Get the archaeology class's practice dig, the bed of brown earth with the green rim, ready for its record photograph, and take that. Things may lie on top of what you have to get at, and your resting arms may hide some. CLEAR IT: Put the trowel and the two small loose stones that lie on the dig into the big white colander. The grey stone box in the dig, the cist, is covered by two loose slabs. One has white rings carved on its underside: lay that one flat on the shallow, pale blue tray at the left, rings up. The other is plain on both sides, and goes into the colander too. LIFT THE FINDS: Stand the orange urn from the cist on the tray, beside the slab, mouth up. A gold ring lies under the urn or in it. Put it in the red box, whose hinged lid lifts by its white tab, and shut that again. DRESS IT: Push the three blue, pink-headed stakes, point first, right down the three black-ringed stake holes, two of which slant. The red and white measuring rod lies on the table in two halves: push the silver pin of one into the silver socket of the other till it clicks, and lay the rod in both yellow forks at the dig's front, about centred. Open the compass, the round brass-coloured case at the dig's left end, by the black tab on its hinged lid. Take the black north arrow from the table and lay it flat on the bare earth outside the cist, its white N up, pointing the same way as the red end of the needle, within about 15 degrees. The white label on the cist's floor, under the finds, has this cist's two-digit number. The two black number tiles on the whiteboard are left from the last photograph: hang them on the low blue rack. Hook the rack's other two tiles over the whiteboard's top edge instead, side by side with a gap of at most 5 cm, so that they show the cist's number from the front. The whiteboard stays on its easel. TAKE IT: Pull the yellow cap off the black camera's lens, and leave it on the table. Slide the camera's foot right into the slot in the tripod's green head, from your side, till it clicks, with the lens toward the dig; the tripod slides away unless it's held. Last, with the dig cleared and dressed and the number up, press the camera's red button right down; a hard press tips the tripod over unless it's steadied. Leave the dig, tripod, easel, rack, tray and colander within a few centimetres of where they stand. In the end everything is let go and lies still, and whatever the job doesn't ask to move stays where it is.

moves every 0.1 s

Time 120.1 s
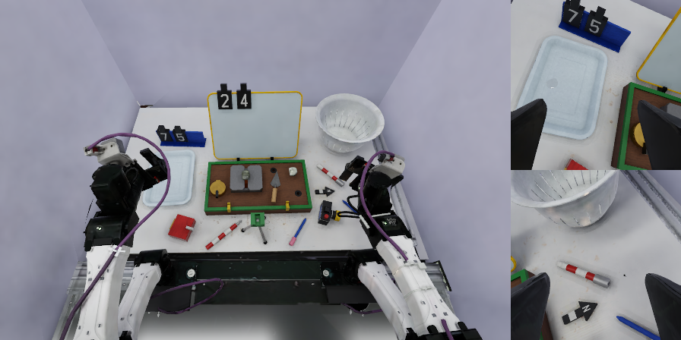C558 R588668354532525591591520463090 L422650348486531594594473523090

R491503499497499500500
R482506498494497501500
R470510497489496501460
R464510496486497501460
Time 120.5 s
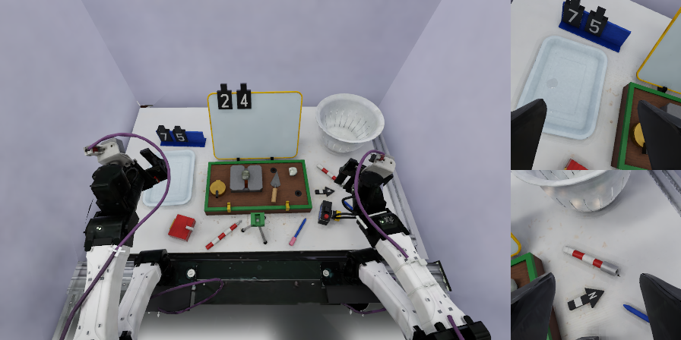C558 R580671354525532591593517468066 L422650348486531594594473523090

R465506496486499501466
R467507495486501500493
R469509493485502500500
R469510493485503500500
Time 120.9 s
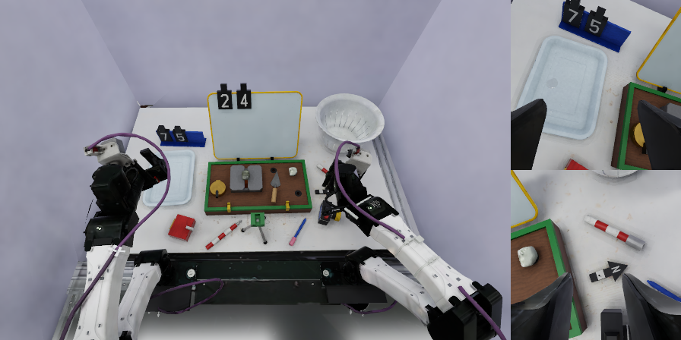C558 R566675353518548586595513473046 L422650348486531594594473523090

R467510493485502500500
R467510493485502500500
R467509492486501500500
R466507493486501501500
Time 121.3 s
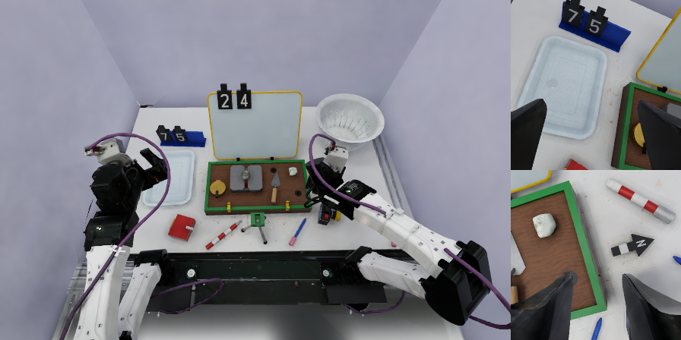C558 R553681351515562577597508475046 L422650348486531594594473523090

R465509493486500500500
R464510493485500500500
R461511491484498501500
R459512490483497501500
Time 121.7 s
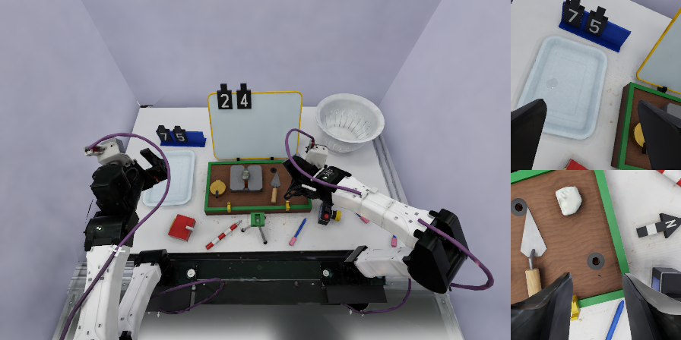C558 R541685350513573567597504477046 L422650348486531594594473523090

R460512490483497502500
R462511490484497501500
R467510490485497501500
R472508490487497501500
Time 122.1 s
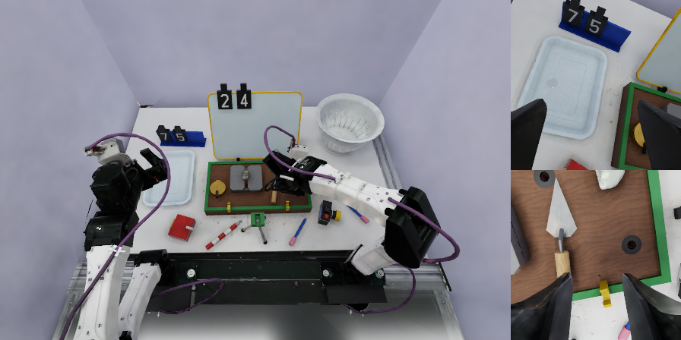C558 R528689349509583556598502481046 L422650348486531594594473523090

R477506490489498500500
R482504491490498500500
R487502493493499500500
R490501494494499499500
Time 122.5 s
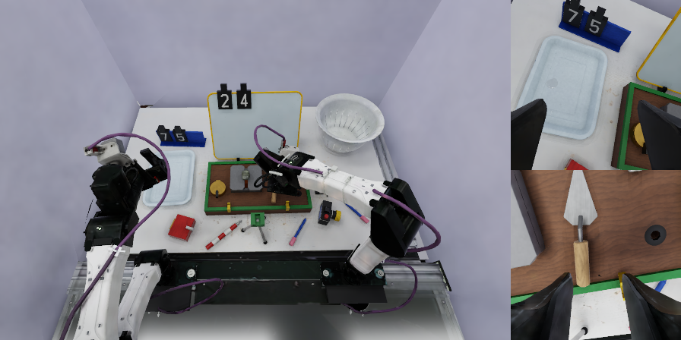C558 R523691348507587549599502483046 L422650348486531594594473523090

R492500495495500499500
R490500495495499499500
R490501495495499499500
R491501495495499499500
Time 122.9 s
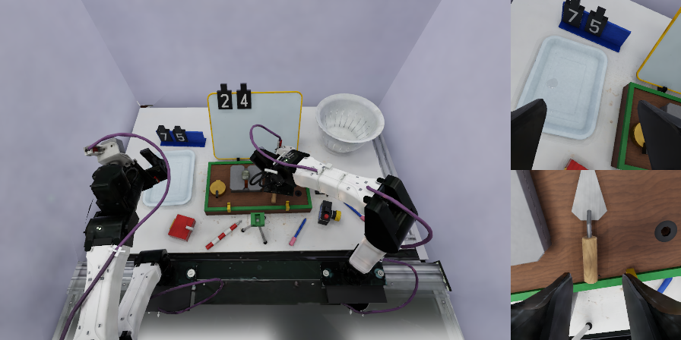C558 R520692347506589545599501485046 L422650348486531594594473523090

R492501496496499499500
R494500496497500499500
R497499496
R498498497
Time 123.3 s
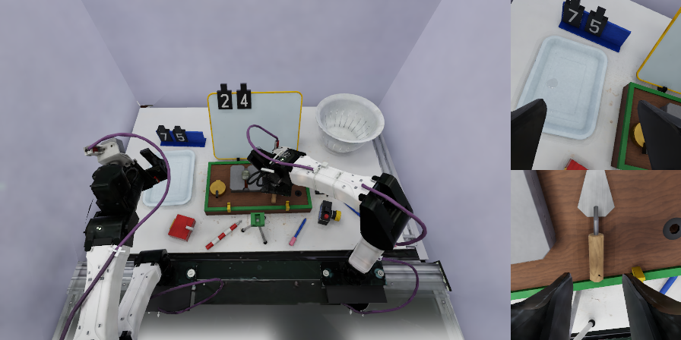C558 R518692346505590543599501485046 L422650348486531594594473523090

R499497498
R499497498
R499498498
R500498498
R500498498
R500498498
R500498498
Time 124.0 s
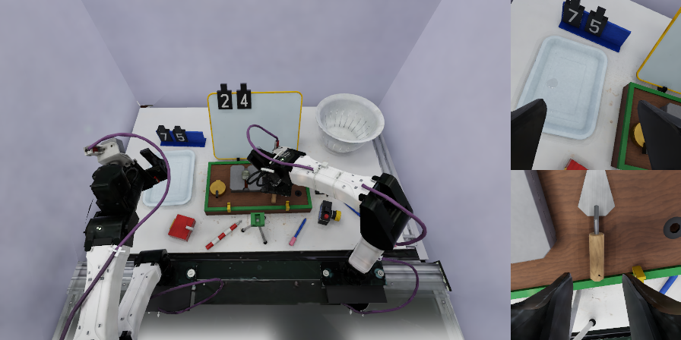C558 R518692346505590543599501485046 L422650348486531594594473523090

R500498498
R499498499
hold
hold
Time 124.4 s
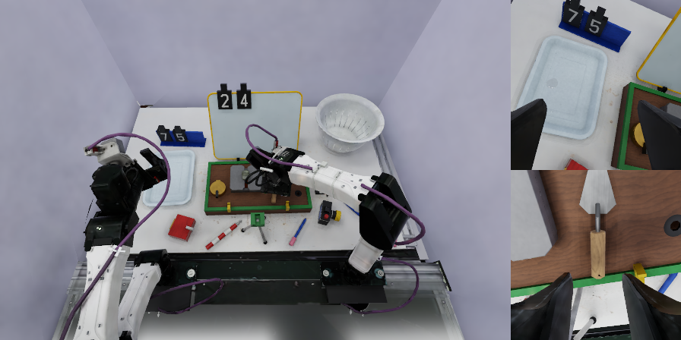C558 R518692346506590542599501485046 L422650348486531594594473523090

hold
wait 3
R502503503
R503507505
R503514508
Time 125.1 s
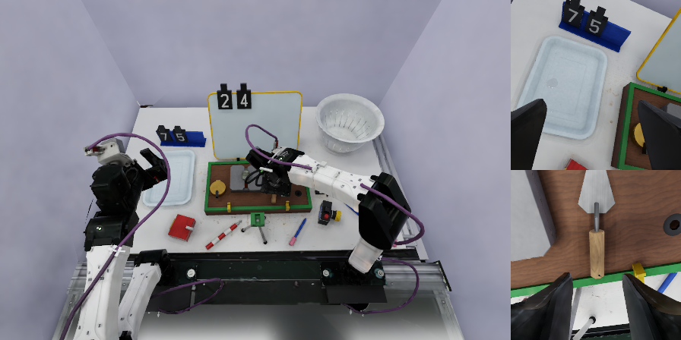C558 R518692346506591542599500485046 L422650348486531594594473523090

R503519510
R503520509
R505520508
R506518508
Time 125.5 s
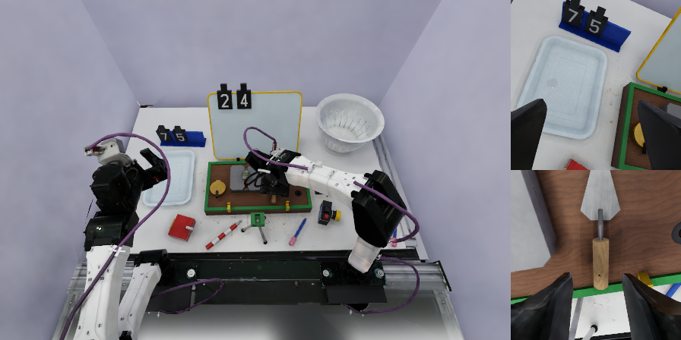C558 R517696347506591542599500485046 L422650348486531594594473523090

R505516508
R506516508
R506514507
R506514506
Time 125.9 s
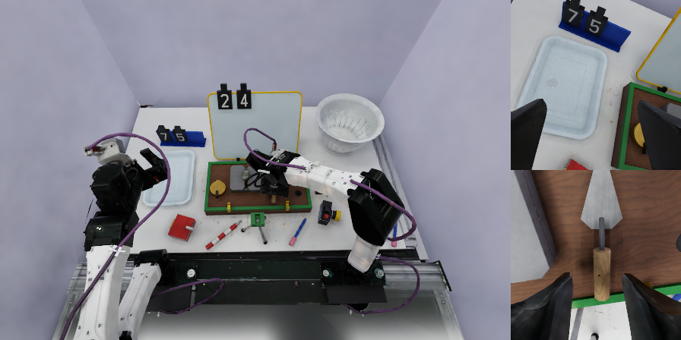C558 R517699349506590542599500485046 L422650348486531594594473523090

R506515506
R506513504
R506511504
R506508503
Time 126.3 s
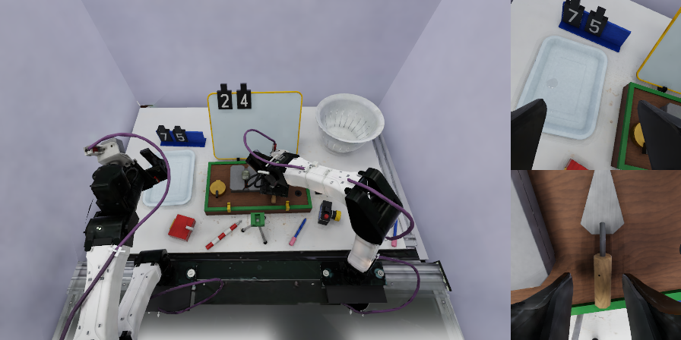C558 R517700349506590542599500485046 L422650348486531594594473523090

R506507503
R506507502
R507507502
R507507502
R507507502
R507507502
R507507502
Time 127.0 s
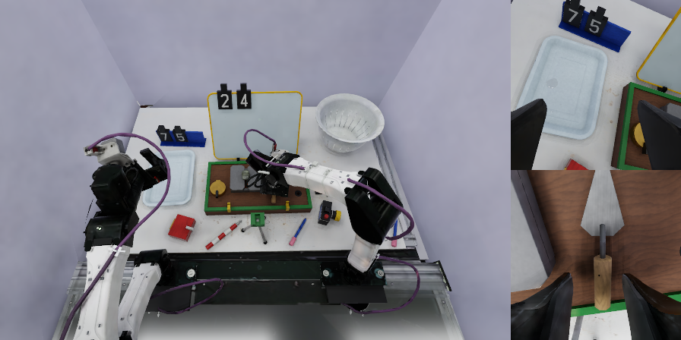C558 R518701350506590543599500485046 L422650348486531594594473523090

R506506501
R502503501
hold
hold
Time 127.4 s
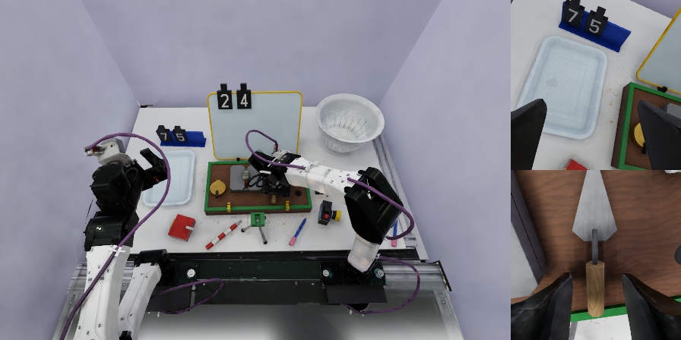C558 R519702350507590542599500485046 L422650348486531594594473523090

hold
hold
R499500499500500500460
R499500499500500500460
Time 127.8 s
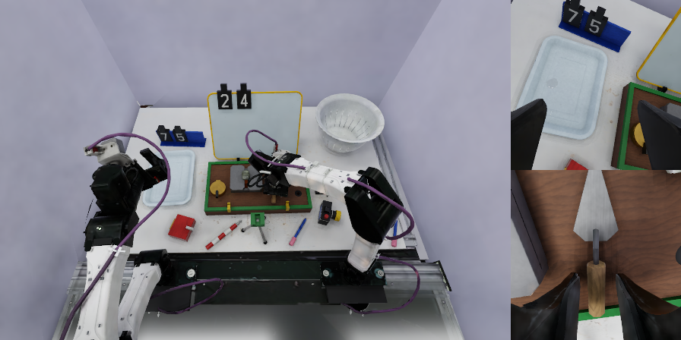C558 R519702350507590542599500485024 L422650348486531594594473523090

R500500499500500500467
R500500500500500500486
R500500499500500500485
R500500499500500500485
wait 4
R500494500
R500487499
R504473503500501500490
R509459506
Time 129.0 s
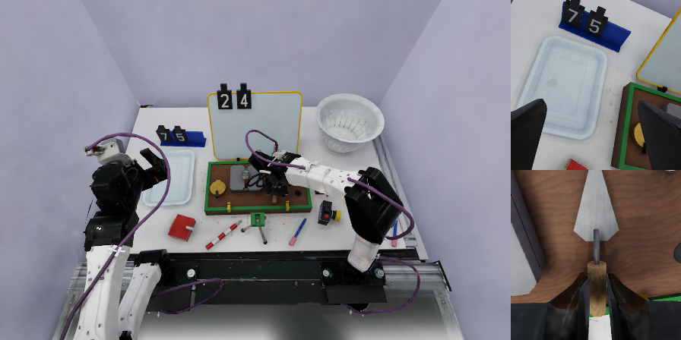C558 R519701350507591541599499485016 L422650348486531594594473523090

R519446517502503500490
R530439525503505501490
R541437529503506500490
R545438530503506500490
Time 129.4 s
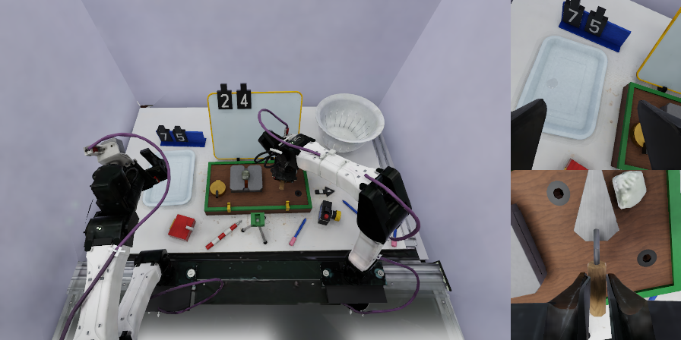C558 R527688359510590542598500478016 L422650348486531594594473523090

R547441529502504499490
R546445528502504499490
R543452525501503499490
R539459522501502499490
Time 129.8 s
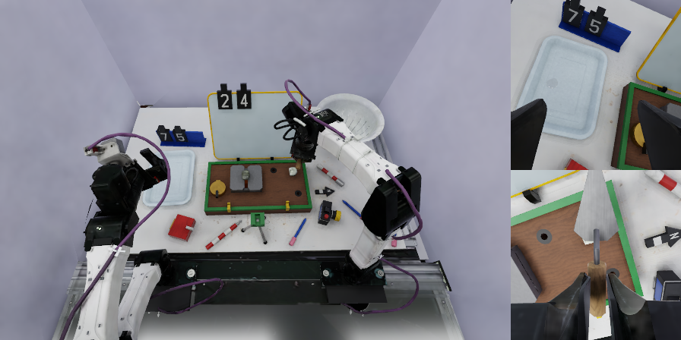C558 R541673370513589545595501470016 L422650348486531594594473523090

R534468519500501498490
R533477519499501498490
R533481522498502498490
R534483523499503499490
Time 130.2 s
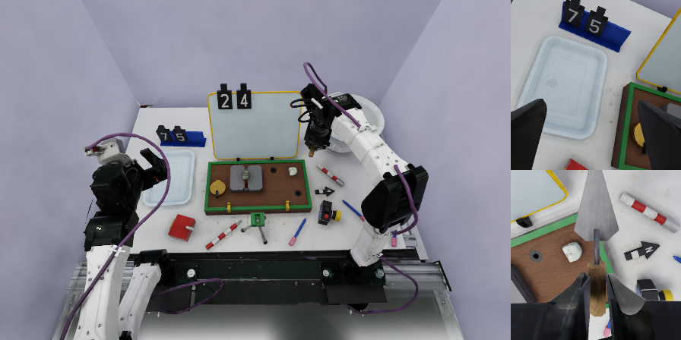C558 R552666378516588544594500466016 L422650348486531594594473523090

R535484525500503499490
R535486525501503499490
R534488525501503499490
R534492527501503499490
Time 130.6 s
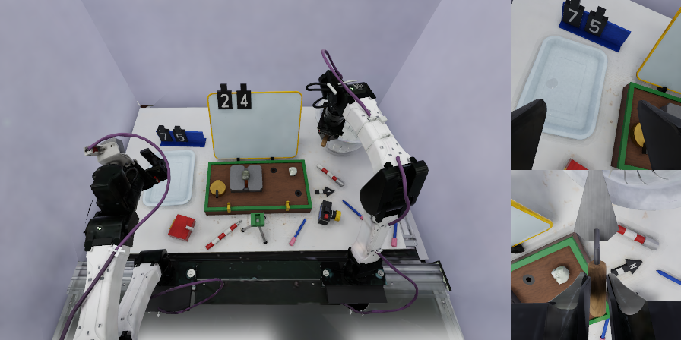C558 R564664386519588544592500461016 L422650348486531594594473523090

R534495528501503499490
R533497528501503500490
R533499528502503500490
R533501528502503500490
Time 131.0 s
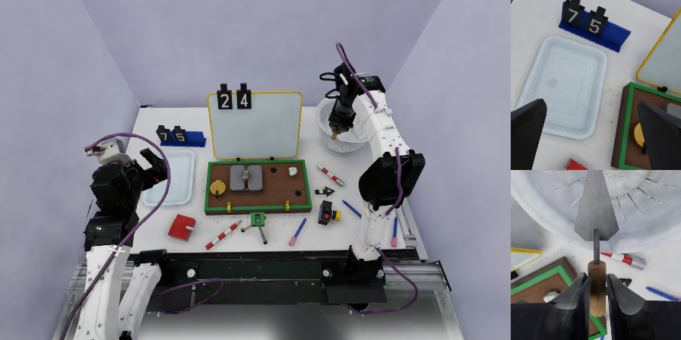C558 R575666395522588542590499456016 L422650348486531594594473523090

R533501527502503500490
R532505530503503500490
R531509529503503500490
R526510525502503500490
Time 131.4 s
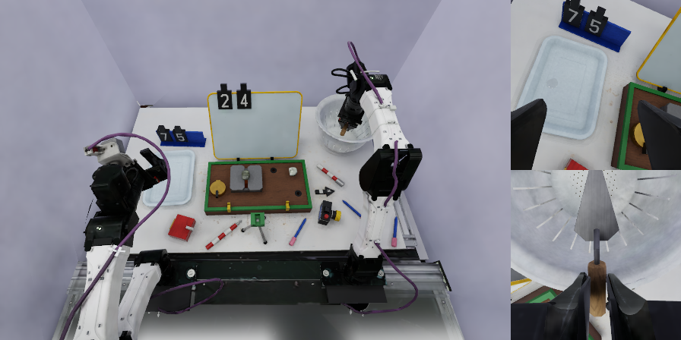C558 R586671402524588540587498452016 L422650348486531594594473523090

R517517524502501501490
R510523523502500502490
R504522519502500502490
R502529517501500502490
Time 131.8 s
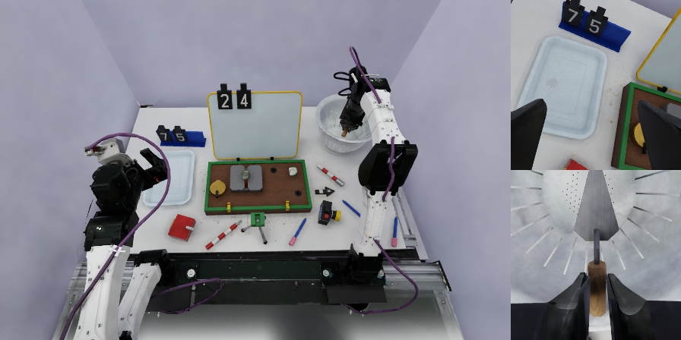C558 R589679407524589538587498450016 L422650348486531594594473523090

R501536516500500503490
R500536514
R501536515500500503490
R501531515501500503490
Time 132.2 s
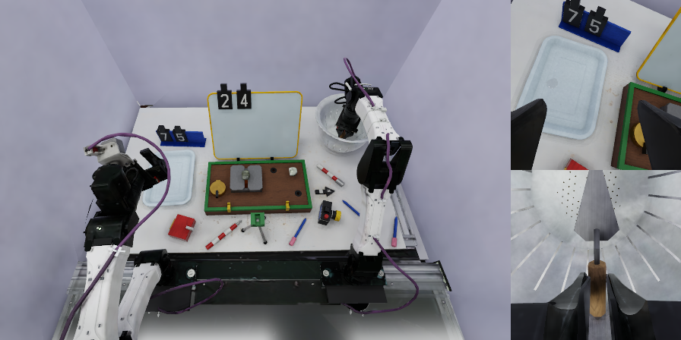C558 R589691408522591534587498451016 L422650348486531594594473523090

R501525517501500502490
R501522514
R501517512501500502490
R500511511502500502490
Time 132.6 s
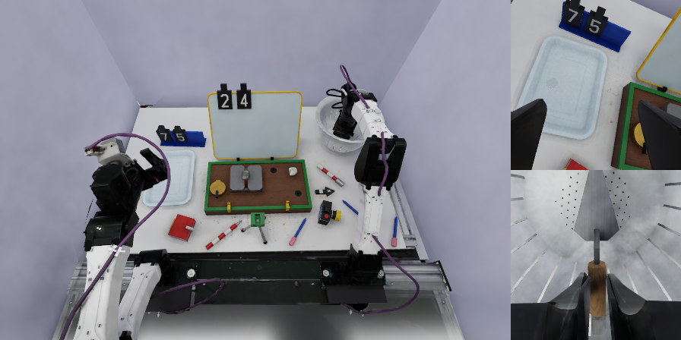C558 R589700410520593532587498451016 L422650348486531594594473523090

R501507510503500502490
R501506510503500501490
R501504509
R501506507
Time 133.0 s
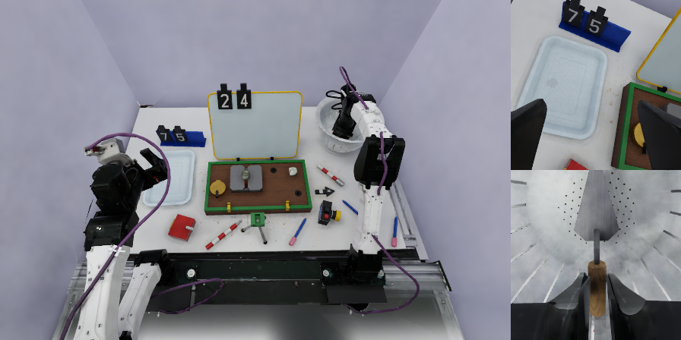C558 R589701412520592533587499451016 L422650348486531594594473523090

R501508506501500501490
R501510506
R501508506
R501505505501500501514
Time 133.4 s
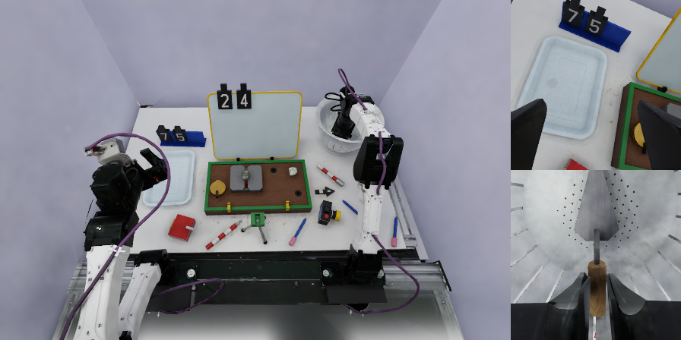C558 R589704412519593532587499451016 L422650348486531594593473523090

R501501505501500501514
R502499505501500501514
R502499505
R502498505
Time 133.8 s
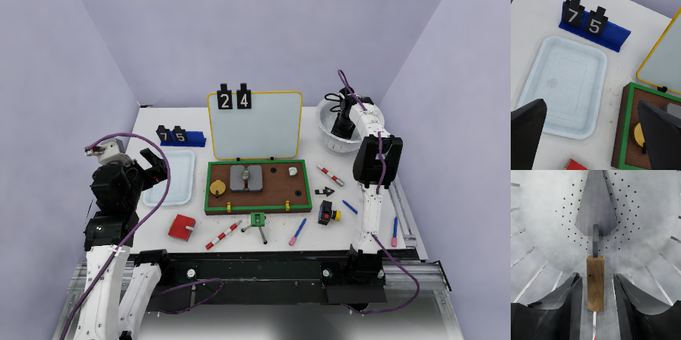C558 R589706412519593531587499451029 L422650348486531594593473523090

R502496505
R501493506
R501493506
R501493505
R501494505
R501494505
R501494505
R501494505
R501494505
R501494505
R501494505
R501494504
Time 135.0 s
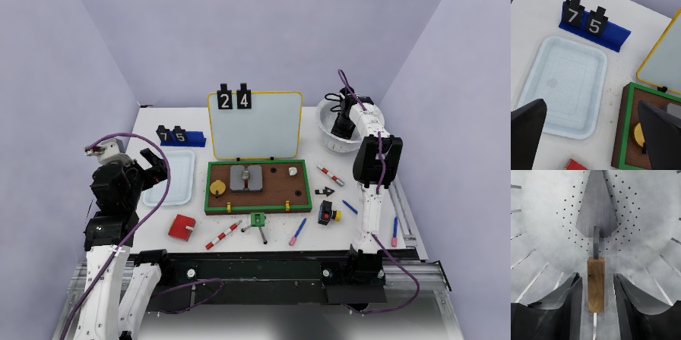C558 R589705412519593532587499451029 L422650348486531594593473523090

R501495504
R501496503
R501496503
R501496503
R501496503
R501496503
R501496503
R501496503
R501497502
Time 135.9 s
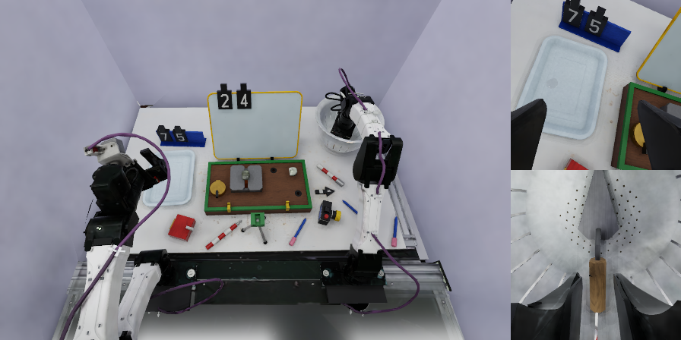C558 R589704413519592533587500451029 L422650348486531594593473523090

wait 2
R500501498
R500501498
R500501498
hold
R499493497500500500500
R497485496501500499500
R497466492503500498500
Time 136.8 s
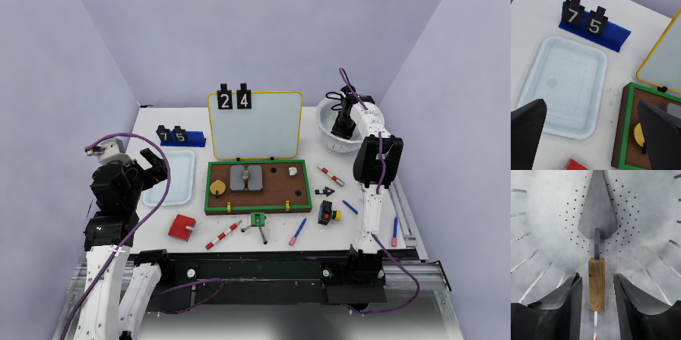C558 R589704413519593532587500451029 L422650348486531594593473523090

R497446490506500497500
R496426487508499496500
R497430491508499496500
R497424490509499495500
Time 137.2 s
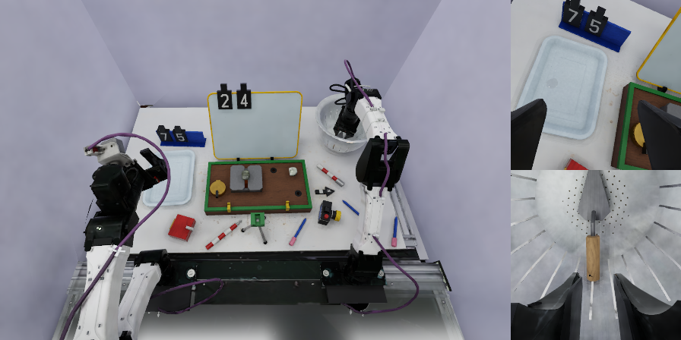C558 R589691411519591536587501451029 L422650348486531594593473523090

R490429485507497496500
R482431476503494496500
R471438470502490496524
R464445468502487497524
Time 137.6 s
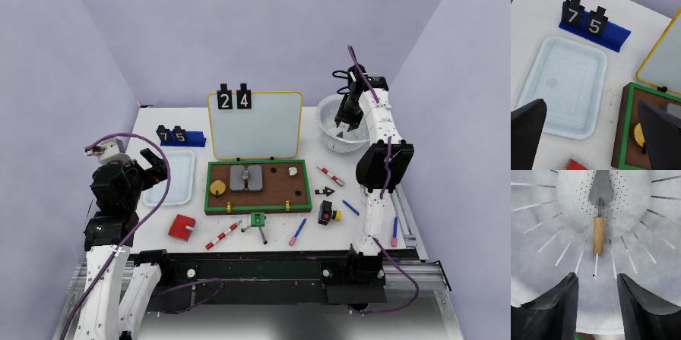C558 R585676408518590540590502456044 L422650348486531594593473523090

R465457466501487497518
R465473464500487498500
R464487464499486498500
R464495466499486499500
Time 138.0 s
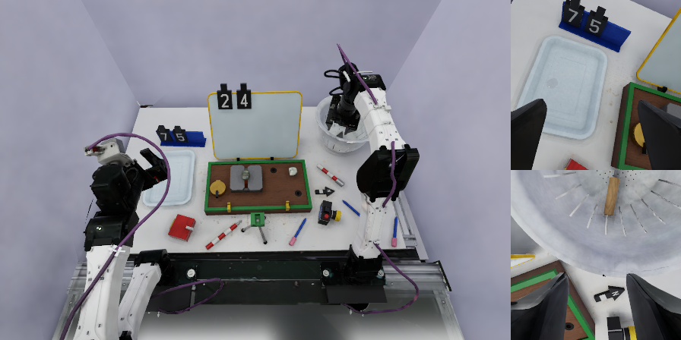C558 R575671397515591539595498468053 L422650348486531594593473523090

R461498473503485500500
R459499478505485501500
R462501480506486501500
R461503482507486501500
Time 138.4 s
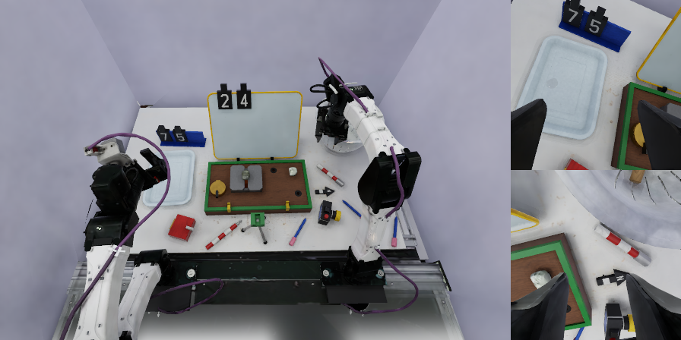C558 R564675388510592537598497481053 L422650348486531594593473523090

R462507482507486502500
R463508482506486502500
R463509482506486502500
R462510483507486503500
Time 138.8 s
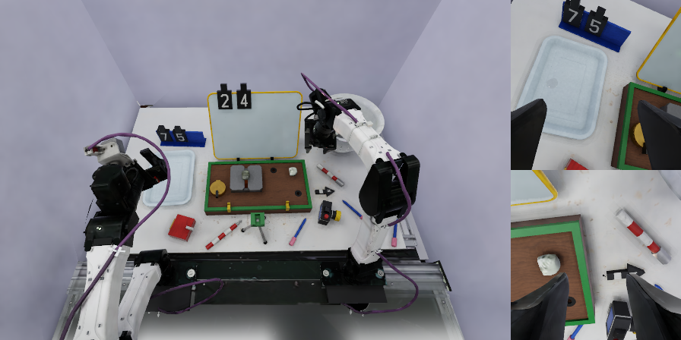C558 R555681381505593538600497494053 L422650348486531594593473523090

R463512482506487503500
R465511483506488503500
R469507488507489503500
R474505490507491503500
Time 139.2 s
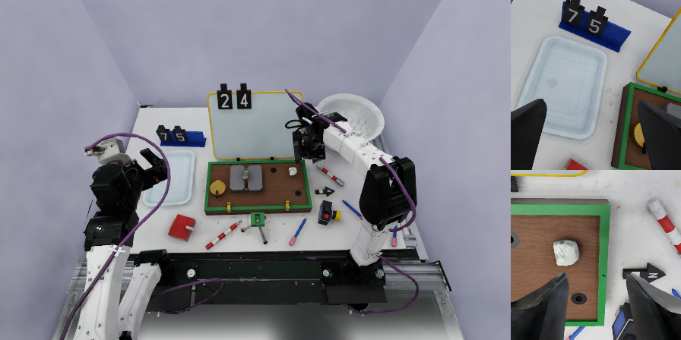C558 R546688375500593538600498506053 L422650348486531594593473523090

R478502491506492503500
R481500493506494503500
R484497494506495503500
R485497494505495502500
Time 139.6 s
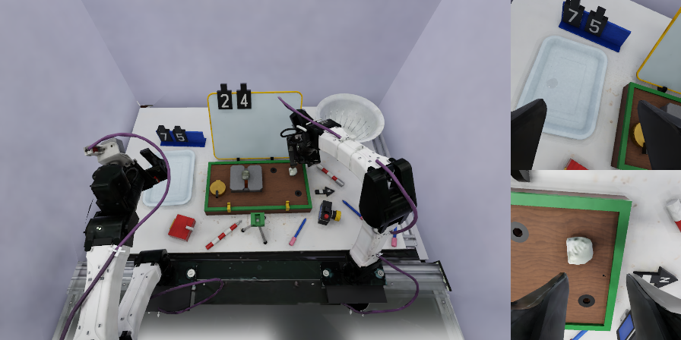C558 R542691373497592538599498511053 L422650348486531594593473523090

R487496494505496502500
R487496494505496502500
R488497493504496502500
R488497493504496502500
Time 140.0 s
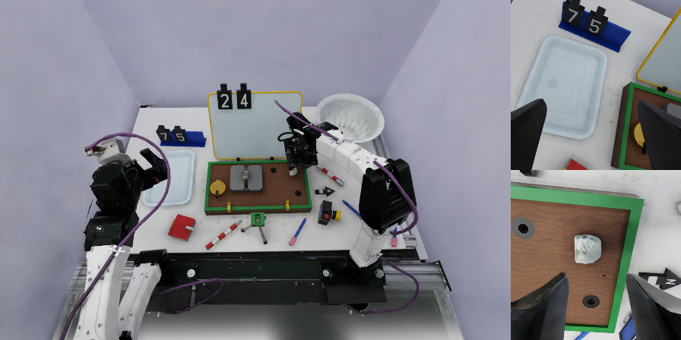C558 R540692372496592539599499513053 L422650348486531594593473523090

R489496494504496502500
R491495495504497502500
R493493496504497502500
R494492497504498502500
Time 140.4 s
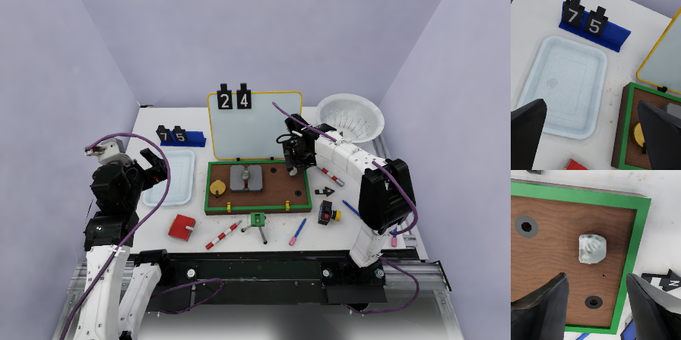C558 R539693371495592539599499515053 L422650348486531594593473523090

R494492497504498502500
R494493497504498502500
R494492497504498502500
R494493497504498502500
R494493496504498502500
R494493496504498502500
R494492496503498502500
R494492496503498502500
R494492496504498502500
R494492496504498502500
R494492496504498502500
R494492497504498502500
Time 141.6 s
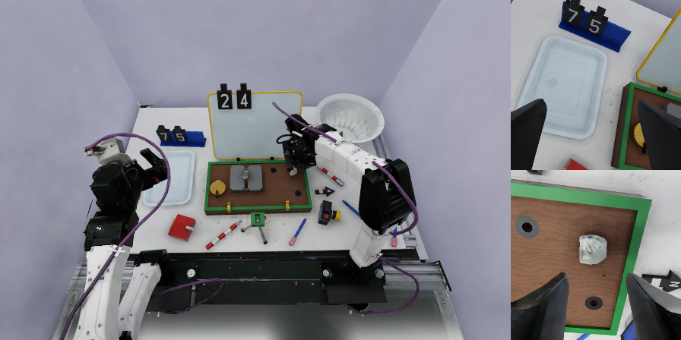C558 R539693371495592539599499515053 L422650348486531594593473523090

R494492496503498502500
R495492497503499502500
R496494499
R496495499
R497495499
R497495499
R496495499
R497495499
R496495499
R496495499
R497499500
R497503501
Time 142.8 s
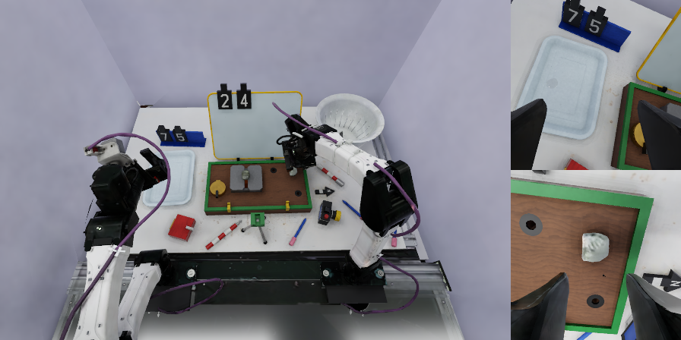C558 R538692371494591540599499516053 L422650348486531594593473523090

R497511504
R497516505
R497517506
R497518506
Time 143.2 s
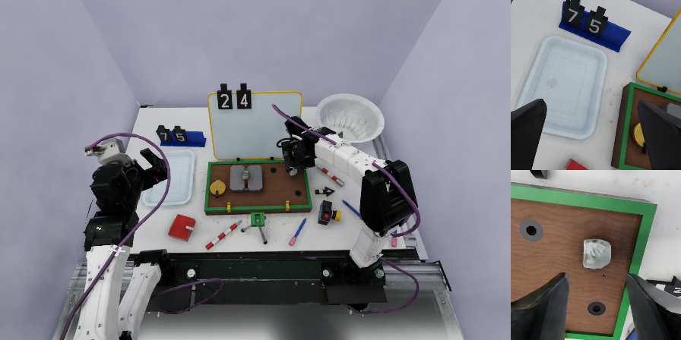C558 R537694372493590542599500516053 L422650348486531594593473523090

R497519506
R498520505
R498519504
R499517503
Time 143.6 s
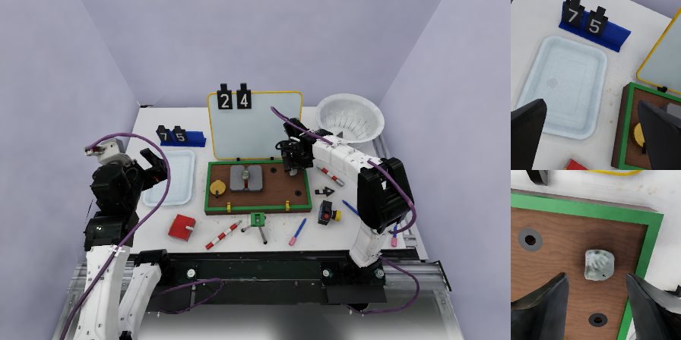C558 R537697373493590542599500517053 L422650348486531594593473523090

R499516503
R500517502
R500515502
R501513500
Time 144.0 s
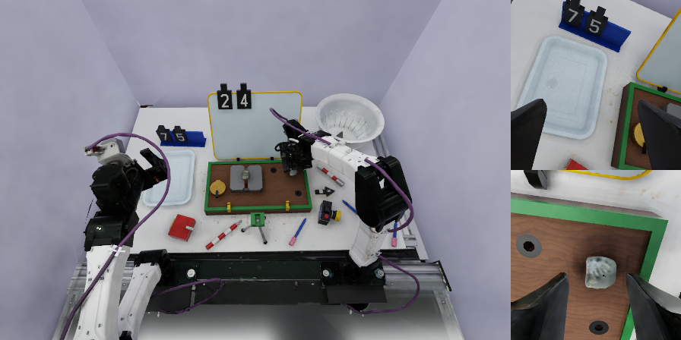C558 R536699374492590543599500517053 L422650348486531594593473523090

R501511500
R501509500
R501509499
R501510499
R502510499
R502509499
R502509499
R502510498
R502510498
R502510498
R502509499
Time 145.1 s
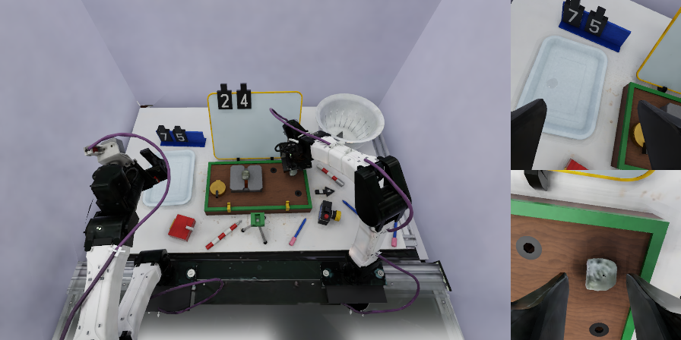C558 R536700374492590543599500517053 L422650348486531594593473523090

R501509499
R501508499
R501507499
R501506499
R501506499
R501506499
R501506499
R501506499
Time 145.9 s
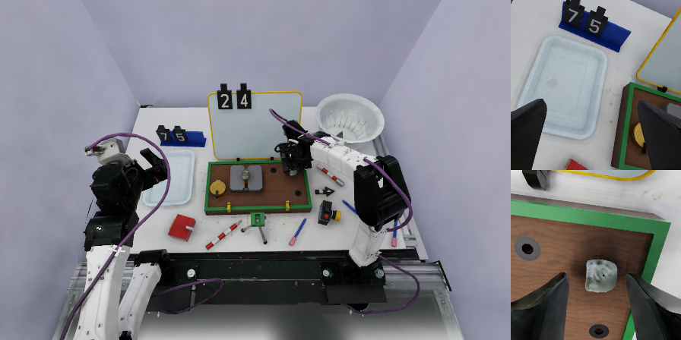C558 R536701374492590543599500517053 L422650348486531594593473523090

R501506499
R501504500
R501502500
hold
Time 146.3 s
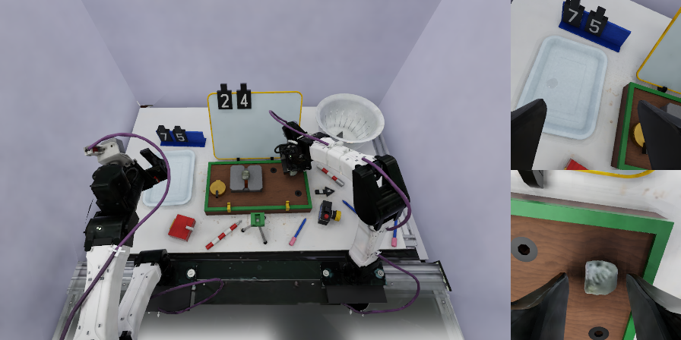C558 R536702374493591542599500517053 L422650348486531594593473523090

hold
R501500501500500500460
R501500501500500500460
R501500501500500500460
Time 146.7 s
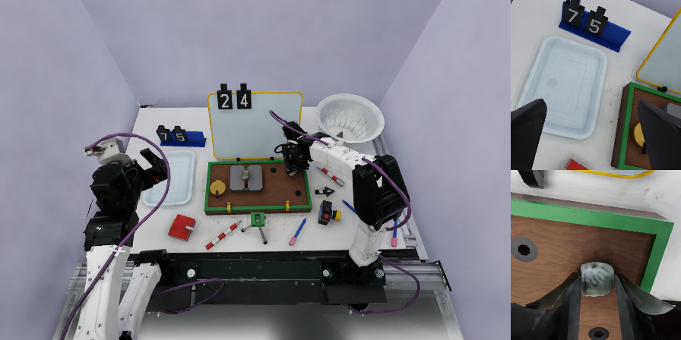C558 R536702374493591542599500517031 L422650348486531594593473523090

R501499501500500500470
R501499501500500500470
R501499500500500500470
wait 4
R501493500
R501487500
R501473500
R501459500
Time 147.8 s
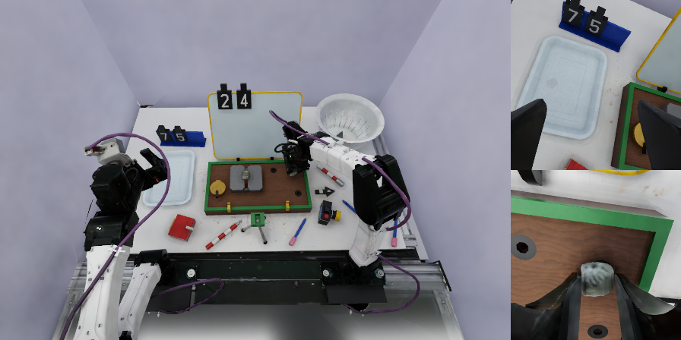C558 R537701374493591540599500517031 L422650348486531594593473523090

R507445505502502500490
R513437509503503500490
R529437513503506500490
R540439516502508500490
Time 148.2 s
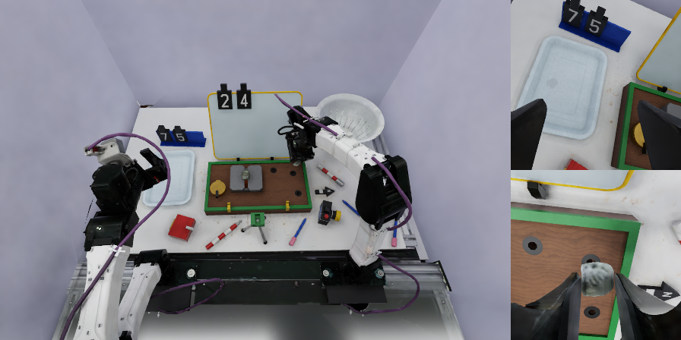C558 R541688379494590542599500513031 L422650348486531594593473523090

R544447517502509500490
R543456515502508500490
R536466511501506499490
R533473511500505499490
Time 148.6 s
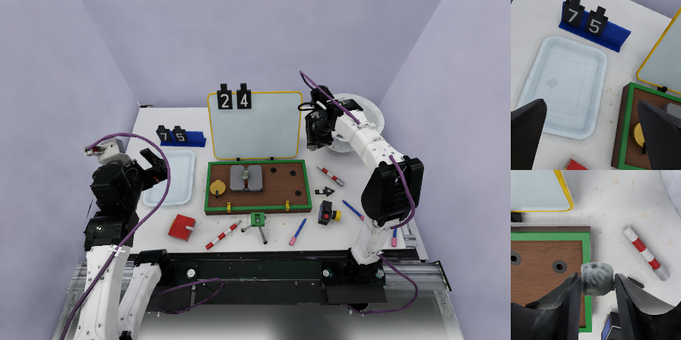C558 R555676386499589546600500502031 L422650348486531594593473523090

R533476514500505500490
R533480516500506500490
R535484517500506500490
R535485517500507500490
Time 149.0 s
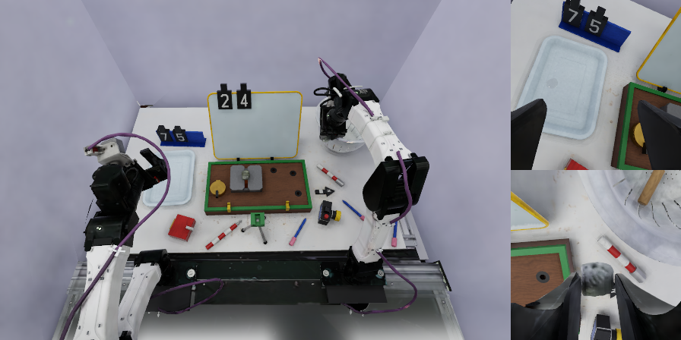C558 R566671392503588547600500494031 L422650348486531594593473523090

R533485518500506500490
R535486519501507500490
R536488519501507500490
R535490517501506500490
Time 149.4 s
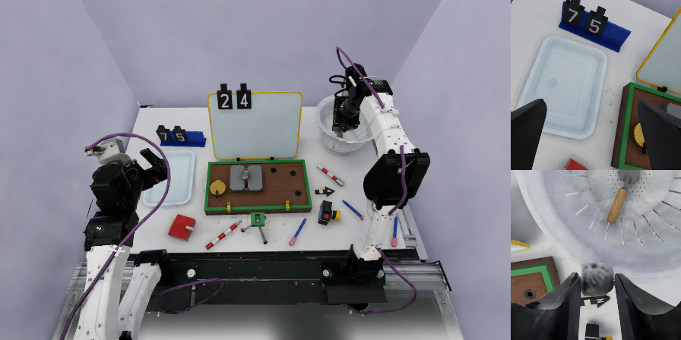C558 R578669399507587548599500486031 L422650348486531594593473523090

R535494518501506500490
R534498519501507500490
R531501518501506500490
R525512516500505500490
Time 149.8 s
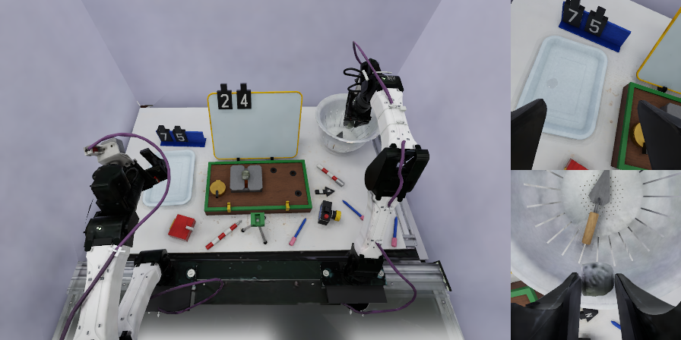C558 R590670406511587548597500478031 L422650348486531594593473523090

R520522514499504500490
R512520512
R505527514499501501490
R501534513499500501490
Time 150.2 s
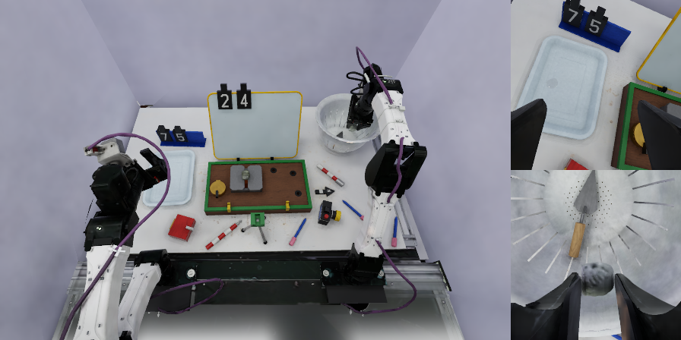C558 R595678408512589545597500475031 L422650348486531594593473523090

R499534511498500501490
R498539511498500501490
R499538514499500501490
R498532513500500501490
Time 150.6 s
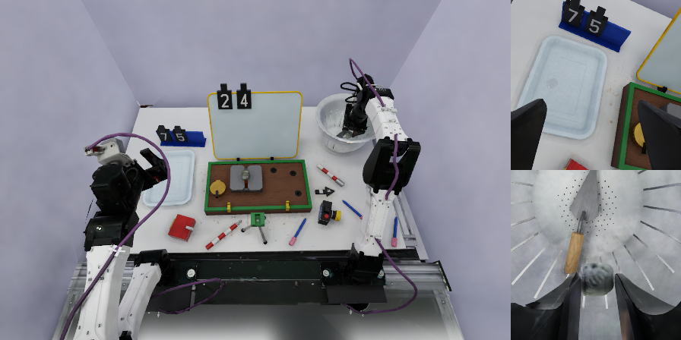C558 R595691410511591540597499475031 L422650348486531594593473523090

R498531512500500501490
R498528511500500501490
R498523510500500501490
R498520509
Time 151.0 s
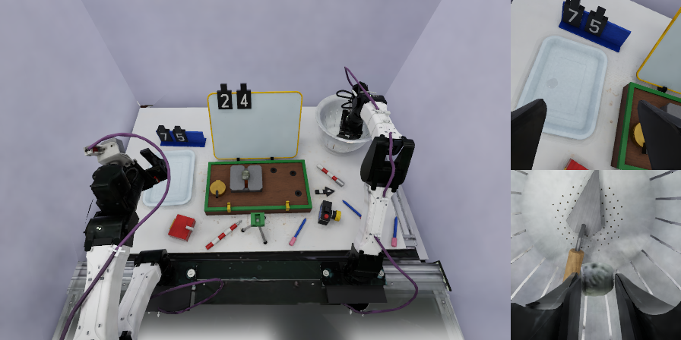C558 R595700412511592538597499475031 L422650348486531594593473523090

R498517508500500501490
R498514507
R498511506500500501490
R498509506
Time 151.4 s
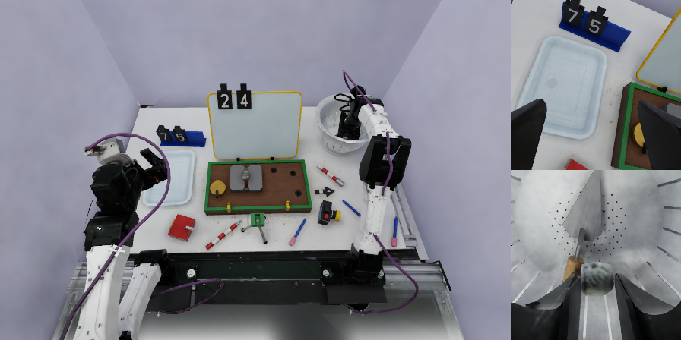C558 R595705413510592537597499475031 L422650348486531594593473523090

R498507504
R498507505
R498505506501500501490
R498505507
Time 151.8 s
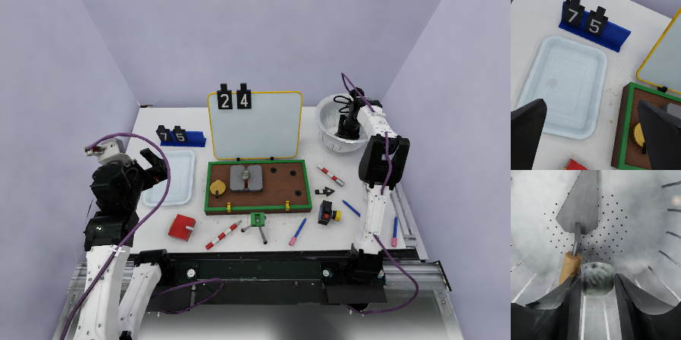C558 R595707413510593536597499475031 L422650348486531594593473523090

R498505506501500501515
R497503506501500501515
R496500506501500501514
R495498507
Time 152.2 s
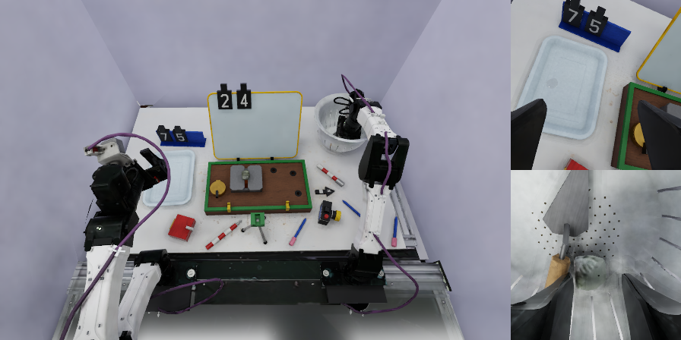C558 R596709413510593535597499475045 L422650348486531594593473523090

R495497507
R495496506
R495496505
R495496505
R495496505
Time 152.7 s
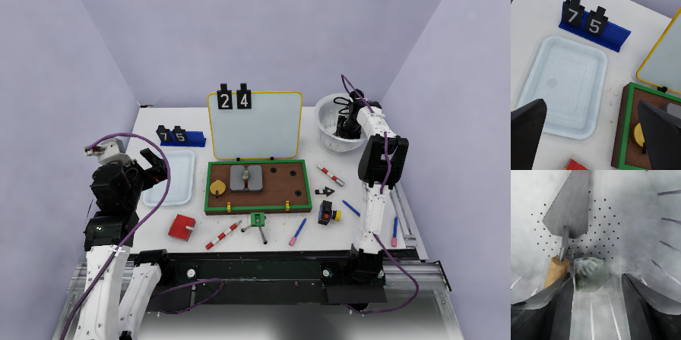C558 R596709413510593535597499475045 L422650348486531594593473523090

R495495505
R495496504
R496497502
R497498501
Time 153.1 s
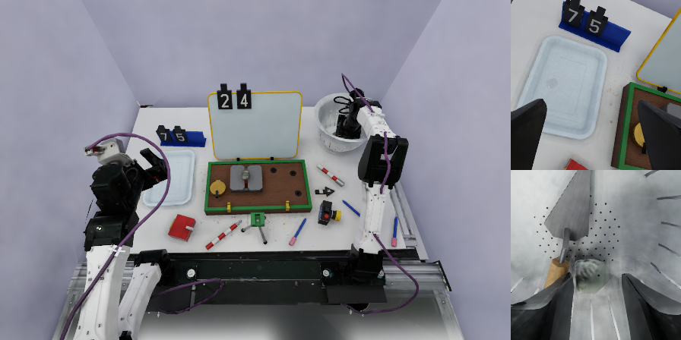C558 R596709414510593536597499475045 L422650348486531594593473523090

R497498501
R497498501
R497498501
R498498501
R498498501
R498498500
R498498500
R498498500
R498498500
R498498500
R498498500
R498498500
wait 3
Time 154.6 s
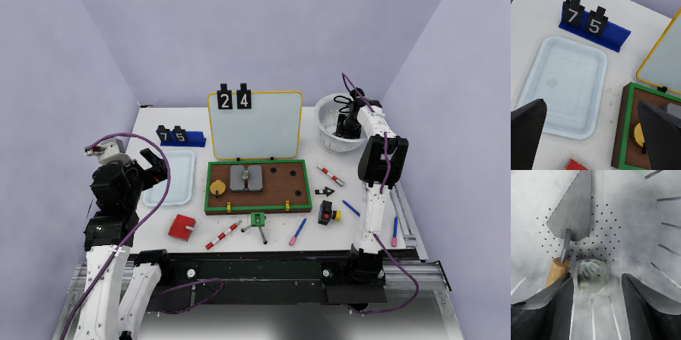C558 R595708414510593536597500475045 L422650348486531594593473523090

hold
R496492502502500499500
R493484506504499499500
R491465510508499498500
R489446514511499497500
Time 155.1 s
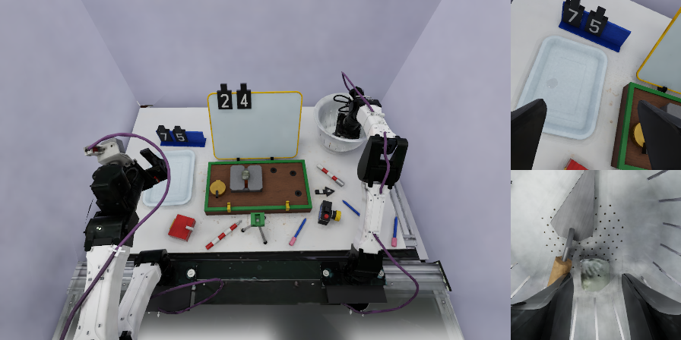C558 R594707415509592537597500475045 L422650348486531594593473523090

R490429507512499497500
R493416499512500497500
R498430493509501497500
R493429487507501497500
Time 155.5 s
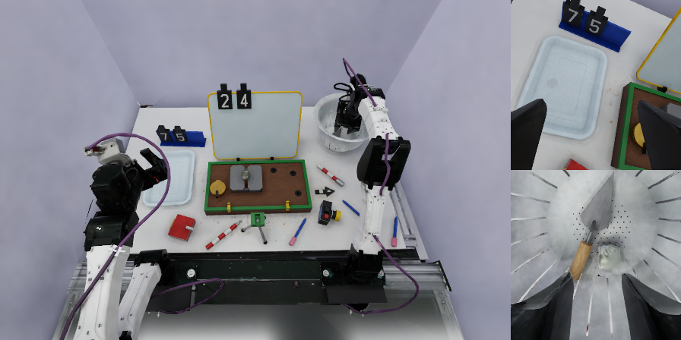C558 R591691417509589545597502476045 L422650348486531594593473523090

R486433482505500497500
R471439474502498497509
R460440468501497497509
R458448466501498497507
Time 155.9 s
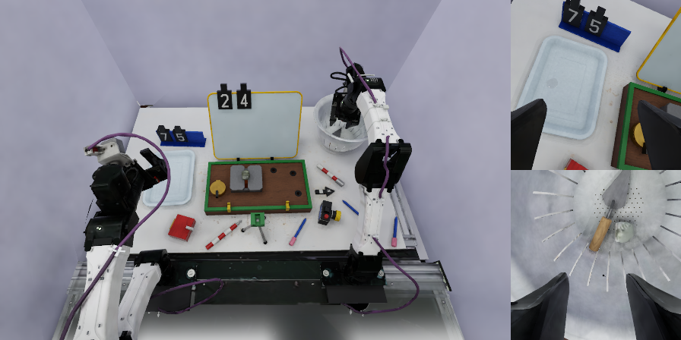C558 R580678412507589546598502480053 L422650348486531594593473523090

R461455468502499497500
R468465470502500497500
R472476470501501497500
R472484470500501497500
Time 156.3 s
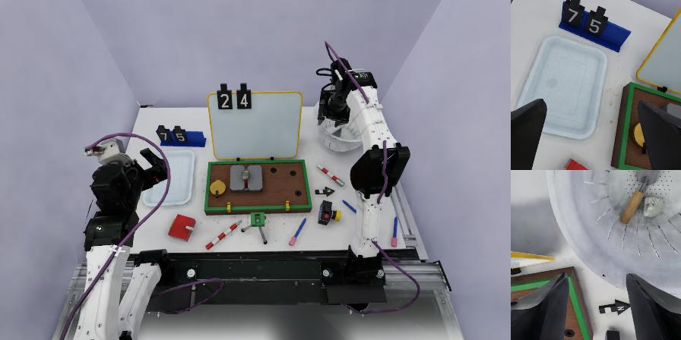C558 R567669405505588547599502484053 L422650348486531594593473523090

R471488471500500497500
R468488472
R468489473501500497500
R469489474502500497500
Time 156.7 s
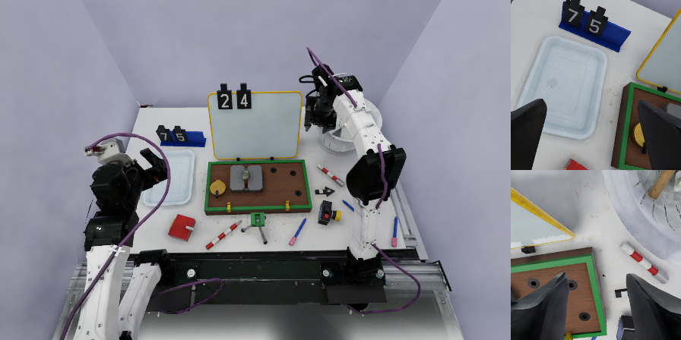C558 R554669397504590544599502487053 L422650348486531594593473523090

R470491475502500498500
R471495474502501497500
R472495475503501498500
R471496476503501498500
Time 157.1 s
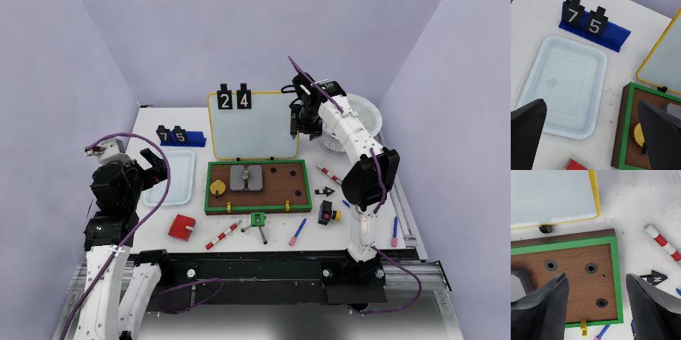C558 R541671389503591542600501491053 L422650348486531594593473523090

R469496478504501498500
R470496481505501498500
R469498481505501498500
R470499481505501499500
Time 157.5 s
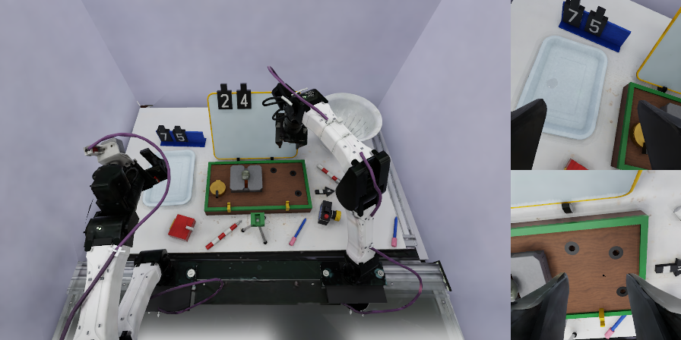C558 R529673382502592540600500494053 L422650348486531594593473523090

R471499482505501499500
R470500483505501499500
R470501483505501499500
R470503484505501499500
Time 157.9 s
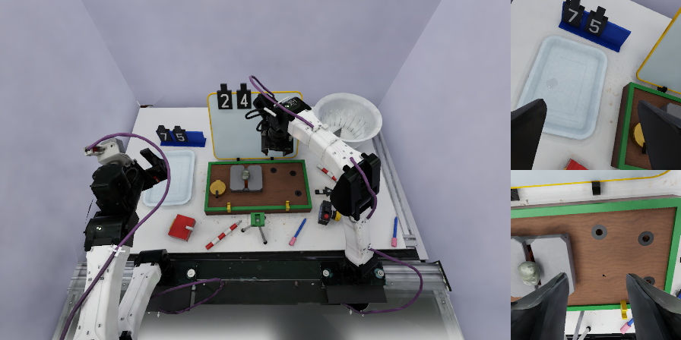C558 R516675375500591541600501497053 L422650348486531594593473523090

R469508484504500499500
R469511484503500498500
R469515485503501497500
R471518487502501497500
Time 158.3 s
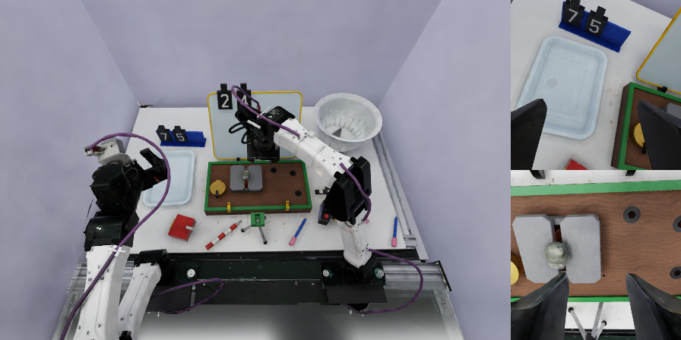C558 R505677367498591541600502500053 L422650348486531594593473523090

R474515491503501497500
R479508495504501498500
R484503498505502499500
R488502500504502498500
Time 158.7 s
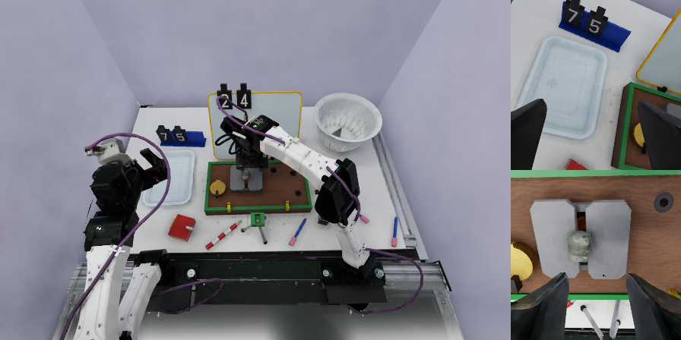C558 R496681363497592540600502502053 L422650348486531594593473523090

R493502501504502498500
R495503502504502497500
R499504500503501496500
R499504501503501496500
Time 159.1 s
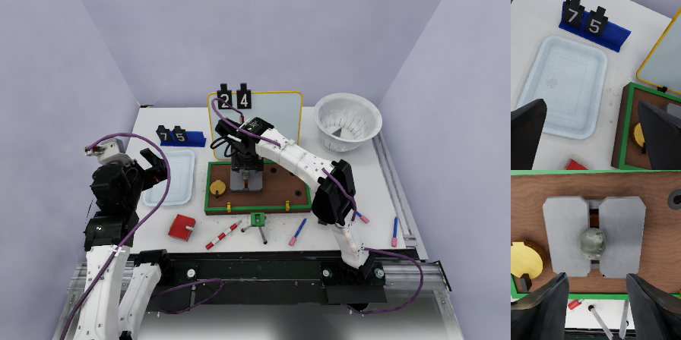C558 R493681362496591541600503502053 L422650348486531594593473523090

R498504500503501496500
R498504500503501496500
R499503500503501496500
R502502501503501496500
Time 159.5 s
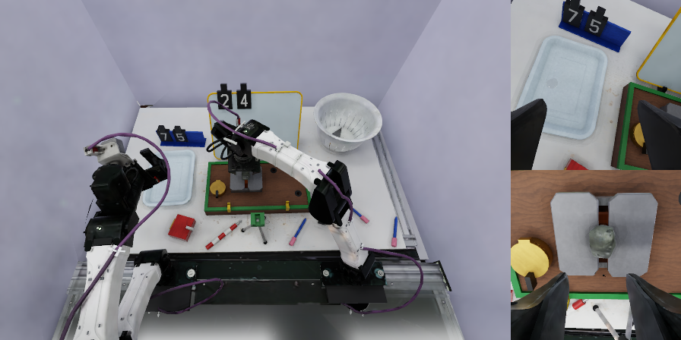C558 R490682361496591541600503502053 L422650348486531594593473523090

R505501503503501496500
R507501504503501496500
R507501504503501496500
R507501504503501496500
R507501504503501496500
R507501504503501496500
R507501504503501496500
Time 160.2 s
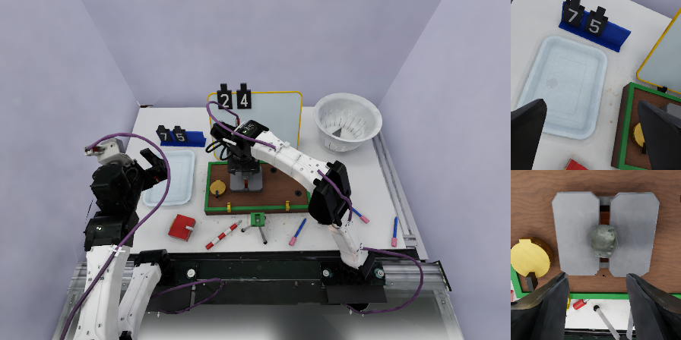C558 R490682361497591541600503502053 L422650348486531594593473523090

R506501504502501496500
R505501502501501497500
R504501501
R502501501
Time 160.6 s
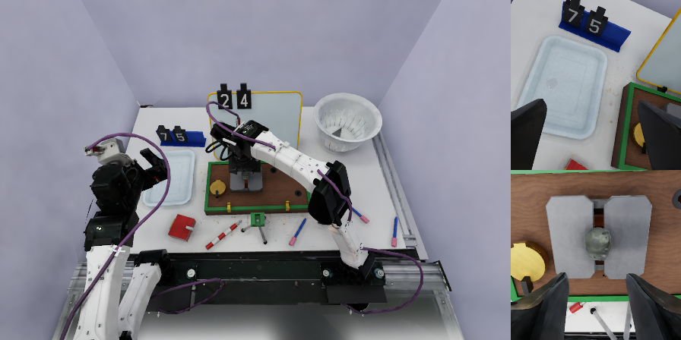C558 R491682361499591542600501501053 L422650348486531594593473523090

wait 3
R502504504
R503508507
R503515509
R501520510
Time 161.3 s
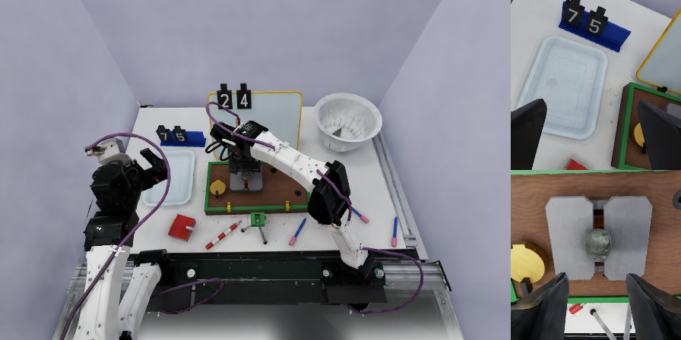C558 R491684361499591542600500501053 L422650348486531594593473523090

R501523510500501500500
R501522511
R502519512
R502516511
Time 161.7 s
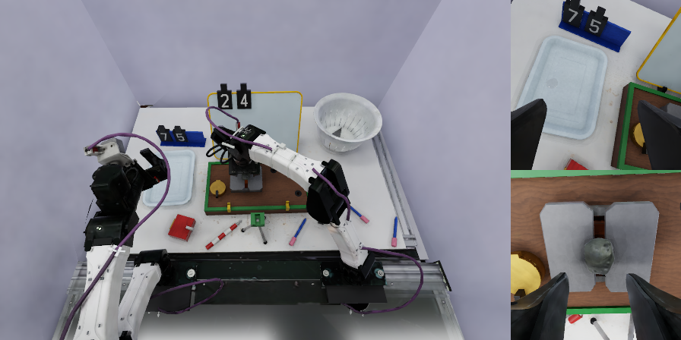C558 R491689363500591542600500501053 L422650348486531594593473523090

R502515511
R502514510
R503515509
R503515508
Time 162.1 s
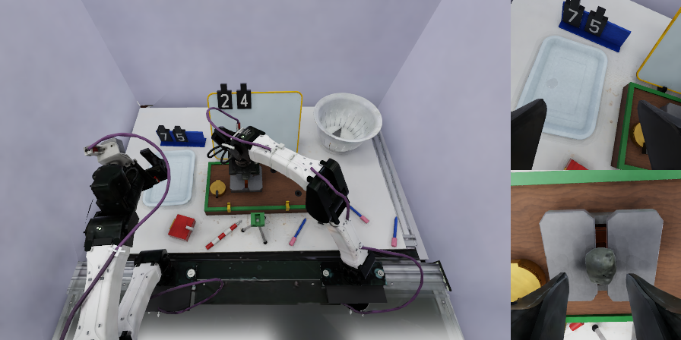C558 R491691364500591542600500500053 L422650348486531594593473523090

R504513507
R503511507
R504509506
R504508505
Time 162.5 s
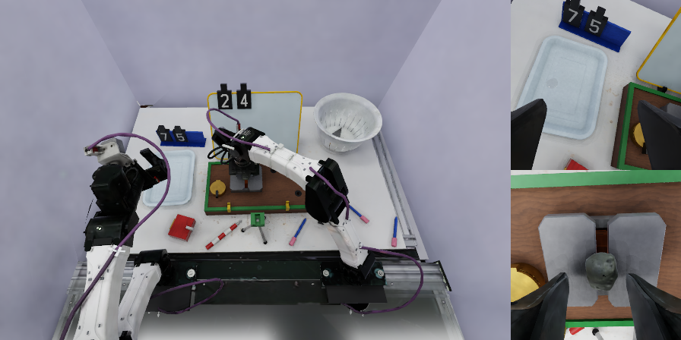C558 R491692365499590543600501500053 L422650348486531594593473523090

R504507505
R504507505
R504507505
R504506505
R504506505
R504506505
R504506505
R504506505
R504506505
R504506505
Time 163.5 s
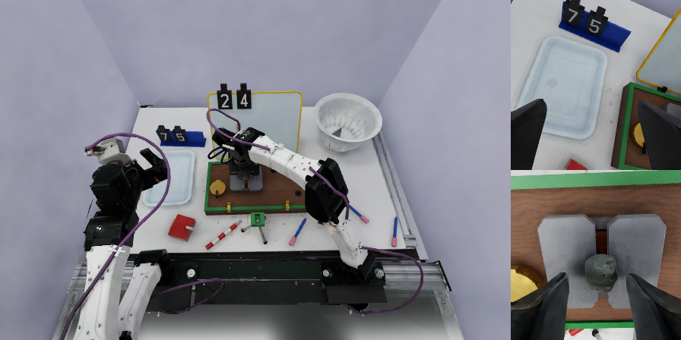C558 R491693365500590543600500500053 L422650348486531594593473523090

R504505504
R502504502
R500502500
R499501499
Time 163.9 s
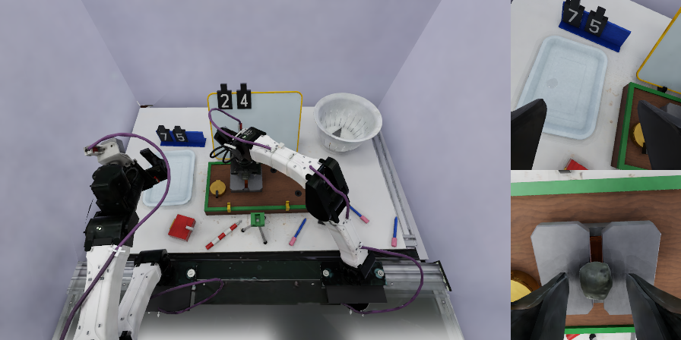C558 R492694366500590543600500500053 L422650348486531594593473523090

R499501498
R499501498
R499501498
R499501498
R499501498
R499500498
R499500498
R499500498
R499500498500499500460
R499500498500499500460
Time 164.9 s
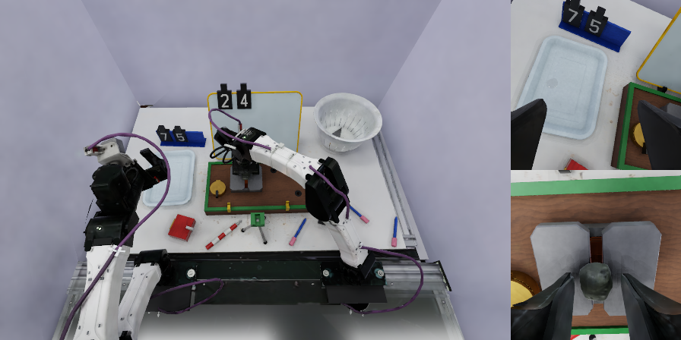C558 R492694366500590543600500500036 L422650348486531594593473523090

R499500498500499500460
R499500498500499500473
R499499498500500500473
R499499498500500500473
R499499498
R499499498
R499499498
R499499498
R499499498
hold
R500493499
R500487500
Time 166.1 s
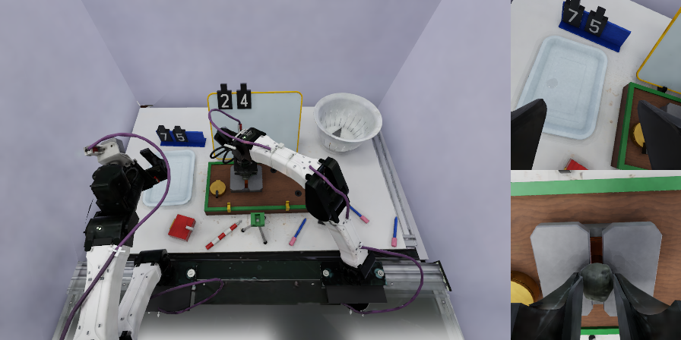C558 R492694366500590543600500500028 L422650348486531594593473523090

R503474501
R504461503
R514460510500499502490
R526466516
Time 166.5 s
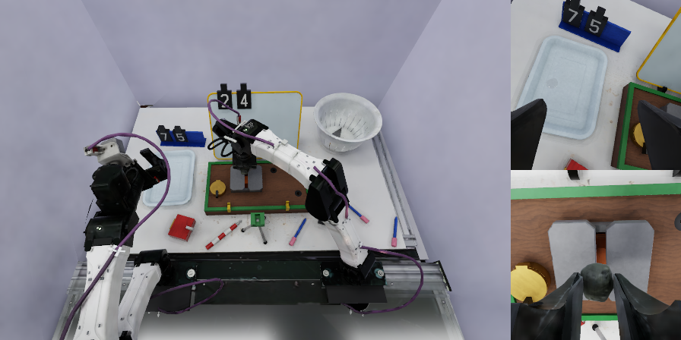C558 R492685368499590544600501501028 L422650348486531594593473523090

R532479515497498500490
R536477518498498502490
R533472519499496505490
R531468518500495506490
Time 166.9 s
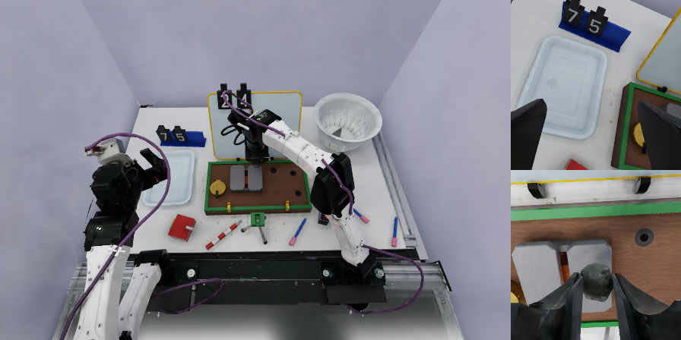C558 R503685375502591541600498499028 L422650348486531594593473523090

R533465520501494507490
R534465522502494508490
R532467521503494508490
R532468521503493508490
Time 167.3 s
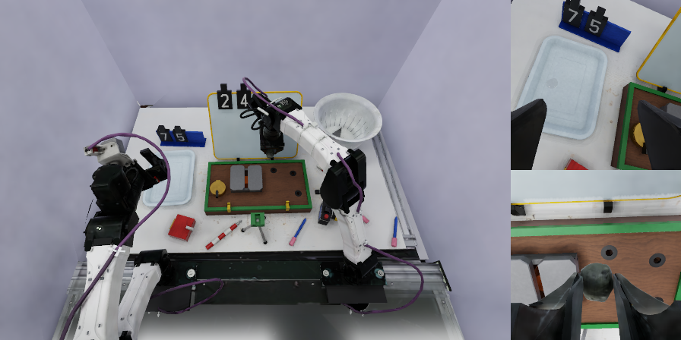C558 R516680383499592540600501500028 L422650348486531594593473523090

R531468522504493508490
R529469522505493508490
R529468525506493508490
R529464527508493509490
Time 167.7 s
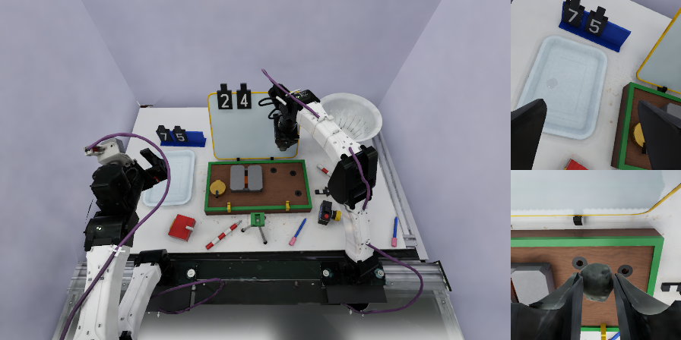C558 R527679389497592539600502502028 L422650348486531594593473523090

R527462528509492509490
R528463529510492509490
R528465529510492509490
R527469528509492508490
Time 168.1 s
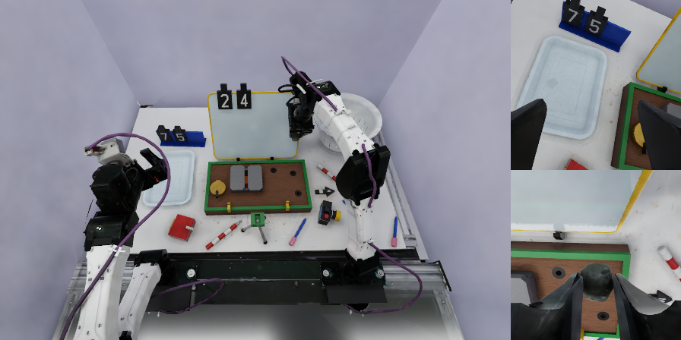C558 R539673397492590542600506505028 L422650348486531594593473523090

R527471529509492507490
R528476530509492507490
R528486528507492505490
R529492526505491505490
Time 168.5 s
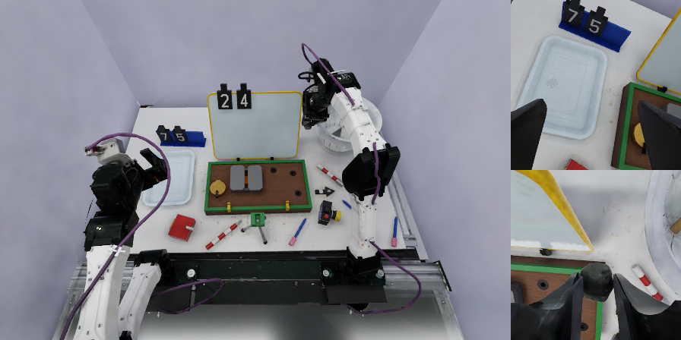C558 R550668406488586549599509508028 L422650348486531594593473523090

R530492528507491504490
R528490527508491505490
R530490526509491504490
R530489529511491504490
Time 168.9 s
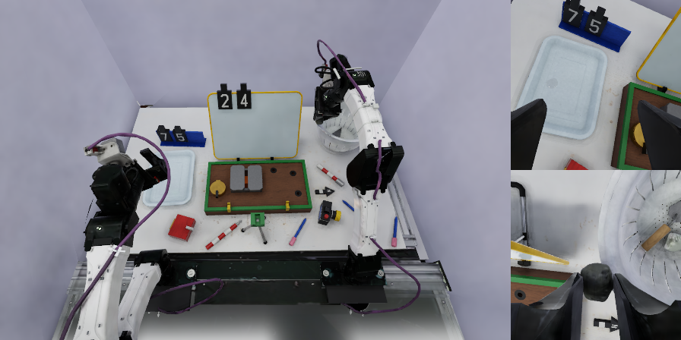C558 R562669413486585552599510511028 L422650348486531594593473523090

R529489531513490503490
R530491532515490502490
R531492534517490501490
R530492534518490501490
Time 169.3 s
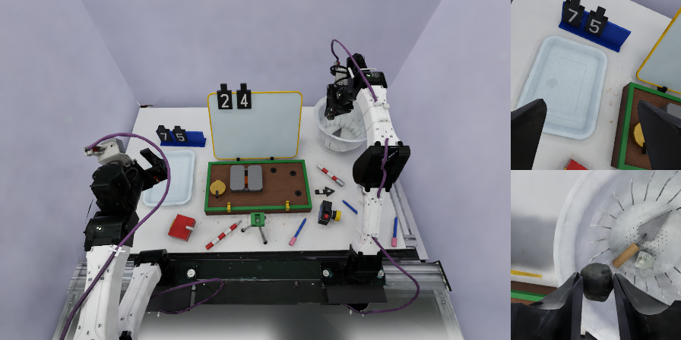C558 R574670420485581557598508516028 L422650348486531594593473523090

R531497532518490500490
R532498531519490499490
R526495528518491498490
R517496524514492498490
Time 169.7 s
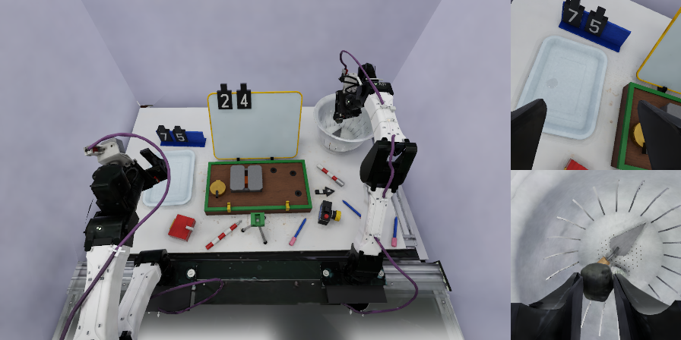C558 R585680424485579560598504520028 L422650348486531594593473523090

R509497522512492498490
R501500518509492499490
R497517513503493499490
R494531510499494500490
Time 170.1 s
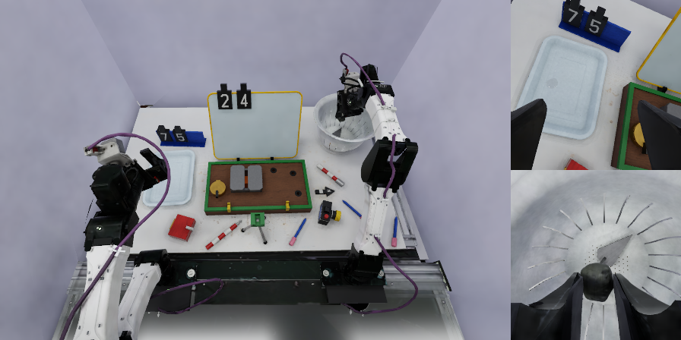C558 R587682427485577563597500523028 L422650348486531594593473523090

R493534509498495500490
R493537508497496500490
R495531508498497500490
R495523509500497500490
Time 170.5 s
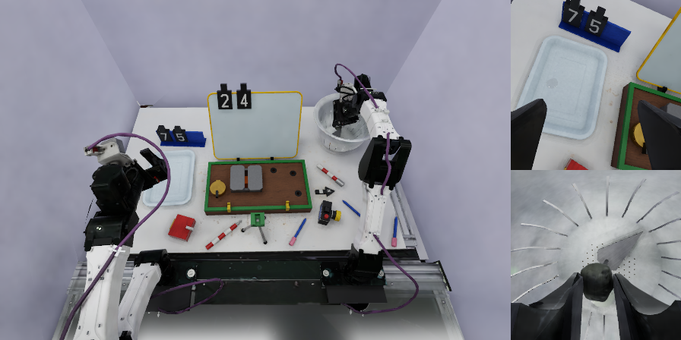C558 R588694427485581556597501524028 L422650348486531594593473523090

R494519509501497500490
R494515509501497500490
R493512509502497500490
R493510509502496500490
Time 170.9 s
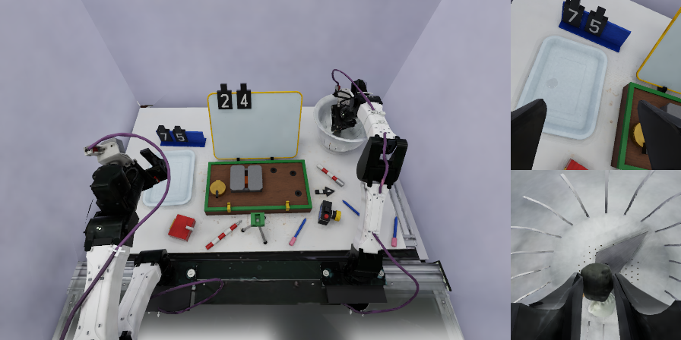C558 R588701427486584553597501524028 L422650348486531594593473523090

R492506509503496500490
R492502509503496501490
R493501509503497501490
R492503509503497501490
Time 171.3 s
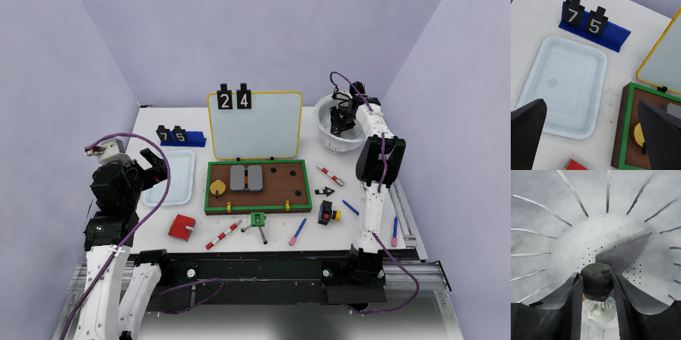C558 R588704427486585552597501524028 L422650348486531594593473523090

R492503509503497501490
R492500510504497501490
R492499510504497501514
R492499510504497501514
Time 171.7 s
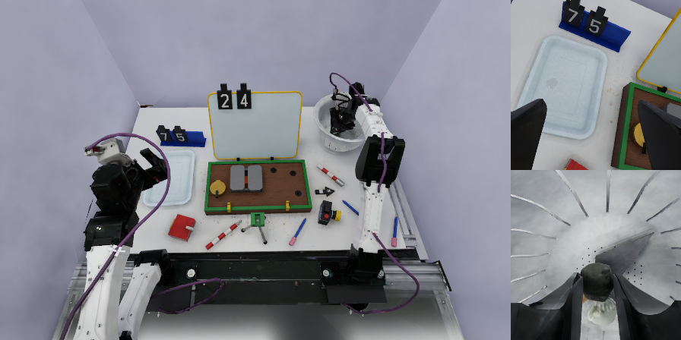C558 R588705427487585551597501524034 L422650348486531594593473523090

R492498510504497501514
R492498509504497501500
R493496509504497501500
R493495509504497502500
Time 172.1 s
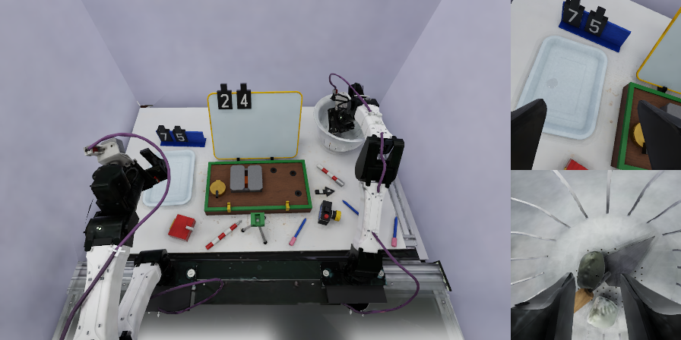C558 R588705427487585551597500524041 L422650348486531594593473523090

R492495508504497502500
R492495508504497502500
R493495508504497502500
R493495508504497501500
R493495508504497501500
R493496508504497501500
R492495508504497502500
R492495508504497502500
R492496508503497502500
R492496508503497502500
R492495508503497502500
R492494508504497502500
R493492508504497502500
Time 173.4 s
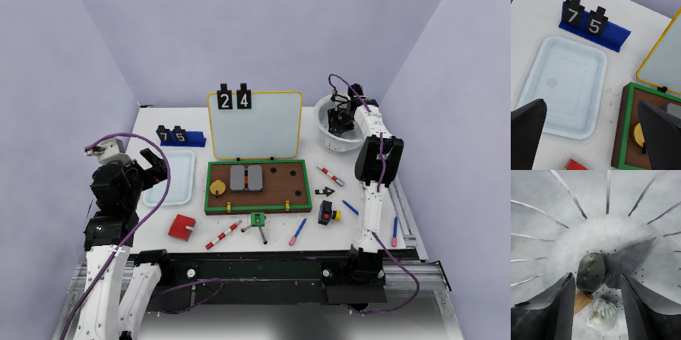C558 R588706427487585551597500524041 L422650348486531594593473523090

R493491508504497501500
R493492508504497501500
R493491508504497501500
R492491508504497502500
R492491508504497502500
R492491508504497502500
R492491508504497502500
R492491508504497502500
R493492508504497501500
R494493507504497501500
R495496504503498501500
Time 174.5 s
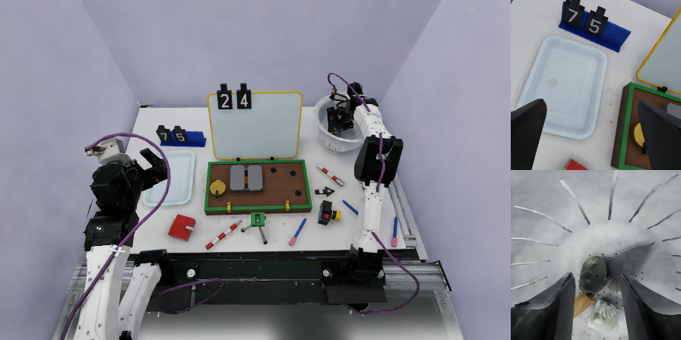C558 R587705429487584553597499525041 L422650348486531594593473523090

R496498503502498502500
R497498502
R497499501
R497499501
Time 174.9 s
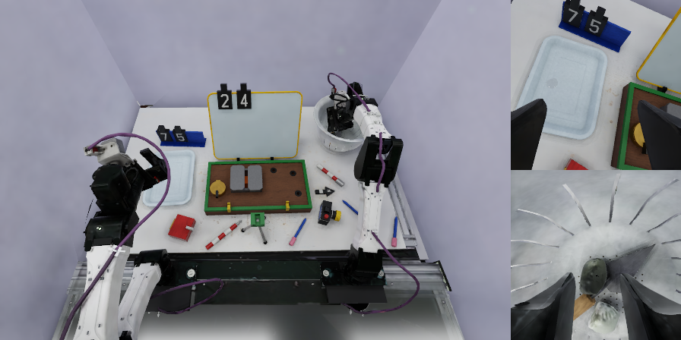C558 R587705429486584553597500526041 L422650348486531594593473523090

R498499501
R500490501502499502500
R502481501504500502500
R502460501507500503500
R502440501511500504500
R495420498513499505500
R495425497512499504500
R491420493512500504500
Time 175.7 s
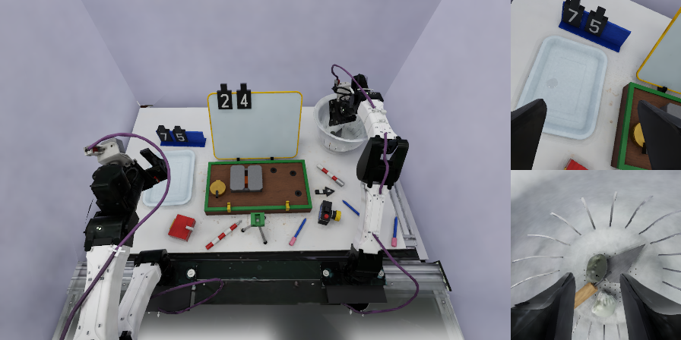C558 R586691430484579560596499527041 L422650348486531594593473523090

R483427484509501504500
R474431474506502504500
R467441467504503504525
R462451463503503503525
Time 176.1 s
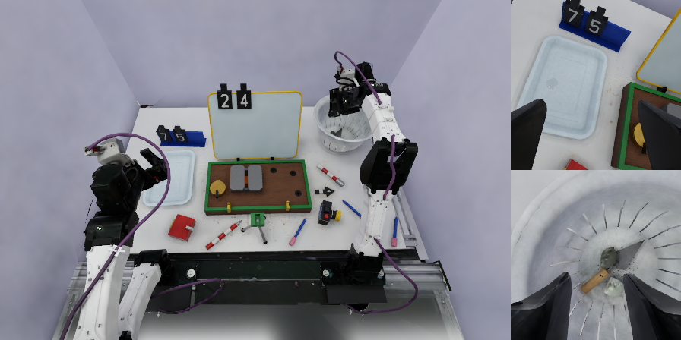C558 R579674425482574565596499527057 L422650348486531594593473523090

R465465463502504502518
R470476466502506502500
R473482468503508501500
R474482471504508501500
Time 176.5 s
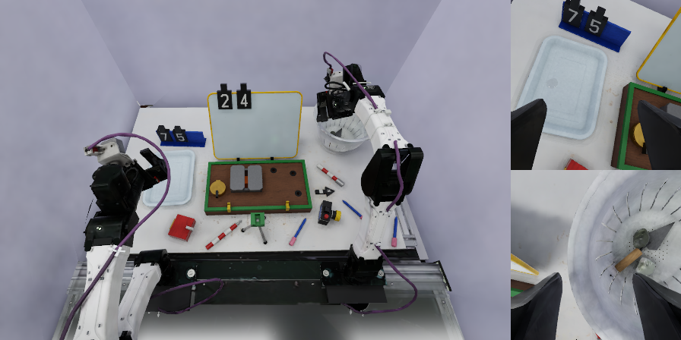C558 R567670413482576563596500526066 L422650348486531594593473523090

R472481472506508501500
R470480473507508502500
R472483473507508502500
R472486473507508502500
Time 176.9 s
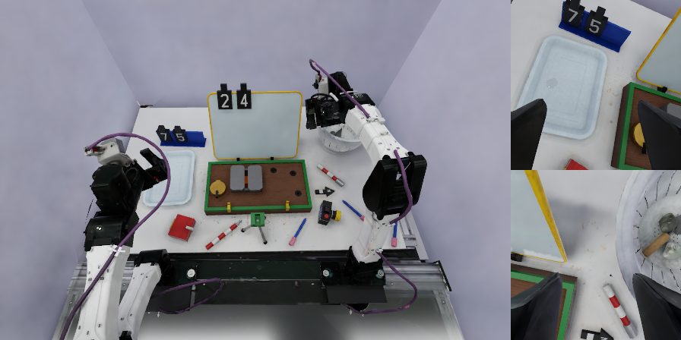C558 R556669404484575565597500524066 L422650348486531594593473523090

R473490473507509502500
R474493473507509502500
R474495474507509502500
R474495475507509502500
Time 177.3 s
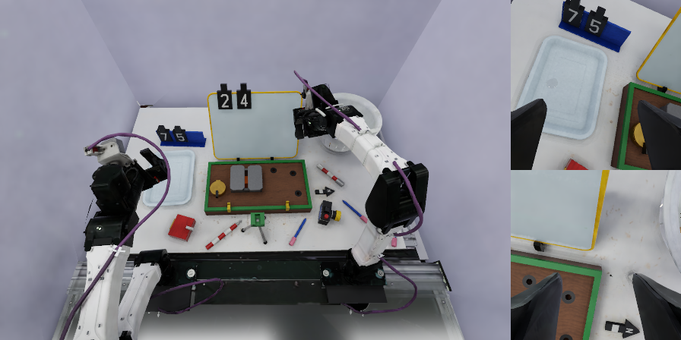C558 R545670394486574566598499522066 L422650348486531594593473523090

R475496476507510502500
R474498475507510502500
R475500475507510502500
R476501475507510502500
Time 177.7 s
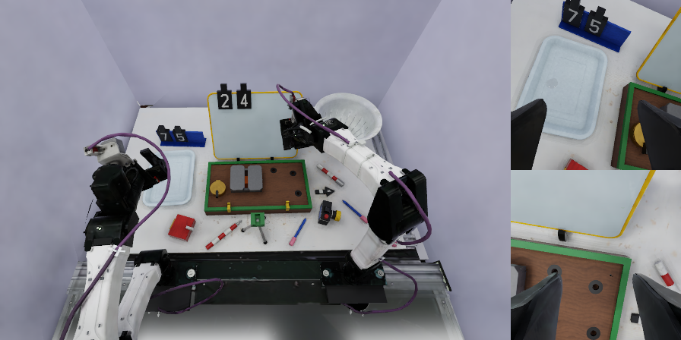C558 R534673385488572568598499519066 L422650348486531594593473523090

R476501475507510503500
R477501476507511503500
R478502476507511503500
R478503476507511503500
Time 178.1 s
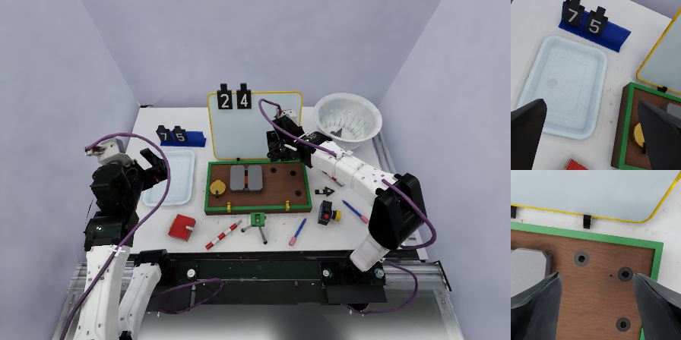C558 R523676376489571570599498517066 L422650348486531594593473523090

R478504476507511503500
R479504476507511503500
R478504477507511503500
R478507477506511502500
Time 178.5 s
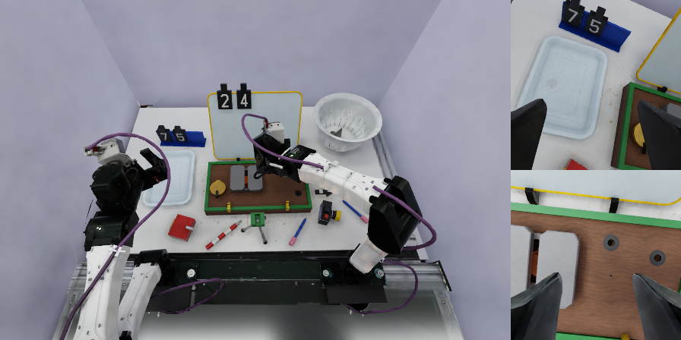C558 R512678367490568572599499514066 L422650348486531594593473523090

R479510477506511502500
R482515480504511501500
R487518484503511500500
R493517488503510499500
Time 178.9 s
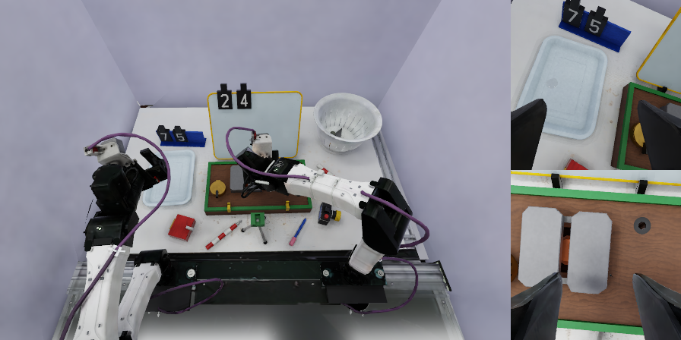C558 R503682359491566574599501511066 L422650348486531594593473523090

R497513492503510499500
R501507496503508499500
R504508500503507498500
R506509503503507498500
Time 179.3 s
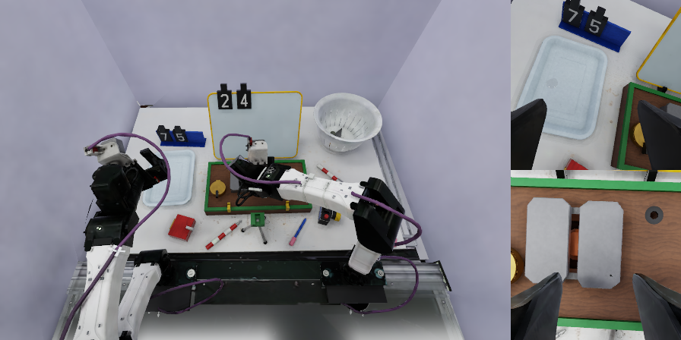C558 R500685357493566575600502508066 L422650348486531594593473523090

R506510504503506498500
R505511505503505498500
R505508505503505499500
R507508506503505499500
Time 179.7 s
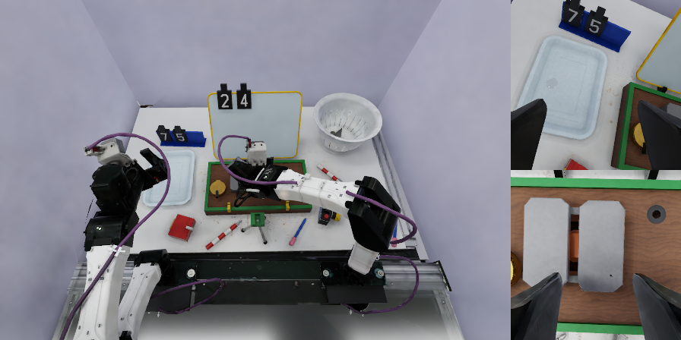C558 R499687357494566575600502506066 L422650348486531594593473523090

R509509507503505499500
R510509507502505498500
R511509507502505498500
R511509505502505497500
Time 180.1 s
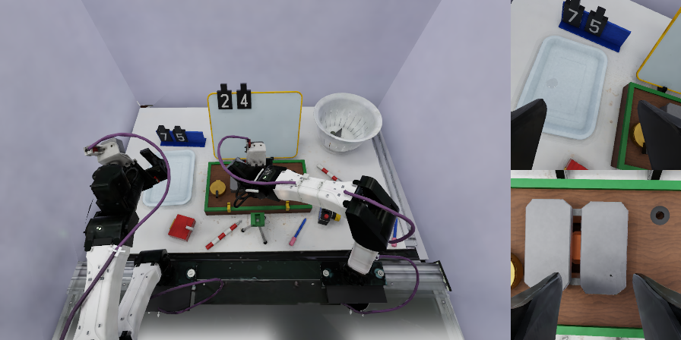C558 R499687358494565576600502506066 L422650348486531594593473523090

R511506504502504497500
R511506504502504498500
R511506504502504497500
R511506504502504497500
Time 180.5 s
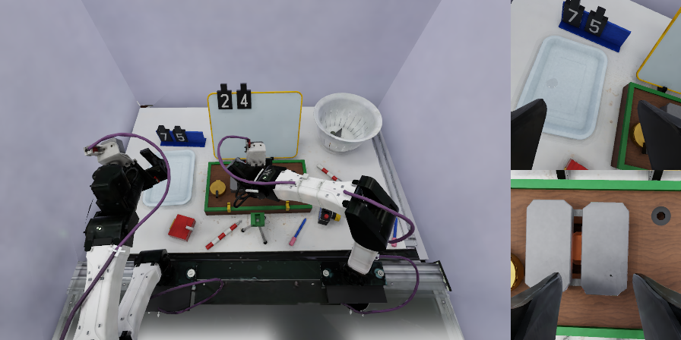C558 R499688358494565576600503506066 L422650348486531594593473523090

R512506504502504497500
R512506504502504497500
R512506504502504497500
R512506503502504497500
R512506503502504497500
R511505503501504497500
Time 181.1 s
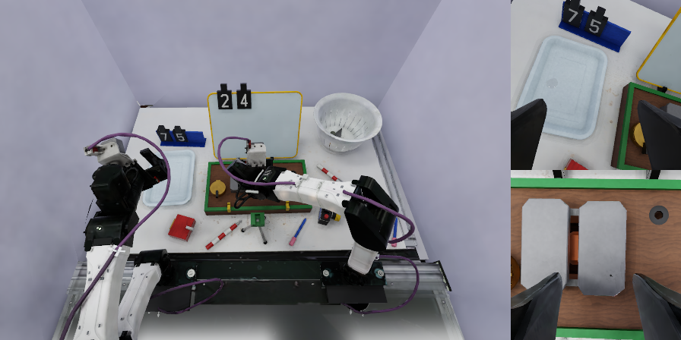C558 R499688358495565576600502506066 L422650348486531594593473523090

R509503504501504498500
R508502504501504498500
R508502504501504498500
R508502504501504498500
R508502503501504499500
R508501503502503499500
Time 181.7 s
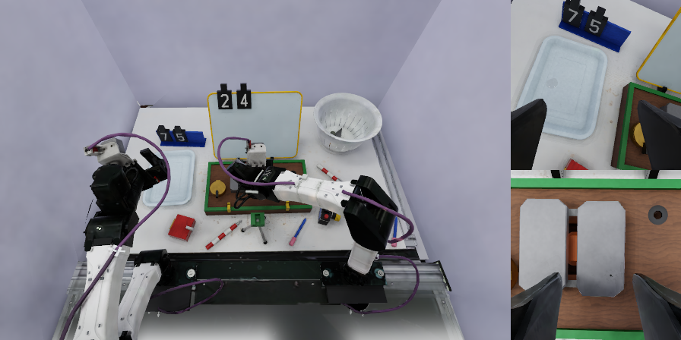C558 R500689358495565576600501505066 L422650348486531594593473523090

R507501503501503499500
R507501503501503499500
R507501503
R507501503
R507501502
R507501502
R506502502
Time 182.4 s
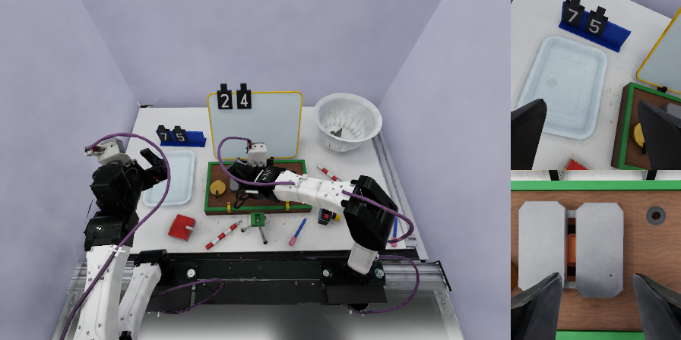C558 R500689358496564577600501504066 L422650348486531594593473523090

R506504502
R506505503
R506508503
R505511504
R504511504
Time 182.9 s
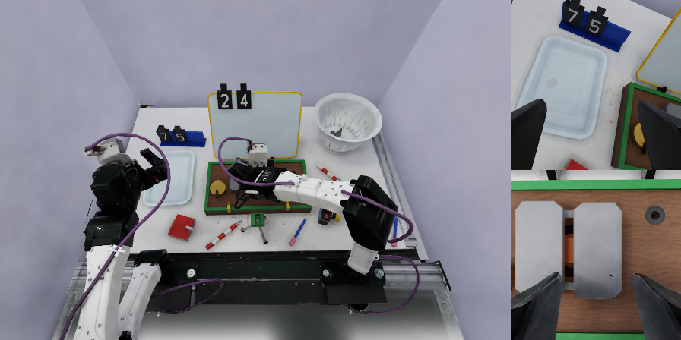C558 R500690358497564577600501504066 L422650348486531594593473523090

R504511504
R504509504
R504507504
R504505504
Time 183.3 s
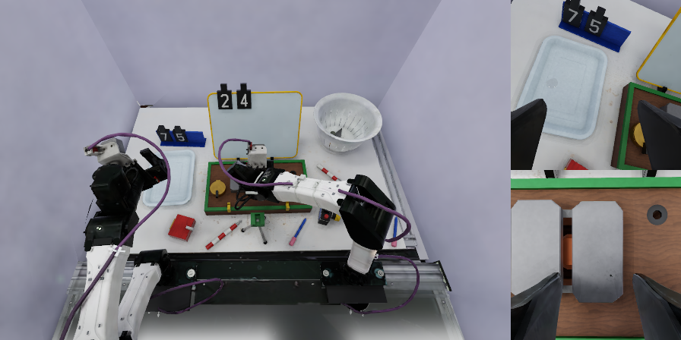C558 R500692359497564577600501503066 L422650348486531594593473523090

R504504503
R504504502
R504504502
R504504502
R504504502
R504504502
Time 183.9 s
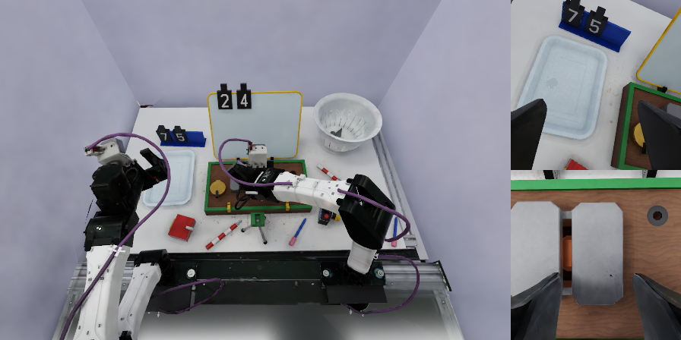C558 R501692359497564577600501503066 L422650348486531594593473523090

R503503501
R502501501
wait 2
R501501500
R501503500
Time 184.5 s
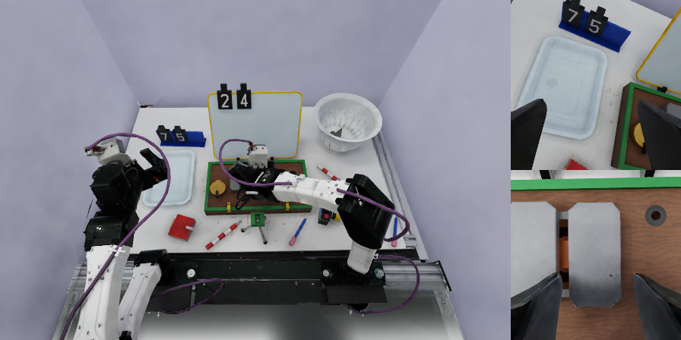C558 R501693360498564577600501502066 L422650348486531594593473523090

R501506500
R500508500
R500509500
R499508501
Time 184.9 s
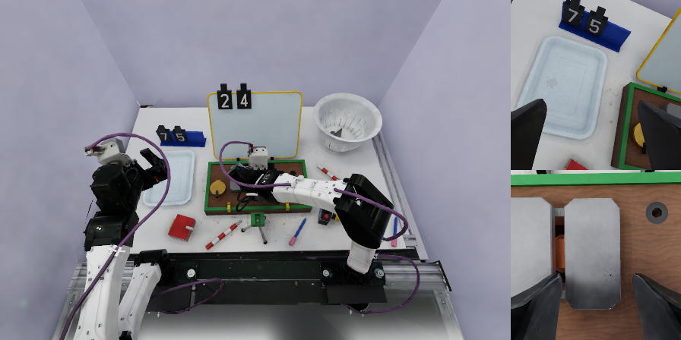C558 R502695359498564577600500502066 L422650348486531594593473523090

R499506501
R498503501
hold
hold
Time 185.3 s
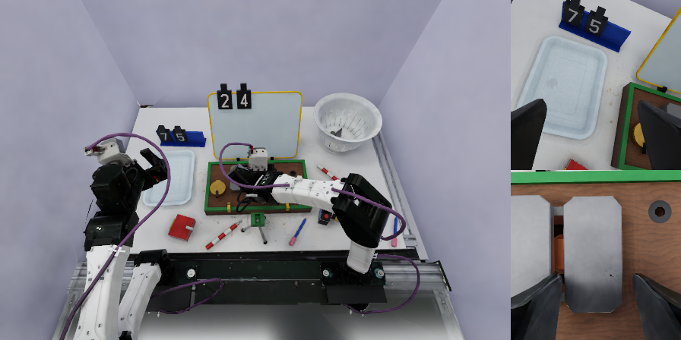C558 R501697360498564577600500502066 L422650348486531594593473523090

hold
hold
hold
R500500500500500499460
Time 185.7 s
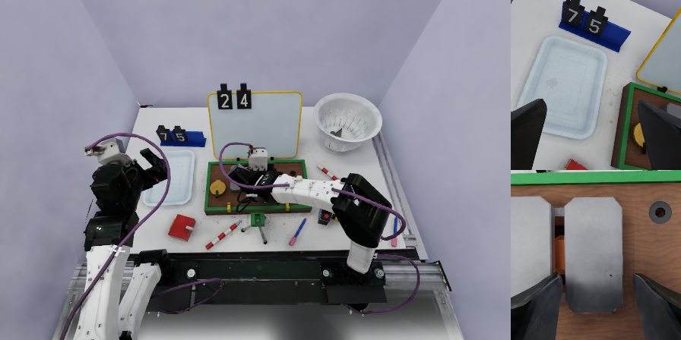C558 R501697360498564577600501502061 L422650348486531594593473523090

R500500500500499499460
R500500499500499499460
R500500499500499500460
R500500499500499500460
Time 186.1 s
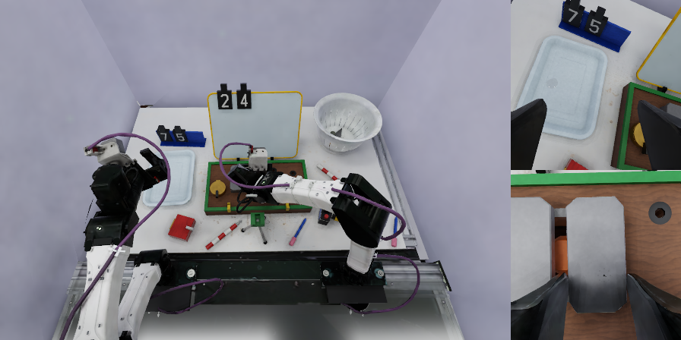C558 R501697360498564577600501502054 L422650348486531594593473523090

R500500499500499500460
hold
hold
hold
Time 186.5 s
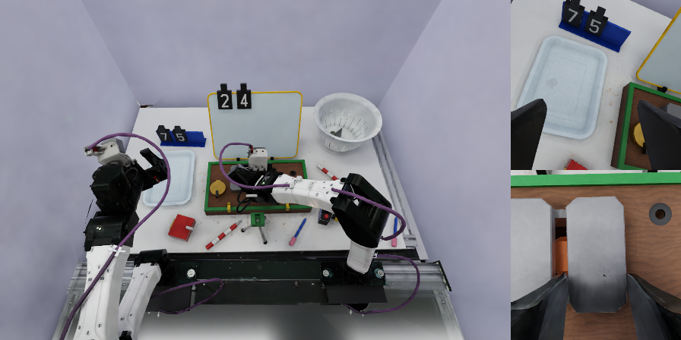C558 R501697360498563577600501502054 L422650348486531594593473523090

hold
hold
hold
R501500498
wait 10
R501495499 L505501499501503501500
R501490499 L511501497502506502500
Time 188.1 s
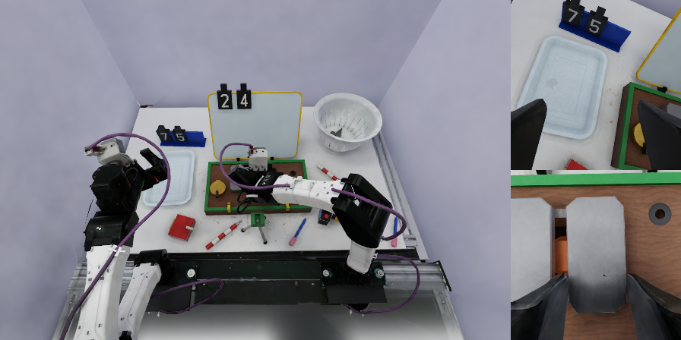C558 R501697360498563577600500503054 L422650348486531594594473523090

R500478499498500500490 L522504494505512505489
R499467500 L531507492507517508489
R498461499495502505490 L538507490509521511492
R496458501493504510490 L539503491510523512500
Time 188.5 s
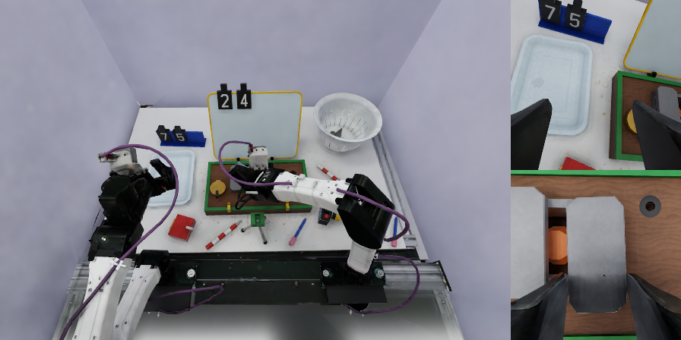C558 R503693357500568573600497503054 L431652344500525597597477506079

R495460500490506516490 L539502492511523512500
R496464499487507519490 L537503492511522513500
R495470496484507520490 L539505491511523513500
R493471494483507521490 L539504491512523513500
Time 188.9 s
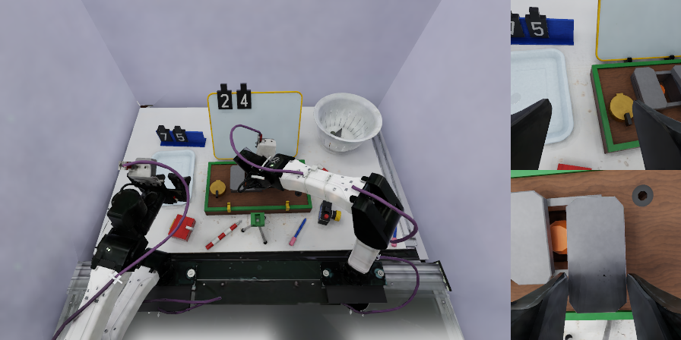C558 R505688356496578562600508497054 L443654341521517596597487481079

R491471494482507522490 L538502491512522512500
R490470493482507522490 L538502491513522512500
R490468493482507522490 L538502490513522512500
R489467493483507522490 L538502490514522512500
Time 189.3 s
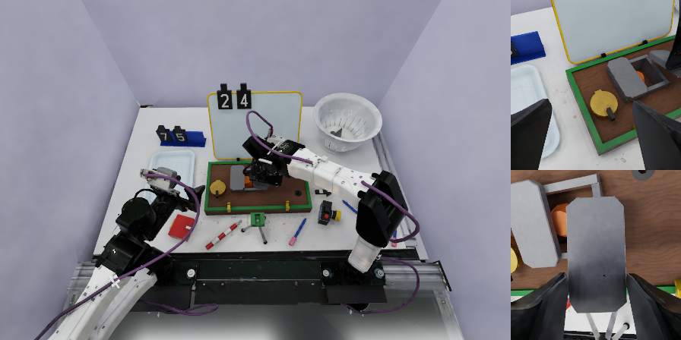C558 R506684354488588546597521486054 L454656337541511591591500459079

R489467492483507523490 L539501490514523512500
R489467492483506523490 L540501489514523511500
R489466492483506523490 L540500489514523511500
R488465493483506523490 L542502489513524511500
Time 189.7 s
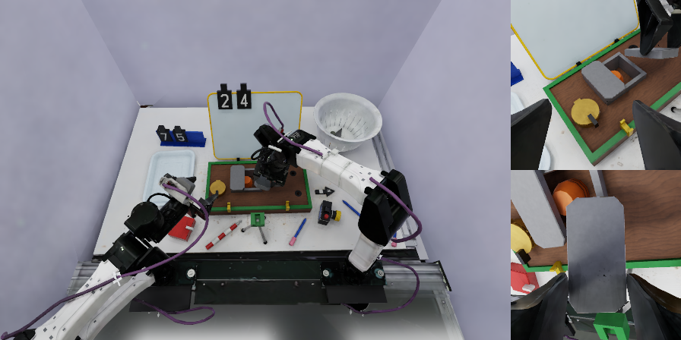C558 R507681350477593529591531473054 L466658334559507581579514441079

R488464493483506523490 L542503489513524512500
R488464492482506523490 L542503488514524511500
R489464492482506523490 L543503487514524510500
R488464492482506523490 L543502487514524509500
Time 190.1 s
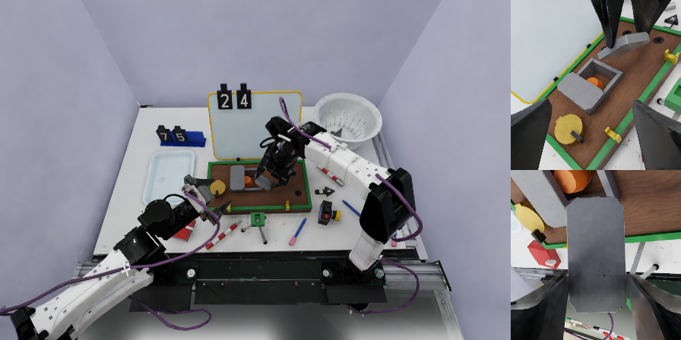C558 R507677347464593513583538460054 L478661331574509566562527427079

R488464492482506523490 L542500496512519507500
R488463492483506523490 L540498503511515504500
R488467495488504519490 L529495504509510501500
R489467495488504519490 L522488505508506498500
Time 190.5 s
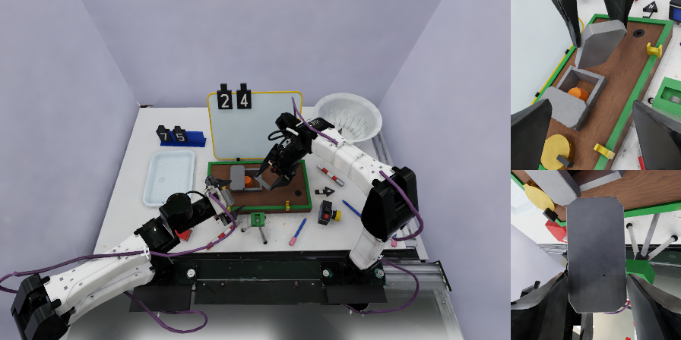C558 R507673345452588500575541448054 L488667332581515557550534420079

R490467493486504520490 L518481505508504496500
R492466492483505521490 L514480503508504496500
R494466491481506522490 L510483503506503497500
R494467489480506522490 L506481501506502496500
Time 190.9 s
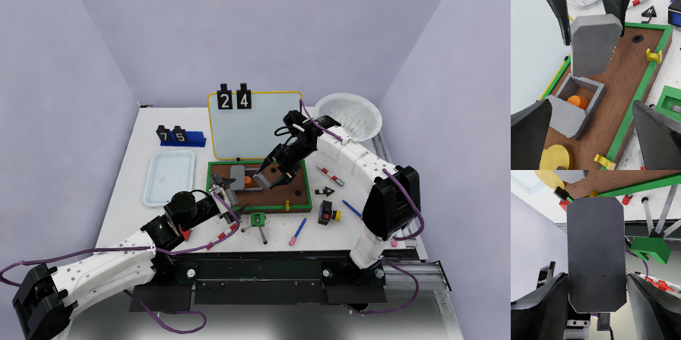C558 R507668344440580491565542437054 L490666333582513556548536420079

R494469488481505521490 L505481500506502496500
R493470490485503518490 L505483500505502497500
R493471492487503517490 L504485499504502497500
R494472493487503517490 L504486499504502498500
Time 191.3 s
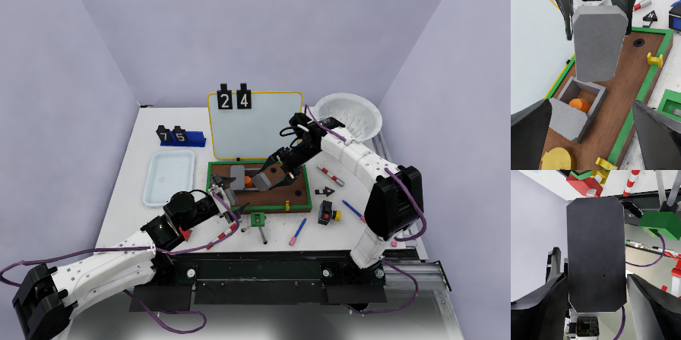C558 R507665341431570483558539428054 L491665333582512556549536420079

R496473492486503517490 L504486499504502498500
R496474495490503515490 L504486499504502498500
R495474496491502514490 L504486499504502498500
R495474497492502513490 L504486499504502498500
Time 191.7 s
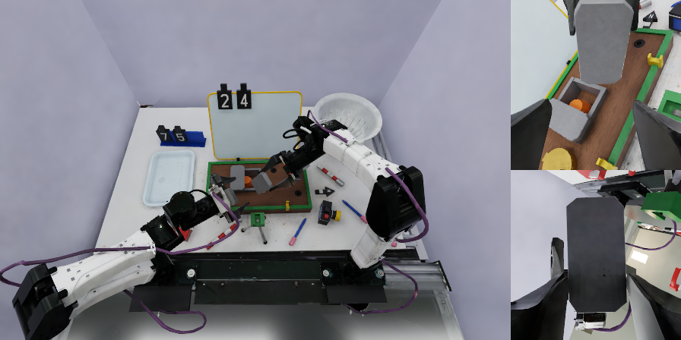C558 R507663339426563478553535423054 L491664333582511556549536421079

R495476498494502512490 L504487499504502498500
R495479499496501510490 L503491499503502498500
R496481500498501509490 L502495499
R495481501500500509490 L501498499
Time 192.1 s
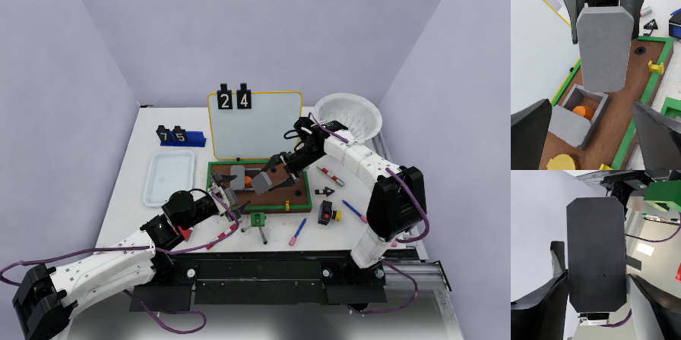C558 R507662339424560477551533421054 L492662333583508555548538421079

R495482501500500508490
R495482501500500508490
R496482502500500508490
R496482502500500508490
R496482502500500508490
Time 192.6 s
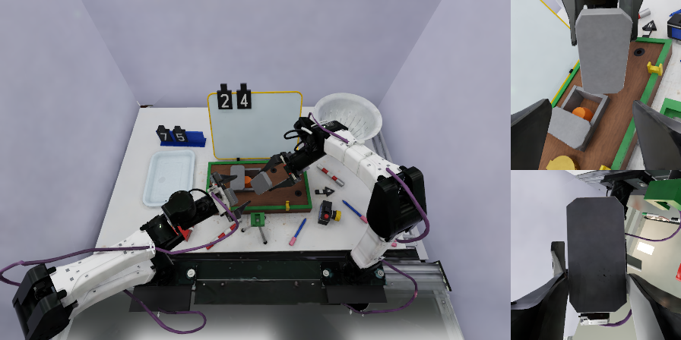C558 R507662339424560477551533420054 L492662333584508554548538421079

R496482502500500508490
R496482502500500508490
R496484502501500507490
R496486502501500505490
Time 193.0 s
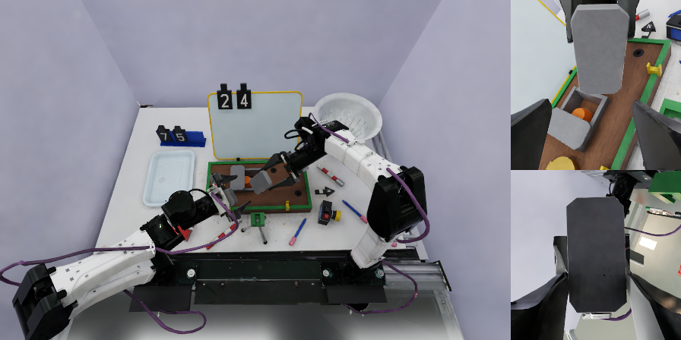C558 R506660338421557476549534420054 L492661333584508554548538421079

R497489502502500504490
R497492502502500503490
R497493502502500502490
R498493502502500502490
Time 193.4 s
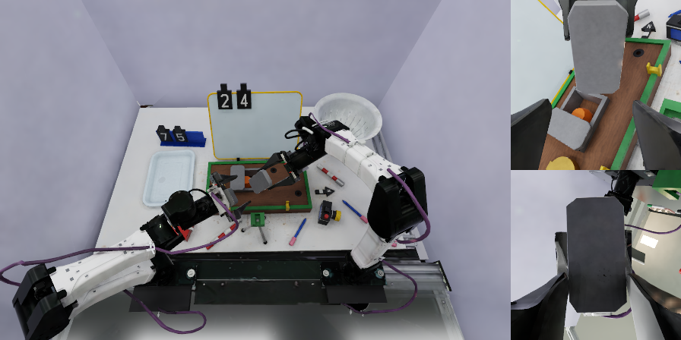C558 R506659338420556476548535420054 L492661333584508554548538421079

R498494502
R498494502
R498494502
R498494502
R498494502
R498494502
R498494502
R498495502
R499497501
hold
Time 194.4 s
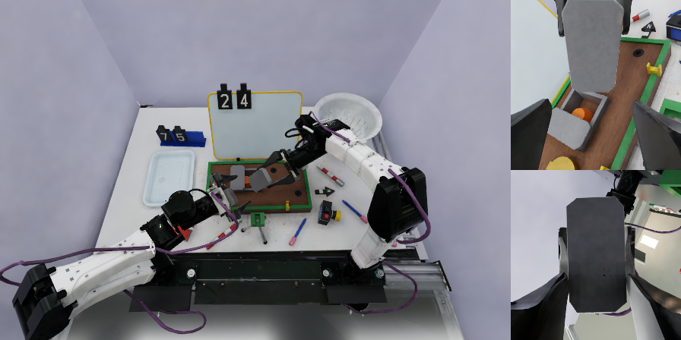C558 R506657339420555477548536420054 L492661333584508554548538421079

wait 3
R506496502
R513492504
R525488512504500496490
R535489517507500493490
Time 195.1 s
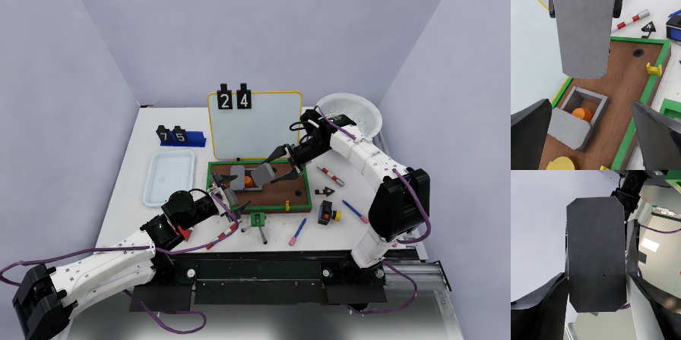C558 R509652342418555481546541421054 L492661333584508554548538421079

R529496512505499492490
R531510514506499487490
R532521517507499482490
R526523515505499483490
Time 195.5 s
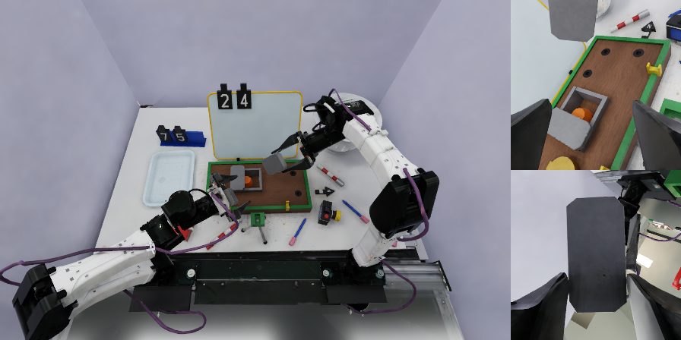C558 R517647348421560489547548426054 L492661333584508554548538421079

R531521522508500481490
R533521523510500479490
R528521519507500481490
R533523523508501479490
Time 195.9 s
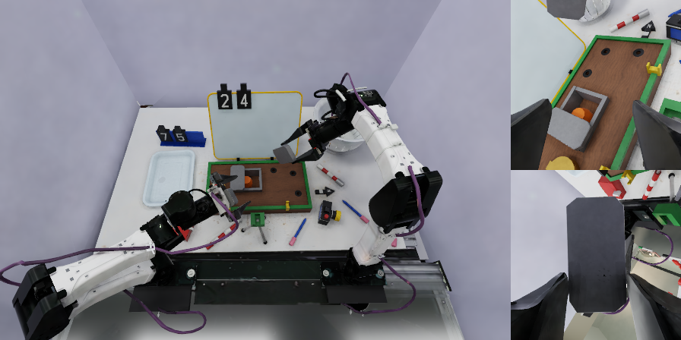C558 R525647355428570500551552431054 L492662333584508554548538421079

R536524525508501478490
R530523521506501481490
R534523525507501479490
R537524526508502477490
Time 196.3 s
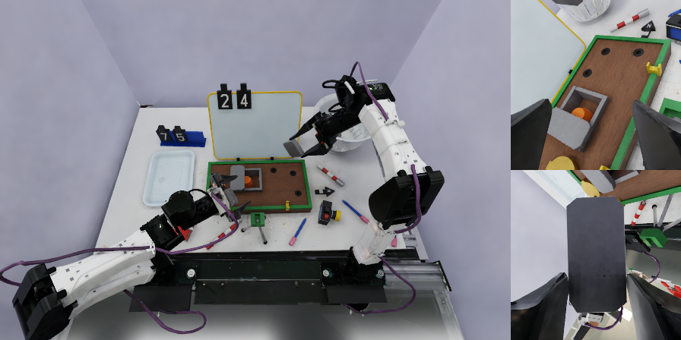C558 R532648362438578510556553436054 L492662333584508554548538421079

R531522523506501480490
R536523526507502478490
R539524528507503477490
R534523524505502479490
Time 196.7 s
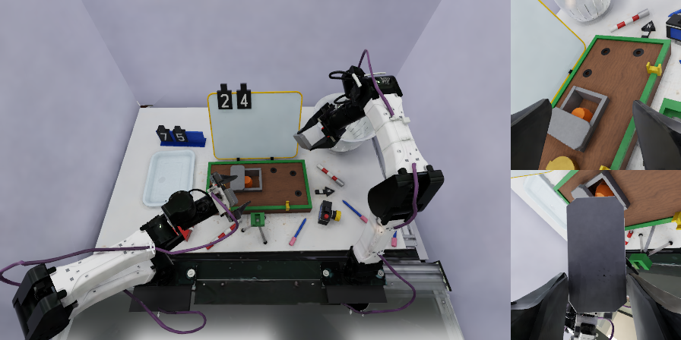C558 R540648369449584520561552440054 L492662333584508554548538421079

R538523527506503477490
R541524530507503476490
R536523526505503478490
R540524530506504477490
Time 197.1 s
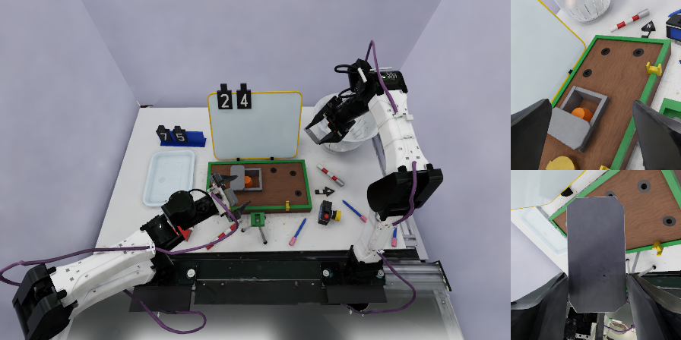C558 R547649375462588529566548442054 L492662333584508554548538421079

R543524533507505475490
R538522531507504478490
R541521535508505476490
R544521538509505474490
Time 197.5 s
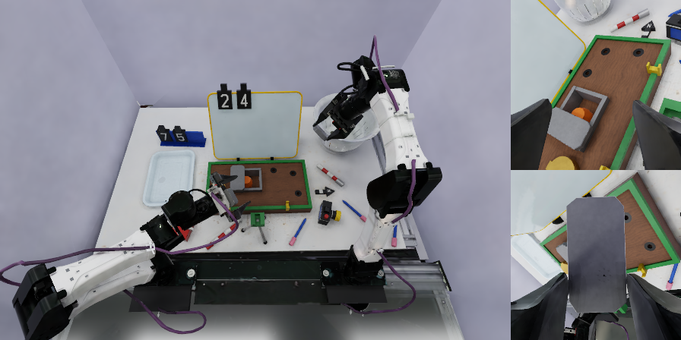C558 R555651381475590536571542443054 L492662333584508554548538421079

R539520535507505477490
R543521538508506475490
R547521540508507473490
R543518536507507476490
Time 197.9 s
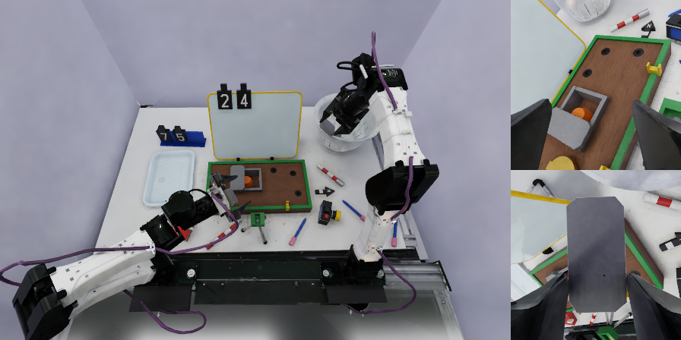C558 R563654388491590543575535443054 L492662333584508554548538421079

R546518539508508474490
R549518541508509473490
R544516536507508475490
R547517539506509474490
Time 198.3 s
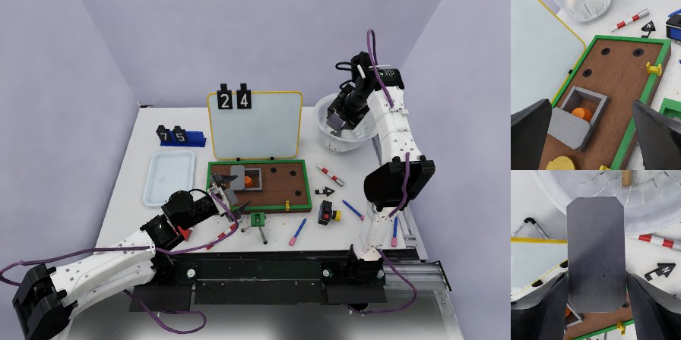C558 R571656395506587549577527442054 L492662333584508554548538421079

R550517540506510472490
R546514536506509475490
R549515536506511473490
R552514537506512472490
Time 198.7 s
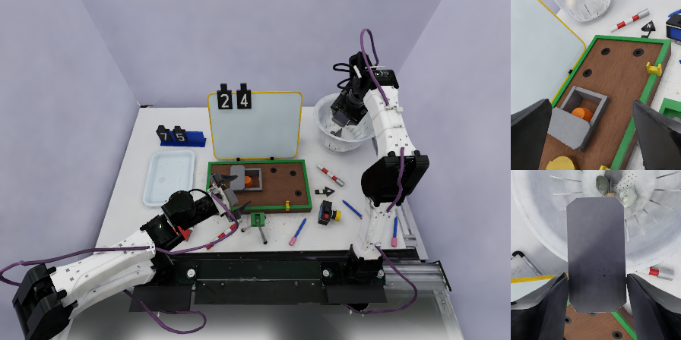C558 R579659403522583552577518439054 L492662333584508554548538421079

R547513533505511474490
R546520534503512476490
R545526533502512477490
R539534531500510481490
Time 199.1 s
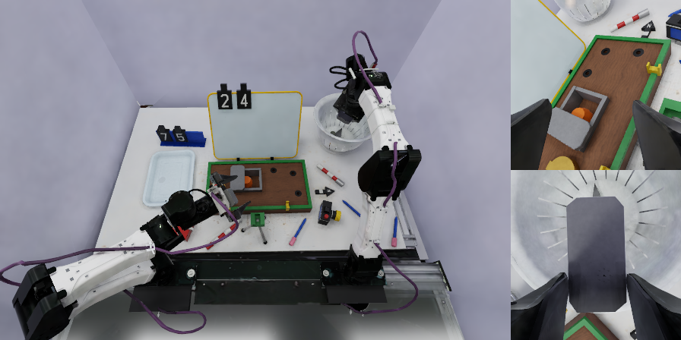C558 R586664411536577552575510435054 L492662333584508554548538421079

R533543527498508486490
R526541521497507489490
R522544518497506492490
R519548517495505494490
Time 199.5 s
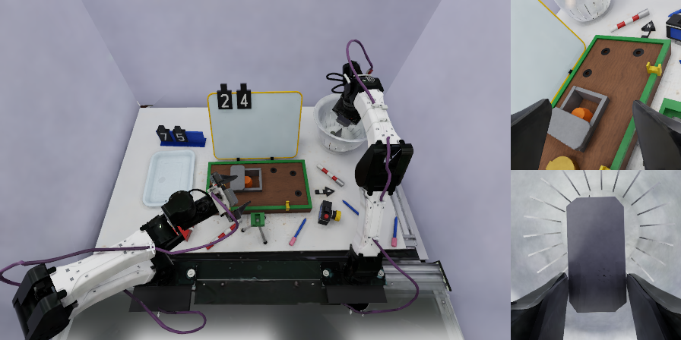C558 R589674416539578549574506433054 L492662333584508554548538421079

R518546515495505495490
R516551511493504497490
R514547507493503499490
R512536506495503499490
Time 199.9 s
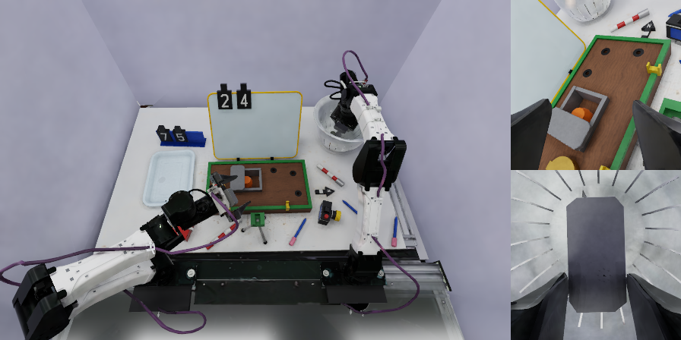C558 R591687418536583543573503432054 L492662333584508554548538421079

R511530504495503499490
R511528502495503499490
R511527500495503499490
R512526496494503498490
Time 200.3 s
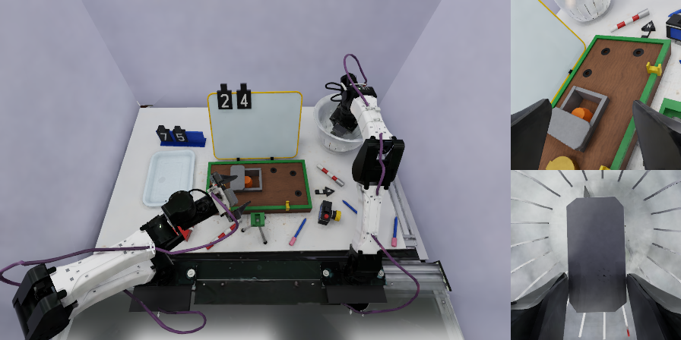C558 R591691419532585542573506432054 L492662333584508554548538421079

R512525495494504498490
R512525495493504496490
R511527494493504496490
R511527493492503496490
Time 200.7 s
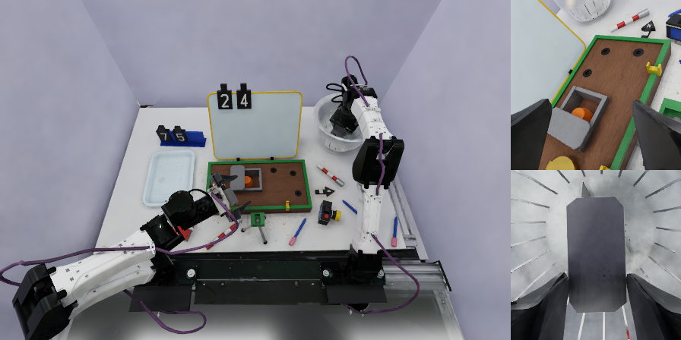C558 R590693419530587540573506432054 L492662333584508554548538421079

R511525493493503497490
R512523493493503496490
R513522494494503495514
R513520495494503494515
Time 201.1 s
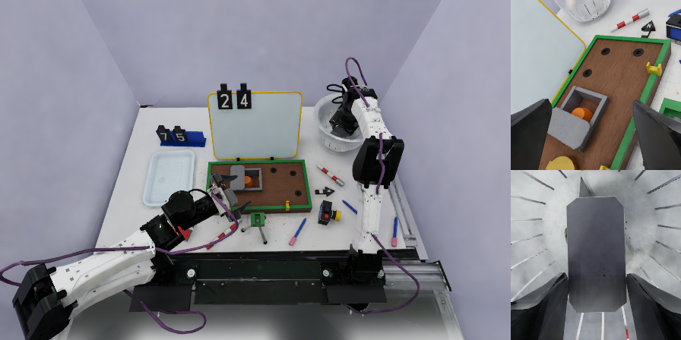C558 R590695418528588538573507432060 L492662333584508554548538421079

R512519495495503494514
R512518495495503494500
R512519495495503494500
R512519495495503494500
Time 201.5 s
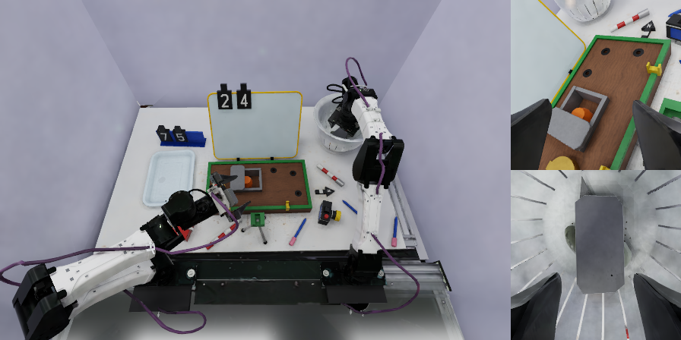C558 R590695418528588539573507432068 L492662333584508554548538421079

R513519495495503494500
R513519495495503494500
R513519495495503494500
R513519495495503494500
R513519495495503494500
R512518495495503494500
R511517495495503494500
R508511496496502495500
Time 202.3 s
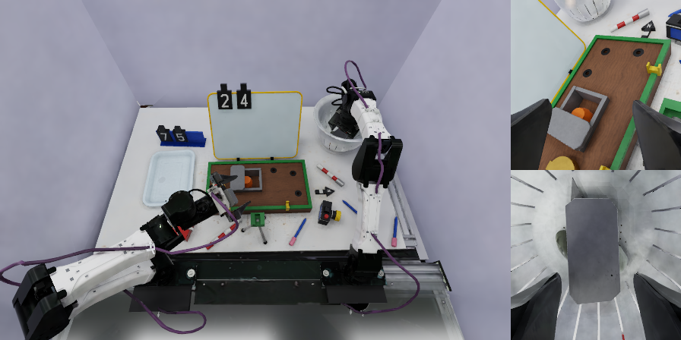C558 R592699417529589536572504431068 L492662333584508554548538421079

R507505497498502496500
R506501497499502496500
R506500497499502496500
R506501498499502496500
R505500497499501496500
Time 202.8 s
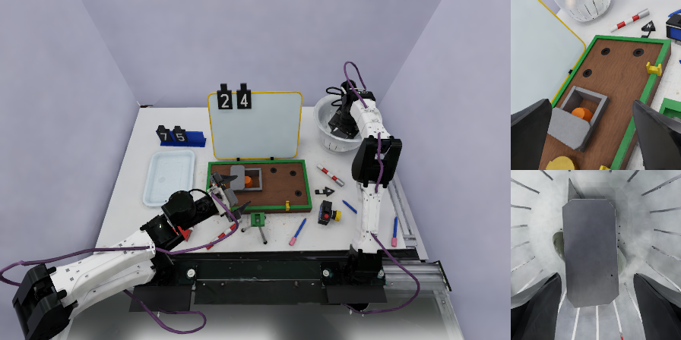C558 R592699417530589535572503431068 L492662333584508554548538421079

R505501498499501497500
R505501498499501497500
R505501498499501497500
R505500498499501497500
R505500498499501497500
R504501498499501497500
R504501498499501497500
R504500498499501497500
R504501498499501497500
R503501498
R503501498
R503501498
R503501498
R501493500501501496500 L493500504498497501500
R499485503503500494500 L485501507496494502500
R500471505507500490500 L472502513492490503500
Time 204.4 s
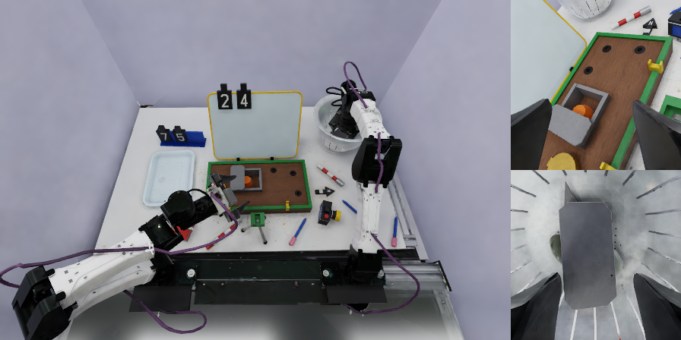C558 R593699417533588535571501430068 L490662333582509556549538421079

R499456508511500487500 L463501517489486504500
R500451508512500487500 L466500515488487504500
R496438504514499488500 L468499512487489504500
R494430498514499489500 L468502511486489504500
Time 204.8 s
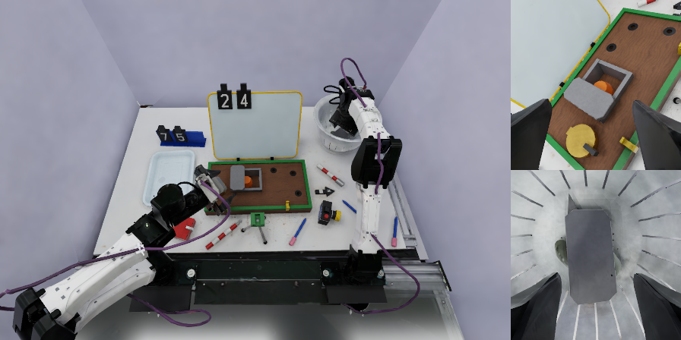C558 R594693418540583539571499429068 L479662339572517567559534427079

R495430494512499490500 L468504511485489504500
R487434489510497492500 L467503510485489503500
R479441484508495493500 L468502509485490503500
R475450480505494494500 L469502508486491502500
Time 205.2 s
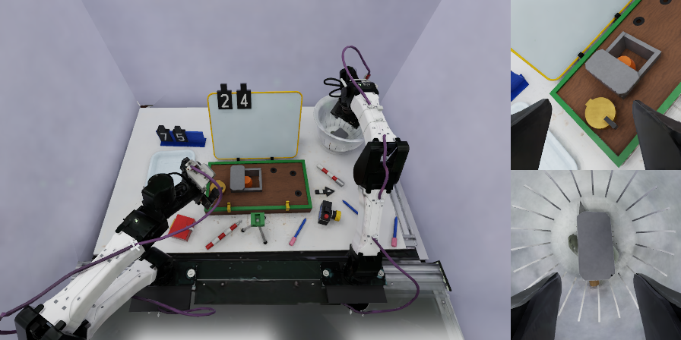C558 R591678417543577547572502431068 L467663345560528575569529434079

R468457475502492495506 L470502508486491503500
R464463473502492496506 L471504507485491503500
R463469470500491496505 L471503508485491503500
R461473468500491497500 L469502509486491503500
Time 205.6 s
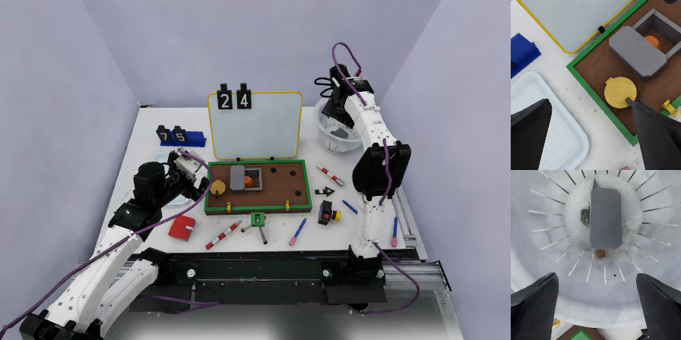C558 R580671411540576551578501437073 L456664349548540578577523440079

R460473470501491497500 L469502509486491503500
R461475470502492497500 L469501509487491503500
R461478469502492497500 L470501509487491503500
R461480469502492498500 L470500509488491503500
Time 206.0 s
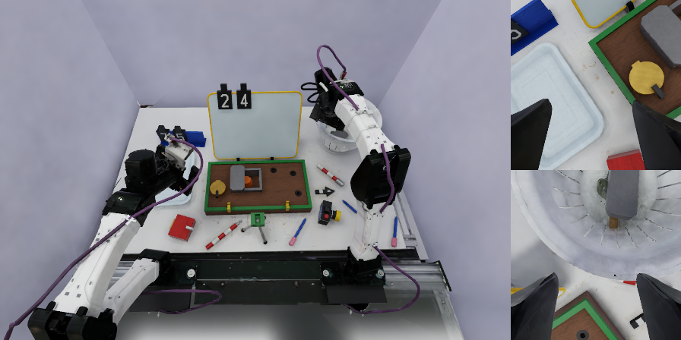C558 R567668403535577554584500446073 L445665353536551578584519449079

R462481469502492498500 L470500509488491503500
R462482470503493499500 L476499506490493502500
R461483470503493499500 L481499505492495502500
R462485470503493499500 L486499503494497502500
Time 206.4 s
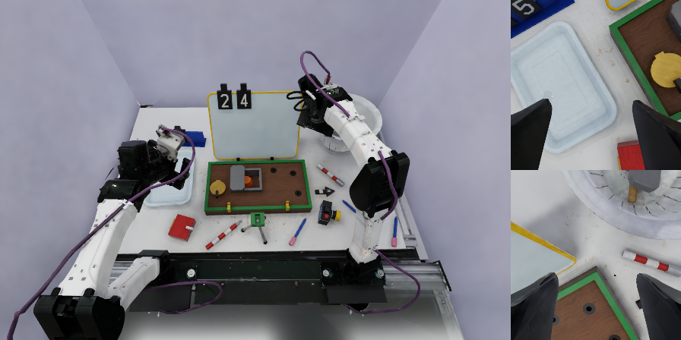C558 R554667396530577557589500454073 L437665356528559576588517455079

R462486470503493499500 L491498502496498501500
R463488469503493499500 L494497501
R464489470503493499500 L497495500
R464490470503493499500 L498494501
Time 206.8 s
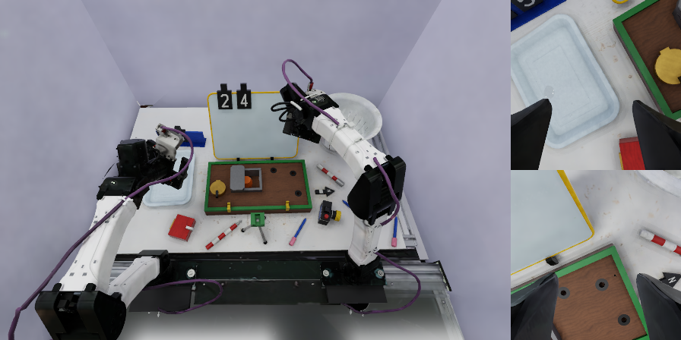C558 R541667388524577559593500463073 L436666356526561575588516456079

R464491470503493499500 L498494501
R464492471503494499500 L498494502
R464493470503494499500 L498494502
R465494471503494499500 L498494502
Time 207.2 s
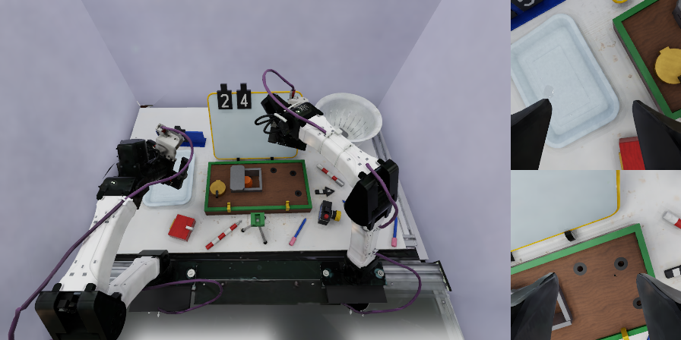C558 R528668381518577561596500471073 L436666355526561575588516456079

R467497471503494499500 L498494502
R467499471502493499500 L498494502
R467500471502493499500 L498495501
R466500473503493499500 L500497500
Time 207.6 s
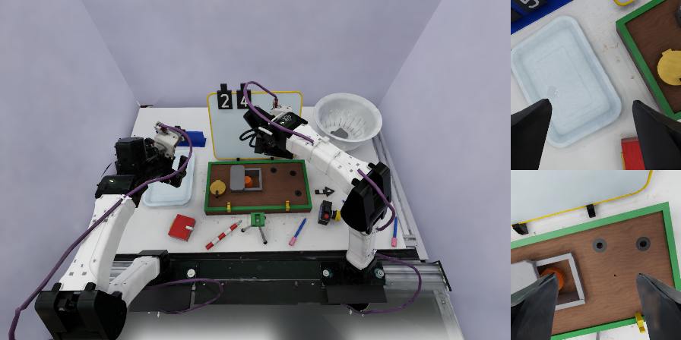C558 R516670373512577562598500480073 L435665356526561575588517456079

R465504474503494499500
R465508475503494499500
R465512476502494498500
R464518478502494498500
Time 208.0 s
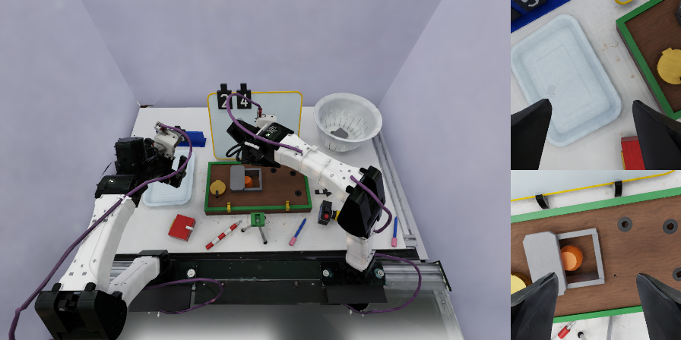C558 R504672365506577563599501489073 L435665356526561575588517456079

R463521478502494498500
R463520479502494499500
R467520482503494499500
R472519485503495499500
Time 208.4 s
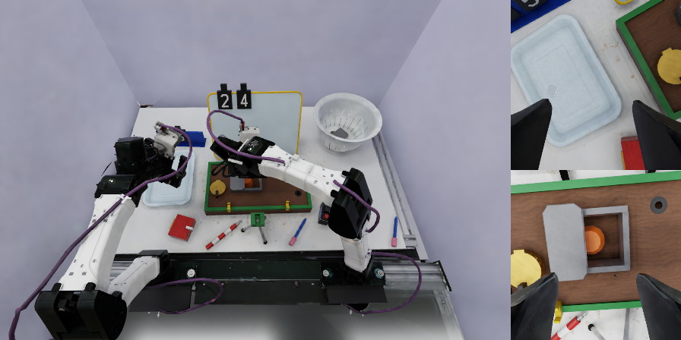C558 R494678358502578563600500497073 L435665356526561575588517456079

R477518489503497499500
R481515491503498499500
R484513492503498499500
R488508494503499499500
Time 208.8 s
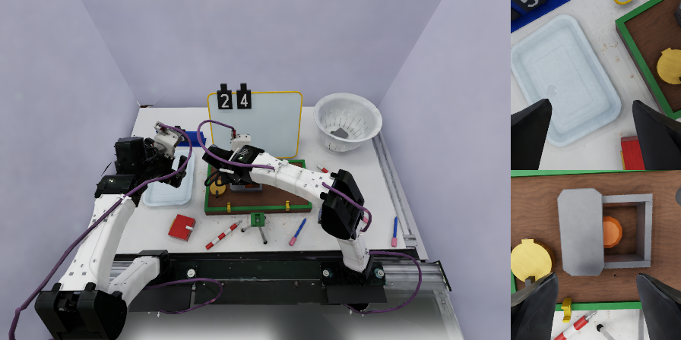C558 R488683356500578562600500500073 L435665356526561575588516456079

R491507495504499500500
R492507496503499499500
R493508496503499499500
R492507495503499499500
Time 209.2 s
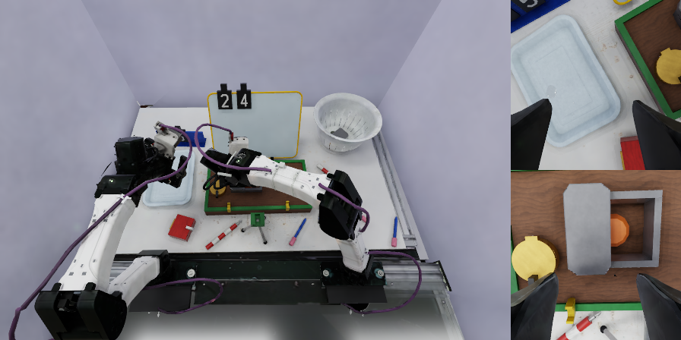C558 R486685355499578563600501501073 L436665356526561575588516456079

R491508495503499499500
R492508494503499499500
R495507496503499498500
R497505497503499498500
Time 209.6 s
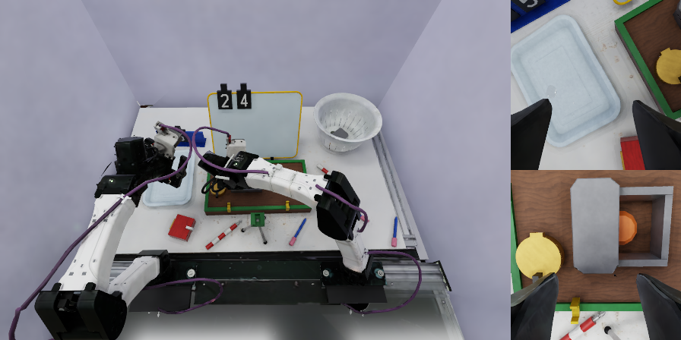C558 R484686354497578563600501502073 L436665356526561575588516456079

R498503498503500498500
R499503498503500498500
R499503497503500498500
R499503497503500498500
R499502497503500498500
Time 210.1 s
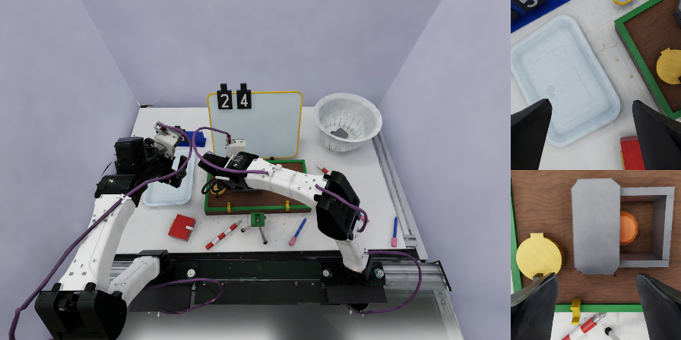C558 R484687354497578563600502502073 L436665356526561575588516456079

R499502497503500498500
R499502498502500498500
R499502498502500498500
R499502498502500498500
R499501497503500498500
R499501498503500498500
R499501498
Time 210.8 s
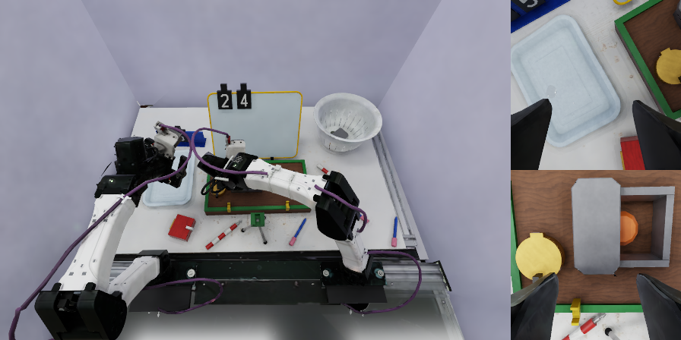C558 R484687354498577563600501502073 L436665356526561575588516456079

R500501498
hold
R500501498
hold
R500501498
R500501498
R500501498
R500501498
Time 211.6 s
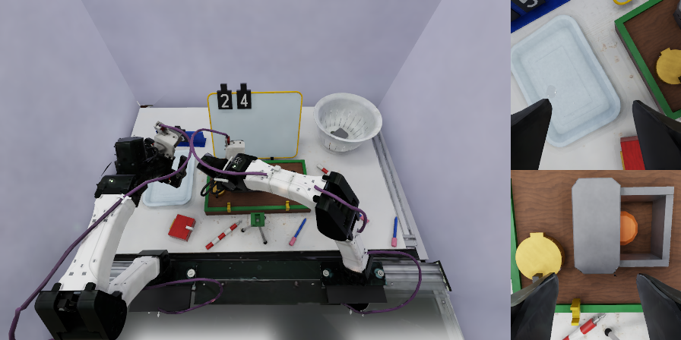C558 R484687353498577564600500502073 L436665356526561575588516456079

hold
hold
hold
hold
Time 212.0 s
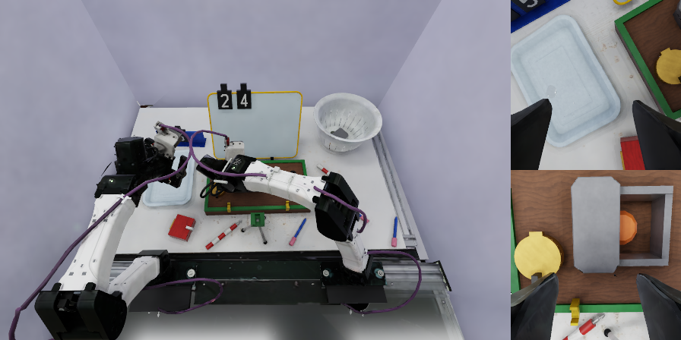C558 R484687353499576565600499502073 L436665356526561575588516456079

R501504505
R501508508
R501514512
R500517513
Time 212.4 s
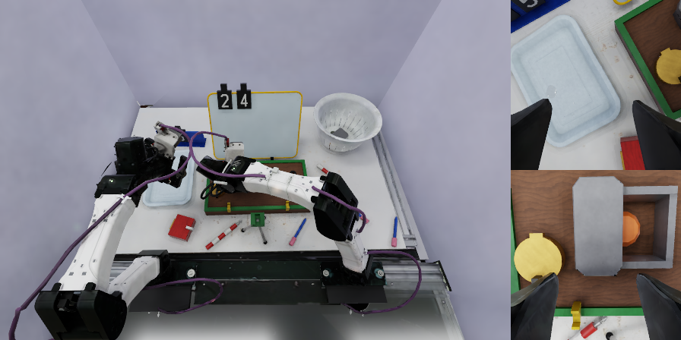C558 R483689354499576565600500502073 L436665356526561575588516456079

R501517514
R502515515
R501511514
R501509512
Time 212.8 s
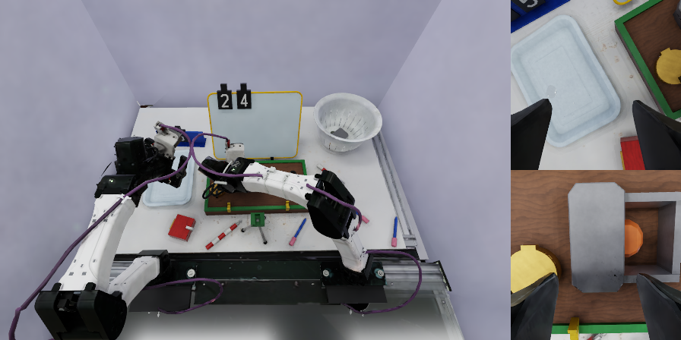C558 R484694357499575566600500502073 L436665356526561575588516456079

R500508510
R501507508
R501508508
R502509509
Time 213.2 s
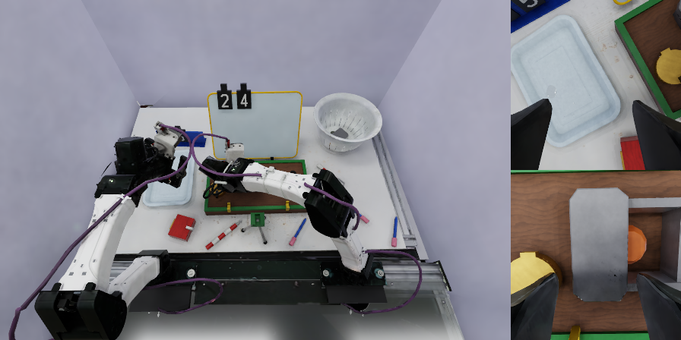C558 R483695358499575566600500502073 L436665356526561575588516456079

R502507508
R502506506
R502503504
R502502503
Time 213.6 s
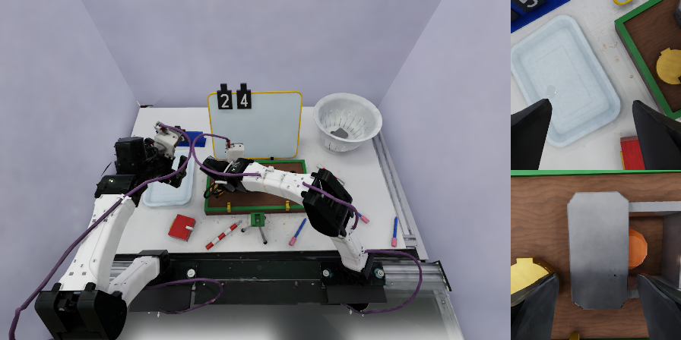C558 R483697359499575566600500501073 L436665356526561575588516456079

R502501503
R502501503
R502501503
R502501503
R502501503
R502501503
R502501503
R501501502
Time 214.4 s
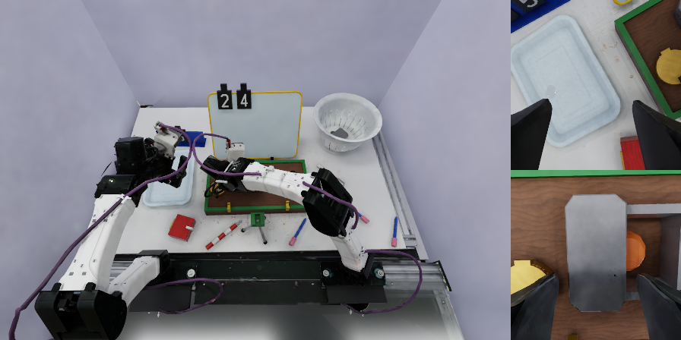C558 R484697360500575566600499502073 L436665356526561575588516456079

hold
R498500499
R498500498
R498500498
R498500499
R498500499
R498500499
R498500499
R498500499
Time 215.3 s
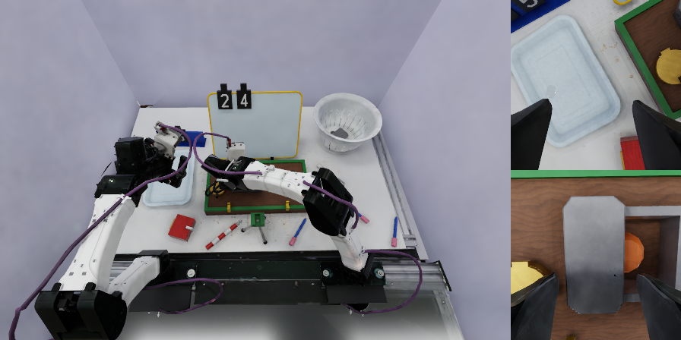C558 R484697360499576565600499502073 L436665356526561575588516456079

R498500499
hold
hold
R499499500500500501460
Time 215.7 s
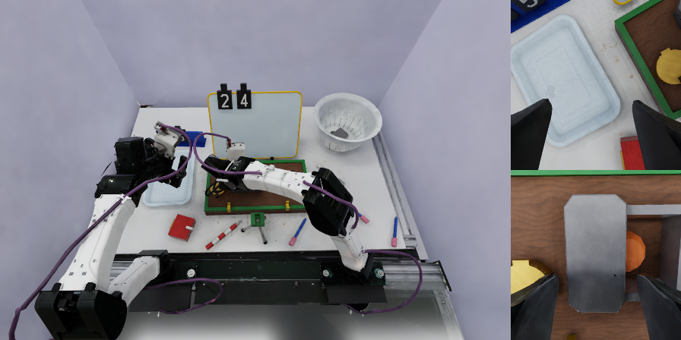C558 R484697360499576565600499503068 L436665356526561575588516456079

R499499500500500501460
R499499500500500501460
R500499500500500500460
R500499500500501500460
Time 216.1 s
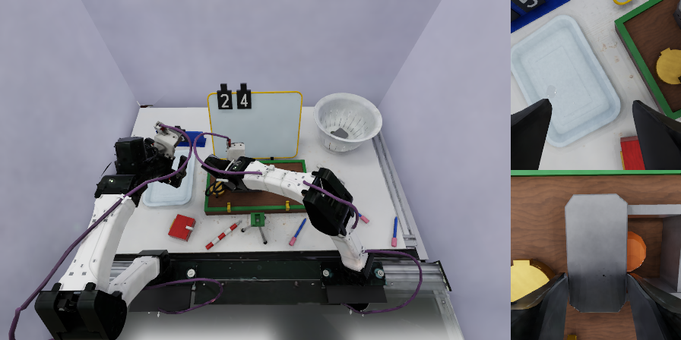C558 R484697360498576565600500503054 L436665356526561575588516456079

R500499500500500500460
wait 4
R500494500
R500488500
R500476500499501501490
R501464499499501502490
R501457497496501507490 L504498498502503500500
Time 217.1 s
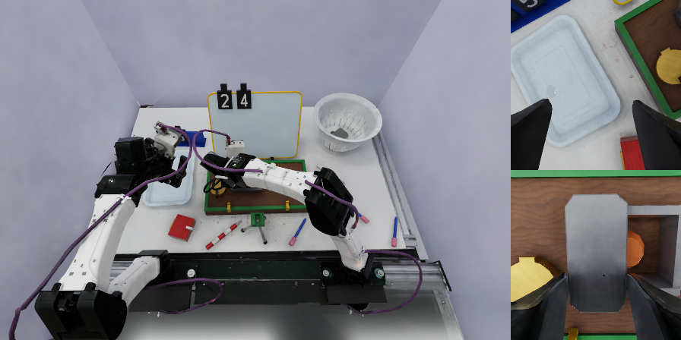C558 R483694360498577564600500503054 L436665356526561575588516456079

R504458494492501511490 L508496496504505501500
R508459490488501516490 L515490491508510502500
R507452488486502521490 L522485486513515502500
R504447487486502525490 L527483481516518502500
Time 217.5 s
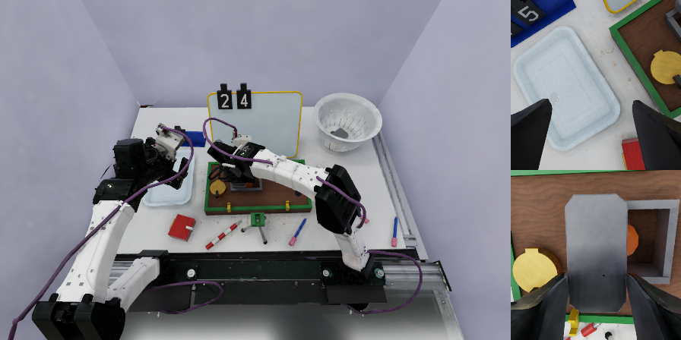C558 R486688359490584554599511501054 L439661354531555577584522451079

R503450483485501525490 L529485480516520502500
R502457480483500524490 L529486482516520503500
R503464477482500523490 L529487483516521503500
R502466476481500524490 L529488483516521503500
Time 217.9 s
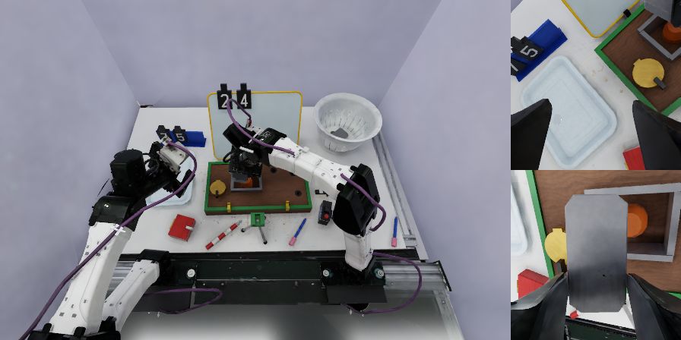C558 R487678357473587542595531496054 L447655348544544578573533440079

R503464476481500524490 L529487483517521503500
R501459476481500525490 L530486483517521503500
R500456477482499526490 L530486483517521503500
R500457476482499526490 L529486483517520503500
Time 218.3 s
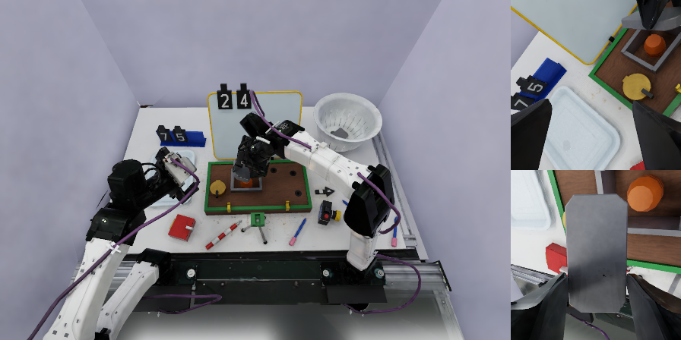C558 R490672354457586527587548487054 L455649342559532575560545434079

R501458475481499526490 L529487483518520503500
R500457476481499526490 L529487482518520503500
R499455476482499527490 L528487482518520503500
R498453477482498528490 L528486483518519503500
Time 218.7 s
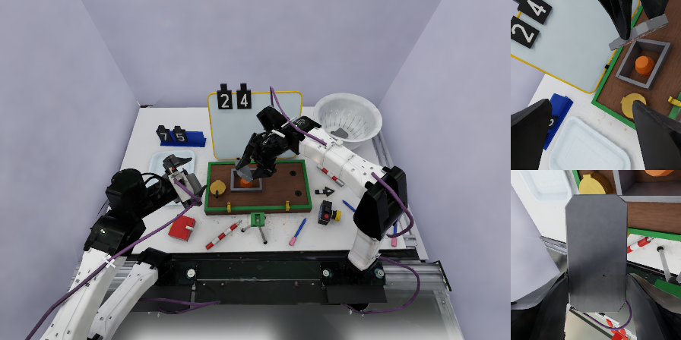C558 R492666350442580513576560475054 L463643336572521566545559433079

R498452477483498528490 L527486483518519503500
R497450478483498529490 L528487485517518503500
R497450478484498529490 L528488487516517503500
R498449478484498529490 L530495497512513503500
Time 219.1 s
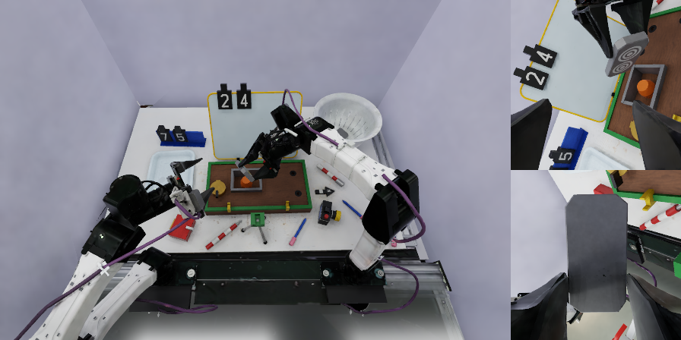C558 R493659346427568502562568462054 L471637331583512555532571437079

R499448479484498529490 L532500505508509502500
R498454483489497524490 L523505510504504502500
R499454482489497524490 L515506513
R499455483489497523490 L507504513502496500500
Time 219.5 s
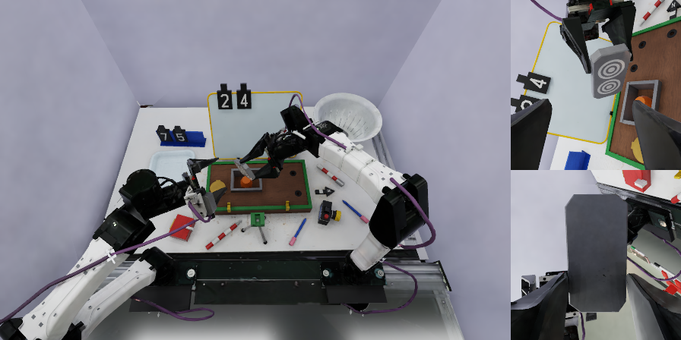C558 R493652344416554496549572451054 L479638332587513547524573436079

R500459483490497521490 L505503512502496499500
R501459484491497520490 L503503508502497499500
R501460485493497519490 L501504507501497499500
R502463485494497517490 L500506505
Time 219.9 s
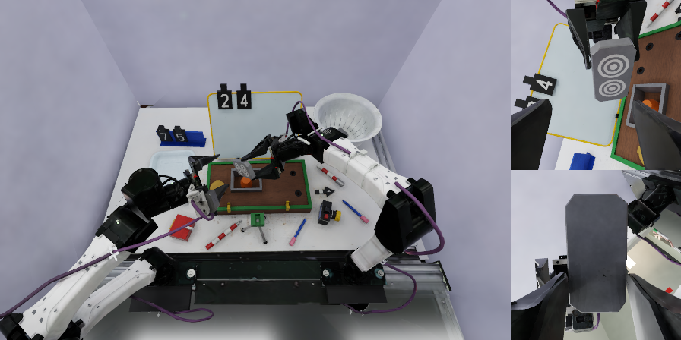C558 R493647342410542493539572443054 L480636333587510548525575439079

R503464486495496516490 L500507504
R503466487496496515490 L499508503
R503468487496496514490 L499509504
R504469486496496514490 L499509504
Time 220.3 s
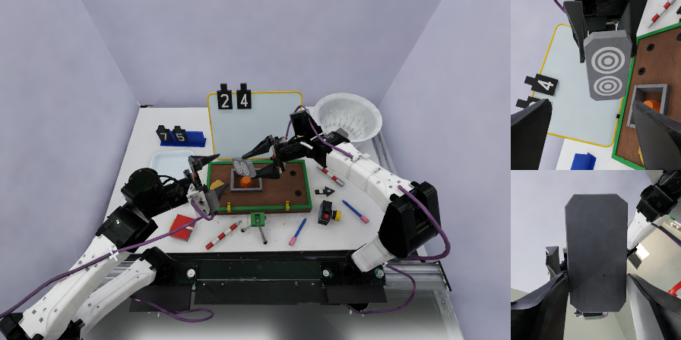C558 R494644341406534491532572438054 L480636333587510548525575439079

R504470487497496513490 L500509504
R503472488499496511490 L499509504
R503475489501496509490 L499509504
R503478489501496507490 L499509504
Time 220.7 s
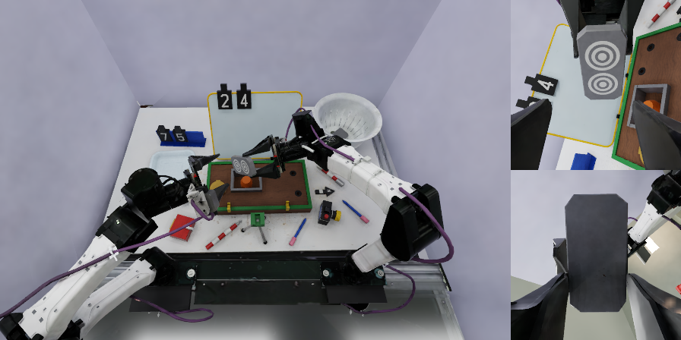C558 R494641341405529491528572436054 L480636333587510548525575439079

R503481489501496506490 L499509504
R503482489501496505490 L499509504
R503482489502496505490 L499508503
R504482488502496505490 L499504502
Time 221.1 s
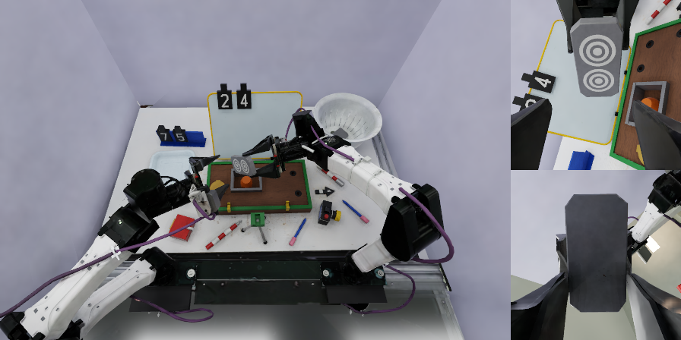C558 R493641341405528491527571436054 L480638334586511550526575439079

R504482489502496505490
R503482488502496505490
R503482489502496505490
R504482489502496505490
R504482489502496505490
R503482489502496505490
R503482488502496505490
R503482489502496505490
R503482489502496505490
R503482489502496505490
R503482488502496505490
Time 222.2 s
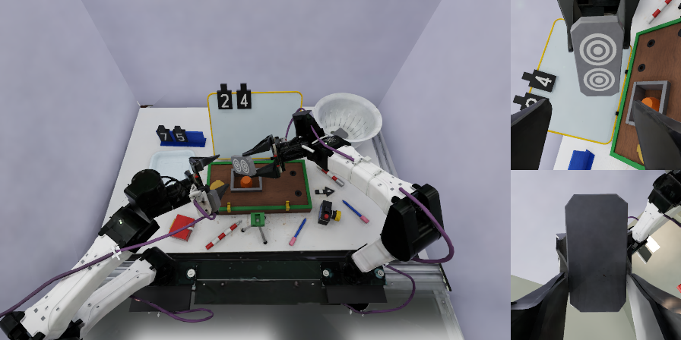C558 R494641340405528491527571436054 L480638334586511550526575439079

R503482489502496505490
R503483489502496505490
R502486491501496504490
R502488492501497504490
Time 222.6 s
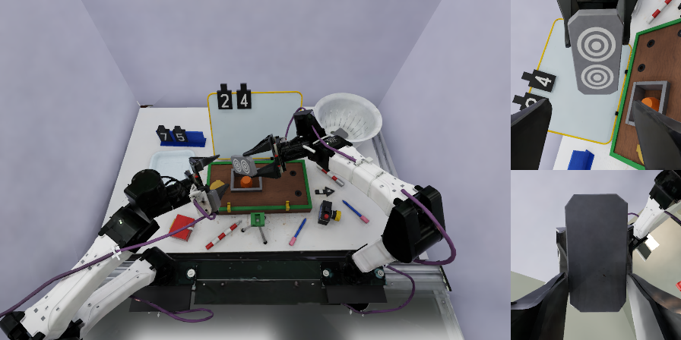C558 R494639339404527490527572436054 L480638334586511550526575439079

R502489493501497504490
R502489493501497503490
R502489493501497503490
R502490493501497503490
R502490493501498503490
R502490493501498503490 L502500501
R502490493501498503490 L504499503501500500500
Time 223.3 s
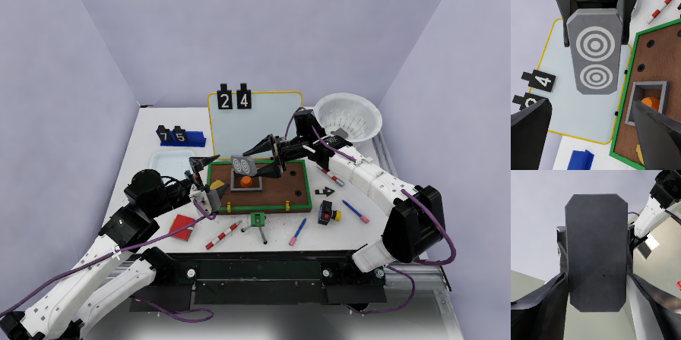C558 R494639339404527490527572436054 L480638334586511550526575439079

R502490493501497503490 L507497506502500499500
R502490493501497503490 L509495508503500498500
R502491494501498503490 L512496511502500498500
R501492495501498502490 L513496511502500497500
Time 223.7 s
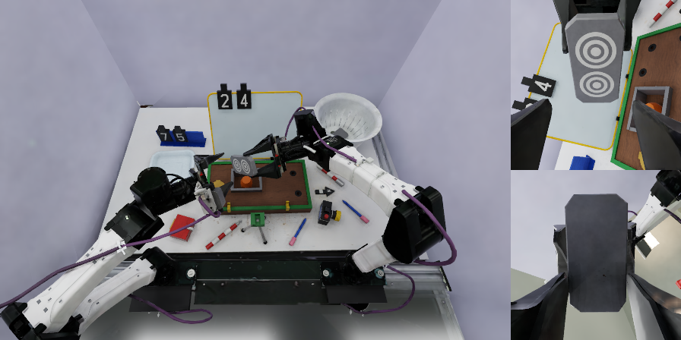C558 R494638339404526489527573437054 L483638336586510549526575439079

R501492495 L513497510502500497500
R501493495 L512496509502500497500
R501493495 L508495507503499498500
R501493495 L507494506502500498500
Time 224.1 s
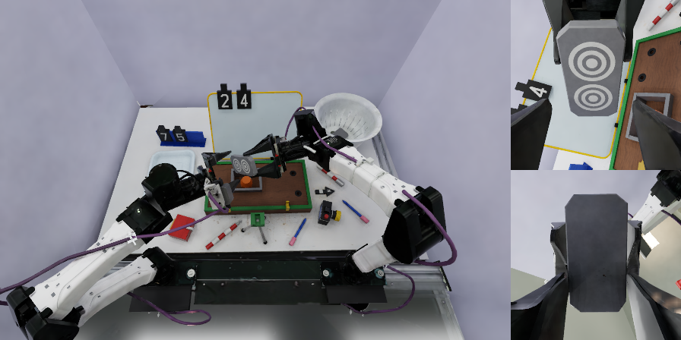C558 R494638339404526489527573437054 L487640339587510549526574438079

R501493495 L506496505
R501493495 L506498505
R501493496 L505497504
R501495497 L505498503
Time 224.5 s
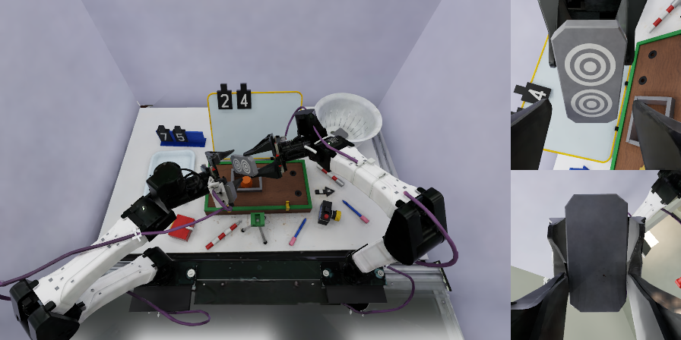C558 R494637338404525488527573437054 L489640340587510548526574438079

R500497498 L504499503500500500500
L503499502
L502499502
L500496501
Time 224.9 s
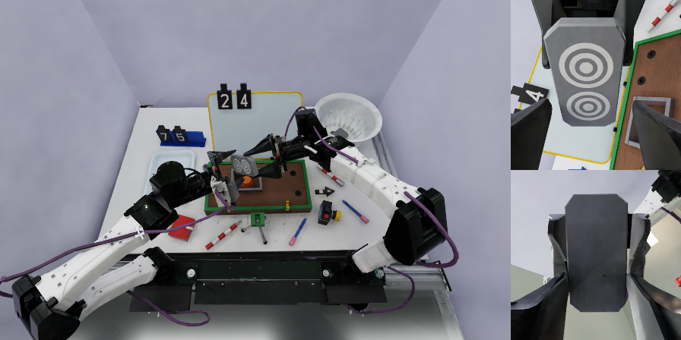C558 R494637338404525488527573438054 L490642340587511548525574438079

L500495501
L500495501
L500495501
L500495501
L500494501
L500494500
L500494500
L500494500
L500494500
L500494500
L500494500
L500494500
L500494500
L500495500
L500497500
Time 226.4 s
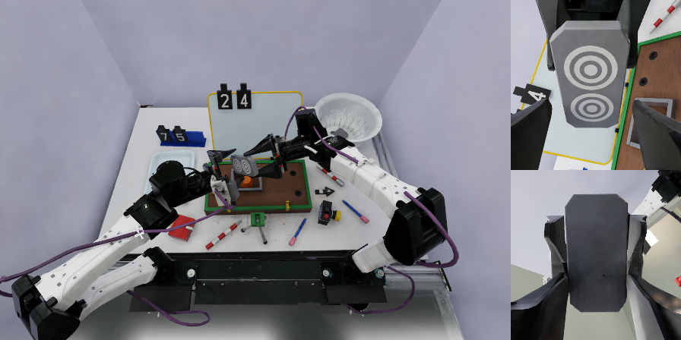C558 R494637338404525488527573438054 L490640341587510548526574438079

hold
hold
L500499500500500500460
L500499500501500500460
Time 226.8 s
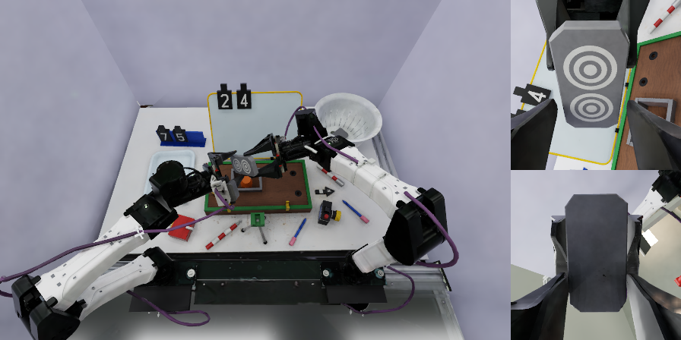C558 R494637338404524488526574438054 L490640341587510548526574438061

L500499500500500500460
L500500500500500500460
L500500500500500500460
L500500500500500500460
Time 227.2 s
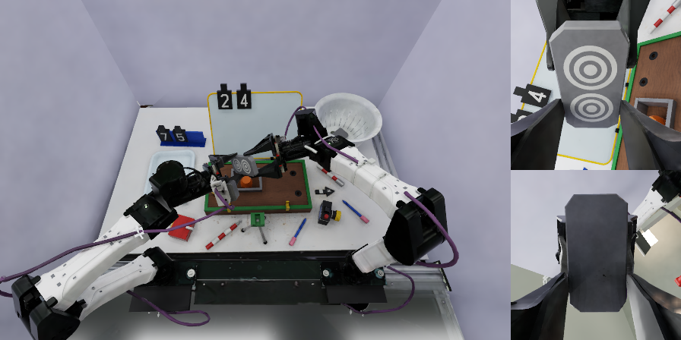C558 R494637338404524488526574438054 L490640341587510548526574438054

hold
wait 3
R500500500500500500519
R500500500500500500519
R500500500500500500518
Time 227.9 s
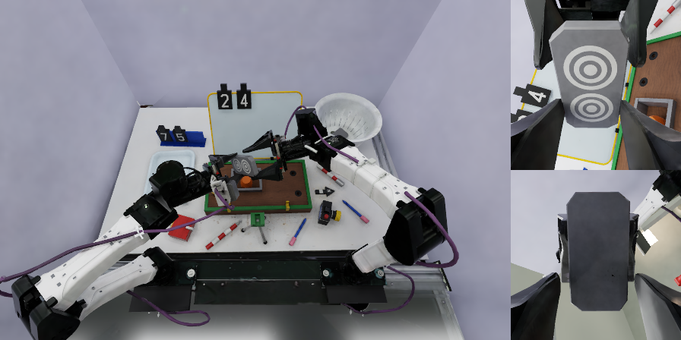C558 R494636338404524488526574438071 L490640341587510548526574438054

hold
R500503501
R500504501
R500504501
R506502502 L495499498
R510501502 L491499497
R513500503 L488499496
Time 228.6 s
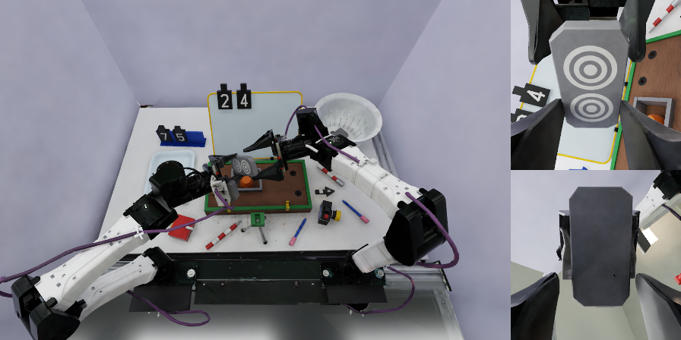C558 R495635338404524487526574438072 L490641340587511549526574438054

R512501503 L489497496
R511501502 L489498495
R510502501 L491501494
R511502501 L491502494
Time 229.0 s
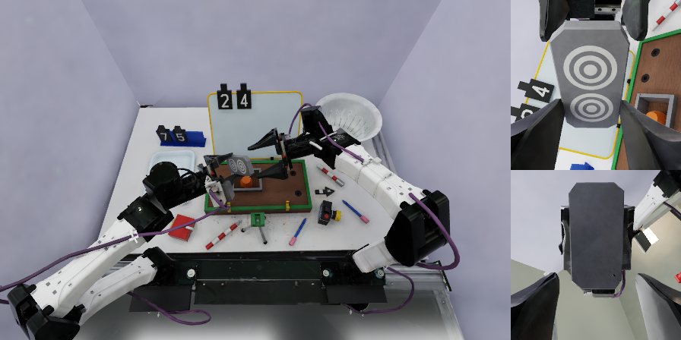C558 R498634338404523488526574438072 L487639340586509550527574439054

R512502501 L491502493
R513502501 L491503493
R510502501 L493505494
R506502500 L495506496
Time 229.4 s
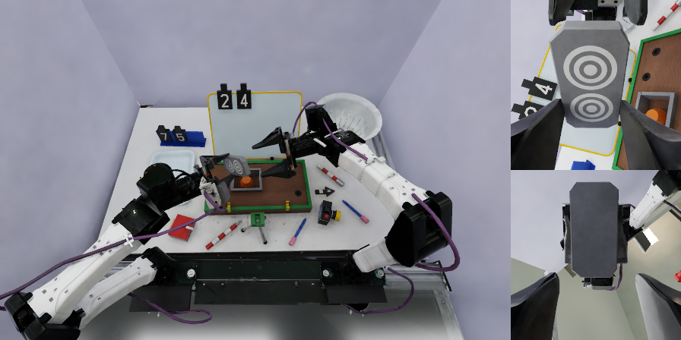C558 R501634339404524488526574438072 L485638338586509550528574439054

R504503500 L498507497
R503504500 L498508498
R503504500 L498507498
R502504500 L498507498
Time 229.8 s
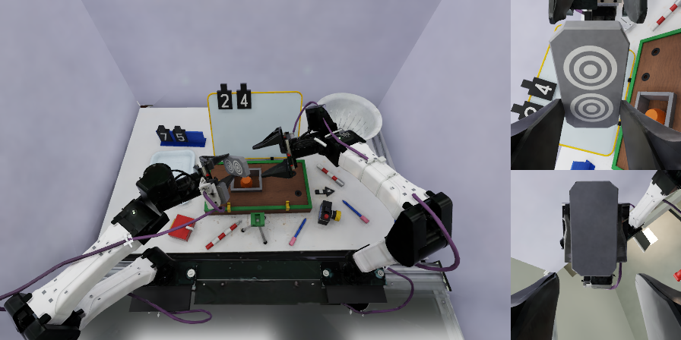C558 R501634338404524488526574438072 L485638338586509550527574439054

R502504501 L498507498
R502504501 L498507498
R502504501 L498507498
R502504501 L498506498
R502504501 L498506499
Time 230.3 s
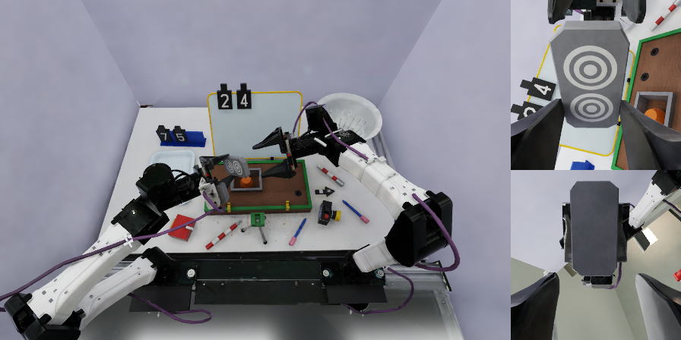C558 R501634338404524488526574438072 L485638338587509549527574439054

R502504501 L498507499
R502503501 L498506499
R502503501 L498506499
R502503501 L498506499
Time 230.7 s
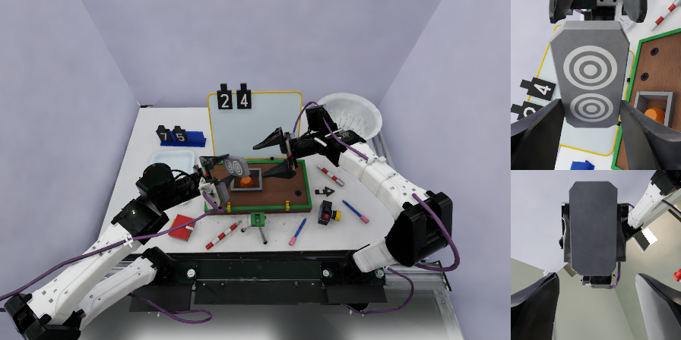C558 R501634338404524488526574438072 L485638338587509549527574439054

R501502501 L498506499
R501502501 L498506499
R501502501 L499506499
R501502501 L499506499
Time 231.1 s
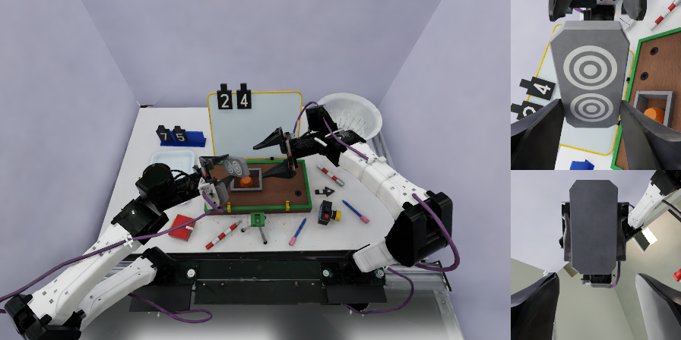C558 R501634338404524488526574438072 L485639338587509549527574438054

R501502501 L500505499
R501502501 L500503499
R501502501 L499503499
R501502501 L499503499
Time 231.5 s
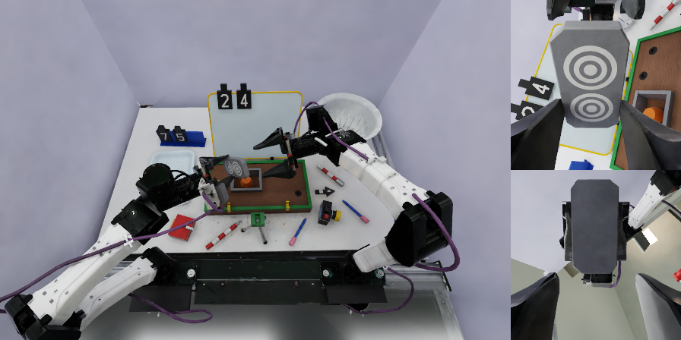C558 R501634339404524488526574438072 L485639338587509549527574438054

L499503499
L500503499
L500504500
L500503500
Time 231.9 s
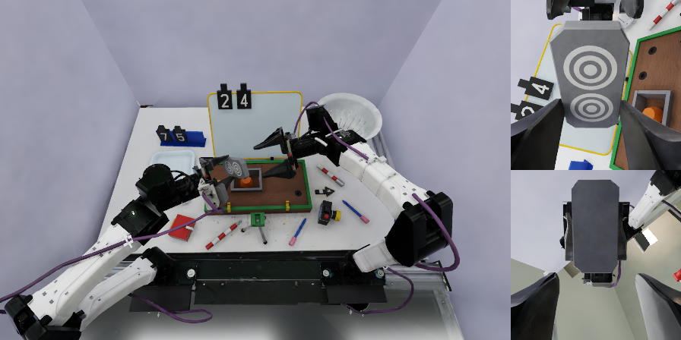C558 R502634339404524488526574438072 L485639338587510549527574438054

L500502500
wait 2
R498505501501499498500 L494507502499499503490
R496509501503498495500 L489512504496499505490
R495517504506498490487 L478522507492498509490
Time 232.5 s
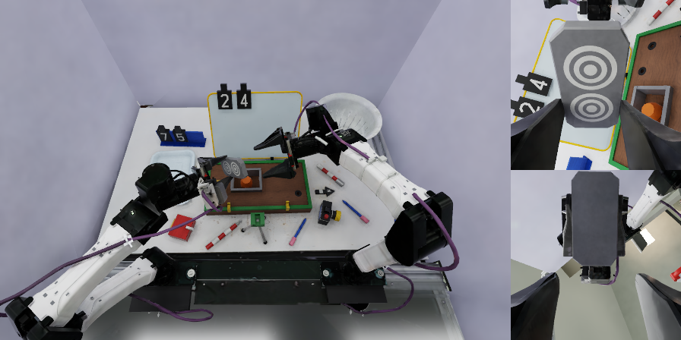C558 R502634338404525487528575440070 L482641339586513550526573437054

R493525508508498486487 L472528508489498512490
R493531508507498485490 L475525505490500512490
R493536509507498482500 L476524504489501512490
R493539507508498481500 L477523503489503512490
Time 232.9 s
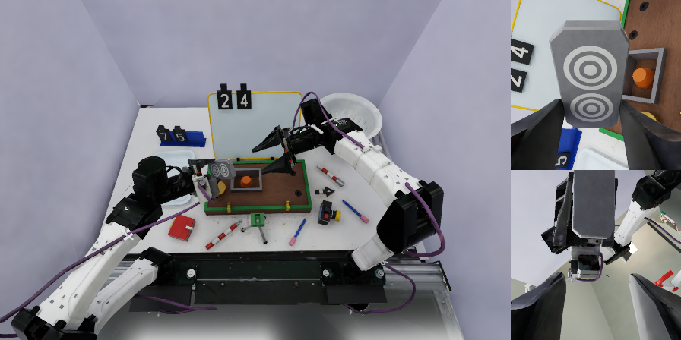C558 R501639342407536488537576446059 L472650343580528552522568430054

R493536505509498481500 L478521504489502512490
R493537505510498480500 L475523504488502512490
R494538506510497479500 L475525502488503513490
R494536507510497481500 L476522502489503512490
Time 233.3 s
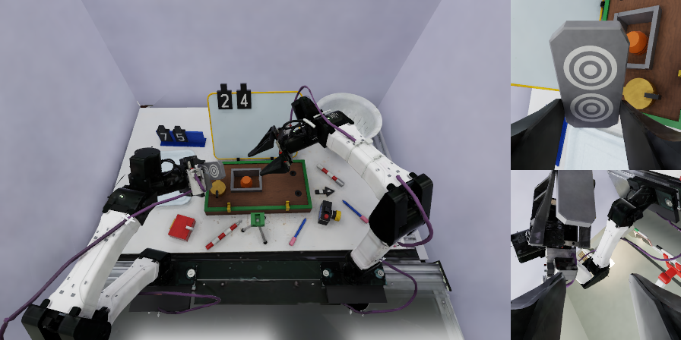C558 R499645344414550489549575455059 L463658346574544551517561423054

R495538508510497480500 L475524502488503512490
R495540508510498479500 L476525502487503512490
R495536508510498480500 L477522502488503511490
R495536509510498480500 L475524502487503511490
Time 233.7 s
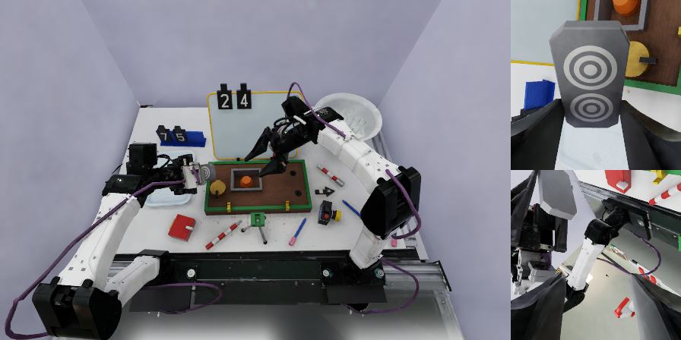C558 R497653346423563492561570463059 L454667349567559546511553416054

R496537509511498479500 L473525503487502512490
R497535510510498480500 L474523503488502512490
R497536510511498479500 L471525504487501513490
R497537511511498479500 L469526504487500514490
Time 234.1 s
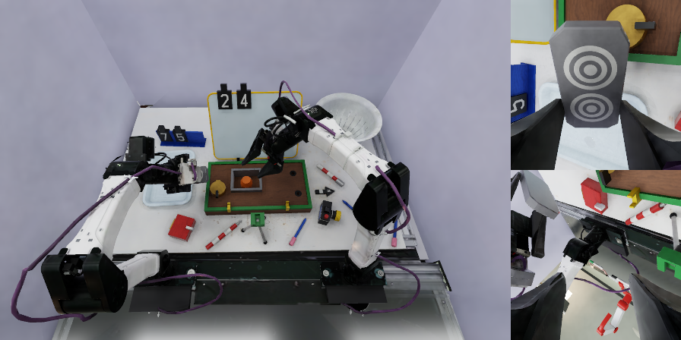C558 R496660349433574497572563471059 L446675352560570538507543410054

R498535510511498480500 L469524504487499514490
R498536510511498479500 L467526504487499514490
R498536511512498479500 L466527503486499515490
R499533512511498480500 L468524503486499514490
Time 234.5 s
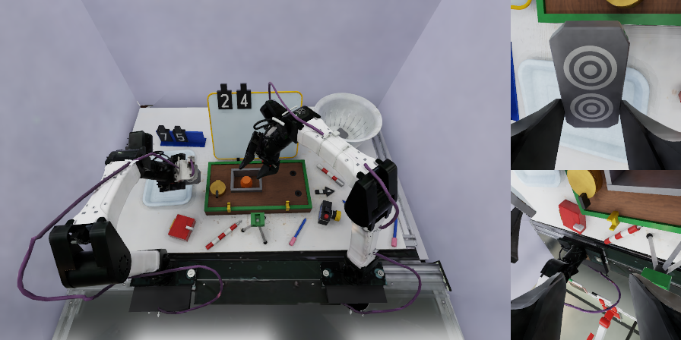C558 R495668351445584502582554479059 L436683355550581531505533406054

R499534512512498479500 L466526503485499515490
R500535513512498479500 L465526503485499515490
R500532512512498480500 L467524502486499514490
R500533512512498479500 L465526501484498514490
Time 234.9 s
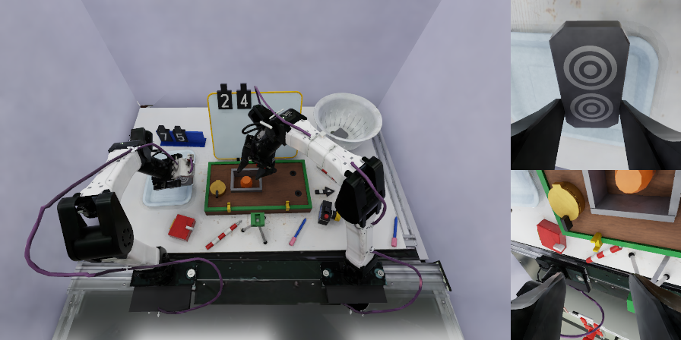C558 R493675353457590508589543487059 L427691358538590522504522403054

R500533513513498478500 L464526501484498515490
R501531513513499479500 L466524501484498514490
R501533513513499478500 L466526500484499514490
R502532513513499478500 L469524498485499513490
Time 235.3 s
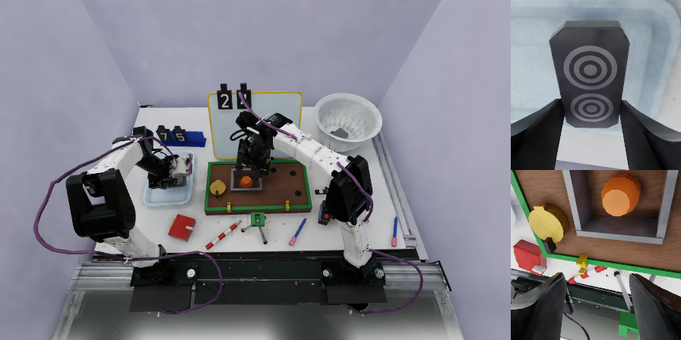C558 R492682356471594516595530493059 L418700361527596512505511401054

R502529514513499480500 L472521497486499512490
R503529513513498480500 L479520494488500509490
R504527512513499480500 L486517494491500507490
R503524513513499481500 L491515494493501505490
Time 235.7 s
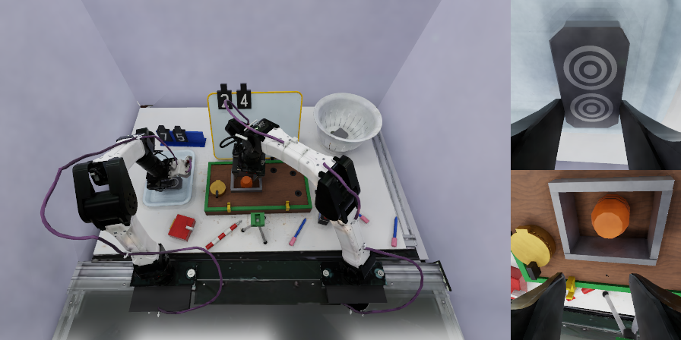C558 R491689359483596523598517498059 L412706362519598505505504400054

R503521512512499484500 L493512495495501503490
R505517509510500486500 L495513494495501502490
R506514509509500487500 L497513492495501502490
R504512509508500488500 L498515489494501502490
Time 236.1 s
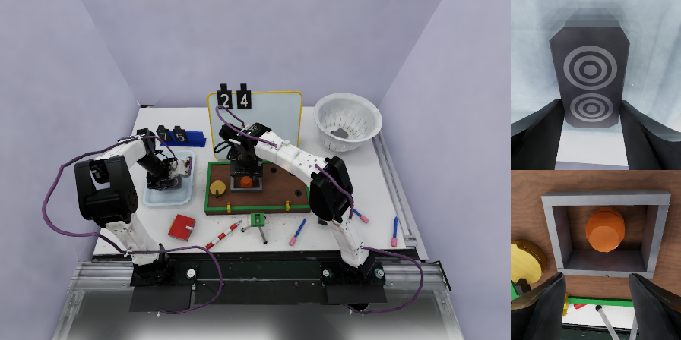C558 R491692360491595529600509500059 L411708364518598506505505400054

R503513508508500489500 L498516487493501501490
R504512505506500490500 L499515487493501501490
R505510503505500491500 L499514488493501501490
R505508503505501492500 L499511487493501501490
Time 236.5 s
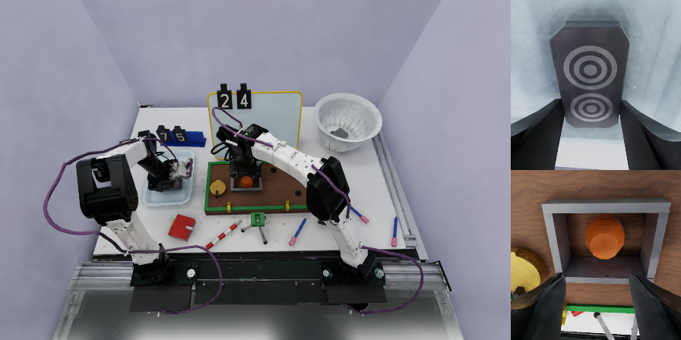C558 R491693361494595531600506501059 L411711364517598506505505400054

R505508503504501493500 L499509487493501501490
R504508502504501493500 L500508486493501501490
R504508502504501493500 L500507486493501501490
R504508502504501493500 L500507485493501501490
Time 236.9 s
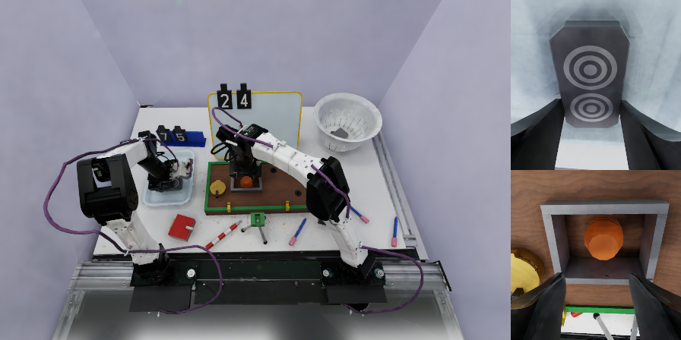C558 R491693361494595531600506501059 L411711364517598506505506400054

R504508502504501493500 L500507486493501501490
R504508502504501493500 L500507486493501500490
R504508501504501494500 L500506486493501500490
R503507501503501494500 L500506486493501500490
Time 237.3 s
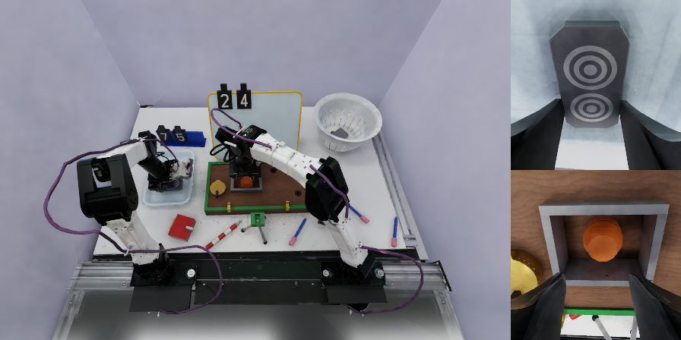C558 R491694361495595532600504502059 L411711364517598506505506400054

R504505502503501495500 L500506486493501501490
R504505503503501495500 L500506486493501501490
R504505503503501495500 L500506486493501500490
R504504502503501496500 L500506486493501500490
R504504502503501496500 L500506486493501500490
R504504502503501496500 L500506486493501501490
R504504502503501496500 L500506486493501500490
R504504502503501496500 L500506487493501501490
R503504502503501496500 L500506487493501501490
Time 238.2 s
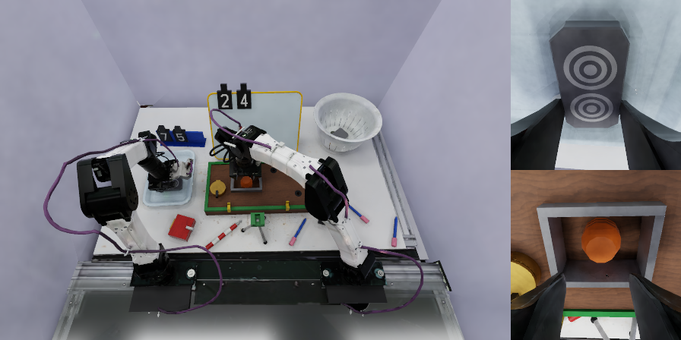C558 R491694362497594534600502501059 L411711364517598506505506400054

R502504501502501497500 L500506487493501501490
R502504500 L500506487493501501490
R502504500 L500506487494501501490
R502504500 L500506488494501501490
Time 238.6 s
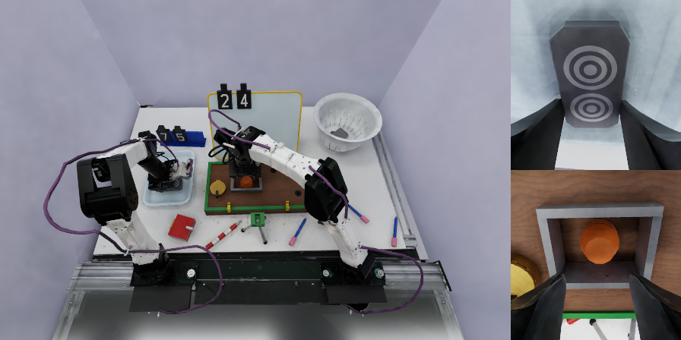C558 R491694362499594535600501502059 L411711364517598506505506400054

R502504500 L500506487494501501490
R502505500 L500506486493501500490
R501504500 L500506486493501500490
R501504499 L500506486493501500490
R501504500 L500506487493501501490
R501504500 L500506487493501501490
R501504499 L500506487494501501490
R501503499 L500506487494501501490
R501504499 L500506487494501501490
R501503500 L500506486493501500490
R501503500 L500506486493501500490
R501503500 L500506487494501501490
R501503500 L500506488494501501490
R500503500 L500506488494500501490
R500503500 L500506488494500501490
R500503500 L500506488494500501490
R501503500 L500506488494501501490
R501502500 L500506488494500501490
R500502500 L500506488494500501490
R500502500 L500506488494500501490
R500502500 L500506488494500501490
L500506488494500501490
L500506488494501500490
L500505488494500500490
L501505489494500500490
L501505489495501500490
L501504490495501500490
L501505490495500500490
L501505490495500500490
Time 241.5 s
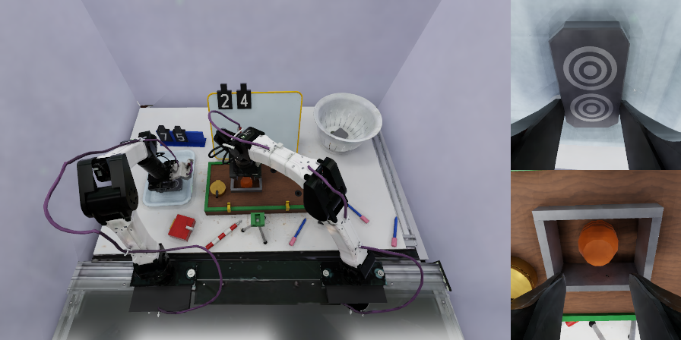C558 R492695362500594535600500501059 L411712363517598506505505400054

R502504501 L501504492495501500490
R503508503 L502503494495501500490
R503516505 L502502496495501500490
R501520508 L503501498495501500490
R499521510 L502501498496501500516
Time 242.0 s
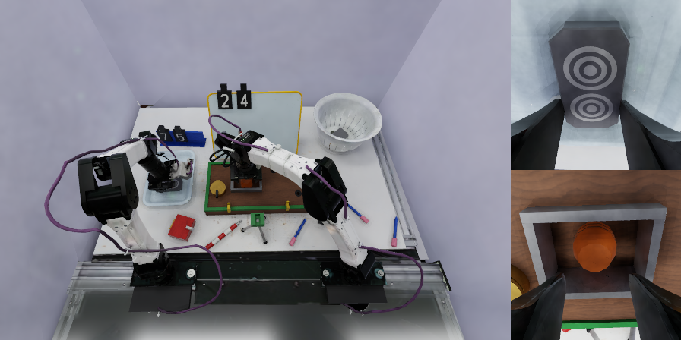C558 R492700361501594534600499501059 L411712363517598504505503400054

R498521511 L501501498497501500516
R499520512 L502501498497501500516
R499518513 L503497503
R500514512 L501490504
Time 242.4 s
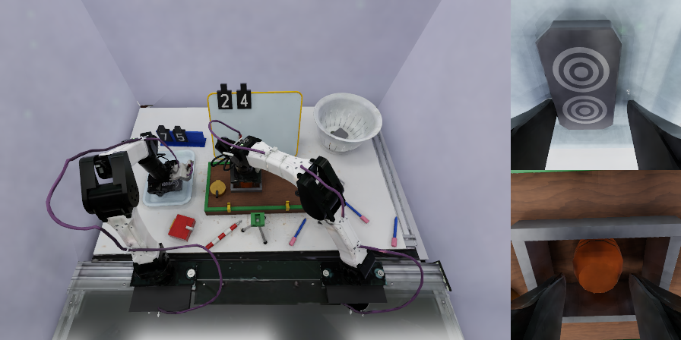C558 R492706362501594534600499501059 L410713362516599500505499400069

R501510512 L499483504502500499500
R502506510 L499476504
R502502508 L500471506
R502501507 L499467510504500499500
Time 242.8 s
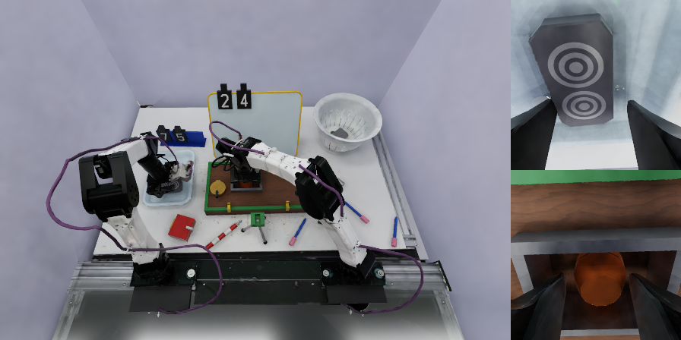C558 R491708364500594534600500501059 L410711359516599495505494400069

R503501506 L498466512506500499500
R503501506 L498467513507500499500
R503501506 L498469512508500499500
R503501505 L498469513508500499500
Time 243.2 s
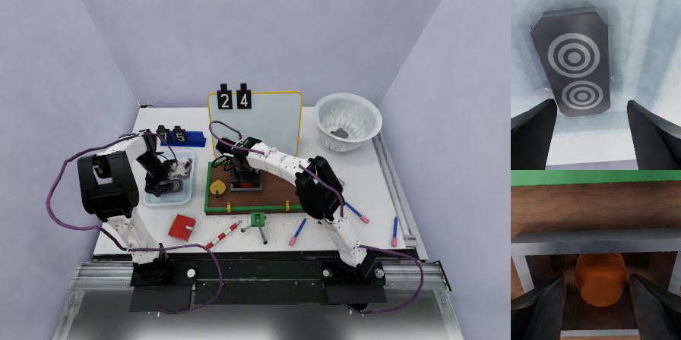C558 R491708364500594535600500501059 L410709359516598493505492400069

R503501505 L498467514509500500500
R503501505 L498466516510500500500
R503501505 L498469515510500500500
R503501505 L498472515510500500500
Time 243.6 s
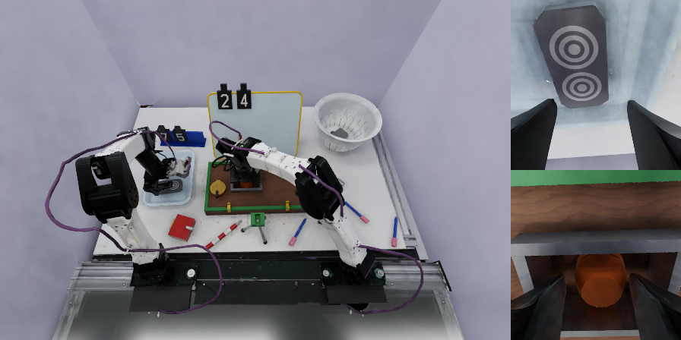C558 R491708364500594535600500501059 L410706359516598493505492400069

R503501505 L498475515509500500500
R502500504 L498476515510500500500
R501500502 L498476516510500499500
L498477516510500499500
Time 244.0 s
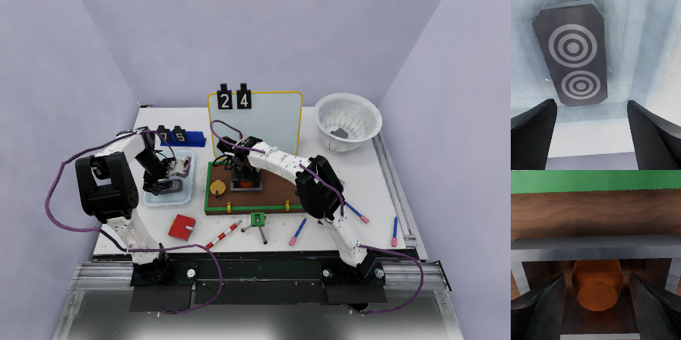C558 R492708365500594535600500501059 L410705359516598492505491400069

L498477516510500499500
L499477516510500499500
L499478516510501499500
L500480515509500499500
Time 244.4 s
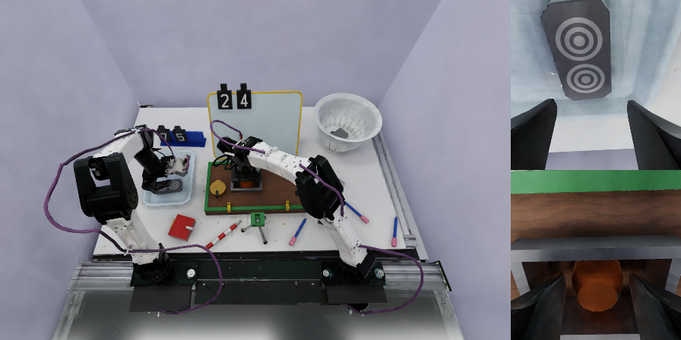C558 R492708365500594535600500501059 L409703360516599495505494400069

L501484511507500499500
L501486510507500499500
L501486510507500499500
L501486510507500499500
L501486510507500499500
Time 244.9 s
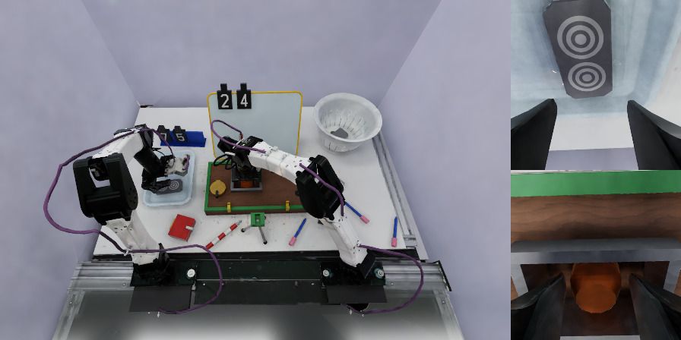C558 R492708365500594535600500501059 L409703360515599495505495400069

L501487510506500499500
L502488510506500499500
L502492508505500498500
L502496505503500498500
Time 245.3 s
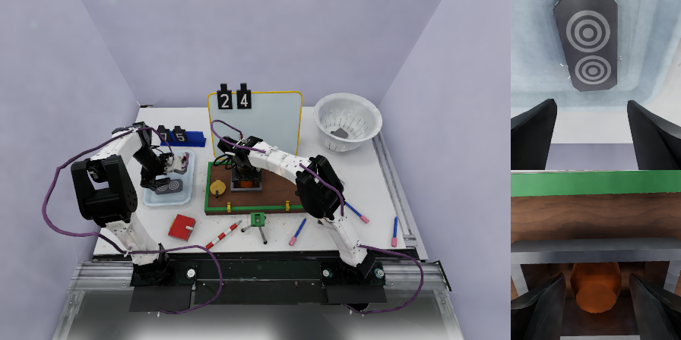C558 R492708365500594535600500501059 L409701361515599499505498400069

L502497505502500498500
L503497505502500498500
L503497505502500498500
L503497505
L503497504
L503497504
L503497504
R500500500500501500460 L503497504
R500500500500501500460 L503497504
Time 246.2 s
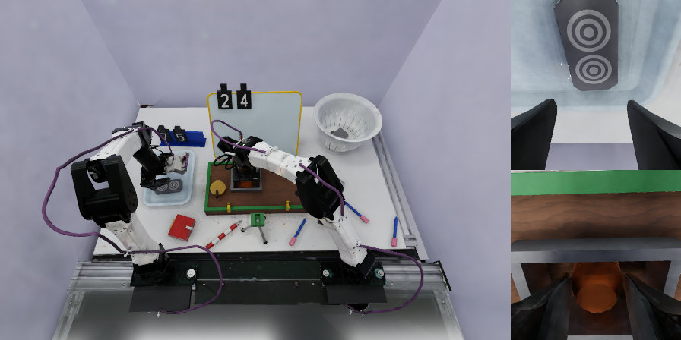C558 R492708365500594535600500501047 L409700362515599499505498400069

R500500500500501500460 L503497504
R500500500500501500460 L503497504
R500500500500500500460 L503498504
R500500500500500500460 L502498503
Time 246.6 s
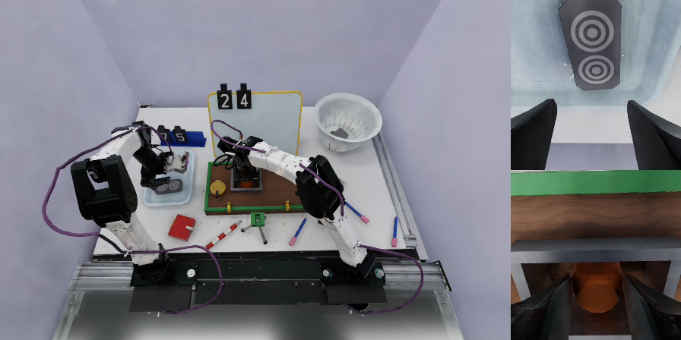C558 R492708365500594535600500501046 L409700362516599500505499400069

L502499501
hold
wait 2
R500494500 L503498501503498499500
R500488500 L505496502505496498500
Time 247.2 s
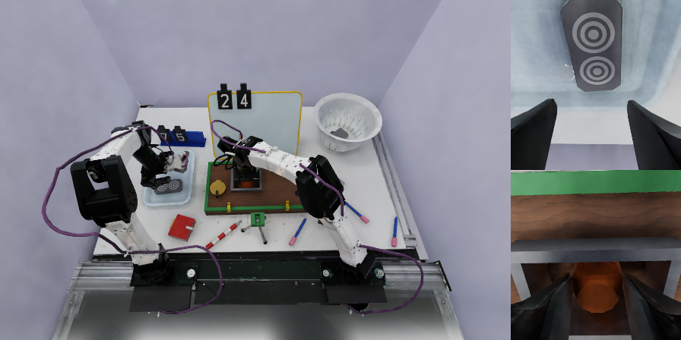C558 R492708365500594535600500501046 L409699363516599501505500400069

R500475500 L509492504510491495500
R500462500 L514492504513487493500
R498452500500500503490 L517492504515483490500
R500451497499500504490 L518492507517481489500
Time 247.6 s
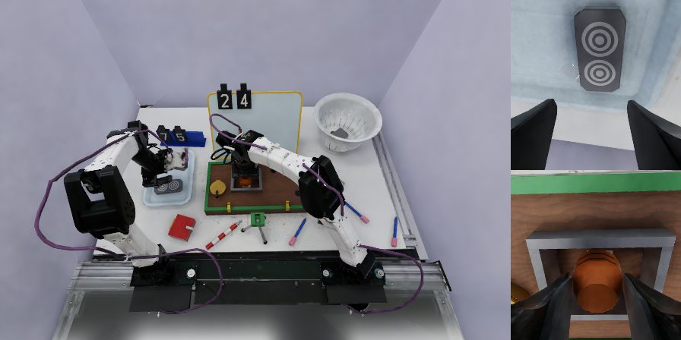C558 R491701366498594535600501501046 L413695362521597514514511402069

R501457491495500510490 L518491509518481487500
R500458488493500515490 L518491511519481486500
R497456487492500522490 L519490512519482484500
R495453485493500526490 L519489512519483483500
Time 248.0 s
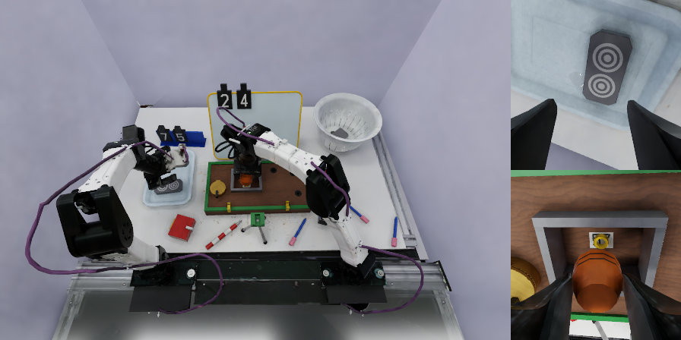C558 R492695363490596526599511500046 L418691362528590534531525408069

R489454485493499530490 L520487513519484481500
R484455486494499532490 L520486513519485480500
R480457488494499533490 L521485512519486479500
R480457488494499533490 L522484511519488478500
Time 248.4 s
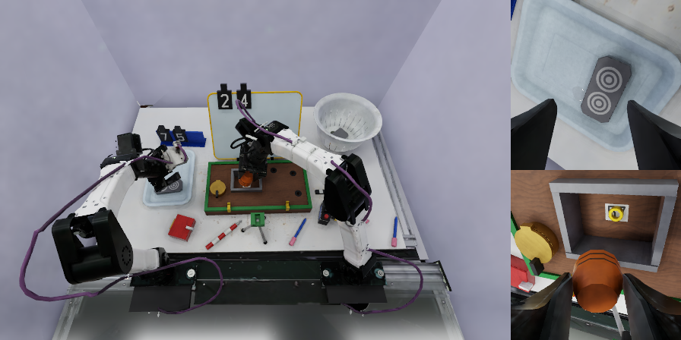C558 R492689358468593518594533497046 L424687362536578552547533418069

R479455488493499533490 L523482510519490477500
R480453488494498533490 L523480510519492476500
R480451488494498534490 L523479509518494475500
R481451487494498534490 L524478507518496474500
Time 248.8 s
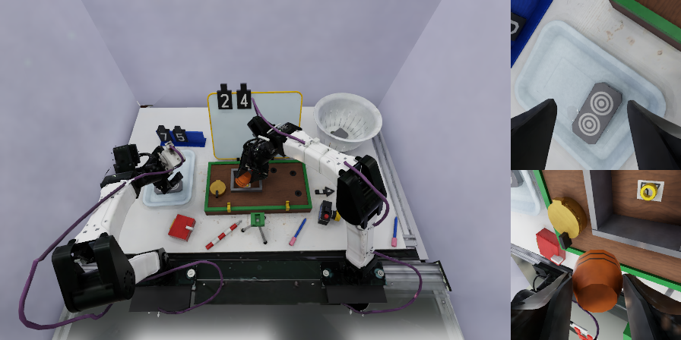C558 R489683354446584510583554491046 L430682361545560566560534427069

R481450487494498534490 L525477504518499474500
R481449488495498535490 L526475501518501474500
R482448488495498535490 L527472498517503474500
R483446487495497535490 L527471496517505474500
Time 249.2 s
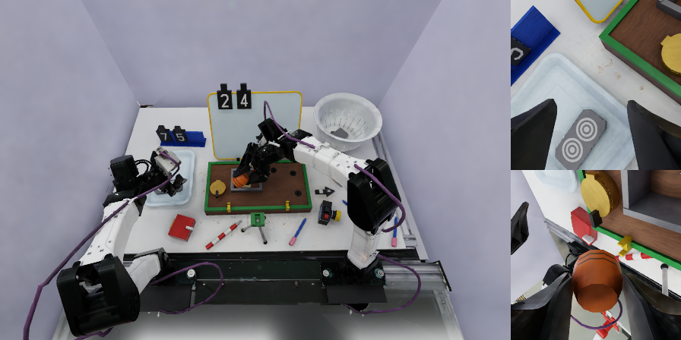C558 R486677350427569504567572483046 L437677359556539573568529432069

R484444488495497535490 L528470492516508475500
R484443487495497536490 L528470488515511475500
R486443487496497535490 L529468484514514477500
R487443487496497535490 L530467481514516479500
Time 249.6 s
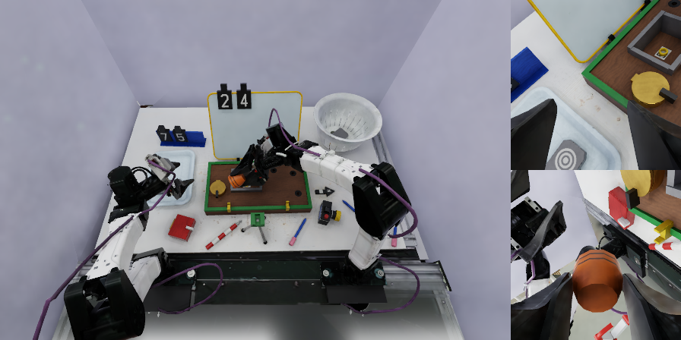C558 R483671347413549500547584474046 L444670354569516571567521429069

R488442487497496534490 L531467476513518481500
R489442486498496533490 L532468472511519483500
R491443486499496531490 L533468468510521486500
R492444486500496530490 L533467465509522489500
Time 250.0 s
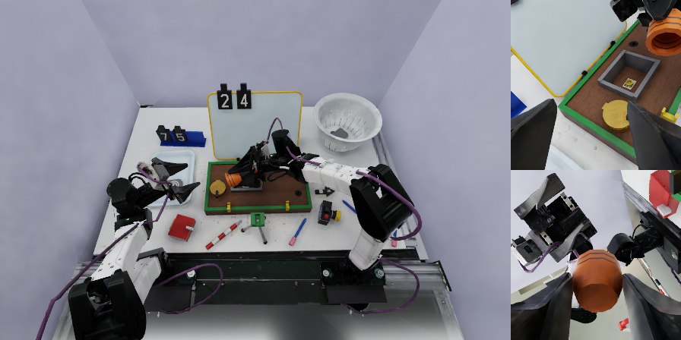C558 R481665345404527499526590465046 L452662347581497558558518421069

R494449488503496524490 L526475472507517493500
R496454489504496520490 L525479472505516495500
R496461488505496516490 L524483474502514496500
R497469487504496513490 L524485475501514497500
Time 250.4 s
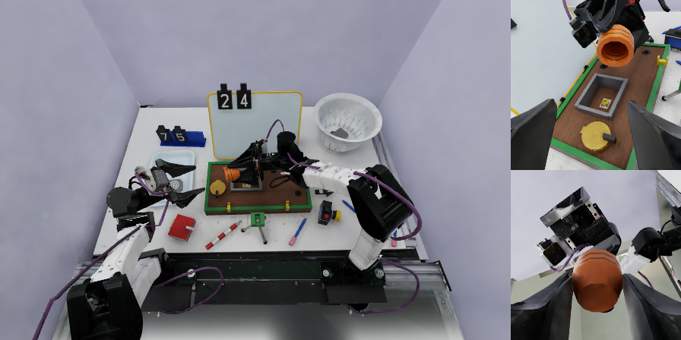C558 R480658345401512500512592464046 L460655338590491542543522413069

R498475487504496509490 L517491483500509497500
R498479489504496507490 L516495492499505497500
R498481490505496506490 L516496499498503497500
R498483490505496505490 L517496501498502497500
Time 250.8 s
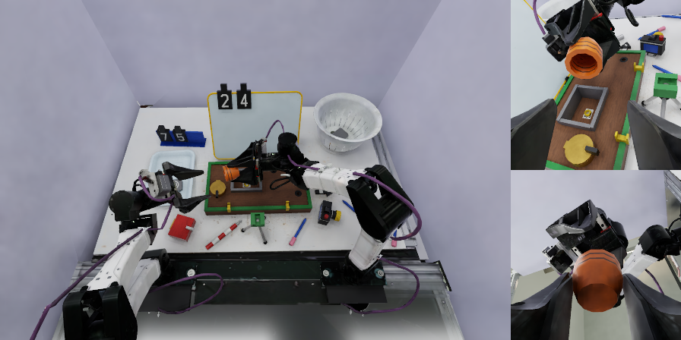C558 R480656345400509499509593463046 L466653333595491531533523408069

R498484490505496505490 L513495507498499497500
R498485490504496504490 L509495512498496497500
R498485490504496504490 L506497513498494497500
R498486490504496504490 L505497514499494497500
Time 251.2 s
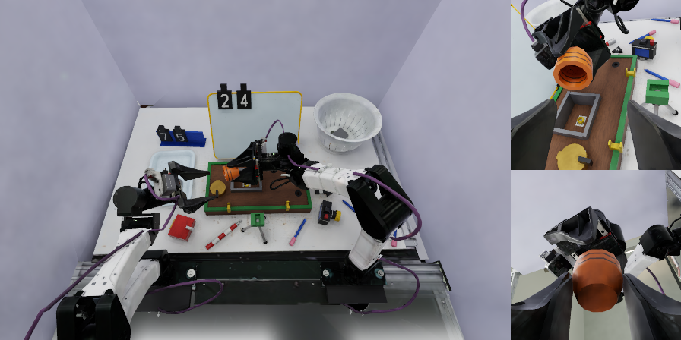C558 R480656344400509499508593464046 L469652332595491528530522407069

R498486490504496504490 L505498515499494498500
R498486490504496504490 L507497516499494498500
R498486490504496504490 L507497516499494498500
R498486490505496504490 L504498515499494498500
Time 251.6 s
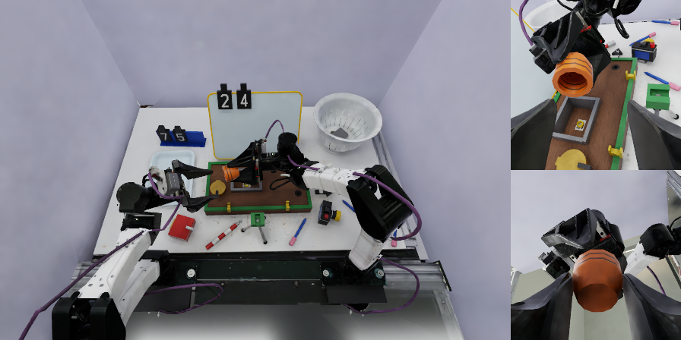C558 R479655344400508498508593464046 L471651332596491528530522407069

R499487491504497504490 L501499515499493498500
R500488494504498503490 L499499514500494498500
R500490497503499503490 L499499513500494498500
R500491497503499502490 L500498512500495498500
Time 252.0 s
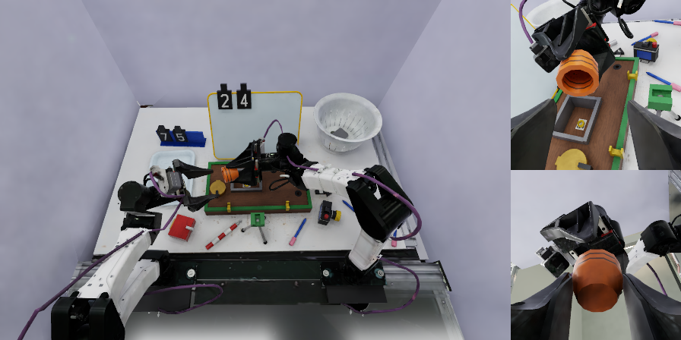C558 R479654343400507496507593465046 L471652333595491530531521407069

R500491497503499502490 L500498511500495498500
R500492497 L500498511500495498500
R500492498 L500498511500495498500
R500492498 L500498511500495498500
R500492498 L500498510500496498500
R500492498 L500498510500496498500
R500492498 L500498510500496498500
R500492498 L500498510500496498500
R500492498 L500498510500496498500
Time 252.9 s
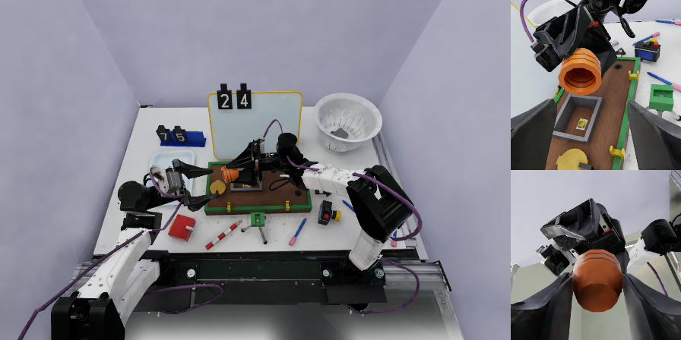C558 R479653342400506496507594466046 L471652334595491530532521407069

R500493499 L500498510500496498500
R500496500 L500497509501496498500
R500498501 L500496506502497498500
L500495503502498499500
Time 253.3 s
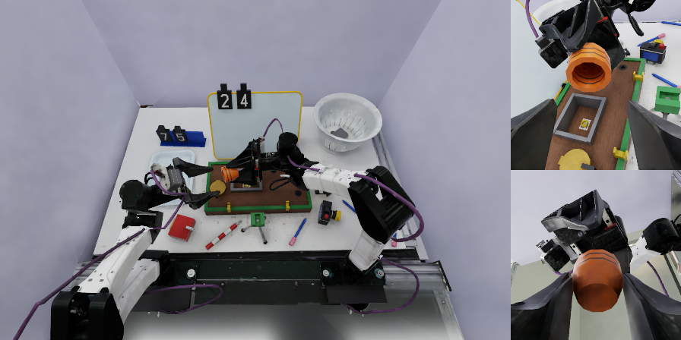C558 R479652342400505496507594467046 L471652336594490533534520408069

L500496502
L500498501
hold
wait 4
L502498501
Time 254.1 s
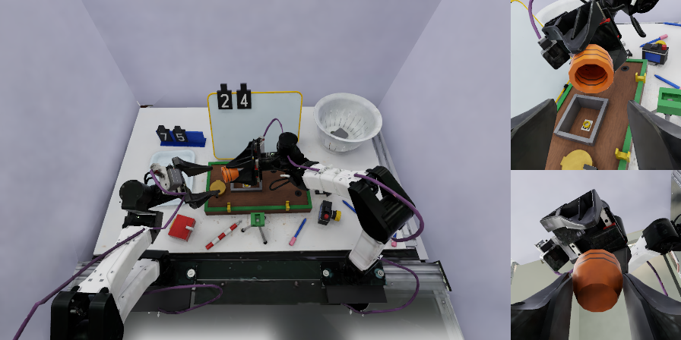C558 R479652342400505496506594467046 L471652336594490534535521409069

L503498502501499500500
L507498505
L509499508501498499500
L511500510
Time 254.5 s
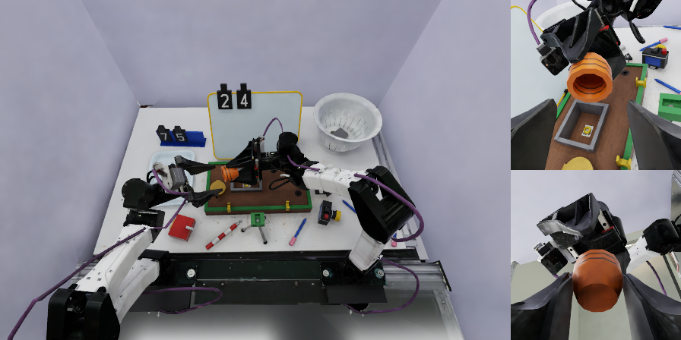C558 R479652342400505496506594468046 L474650337594489533535521409069

L512501511
L512498510
L511497508503498500500
L508499507
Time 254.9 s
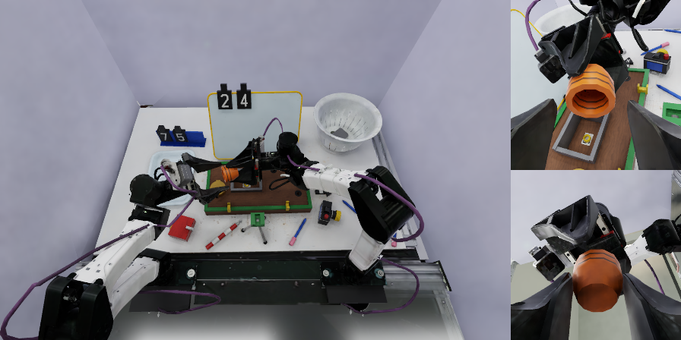C558 R479652342400505496506594468046 L478650339594488533535521409069

L507501506501499501500
L507500505
L508500504501501501500
L506501503
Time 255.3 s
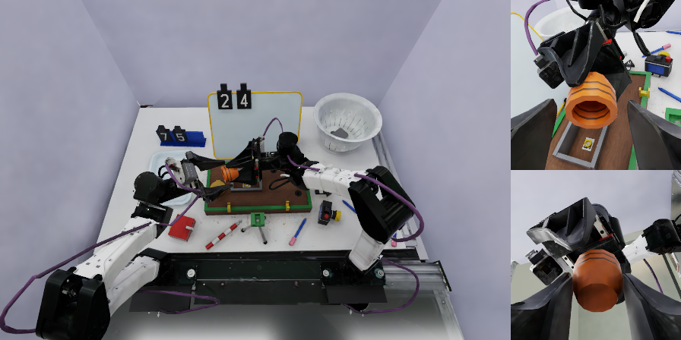C558 R479652342400505496506594468046 L481649340594488533535522409069

L505502502
L504501501501501501500
L504501500
L502502501
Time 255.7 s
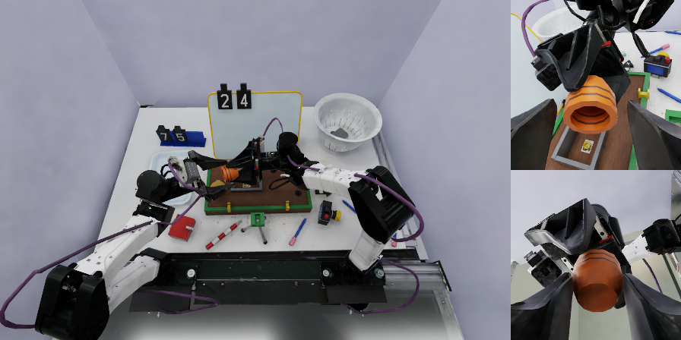C558 R479652342400505496506594468046 L482649340594488532534521408069

L501502501
hold
hold
hold
L500500500501500500460
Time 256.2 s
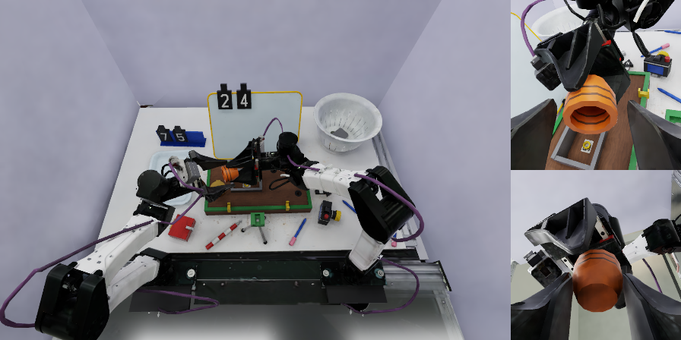C558 R479652342400505496506594468046 L482650340594489532534522408064

L500501500500500500460
L500500500500500500460
L500500499500501500460
L500500499500501500460
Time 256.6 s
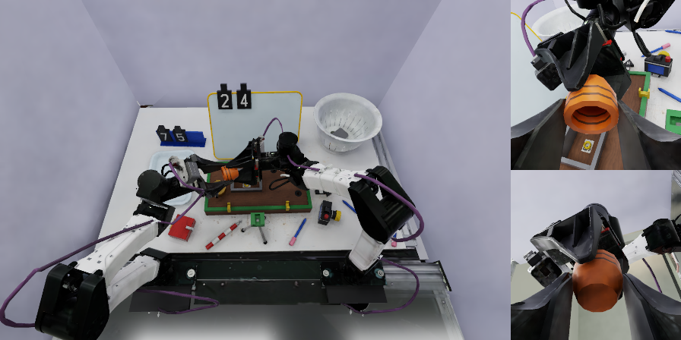C558 R479652342400505495506594468046 L482650340594489532534522408046

L500500499500501500460
hold
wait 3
R500500500499500500520
R500500500499500500520
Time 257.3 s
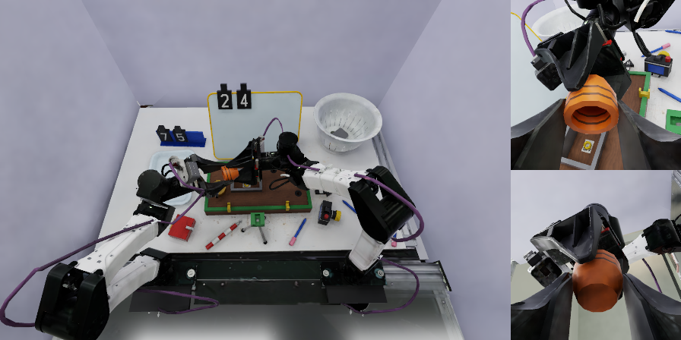C558 R479652342400505495506594468054 L482650340594489532534522408046

R500500500499500500519
hold
hold
hold
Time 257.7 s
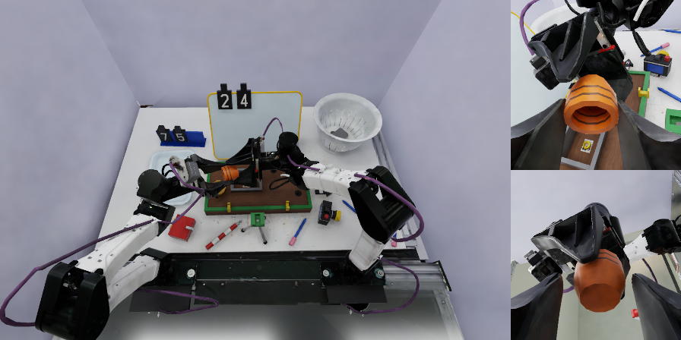C558 R479652342400505496506594468065 L482650340594489532533521408046

hold
R506501501 L495500499
R511501503 L491500498
R514501502500501500500 L488501497501499500490
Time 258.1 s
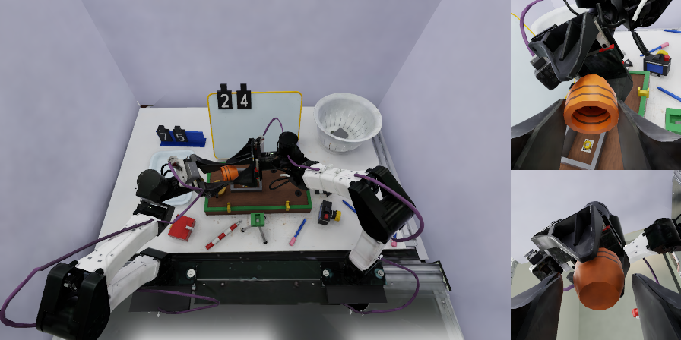C558 R480652342400505495506594467065 L481650340594489531533522408046

R514501501 L489502497
R515501500 L491503495
R515501497 L492507495
R515502496 L490509495497499500490
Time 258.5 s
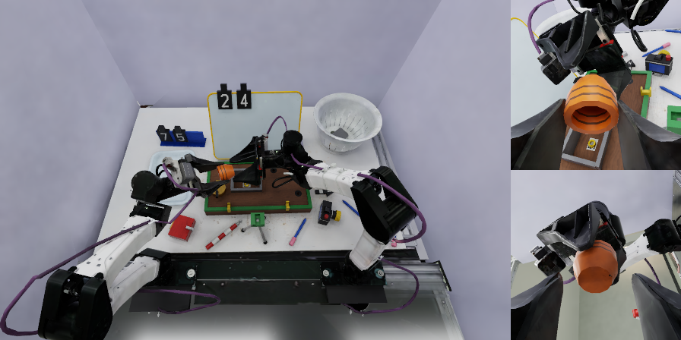C558 R482651343400504497505594468065 L479648340594488531533525409046

R516503496 L490510495497499500490
R516504496 L490510495497499500490
R513504495 L493509496497500500490
R509504495 L495510497497500500490
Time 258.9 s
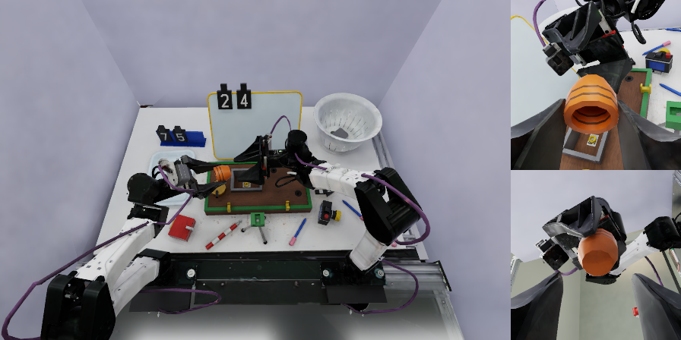C558 R485651344400504497505594467065 L477648339594488531533525409046

R507504495 L497509497497500500490
R506504495 L497510498497499500490
R506504496 L497510499496499500490
R506504496 L497510499496499500490
R506504496 L497510499496498500490
R506504496 L497510500496498500490
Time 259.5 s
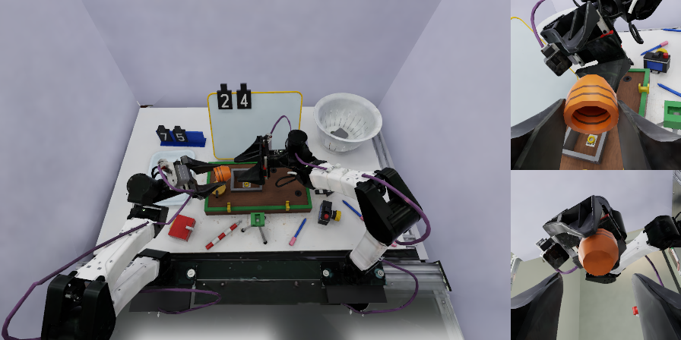C558 R485651343400504496505594467065 L477648338595487530532525409046

R506504496 L497510500496498500490
R505504497 L497510500496498500490
R503502498 L497510500496498500490
R501502499 L497510500496498500490
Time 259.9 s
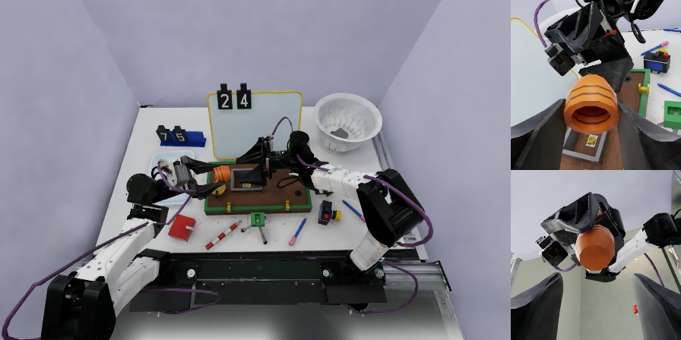C558 R486651343400504496505594467065 L477648338595487530532525409046

R500502499 L497510500496498500490
R500502499 L497510500496498500490
R500502499 L497509501496498500490
R500502499 L498506501497498500490
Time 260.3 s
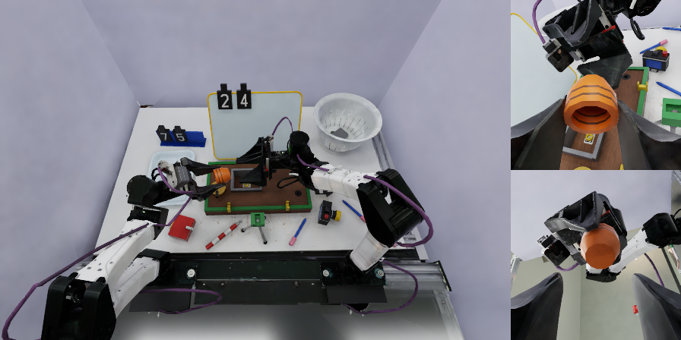C558 R487651342400504496505594467065 L476650338594488531533524409046

L499504502
L499503502
L499503502
L499503502
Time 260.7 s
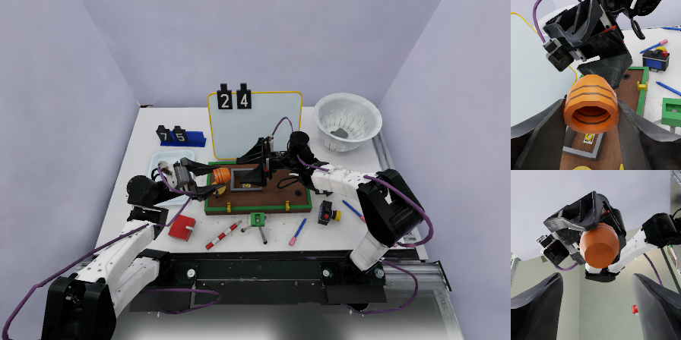C558 R487651342400504496505594467065 L476650338594488531533524409046

L499503502
L499503502
L499503502
L499503502
L499502502
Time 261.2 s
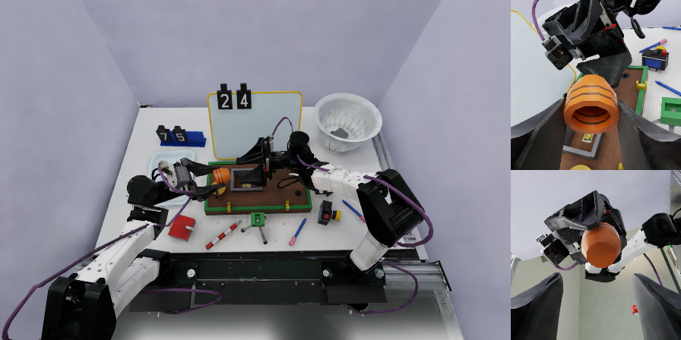C558 R487651342400504496505594468065 L476650338594489531533523408046

L499501502
hold
hold
hold
R501501501501500498500 L496503504499497501490
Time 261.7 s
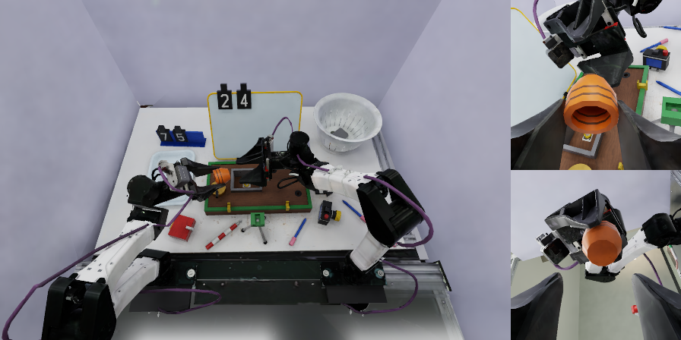C558 R487651342400505496506594468065 L476651338594489532534522408046

R501502501502500496500 L491507507499495503490
R503504502505499492500 L481515514497489506490
R504504503507499489500 L474522519496485510490
R505503506510499487500 L470527522494483513490
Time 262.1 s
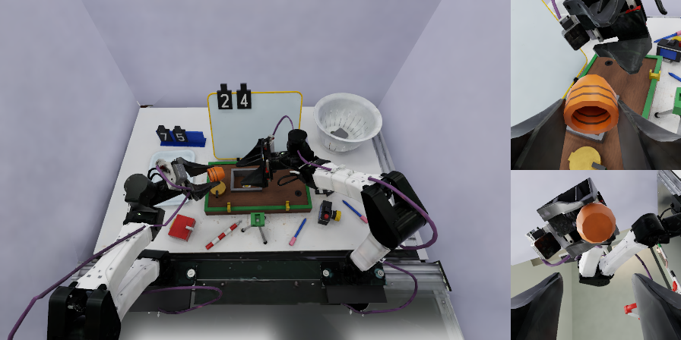C558 R487653342401512495513595471065 L470655342590495543543519412046

R507504507512499485500 L469529524493483516490
R509508507513500483500 L468527525492484519490
R510513507513500481500 L468524525493485521490
R514516507513501479500 L468525524492487522490
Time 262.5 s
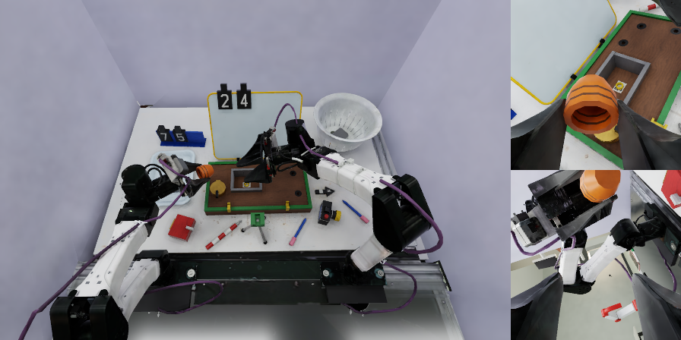C558 R489654343403526496526595484065 L460662349579513559557520420046

R516516508514501477500 L468529523491489523490
R521516508514501476500 L468530522490491524490
R524515507515501476500 L469527521491493525490
R529516507515500475500 L469524520491496525490
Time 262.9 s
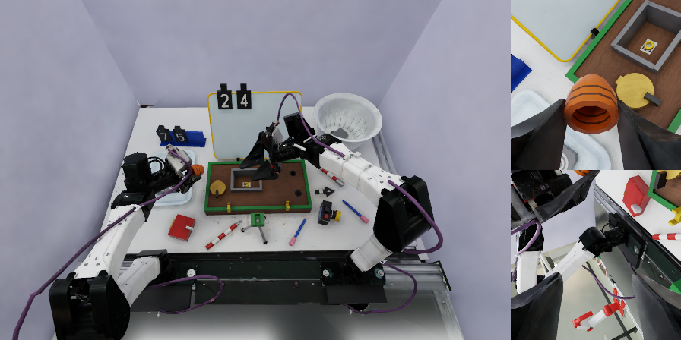C558 R493657345411545501545589497065 L451672356566537565562522424046

R533517507515500475500 L469522520490498525490
R537514507516500475500 L469521521490500525490
R540514507516500476500 L470520520489502525490
R545512507516500476500 L471519519489504524490
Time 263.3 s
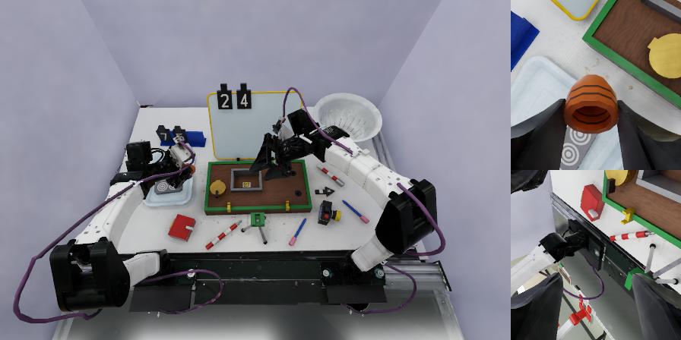C558 R503662346422562508563577510065 L441680362553560560559525423046

R548510508517500476500 L471519519488506524490
R551509510517500476500 L472518518487507522490
R553509509516499476500 L473518517487509521490
R541506508512499481500 L481512511490508515490
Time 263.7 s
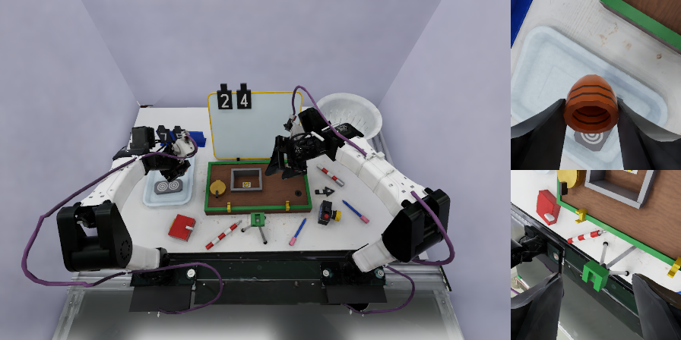C558 R517665348436575519577560521065 L432687368540578548551525418046

R542506508511499482500 L482511510490509514490
R544506508512499482500 L483510510490510513490
R541504508511500484500 L485508512491509511490
R545505507511500484500 L485510512490510510490
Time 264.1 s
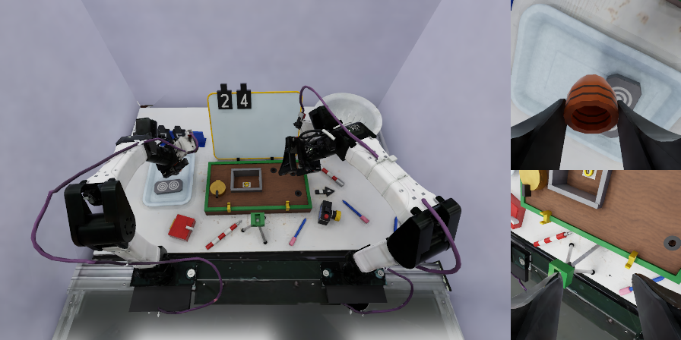C558 R528665350447580528584546528065 L427691372531587537543522413046

R547509505509500483500 L484511509488511510490
R546513504507500483500 L486509510489511509490
R549514504507500482500 L485510510488511508490
R550513504508499482500 L486511507487512508490
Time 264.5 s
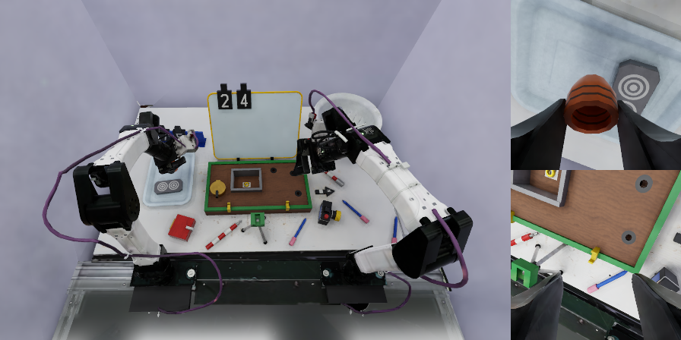C558 R540667351458583536589532532065 L421694375524594525535516408046

R550512504508499483500 L486511507486512507490
R551510504509500483500 L487512506486512506490
R548509505508499483500 L489513503487511505490
R544508506508499485500 L491511501488510504490
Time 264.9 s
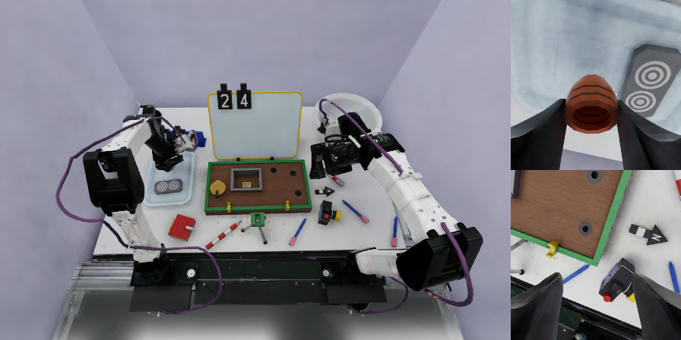C558 R554669351470585543593516534065 L416699379518598512527507404046

R534506507507499488500 L494508499490509502490
R528506507506499490500 L497511499493508501490
R523505508505500491500 L500513498495506499490
R521503509505500492500 L501515499496505499490
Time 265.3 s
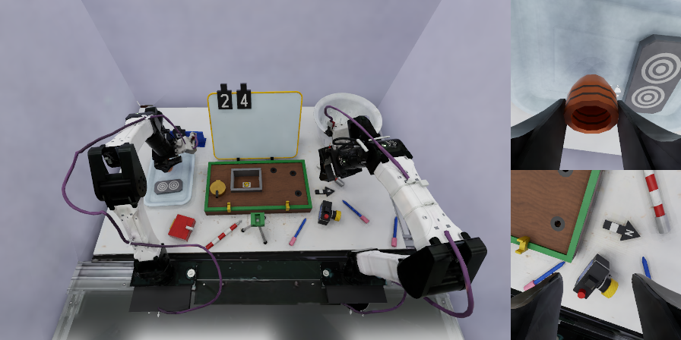C558 R562670351476585547593506536065 L414701379515599506522503402046

R517503509504501494500 L503514499496504498490
R511502508503501496500 L503514498496504498490
R507502507502501497500 L504513499498503498490
R505501506 L504513499498503498490
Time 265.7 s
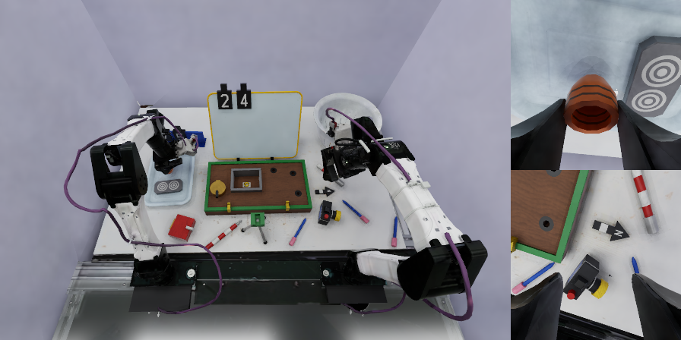C558 R564670352479585548593502537065 L414704379514599504521501402046

R504502506 L504515499499503497490
R504502505 L505513499498503497490
R504502505 L505513499498503497490
R504502505 L505512500498503497490
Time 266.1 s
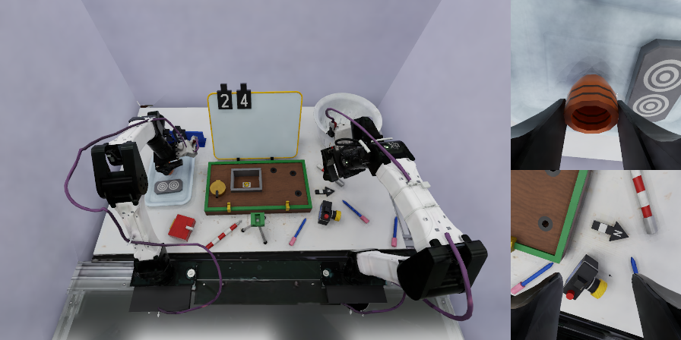C558 R564671352479585549593502537065 L414706379514599504521501402046

R504502505 L505510500499503497490
R504502505 L505509499499503497490
R503501505 L505508498498503497490
R503502504 L505507498498502497490
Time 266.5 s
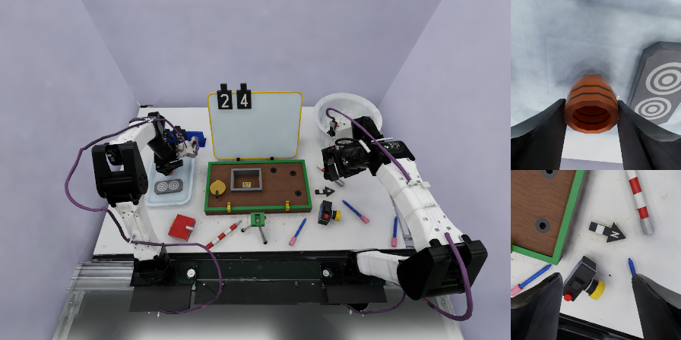C558 R565670353480584550593501536065 L414707379514599504521501402046

R501502502 L505506498498502497490
R501502502 L505506498498502497490
R500502501 L505506498498502497490
R500502501 L505506498498502497490
R500502501 L505506498498502497490
R500502501 L505506499498502497490
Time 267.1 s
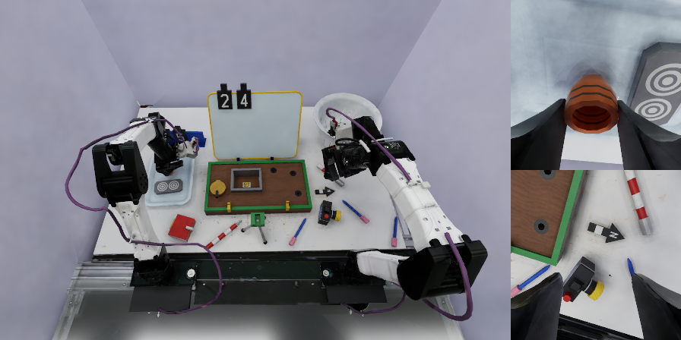C558 R565670353480584550593500536065 L414708379514599503520500402046

R500502501 L505504499499502497490
R500502501 L505501499500502497490
R500502501 L505501500500501497490
R500502501 L505501500500501497490
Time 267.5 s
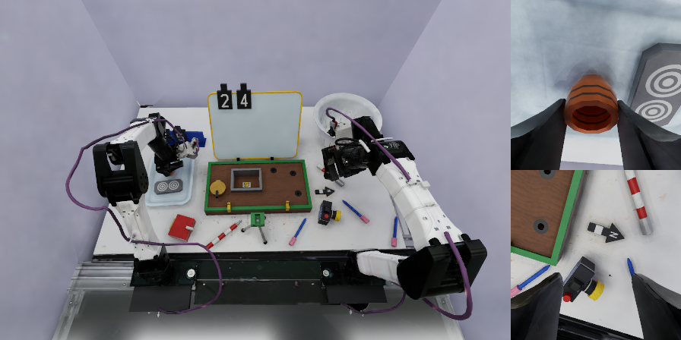C558 R565671353481585550593500536065 L414708379514599503520500402046

L505501499
L505501500
L505501499500501497490
L505501500500501497490
L505501499500501497490
L505501500
L505501499
L505501499500501497490
L505501499
L505501499
L505501500
L505501499
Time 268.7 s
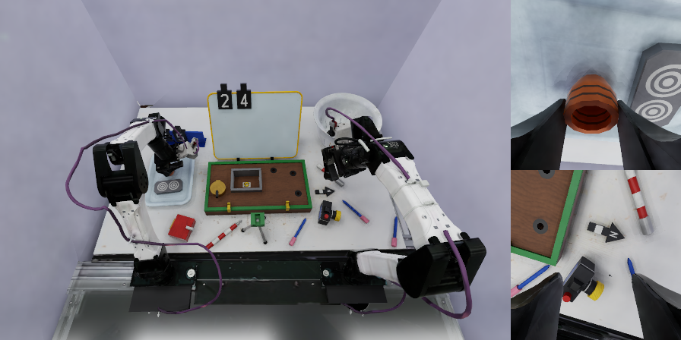C558 R566671353481585549593501536065 L414708379514599503519500402046

L505501499
L505501499500501498529
L505501499500501498529
L505501499500501498528
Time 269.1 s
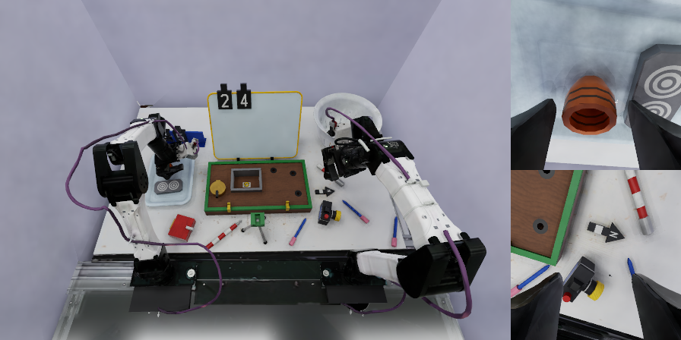C558 R566671353481585549593501536065 L414709379515599502519500402072

L504500501
L504499501
L503499501
L503499501
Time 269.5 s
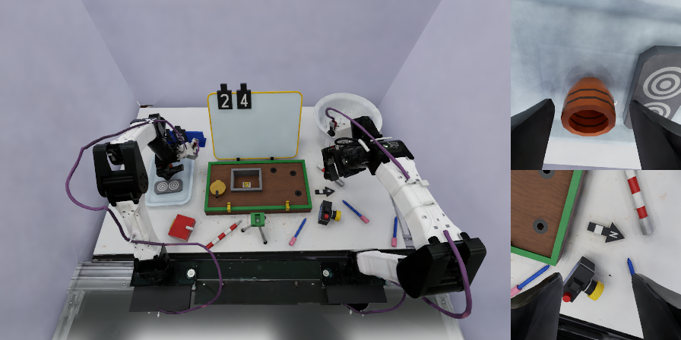C558 R566671353481585549593501536065 L414709379516599502519499402074

L502493501
L501487501
L499473500
L498459501
L503448499503499500500
L509443494504498501500
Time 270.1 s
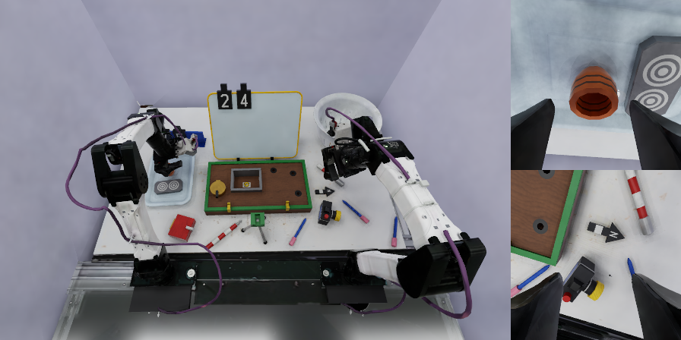C558 R566671353481585549593501536065 L414703379516599502518499402074

L520448483507495502486
L530451479510492503486
L533461479510491503489
L534469479511489504500
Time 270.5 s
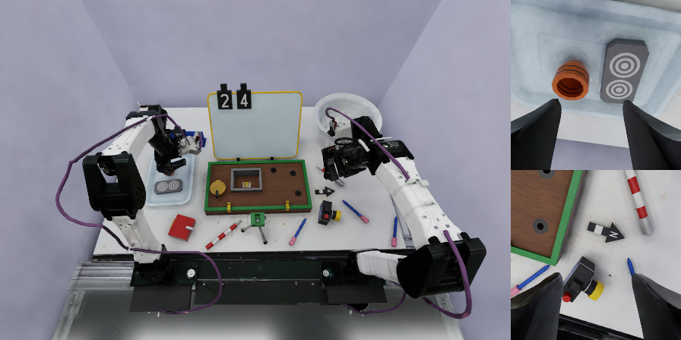C558 R566671353481585549593501536065 L423691372516598508521505402060

L531474482513486506500
L528477482514485507500
L529474482516484507500
L528472484518483507500
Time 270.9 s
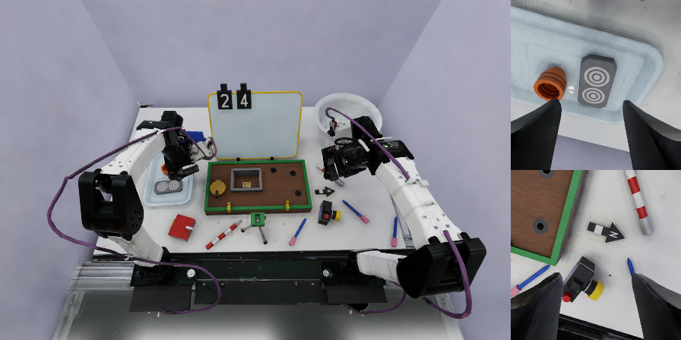C558 R566671353481585549593501536065 L434687364511598517528514405060

L525475485518482507500
L524476483519481507500
L524477482520480507500
L518480484518480506500
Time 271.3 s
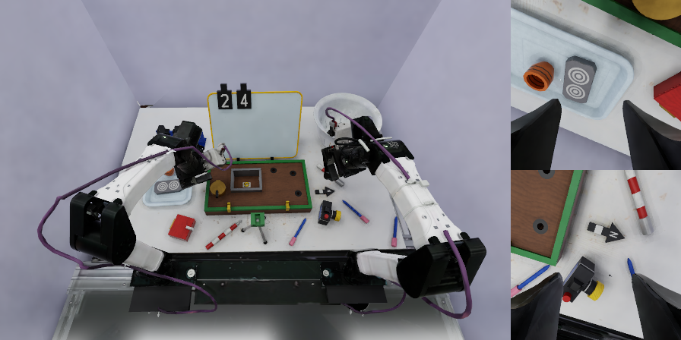C558 R566671353481585549593501536065 L444683355502596529535526410060

L517480482520479506500
L515481480522477506500
L509484485520480505500
L508485482522479505500
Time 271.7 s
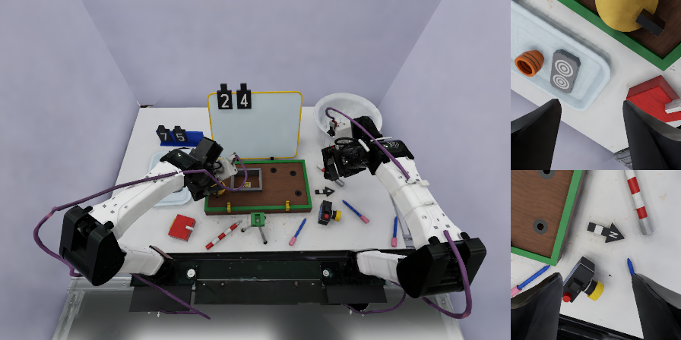C558 R565671353481585549593501536065 L451681346494592540542539418060

L505486480524477505500
L501490474526475506500
L501491470527476506500
L491494471527474506500
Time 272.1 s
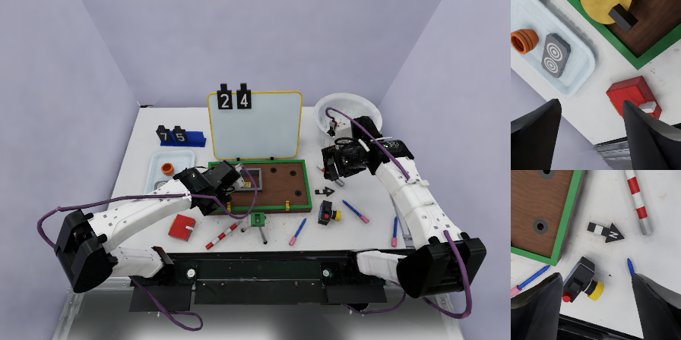C558 R565671353481585549593501536065 L455683336482584552550553431060

L485495472527474506500
L481497474526475506500
L480498476526477505500
L479499478525479506500
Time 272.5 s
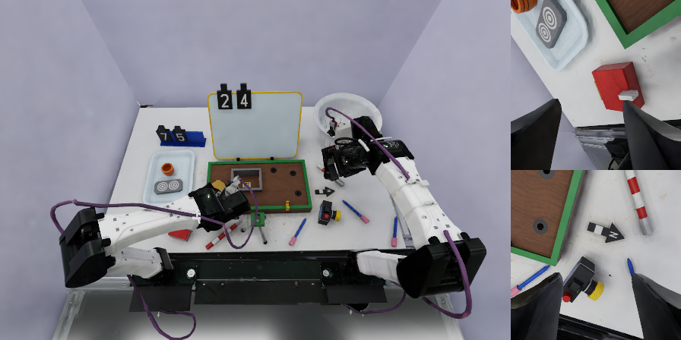C558 R565671353481585549593501536065 L453685325468574559557565450060

L478501479524481507500
L479501481524483506500
L480500485523486505500
L484496491520490504500
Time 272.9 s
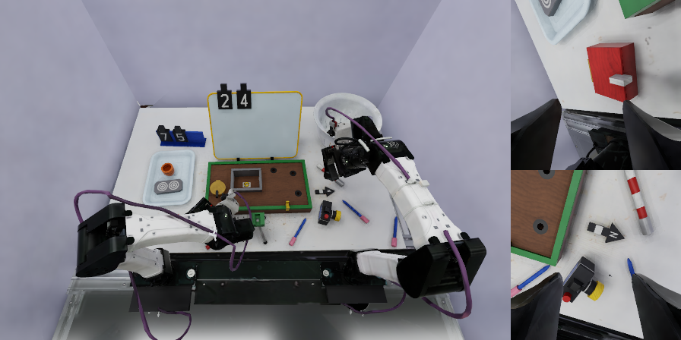C558 R565671353481585549593501536065 L449690317454564562558574467060

L489496498517493502500
L492497503515496502500
L494499505513498502500
L495499505512500503500
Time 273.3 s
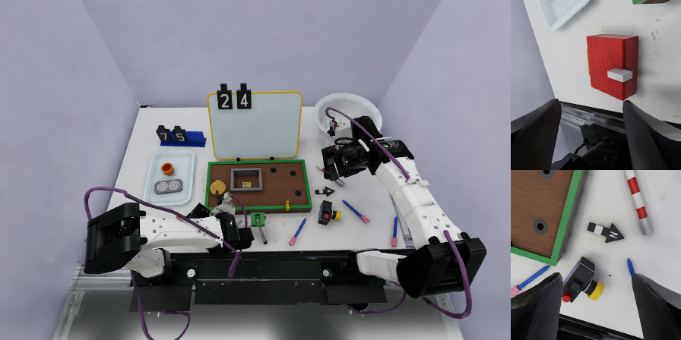C558 R565671353481585549593501536065 L446693315449560562560576475060

L497498506511501502500
L500498508510502502500
L501499509510503501500
L502500509509503501500
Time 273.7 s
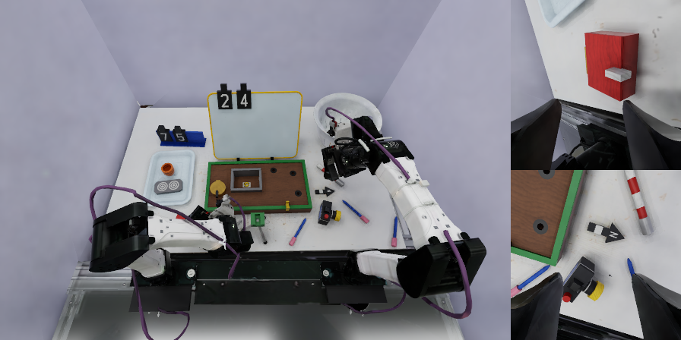C558 R565671353481585549593501536065 L445695314447558562559577478060

L502498510509504501500
L503495510509504501500
L503493510509504501500
L502492510509504501500
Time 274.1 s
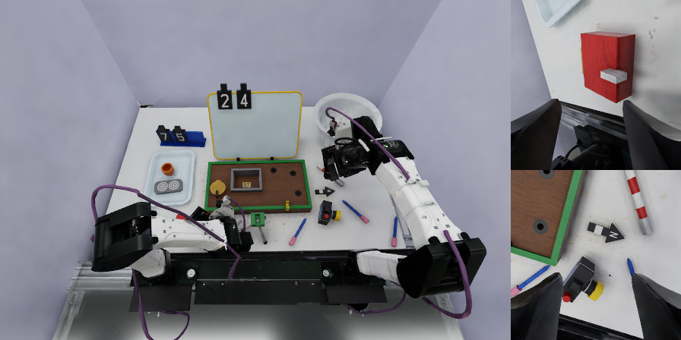C558 R565671353481585549593501536065 L445696314447558562560577478060

L502491510508504501500
L502491510508504502500
L501491510508504502500
L501491510508504502500
L501491510508504502500
L501491510508504502500
L501491510508504502500
L501491509508504502500
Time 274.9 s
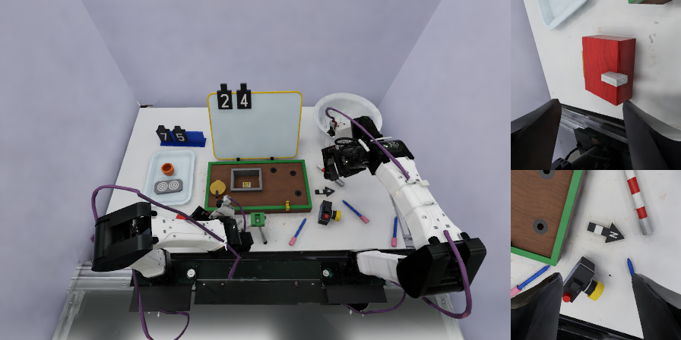C558 R565671353481585549593501536065 L446696315448557564560578480060

L501492507506503502500
L500494505504502502500
L499495503503501502500
L499495502502501502500
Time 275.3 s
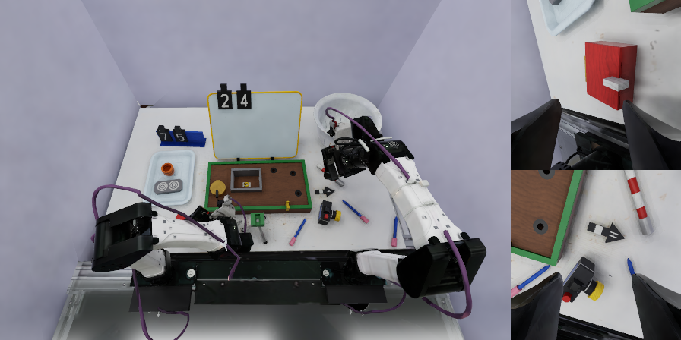C558 R565671353481585549593501536065 L446695316449555566559578481060

L499495502
L498495502
L498495502
L499495502
L498495502
L499495502
L499495502
L499495502
L499495502
L497498503
L496502503502500502500
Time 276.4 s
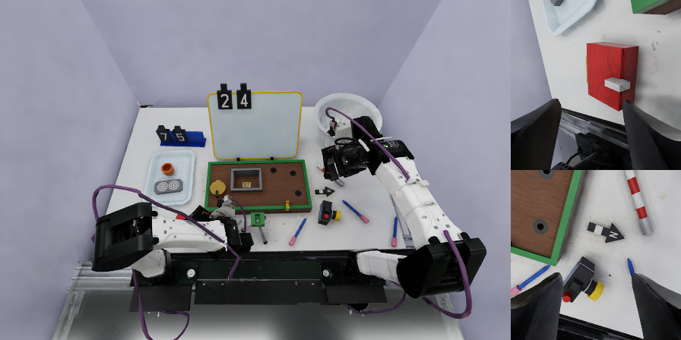C558 R565671353481585549593501536065 L446695316449554567559579481060

L495510503
L494517503
L497517502
L499517503
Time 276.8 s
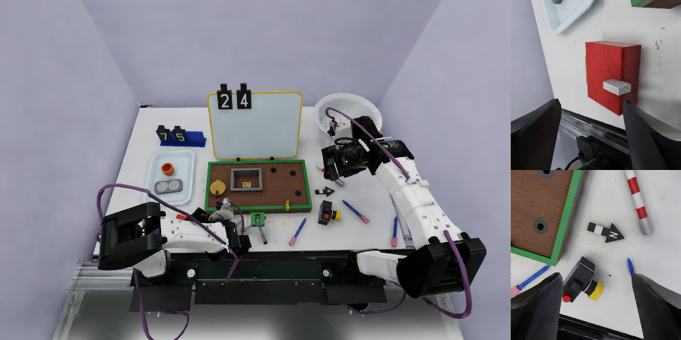C558 R565671353481585549593501536065 L444698316447552567556581481060

L500515504501500496500
L499515504501500497500
L499512504
L498509505
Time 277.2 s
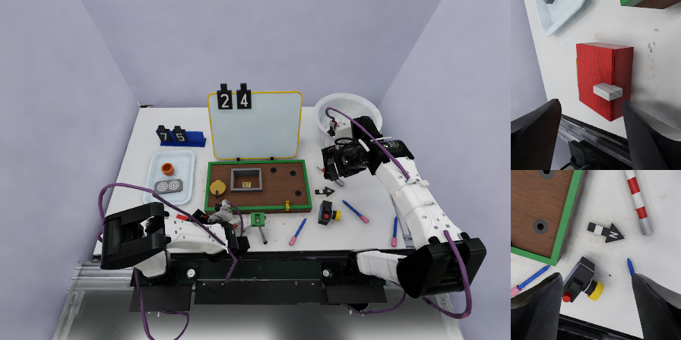C558 R565671353481585549593501536065 L443702316448552568557580482060

L496507505
L494506505
L494505505
L496503505
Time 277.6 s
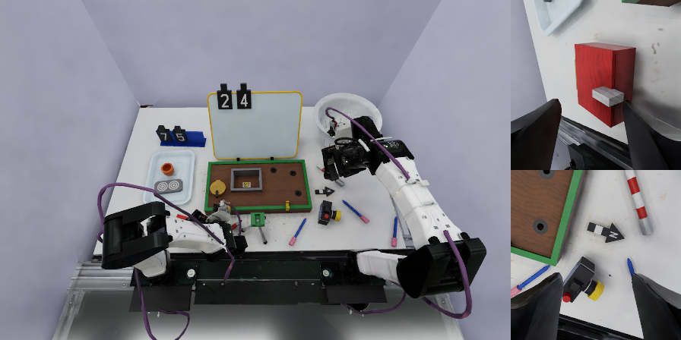C558 R565671353481585549593501536065 L440703317447552567556581482060

L499502505
L501500504501500497500
L501500504
L501500503
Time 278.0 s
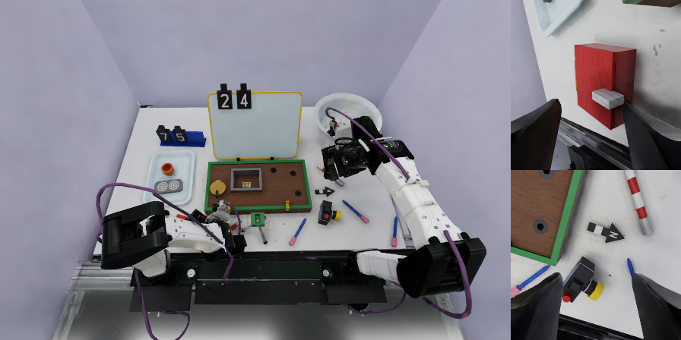C558 R565671353481585549593501536065 L440704317448552568556581482060

L501500503
L501500503
L501500503
L501500503
L501500503
L501500503
L501499503
L501499502
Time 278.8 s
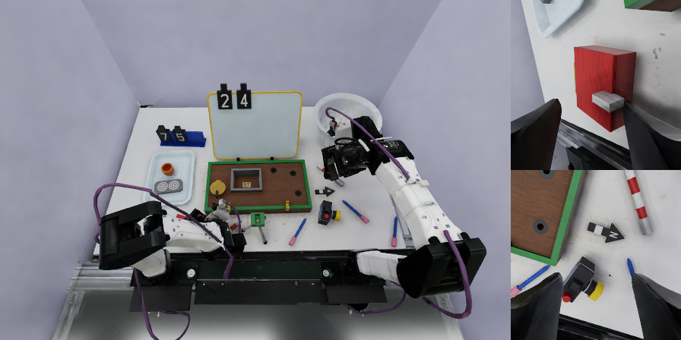C558 R565671353481585549593501536065 L440704318448552568558580483060

hold
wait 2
L500497500
L499493500
L498485500
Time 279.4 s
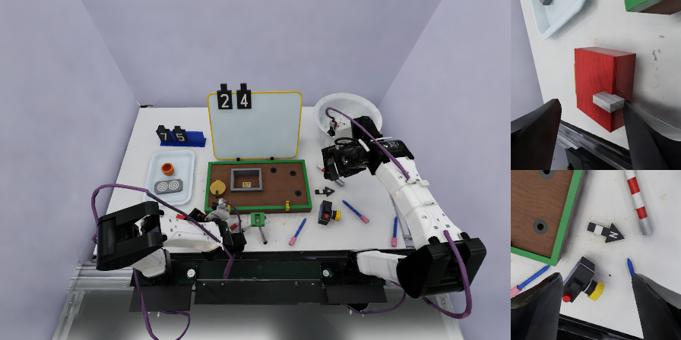C558 R565671353481585549593501536065 L441703318449553568559579483060

L495478501
L491472501
L489468502499500503500
L485467503499500504500
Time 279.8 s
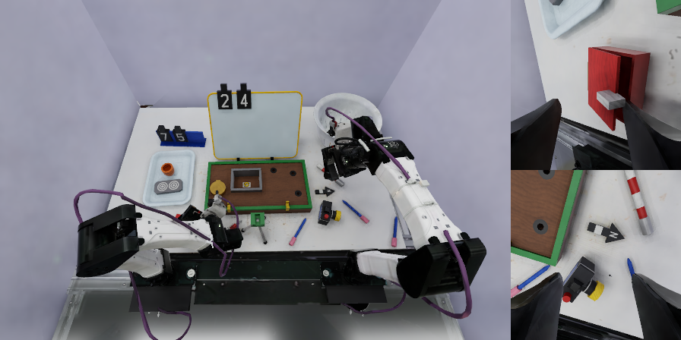C558 R566671353481585549593501536065 L439697318451554568562577484060

L482468504498501505500
L479471505498501505500
L478473506498502506500
L477477507498502506500
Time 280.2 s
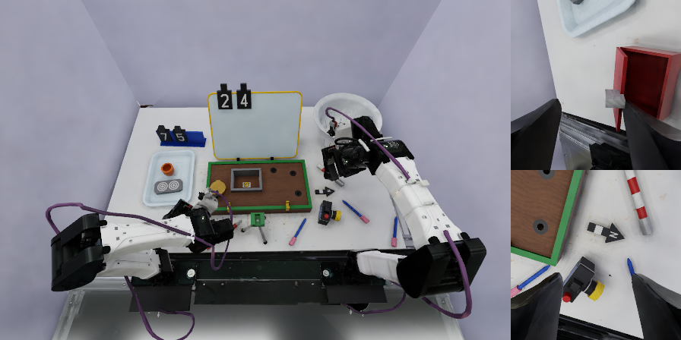C558 R566671353481585549593501536065 L433690320450555567563576485060

L477481507498502506500
L481486505498503506500
L483491504498503507500
L487495504498503506500
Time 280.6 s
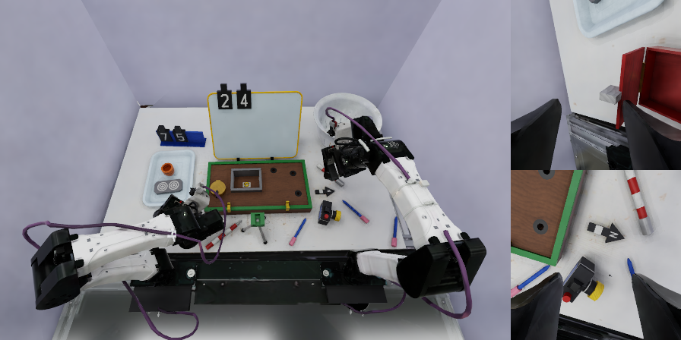C558 R566671353481585549593501536065 L427686321450554567562577484060

L488497505499502505500
L490497505500502503500
L493497505500502502500
L494498505500502502500
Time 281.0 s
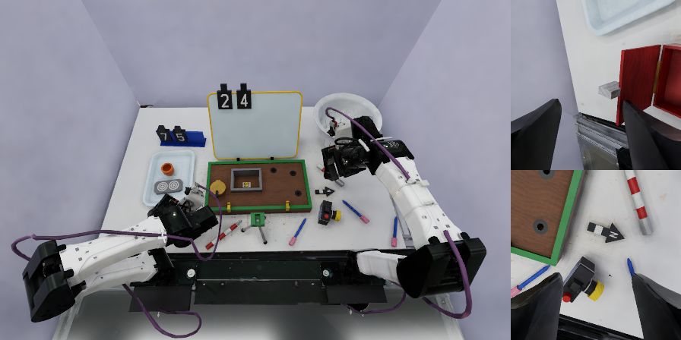C558 R566671353481585549593501536065 L423685322449554567560578483060

L494499506
L495500505
L498499504
L501499504
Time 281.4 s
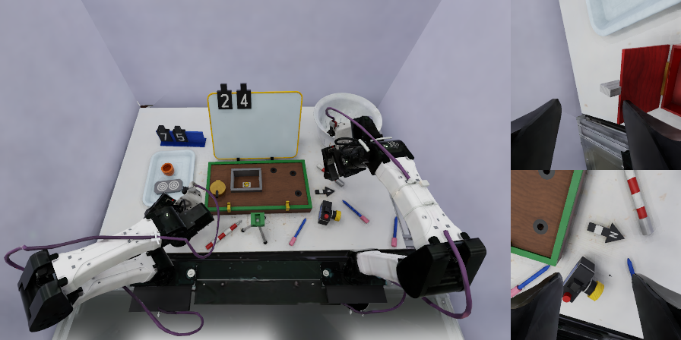C558 R566671353481585549593501536065 L421685322449554567559579483060

L503500504
L503500503
L503500503
L503500503
L503500503
L503500503
L503500503
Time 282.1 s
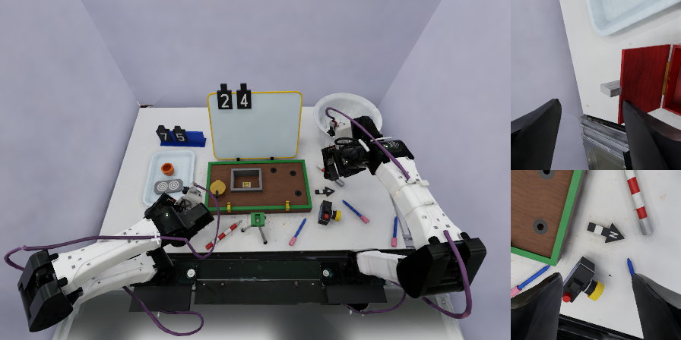C558 R566671353481585549593501536065 L421685322449553567559579482060

L503500503
L502501502
L502500502
hold
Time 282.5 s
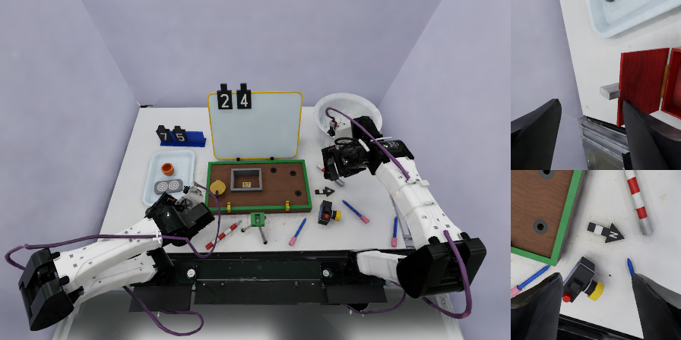C558 R566671353481585549593501536065 L422685323449553568559579483060

hold
hold
hold
L504496499
L508492498500501500500
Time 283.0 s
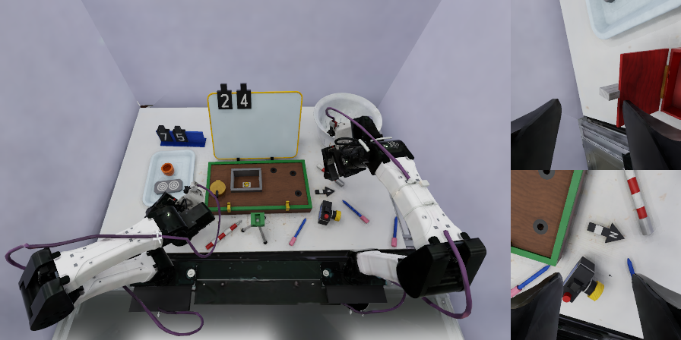C558 R566671353481585549593501536065 L422685323448553567558580482060

L518483497499501499500
L527475497500500496500
L534479504500496491476
L536488509498493486476
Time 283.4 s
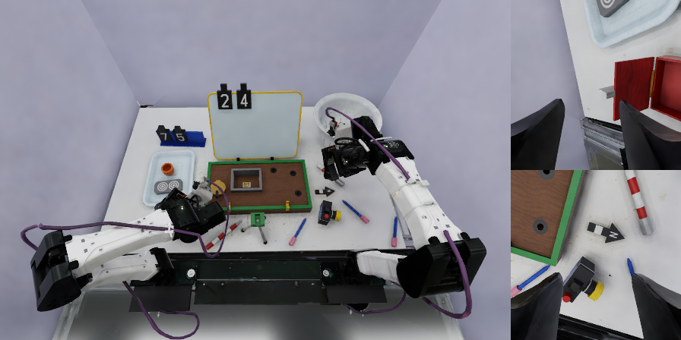C558 R566671353481585549593501536065 L431679325451553569559578482045

L527498507497492487483
L530504510495493483500
L535508513495493481500
L540509517495493479500
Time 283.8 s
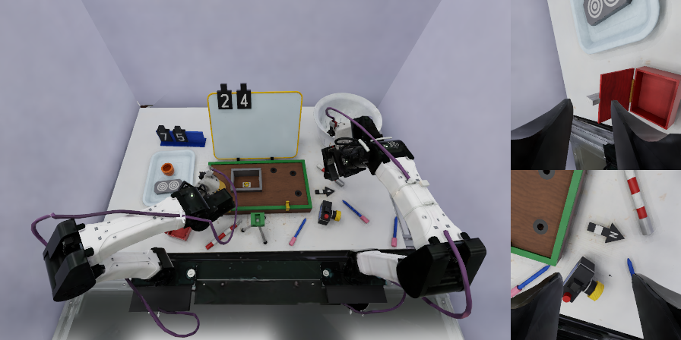C558 R566671353481585549593501536065 L438678330452559565568572485037

L546510520495494477500
L548511520495495476500
L546510519495495477500
L548510521495495476500
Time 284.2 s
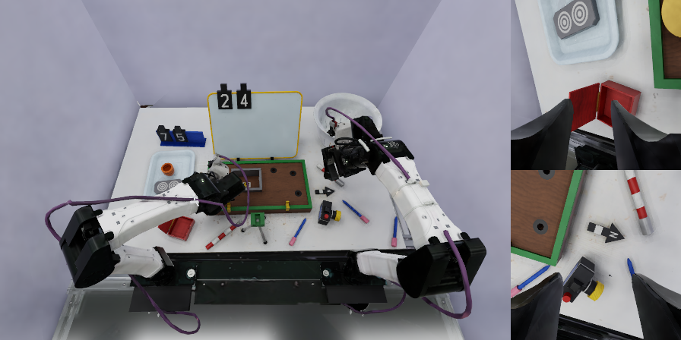C558 R566671353481585549593501536065 L449680336458568560579560487037

L550510521495495476500
L549510521495495476500
L551510521495495475500
L551510521495494475500
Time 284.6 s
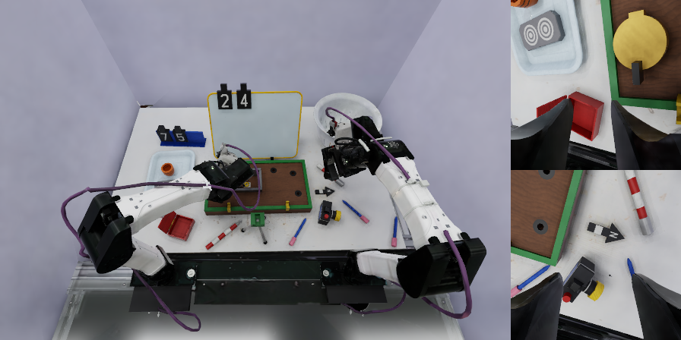C558 R566671353481585549593501536065 L461683344467576556588547489037

L550510520495494475500
L552511521496494475500
L552513521496494474500
L552512521496494475500
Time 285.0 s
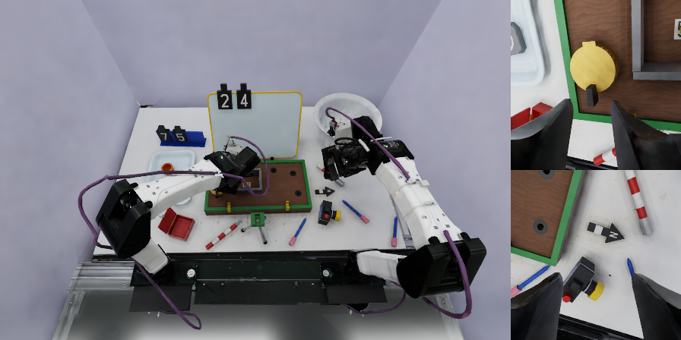C558 R566671353481585549593501536065 L472687350476582552595532493037

L550513520496495475500
L546511518497496477500
L541510515497496479500
L537507513498497482500
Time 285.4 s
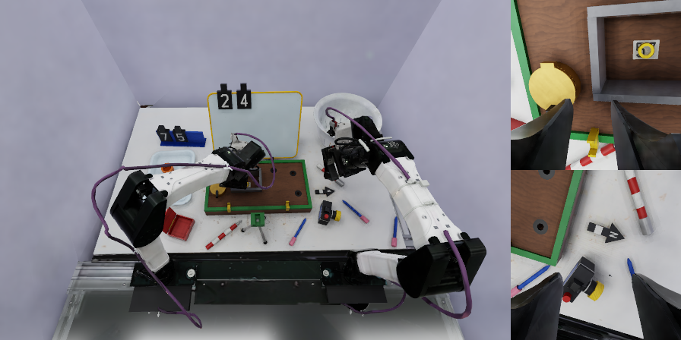C558 R566671353481585549593501536065 L480692355485586549598519497037

L534504512498497483500
L529502509498498485500
L525501507498498487500
L523500507499499488500
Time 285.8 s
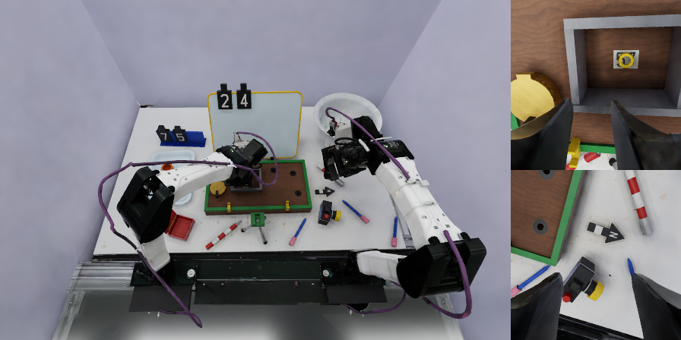C558 R566671353481585549593501536065 L484695357490587548599512499037

L523501506499499488500
L523501506499499488500
L523501506499499488500
L521501506498499489500
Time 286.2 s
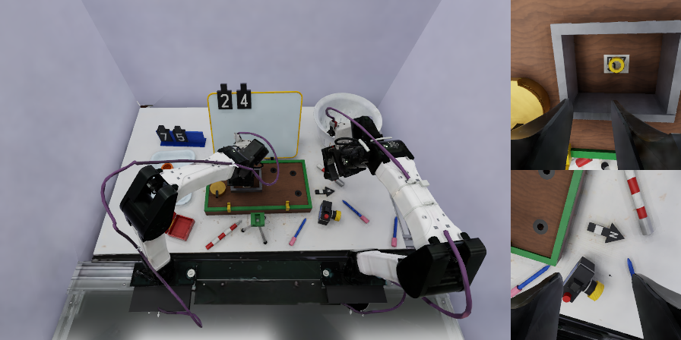C558 R566671353481585549593501536065 L487697358492588548600509499037

L519499505499499490500
L517497504499499491500
L516495503499499491500
L515495503499500492500
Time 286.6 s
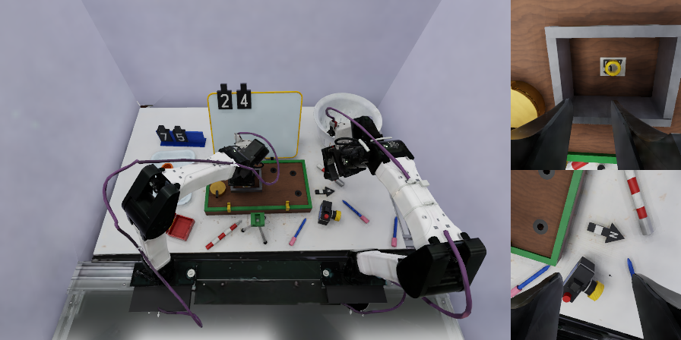C558 R566671353481585549593501536065 L488697359493588547600508500037

L515495502499500492500
L515495502499500492500
L515495502499500492500
L515495502499500492500
L515495502499500492500
L513495502499500493500
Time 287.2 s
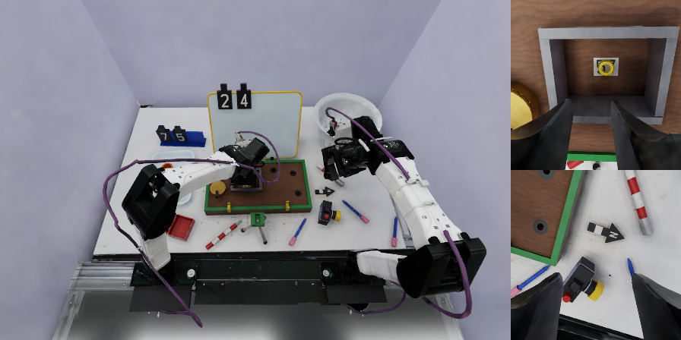C558 R566671353481585549593501536065 L490696359496588547600504500037

L509497501499500495500
L504500500
hold
hold
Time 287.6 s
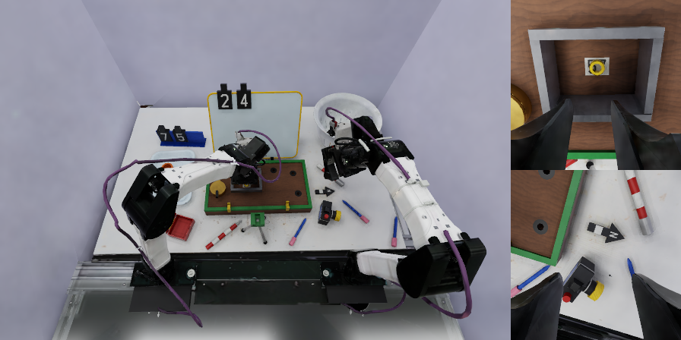C558 R566671353481585549593501536065 L491696360499588547600501500037

hold
L501505501
L502510503
L503517506
L503522507
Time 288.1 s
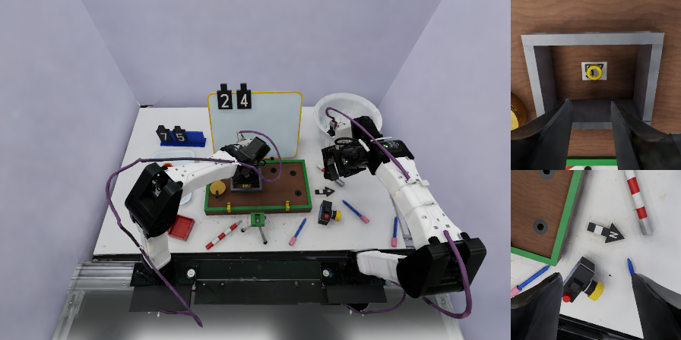C558 R566671353481585549593501536065 L492699361499589546600501501037

L502518505
L500517504
L498515503
L497515502
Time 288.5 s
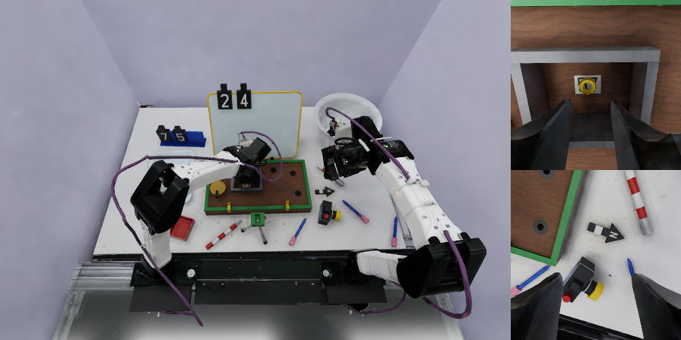C558 R566671353481585549593501536065 L494702364500588548600499501037

L495517500
L495517498
L495517498
L495515498
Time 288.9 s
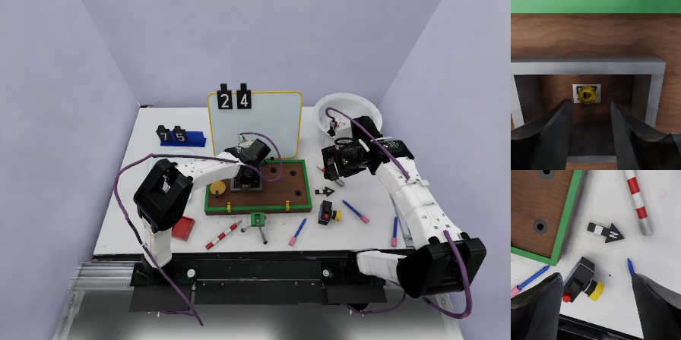C558 R566671353481585549593501536065 L494705365500588548600499502037

L495515498
L494514498
L494512496499502502500
L494510495499502502500
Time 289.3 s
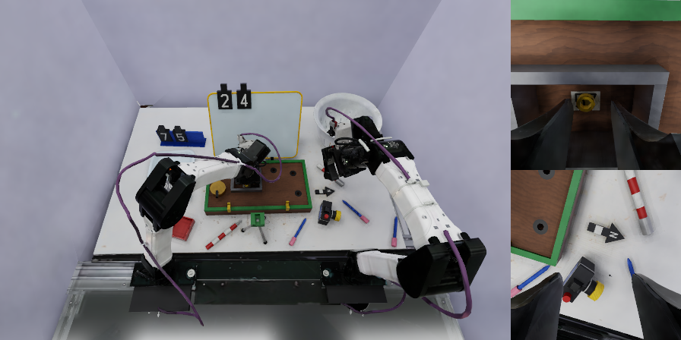C558 R566671353481585549593501536065 L494707366501588548600498503037

L494508495499502503500
L495506495499502503500
L495506495499502503500
L495506495498502503500
L495506495498502503500
L495506495498502503500
L495505495499502502500
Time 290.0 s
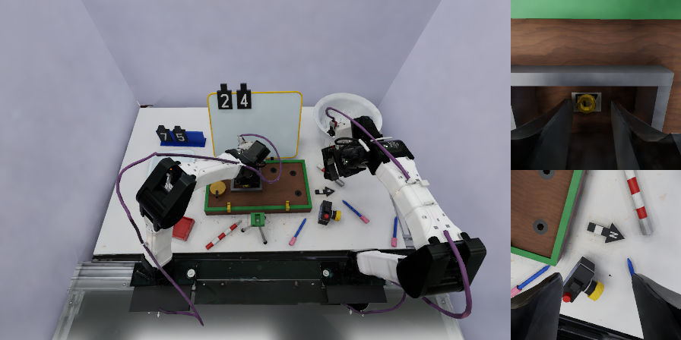C558 R566671353481585549593501536065 L494708366500588548600498502037

L495504495499502502500
L495504495499502502500
L495504496499502502500
L496504496499502502500
L496504496499502502500
L496504496
L496503496
L496503496
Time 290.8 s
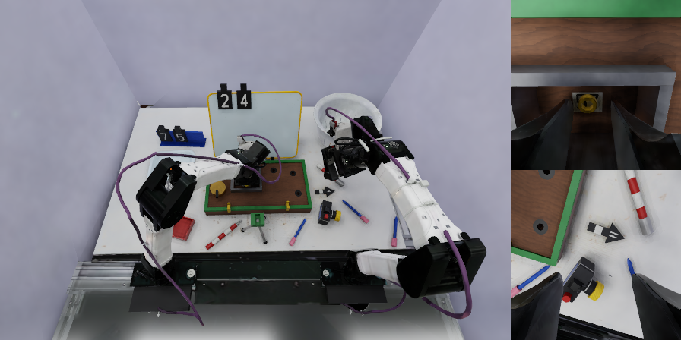C558 R566671353481585549593501536065 L493708365500588547600499502037

L496503496
L496503496
L496503496
L497503497
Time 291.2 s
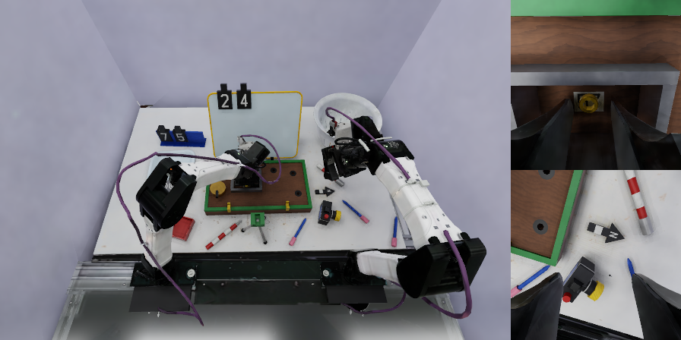C558 R566671353481585549593501536065 L493708365500588547600499501037

L497502497
L498501497
L497501497
L497501498
L497502496
L496503495499502502500
L496503495
L497502496
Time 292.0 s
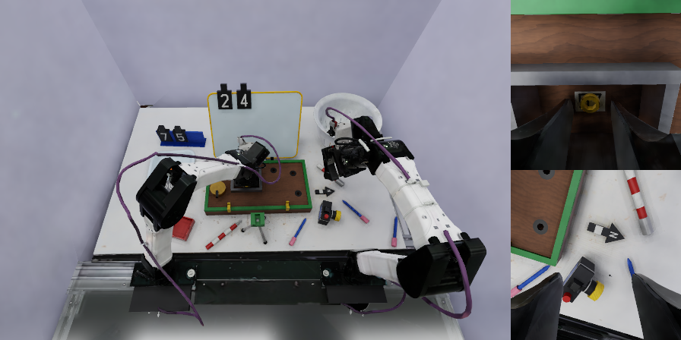C558 R566671353481585549593501536065 L493709365500588547600500501037

L498501497
L498500498500500500500
L498500498500500500464
L498500498500500500464
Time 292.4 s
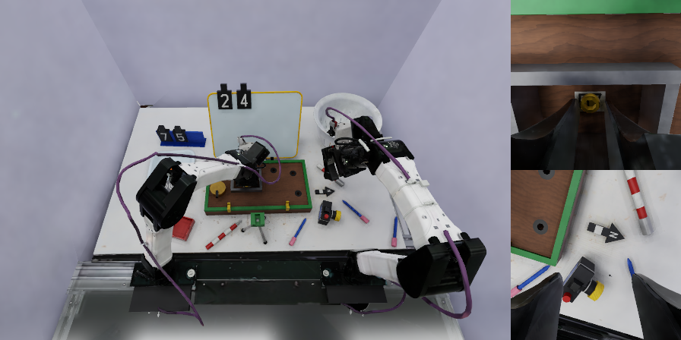C558 R566671353481585549593501536065 L493709365500588547600500501021

L498500498500500500477
L498500498500500501483
L498500498500500501483
L499500498500500500483
L498500498
L498500498
L498500498
L499500498
L498500498
L498500498
L498500498
L499500498
L498494498
L498488498
L498474498
L498459498
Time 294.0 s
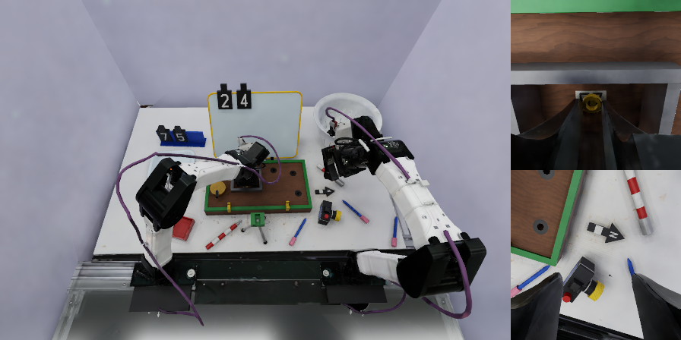C558 R566671353481585549593501536065 L492708364499589546600501501018

L491448496500501501490
L485439495
L472446489502502500490
L463457484501503502490
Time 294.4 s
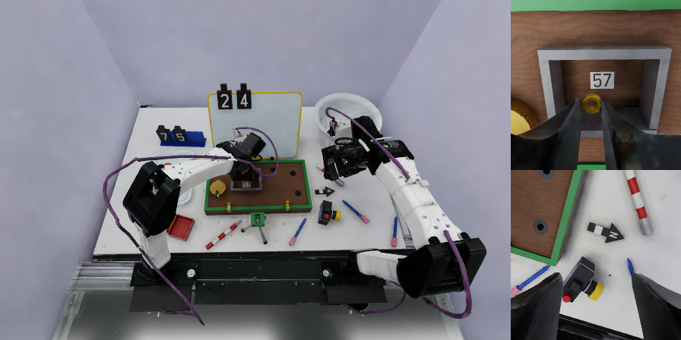C558 R566671353481585549593501536065 L488695364500588548600500501018

L460471481500504503490
L457483475498505505490
L457488473498505505490
L459487474499505504490
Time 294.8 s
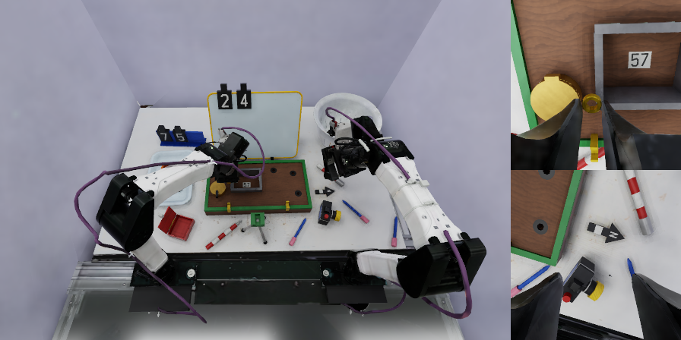C558 R566671353481585549593500536065 L475691358498588547600503499018

L460487474500505503490
L461488474500506503490
L462492473500506503490
L463496471500506503490
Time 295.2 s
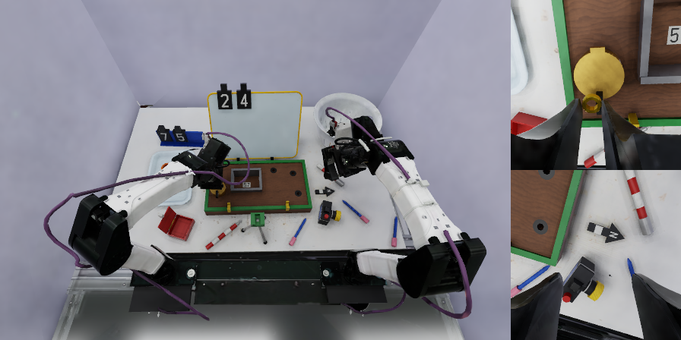C558 R566671353481585549593500536065 L463688350498588548600504496018

L463499470500506504490
L465501470500506504490
L466504470500506504490
L467507469500506504490
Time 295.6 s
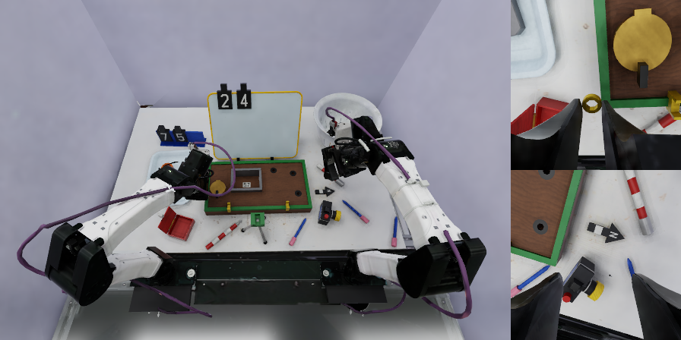C558 R566671353481585549593500536065 L452689342497587549600507493018

L468510469499506504490
L470513469499506504490
L471515469499507504490
L473517469499507504490
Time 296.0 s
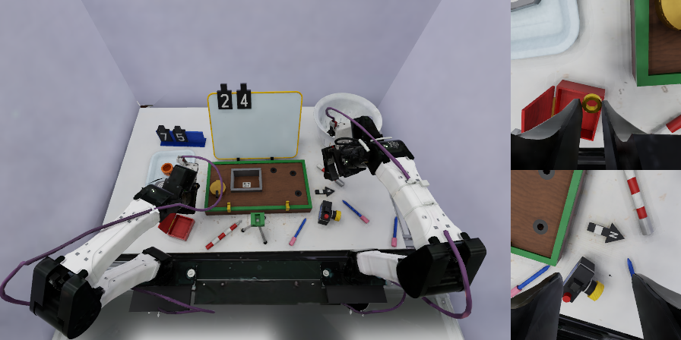C558 R566671353481585549593500536065 L442694332496587550599510490018

L476520471499507504490
L480521475499506504490
L483522478499506504490
L490514486499505502490
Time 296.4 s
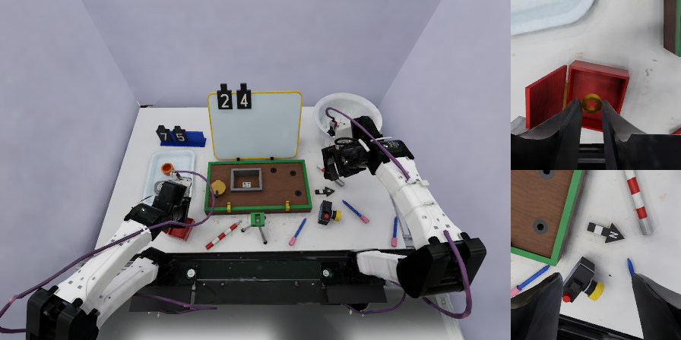C558 R566671353481585549593500536065 L435701324495587549598513487018

L495512493500504501490
L499511498500503501490
L499515499
L500512501
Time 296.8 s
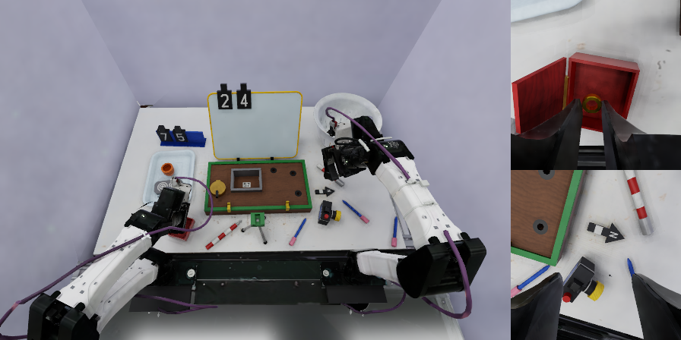C558 R566671353481585549593500536065 L434706322495588548598514485018

L502508503
L503506505502502499490
L503507505
L502507504
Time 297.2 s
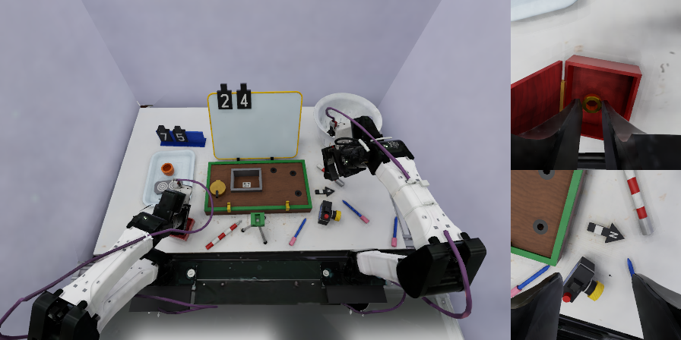C558 R566671353481585549593500536065 L434708322495587549598515484018

L502507504
L502505504
L502503504
L502501503
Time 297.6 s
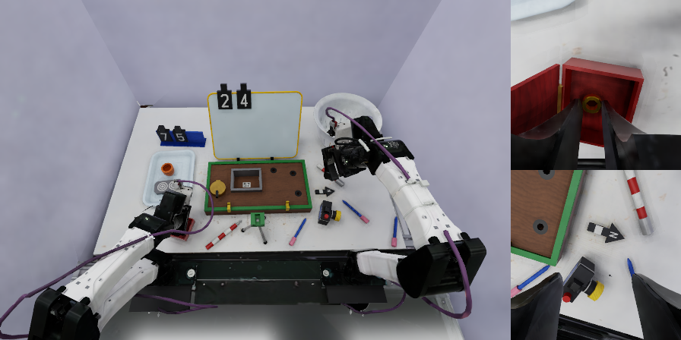C558 R566671353481585549593500536065 L433710322495587549598515484018

L502500503
L502500503
L502500502
L502500502
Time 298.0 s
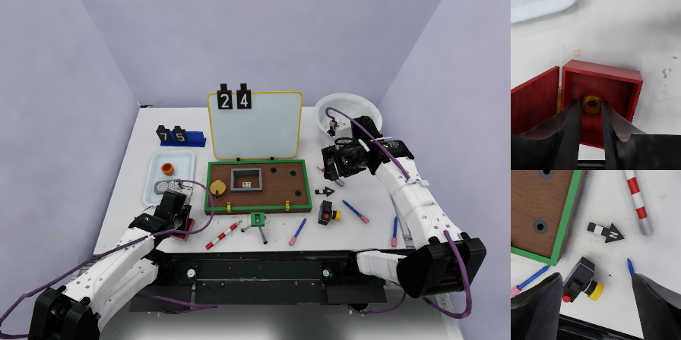C558 R566671353481585549593500536065 L434710323495587549598514484018

hold
hold
L502500501
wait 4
L501500501501501500514
L501500501501501500510
L501500500500500500509
L500499500
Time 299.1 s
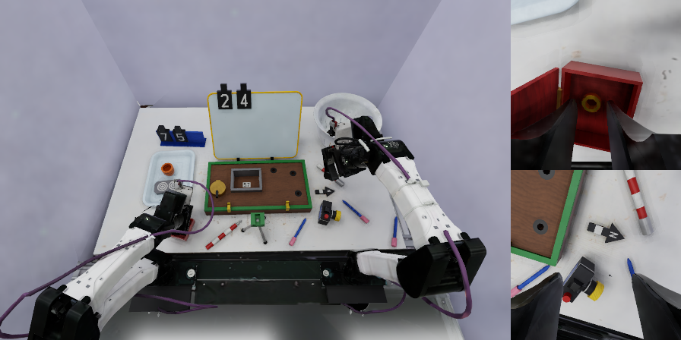C558 R566671353481585549593500536065 L434710323495587550598514484028

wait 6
L501493498
L502487496500501500500
L501473492
L502460490
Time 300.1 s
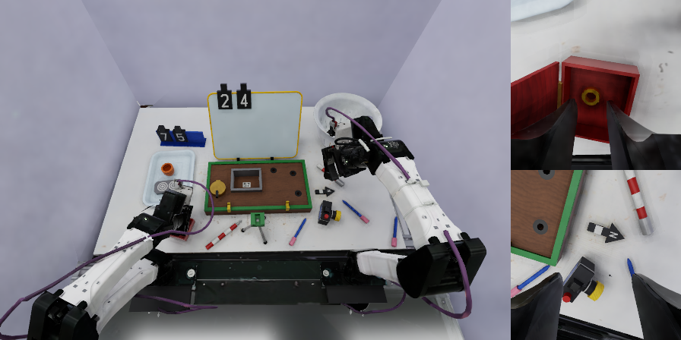C558 R566671353481585549593500536065 L434707322496587550597514483028

L499447490
L495442488497497500500
L488440487493496501500
L485439487490496501500
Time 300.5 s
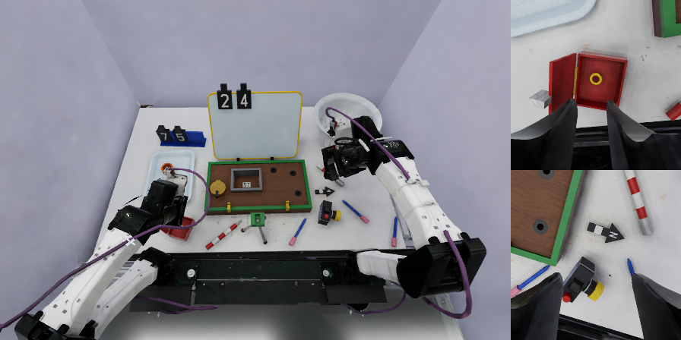C558 R566671353481585549593500536065 L434687323498584554598513484028

L476444489486495500472
L472450489482497500472
L465471490478498498483
L463488490475500496500
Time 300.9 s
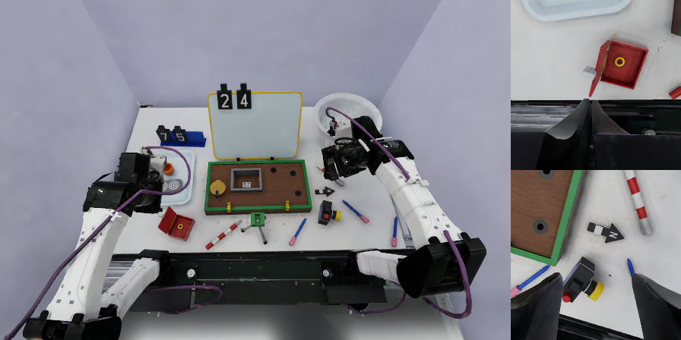C558 R566671353481585549593500536065 L424671324492591541599511494000

L466511490475501495500
L471523492478503494500
L478525495483504494500
L480530498486503494500
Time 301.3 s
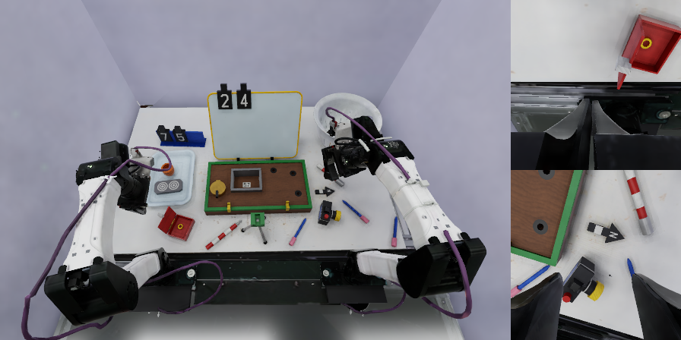C558 R566671353481585549593500536065 L413678323496598519600505496000

L481536499487501495500
L487531500491501496500
L497529499495501497500
L506526499498502498500
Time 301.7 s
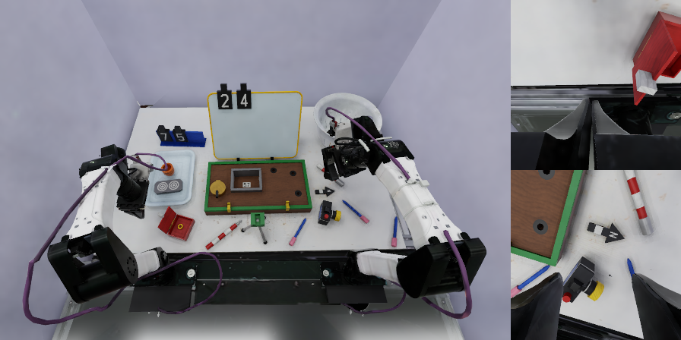C558 R566671353481585549593500536065 L409687323499600508600502496000

L513528497
L518528495
L522519495
L524509495
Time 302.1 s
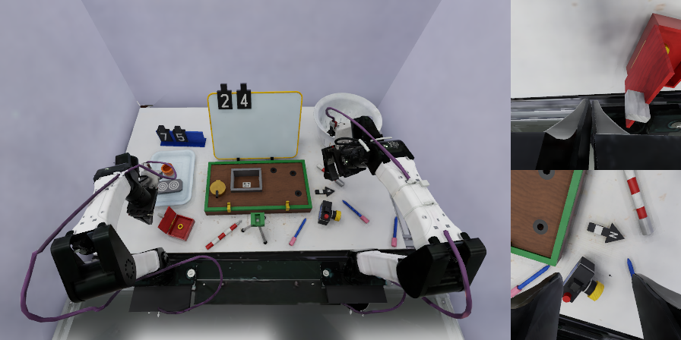C558 R566671353481585549593500536065 L414695321500600506600500492000

L527497494503497499500
L529491491503496499500
L532493487501496499500
L533496482498495499500
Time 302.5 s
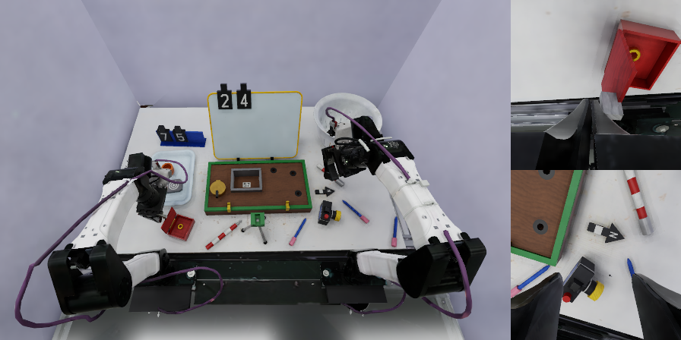C558 R566671353481585549593500536065 L422693322500599512599501490000

L533503478495495499500
L531507477495494500500
L527513478495493500500
L522515481496493501500
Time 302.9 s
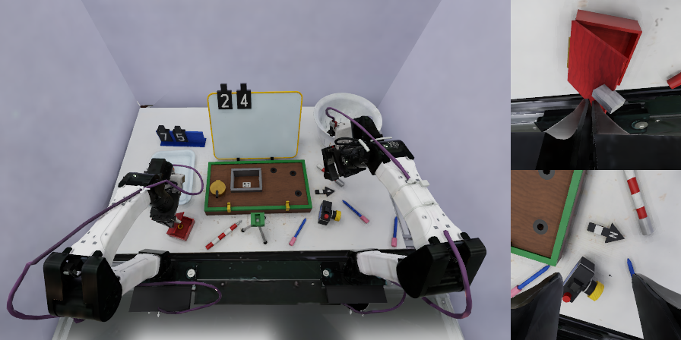C558 R566671353481585549593500536065 L433695317502600509599499488000

L514513486498493501500
L510513492500493501500
L507512496501494501500
L505512497501495501500
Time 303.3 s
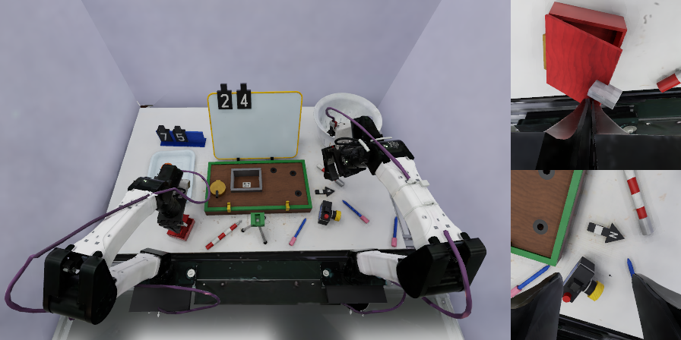C558 R566671353481585549593500536065 L437699315502600508600499491000

L504511497501496501500
L503510497500496501500
L502508497500497501500
L501508497
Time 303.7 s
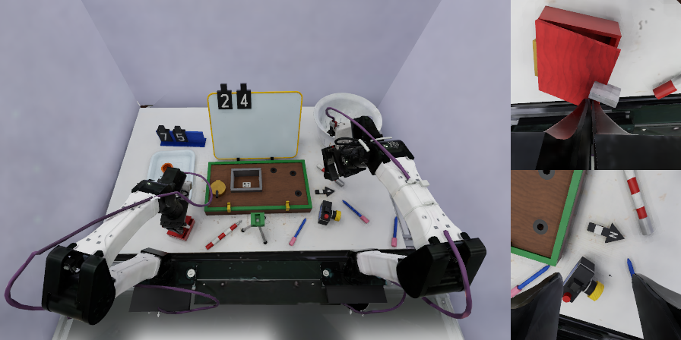C558 R566671353481585549593500536065 L438702315502600509600498493000

L501509496
L501510496
L500508496
L499506496499498502500
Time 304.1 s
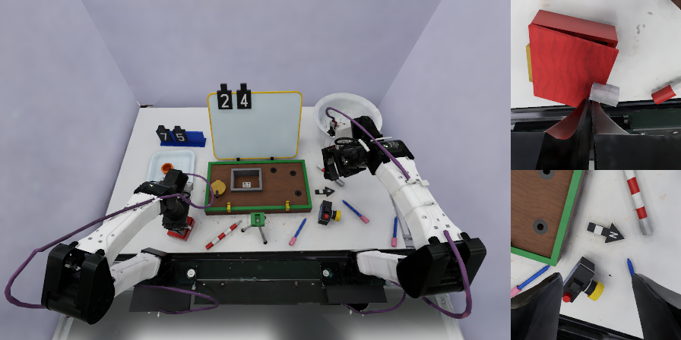C558 R566671353481585549593500536065 L439704315503600509600498493000

L498504496499498502500
L498503496498498502500
L497503496498498502500
L497503495498498502500
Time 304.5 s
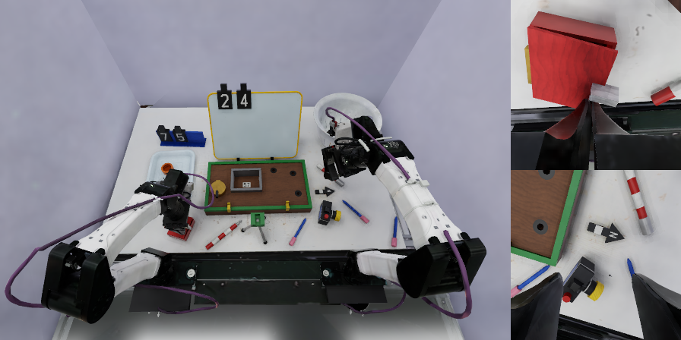C558 R566671353481585549593500536065 L439704315503600510600498493000

L497502495498498502500
L497502495498498502500
L497502495498498502500
L497502495498498502500
L497502495498498502500
L497502496498498502500
L497502495
L497502495
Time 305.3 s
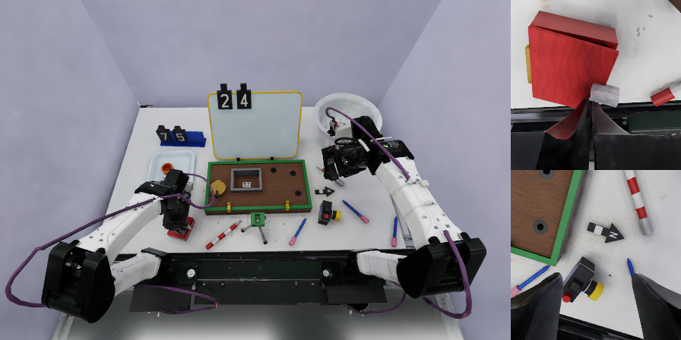C558 R566671353481585549593500536065 L439704315502600509600498494000

L497502496
L497502496
L498502496
L498502496
L498501496
L498501496
L498501496
L498501496
L498501496
L498501496
L498501496
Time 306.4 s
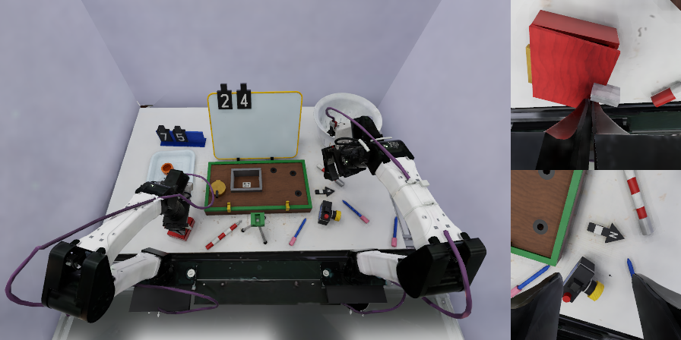C558 R566671353481585549593500536065 L439704315501600509600499495000

L498501496
L498502497
L499503498
L500506499
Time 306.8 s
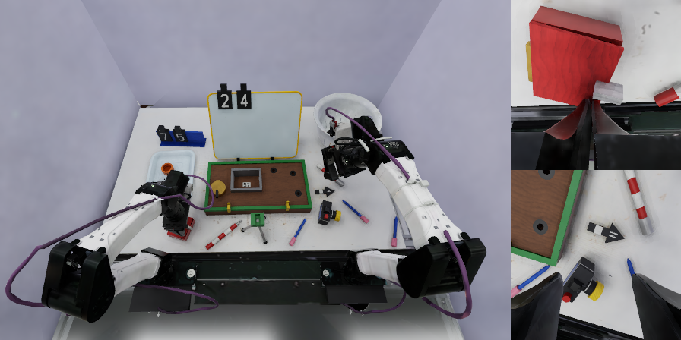C558 R566671353481585549593500536065 L438705314501600508600500495000

L500508499
L501506501
L502505504
L502504506503501499500
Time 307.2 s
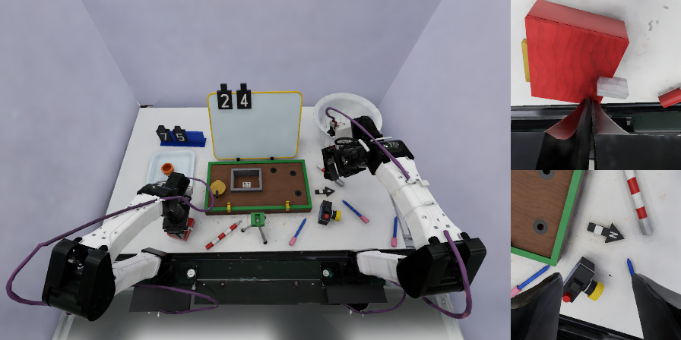C558 R566671353481585549593500536065 L438706312500600506600500495000

L502504506503500499500
L502504506503501499500
L502504506503501499500
L502504506503500499500
L502504506503500499500
L502504506503500499500
L502504506503500499500
L502504506503501499500
L502504506503501499500
L502504506503500499500
L502502506503500499500
L502500506503500499500
L502497506503500499500
L502493506503500499500
L502492506503500499500
L502490506503500499500
L502490506503500499500
L502490506503500499500
L503485508504500499500
L503479509504500498500
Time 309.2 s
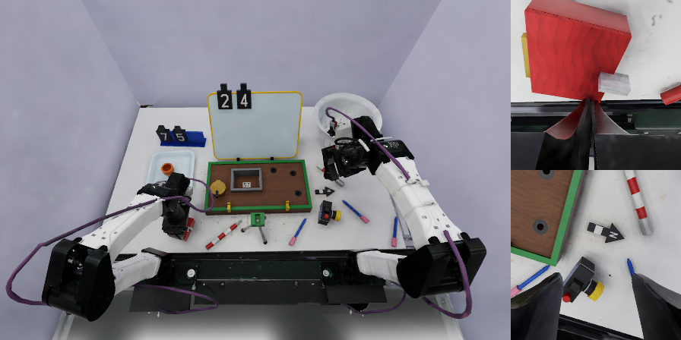C558 R566671353481585549593500536065 L438706312499600504600501495000

L504471511506503499500
L505466511507505500500
L508469512509511501500
L510474513511515503500
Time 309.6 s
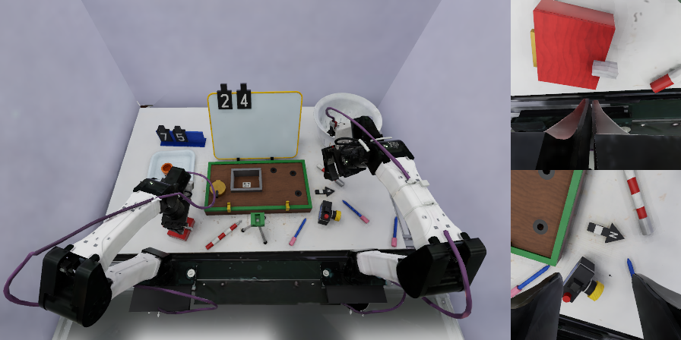C558 R566671353481585549593500536065 L440698314499600510599502490000

L511480515513519504540
L511483518515521505540
L512482522517522505540
L513482526518522505522
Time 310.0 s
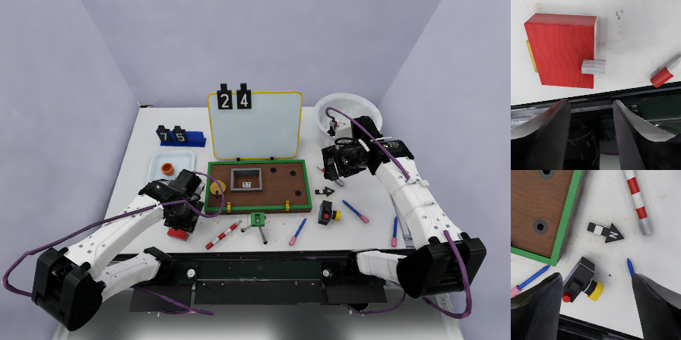C558 R566671353481585549593500536065 L442696315496598518595509470045

L515480529520523504518
L516480531520523503510
L517479531521523503500
L518478532521523502500
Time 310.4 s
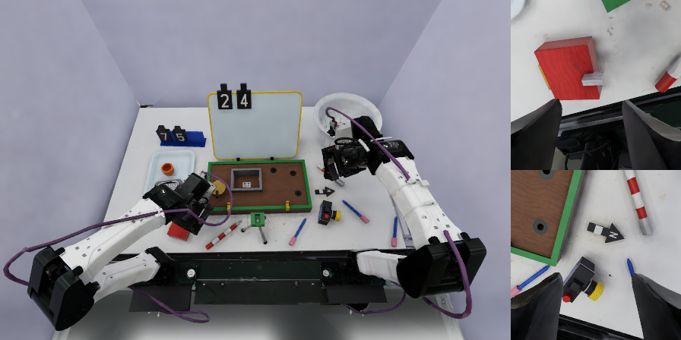C558 R566671353481585549593500536065 L446694319496595531585519451059

L519478531521524503500
L520477531521524502500
L520478530521524503500
L520478530521523502500
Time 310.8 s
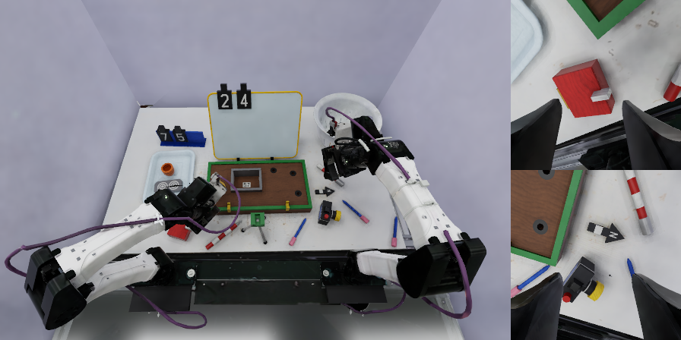C558 R566671353481585549593500536065 L450691324501590544571530436059

L519479529520523503500
L518481528520524503500
L518482526519524504500
L519482525520524504500
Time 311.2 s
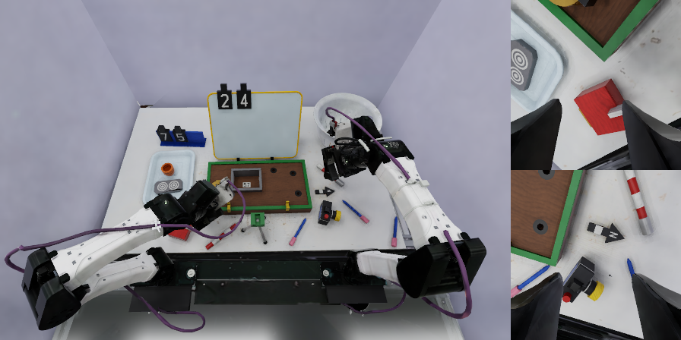C558 R566671353481585549593500536065 L453689328507584554554542427059

L520480526520524503500
L521479526520525503500
L521478526520525503500
L523477526520525503500
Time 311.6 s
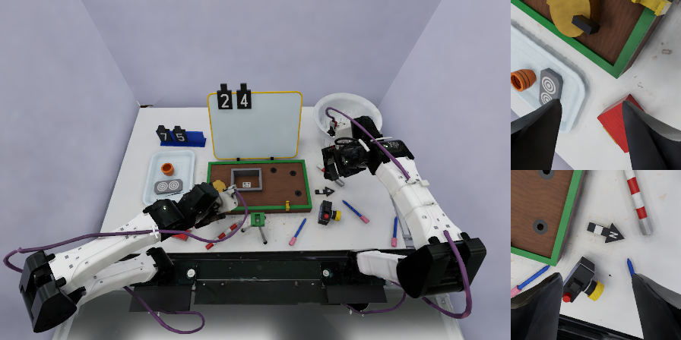C558 R566671353481585549593500536065 L457687333516577562534554423059

L523477525520525502500
L523476525520525502500
L524476524520526501500
L526476523519526501500
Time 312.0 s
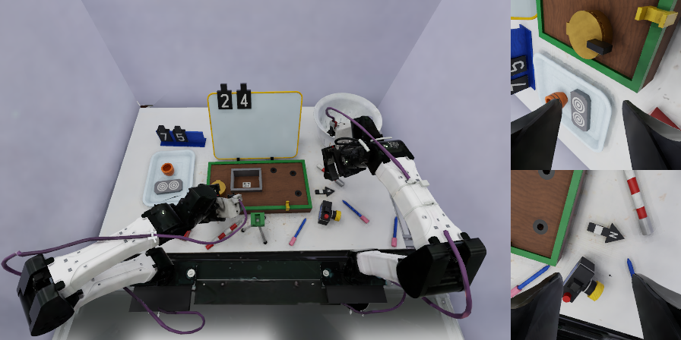C558 R566671353481585549593500536065 L460685337525570567513566426059

L523483521516521499500
L520488518513516497500
L517492514511512496500
L515491512510509495500
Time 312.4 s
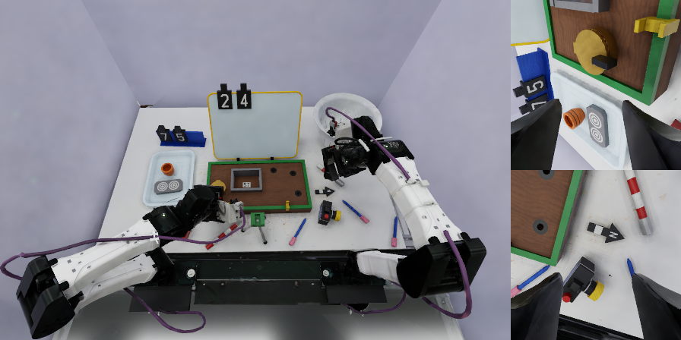C558 R566671353481585549593500536065 L462687339531567568500571430059

L514491511508507494500
L513491511507505494500
L512492510507504493500
L511492509506503494500
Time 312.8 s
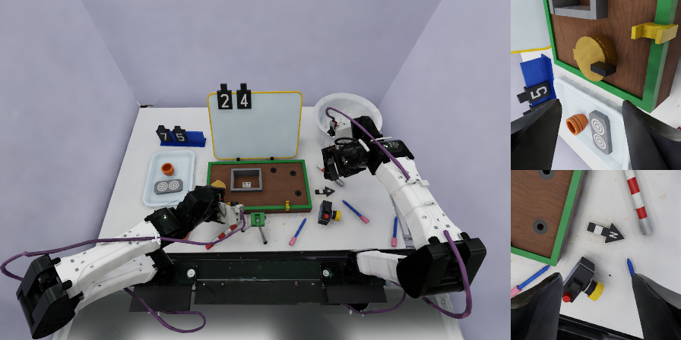C558 R566671353481585549593500536065 L463688340533565568498573431059

L510491508505503494500
L510488509505502494500
L510487508505502494500
L509488508505502494500
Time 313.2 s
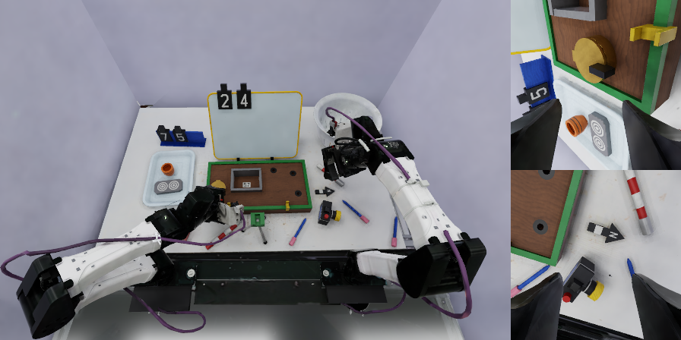C558 R566671353481585549593500536065 L464688340534565568499573432059

L509488508504502495500
L509488508504502495500
L509488507504502495500
L509488507505502495500
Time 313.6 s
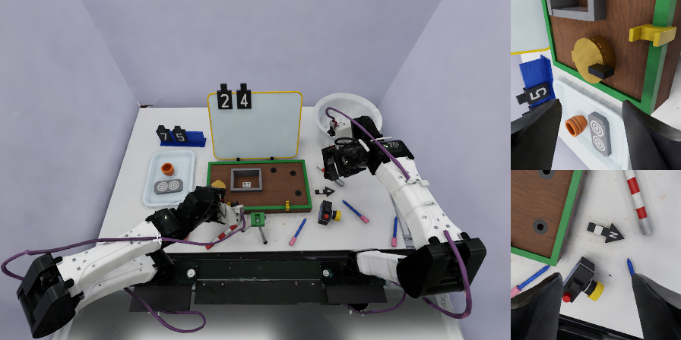C558 R566671353481585549593500536065 L464689340534565568499573432059

L509487508505502494500
L509487508505502495500
L509487507505502495500
L509488507505502495500
L509488507505502495500
L508488507505502495500
L508488507504502495500
L508488507504502495500
L508488507504502495500
L509488507505502495500
L509488507504502495500
L508488507504502495500
L507489506504502495500
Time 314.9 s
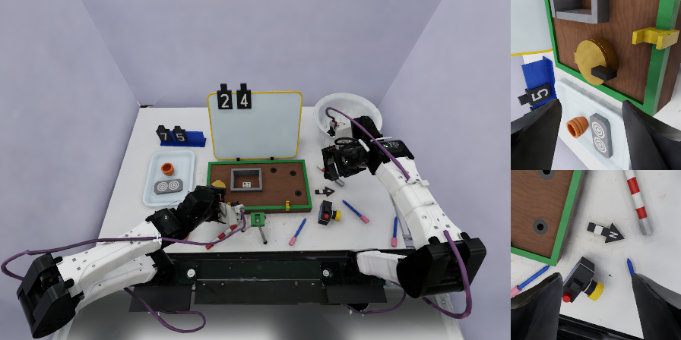C558 R566671353481585549593500536065 L464688341535564569499574432059

L507490506504502496500
L506490506504502496500
L506490506503502496500
L506491505503501496500
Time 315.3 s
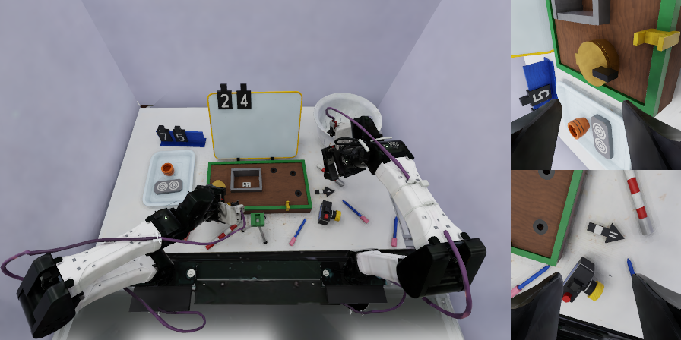C558 R566671353481585549593500536065 L464688341535563569499574433059

L506491505503501496500
L506490505503501496500
L506490505503501496500
L506493506503501496500
L506496508503501496500
L506504511503501496500
L505510512503502496500
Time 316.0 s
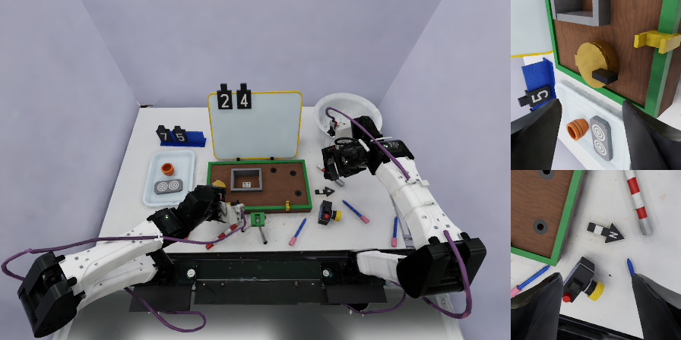C558 R566671353481585549593500536065 L464690342535564569499573432059

L505508511503502496500
L508503512504502495500
L510498513505503494500
L510499514505502494500
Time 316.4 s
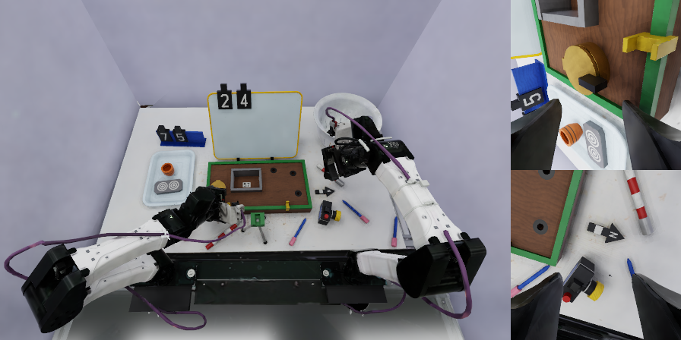C558 R566671353481585549593500536065 L464695343535564568499573432059

L508498511504502495500
L508495512504502495500
L508493514505503495500
L507494515504502496500
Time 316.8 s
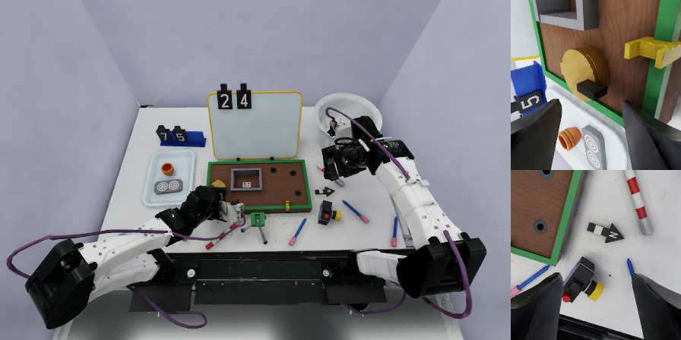C558 R566671353481585549593500536065 L464696345535564569500573432059

L507494512504502496500
L507494510504503496500
L506494510503502497500
L505494509503502497500
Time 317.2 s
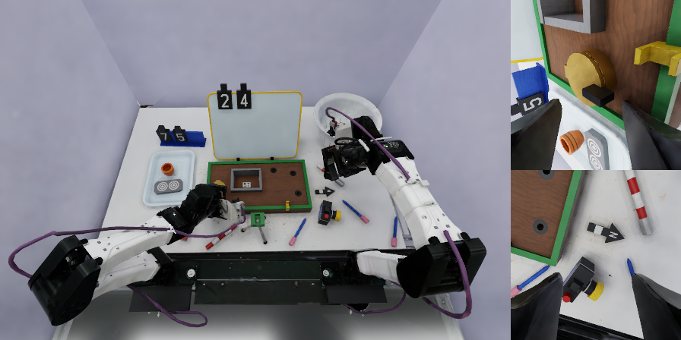C558 R566671353481585549593500536065 L464696347536562569500574433059

L505494507502502497500
L505494505502502497500
L505494505502502497500
L505494504502502497500
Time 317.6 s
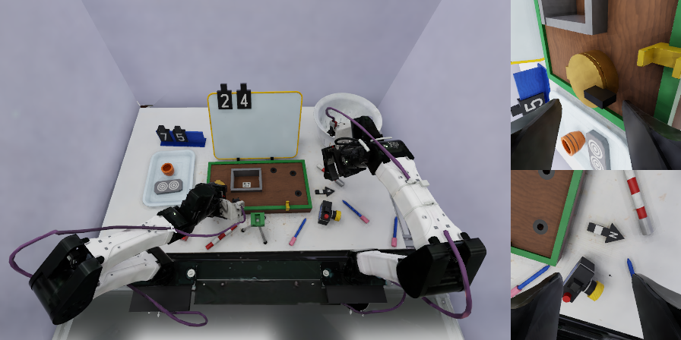C558 R566671353481585549593500536065 L464696348536562569500574433059

L505494505502502497500
L505494505502502497500
L505495504502502497500
L505494504502502497500
L505494504502502497500
L505494504502502497500
L505494504502502497500
L505494504502502497500
L505494504502501498500
L504495504
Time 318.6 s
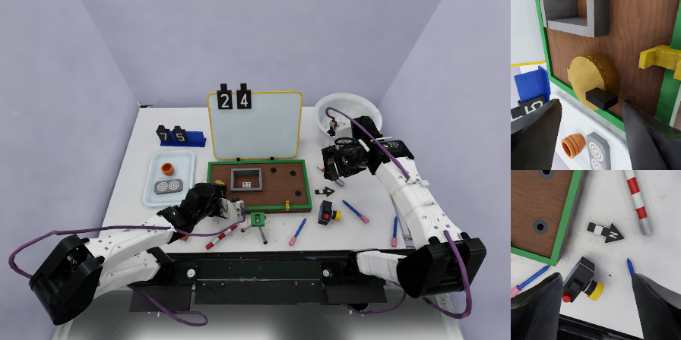C558 R566671353481585549593500536065 L465696348538562569500574433059

L503496503
L503496503
L502495503
L502495503
L502495503
L502495503
L502495503
L502495503
L502496502
L502496502
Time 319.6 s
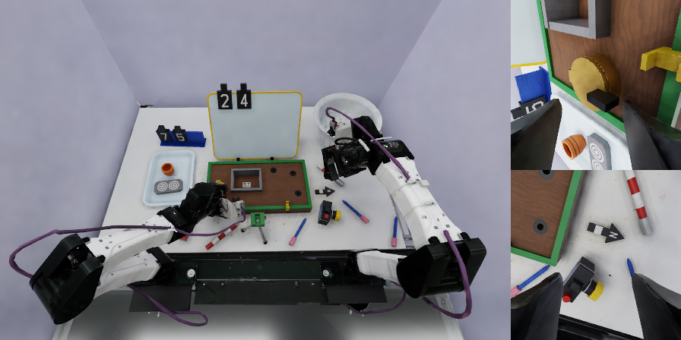C558 R566671353481585549593500536065 L465696348538561569500575434059

L502496502
L501497502
L501497502
L501497502
L501497502
L501497501
L501497501
L501497501
L501493502
L501490503
L501482505
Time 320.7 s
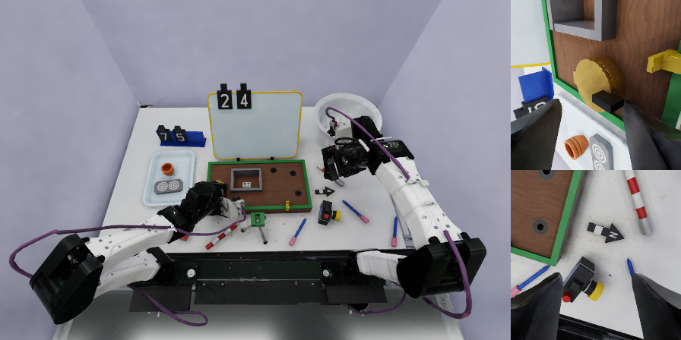C558 R566671353481585549593500536065 L466695349539561570501575434059

L500476507
L499471512
L499467517
L498467522503500499500
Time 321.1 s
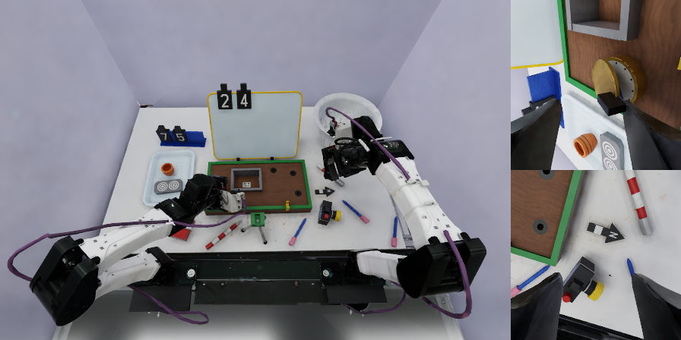C558 R566671353481585549593500536065 L466688352538561569501575434060

L498472523
L498481523
L499488521
L500492516
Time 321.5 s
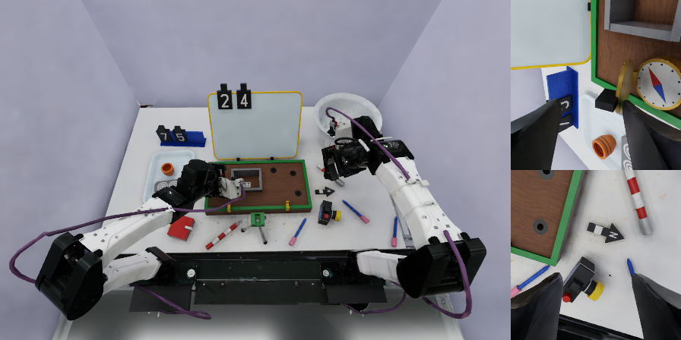C558 R566671353481585549593500536065 L465682360539559571503576435060

L500495514
L500496512
L500497512
L500496511
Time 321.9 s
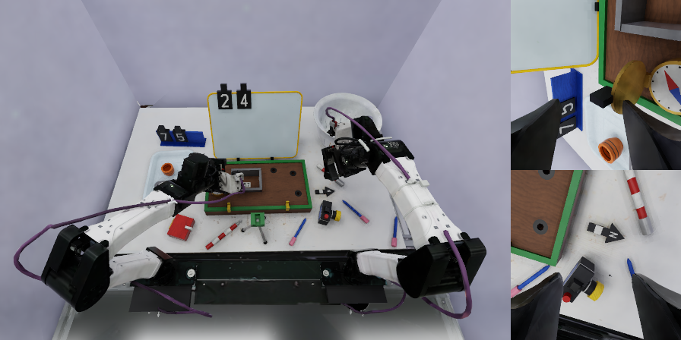C558 R566671353481585549593500536065 L465681364539560570501575434060

L500496510
L500496510
L501496510
L501496509
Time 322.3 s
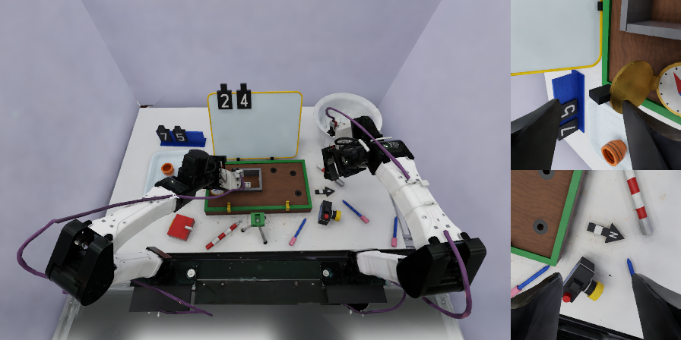C558 R566671353481585549593500536065 L465681366538561569501575434060

L501496507
L501496505
L501495504
L501495503
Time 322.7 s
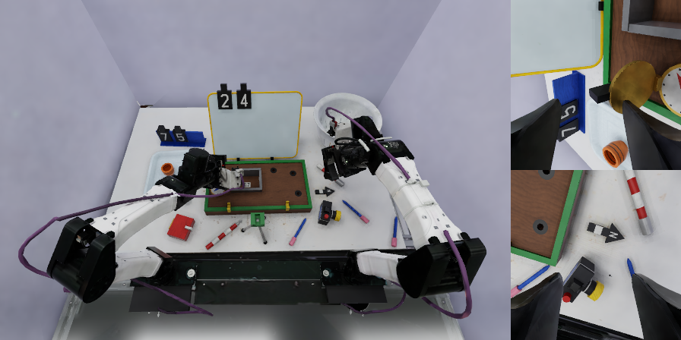C558 R566671353481585549593500536065 L465681367538561569501575433060

L501495503
L501495503
L501495503
L501495503
L501495503
L501496502
L501498501
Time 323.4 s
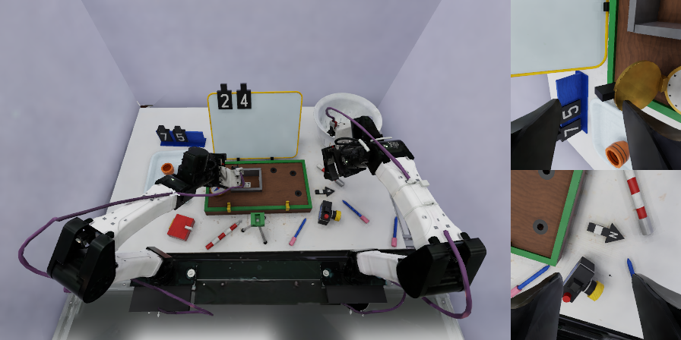C558 R566671353481585549593500536065 L465680368539560570501575434060

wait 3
R500503500499497500500 L502496496
R500505501499494500500 L503492491
R500511501499488499471 L504483483499501499500
R500517502498482498471 L504476475498502498500
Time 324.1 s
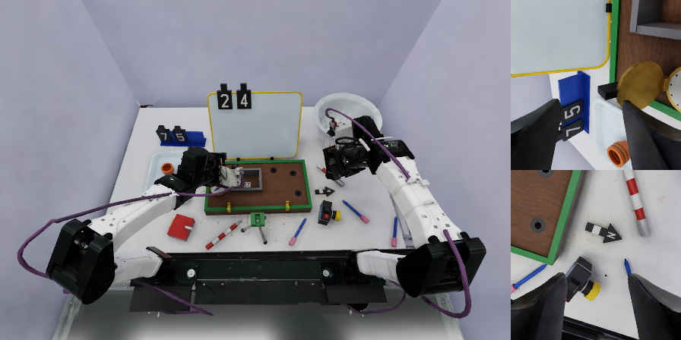C558 R566671354480585549592499540047 L466678367540560570501576435060

R499523502498476498479 L507477475494503493529
R498526503498473498500 L510484478490504488529
R497526503498472499500 L515498482484506484521
R496524504499471499500 L518506483481508482500
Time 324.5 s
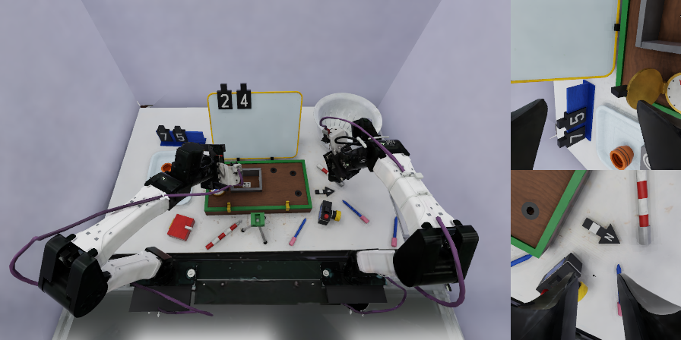C558 R567678354473587541581498558036 L469670364549556566506574433088

R496524503499470500500 L520507485480509480500
R496524502499470500500 L524507486479510479500
R496525501499470500500 L526507486478511478500
R496525500499470500500 L527505485478512477500
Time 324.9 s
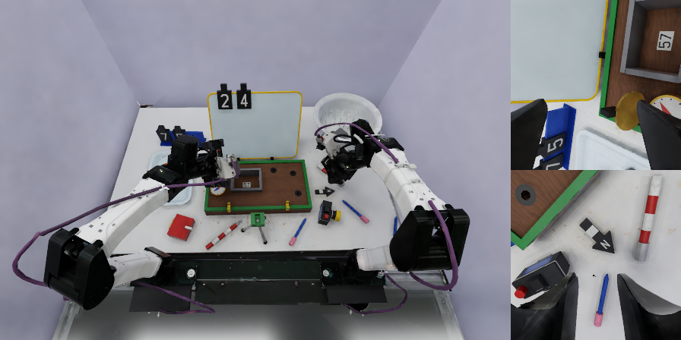C558 R567684356466589532564497577036 L474670363565554553513561422088

R496525499499470500500 L527503485479512477500
R496525498498470500500 L528500485480512476500
R496525497497470501500 L529497486481512475500
R496525495496470501500 L528494488482512475500
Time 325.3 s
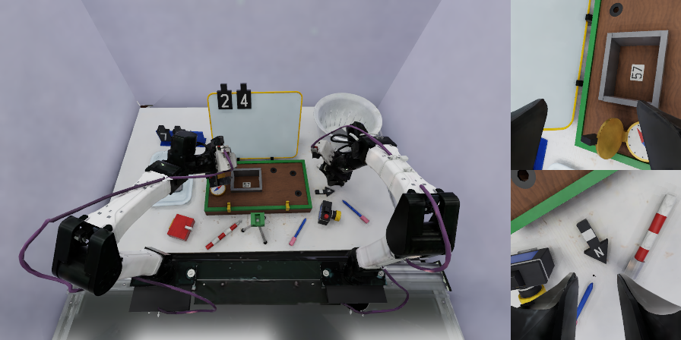C558 R568691357462590521542496591036 L481671362579547538516545412088

R497524494496470501500 L528493489482512475500
R497521495496471501500 L528492489482512475500
R496518496497471501500 L528491489482513475500
R495517497497472502500 L526490488482513475500
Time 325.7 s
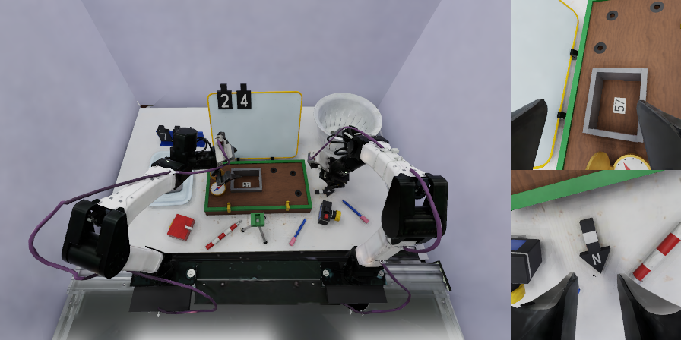C558 R568699357461592509517498599036 L488669362591532525516528405088

R495512496497476502500 L524492487483512477500
R494508495497482503500 L520494486484511480500
R494504494497487503500 L516498485485509484500
R494500493497492503500 L513501485486508487500
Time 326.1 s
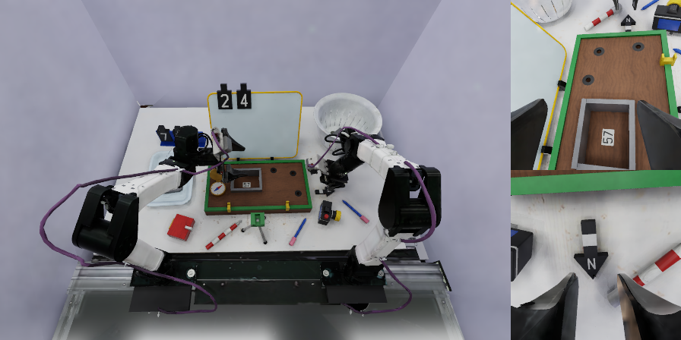C558 R568702358461592502500497600036 L494666362598516514512516402088

R494499493496495504500 L511503486487507489500
R494499492496496504500 L511504486488507491500
R494499492496497504500 L509505486489506493500
R494499492495498504500 L509506486489506494500
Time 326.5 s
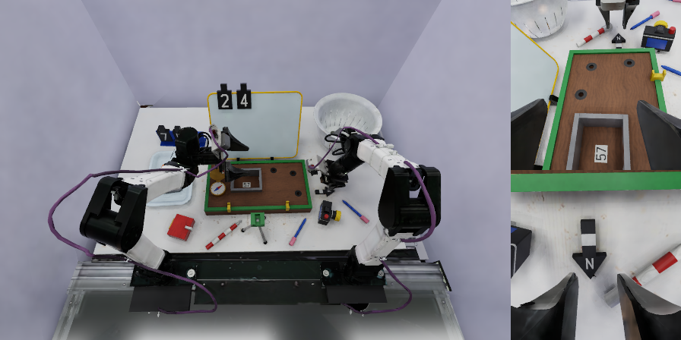C558 R568702358461592502497497600036 L496665362599507509509510401088

R494500492495499504500 L507507487490505494500
R494500491495499504500 L506509488490504496500
R494500491495499504500 L504510488491503498500
R494499492495499504500 L503509488492502500500
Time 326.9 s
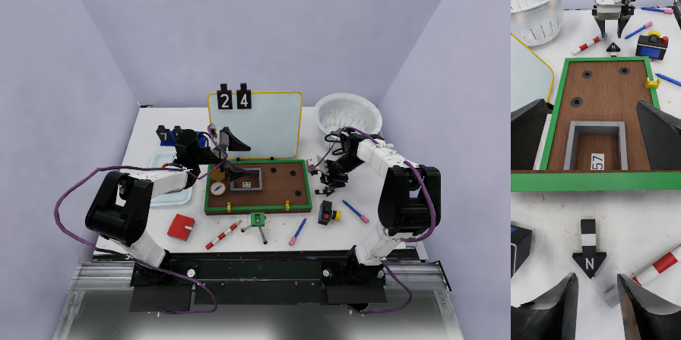C558 R568702358461592502497497600036 L497664361600502507506507400088

R494499492495499504500 L502509488493502501500
R494499491495499504500 L502512489492502501500
R494499492495499504500 L502512489492501502500
R494499492495499504500 L502512489492501502500
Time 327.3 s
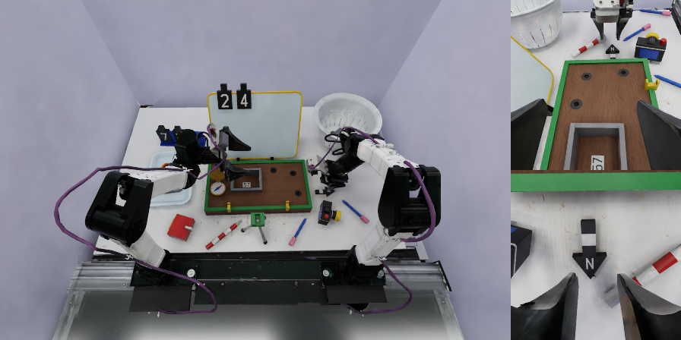C558 R568702358461592502497497600036 L497664361600502506506508400088

R494499492495499504500 L502513490492501502500
R494500492495499504500 L502513490492501502500
R494500492495499504500 L502513490492501502500
R495500492496499503500 L502513490492501502500
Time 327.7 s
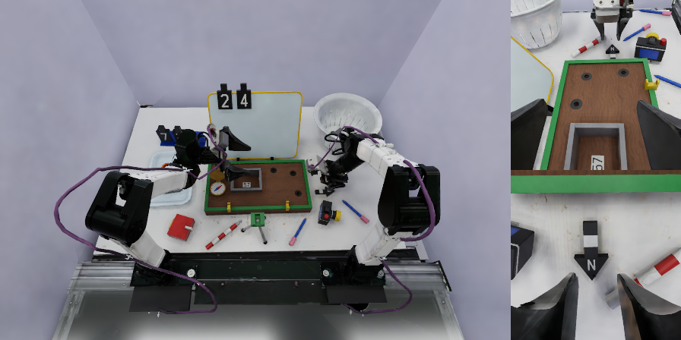C558 R568702358460592500497498600036 L497664361600502506506508400088

R495499493497499503500 L502513490492501502500
R495499494497500503500 L502512490492501502500
R495499494497500503500 L501510492494501502500
R495499494497500503500 L500505496496500501500
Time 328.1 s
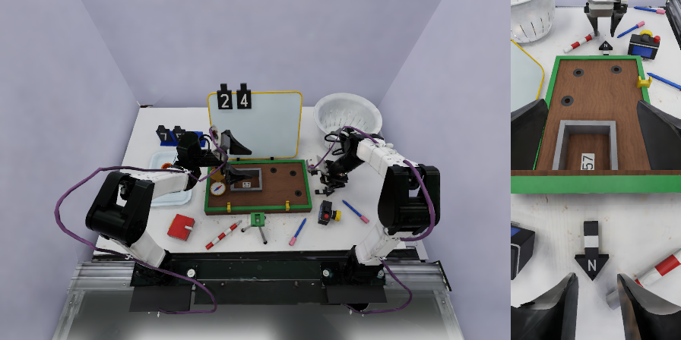C558 R568702358460592500497498600036 L497666359600503505505503400088

R496499494497500503500 L500503498
R496499494497500503500 L500502498
R496499494497500502500 L500502498
R497499495
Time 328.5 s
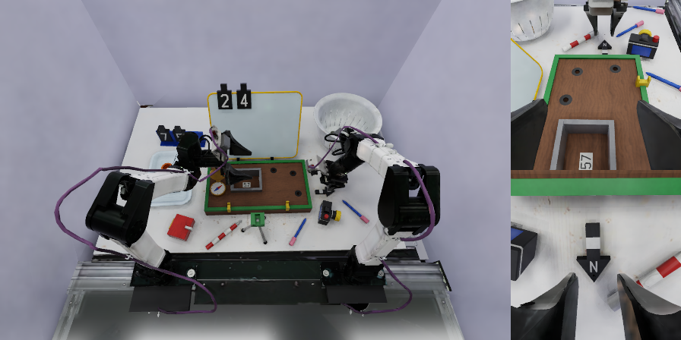C558 R567702357459591500497499600036 L497667359600504505505502400088

R497499495
R497499496
R497499496
R497499496
R497499496
R497499496
R497499496
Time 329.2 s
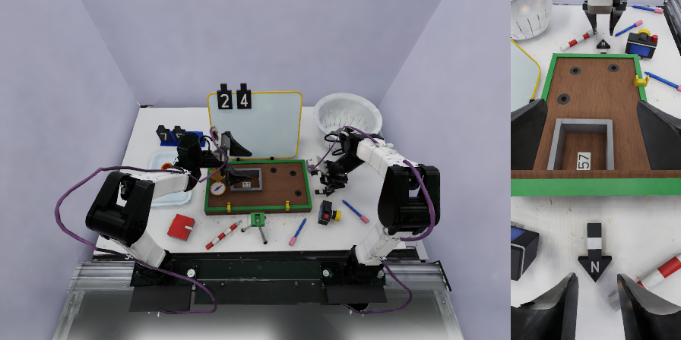C558 R567702357459591499497500600036 L498667358600504504504501400088

R497499497
R498499498
hold
hold
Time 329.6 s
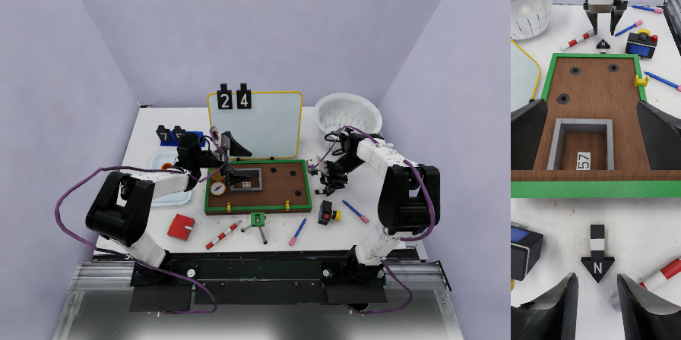C558 R567702356458591498497501600036 L498667358600504504504501400088

hold
R497505500
R496509501
R494517501
R493522501
R492524500
R492522499
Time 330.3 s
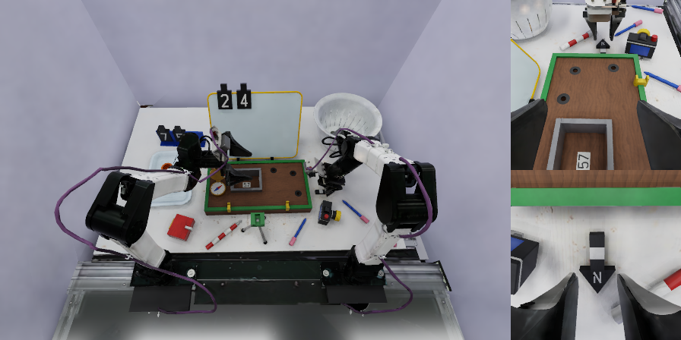C558 R566706356458591497497502600036 L497667358600504504504501400088

R493519500
R494517500
R494516499
R495514499
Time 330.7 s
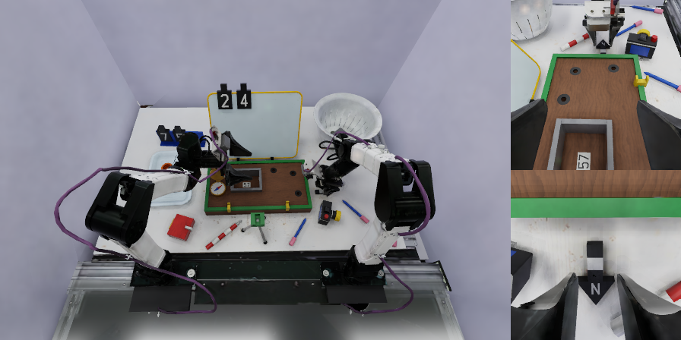C558 R565710357458591498497501600036 L497667358600504504504501400088

R495514499
R495515498
R496514497
R496511496
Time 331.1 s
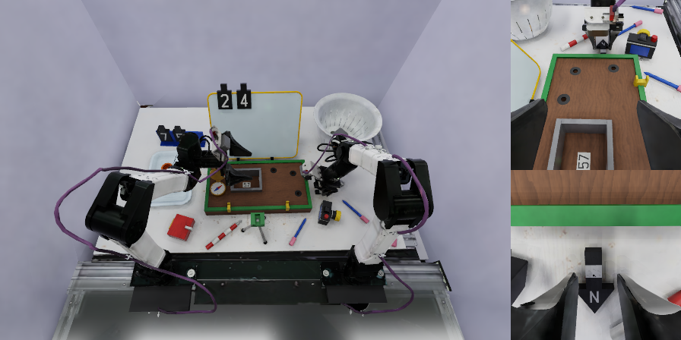C558 R564712357458591498497501600036 L497667358600504504504501400088

R497508497
R497507497
R498507496
R498507496
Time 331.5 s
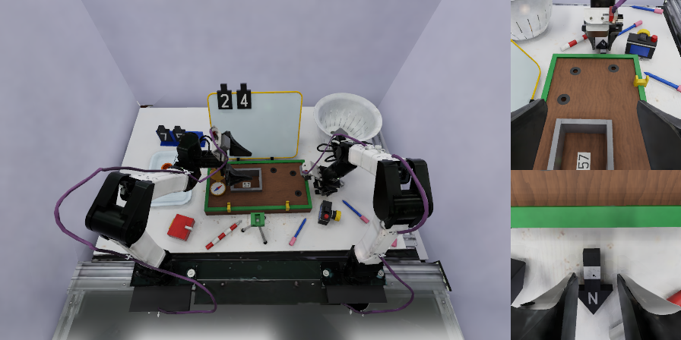C558 R564712357458591498497500600036 L497667358600504504504501400088

R498507496
R498507496
R498507496
R498507496
R498507496
R498506496
R498504498
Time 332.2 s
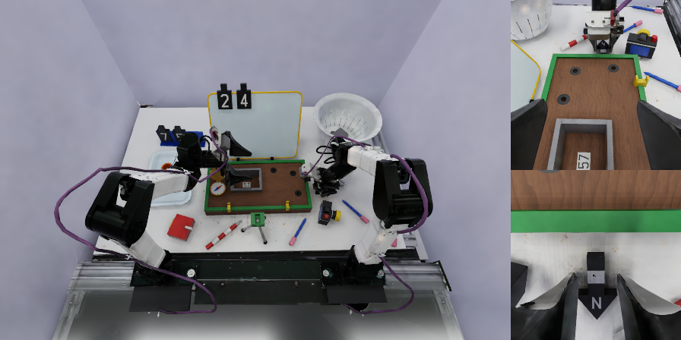C558 R563714356458591498497501600036 L497667358600504504504501400088

hold
hold
hold
hold
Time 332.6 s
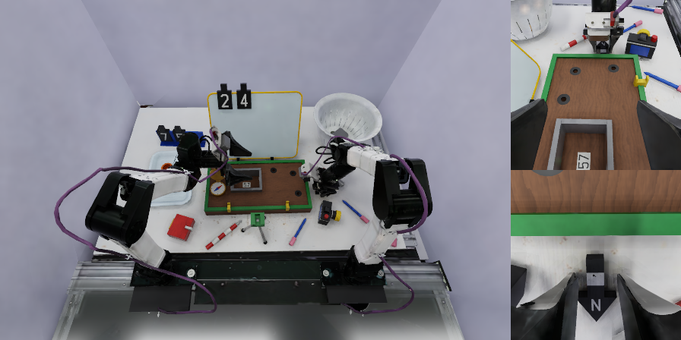C558 R563714357458591498497501600036 L497667358600504504504501400088

R500500499501500500464
R500500499500500500464
R500499499500500500477
R500499500501499500486
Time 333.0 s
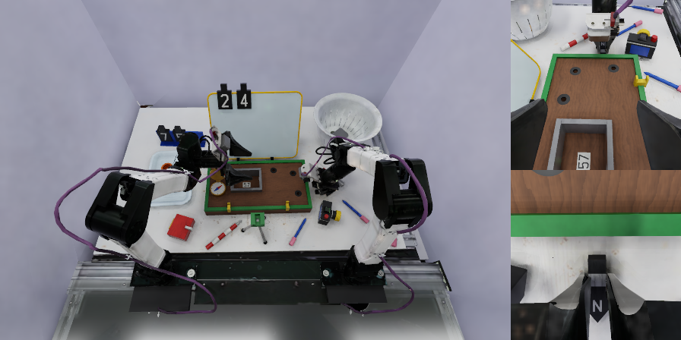C558 R563714356458591498497501600015 L497667358600504504504501400088

R500499500501499500486
R500499500501499500486
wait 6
R500493499 L494499505499497501500
R500487500 L489498510498494501500
R499473499 L479496518497488503500
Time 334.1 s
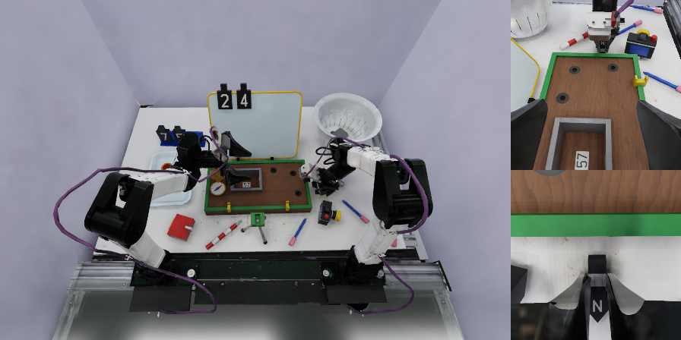C558 R563714356458591498497501600015 L497667358600505506506499400088

R497459499500498500490 L471494526496483504500
R487449501501495500490 L465494531495481505500
R479445502502491500490 L466495532495481505500
R478455498500491500490 L473496528496484505500
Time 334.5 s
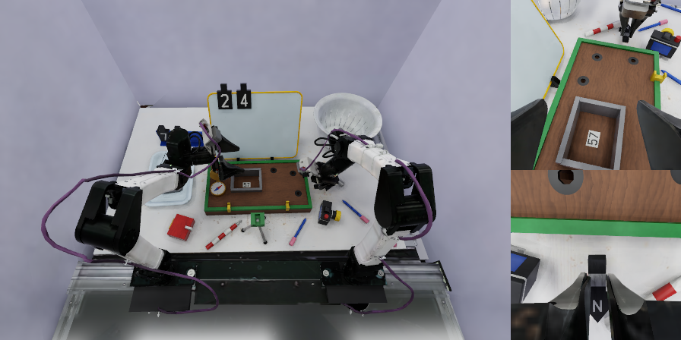C558 R559702357458591497491499600015 L488666365597510523523494403088

R474463492498488499490 L480495524498487504500
R471467492498487499490 L484493520500490503500
R470470493499486499490 L486492517501492503500
R466473494499485499490 L489491515502494502500
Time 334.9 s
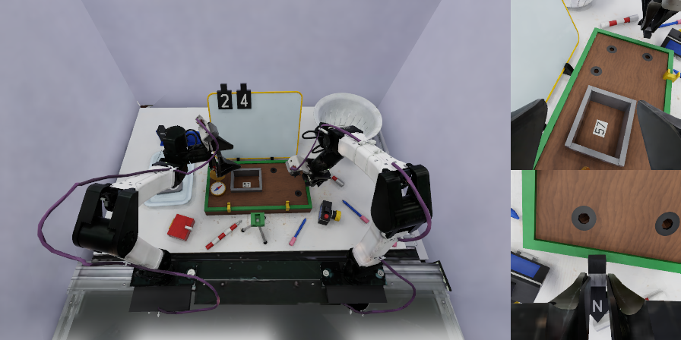C558 R548694355459591491476498597015 L484667369594514531532490406088

R465478494498484499490 L492490512504496501500
R470483495498486499490 L494489510505498500500
R467489495497485499490 L495489509505499500500
R466492494497484499490 L495489509505499500500
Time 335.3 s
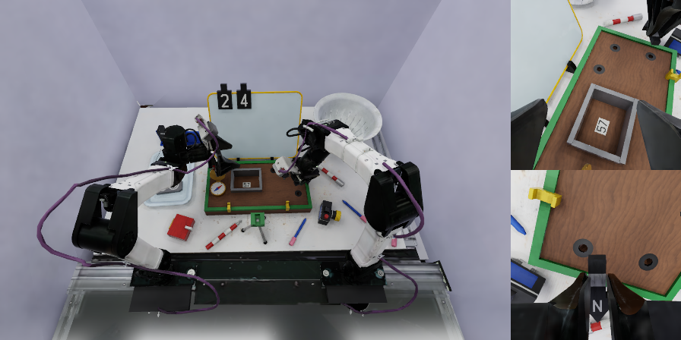C558 R537690353461591485460499592015 L484667369593515532534489407088

R470492497498486499490 L496489508505499500500
R466497496498484499490 L496489509505499500500
R465501496498484499490 L496489509505499500500
R470502497498486499490 L496489509505499500500
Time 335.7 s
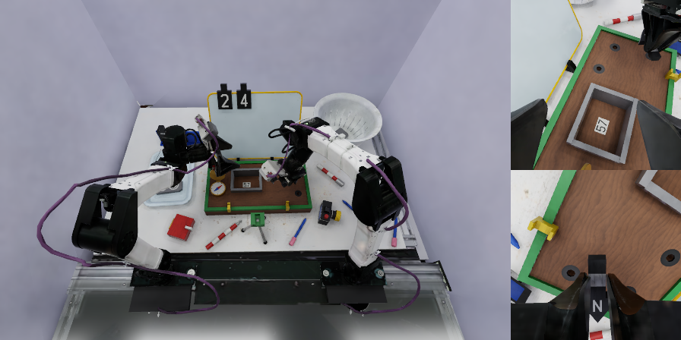C558 R526690352465591478445499584015 L484667369593515532534489407088

R472509498499487499490 L496488509505499500500
R479513498499490499490 L496488509506499500500
R482513501500491500490 L496490508505499500500
R486514504500494500490 L496493506504499500500
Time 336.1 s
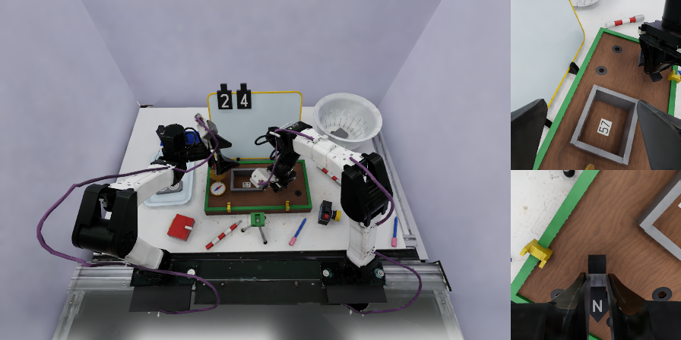C558 R519695349469591471436503577015 L483666370593515533534490406088

R490513507502497501490 L497493505504499500500
R493512509 L497493505503499500500
R495510508 L497493505503499500500
R497511505 L497493505503500500500
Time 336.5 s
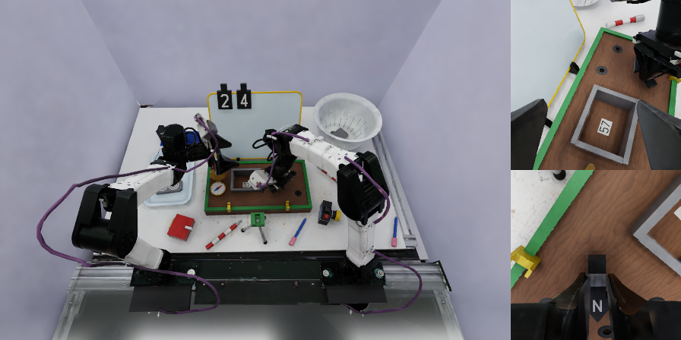C558 R517698351468591472435500576015 L483666370593515533534490407088

R498512503 L497493505504500500500
R498513503 L497493505504500500500
R499513502 L497493505504500500500
R499511503 L497493505503500500500
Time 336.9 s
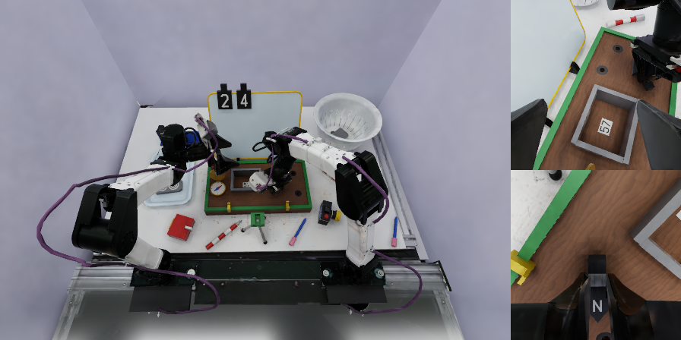C558 R517701351468591473435500576015 L483666370593515533534491407088

R499510502 L497493505503500500500
R499507503 L497493505503500500500
R499506502 L497492505503500499500
R499504502 L498492505503500499500
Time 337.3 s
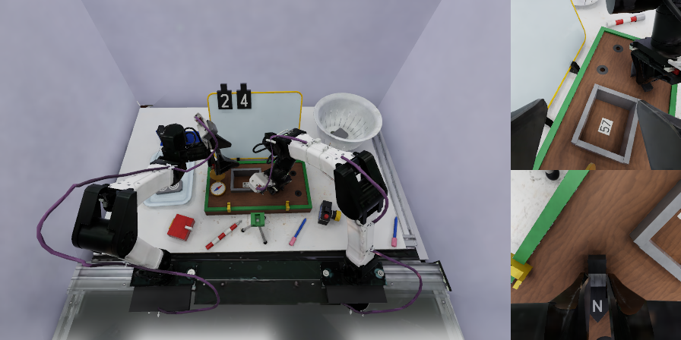C558 R517702351468591473435499576015 L483666370593515533534491407088

R500504501 L498492504503500499500
R500504501 L498492504503500499500
R500504501 L498492504503500499500
R500503501 L498493504503500499500
R500503501 L498493504503500499500
R500503501 L498493504503500499500
R500503501 L499493504503500499500
R500503501 L499493504503500499500
R500503501 L499493503503500499500
L500493503503500500500
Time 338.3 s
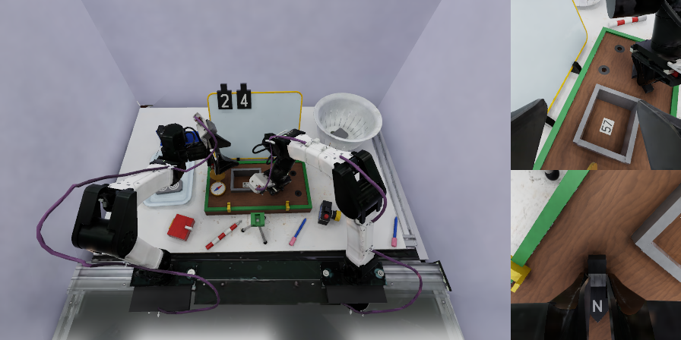C558 R517703351468591472435500576015 L483666370593515533535491407088

L500494503
L500494503
L499495502
L499495502
L499496502
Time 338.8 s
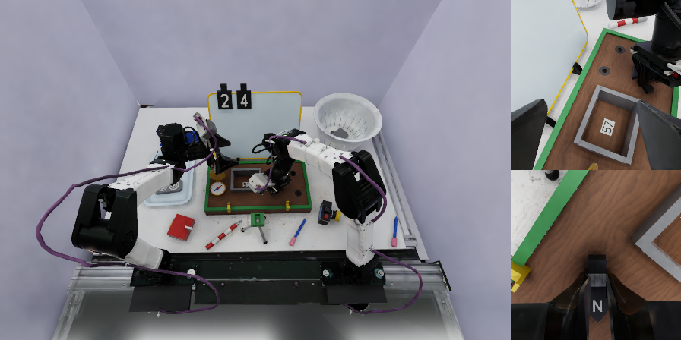C558 R517703351468591472435500576015 L483665371593515534535492407088

L500495502
L499495502
L499495502
L499496502
L499495502
L499495502
L499496502
L499496502
L499496502
R500499501500499500515 L499495502
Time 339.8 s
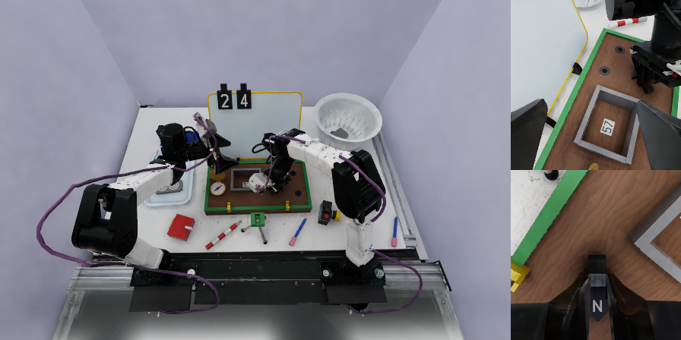C558 R517703351468591472435501576015 L483665371593515534535492407088

R500499501500499500515 L499495502
R500499500500499500514 L500496502
R502499499 L500497501
R502499499 L500497501
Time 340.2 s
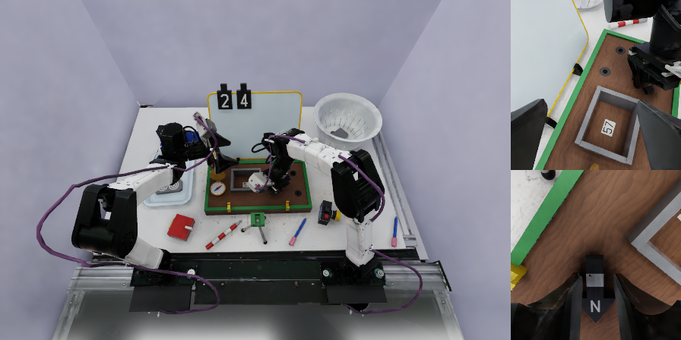C558 R517703352468591472434500575029 L483665371593515534535492407088

R502499499 L500497501
R502499499 L500497501
R504493501 L500497501
R506487502500500500500 L500497501
R510474502 L500498501
R513464500500500499500
R516463485503498495507
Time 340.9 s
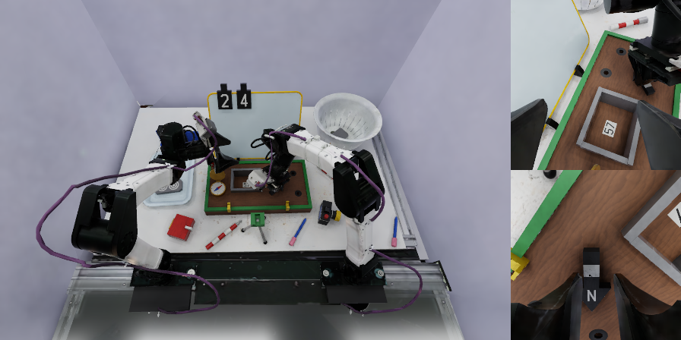C558 R516698353469591472433500574030 L483664371593514534535493407088

R519465471507496493507
R519472468508496492505
R519478460509495490500
R519486459511495489500
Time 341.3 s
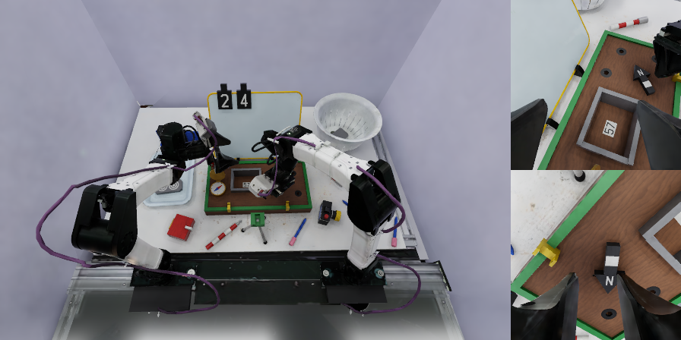C558 R519690344475594477429498570036 L483664371593514534535494407088

R522494457511496487500
R522495458514496488500
R519494462516497489500
R519496465516498490500
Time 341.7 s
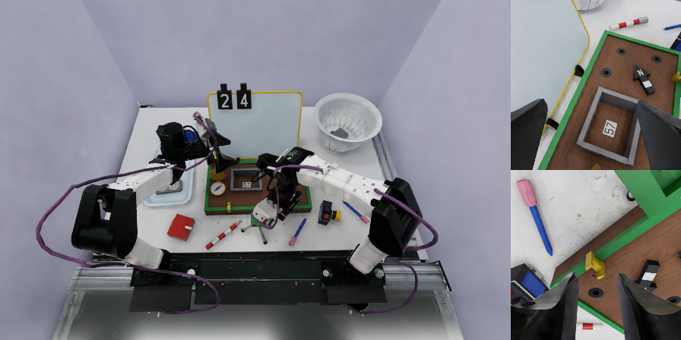C558 R523689328488598485422500563036 L483664371593514534535494407088

R518502466516498489500
R518507467517499489500
R518511468516499490500
R517515473515501492500
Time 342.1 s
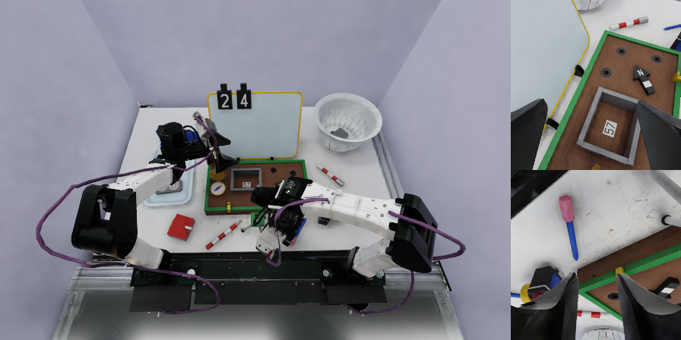C558 R527692314500600495417502555036 L483664371593514534535494407088

R514516482514502494500
R512516488513503496500
R509515492511503497500
R507512495510503499500
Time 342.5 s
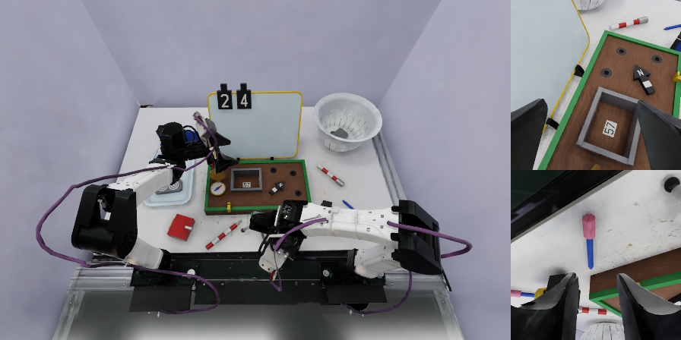C558 R530698307507600503416504554036 L483664371593514534535494407088

R505507499508503500500
R505506501507503501500
R505506501506503501500
R506508500506502500500
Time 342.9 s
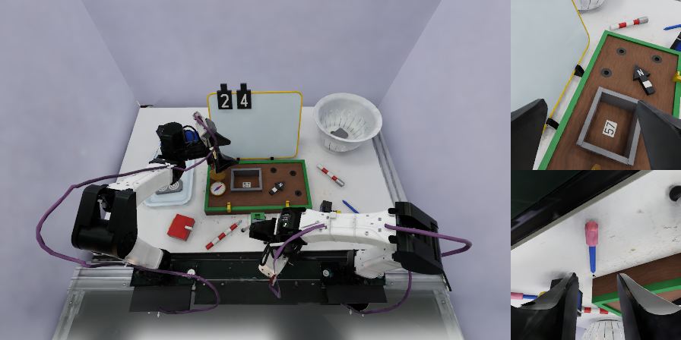C558 R530700306507600507416502554036 L483664371593514534535494407088

R506508500506502500500
R505508500505502500500
R506508501505502500500
R505506502505502500500
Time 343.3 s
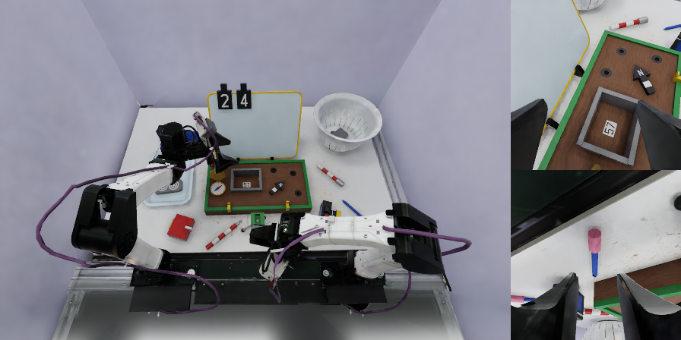C558 R530702305507599508416502554036 L483664371593514534535494407088

R505505503504502499500
R505503504504502499500
R506503505504502499500
R506503505503502499500
R506503504503502499500
R506503504503501499500
R506502504503502499500
R506503504503502499500
R506503504503502499500
R506503504503501499500
R506503504503501499500
R506503504503501499500
R506503504503501499500
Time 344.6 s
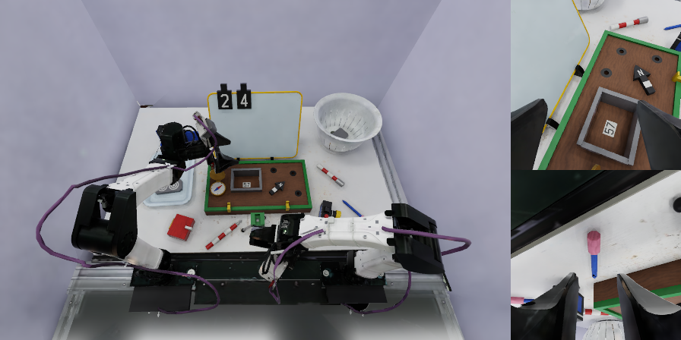C558 R530702305507599509416501554036 L483664371593514534535494407088

R506502504503502499500
R506502504503502499500
R504500503
R502500502
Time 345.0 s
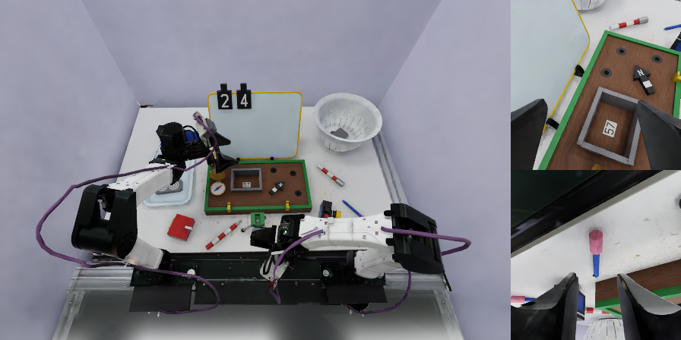C558 R531703305508599511416501555036 L483664371593514534535494407088

R503500502
R502500502
R502500502
R502499502
R502499502
R502499502
R502499501
R503503503
R504507504
R505514505
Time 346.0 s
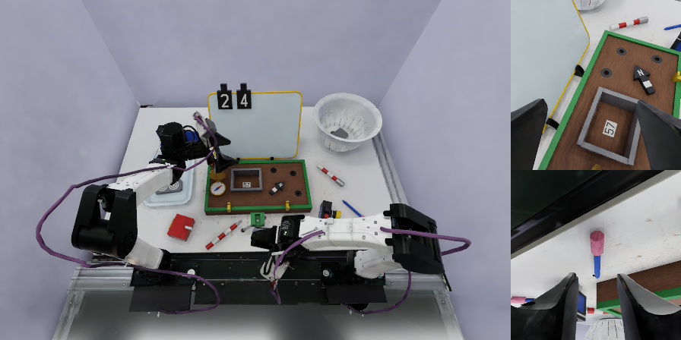C558 R532704305508599511416501555036 L483664371593514534535494407088

R503519506500501501500
R501515506
R500515506
R498514505
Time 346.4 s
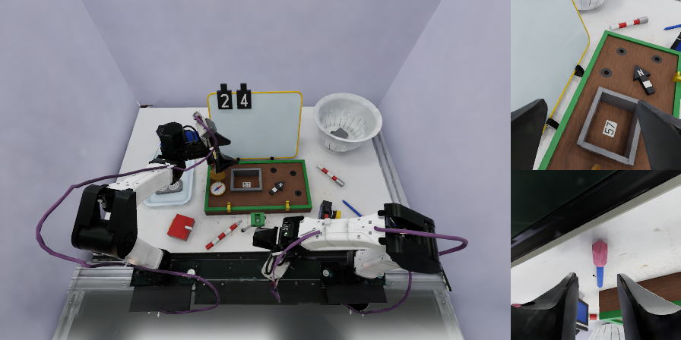C558 R533708306508599511417500556036 L483664371593514534535494407088

R499514504
R500513504
R499512504
R500511504
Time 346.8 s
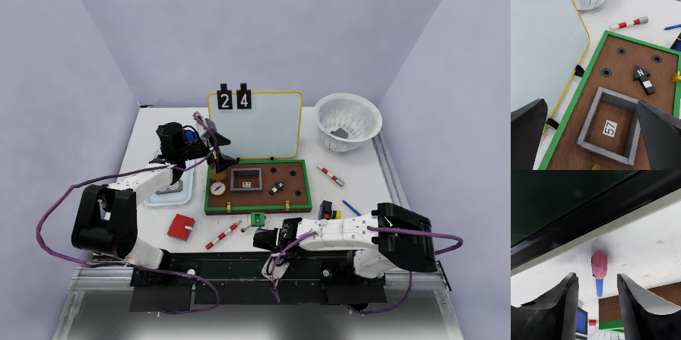C558 R533712306507599511417500556036 L483664371593514534535494407088

R500510504
R501509504
R500509504
R500507503
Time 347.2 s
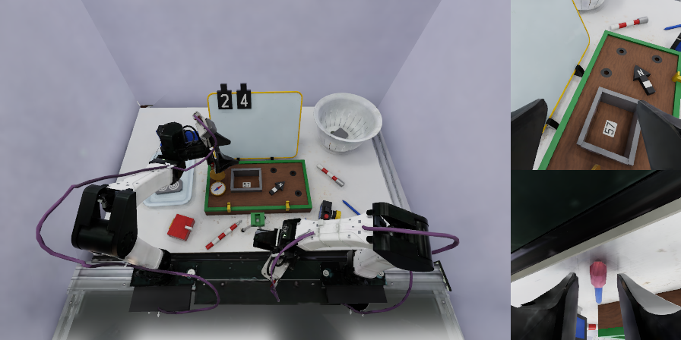C558 R533714307507599511417500556036 L483664371593514534535494407088

R501505503
R501502503
R501502503
R502501503
R502501502
R502501502
R502501502
R502501502
R502502502
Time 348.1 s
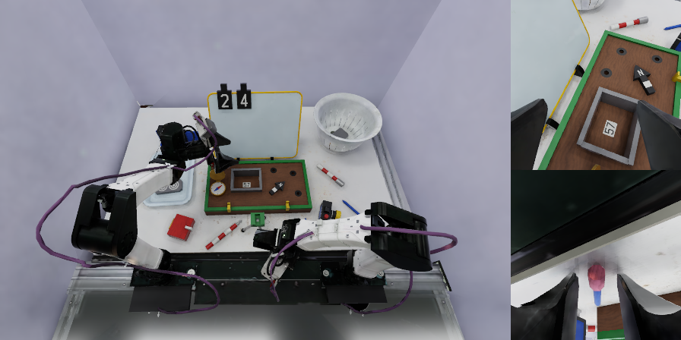C558 R532715307507599511417499556036 L483664371593514534535494407088

R502501502
R502501501
R501501501
R501501501
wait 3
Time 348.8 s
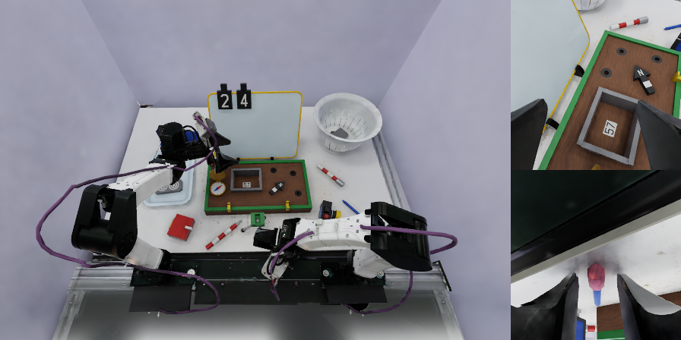C558 R532715307507599511417499556036 L483664371593514534535494407088

hold
hold
R501501500500500499465
R501500500500500499465
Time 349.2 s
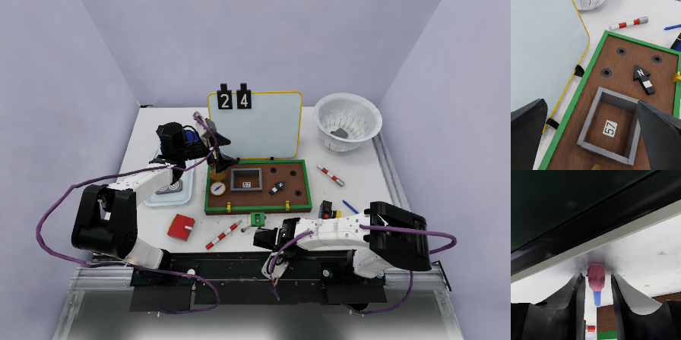C558 R533715307507599511417500556019 L483664371593514534535494407088

R501500500500500500477
R500500500500500500487
R500500500500500500487
R500500500500500500487
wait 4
R501493500 L505501496501503499500
R501487500 L511501491501506498500
R500472501500501501490 L520503483503511497500
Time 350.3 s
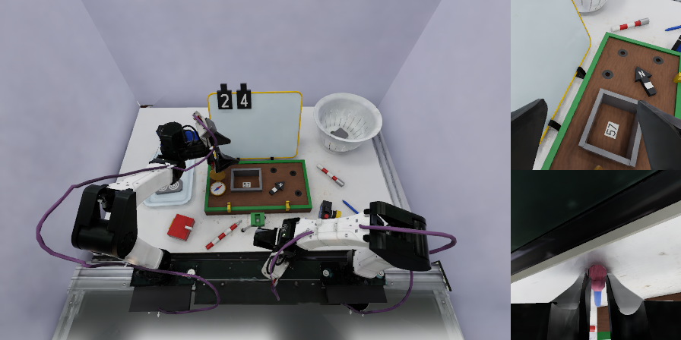C558 R533715307508599511417501556014 L483663372593513534535496406088

R500457503500502502490 L528507475503517496500
R496456503500501503490 L527511473501517496500
R496453507498503506490 L527513470500518496500
R500455508496504506490 L525512470500517496500
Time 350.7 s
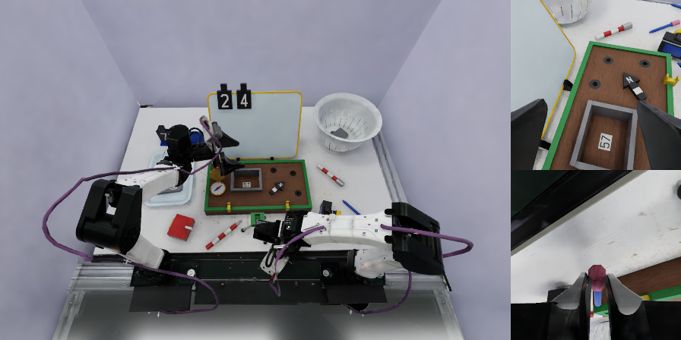C558 R532704310504599512419497558014 L490664367597508523523500403088

R502455510495505507490 L525510470501517496500
R497452513494506512490 L523511471500516497500
R495453514492506515490 L518511474499514497500
R496462511493505513490 L513510479498511498500
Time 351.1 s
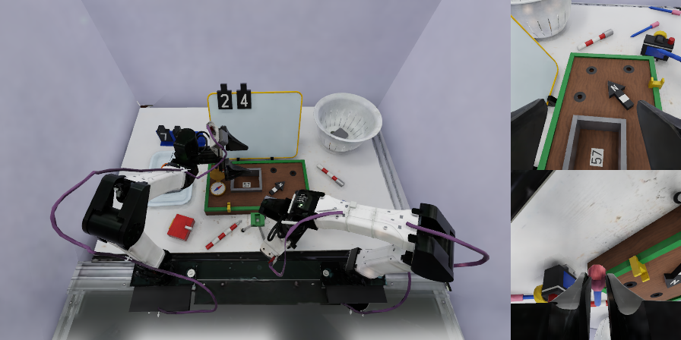C558 R531692317494599509425490566014 L496664363599504511511504401088

R493465513492506516490 L509510483497508499500
R491466514491506518490 L505510485496506500500
R489465520490509522490 L504510487496505500500
R486464523491509525490 L503511487495504501500
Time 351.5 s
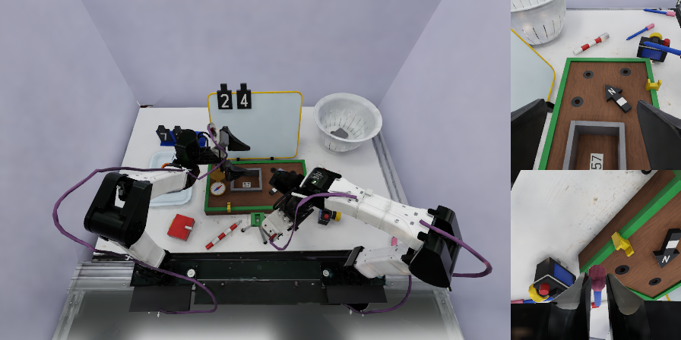C558 R531684325481598504436485575014 L497664362600503509509506401088

R483468521490508526490 L503512488495504501500
R482471520490507527490 L503513488494504501500
R480473521490508528490 L503513488494504501500
R478476523491508528490 L503513488494504501500
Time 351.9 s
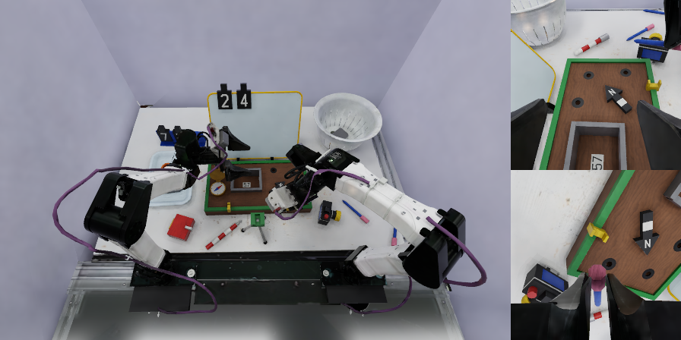C558 R531679333461592499450480584014 L497664362600502509508506401088

R475478525491508528490 L503513488494504501500
R473477528493508529490 L503513488494504501500
R473477530494509530490 L503512489494503501500
R473476531494510531490 L502508491496503501500
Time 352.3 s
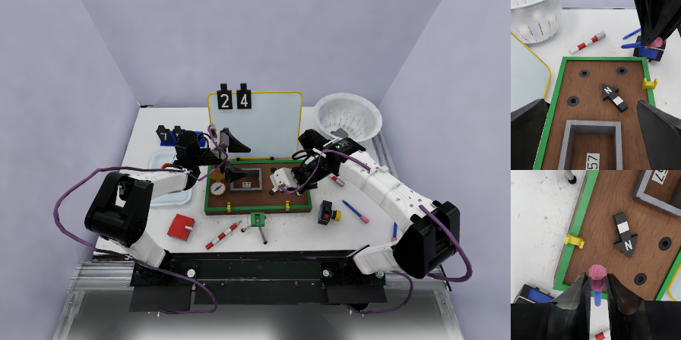C558 R529677341443582498465478591014 L497665361600503507507504400088

R473476532494510531490 L502508492496503501500
R473477533494510531490 L502507492496503501500
R474477533494510531490 L502507492496502501500
R475476533494511532490 L502507493496502501500
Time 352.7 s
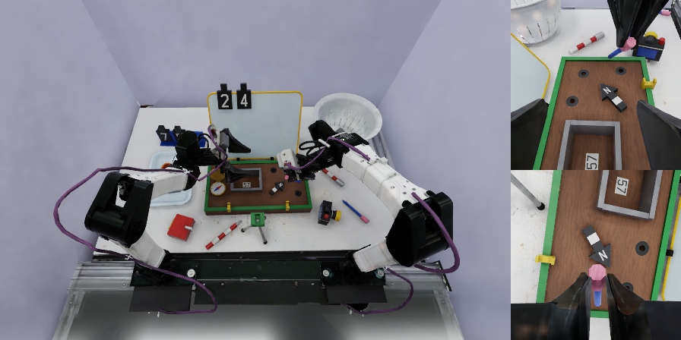C558 R526675351427568503484479596014 L497665360600503507507504400088

R476478532493511532490 L502507493496502501500
R477481531492511531490 L502507493496502501500
R478482531492510530490 L502507493496502501500
R478481531493509530490 L502507493496502501500
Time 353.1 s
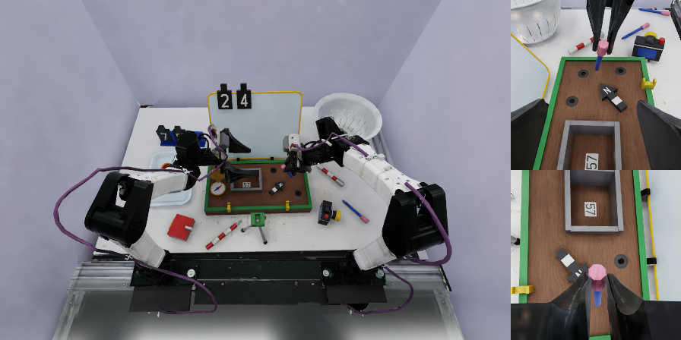C558 R523675361414550510503485599014 L497665360600503507507504400088

R480479530495509529490 L502507493496502501500
R481478529495508528490 L501506495497502501500
R483477528496507526490 L500504497
R484476527497506524490 L500503499
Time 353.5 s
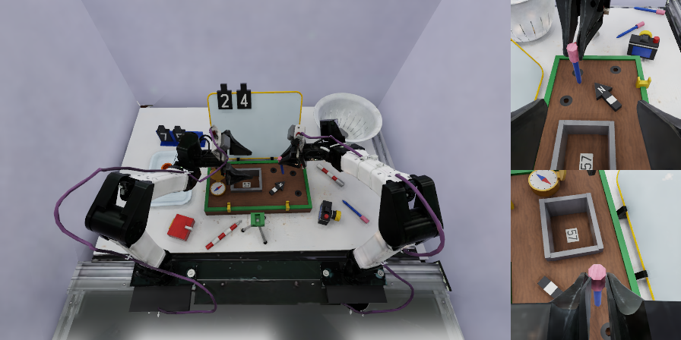C558 R520675370407533519518495598014 L498666359600503505505502400088

R487477519500503519490 L500503500
R489479515501502516490 L500502500
R490481512502501514490 L500502500
R492484509502500512490 L500502500
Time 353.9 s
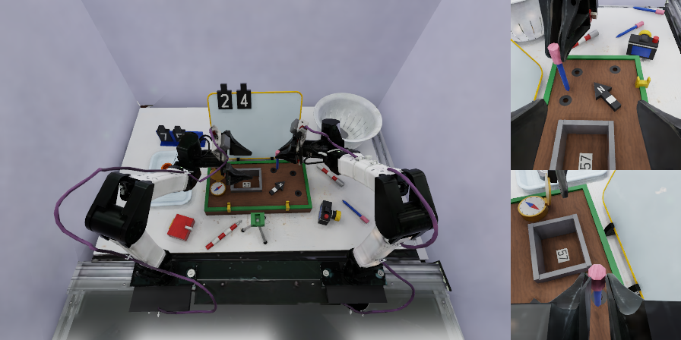C558 R518674375405522524525500597014 L498666359600504505505502400088

R494490505502499509490 L500502500
R495492502502498507490 L500502500
R496493500503498505490
R496495499503497504490
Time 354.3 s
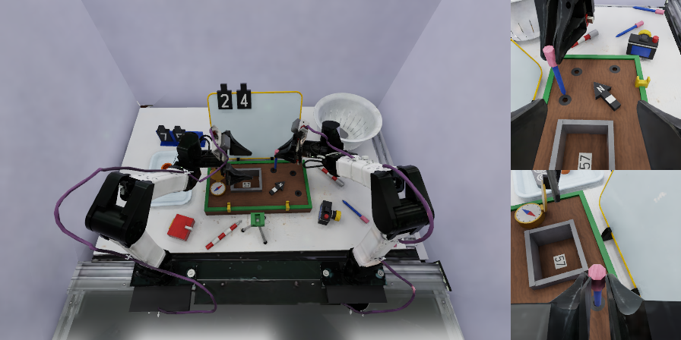C558 R517675376405518526526501596014 L498667358600504505505501400088

R496497498503497503490
R496498499502497503490
R497496498502497503490
R497494498502497503490
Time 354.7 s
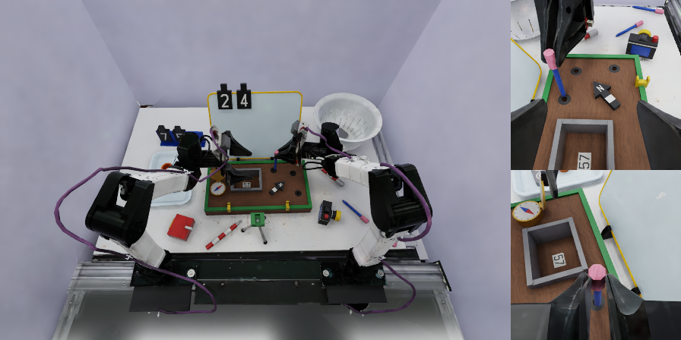C558 R517677376405518526526502596014 L498667358600504505505501400088

R497492498503497503490
R496491498503497503490
R497491498502497503490
R497491498502497503490
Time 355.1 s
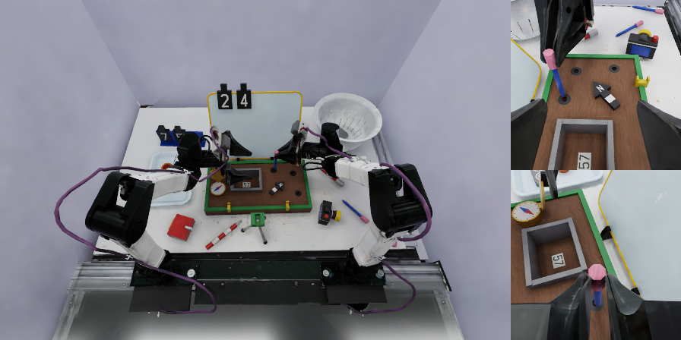C558 R517677377405517526526501596014 L498667358600504505505501400088

R497492497502497503490
R497492497502497503490
R497492497502497503490
R496492498502497502490
R497492498502497502490
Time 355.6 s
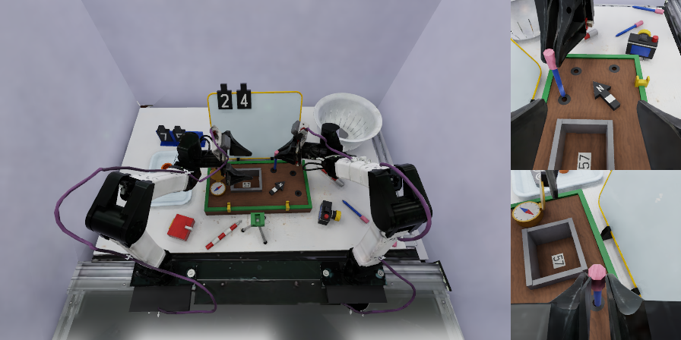C558 R517677376405517526526501596014 L498667358600504505505501400088

R497492498502497502490
R497492498502497502490
R496492498502497502490
R497492498502497502490
R497492498502497502490
R497492499502497502490
R497492499502498502490
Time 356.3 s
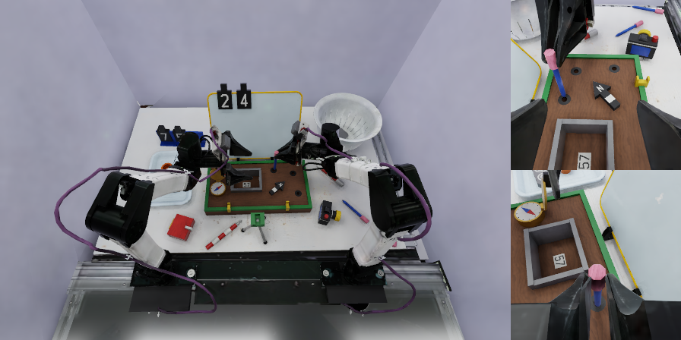C558 R517677376405517525526501597014 L498667358600504505505501400088

R497492499502498502490
R497492499502498502490
R497492499502498502490
R497492500502498502490
R497492500502498502490
R497493500502498502490
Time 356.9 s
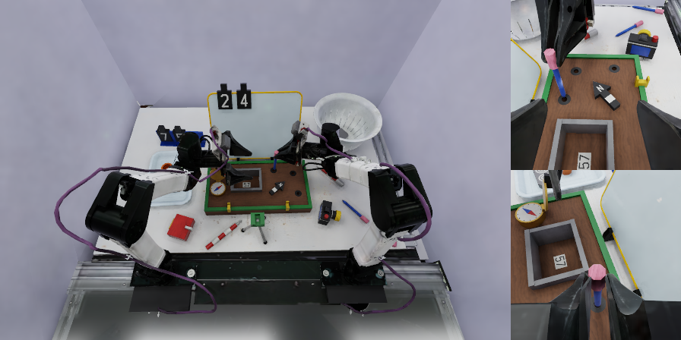C558 R517676376404516525525501597014 L498667358600504505505501400088

R498493500
R498494500
R498495500
R498495500
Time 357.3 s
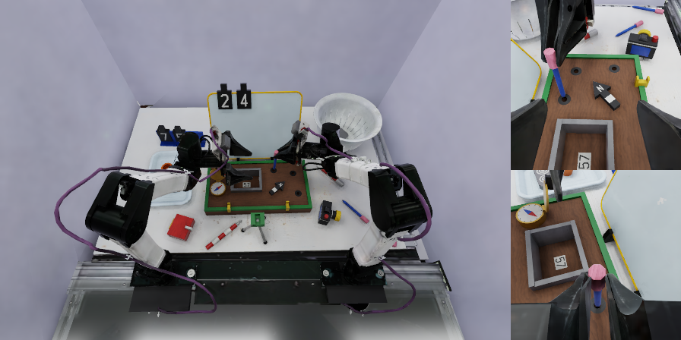C558 R517676376404516524525501597014 L498667358600504505505501400088

R498495500
R498495500
R498495500
R498496500
R499496500
R499496500
R499496500
R499497500
R499497500
R499496500
R499497500
R499496500
R499497500
R499497500
R499496500
R499497500
R499497500
R499497500
R499497500
R499497500
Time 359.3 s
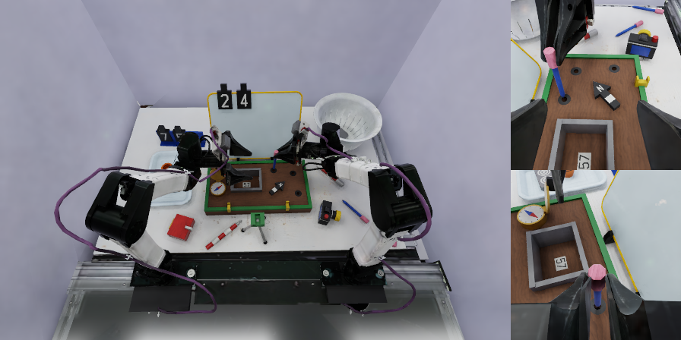C558 R517675376404515524524500597014 L498667358600504505505501400088

R499497500
R499497500
R499498501
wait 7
R500498501
R500498501
R500498501
R499498501
R499498501
R500498501
R500498501
R499500500
R499502500
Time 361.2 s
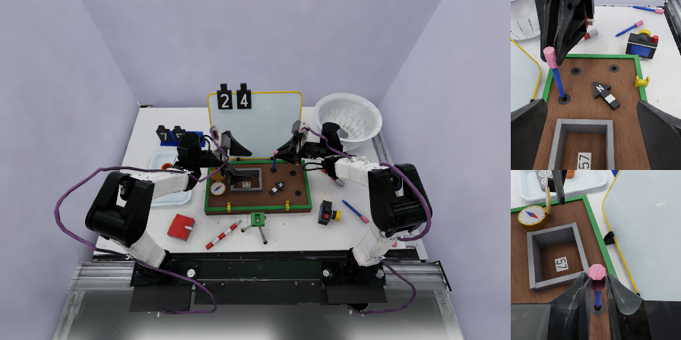C558 R517675376404514524524500597014 L498667358600504505505501400088

R499503499
R498505499
R499505498
R499505498
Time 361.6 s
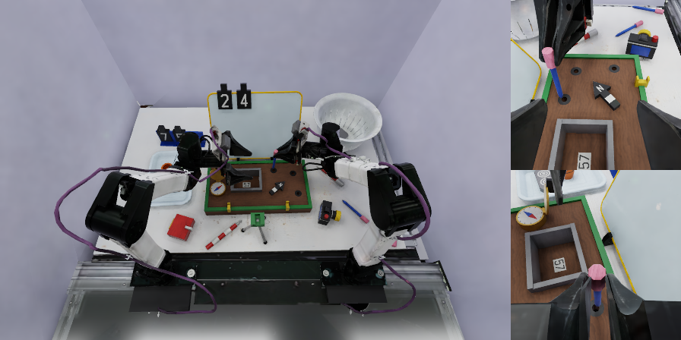C558 R516675376404514524524499597014 L498667358600504505505501400088

R499505497
R499505497
R499505497
R499505497
R499505496
R499505496
R500505497
R500505497
R499505496
R499505496
R499505496
R500505497
R500505496
R500505497
R500505497
R500505497
R500505497
R500505497
R500505497
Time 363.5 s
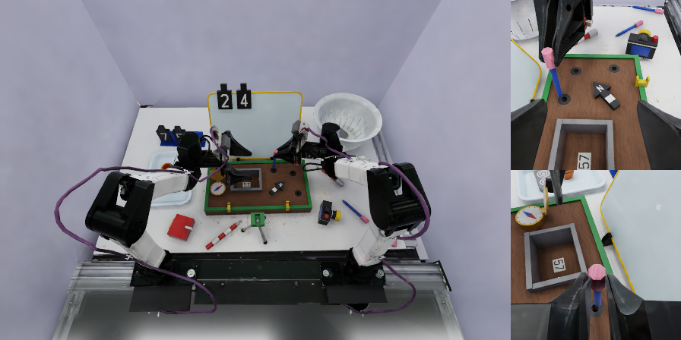C558 R516675376404514524524499597014 L498667358600504505505501400088

R500504497
R500503498
R500503498
R501503498
R501503498
R501503498
R500503498
R500502499
R500502499
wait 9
R500501501
R500502501
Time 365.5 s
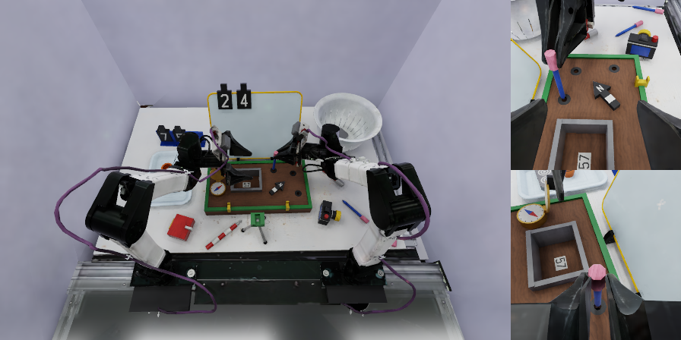C558 R517676376404514524524500597014 L498667358600504505505501400088

R500505501
R500508501
R500508501
R500509501
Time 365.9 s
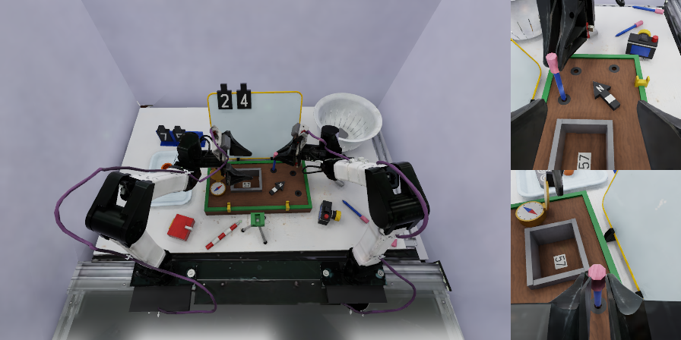C558 R517678376404514524524500597014 L498667358600504505505501400088

R500508501
R499507501
R499508501499500499490
R499508501
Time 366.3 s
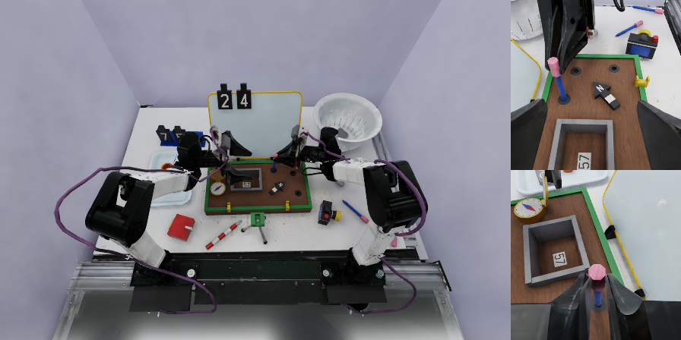C558 R517680376404514524524501597014 L498667358600504505505501400088

R498507501
R498507501
R498506501
R498504500
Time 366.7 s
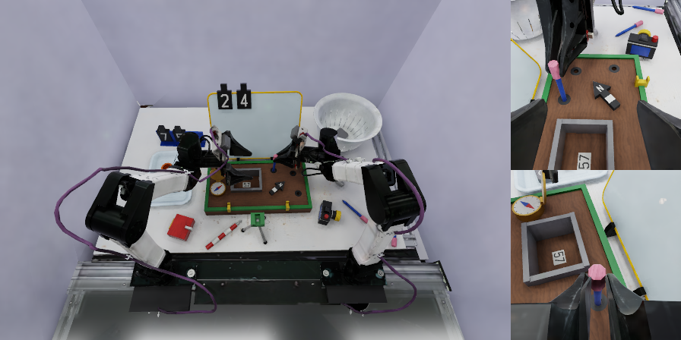C558 R517682376404515524524502597014 L498667358600504505505501400088

R498503500
R498502500
R498502500
R498502500
R499502500
R499502500
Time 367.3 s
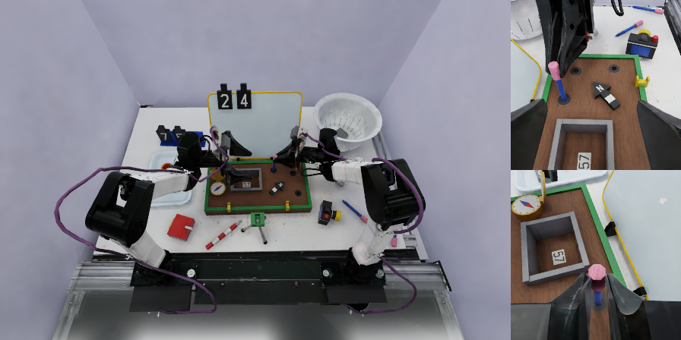C558 R516682376404515524524502597014 L498667358600504505505501400088

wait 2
R499503500
R499505500
R499510500
R499513500
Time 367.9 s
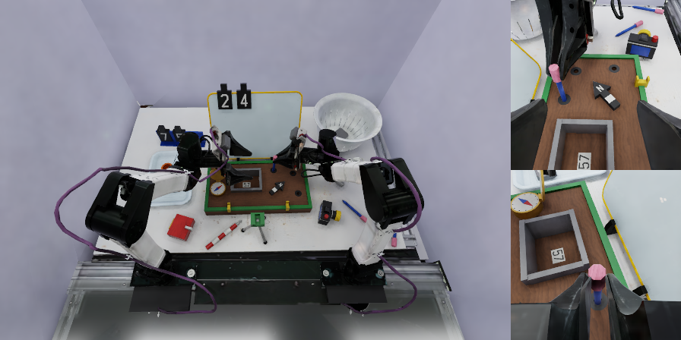C558 R516684376404515524524502597014 L498667358600504505505501400088

R499511500
R499509499
R499507499
R500510499
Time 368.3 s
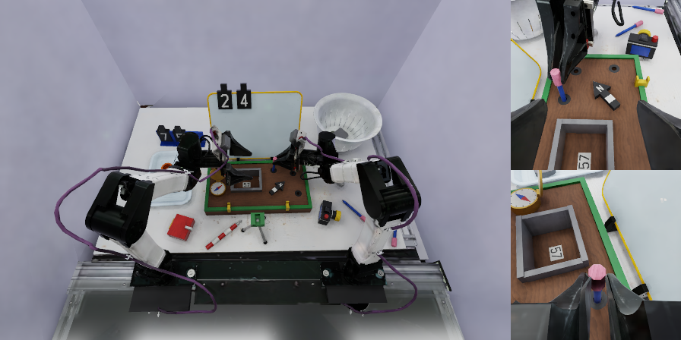C558 R516686376404515524524501597014 L498667358600504505505501400088

R499512500
R500514500
R500516500
R501516500498501498490
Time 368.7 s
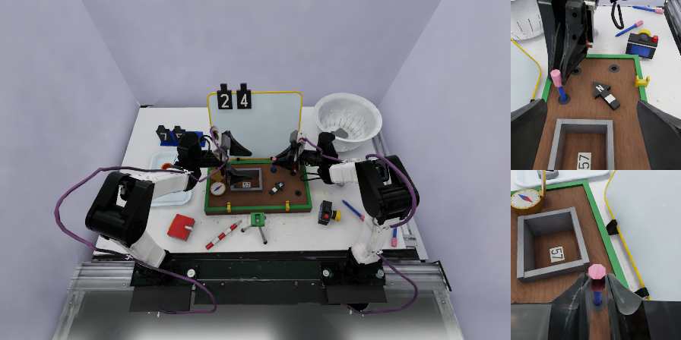C558 R516686376403512522522499598014 L498667358600504505505501400088

R501516500497502498490
R502516500497502497490
R502516500497502497490
R502516500496502497490
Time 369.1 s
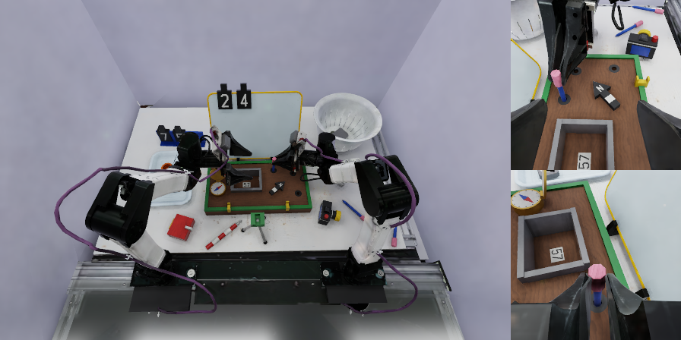C558 R516686376403512522522498598014 L498667358600504505505501400088

R502516500496502497490
R502516500496502497490
R502516500496502497490
R502516500496502497490
R502516500496502497490
R502508500496502497490
R502501500496502497490
R502501500496502497515
R502502500496502497515
R502502501496502498514
R501498501
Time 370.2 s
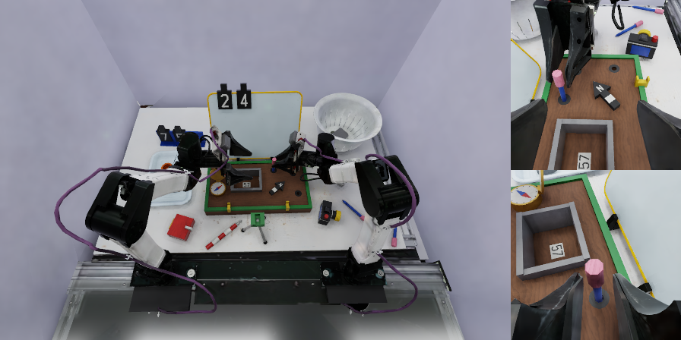C558 R516688376404515523523501597028 L498667358600504505505501400088

R501495501
R500495501
R500495501
R507493501
R513491500500501499500
R527489494499503498500
R538486488499503497500
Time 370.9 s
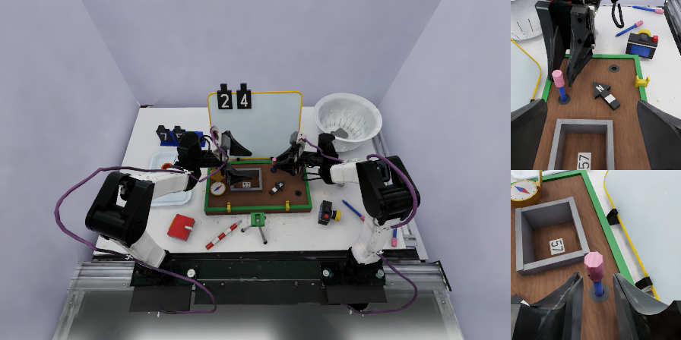C558 R519689375405517524525502597028 L498667358600504505505501400088

R546486481498505495508
R546488476497505494508
R535495474495503494506
R534502471493504493500
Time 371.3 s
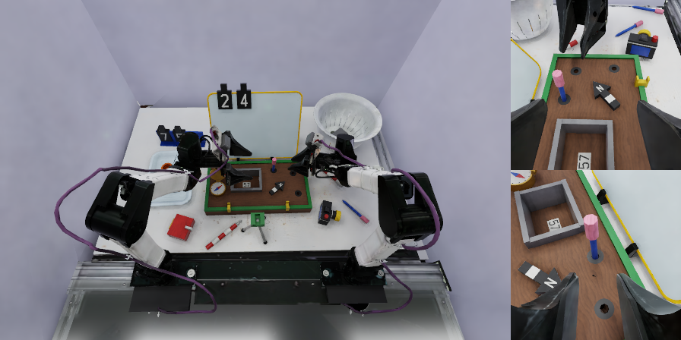C558 R532685371408523532533500594035 L498667358600504505505501400088

R535505469492505492500
R533505471492505493500
R536503472492506492500
R538505472492507491500
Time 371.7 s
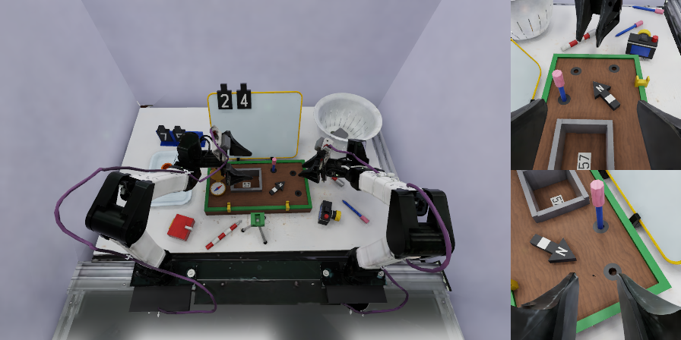C558 R542686365412531536538502592035 L498667358600504505505501400088

R535507472491507492500
R537507470491507491500
R537507467491507491500
R536508468491507492500
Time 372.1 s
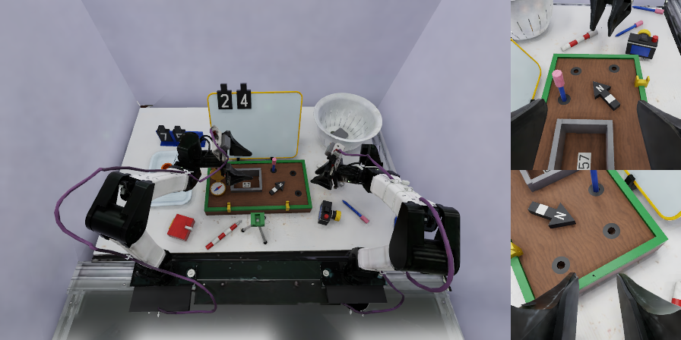C558 R553687359418540541547504588035 L498667358600504505505501400088

R537507467491508491500
R537507465491507491500
R536508465490507492500
R537507464490507492500
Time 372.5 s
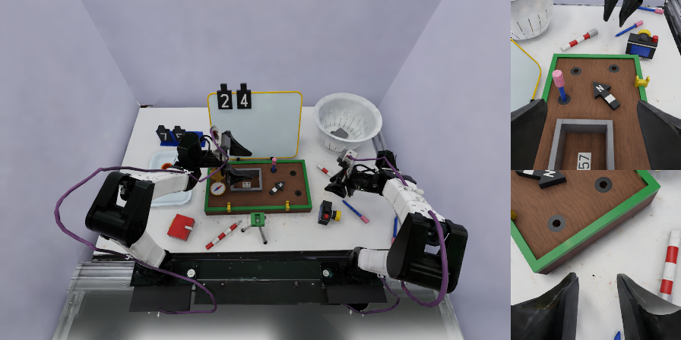C558 R565690352427550546555504583035 L498667358600504505505501400088

R536506464491507491500
R535504465492507491500
R535503466493507491500
R536503466492507492500
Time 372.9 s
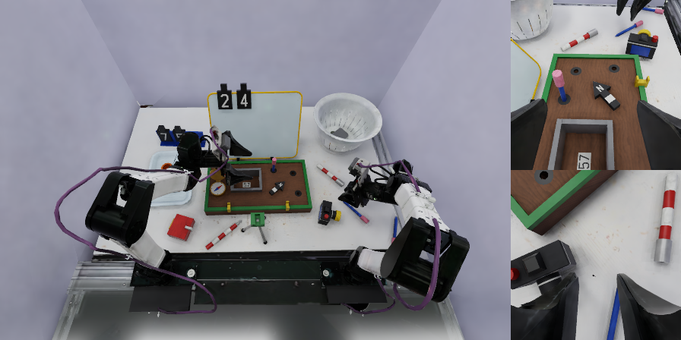C558 R577693344437560549564504577035 L498667358600504505505501400088

R534504468492506492500
R534505468492506492500
R534504469493505492500
R533504470493506492500
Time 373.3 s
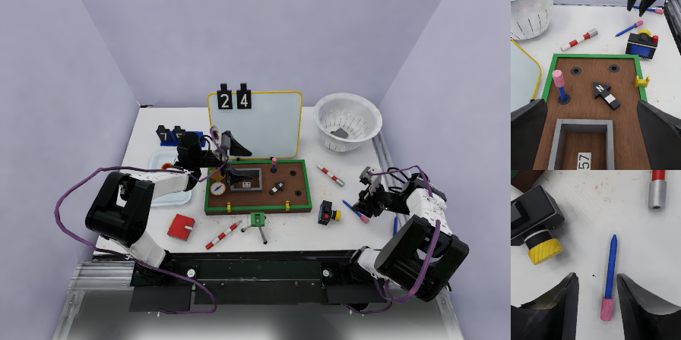C558 R589696336447569550571503571035 L498667358600504505505501400088

R530505473493505493500
R524506476494504494500
R520506479494503496500
R516504482495503497500
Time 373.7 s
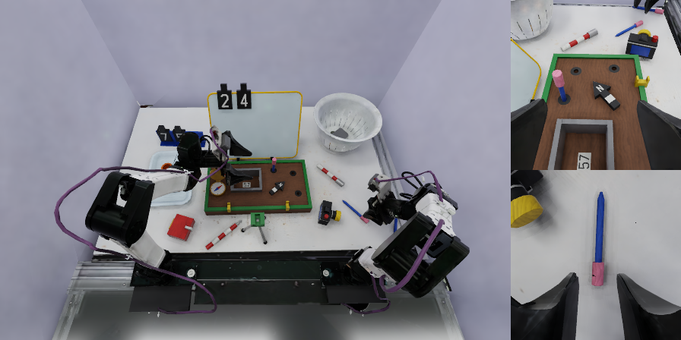C558 R598699330457575550575499566035 L498667358600504505505501400088

R511504484495502499500
R506502487496501500500
R504501488497501501500
R502501489497502502500
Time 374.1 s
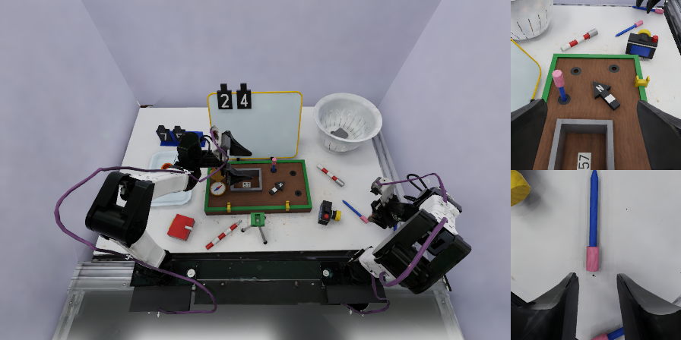C558 R602701328460578549576498566035 L498667358600504505505501400088

R502501489497502502500
R501502489497502502500
R501503489497502502500
R500502490498502502500
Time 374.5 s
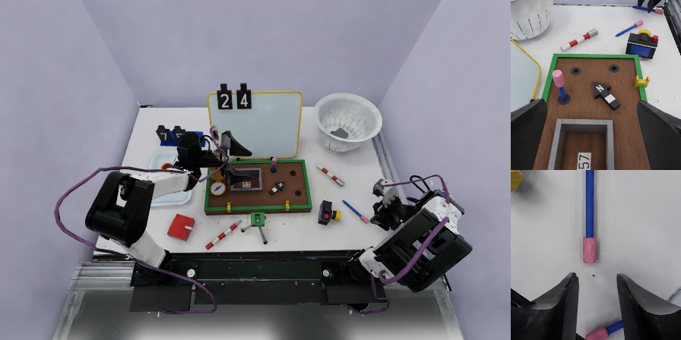C558 R604702327462579548576497564035 L498667358600504505505501400088

R498501492498502503500
R496501493498501503500
R495500494498501503500
R495500494499501503500
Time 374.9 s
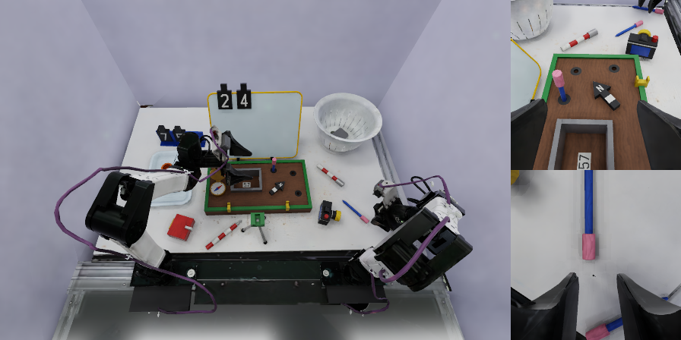C558 R605703326463579548577497564035 L498667358600504505505501400088

R495499494499501504500
R495499495499501504500
R495499495499501504500
R494498495499501504500
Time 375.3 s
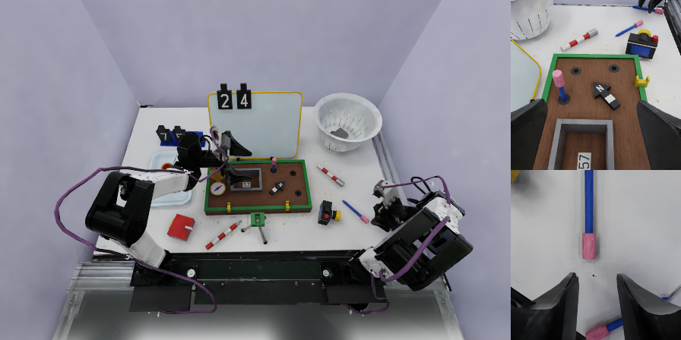C558 R605703326462579548576497564035 L498667358600504505505501400088

R494498495499501504500
R495498495499501504500
R495498495499501504500
R494498495499501504500
R495498495499501504500
R495497495499501504500
R495497495499502504500
R494497495499502504500
R494497495499502504500
R495497495499502504500
R495497495499502504500
R495497495499502504500
R495497495499502504500
R495497495499502504500
R494497496499501504500
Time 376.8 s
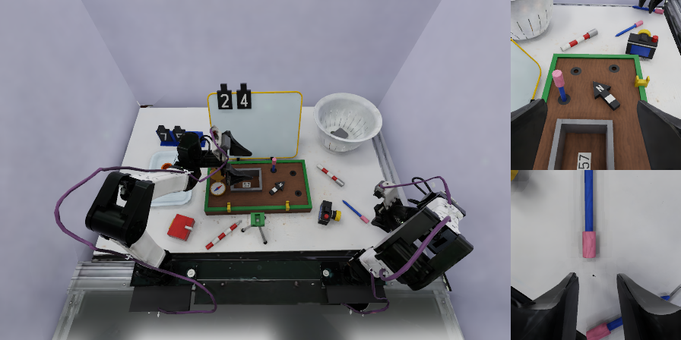C558 R605703325462579548577498564035 L498667358600504505505501400088

R493497497499500503500
R495498498
R496498500
R497498500
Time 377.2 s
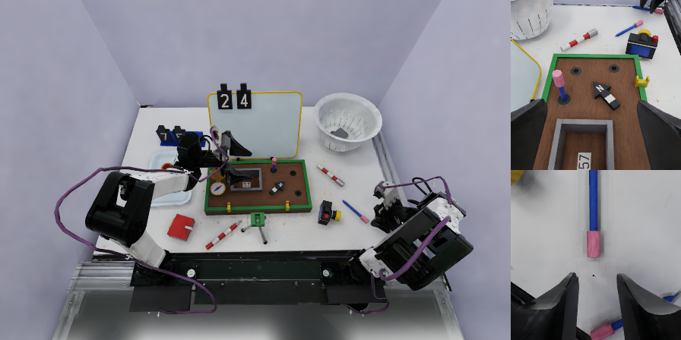C558 R605703325462579547577500564035 L498667358600504505505501400088

R497497500
R495500502
R493503503
R490510506
R489515508501501501500
R492512509
R496511510
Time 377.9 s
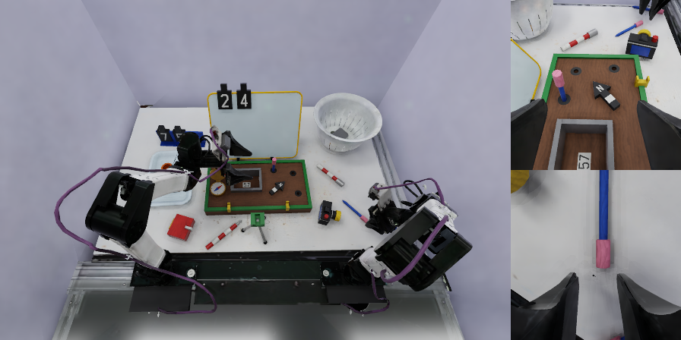C558 R602707325460579546577502563035 L498667358600504505505501400088

R498509512
R496510511
R495509510
R496509509
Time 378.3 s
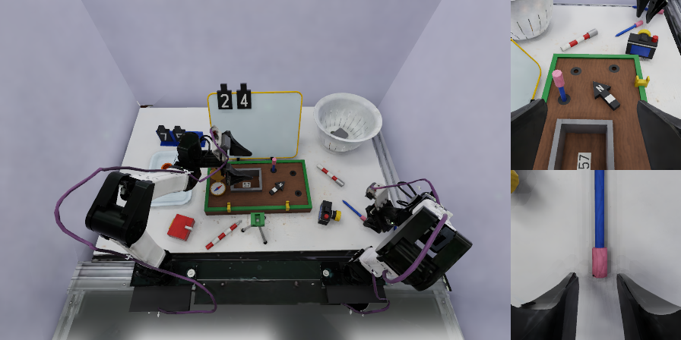C558 R601710327461579547578500563035 L498667358600504505505501400088

R496509509
R496508508
R496507508
R497506508
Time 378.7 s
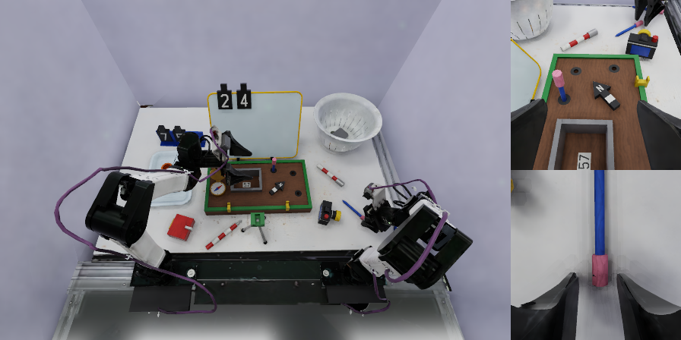C558 R600712328461579547578501563035 L498667358600504505505501400088

R497504507
R497503505
R497501504
R497501504
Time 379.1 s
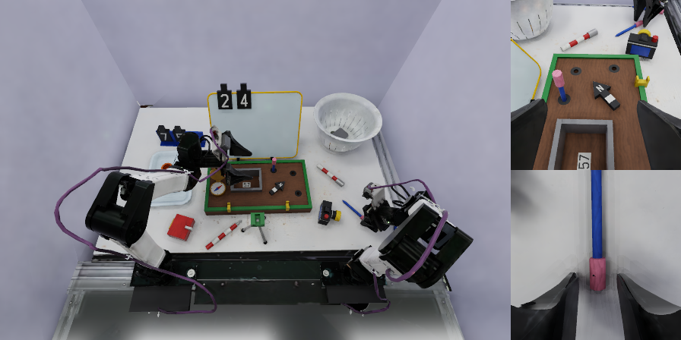C558 R600713328462579547578500562035 L498667358600504505505501400088

R497501503
R497501504
R497501503
R496501503
R496501503
R496501503
R496501503
R496501503
R497500503
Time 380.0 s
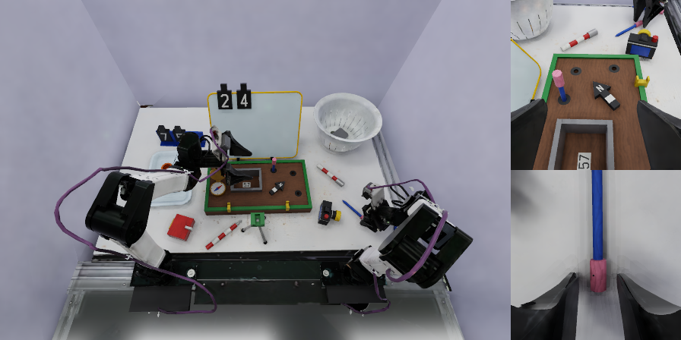C558 R600713328462579547578500563035 L498667358600504505505501400088

R498500503
R498500503
R498500503
R498500503
R498500503
R498500502
R498500501
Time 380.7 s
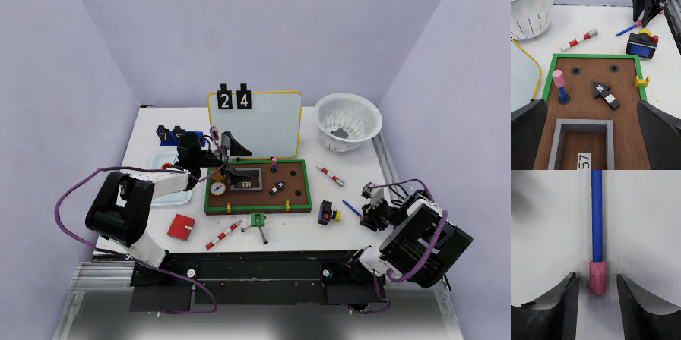C558 R600713329462579547578500563035 L498667358600504505505501400088

R499500501
hold
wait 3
R498499501501500501465
R498499501501500501465
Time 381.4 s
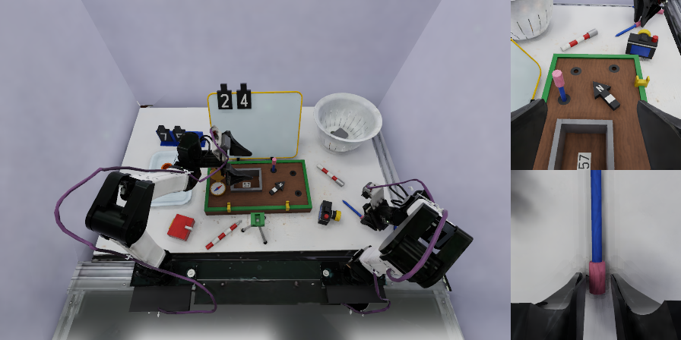C558 R600713329462579547578500563019 L498667358600504505505501400088

R499499500500500501477
R499499500500500501487
R499499500500500500487
R499499501501500500487
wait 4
R499493500
R500486500
R498473501500499498490
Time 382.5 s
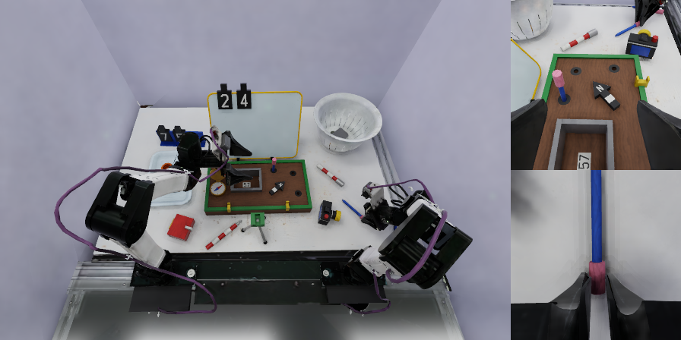C558 R599712329461579548578500563014 L498667358600504505505501400088

R496462503500497497490
R491458510500493492490
R485462513498491488490
R479470513496489484490
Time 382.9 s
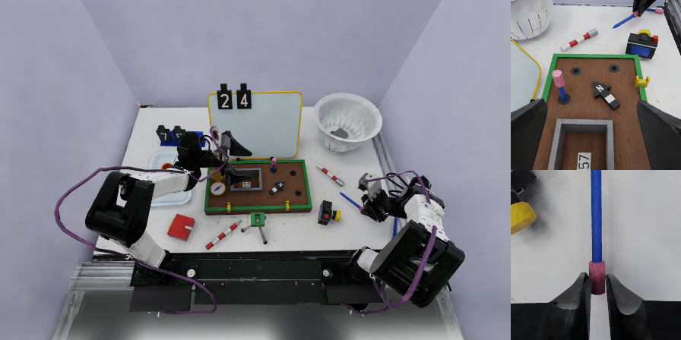C558 R594701334462580547570492571014 L498667358600504505505501400088

R480475513495489481490
R486476515495490478490
R489476517496492476490
R492475519498492474490
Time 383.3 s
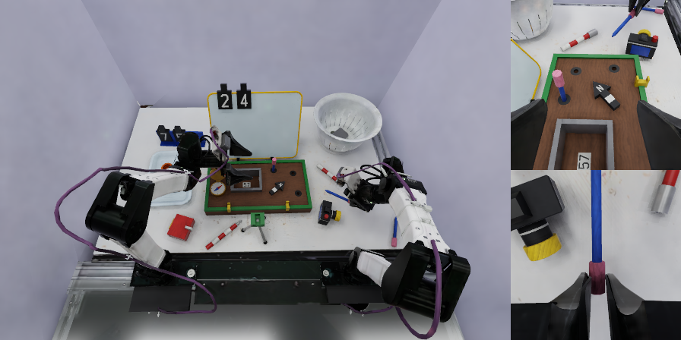C558 R583695338467587538553484583014 L498667358600504505505501400088

R493475520499493474490
R494476521500493473490
R494477522500493473490
R494478523500492473490
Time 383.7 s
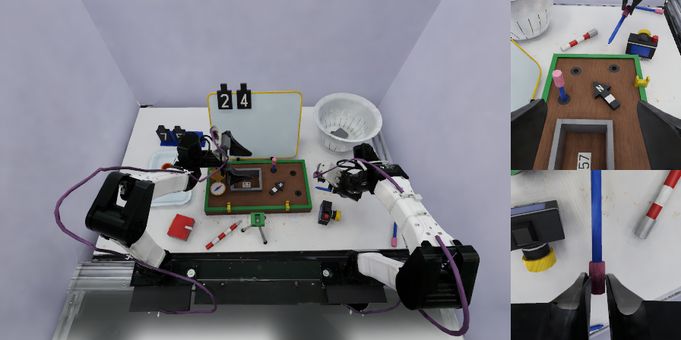C558 R575690344480592533534475591014 L498667358600504505505501400088

R494477524501492473490
R495476525502491473490
R494476525503490472490
R494476525503490472490
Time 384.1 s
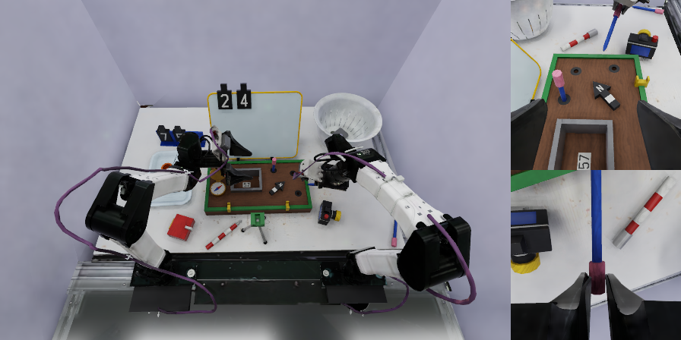C558 R567686350494595530514471595014 L498667358600504505505501400088

R493476526503489472490
R493477527504488472490
R493477527504487472490
R492477527504486472490
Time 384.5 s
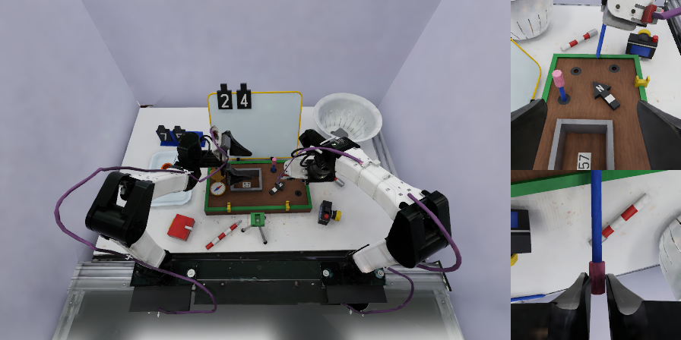C558 R560683357509595530494471595014 L498667358600504505505501400088

R491476528504485471490
R490476529504485471490
R491477528504484471490
R491477528504484471490
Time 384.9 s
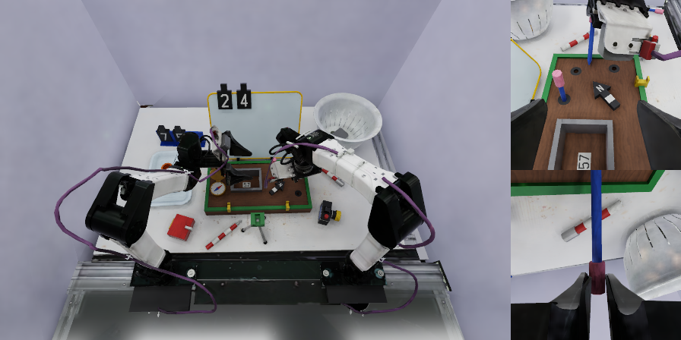C558 R552680363522592533473474593014 L498667358600504505505501400088

R493477526505485473490
R497478522505488477490
R499480520505490479490
R500482518504492481490
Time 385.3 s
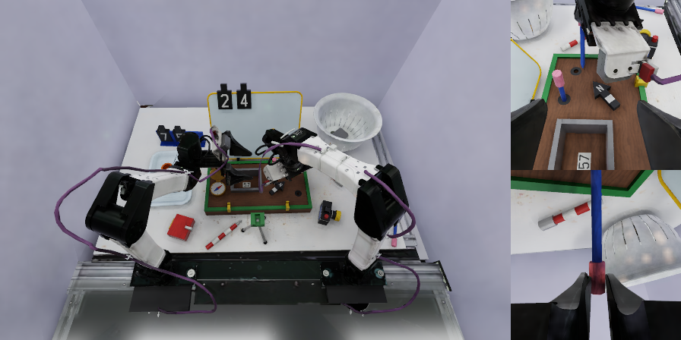C558 R548679368531588536458479588014 L498667358600504505505501400088

R500484517505493483490
R501488514504495486490
R504490510505496488490
R504491510505498490490
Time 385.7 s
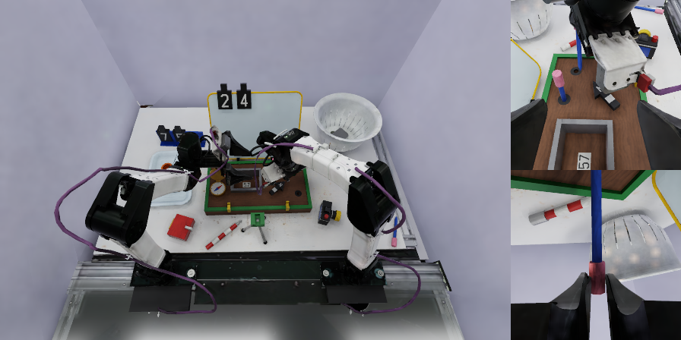C558 R546680370535586537452482586014 L498667358600504505505501400088

R504492510505498491490
R503494509505499492490
R504495509505499493490
R504494509505499493490
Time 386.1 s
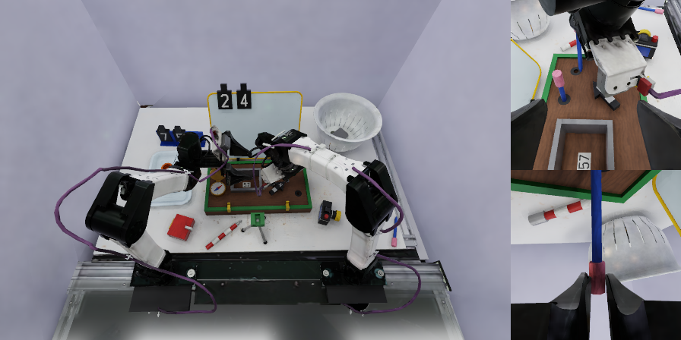C558 R545681370536585537452483586014 L498667358600504505505501400088

R505493509505499493490
R506493508505499493490
R506492508505499493490
R506492508505499492490
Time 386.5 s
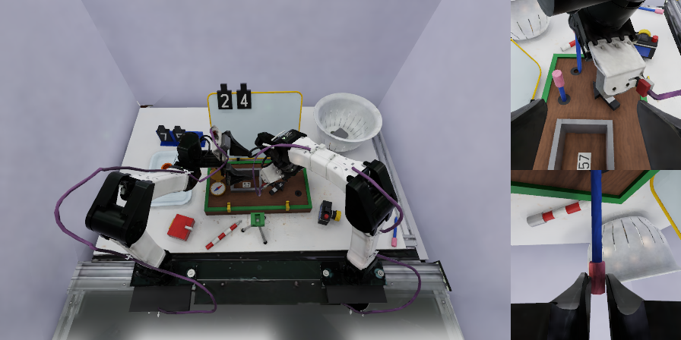C558 R545681370536585538452482586014 L498667358600504505505501400088

R507492507505499492490
R507492507505499492490
R507492507504500492490
R507492507504500493490
R507491508504500493490
R507490508505499493490
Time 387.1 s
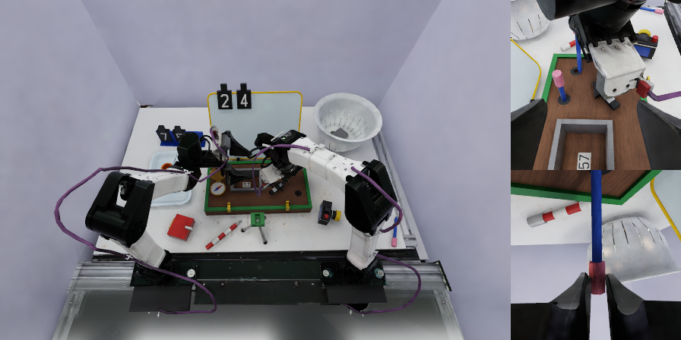C558 R545681370536585538451483586014 L498667358600504505505501400088

R507490508505499493490
R507490508505499493490
R507490507505500493490
R507490507505500493490
R507490508505500493490
R507490508505499493490
R507490508505499493490
R507490507505499493490
R507490507505500493490
R507490507505500493490
R507490507505500493490
R507490507505499493490
R507490507504499493490
R507491507504499493490
R506492507504500494490
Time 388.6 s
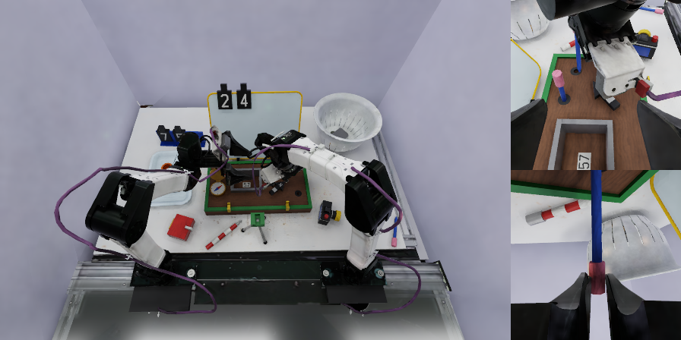C558 R545681370537585539451482585014 L498667358600504505505501400088

R506492506504500494490
R506492506504500494490
R506492506504500494490
R505492506504499494490
R505492506503499494490
R505493506503499494490
R505493506503500494490
R505493506504500495490
R505492506504500495490
R505491506504499495490
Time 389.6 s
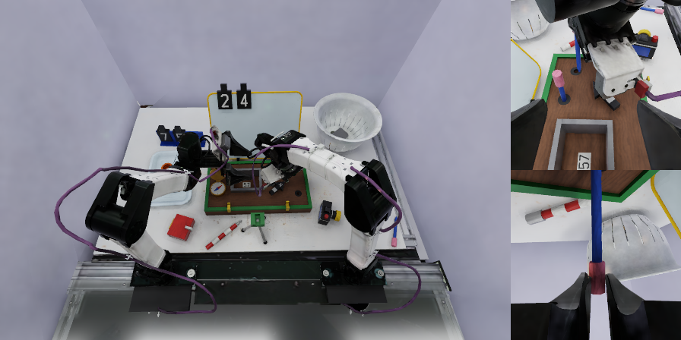C558 R545681370537584539451483585014 L498667358600504505505501400088

R505491506504499495490
R505491506504500495490
R505491506504500495490
R505491506504500495490
R505491506504500495490
R505491506504499495490
R505491506504499495490
R505491506504500495490
R505492506504500495490
R505491506504500495490
R505491506504500495490
R505491506504499495490
R505491506504499495490
R505491506504500495490
R505491506504500495490
R505491506504500495490
R505491506504500495490
R505491506504499495490
R505491506504499495490
R505491506504500495490
R505491506504500495490
R505491506504500495490
R505491506504500495490
R505491506504499495490
R505491506504499495490
R505491506504500495490
R505491506504500495490
R505491506504500495490
R505491506504499495490
R505491506504499495490
R505491506504500495490
R505491506504500495490
R505491506504500495490
R505491506504500495490
R505491506504499495490
R504492506503500495490
R503494505503500497490
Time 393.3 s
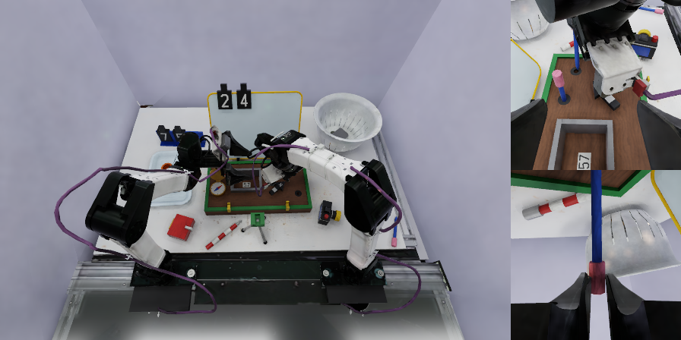C558 R546680371539583540451482585014 L498667358600504505505501400088

R502495504502500497490
R501495504
R501495504
R500496504
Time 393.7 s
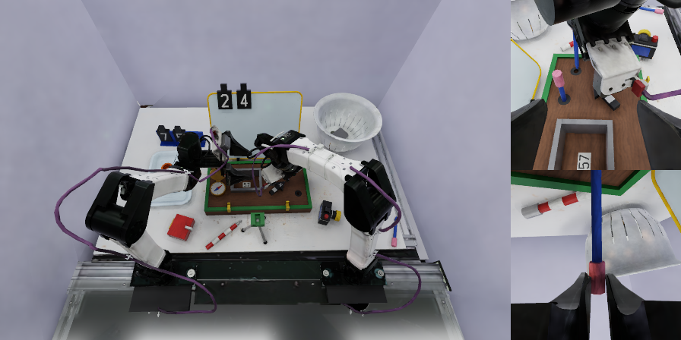C558 R546680371540582540450483585014 L498667358600504505505501400088

R499497505
R499497505
R498498505
R498497505
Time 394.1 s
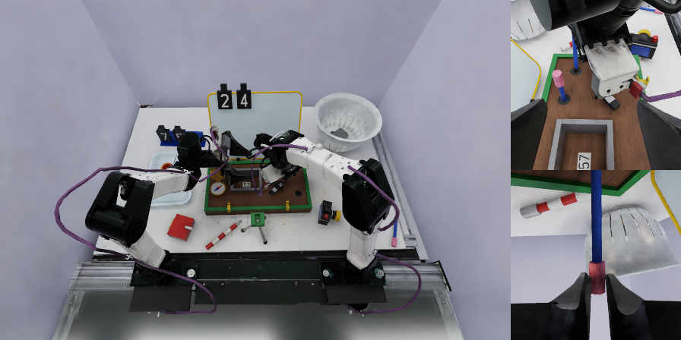C558 R546680372541582540450483585014 L498667358600504505505501400088

R499496504
R499496504
R500496503
R499496503
R499496503
R499496503
R499496503
R499496503
R499496503
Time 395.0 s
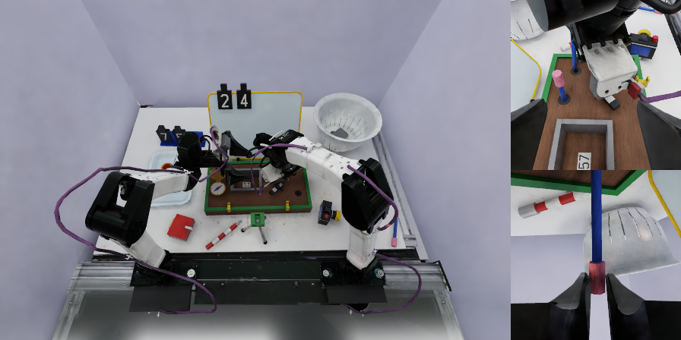C558 R546680372541581541450482585014 L498667358600504505505501400088

R500497502
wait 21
R500501499
R499503498
R498504496
R498505495
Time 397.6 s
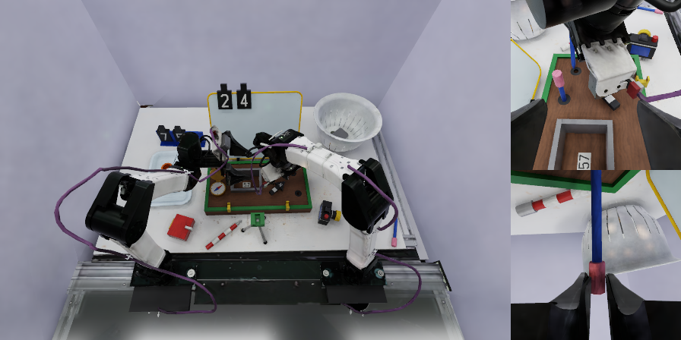C558 R546679373541581542450482585014 L498667358600504505505501400088

R498505495
R499505496
R501505496
R502505496
R501505496
R501505496
R502505496
R501505496
R501505496
R501505496
R501505496
R502505496
R502505496
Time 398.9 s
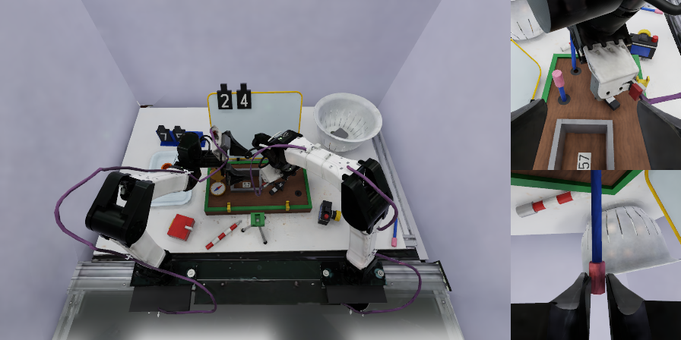C558 R545680372541581542449482584014 L498667358600504505505501400088

R501504497
R501503498
R501503498
R501502498
R501503498
R501502498
R501503498
R501503498
R501502498
R501503498
R501503498
R501503498
R501502498
R501503498
R500502498
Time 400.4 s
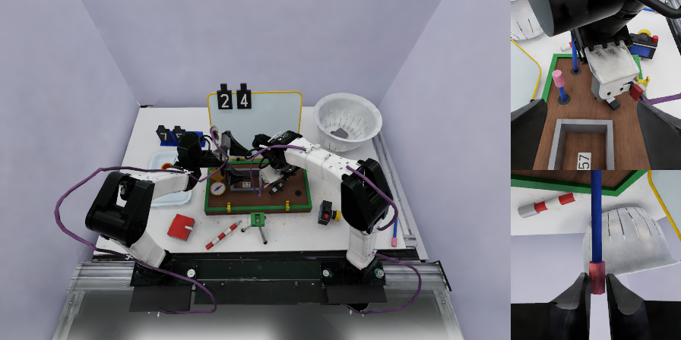C558 R545680372541581541450483585014 L498667358600504505505501400088

R500502498
hold
hold
hold
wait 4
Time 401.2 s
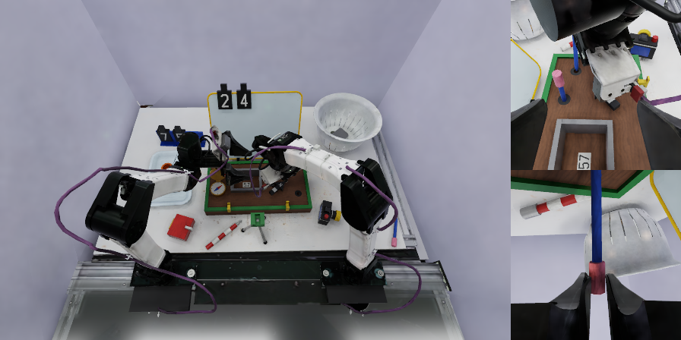C558 R545681371542581541450483585014 L498667358600504505505501400088

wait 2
R500500500
R499502500
R498505500
R497507500
R497508501
R498510502499500501490
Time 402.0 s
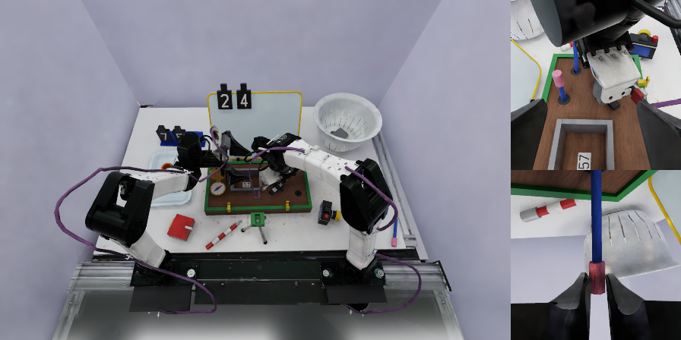C558 R545682371541581542450482585014 L498667358600504505505501400088

R499511503
R500512502
R500512502
R501511502498500501490
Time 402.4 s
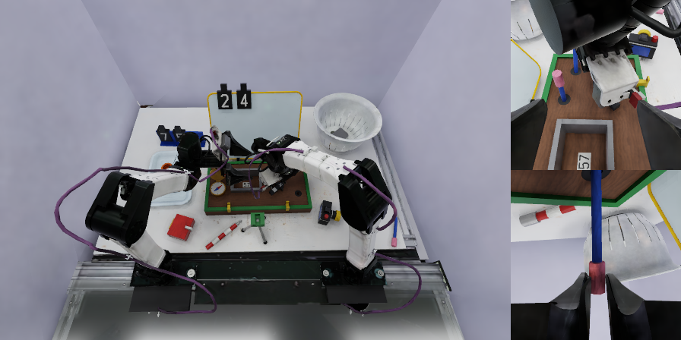C558 R544684372541581542450481584014 L498667358600504505505501400088

R501509502
R501507502
R500506502
R500506501
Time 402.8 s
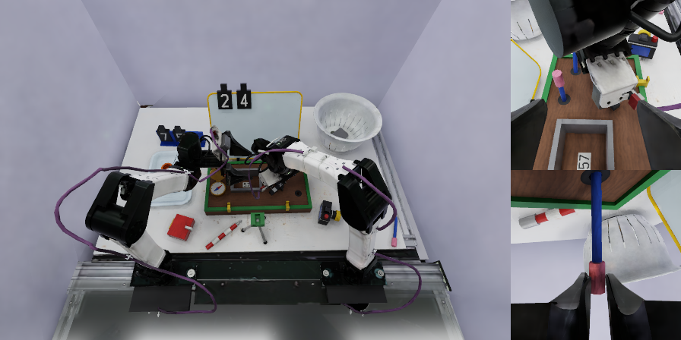C558 R544685372541581542450481584014 L498667358600504505505501400088

R500506501
R499506501
R500505501
R500505501
R500505501
R500505501
R500505501
R500505501
R499505501
R499505501
R499505501
R500504501
R500504501
R500504501
R500504501
R500504501
R500504501
R500504501
R500503501
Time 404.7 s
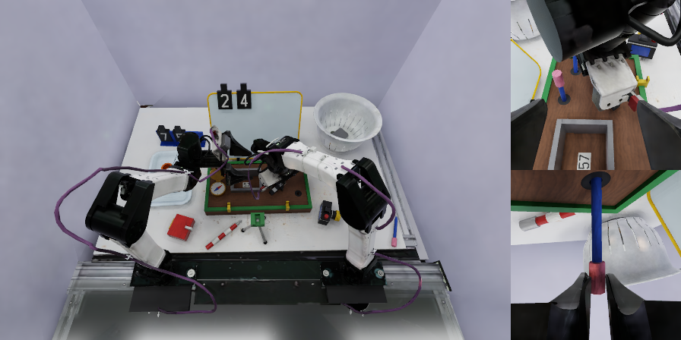C558 R544686372540581542450482584014 L498667358600504505505501400088

hold
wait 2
R499501500
R497503499
R495508499
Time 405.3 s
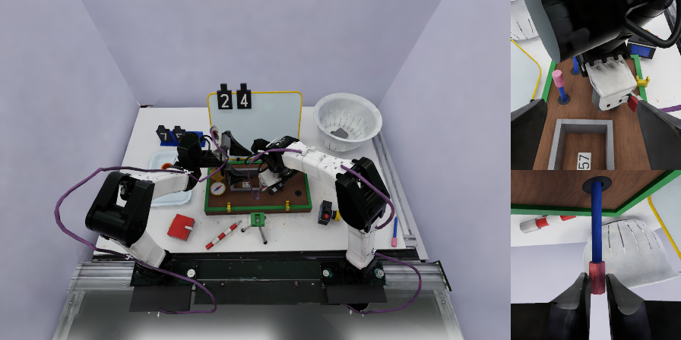C558 R544687372540582541450482585014 L498667358600504505505501400088

R494511499
R494510499
R494510498
R495510498
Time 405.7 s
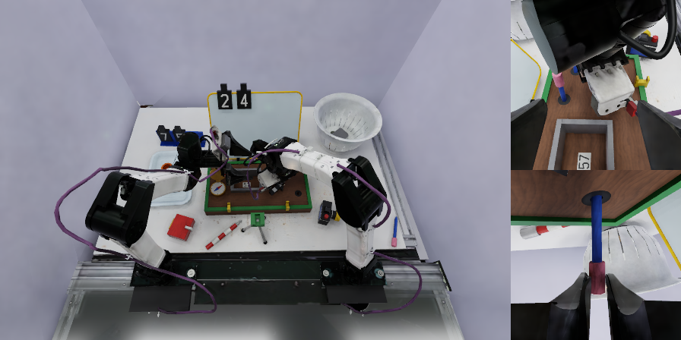C558 R543689372540583540450483585014 L498667358600504505505501400088

R495511498
R495511498
R494513498
R494515498
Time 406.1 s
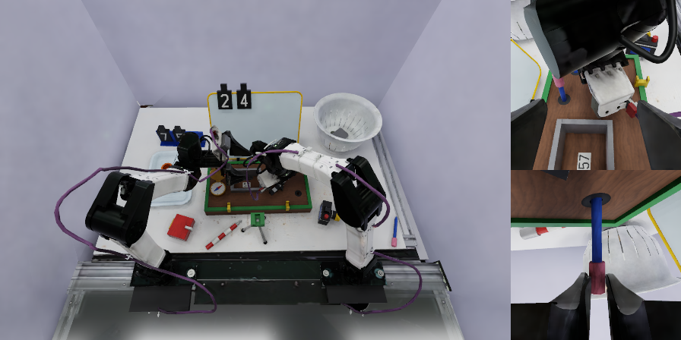C558 R543689372540582541449483585014 L498667358600504505505501400088

R494515498
R494515498
R494515498
R494515498
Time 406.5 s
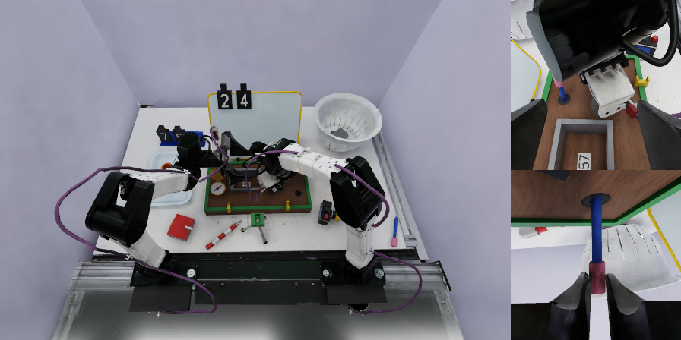C558 R543689372541581541449483584014 L498667358600504505505501400088

R494515498
R494515498
R494514498
R494515498
R494515498
R494514498
R498507499
R502500499
R502501499500501502515
R500501499500500502515
R500501498500500502514
hold
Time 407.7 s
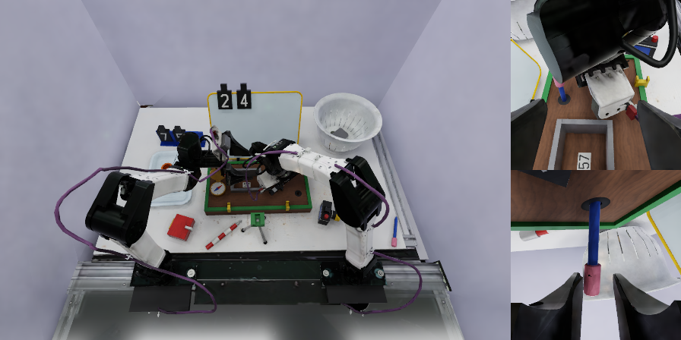C558 R542690372540582541449483584028 L498667358600504505505501400088

R501499499
R501498499
R501498499
R498492496
R495487493
R499477490500502502500
R504467489500505503500
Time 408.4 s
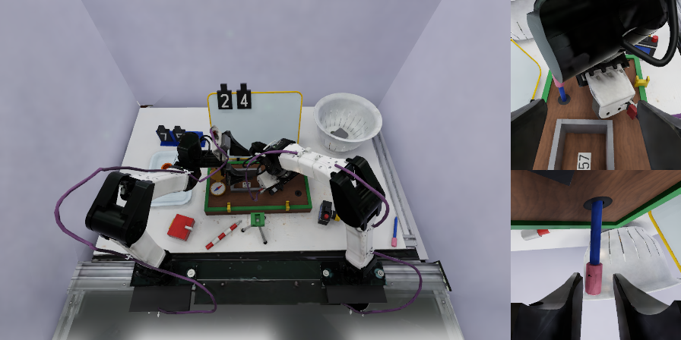C558 R543689372541582540450484585028 L498667358600504505505501400088

R519465491500510506500
R532465492500515509500
R536469493500515509500
R541474494500517510508
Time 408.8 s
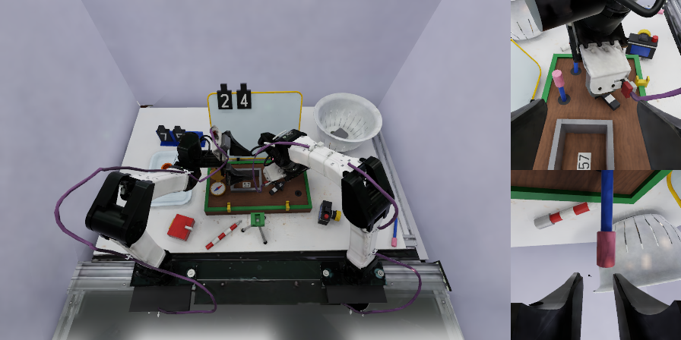C558 R551684371540585534461483590029 L498667358600504505505501400088

R540479493500517510508
R534483492500515510506
R537485489501516511500
R539487486501517511500
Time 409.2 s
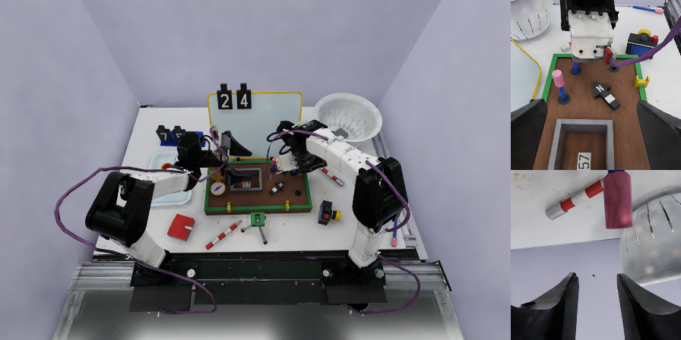C558 R563681371538589527478481595035 L498667358600504505505501400088

R534489485500515510500
R536491483501516510500
R536493481500517511500
R529495481500514509500
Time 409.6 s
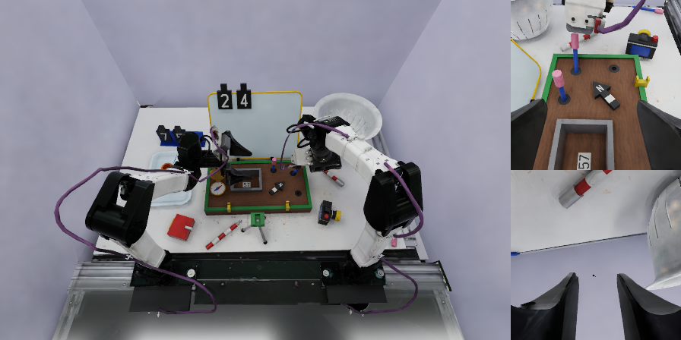C558 R575680368534592521495480598035 L498667358600504505505501400088

R531493481502516510500
R532494478502517511500
R525495480502514510500
R528495479503517511500
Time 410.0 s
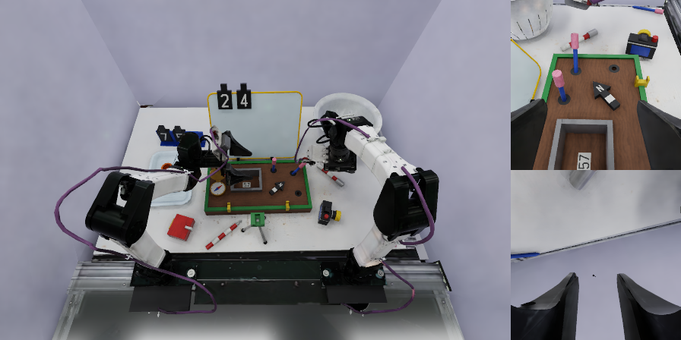C558 R586680364529594516513480597035 L498667358600504505505501400088

R527496477504517512500
R520497480503514510500
R523497477504516510500
R522497477505517511500
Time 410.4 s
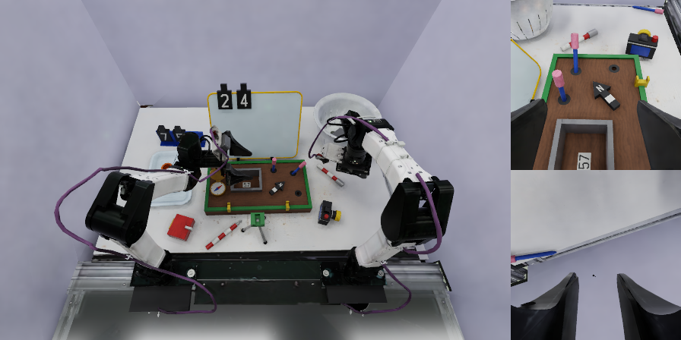C558 R595680358524596513529480594035 L498667358600504505505501400088

R525500471506521513500
R529499470507523513500
R525499471509523513500
R521500472509522513500
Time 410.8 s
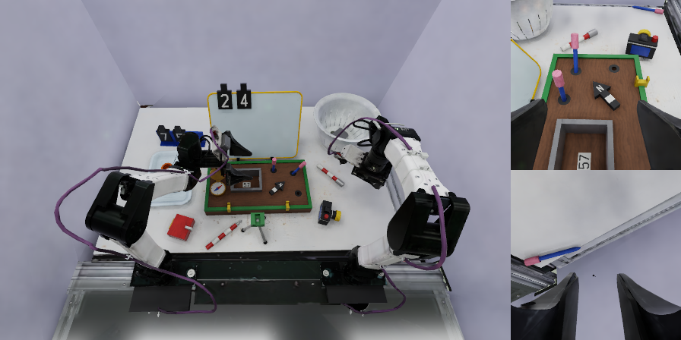C558 R606681348517598511552482583035 L498667358600504505505501400088

R518502472510522513500
R516503472511522513500
R513504473512522512500
R511503474512522512500
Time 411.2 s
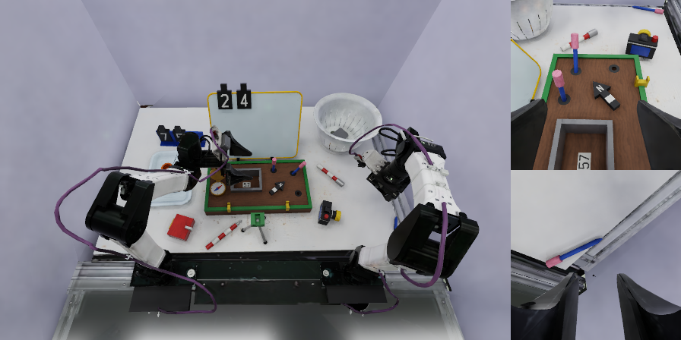C558 R614683337510598515572483567035 L498667358600504505505501400088

R509504476513522511500
R508504477513522511500
R505506477514522511500
R504505478514522510500
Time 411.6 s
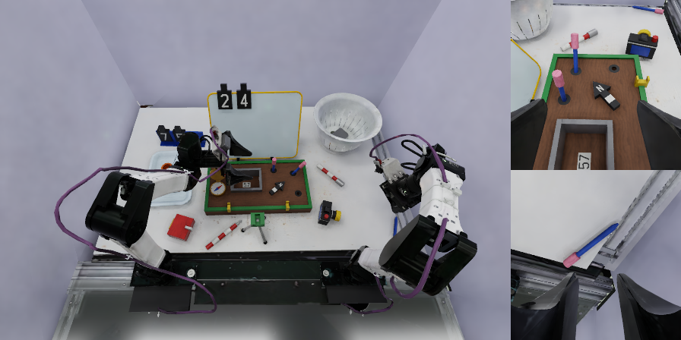C558 R618686327505598521588485546035 L498667358600504505505501400088

R503506480515522509500
R502506481515521509500
R501507483516521508500
R500508484516521507500
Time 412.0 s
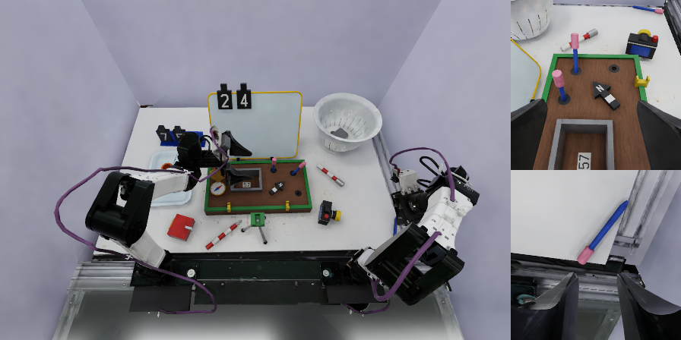C558 R620689317504595530597489522035 L498667358600504505505501400088

R499508486517521506500
R499508487518521505500
R499509489518521505500
R499509490518521504500
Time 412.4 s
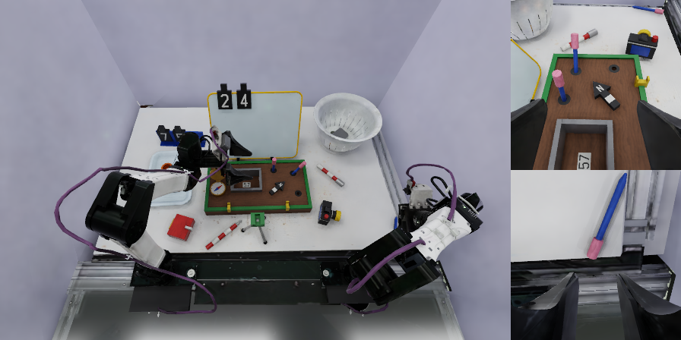C558 R621693309508591540600492497035 L498667358600504505505501400088

R499510492518520503500
R499510493518519502500
R500506499515513501500
R501505503514511500500
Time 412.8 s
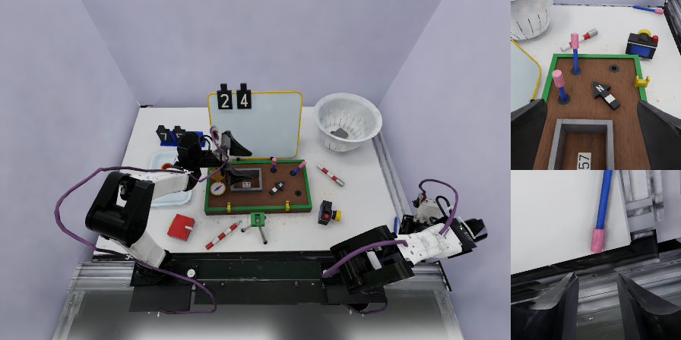C558 R620697304515587547597496476035 L498667358600504505505501400088

R501505505513509499500
R501507503512509499500
R501505503511508499500
R502502505510506498500
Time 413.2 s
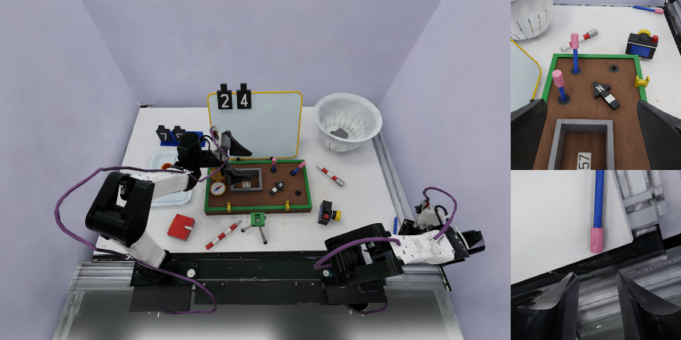C558 R620701302519584551594498467035 L498667358600504505505501400088

R502502505509505498500
R501503505509505498500
R502503504509505499500
R502502505508504499500
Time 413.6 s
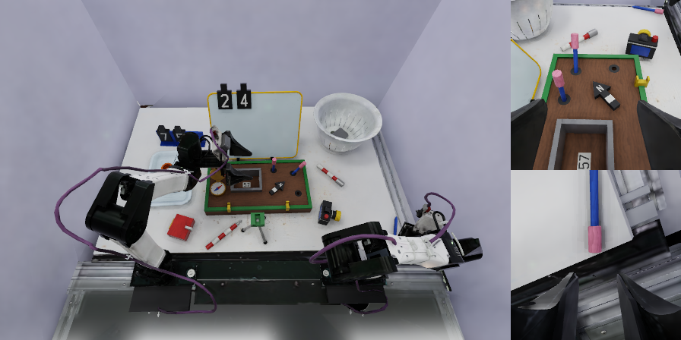C558 R620703301523582553592499461035 L498667358600504505505501400088

R502499507507502499500
R501498508506500498500
R501497508505500499500
R500497508505500499500
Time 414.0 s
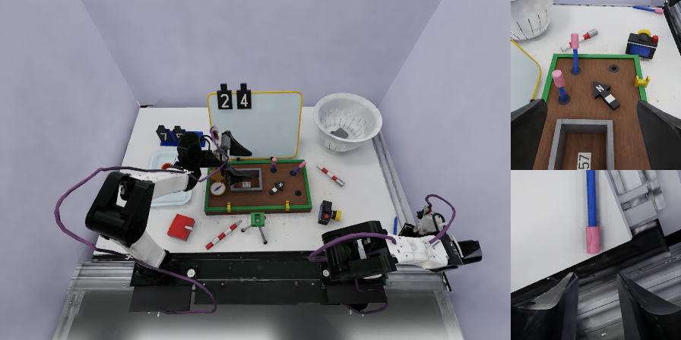C558 R621703301524581553592500460035 L498667358600504505505501400088

R501496508505500499500
R500497508505500499500
R500497508505500499500
R500497508505500499500
R500497508505500499500
R500497508505500499500
R500497507505500499500
R500497507505499499500
R499497508505499499500
R500497507504499499500
R500497507504499499500
R500497507504499499500
R500497507504499499500
R500497507504499499500
R500497507504499499500
R500497507504499499500
R499498505503500499500
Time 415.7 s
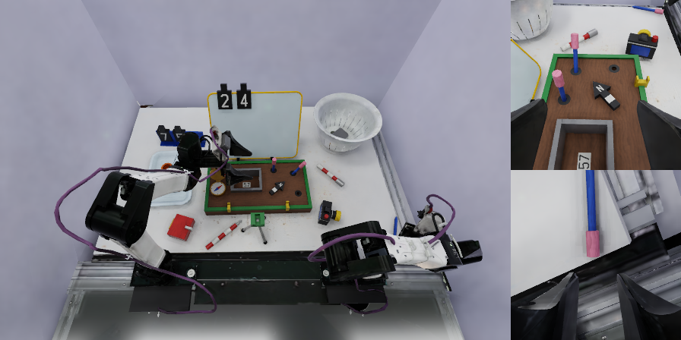C558 R621703302525580555592500460035 L498667358600504505505501400088

R499499503
R499499502
R499500502
R499500502
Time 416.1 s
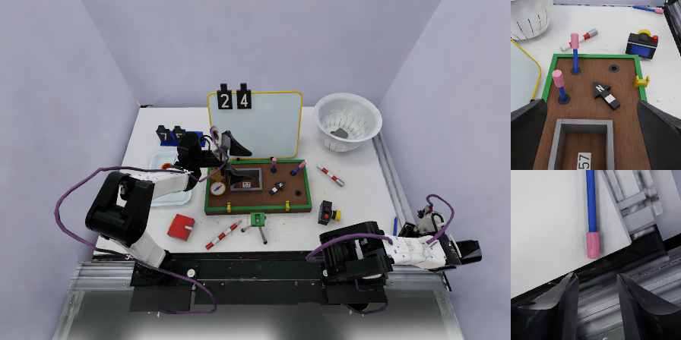C558 R621702302525579556591499460035 L498667358600504505505501400088

hold
R499503504501499501500
R499506507501498501500
R500512510501497501500
R501516512501497501500
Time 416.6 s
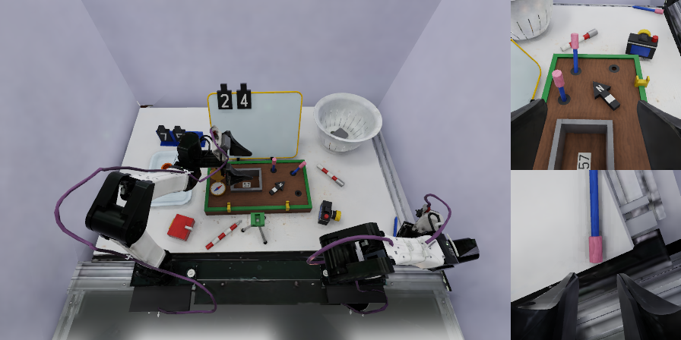C558 R621704304524579557592499461035 L498667358600504505505501400088

R502513509
R504512508
R506510507
R507509507
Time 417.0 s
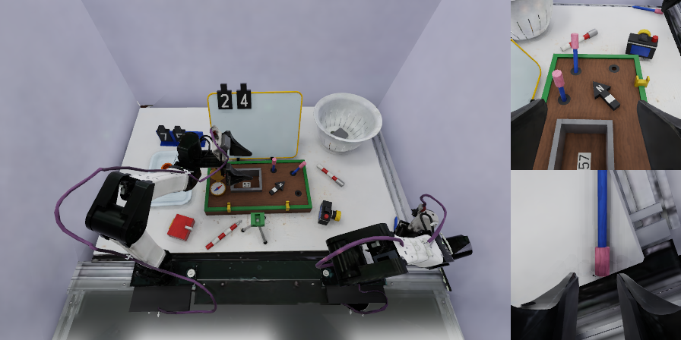C558 R620708306521578558593502463035 L498667358600504505505501400088

R506509506
R506509504
R506509504
R505508502
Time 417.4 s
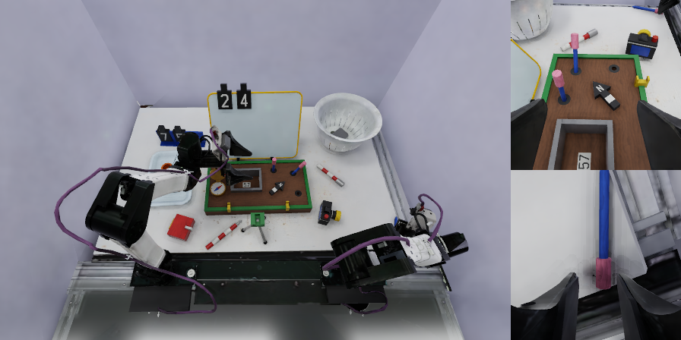C558 R621711309521578559593503464035 L498667358600504505505501400088

R506507501
R506507500498501498500
R505506499497501498500
R503505498497501499500
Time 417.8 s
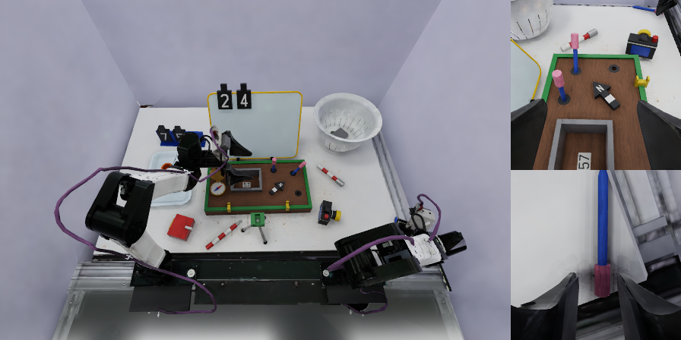C558 R622712309522577560593502464035 L498667358600504505505501400088

R503503498497501499500
R503503497497501499500
R502503497497501500500
R502503497497501500500
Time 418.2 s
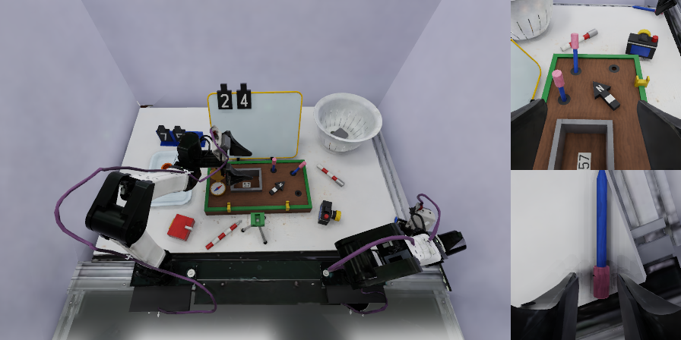C558 R622712310522577560593502463035 L498667358600504505505501400088

R501503497497501500500
R502502497497501499500
R502502497497501499500
R502502497497501499500
R502502497497501499500
R502502497497501499500
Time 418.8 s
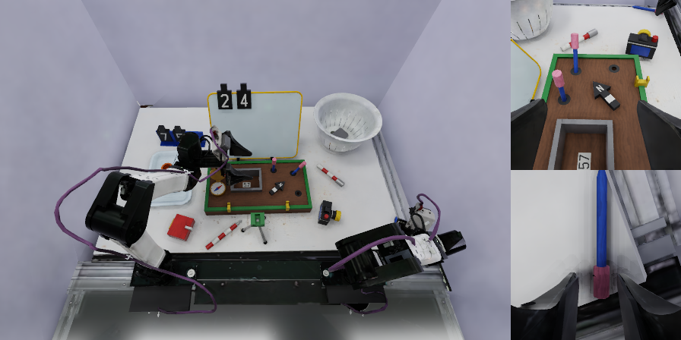C558 R622712309522578559593501463035 L498667358600504505505501400088

R502502497
R501501498
hold
hold
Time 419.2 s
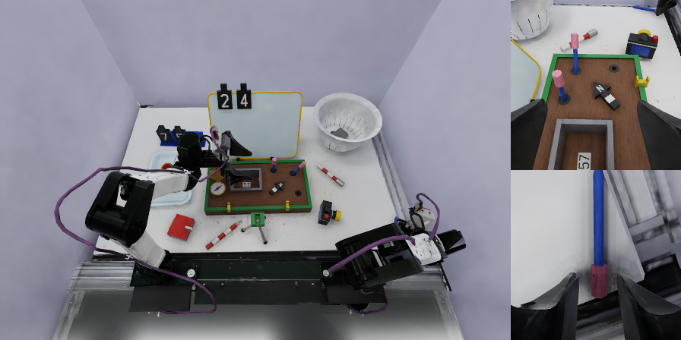C558 R622713309523579558593500463035 L498667358600504505505501400088

hold
R500500500500500500465
R500500500500500500465
R500500500500500500477
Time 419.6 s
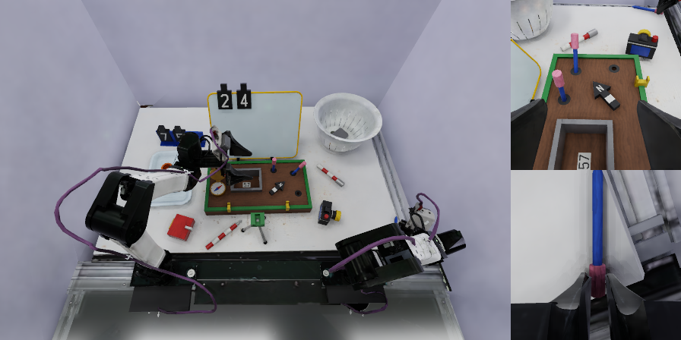C558 R622713309523579557593500462014 L498667358600504505505501400088

R500500500500500500487
R500500500500500500487
R500500500500500500487
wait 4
R500494500
R500487500
R495473501499500502490
R492460503498500503490
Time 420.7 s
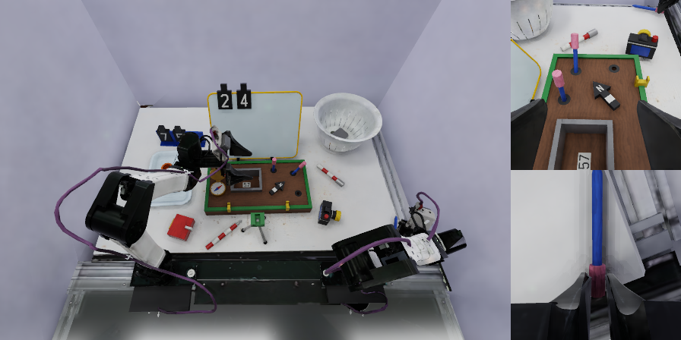C558 R622709309523579557593500463014 L498667358600504505505501400088

R479452509493501507490
R463454512488503513490
R446462512482505520490
R441467508478509524490
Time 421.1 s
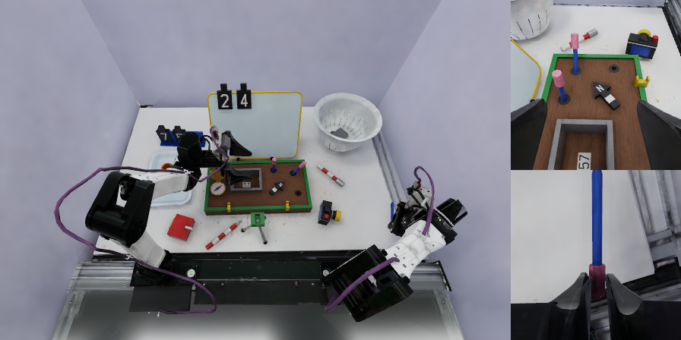C558 R613694317515584553595502469014 L498667358600504505505501400088

R446472502477512523490
R452475499478514520490
R460481496479514517490
R461481497480513515490
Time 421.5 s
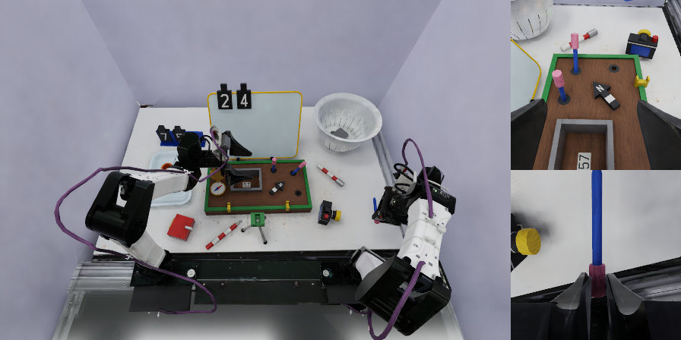C558 R598688321500594535592514464014 L498667358600504505505501400088

R462478501481511514490
R465478503483510512490
R464479504482509513490
R462480504482509513490
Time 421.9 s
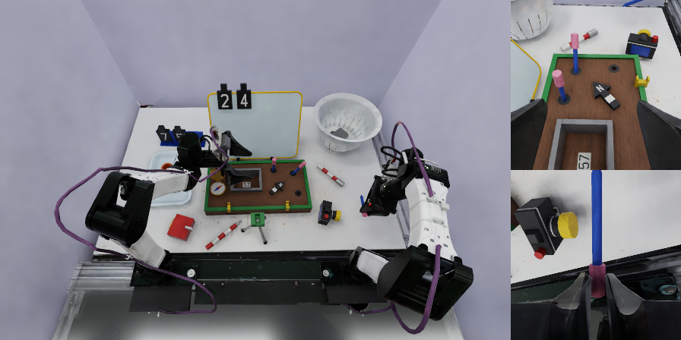C558 R587683324489597521589519458014 L498667358600504505505501400088

R465482503483508512490
R463483504483507512490
R460483505482507514490
R463483505484506513490
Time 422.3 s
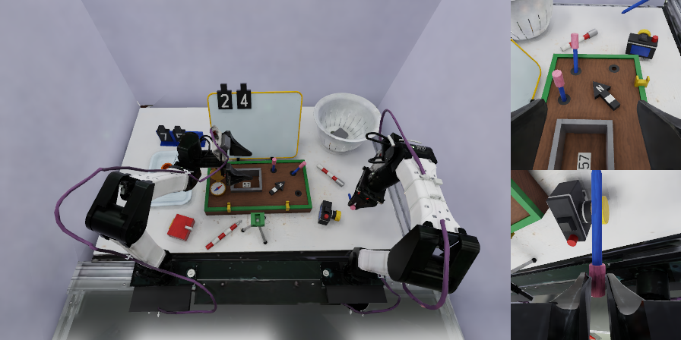C558 R577680328480598508585521452014 L498667358600504505505501400088

R460484506483506515490
R457485506482507516490
R461485505484506514490
R459486507483505515490
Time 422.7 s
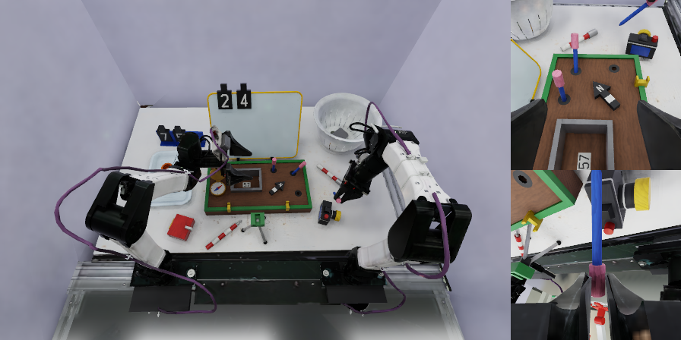C558 R566678332469595495581524447014 L498667358600504505505501400088

R457486507482505516490
R462486506484505515490
R460488507483505515490
R461487506483505515490
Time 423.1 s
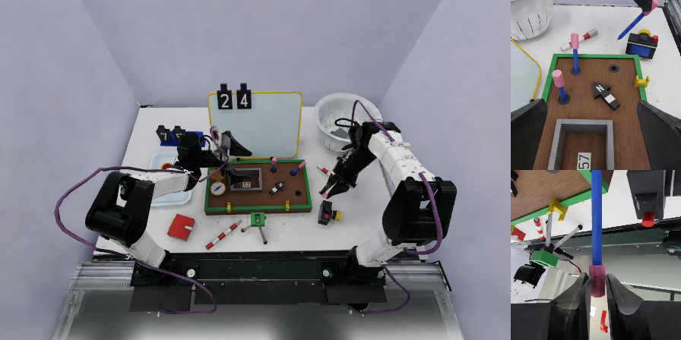C558 R555678336458589484577526441014 L498667358600504505505501400088

R462486507484505515490
R466489506485504514490
R472490504486504512490
R477490504488504510490
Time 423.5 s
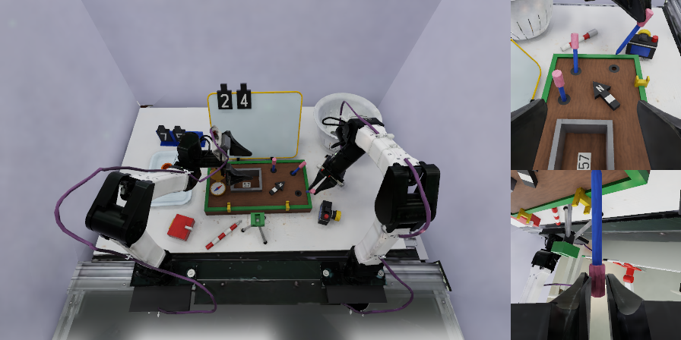C558 R546678339449582476573527437014 L498667358600504505505501400088

R481490503490503508490
R486492501492503506490
R490494501493502505490
R493497501494502504490
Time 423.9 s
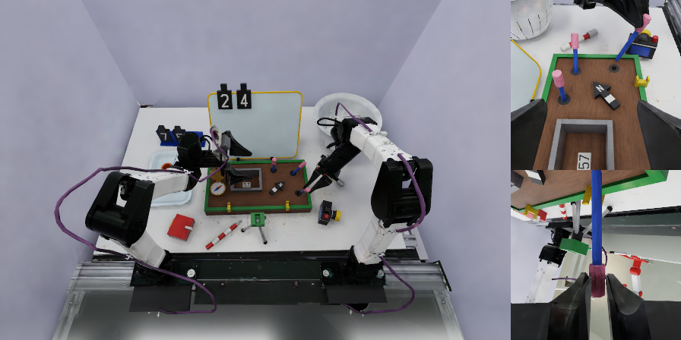C558 R543679340446579473571526435014 L498667358600504505505501400088

R495499502495501504490
R496499503496501504490
R496500503497501503490
R496498502498501503490
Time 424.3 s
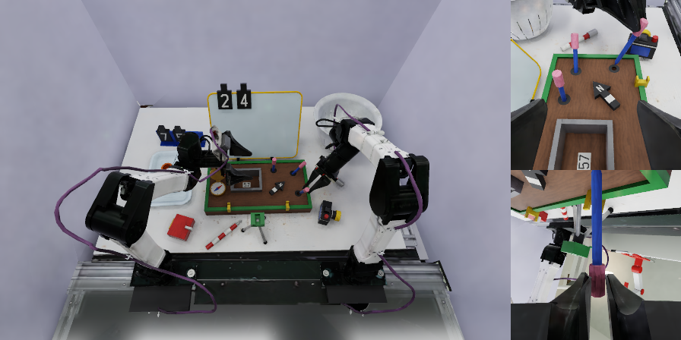C558 R542681341445579472571526434014 L498667358600504505505501400088

R497496501498501503490
R497495499497501503490
R497494498496501503490
R497494498496501503490
R497494498496501503490
R497494498496501503490
R497494498496501503490
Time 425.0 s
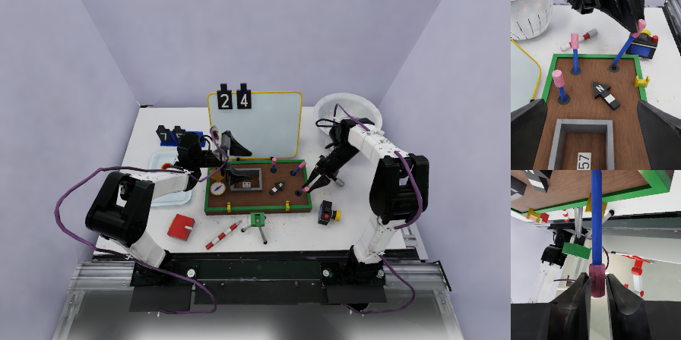C558 R542681341445579473570527434014 L498667358600504505505501400088

R497494498496501503490
R497494498497501502490
R498495498497500502490
R499495498
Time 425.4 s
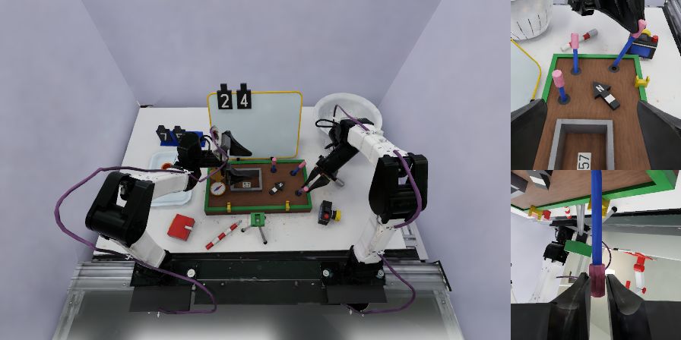C558 R541680341443577472569527433014 L498667358600504505505501400088

R500496498
R500496498
R501496498
R501496498
R501496498
R501497499
R501497499
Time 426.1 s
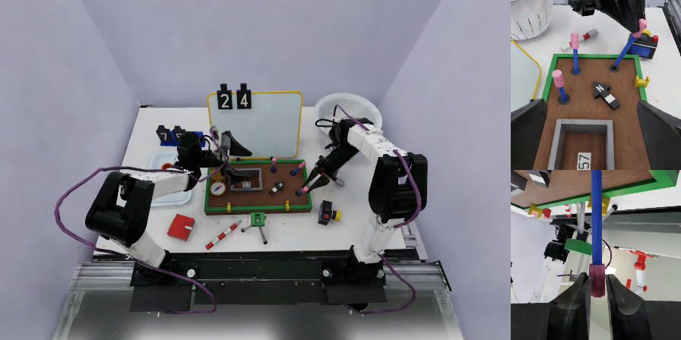C558 R541680341443577471569526433014 L498667358600504505505501400088

R500497499
R500498499
R500498499
R501498499
R501498499
R501498499
R501498499
R500498499
hold
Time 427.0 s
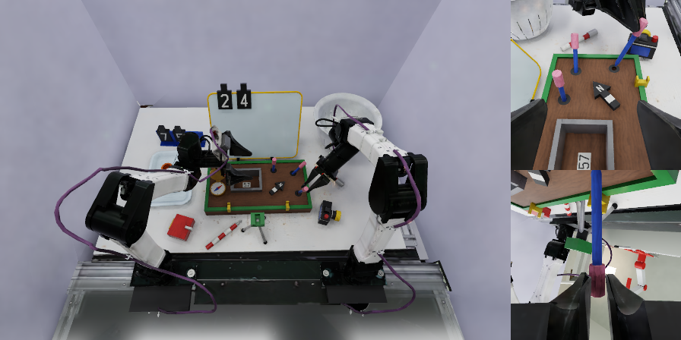C558 R541680341443577471569526433014 L498667358600504505505501400088

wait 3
R501501500
R501504501
R501506501
R501508501
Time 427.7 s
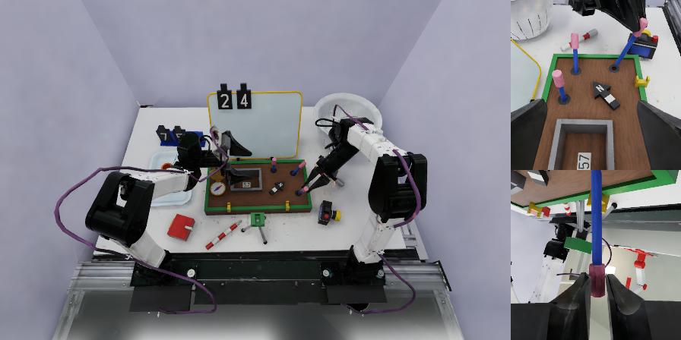C558 R541680341443576470569526433014 L498667358600504505505501400088

R500507501
R500506501
R500505501
R501505501
R501505501
R501505501
R500505501
R500505501
R500505501
R501505501
R501505501
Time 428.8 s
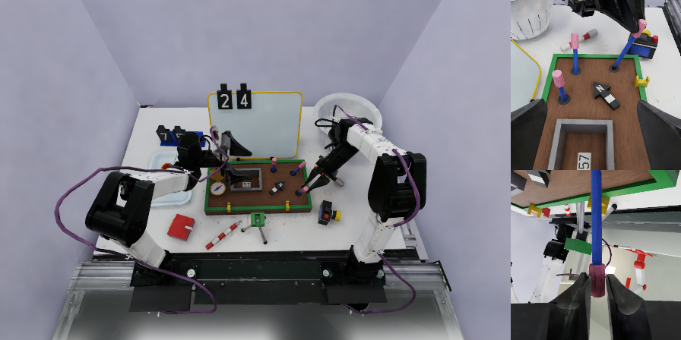C558 R541680341443576470570526433014 L498667358600504505505501400088

R500504500
R500504499
R500503499
R500503499
R500503499
R500503499
R501503499
R501503499
R500503499
R500503498
R500502498
R500502498
R500502499
R500502499
R501502499
R501502499
R500502499
R500502499
R500502499
R500502499
R500502499
R500502499
R501502499
R501502499
R500502499
R500502499
R500502499
hold
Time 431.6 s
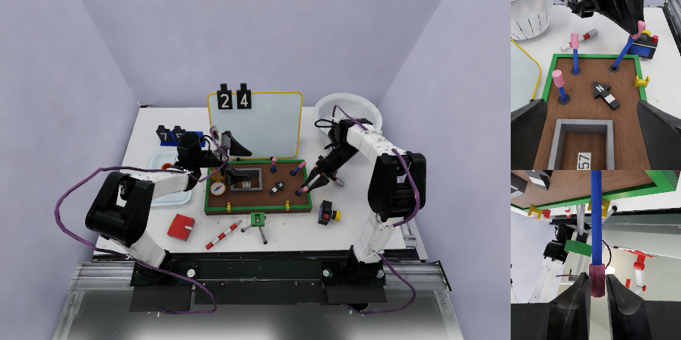C558 R541681342443576471570527433014 L498667358600504505505501400088

hold
R500501498
hold
hold
hold
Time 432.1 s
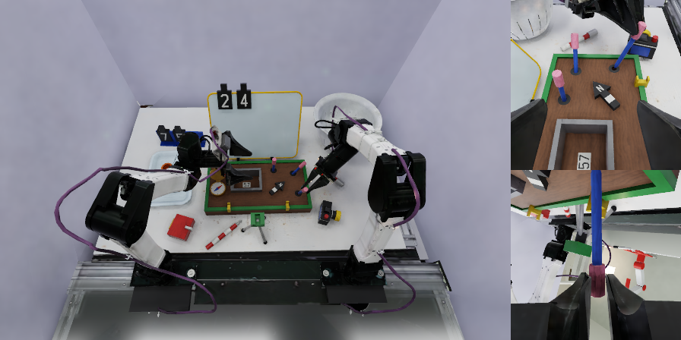C558 R541681341443576470570526433014 L498667358600504505505501400088

R500501501
R500502501
R500505502
R500507503
R500509503
R499510504
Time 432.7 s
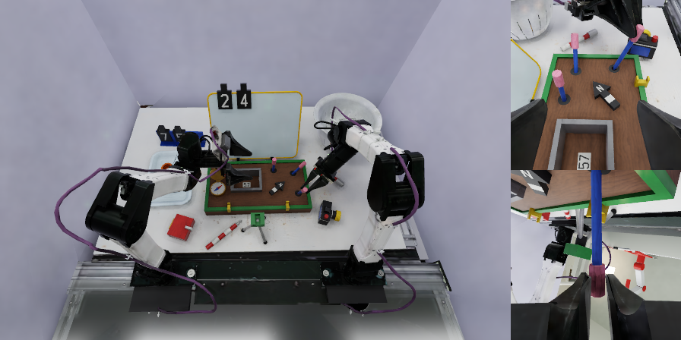C558 R541683342443576470570526433014 L498667358600504505505501400088

R499508503
R499508503500501499490
R499508503
R499507503
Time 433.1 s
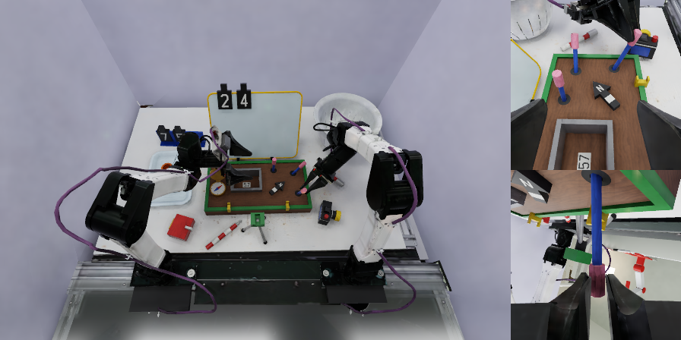C558 R541685343443576471570527433014 L498667358600504505505501400088

R499506503
R499504503
R499503502
R499502501
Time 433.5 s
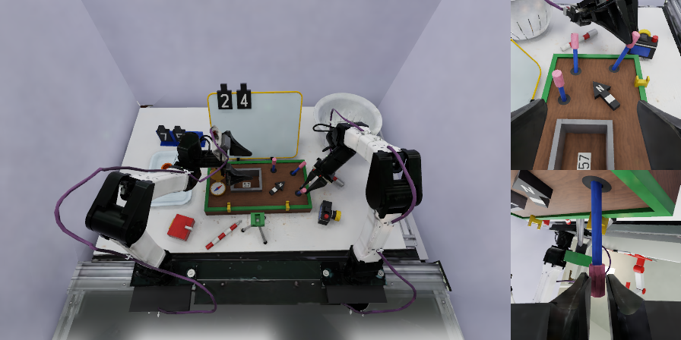C558 R541686343443577471570527433014 L498667358600504505505501400088

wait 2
R499503502
R500505503
R500510504
R500513506500501498490
R500512505
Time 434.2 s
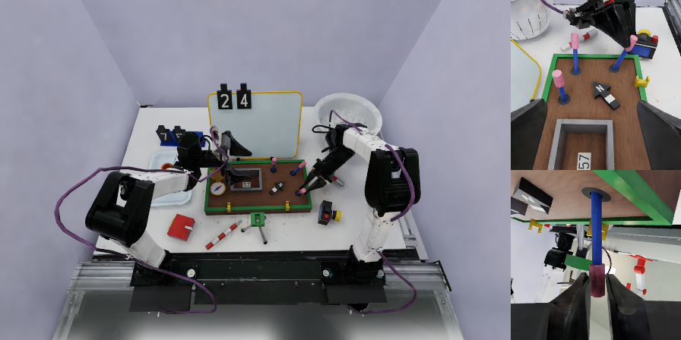C558 R541689344443576470569526433014 L498667358600504505505501400088

R500511505
R501510505
R501511505
R501511506
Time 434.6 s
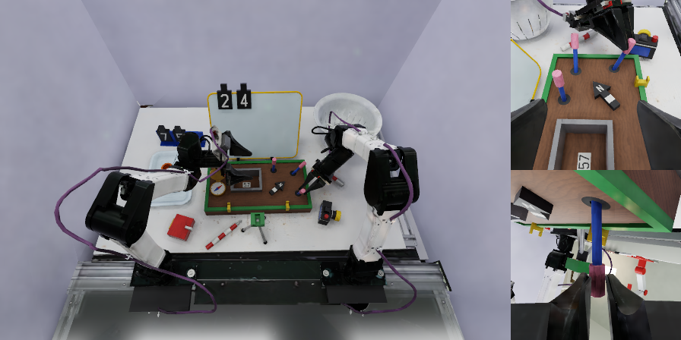C558 R541690344443576470569526432014 L498667358600504505505501400088

R501513507
R501515507
R501515507
R502514506
R502514506
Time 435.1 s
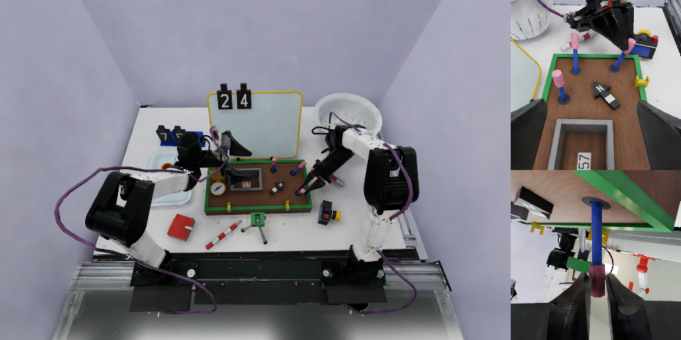C558 R541690344442575470568526432014 L498667358600504505505501400088

R502514506
R502514506502500498490
R502514506502500498490
R502514506502500497490
R502514506502500497490
R502514506502500497490
R502514506502500497490
R502507504502500497490 L498500497499498501500
R501500501502500497490 L496501493499497503500
R501501501502499497515 L490502484497493507460
R501501502502500497515 L486502475496491510460
R505496504502500497513 L482504467495488514460
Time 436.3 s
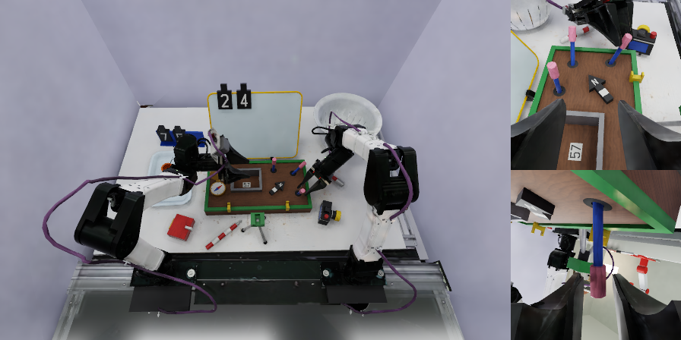C558 R541690345442576471568526432027 L495666354599509510510499401048

R509491504502500497500 L480510464493486517487
R515480503503498497500 L477523462490484520492
R520470502505497497500 L475532462488482522500
R520472501505497497500 L479533472489486518500
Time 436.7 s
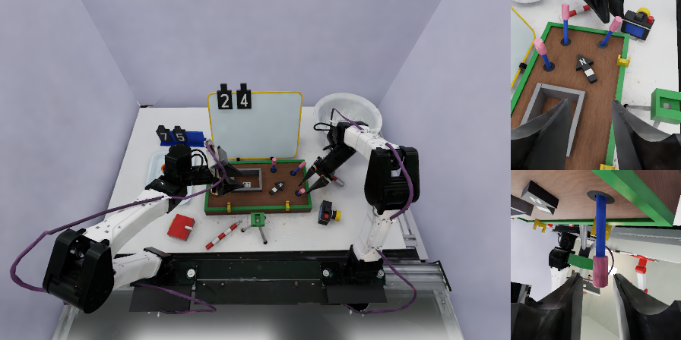C558 R542687346442576471569527433028 L490665342595523522523498403038

R521472492509494496500 L478537474489486518500
R521470483513490495500 L477539474490485518500
R518471482514490495500 L480536475491487516500
R520472480515489494510 L480534473493487516500
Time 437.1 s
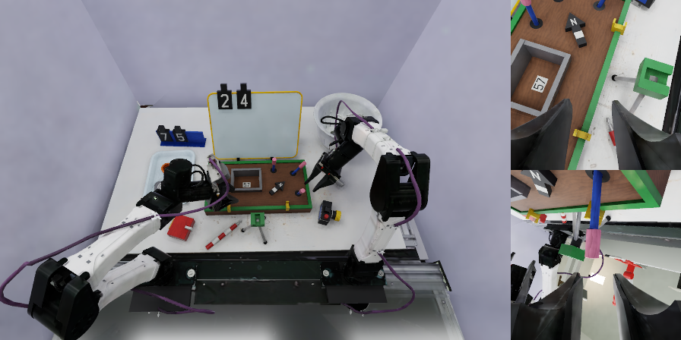C558 R546680344444580476573533440029 L485673334588538530534496406038

R521476478515489494510 L478535476493486516500
R521482478513490494508 L479537476492486515500
R521483478513489494500 L478540475491486515500
R521483480514489494500 L477541477491484515500
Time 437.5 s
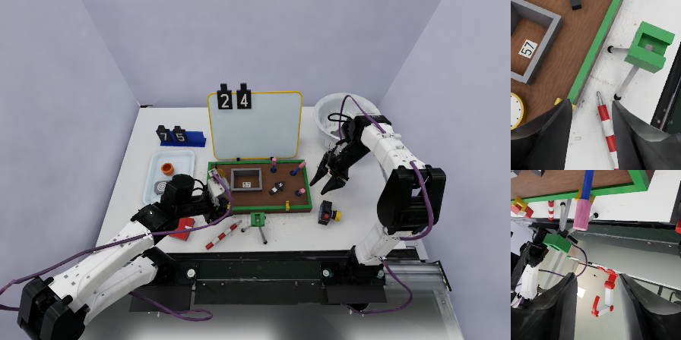C558 R550675339448584483579539452038 L481681325579550535543497410038

R521484482514489494500 L478542477492484515500
R521486482515489494500 L477543477492484515500
R522487483515488493500 L476542479493483514500
R521489485515489493500 L477541482494483513500
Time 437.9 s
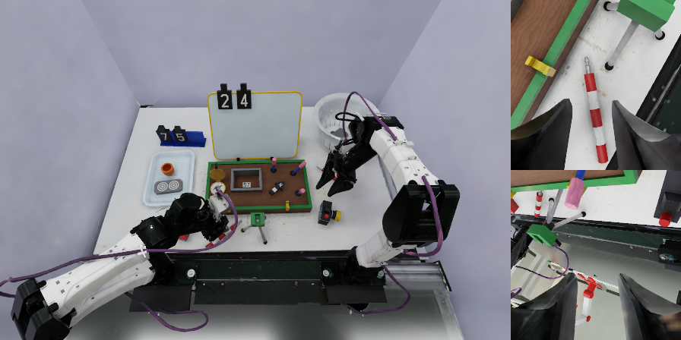C558 R554671336452587490584543466038 L476693316568562539551498414038

R523490487517487493500 L479536485495484512500
R524491488519486493500 L481531488496485510500
R526494492521485492500 L485520496498487507500
R527497495523484492500 L489512501499490504500
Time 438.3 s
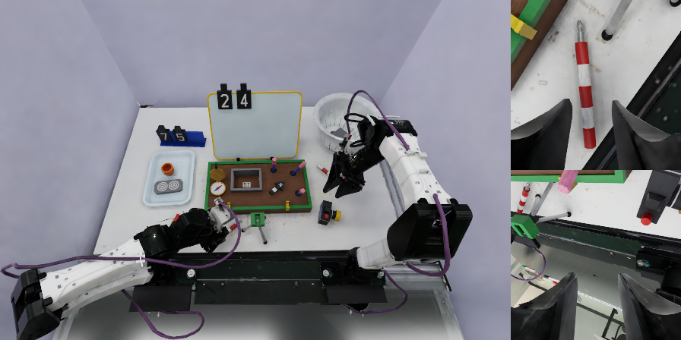C558 R558668332455589499588544483038 L473701311559570541558499419038

R527502502524483492500 L492505504500492502500
R527506508525483492500 L495503504500494501500
R527511517526483492500 L496503502500496501500
R527514522527483491500 L497503502500497501500
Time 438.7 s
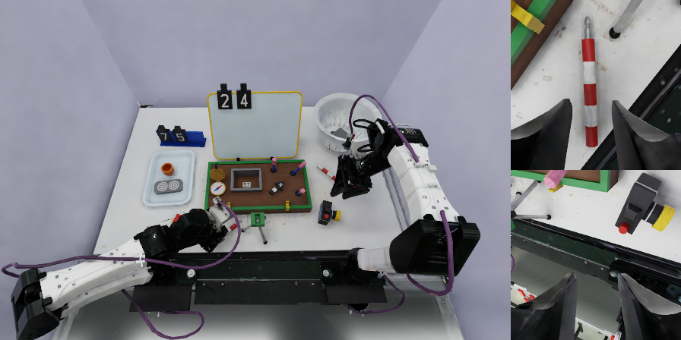C558 R564670332457590509590542504038 L472701312556570543561500421038

R527518528528483491500 L497503501
R526520533529483491500 L498503501
R526522540530483491500 L498503501
R526524545530483492500 L498503501
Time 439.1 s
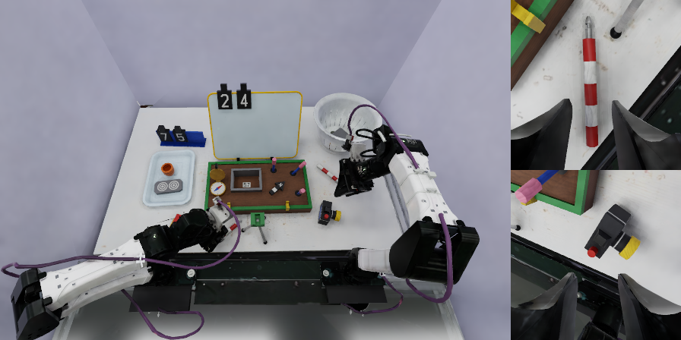C558 R570678338459589520590535525038 L472701312556570544561500421038

R520515538525487494500 L498503501
R518515540524488495500 L498503501
R517517542524487495500 L498503501
R515518539521489496500 L498503500
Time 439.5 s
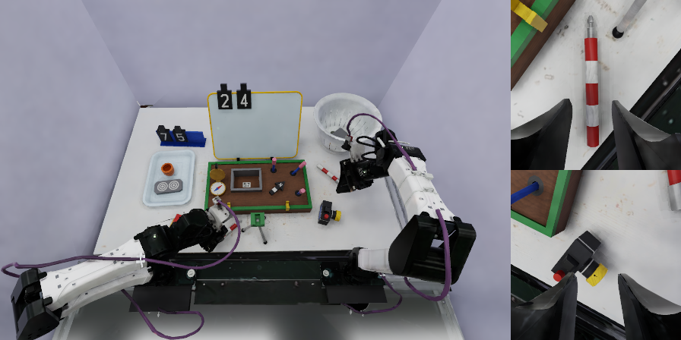C558 R574685345459586531587527541038 L471701312555570544562500422038

R516521541521489496500 L499502500
R516520545523488496500
R515519545522489496500
R515518544522489496500
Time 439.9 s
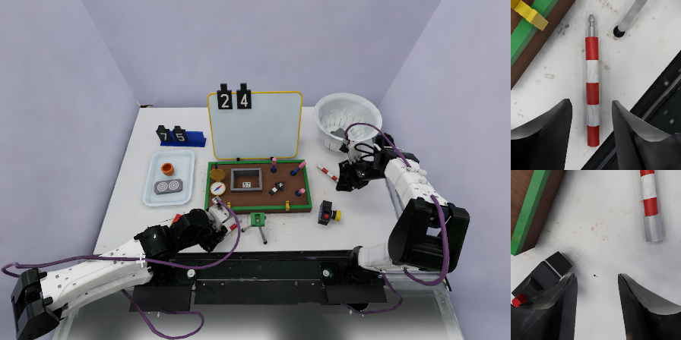C558 R577694353457582537583519552038 L471702312555571544563500422038

R514514541521490496500
R513511538520491496500
R512508534517493496500
R510505530515494497500
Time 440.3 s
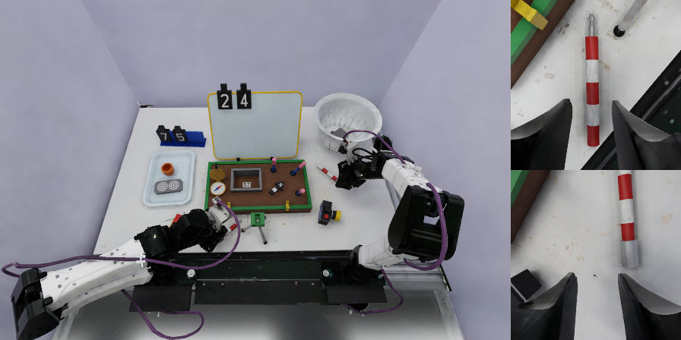C558 R580700361456579543579511560038 L471702312555571544563500422038

R509501525513496498500
R508500521512497498500
R507500519510497498500
R507500518510497498500
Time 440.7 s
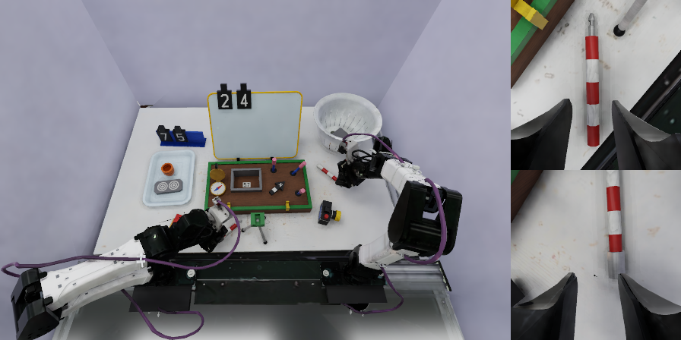C558 R581702364455577546577507563038 L471702312555571544563500422038

R507501517509497499500
R508501517509497499500
R507500516508498499500
R506498514507499499500
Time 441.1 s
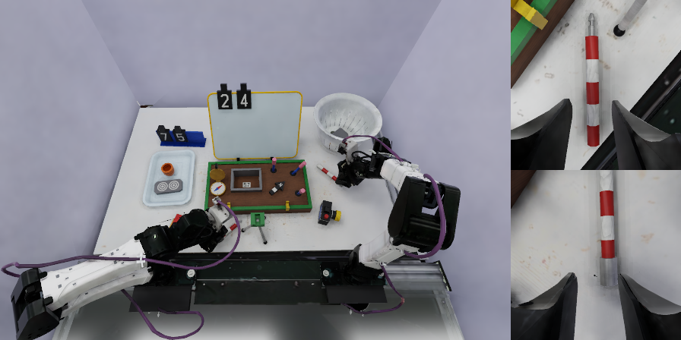C558 R581704366454575547576505565038 L471702312555571544563500422038

R505496511507499499500
R505495510506499499500
R504495509506500499500
R505495509505500499500
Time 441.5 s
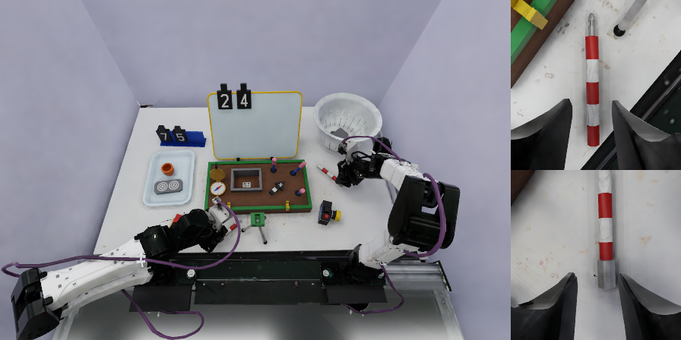C558 R581704367454575548575504566038 L471702312555571544563500422038

R505495509505500499500
R504495508505500499500
R505495508505500499500
R505495508505500499500
R504495508505500499500
R504495508505500499500
R504495508505500499500
R505494508505500499500
R504494508505500499500
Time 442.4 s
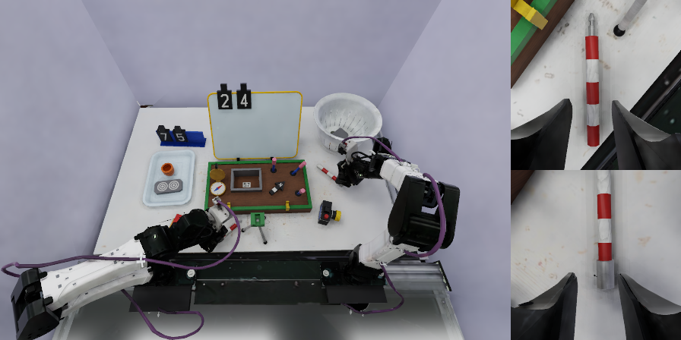C558 R582704367454575548575503566038 L471702312555571544563500422038

R504495508504500499500
R504495507504500499500
R504495506504500499500
R504495506504500499500
R504495506504500500500
R503495506503501500500
R503495506503501500500
R503495506503500499500
R503495506503500499500
R503495506503500499500
R503495506503500499500
R500498508503500499500 L501503502
R497501509503499499500 L502505504500499500500
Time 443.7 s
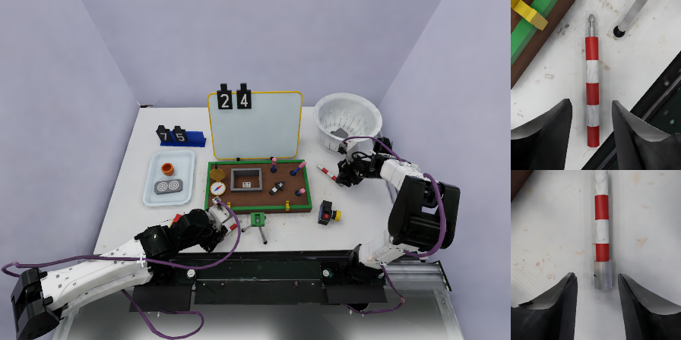C558 R582704368454574549575502566038 L471702312555570545563500422038

R495507512503498500500 L506511507
R493513513 L509513509
R493512511 L508510508
R491510511 L509506509502499497500
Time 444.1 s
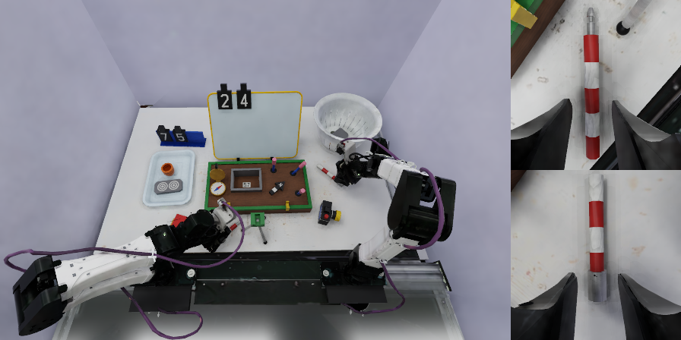C558 R581707371454574550574501567038 L472708313552574543563501422038

R491508510 L511501511503499496500
R492508509 L511502511502499496500
R492510507 L508504509501499497500
R494510506 L507503508502499497500
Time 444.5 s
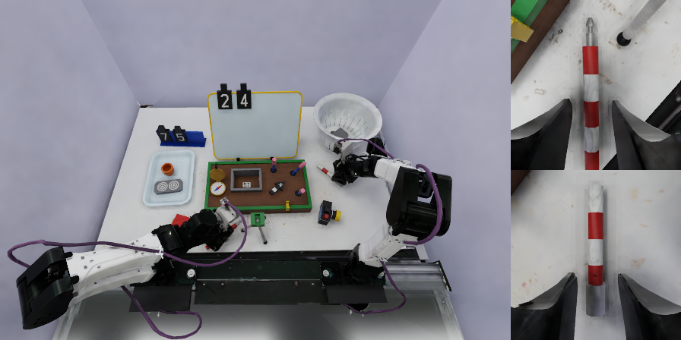C558 R580709373453573550573500568038 L474710314553573544563500422038

R494510505 L507502508502499497500
R495508505 L507501508
R495508504 L506501507
R495507504 L505501507
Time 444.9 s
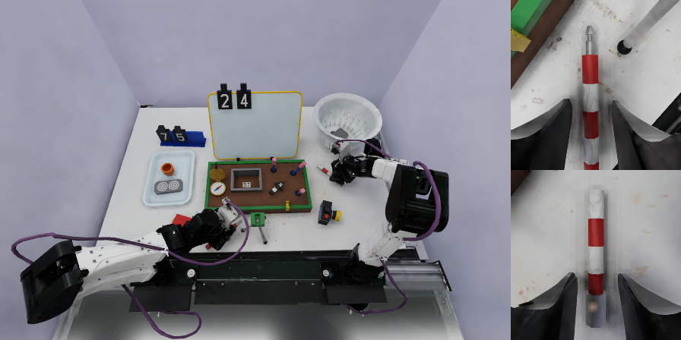C558 R579711374453572550573501568038 L476711316554572544563500422038

R496506503 L503500506
R497505502 L502500504
R499504501 L500499503
R499504501 L499499503
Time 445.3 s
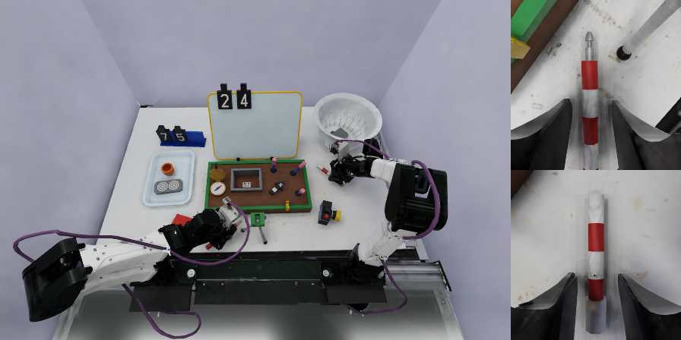C558 R578711375452572551573501568038 L477712316555571545563500422038

R500503500 L499499503
R500503500 L499499503
R500503499 L499499503
R500503499 L499499503
R500503499 L499499502
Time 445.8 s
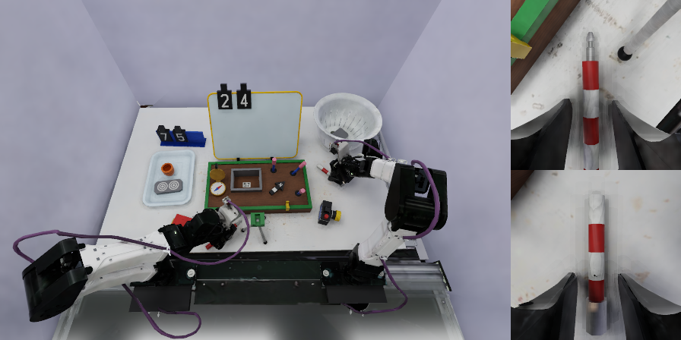C558 R578712375452572551573501568038 L477712317554571545563500423038

R500502500 L499499502
R501502500
R500502500
R501502500
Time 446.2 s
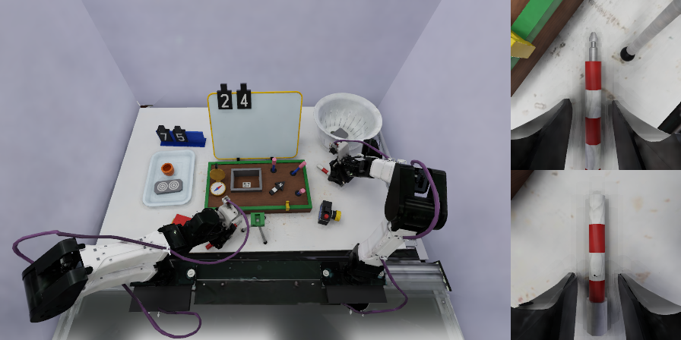C558 R578712375453572551574501568038 L476712317554571545564500423038

R501502500
R501502500
hold
hold
R500503499500500498500 L501499500500501500462
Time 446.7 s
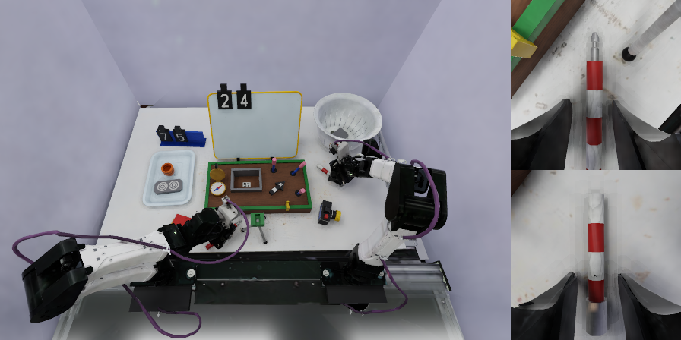C558 R578712375453573551574501567038 L476712317554571546564500423032

R499503499 L501499500500501500462
R499503499 L501499500500501500476
L501499499500501500487
R502499501 L501499499500501500487
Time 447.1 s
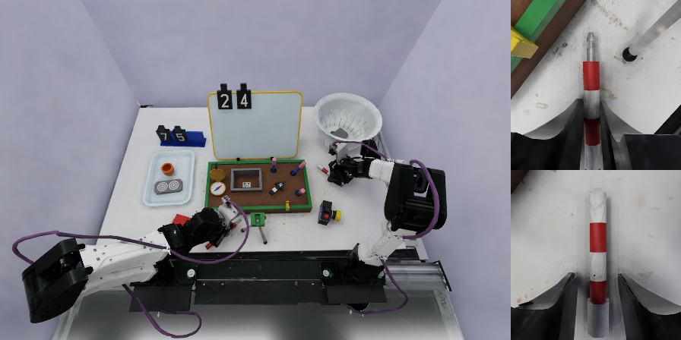C558 R578713374454573550574500568038 L476712317554571546564500424014

R504498501500501500500 L501499499500501500487
R504498501500501501462
R504497501500501500462
R503498501500500500475
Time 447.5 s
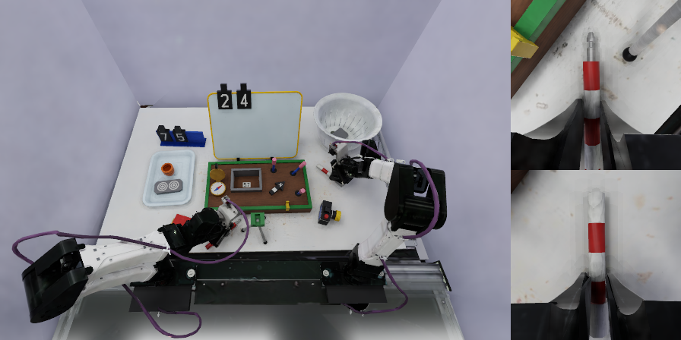C558 R578713374454573550574500568014 L476712317554571546564500424014

R502497501500500500487
R502497501500500500487
R502497501500500500487
R502498501
R502498501
R502498501
R502498501
R502497501
R502498501
R502498501
R502498501
R502498501
R502498501
R502498501
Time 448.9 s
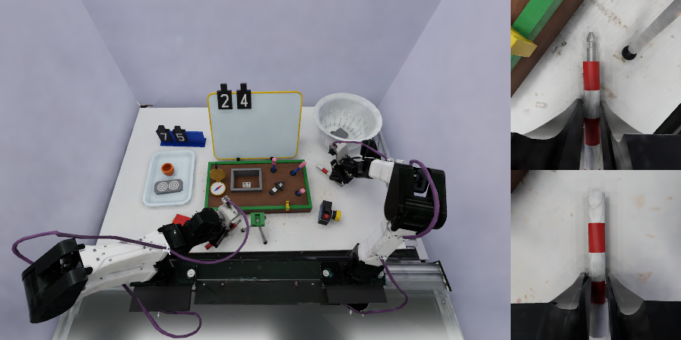C558 R578713374454573550574500568015 L476712317554571545564500423014

R501498501
R501498501
R501498501
R502498502
R502498502
R502498502
R502498502
R502498502
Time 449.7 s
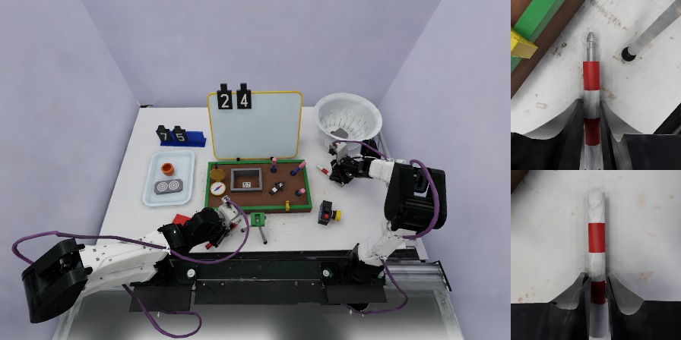C558 R578713374454574550574501567015 L476711317554571545564500423014

R501498502
R501498502
R500498502
R500498501
R500498501
hold
R500498501
R500498501
R500491500 L500494500
R499484499 L499488499
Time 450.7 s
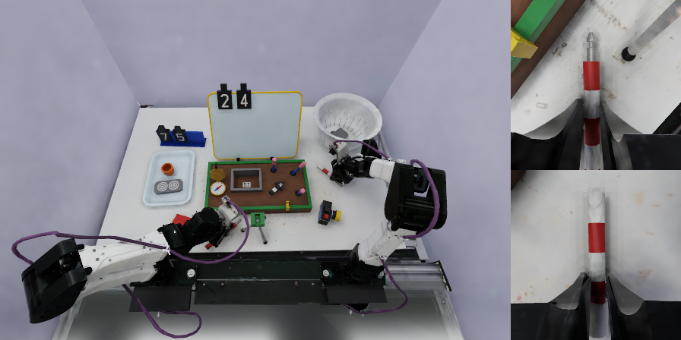C558 R578713374454574549574501567015 L476711317554571545564500423014

R499468496 L498474497
R498452495502500501490 L496465495
R489441495504503504490 L492459496498500501490
R479440495503506507490 L487460498496499502490
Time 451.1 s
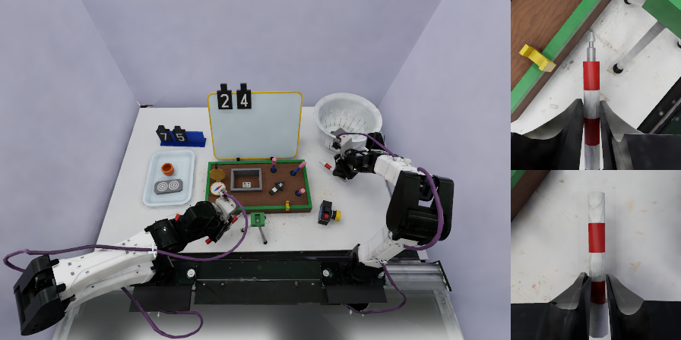C558 R578701374455572552575499566015 L478696318559565548564499423015

R465448493501511513490 L483466507492497501490
R455455493499515517490 L481470517490496499490
R449458495499518520490 L482474528488495494490
R450460497499521521490 L487475533487497490490
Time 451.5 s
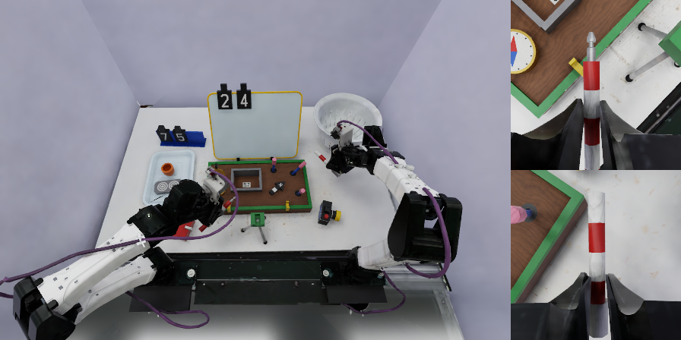C558 R566687372451566558581509558015 L473682328557564551571492430015

R456465499500522520490 L492482534487499487490
R459469501500522520490 L497486533488500485490
R469477503500519516490 L502491522491503486490
R469477504501520517490 L506494520493503487490
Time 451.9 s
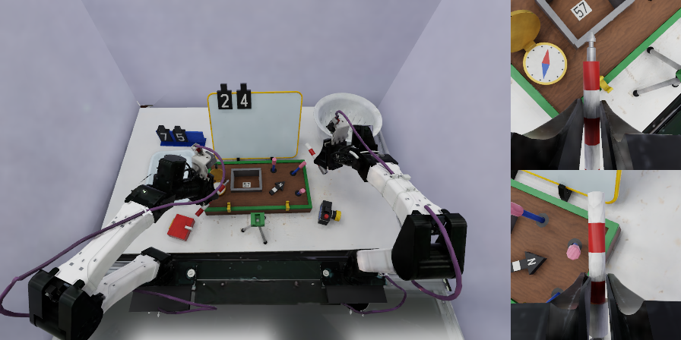C558 R554678372451559565587524544015 L469678339561564547574475438015

R467476505502521517490 L509494522496503487490
R473480504503518514490 L508494519498502490490
R470477506504519515490 L510495516500502493490
R469476508505521517490 L513494511501503494490
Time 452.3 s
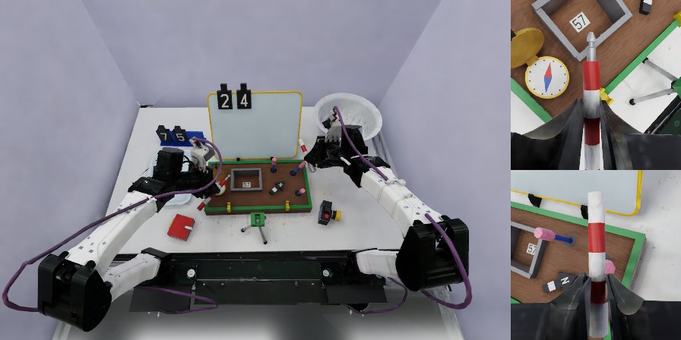C558 R545674372454554571589535531015 L470678343565561545572469438015

R463477507505524519490 L513494510501502495490
R458477506505524521490 L512497509500502496490
R460478508506526522490 L509498505499501497490
R463479511506528523490 L508498503499501497490
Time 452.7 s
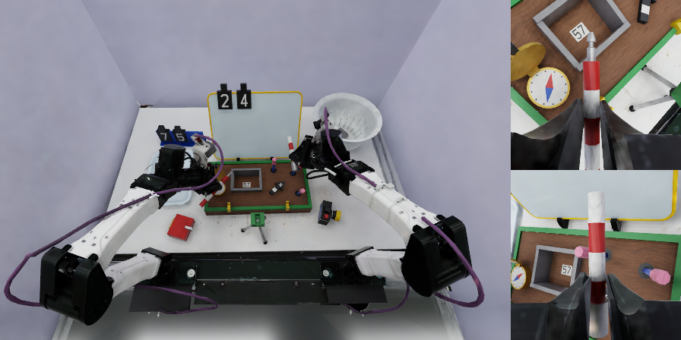C558 R531670371459548577586548517015 L471677346566560545571468437015

R464484511506529523490 L507499501499501497490
R464490512505529523490 L506499501
R465497512505529523490 L506500501
R466499512505530524490 L506500501
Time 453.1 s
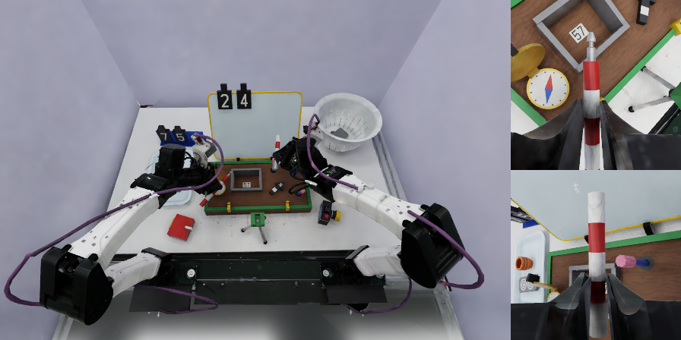C558 R517670371468542585579561500015 L471677346566560545571468437015

R466499512506530524490 L506500501
R466498511507530525490 L506500501
R467495512508529525490 L506500501
R470488513509528525490 L505500500
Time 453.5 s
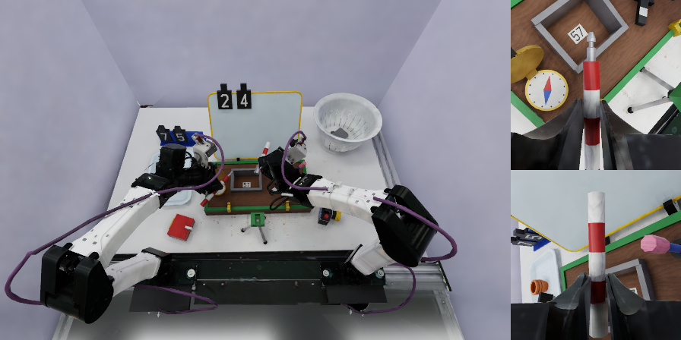C558 R505678371481539590568571484015 L472677346567559545571467437015

R476481513510524523490 L504499500
R482480510509521521490 L502499500
R486482507508518517490
R488485505507516515490
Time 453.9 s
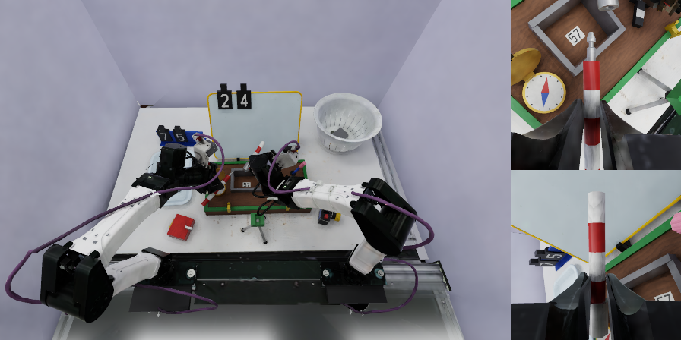C558 R498677373490534593555580477015 L473677346568558544570466437015

R489488503507513512490
R494490502506510509490
R496490500505508507490
R495488498505507507490
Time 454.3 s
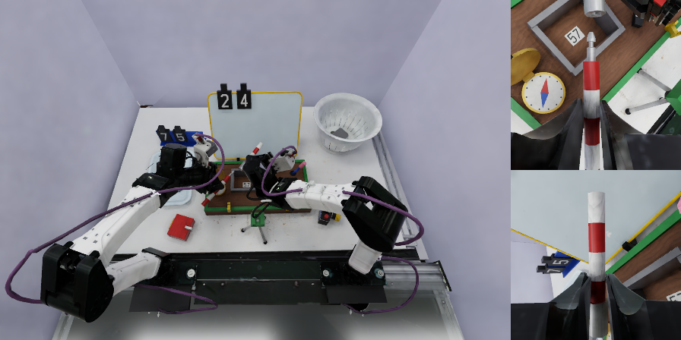C558 R496678374493532594549583475015 L473677346568558544570466437015

R493487496505506506490
R494490495505505505490
R496492495504505503490
R498493496504505503490
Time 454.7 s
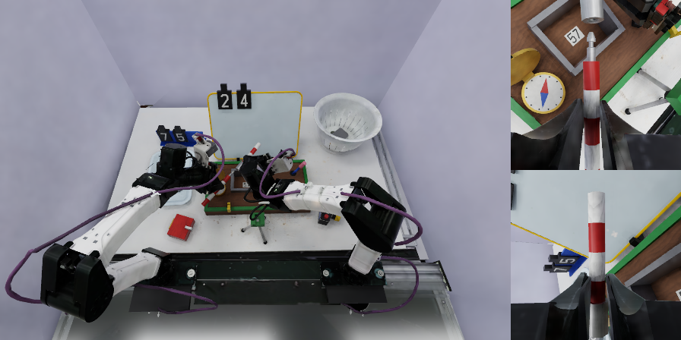C558 R494677372493531595547585476015 L473677346568558544570466437015

R499493497504505503490
R499494497503505502490
R500494499503504502490
R500494499503504502490
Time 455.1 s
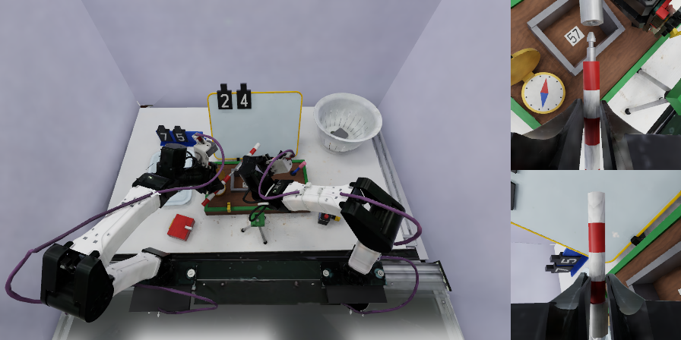C558 R493677372494531595546585476015 L473677346568558544570466437015

R501494499503504502490
R501494499503504502490
R501494499503504501490
R501494499503504501490
R501494499503504501490
R501494499503504502490
R501495499503504502490
R501495499503504501490
R501495499503504501490
R501495499503504501490
R501494499503504502490
R501494499503504502490
R501494498503504502490
R501494499503504501490
R501494499503504501490
R501494498503504501490
R501494498503504501490
R501495499503504501490
R500495498503503501490
R500494498503503502490
R500494498503503502490
R500494498503503502490
R500494498503503502490
R500494498503503502490
R500495499503503502490
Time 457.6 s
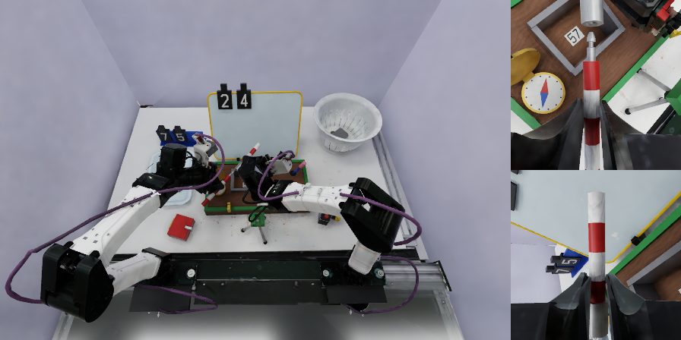C558 R493676371495530595546586476015 L473677346568558544570466437015

R501495500502503501490
R501496501502502501490
R501497501
R500498501
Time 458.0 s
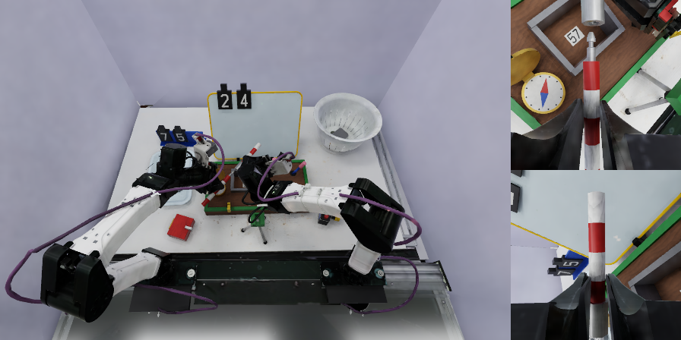C558 R494676371496529596545586476015 L473677346568558544570466437015

R500498501
R500498501
R500498501
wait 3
R500498501
hold
hold
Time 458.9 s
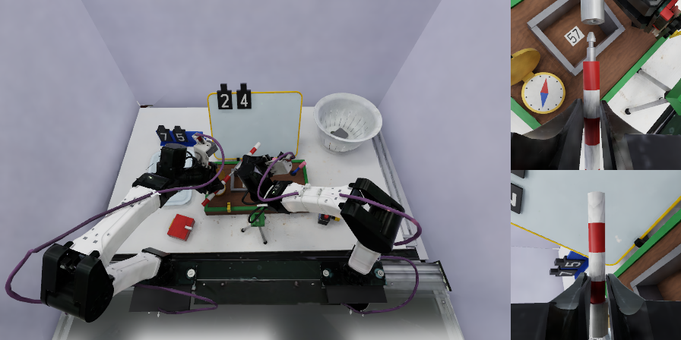C558 R494675372496528596544586476015 L473677346568558544570466437015

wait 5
R499501499
R498502499
R497502498
R496502498
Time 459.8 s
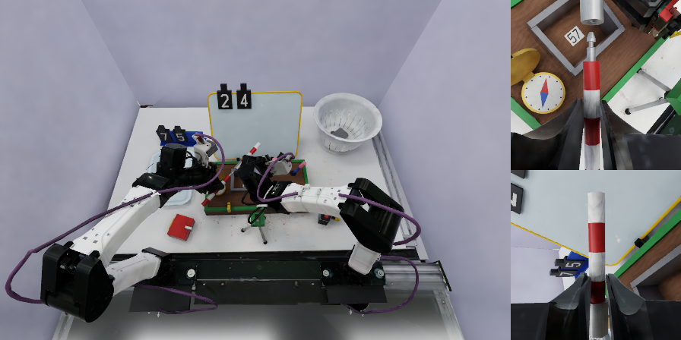C558 R493675371497528596545586477015 L473677346568558544570466437015

R497501499
R498499500
R499498500
R498498500
R499498500
R498498500
R498498500
R498498500
R498498500
R498498500
R498498500
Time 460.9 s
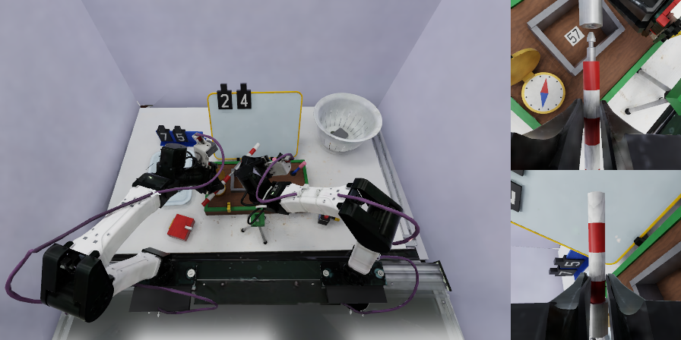C558 R493675371497528596545586477015 L473677346568558544570466437015

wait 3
R501502500
R501502500
R501502500
R501502500
R501502500
R501502500
hold
hold
R500501499
R499501498
R497501496
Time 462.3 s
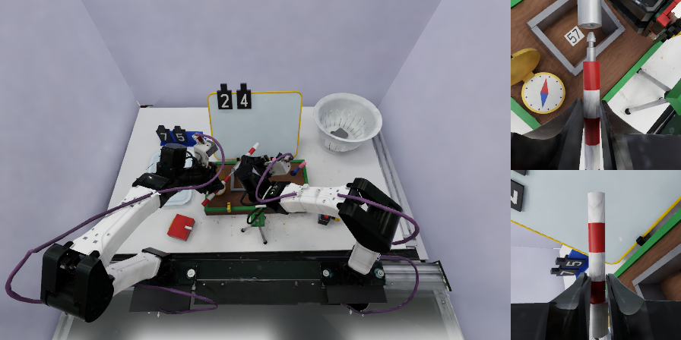C558 R492675371497528596544587477015 L473677346568558544570466437015

R495501494500499500490
R493500493500498500490
R493500493
R495499495500498500490
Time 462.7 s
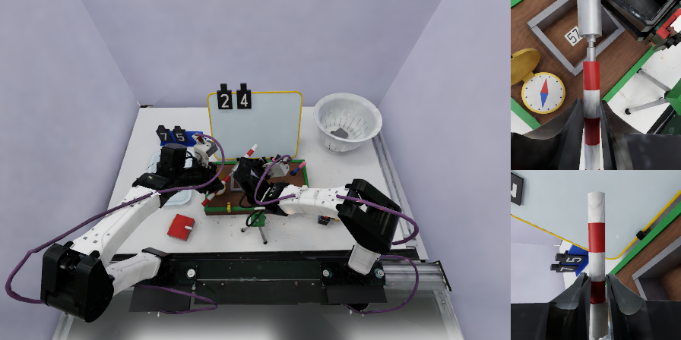C558 R491675370495528596544587477015 L473677346568558544570466437015

R494499494
R493500493500497500490
R493500493500497500490
R493500493500497500490
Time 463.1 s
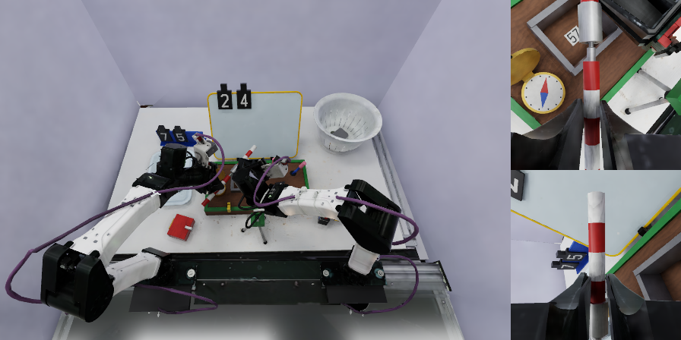C558 R490675368494527596544587478015 L473677346568558544570466437015

R495500495
R497500497
R498500498
R498500498
R498500498
R498500499
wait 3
R498501498 L501498501501500500490
R496501497499498500490 L501497502502500500490
R493502494499496500490 L502493506504500499490
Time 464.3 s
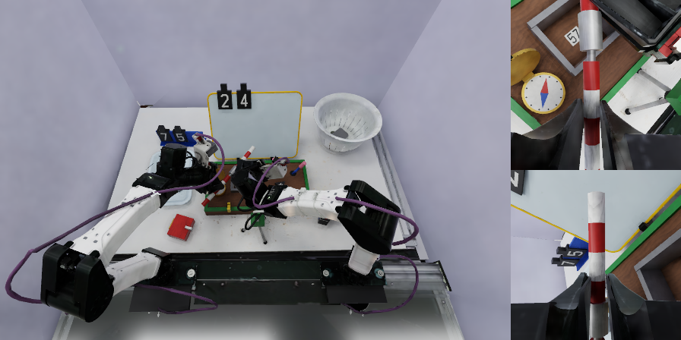C558 R489675367493527596545587478015 L473677346568558544570466437015

R490503491498495500490 L504490508506499498490
R487504488497494501490 L505486511507499498490
R483505485497492501490 L506483515509499497490
R480506482496491501490 L507479518511499497490
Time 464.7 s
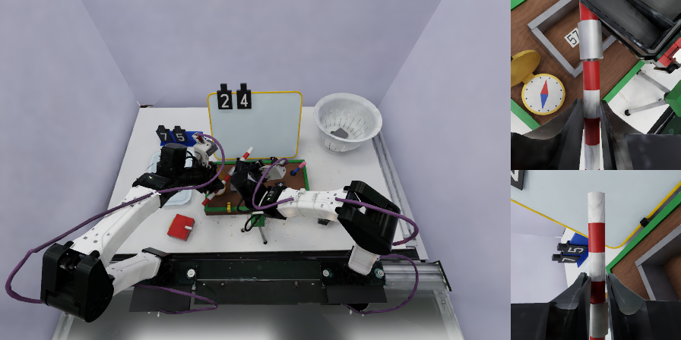C558 R487675366492527596545587479015 L473676346568558544570466437015

R480507482496491501490 L508476520513499496490
R481507483496491501490 L508476520513499496490
R479508481495490501490 L509474522514499496490
R477508479495489501490 L509471524516499496490
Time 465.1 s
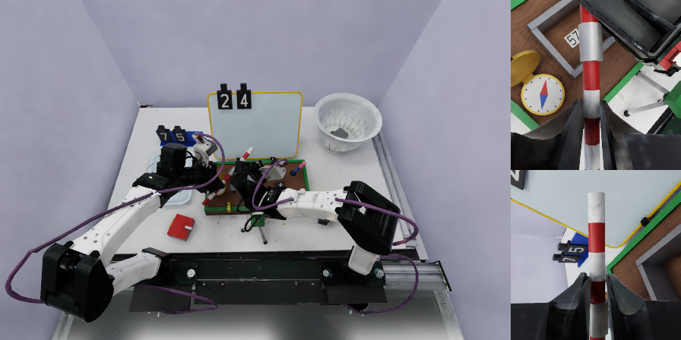C558 R487675366492527596544587479015 L473676347568558545570465438015

R474509477495488501490 L510469526517499495490
R474509477495488501490 L510469526517499495490
R472509476494487501490 L510467528518499495490
R471510475494487501490 L511466529519499495490
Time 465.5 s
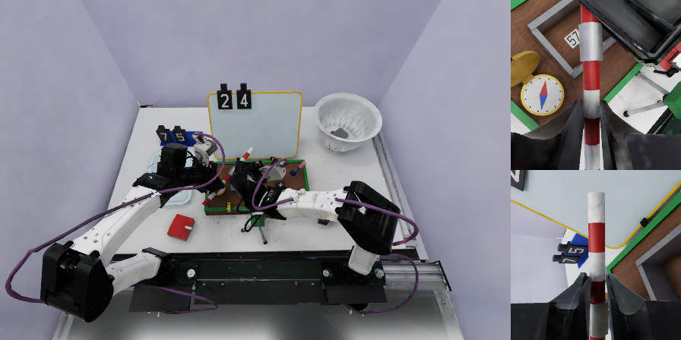C558 R488675366493527596544587479015 L473676347568558545570465438015

R471510474494486501490 L511466528519499495490
R471510474494486502490 L510466528519499495490
R470510474494486502490 L510466528519499495490
R470510474494486502490 L510466528519500495490
R470510474494486502490 L510466528519500495490
R470510474494486501490 L510466528519500495490
R470509474494486501490 L510465528519499494490
R470509474494486501490 L510465528519499494490
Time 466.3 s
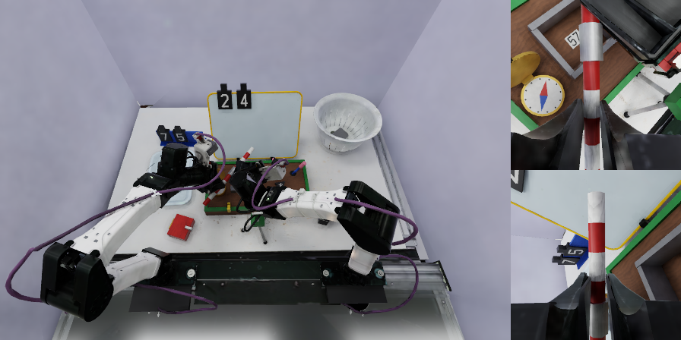C558 R488675366493527596544587478015 L474676347568558545571465438015

R470509474494486502490 L510465527519499494490
R470510474494485502490 L510466527519500495490
R470510474494485502490 L510466527519500495490
R470510474494485502490 L510466527519500495490
R472509476494486502490 L509467526518500495490
R474509479495487502490 L509468525517500495490
R477508481495489501490 L508471523516500496490
R480508483496490501490 L507474521514500496490
R483507485496492501490 L506477519513500497490
R485506487497493501490 L505480516511499497490
R488505490497494501490 L505483514509499498490
R491504492498496501490 L504486512508499498490
R494504494498497500490 L503488510507500499490
R496503495499498500490 L502490508505500499490
R496503496 L502491508505500499490
R498502497499499500490 L501494506504499500490
R500502499499500500490 L501496504502499500490
R501502500499501500490 L500497503
R502501501 L500498503501499500490
R503501502500502500490 L500499502
R503501501 L499499502
R503501501 L499499502
R503501501 L500499502
R503501501
R503501502
R503501501 L499499502
R503501501 L499499502
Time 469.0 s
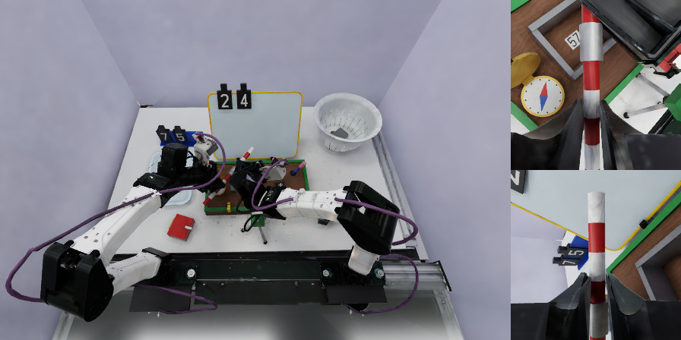C558 R488675366494527596544587478015 L474676347568558545571465438015

R503501501
R502501501
R502501501
R502502501
R502502501
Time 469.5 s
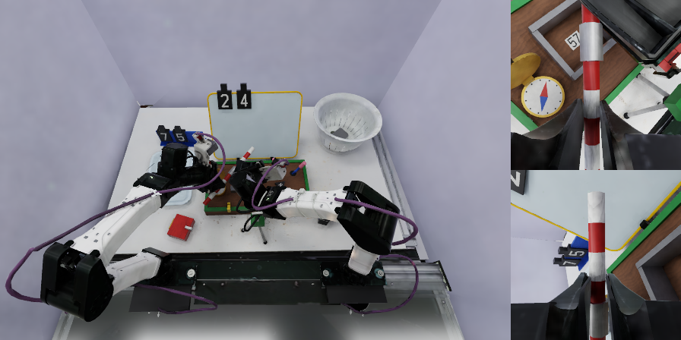C558 R488675366494527596543587478015 L474676347568557546571466438015

R502502501
R502502501
R502502501
R502502501
R502502501
R502502501
R502502501
R502501500
R501501500
hold
R502501500
R502502500
R502502500
R502502500499500499524
R502501500500500499524
R502502500500500499523
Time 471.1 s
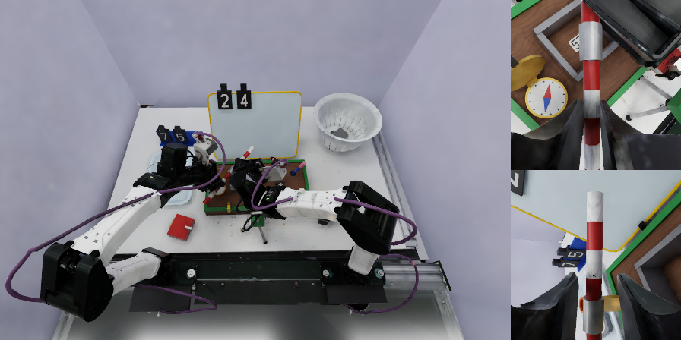C558 R488675366495527596544587478037 L473676348567557547572467438015

R500500499 L501501497
L501502496
L501502496
L501502496
L501502496
L501502496
L501502496
L501502496
L501502496
L501502496
L501502497
L501502497
L501502496
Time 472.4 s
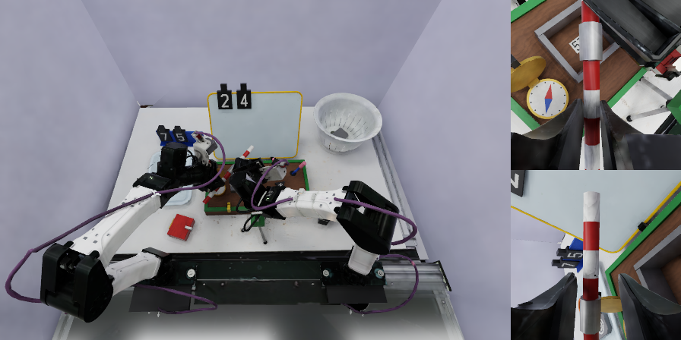C558 R489675366495527596544587478038 L473675348567557548572467438015

L501502497
L501502497
L501502497
L501502497
L501503496
L501502497
L501502497
L501502497
L501502497
L501502497
L501502497
L501502497
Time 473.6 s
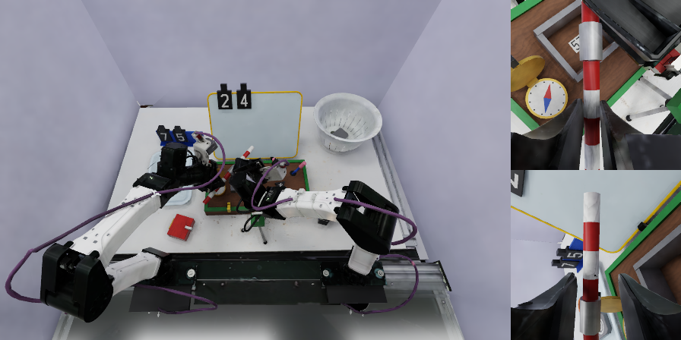C558 R489676366495527596544587478038 L473676348567557547571467438015

L501502498
L500502498
L500502499
L500502499
R499498493
R498497486
R503492475499499499500
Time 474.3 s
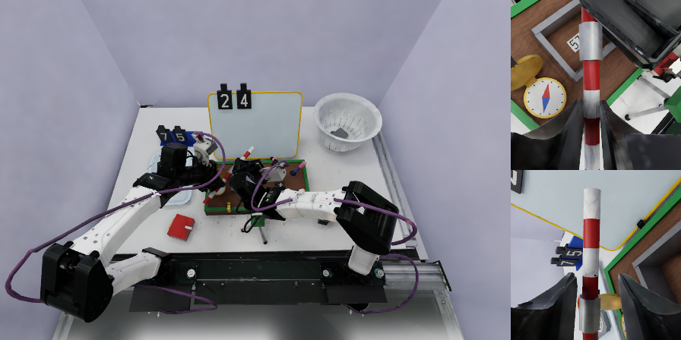C558 R488676365494527596545587478038 L474676348568557547571466438015

R508487467499498498500
R526482473497497494500
R540481483496497490500
R538488492496498489500
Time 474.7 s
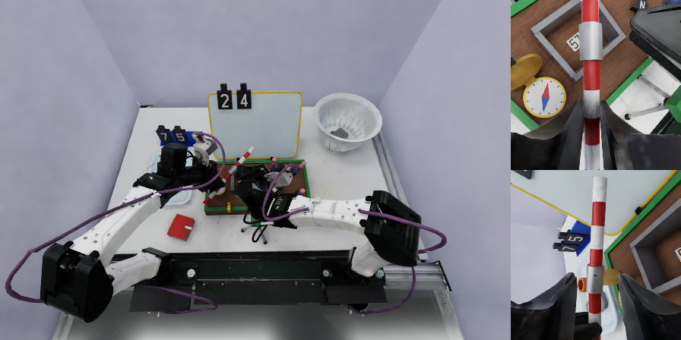C558 R492669356489529595547586479038 L473676347568557547571466438015

R540494496494495485500 L496502499499503501490
R542501496492492482500 L491503498499505502490
R539506496492491481500 L490503497499506502490
R542501494492489481500 L483505497500511503490
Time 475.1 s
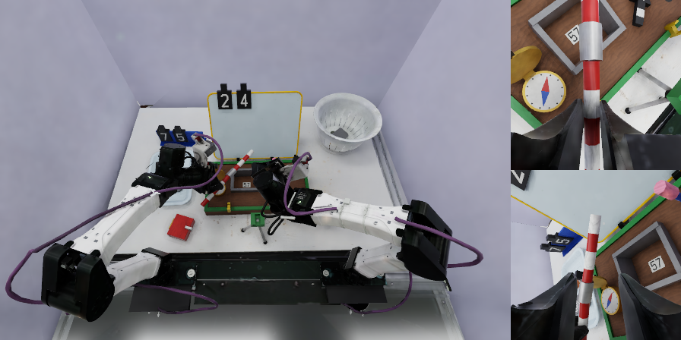C558 R504666356488534593557579479038 L472677346569559543569465437015

R541500493492487481500 L480505495501516503490
R537504492491488482500 L481503495501517502490
R539504492491488481500 L485501493502521502490
R539505490490487480500 L489499490503524502490
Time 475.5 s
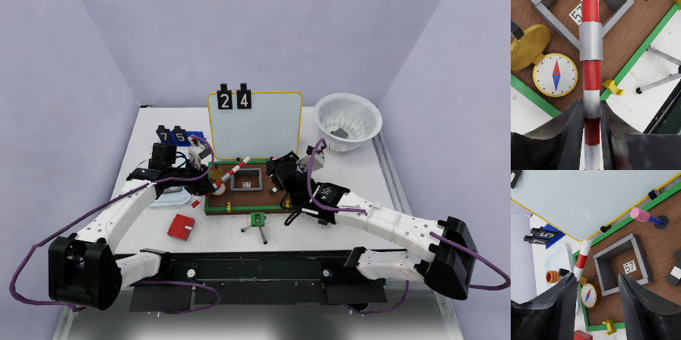C558 R516663355484541590569570481038 L465681345572562533562465430015

R535507491490488481500 L492499491503522501490
R538504491490487482500 L498501489502523501490
R539501490491486482500 L505502487501524501490
R533498492492487484500 L507500488501522500490
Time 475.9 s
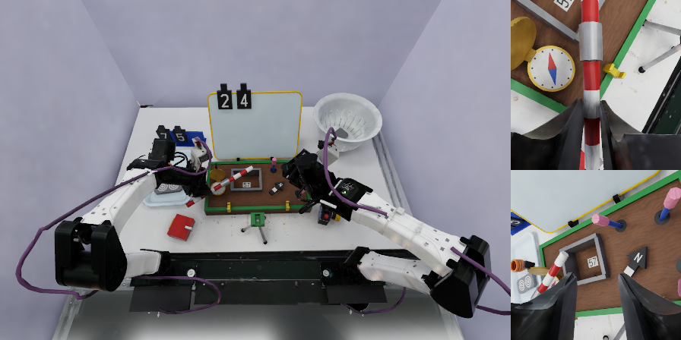C558 R529664353484551584581556482038 L464683343575564519549467419015

R535494492493486484500 L516501488501523500490
R535492491492485484500 L525501486501524500490
R532494493493487486500 L526500488500522500490
R533494491493486486500 L532500489500521500490
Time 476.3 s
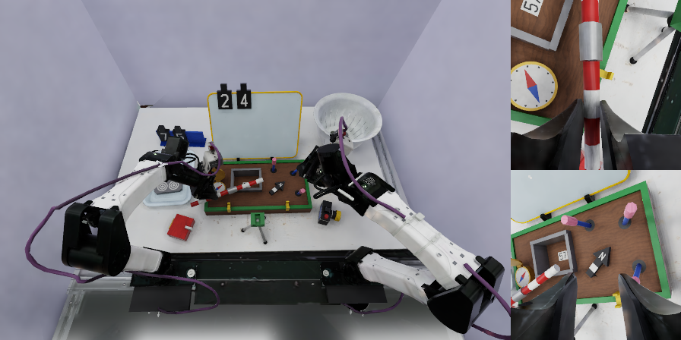C558 R541663352484559579589543486038 L470685339576565503532468411015

R532495490492485486500 L536500490499519500490
R531494491493486487500 L538499491499518500490
R532493492493486487500 L542501491499518500490
R531494491493485487500 L542501494500516500490
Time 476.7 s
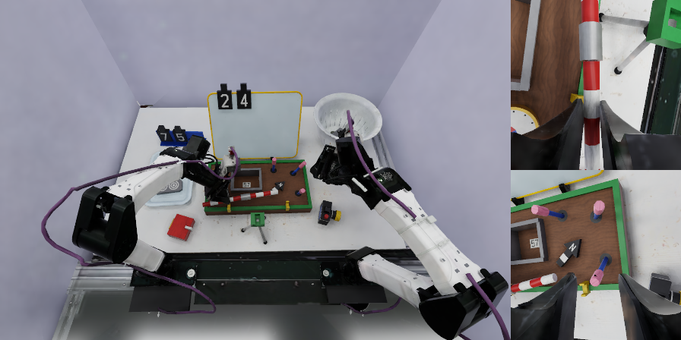C558 R552663350484566573595531492038 L481687336574566488515466407015

R532495492493485487500 L542501496500515500490
R535496492493484486500 L538505498501512500490
R536498491492484485500 L531508501501509500490
R531498493492485487500 L521509503501506500490
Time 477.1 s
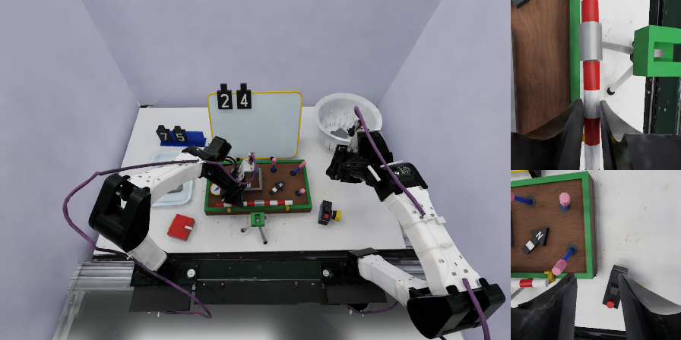C558 R564663349487573567598518500038 L492690333571566477502466406015

R528499493493486488500 L513507505501503500490
R523499494494487490500 L508504507
R521498495495488491500 L505501507
R517497497496490493500 L504502505
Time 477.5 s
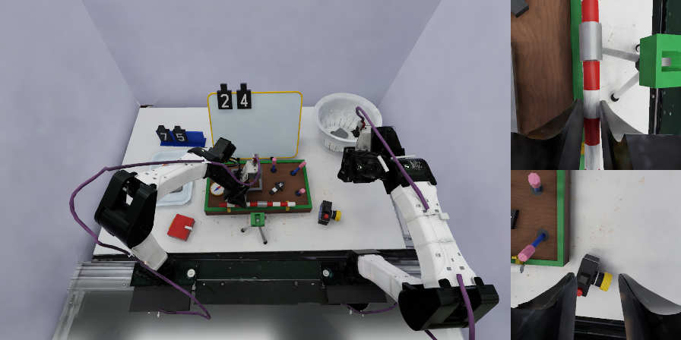C558 R572664347489578562599507509038 L494692334571566477500466406015

R513496498496491495500 L503503504
R509496499497493496500 L502503503
R508495500498495497500 L502503501
R507495500498496498500 L501503501
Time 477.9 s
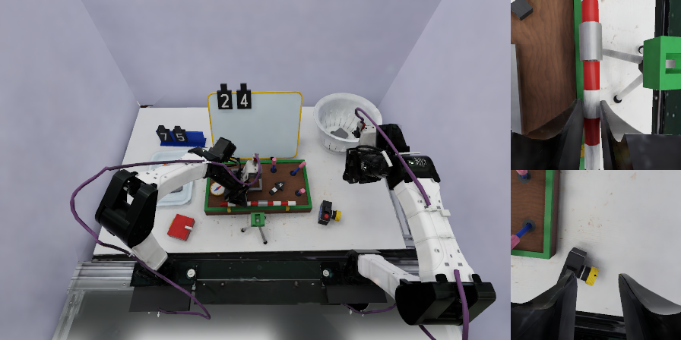C558 R576664346489580559599502515038 L494692335572566477500467405015

R508495501498496498500 L501502500
R509495501498496498500 L501502500
R508495501498497498500 L501502500
R505495501 L501502500
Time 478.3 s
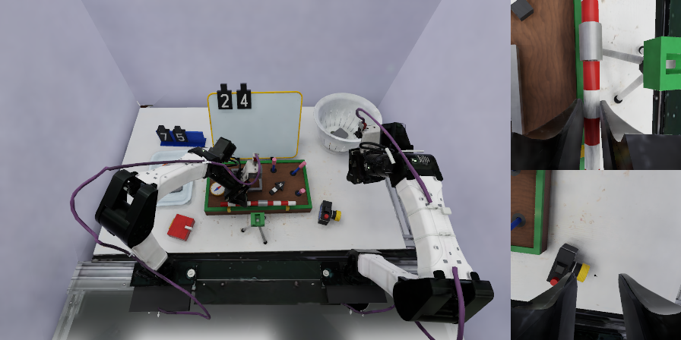C558 R578664346491582557598499517038 L494692335572566477500468405015

R501494501 L501502500
R500494502 L501503500
R500494502 L501502500
R500494503
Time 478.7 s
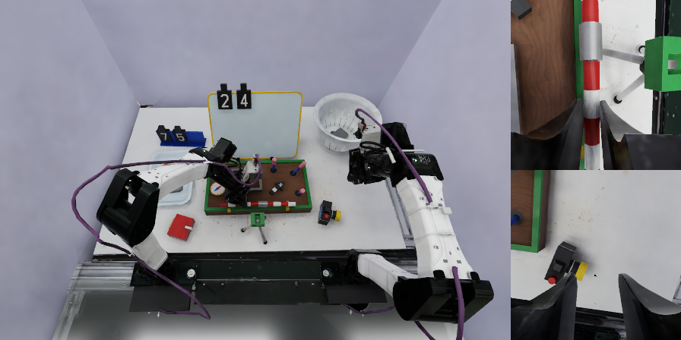C558 R579664346491582557598498518038 L495693335571566476500467406015

R500494503
R499494503
R499494503
R499494502
R500494502
R500494503
R499494503
R499494503
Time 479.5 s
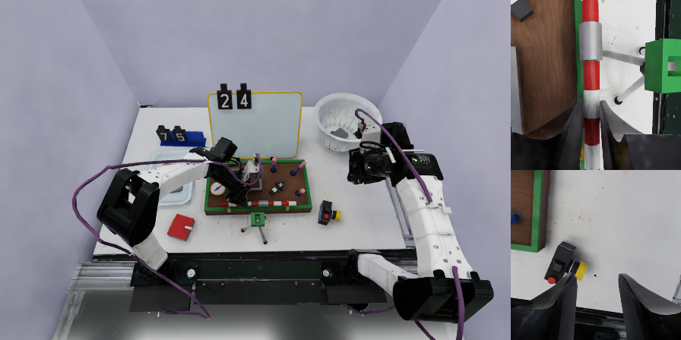C558 R579664346491582556598498519038 L495692335571566477500467406015

R499494503
R500494503
R499494503
R499495502
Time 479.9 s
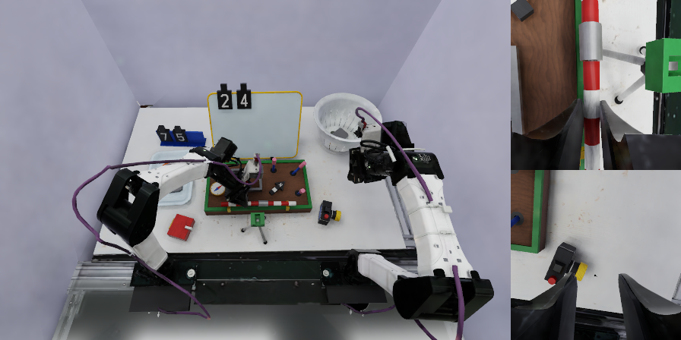C558 R579663346491582557598498519038 L495692335571566477500467406015

R499497501
R499497501
R499497501
R499497501
R499497501
R500497501
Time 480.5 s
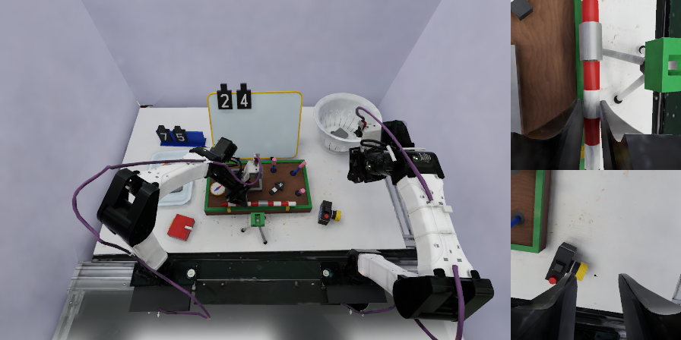C558 R579663346490582557598499519038 L495692335571567477500467406015

R500498501
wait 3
L500501500
L500502500
L500505500
L500508500
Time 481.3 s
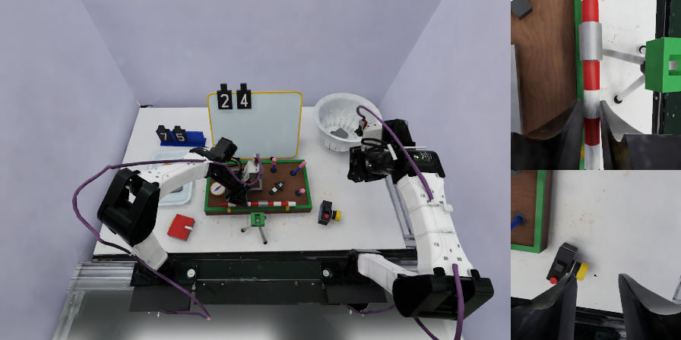C558 R579663346490582556598500519038 L495693335571567476500466406015

L500510500
L500512500
L500513500
L499515499
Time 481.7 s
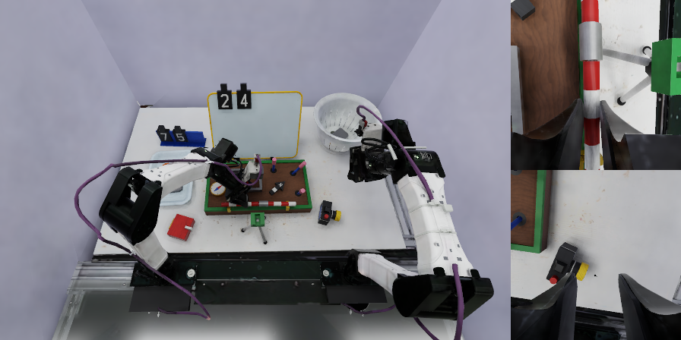C558 R579663346490582556598500519038 L495694335571567477500467406015

L499514498
L498512498
L498509498
L499507498
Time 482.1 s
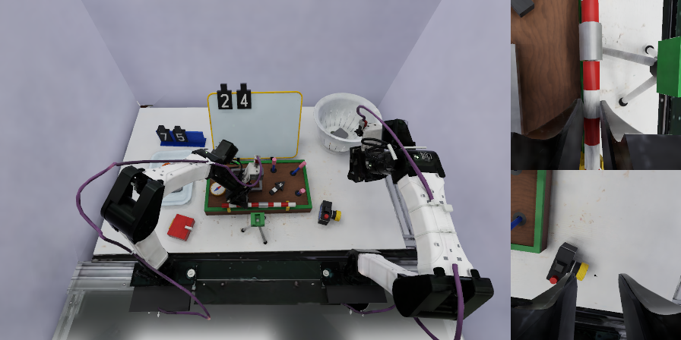C558 R579663346490582556598500519038 L495696335571567476500466406015

L499507498
L499507498
L498507498
L498507498
L498507498
L498507498
L498507498
L498507498
L499505499
L499503500
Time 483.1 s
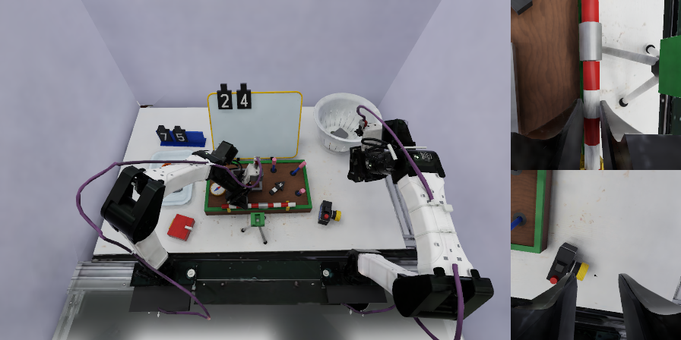C558 R579663346490582556598500518038 L495697335571567476501466406015

L499503500
L499503500500500500515
L499503500500500500515
L499503500500500500514
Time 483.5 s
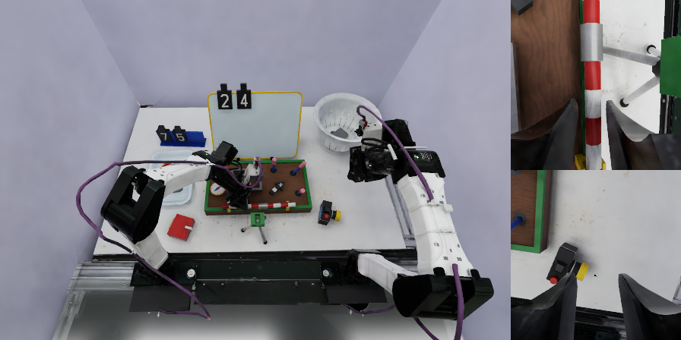C558 R579663346490582556598500518038 L495697335571566477501466406027

L499502499
L499502499
L499502499
L499501499
L495495501
L491489503
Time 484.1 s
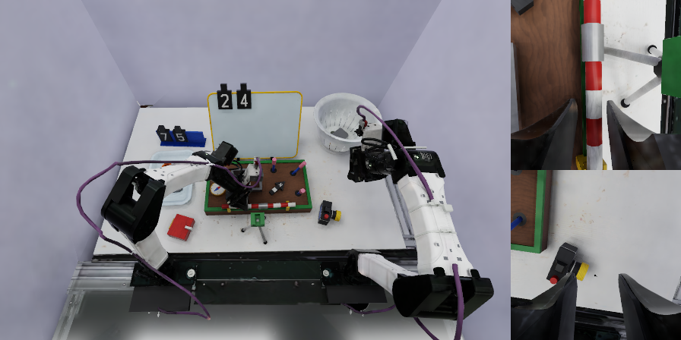C558 R579663346490582556598500518038 L495697335571567477500466406028

L485476504
L480463507500499500500
L480455515504495498500
L481451517506492497500
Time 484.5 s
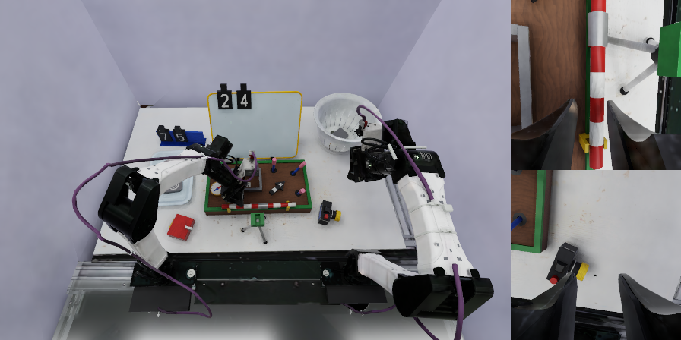C558 R579663346490582556598500518038 L490692338571567478504466406028

L485453521509487495518
L489457528511483495517
L491461533513479494512
L492464538514476494500
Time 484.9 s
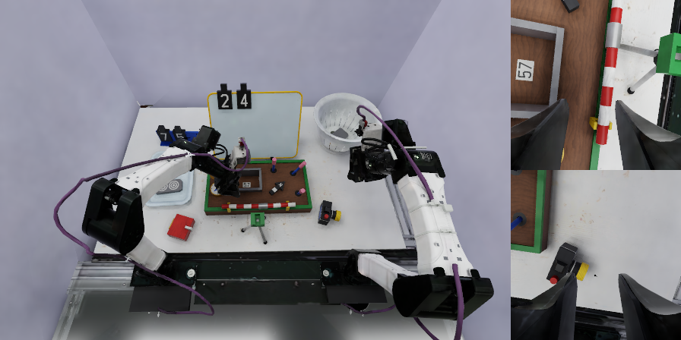C558 R579663346490582556598500518038 L488682345576565495515474405045

L491467539514475494500
L491467541514474494500
L491466544515473493500
L491465544515473493500
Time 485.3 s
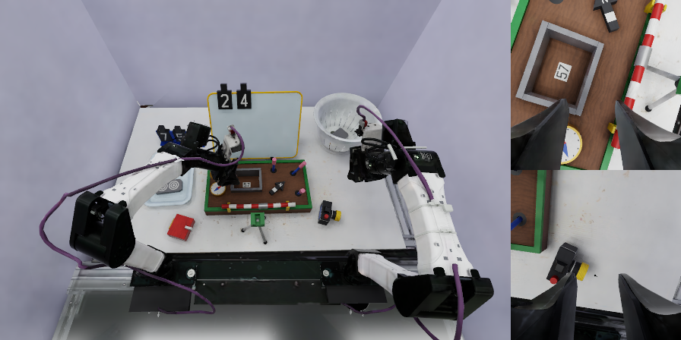C558 R579663346490582556598500518038 L486675354577561518535483408045

L490464545516472493500
L490462546517472493500
L490461546517472492500
L490459545518472492500
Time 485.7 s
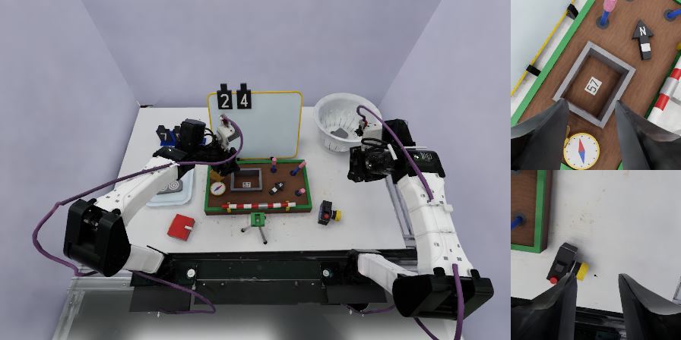C558 R579663346490582556598500518038 L485669364573554542554491416045

L490458545518472492500
L489456545519472492500
L489454545519471491500
L489454544520472491500
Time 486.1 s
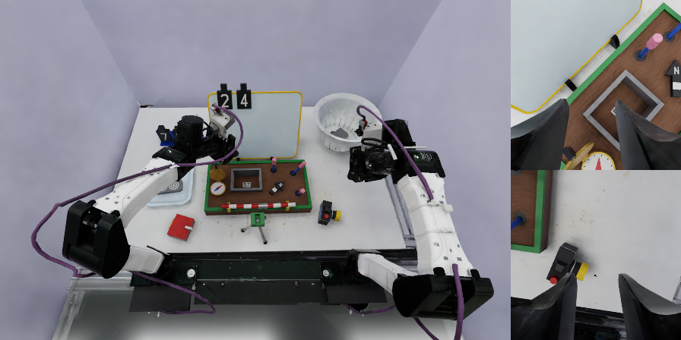C558 R579663346490582556598500518038 L482663375563545564572497431045

L489453543520472491500
L488453543520471491500
L487455544519471491500
L488455545519471490500
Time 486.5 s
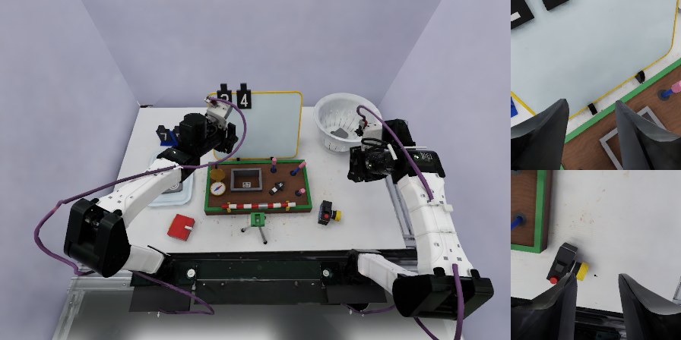C558 R579663346490582556598500518038 L481657384548533581586502448045

L487452546519471490500
L486445545521470489500
L486441544522470489500
L485440543523470489500
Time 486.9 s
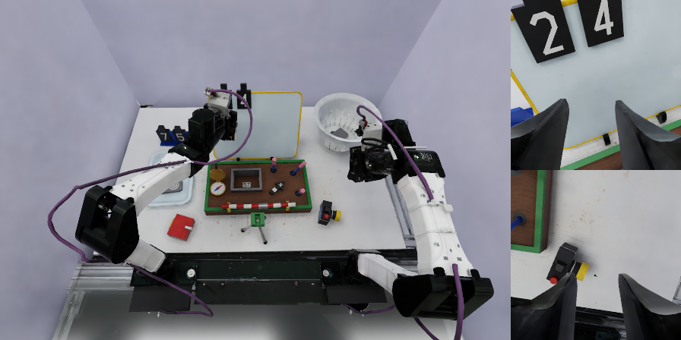C558 R579663346490582556598500518038 L479651396529521593595503470045

L484443542522471489500
L483445540521471489500
L483452535517476490500
L484458530514482491500
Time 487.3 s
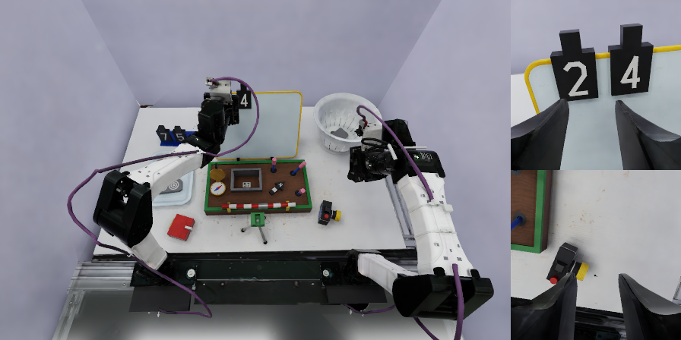C558 R579663346490582556598500518038 L477644407509508599600502491045

L485464523512487493500
L487469519510490494500
L488472516509491494500
L487474513508492495500
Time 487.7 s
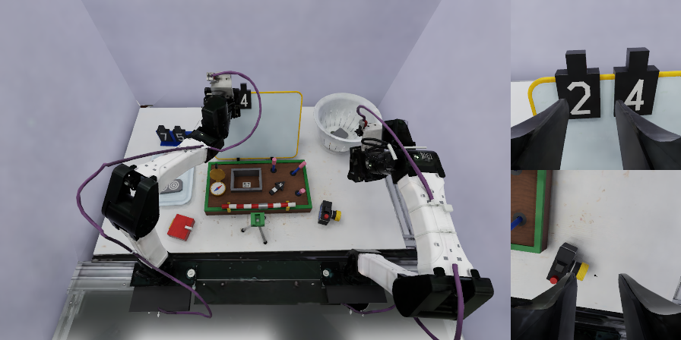C558 R579663346490582556598500518038 L477642412504504600600500496045

L487475512507493495500
L487475513507494496500
L487476515506494496500
L488478515506495496500
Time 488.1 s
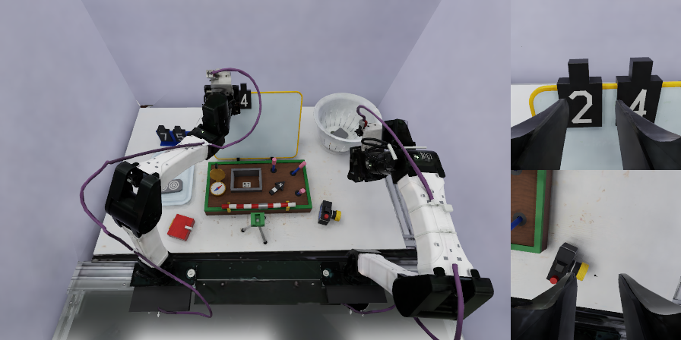C558 R579663346490582556598500518038 L477641414502503600600500498045

L489479512505495496500
L489481508505496496500
L490480506505496496500
L490480504505496497500
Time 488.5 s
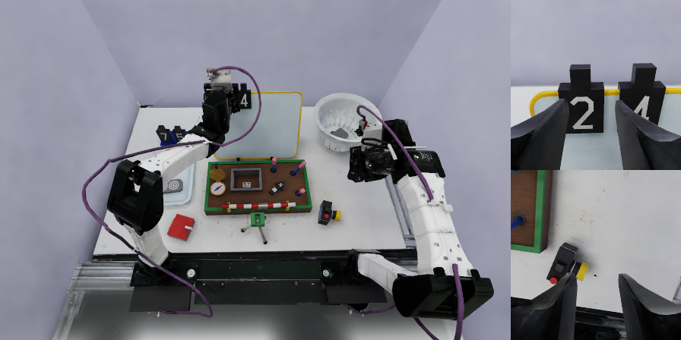C558 R579663346490582556598500518038 L476640416501503600600499499045

L490481504505496497500
L490481504505496497500
L490481504505496497500
L490481504505496497500
L490481504505496497500
L491481504505496497500
L493484503504497497500
L497489501503498498500
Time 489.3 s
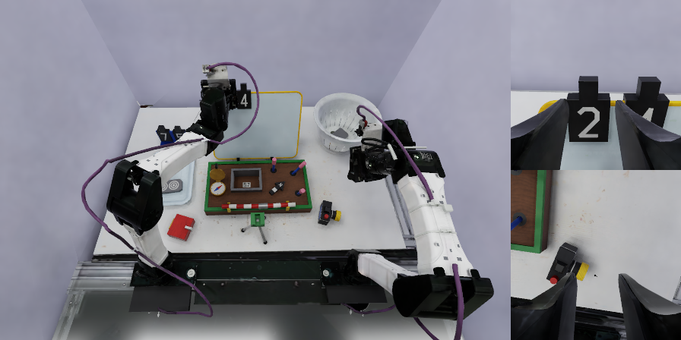C558 R579663346490582556598500518038 L474637417499500600600498501045

L499495500
L499496500
L499496500
L499496500
L500496500
L500496500
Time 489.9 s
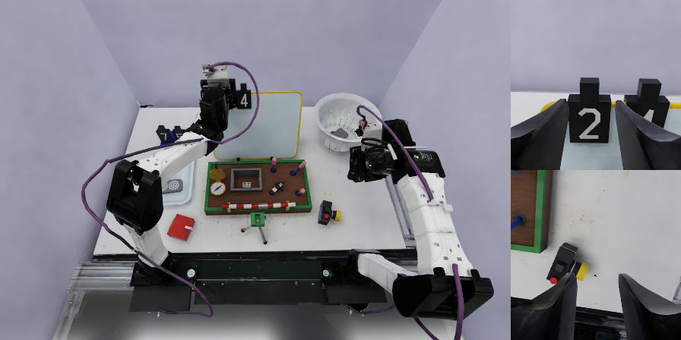C558 R579663346490582556598500518038 L474636417498499600600497502045

L500497500
L500497500
L500497500
L500498500
L500498500
L500497500
L500498500
L500498500
L500498503
L500498506
L500498514
L500501520
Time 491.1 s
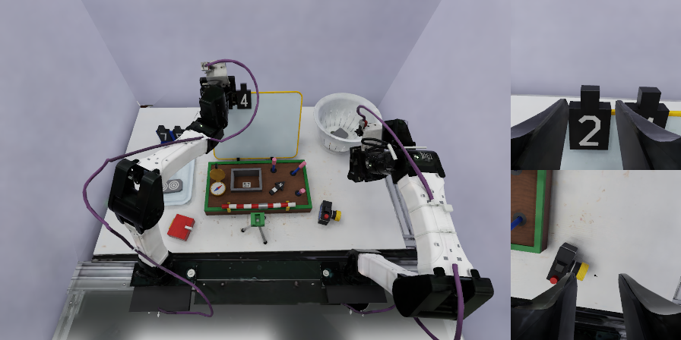C558 R579663346490582556598500518038 L474634419497497600600496503045

L500505523498501500500
L500508521497501501500
L502510515496502501500
L504513510494503502500
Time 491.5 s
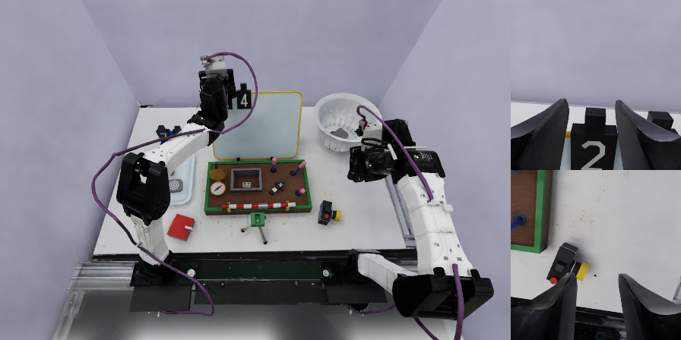C558 R579663346490582556598500518038 L472634426495496600600495505045

L505517506493504503500
L505516504493504503500
L504519502493504503500
L504519500492503504500
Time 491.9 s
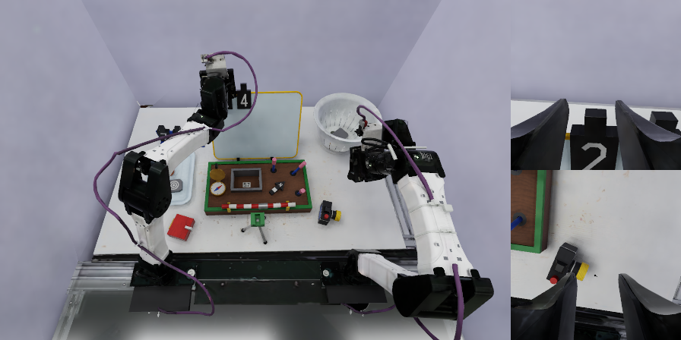C558 R579663346490582556598500518038 L472636427495499600600497505045

L504520499492503504500
L505519499492503504500
L505518499493503503500
L505516499494503503500
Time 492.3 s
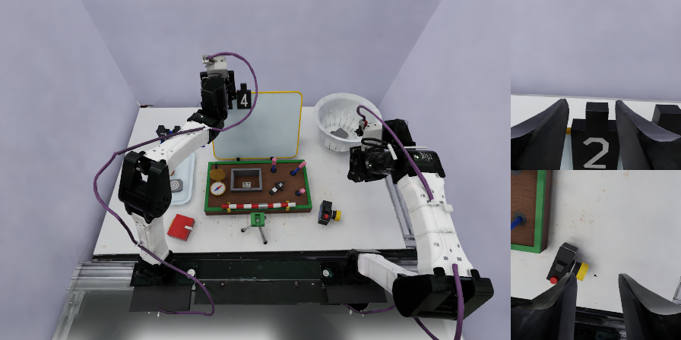C558 R579663346490582556598500518038 L472638427495503600600498505045

L505513499495503502500
L505512500495503502500
L505511500496503502500
L505511500496503502500
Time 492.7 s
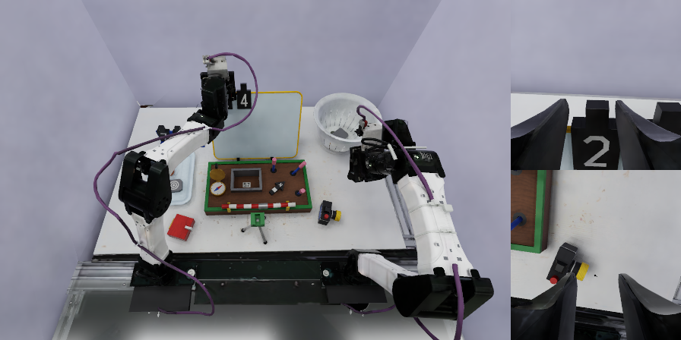C558 R579663346490582556598500518038 L472639426495504600600499505045

L505510500496503502500
L505510500496503502500
L505510500496503502500
L505510500497503501500
L505509500497503501500
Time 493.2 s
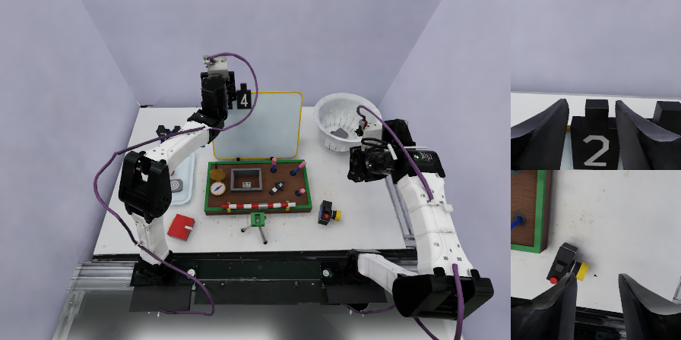C558 R579663346490582556598500518038 L472639426496504600600499504045

L504509500497503501500
L504508499497502501500
L503508499497502501500
L503507499497502501500
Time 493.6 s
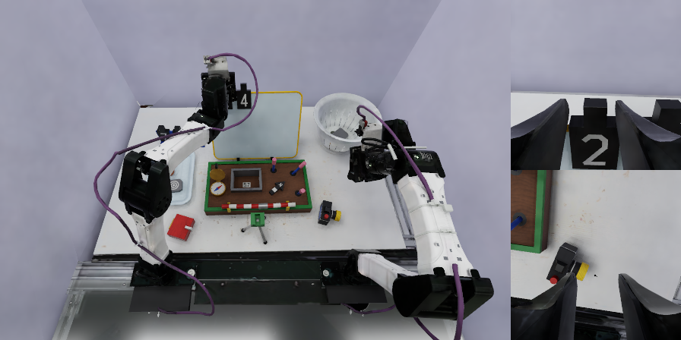C558 R579663346490582556598500518038 L473640426497505600600500503045

L503507500498502501500
L503506500
L503506500
L503506500
L503506500
L502506500
L502506500
L502506500
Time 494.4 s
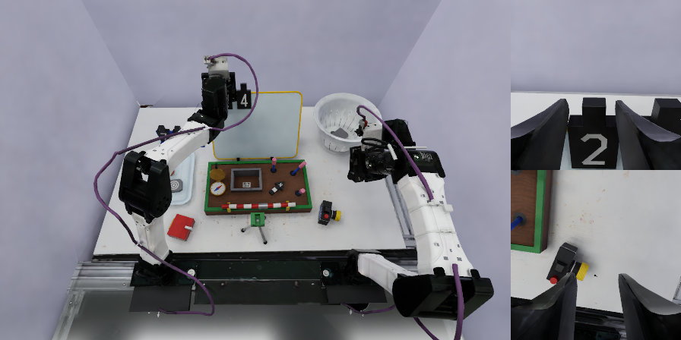C558 R579663346490582556598500518038 L473640426497505600600500503045

L502506500
L501506500
L501506500
L500505499
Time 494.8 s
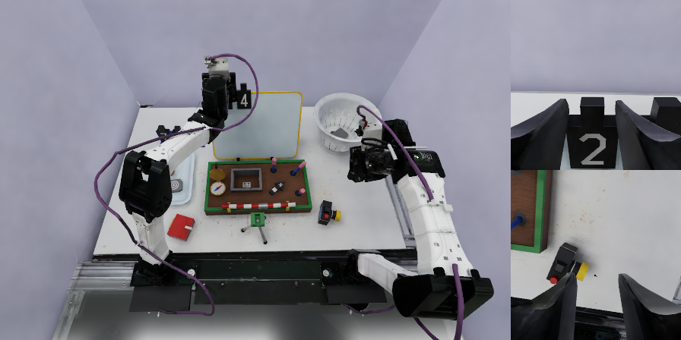C558 R579663346490582556598500518038 L473640427498506600600500502045

L500504499
L500504499
L500504499
L500504499
L500504499
L500504499
L500504499
L500504499
L500503499
L500503499
L500503499
L500502499
L500502499
L500502499
L500502499
L500502499
L500502499
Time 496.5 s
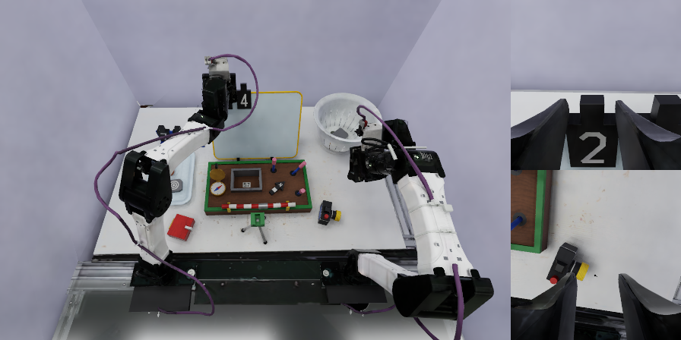C558 R579663346490582556598500518038 L473641426498507600600500502045

hold
hold
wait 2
L500499500500500500494
L500499500500500500494
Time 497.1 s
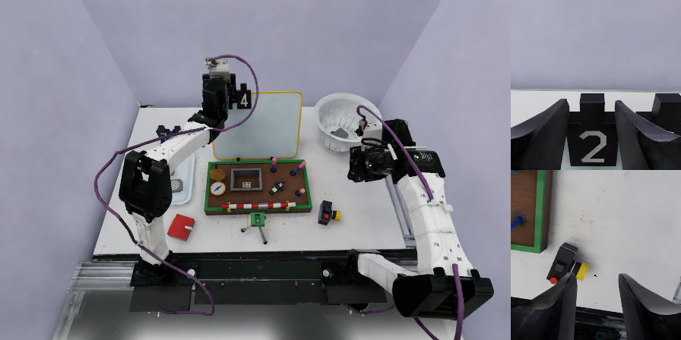C558 R579663346490582556598500518038 L473641426498507600600500502042

L500499500500500500487
L500498500500500500487
L500499500500500500487
L500499500500500500487
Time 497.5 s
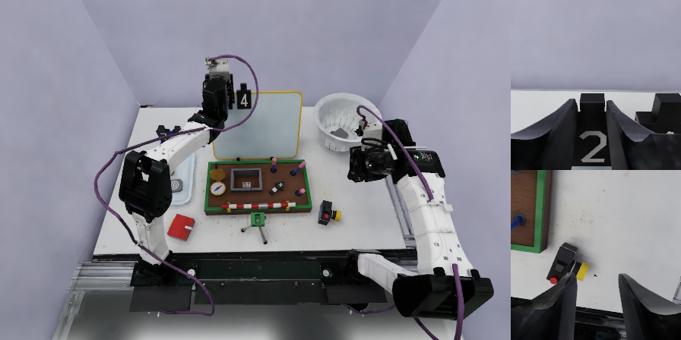C558 R579663346490582556598500518038 L473641426498507600600500502025

L500499500500500500487
L500498500500500500487
L500498500500500500488
L500499500500499500494
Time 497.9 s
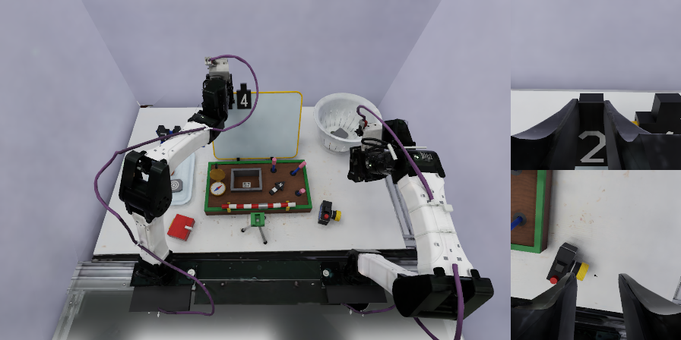C558 R579663346490582556598500518038 L473641426498507600600500502022

L500499500500500500494
L500499500500499500494
L500498500500500500504
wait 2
L500496500501500500508
L500494501502500499500
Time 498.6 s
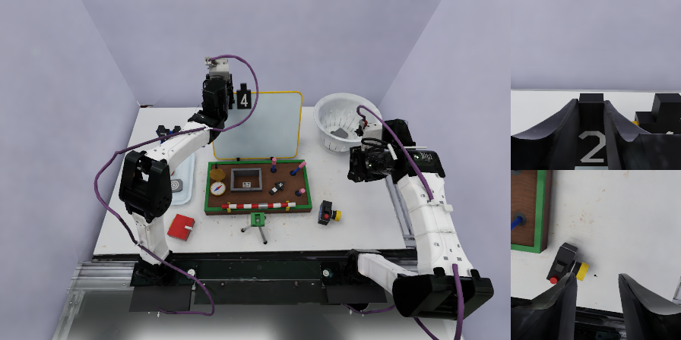C558 R579663346490582556598500518038 L473641426498507600600500502022

L500488502505500498500
L501482503507500496500
L501474503510500495500
L501467503513500494500
L500457500515500493500
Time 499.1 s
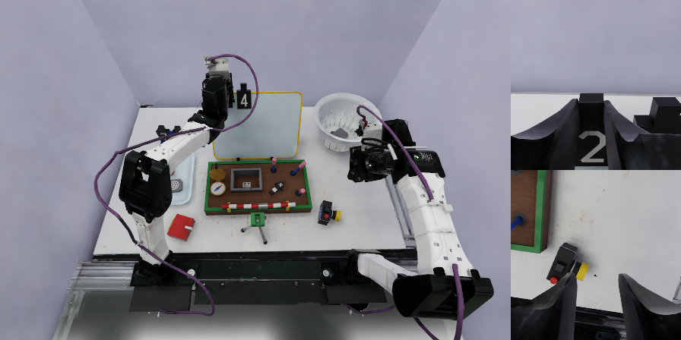C558 R579663346490582556598500518038 L473639427498504600600499502022

L499450497516500493500
L497444493517500492500
L495436489518500492500
L493428485519500491500
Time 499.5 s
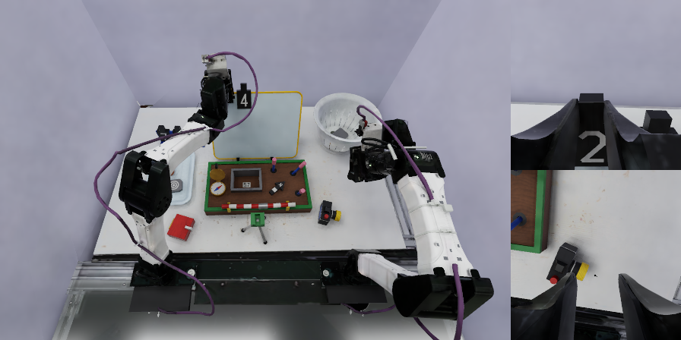C558 R579663346490582556598500518038 L474634427498497600600496501022

L491421481520500491500
L492429482518500492500
L492432482518500492500
L492435481517500492500
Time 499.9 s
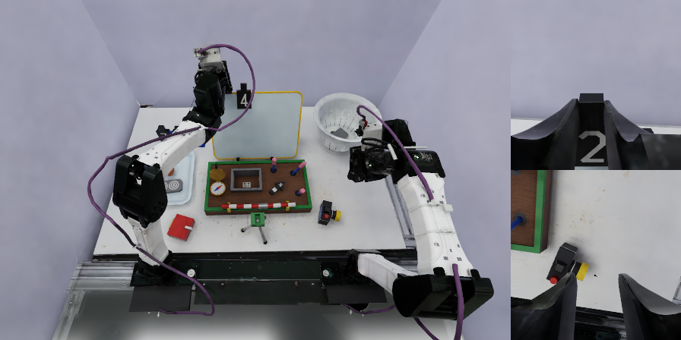C558 R579663346490582556598500518038 L472623424498487599600491501022

L492441482515500493500
L492444482514500493500
L493450484513500494500
L494457487511500495500
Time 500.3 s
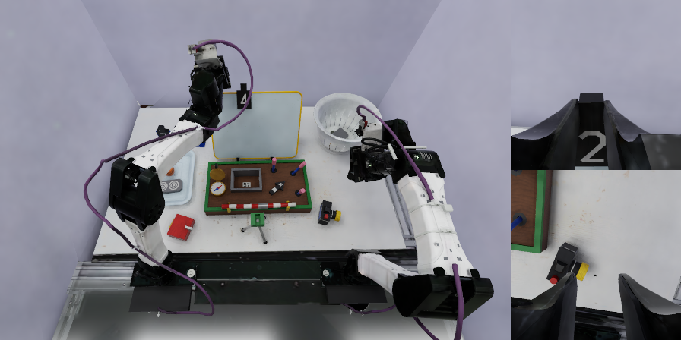C558 R579663346490582556598500518038 L472617422498482598599489500022

L495463489510500495500
L495466490509500496500
L495466490509500496500
L495467490509500496500
L495467490509500496500
L495467490509500496500
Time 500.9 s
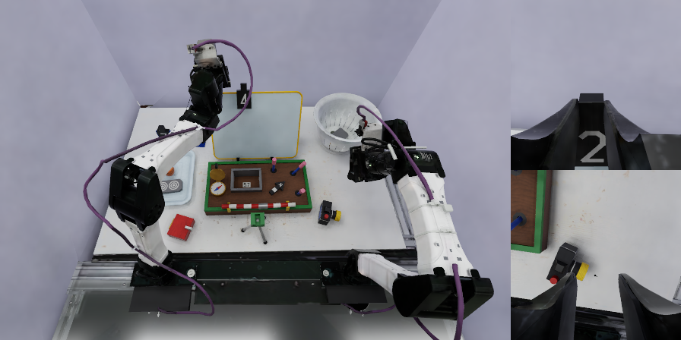C558 R579663346490582556598500518038 L472616422498481598599488500022

L495468490508500496500
L495468490508500496500
L495470490508500496500
L496472491507500497500
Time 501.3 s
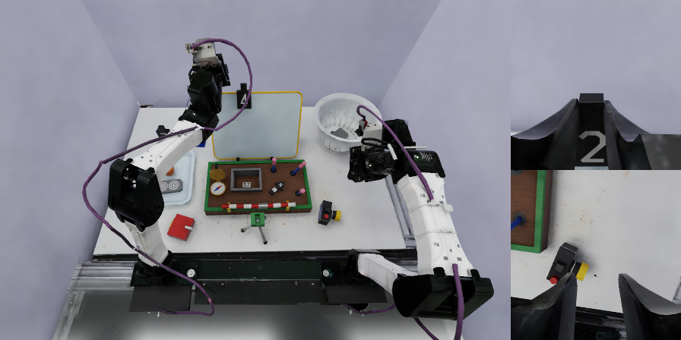C558 R579663346490582556598500518038 L471614422498479598599487500022

L496475492506500497500
L496477493506500497500
L496477493506500497500
L496477493506500497500
L496478493505500497500
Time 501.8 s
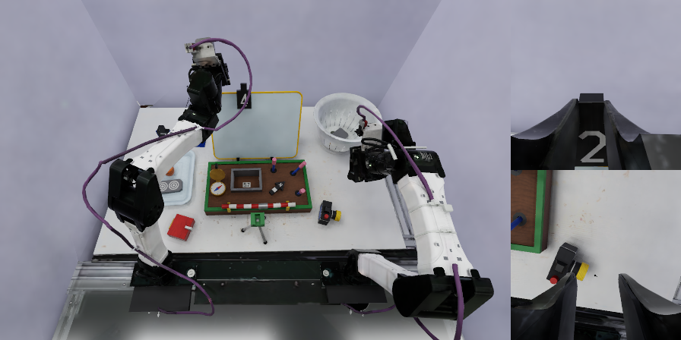C558 R579663346490582556598500518038 L471613422498478598599487500022

L497478493505500498500
L497479493505500498500
L497481494505500498500
L497483495504500498500
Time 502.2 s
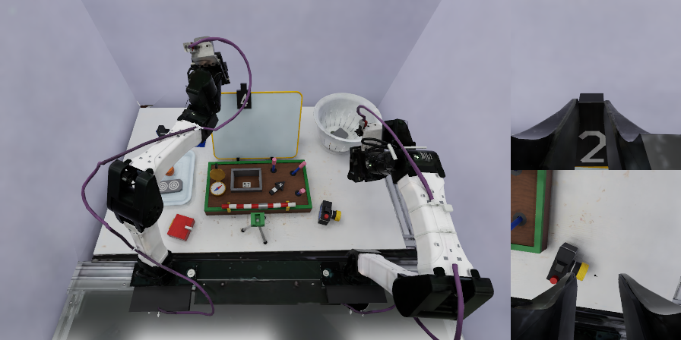C558 R579663346490582556598500518038 L471612421497477597599486499022

L497484495504500498500
L498484495504500498500
L498485495504500498500
L497485495504500498500
L497485495503500498500
L497486495503500499500
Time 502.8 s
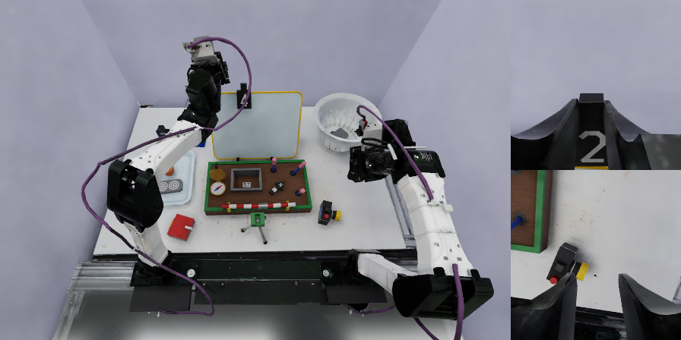C558 R579663346490582556598500518038 L471611421497476597599486499022

L498486495503500499500
L498486496503500499500
L490486498503498498500
L482486500503496498500
L467486503503494498500
L456486505503491499500
L455486505503491499500
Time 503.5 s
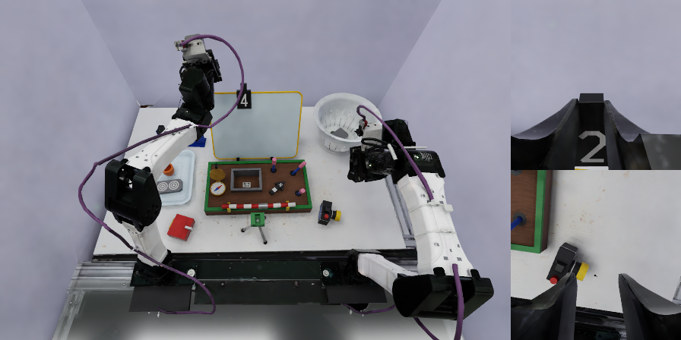C558 R579663346490582556598500518038 L462611423491476597599486505022

L455486503503491499500
L456487502503491499500
L457487501503492499500
L456488492503492499500
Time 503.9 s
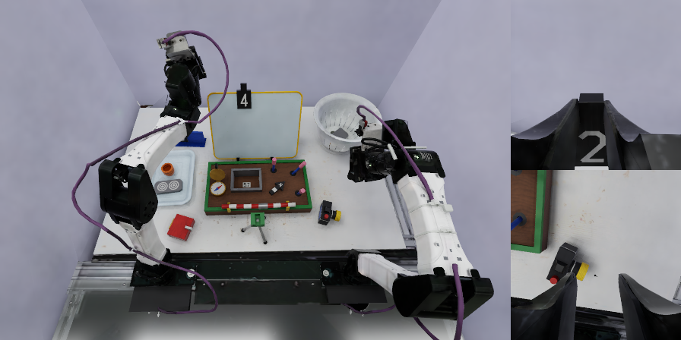C558 R579663346490582556598500518038 L448611426482476595598486515022

L456490484503492499500
L469491482503495499500
L478490472503497499500
L484493465503499499500
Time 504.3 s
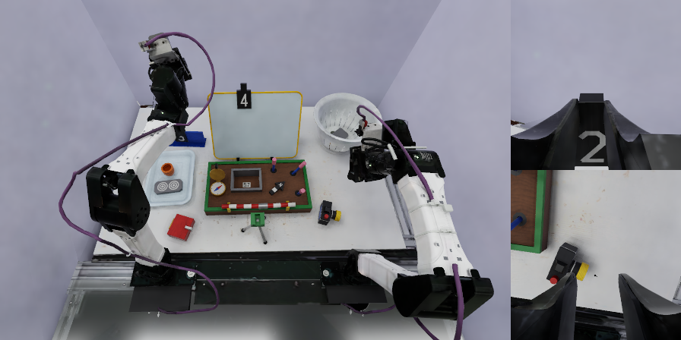C558 R579663346490582556598500518038 L438610420476476594597486520022

L487498461
L486501459
L487504460503501500500
L491507468
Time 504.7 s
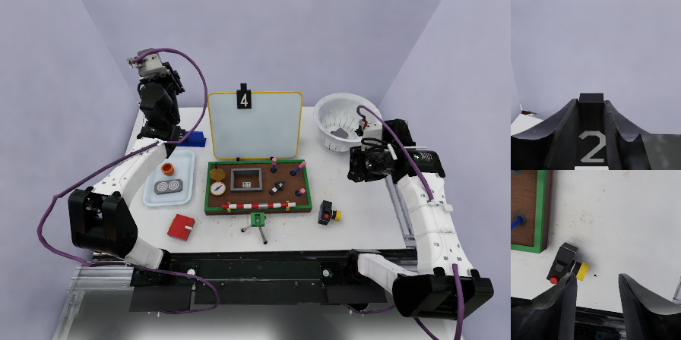C558 R579663346490582556598500518038 L434612407476476594597486521022

L496519479501503501500
L500528489500505501500
L501535494498505502500
L503540497497506502500
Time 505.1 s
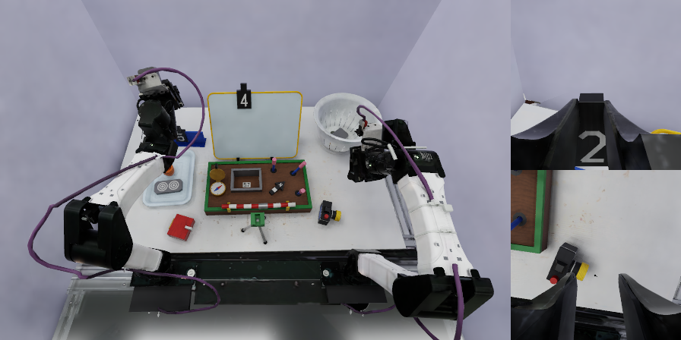C558 R579663346490582556598500518038 L433622403479479595597488519022

L504537497499507502500
L505535497500507502500
L504536497500507502500
L505536498501507502500
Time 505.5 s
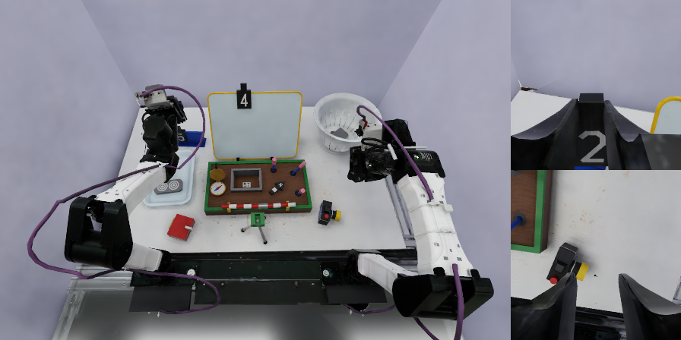C558 R579663346490582556598500518038 L433635401485482597599491514022

L505537500500507502500
L505543501499506503500
L505548503498506503500
L505548502497506503500
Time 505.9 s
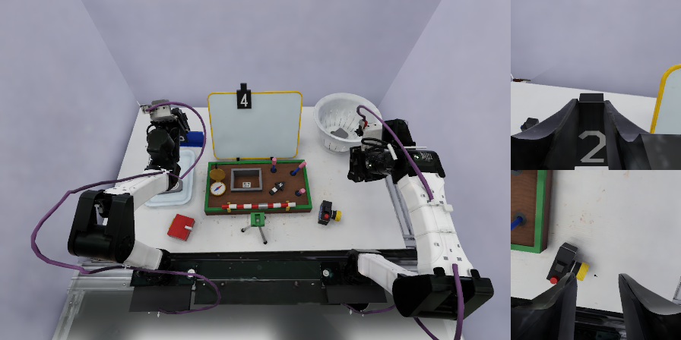C558 R579663346490582556598500518038 L434648400491484598599493508022

L504548501497506503500
L504545500498507503500
L504543500499507504500
L504545501499507504500
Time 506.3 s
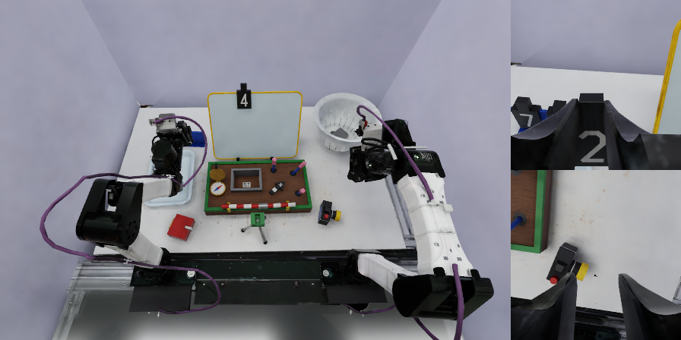C558 R579663346490582556598500518038 L435662399497489599600495503022

L504542501499506504500
L504537500500505504500
L503526500501504504500
L502518504502503503500
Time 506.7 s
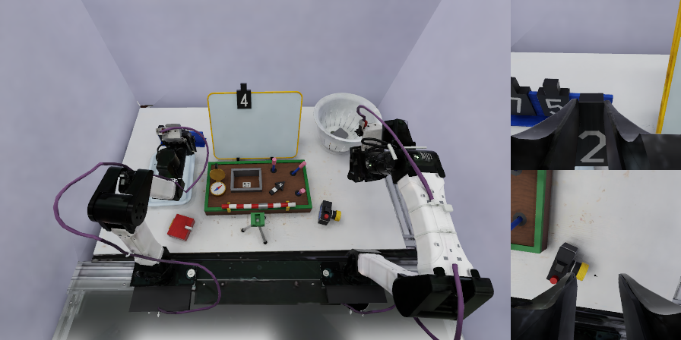C558 R579663346490582556598500518038 L436674399502492600600497498022

L501514508503503503500
L500514510503502503500
L500513510502502503500
L501507511503501502500
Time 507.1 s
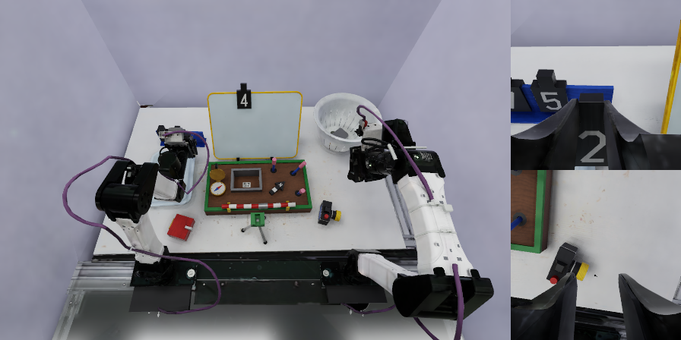C558 R579663346490582556598500518038 L436680400504493600600498496022

L501499510504501502500
L500496511504500502500
L500498512504500502500
L500499513503500502500
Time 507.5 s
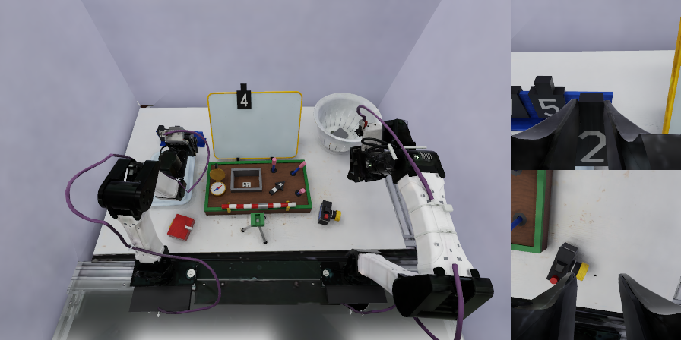C558 R579663346490582556598500518038 L437679402504491599600499495022

L500502513503500502500
L499502510
L499502507
L499501506
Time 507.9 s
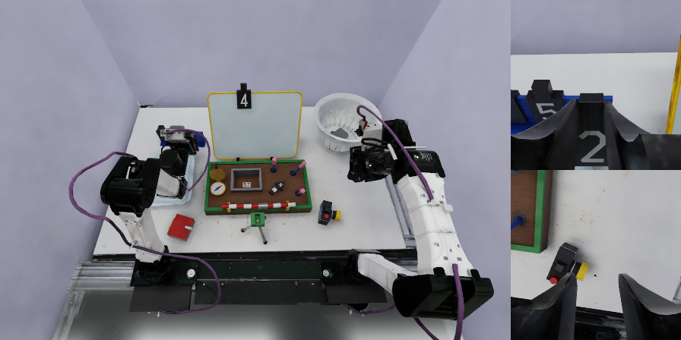C558 R579663346490582556598500518038 L437679404505490599600499495022

L499500505
L498501505
L498501505
L498501505
L499501505
L499501505
L499502504
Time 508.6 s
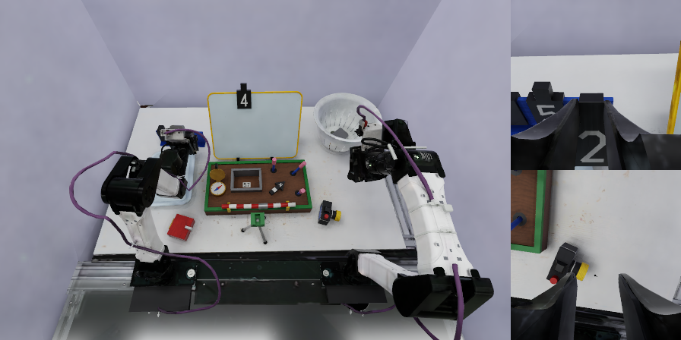C558 R579663346490582556598500518038 L437679405505489599600499495022

L499501503
L499501503
L499502503
L499502503
L499501503
L499502503
L499502503
L499502503
L499502503
L499502503
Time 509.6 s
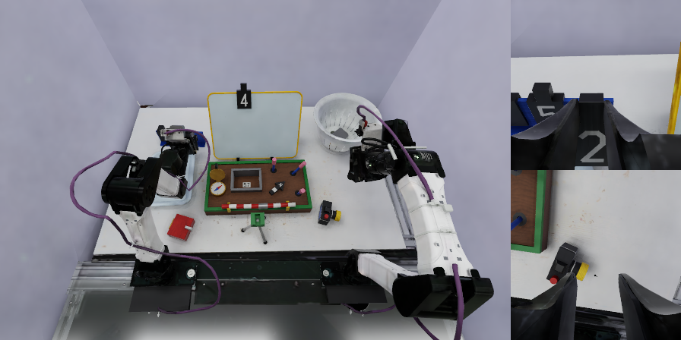C558 R579663346490582556598500518038 L437679405505489599600500495022

L499501503
L499500502
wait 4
L501500503
L500500506
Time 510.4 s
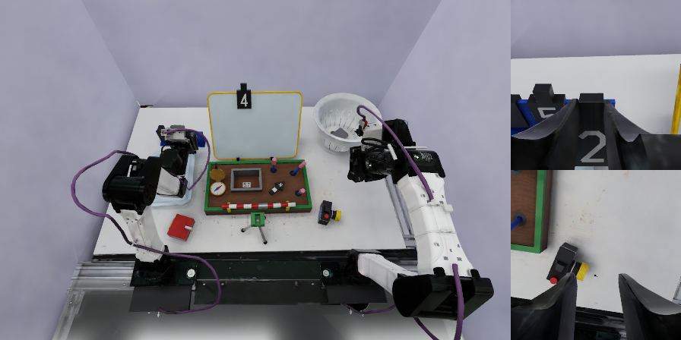C558 R579663346490582556598500518038 L436679406505488599600500495022

L501501513502500499500
L501502519
L501504523502500500500
L501503523503500500500
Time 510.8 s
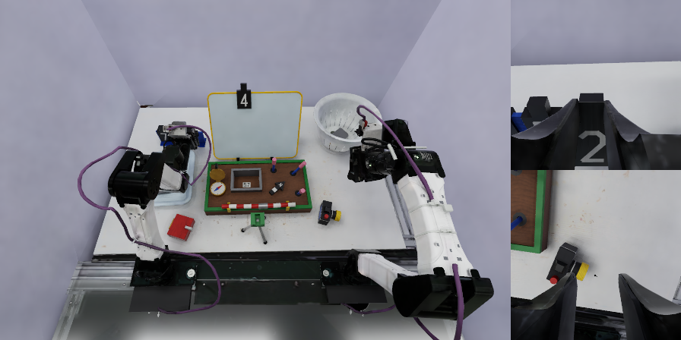C558 R579663346490582556598500518038 L437679412505485599600500495022

L501502521
L501503518
L501501512
L500501510
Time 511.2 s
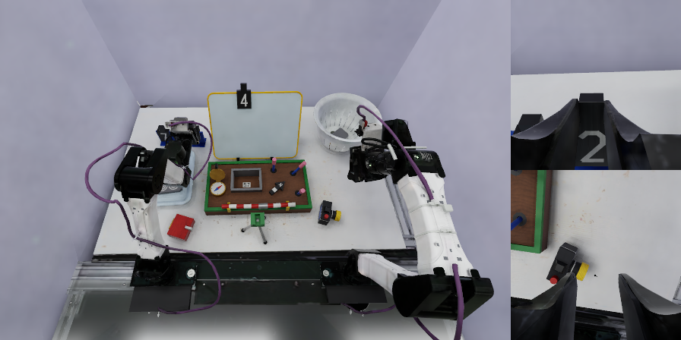C558 R579663346490582556598500518038 L437679418505482598600500495022

L500504509
L500507508
L500509508
L501511508497500500500
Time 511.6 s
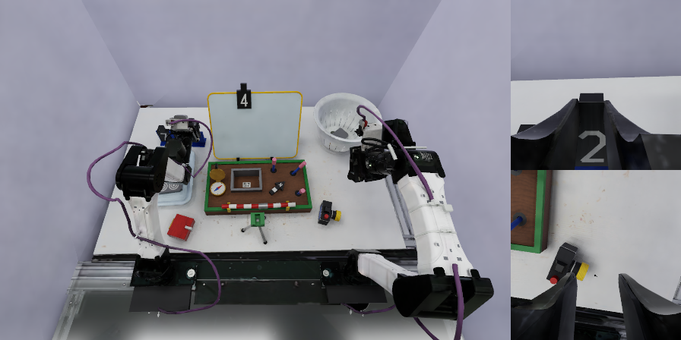C558 R579663346490582556598500518038 L437678420505480598600500495022

L501510509497500500500
L501511508496500500500
L500510506496500500500
L500509504496500500500
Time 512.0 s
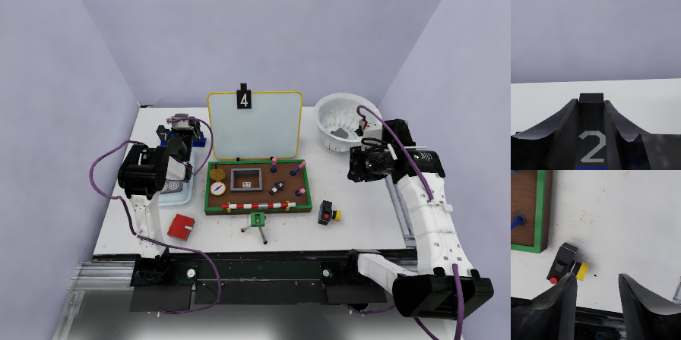C558 R579663346490582556598500518038 L437679422505480598600500495022

L500510503496500500500
L500511502496500500500
L500510501496500500500
L500510501496500500500
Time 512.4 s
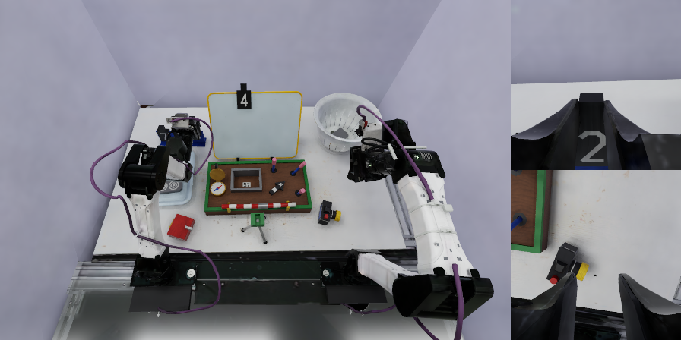C558 R579663346490582556598500518038 L437679423505480598600500495022

L500510501496500500500
L500510501496500500500
L500510501496500500500
L500509501496500500500
L500509501496500500500
L500509500496500500500
L500509500496500500500
L500508500496500500500
L500507500497500500500
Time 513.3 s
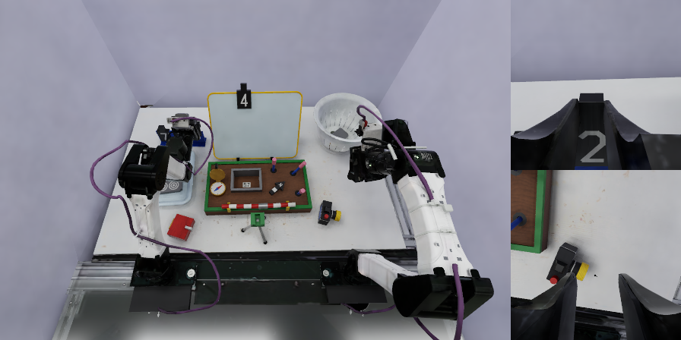C558 R579663346490582556598500518038 L437680423505481598600500495022

L500507500497500500500
L500506500
L500506500
L500506500
L500506500
L500505500
L500504500
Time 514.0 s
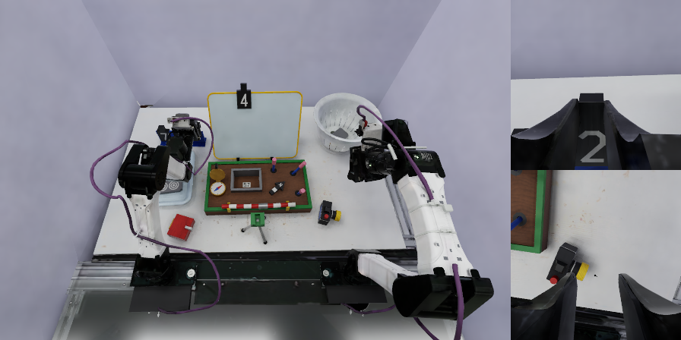C558 R579663346490582556598500518038 L437681423505483598600500495022

L500502500
hold
hold
hold
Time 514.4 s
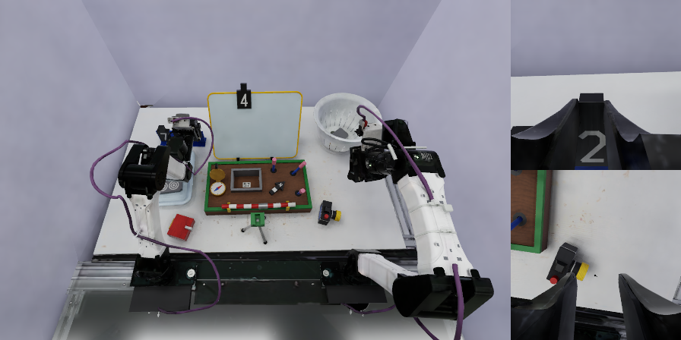C558 R579663346490582556598500518038 L437681423505484599600500495022

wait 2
L500500500
L500502500
L500506499499500500500
L500510499
L500513498498500500500
L500516496497500500500
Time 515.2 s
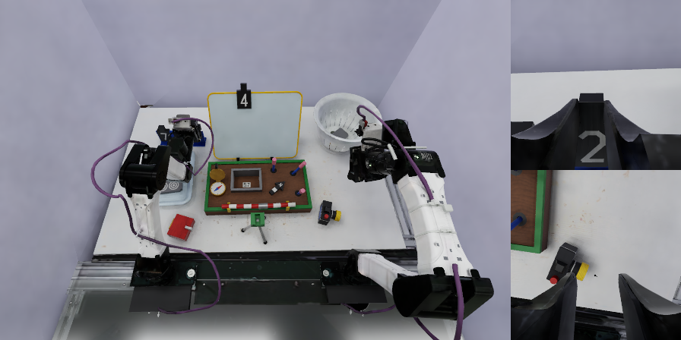C558 R579663346490582556598500518038 L437684423505485599600500495022

L500515495
L500514494497500500500
L500514493
L500515492
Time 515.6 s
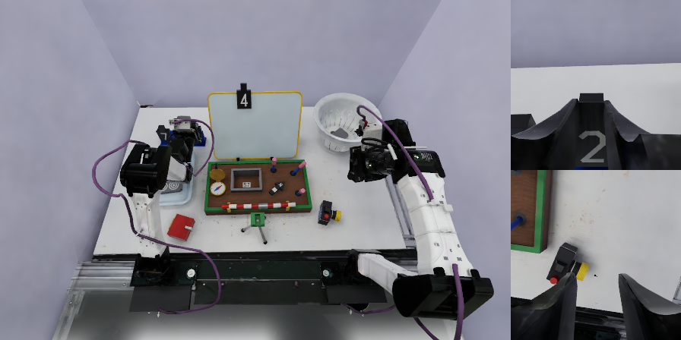C558 R579663346490582556598500518038 L437686423505487599600501495022

L500516493497500500500
L501515493
L501513493
L501513493498500500500
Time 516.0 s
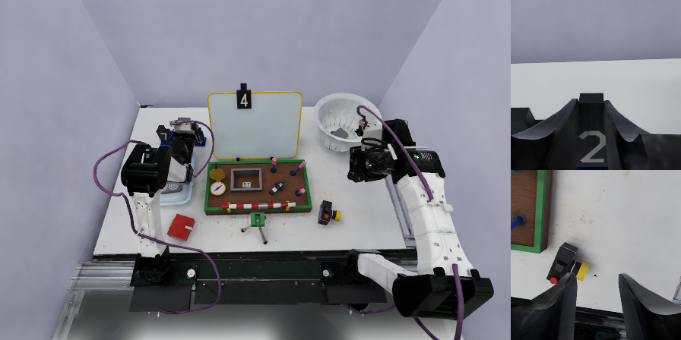C558 R579663346490582556598500518038 L437688422505488599600501495022

L501513493
L501513493
L501512493
L501512494
L501512494
L501512494
L501512494
L501512494
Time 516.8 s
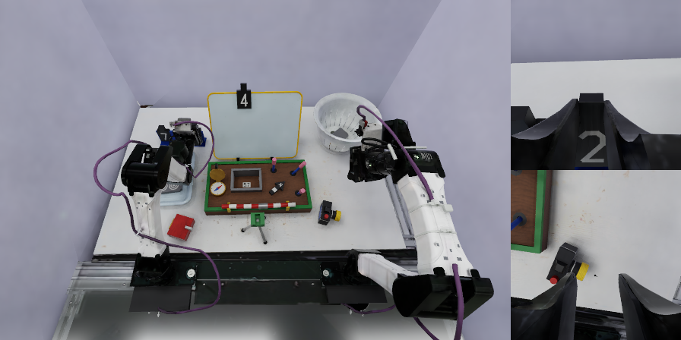C558 R579663346490582556598500518038 L437688422505488599600501495022

L501512494
L501511495
L501510496
L501509498497500500500
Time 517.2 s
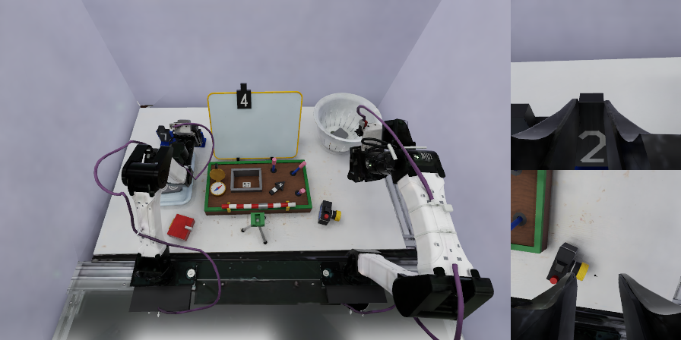C558 R579663346490582556598500518038 L437688421505487599600501495022

L501509499496500500500
L501509499496500500500
L501509499496500500500
L501509499496500500500
L501509499496500500500
L501509499496500500500
L501509499496500500500
L501509499496500500500
L501509499496500500500
L500509499497500500500
L500509499497500500500
L499508499497500500500
L500508499497500500500
L500508499497500500500
L501508499497500500500
L500508499497500500500
L500508499497500500500
L499508499497500500521
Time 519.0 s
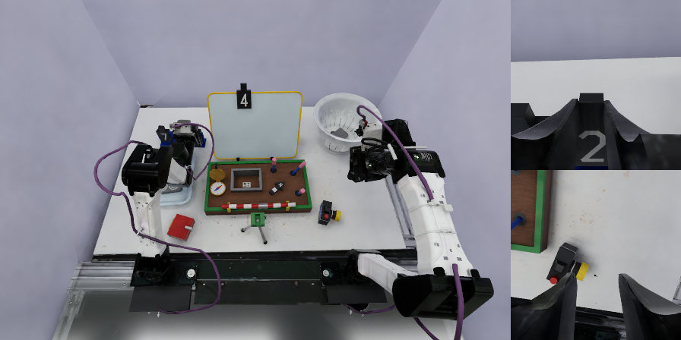C558 R579663346490582556598500518038 L437689421505488599600501495024

L500508499497500500521
L500503500499500500516
hold
hold
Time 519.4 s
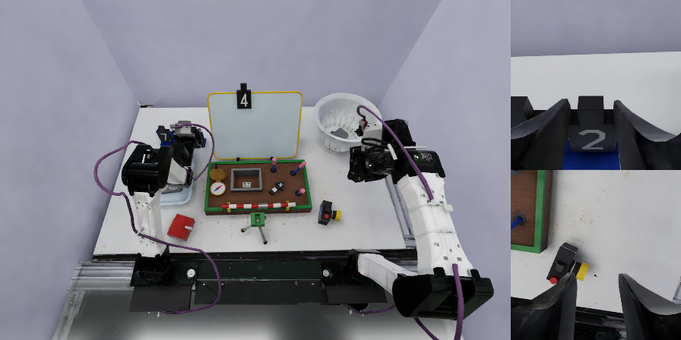C558 R579663346490582556598500518038 L437690420505489599600501495042

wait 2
L501496501
L501490501502500500500
L500477501504500499500
L500464501507500499500
L500455496508500499500
L502446490510500499500
L497443477511500499500
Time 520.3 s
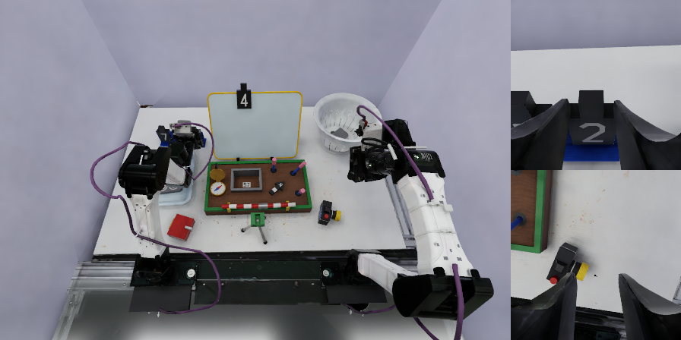C558 R579663346490582556598500518038 L437690418505494600600501495042

L492440469512499499500
L481442466512499499500
L472443470513500500500
L469447478513500500500
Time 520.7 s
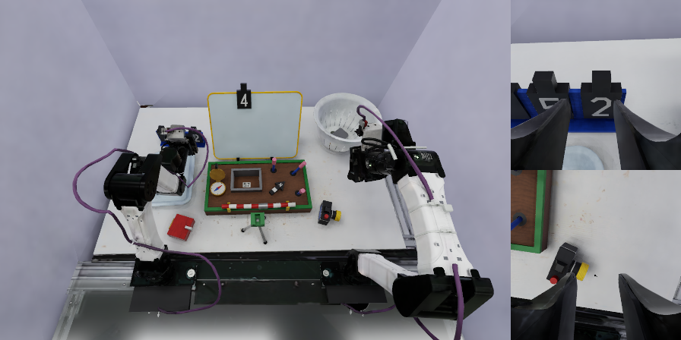C558 R579663346490582556598500518038 L432685407504496600600501496042

L464452482513500501500
L466456483513502501500
L475458487513503501500
L482465500512503501500
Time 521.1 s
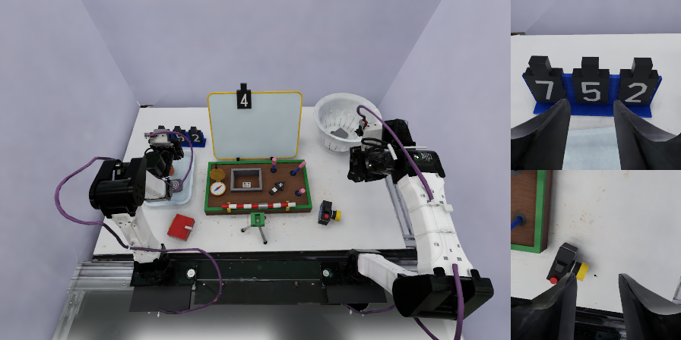C558 R579663346490582556598500518038 L420685401501498600600501499042

L492470512512504501500
L499470514512504501500
L499475520512503501500
L500478520511502501500
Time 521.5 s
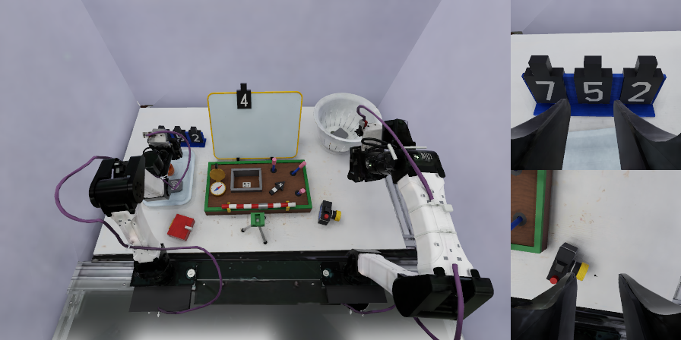C558 R579663346490582556598500518038 L420687403503499600600501497042

L501478522511502501500
L502476520512502501500
L503473518512502501500
L503471515512502501500
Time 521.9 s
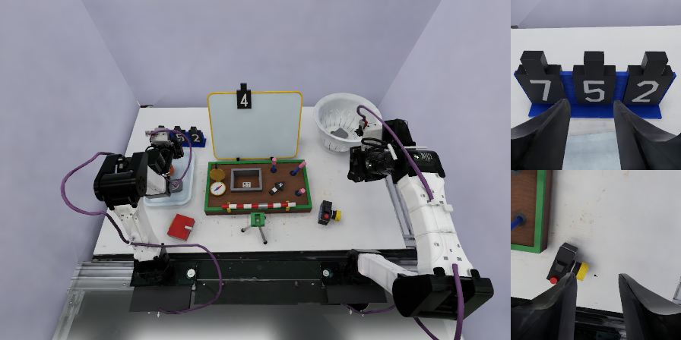C558 R579663346490582556598500518038 L419691406503501600600500497042

L502469515513502501500
L502469516513502501500
L502471517513502501500
L502471516512502501500
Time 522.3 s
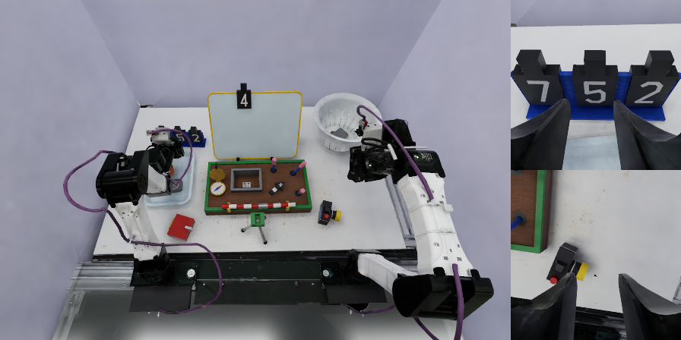C558 R579663346490582556598500518038 L419693408503502600600500497042

L503468514513502501500
L503466512513502501500
L503465511513502501500
L503465510513502501500
L503465510513502501500
L503465510513502501500
L503465510513502501500
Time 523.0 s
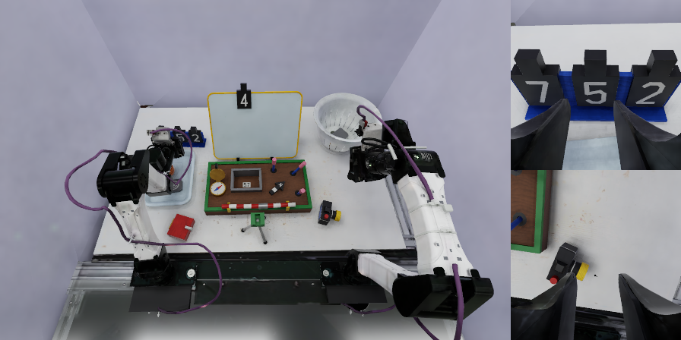C558 R579663346490582556598500518038 L419693409503502600600500497042

L503465510513502501500
L503467509513501501500
L502472506511501500500
L502478503509501500500
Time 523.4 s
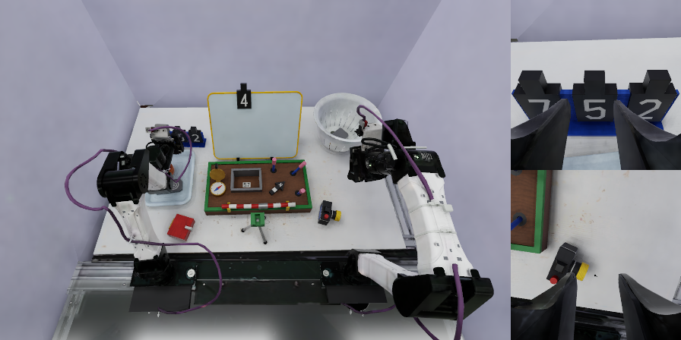C558 R579663346490582556598500518038 L419689411504496600600501496042

L502484501506501500500
L502485501506500500500
L501486501506500501500
L501486501506500501500
L500486501506500501500
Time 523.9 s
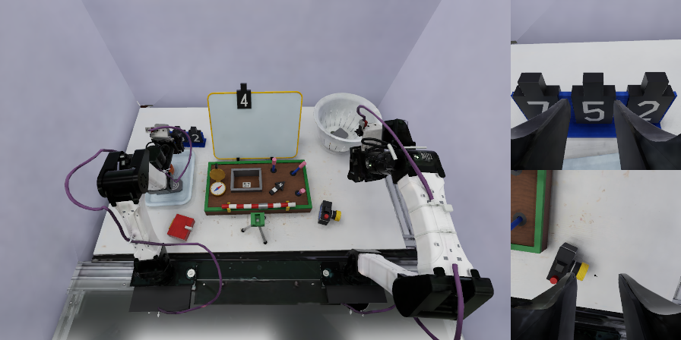C558 R579663346490582556598500518038 L420688411505496600600500495042

L501486501505500501500
L500487501505500501500
L500487501505500501500
L501487501505500501500
L501487501505500501500
L500487501505500501500
L500487501505500501500
L501487501505500501500
L500487501505500501500
L501487504506500501500
L501487507506500501500
L502487514507500500500
L502489518508500500500
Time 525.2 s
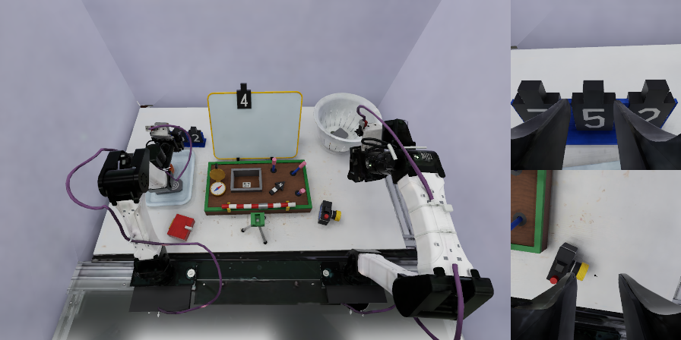C558 R579663346490582556598500518038 L420687414505493600600501495042

L503492520507500500500
L502494518507500500500
L501492513506500500500
L500494509505499500500
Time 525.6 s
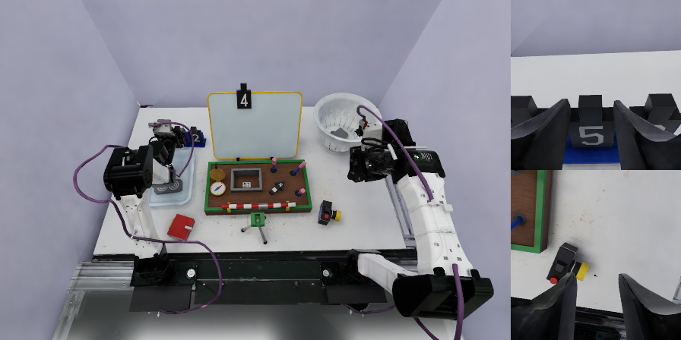C558 R579663346490582556598500518038 L420688419506491599600501494042

L500496505504499500500
L500496503504499500500
L500498502503499500500
L499498501503499500500
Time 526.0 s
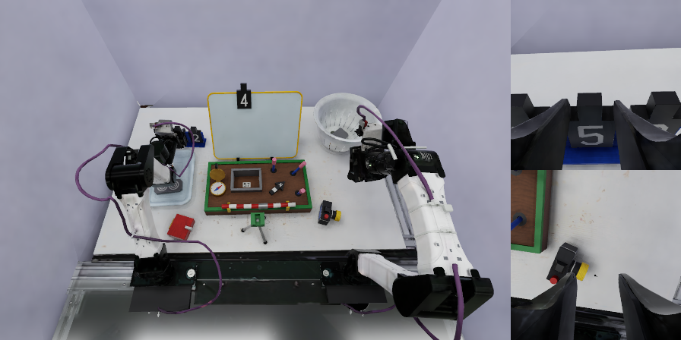C558 R579663346490582556598500518038 L421690420506492600600500494042

L499497501503499500500
L499497501503499500500
L499498501503499500500
L499498501503499500500
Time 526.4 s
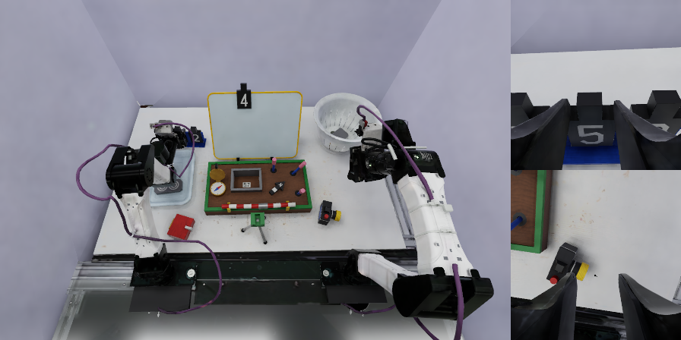C558 R579663346490582556598500518038 L421690420506492599600501494042

L499498501
L499498500
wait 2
L499498500
hold
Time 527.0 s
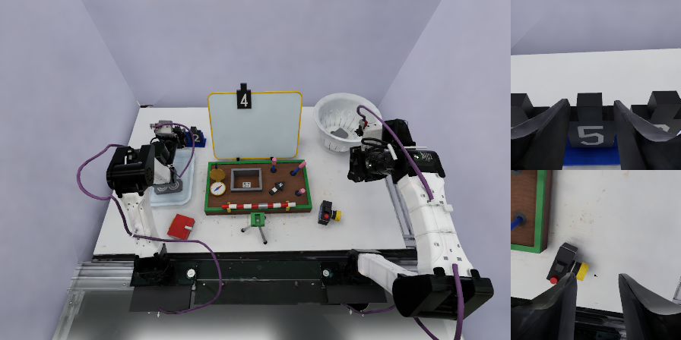C558 R579663346490582556598500518038 L421690420506491599600501494042

hold
L499498500
hold
hold
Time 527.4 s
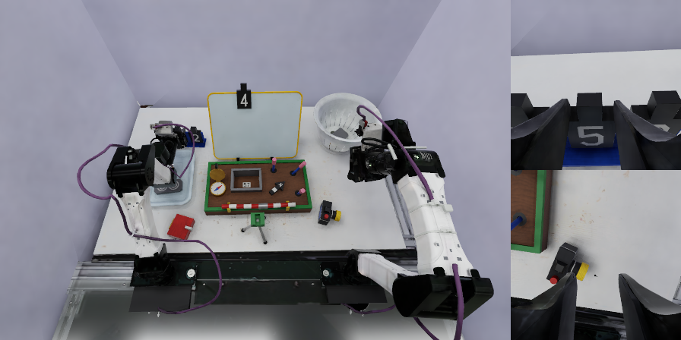C558 R579663346490582556598500518038 L421690420506490599600501494042

hold
hold
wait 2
L499499500500500500494
L499499500500500500494
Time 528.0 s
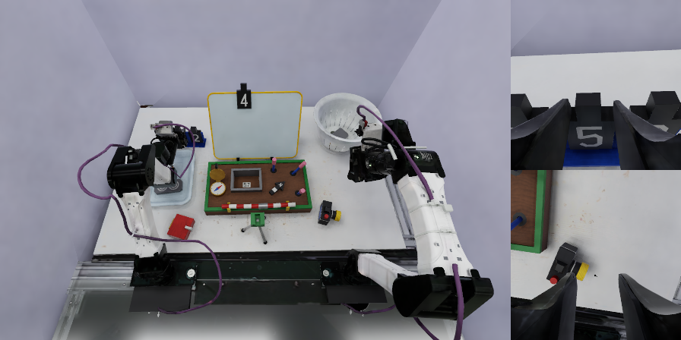C558 R579663346490582556598500518038 L421690420506490599600501494039

L499499500500500500487
L499499500500500500487
L499499500500500500487
L499499500500500500487
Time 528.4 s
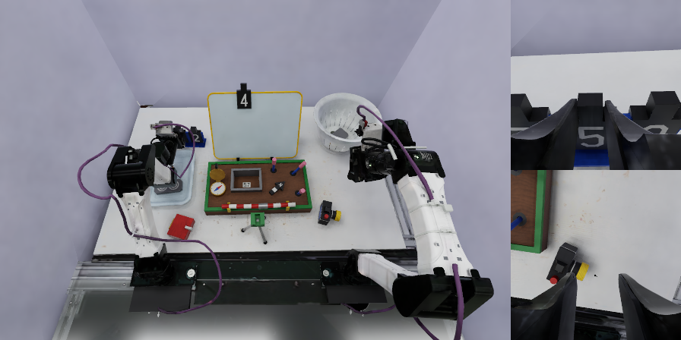C558 R579663346490582556598500518038 L421690420506490599600501494023

L500499500500500500487
L500499500500500500488
L499499500500500500494
L499499500500500500494
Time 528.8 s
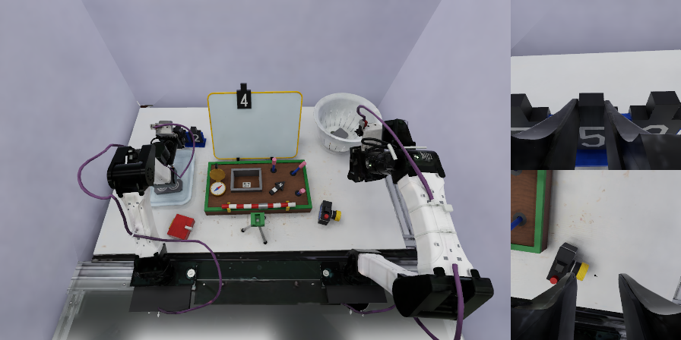C558 R579663346490582556598500518038 L421690420506490599600500494022

L500499500500500500494
L500499500500500500504
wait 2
L499496500501500500508
L499494500
L499487500503500500500
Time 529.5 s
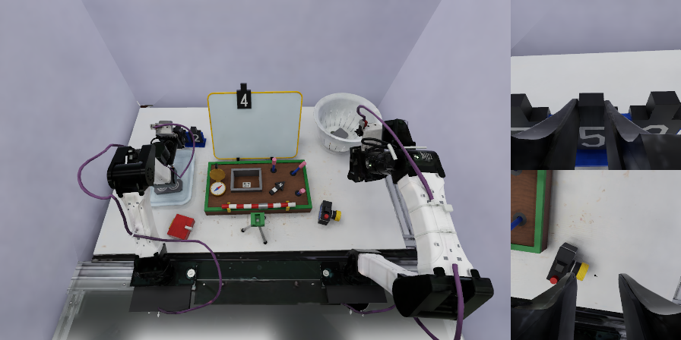C558 R579663346490582556598500518038 L421690420506490599600500494022

L500481500504500501500
L500473500506500501500
L500466500507500501500
L499455500510500501500
L500446499512500501500
L500441498513500501500
L500439497513500502500
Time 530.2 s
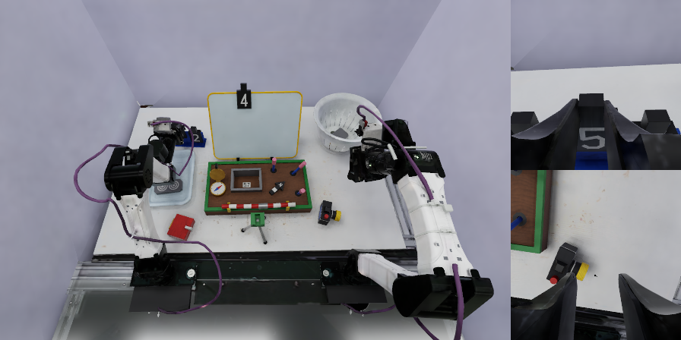C558 R579663346490582556598500518038 L421682420506484599600501494022

L500445497512500502500
L500453497510500501500
L500465497508500501500
L500473498506500501500
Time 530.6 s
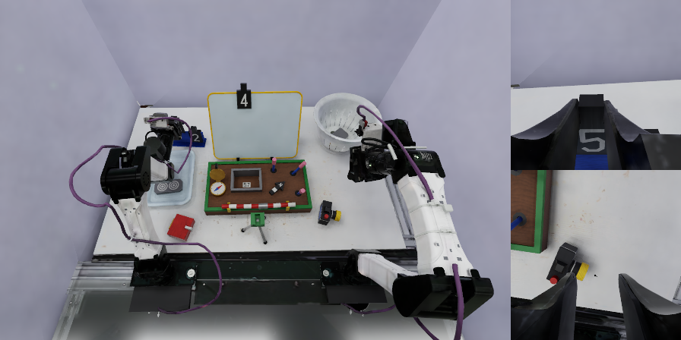C558 R579663346490582556598500518038 L421675420507479598600502494022

L500475498505500501500
L499475498505500501500
L499475498505500501500
L499476498505500501500
L500476498505500501500
L500477498505500501500
L500477498505500501500
L499477498505500501500
L499477498505500501500
L500477498505500501500
L500477498505500501500
L500477498505500501500
L499477498505500501500
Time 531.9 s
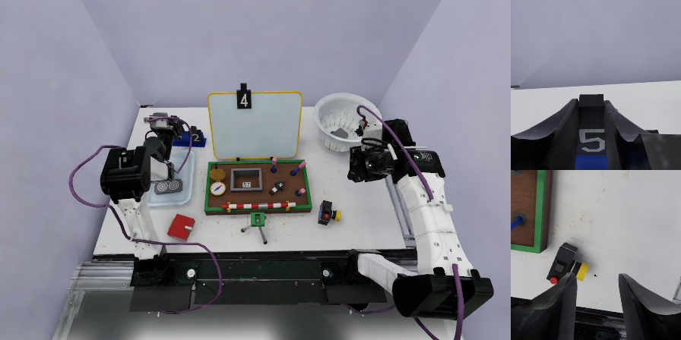C558 R579663346490582556598500518038 L421674420507478597600502494022

L499477498505500501500
L500479498505500501500
L500484499504500501500
L500486499503500501500
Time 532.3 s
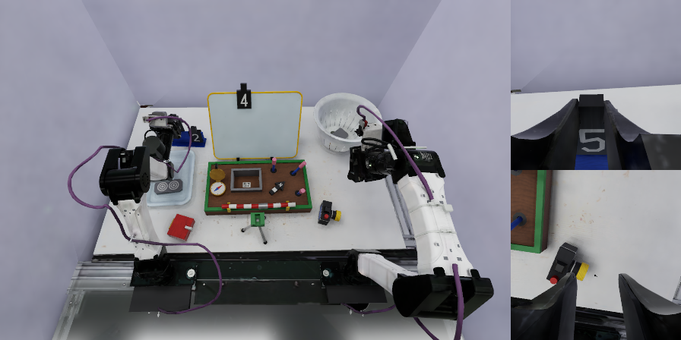C558 R579663346490582556598500518038 L421672420507477597600502494022

L500486499503500501500
L500486499503500501500
L500486499503500501500
L499486499503500501500
L499486499503500501500
L499487499503500501500
L501490499
L501491499
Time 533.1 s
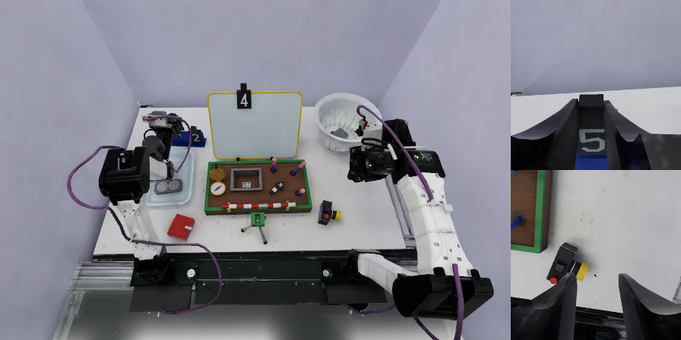C558 R579663346490582556598500518038 L421671420507476597600503494022

L501491499
L497489494
L495487489502499501500
L495483477
L496483466500499501500
L504481464498499501500
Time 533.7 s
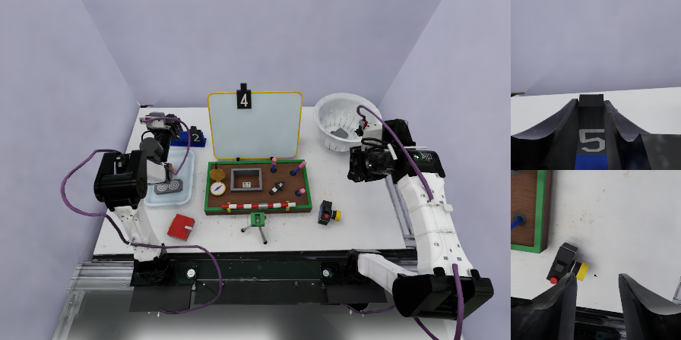C558 R579663346490582556598500518038 L421666414507475597600503494022

L511477468497499500500
L528475480492499499500
L542480490487499498500
L554485498482498497500
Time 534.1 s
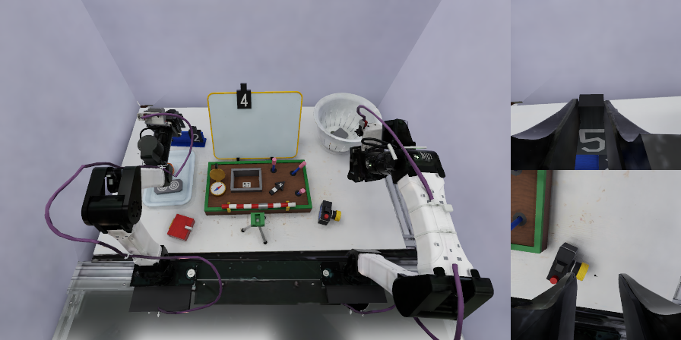C558 R579663346490582556598500518038 L431652407508474596600501492022

L554489503479496498500
L548489506477494498500
L545490505476493499500
L544491504475492499500
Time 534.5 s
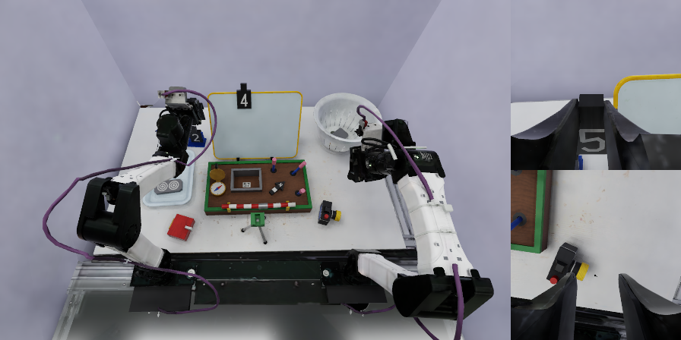C558 R579663346490582556598500518038 L451640408508486599600496491022

L546493503475493499500
L546494502475493499500
L545495502476493499500
L531509508478493501500
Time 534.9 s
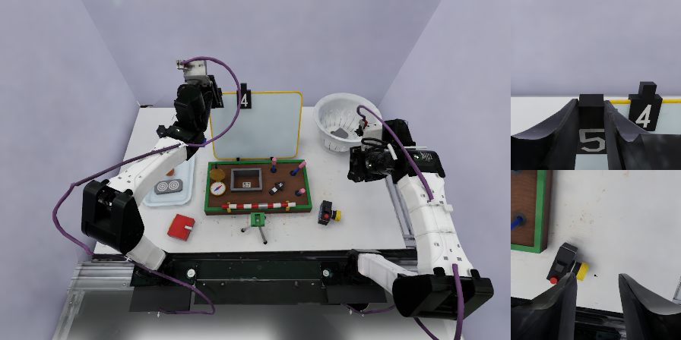C558 R579663346490582556598500518038 L468624408506497600599490494022

L519526513480494503500
L507538515481495504500
L503537515484495504500
L504526512489497503500
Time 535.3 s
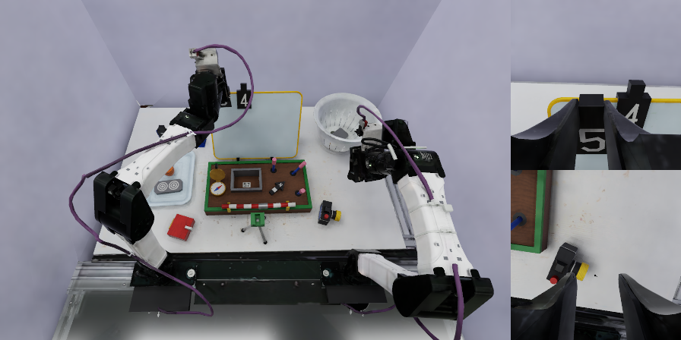C558 R579663346490582556598500518038 L473627412503509600600491498022

L501518510493498502500
L498515511495498502500
L498515513496498502500
L498515514496498501500
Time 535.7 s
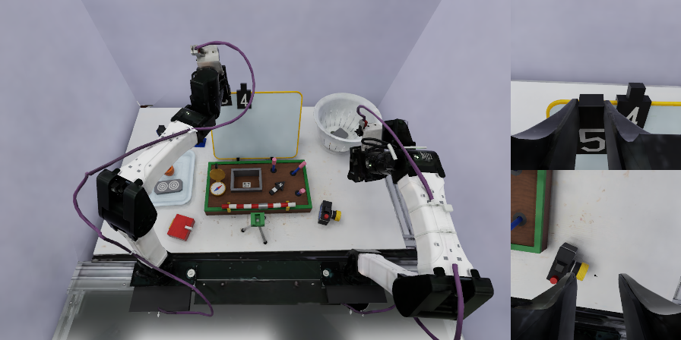C558 R579663346490582556598500518038 L473626413502510599600491499022

L497516514496498502500
L496516512496498502500
L495515510496498502500
L495515508496498502500
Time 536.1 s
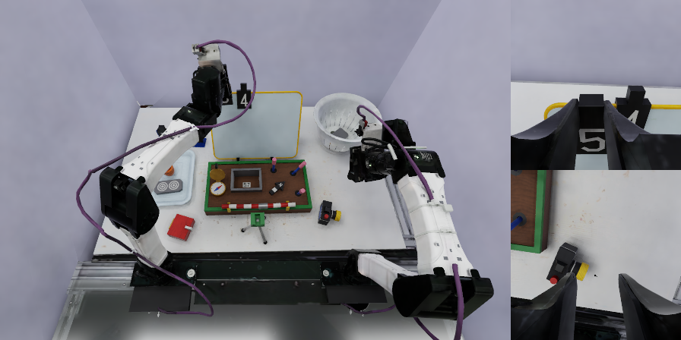C558 R579663346490582556598500518038 L474626414502510599600491499022

L495515508496498502500
L495516508496498502500
L495516508496498502500
L495516508496498502500
L495516508496498502500
L495516508496498502500
L496515507496499501500
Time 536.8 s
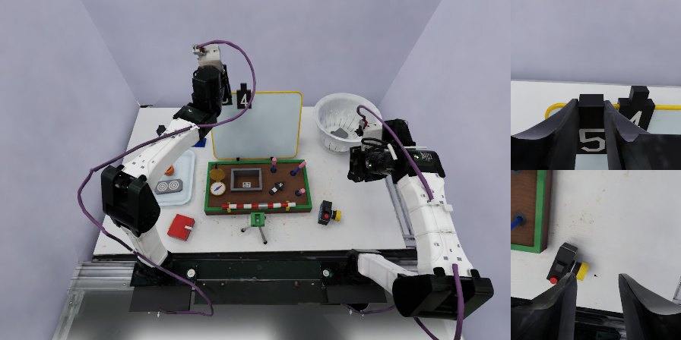C558 R579663346490582556598500518038 L473629416501512599600492500022

L497511504
L499503501
L501497500
L502497499
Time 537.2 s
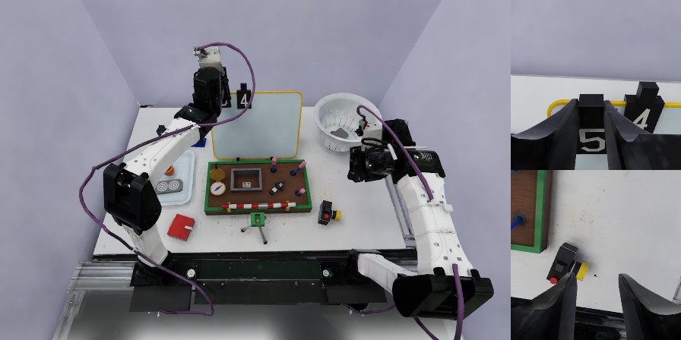C558 R579663346490582556598500518038 L472631416500515599600492501022

L501496499
L501497499
L501497499
L502497499
L502497500
L501497499
L501497499
L501497499
L501497499
L501497499
L501497499
L501497502500500501500
L500495504498500502500
L498493510495500503500
L496495516491500505500
L494502519487500507500
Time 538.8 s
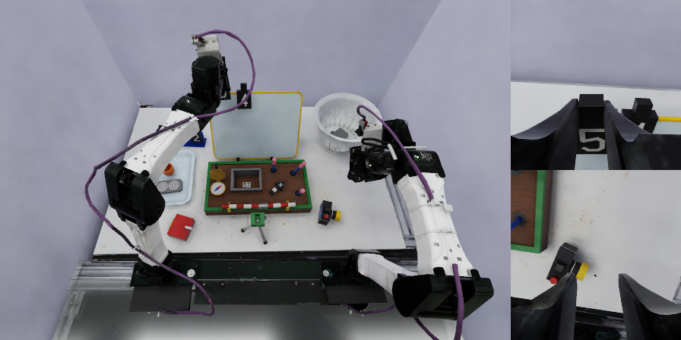C558 R579663346490582556598500518038 L472624420499515599600492502022

L494511517485501508500
L497519510486502508500
L500523507487503507500
L501522506490503506500
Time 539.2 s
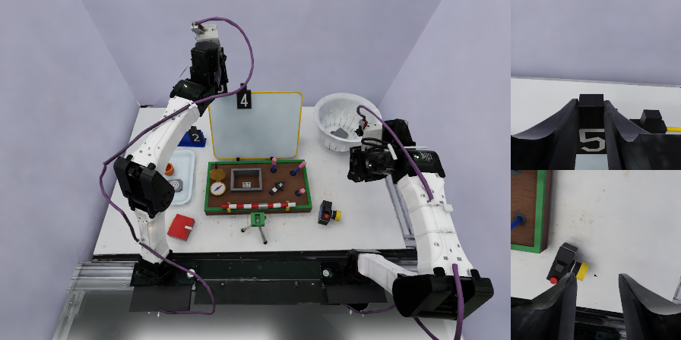C558 R579663346490582556598500518038 L470624425497523597600496504022

L501516507493503505500
L500513508495502505500
L500510508496502504500
L501508508497502504500
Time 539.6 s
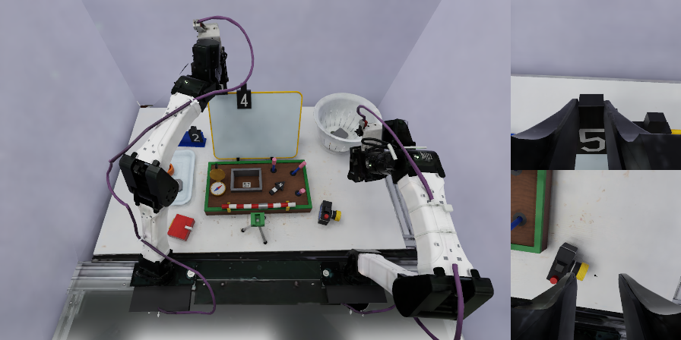C558 R579663346490582556598500518038 L470625427497526597600497503022

L501509507497502503500
L501509506497502503500
L502509505497502503500
L502509503498502503500
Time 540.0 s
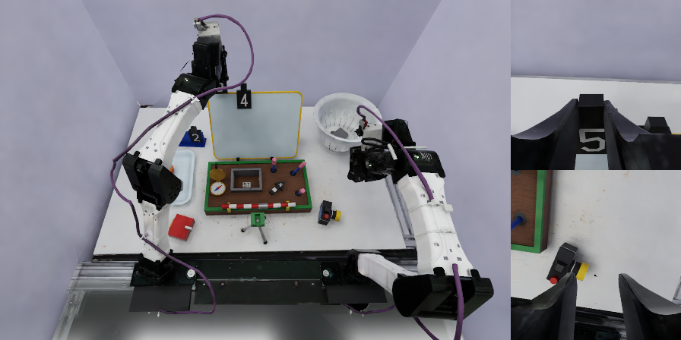C558 R579663346490582556598500518038 L470625428498527596600497503022

L502508502498502503500
L501508502498502503500
L501508502498502503500
L501508501498502503500
L501508502498502503500
L501508502498502503500
L501508502498501503500
L501508502498501503500
L501507502499501503500
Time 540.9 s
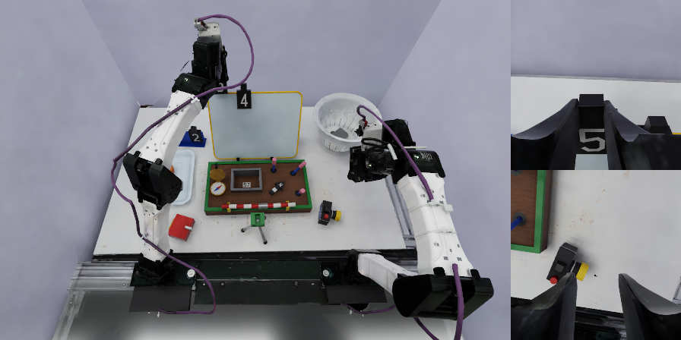C558 R579663346490582556598500518038 L470625428498527596600498503022

L501507502499501503500
L501507502499501503500
L501507502499502503500
L502507502499502503500
L501507502499501503500
L501507502499501503500
L501507502499501503500
L501507502499501503500
L502507502499501503500
L502507502499502503500
L502507502
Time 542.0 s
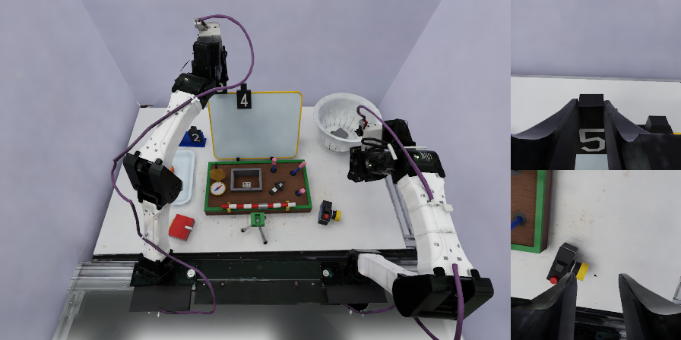C558 R579663346490582556598500518038 L470625428498527596600499503022

L502507502
L502507502
L502507502
L502507502
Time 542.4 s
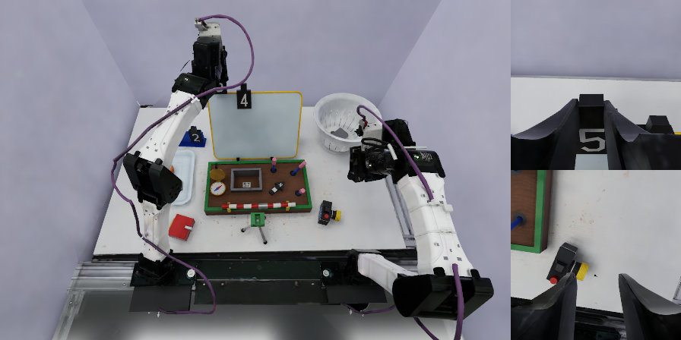C558 R579663346490582556598500518038 L470626428498527596600499502022

L502507502
L501506502
L501503502
hold
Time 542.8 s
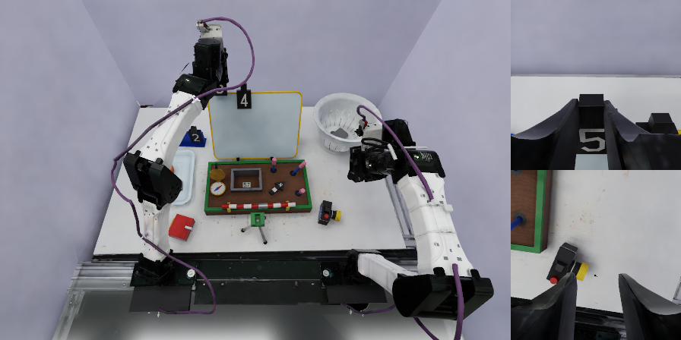C558 R579663346490582556598500518038 L470627428499529596600501501022

hold
hold
hold
hold
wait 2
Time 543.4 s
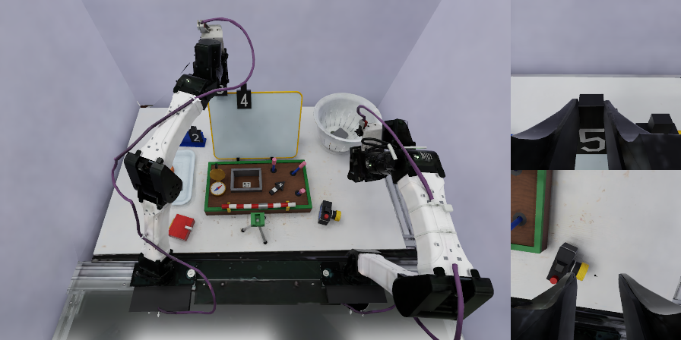C558 R579663346490582556598500518038 L470628429499529596600501501022

L500499500
L500500501
L500504501499499500500
L501508502
L501512503497499500500
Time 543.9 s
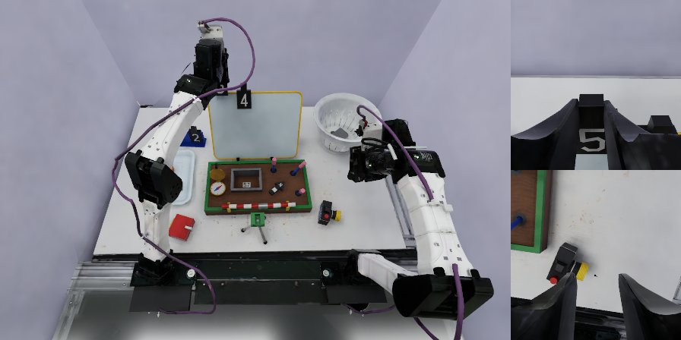C558 R579663346490582556598500518038 L471629429499529596600501501022

L501512503
L501511502497499500500
L500508501
L500505500
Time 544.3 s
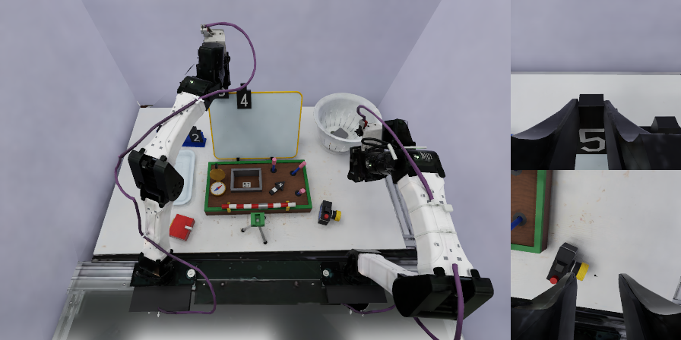C558 R579663346490582556598500518038 L471632431498531595600502501022

L500505500498499500500
L500507501
L500507501
L500505500
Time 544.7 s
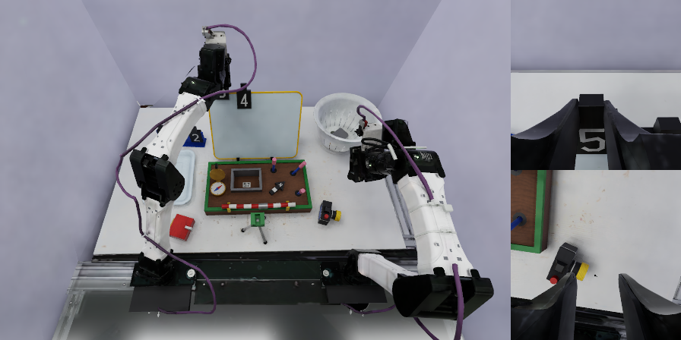C558 R579663346490582556598500518038 L471634431498532595600502501022

L499503500
L499502499
L500502499
L499502499
L499502499
L499502499
L499502499
L499502499
L499502499
L499502499
L499502499
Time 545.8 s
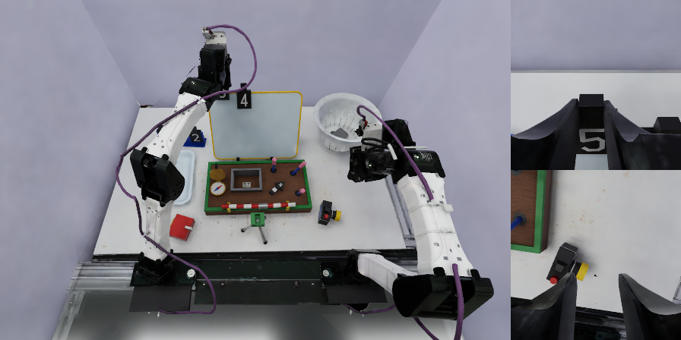C558 R579663346490582556598500518038 L471635432498532595600502501022

L499501499
L499500499
L500500498
hold
L500502498498500500500
L499503496497500501500
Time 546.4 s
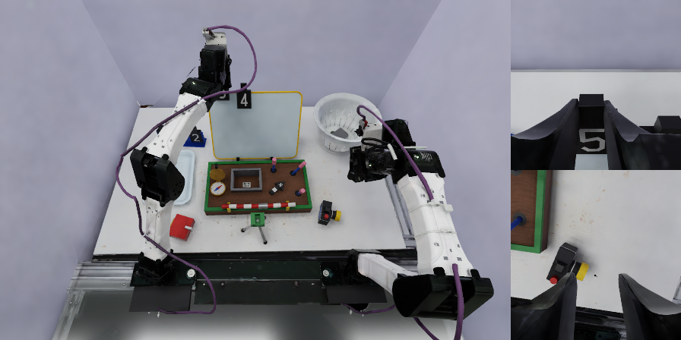C558 R579663346490582556598500518038 L471635432498532595600502501022

L498507494495500501500
L497510492493500502500
L497513490492500503500
L496514490491500503500
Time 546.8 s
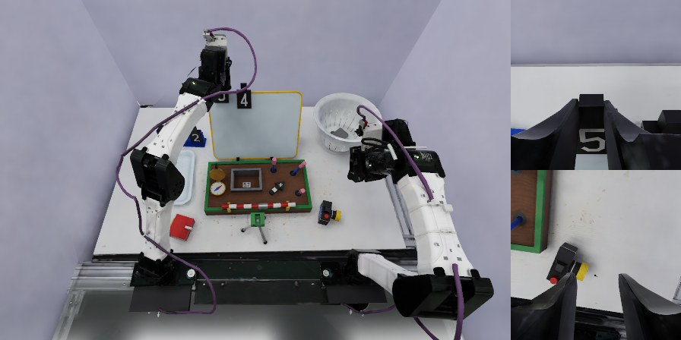C558 R579663346490582556598500518038 L471638430498536593600504501022

L496511491493500503500
L497510491493500502500
L497509491493500502500
L496511490493500503500
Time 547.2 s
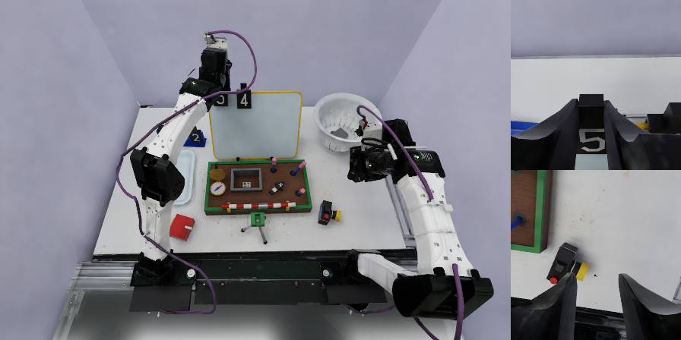C558 R579663346490582556598500518038 L470640429497540592600506501022

L497509492494500502500
L497507492494500502500
L497508492494500502500
L497507492495500502500
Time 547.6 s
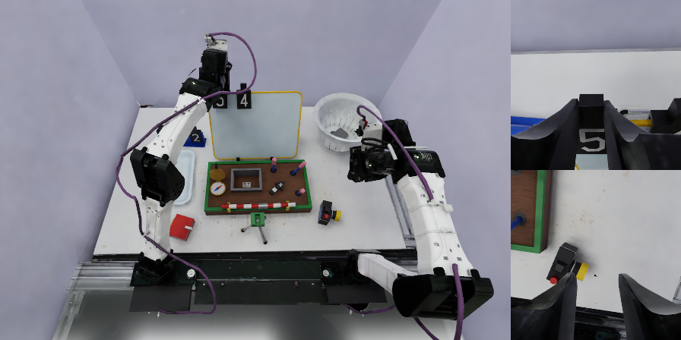C558 R579663346490582556598500518038 L470642428497542591600507501022

L498505493496500501500
L498505493496500501500
L498505493496500501500
L498505494496500501500
L498505493496500501500
L498505494496500501500
L498505494496500501500
L498505494496500501500
L498505494496500501500
L498504494496500501500
L498504494496499501500
L498503495497499501500
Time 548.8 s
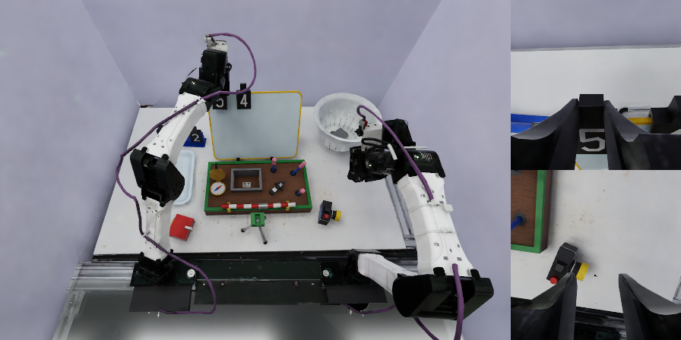C558 R579663346490582556598500518038 L470642427497544590600507500022

L499502496
L499502497
L499502497
L499502497
L499502497
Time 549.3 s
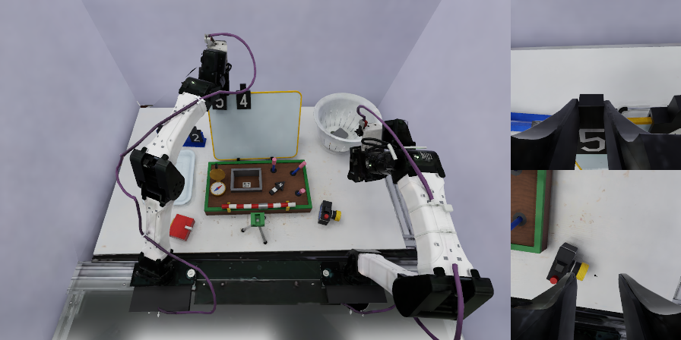C558 R579663346490582556598500518038 L469642427496545589600507501022

L499502497
L500502498
L500502499
hold
L500502499
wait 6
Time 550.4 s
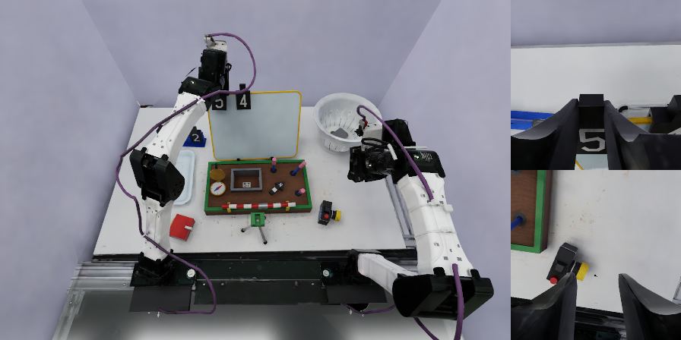C558 R579663346490582556598500518038 L469642427496545589600507501022

L500502499499500501521
L500502499499500501521
L501500501500501500516
L503499502
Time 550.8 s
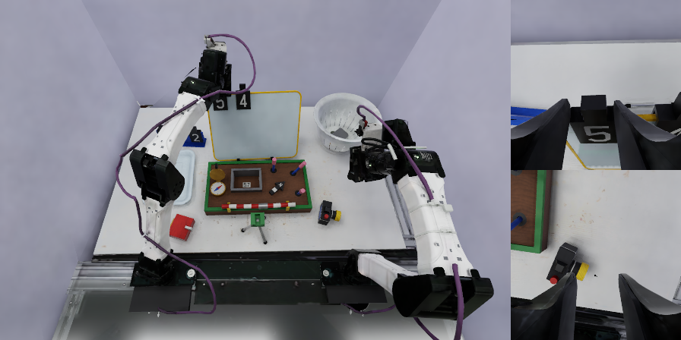C558 R579663346490582556598500518038 L468643426494546588600509502042

L504499502
L504499502
L504499502
L505495504503502498500
L506492506505502498500
L508483511509502496500
L510473516514502494500
L512463520519502492500
L513453523523502491500
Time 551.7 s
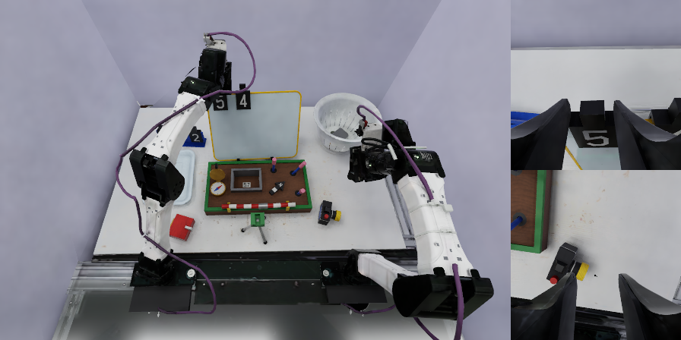C558 R579663346490582556598500518038 L469640428495542591600507502042

L511447518523502491500
L508443511522502491500
L506446505519502492500
L504446501517502493500
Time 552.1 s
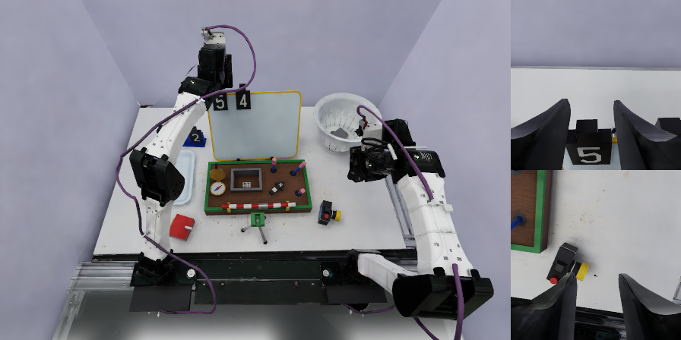C558 R579663346490582556598500518038 L470635431497533594600502503042

L503451499515502494500
L503453498514502494500
L503453498514502494500
L503453498514502494500
L503454498514502494500
L503454498514502495500
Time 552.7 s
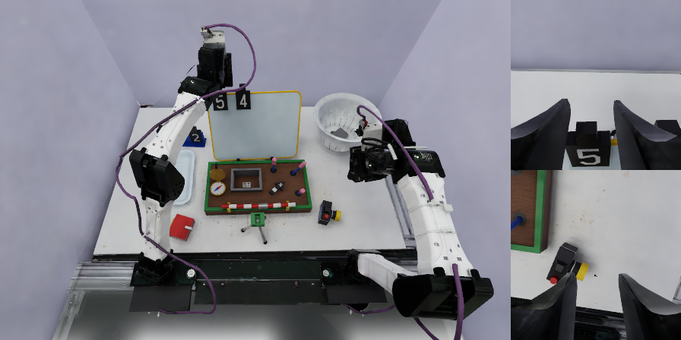C558 R579663346490582556598500518038 L470633431497531595600502503042

L503457498513502495500
L503464499511502496500
L503471500509502496500
L504474500508502497500
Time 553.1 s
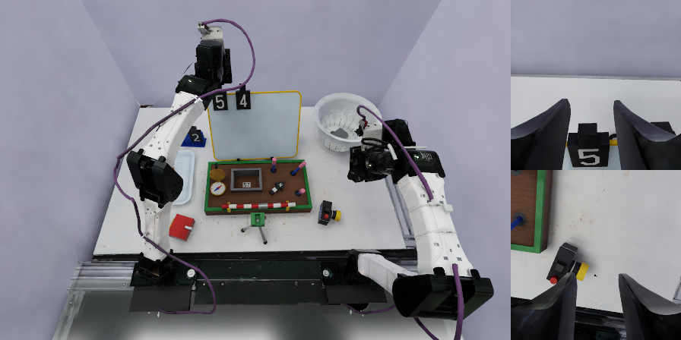C558 R579663346490582556598500518038 L470629431497528596600500503042

L504474500508502497500
L504474500508502497500
L504474500508502497500
L504474500508502497500
L503474500508502497500
L502476500508501497500
L501480499506501498500
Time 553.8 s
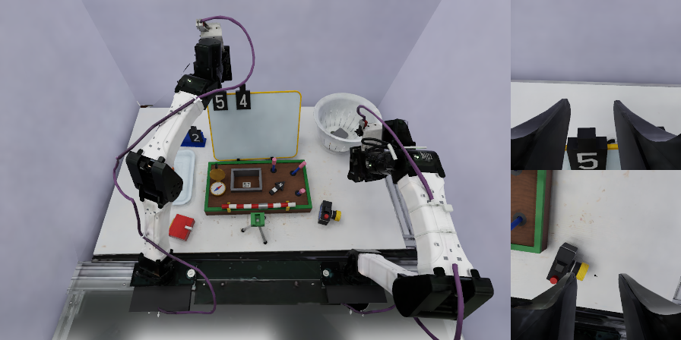C558 R579663346490582556598500518038 L470626431498524597600498503042

L501486499504501498500
L500492499
L501495500
L502495499
L502495499
L502495499
L501495500
L502495499
L511495496502503500500
L520495493502505500500
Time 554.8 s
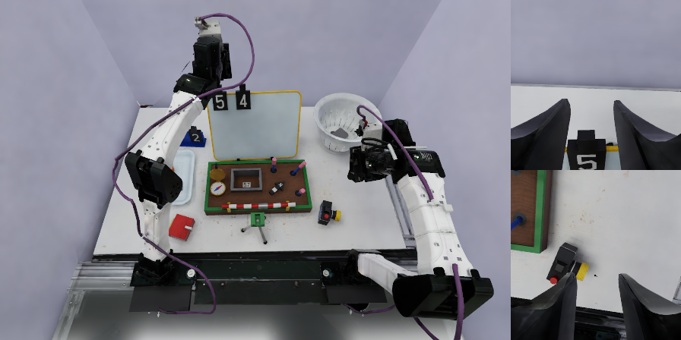C558 R579663346490582556598500518039 L471624431498522598600497502042

L532496489501507500500
L544499485500509500500
L540503487499508500500
L539503485500508500500
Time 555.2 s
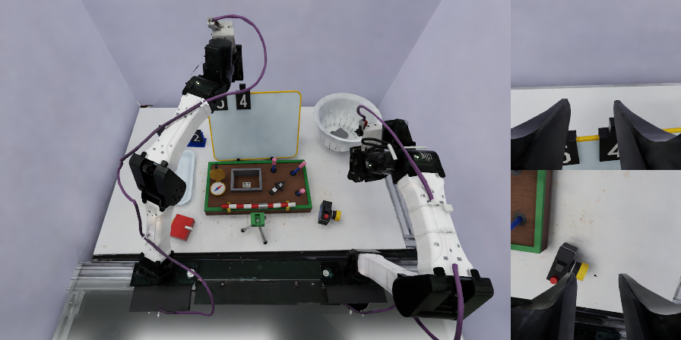C558 R579663346490582556598500518039 L483622427506521598600497494042

L536503484501507500500
L527503488501505500500
L519503484506501497500
L513503481511497495500
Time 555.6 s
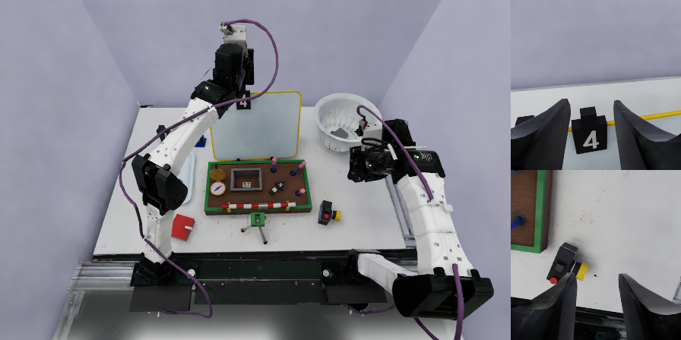C558 R579663346490582556598500518039 L491623422512519597599496488042

L506503477517493492500
L503492477523490489500
L500484479527487487500
L496482479528486486500
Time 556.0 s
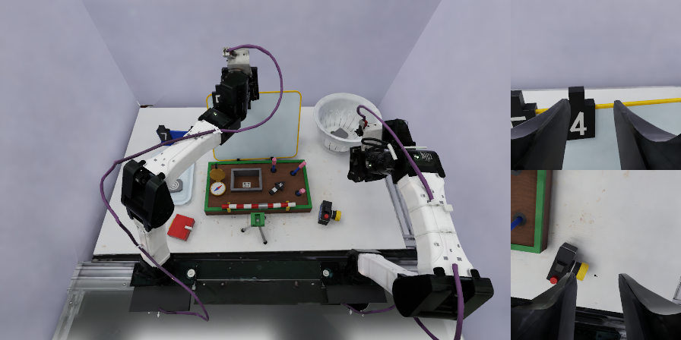C558 R579663346490582556598500518039 L494626413508503600599491493042

L494489482523486489500
L492498484517487492500
L490512493506489499500
L488523499497492504500
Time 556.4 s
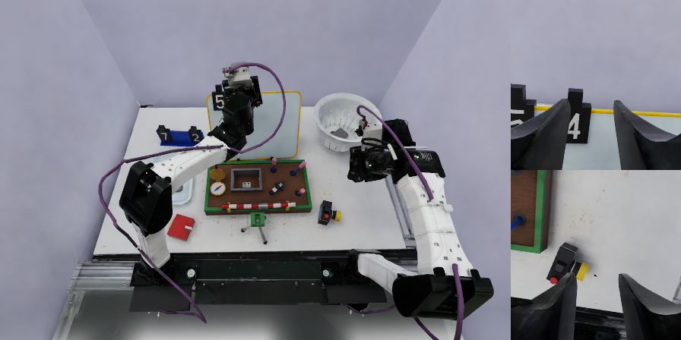C558 R579663346490582556598500518039 L494625409498487599599484500042

L488528503492494507500
L491532508490496508500
L493535512489497509500
L494534516489497509500
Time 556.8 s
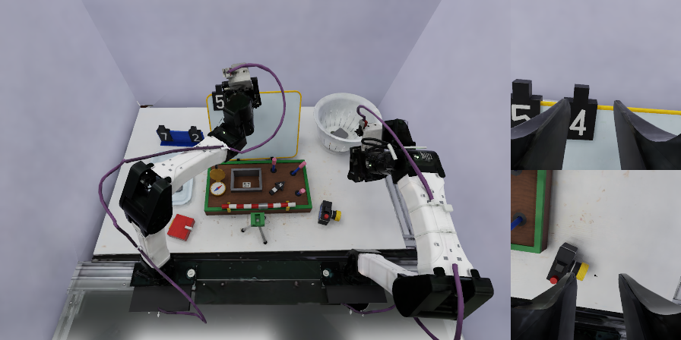C558 R579663346490582556598500518039 L492627409496490599599486503042

L494532518490497508500
L496533518490498508500
L498537518490499508500
L499539519490499508500
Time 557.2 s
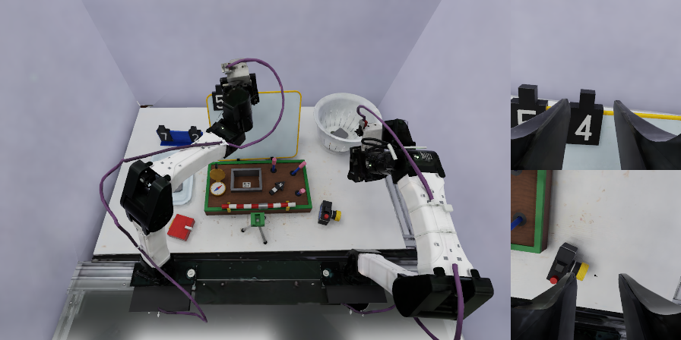C558 R579663346490582556598500518039 L491626411494491599599488505042

L500537520491499507500
L501535520492500506500
L501533517492500506500
L502533514492501506500
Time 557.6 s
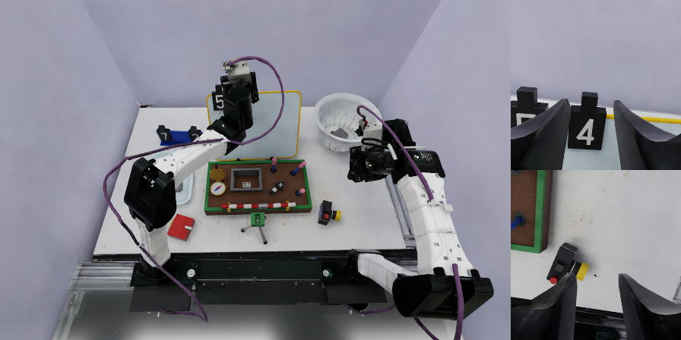C558 R579663346490582556598500518039 L490628414493493599599489506042

L502532512493501506500
L502531511493501505500
L502532511493500505500
L501532511493500505500
L501532511493500505500
L501531511493500505500
L501531511493500505500
L501531511493500505500
L501532511493500505500
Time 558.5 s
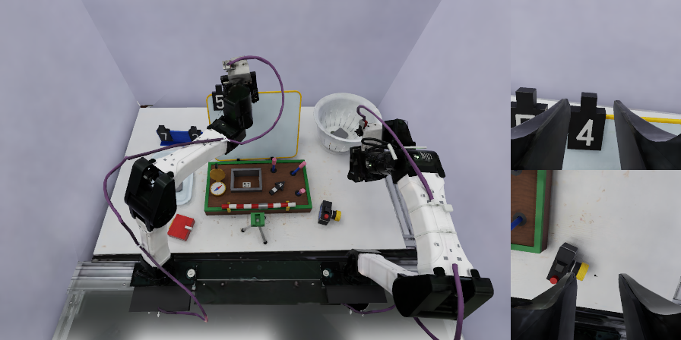C558 R579663346490582556598500518039 L490628414493493600599489506042

L501532511493500505500
L501530509493500505500
L501523507495501504500
L501519505496501503500
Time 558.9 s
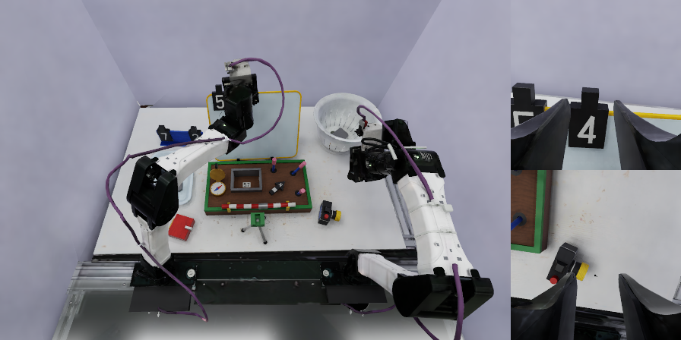C558 R579663346490582556598500518039 L491631416493495600599491506042

L501518506496501503500
L500518505496500503500
L500518505496500503500
L500518505496500503500
L500518505496500503500
L500518505496500503500
L500518505496500503500
L500517505496500503500
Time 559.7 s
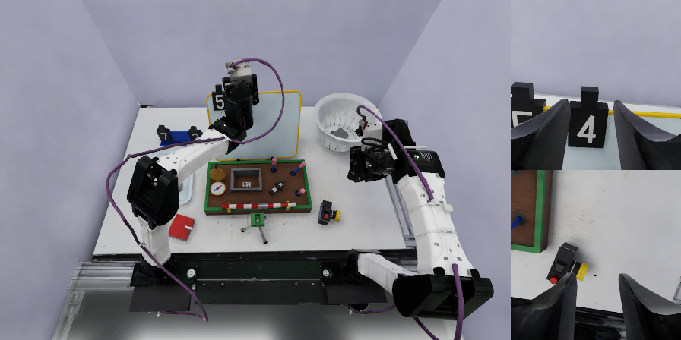C558 R579663346490582556598500518039 L491633416494496600600492506042

L500515504497500503500
L500509502
L500503501
hold
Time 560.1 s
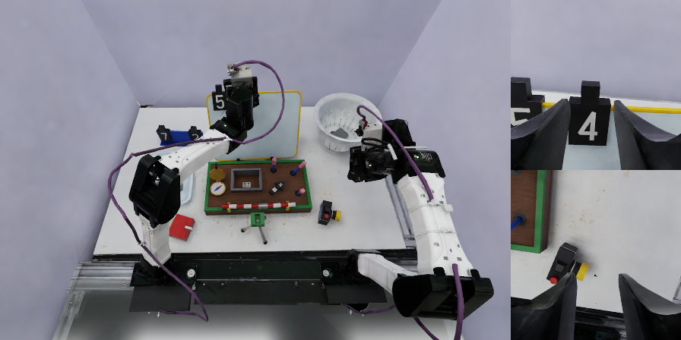C558 R579663346490582556598500518039 L491635417494498600600494506042

hold
L500502503
L500502506
L500502514
L500501520499501501500
L499500523
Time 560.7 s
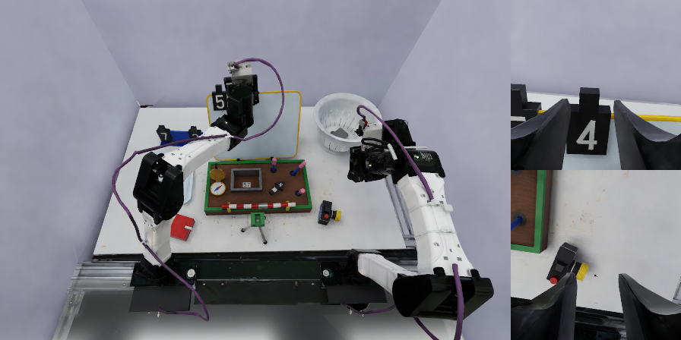C558 R579663346490582556598500518039 L491636421494499600600494506042

L499501521
L500502515499502501500
L502506509497502502500
L502508505496502503500
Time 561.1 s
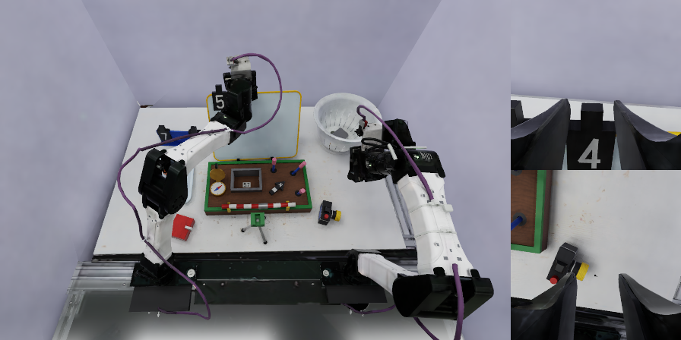C558 R579663346490582556598500518039 L490637426495500600600495505042

L502506503497502502500
L501506501497501502500
L500507500496500503500
L500508500496500503500
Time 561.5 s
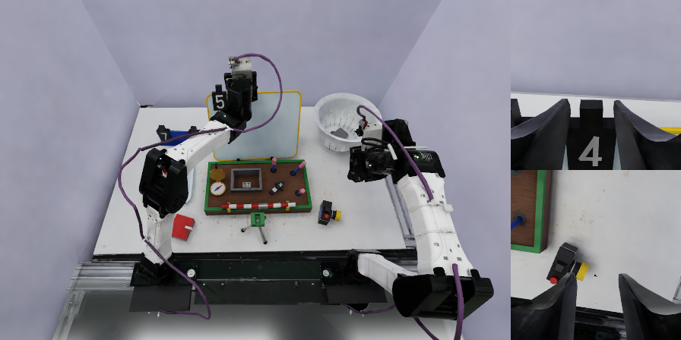C558 R579663346490582556598500518039 L490639426496504600600497504042

L500508500496500503500
L500508499497500502500
L500505500
L500502500
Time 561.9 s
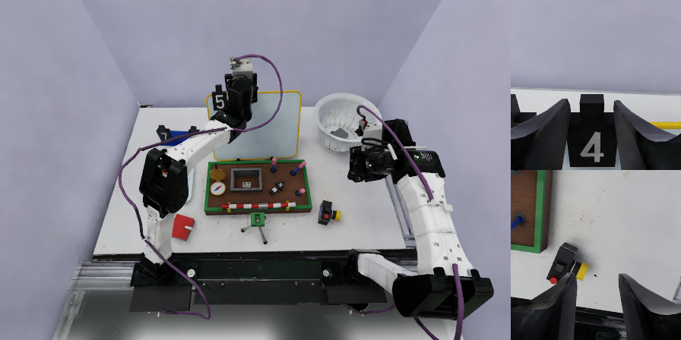C558 R579663346490582556598500518039 L490641426496506600600499504042

hold
hold
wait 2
L500500500500500500494
L500500500500500500494
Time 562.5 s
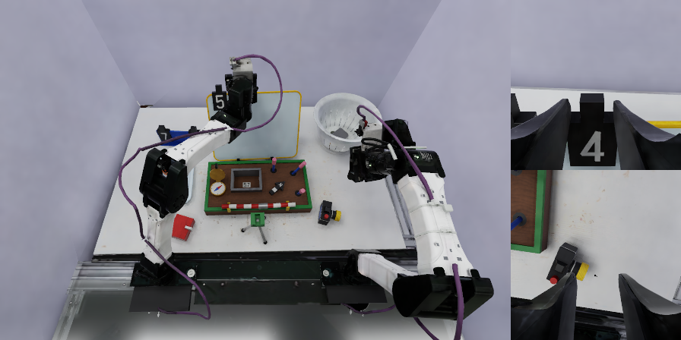C558 R579663346490582556598500518039 L490641426496507600600500504039

L500500500500500500487
L500500500500500500487
L500500500500500500487
L500500500500500500487
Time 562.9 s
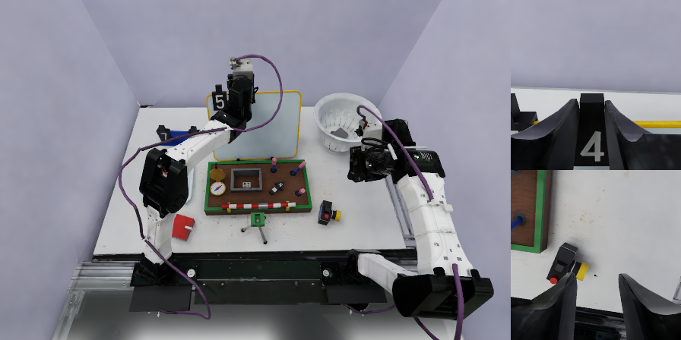C558 R579663346490582556598500518039 L490641426496507600600500504023

L500500500500500500487
L500500500500500500488
L500500500500500500494
L500500500500500500494
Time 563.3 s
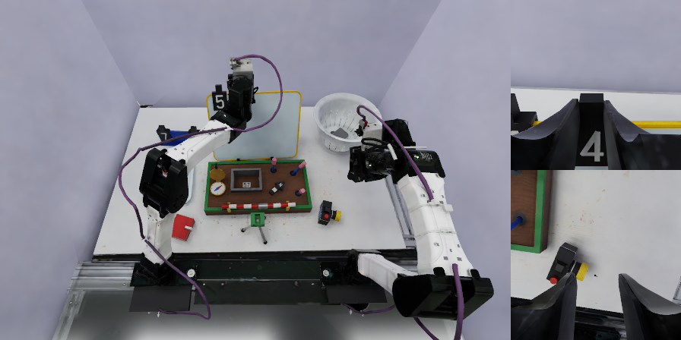C558 R579663346490582556598500518039 L490641426496507600600500504022

L500500500500500500494
L500500500500500500504
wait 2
L500497501501500500508
L501495501502500499500
L501489502505500497500
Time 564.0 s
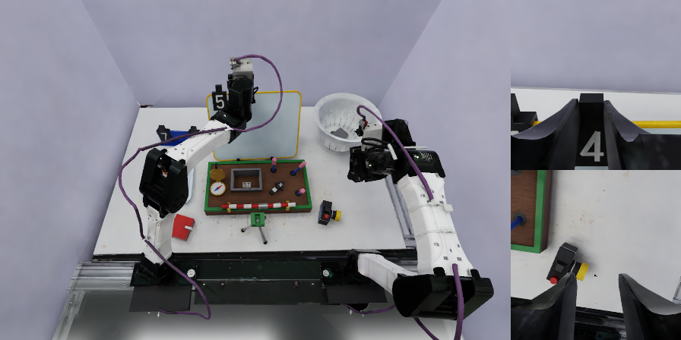C558 R579663346490582556598500518039 L490641426496507600600500504022

L502483503507500496500
L502476503510500494500
L502469503513500493500
L501460500514500491500
L499454497515500491500
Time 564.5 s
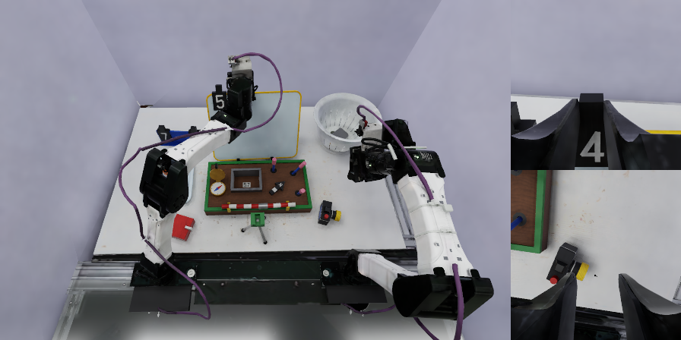C558 R579663346490582556598500518039 L490637427496501600600496504022

L497448493515500491500
L495440490516500490500
L492433486517500490500
L490425482518500489500
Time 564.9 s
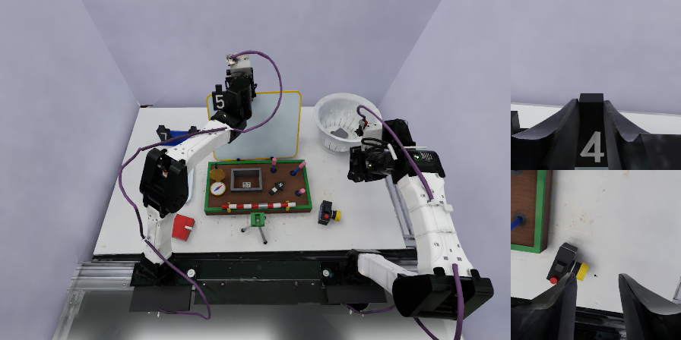C558 R579663346490582556598500518039 L491633427496495600600492504022

L490429482516500490500
L489425479517500490500
L488424478517500490500
L488431479516500490500
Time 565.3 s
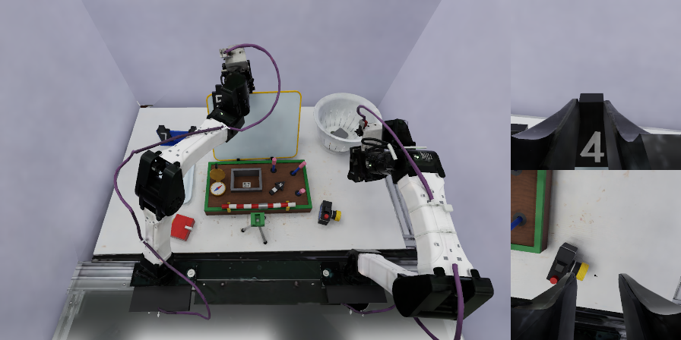C558 R579663346490582556598500518039 L489623425496487599599487503022

L489436480515500491500
L490444482513500492500
L491453484511500494500
L492458486509500495500
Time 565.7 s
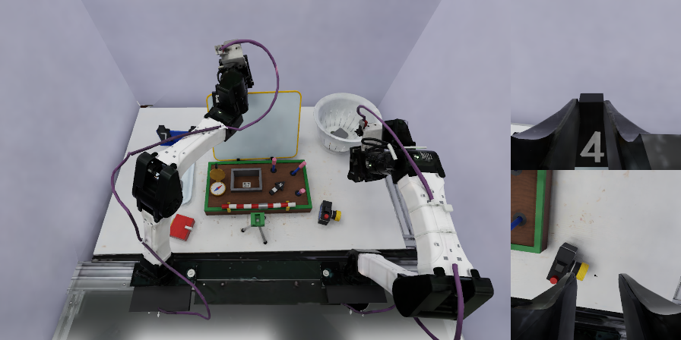C558 R579663346490582556598500518039 L489618424495483598599484502022

L492460486508500495500
L493461486508500495500
L493461486508500495500
L492462486508500495500
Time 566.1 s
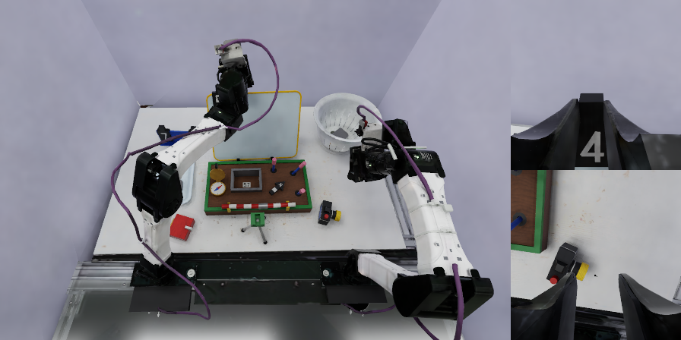C558 R579663346490582556598500518039 L489617424495482598599483502022

L492463486508500495500
L492463486508500495500
L492463486508500495500
L492463486508500495500
L493463486508500495500
L493465487508500495500
L495474491506500496500
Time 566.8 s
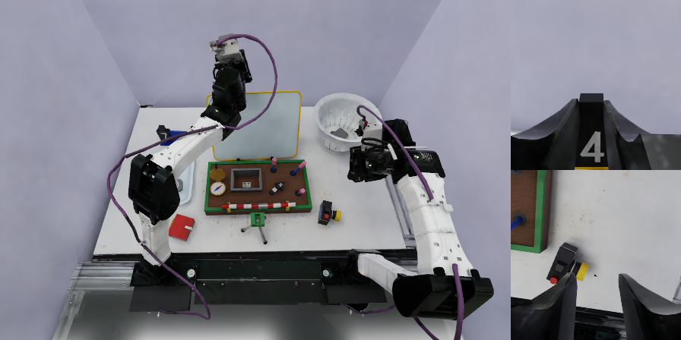C558 R579663346490582556598500518039 L487610421495478597598480501022

L498487495503500498500
L500496499
L500497499
L500497499
L500497499
L500498499
L500497499
L500497499
L500497499
L500497499
L500497499
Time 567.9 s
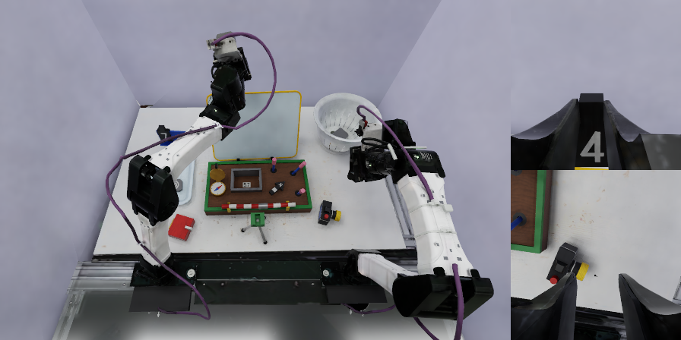C558 R579663346490582556598500518039 L487608421494476597598479501022

L500498499
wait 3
L491500502500498500500
L482500505500497500500
L468499509500494500500
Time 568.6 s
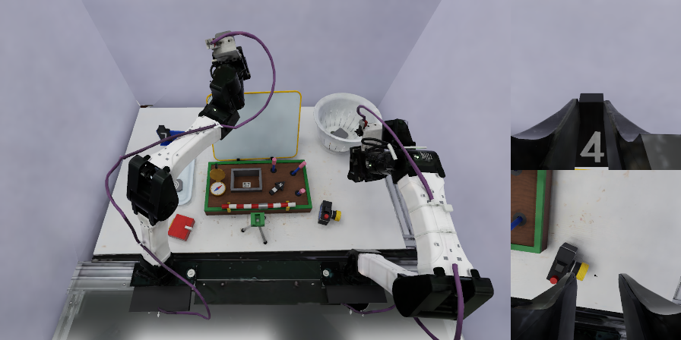C558 R579663346490582556598500518039 L485608421493476597598479502022

L457500513500492500500
L454500513500491500500
L454501512500491500500
L456502511500491500500
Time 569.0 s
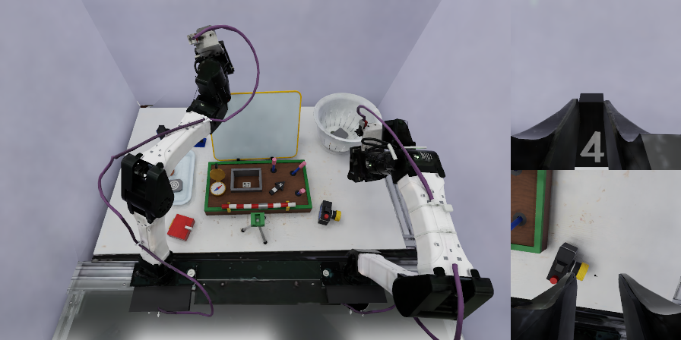C558 R579663346490582556598500518039 L470607426483475595597479511022

L457503511499491500500
L455503509499491500500
L453503508499491500500
L453503507499491500500
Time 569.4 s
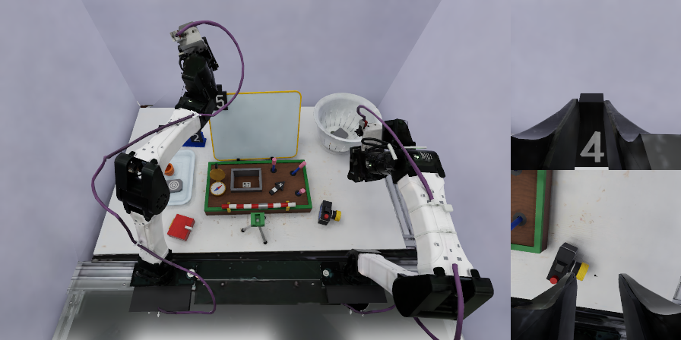C558 R579663346490582556598500518039 L456607429474475593595478521022

L452503504499491500500
L452504500499491500500
L459505498499492500500
L466509485499494500500
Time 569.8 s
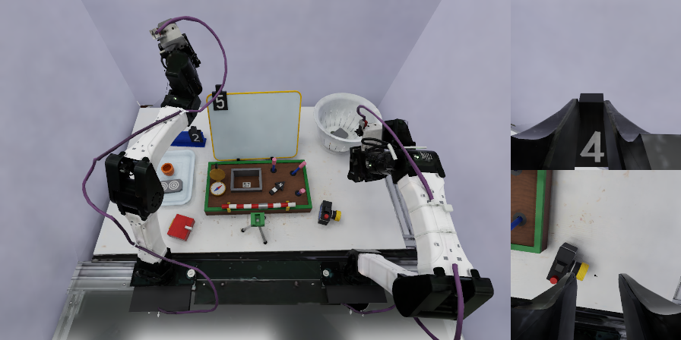C558 R579663346490582556598500518039 L442606430466475590593478529022

L473512473499496500500
L480513469
L482508464
L484507462502500500500
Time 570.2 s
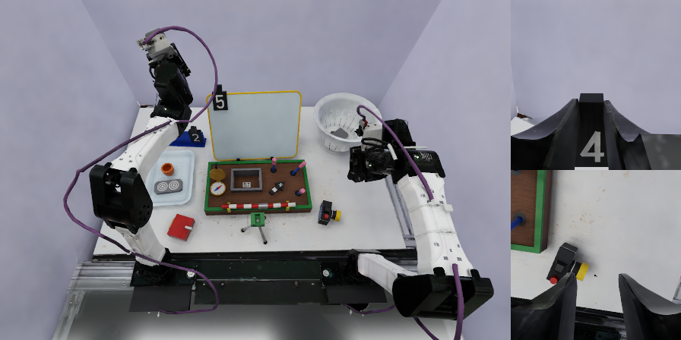C558 R579663346490582556598500518039 L435608420463476590592479532022

L485514462
L488527470499503502500
L490537479498506503500
L493542488497507503500
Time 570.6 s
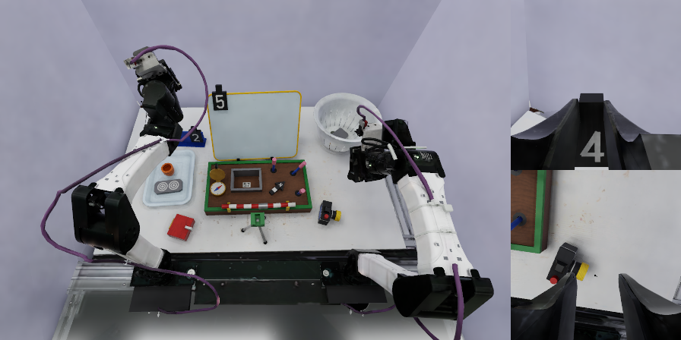C558 R579663346490582556598500518039 L430612408464475590593480532022

L495549495495508504500
L497550498496510504500
L498551497497511504500
L497552496497511504500
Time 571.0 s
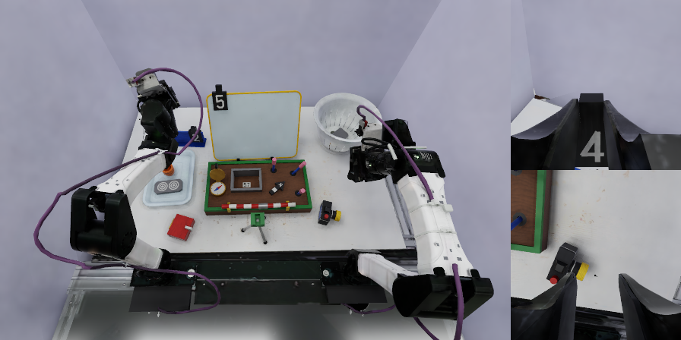C558 R579663346490582556598500518039 L426627406471480593595486527022

L498549496498512504500
L499547495499512504500
L499546495499512504500
L499549495499512504500
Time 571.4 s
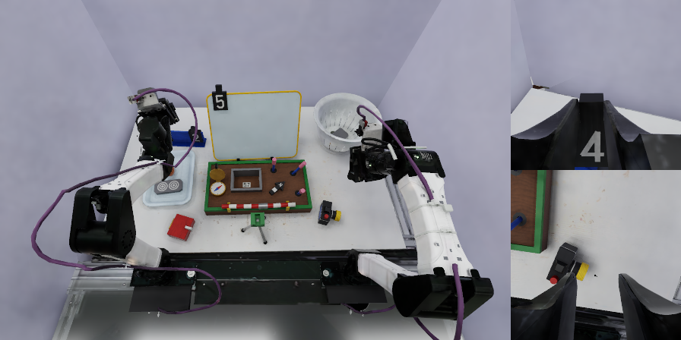C558 R579663346490582556598500518039 L424640404479482596598490519022

L499552496498512504500
L499558497496512505500
L498563497495512505500
L499563496495512505500
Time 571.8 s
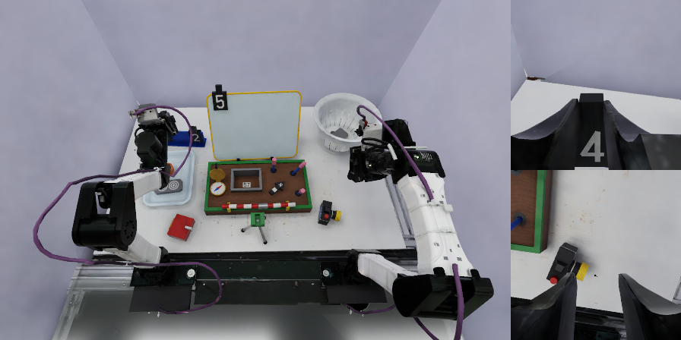C558 R579663346490582556598500518039 L421653402488484598599494511022

L501546497497509504500
L501544496497509504500
L501542495498509505500
L498548494497509505500
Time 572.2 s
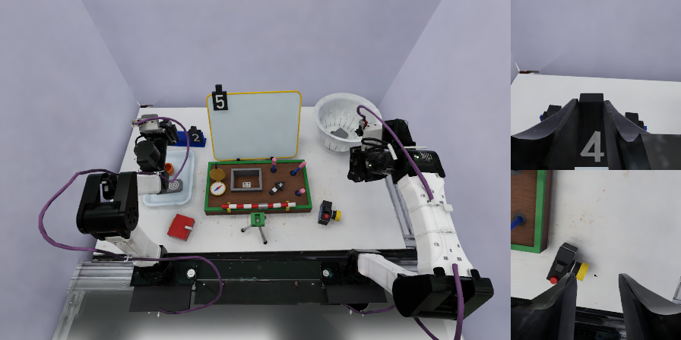C558 R579663346490582556598500518039 L420663402496485599600497503022

L497549494495507504500
L500542498496507504500
L503531501498506503500
L502529503499506503500
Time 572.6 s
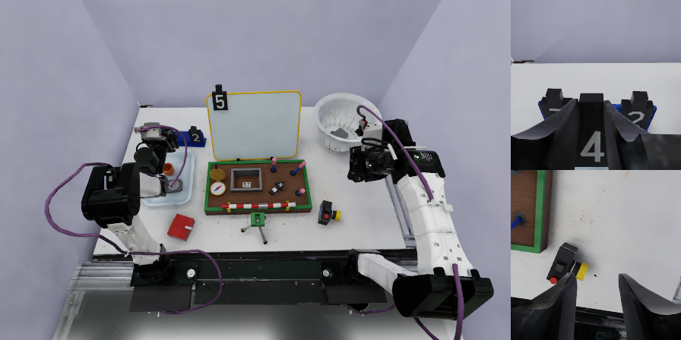C558 R579663346490582556598500518039 L419673402502488599600500498022

L501527504498505502500
L500522504499504502500
L501515506
L503510508
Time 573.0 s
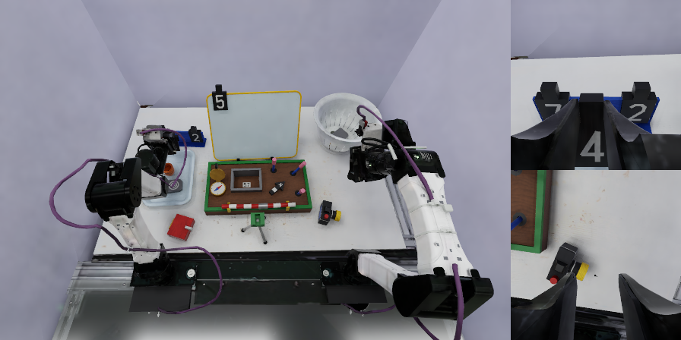C558 R579663346490582556598500518039 L419677403505489599600501495022

L503511509
L504512509
L505515507
L505516504
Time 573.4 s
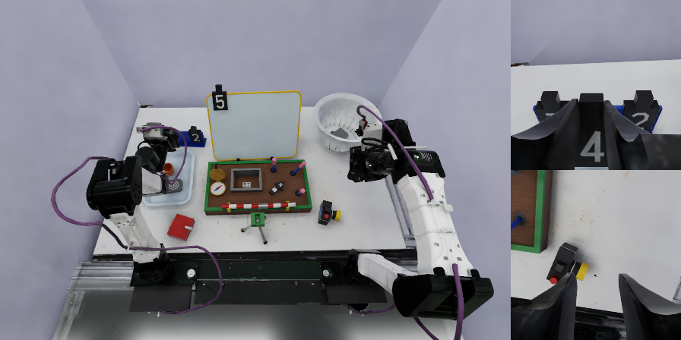C558 R579663346490582556598500518039 L418675406505487599600502495022

L504516502
L504516501
L504516501
L504516501
L504516501
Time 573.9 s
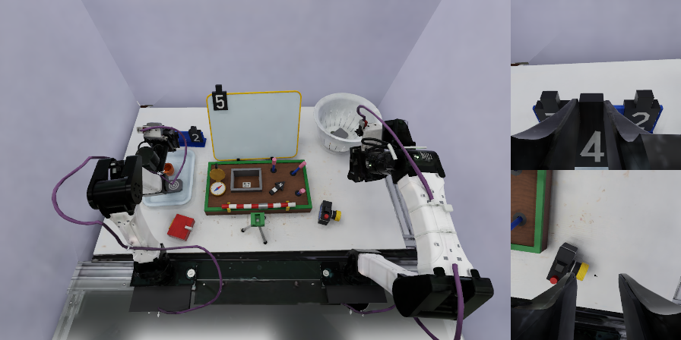C558 R579663346490582556598500518039 L419677406505487599600502495022

L503515501
L502508500
hold
L500498499
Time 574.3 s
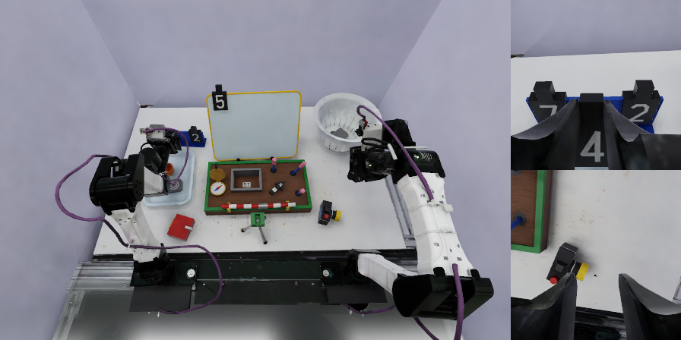C558 R579663346490582556598500518039 L419680406506490599600502494022

L500498499
hold
hold
hold
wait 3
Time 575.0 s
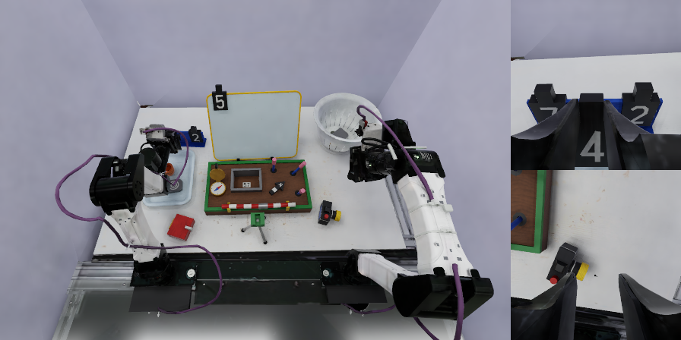C558 R579663346490582556598500518039 L419679406506489599600502494022

hold
L500501503500500500500
L500502506
L501502513502500500500
L501501521503501499500
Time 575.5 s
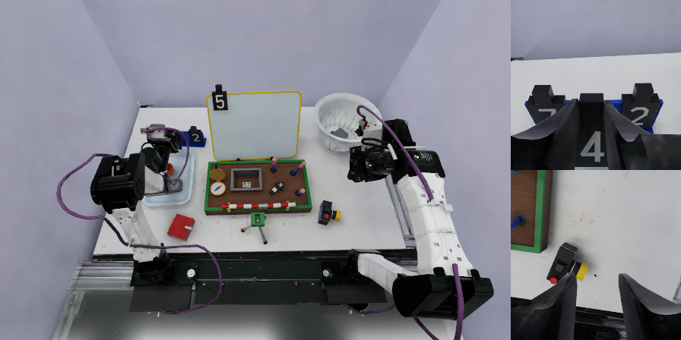C558 R579663346490582556598500518039 L420680408507488599600502494022

L501500525504500499500
L500499527504500499500
L501498524504500499500
L500498522503499499500
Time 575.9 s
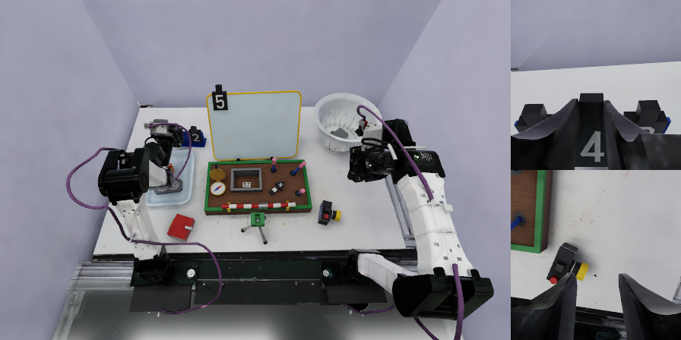C558 R579663346490582556598500518039 L421680416508485599600503493022

L499499515
L498500513
L498501512
L498503511
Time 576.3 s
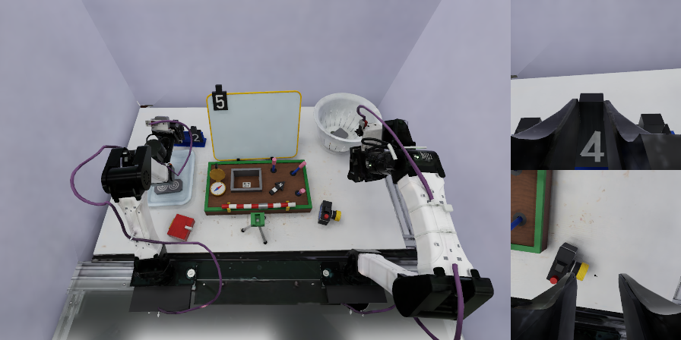C558 R579663346490582556598500518039 L421679419507482598600503493022

L498505511
L499506511
L498507511
L498507510498499498500
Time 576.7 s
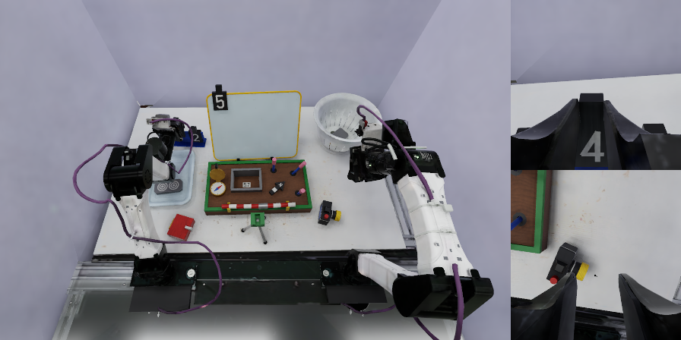C558 R579663346490582556598500518039 L421679422507481598600503493022

L498509509497499498500
L498509507496499498500
L498508505496499498500
L498507504497499498500
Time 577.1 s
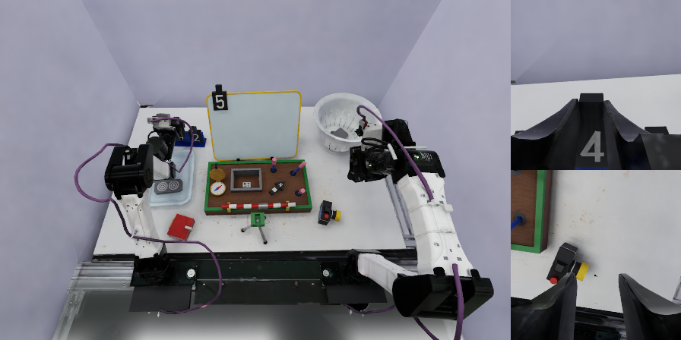C558 R579663346490582556598500518039 L421679423507481598600503493022

L498506504497499498500
L498506504497499498500
L498506504497499498500
L498507503497499498500
L498507503497499498500
L498507503497499498500
L498507503497500498500
L498507503497500498500
L499506503497500499500
L499505503
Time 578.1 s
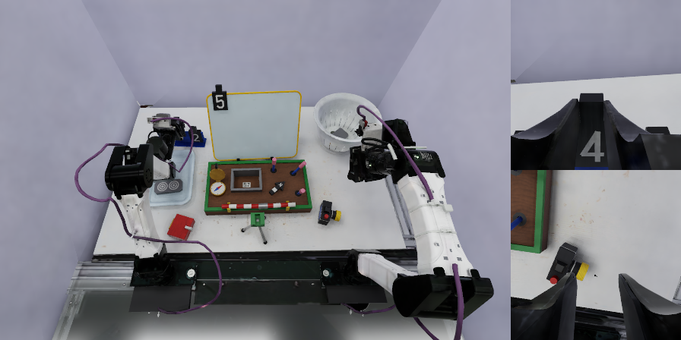C558 R579663346490582556598500518039 L421680423507481598600503493022

L498505503
L498504502
L499504502
L499504502
L499504502
L499504502
L499504502
L499504502
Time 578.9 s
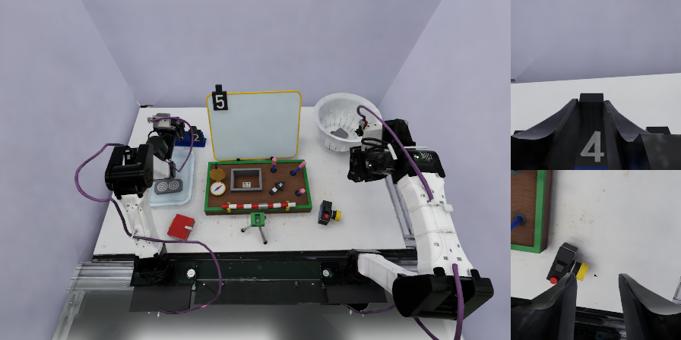C558 R579663346490582556598500518039 L421680423507482598600503493022

L499504502
L499504501
L499503500
L499503500
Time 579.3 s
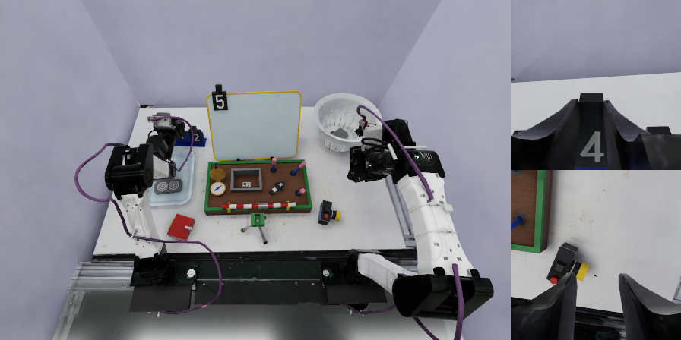C558 R579663346490582556598500518039 L421680424507483598600503493022

L499502500
L499503500
L499504500
L499506500
L499510499498500499500
L498513499497499499500
L498513497497499499500
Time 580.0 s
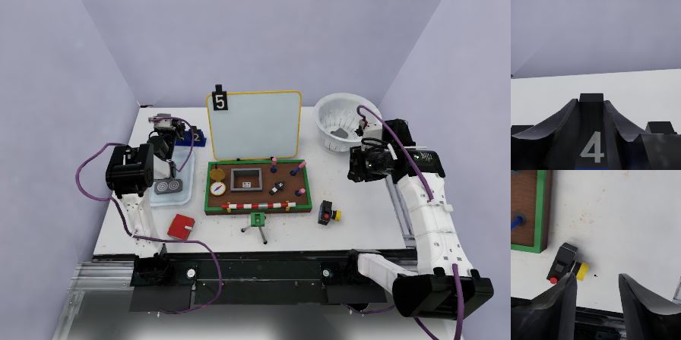C558 R579663346490582556598500518039 L421682424507484599600502493022

L497515496497499499500
L496516494497499499500
L495518493496499499500
L496516493497499499500
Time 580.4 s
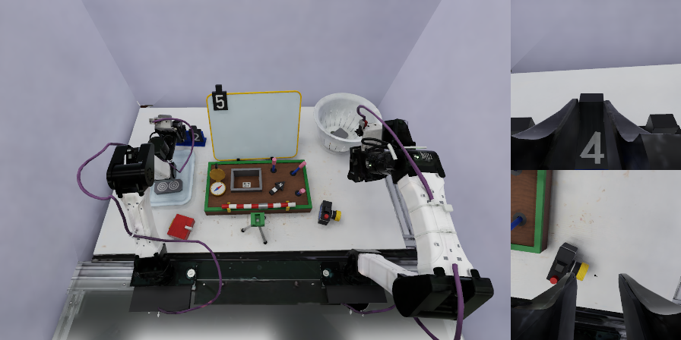C558 R579663346490582556598500518039 L421685424507486599600502493022

L497516492497499499500
L497517492497499499500
L497517491497499499500
L497514492497499499500
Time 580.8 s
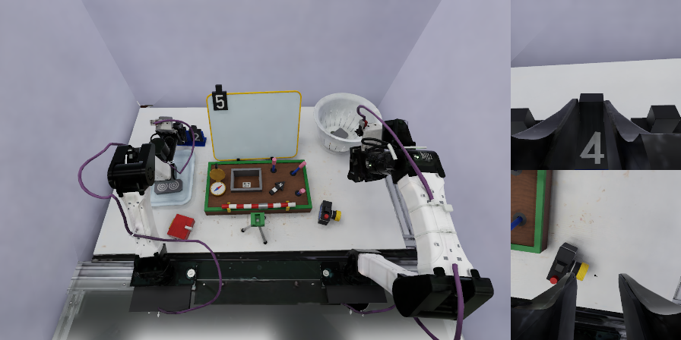C558 R579663346490582556598500518039 L421687423507488599600502493022

L497514491497499499500
L497514492497499499500
L497514492497499499500
L497514492497499499500
L497513492497499499500
L497513492497499499500
L497513492497499499500
L497514492497499499500
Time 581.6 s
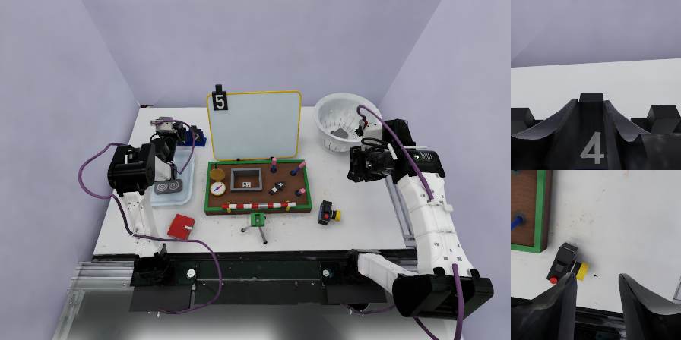C558 R579663346490582556598500518039 L421687423507487599600502493022

L497513492497499499500
L497513493497499499500
L497513494496499499500
L497513495496500499500
L497513495496500499500
L497513495496500499500
L497513495496499499500
L497513495496499499500
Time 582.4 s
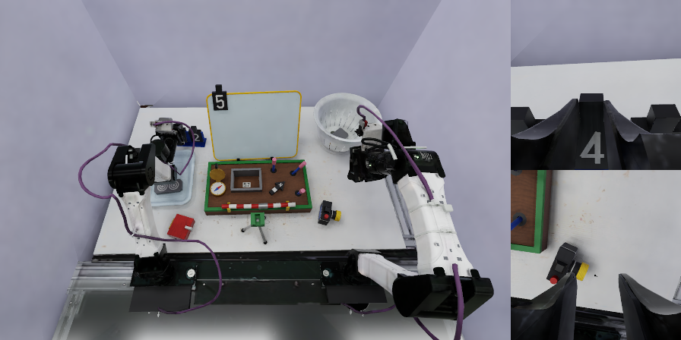C558 R579663346490582556598500518039 L421688423507487599600502494022

L497513495496499499500
L497513496496500499500
L497512496496500499500
L497512496496500499500
L497513496496499499500
L497513496496499499500
L497513496496499499500
L497512496496500499500
L497512496496500499500
L497513496496500499500
L497512496496499499500
L497512496496499499500
L497512496496499499500
L497512496496500499500
L497512496496500499521
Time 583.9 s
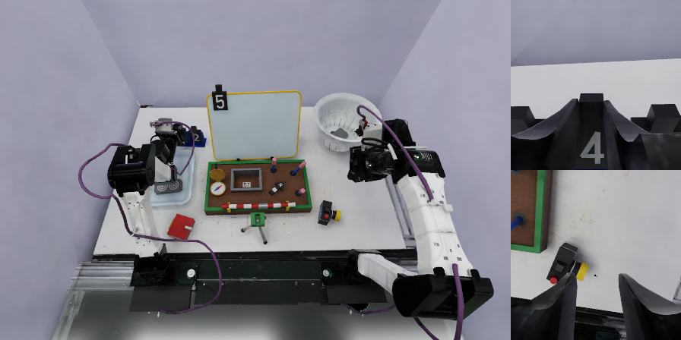C558 R579663346490582556598500518039 L421688422506487599600501494024

L498512496496500499521
L497510497497500500516
L497502499
L497502499
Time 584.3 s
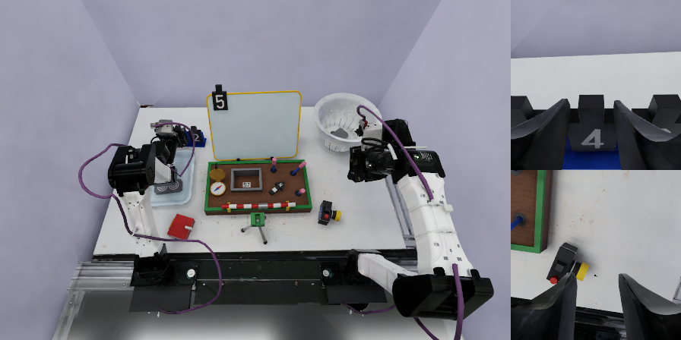C558 R579663346490582556598500518039 L421690421506490599600501494042

L497502499
L497502499
L497496499500499500500
L497491499502499500500
L497478499504499500500
L497465499507499501500
L497456494508500501500
L497447488509500501500
L494446476509500502500
L492449467507500502500
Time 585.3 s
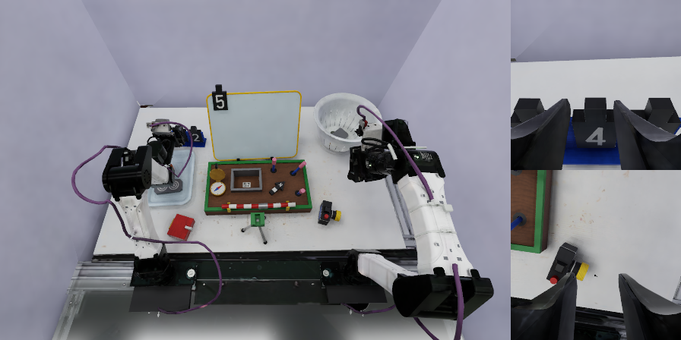C558 R579663346490582556598500518039 L419685417505489599600501495042

L482458464506500502500
L474463467505501503500
L474468475506502503500
L472472478505503503500
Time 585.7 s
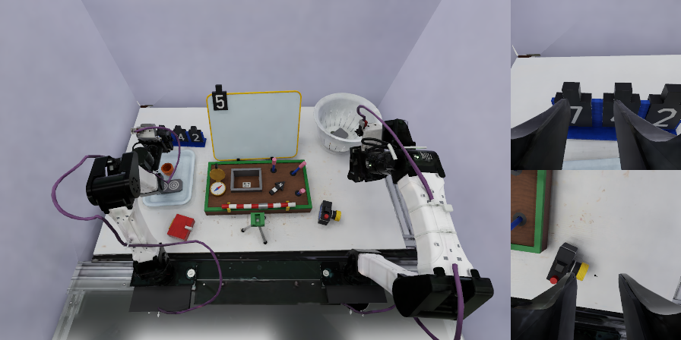C558 R579663346490582556598500518039 L409680407501489599600501499042

L473475480505504504500
L480475485505505503500
L487483497505505503500
L497491509504506502500
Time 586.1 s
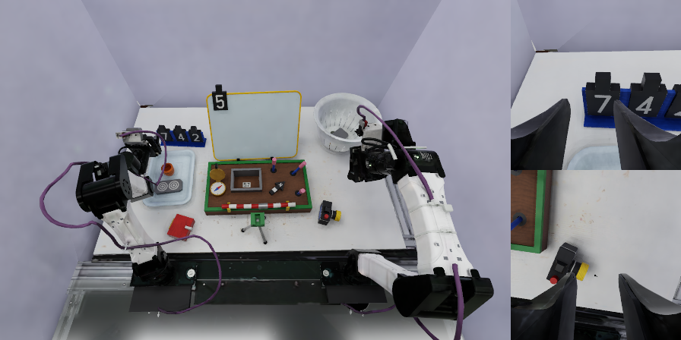C558 R579663346490582556598500518039 L400680403501490599600502499042

L504491511504506502500
L505496517503505501500
L506497517503504501500
L506496518503503501500
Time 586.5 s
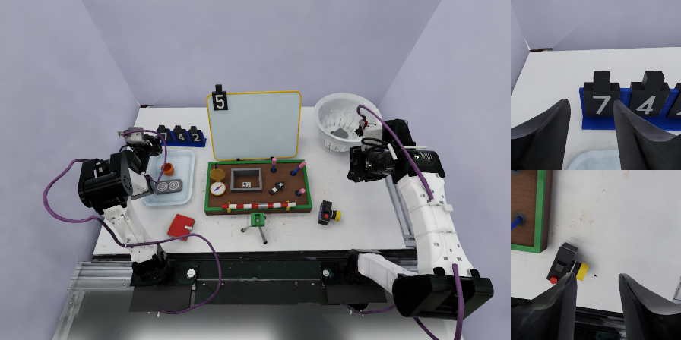C558 R579663346490582556598500518039 L400683406503491600600502497042

L507497517503503501500
L508495515503503501500
L508492514504503501500
L508491513504502501500
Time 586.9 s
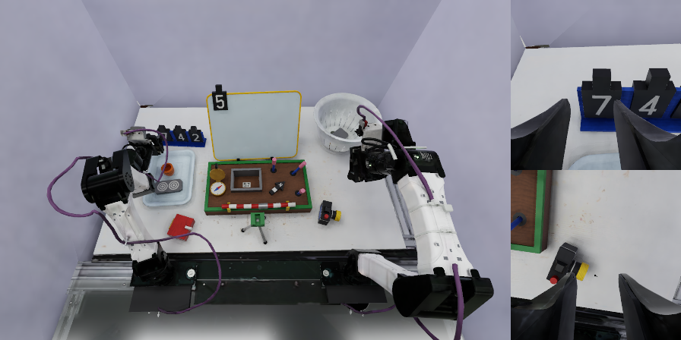C558 R579663346490582556598500518039 L400686409504492600600501496042

L507491513504502501500
L506492513504502501500
L506491513504502501500
L506490511504502501500
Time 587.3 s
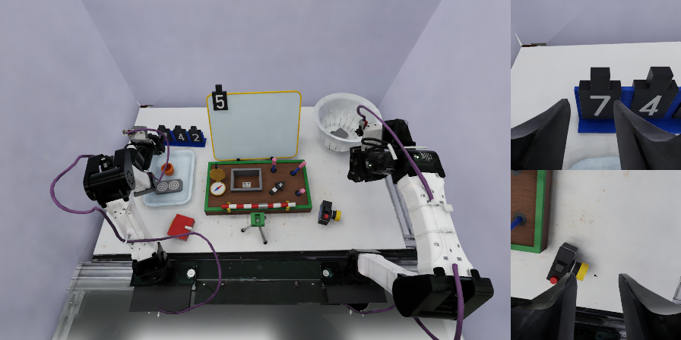C558 R579663346490582556598500518039 L401688410505493600600501495042

L506487509504502501500
L506486508504502501500
L505486507504501501500
L506486507504501501500
L506486507504502501500
L505486507504501501500
L505486507504501501500
L504486507504501501500
L505486507504501501500
L505486507504501501500
L505486507504501501500
L505486507504501501500
L504486507504501501500
L504487506504501501500
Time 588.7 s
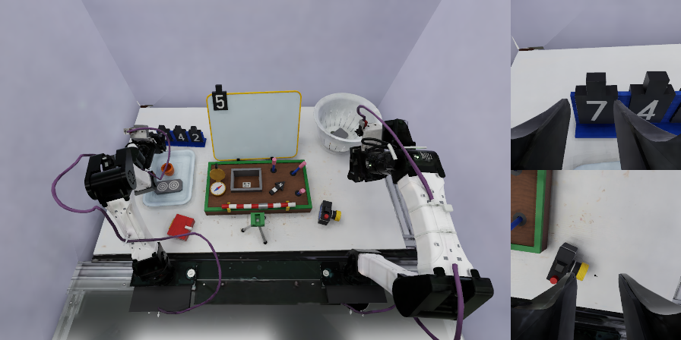C558 R579663346490582556598500518039 L402687412506492599600502494042

L502490504
L500492502
L500493502
L500493502
L500493502
L500493502
L500493502
L500493502
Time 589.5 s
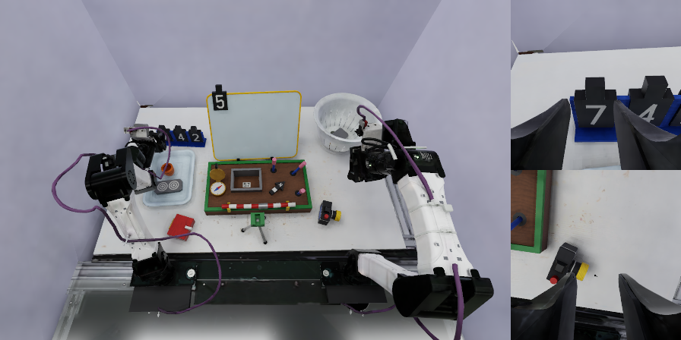C558 R579663346490582556598500518039 L402686412506491599600502494042

L500494501
L500495500
L501496500
L500496500
L501496503
L501496506
L502496513503500500500
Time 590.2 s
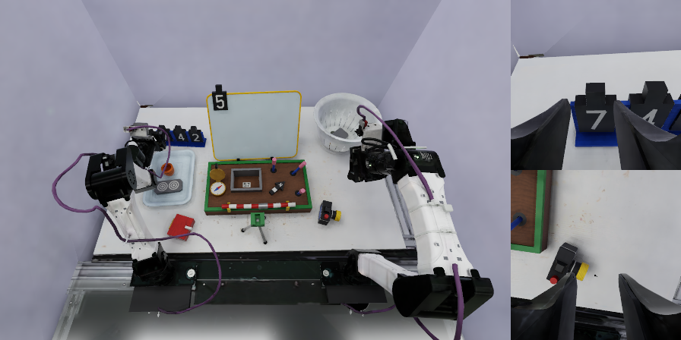C558 R579663346490582556598500518039 L402684414507489599600502494042

L503500518503500500500
L503505520503499499500
L503506518
L501503512
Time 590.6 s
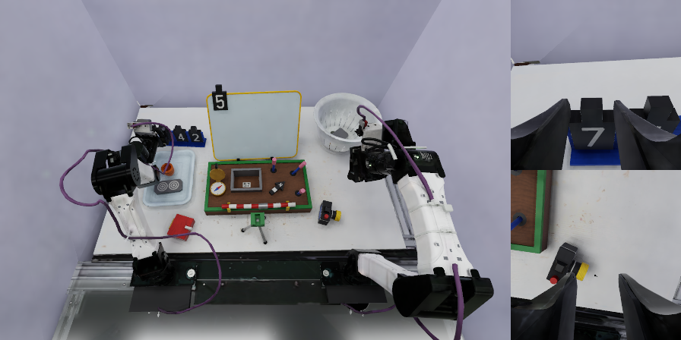C558 R579663346490582556598500518039 L404686420507487599600502493042

L500502508
L499505505
L499507504
L500509502499500499500
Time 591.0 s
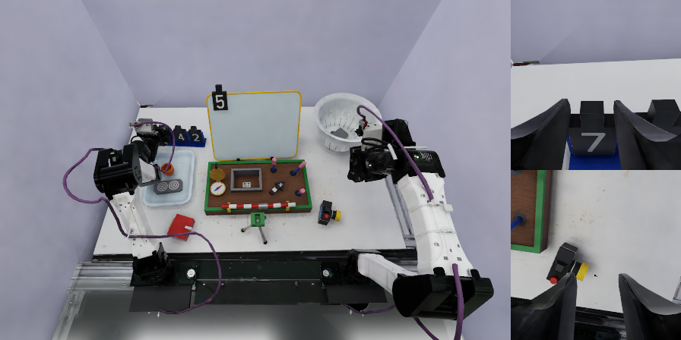C558 R579663346490582556598500518039 L403688421506487599600501494042

L500507500
L500505500
L500506500500500500500
L500506500
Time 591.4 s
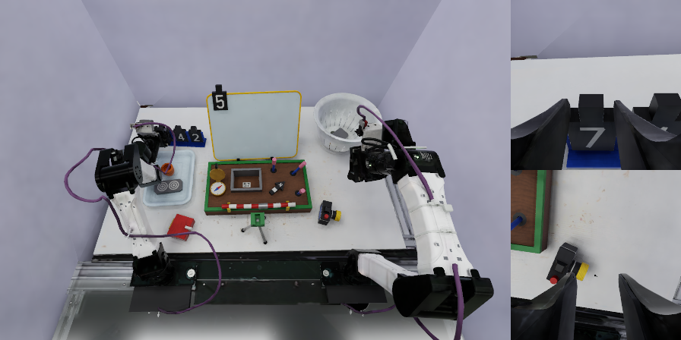C558 R579663346490582556598500518039 L404690421506489599600500494042

hold
hold
hold
hold
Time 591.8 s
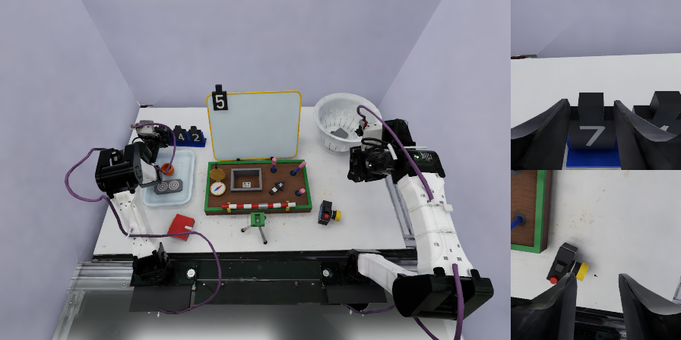C558 R579663346490582556598500518039 L404690422506488599600501494042

hold
hold
hold
hold
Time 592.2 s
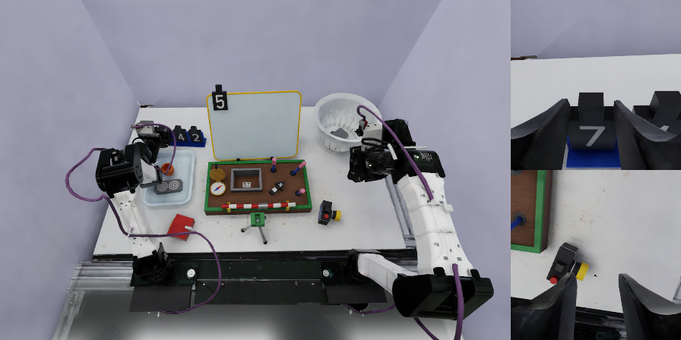C558 R579663346490582556598500518039 L404690421506488599600501494042

hold
L500499500499500500494
L500499500499500500494
L500499500499500500487
L500500500499500500487
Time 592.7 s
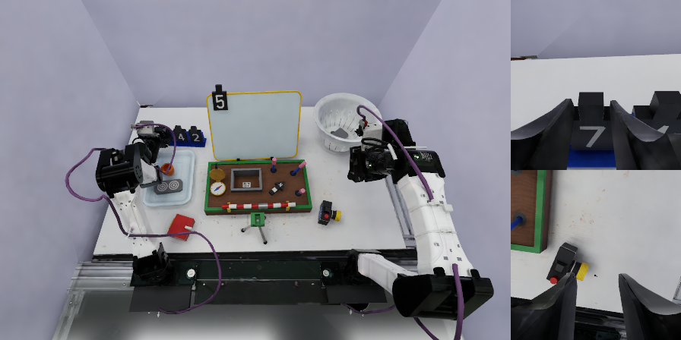C558 R579663346490582556598500518039 L404690421506488599600501494031

L500499500499500500487
L500500500499500500487
L500500500499500500487
L500500500499500500488
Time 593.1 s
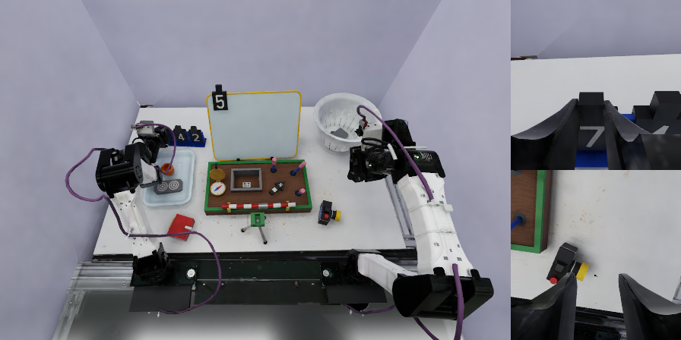C558 R579663346490582556598500518039 L404690421506488599600501494022

L500499500499500500494
L500500500499500500494
L500499500499500500494
L500499500499500500504
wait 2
L500497500500500500508
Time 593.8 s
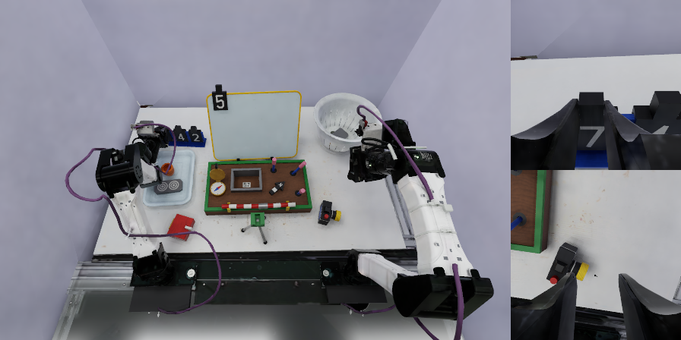C558 R579663346490582556598500518039 L404690421506488599600501494022

L500494500
L500488500502500500500
L500482500503500501500
L500474500504500501500
L500467500506500502500
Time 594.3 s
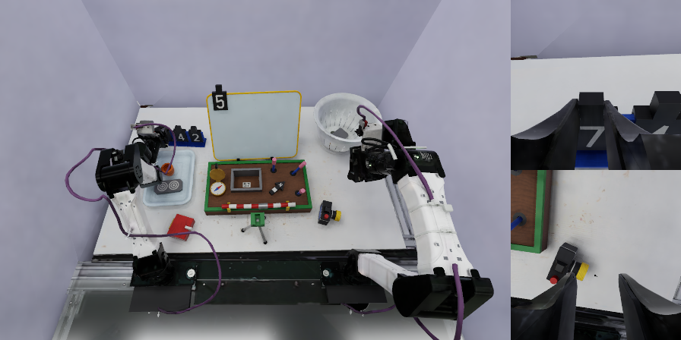C558 R579663346490582556598500518039 L404690422506488599600501494022

L500456500508500502500
L500448499510500503500
L501445498511500503500
L501442497512500503500
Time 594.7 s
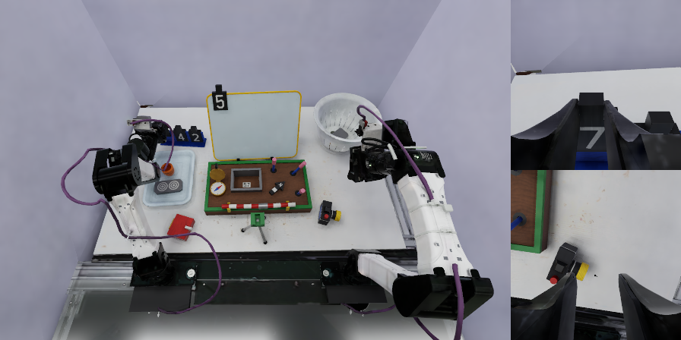C558 R579663346490582556598500518039 L403681422506483598600502494022

L501449497511500503500
L501457497510500503500
L501467497508500502500
L501473498506500502500
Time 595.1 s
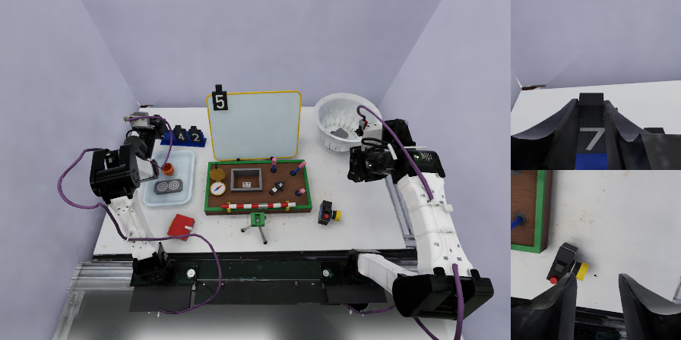C558 R579663346490582556598500518039 L404675422506479598600504494022

L501475498506500502500
L501475498506500502500
L501475498506500502500
L501475498506500501500
L501475498506500501500
L501475498506500501500
L501475498506500502500
L501475498506500502500
L501477498506500502500
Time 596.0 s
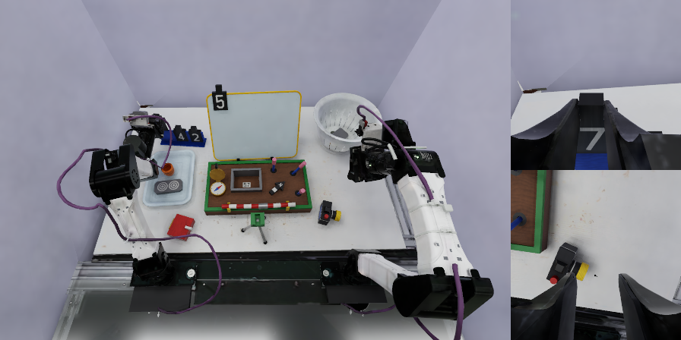C558 R579663346490582556598500518039 L404673421506477597600504494022

L500482498505500501500
L500485498504500501500
L501485498504500501500
L501485498504500501500
L500485498504500501500
L500485498504500501500
L500485498504500501500
L500485498504500501500
L500485498504500501500
L500486498504500501500
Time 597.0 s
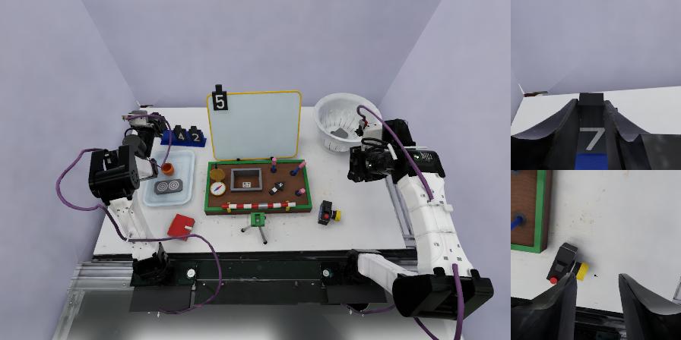C558 R579663346490582556598500518039 L404671421506476597600505495022

L500489499503500501500
L500494499
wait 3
L498498495
L495496489500499501500
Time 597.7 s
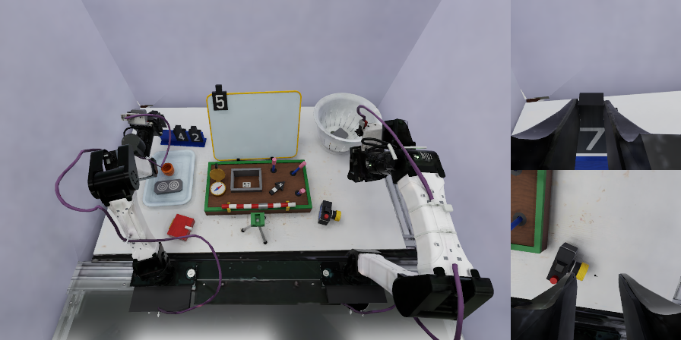C558 R579663346490582556598500518039 L404669421507474596600505495022

L495492478
L497491467
L504490465497500500500
L512490467496500498500
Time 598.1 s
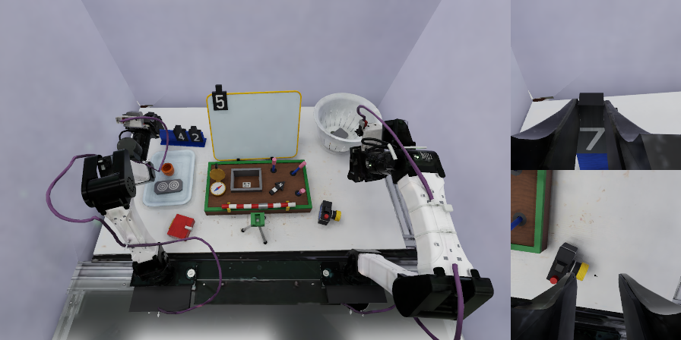C558 R579663346490582556598500518039 L404662413505472596600506496022

L526491479494501496500
L536498489490501493500
L539507497488501492500
L539515500485500490500
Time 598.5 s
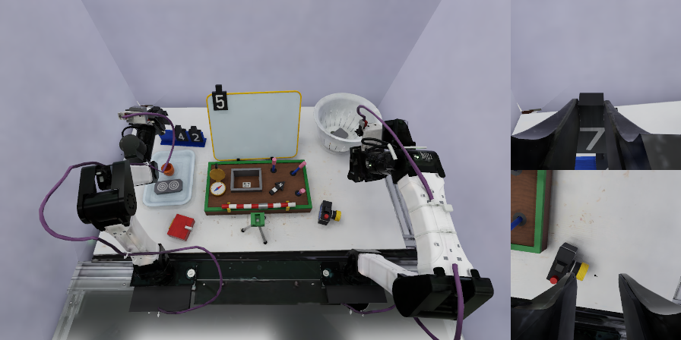C558 R579663346490582556598500518039 L416651408509470595600504492022

L534519500483498490500
L532520501482497490500
L535517501482496491500
L535514502483496492500
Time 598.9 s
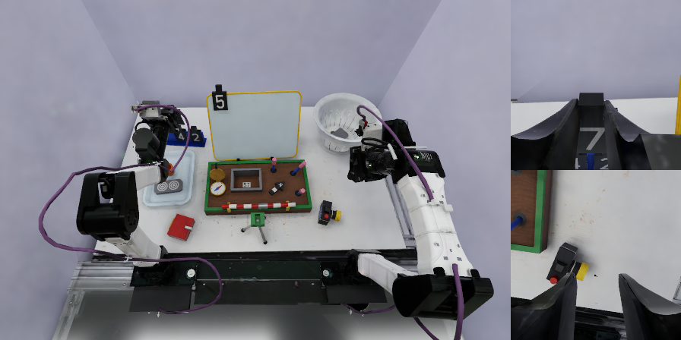C558 R579663346490582556598500518039 L429649407508479597600496491022

L533510504484496493500
L533506504485496494500
L533504504485495495500
L533505503485495495500
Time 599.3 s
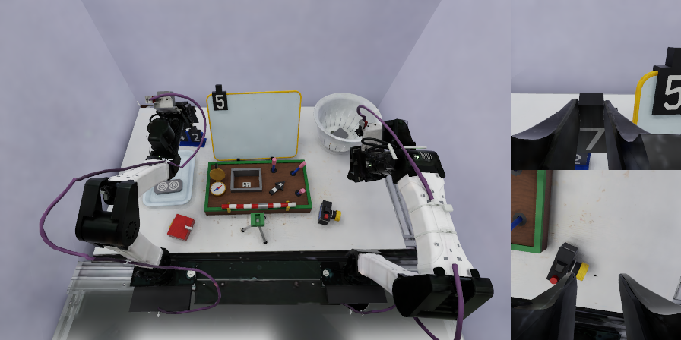C558 R579663346490582556598500518039 L442645408506486599599490492022

L535505503485495496500
L535506503484495497500
L533506502485495498500
L534505502485495499500
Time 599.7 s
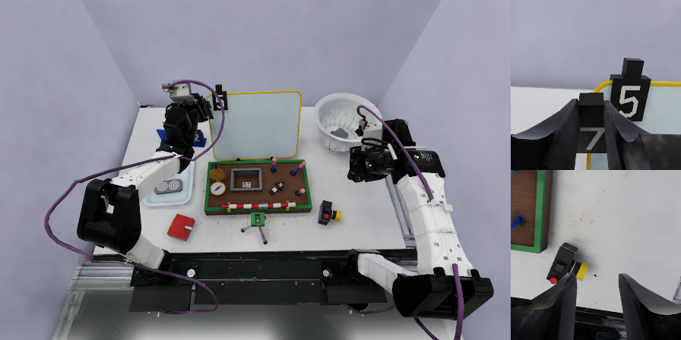C558 R579663346490582556598500518039 L456639408505493600599485494022

L534507502485495500500
L534509502485495501500
L536512503485496502500
L537519506484495504500
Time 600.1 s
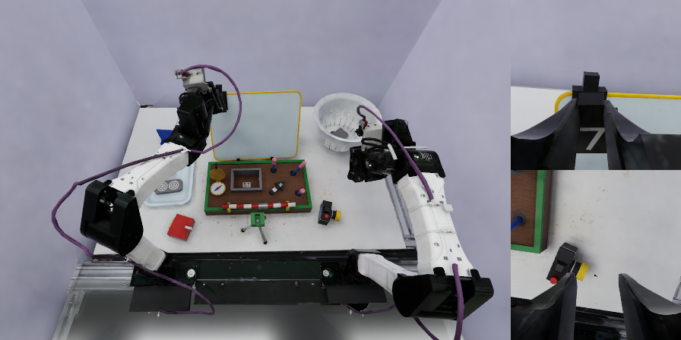C558 R579663346490582556598500518039 L468629407504497600598482496022

L537526508483495505500
L538527508482495506500
L536527507483496507500
L532525507485496507500
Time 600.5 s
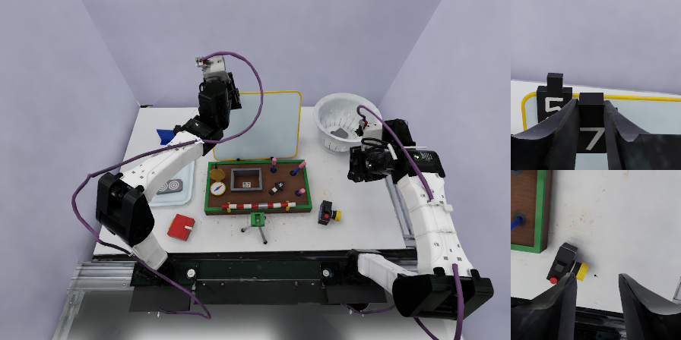C558 R579663346490582556598500518039 L481625407502504600598483498022

L522529506487496507500
L516531511488496507500
L511532516489496506500
L511529519490497506500
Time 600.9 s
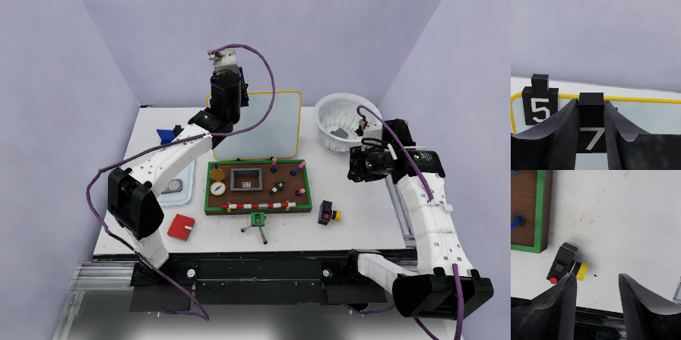C558 R579663346490582556598500518039 L486624409500508600599484501022

L512528517491498505500
L510529513492499505500
L507529512492499505500
L504530513493499504500
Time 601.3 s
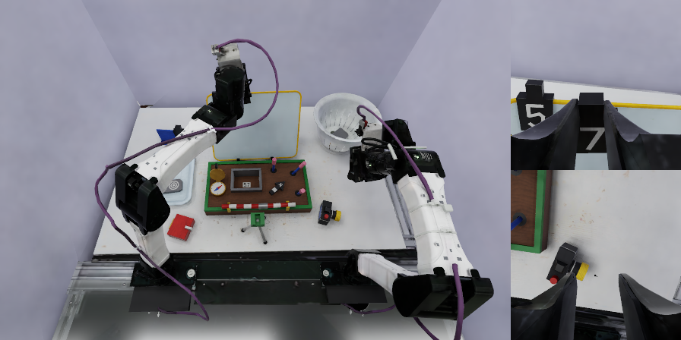C558 R579663346490582556598500518039 L488623411499509600599485502022

L503529515493499504500
L501529516494498504500
L502529516494499504500
L501529514494499504500
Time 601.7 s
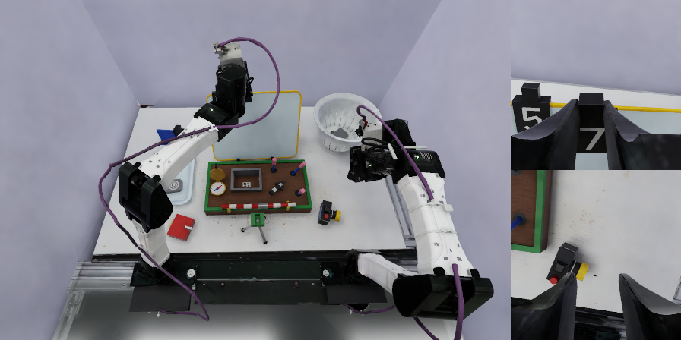C558 R579663346490582556598500518039 L489624413499509600599485502022

L500528512494499504500
L499528511494499504500
L499527511494499504500
L499527511494499504500
L499527511494499504500
L499528511494499504500
L499528511494499504500
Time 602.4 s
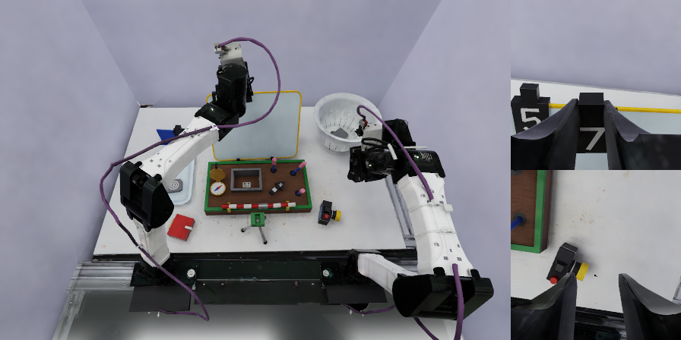C558 R579663346490582556598500518039 L489625414499509600599485502022

L499527510494499504500
L499522507495499503500
L499518506496499502500
L499517506496499502500
L499517506496499502500
L499517506496499502500
L499517506496499502500
L499517506496499502500
L499517506496499502500
L499517506496499502500
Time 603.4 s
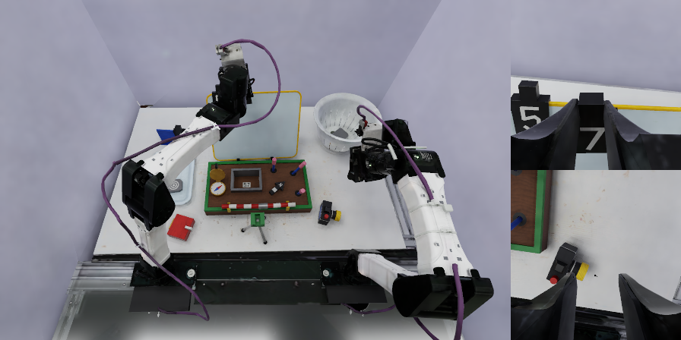C558 R579663346490582556598500518039 L489626414499511599599487503022

L499517506496499502500
L499516506496499502500
L499513504497500502500
L499506502
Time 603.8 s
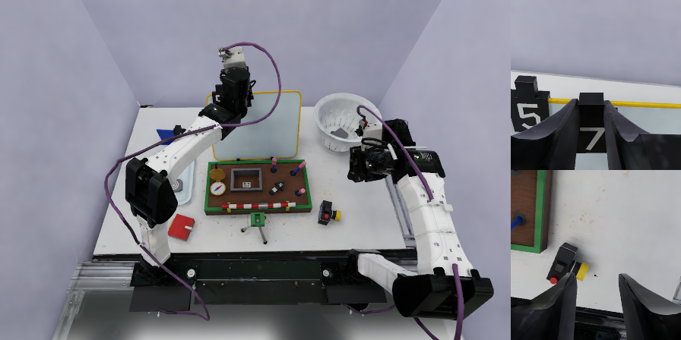C558 R579663346490582556598500518039 L489631416498515599599489504022

hold
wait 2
L499498502500500501500
L498497504499500502500
L495494510498500505500
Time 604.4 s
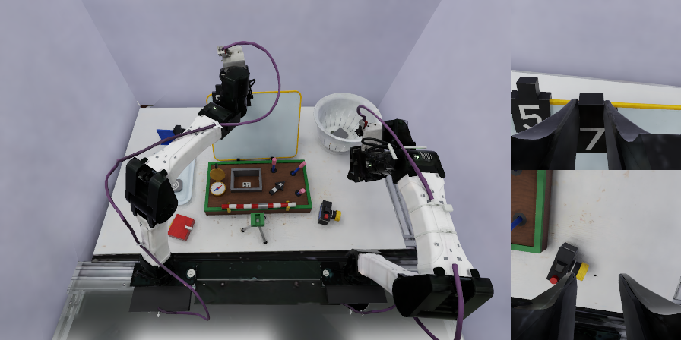C558 R579663346490582556598500518039 L488630416497515599599489505022

L493494515496500507500
L492497518494501509500
L492502516493501511500
L496507510493502510500
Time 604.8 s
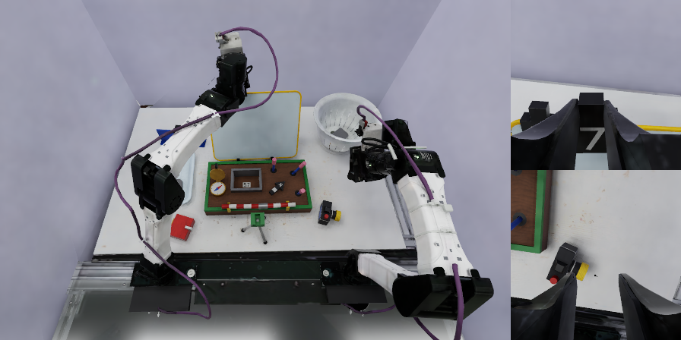C558 R579663346490582556598500518039 L485625422494515599599492507022

L499510508493502509500
L501510507494503507500
L502508507496503506500
L500508507497502505500
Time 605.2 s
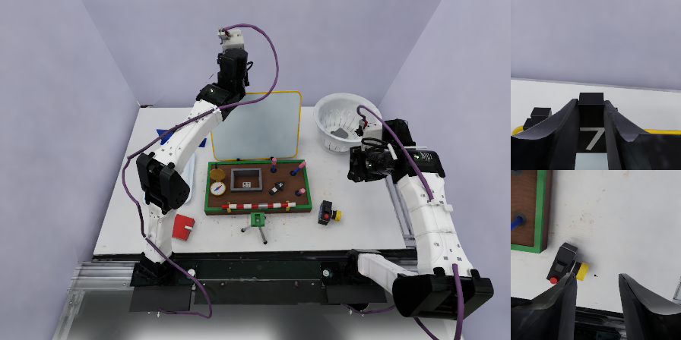C558 R579663346490582556598500518039 L485626425494519598600497507022

L500507508498502504500
L502504508498502503500
L502504507499502502500
L502504506499502502500
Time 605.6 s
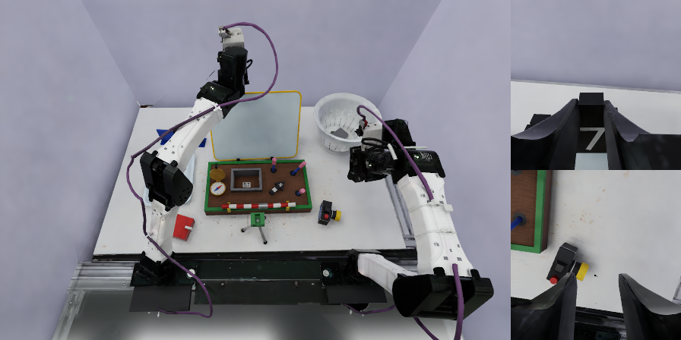C558 R579663346490582556598500518039 L484626427494519598600498507022

L502505503498502503500
L502504502498502503500
L502504501499502503500
L502504500499502502500
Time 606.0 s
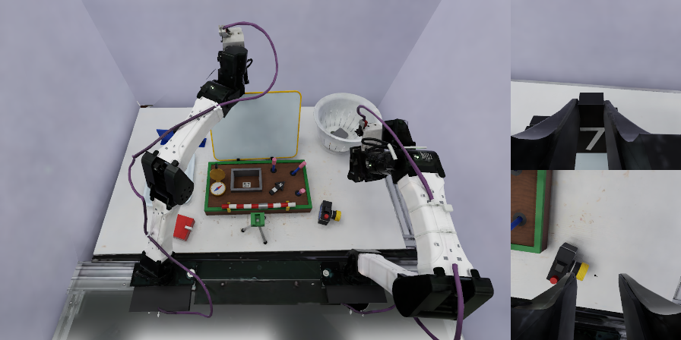C558 R579663346490582556598500518039 L484627428494520598600498507022

L502504500
L502504500
L502504500
L502504500
L502504500
L502504500
L502504500
L501503500
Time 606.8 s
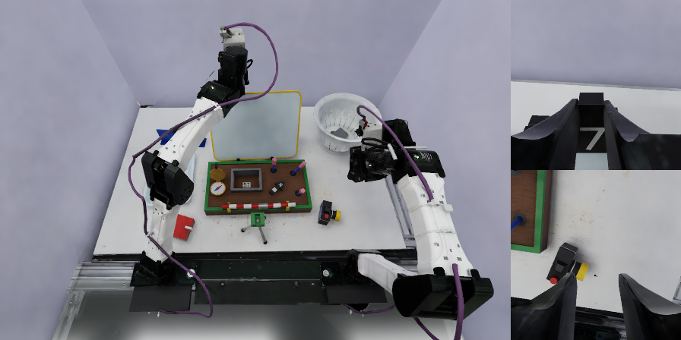C558 R579663346490582556598500518039 L485628428495521598600499506022

hold
hold
L500498500
L500498500
L500498500
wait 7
L500500500
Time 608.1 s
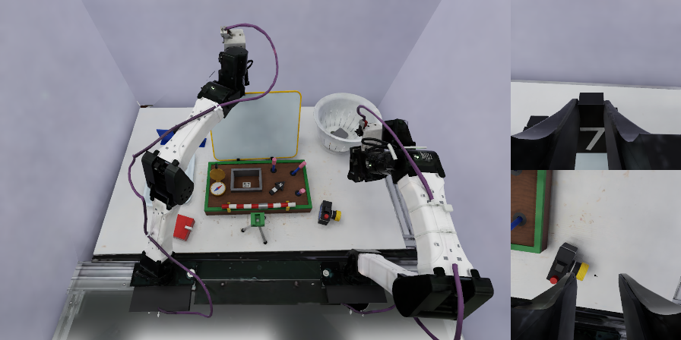C558 R579663346490582556598500518039 L485628428495521598600500505022

L500501501
L500505502499500501500
L501506502
L501509503498500501500
L502513504
L502516505497500502500
L503519506497500502500
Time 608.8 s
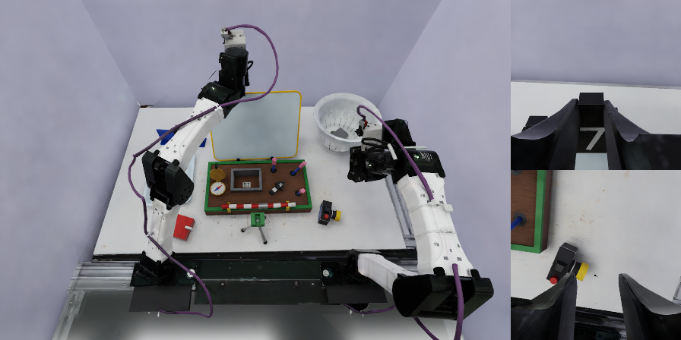C558 R579663346490582556598500518039 L485629428495521598600500505022

L503519506496500502500
L503519506496500502500
L503519506497500502500
L502514504497500501500
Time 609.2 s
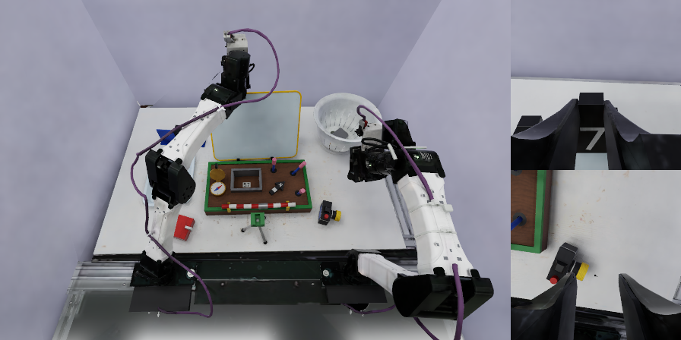C558 R579663346490582556598500518039 L486633429495523597600502505022

L501511503
L501511503
L501511503
L501511503
L501511503
L501511503
L501511503
L501511503
L501510503
L501509503
L501509503
L501509503
L501509503
L501509503
L501509503
L501508503
L501508503
L501508503
L501508503
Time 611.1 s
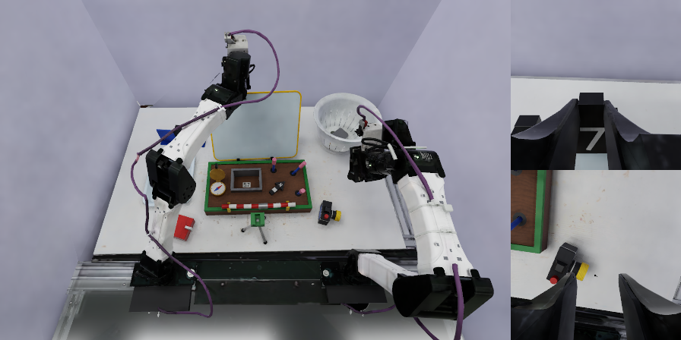C558 R579663346490582556598500518039 L486634430495524597600502505022

L501508503
L500506502
hold
L499497500
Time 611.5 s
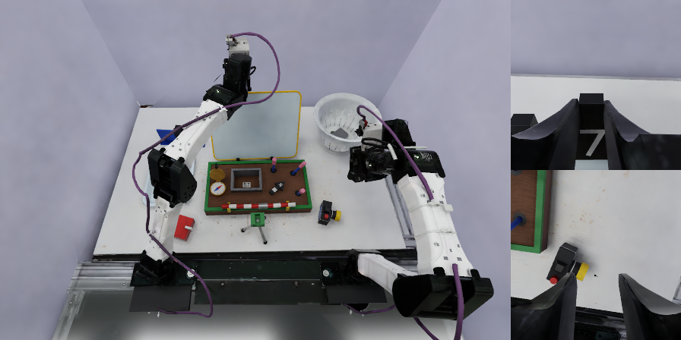C558 R579663346490582556598500518039 L486636430495525597600503505022

L499497500
L499497500
L499497500
L499497500
L499497499
L499497499
L498499499499499501500
L497501498
L497505496496499502500
L496509493494500503500
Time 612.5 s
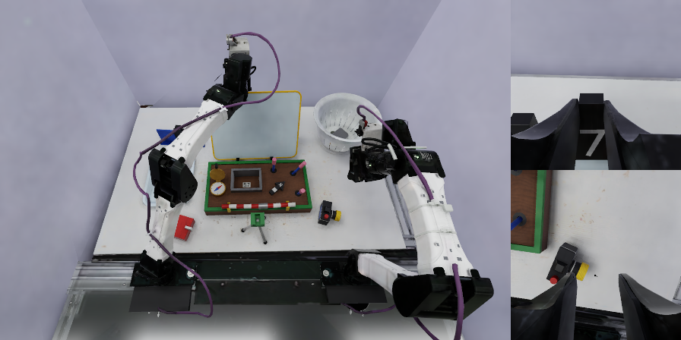C558 R579663346490582556598500518039 L487637430495526597600503505022

L495513491492500504500
L494514490492500505500
L495512491493500504500
L495511492494500504500
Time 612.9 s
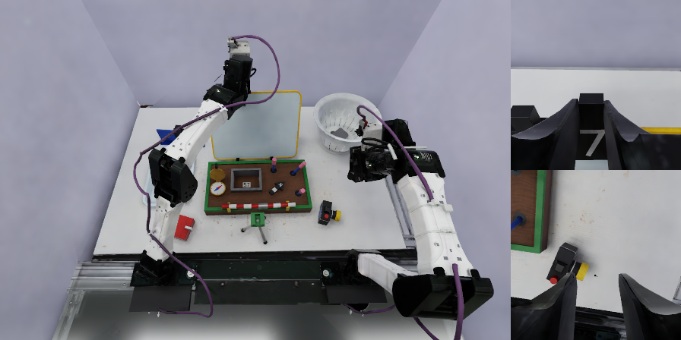C558 R579663346490582556598500518039 L486640429494530595600506504022

L495511491493500504500
L494512490493500504500
L494511491493499504500
L494512491493499504500
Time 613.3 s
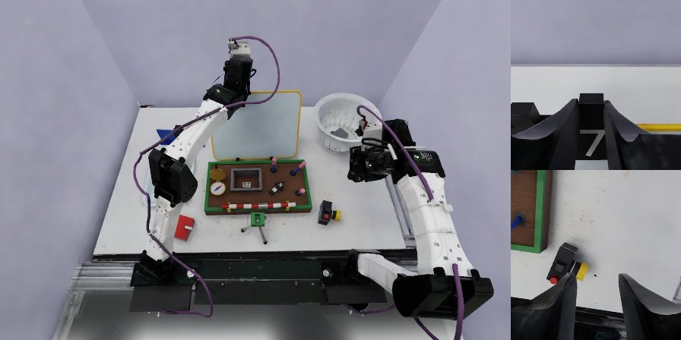C558 R579663346490582556598500518039 L486641429494532595600507504022

L493513490492499504500
L494512491493499504500
L494511491493499504500
L494511492494499504500
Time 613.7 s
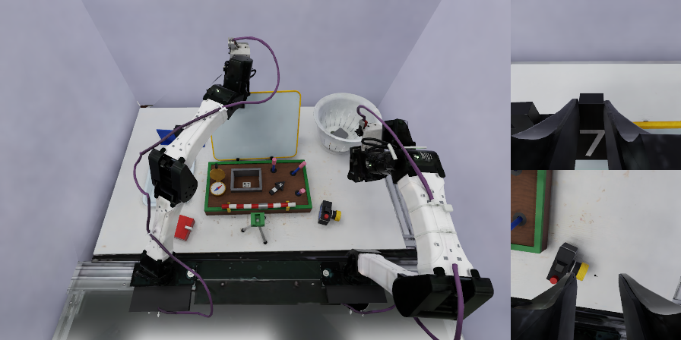C558 R579663346490582556598500518039 L485641428494533594600508504022

L494510492494499504500
L495510493495499503500
L495510493495499503500
L495510493495499503500
L495510493495499503500
L495510493495499503500
L495510493495499503500
L495510493495499503500
L495509493495499503500
L495509493495499503500
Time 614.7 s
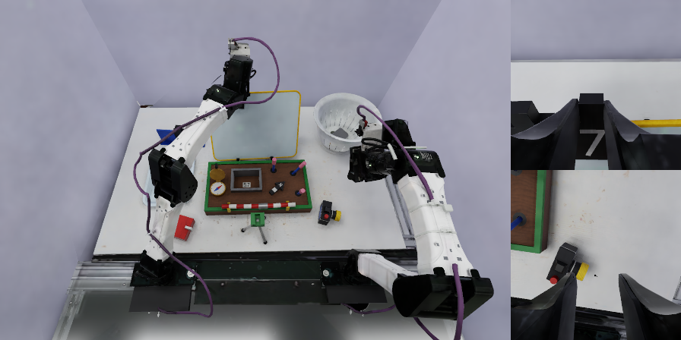C558 R579663346490582556598500518039 L485642428494534594600508504022

L495508494496499503500
L496507494496500503500
L496507494496500503500
L496507494496499503500
L496506494496499503500
L496507494496499503500
L496507494496500503500
L496507494496500503500
L496507494496500503500
L496507494496499503500
L496507494496499503500
L496507495496499503500
L496507495496500503500
L496507495496500503500
L496506494496500503500
L496507494496500503500
L496507495496500503521
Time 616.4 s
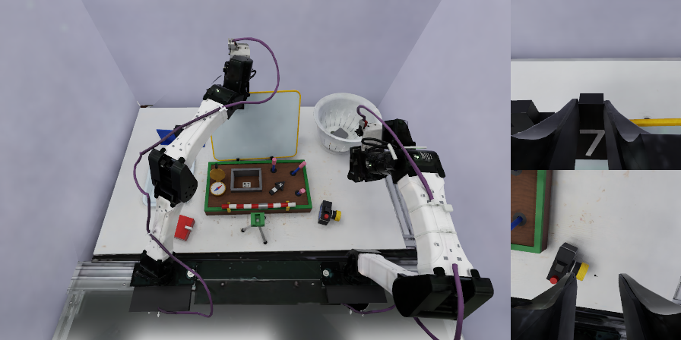C558 R579663346490582556598500518039 L485642428493535593600509504024

L496506495496499503521
L497503496498500502516
L502504495497501501500
L504504494497502501500
L504504494497502501500
L504504494497502501500
L505500496499502500500
L506496498501502500500
L508487502506502497500
L511477506510502494500
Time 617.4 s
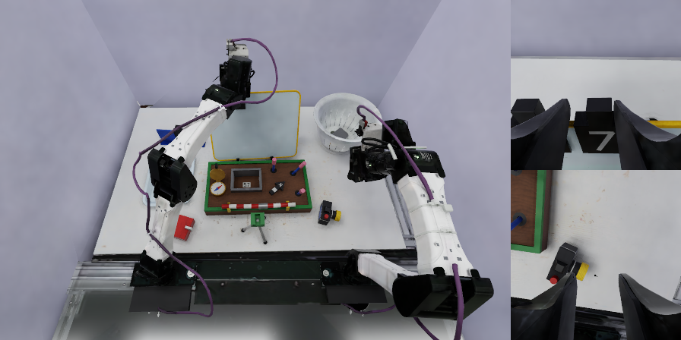C558 R579663346490582556598500518039 L483643428491535593599509506042

L512466510515502492500
L514455512519502490500
L513443510521502488500
L511432507523502487500
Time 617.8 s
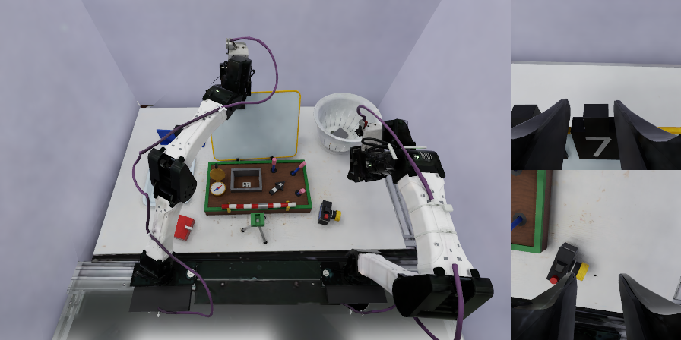C558 R579663346490582556598500518039 L484641429492531595600507506042

L509431503522502488500
L507430499521502489500
L506433498519502490500
L506436497518502490500
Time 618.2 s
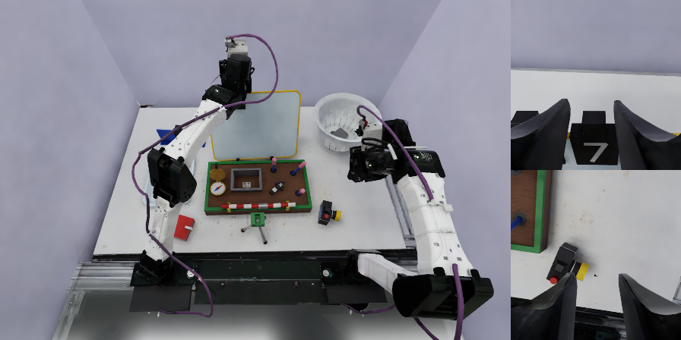C558 R579663346490582556598500518039 L484638430492528596600505507042

L506439497517502491500
L506441498517502491500
L506442498517502491500
L506442498517502491500
L506442498517502491500
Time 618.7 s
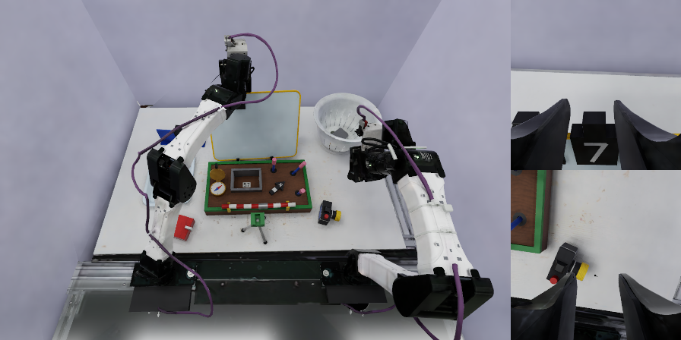C558 R579663346490582556598500518039 L484638430493527596600504507042

L506442498517502491500
L506443498517502491500
L506446498516502492500
L506454499514502493500
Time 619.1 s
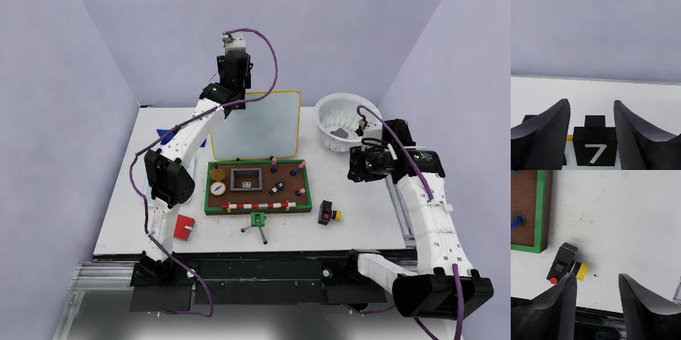C558 R579663346490582556598500518039 L484633429493523597600501507042

L506461500512502494500
L505465500511502494500
L506465500511502494500
L506465500511502494500
L506465500511502494500
L505465500511501494500
L506465500511502494500
L506465500511502494500
L506465500511502494500
L506465500511502494500
L506465500511502494500
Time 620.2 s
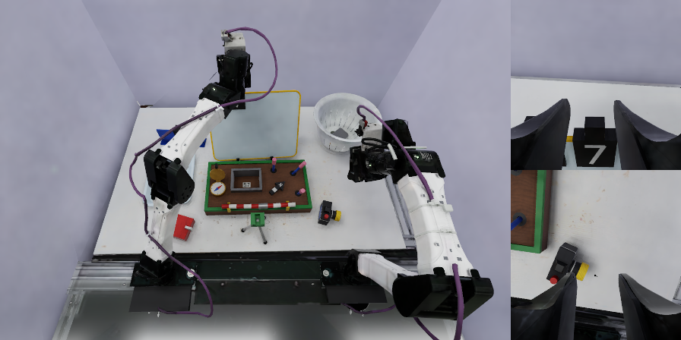C558 R579663346490582556598500518039 L484631430494522597600501506042

L505466500511501495500
L503469500510501495500
L502476500507500496500
L502485501505500498500
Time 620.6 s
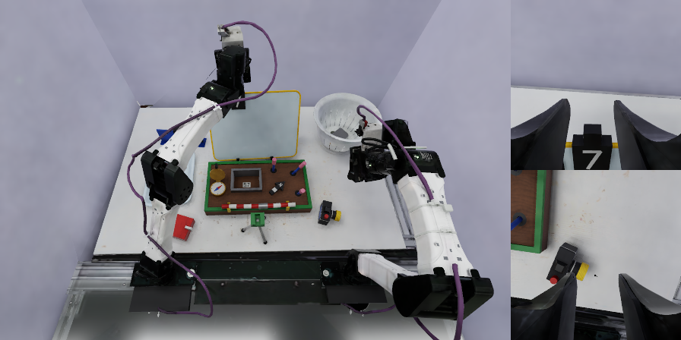C558 R579663346490582556598500518039 L484625429495516599600497506042

L502491502503500499500
L502493502
L502494502
L502495502
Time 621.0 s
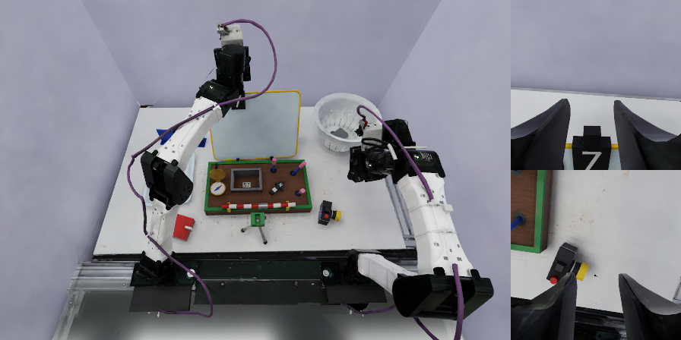C558 R579663346490582556598500518039 L484624429495515599600496506042

L502497502
L502497502
R496505495502502500500 L512497498502502499500
R491510489503504500500 L521497494502504499500
R486519480506509501515 L534497488502507499500
R482522476508513500515 L544498483502509500500
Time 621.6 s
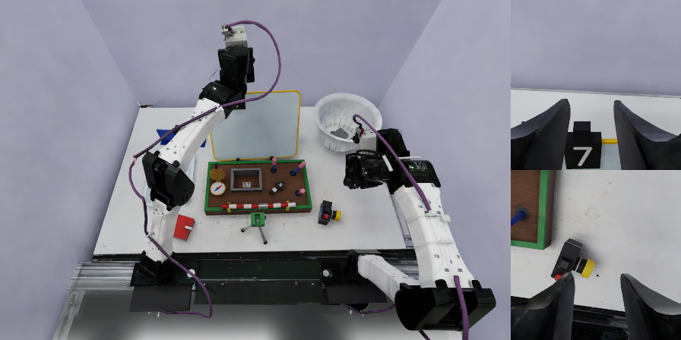C558 R575667341490581558599500517048 L489624427498515599600496502042

R485520480509515500511 L541498484502508499500
R487520483510518500500 L539498481502508500500
R490522485511521500500 L536498479502507500500
R493521488509519500500 L529499481501506500500
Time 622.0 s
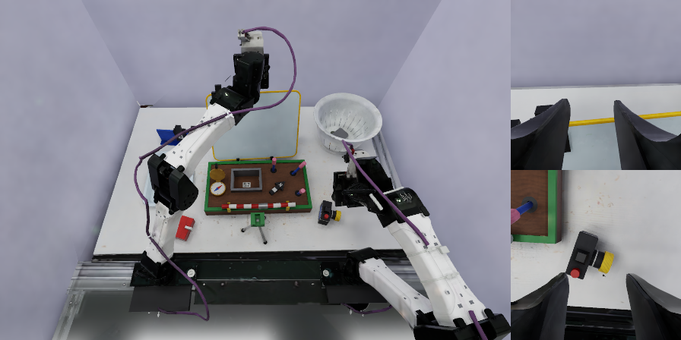C558 R568675333495577564600499509053 L502624421507515599600496494042

R495519488509520500500 L519497473502505499500
R497517491510521501500 L509497465502503499500
R498517492508519500500 L501498466
R498518492508518500500 L495490466504502498500
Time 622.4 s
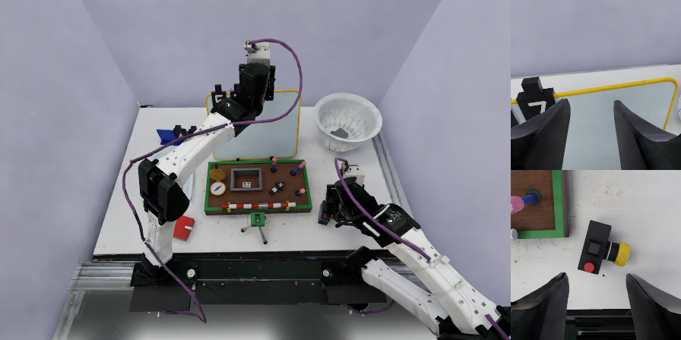C558 R564680327501573569600500499053 L505626410513517598599498488042

R501516493508519500500 L489489466505502498500
R503517493507518499500 L485497470504501500500
R503519491507516499500 L478499474504505502500
R505520491507517498500 L475499479505510503500
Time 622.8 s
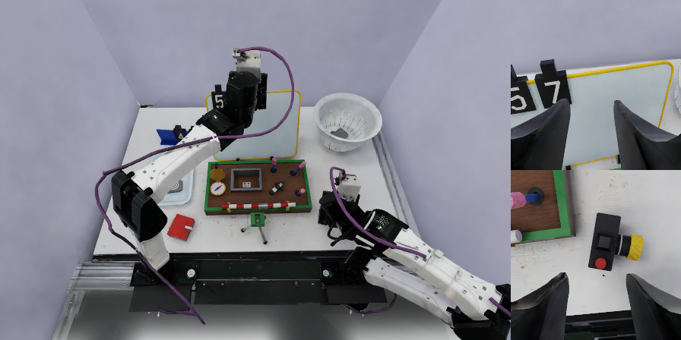C558 R560685324505569572599503490053 L499624398516515598599498484042

R506520491506515497500 L475503484504511504500
R507522492505515496500 L473502485505514506515
R508524493506515496500 L472501486506517506515
R509521494506513496500 L478506486504517507511
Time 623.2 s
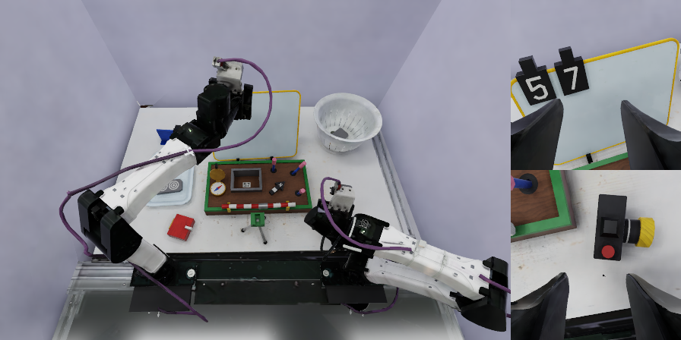C558 R558692321511569572598503482053 L488624391526514596596503473056

R509518495506511496500 L478506484504519508500
R510513498507510497500 L480505482505521508500
R511509500507508497500 L485510484504519508500
R512505502506506495500 L483510481504520509500
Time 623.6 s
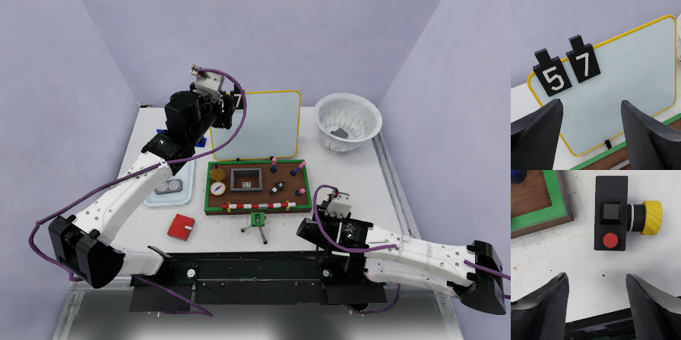C558 R557697319514568572597505476053 L478624384540512591591510459057

R513501503505504495500 L484509479504523510500
R513499504505503494500 L489512484502519509500
R513499503504502494500 L487513481502521509500
R513499503504502494500 L490518476501524511500
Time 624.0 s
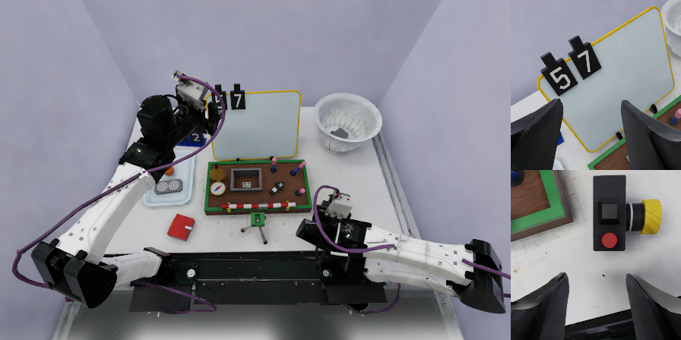C558 R557697319515567572596506474053 L471621377554509584582518446057

R513499503504502494500 L486526471500526513500
R513499503504502493500 L484525469499527514500
R513500503504501493500 L492524466500530514500
R513499503504501493500 L496525465499531514500
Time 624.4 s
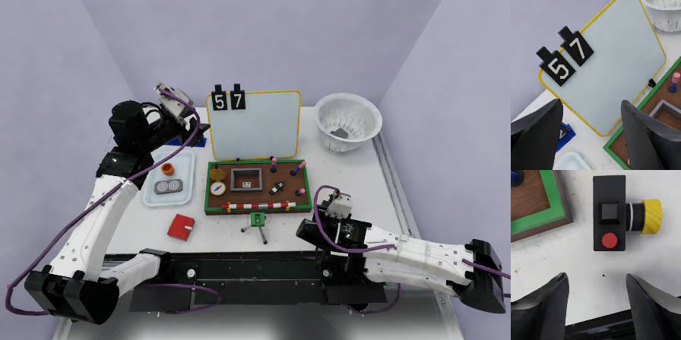C558 R557697319515567572596506474053 L464623368568512572567530432057

R513499503504501493500 L501527464498531513500
R513499503504501493500 L502526463498531512500
R513499503504501493500 L505522462498531512500
R513499503504501493500 L506516462499530511500
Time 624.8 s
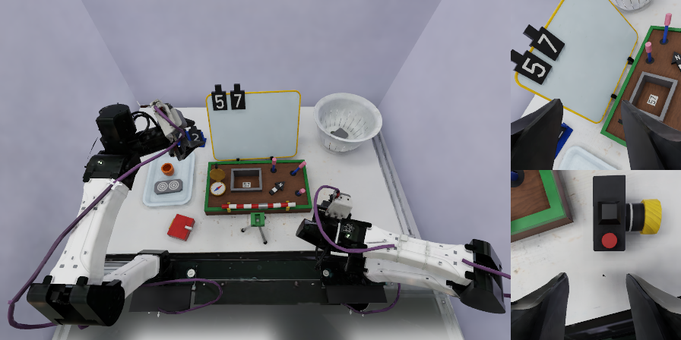C558 R557697319515567572596506474053 L462627358582521553543539419057

R513500503504501493500 L509514462500529510500
R513500503504501493500 L510519464498528510500
R511499502503501494500 L511524466495527509500
R510499502503501495500 L512524469494525508500
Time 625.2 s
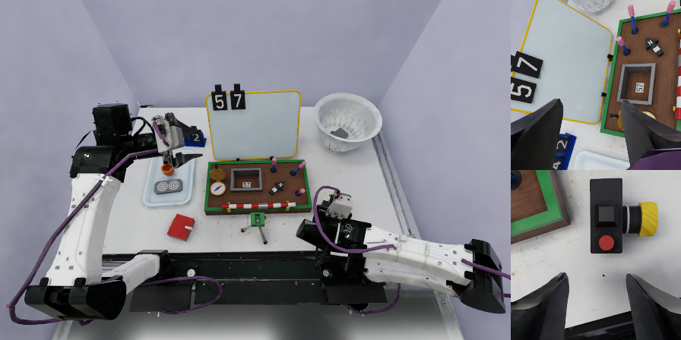C558 R558698319516566573596505473053 L464627348589529535518548414057

R509499501503501495500 L511521474493521505500
R509499502503501495500 L511519475493518504500
R509499502503501495500 L511515477493517503500
R509499502502501495500 L511513479493515502500
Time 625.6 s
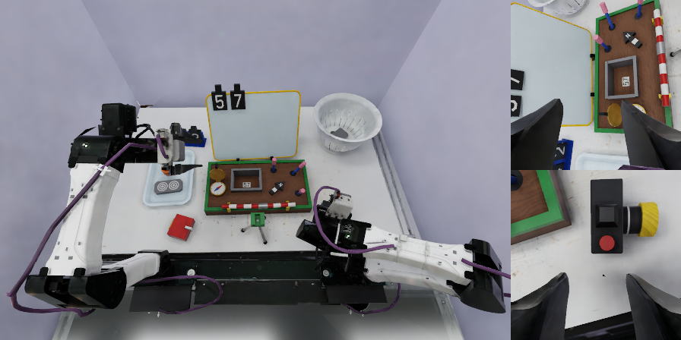C558 R558697319516566573596506473053 L466629342591536522501550413057

R509499501502501495500 L510511483493513501500
R509499501502501495500 L509511485492511500500
R509499501502501495500 L508509490492509499500
R509499501502501495500 L508508491492508499500
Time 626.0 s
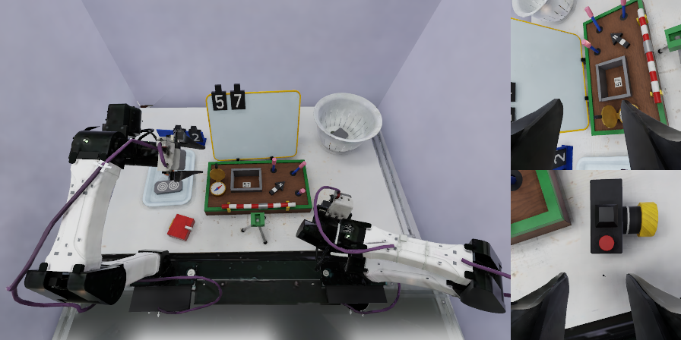C558 R558697319517566573596505473053 L467631338591539515492551414057

R509499501502500495500 L508508492492508499500
R508499501502500496500 L509507491492509499500
R506499501502500496500 L507507493491507499500
R506500501502500496500 L506507496491505499500
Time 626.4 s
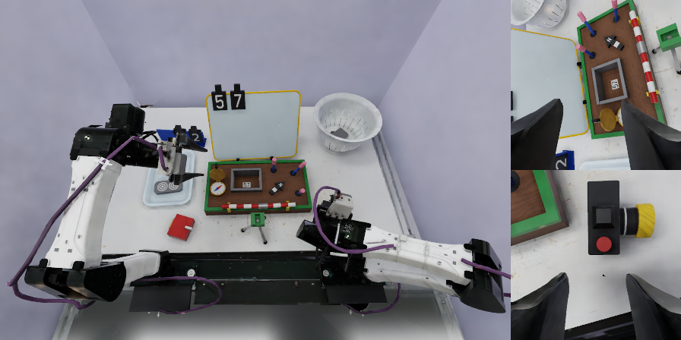C558 R558697319518565574596505473053 L468631336591540510487552415057

R506500501501500496500 L505507498490503498500
R506500501501500497500 L505506499491503498500
R506500501501500497500 L504506500491502498500
R506500501501500497500 L504506500491502498500
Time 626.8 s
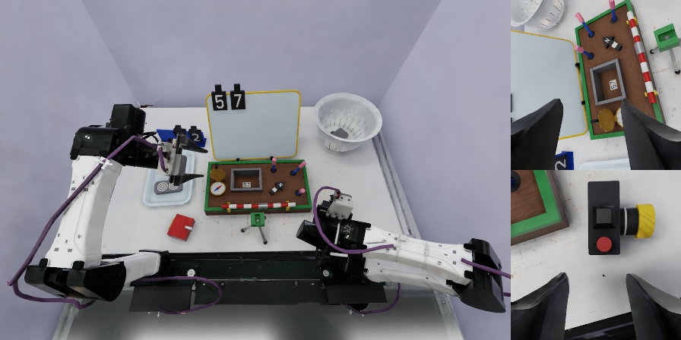C558 R558697319517565574596505473053 L468631335591541510486551415057

R506500501501500496500 L504506500491502498500
R506500501501500496500 L504506500491502498500
R506500501501500497500 L504506501491502498500
R506500501501500497500 L504506501491502498500
R506500501501500497500 L504506501491502498500
R506500501501500496500 L504506501491502498500
R506500501501500496500 L504506501491502498500
R506500501501500496500 L504506501490502498500
R506500501501500497500 L504506501490502498500
R506500501501500497500 L504507501490502498500
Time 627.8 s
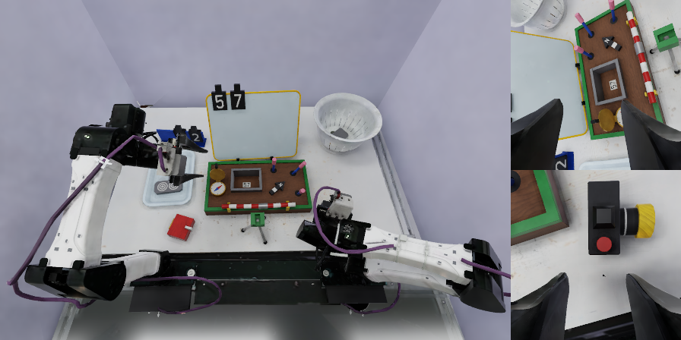C558 R558697319517565574596505473053 L468631335591541509486551415057

R506500501501500497500 L504507501491502498500
R506500501501500496500 L504507501491502498500
R506500501501500496500 L504507501491502498500
R505500501501500497500 L504507501491501498500
R505500501501500497500 L504507501490501498500
R505500501501500497500 L504507501490501498500
R505500500501500497500 L504507501491502498500
R505500500501500497500 L504507501491502498500
R505500501501500497500 L504507501491502498500
R505500501501500497500 L504507501490501498500
R505500501501500497500 L504507501490501498500
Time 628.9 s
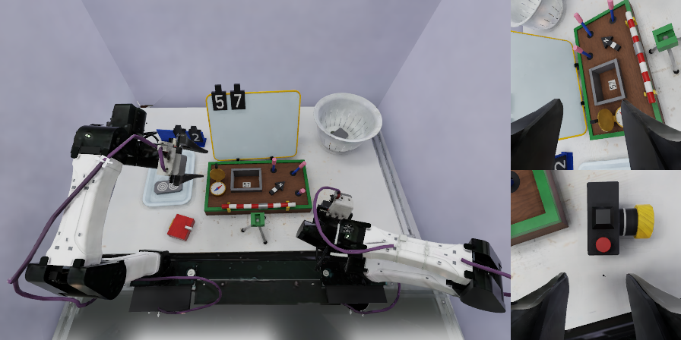C558 R559697320518565574596504473053 L468631335591541508485551415057

R505500501 L504506501491501497500
R505500501 L504504499493501497500
R505500501 L504503499493501497500
R505500501 L504503499493501497500
R507502503501501497500 L504503499493501497500
R508505505 L504503499493501497500
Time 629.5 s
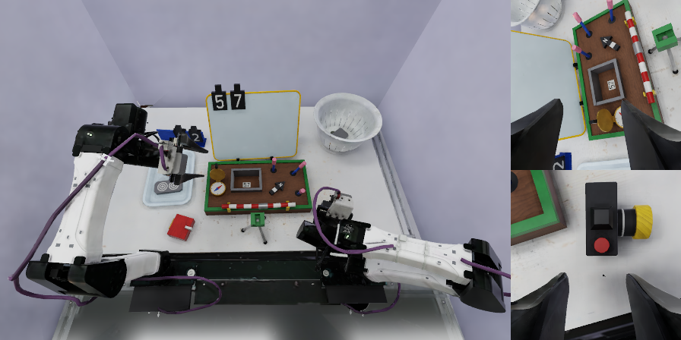C558 R559698319519565574596503473053 L468632336591541508485550415057

R508509509 L504503499493501497500
R507512513 L504503499493501498500
R502509512 L503503499494501498500
R497508512502498502500 L502501498496501499500
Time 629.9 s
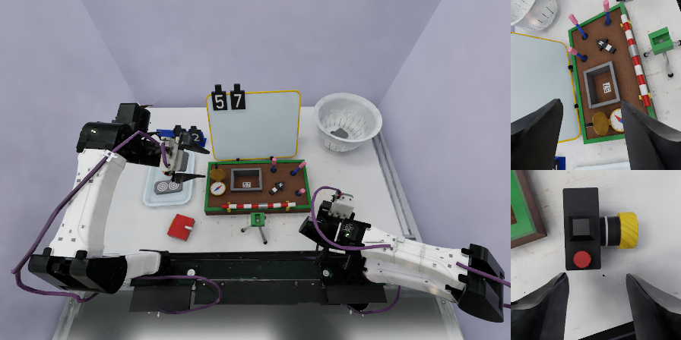C558 R564702322524564573596498471053 L469633336591540505485546413057

R494507512502497503500 L501499498
R495507511501498503500 L501498498
R495506510500498503500 L501498499
R493506509500498503500 L501498499
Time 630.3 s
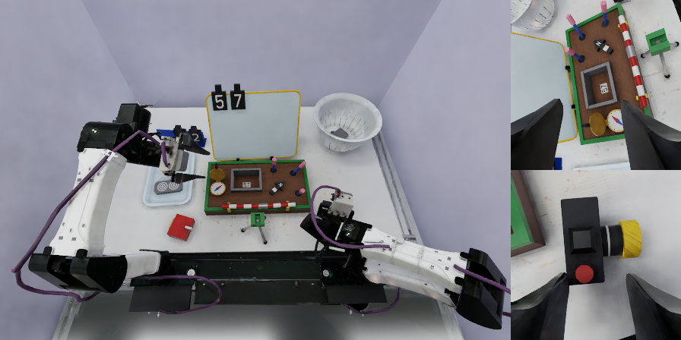C558 R565704324524563574596498471053 L469633336591540505485545412057

R493507508500498503500 L501497500
R493507506499498504500 L501497500
R492506506499498504500 L501497500
R492506506499498504500 L501497500
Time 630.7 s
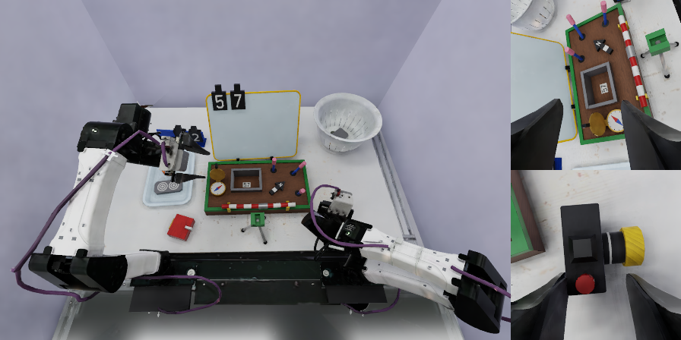C558 R565705326524562575596498471053 L469633336591540505485544412057

R492505504499498504500 L501497499
R492504503499498504500 L501498500
R492502502499498504500
R492502501499498504500
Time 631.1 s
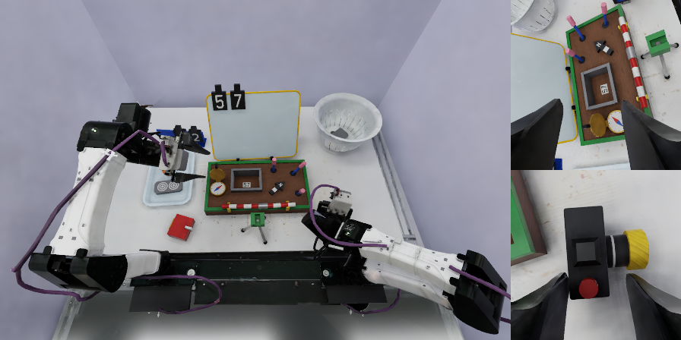C558 R565705327523562575596498472053 L469633336592540505485545412057

R493502501498499504500
R494502501498499504500
R494502501498499504500
R493502501499498504500
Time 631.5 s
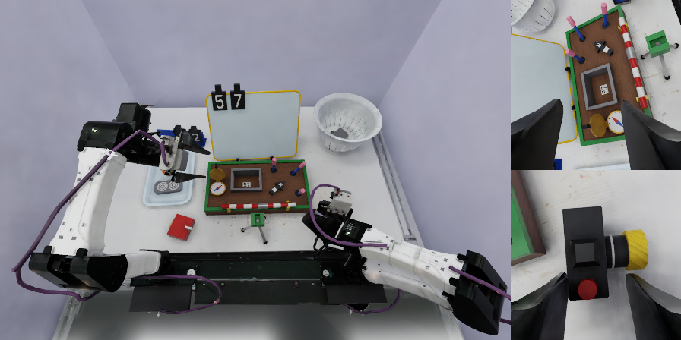C558 R565705327523562575596498471053 L469633336592540504485544412057

R492502501499498504500
R492502501499498504500
R493502500499499504500
R493502500499499504500
R493502500499499504500
R493502500499499504500
R493501500499499504500
R493501500499499504500
R493501500499499504500
R493501500499499504500
R493502500499499504500
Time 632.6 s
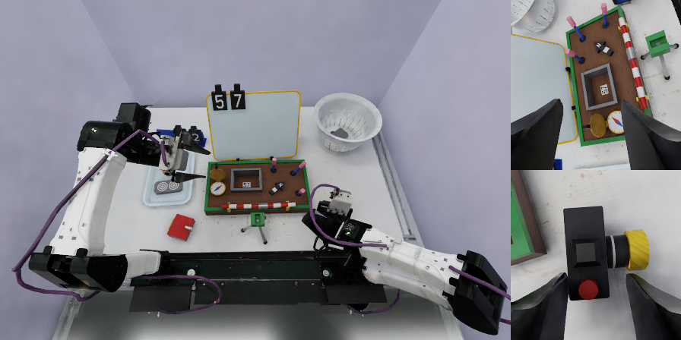C558 R565706327523562575596498472053 L469633336592540504485545412057

R493501500499499504500
R494501501499499503500
R495500501
R496500501
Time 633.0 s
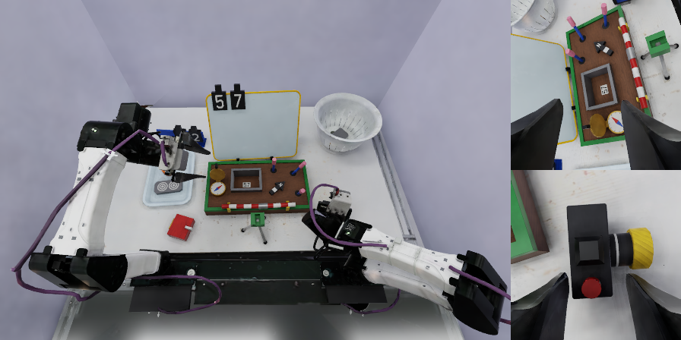C558 R564706327522563574596499472053 L469633336592540504485545412057

R496500501
R496500501
R494500502500499503500
R491500502500499504500
R492500502500499504500
R493500501500499503500
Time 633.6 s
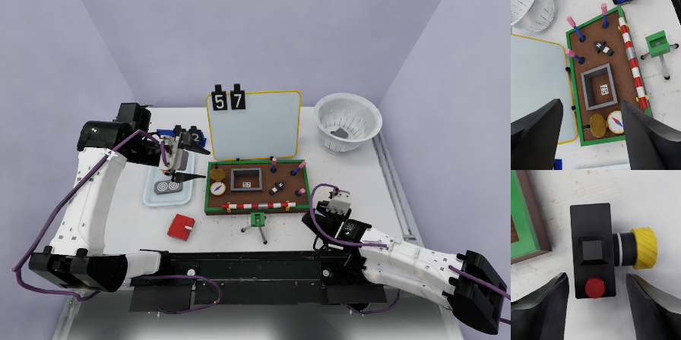C558 R563706327521563574596501473053 L469633336592540504485545412057

R497500501
R500499501500500501500
R500500501500500500460
R500501500500500500460
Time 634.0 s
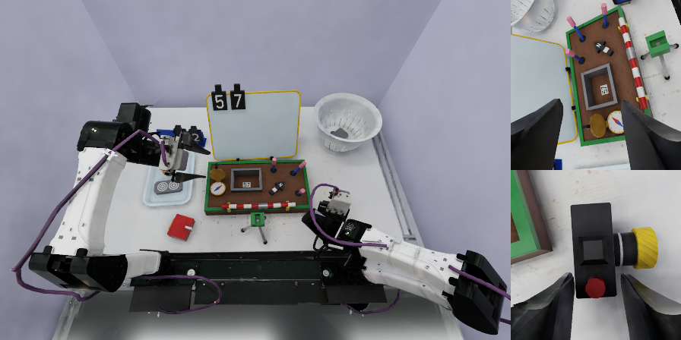C558 R563706327521564574596501473038 L469633336592540504485545412057

R500501500500500500460
R500500501500500500468
R500500500500500500468
R500500500500500500468
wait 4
R500495500 L504501500
R500490500 L507503500
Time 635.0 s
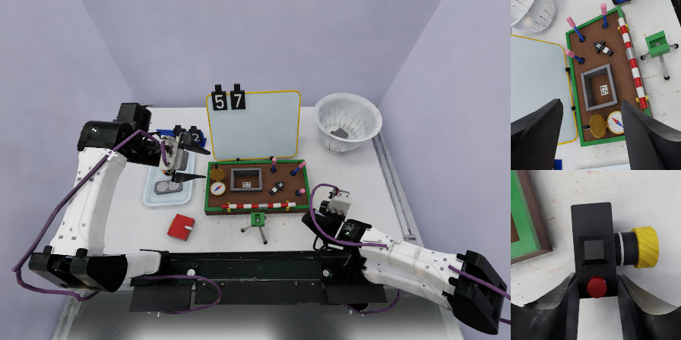C558 R563706327521564574596501473033 L470632335592540504484545412057

R500477500 L517507501
R500465500 L523512503
R496454502 L528514504
R496451501501498501490 L529514509502495501500
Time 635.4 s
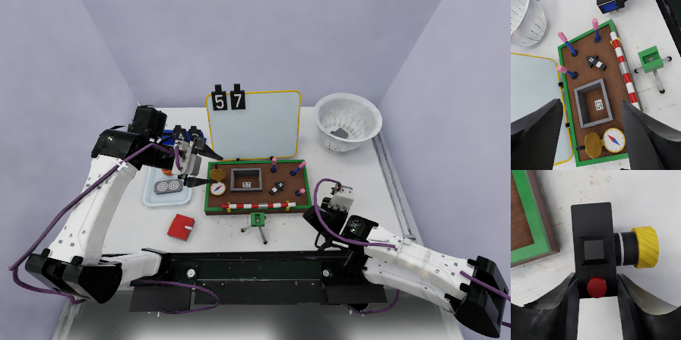C558 R562697327520563575596501473033 L478635332593538497480543412057

R493454500501494498490 L522512514503493501500
R491457499502490496490 L516510517503492501500
R483457501503483495490 L507505518504491502500
R477457504505479494490 L501502516504492502500
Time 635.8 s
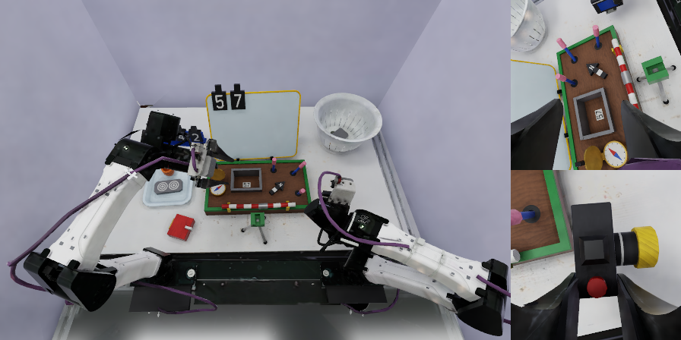C558 R559686328514562577598500482033 L484638334593537498481543412057

R474457506507477494490 L498502512504493502500
R471456507508475494490 L496503510503494502500
R469456507508474495490 L496504509503494502500
R466454509509474497490 L496504508503494503500
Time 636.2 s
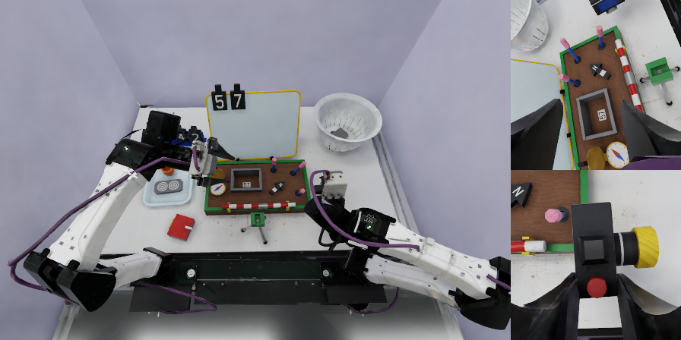C558 R553677329501558581600492504033 L485637334593537499482543412057

R463453509509473499490 L495505508503495503500
R460454509510473499490 L495505507503495503500
R460455510510472500490 L496504507503495503500
R459456510510472500490 L496504507503495503500
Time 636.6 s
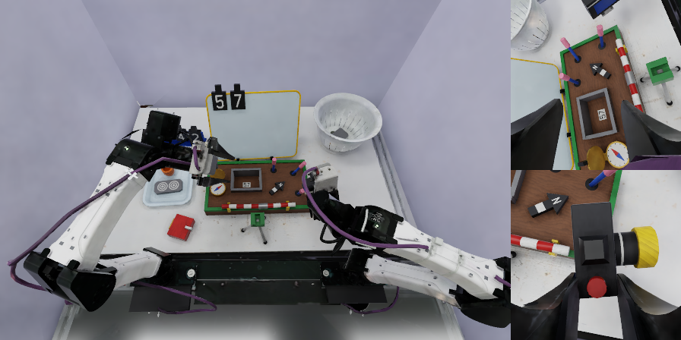C558 R545668330484554583595486527033 L485637335593537499482543411057

R459456510510472501490 L495504507503495503500
R457456510511472501490 L495504507503495502500
R457457510511472501490 L496504507503495502500
R457459511511471501490 L496504507503495502500
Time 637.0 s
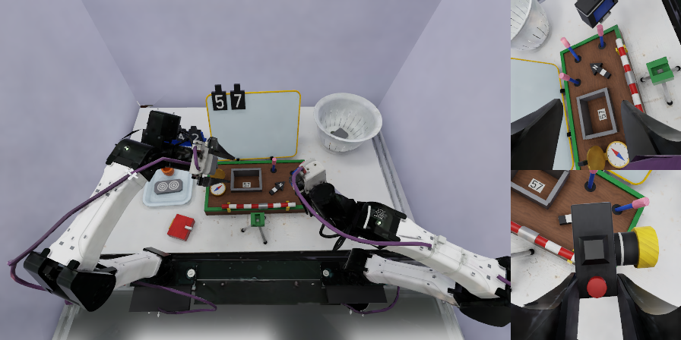C558 R536661332467552579585479549033 L485637335593537500482543411057

R457459510511471502490 L496504507503495502500
R457458510512471503490 L495504507503495503500
R455459508512470504490 L495504506503495503500
R455457508513470505490 L496503506503496502500
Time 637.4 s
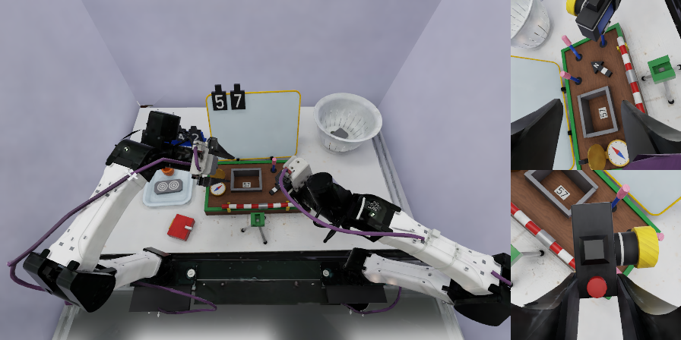C558 R527658333452552570569473567033 L485638335593538501483544412057

R455459508513470505490 L496503505502496502500
R455460508513469505490 L497503505502496502500
R456460508513470505490 L497503505502496502500
R458460507513471506490 L497503505502497502500
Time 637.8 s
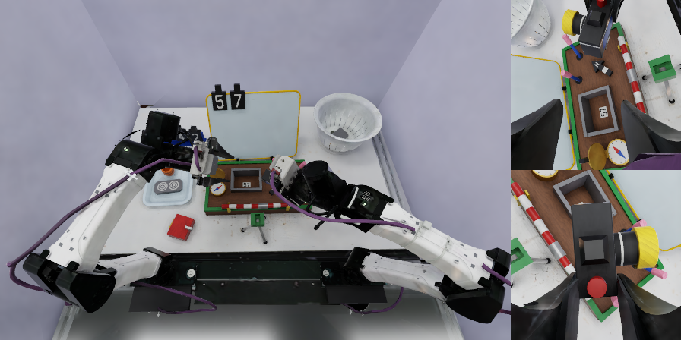C558 R518656335438552558549468581033 L485638335593538501483544412057

R463461505512476507490 L497503505502497502500
R467463504511479508490 L497503504502497501500
R471464504511482508490 L497503504502497501500
R474464505510484508490 L497503504502497502500
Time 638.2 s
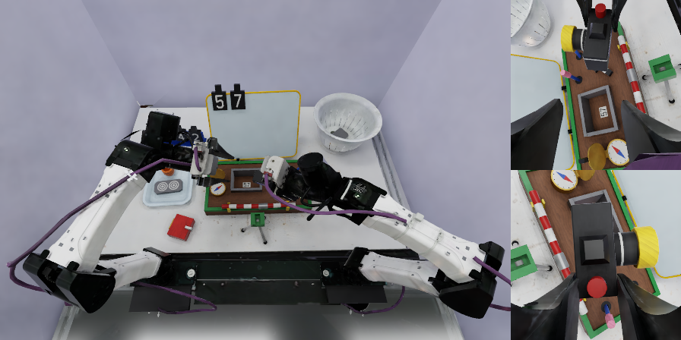C558 R512654336430552549534464587033 L485638335593538501484544412057

R475465505510485508490 L497502505502497502500
R477465505509487509490 L497502505502497501500
R478466505509487509490 L497502505502497501500
R478467505509487509490 L497502505502497501500
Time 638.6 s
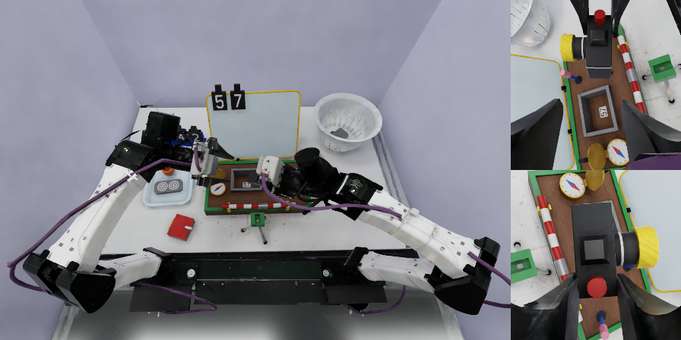C558 R509653336426552543525463589033 L485638335593538501484544412057

R480466505509489509490 L497502504502497501500
R482467504508491509490 L497502504502497501500
R485467504508493510490 L497502504502497502500
R487468504507495510490 L498501504502497502500
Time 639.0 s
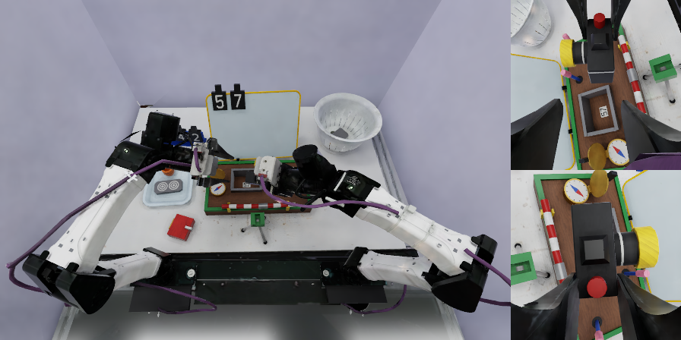C558 R507653336424552539520461590033 L484638335592538502484544412057

R488469504507496510490 L498501504502497502500
R488469504507496510490 L498501504
R488469505507496510490 L498501504
R488469505507496510490 L498500503
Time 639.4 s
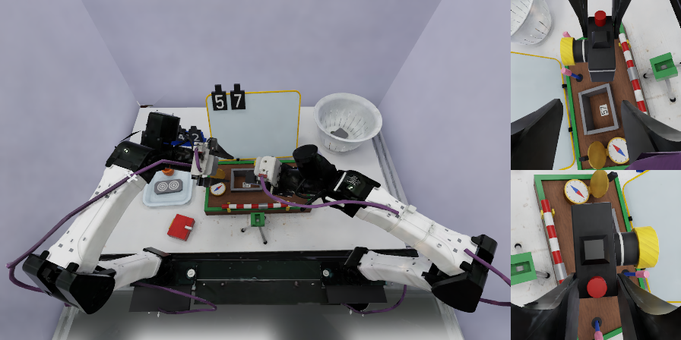C558 R507652336424552539520461590033 L484638336592539503484544412057

R488470504507496510490 L498500503
R489470505507497509490 L498500503
R489470504507497509490 L498500503
R489470504506497509490 L498500503
R489470504506497509490 L499500503
R489470504506497509490 L499500502
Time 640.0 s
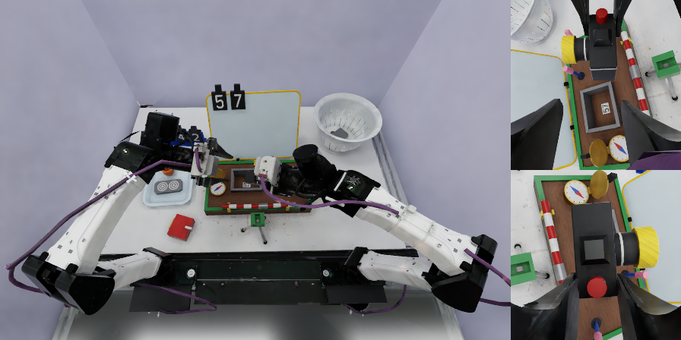C558 R507652336424551539520461590033 L484638336592539504485545412057

R489470504506497509490
R489471504506497509490
R490473504506497509490
R492481503505497507490
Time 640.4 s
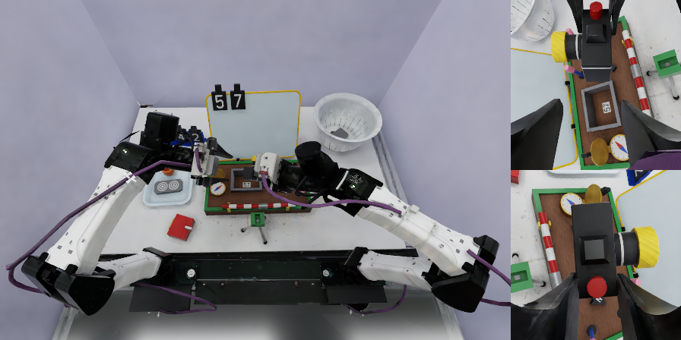C558 R505648337421547540521459589033 L484638336592539505485546412057

R495488502503498504490
R496490502503498504490
R497491501502499503490
R497491501502499503490
R497491501502499503490
R497491501502499503490
R497491501502499503490
R497491501502499503490
R497491501502499503490 L502501501
R497492501502499503490 L503501501
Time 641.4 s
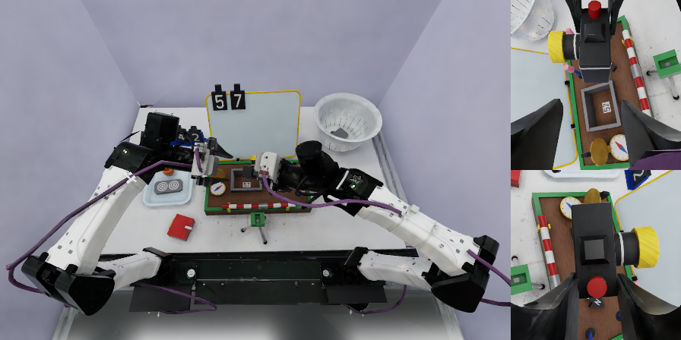C558 R504647337420545539520459589033 L484639336592539505485545412057

R498493501502499503490 L507501503500500499500
R499495501 L509502505
R500496501 L512503505501499499500
R500497501 L513504506
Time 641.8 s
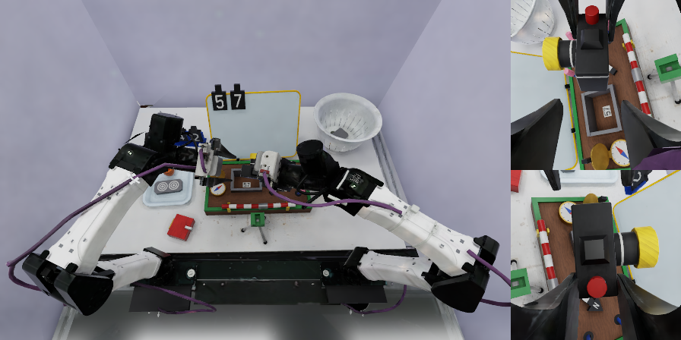C558 R504645337419543539520458589033 L487639336592539504485546412057

R500498500 L513504506
R500498500 L513503506
R500498500 L512503506
L512505506500499499500
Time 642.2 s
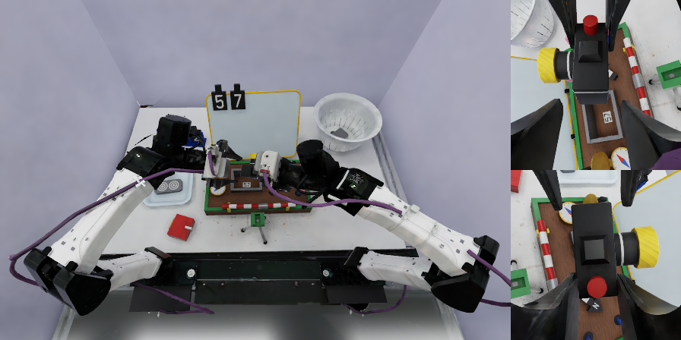C558 R504645337419543539520458589033 L490641336592539505485546412057

L509504506
L508504506
L508505505
L508506504499500500500
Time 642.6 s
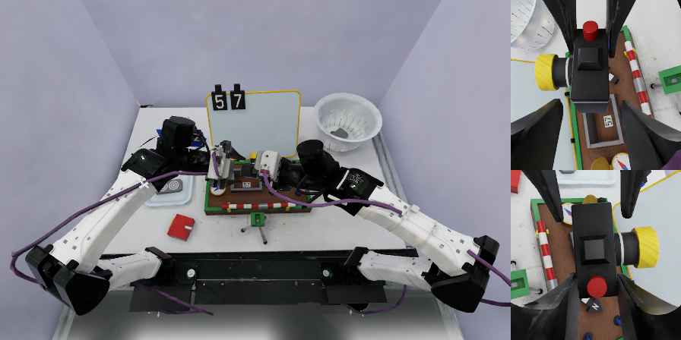C558 R504645337419543539520458588033 L493642336592538505486546412057

L508506503
L507505504
L505506504
L503506505
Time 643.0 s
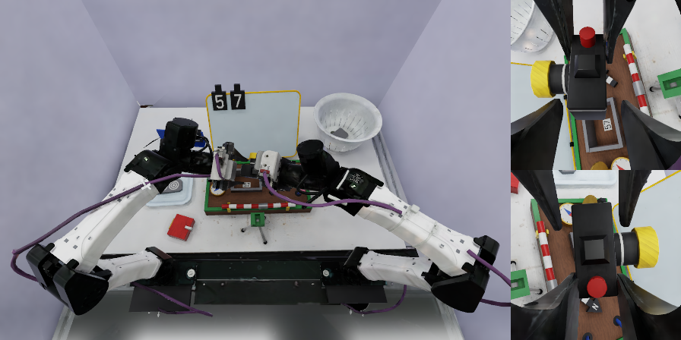C558 R504645337419543539520458588033 L494642336593537504485546412057

L502505505
L502504505
L502504505
L502504505
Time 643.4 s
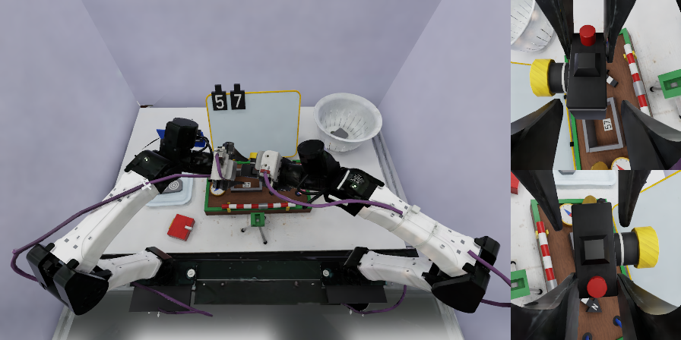C558 R504645337418542539521458588033 L494642336593537504486546412057

L502504504
L502504504
L502504504
L502504504
L502504504
L502504504
L501503503
L500501502
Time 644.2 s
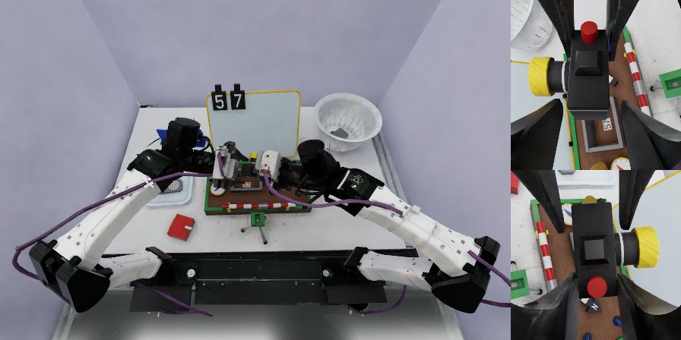C558 R504645337418542539521458588033 L495643337592538504486545412057

hold
L500500501500500500460
L500500501500500500460
L500500501500500500460
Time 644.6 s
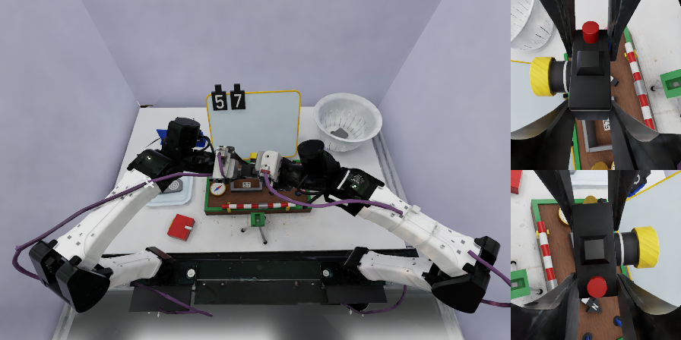C558 R504645337418542539520458588033 L495643337592538505486545412032

L500500500500501500469
L500500500500501500469
L500500500500501500469
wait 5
R500500500500500500520
R500500500500500500520
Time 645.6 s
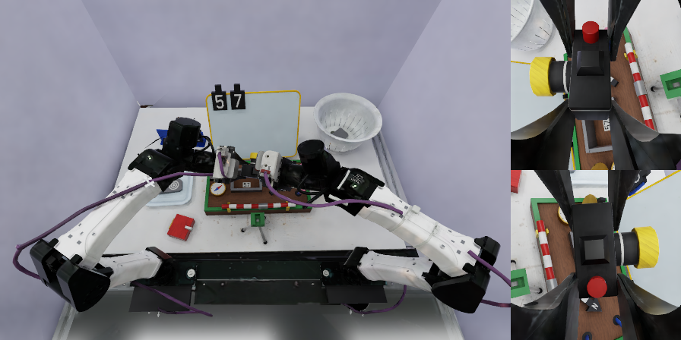C558 R504645337418542539520457588041 L495644337592538504485545412032

R500500500500500500519
R501502499 L500496499
R501504499 L500493499
R502504498 L501492499
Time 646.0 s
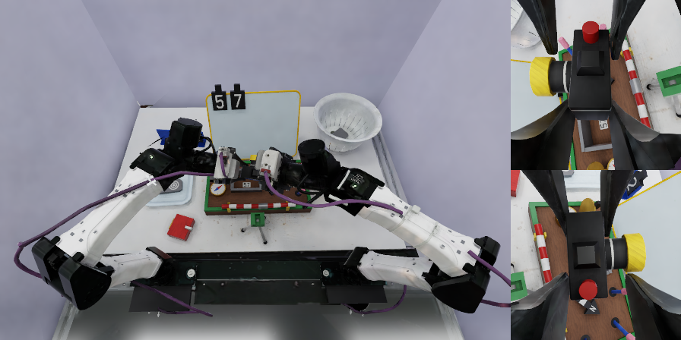C558 R503644338418541540521457588052 L495645337592540503484543411032

R502504498 L501492499
R507501496 L495490500
R510499494 L491489501502499498490
R513498493 L488487501502499498490
R512501494498500498500 L490486500502499498490
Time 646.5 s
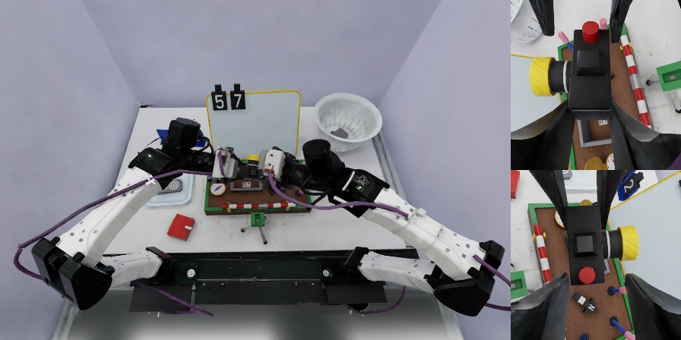C558 R505641337417539541522456587052 L492646338591541504485542410032

R511504494497500497500 L492484498503501497490
R510506493497499496500 L494483496503502497490
R510507493496499496500 L493483496503502496490
R511505492497499496500 L492482496503501496490
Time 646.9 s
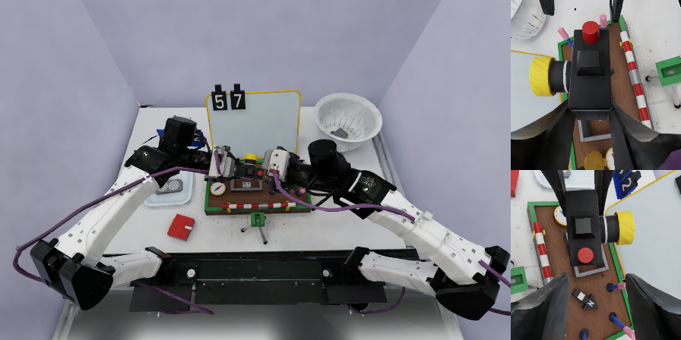C558 R507641336418539541523456587052 L490645338591542504485542410032

R511504492497499496500 L492483496503501496490
R509505493497499496500 L494483496504501496490
R506506494497499497500 L496482495504502496490
R504506496497499497500 L498482495504502496490
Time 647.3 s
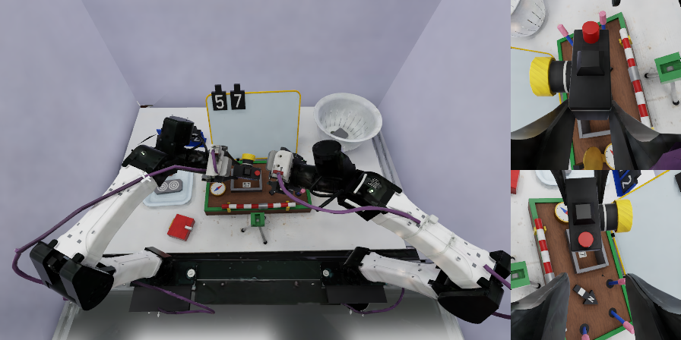C558 R509640335418539541523456587052 L489645338591542504485541410032

R503506496497499497500 L499482496504502496490
R503506496497499497500 L499483496504501496490
R503506496497499497500 L499484497504501496490
R503506496497499497500 L499484497504501496490
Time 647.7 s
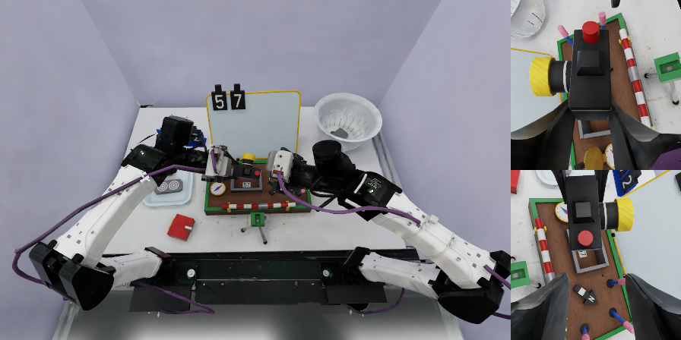C558 R509640335418540541522456587052 L489645338591542504485542410032

R503506496497499497500 L499484497504501496490
R502504497498499497500 L499484497504501496490
R501502498 L499484497504501496490
L499484497504501496490
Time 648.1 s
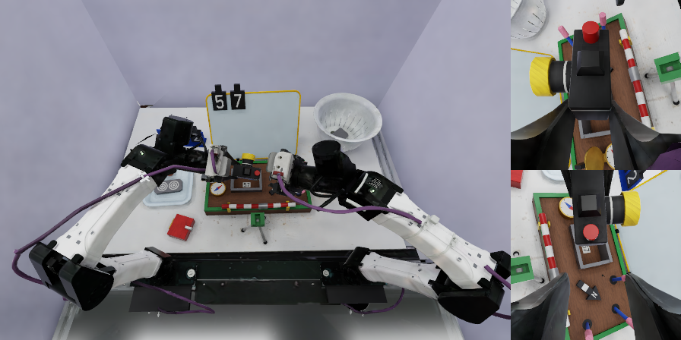C558 R510641334419542540521457588052 L489644338591542504485542411032

L499485497503501496490
L500489498502501497490
L501495499
hold
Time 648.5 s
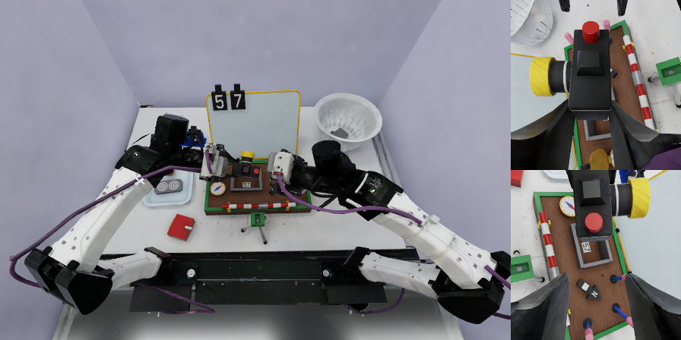C558 R510641334419543540521457588052 L489641337592539504485545412032

hold
hold
hold
hold
hold
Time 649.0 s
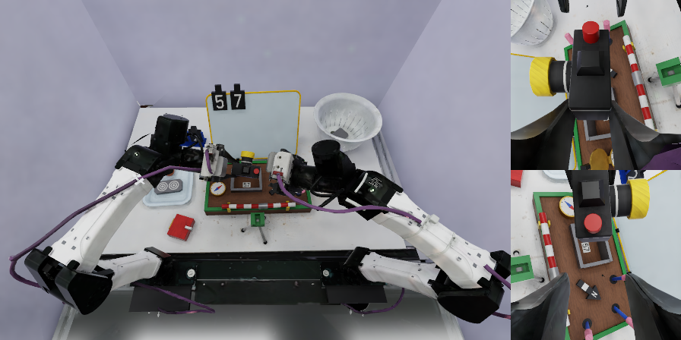C558 R510642334419543540521457588052 L489641337592539504485545412032

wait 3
R505497498499500501500 L503502500503501501490
R510494496498500501500 L506504499506503502490
R515490496493499501512 L510508499512505504490
R519485497489498501512 L513511500518506506490
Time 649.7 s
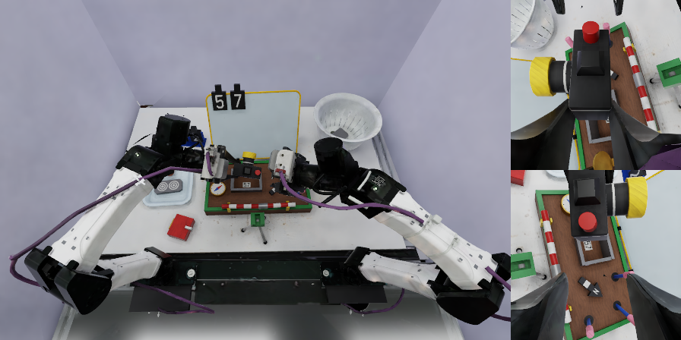C558 R512640334419544539521460589059 L490640336592539503482549415032

R517485499483497502509 L514516502523506508490
R512492500478495501500 L513521505525505510490
R507504499473493500500 L511521507527504510490
R506509496470492500500 L511519508529504510490
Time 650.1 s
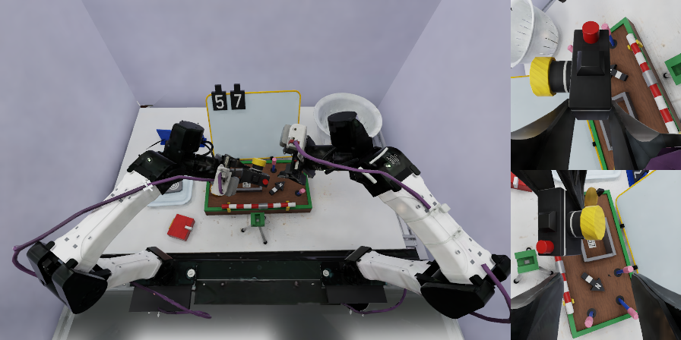C558 R516634339417547531521475594063 L496645335590544502471563428032

R507511493469492501500 L511518509530504510490
R508510491470492502500 L511517510530504510490
R508512491470492503500 L510516510530504510490
R507514491472492503500 L509514511529503509490
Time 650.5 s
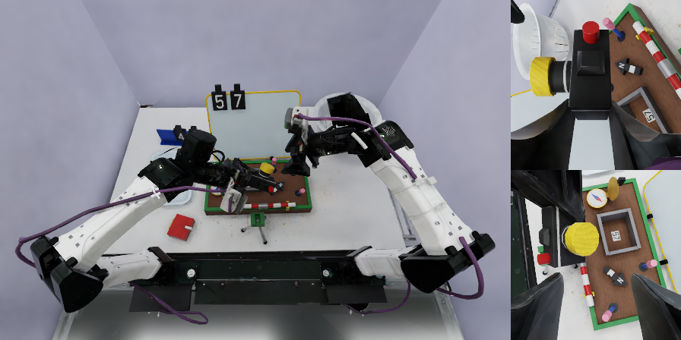C558 R519636342416552515518500598063 L500649334587549505461575447032

R505512489477493503500 L506512511524501508490
R504511488481494503500 L504510511521500507490
R504508488484494503500 L503508511519500506490
R504506491485495503500 L504509509518500506490
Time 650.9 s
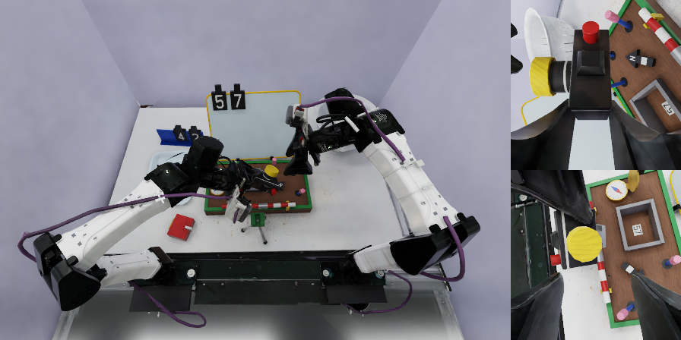C558 R520639342415552503514516598063 L503651335585552509455581462032

R504507494485496503500 L504511508517500506490
R504508493485496502500 L504511508516500506490
R504507493485496502500 L503511508515499505490
R503503492489497502500 L502508509512498504490
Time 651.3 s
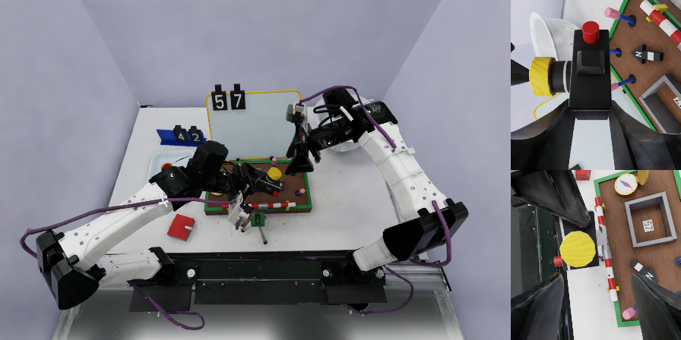C558 R521642343414552496512527596063 L504653335584553512451583472032

R502502491492498503500 L500507508509498503490
R501500489494498502500 L499505508507497503490
R501499490495498502500 L498505508506497502490
R502499490495499502500 L498506507505497503490
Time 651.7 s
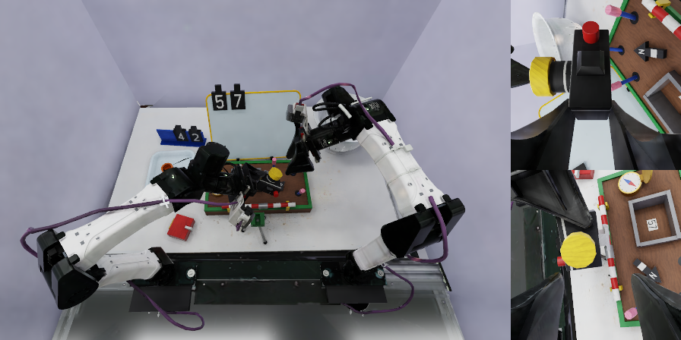C558 R521642343414551494511529595063 L505653335583553513451583475032

R501499491495499502500 L498506507505497502490
R501499492495499502500 L498507506504497502490
R501499492495499502500 L498506506504497502490
R501499492495499502500 L498507506504497503490
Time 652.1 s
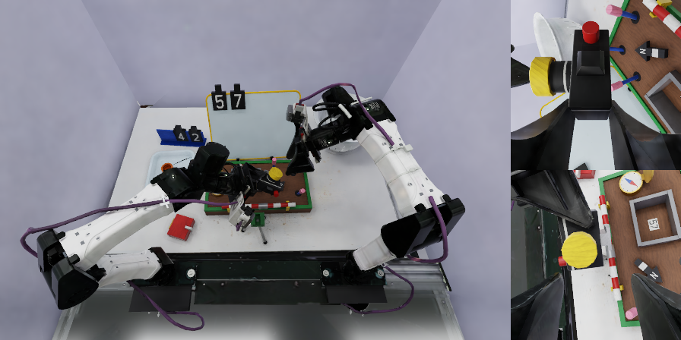C558 R521642342414551494511529595063 L505653335584553514451584476032

R501499492496499502500 L498506506504497503490
R501499492496499502500 L498507506504497503490
R501499493496500502500 L498506506503496502490
R501500494497500502500 L498506506503496502490
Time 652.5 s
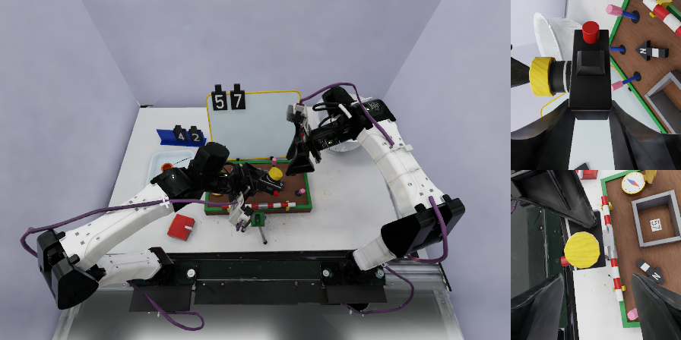C558 R521642342414551493510530595063 L505653335584553514451584476032

R501500494497500501500 L498506506503496502490
R501500494497500501500 L498506506504497502490
R501500494497500501500 L498506506504497502490
R501500494497500501500 L498506505503497502490
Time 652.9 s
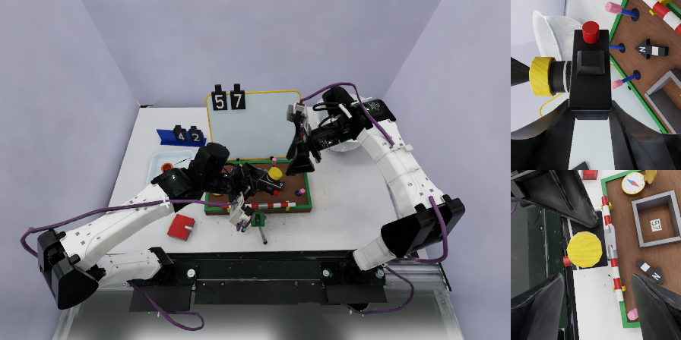C558 R521642342414550493510530595063 L505653336583553515450584476032

R501500494497500501500 L498505504503497502490
R501500494497500501500 L498504504503498502490
R501501495497500501500 L499504503502498502490
R502501495497500501500 L499504503502498502490
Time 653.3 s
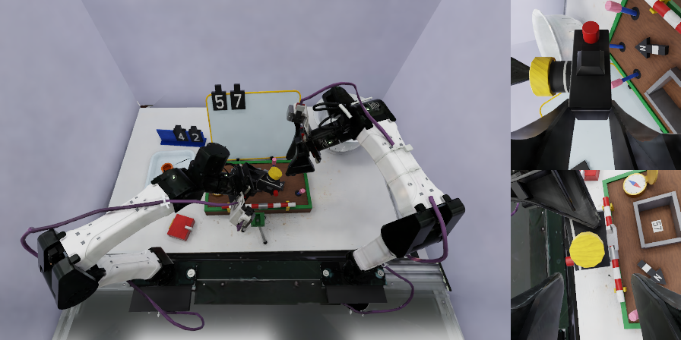C558 R521642341414550492509531595063 L505653336583554515450584477032

R502501496 L499504503502498502490
R501501496 L499504503502498502490
R501501496 L499504503502498502490
R501501496 L499504503502498502490
R497503495 L499504503502498502490
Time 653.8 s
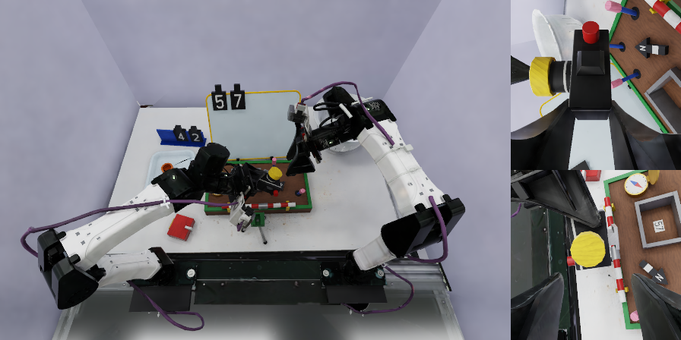C558 R521642341413549492509532594063 L505653336583554516450584477032

R493504494499499500500 L499504503502498502490
R487506493 L499504503
R484506495 L499504503
R483505496503499501500 L499503502
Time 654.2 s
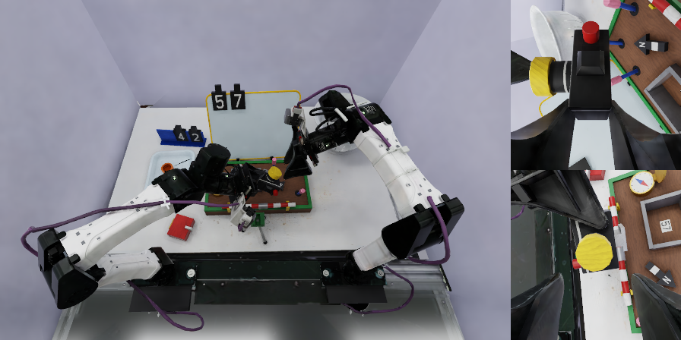C558 R519644339413549490509535593063 L504654337582555518449583477032

R485504498504500500500 L499502501
R488503501504501500500
R488504502504501500500
R490505502503501499500
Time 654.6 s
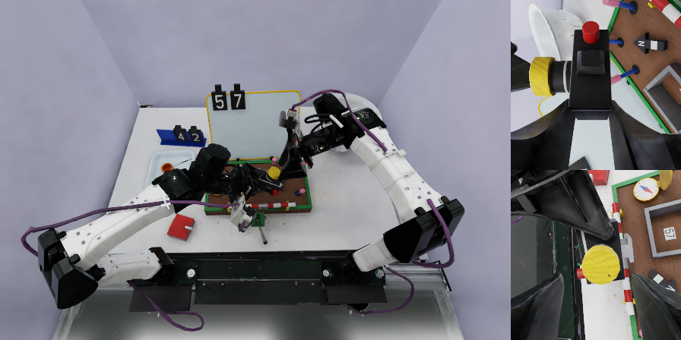C558 R515645338413547489507535594063 L504654337582555518449583477032

R490506503503501498500
R491505503503501498500
R493505503503502498500
R496506503503502498500
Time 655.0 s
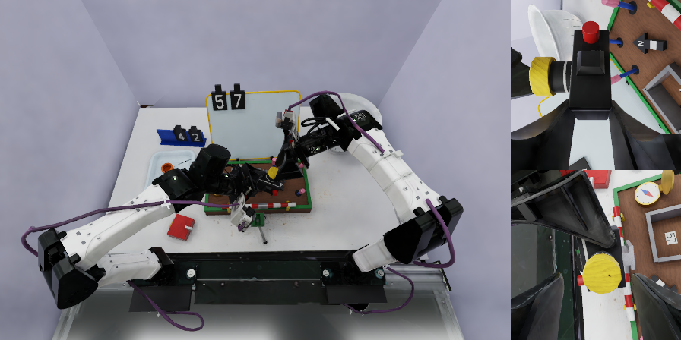C558 R513645338412547489507535593063 L504654337582555518449583477032

R497505503503502498500
R498503503504501498500
R498502502504501498500
R498502502504501498500
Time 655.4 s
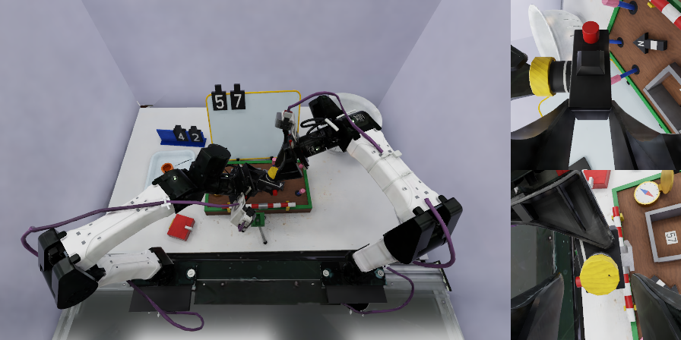C558 R513646339412547489507535593063 L504654337582555518449583477032

R498502502504501498500
R499502502504501498500
R499502501504501497500
R499502501504501497500
R499502501504501497500
R499502501504501498500
R499502501504501498500
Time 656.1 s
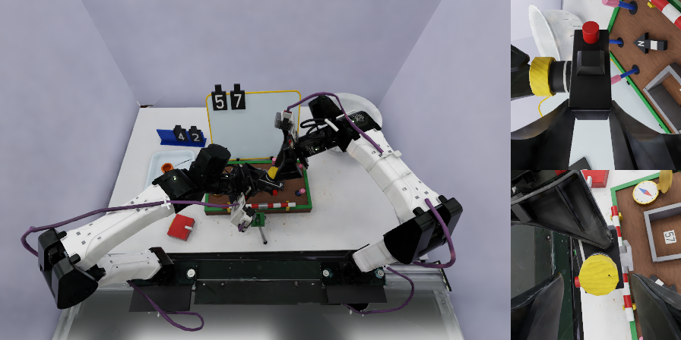C558 R513646339413547490508534594063 L504654337582555518449583477032

R499501501503501498500
R499502502
R499502502
R499502502
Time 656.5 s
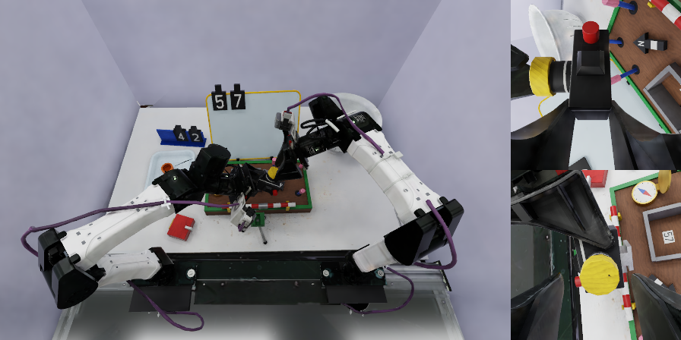C558 R513646339413548491508533594063 L504654337582555518449583477032

R499502502
R498502502
R498502502
R499502502
R499501502
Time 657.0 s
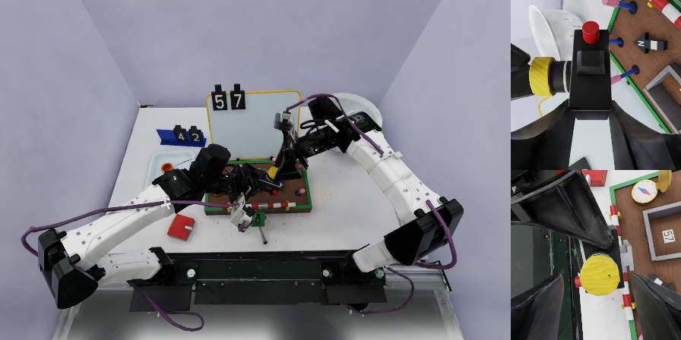C558 R513646339413549491508533594063 L504654337582555518449583477032

R499501502
R499501502
R499501502
R499501502
R499501502
R499501502501500500460
R499501501501500500460
R500501500501500500460
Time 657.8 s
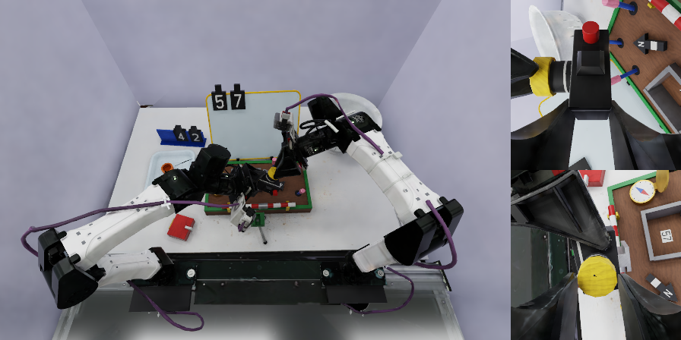C558 R513646339413549491509532594037 L504654337582555518449583477032

R500501500500500500464
R500501500501500500464
R500501500501500500464
hold
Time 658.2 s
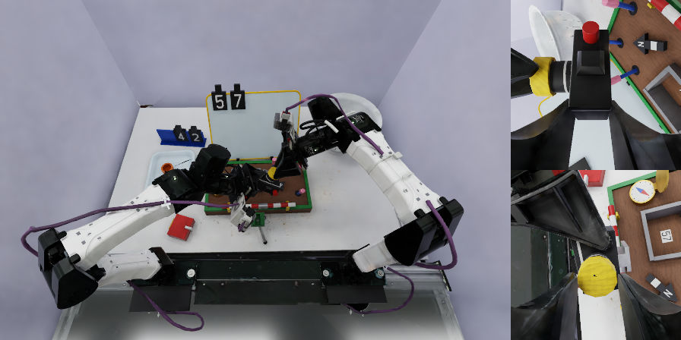C558 R513646339413549492509532594037 L504654337582555518449583477032

hold
hold
hold
R501500502 L499502500
R501499503 L498504499499500501490
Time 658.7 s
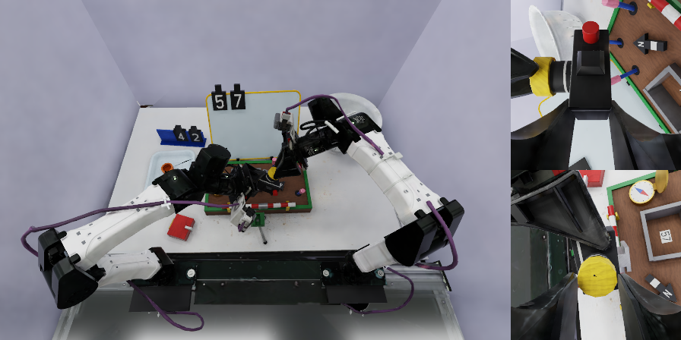C558 R513646339413549492509532594037 L504654337582555518449583477032

R502496503501501501490 L496509498497499503490
R502494504 L494514496496499505490
R503492505502501502490 L491519495494499506490
R503490505503500502490 L489523494493498508490
R502489504503500502490 L489525494493498508490
R502488505503500503490 L487527493492498509490
R502487505504500503490 L486530492491498510490
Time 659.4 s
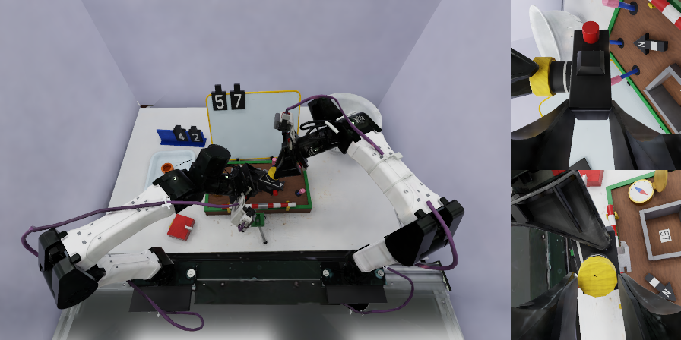C558 R513646339413549492509532594037 L504654337582555518449583477032

R502486505504500503490 L485532491490498511490
R502485505504500503490 L484534491489498512490
R502484506504500504490 L483536490489497513490
R502483506504500504490 L482538490488497513490
R502483506504500504490 L482537490488497513490
R502483506504500504490 L482537490488497513490
R502483506504500504490 L482537490488497513490
R502483506504500504490 L482537490488497513490
R501485505504500504490 L482536490488497513490
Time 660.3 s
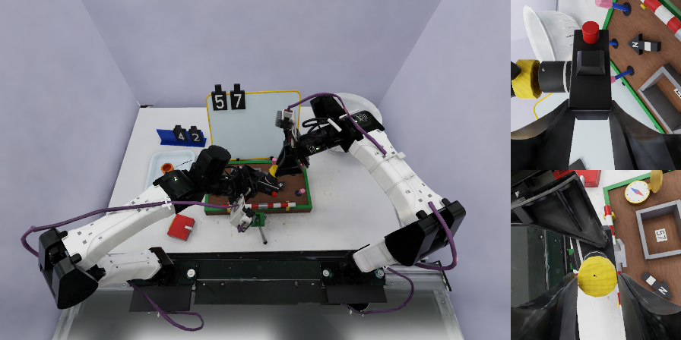C558 R514644340413549494510529595037 L503658336580558516446581475032

R499489503503499504490 L484532491490498511490
R499493500501499503490 L489519496494498507490
R499494500501499503490 L492512498496498505490
R500494500501499503490 L493510499496498505490
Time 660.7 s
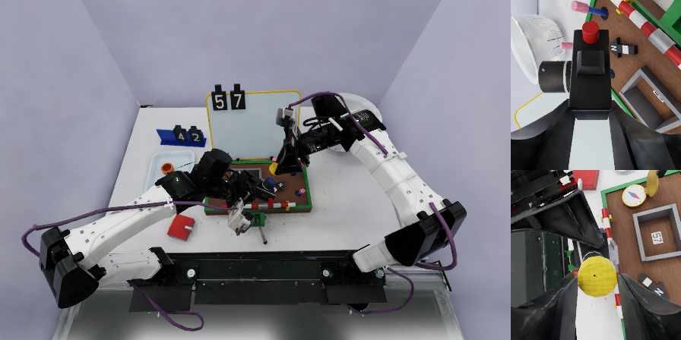C558 R513644341413549495510528595037 L501662334577562513443577471032

R500494500501499503490 L493509499497498504490
R500495499 L493509500497498504490
R500495499 L494508500497498504490
R500495499 L494508500497498504490
R500496499 L494508500497498504490
R500496499 L494507500497498504490
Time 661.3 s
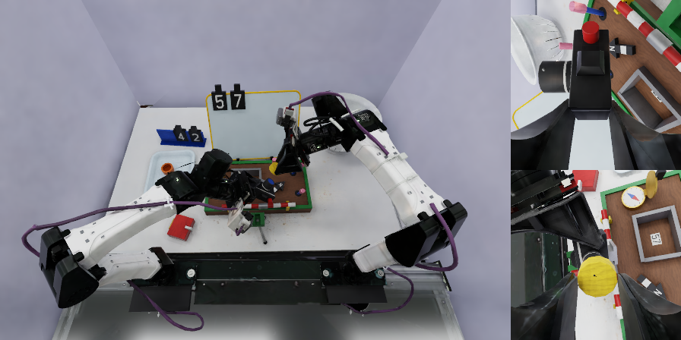C558 R513643341412548495510527596037 L501662334577563513442576470032

R500496499 L494507500497498504490
R500497499 L495506501498498503490
R500497499 L495504501499498502490
R500497500 L496503502499498502490
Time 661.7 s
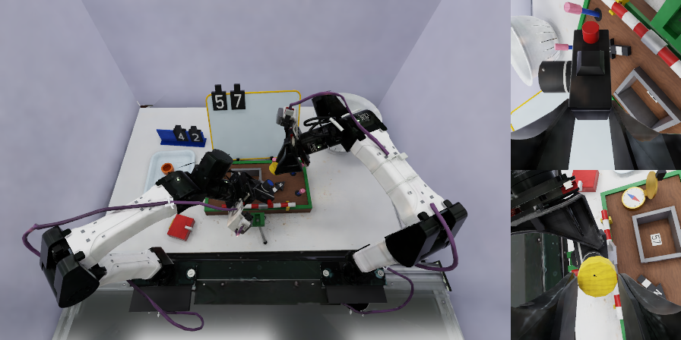C558 R513643341412548495510527596037 L501663334576564512441575470032

R500497499 L496503502499498502490
R500497500 L496503502499498502490
R500497499 L496503502499498502490
R500497499 L496503502499498502490
R500497499 L496503502499498502490
R500497499 L496502502
R500497499 L497501502
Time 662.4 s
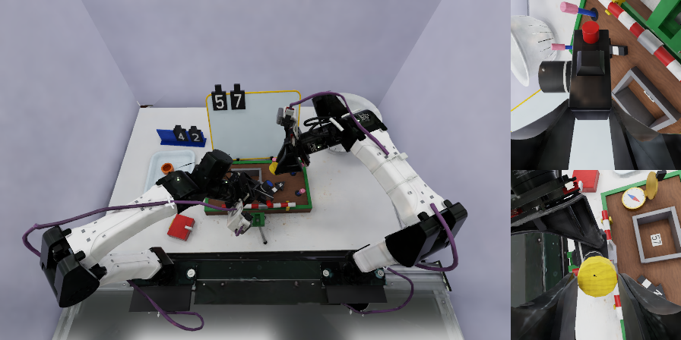C558 R513643341412548495510528596037 L500664333575565512440574468032

R500498500 L498499502
L499499502
L499498502
L500498502
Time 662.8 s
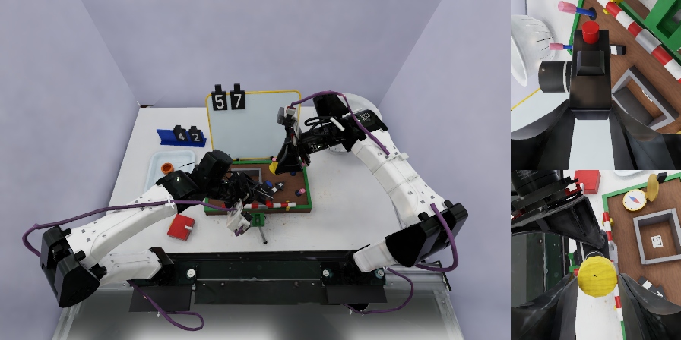C558 R513642341412547495509528596037 L500664333574566512440573468032

L500498502
R503498501 L500498502
R507496503 L500498502
R519504505501500496490 L500498502
R529512505501500492490 L500498502
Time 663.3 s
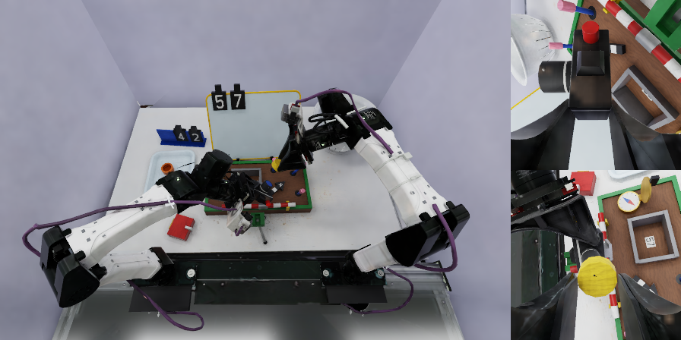C558 R516641343411546497510524597037 L500665334574566512440573468032

R535527502500499488490 L500497498499499499490
R537538500499499486490 L501495493497498498490
R536544499499499485490 L501494489496498497490
R538551499498499483490 L501491481492497496490
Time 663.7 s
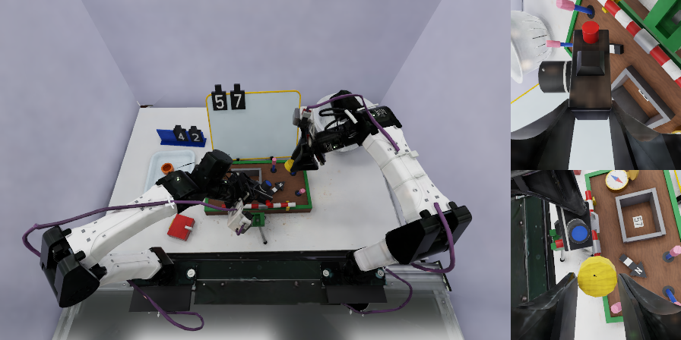C558 R526646344415552500511519598037 L499665333574566512441573464032

R539552498498500482490 L500487474490496494490
R539550498499499483490 L500485469488496493490
R538550497500499483490 L500485466487496493490
R538549497500499483490 L499488466485495493490
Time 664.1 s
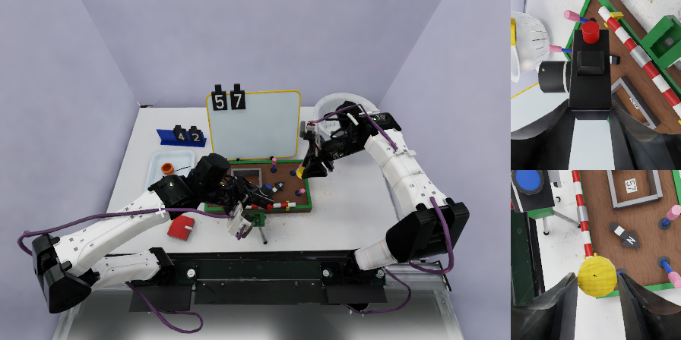C558 R536659346422562501514516598037 L500661327577563510448572454032

R537547496500499484490 L499491466484495493490
R537546497501499484490 L498493466483495493490
R537546498502499485490 L498495467482495493490
R536545499503499485490 L498497467482495494490
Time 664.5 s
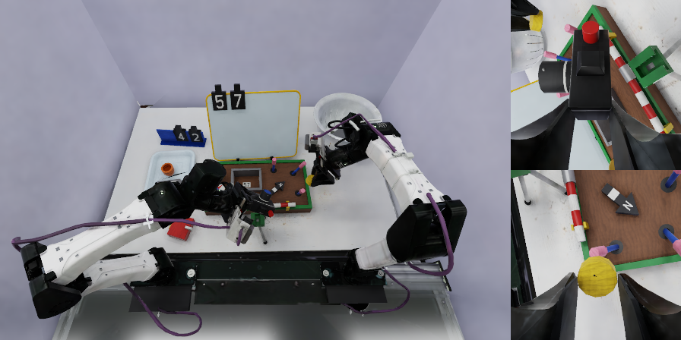C558 R545671346429570502516513598037 L499657319581559507456568442032

R535545500503499485490 L499499468482496493490
R535545501503499485490 L499500469482496493490
R534545500503499485490 L499500472482496493490
R535546500503499485490 L501498474483496491490
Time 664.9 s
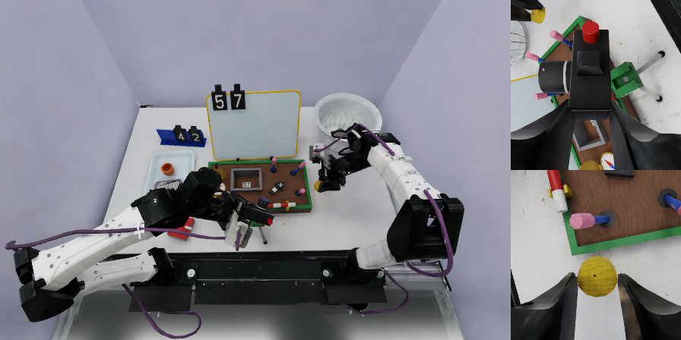C558 R554683346436576505517508598037 L498658313582557504463559429032

R535547500502499486490 L503497475483496490490
R534547501502499486490 L504498475484497490490
R533548501501499486490 L505498477484497489490
R532551500500499486490 L506499479483497488490
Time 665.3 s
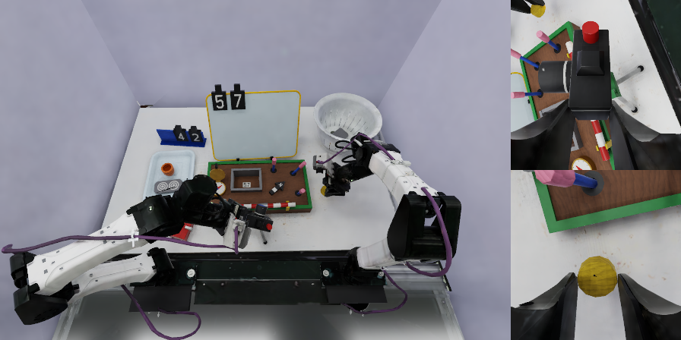C558 R562694348443581510518501598037 L497660308585553502471549418032

R528547498499499488490 L506499482485497488490
R522545497498499490490 L506501484483497487490
R516542496498499492490 L506502486482495486490
R511539495497499493490 L506507487480495485490
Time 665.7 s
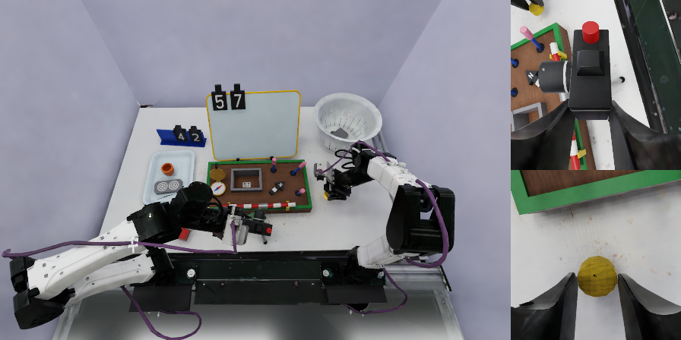C558 R567704349447584511517497599037 L496664304588548500481536409032

R509536493496499494490 L505509489479494485490
R508528493496500495490 L506510493479494484490
R507522493495500496490 L506508496481494484490
R507518491494501496490 L507501497486497485490
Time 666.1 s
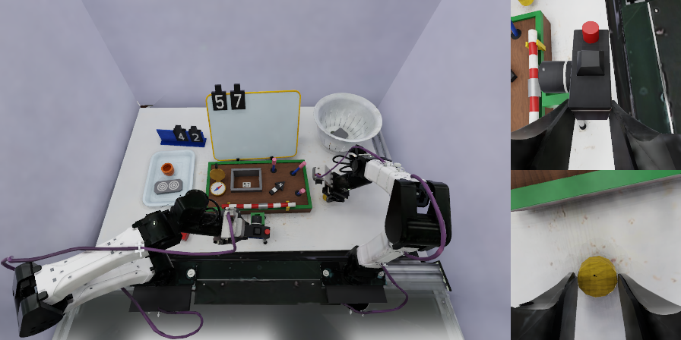C558 R568709350448585512516495599037 L495673303591541501493517402032

R506516489494501496490 L508497497489498486490
R506514487493500496490 L508494497492499486490
R505513486493500496490 L507495497493500488490
R505513485493500496490 L505497497494500489490
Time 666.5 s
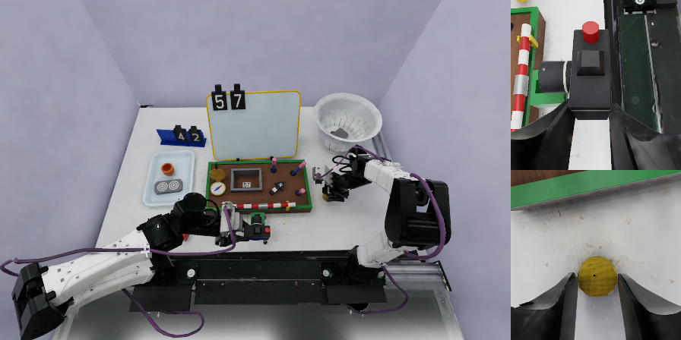C558 R568710351448585513516494599037 L496675303594535501499506400032

R506513485492501496490 L505495498496500490490
R505513485492501496490 L504497498496501490490
R505513485492501496490 L503499498496501491490
R505513485492501496490 L503498498497501492490
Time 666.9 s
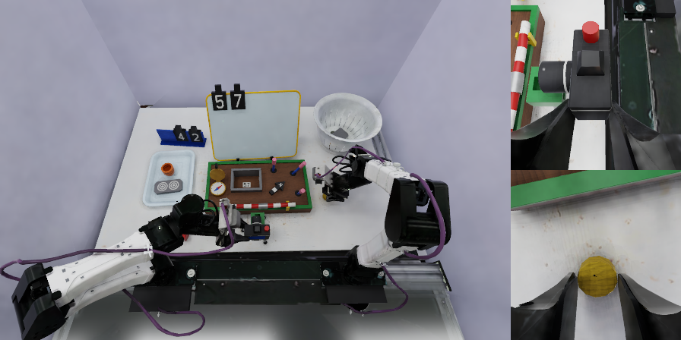C558 R568710351448585513516494599037 L496677304595531502503500400032

R505513485492501496490 L504496497498502493490
R505513485492501496490 L504494496500503494490
R505512486493501497490 L504494496501503495490
R503508489494500498490 L503495496501503496490
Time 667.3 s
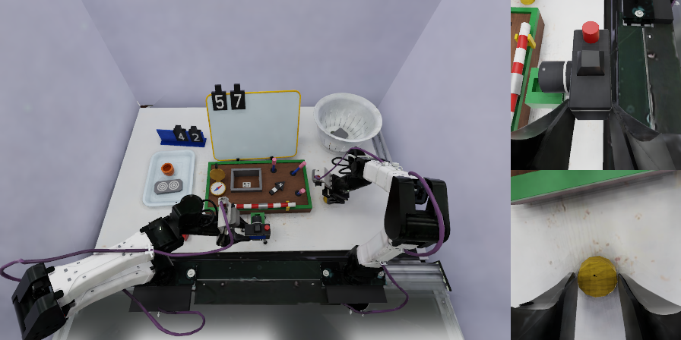C558 R569712349450586511516497599037 L497677304596529502503498400032

R502504493497500499490 L502497497501503496490
R501503494497500499490 L502497497502503496490
R501503494497500499490 L502497496502503496490
R501503494497500499490 L502497496502503496490
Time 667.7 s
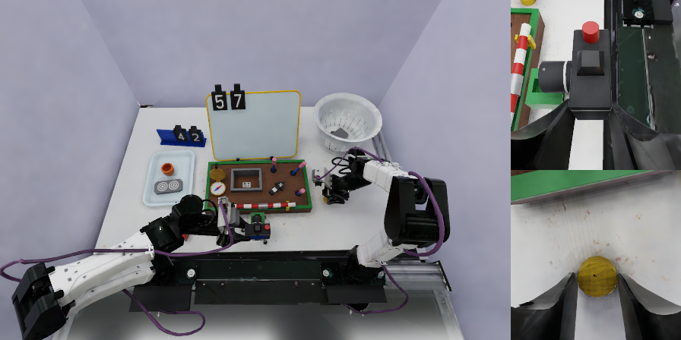C558 R569712349450586511516497599037 L497677304596529502503498400032

R501503494497500499490 L502497496502503497490
R501503494497500499490 L502497496502503497490
R501503494497500499490 L502496496502503497490
R501503494497500499490 L502496496502503497490
R501503494497500499490 L502496496502503497490
R501503494497500499490 L502496496502503497490
R501503494497500499490 L502496496502503497490
R501503494 L502497496502503497490
R501503494 L501497497502502497490
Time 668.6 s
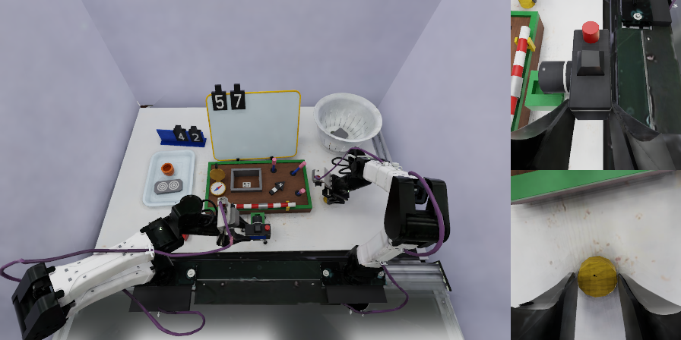C558 R569712349450586511516497599037 L497676304596527502502498400032

R501503494 L501498498501502498490
R501503494 L500498498
R501502495 L501498498
R501503494
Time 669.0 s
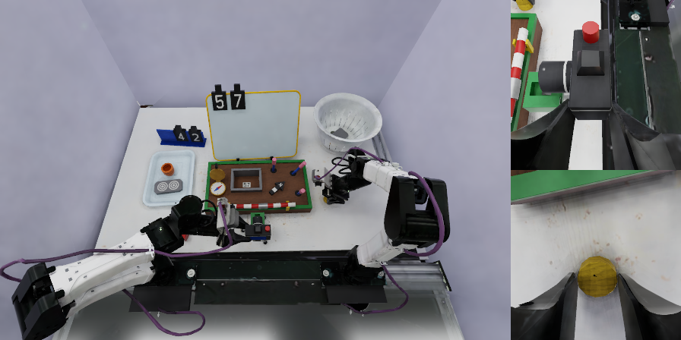C558 R569712349450586511516497599037 L497676303596527501501498400032

R501502494
R501503494
R501503495
R501503494
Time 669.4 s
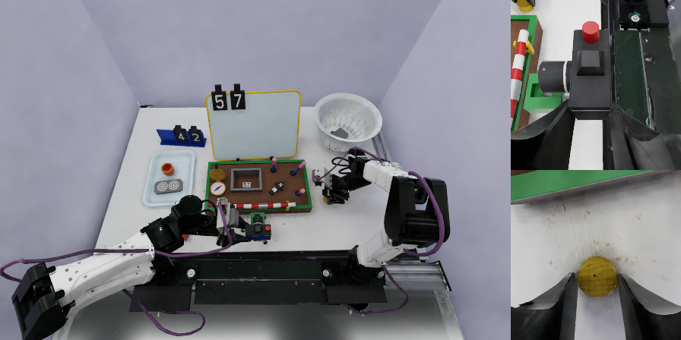C558 R569712349450586511516497599037 L497676303597526501501499400032

R501502494
R501503494
R501503494
R501503494
R500501497 L500501502
R499500499 L500502505
R499500499497500499525 L500504509
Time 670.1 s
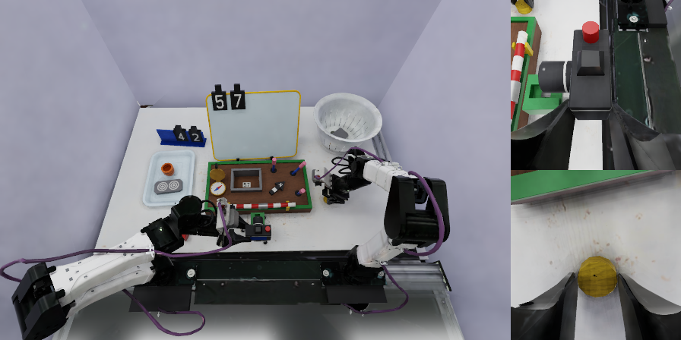C558 R569712349450586510516498599037 L497676303597525500500499400032

R500500499498500499525 L500507514
R501500499498500499524 L500507514
R498497503 L501506511
R499489505503500502500 L501502506
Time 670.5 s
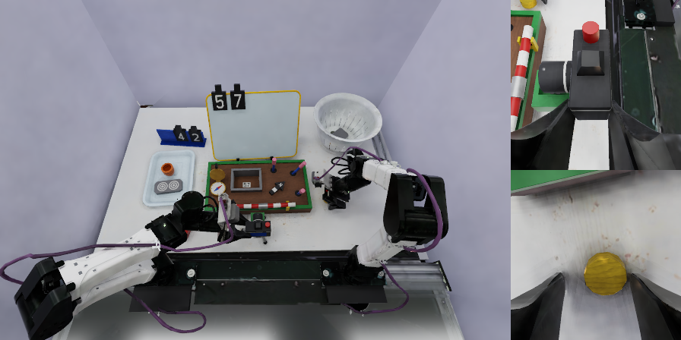C558 R570714347453588506516502599061 L497678307597526500501497400032

R501483506503501502500 L500501504
R503470504503501503500 L500501503
R505457503504500503500 L499501503
R497450499508500506500 L499502503
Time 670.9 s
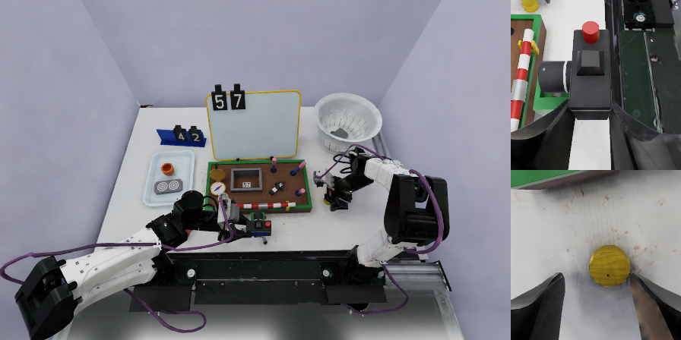C558 R572710345453588503517506598061 L498677307597525500500498400032

R486448493511500509500 L499502503
R481459491510499510500 L499503503
R472467485509500514528 L499503503
R465474479507500517528 L499503504
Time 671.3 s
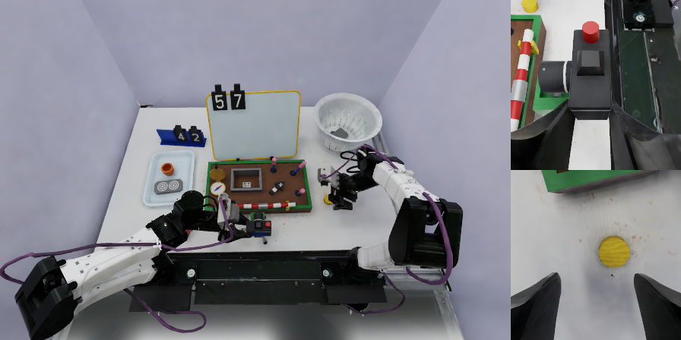C558 R570700341450586510518499598078 L498677307597525499500498400032

R461475476508500519520 L499503504
R456470477509499520500 L499503504
R455468478510499522500 L499503503
R455469478508499522500 L499502503
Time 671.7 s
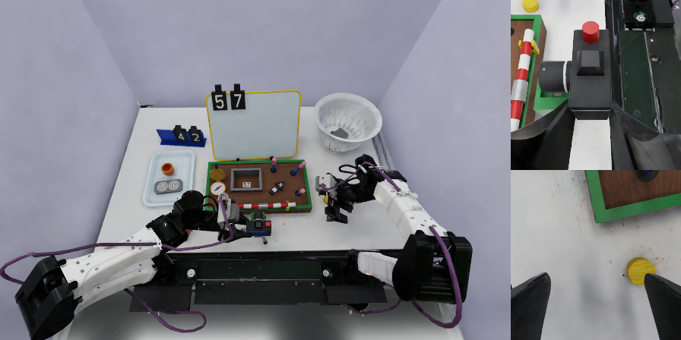C558 R561695332440579514518495598089 L498678307597525500500498400032

R454470477506498524500 L499502503
R453469477506497525500 L499502502
R455470479505497525500 L499502502
R453471479504495526500 L499502502
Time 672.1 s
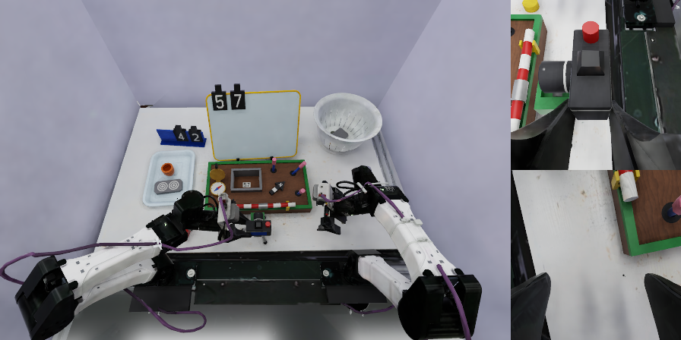C558 R551691323429568515517496598089 L498678307597525500500498400032

R451469482505494528500 L499502502
R457472488505494525500 L499502502
R457472491505492526500 L499502502
R455471494505490528500 L499502502
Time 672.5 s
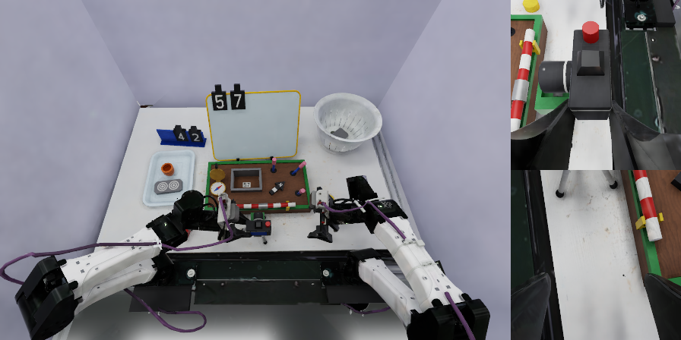C558 R541688317418555512513498599089 L498678307597525500500499400032

R453473495504487529500 L499502502
R453474496504485530500 L499502501
R457474502504483530500
R461476505504482530500
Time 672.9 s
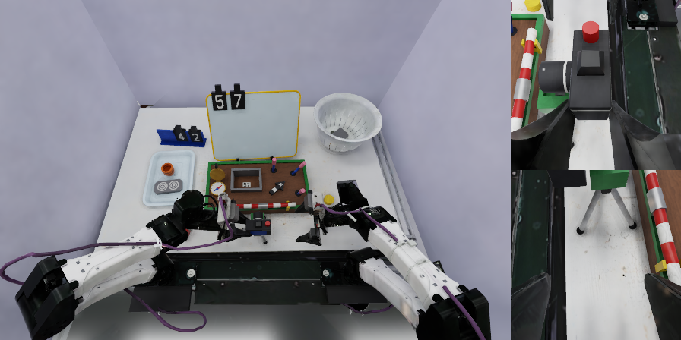C558 R530688314408538502504504600089 L497678308597525500501499400032

R466479507504479529500
R469480506506478528500
R471480505509478526500
R474480502511481523500
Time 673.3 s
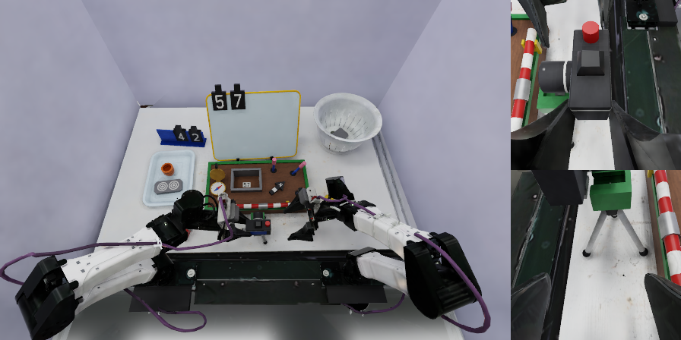C558 R523692315403522487490513599089 L497678308597525500500499400032

R479476501512485519500
R482476501512488516500
R484478502511491513500
R485482500509492510500
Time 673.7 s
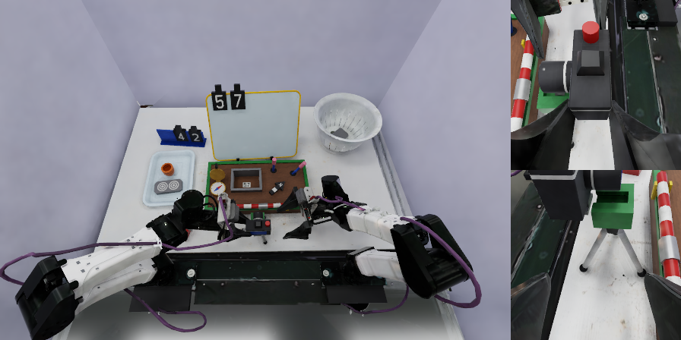C558 R519691316403515482483509598089 L497678308597525500500499400032

R486484499508493509500
R488483500509494508500
R488485501508495507500
R488486501508496506500
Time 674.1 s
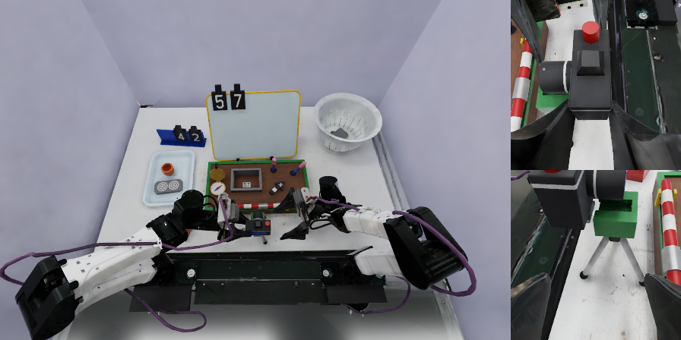C558 R516691316403512479480508598089 L497678308597526500500499400032

R490487502508496506500
R493487502508497506500
R495486503508498505500
R495486502508498505500
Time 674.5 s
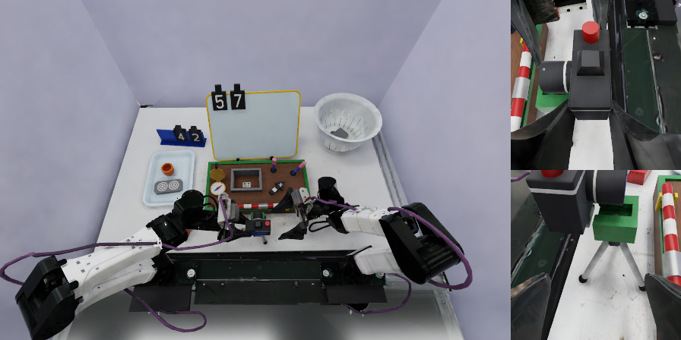C558 R515691316403512479480507598089 L497678308597526500500499400032

R496486502507497505500
R496486501507497505500
R496486501507497505500
R496487501507497505500
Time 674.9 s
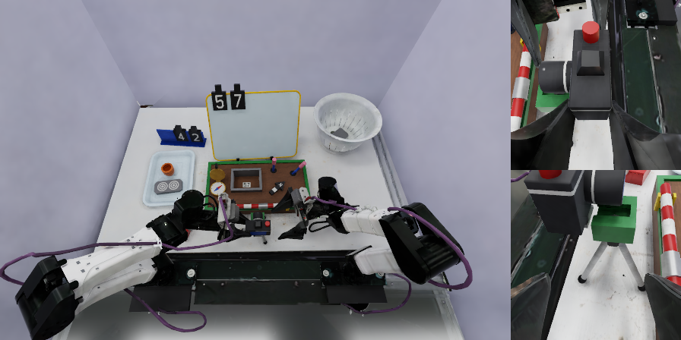C558 R515691316403512479480507598089 L497678308597526500500499400032

R496487501507497505500
R496487501507497505500
R496488500507497504500
R496488500507497504500
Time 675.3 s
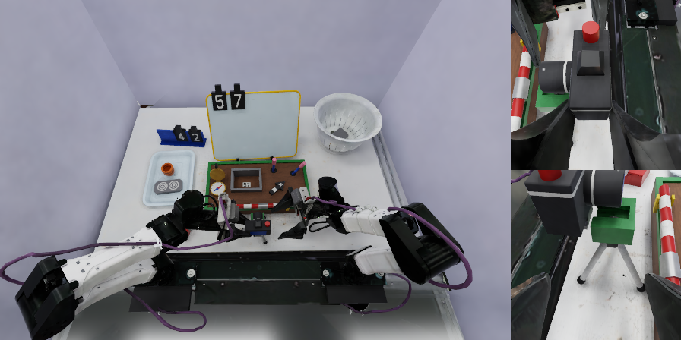C558 R515691316403511479480507598089 L497678308597526500500499400032

R497488500507497504500
R497488500507497504500
R497488500506497504500
R497488500507497504500
R497488500507497504500
R497488500507497504500
R497488500507497505500
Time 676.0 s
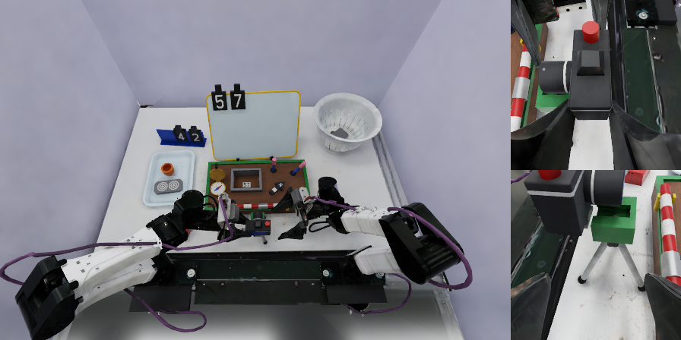C558 R515691316403512479480507598089 L497678308597526500500499400032

R496487501507497505500
R496487501507497505500
R496487501507496505500
R496488501507496504500
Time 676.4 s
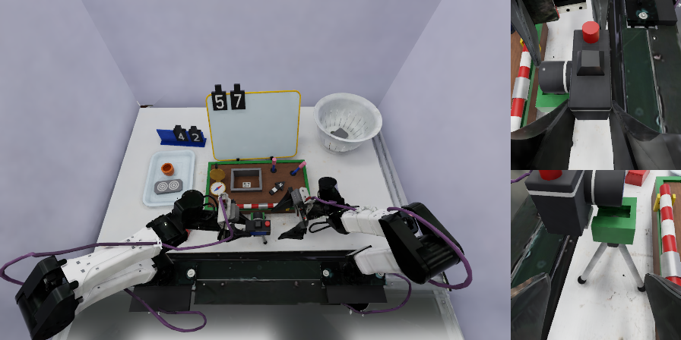C558 R515691316403511480480507598089 L497678308597526500500499400032

R496488501507496504500
R496487501507496504500
R496486501508497505500
R496486502508497505500
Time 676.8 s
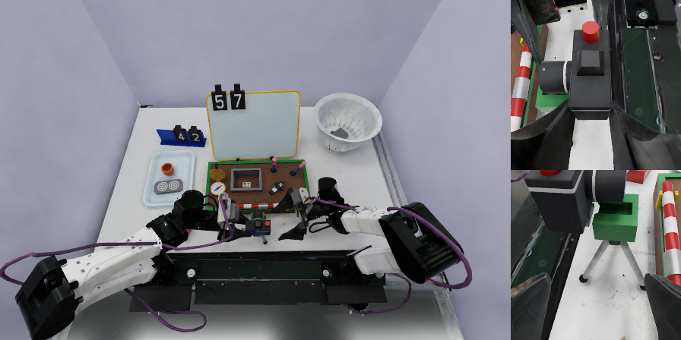C558 R515691315403512479480508598089 L497678308597526500500499400032

R496485502508497505500
R496486502508497505500
R496486502508497505500
R496486502508497505500
R496486502508497505500
R496486502508497505500
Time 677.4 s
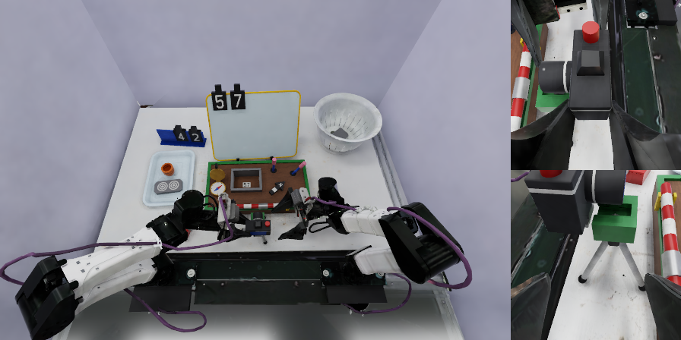C558 R515691316403511479480507598089 L497678308597526500500499400032

R496486502507497505500
R497488501506497504500
R498490500504497503500
R498492499503497502500
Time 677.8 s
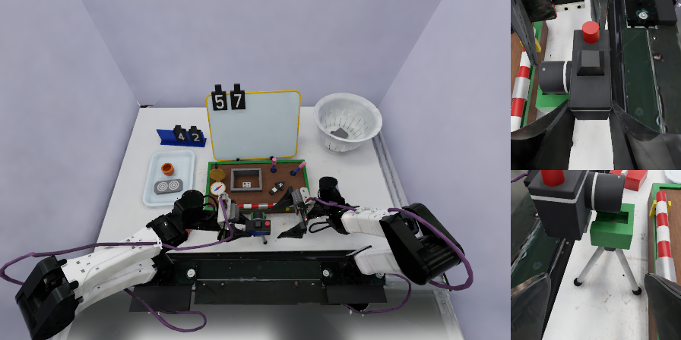C558 R515690316403510480480502598089 L497678308597526500500499400032

R498493498502497502500
R498494498502497502500
R499494499501497502500
R499494499502497502500
R499494499502497502500
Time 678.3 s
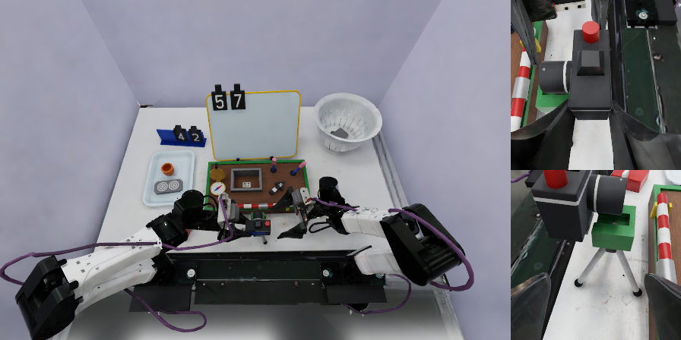C558 R514689316403510479479502598089 L497678308597526500500499400032

R499494500502498502500
R499494500501498502500
R499494500502498502500
R499495500501498501500
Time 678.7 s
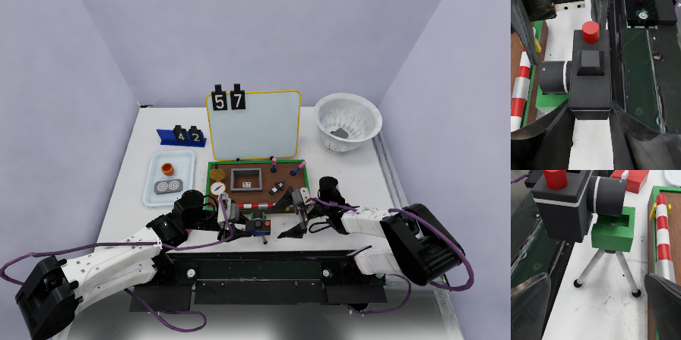C558 R514689316403510479479501598089 L497678308597526500500499400032

R499495499
R499495499
R499495499
R499495499
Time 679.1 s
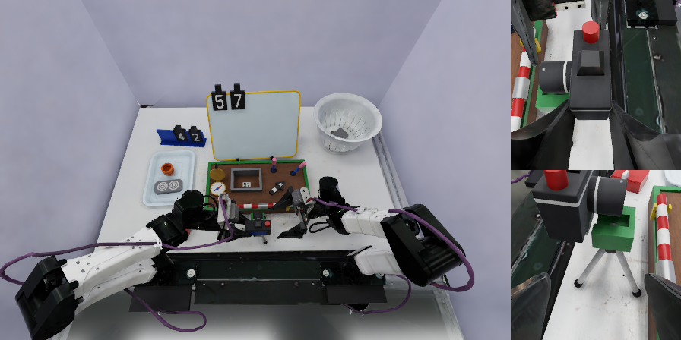C558 R514689316403510479479502598089 L497678308597526500500499400032

R499495500
R499495500
R499495500
R499495500501498501500
R499495500502498502500
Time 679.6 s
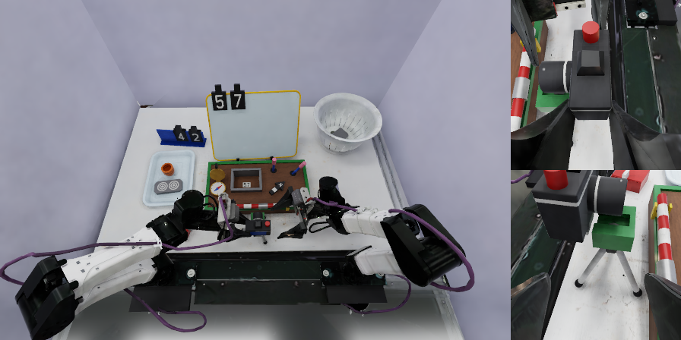C558 R514689316403510479479502598089 L497678308597526500500499400032

R499495500502498502500
R499496500502498502500
R499496500
R499496500
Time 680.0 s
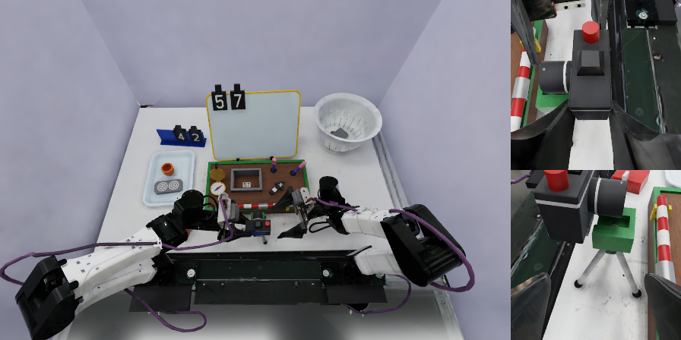C558 R514689316403510479479501598089 L497678308597526500500499400032

R499496500
R499497500
R499497500
R499497500
R499497500
R497497500 L502499499
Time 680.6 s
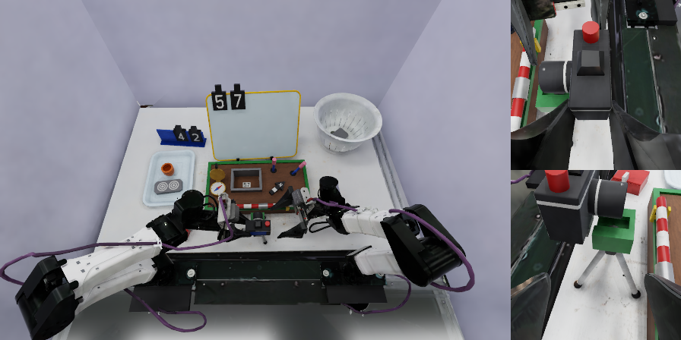C558 R514688316403510479478500598089 L497678308597526500500499400032

R495498500 L504499498
R491498500 L504499498
R487500500 L503499499
R484500502 L503498500
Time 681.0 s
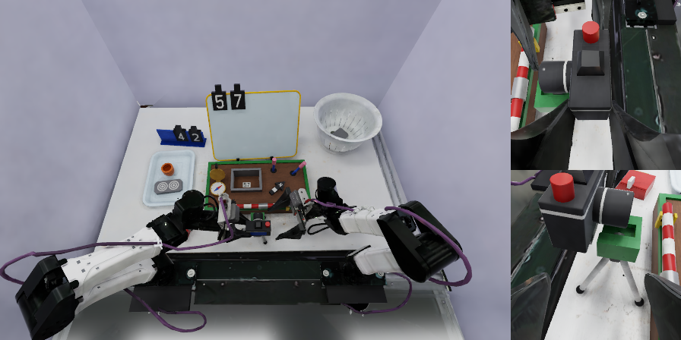C558 R512688314404509475475500597089 L497678307597526500500498400032

R484500505 L503498500
R487498508501503500500 L503498500
R488497510501504500500 L503498500
R488497510501504500500 L502498500
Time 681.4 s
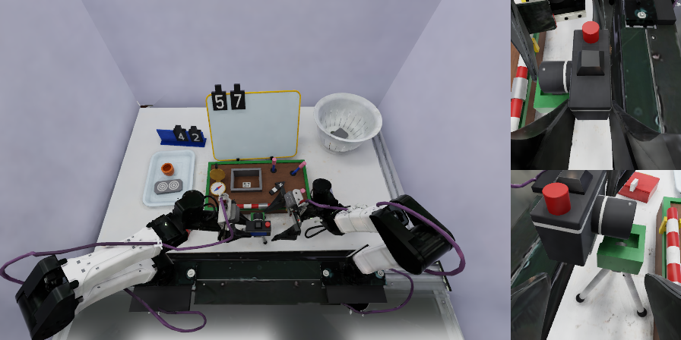C558 R509689314404509474474501597089 L497678307597526499500498400032

R487498509501504500500 L502498501
R489499508501503500500 L502498501
R490498509501503500500 L502498501
R491498509501504501500 L502498502
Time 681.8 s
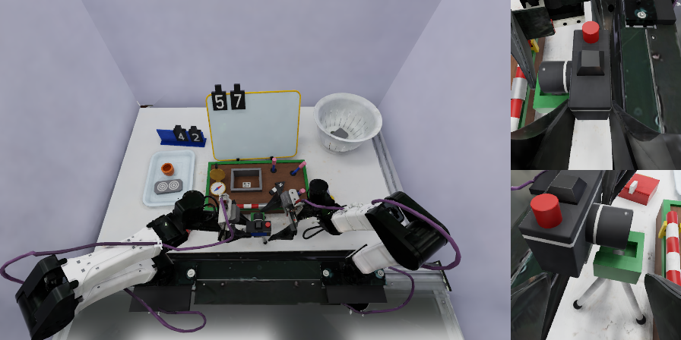C558 R506689314404509474474501597089 L498678307597526499500499400032

R493498508501504500500 L502498501
R495499507501503500500 L502498501
R497499507501503500500 L502498501
R497499507 L502497501
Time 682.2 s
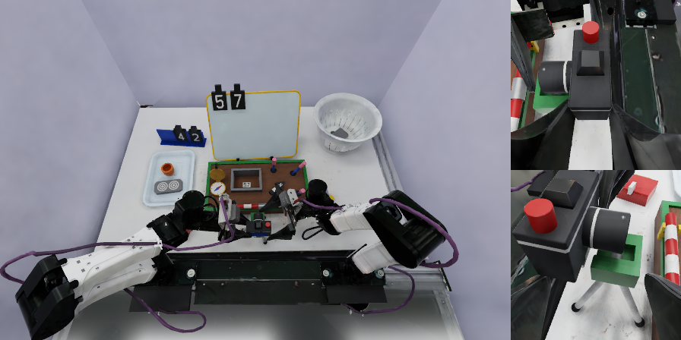C558 R505689314404509475475501597089 L498678307597526500500499400032

R497498507 L502498501
R497498507 L502497501
R497499507 L501497502
R497499507 L501497502
R497498507 L501497501
R497498507 L501497501
R497499507 L501497501
R497499507 L501497501
R497499507 L501497501
R497498507 L501497501
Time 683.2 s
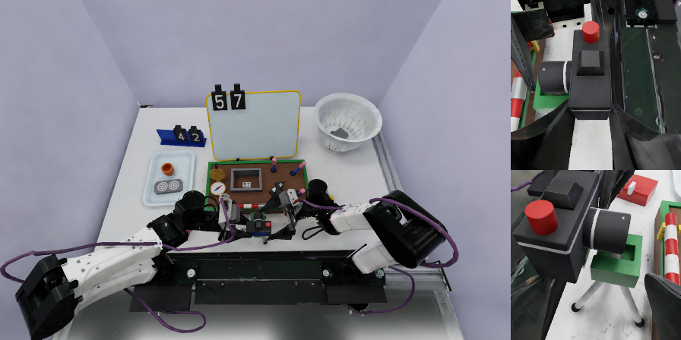C558 R505689314404509475475501597089 L498679307596526500501499400032

R497499507 L501497501
R497499506 L501497501
R498499505 L501497501
R498499505 L501497501
R498499504 L501497501
R498499504 L501497501
R498499504 L501497501
R498499504 L501498500
R498499504 L501498500
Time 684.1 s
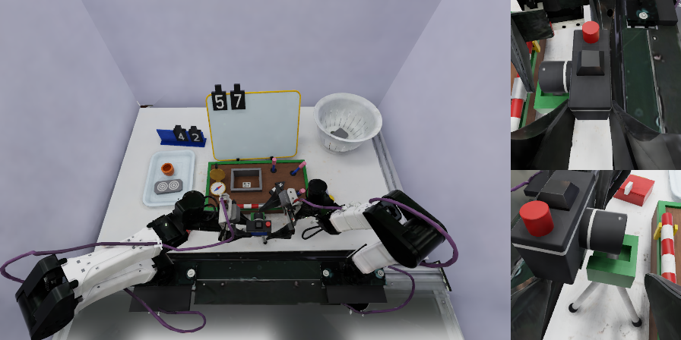C558 R505689315403509476476500597089 L498678307597526501501499400032

R498499504 L501498500
R499499503
hold
hold
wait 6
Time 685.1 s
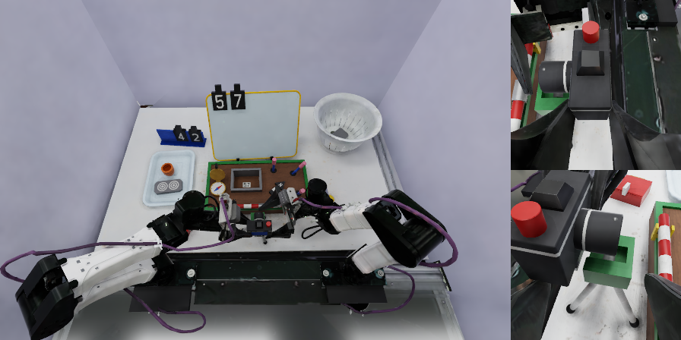C558 R505688316403509477477500597089 L498678307597526501501499400032

hold
R500500498500499500500 L498500502
R501499495499497501500 L497499503
R501499493499495501500 L497499503
R502498490499494501500 L497500502
R502499490499494501500 L497501501
R503499491499495501500 L497501500
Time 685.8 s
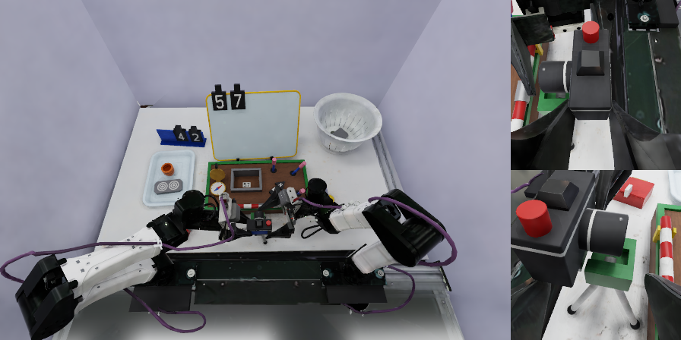C558 R504688315404508475475500597089 L498677308597525501501499400032

R502500492499495501500 L497502500
R502500493499496501500 L497501500
R502500493499496500500 L497502500
R502500494499497500500 L497502499
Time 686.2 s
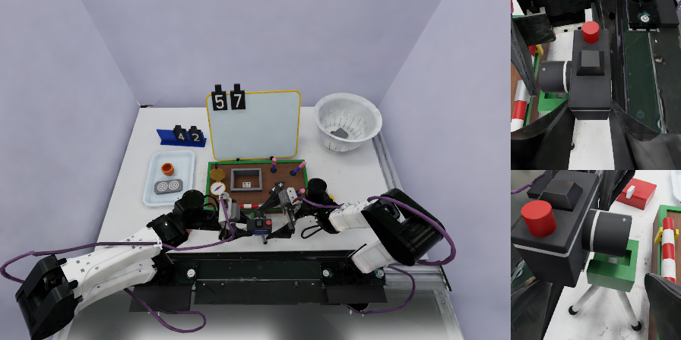C558 R504688315404508474474500597089 L498677308597525501501499400032

R502500494500497500500 L497502499
R503501493499497500500 L497502499
R503501494 L497502499
R503500494499497500500 L497502499
R503501493499497500500 L497502499
R502501494 L498502498
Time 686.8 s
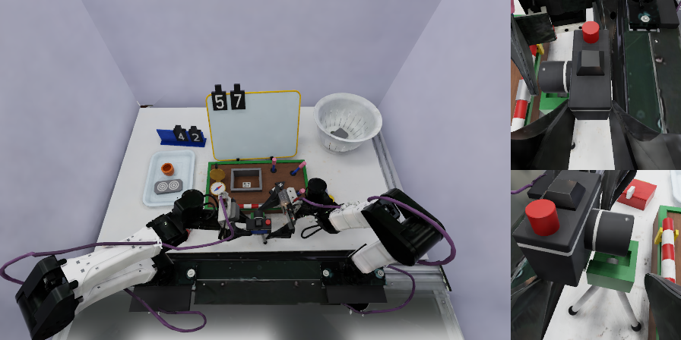C558 R504688315404508474474500596089 L498677308597525501502499400032

R502501494 L498502498
R503501494 L499502498
R503501494 L499502498
R503501494 L499502499
R502501494 L499502499
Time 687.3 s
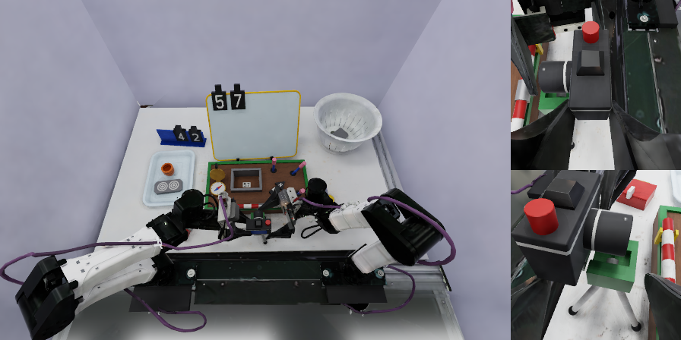C558 R504688315404508474473500596089 L498677308597525501501499400032

R503501494 L499502499
R502501494 L499502499
R502501495 L499502499
R502501495 L499502499
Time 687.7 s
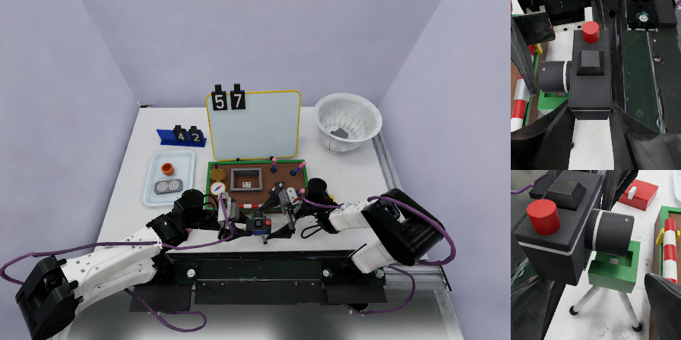C558 R504688314404508473473500596089 L498677308597525500501498400032

R502501495
R502501495
R502501495
R502501495
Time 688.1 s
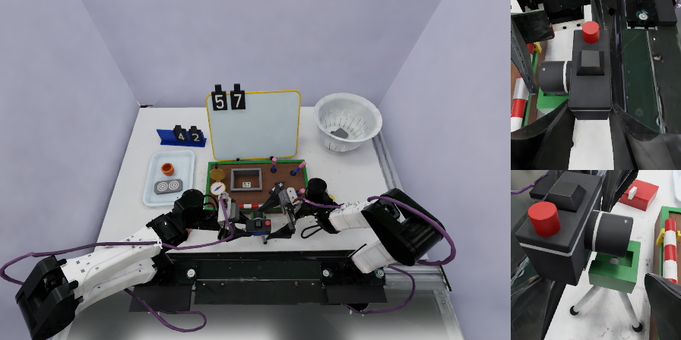C558 R505688314404508473472500596089 L497678308597526500500499400032

R502501495
R502501496
R502501497
R502501498
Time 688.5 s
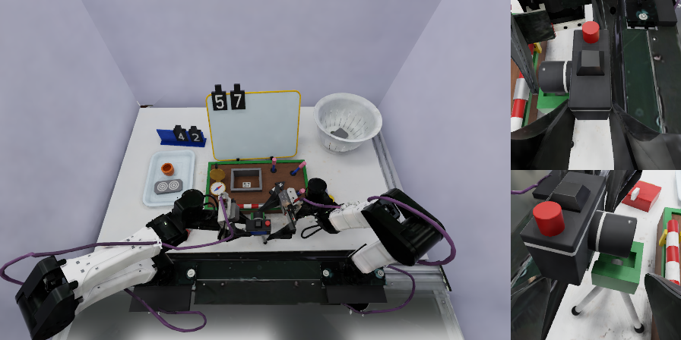C558 R505687314404507471471500596089 L497678308597526500500499400032

R501502498
R501502498
R501502499
R501501499 L499500501
R501502499 L499500502500499500490
R501502499 L498500505500498500490
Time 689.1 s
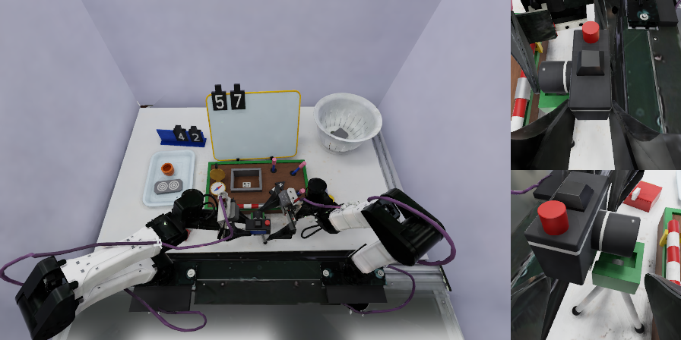C558 R505687314405507471471500596089 L497678308597526501501499400032

R501501499 L497500507500497500490
R501501499 L497500507500497500490
R501502499 L497500507500497500490
R501502499 L498500507
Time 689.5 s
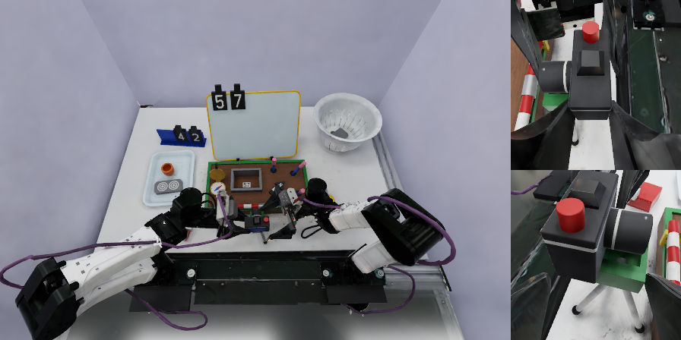C558 R505687314405507471471500596089 L496677310597525503504499400032

R501501499 L498501507500498500490
R501501499 L500501508
R501502499 L502501509
R501502499 L503500508501500501490
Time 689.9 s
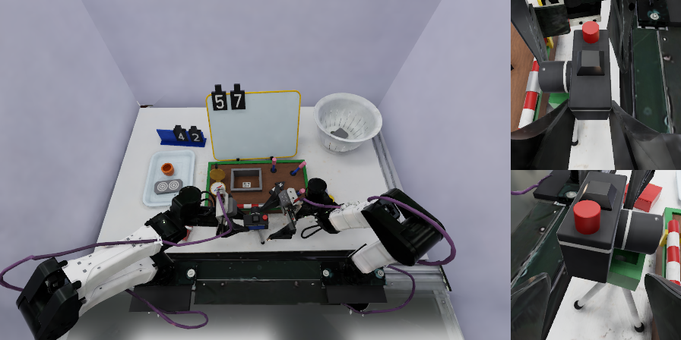C558 R505687314405507471471500596089 L496678312597526504505498400032

R501502499 L504498510
R501501499 L504498511502501500490
R501501499 L504499510
R501502499 L503499508
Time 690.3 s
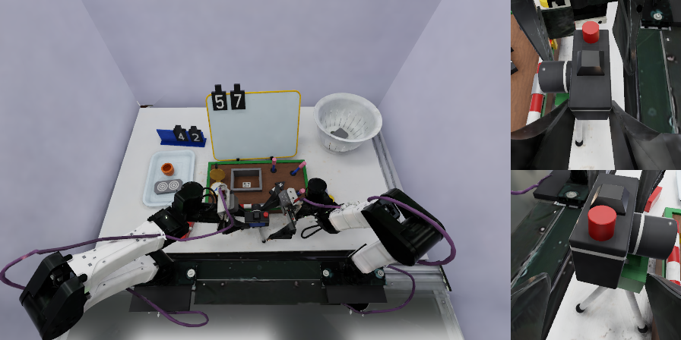C558 R505687314405507471471500596089 L496678314596526503504498400032

R501502499 L503499507502501500490
R501502499 L503499506
R501502499 L503499506
R501502499 L502499506
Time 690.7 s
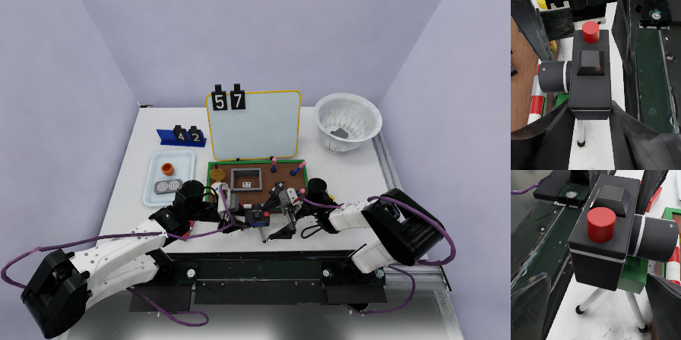C558 R505687314405507471471500596089 L497678314596526502502498400032

R501501499 L502499506
R501501499 L502499506
R501501499 L502499506
R501502499 L502499506
R501501499 L502499506
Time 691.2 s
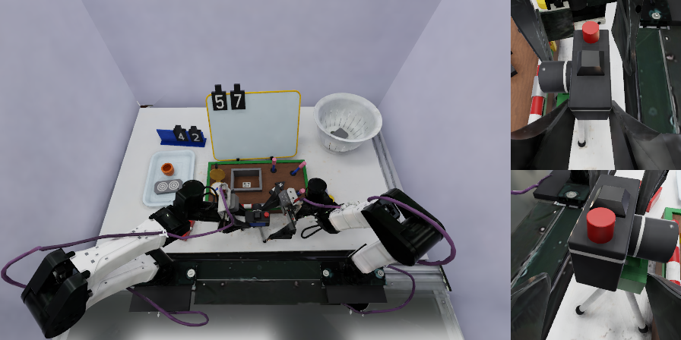C558 R505687314405507471471500596089 L497678314596526501502498400032

R501501499 L501499505
R501501499 L501499505
R501501498 L500499504
R501501498 L500499504
R501501499 L500499504
R501501499 L500499504
R501501499 L500499504
R501501499 L500499504
R501501499 L500499504
R501501498 L500499504
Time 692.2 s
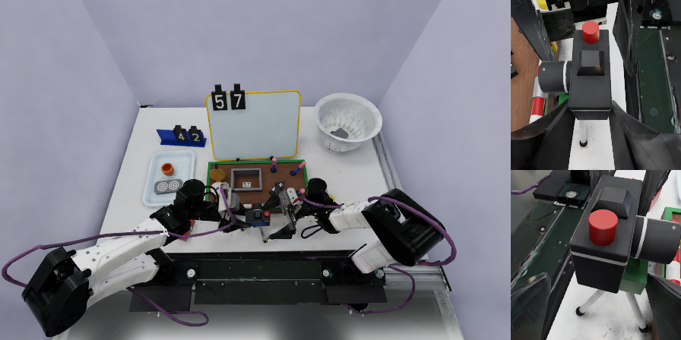C558 R505687314404507471471501596089 L497678315596526501502499400032

R501501499 L500499503
R501501499 L500499502
L501499502
hold
hold
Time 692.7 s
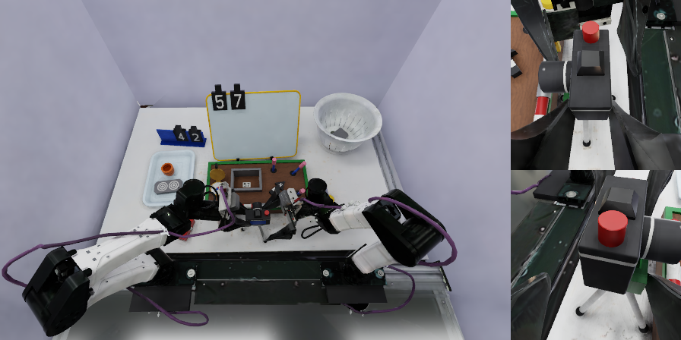C558 R505688314404507471471501596089 L497678316596526503503500400032

hold
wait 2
R500501498 L500499501
R500501496 L500498504
R500502493500501500500 L500498506
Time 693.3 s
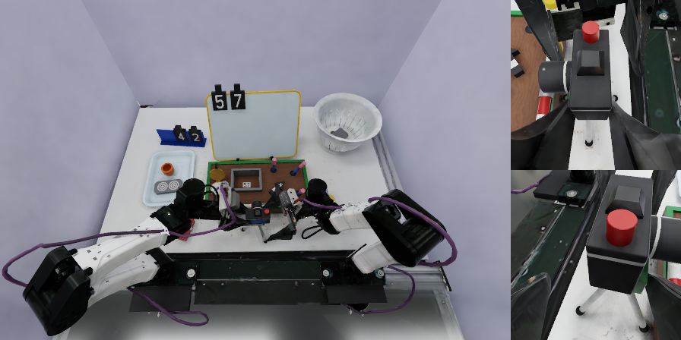C558 R505688313404508472472501596089 L497678317596527504504500400032

R499501491501502500500 L500498507
R497499491501503500500 L500498503
R497499489500503500500 L500498503
R497499490 L500498502
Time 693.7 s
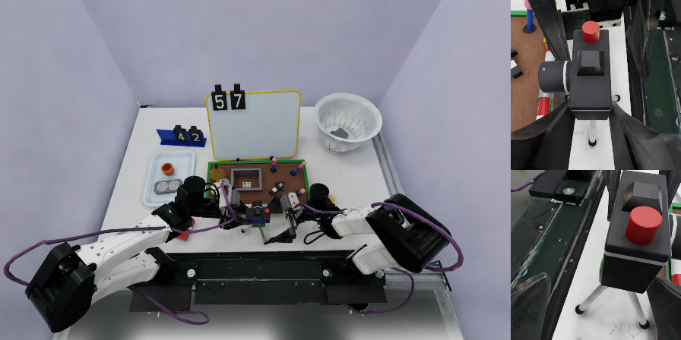C558 R505689312403509476476499597089 L497678317596526501502498400032

R497499489499501500500 L499497503
R497499487 L499498504
R497499487 L499498504
R497499487498498500500 L499498505
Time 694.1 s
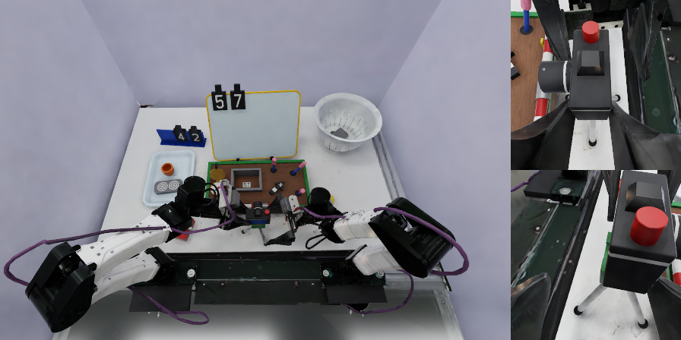C558 R505689311402509480480498598089 L497678316597526500501497400032

R497499487498498500500 L499498506503498500490
R498499487498497500500 L499498506503498500490
R498499487497496500500 L499498506503498500490
R498498488497495500500 L499498507503498500490
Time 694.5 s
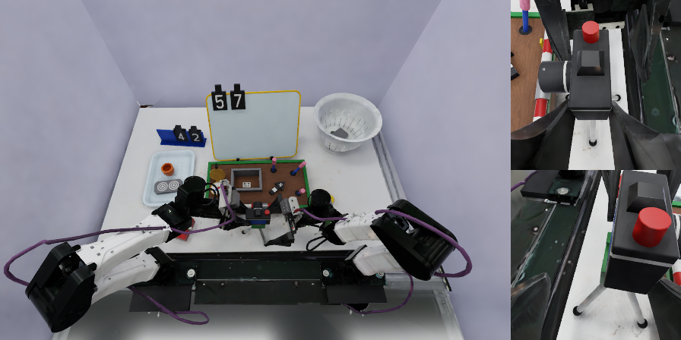C558 R505689311402510482482498598089 L497678316597526500500497400032

R498498488497495500500 L499498507503497500490
R498499488497495500500 L499498506503497500490
R498499488497495500500 L499498507502497500490
R498499488497495500500 L499498507502497500490
R498499488497495500500 L499498507502497500490
R498499488497495500500 L499498507502497500490
R498499488497495500500 L499498507502497500490
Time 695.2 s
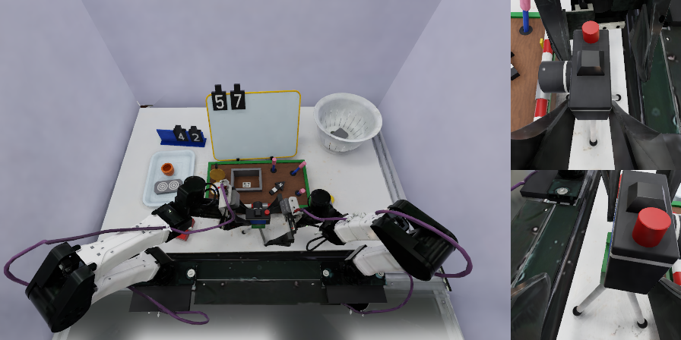C558 R505689311402510482482498598089 L497678316597526500500498400032

R498499488497495500500 L499498506502498500490
R499499488497495500500 L499498506502498500490
R499499488498495501500 L500498505502498500490
R500499488498494501500 L500498505503498500490
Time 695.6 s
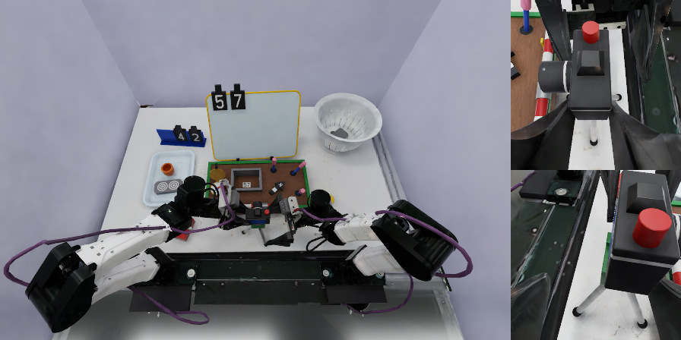C558 R505689311402510483483498598090 L497678316597526500500497400032

R500499488498494501500 L500498505503498500490
R500499488498494501500 L500498505502498500490
R500499488498494501500 L500498506503498500490
R500499493498494501500 L501499501503498500490
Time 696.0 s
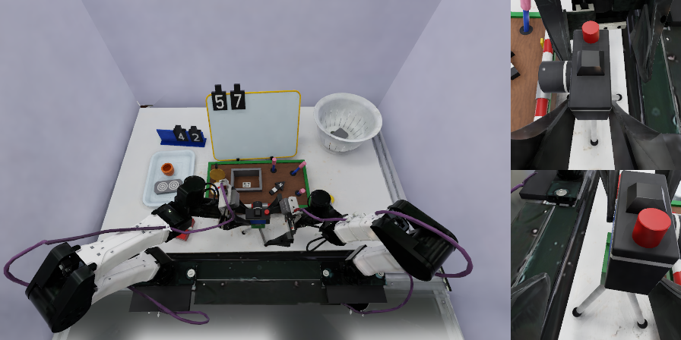C558 R505689311402510483483499599090 L497678316597526500500497400032

R500499498499495501500 L501500497
R500499501499495501500 L501500497
R500499503499495500500 L501500497
R500499503499495500500 L500500499
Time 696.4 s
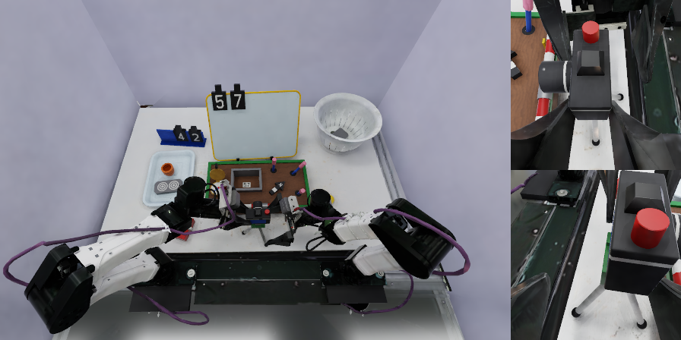C558 R505689311402509482482499598090 L497677317596527501502499400032

R500499502499496500500
R500500504499496500500 L500501499
R500500507500496501500 L499501500
R505500511500496500500
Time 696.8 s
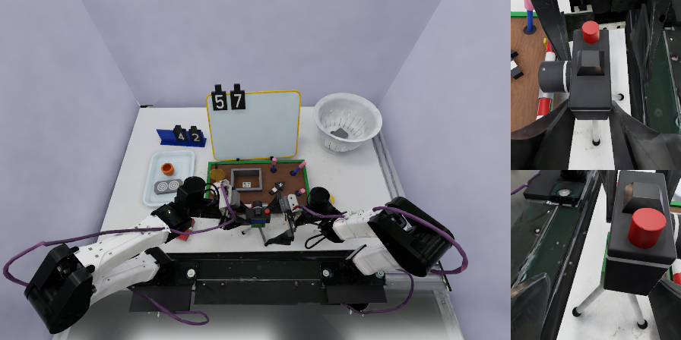C558 R505689311403509480480501598090 L497677317596527502502499400032

R510499515
R523498514 L500501500
R534497514
R534483511 L500501497
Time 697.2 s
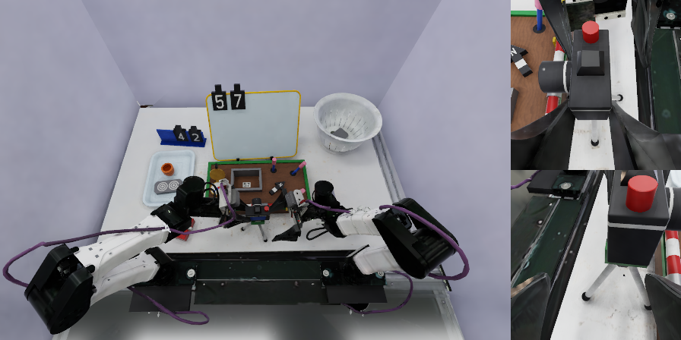C558 R511689314403510478478503598089 L497677319596527507506502400032

R529472507503499502500 L501501495
R516461506503501500460 L502501491497505499490
R507457507502504498460 L502501491497505499490
R502468507499505497460 L502501491497505499490
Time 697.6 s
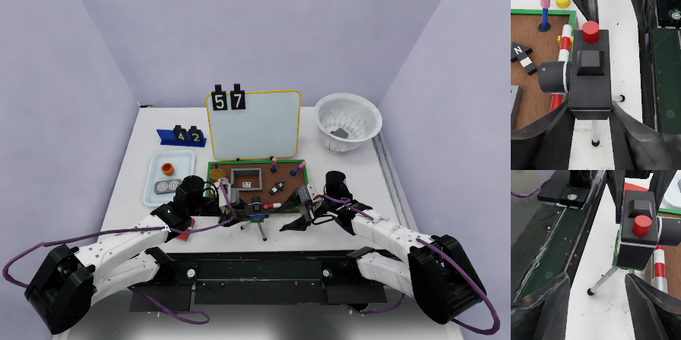C558 R516676314403508477476498597049 L496677320596527508507502400032

R500468511498510495460 L502501491497505499490
R499468517498514493460 L502501491498505499490
R498472519499514493469 L502501491498505499490
R497468521501515494490 L502501491498505499490
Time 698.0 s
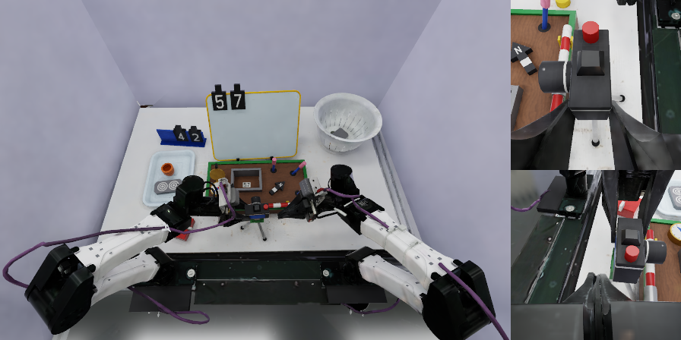C558 R516666314402511481481499598000 L496677320596527507507502400032

R497475520499516493500 L502501491498505499490
R497479520499515493500 L502501490498505499490
R492482520501514495500 L502501491498505499490
R488489520502512496500 L502501491498505499490
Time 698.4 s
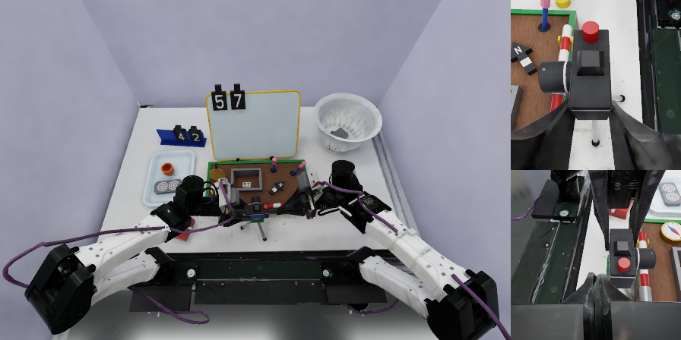C558 R514661314402515487488502599000 L496677320596527507507502400032

R489494519502511497500 L502501491498505499490
R489495520503510498500 L503501490498505499490
R489493523505510500500 L503501490498505499490
R488492522507509501500 L502501491498504499490
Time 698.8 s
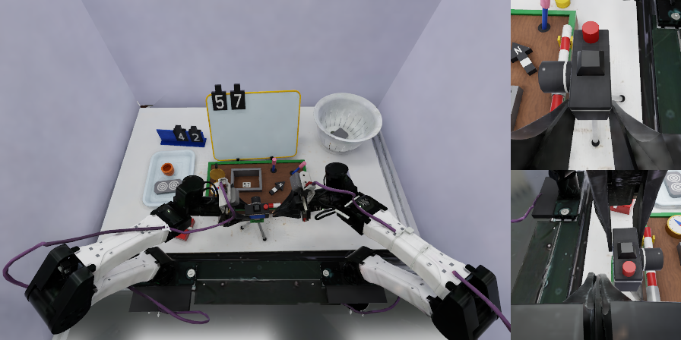C558 R511663314402518489490507599000 L496677320596527507507502400032

R488492522507508502500 L502501491498504499490
R490492522508508502500 L502501491498504499490
R490493522507508502500 L502501491498504499490
R490495521507507502500 L502501491498504499490
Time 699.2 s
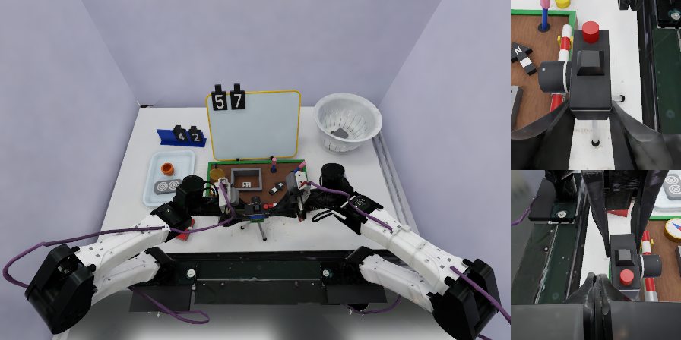C558 R509663314402518490491506599000 L496677320596527507507502400032

R491494520507507502500 L502501491498504499490
R494494520506507502500 L502501491498504499490
R496494519506507502500 L502501491498504500490
R497494519506507502500 L501502492497503500490
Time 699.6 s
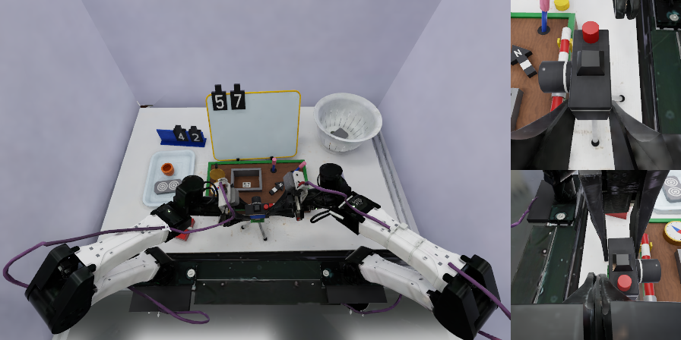C558 R507663315402518490491505599000 L497677320596526507506502400032

R497495519506507501500 L500503493497503500490
R498495518506507501500 L500503494497502501490
R498496518506507501500 L500503494498502501490
R498495518506506501500 L500503495498502501490
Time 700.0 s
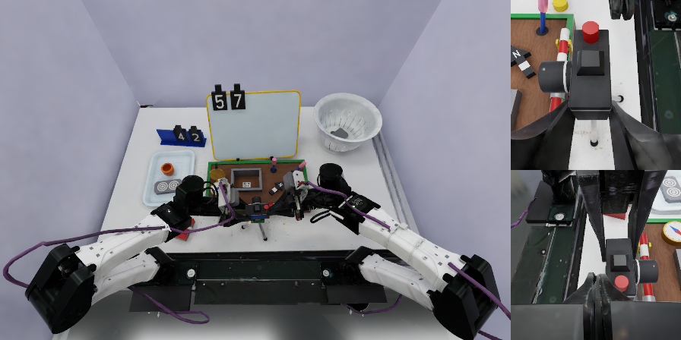C558 R507663315402518491491505599000 L497677320596526506505502400032

R498495517506506501500 L500504495497502501490
R498495517506506501500 L500504495497502501490
R498495517506506501500 L500503495497501501490
R498495517506506501500 L500502495
R498495517506506501500 L500502495
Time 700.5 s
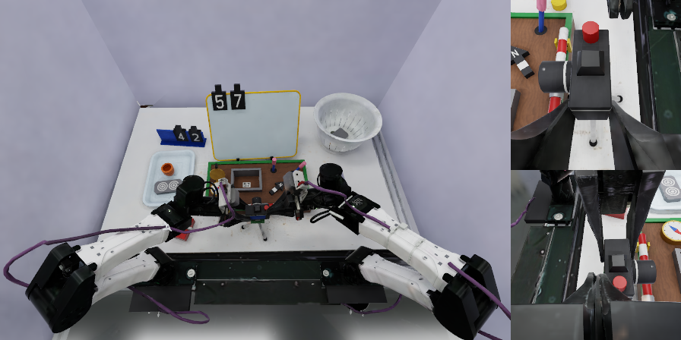C558 R507663315402518492492505600000 L497677320596526505505502400032

R498495516505506501500 L500502495
R498494513505504501500 L500502495
R499493509504503502500 L500502495
R499493507504502502500 L499502495
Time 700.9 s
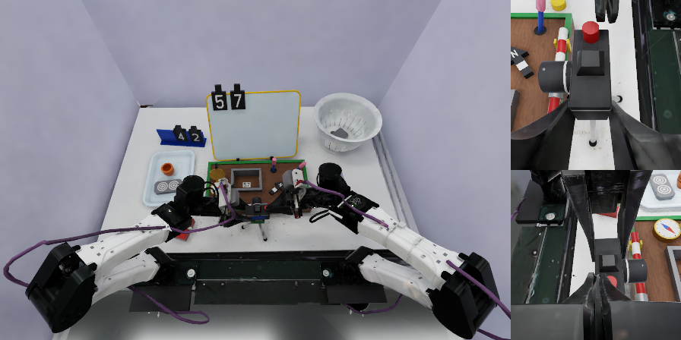C558 R507663318402519495496503600000 L497677319596526505505502400032

R499493506504501502500 L499502496
R499494505503501501500 L499502497
R500494504 L499502497
R500495504 L499502497
R500494504 L499502497
R500495504 L499502497
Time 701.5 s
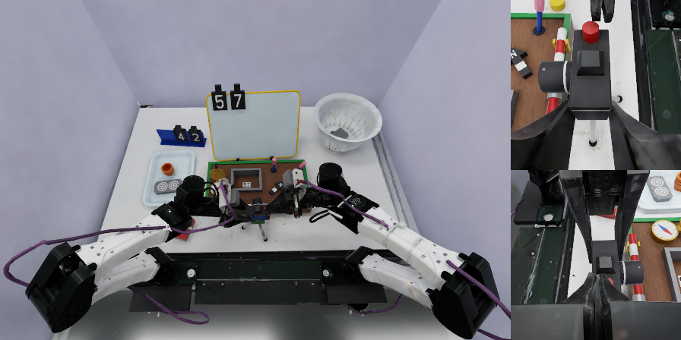C558 R507663318402518496496503600000 L497677319596526505504501400032

R500495504 L499502497
R500494504 L499502498
R500494504 L498502498
R500495504 L498502498
R500496506 L498502499
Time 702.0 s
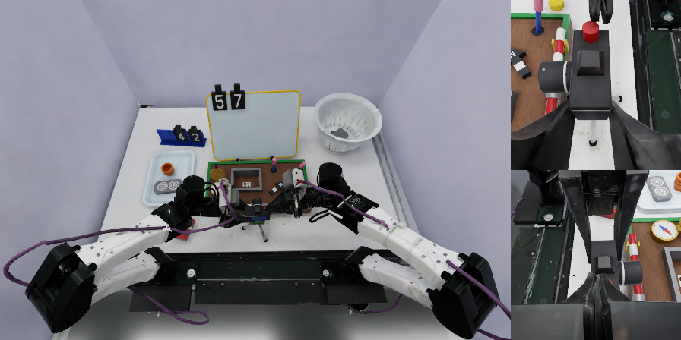C558 R507663318402518496496502600000 L497677319597526504504501400032

R501498507 L498502499
R501500507 L499503500
R501500507502501502500 L498503501
R501499506503501502500 L498503502
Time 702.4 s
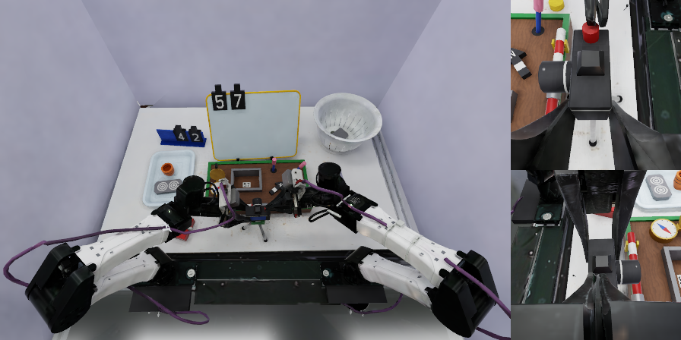C558 R507664319402518496496502600000 L497677319597526504504501400032

R501499505502501502500 L499503502
R502501503 L499503502
R502502503 L499503502
R502503503 L499503502
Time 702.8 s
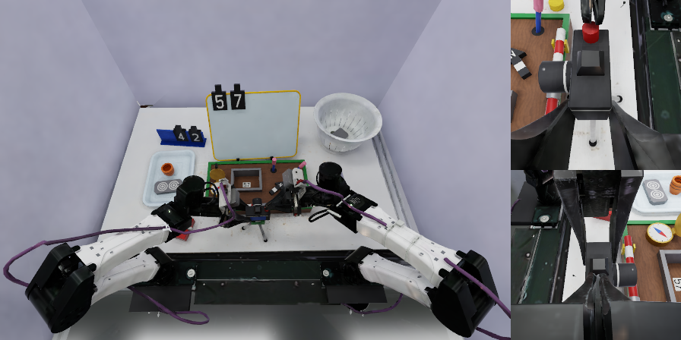C558 R506663319402517496496500600000 L497677319597526504504501400032

R502502503 L499503502
R502503502 L499503502
R503503502 L499502502
R503502502 L499501502
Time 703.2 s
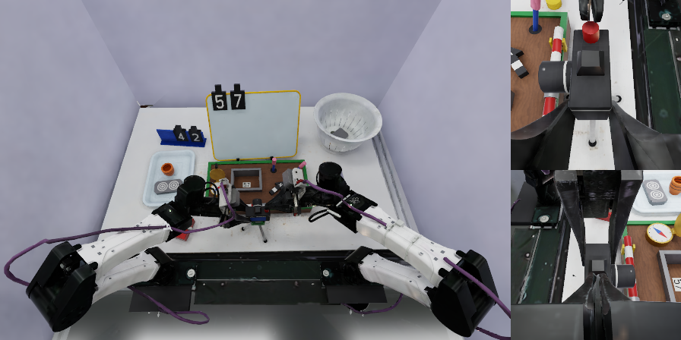C558 R506663319402517496496500600000 L497678319596526503503500400032

R503502502 L499500502
R503502502 L499500503
R503502502 L499500503
R503502502 L499500502
R502502501 L499500502
L500500502
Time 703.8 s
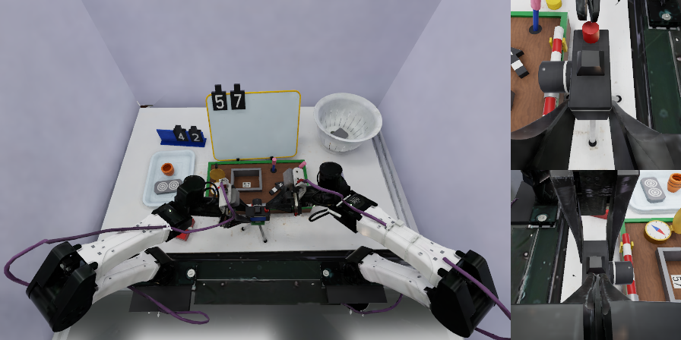C558 R507664320402518497498501600000 L497678319596526503503500400032

L500500502
L500500502
L500500502
L500500502
L500500502
L500500502
L499500502
L499500502
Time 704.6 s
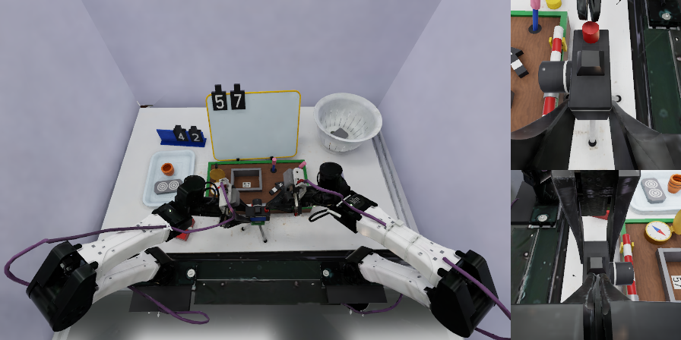C558 R507664320402517497497500600000 L497678319596526503503499400032

L500500502
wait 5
R500502500
R500503500
R500507501
R500509501
R500511501
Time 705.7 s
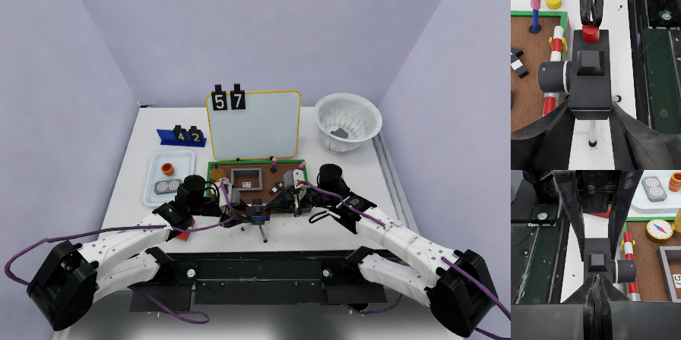C558 R507665320402517497497500600000 L497678319596526503503499400032

R499511501
R499510501
R499512501
R500513501
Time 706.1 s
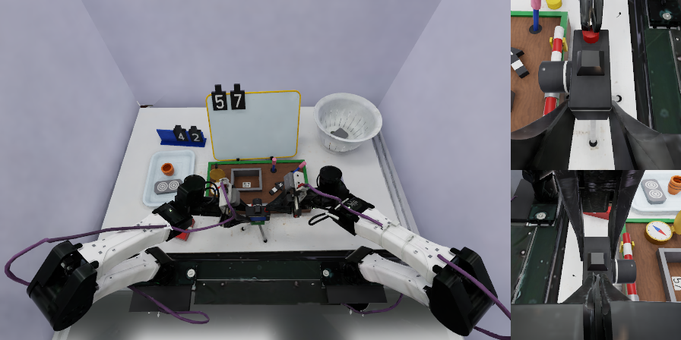C558 R507666320401515497496498600000 L497678319596526503503500400032

R500515501497501498500
R501516501496501497500
R501517501495501496500
R502517500495502495500
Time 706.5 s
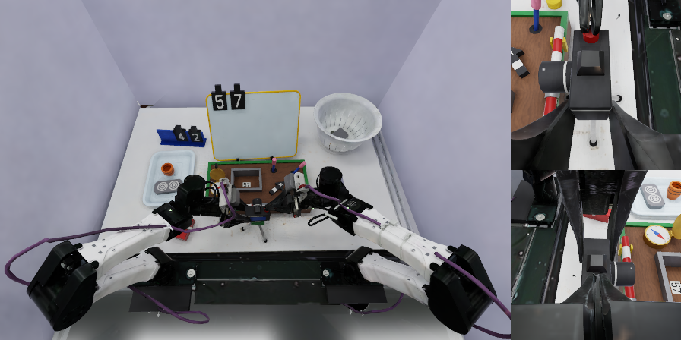C558 R506666320401513496495496600000 L497678319596526503503500400032

R502517500495502495500
R502517500495502495500
R502517500494502495500
R502517500494502495500
R502517500494502495500
R502517500495502495500
R503517500495502495500
R503517500495502495500
R503517499494502495500
R503517499494502495500
R503517499494502495500
R503520499494502495500
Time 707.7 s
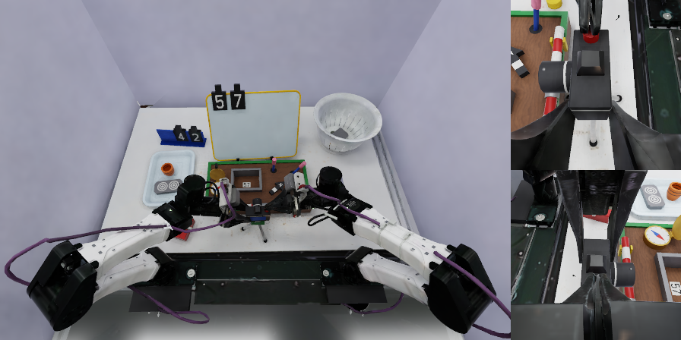C558 R506666320401513495495495600000 L497678319596526503503500400032

R503522499494502495500
R503521499495502495500
R503520499494502495500
R503519499494502495500
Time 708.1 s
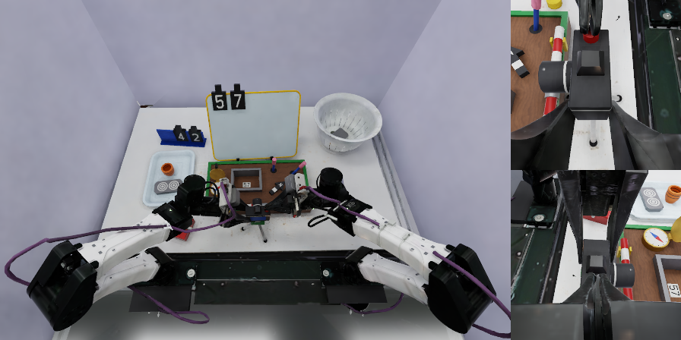C558 R506666320401512495495494600000 L497678319596526503503500400032

R503519498493502494500
R503519499493502494500
R503519499493502494500
R503519499493502494500
R503519499493502494500
R503514499493502494500
R503509499493502494500
R504497499493502494500
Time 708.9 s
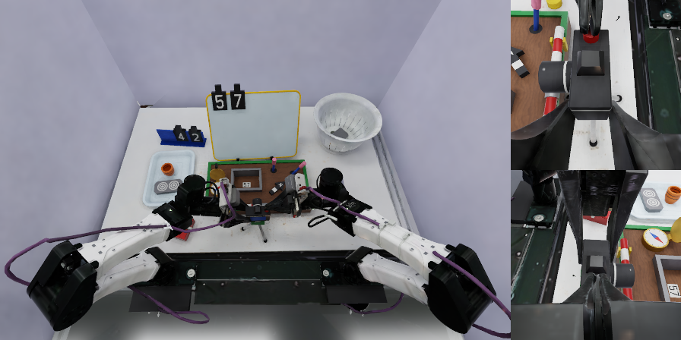C558 R506666320401512495495494600000 L497678319596526503503500400032

R505486500494502495500
R515478501494502495500 L500500500500501500540
R524469501497501497500 L500500500500501500540
R521471501 L499500500500500500540
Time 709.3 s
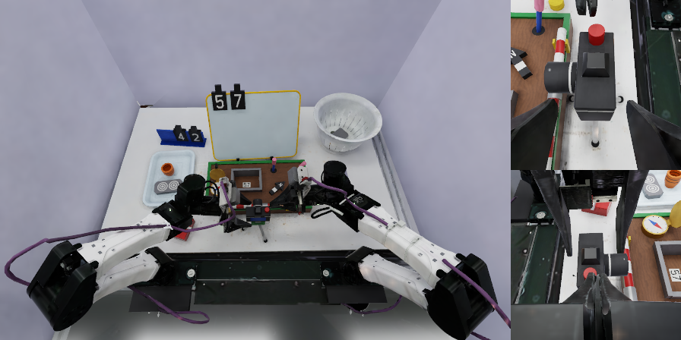C558 R511663322402518499500502600000 L497677320596526504504501400069

R524470496 L499502498500501500519
R528472493502495500500 L499503497499501500515
R530472494502496501500 L499503497499501500510
R527470493504495502500 L499503497
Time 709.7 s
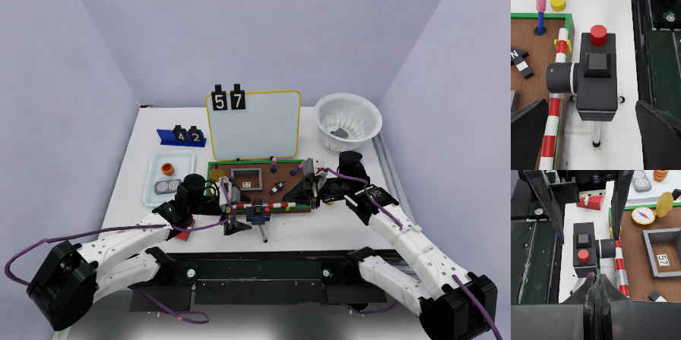C558 R520658324402519502503503600000 L497677320596526505505501400086

R521474488503493502500 L499503497
R513480487503493502500 L499503497
R506484488503493502500 L499503496
R500488489503494503500 L495501496
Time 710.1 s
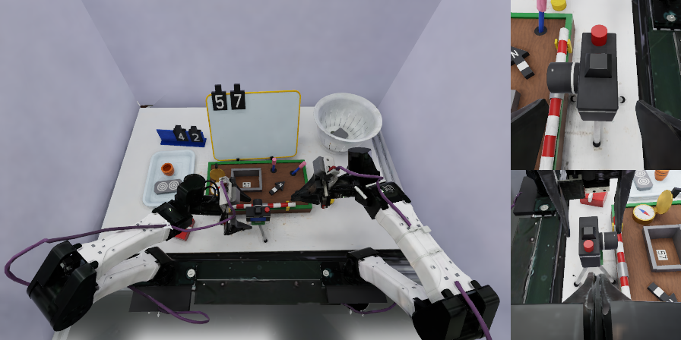C558 R525656322402520500501504600000 L497677320596526505505501400086

R499487492503495503500 L491500496
R498485495504496503500 L480495495
R498485496504496503500 L471492491499503501500
R498484496504496503500 L467490487498505501500
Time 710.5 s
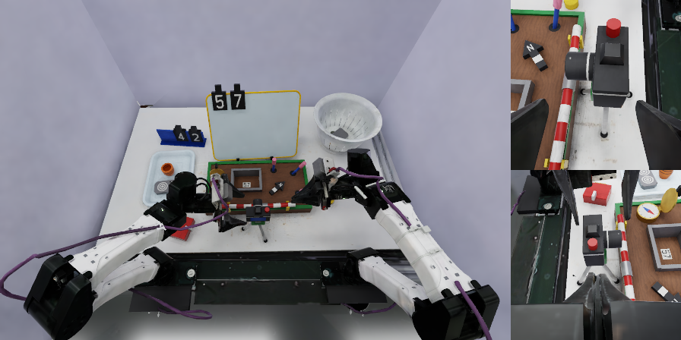C558 R525656322402520499500504600000 L491674323596525510510503401086

R498484497504496503500 L470492484497507502500
R498484497504496503500 L476495481496509502500
R498483497505497504500 L481499480495509502500
R498482497505497504500 L485501479495509501500
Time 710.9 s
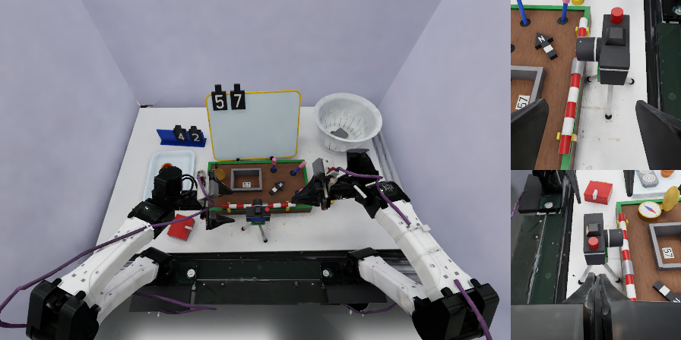C558 R525657321402521498499505600000 L483670323596526511510504401086

R498482497505497504500 L490501480495508500500
R498483498505497504500 L492500482496507500500
R498483498505497504500 L493499484496507499500
R498483498505497504500 L493497486497506499500
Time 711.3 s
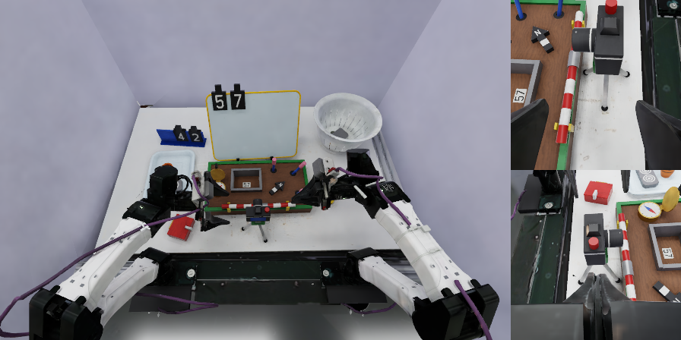C558 R525656321402521498499505600000 L480670322596527509509503400086

R498483498505497504500 L492496486497506499500
R498483498505497504500 L493496485497507499500
R498483498505497503500 L494497485497507498500
R498486499505498503500 L498499484496507498500
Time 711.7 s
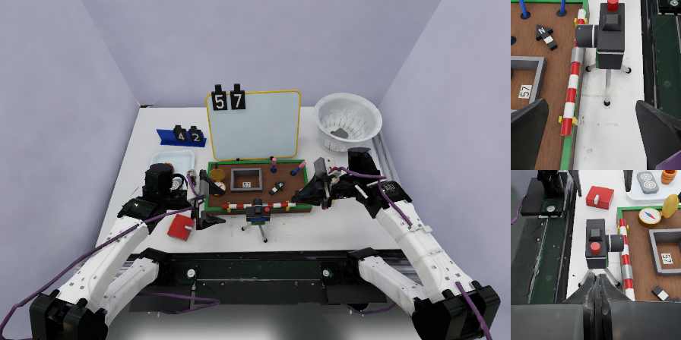C558 R524654321402518497497503600000 L478669322596528509508505400086

R499491500503499502500 L500501484495506498500
R499497499 L502501485495506498500
L502500486496506498500
L502499487496506497500
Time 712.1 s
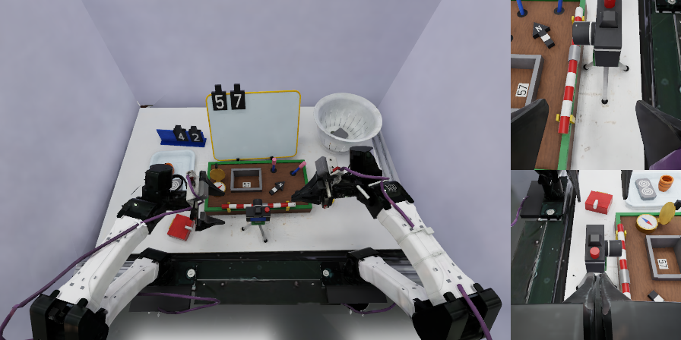C558 R524652321402517497497500600000 L477669321595528509508504400086

L502499487496505497500
L502499488496505497500
L502499488496505497500
L502499488496505497500
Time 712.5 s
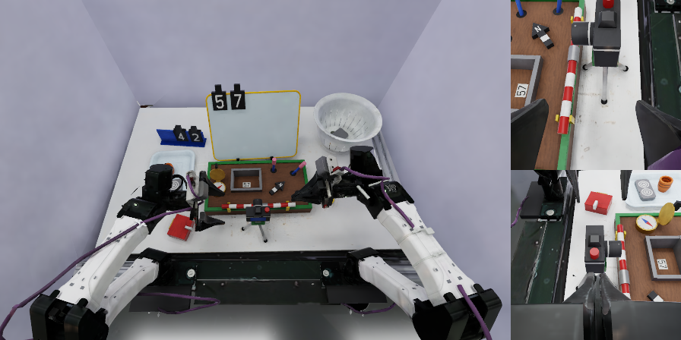C558 R524652321401517497497500600000 L477669321596528508507504400086

L502499488496505497500
R500502500 L502499488496505498500
R500502500 L502499488496505498500
L502499490497504498500
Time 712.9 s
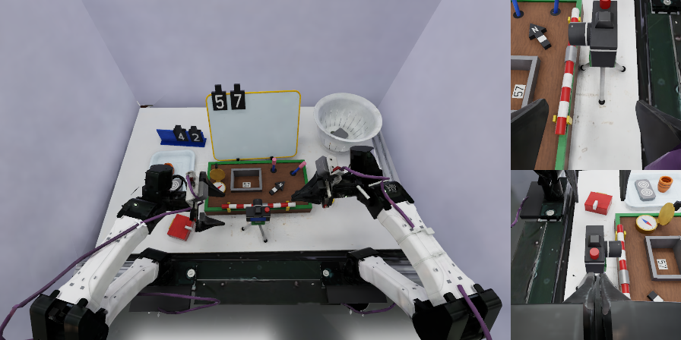C558 R524652321401517497497500600000 L477669320596528507507503400086

L502499491497504498500
R500502500 L502499492498504498500
R500502500 L502499492498504498500
L502499492498503498500
L501499492498503498500
R500502499 L501499492498503498500
L501500492497503498500
L502500492497503498500
L502500492497503498500
L501500492497503499500
L501500493498503499500
L501500492497503498500
R500502500500500499540 L501500492497503498500
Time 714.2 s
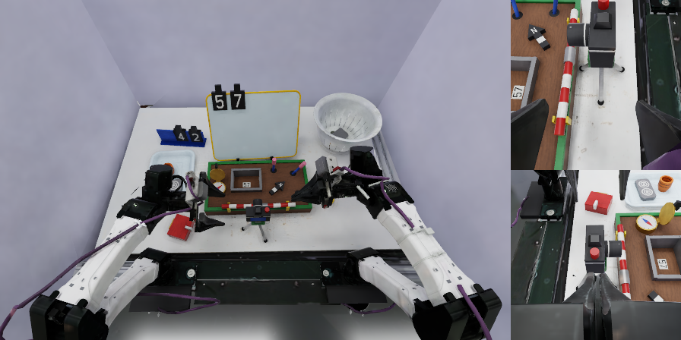C558 R524652321401517497497500600003 L477669320596528507506503400086

R500501500500500499540 L501500493497503498500
R500501500500500499540 L501500493497503499500
R500501501500500499540 L501500493497503499500
R501500501500500500540 L502500493497503499500
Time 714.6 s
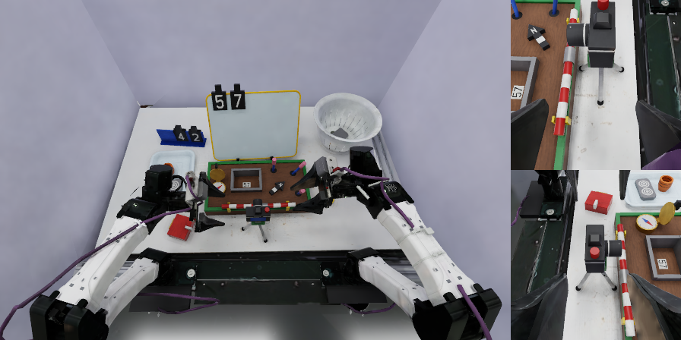C558 R524652321402517497497500600066 L477669320596527506506502400086

R501500501500500500535 L502500493498503499500
R500499500500500500512 L502500493498503499500
R500499499499500500506 L502500493498503499500
L502500493498503499500
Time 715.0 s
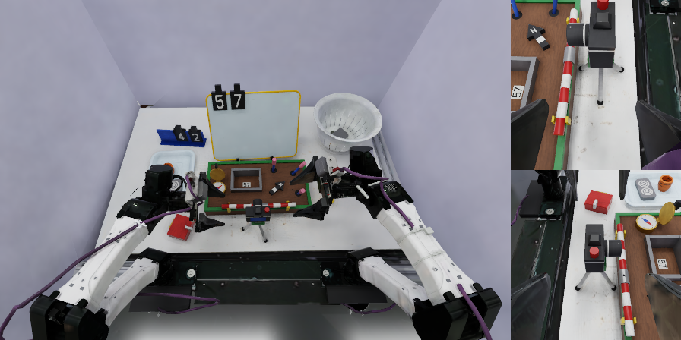C558 R524652321402517497497500600089 L477669320596527506506502400086

L502500493498503499500
L501500493498503499500
L501500494498503499500
L501500495
L501500497
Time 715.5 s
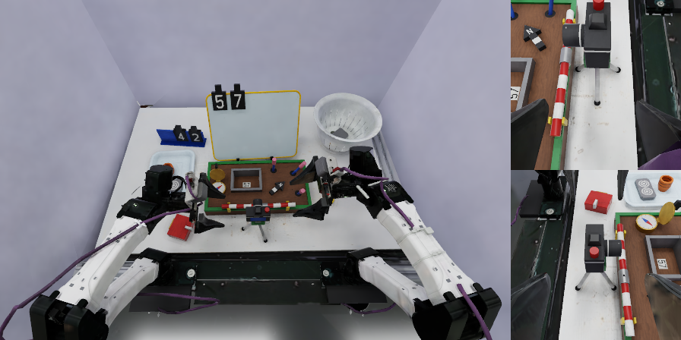C558 R524652321402517497497500600089 L477669319596527505505501400086

L501500498
hold
L500500498
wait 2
L501499498
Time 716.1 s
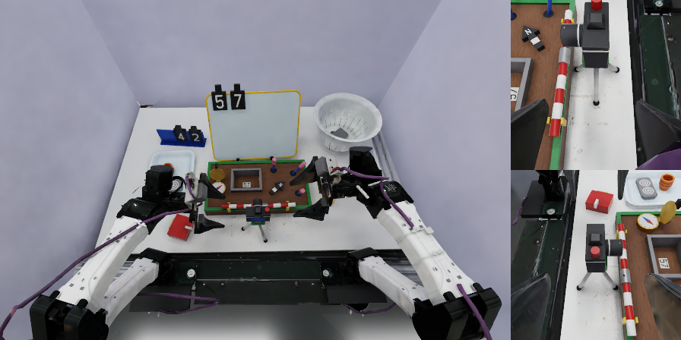C558 R524652321402517497497501600089 L477669319596527504504501400086

hold
hold
hold
hold
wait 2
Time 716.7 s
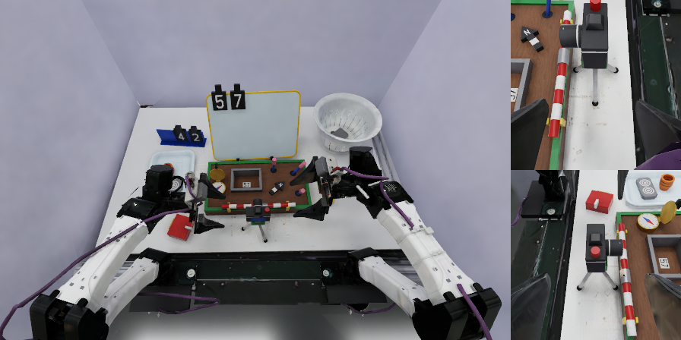C558 R524652321402517497497501600089 L478669319596527503503501400086

hold
hold
hold
hold
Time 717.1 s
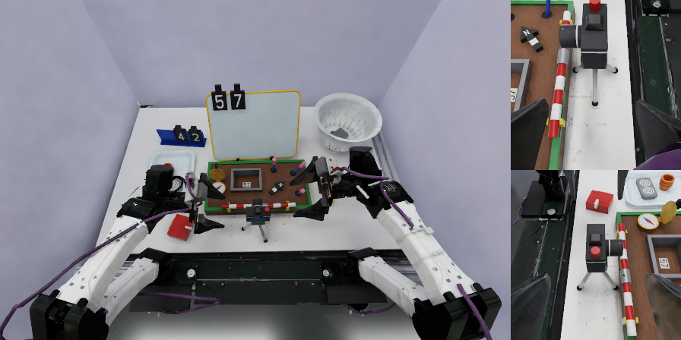C558 R524652321402517496497501600089 L478669318596527503503501400086

hold
hold
hold
hold
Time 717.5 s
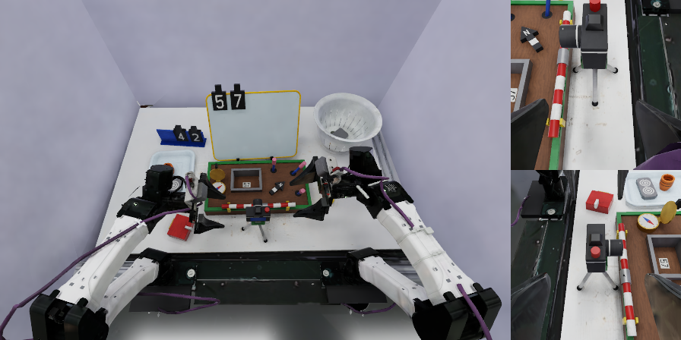C558 R524652321402517496497501600089 L478669318596527503503501400086

done
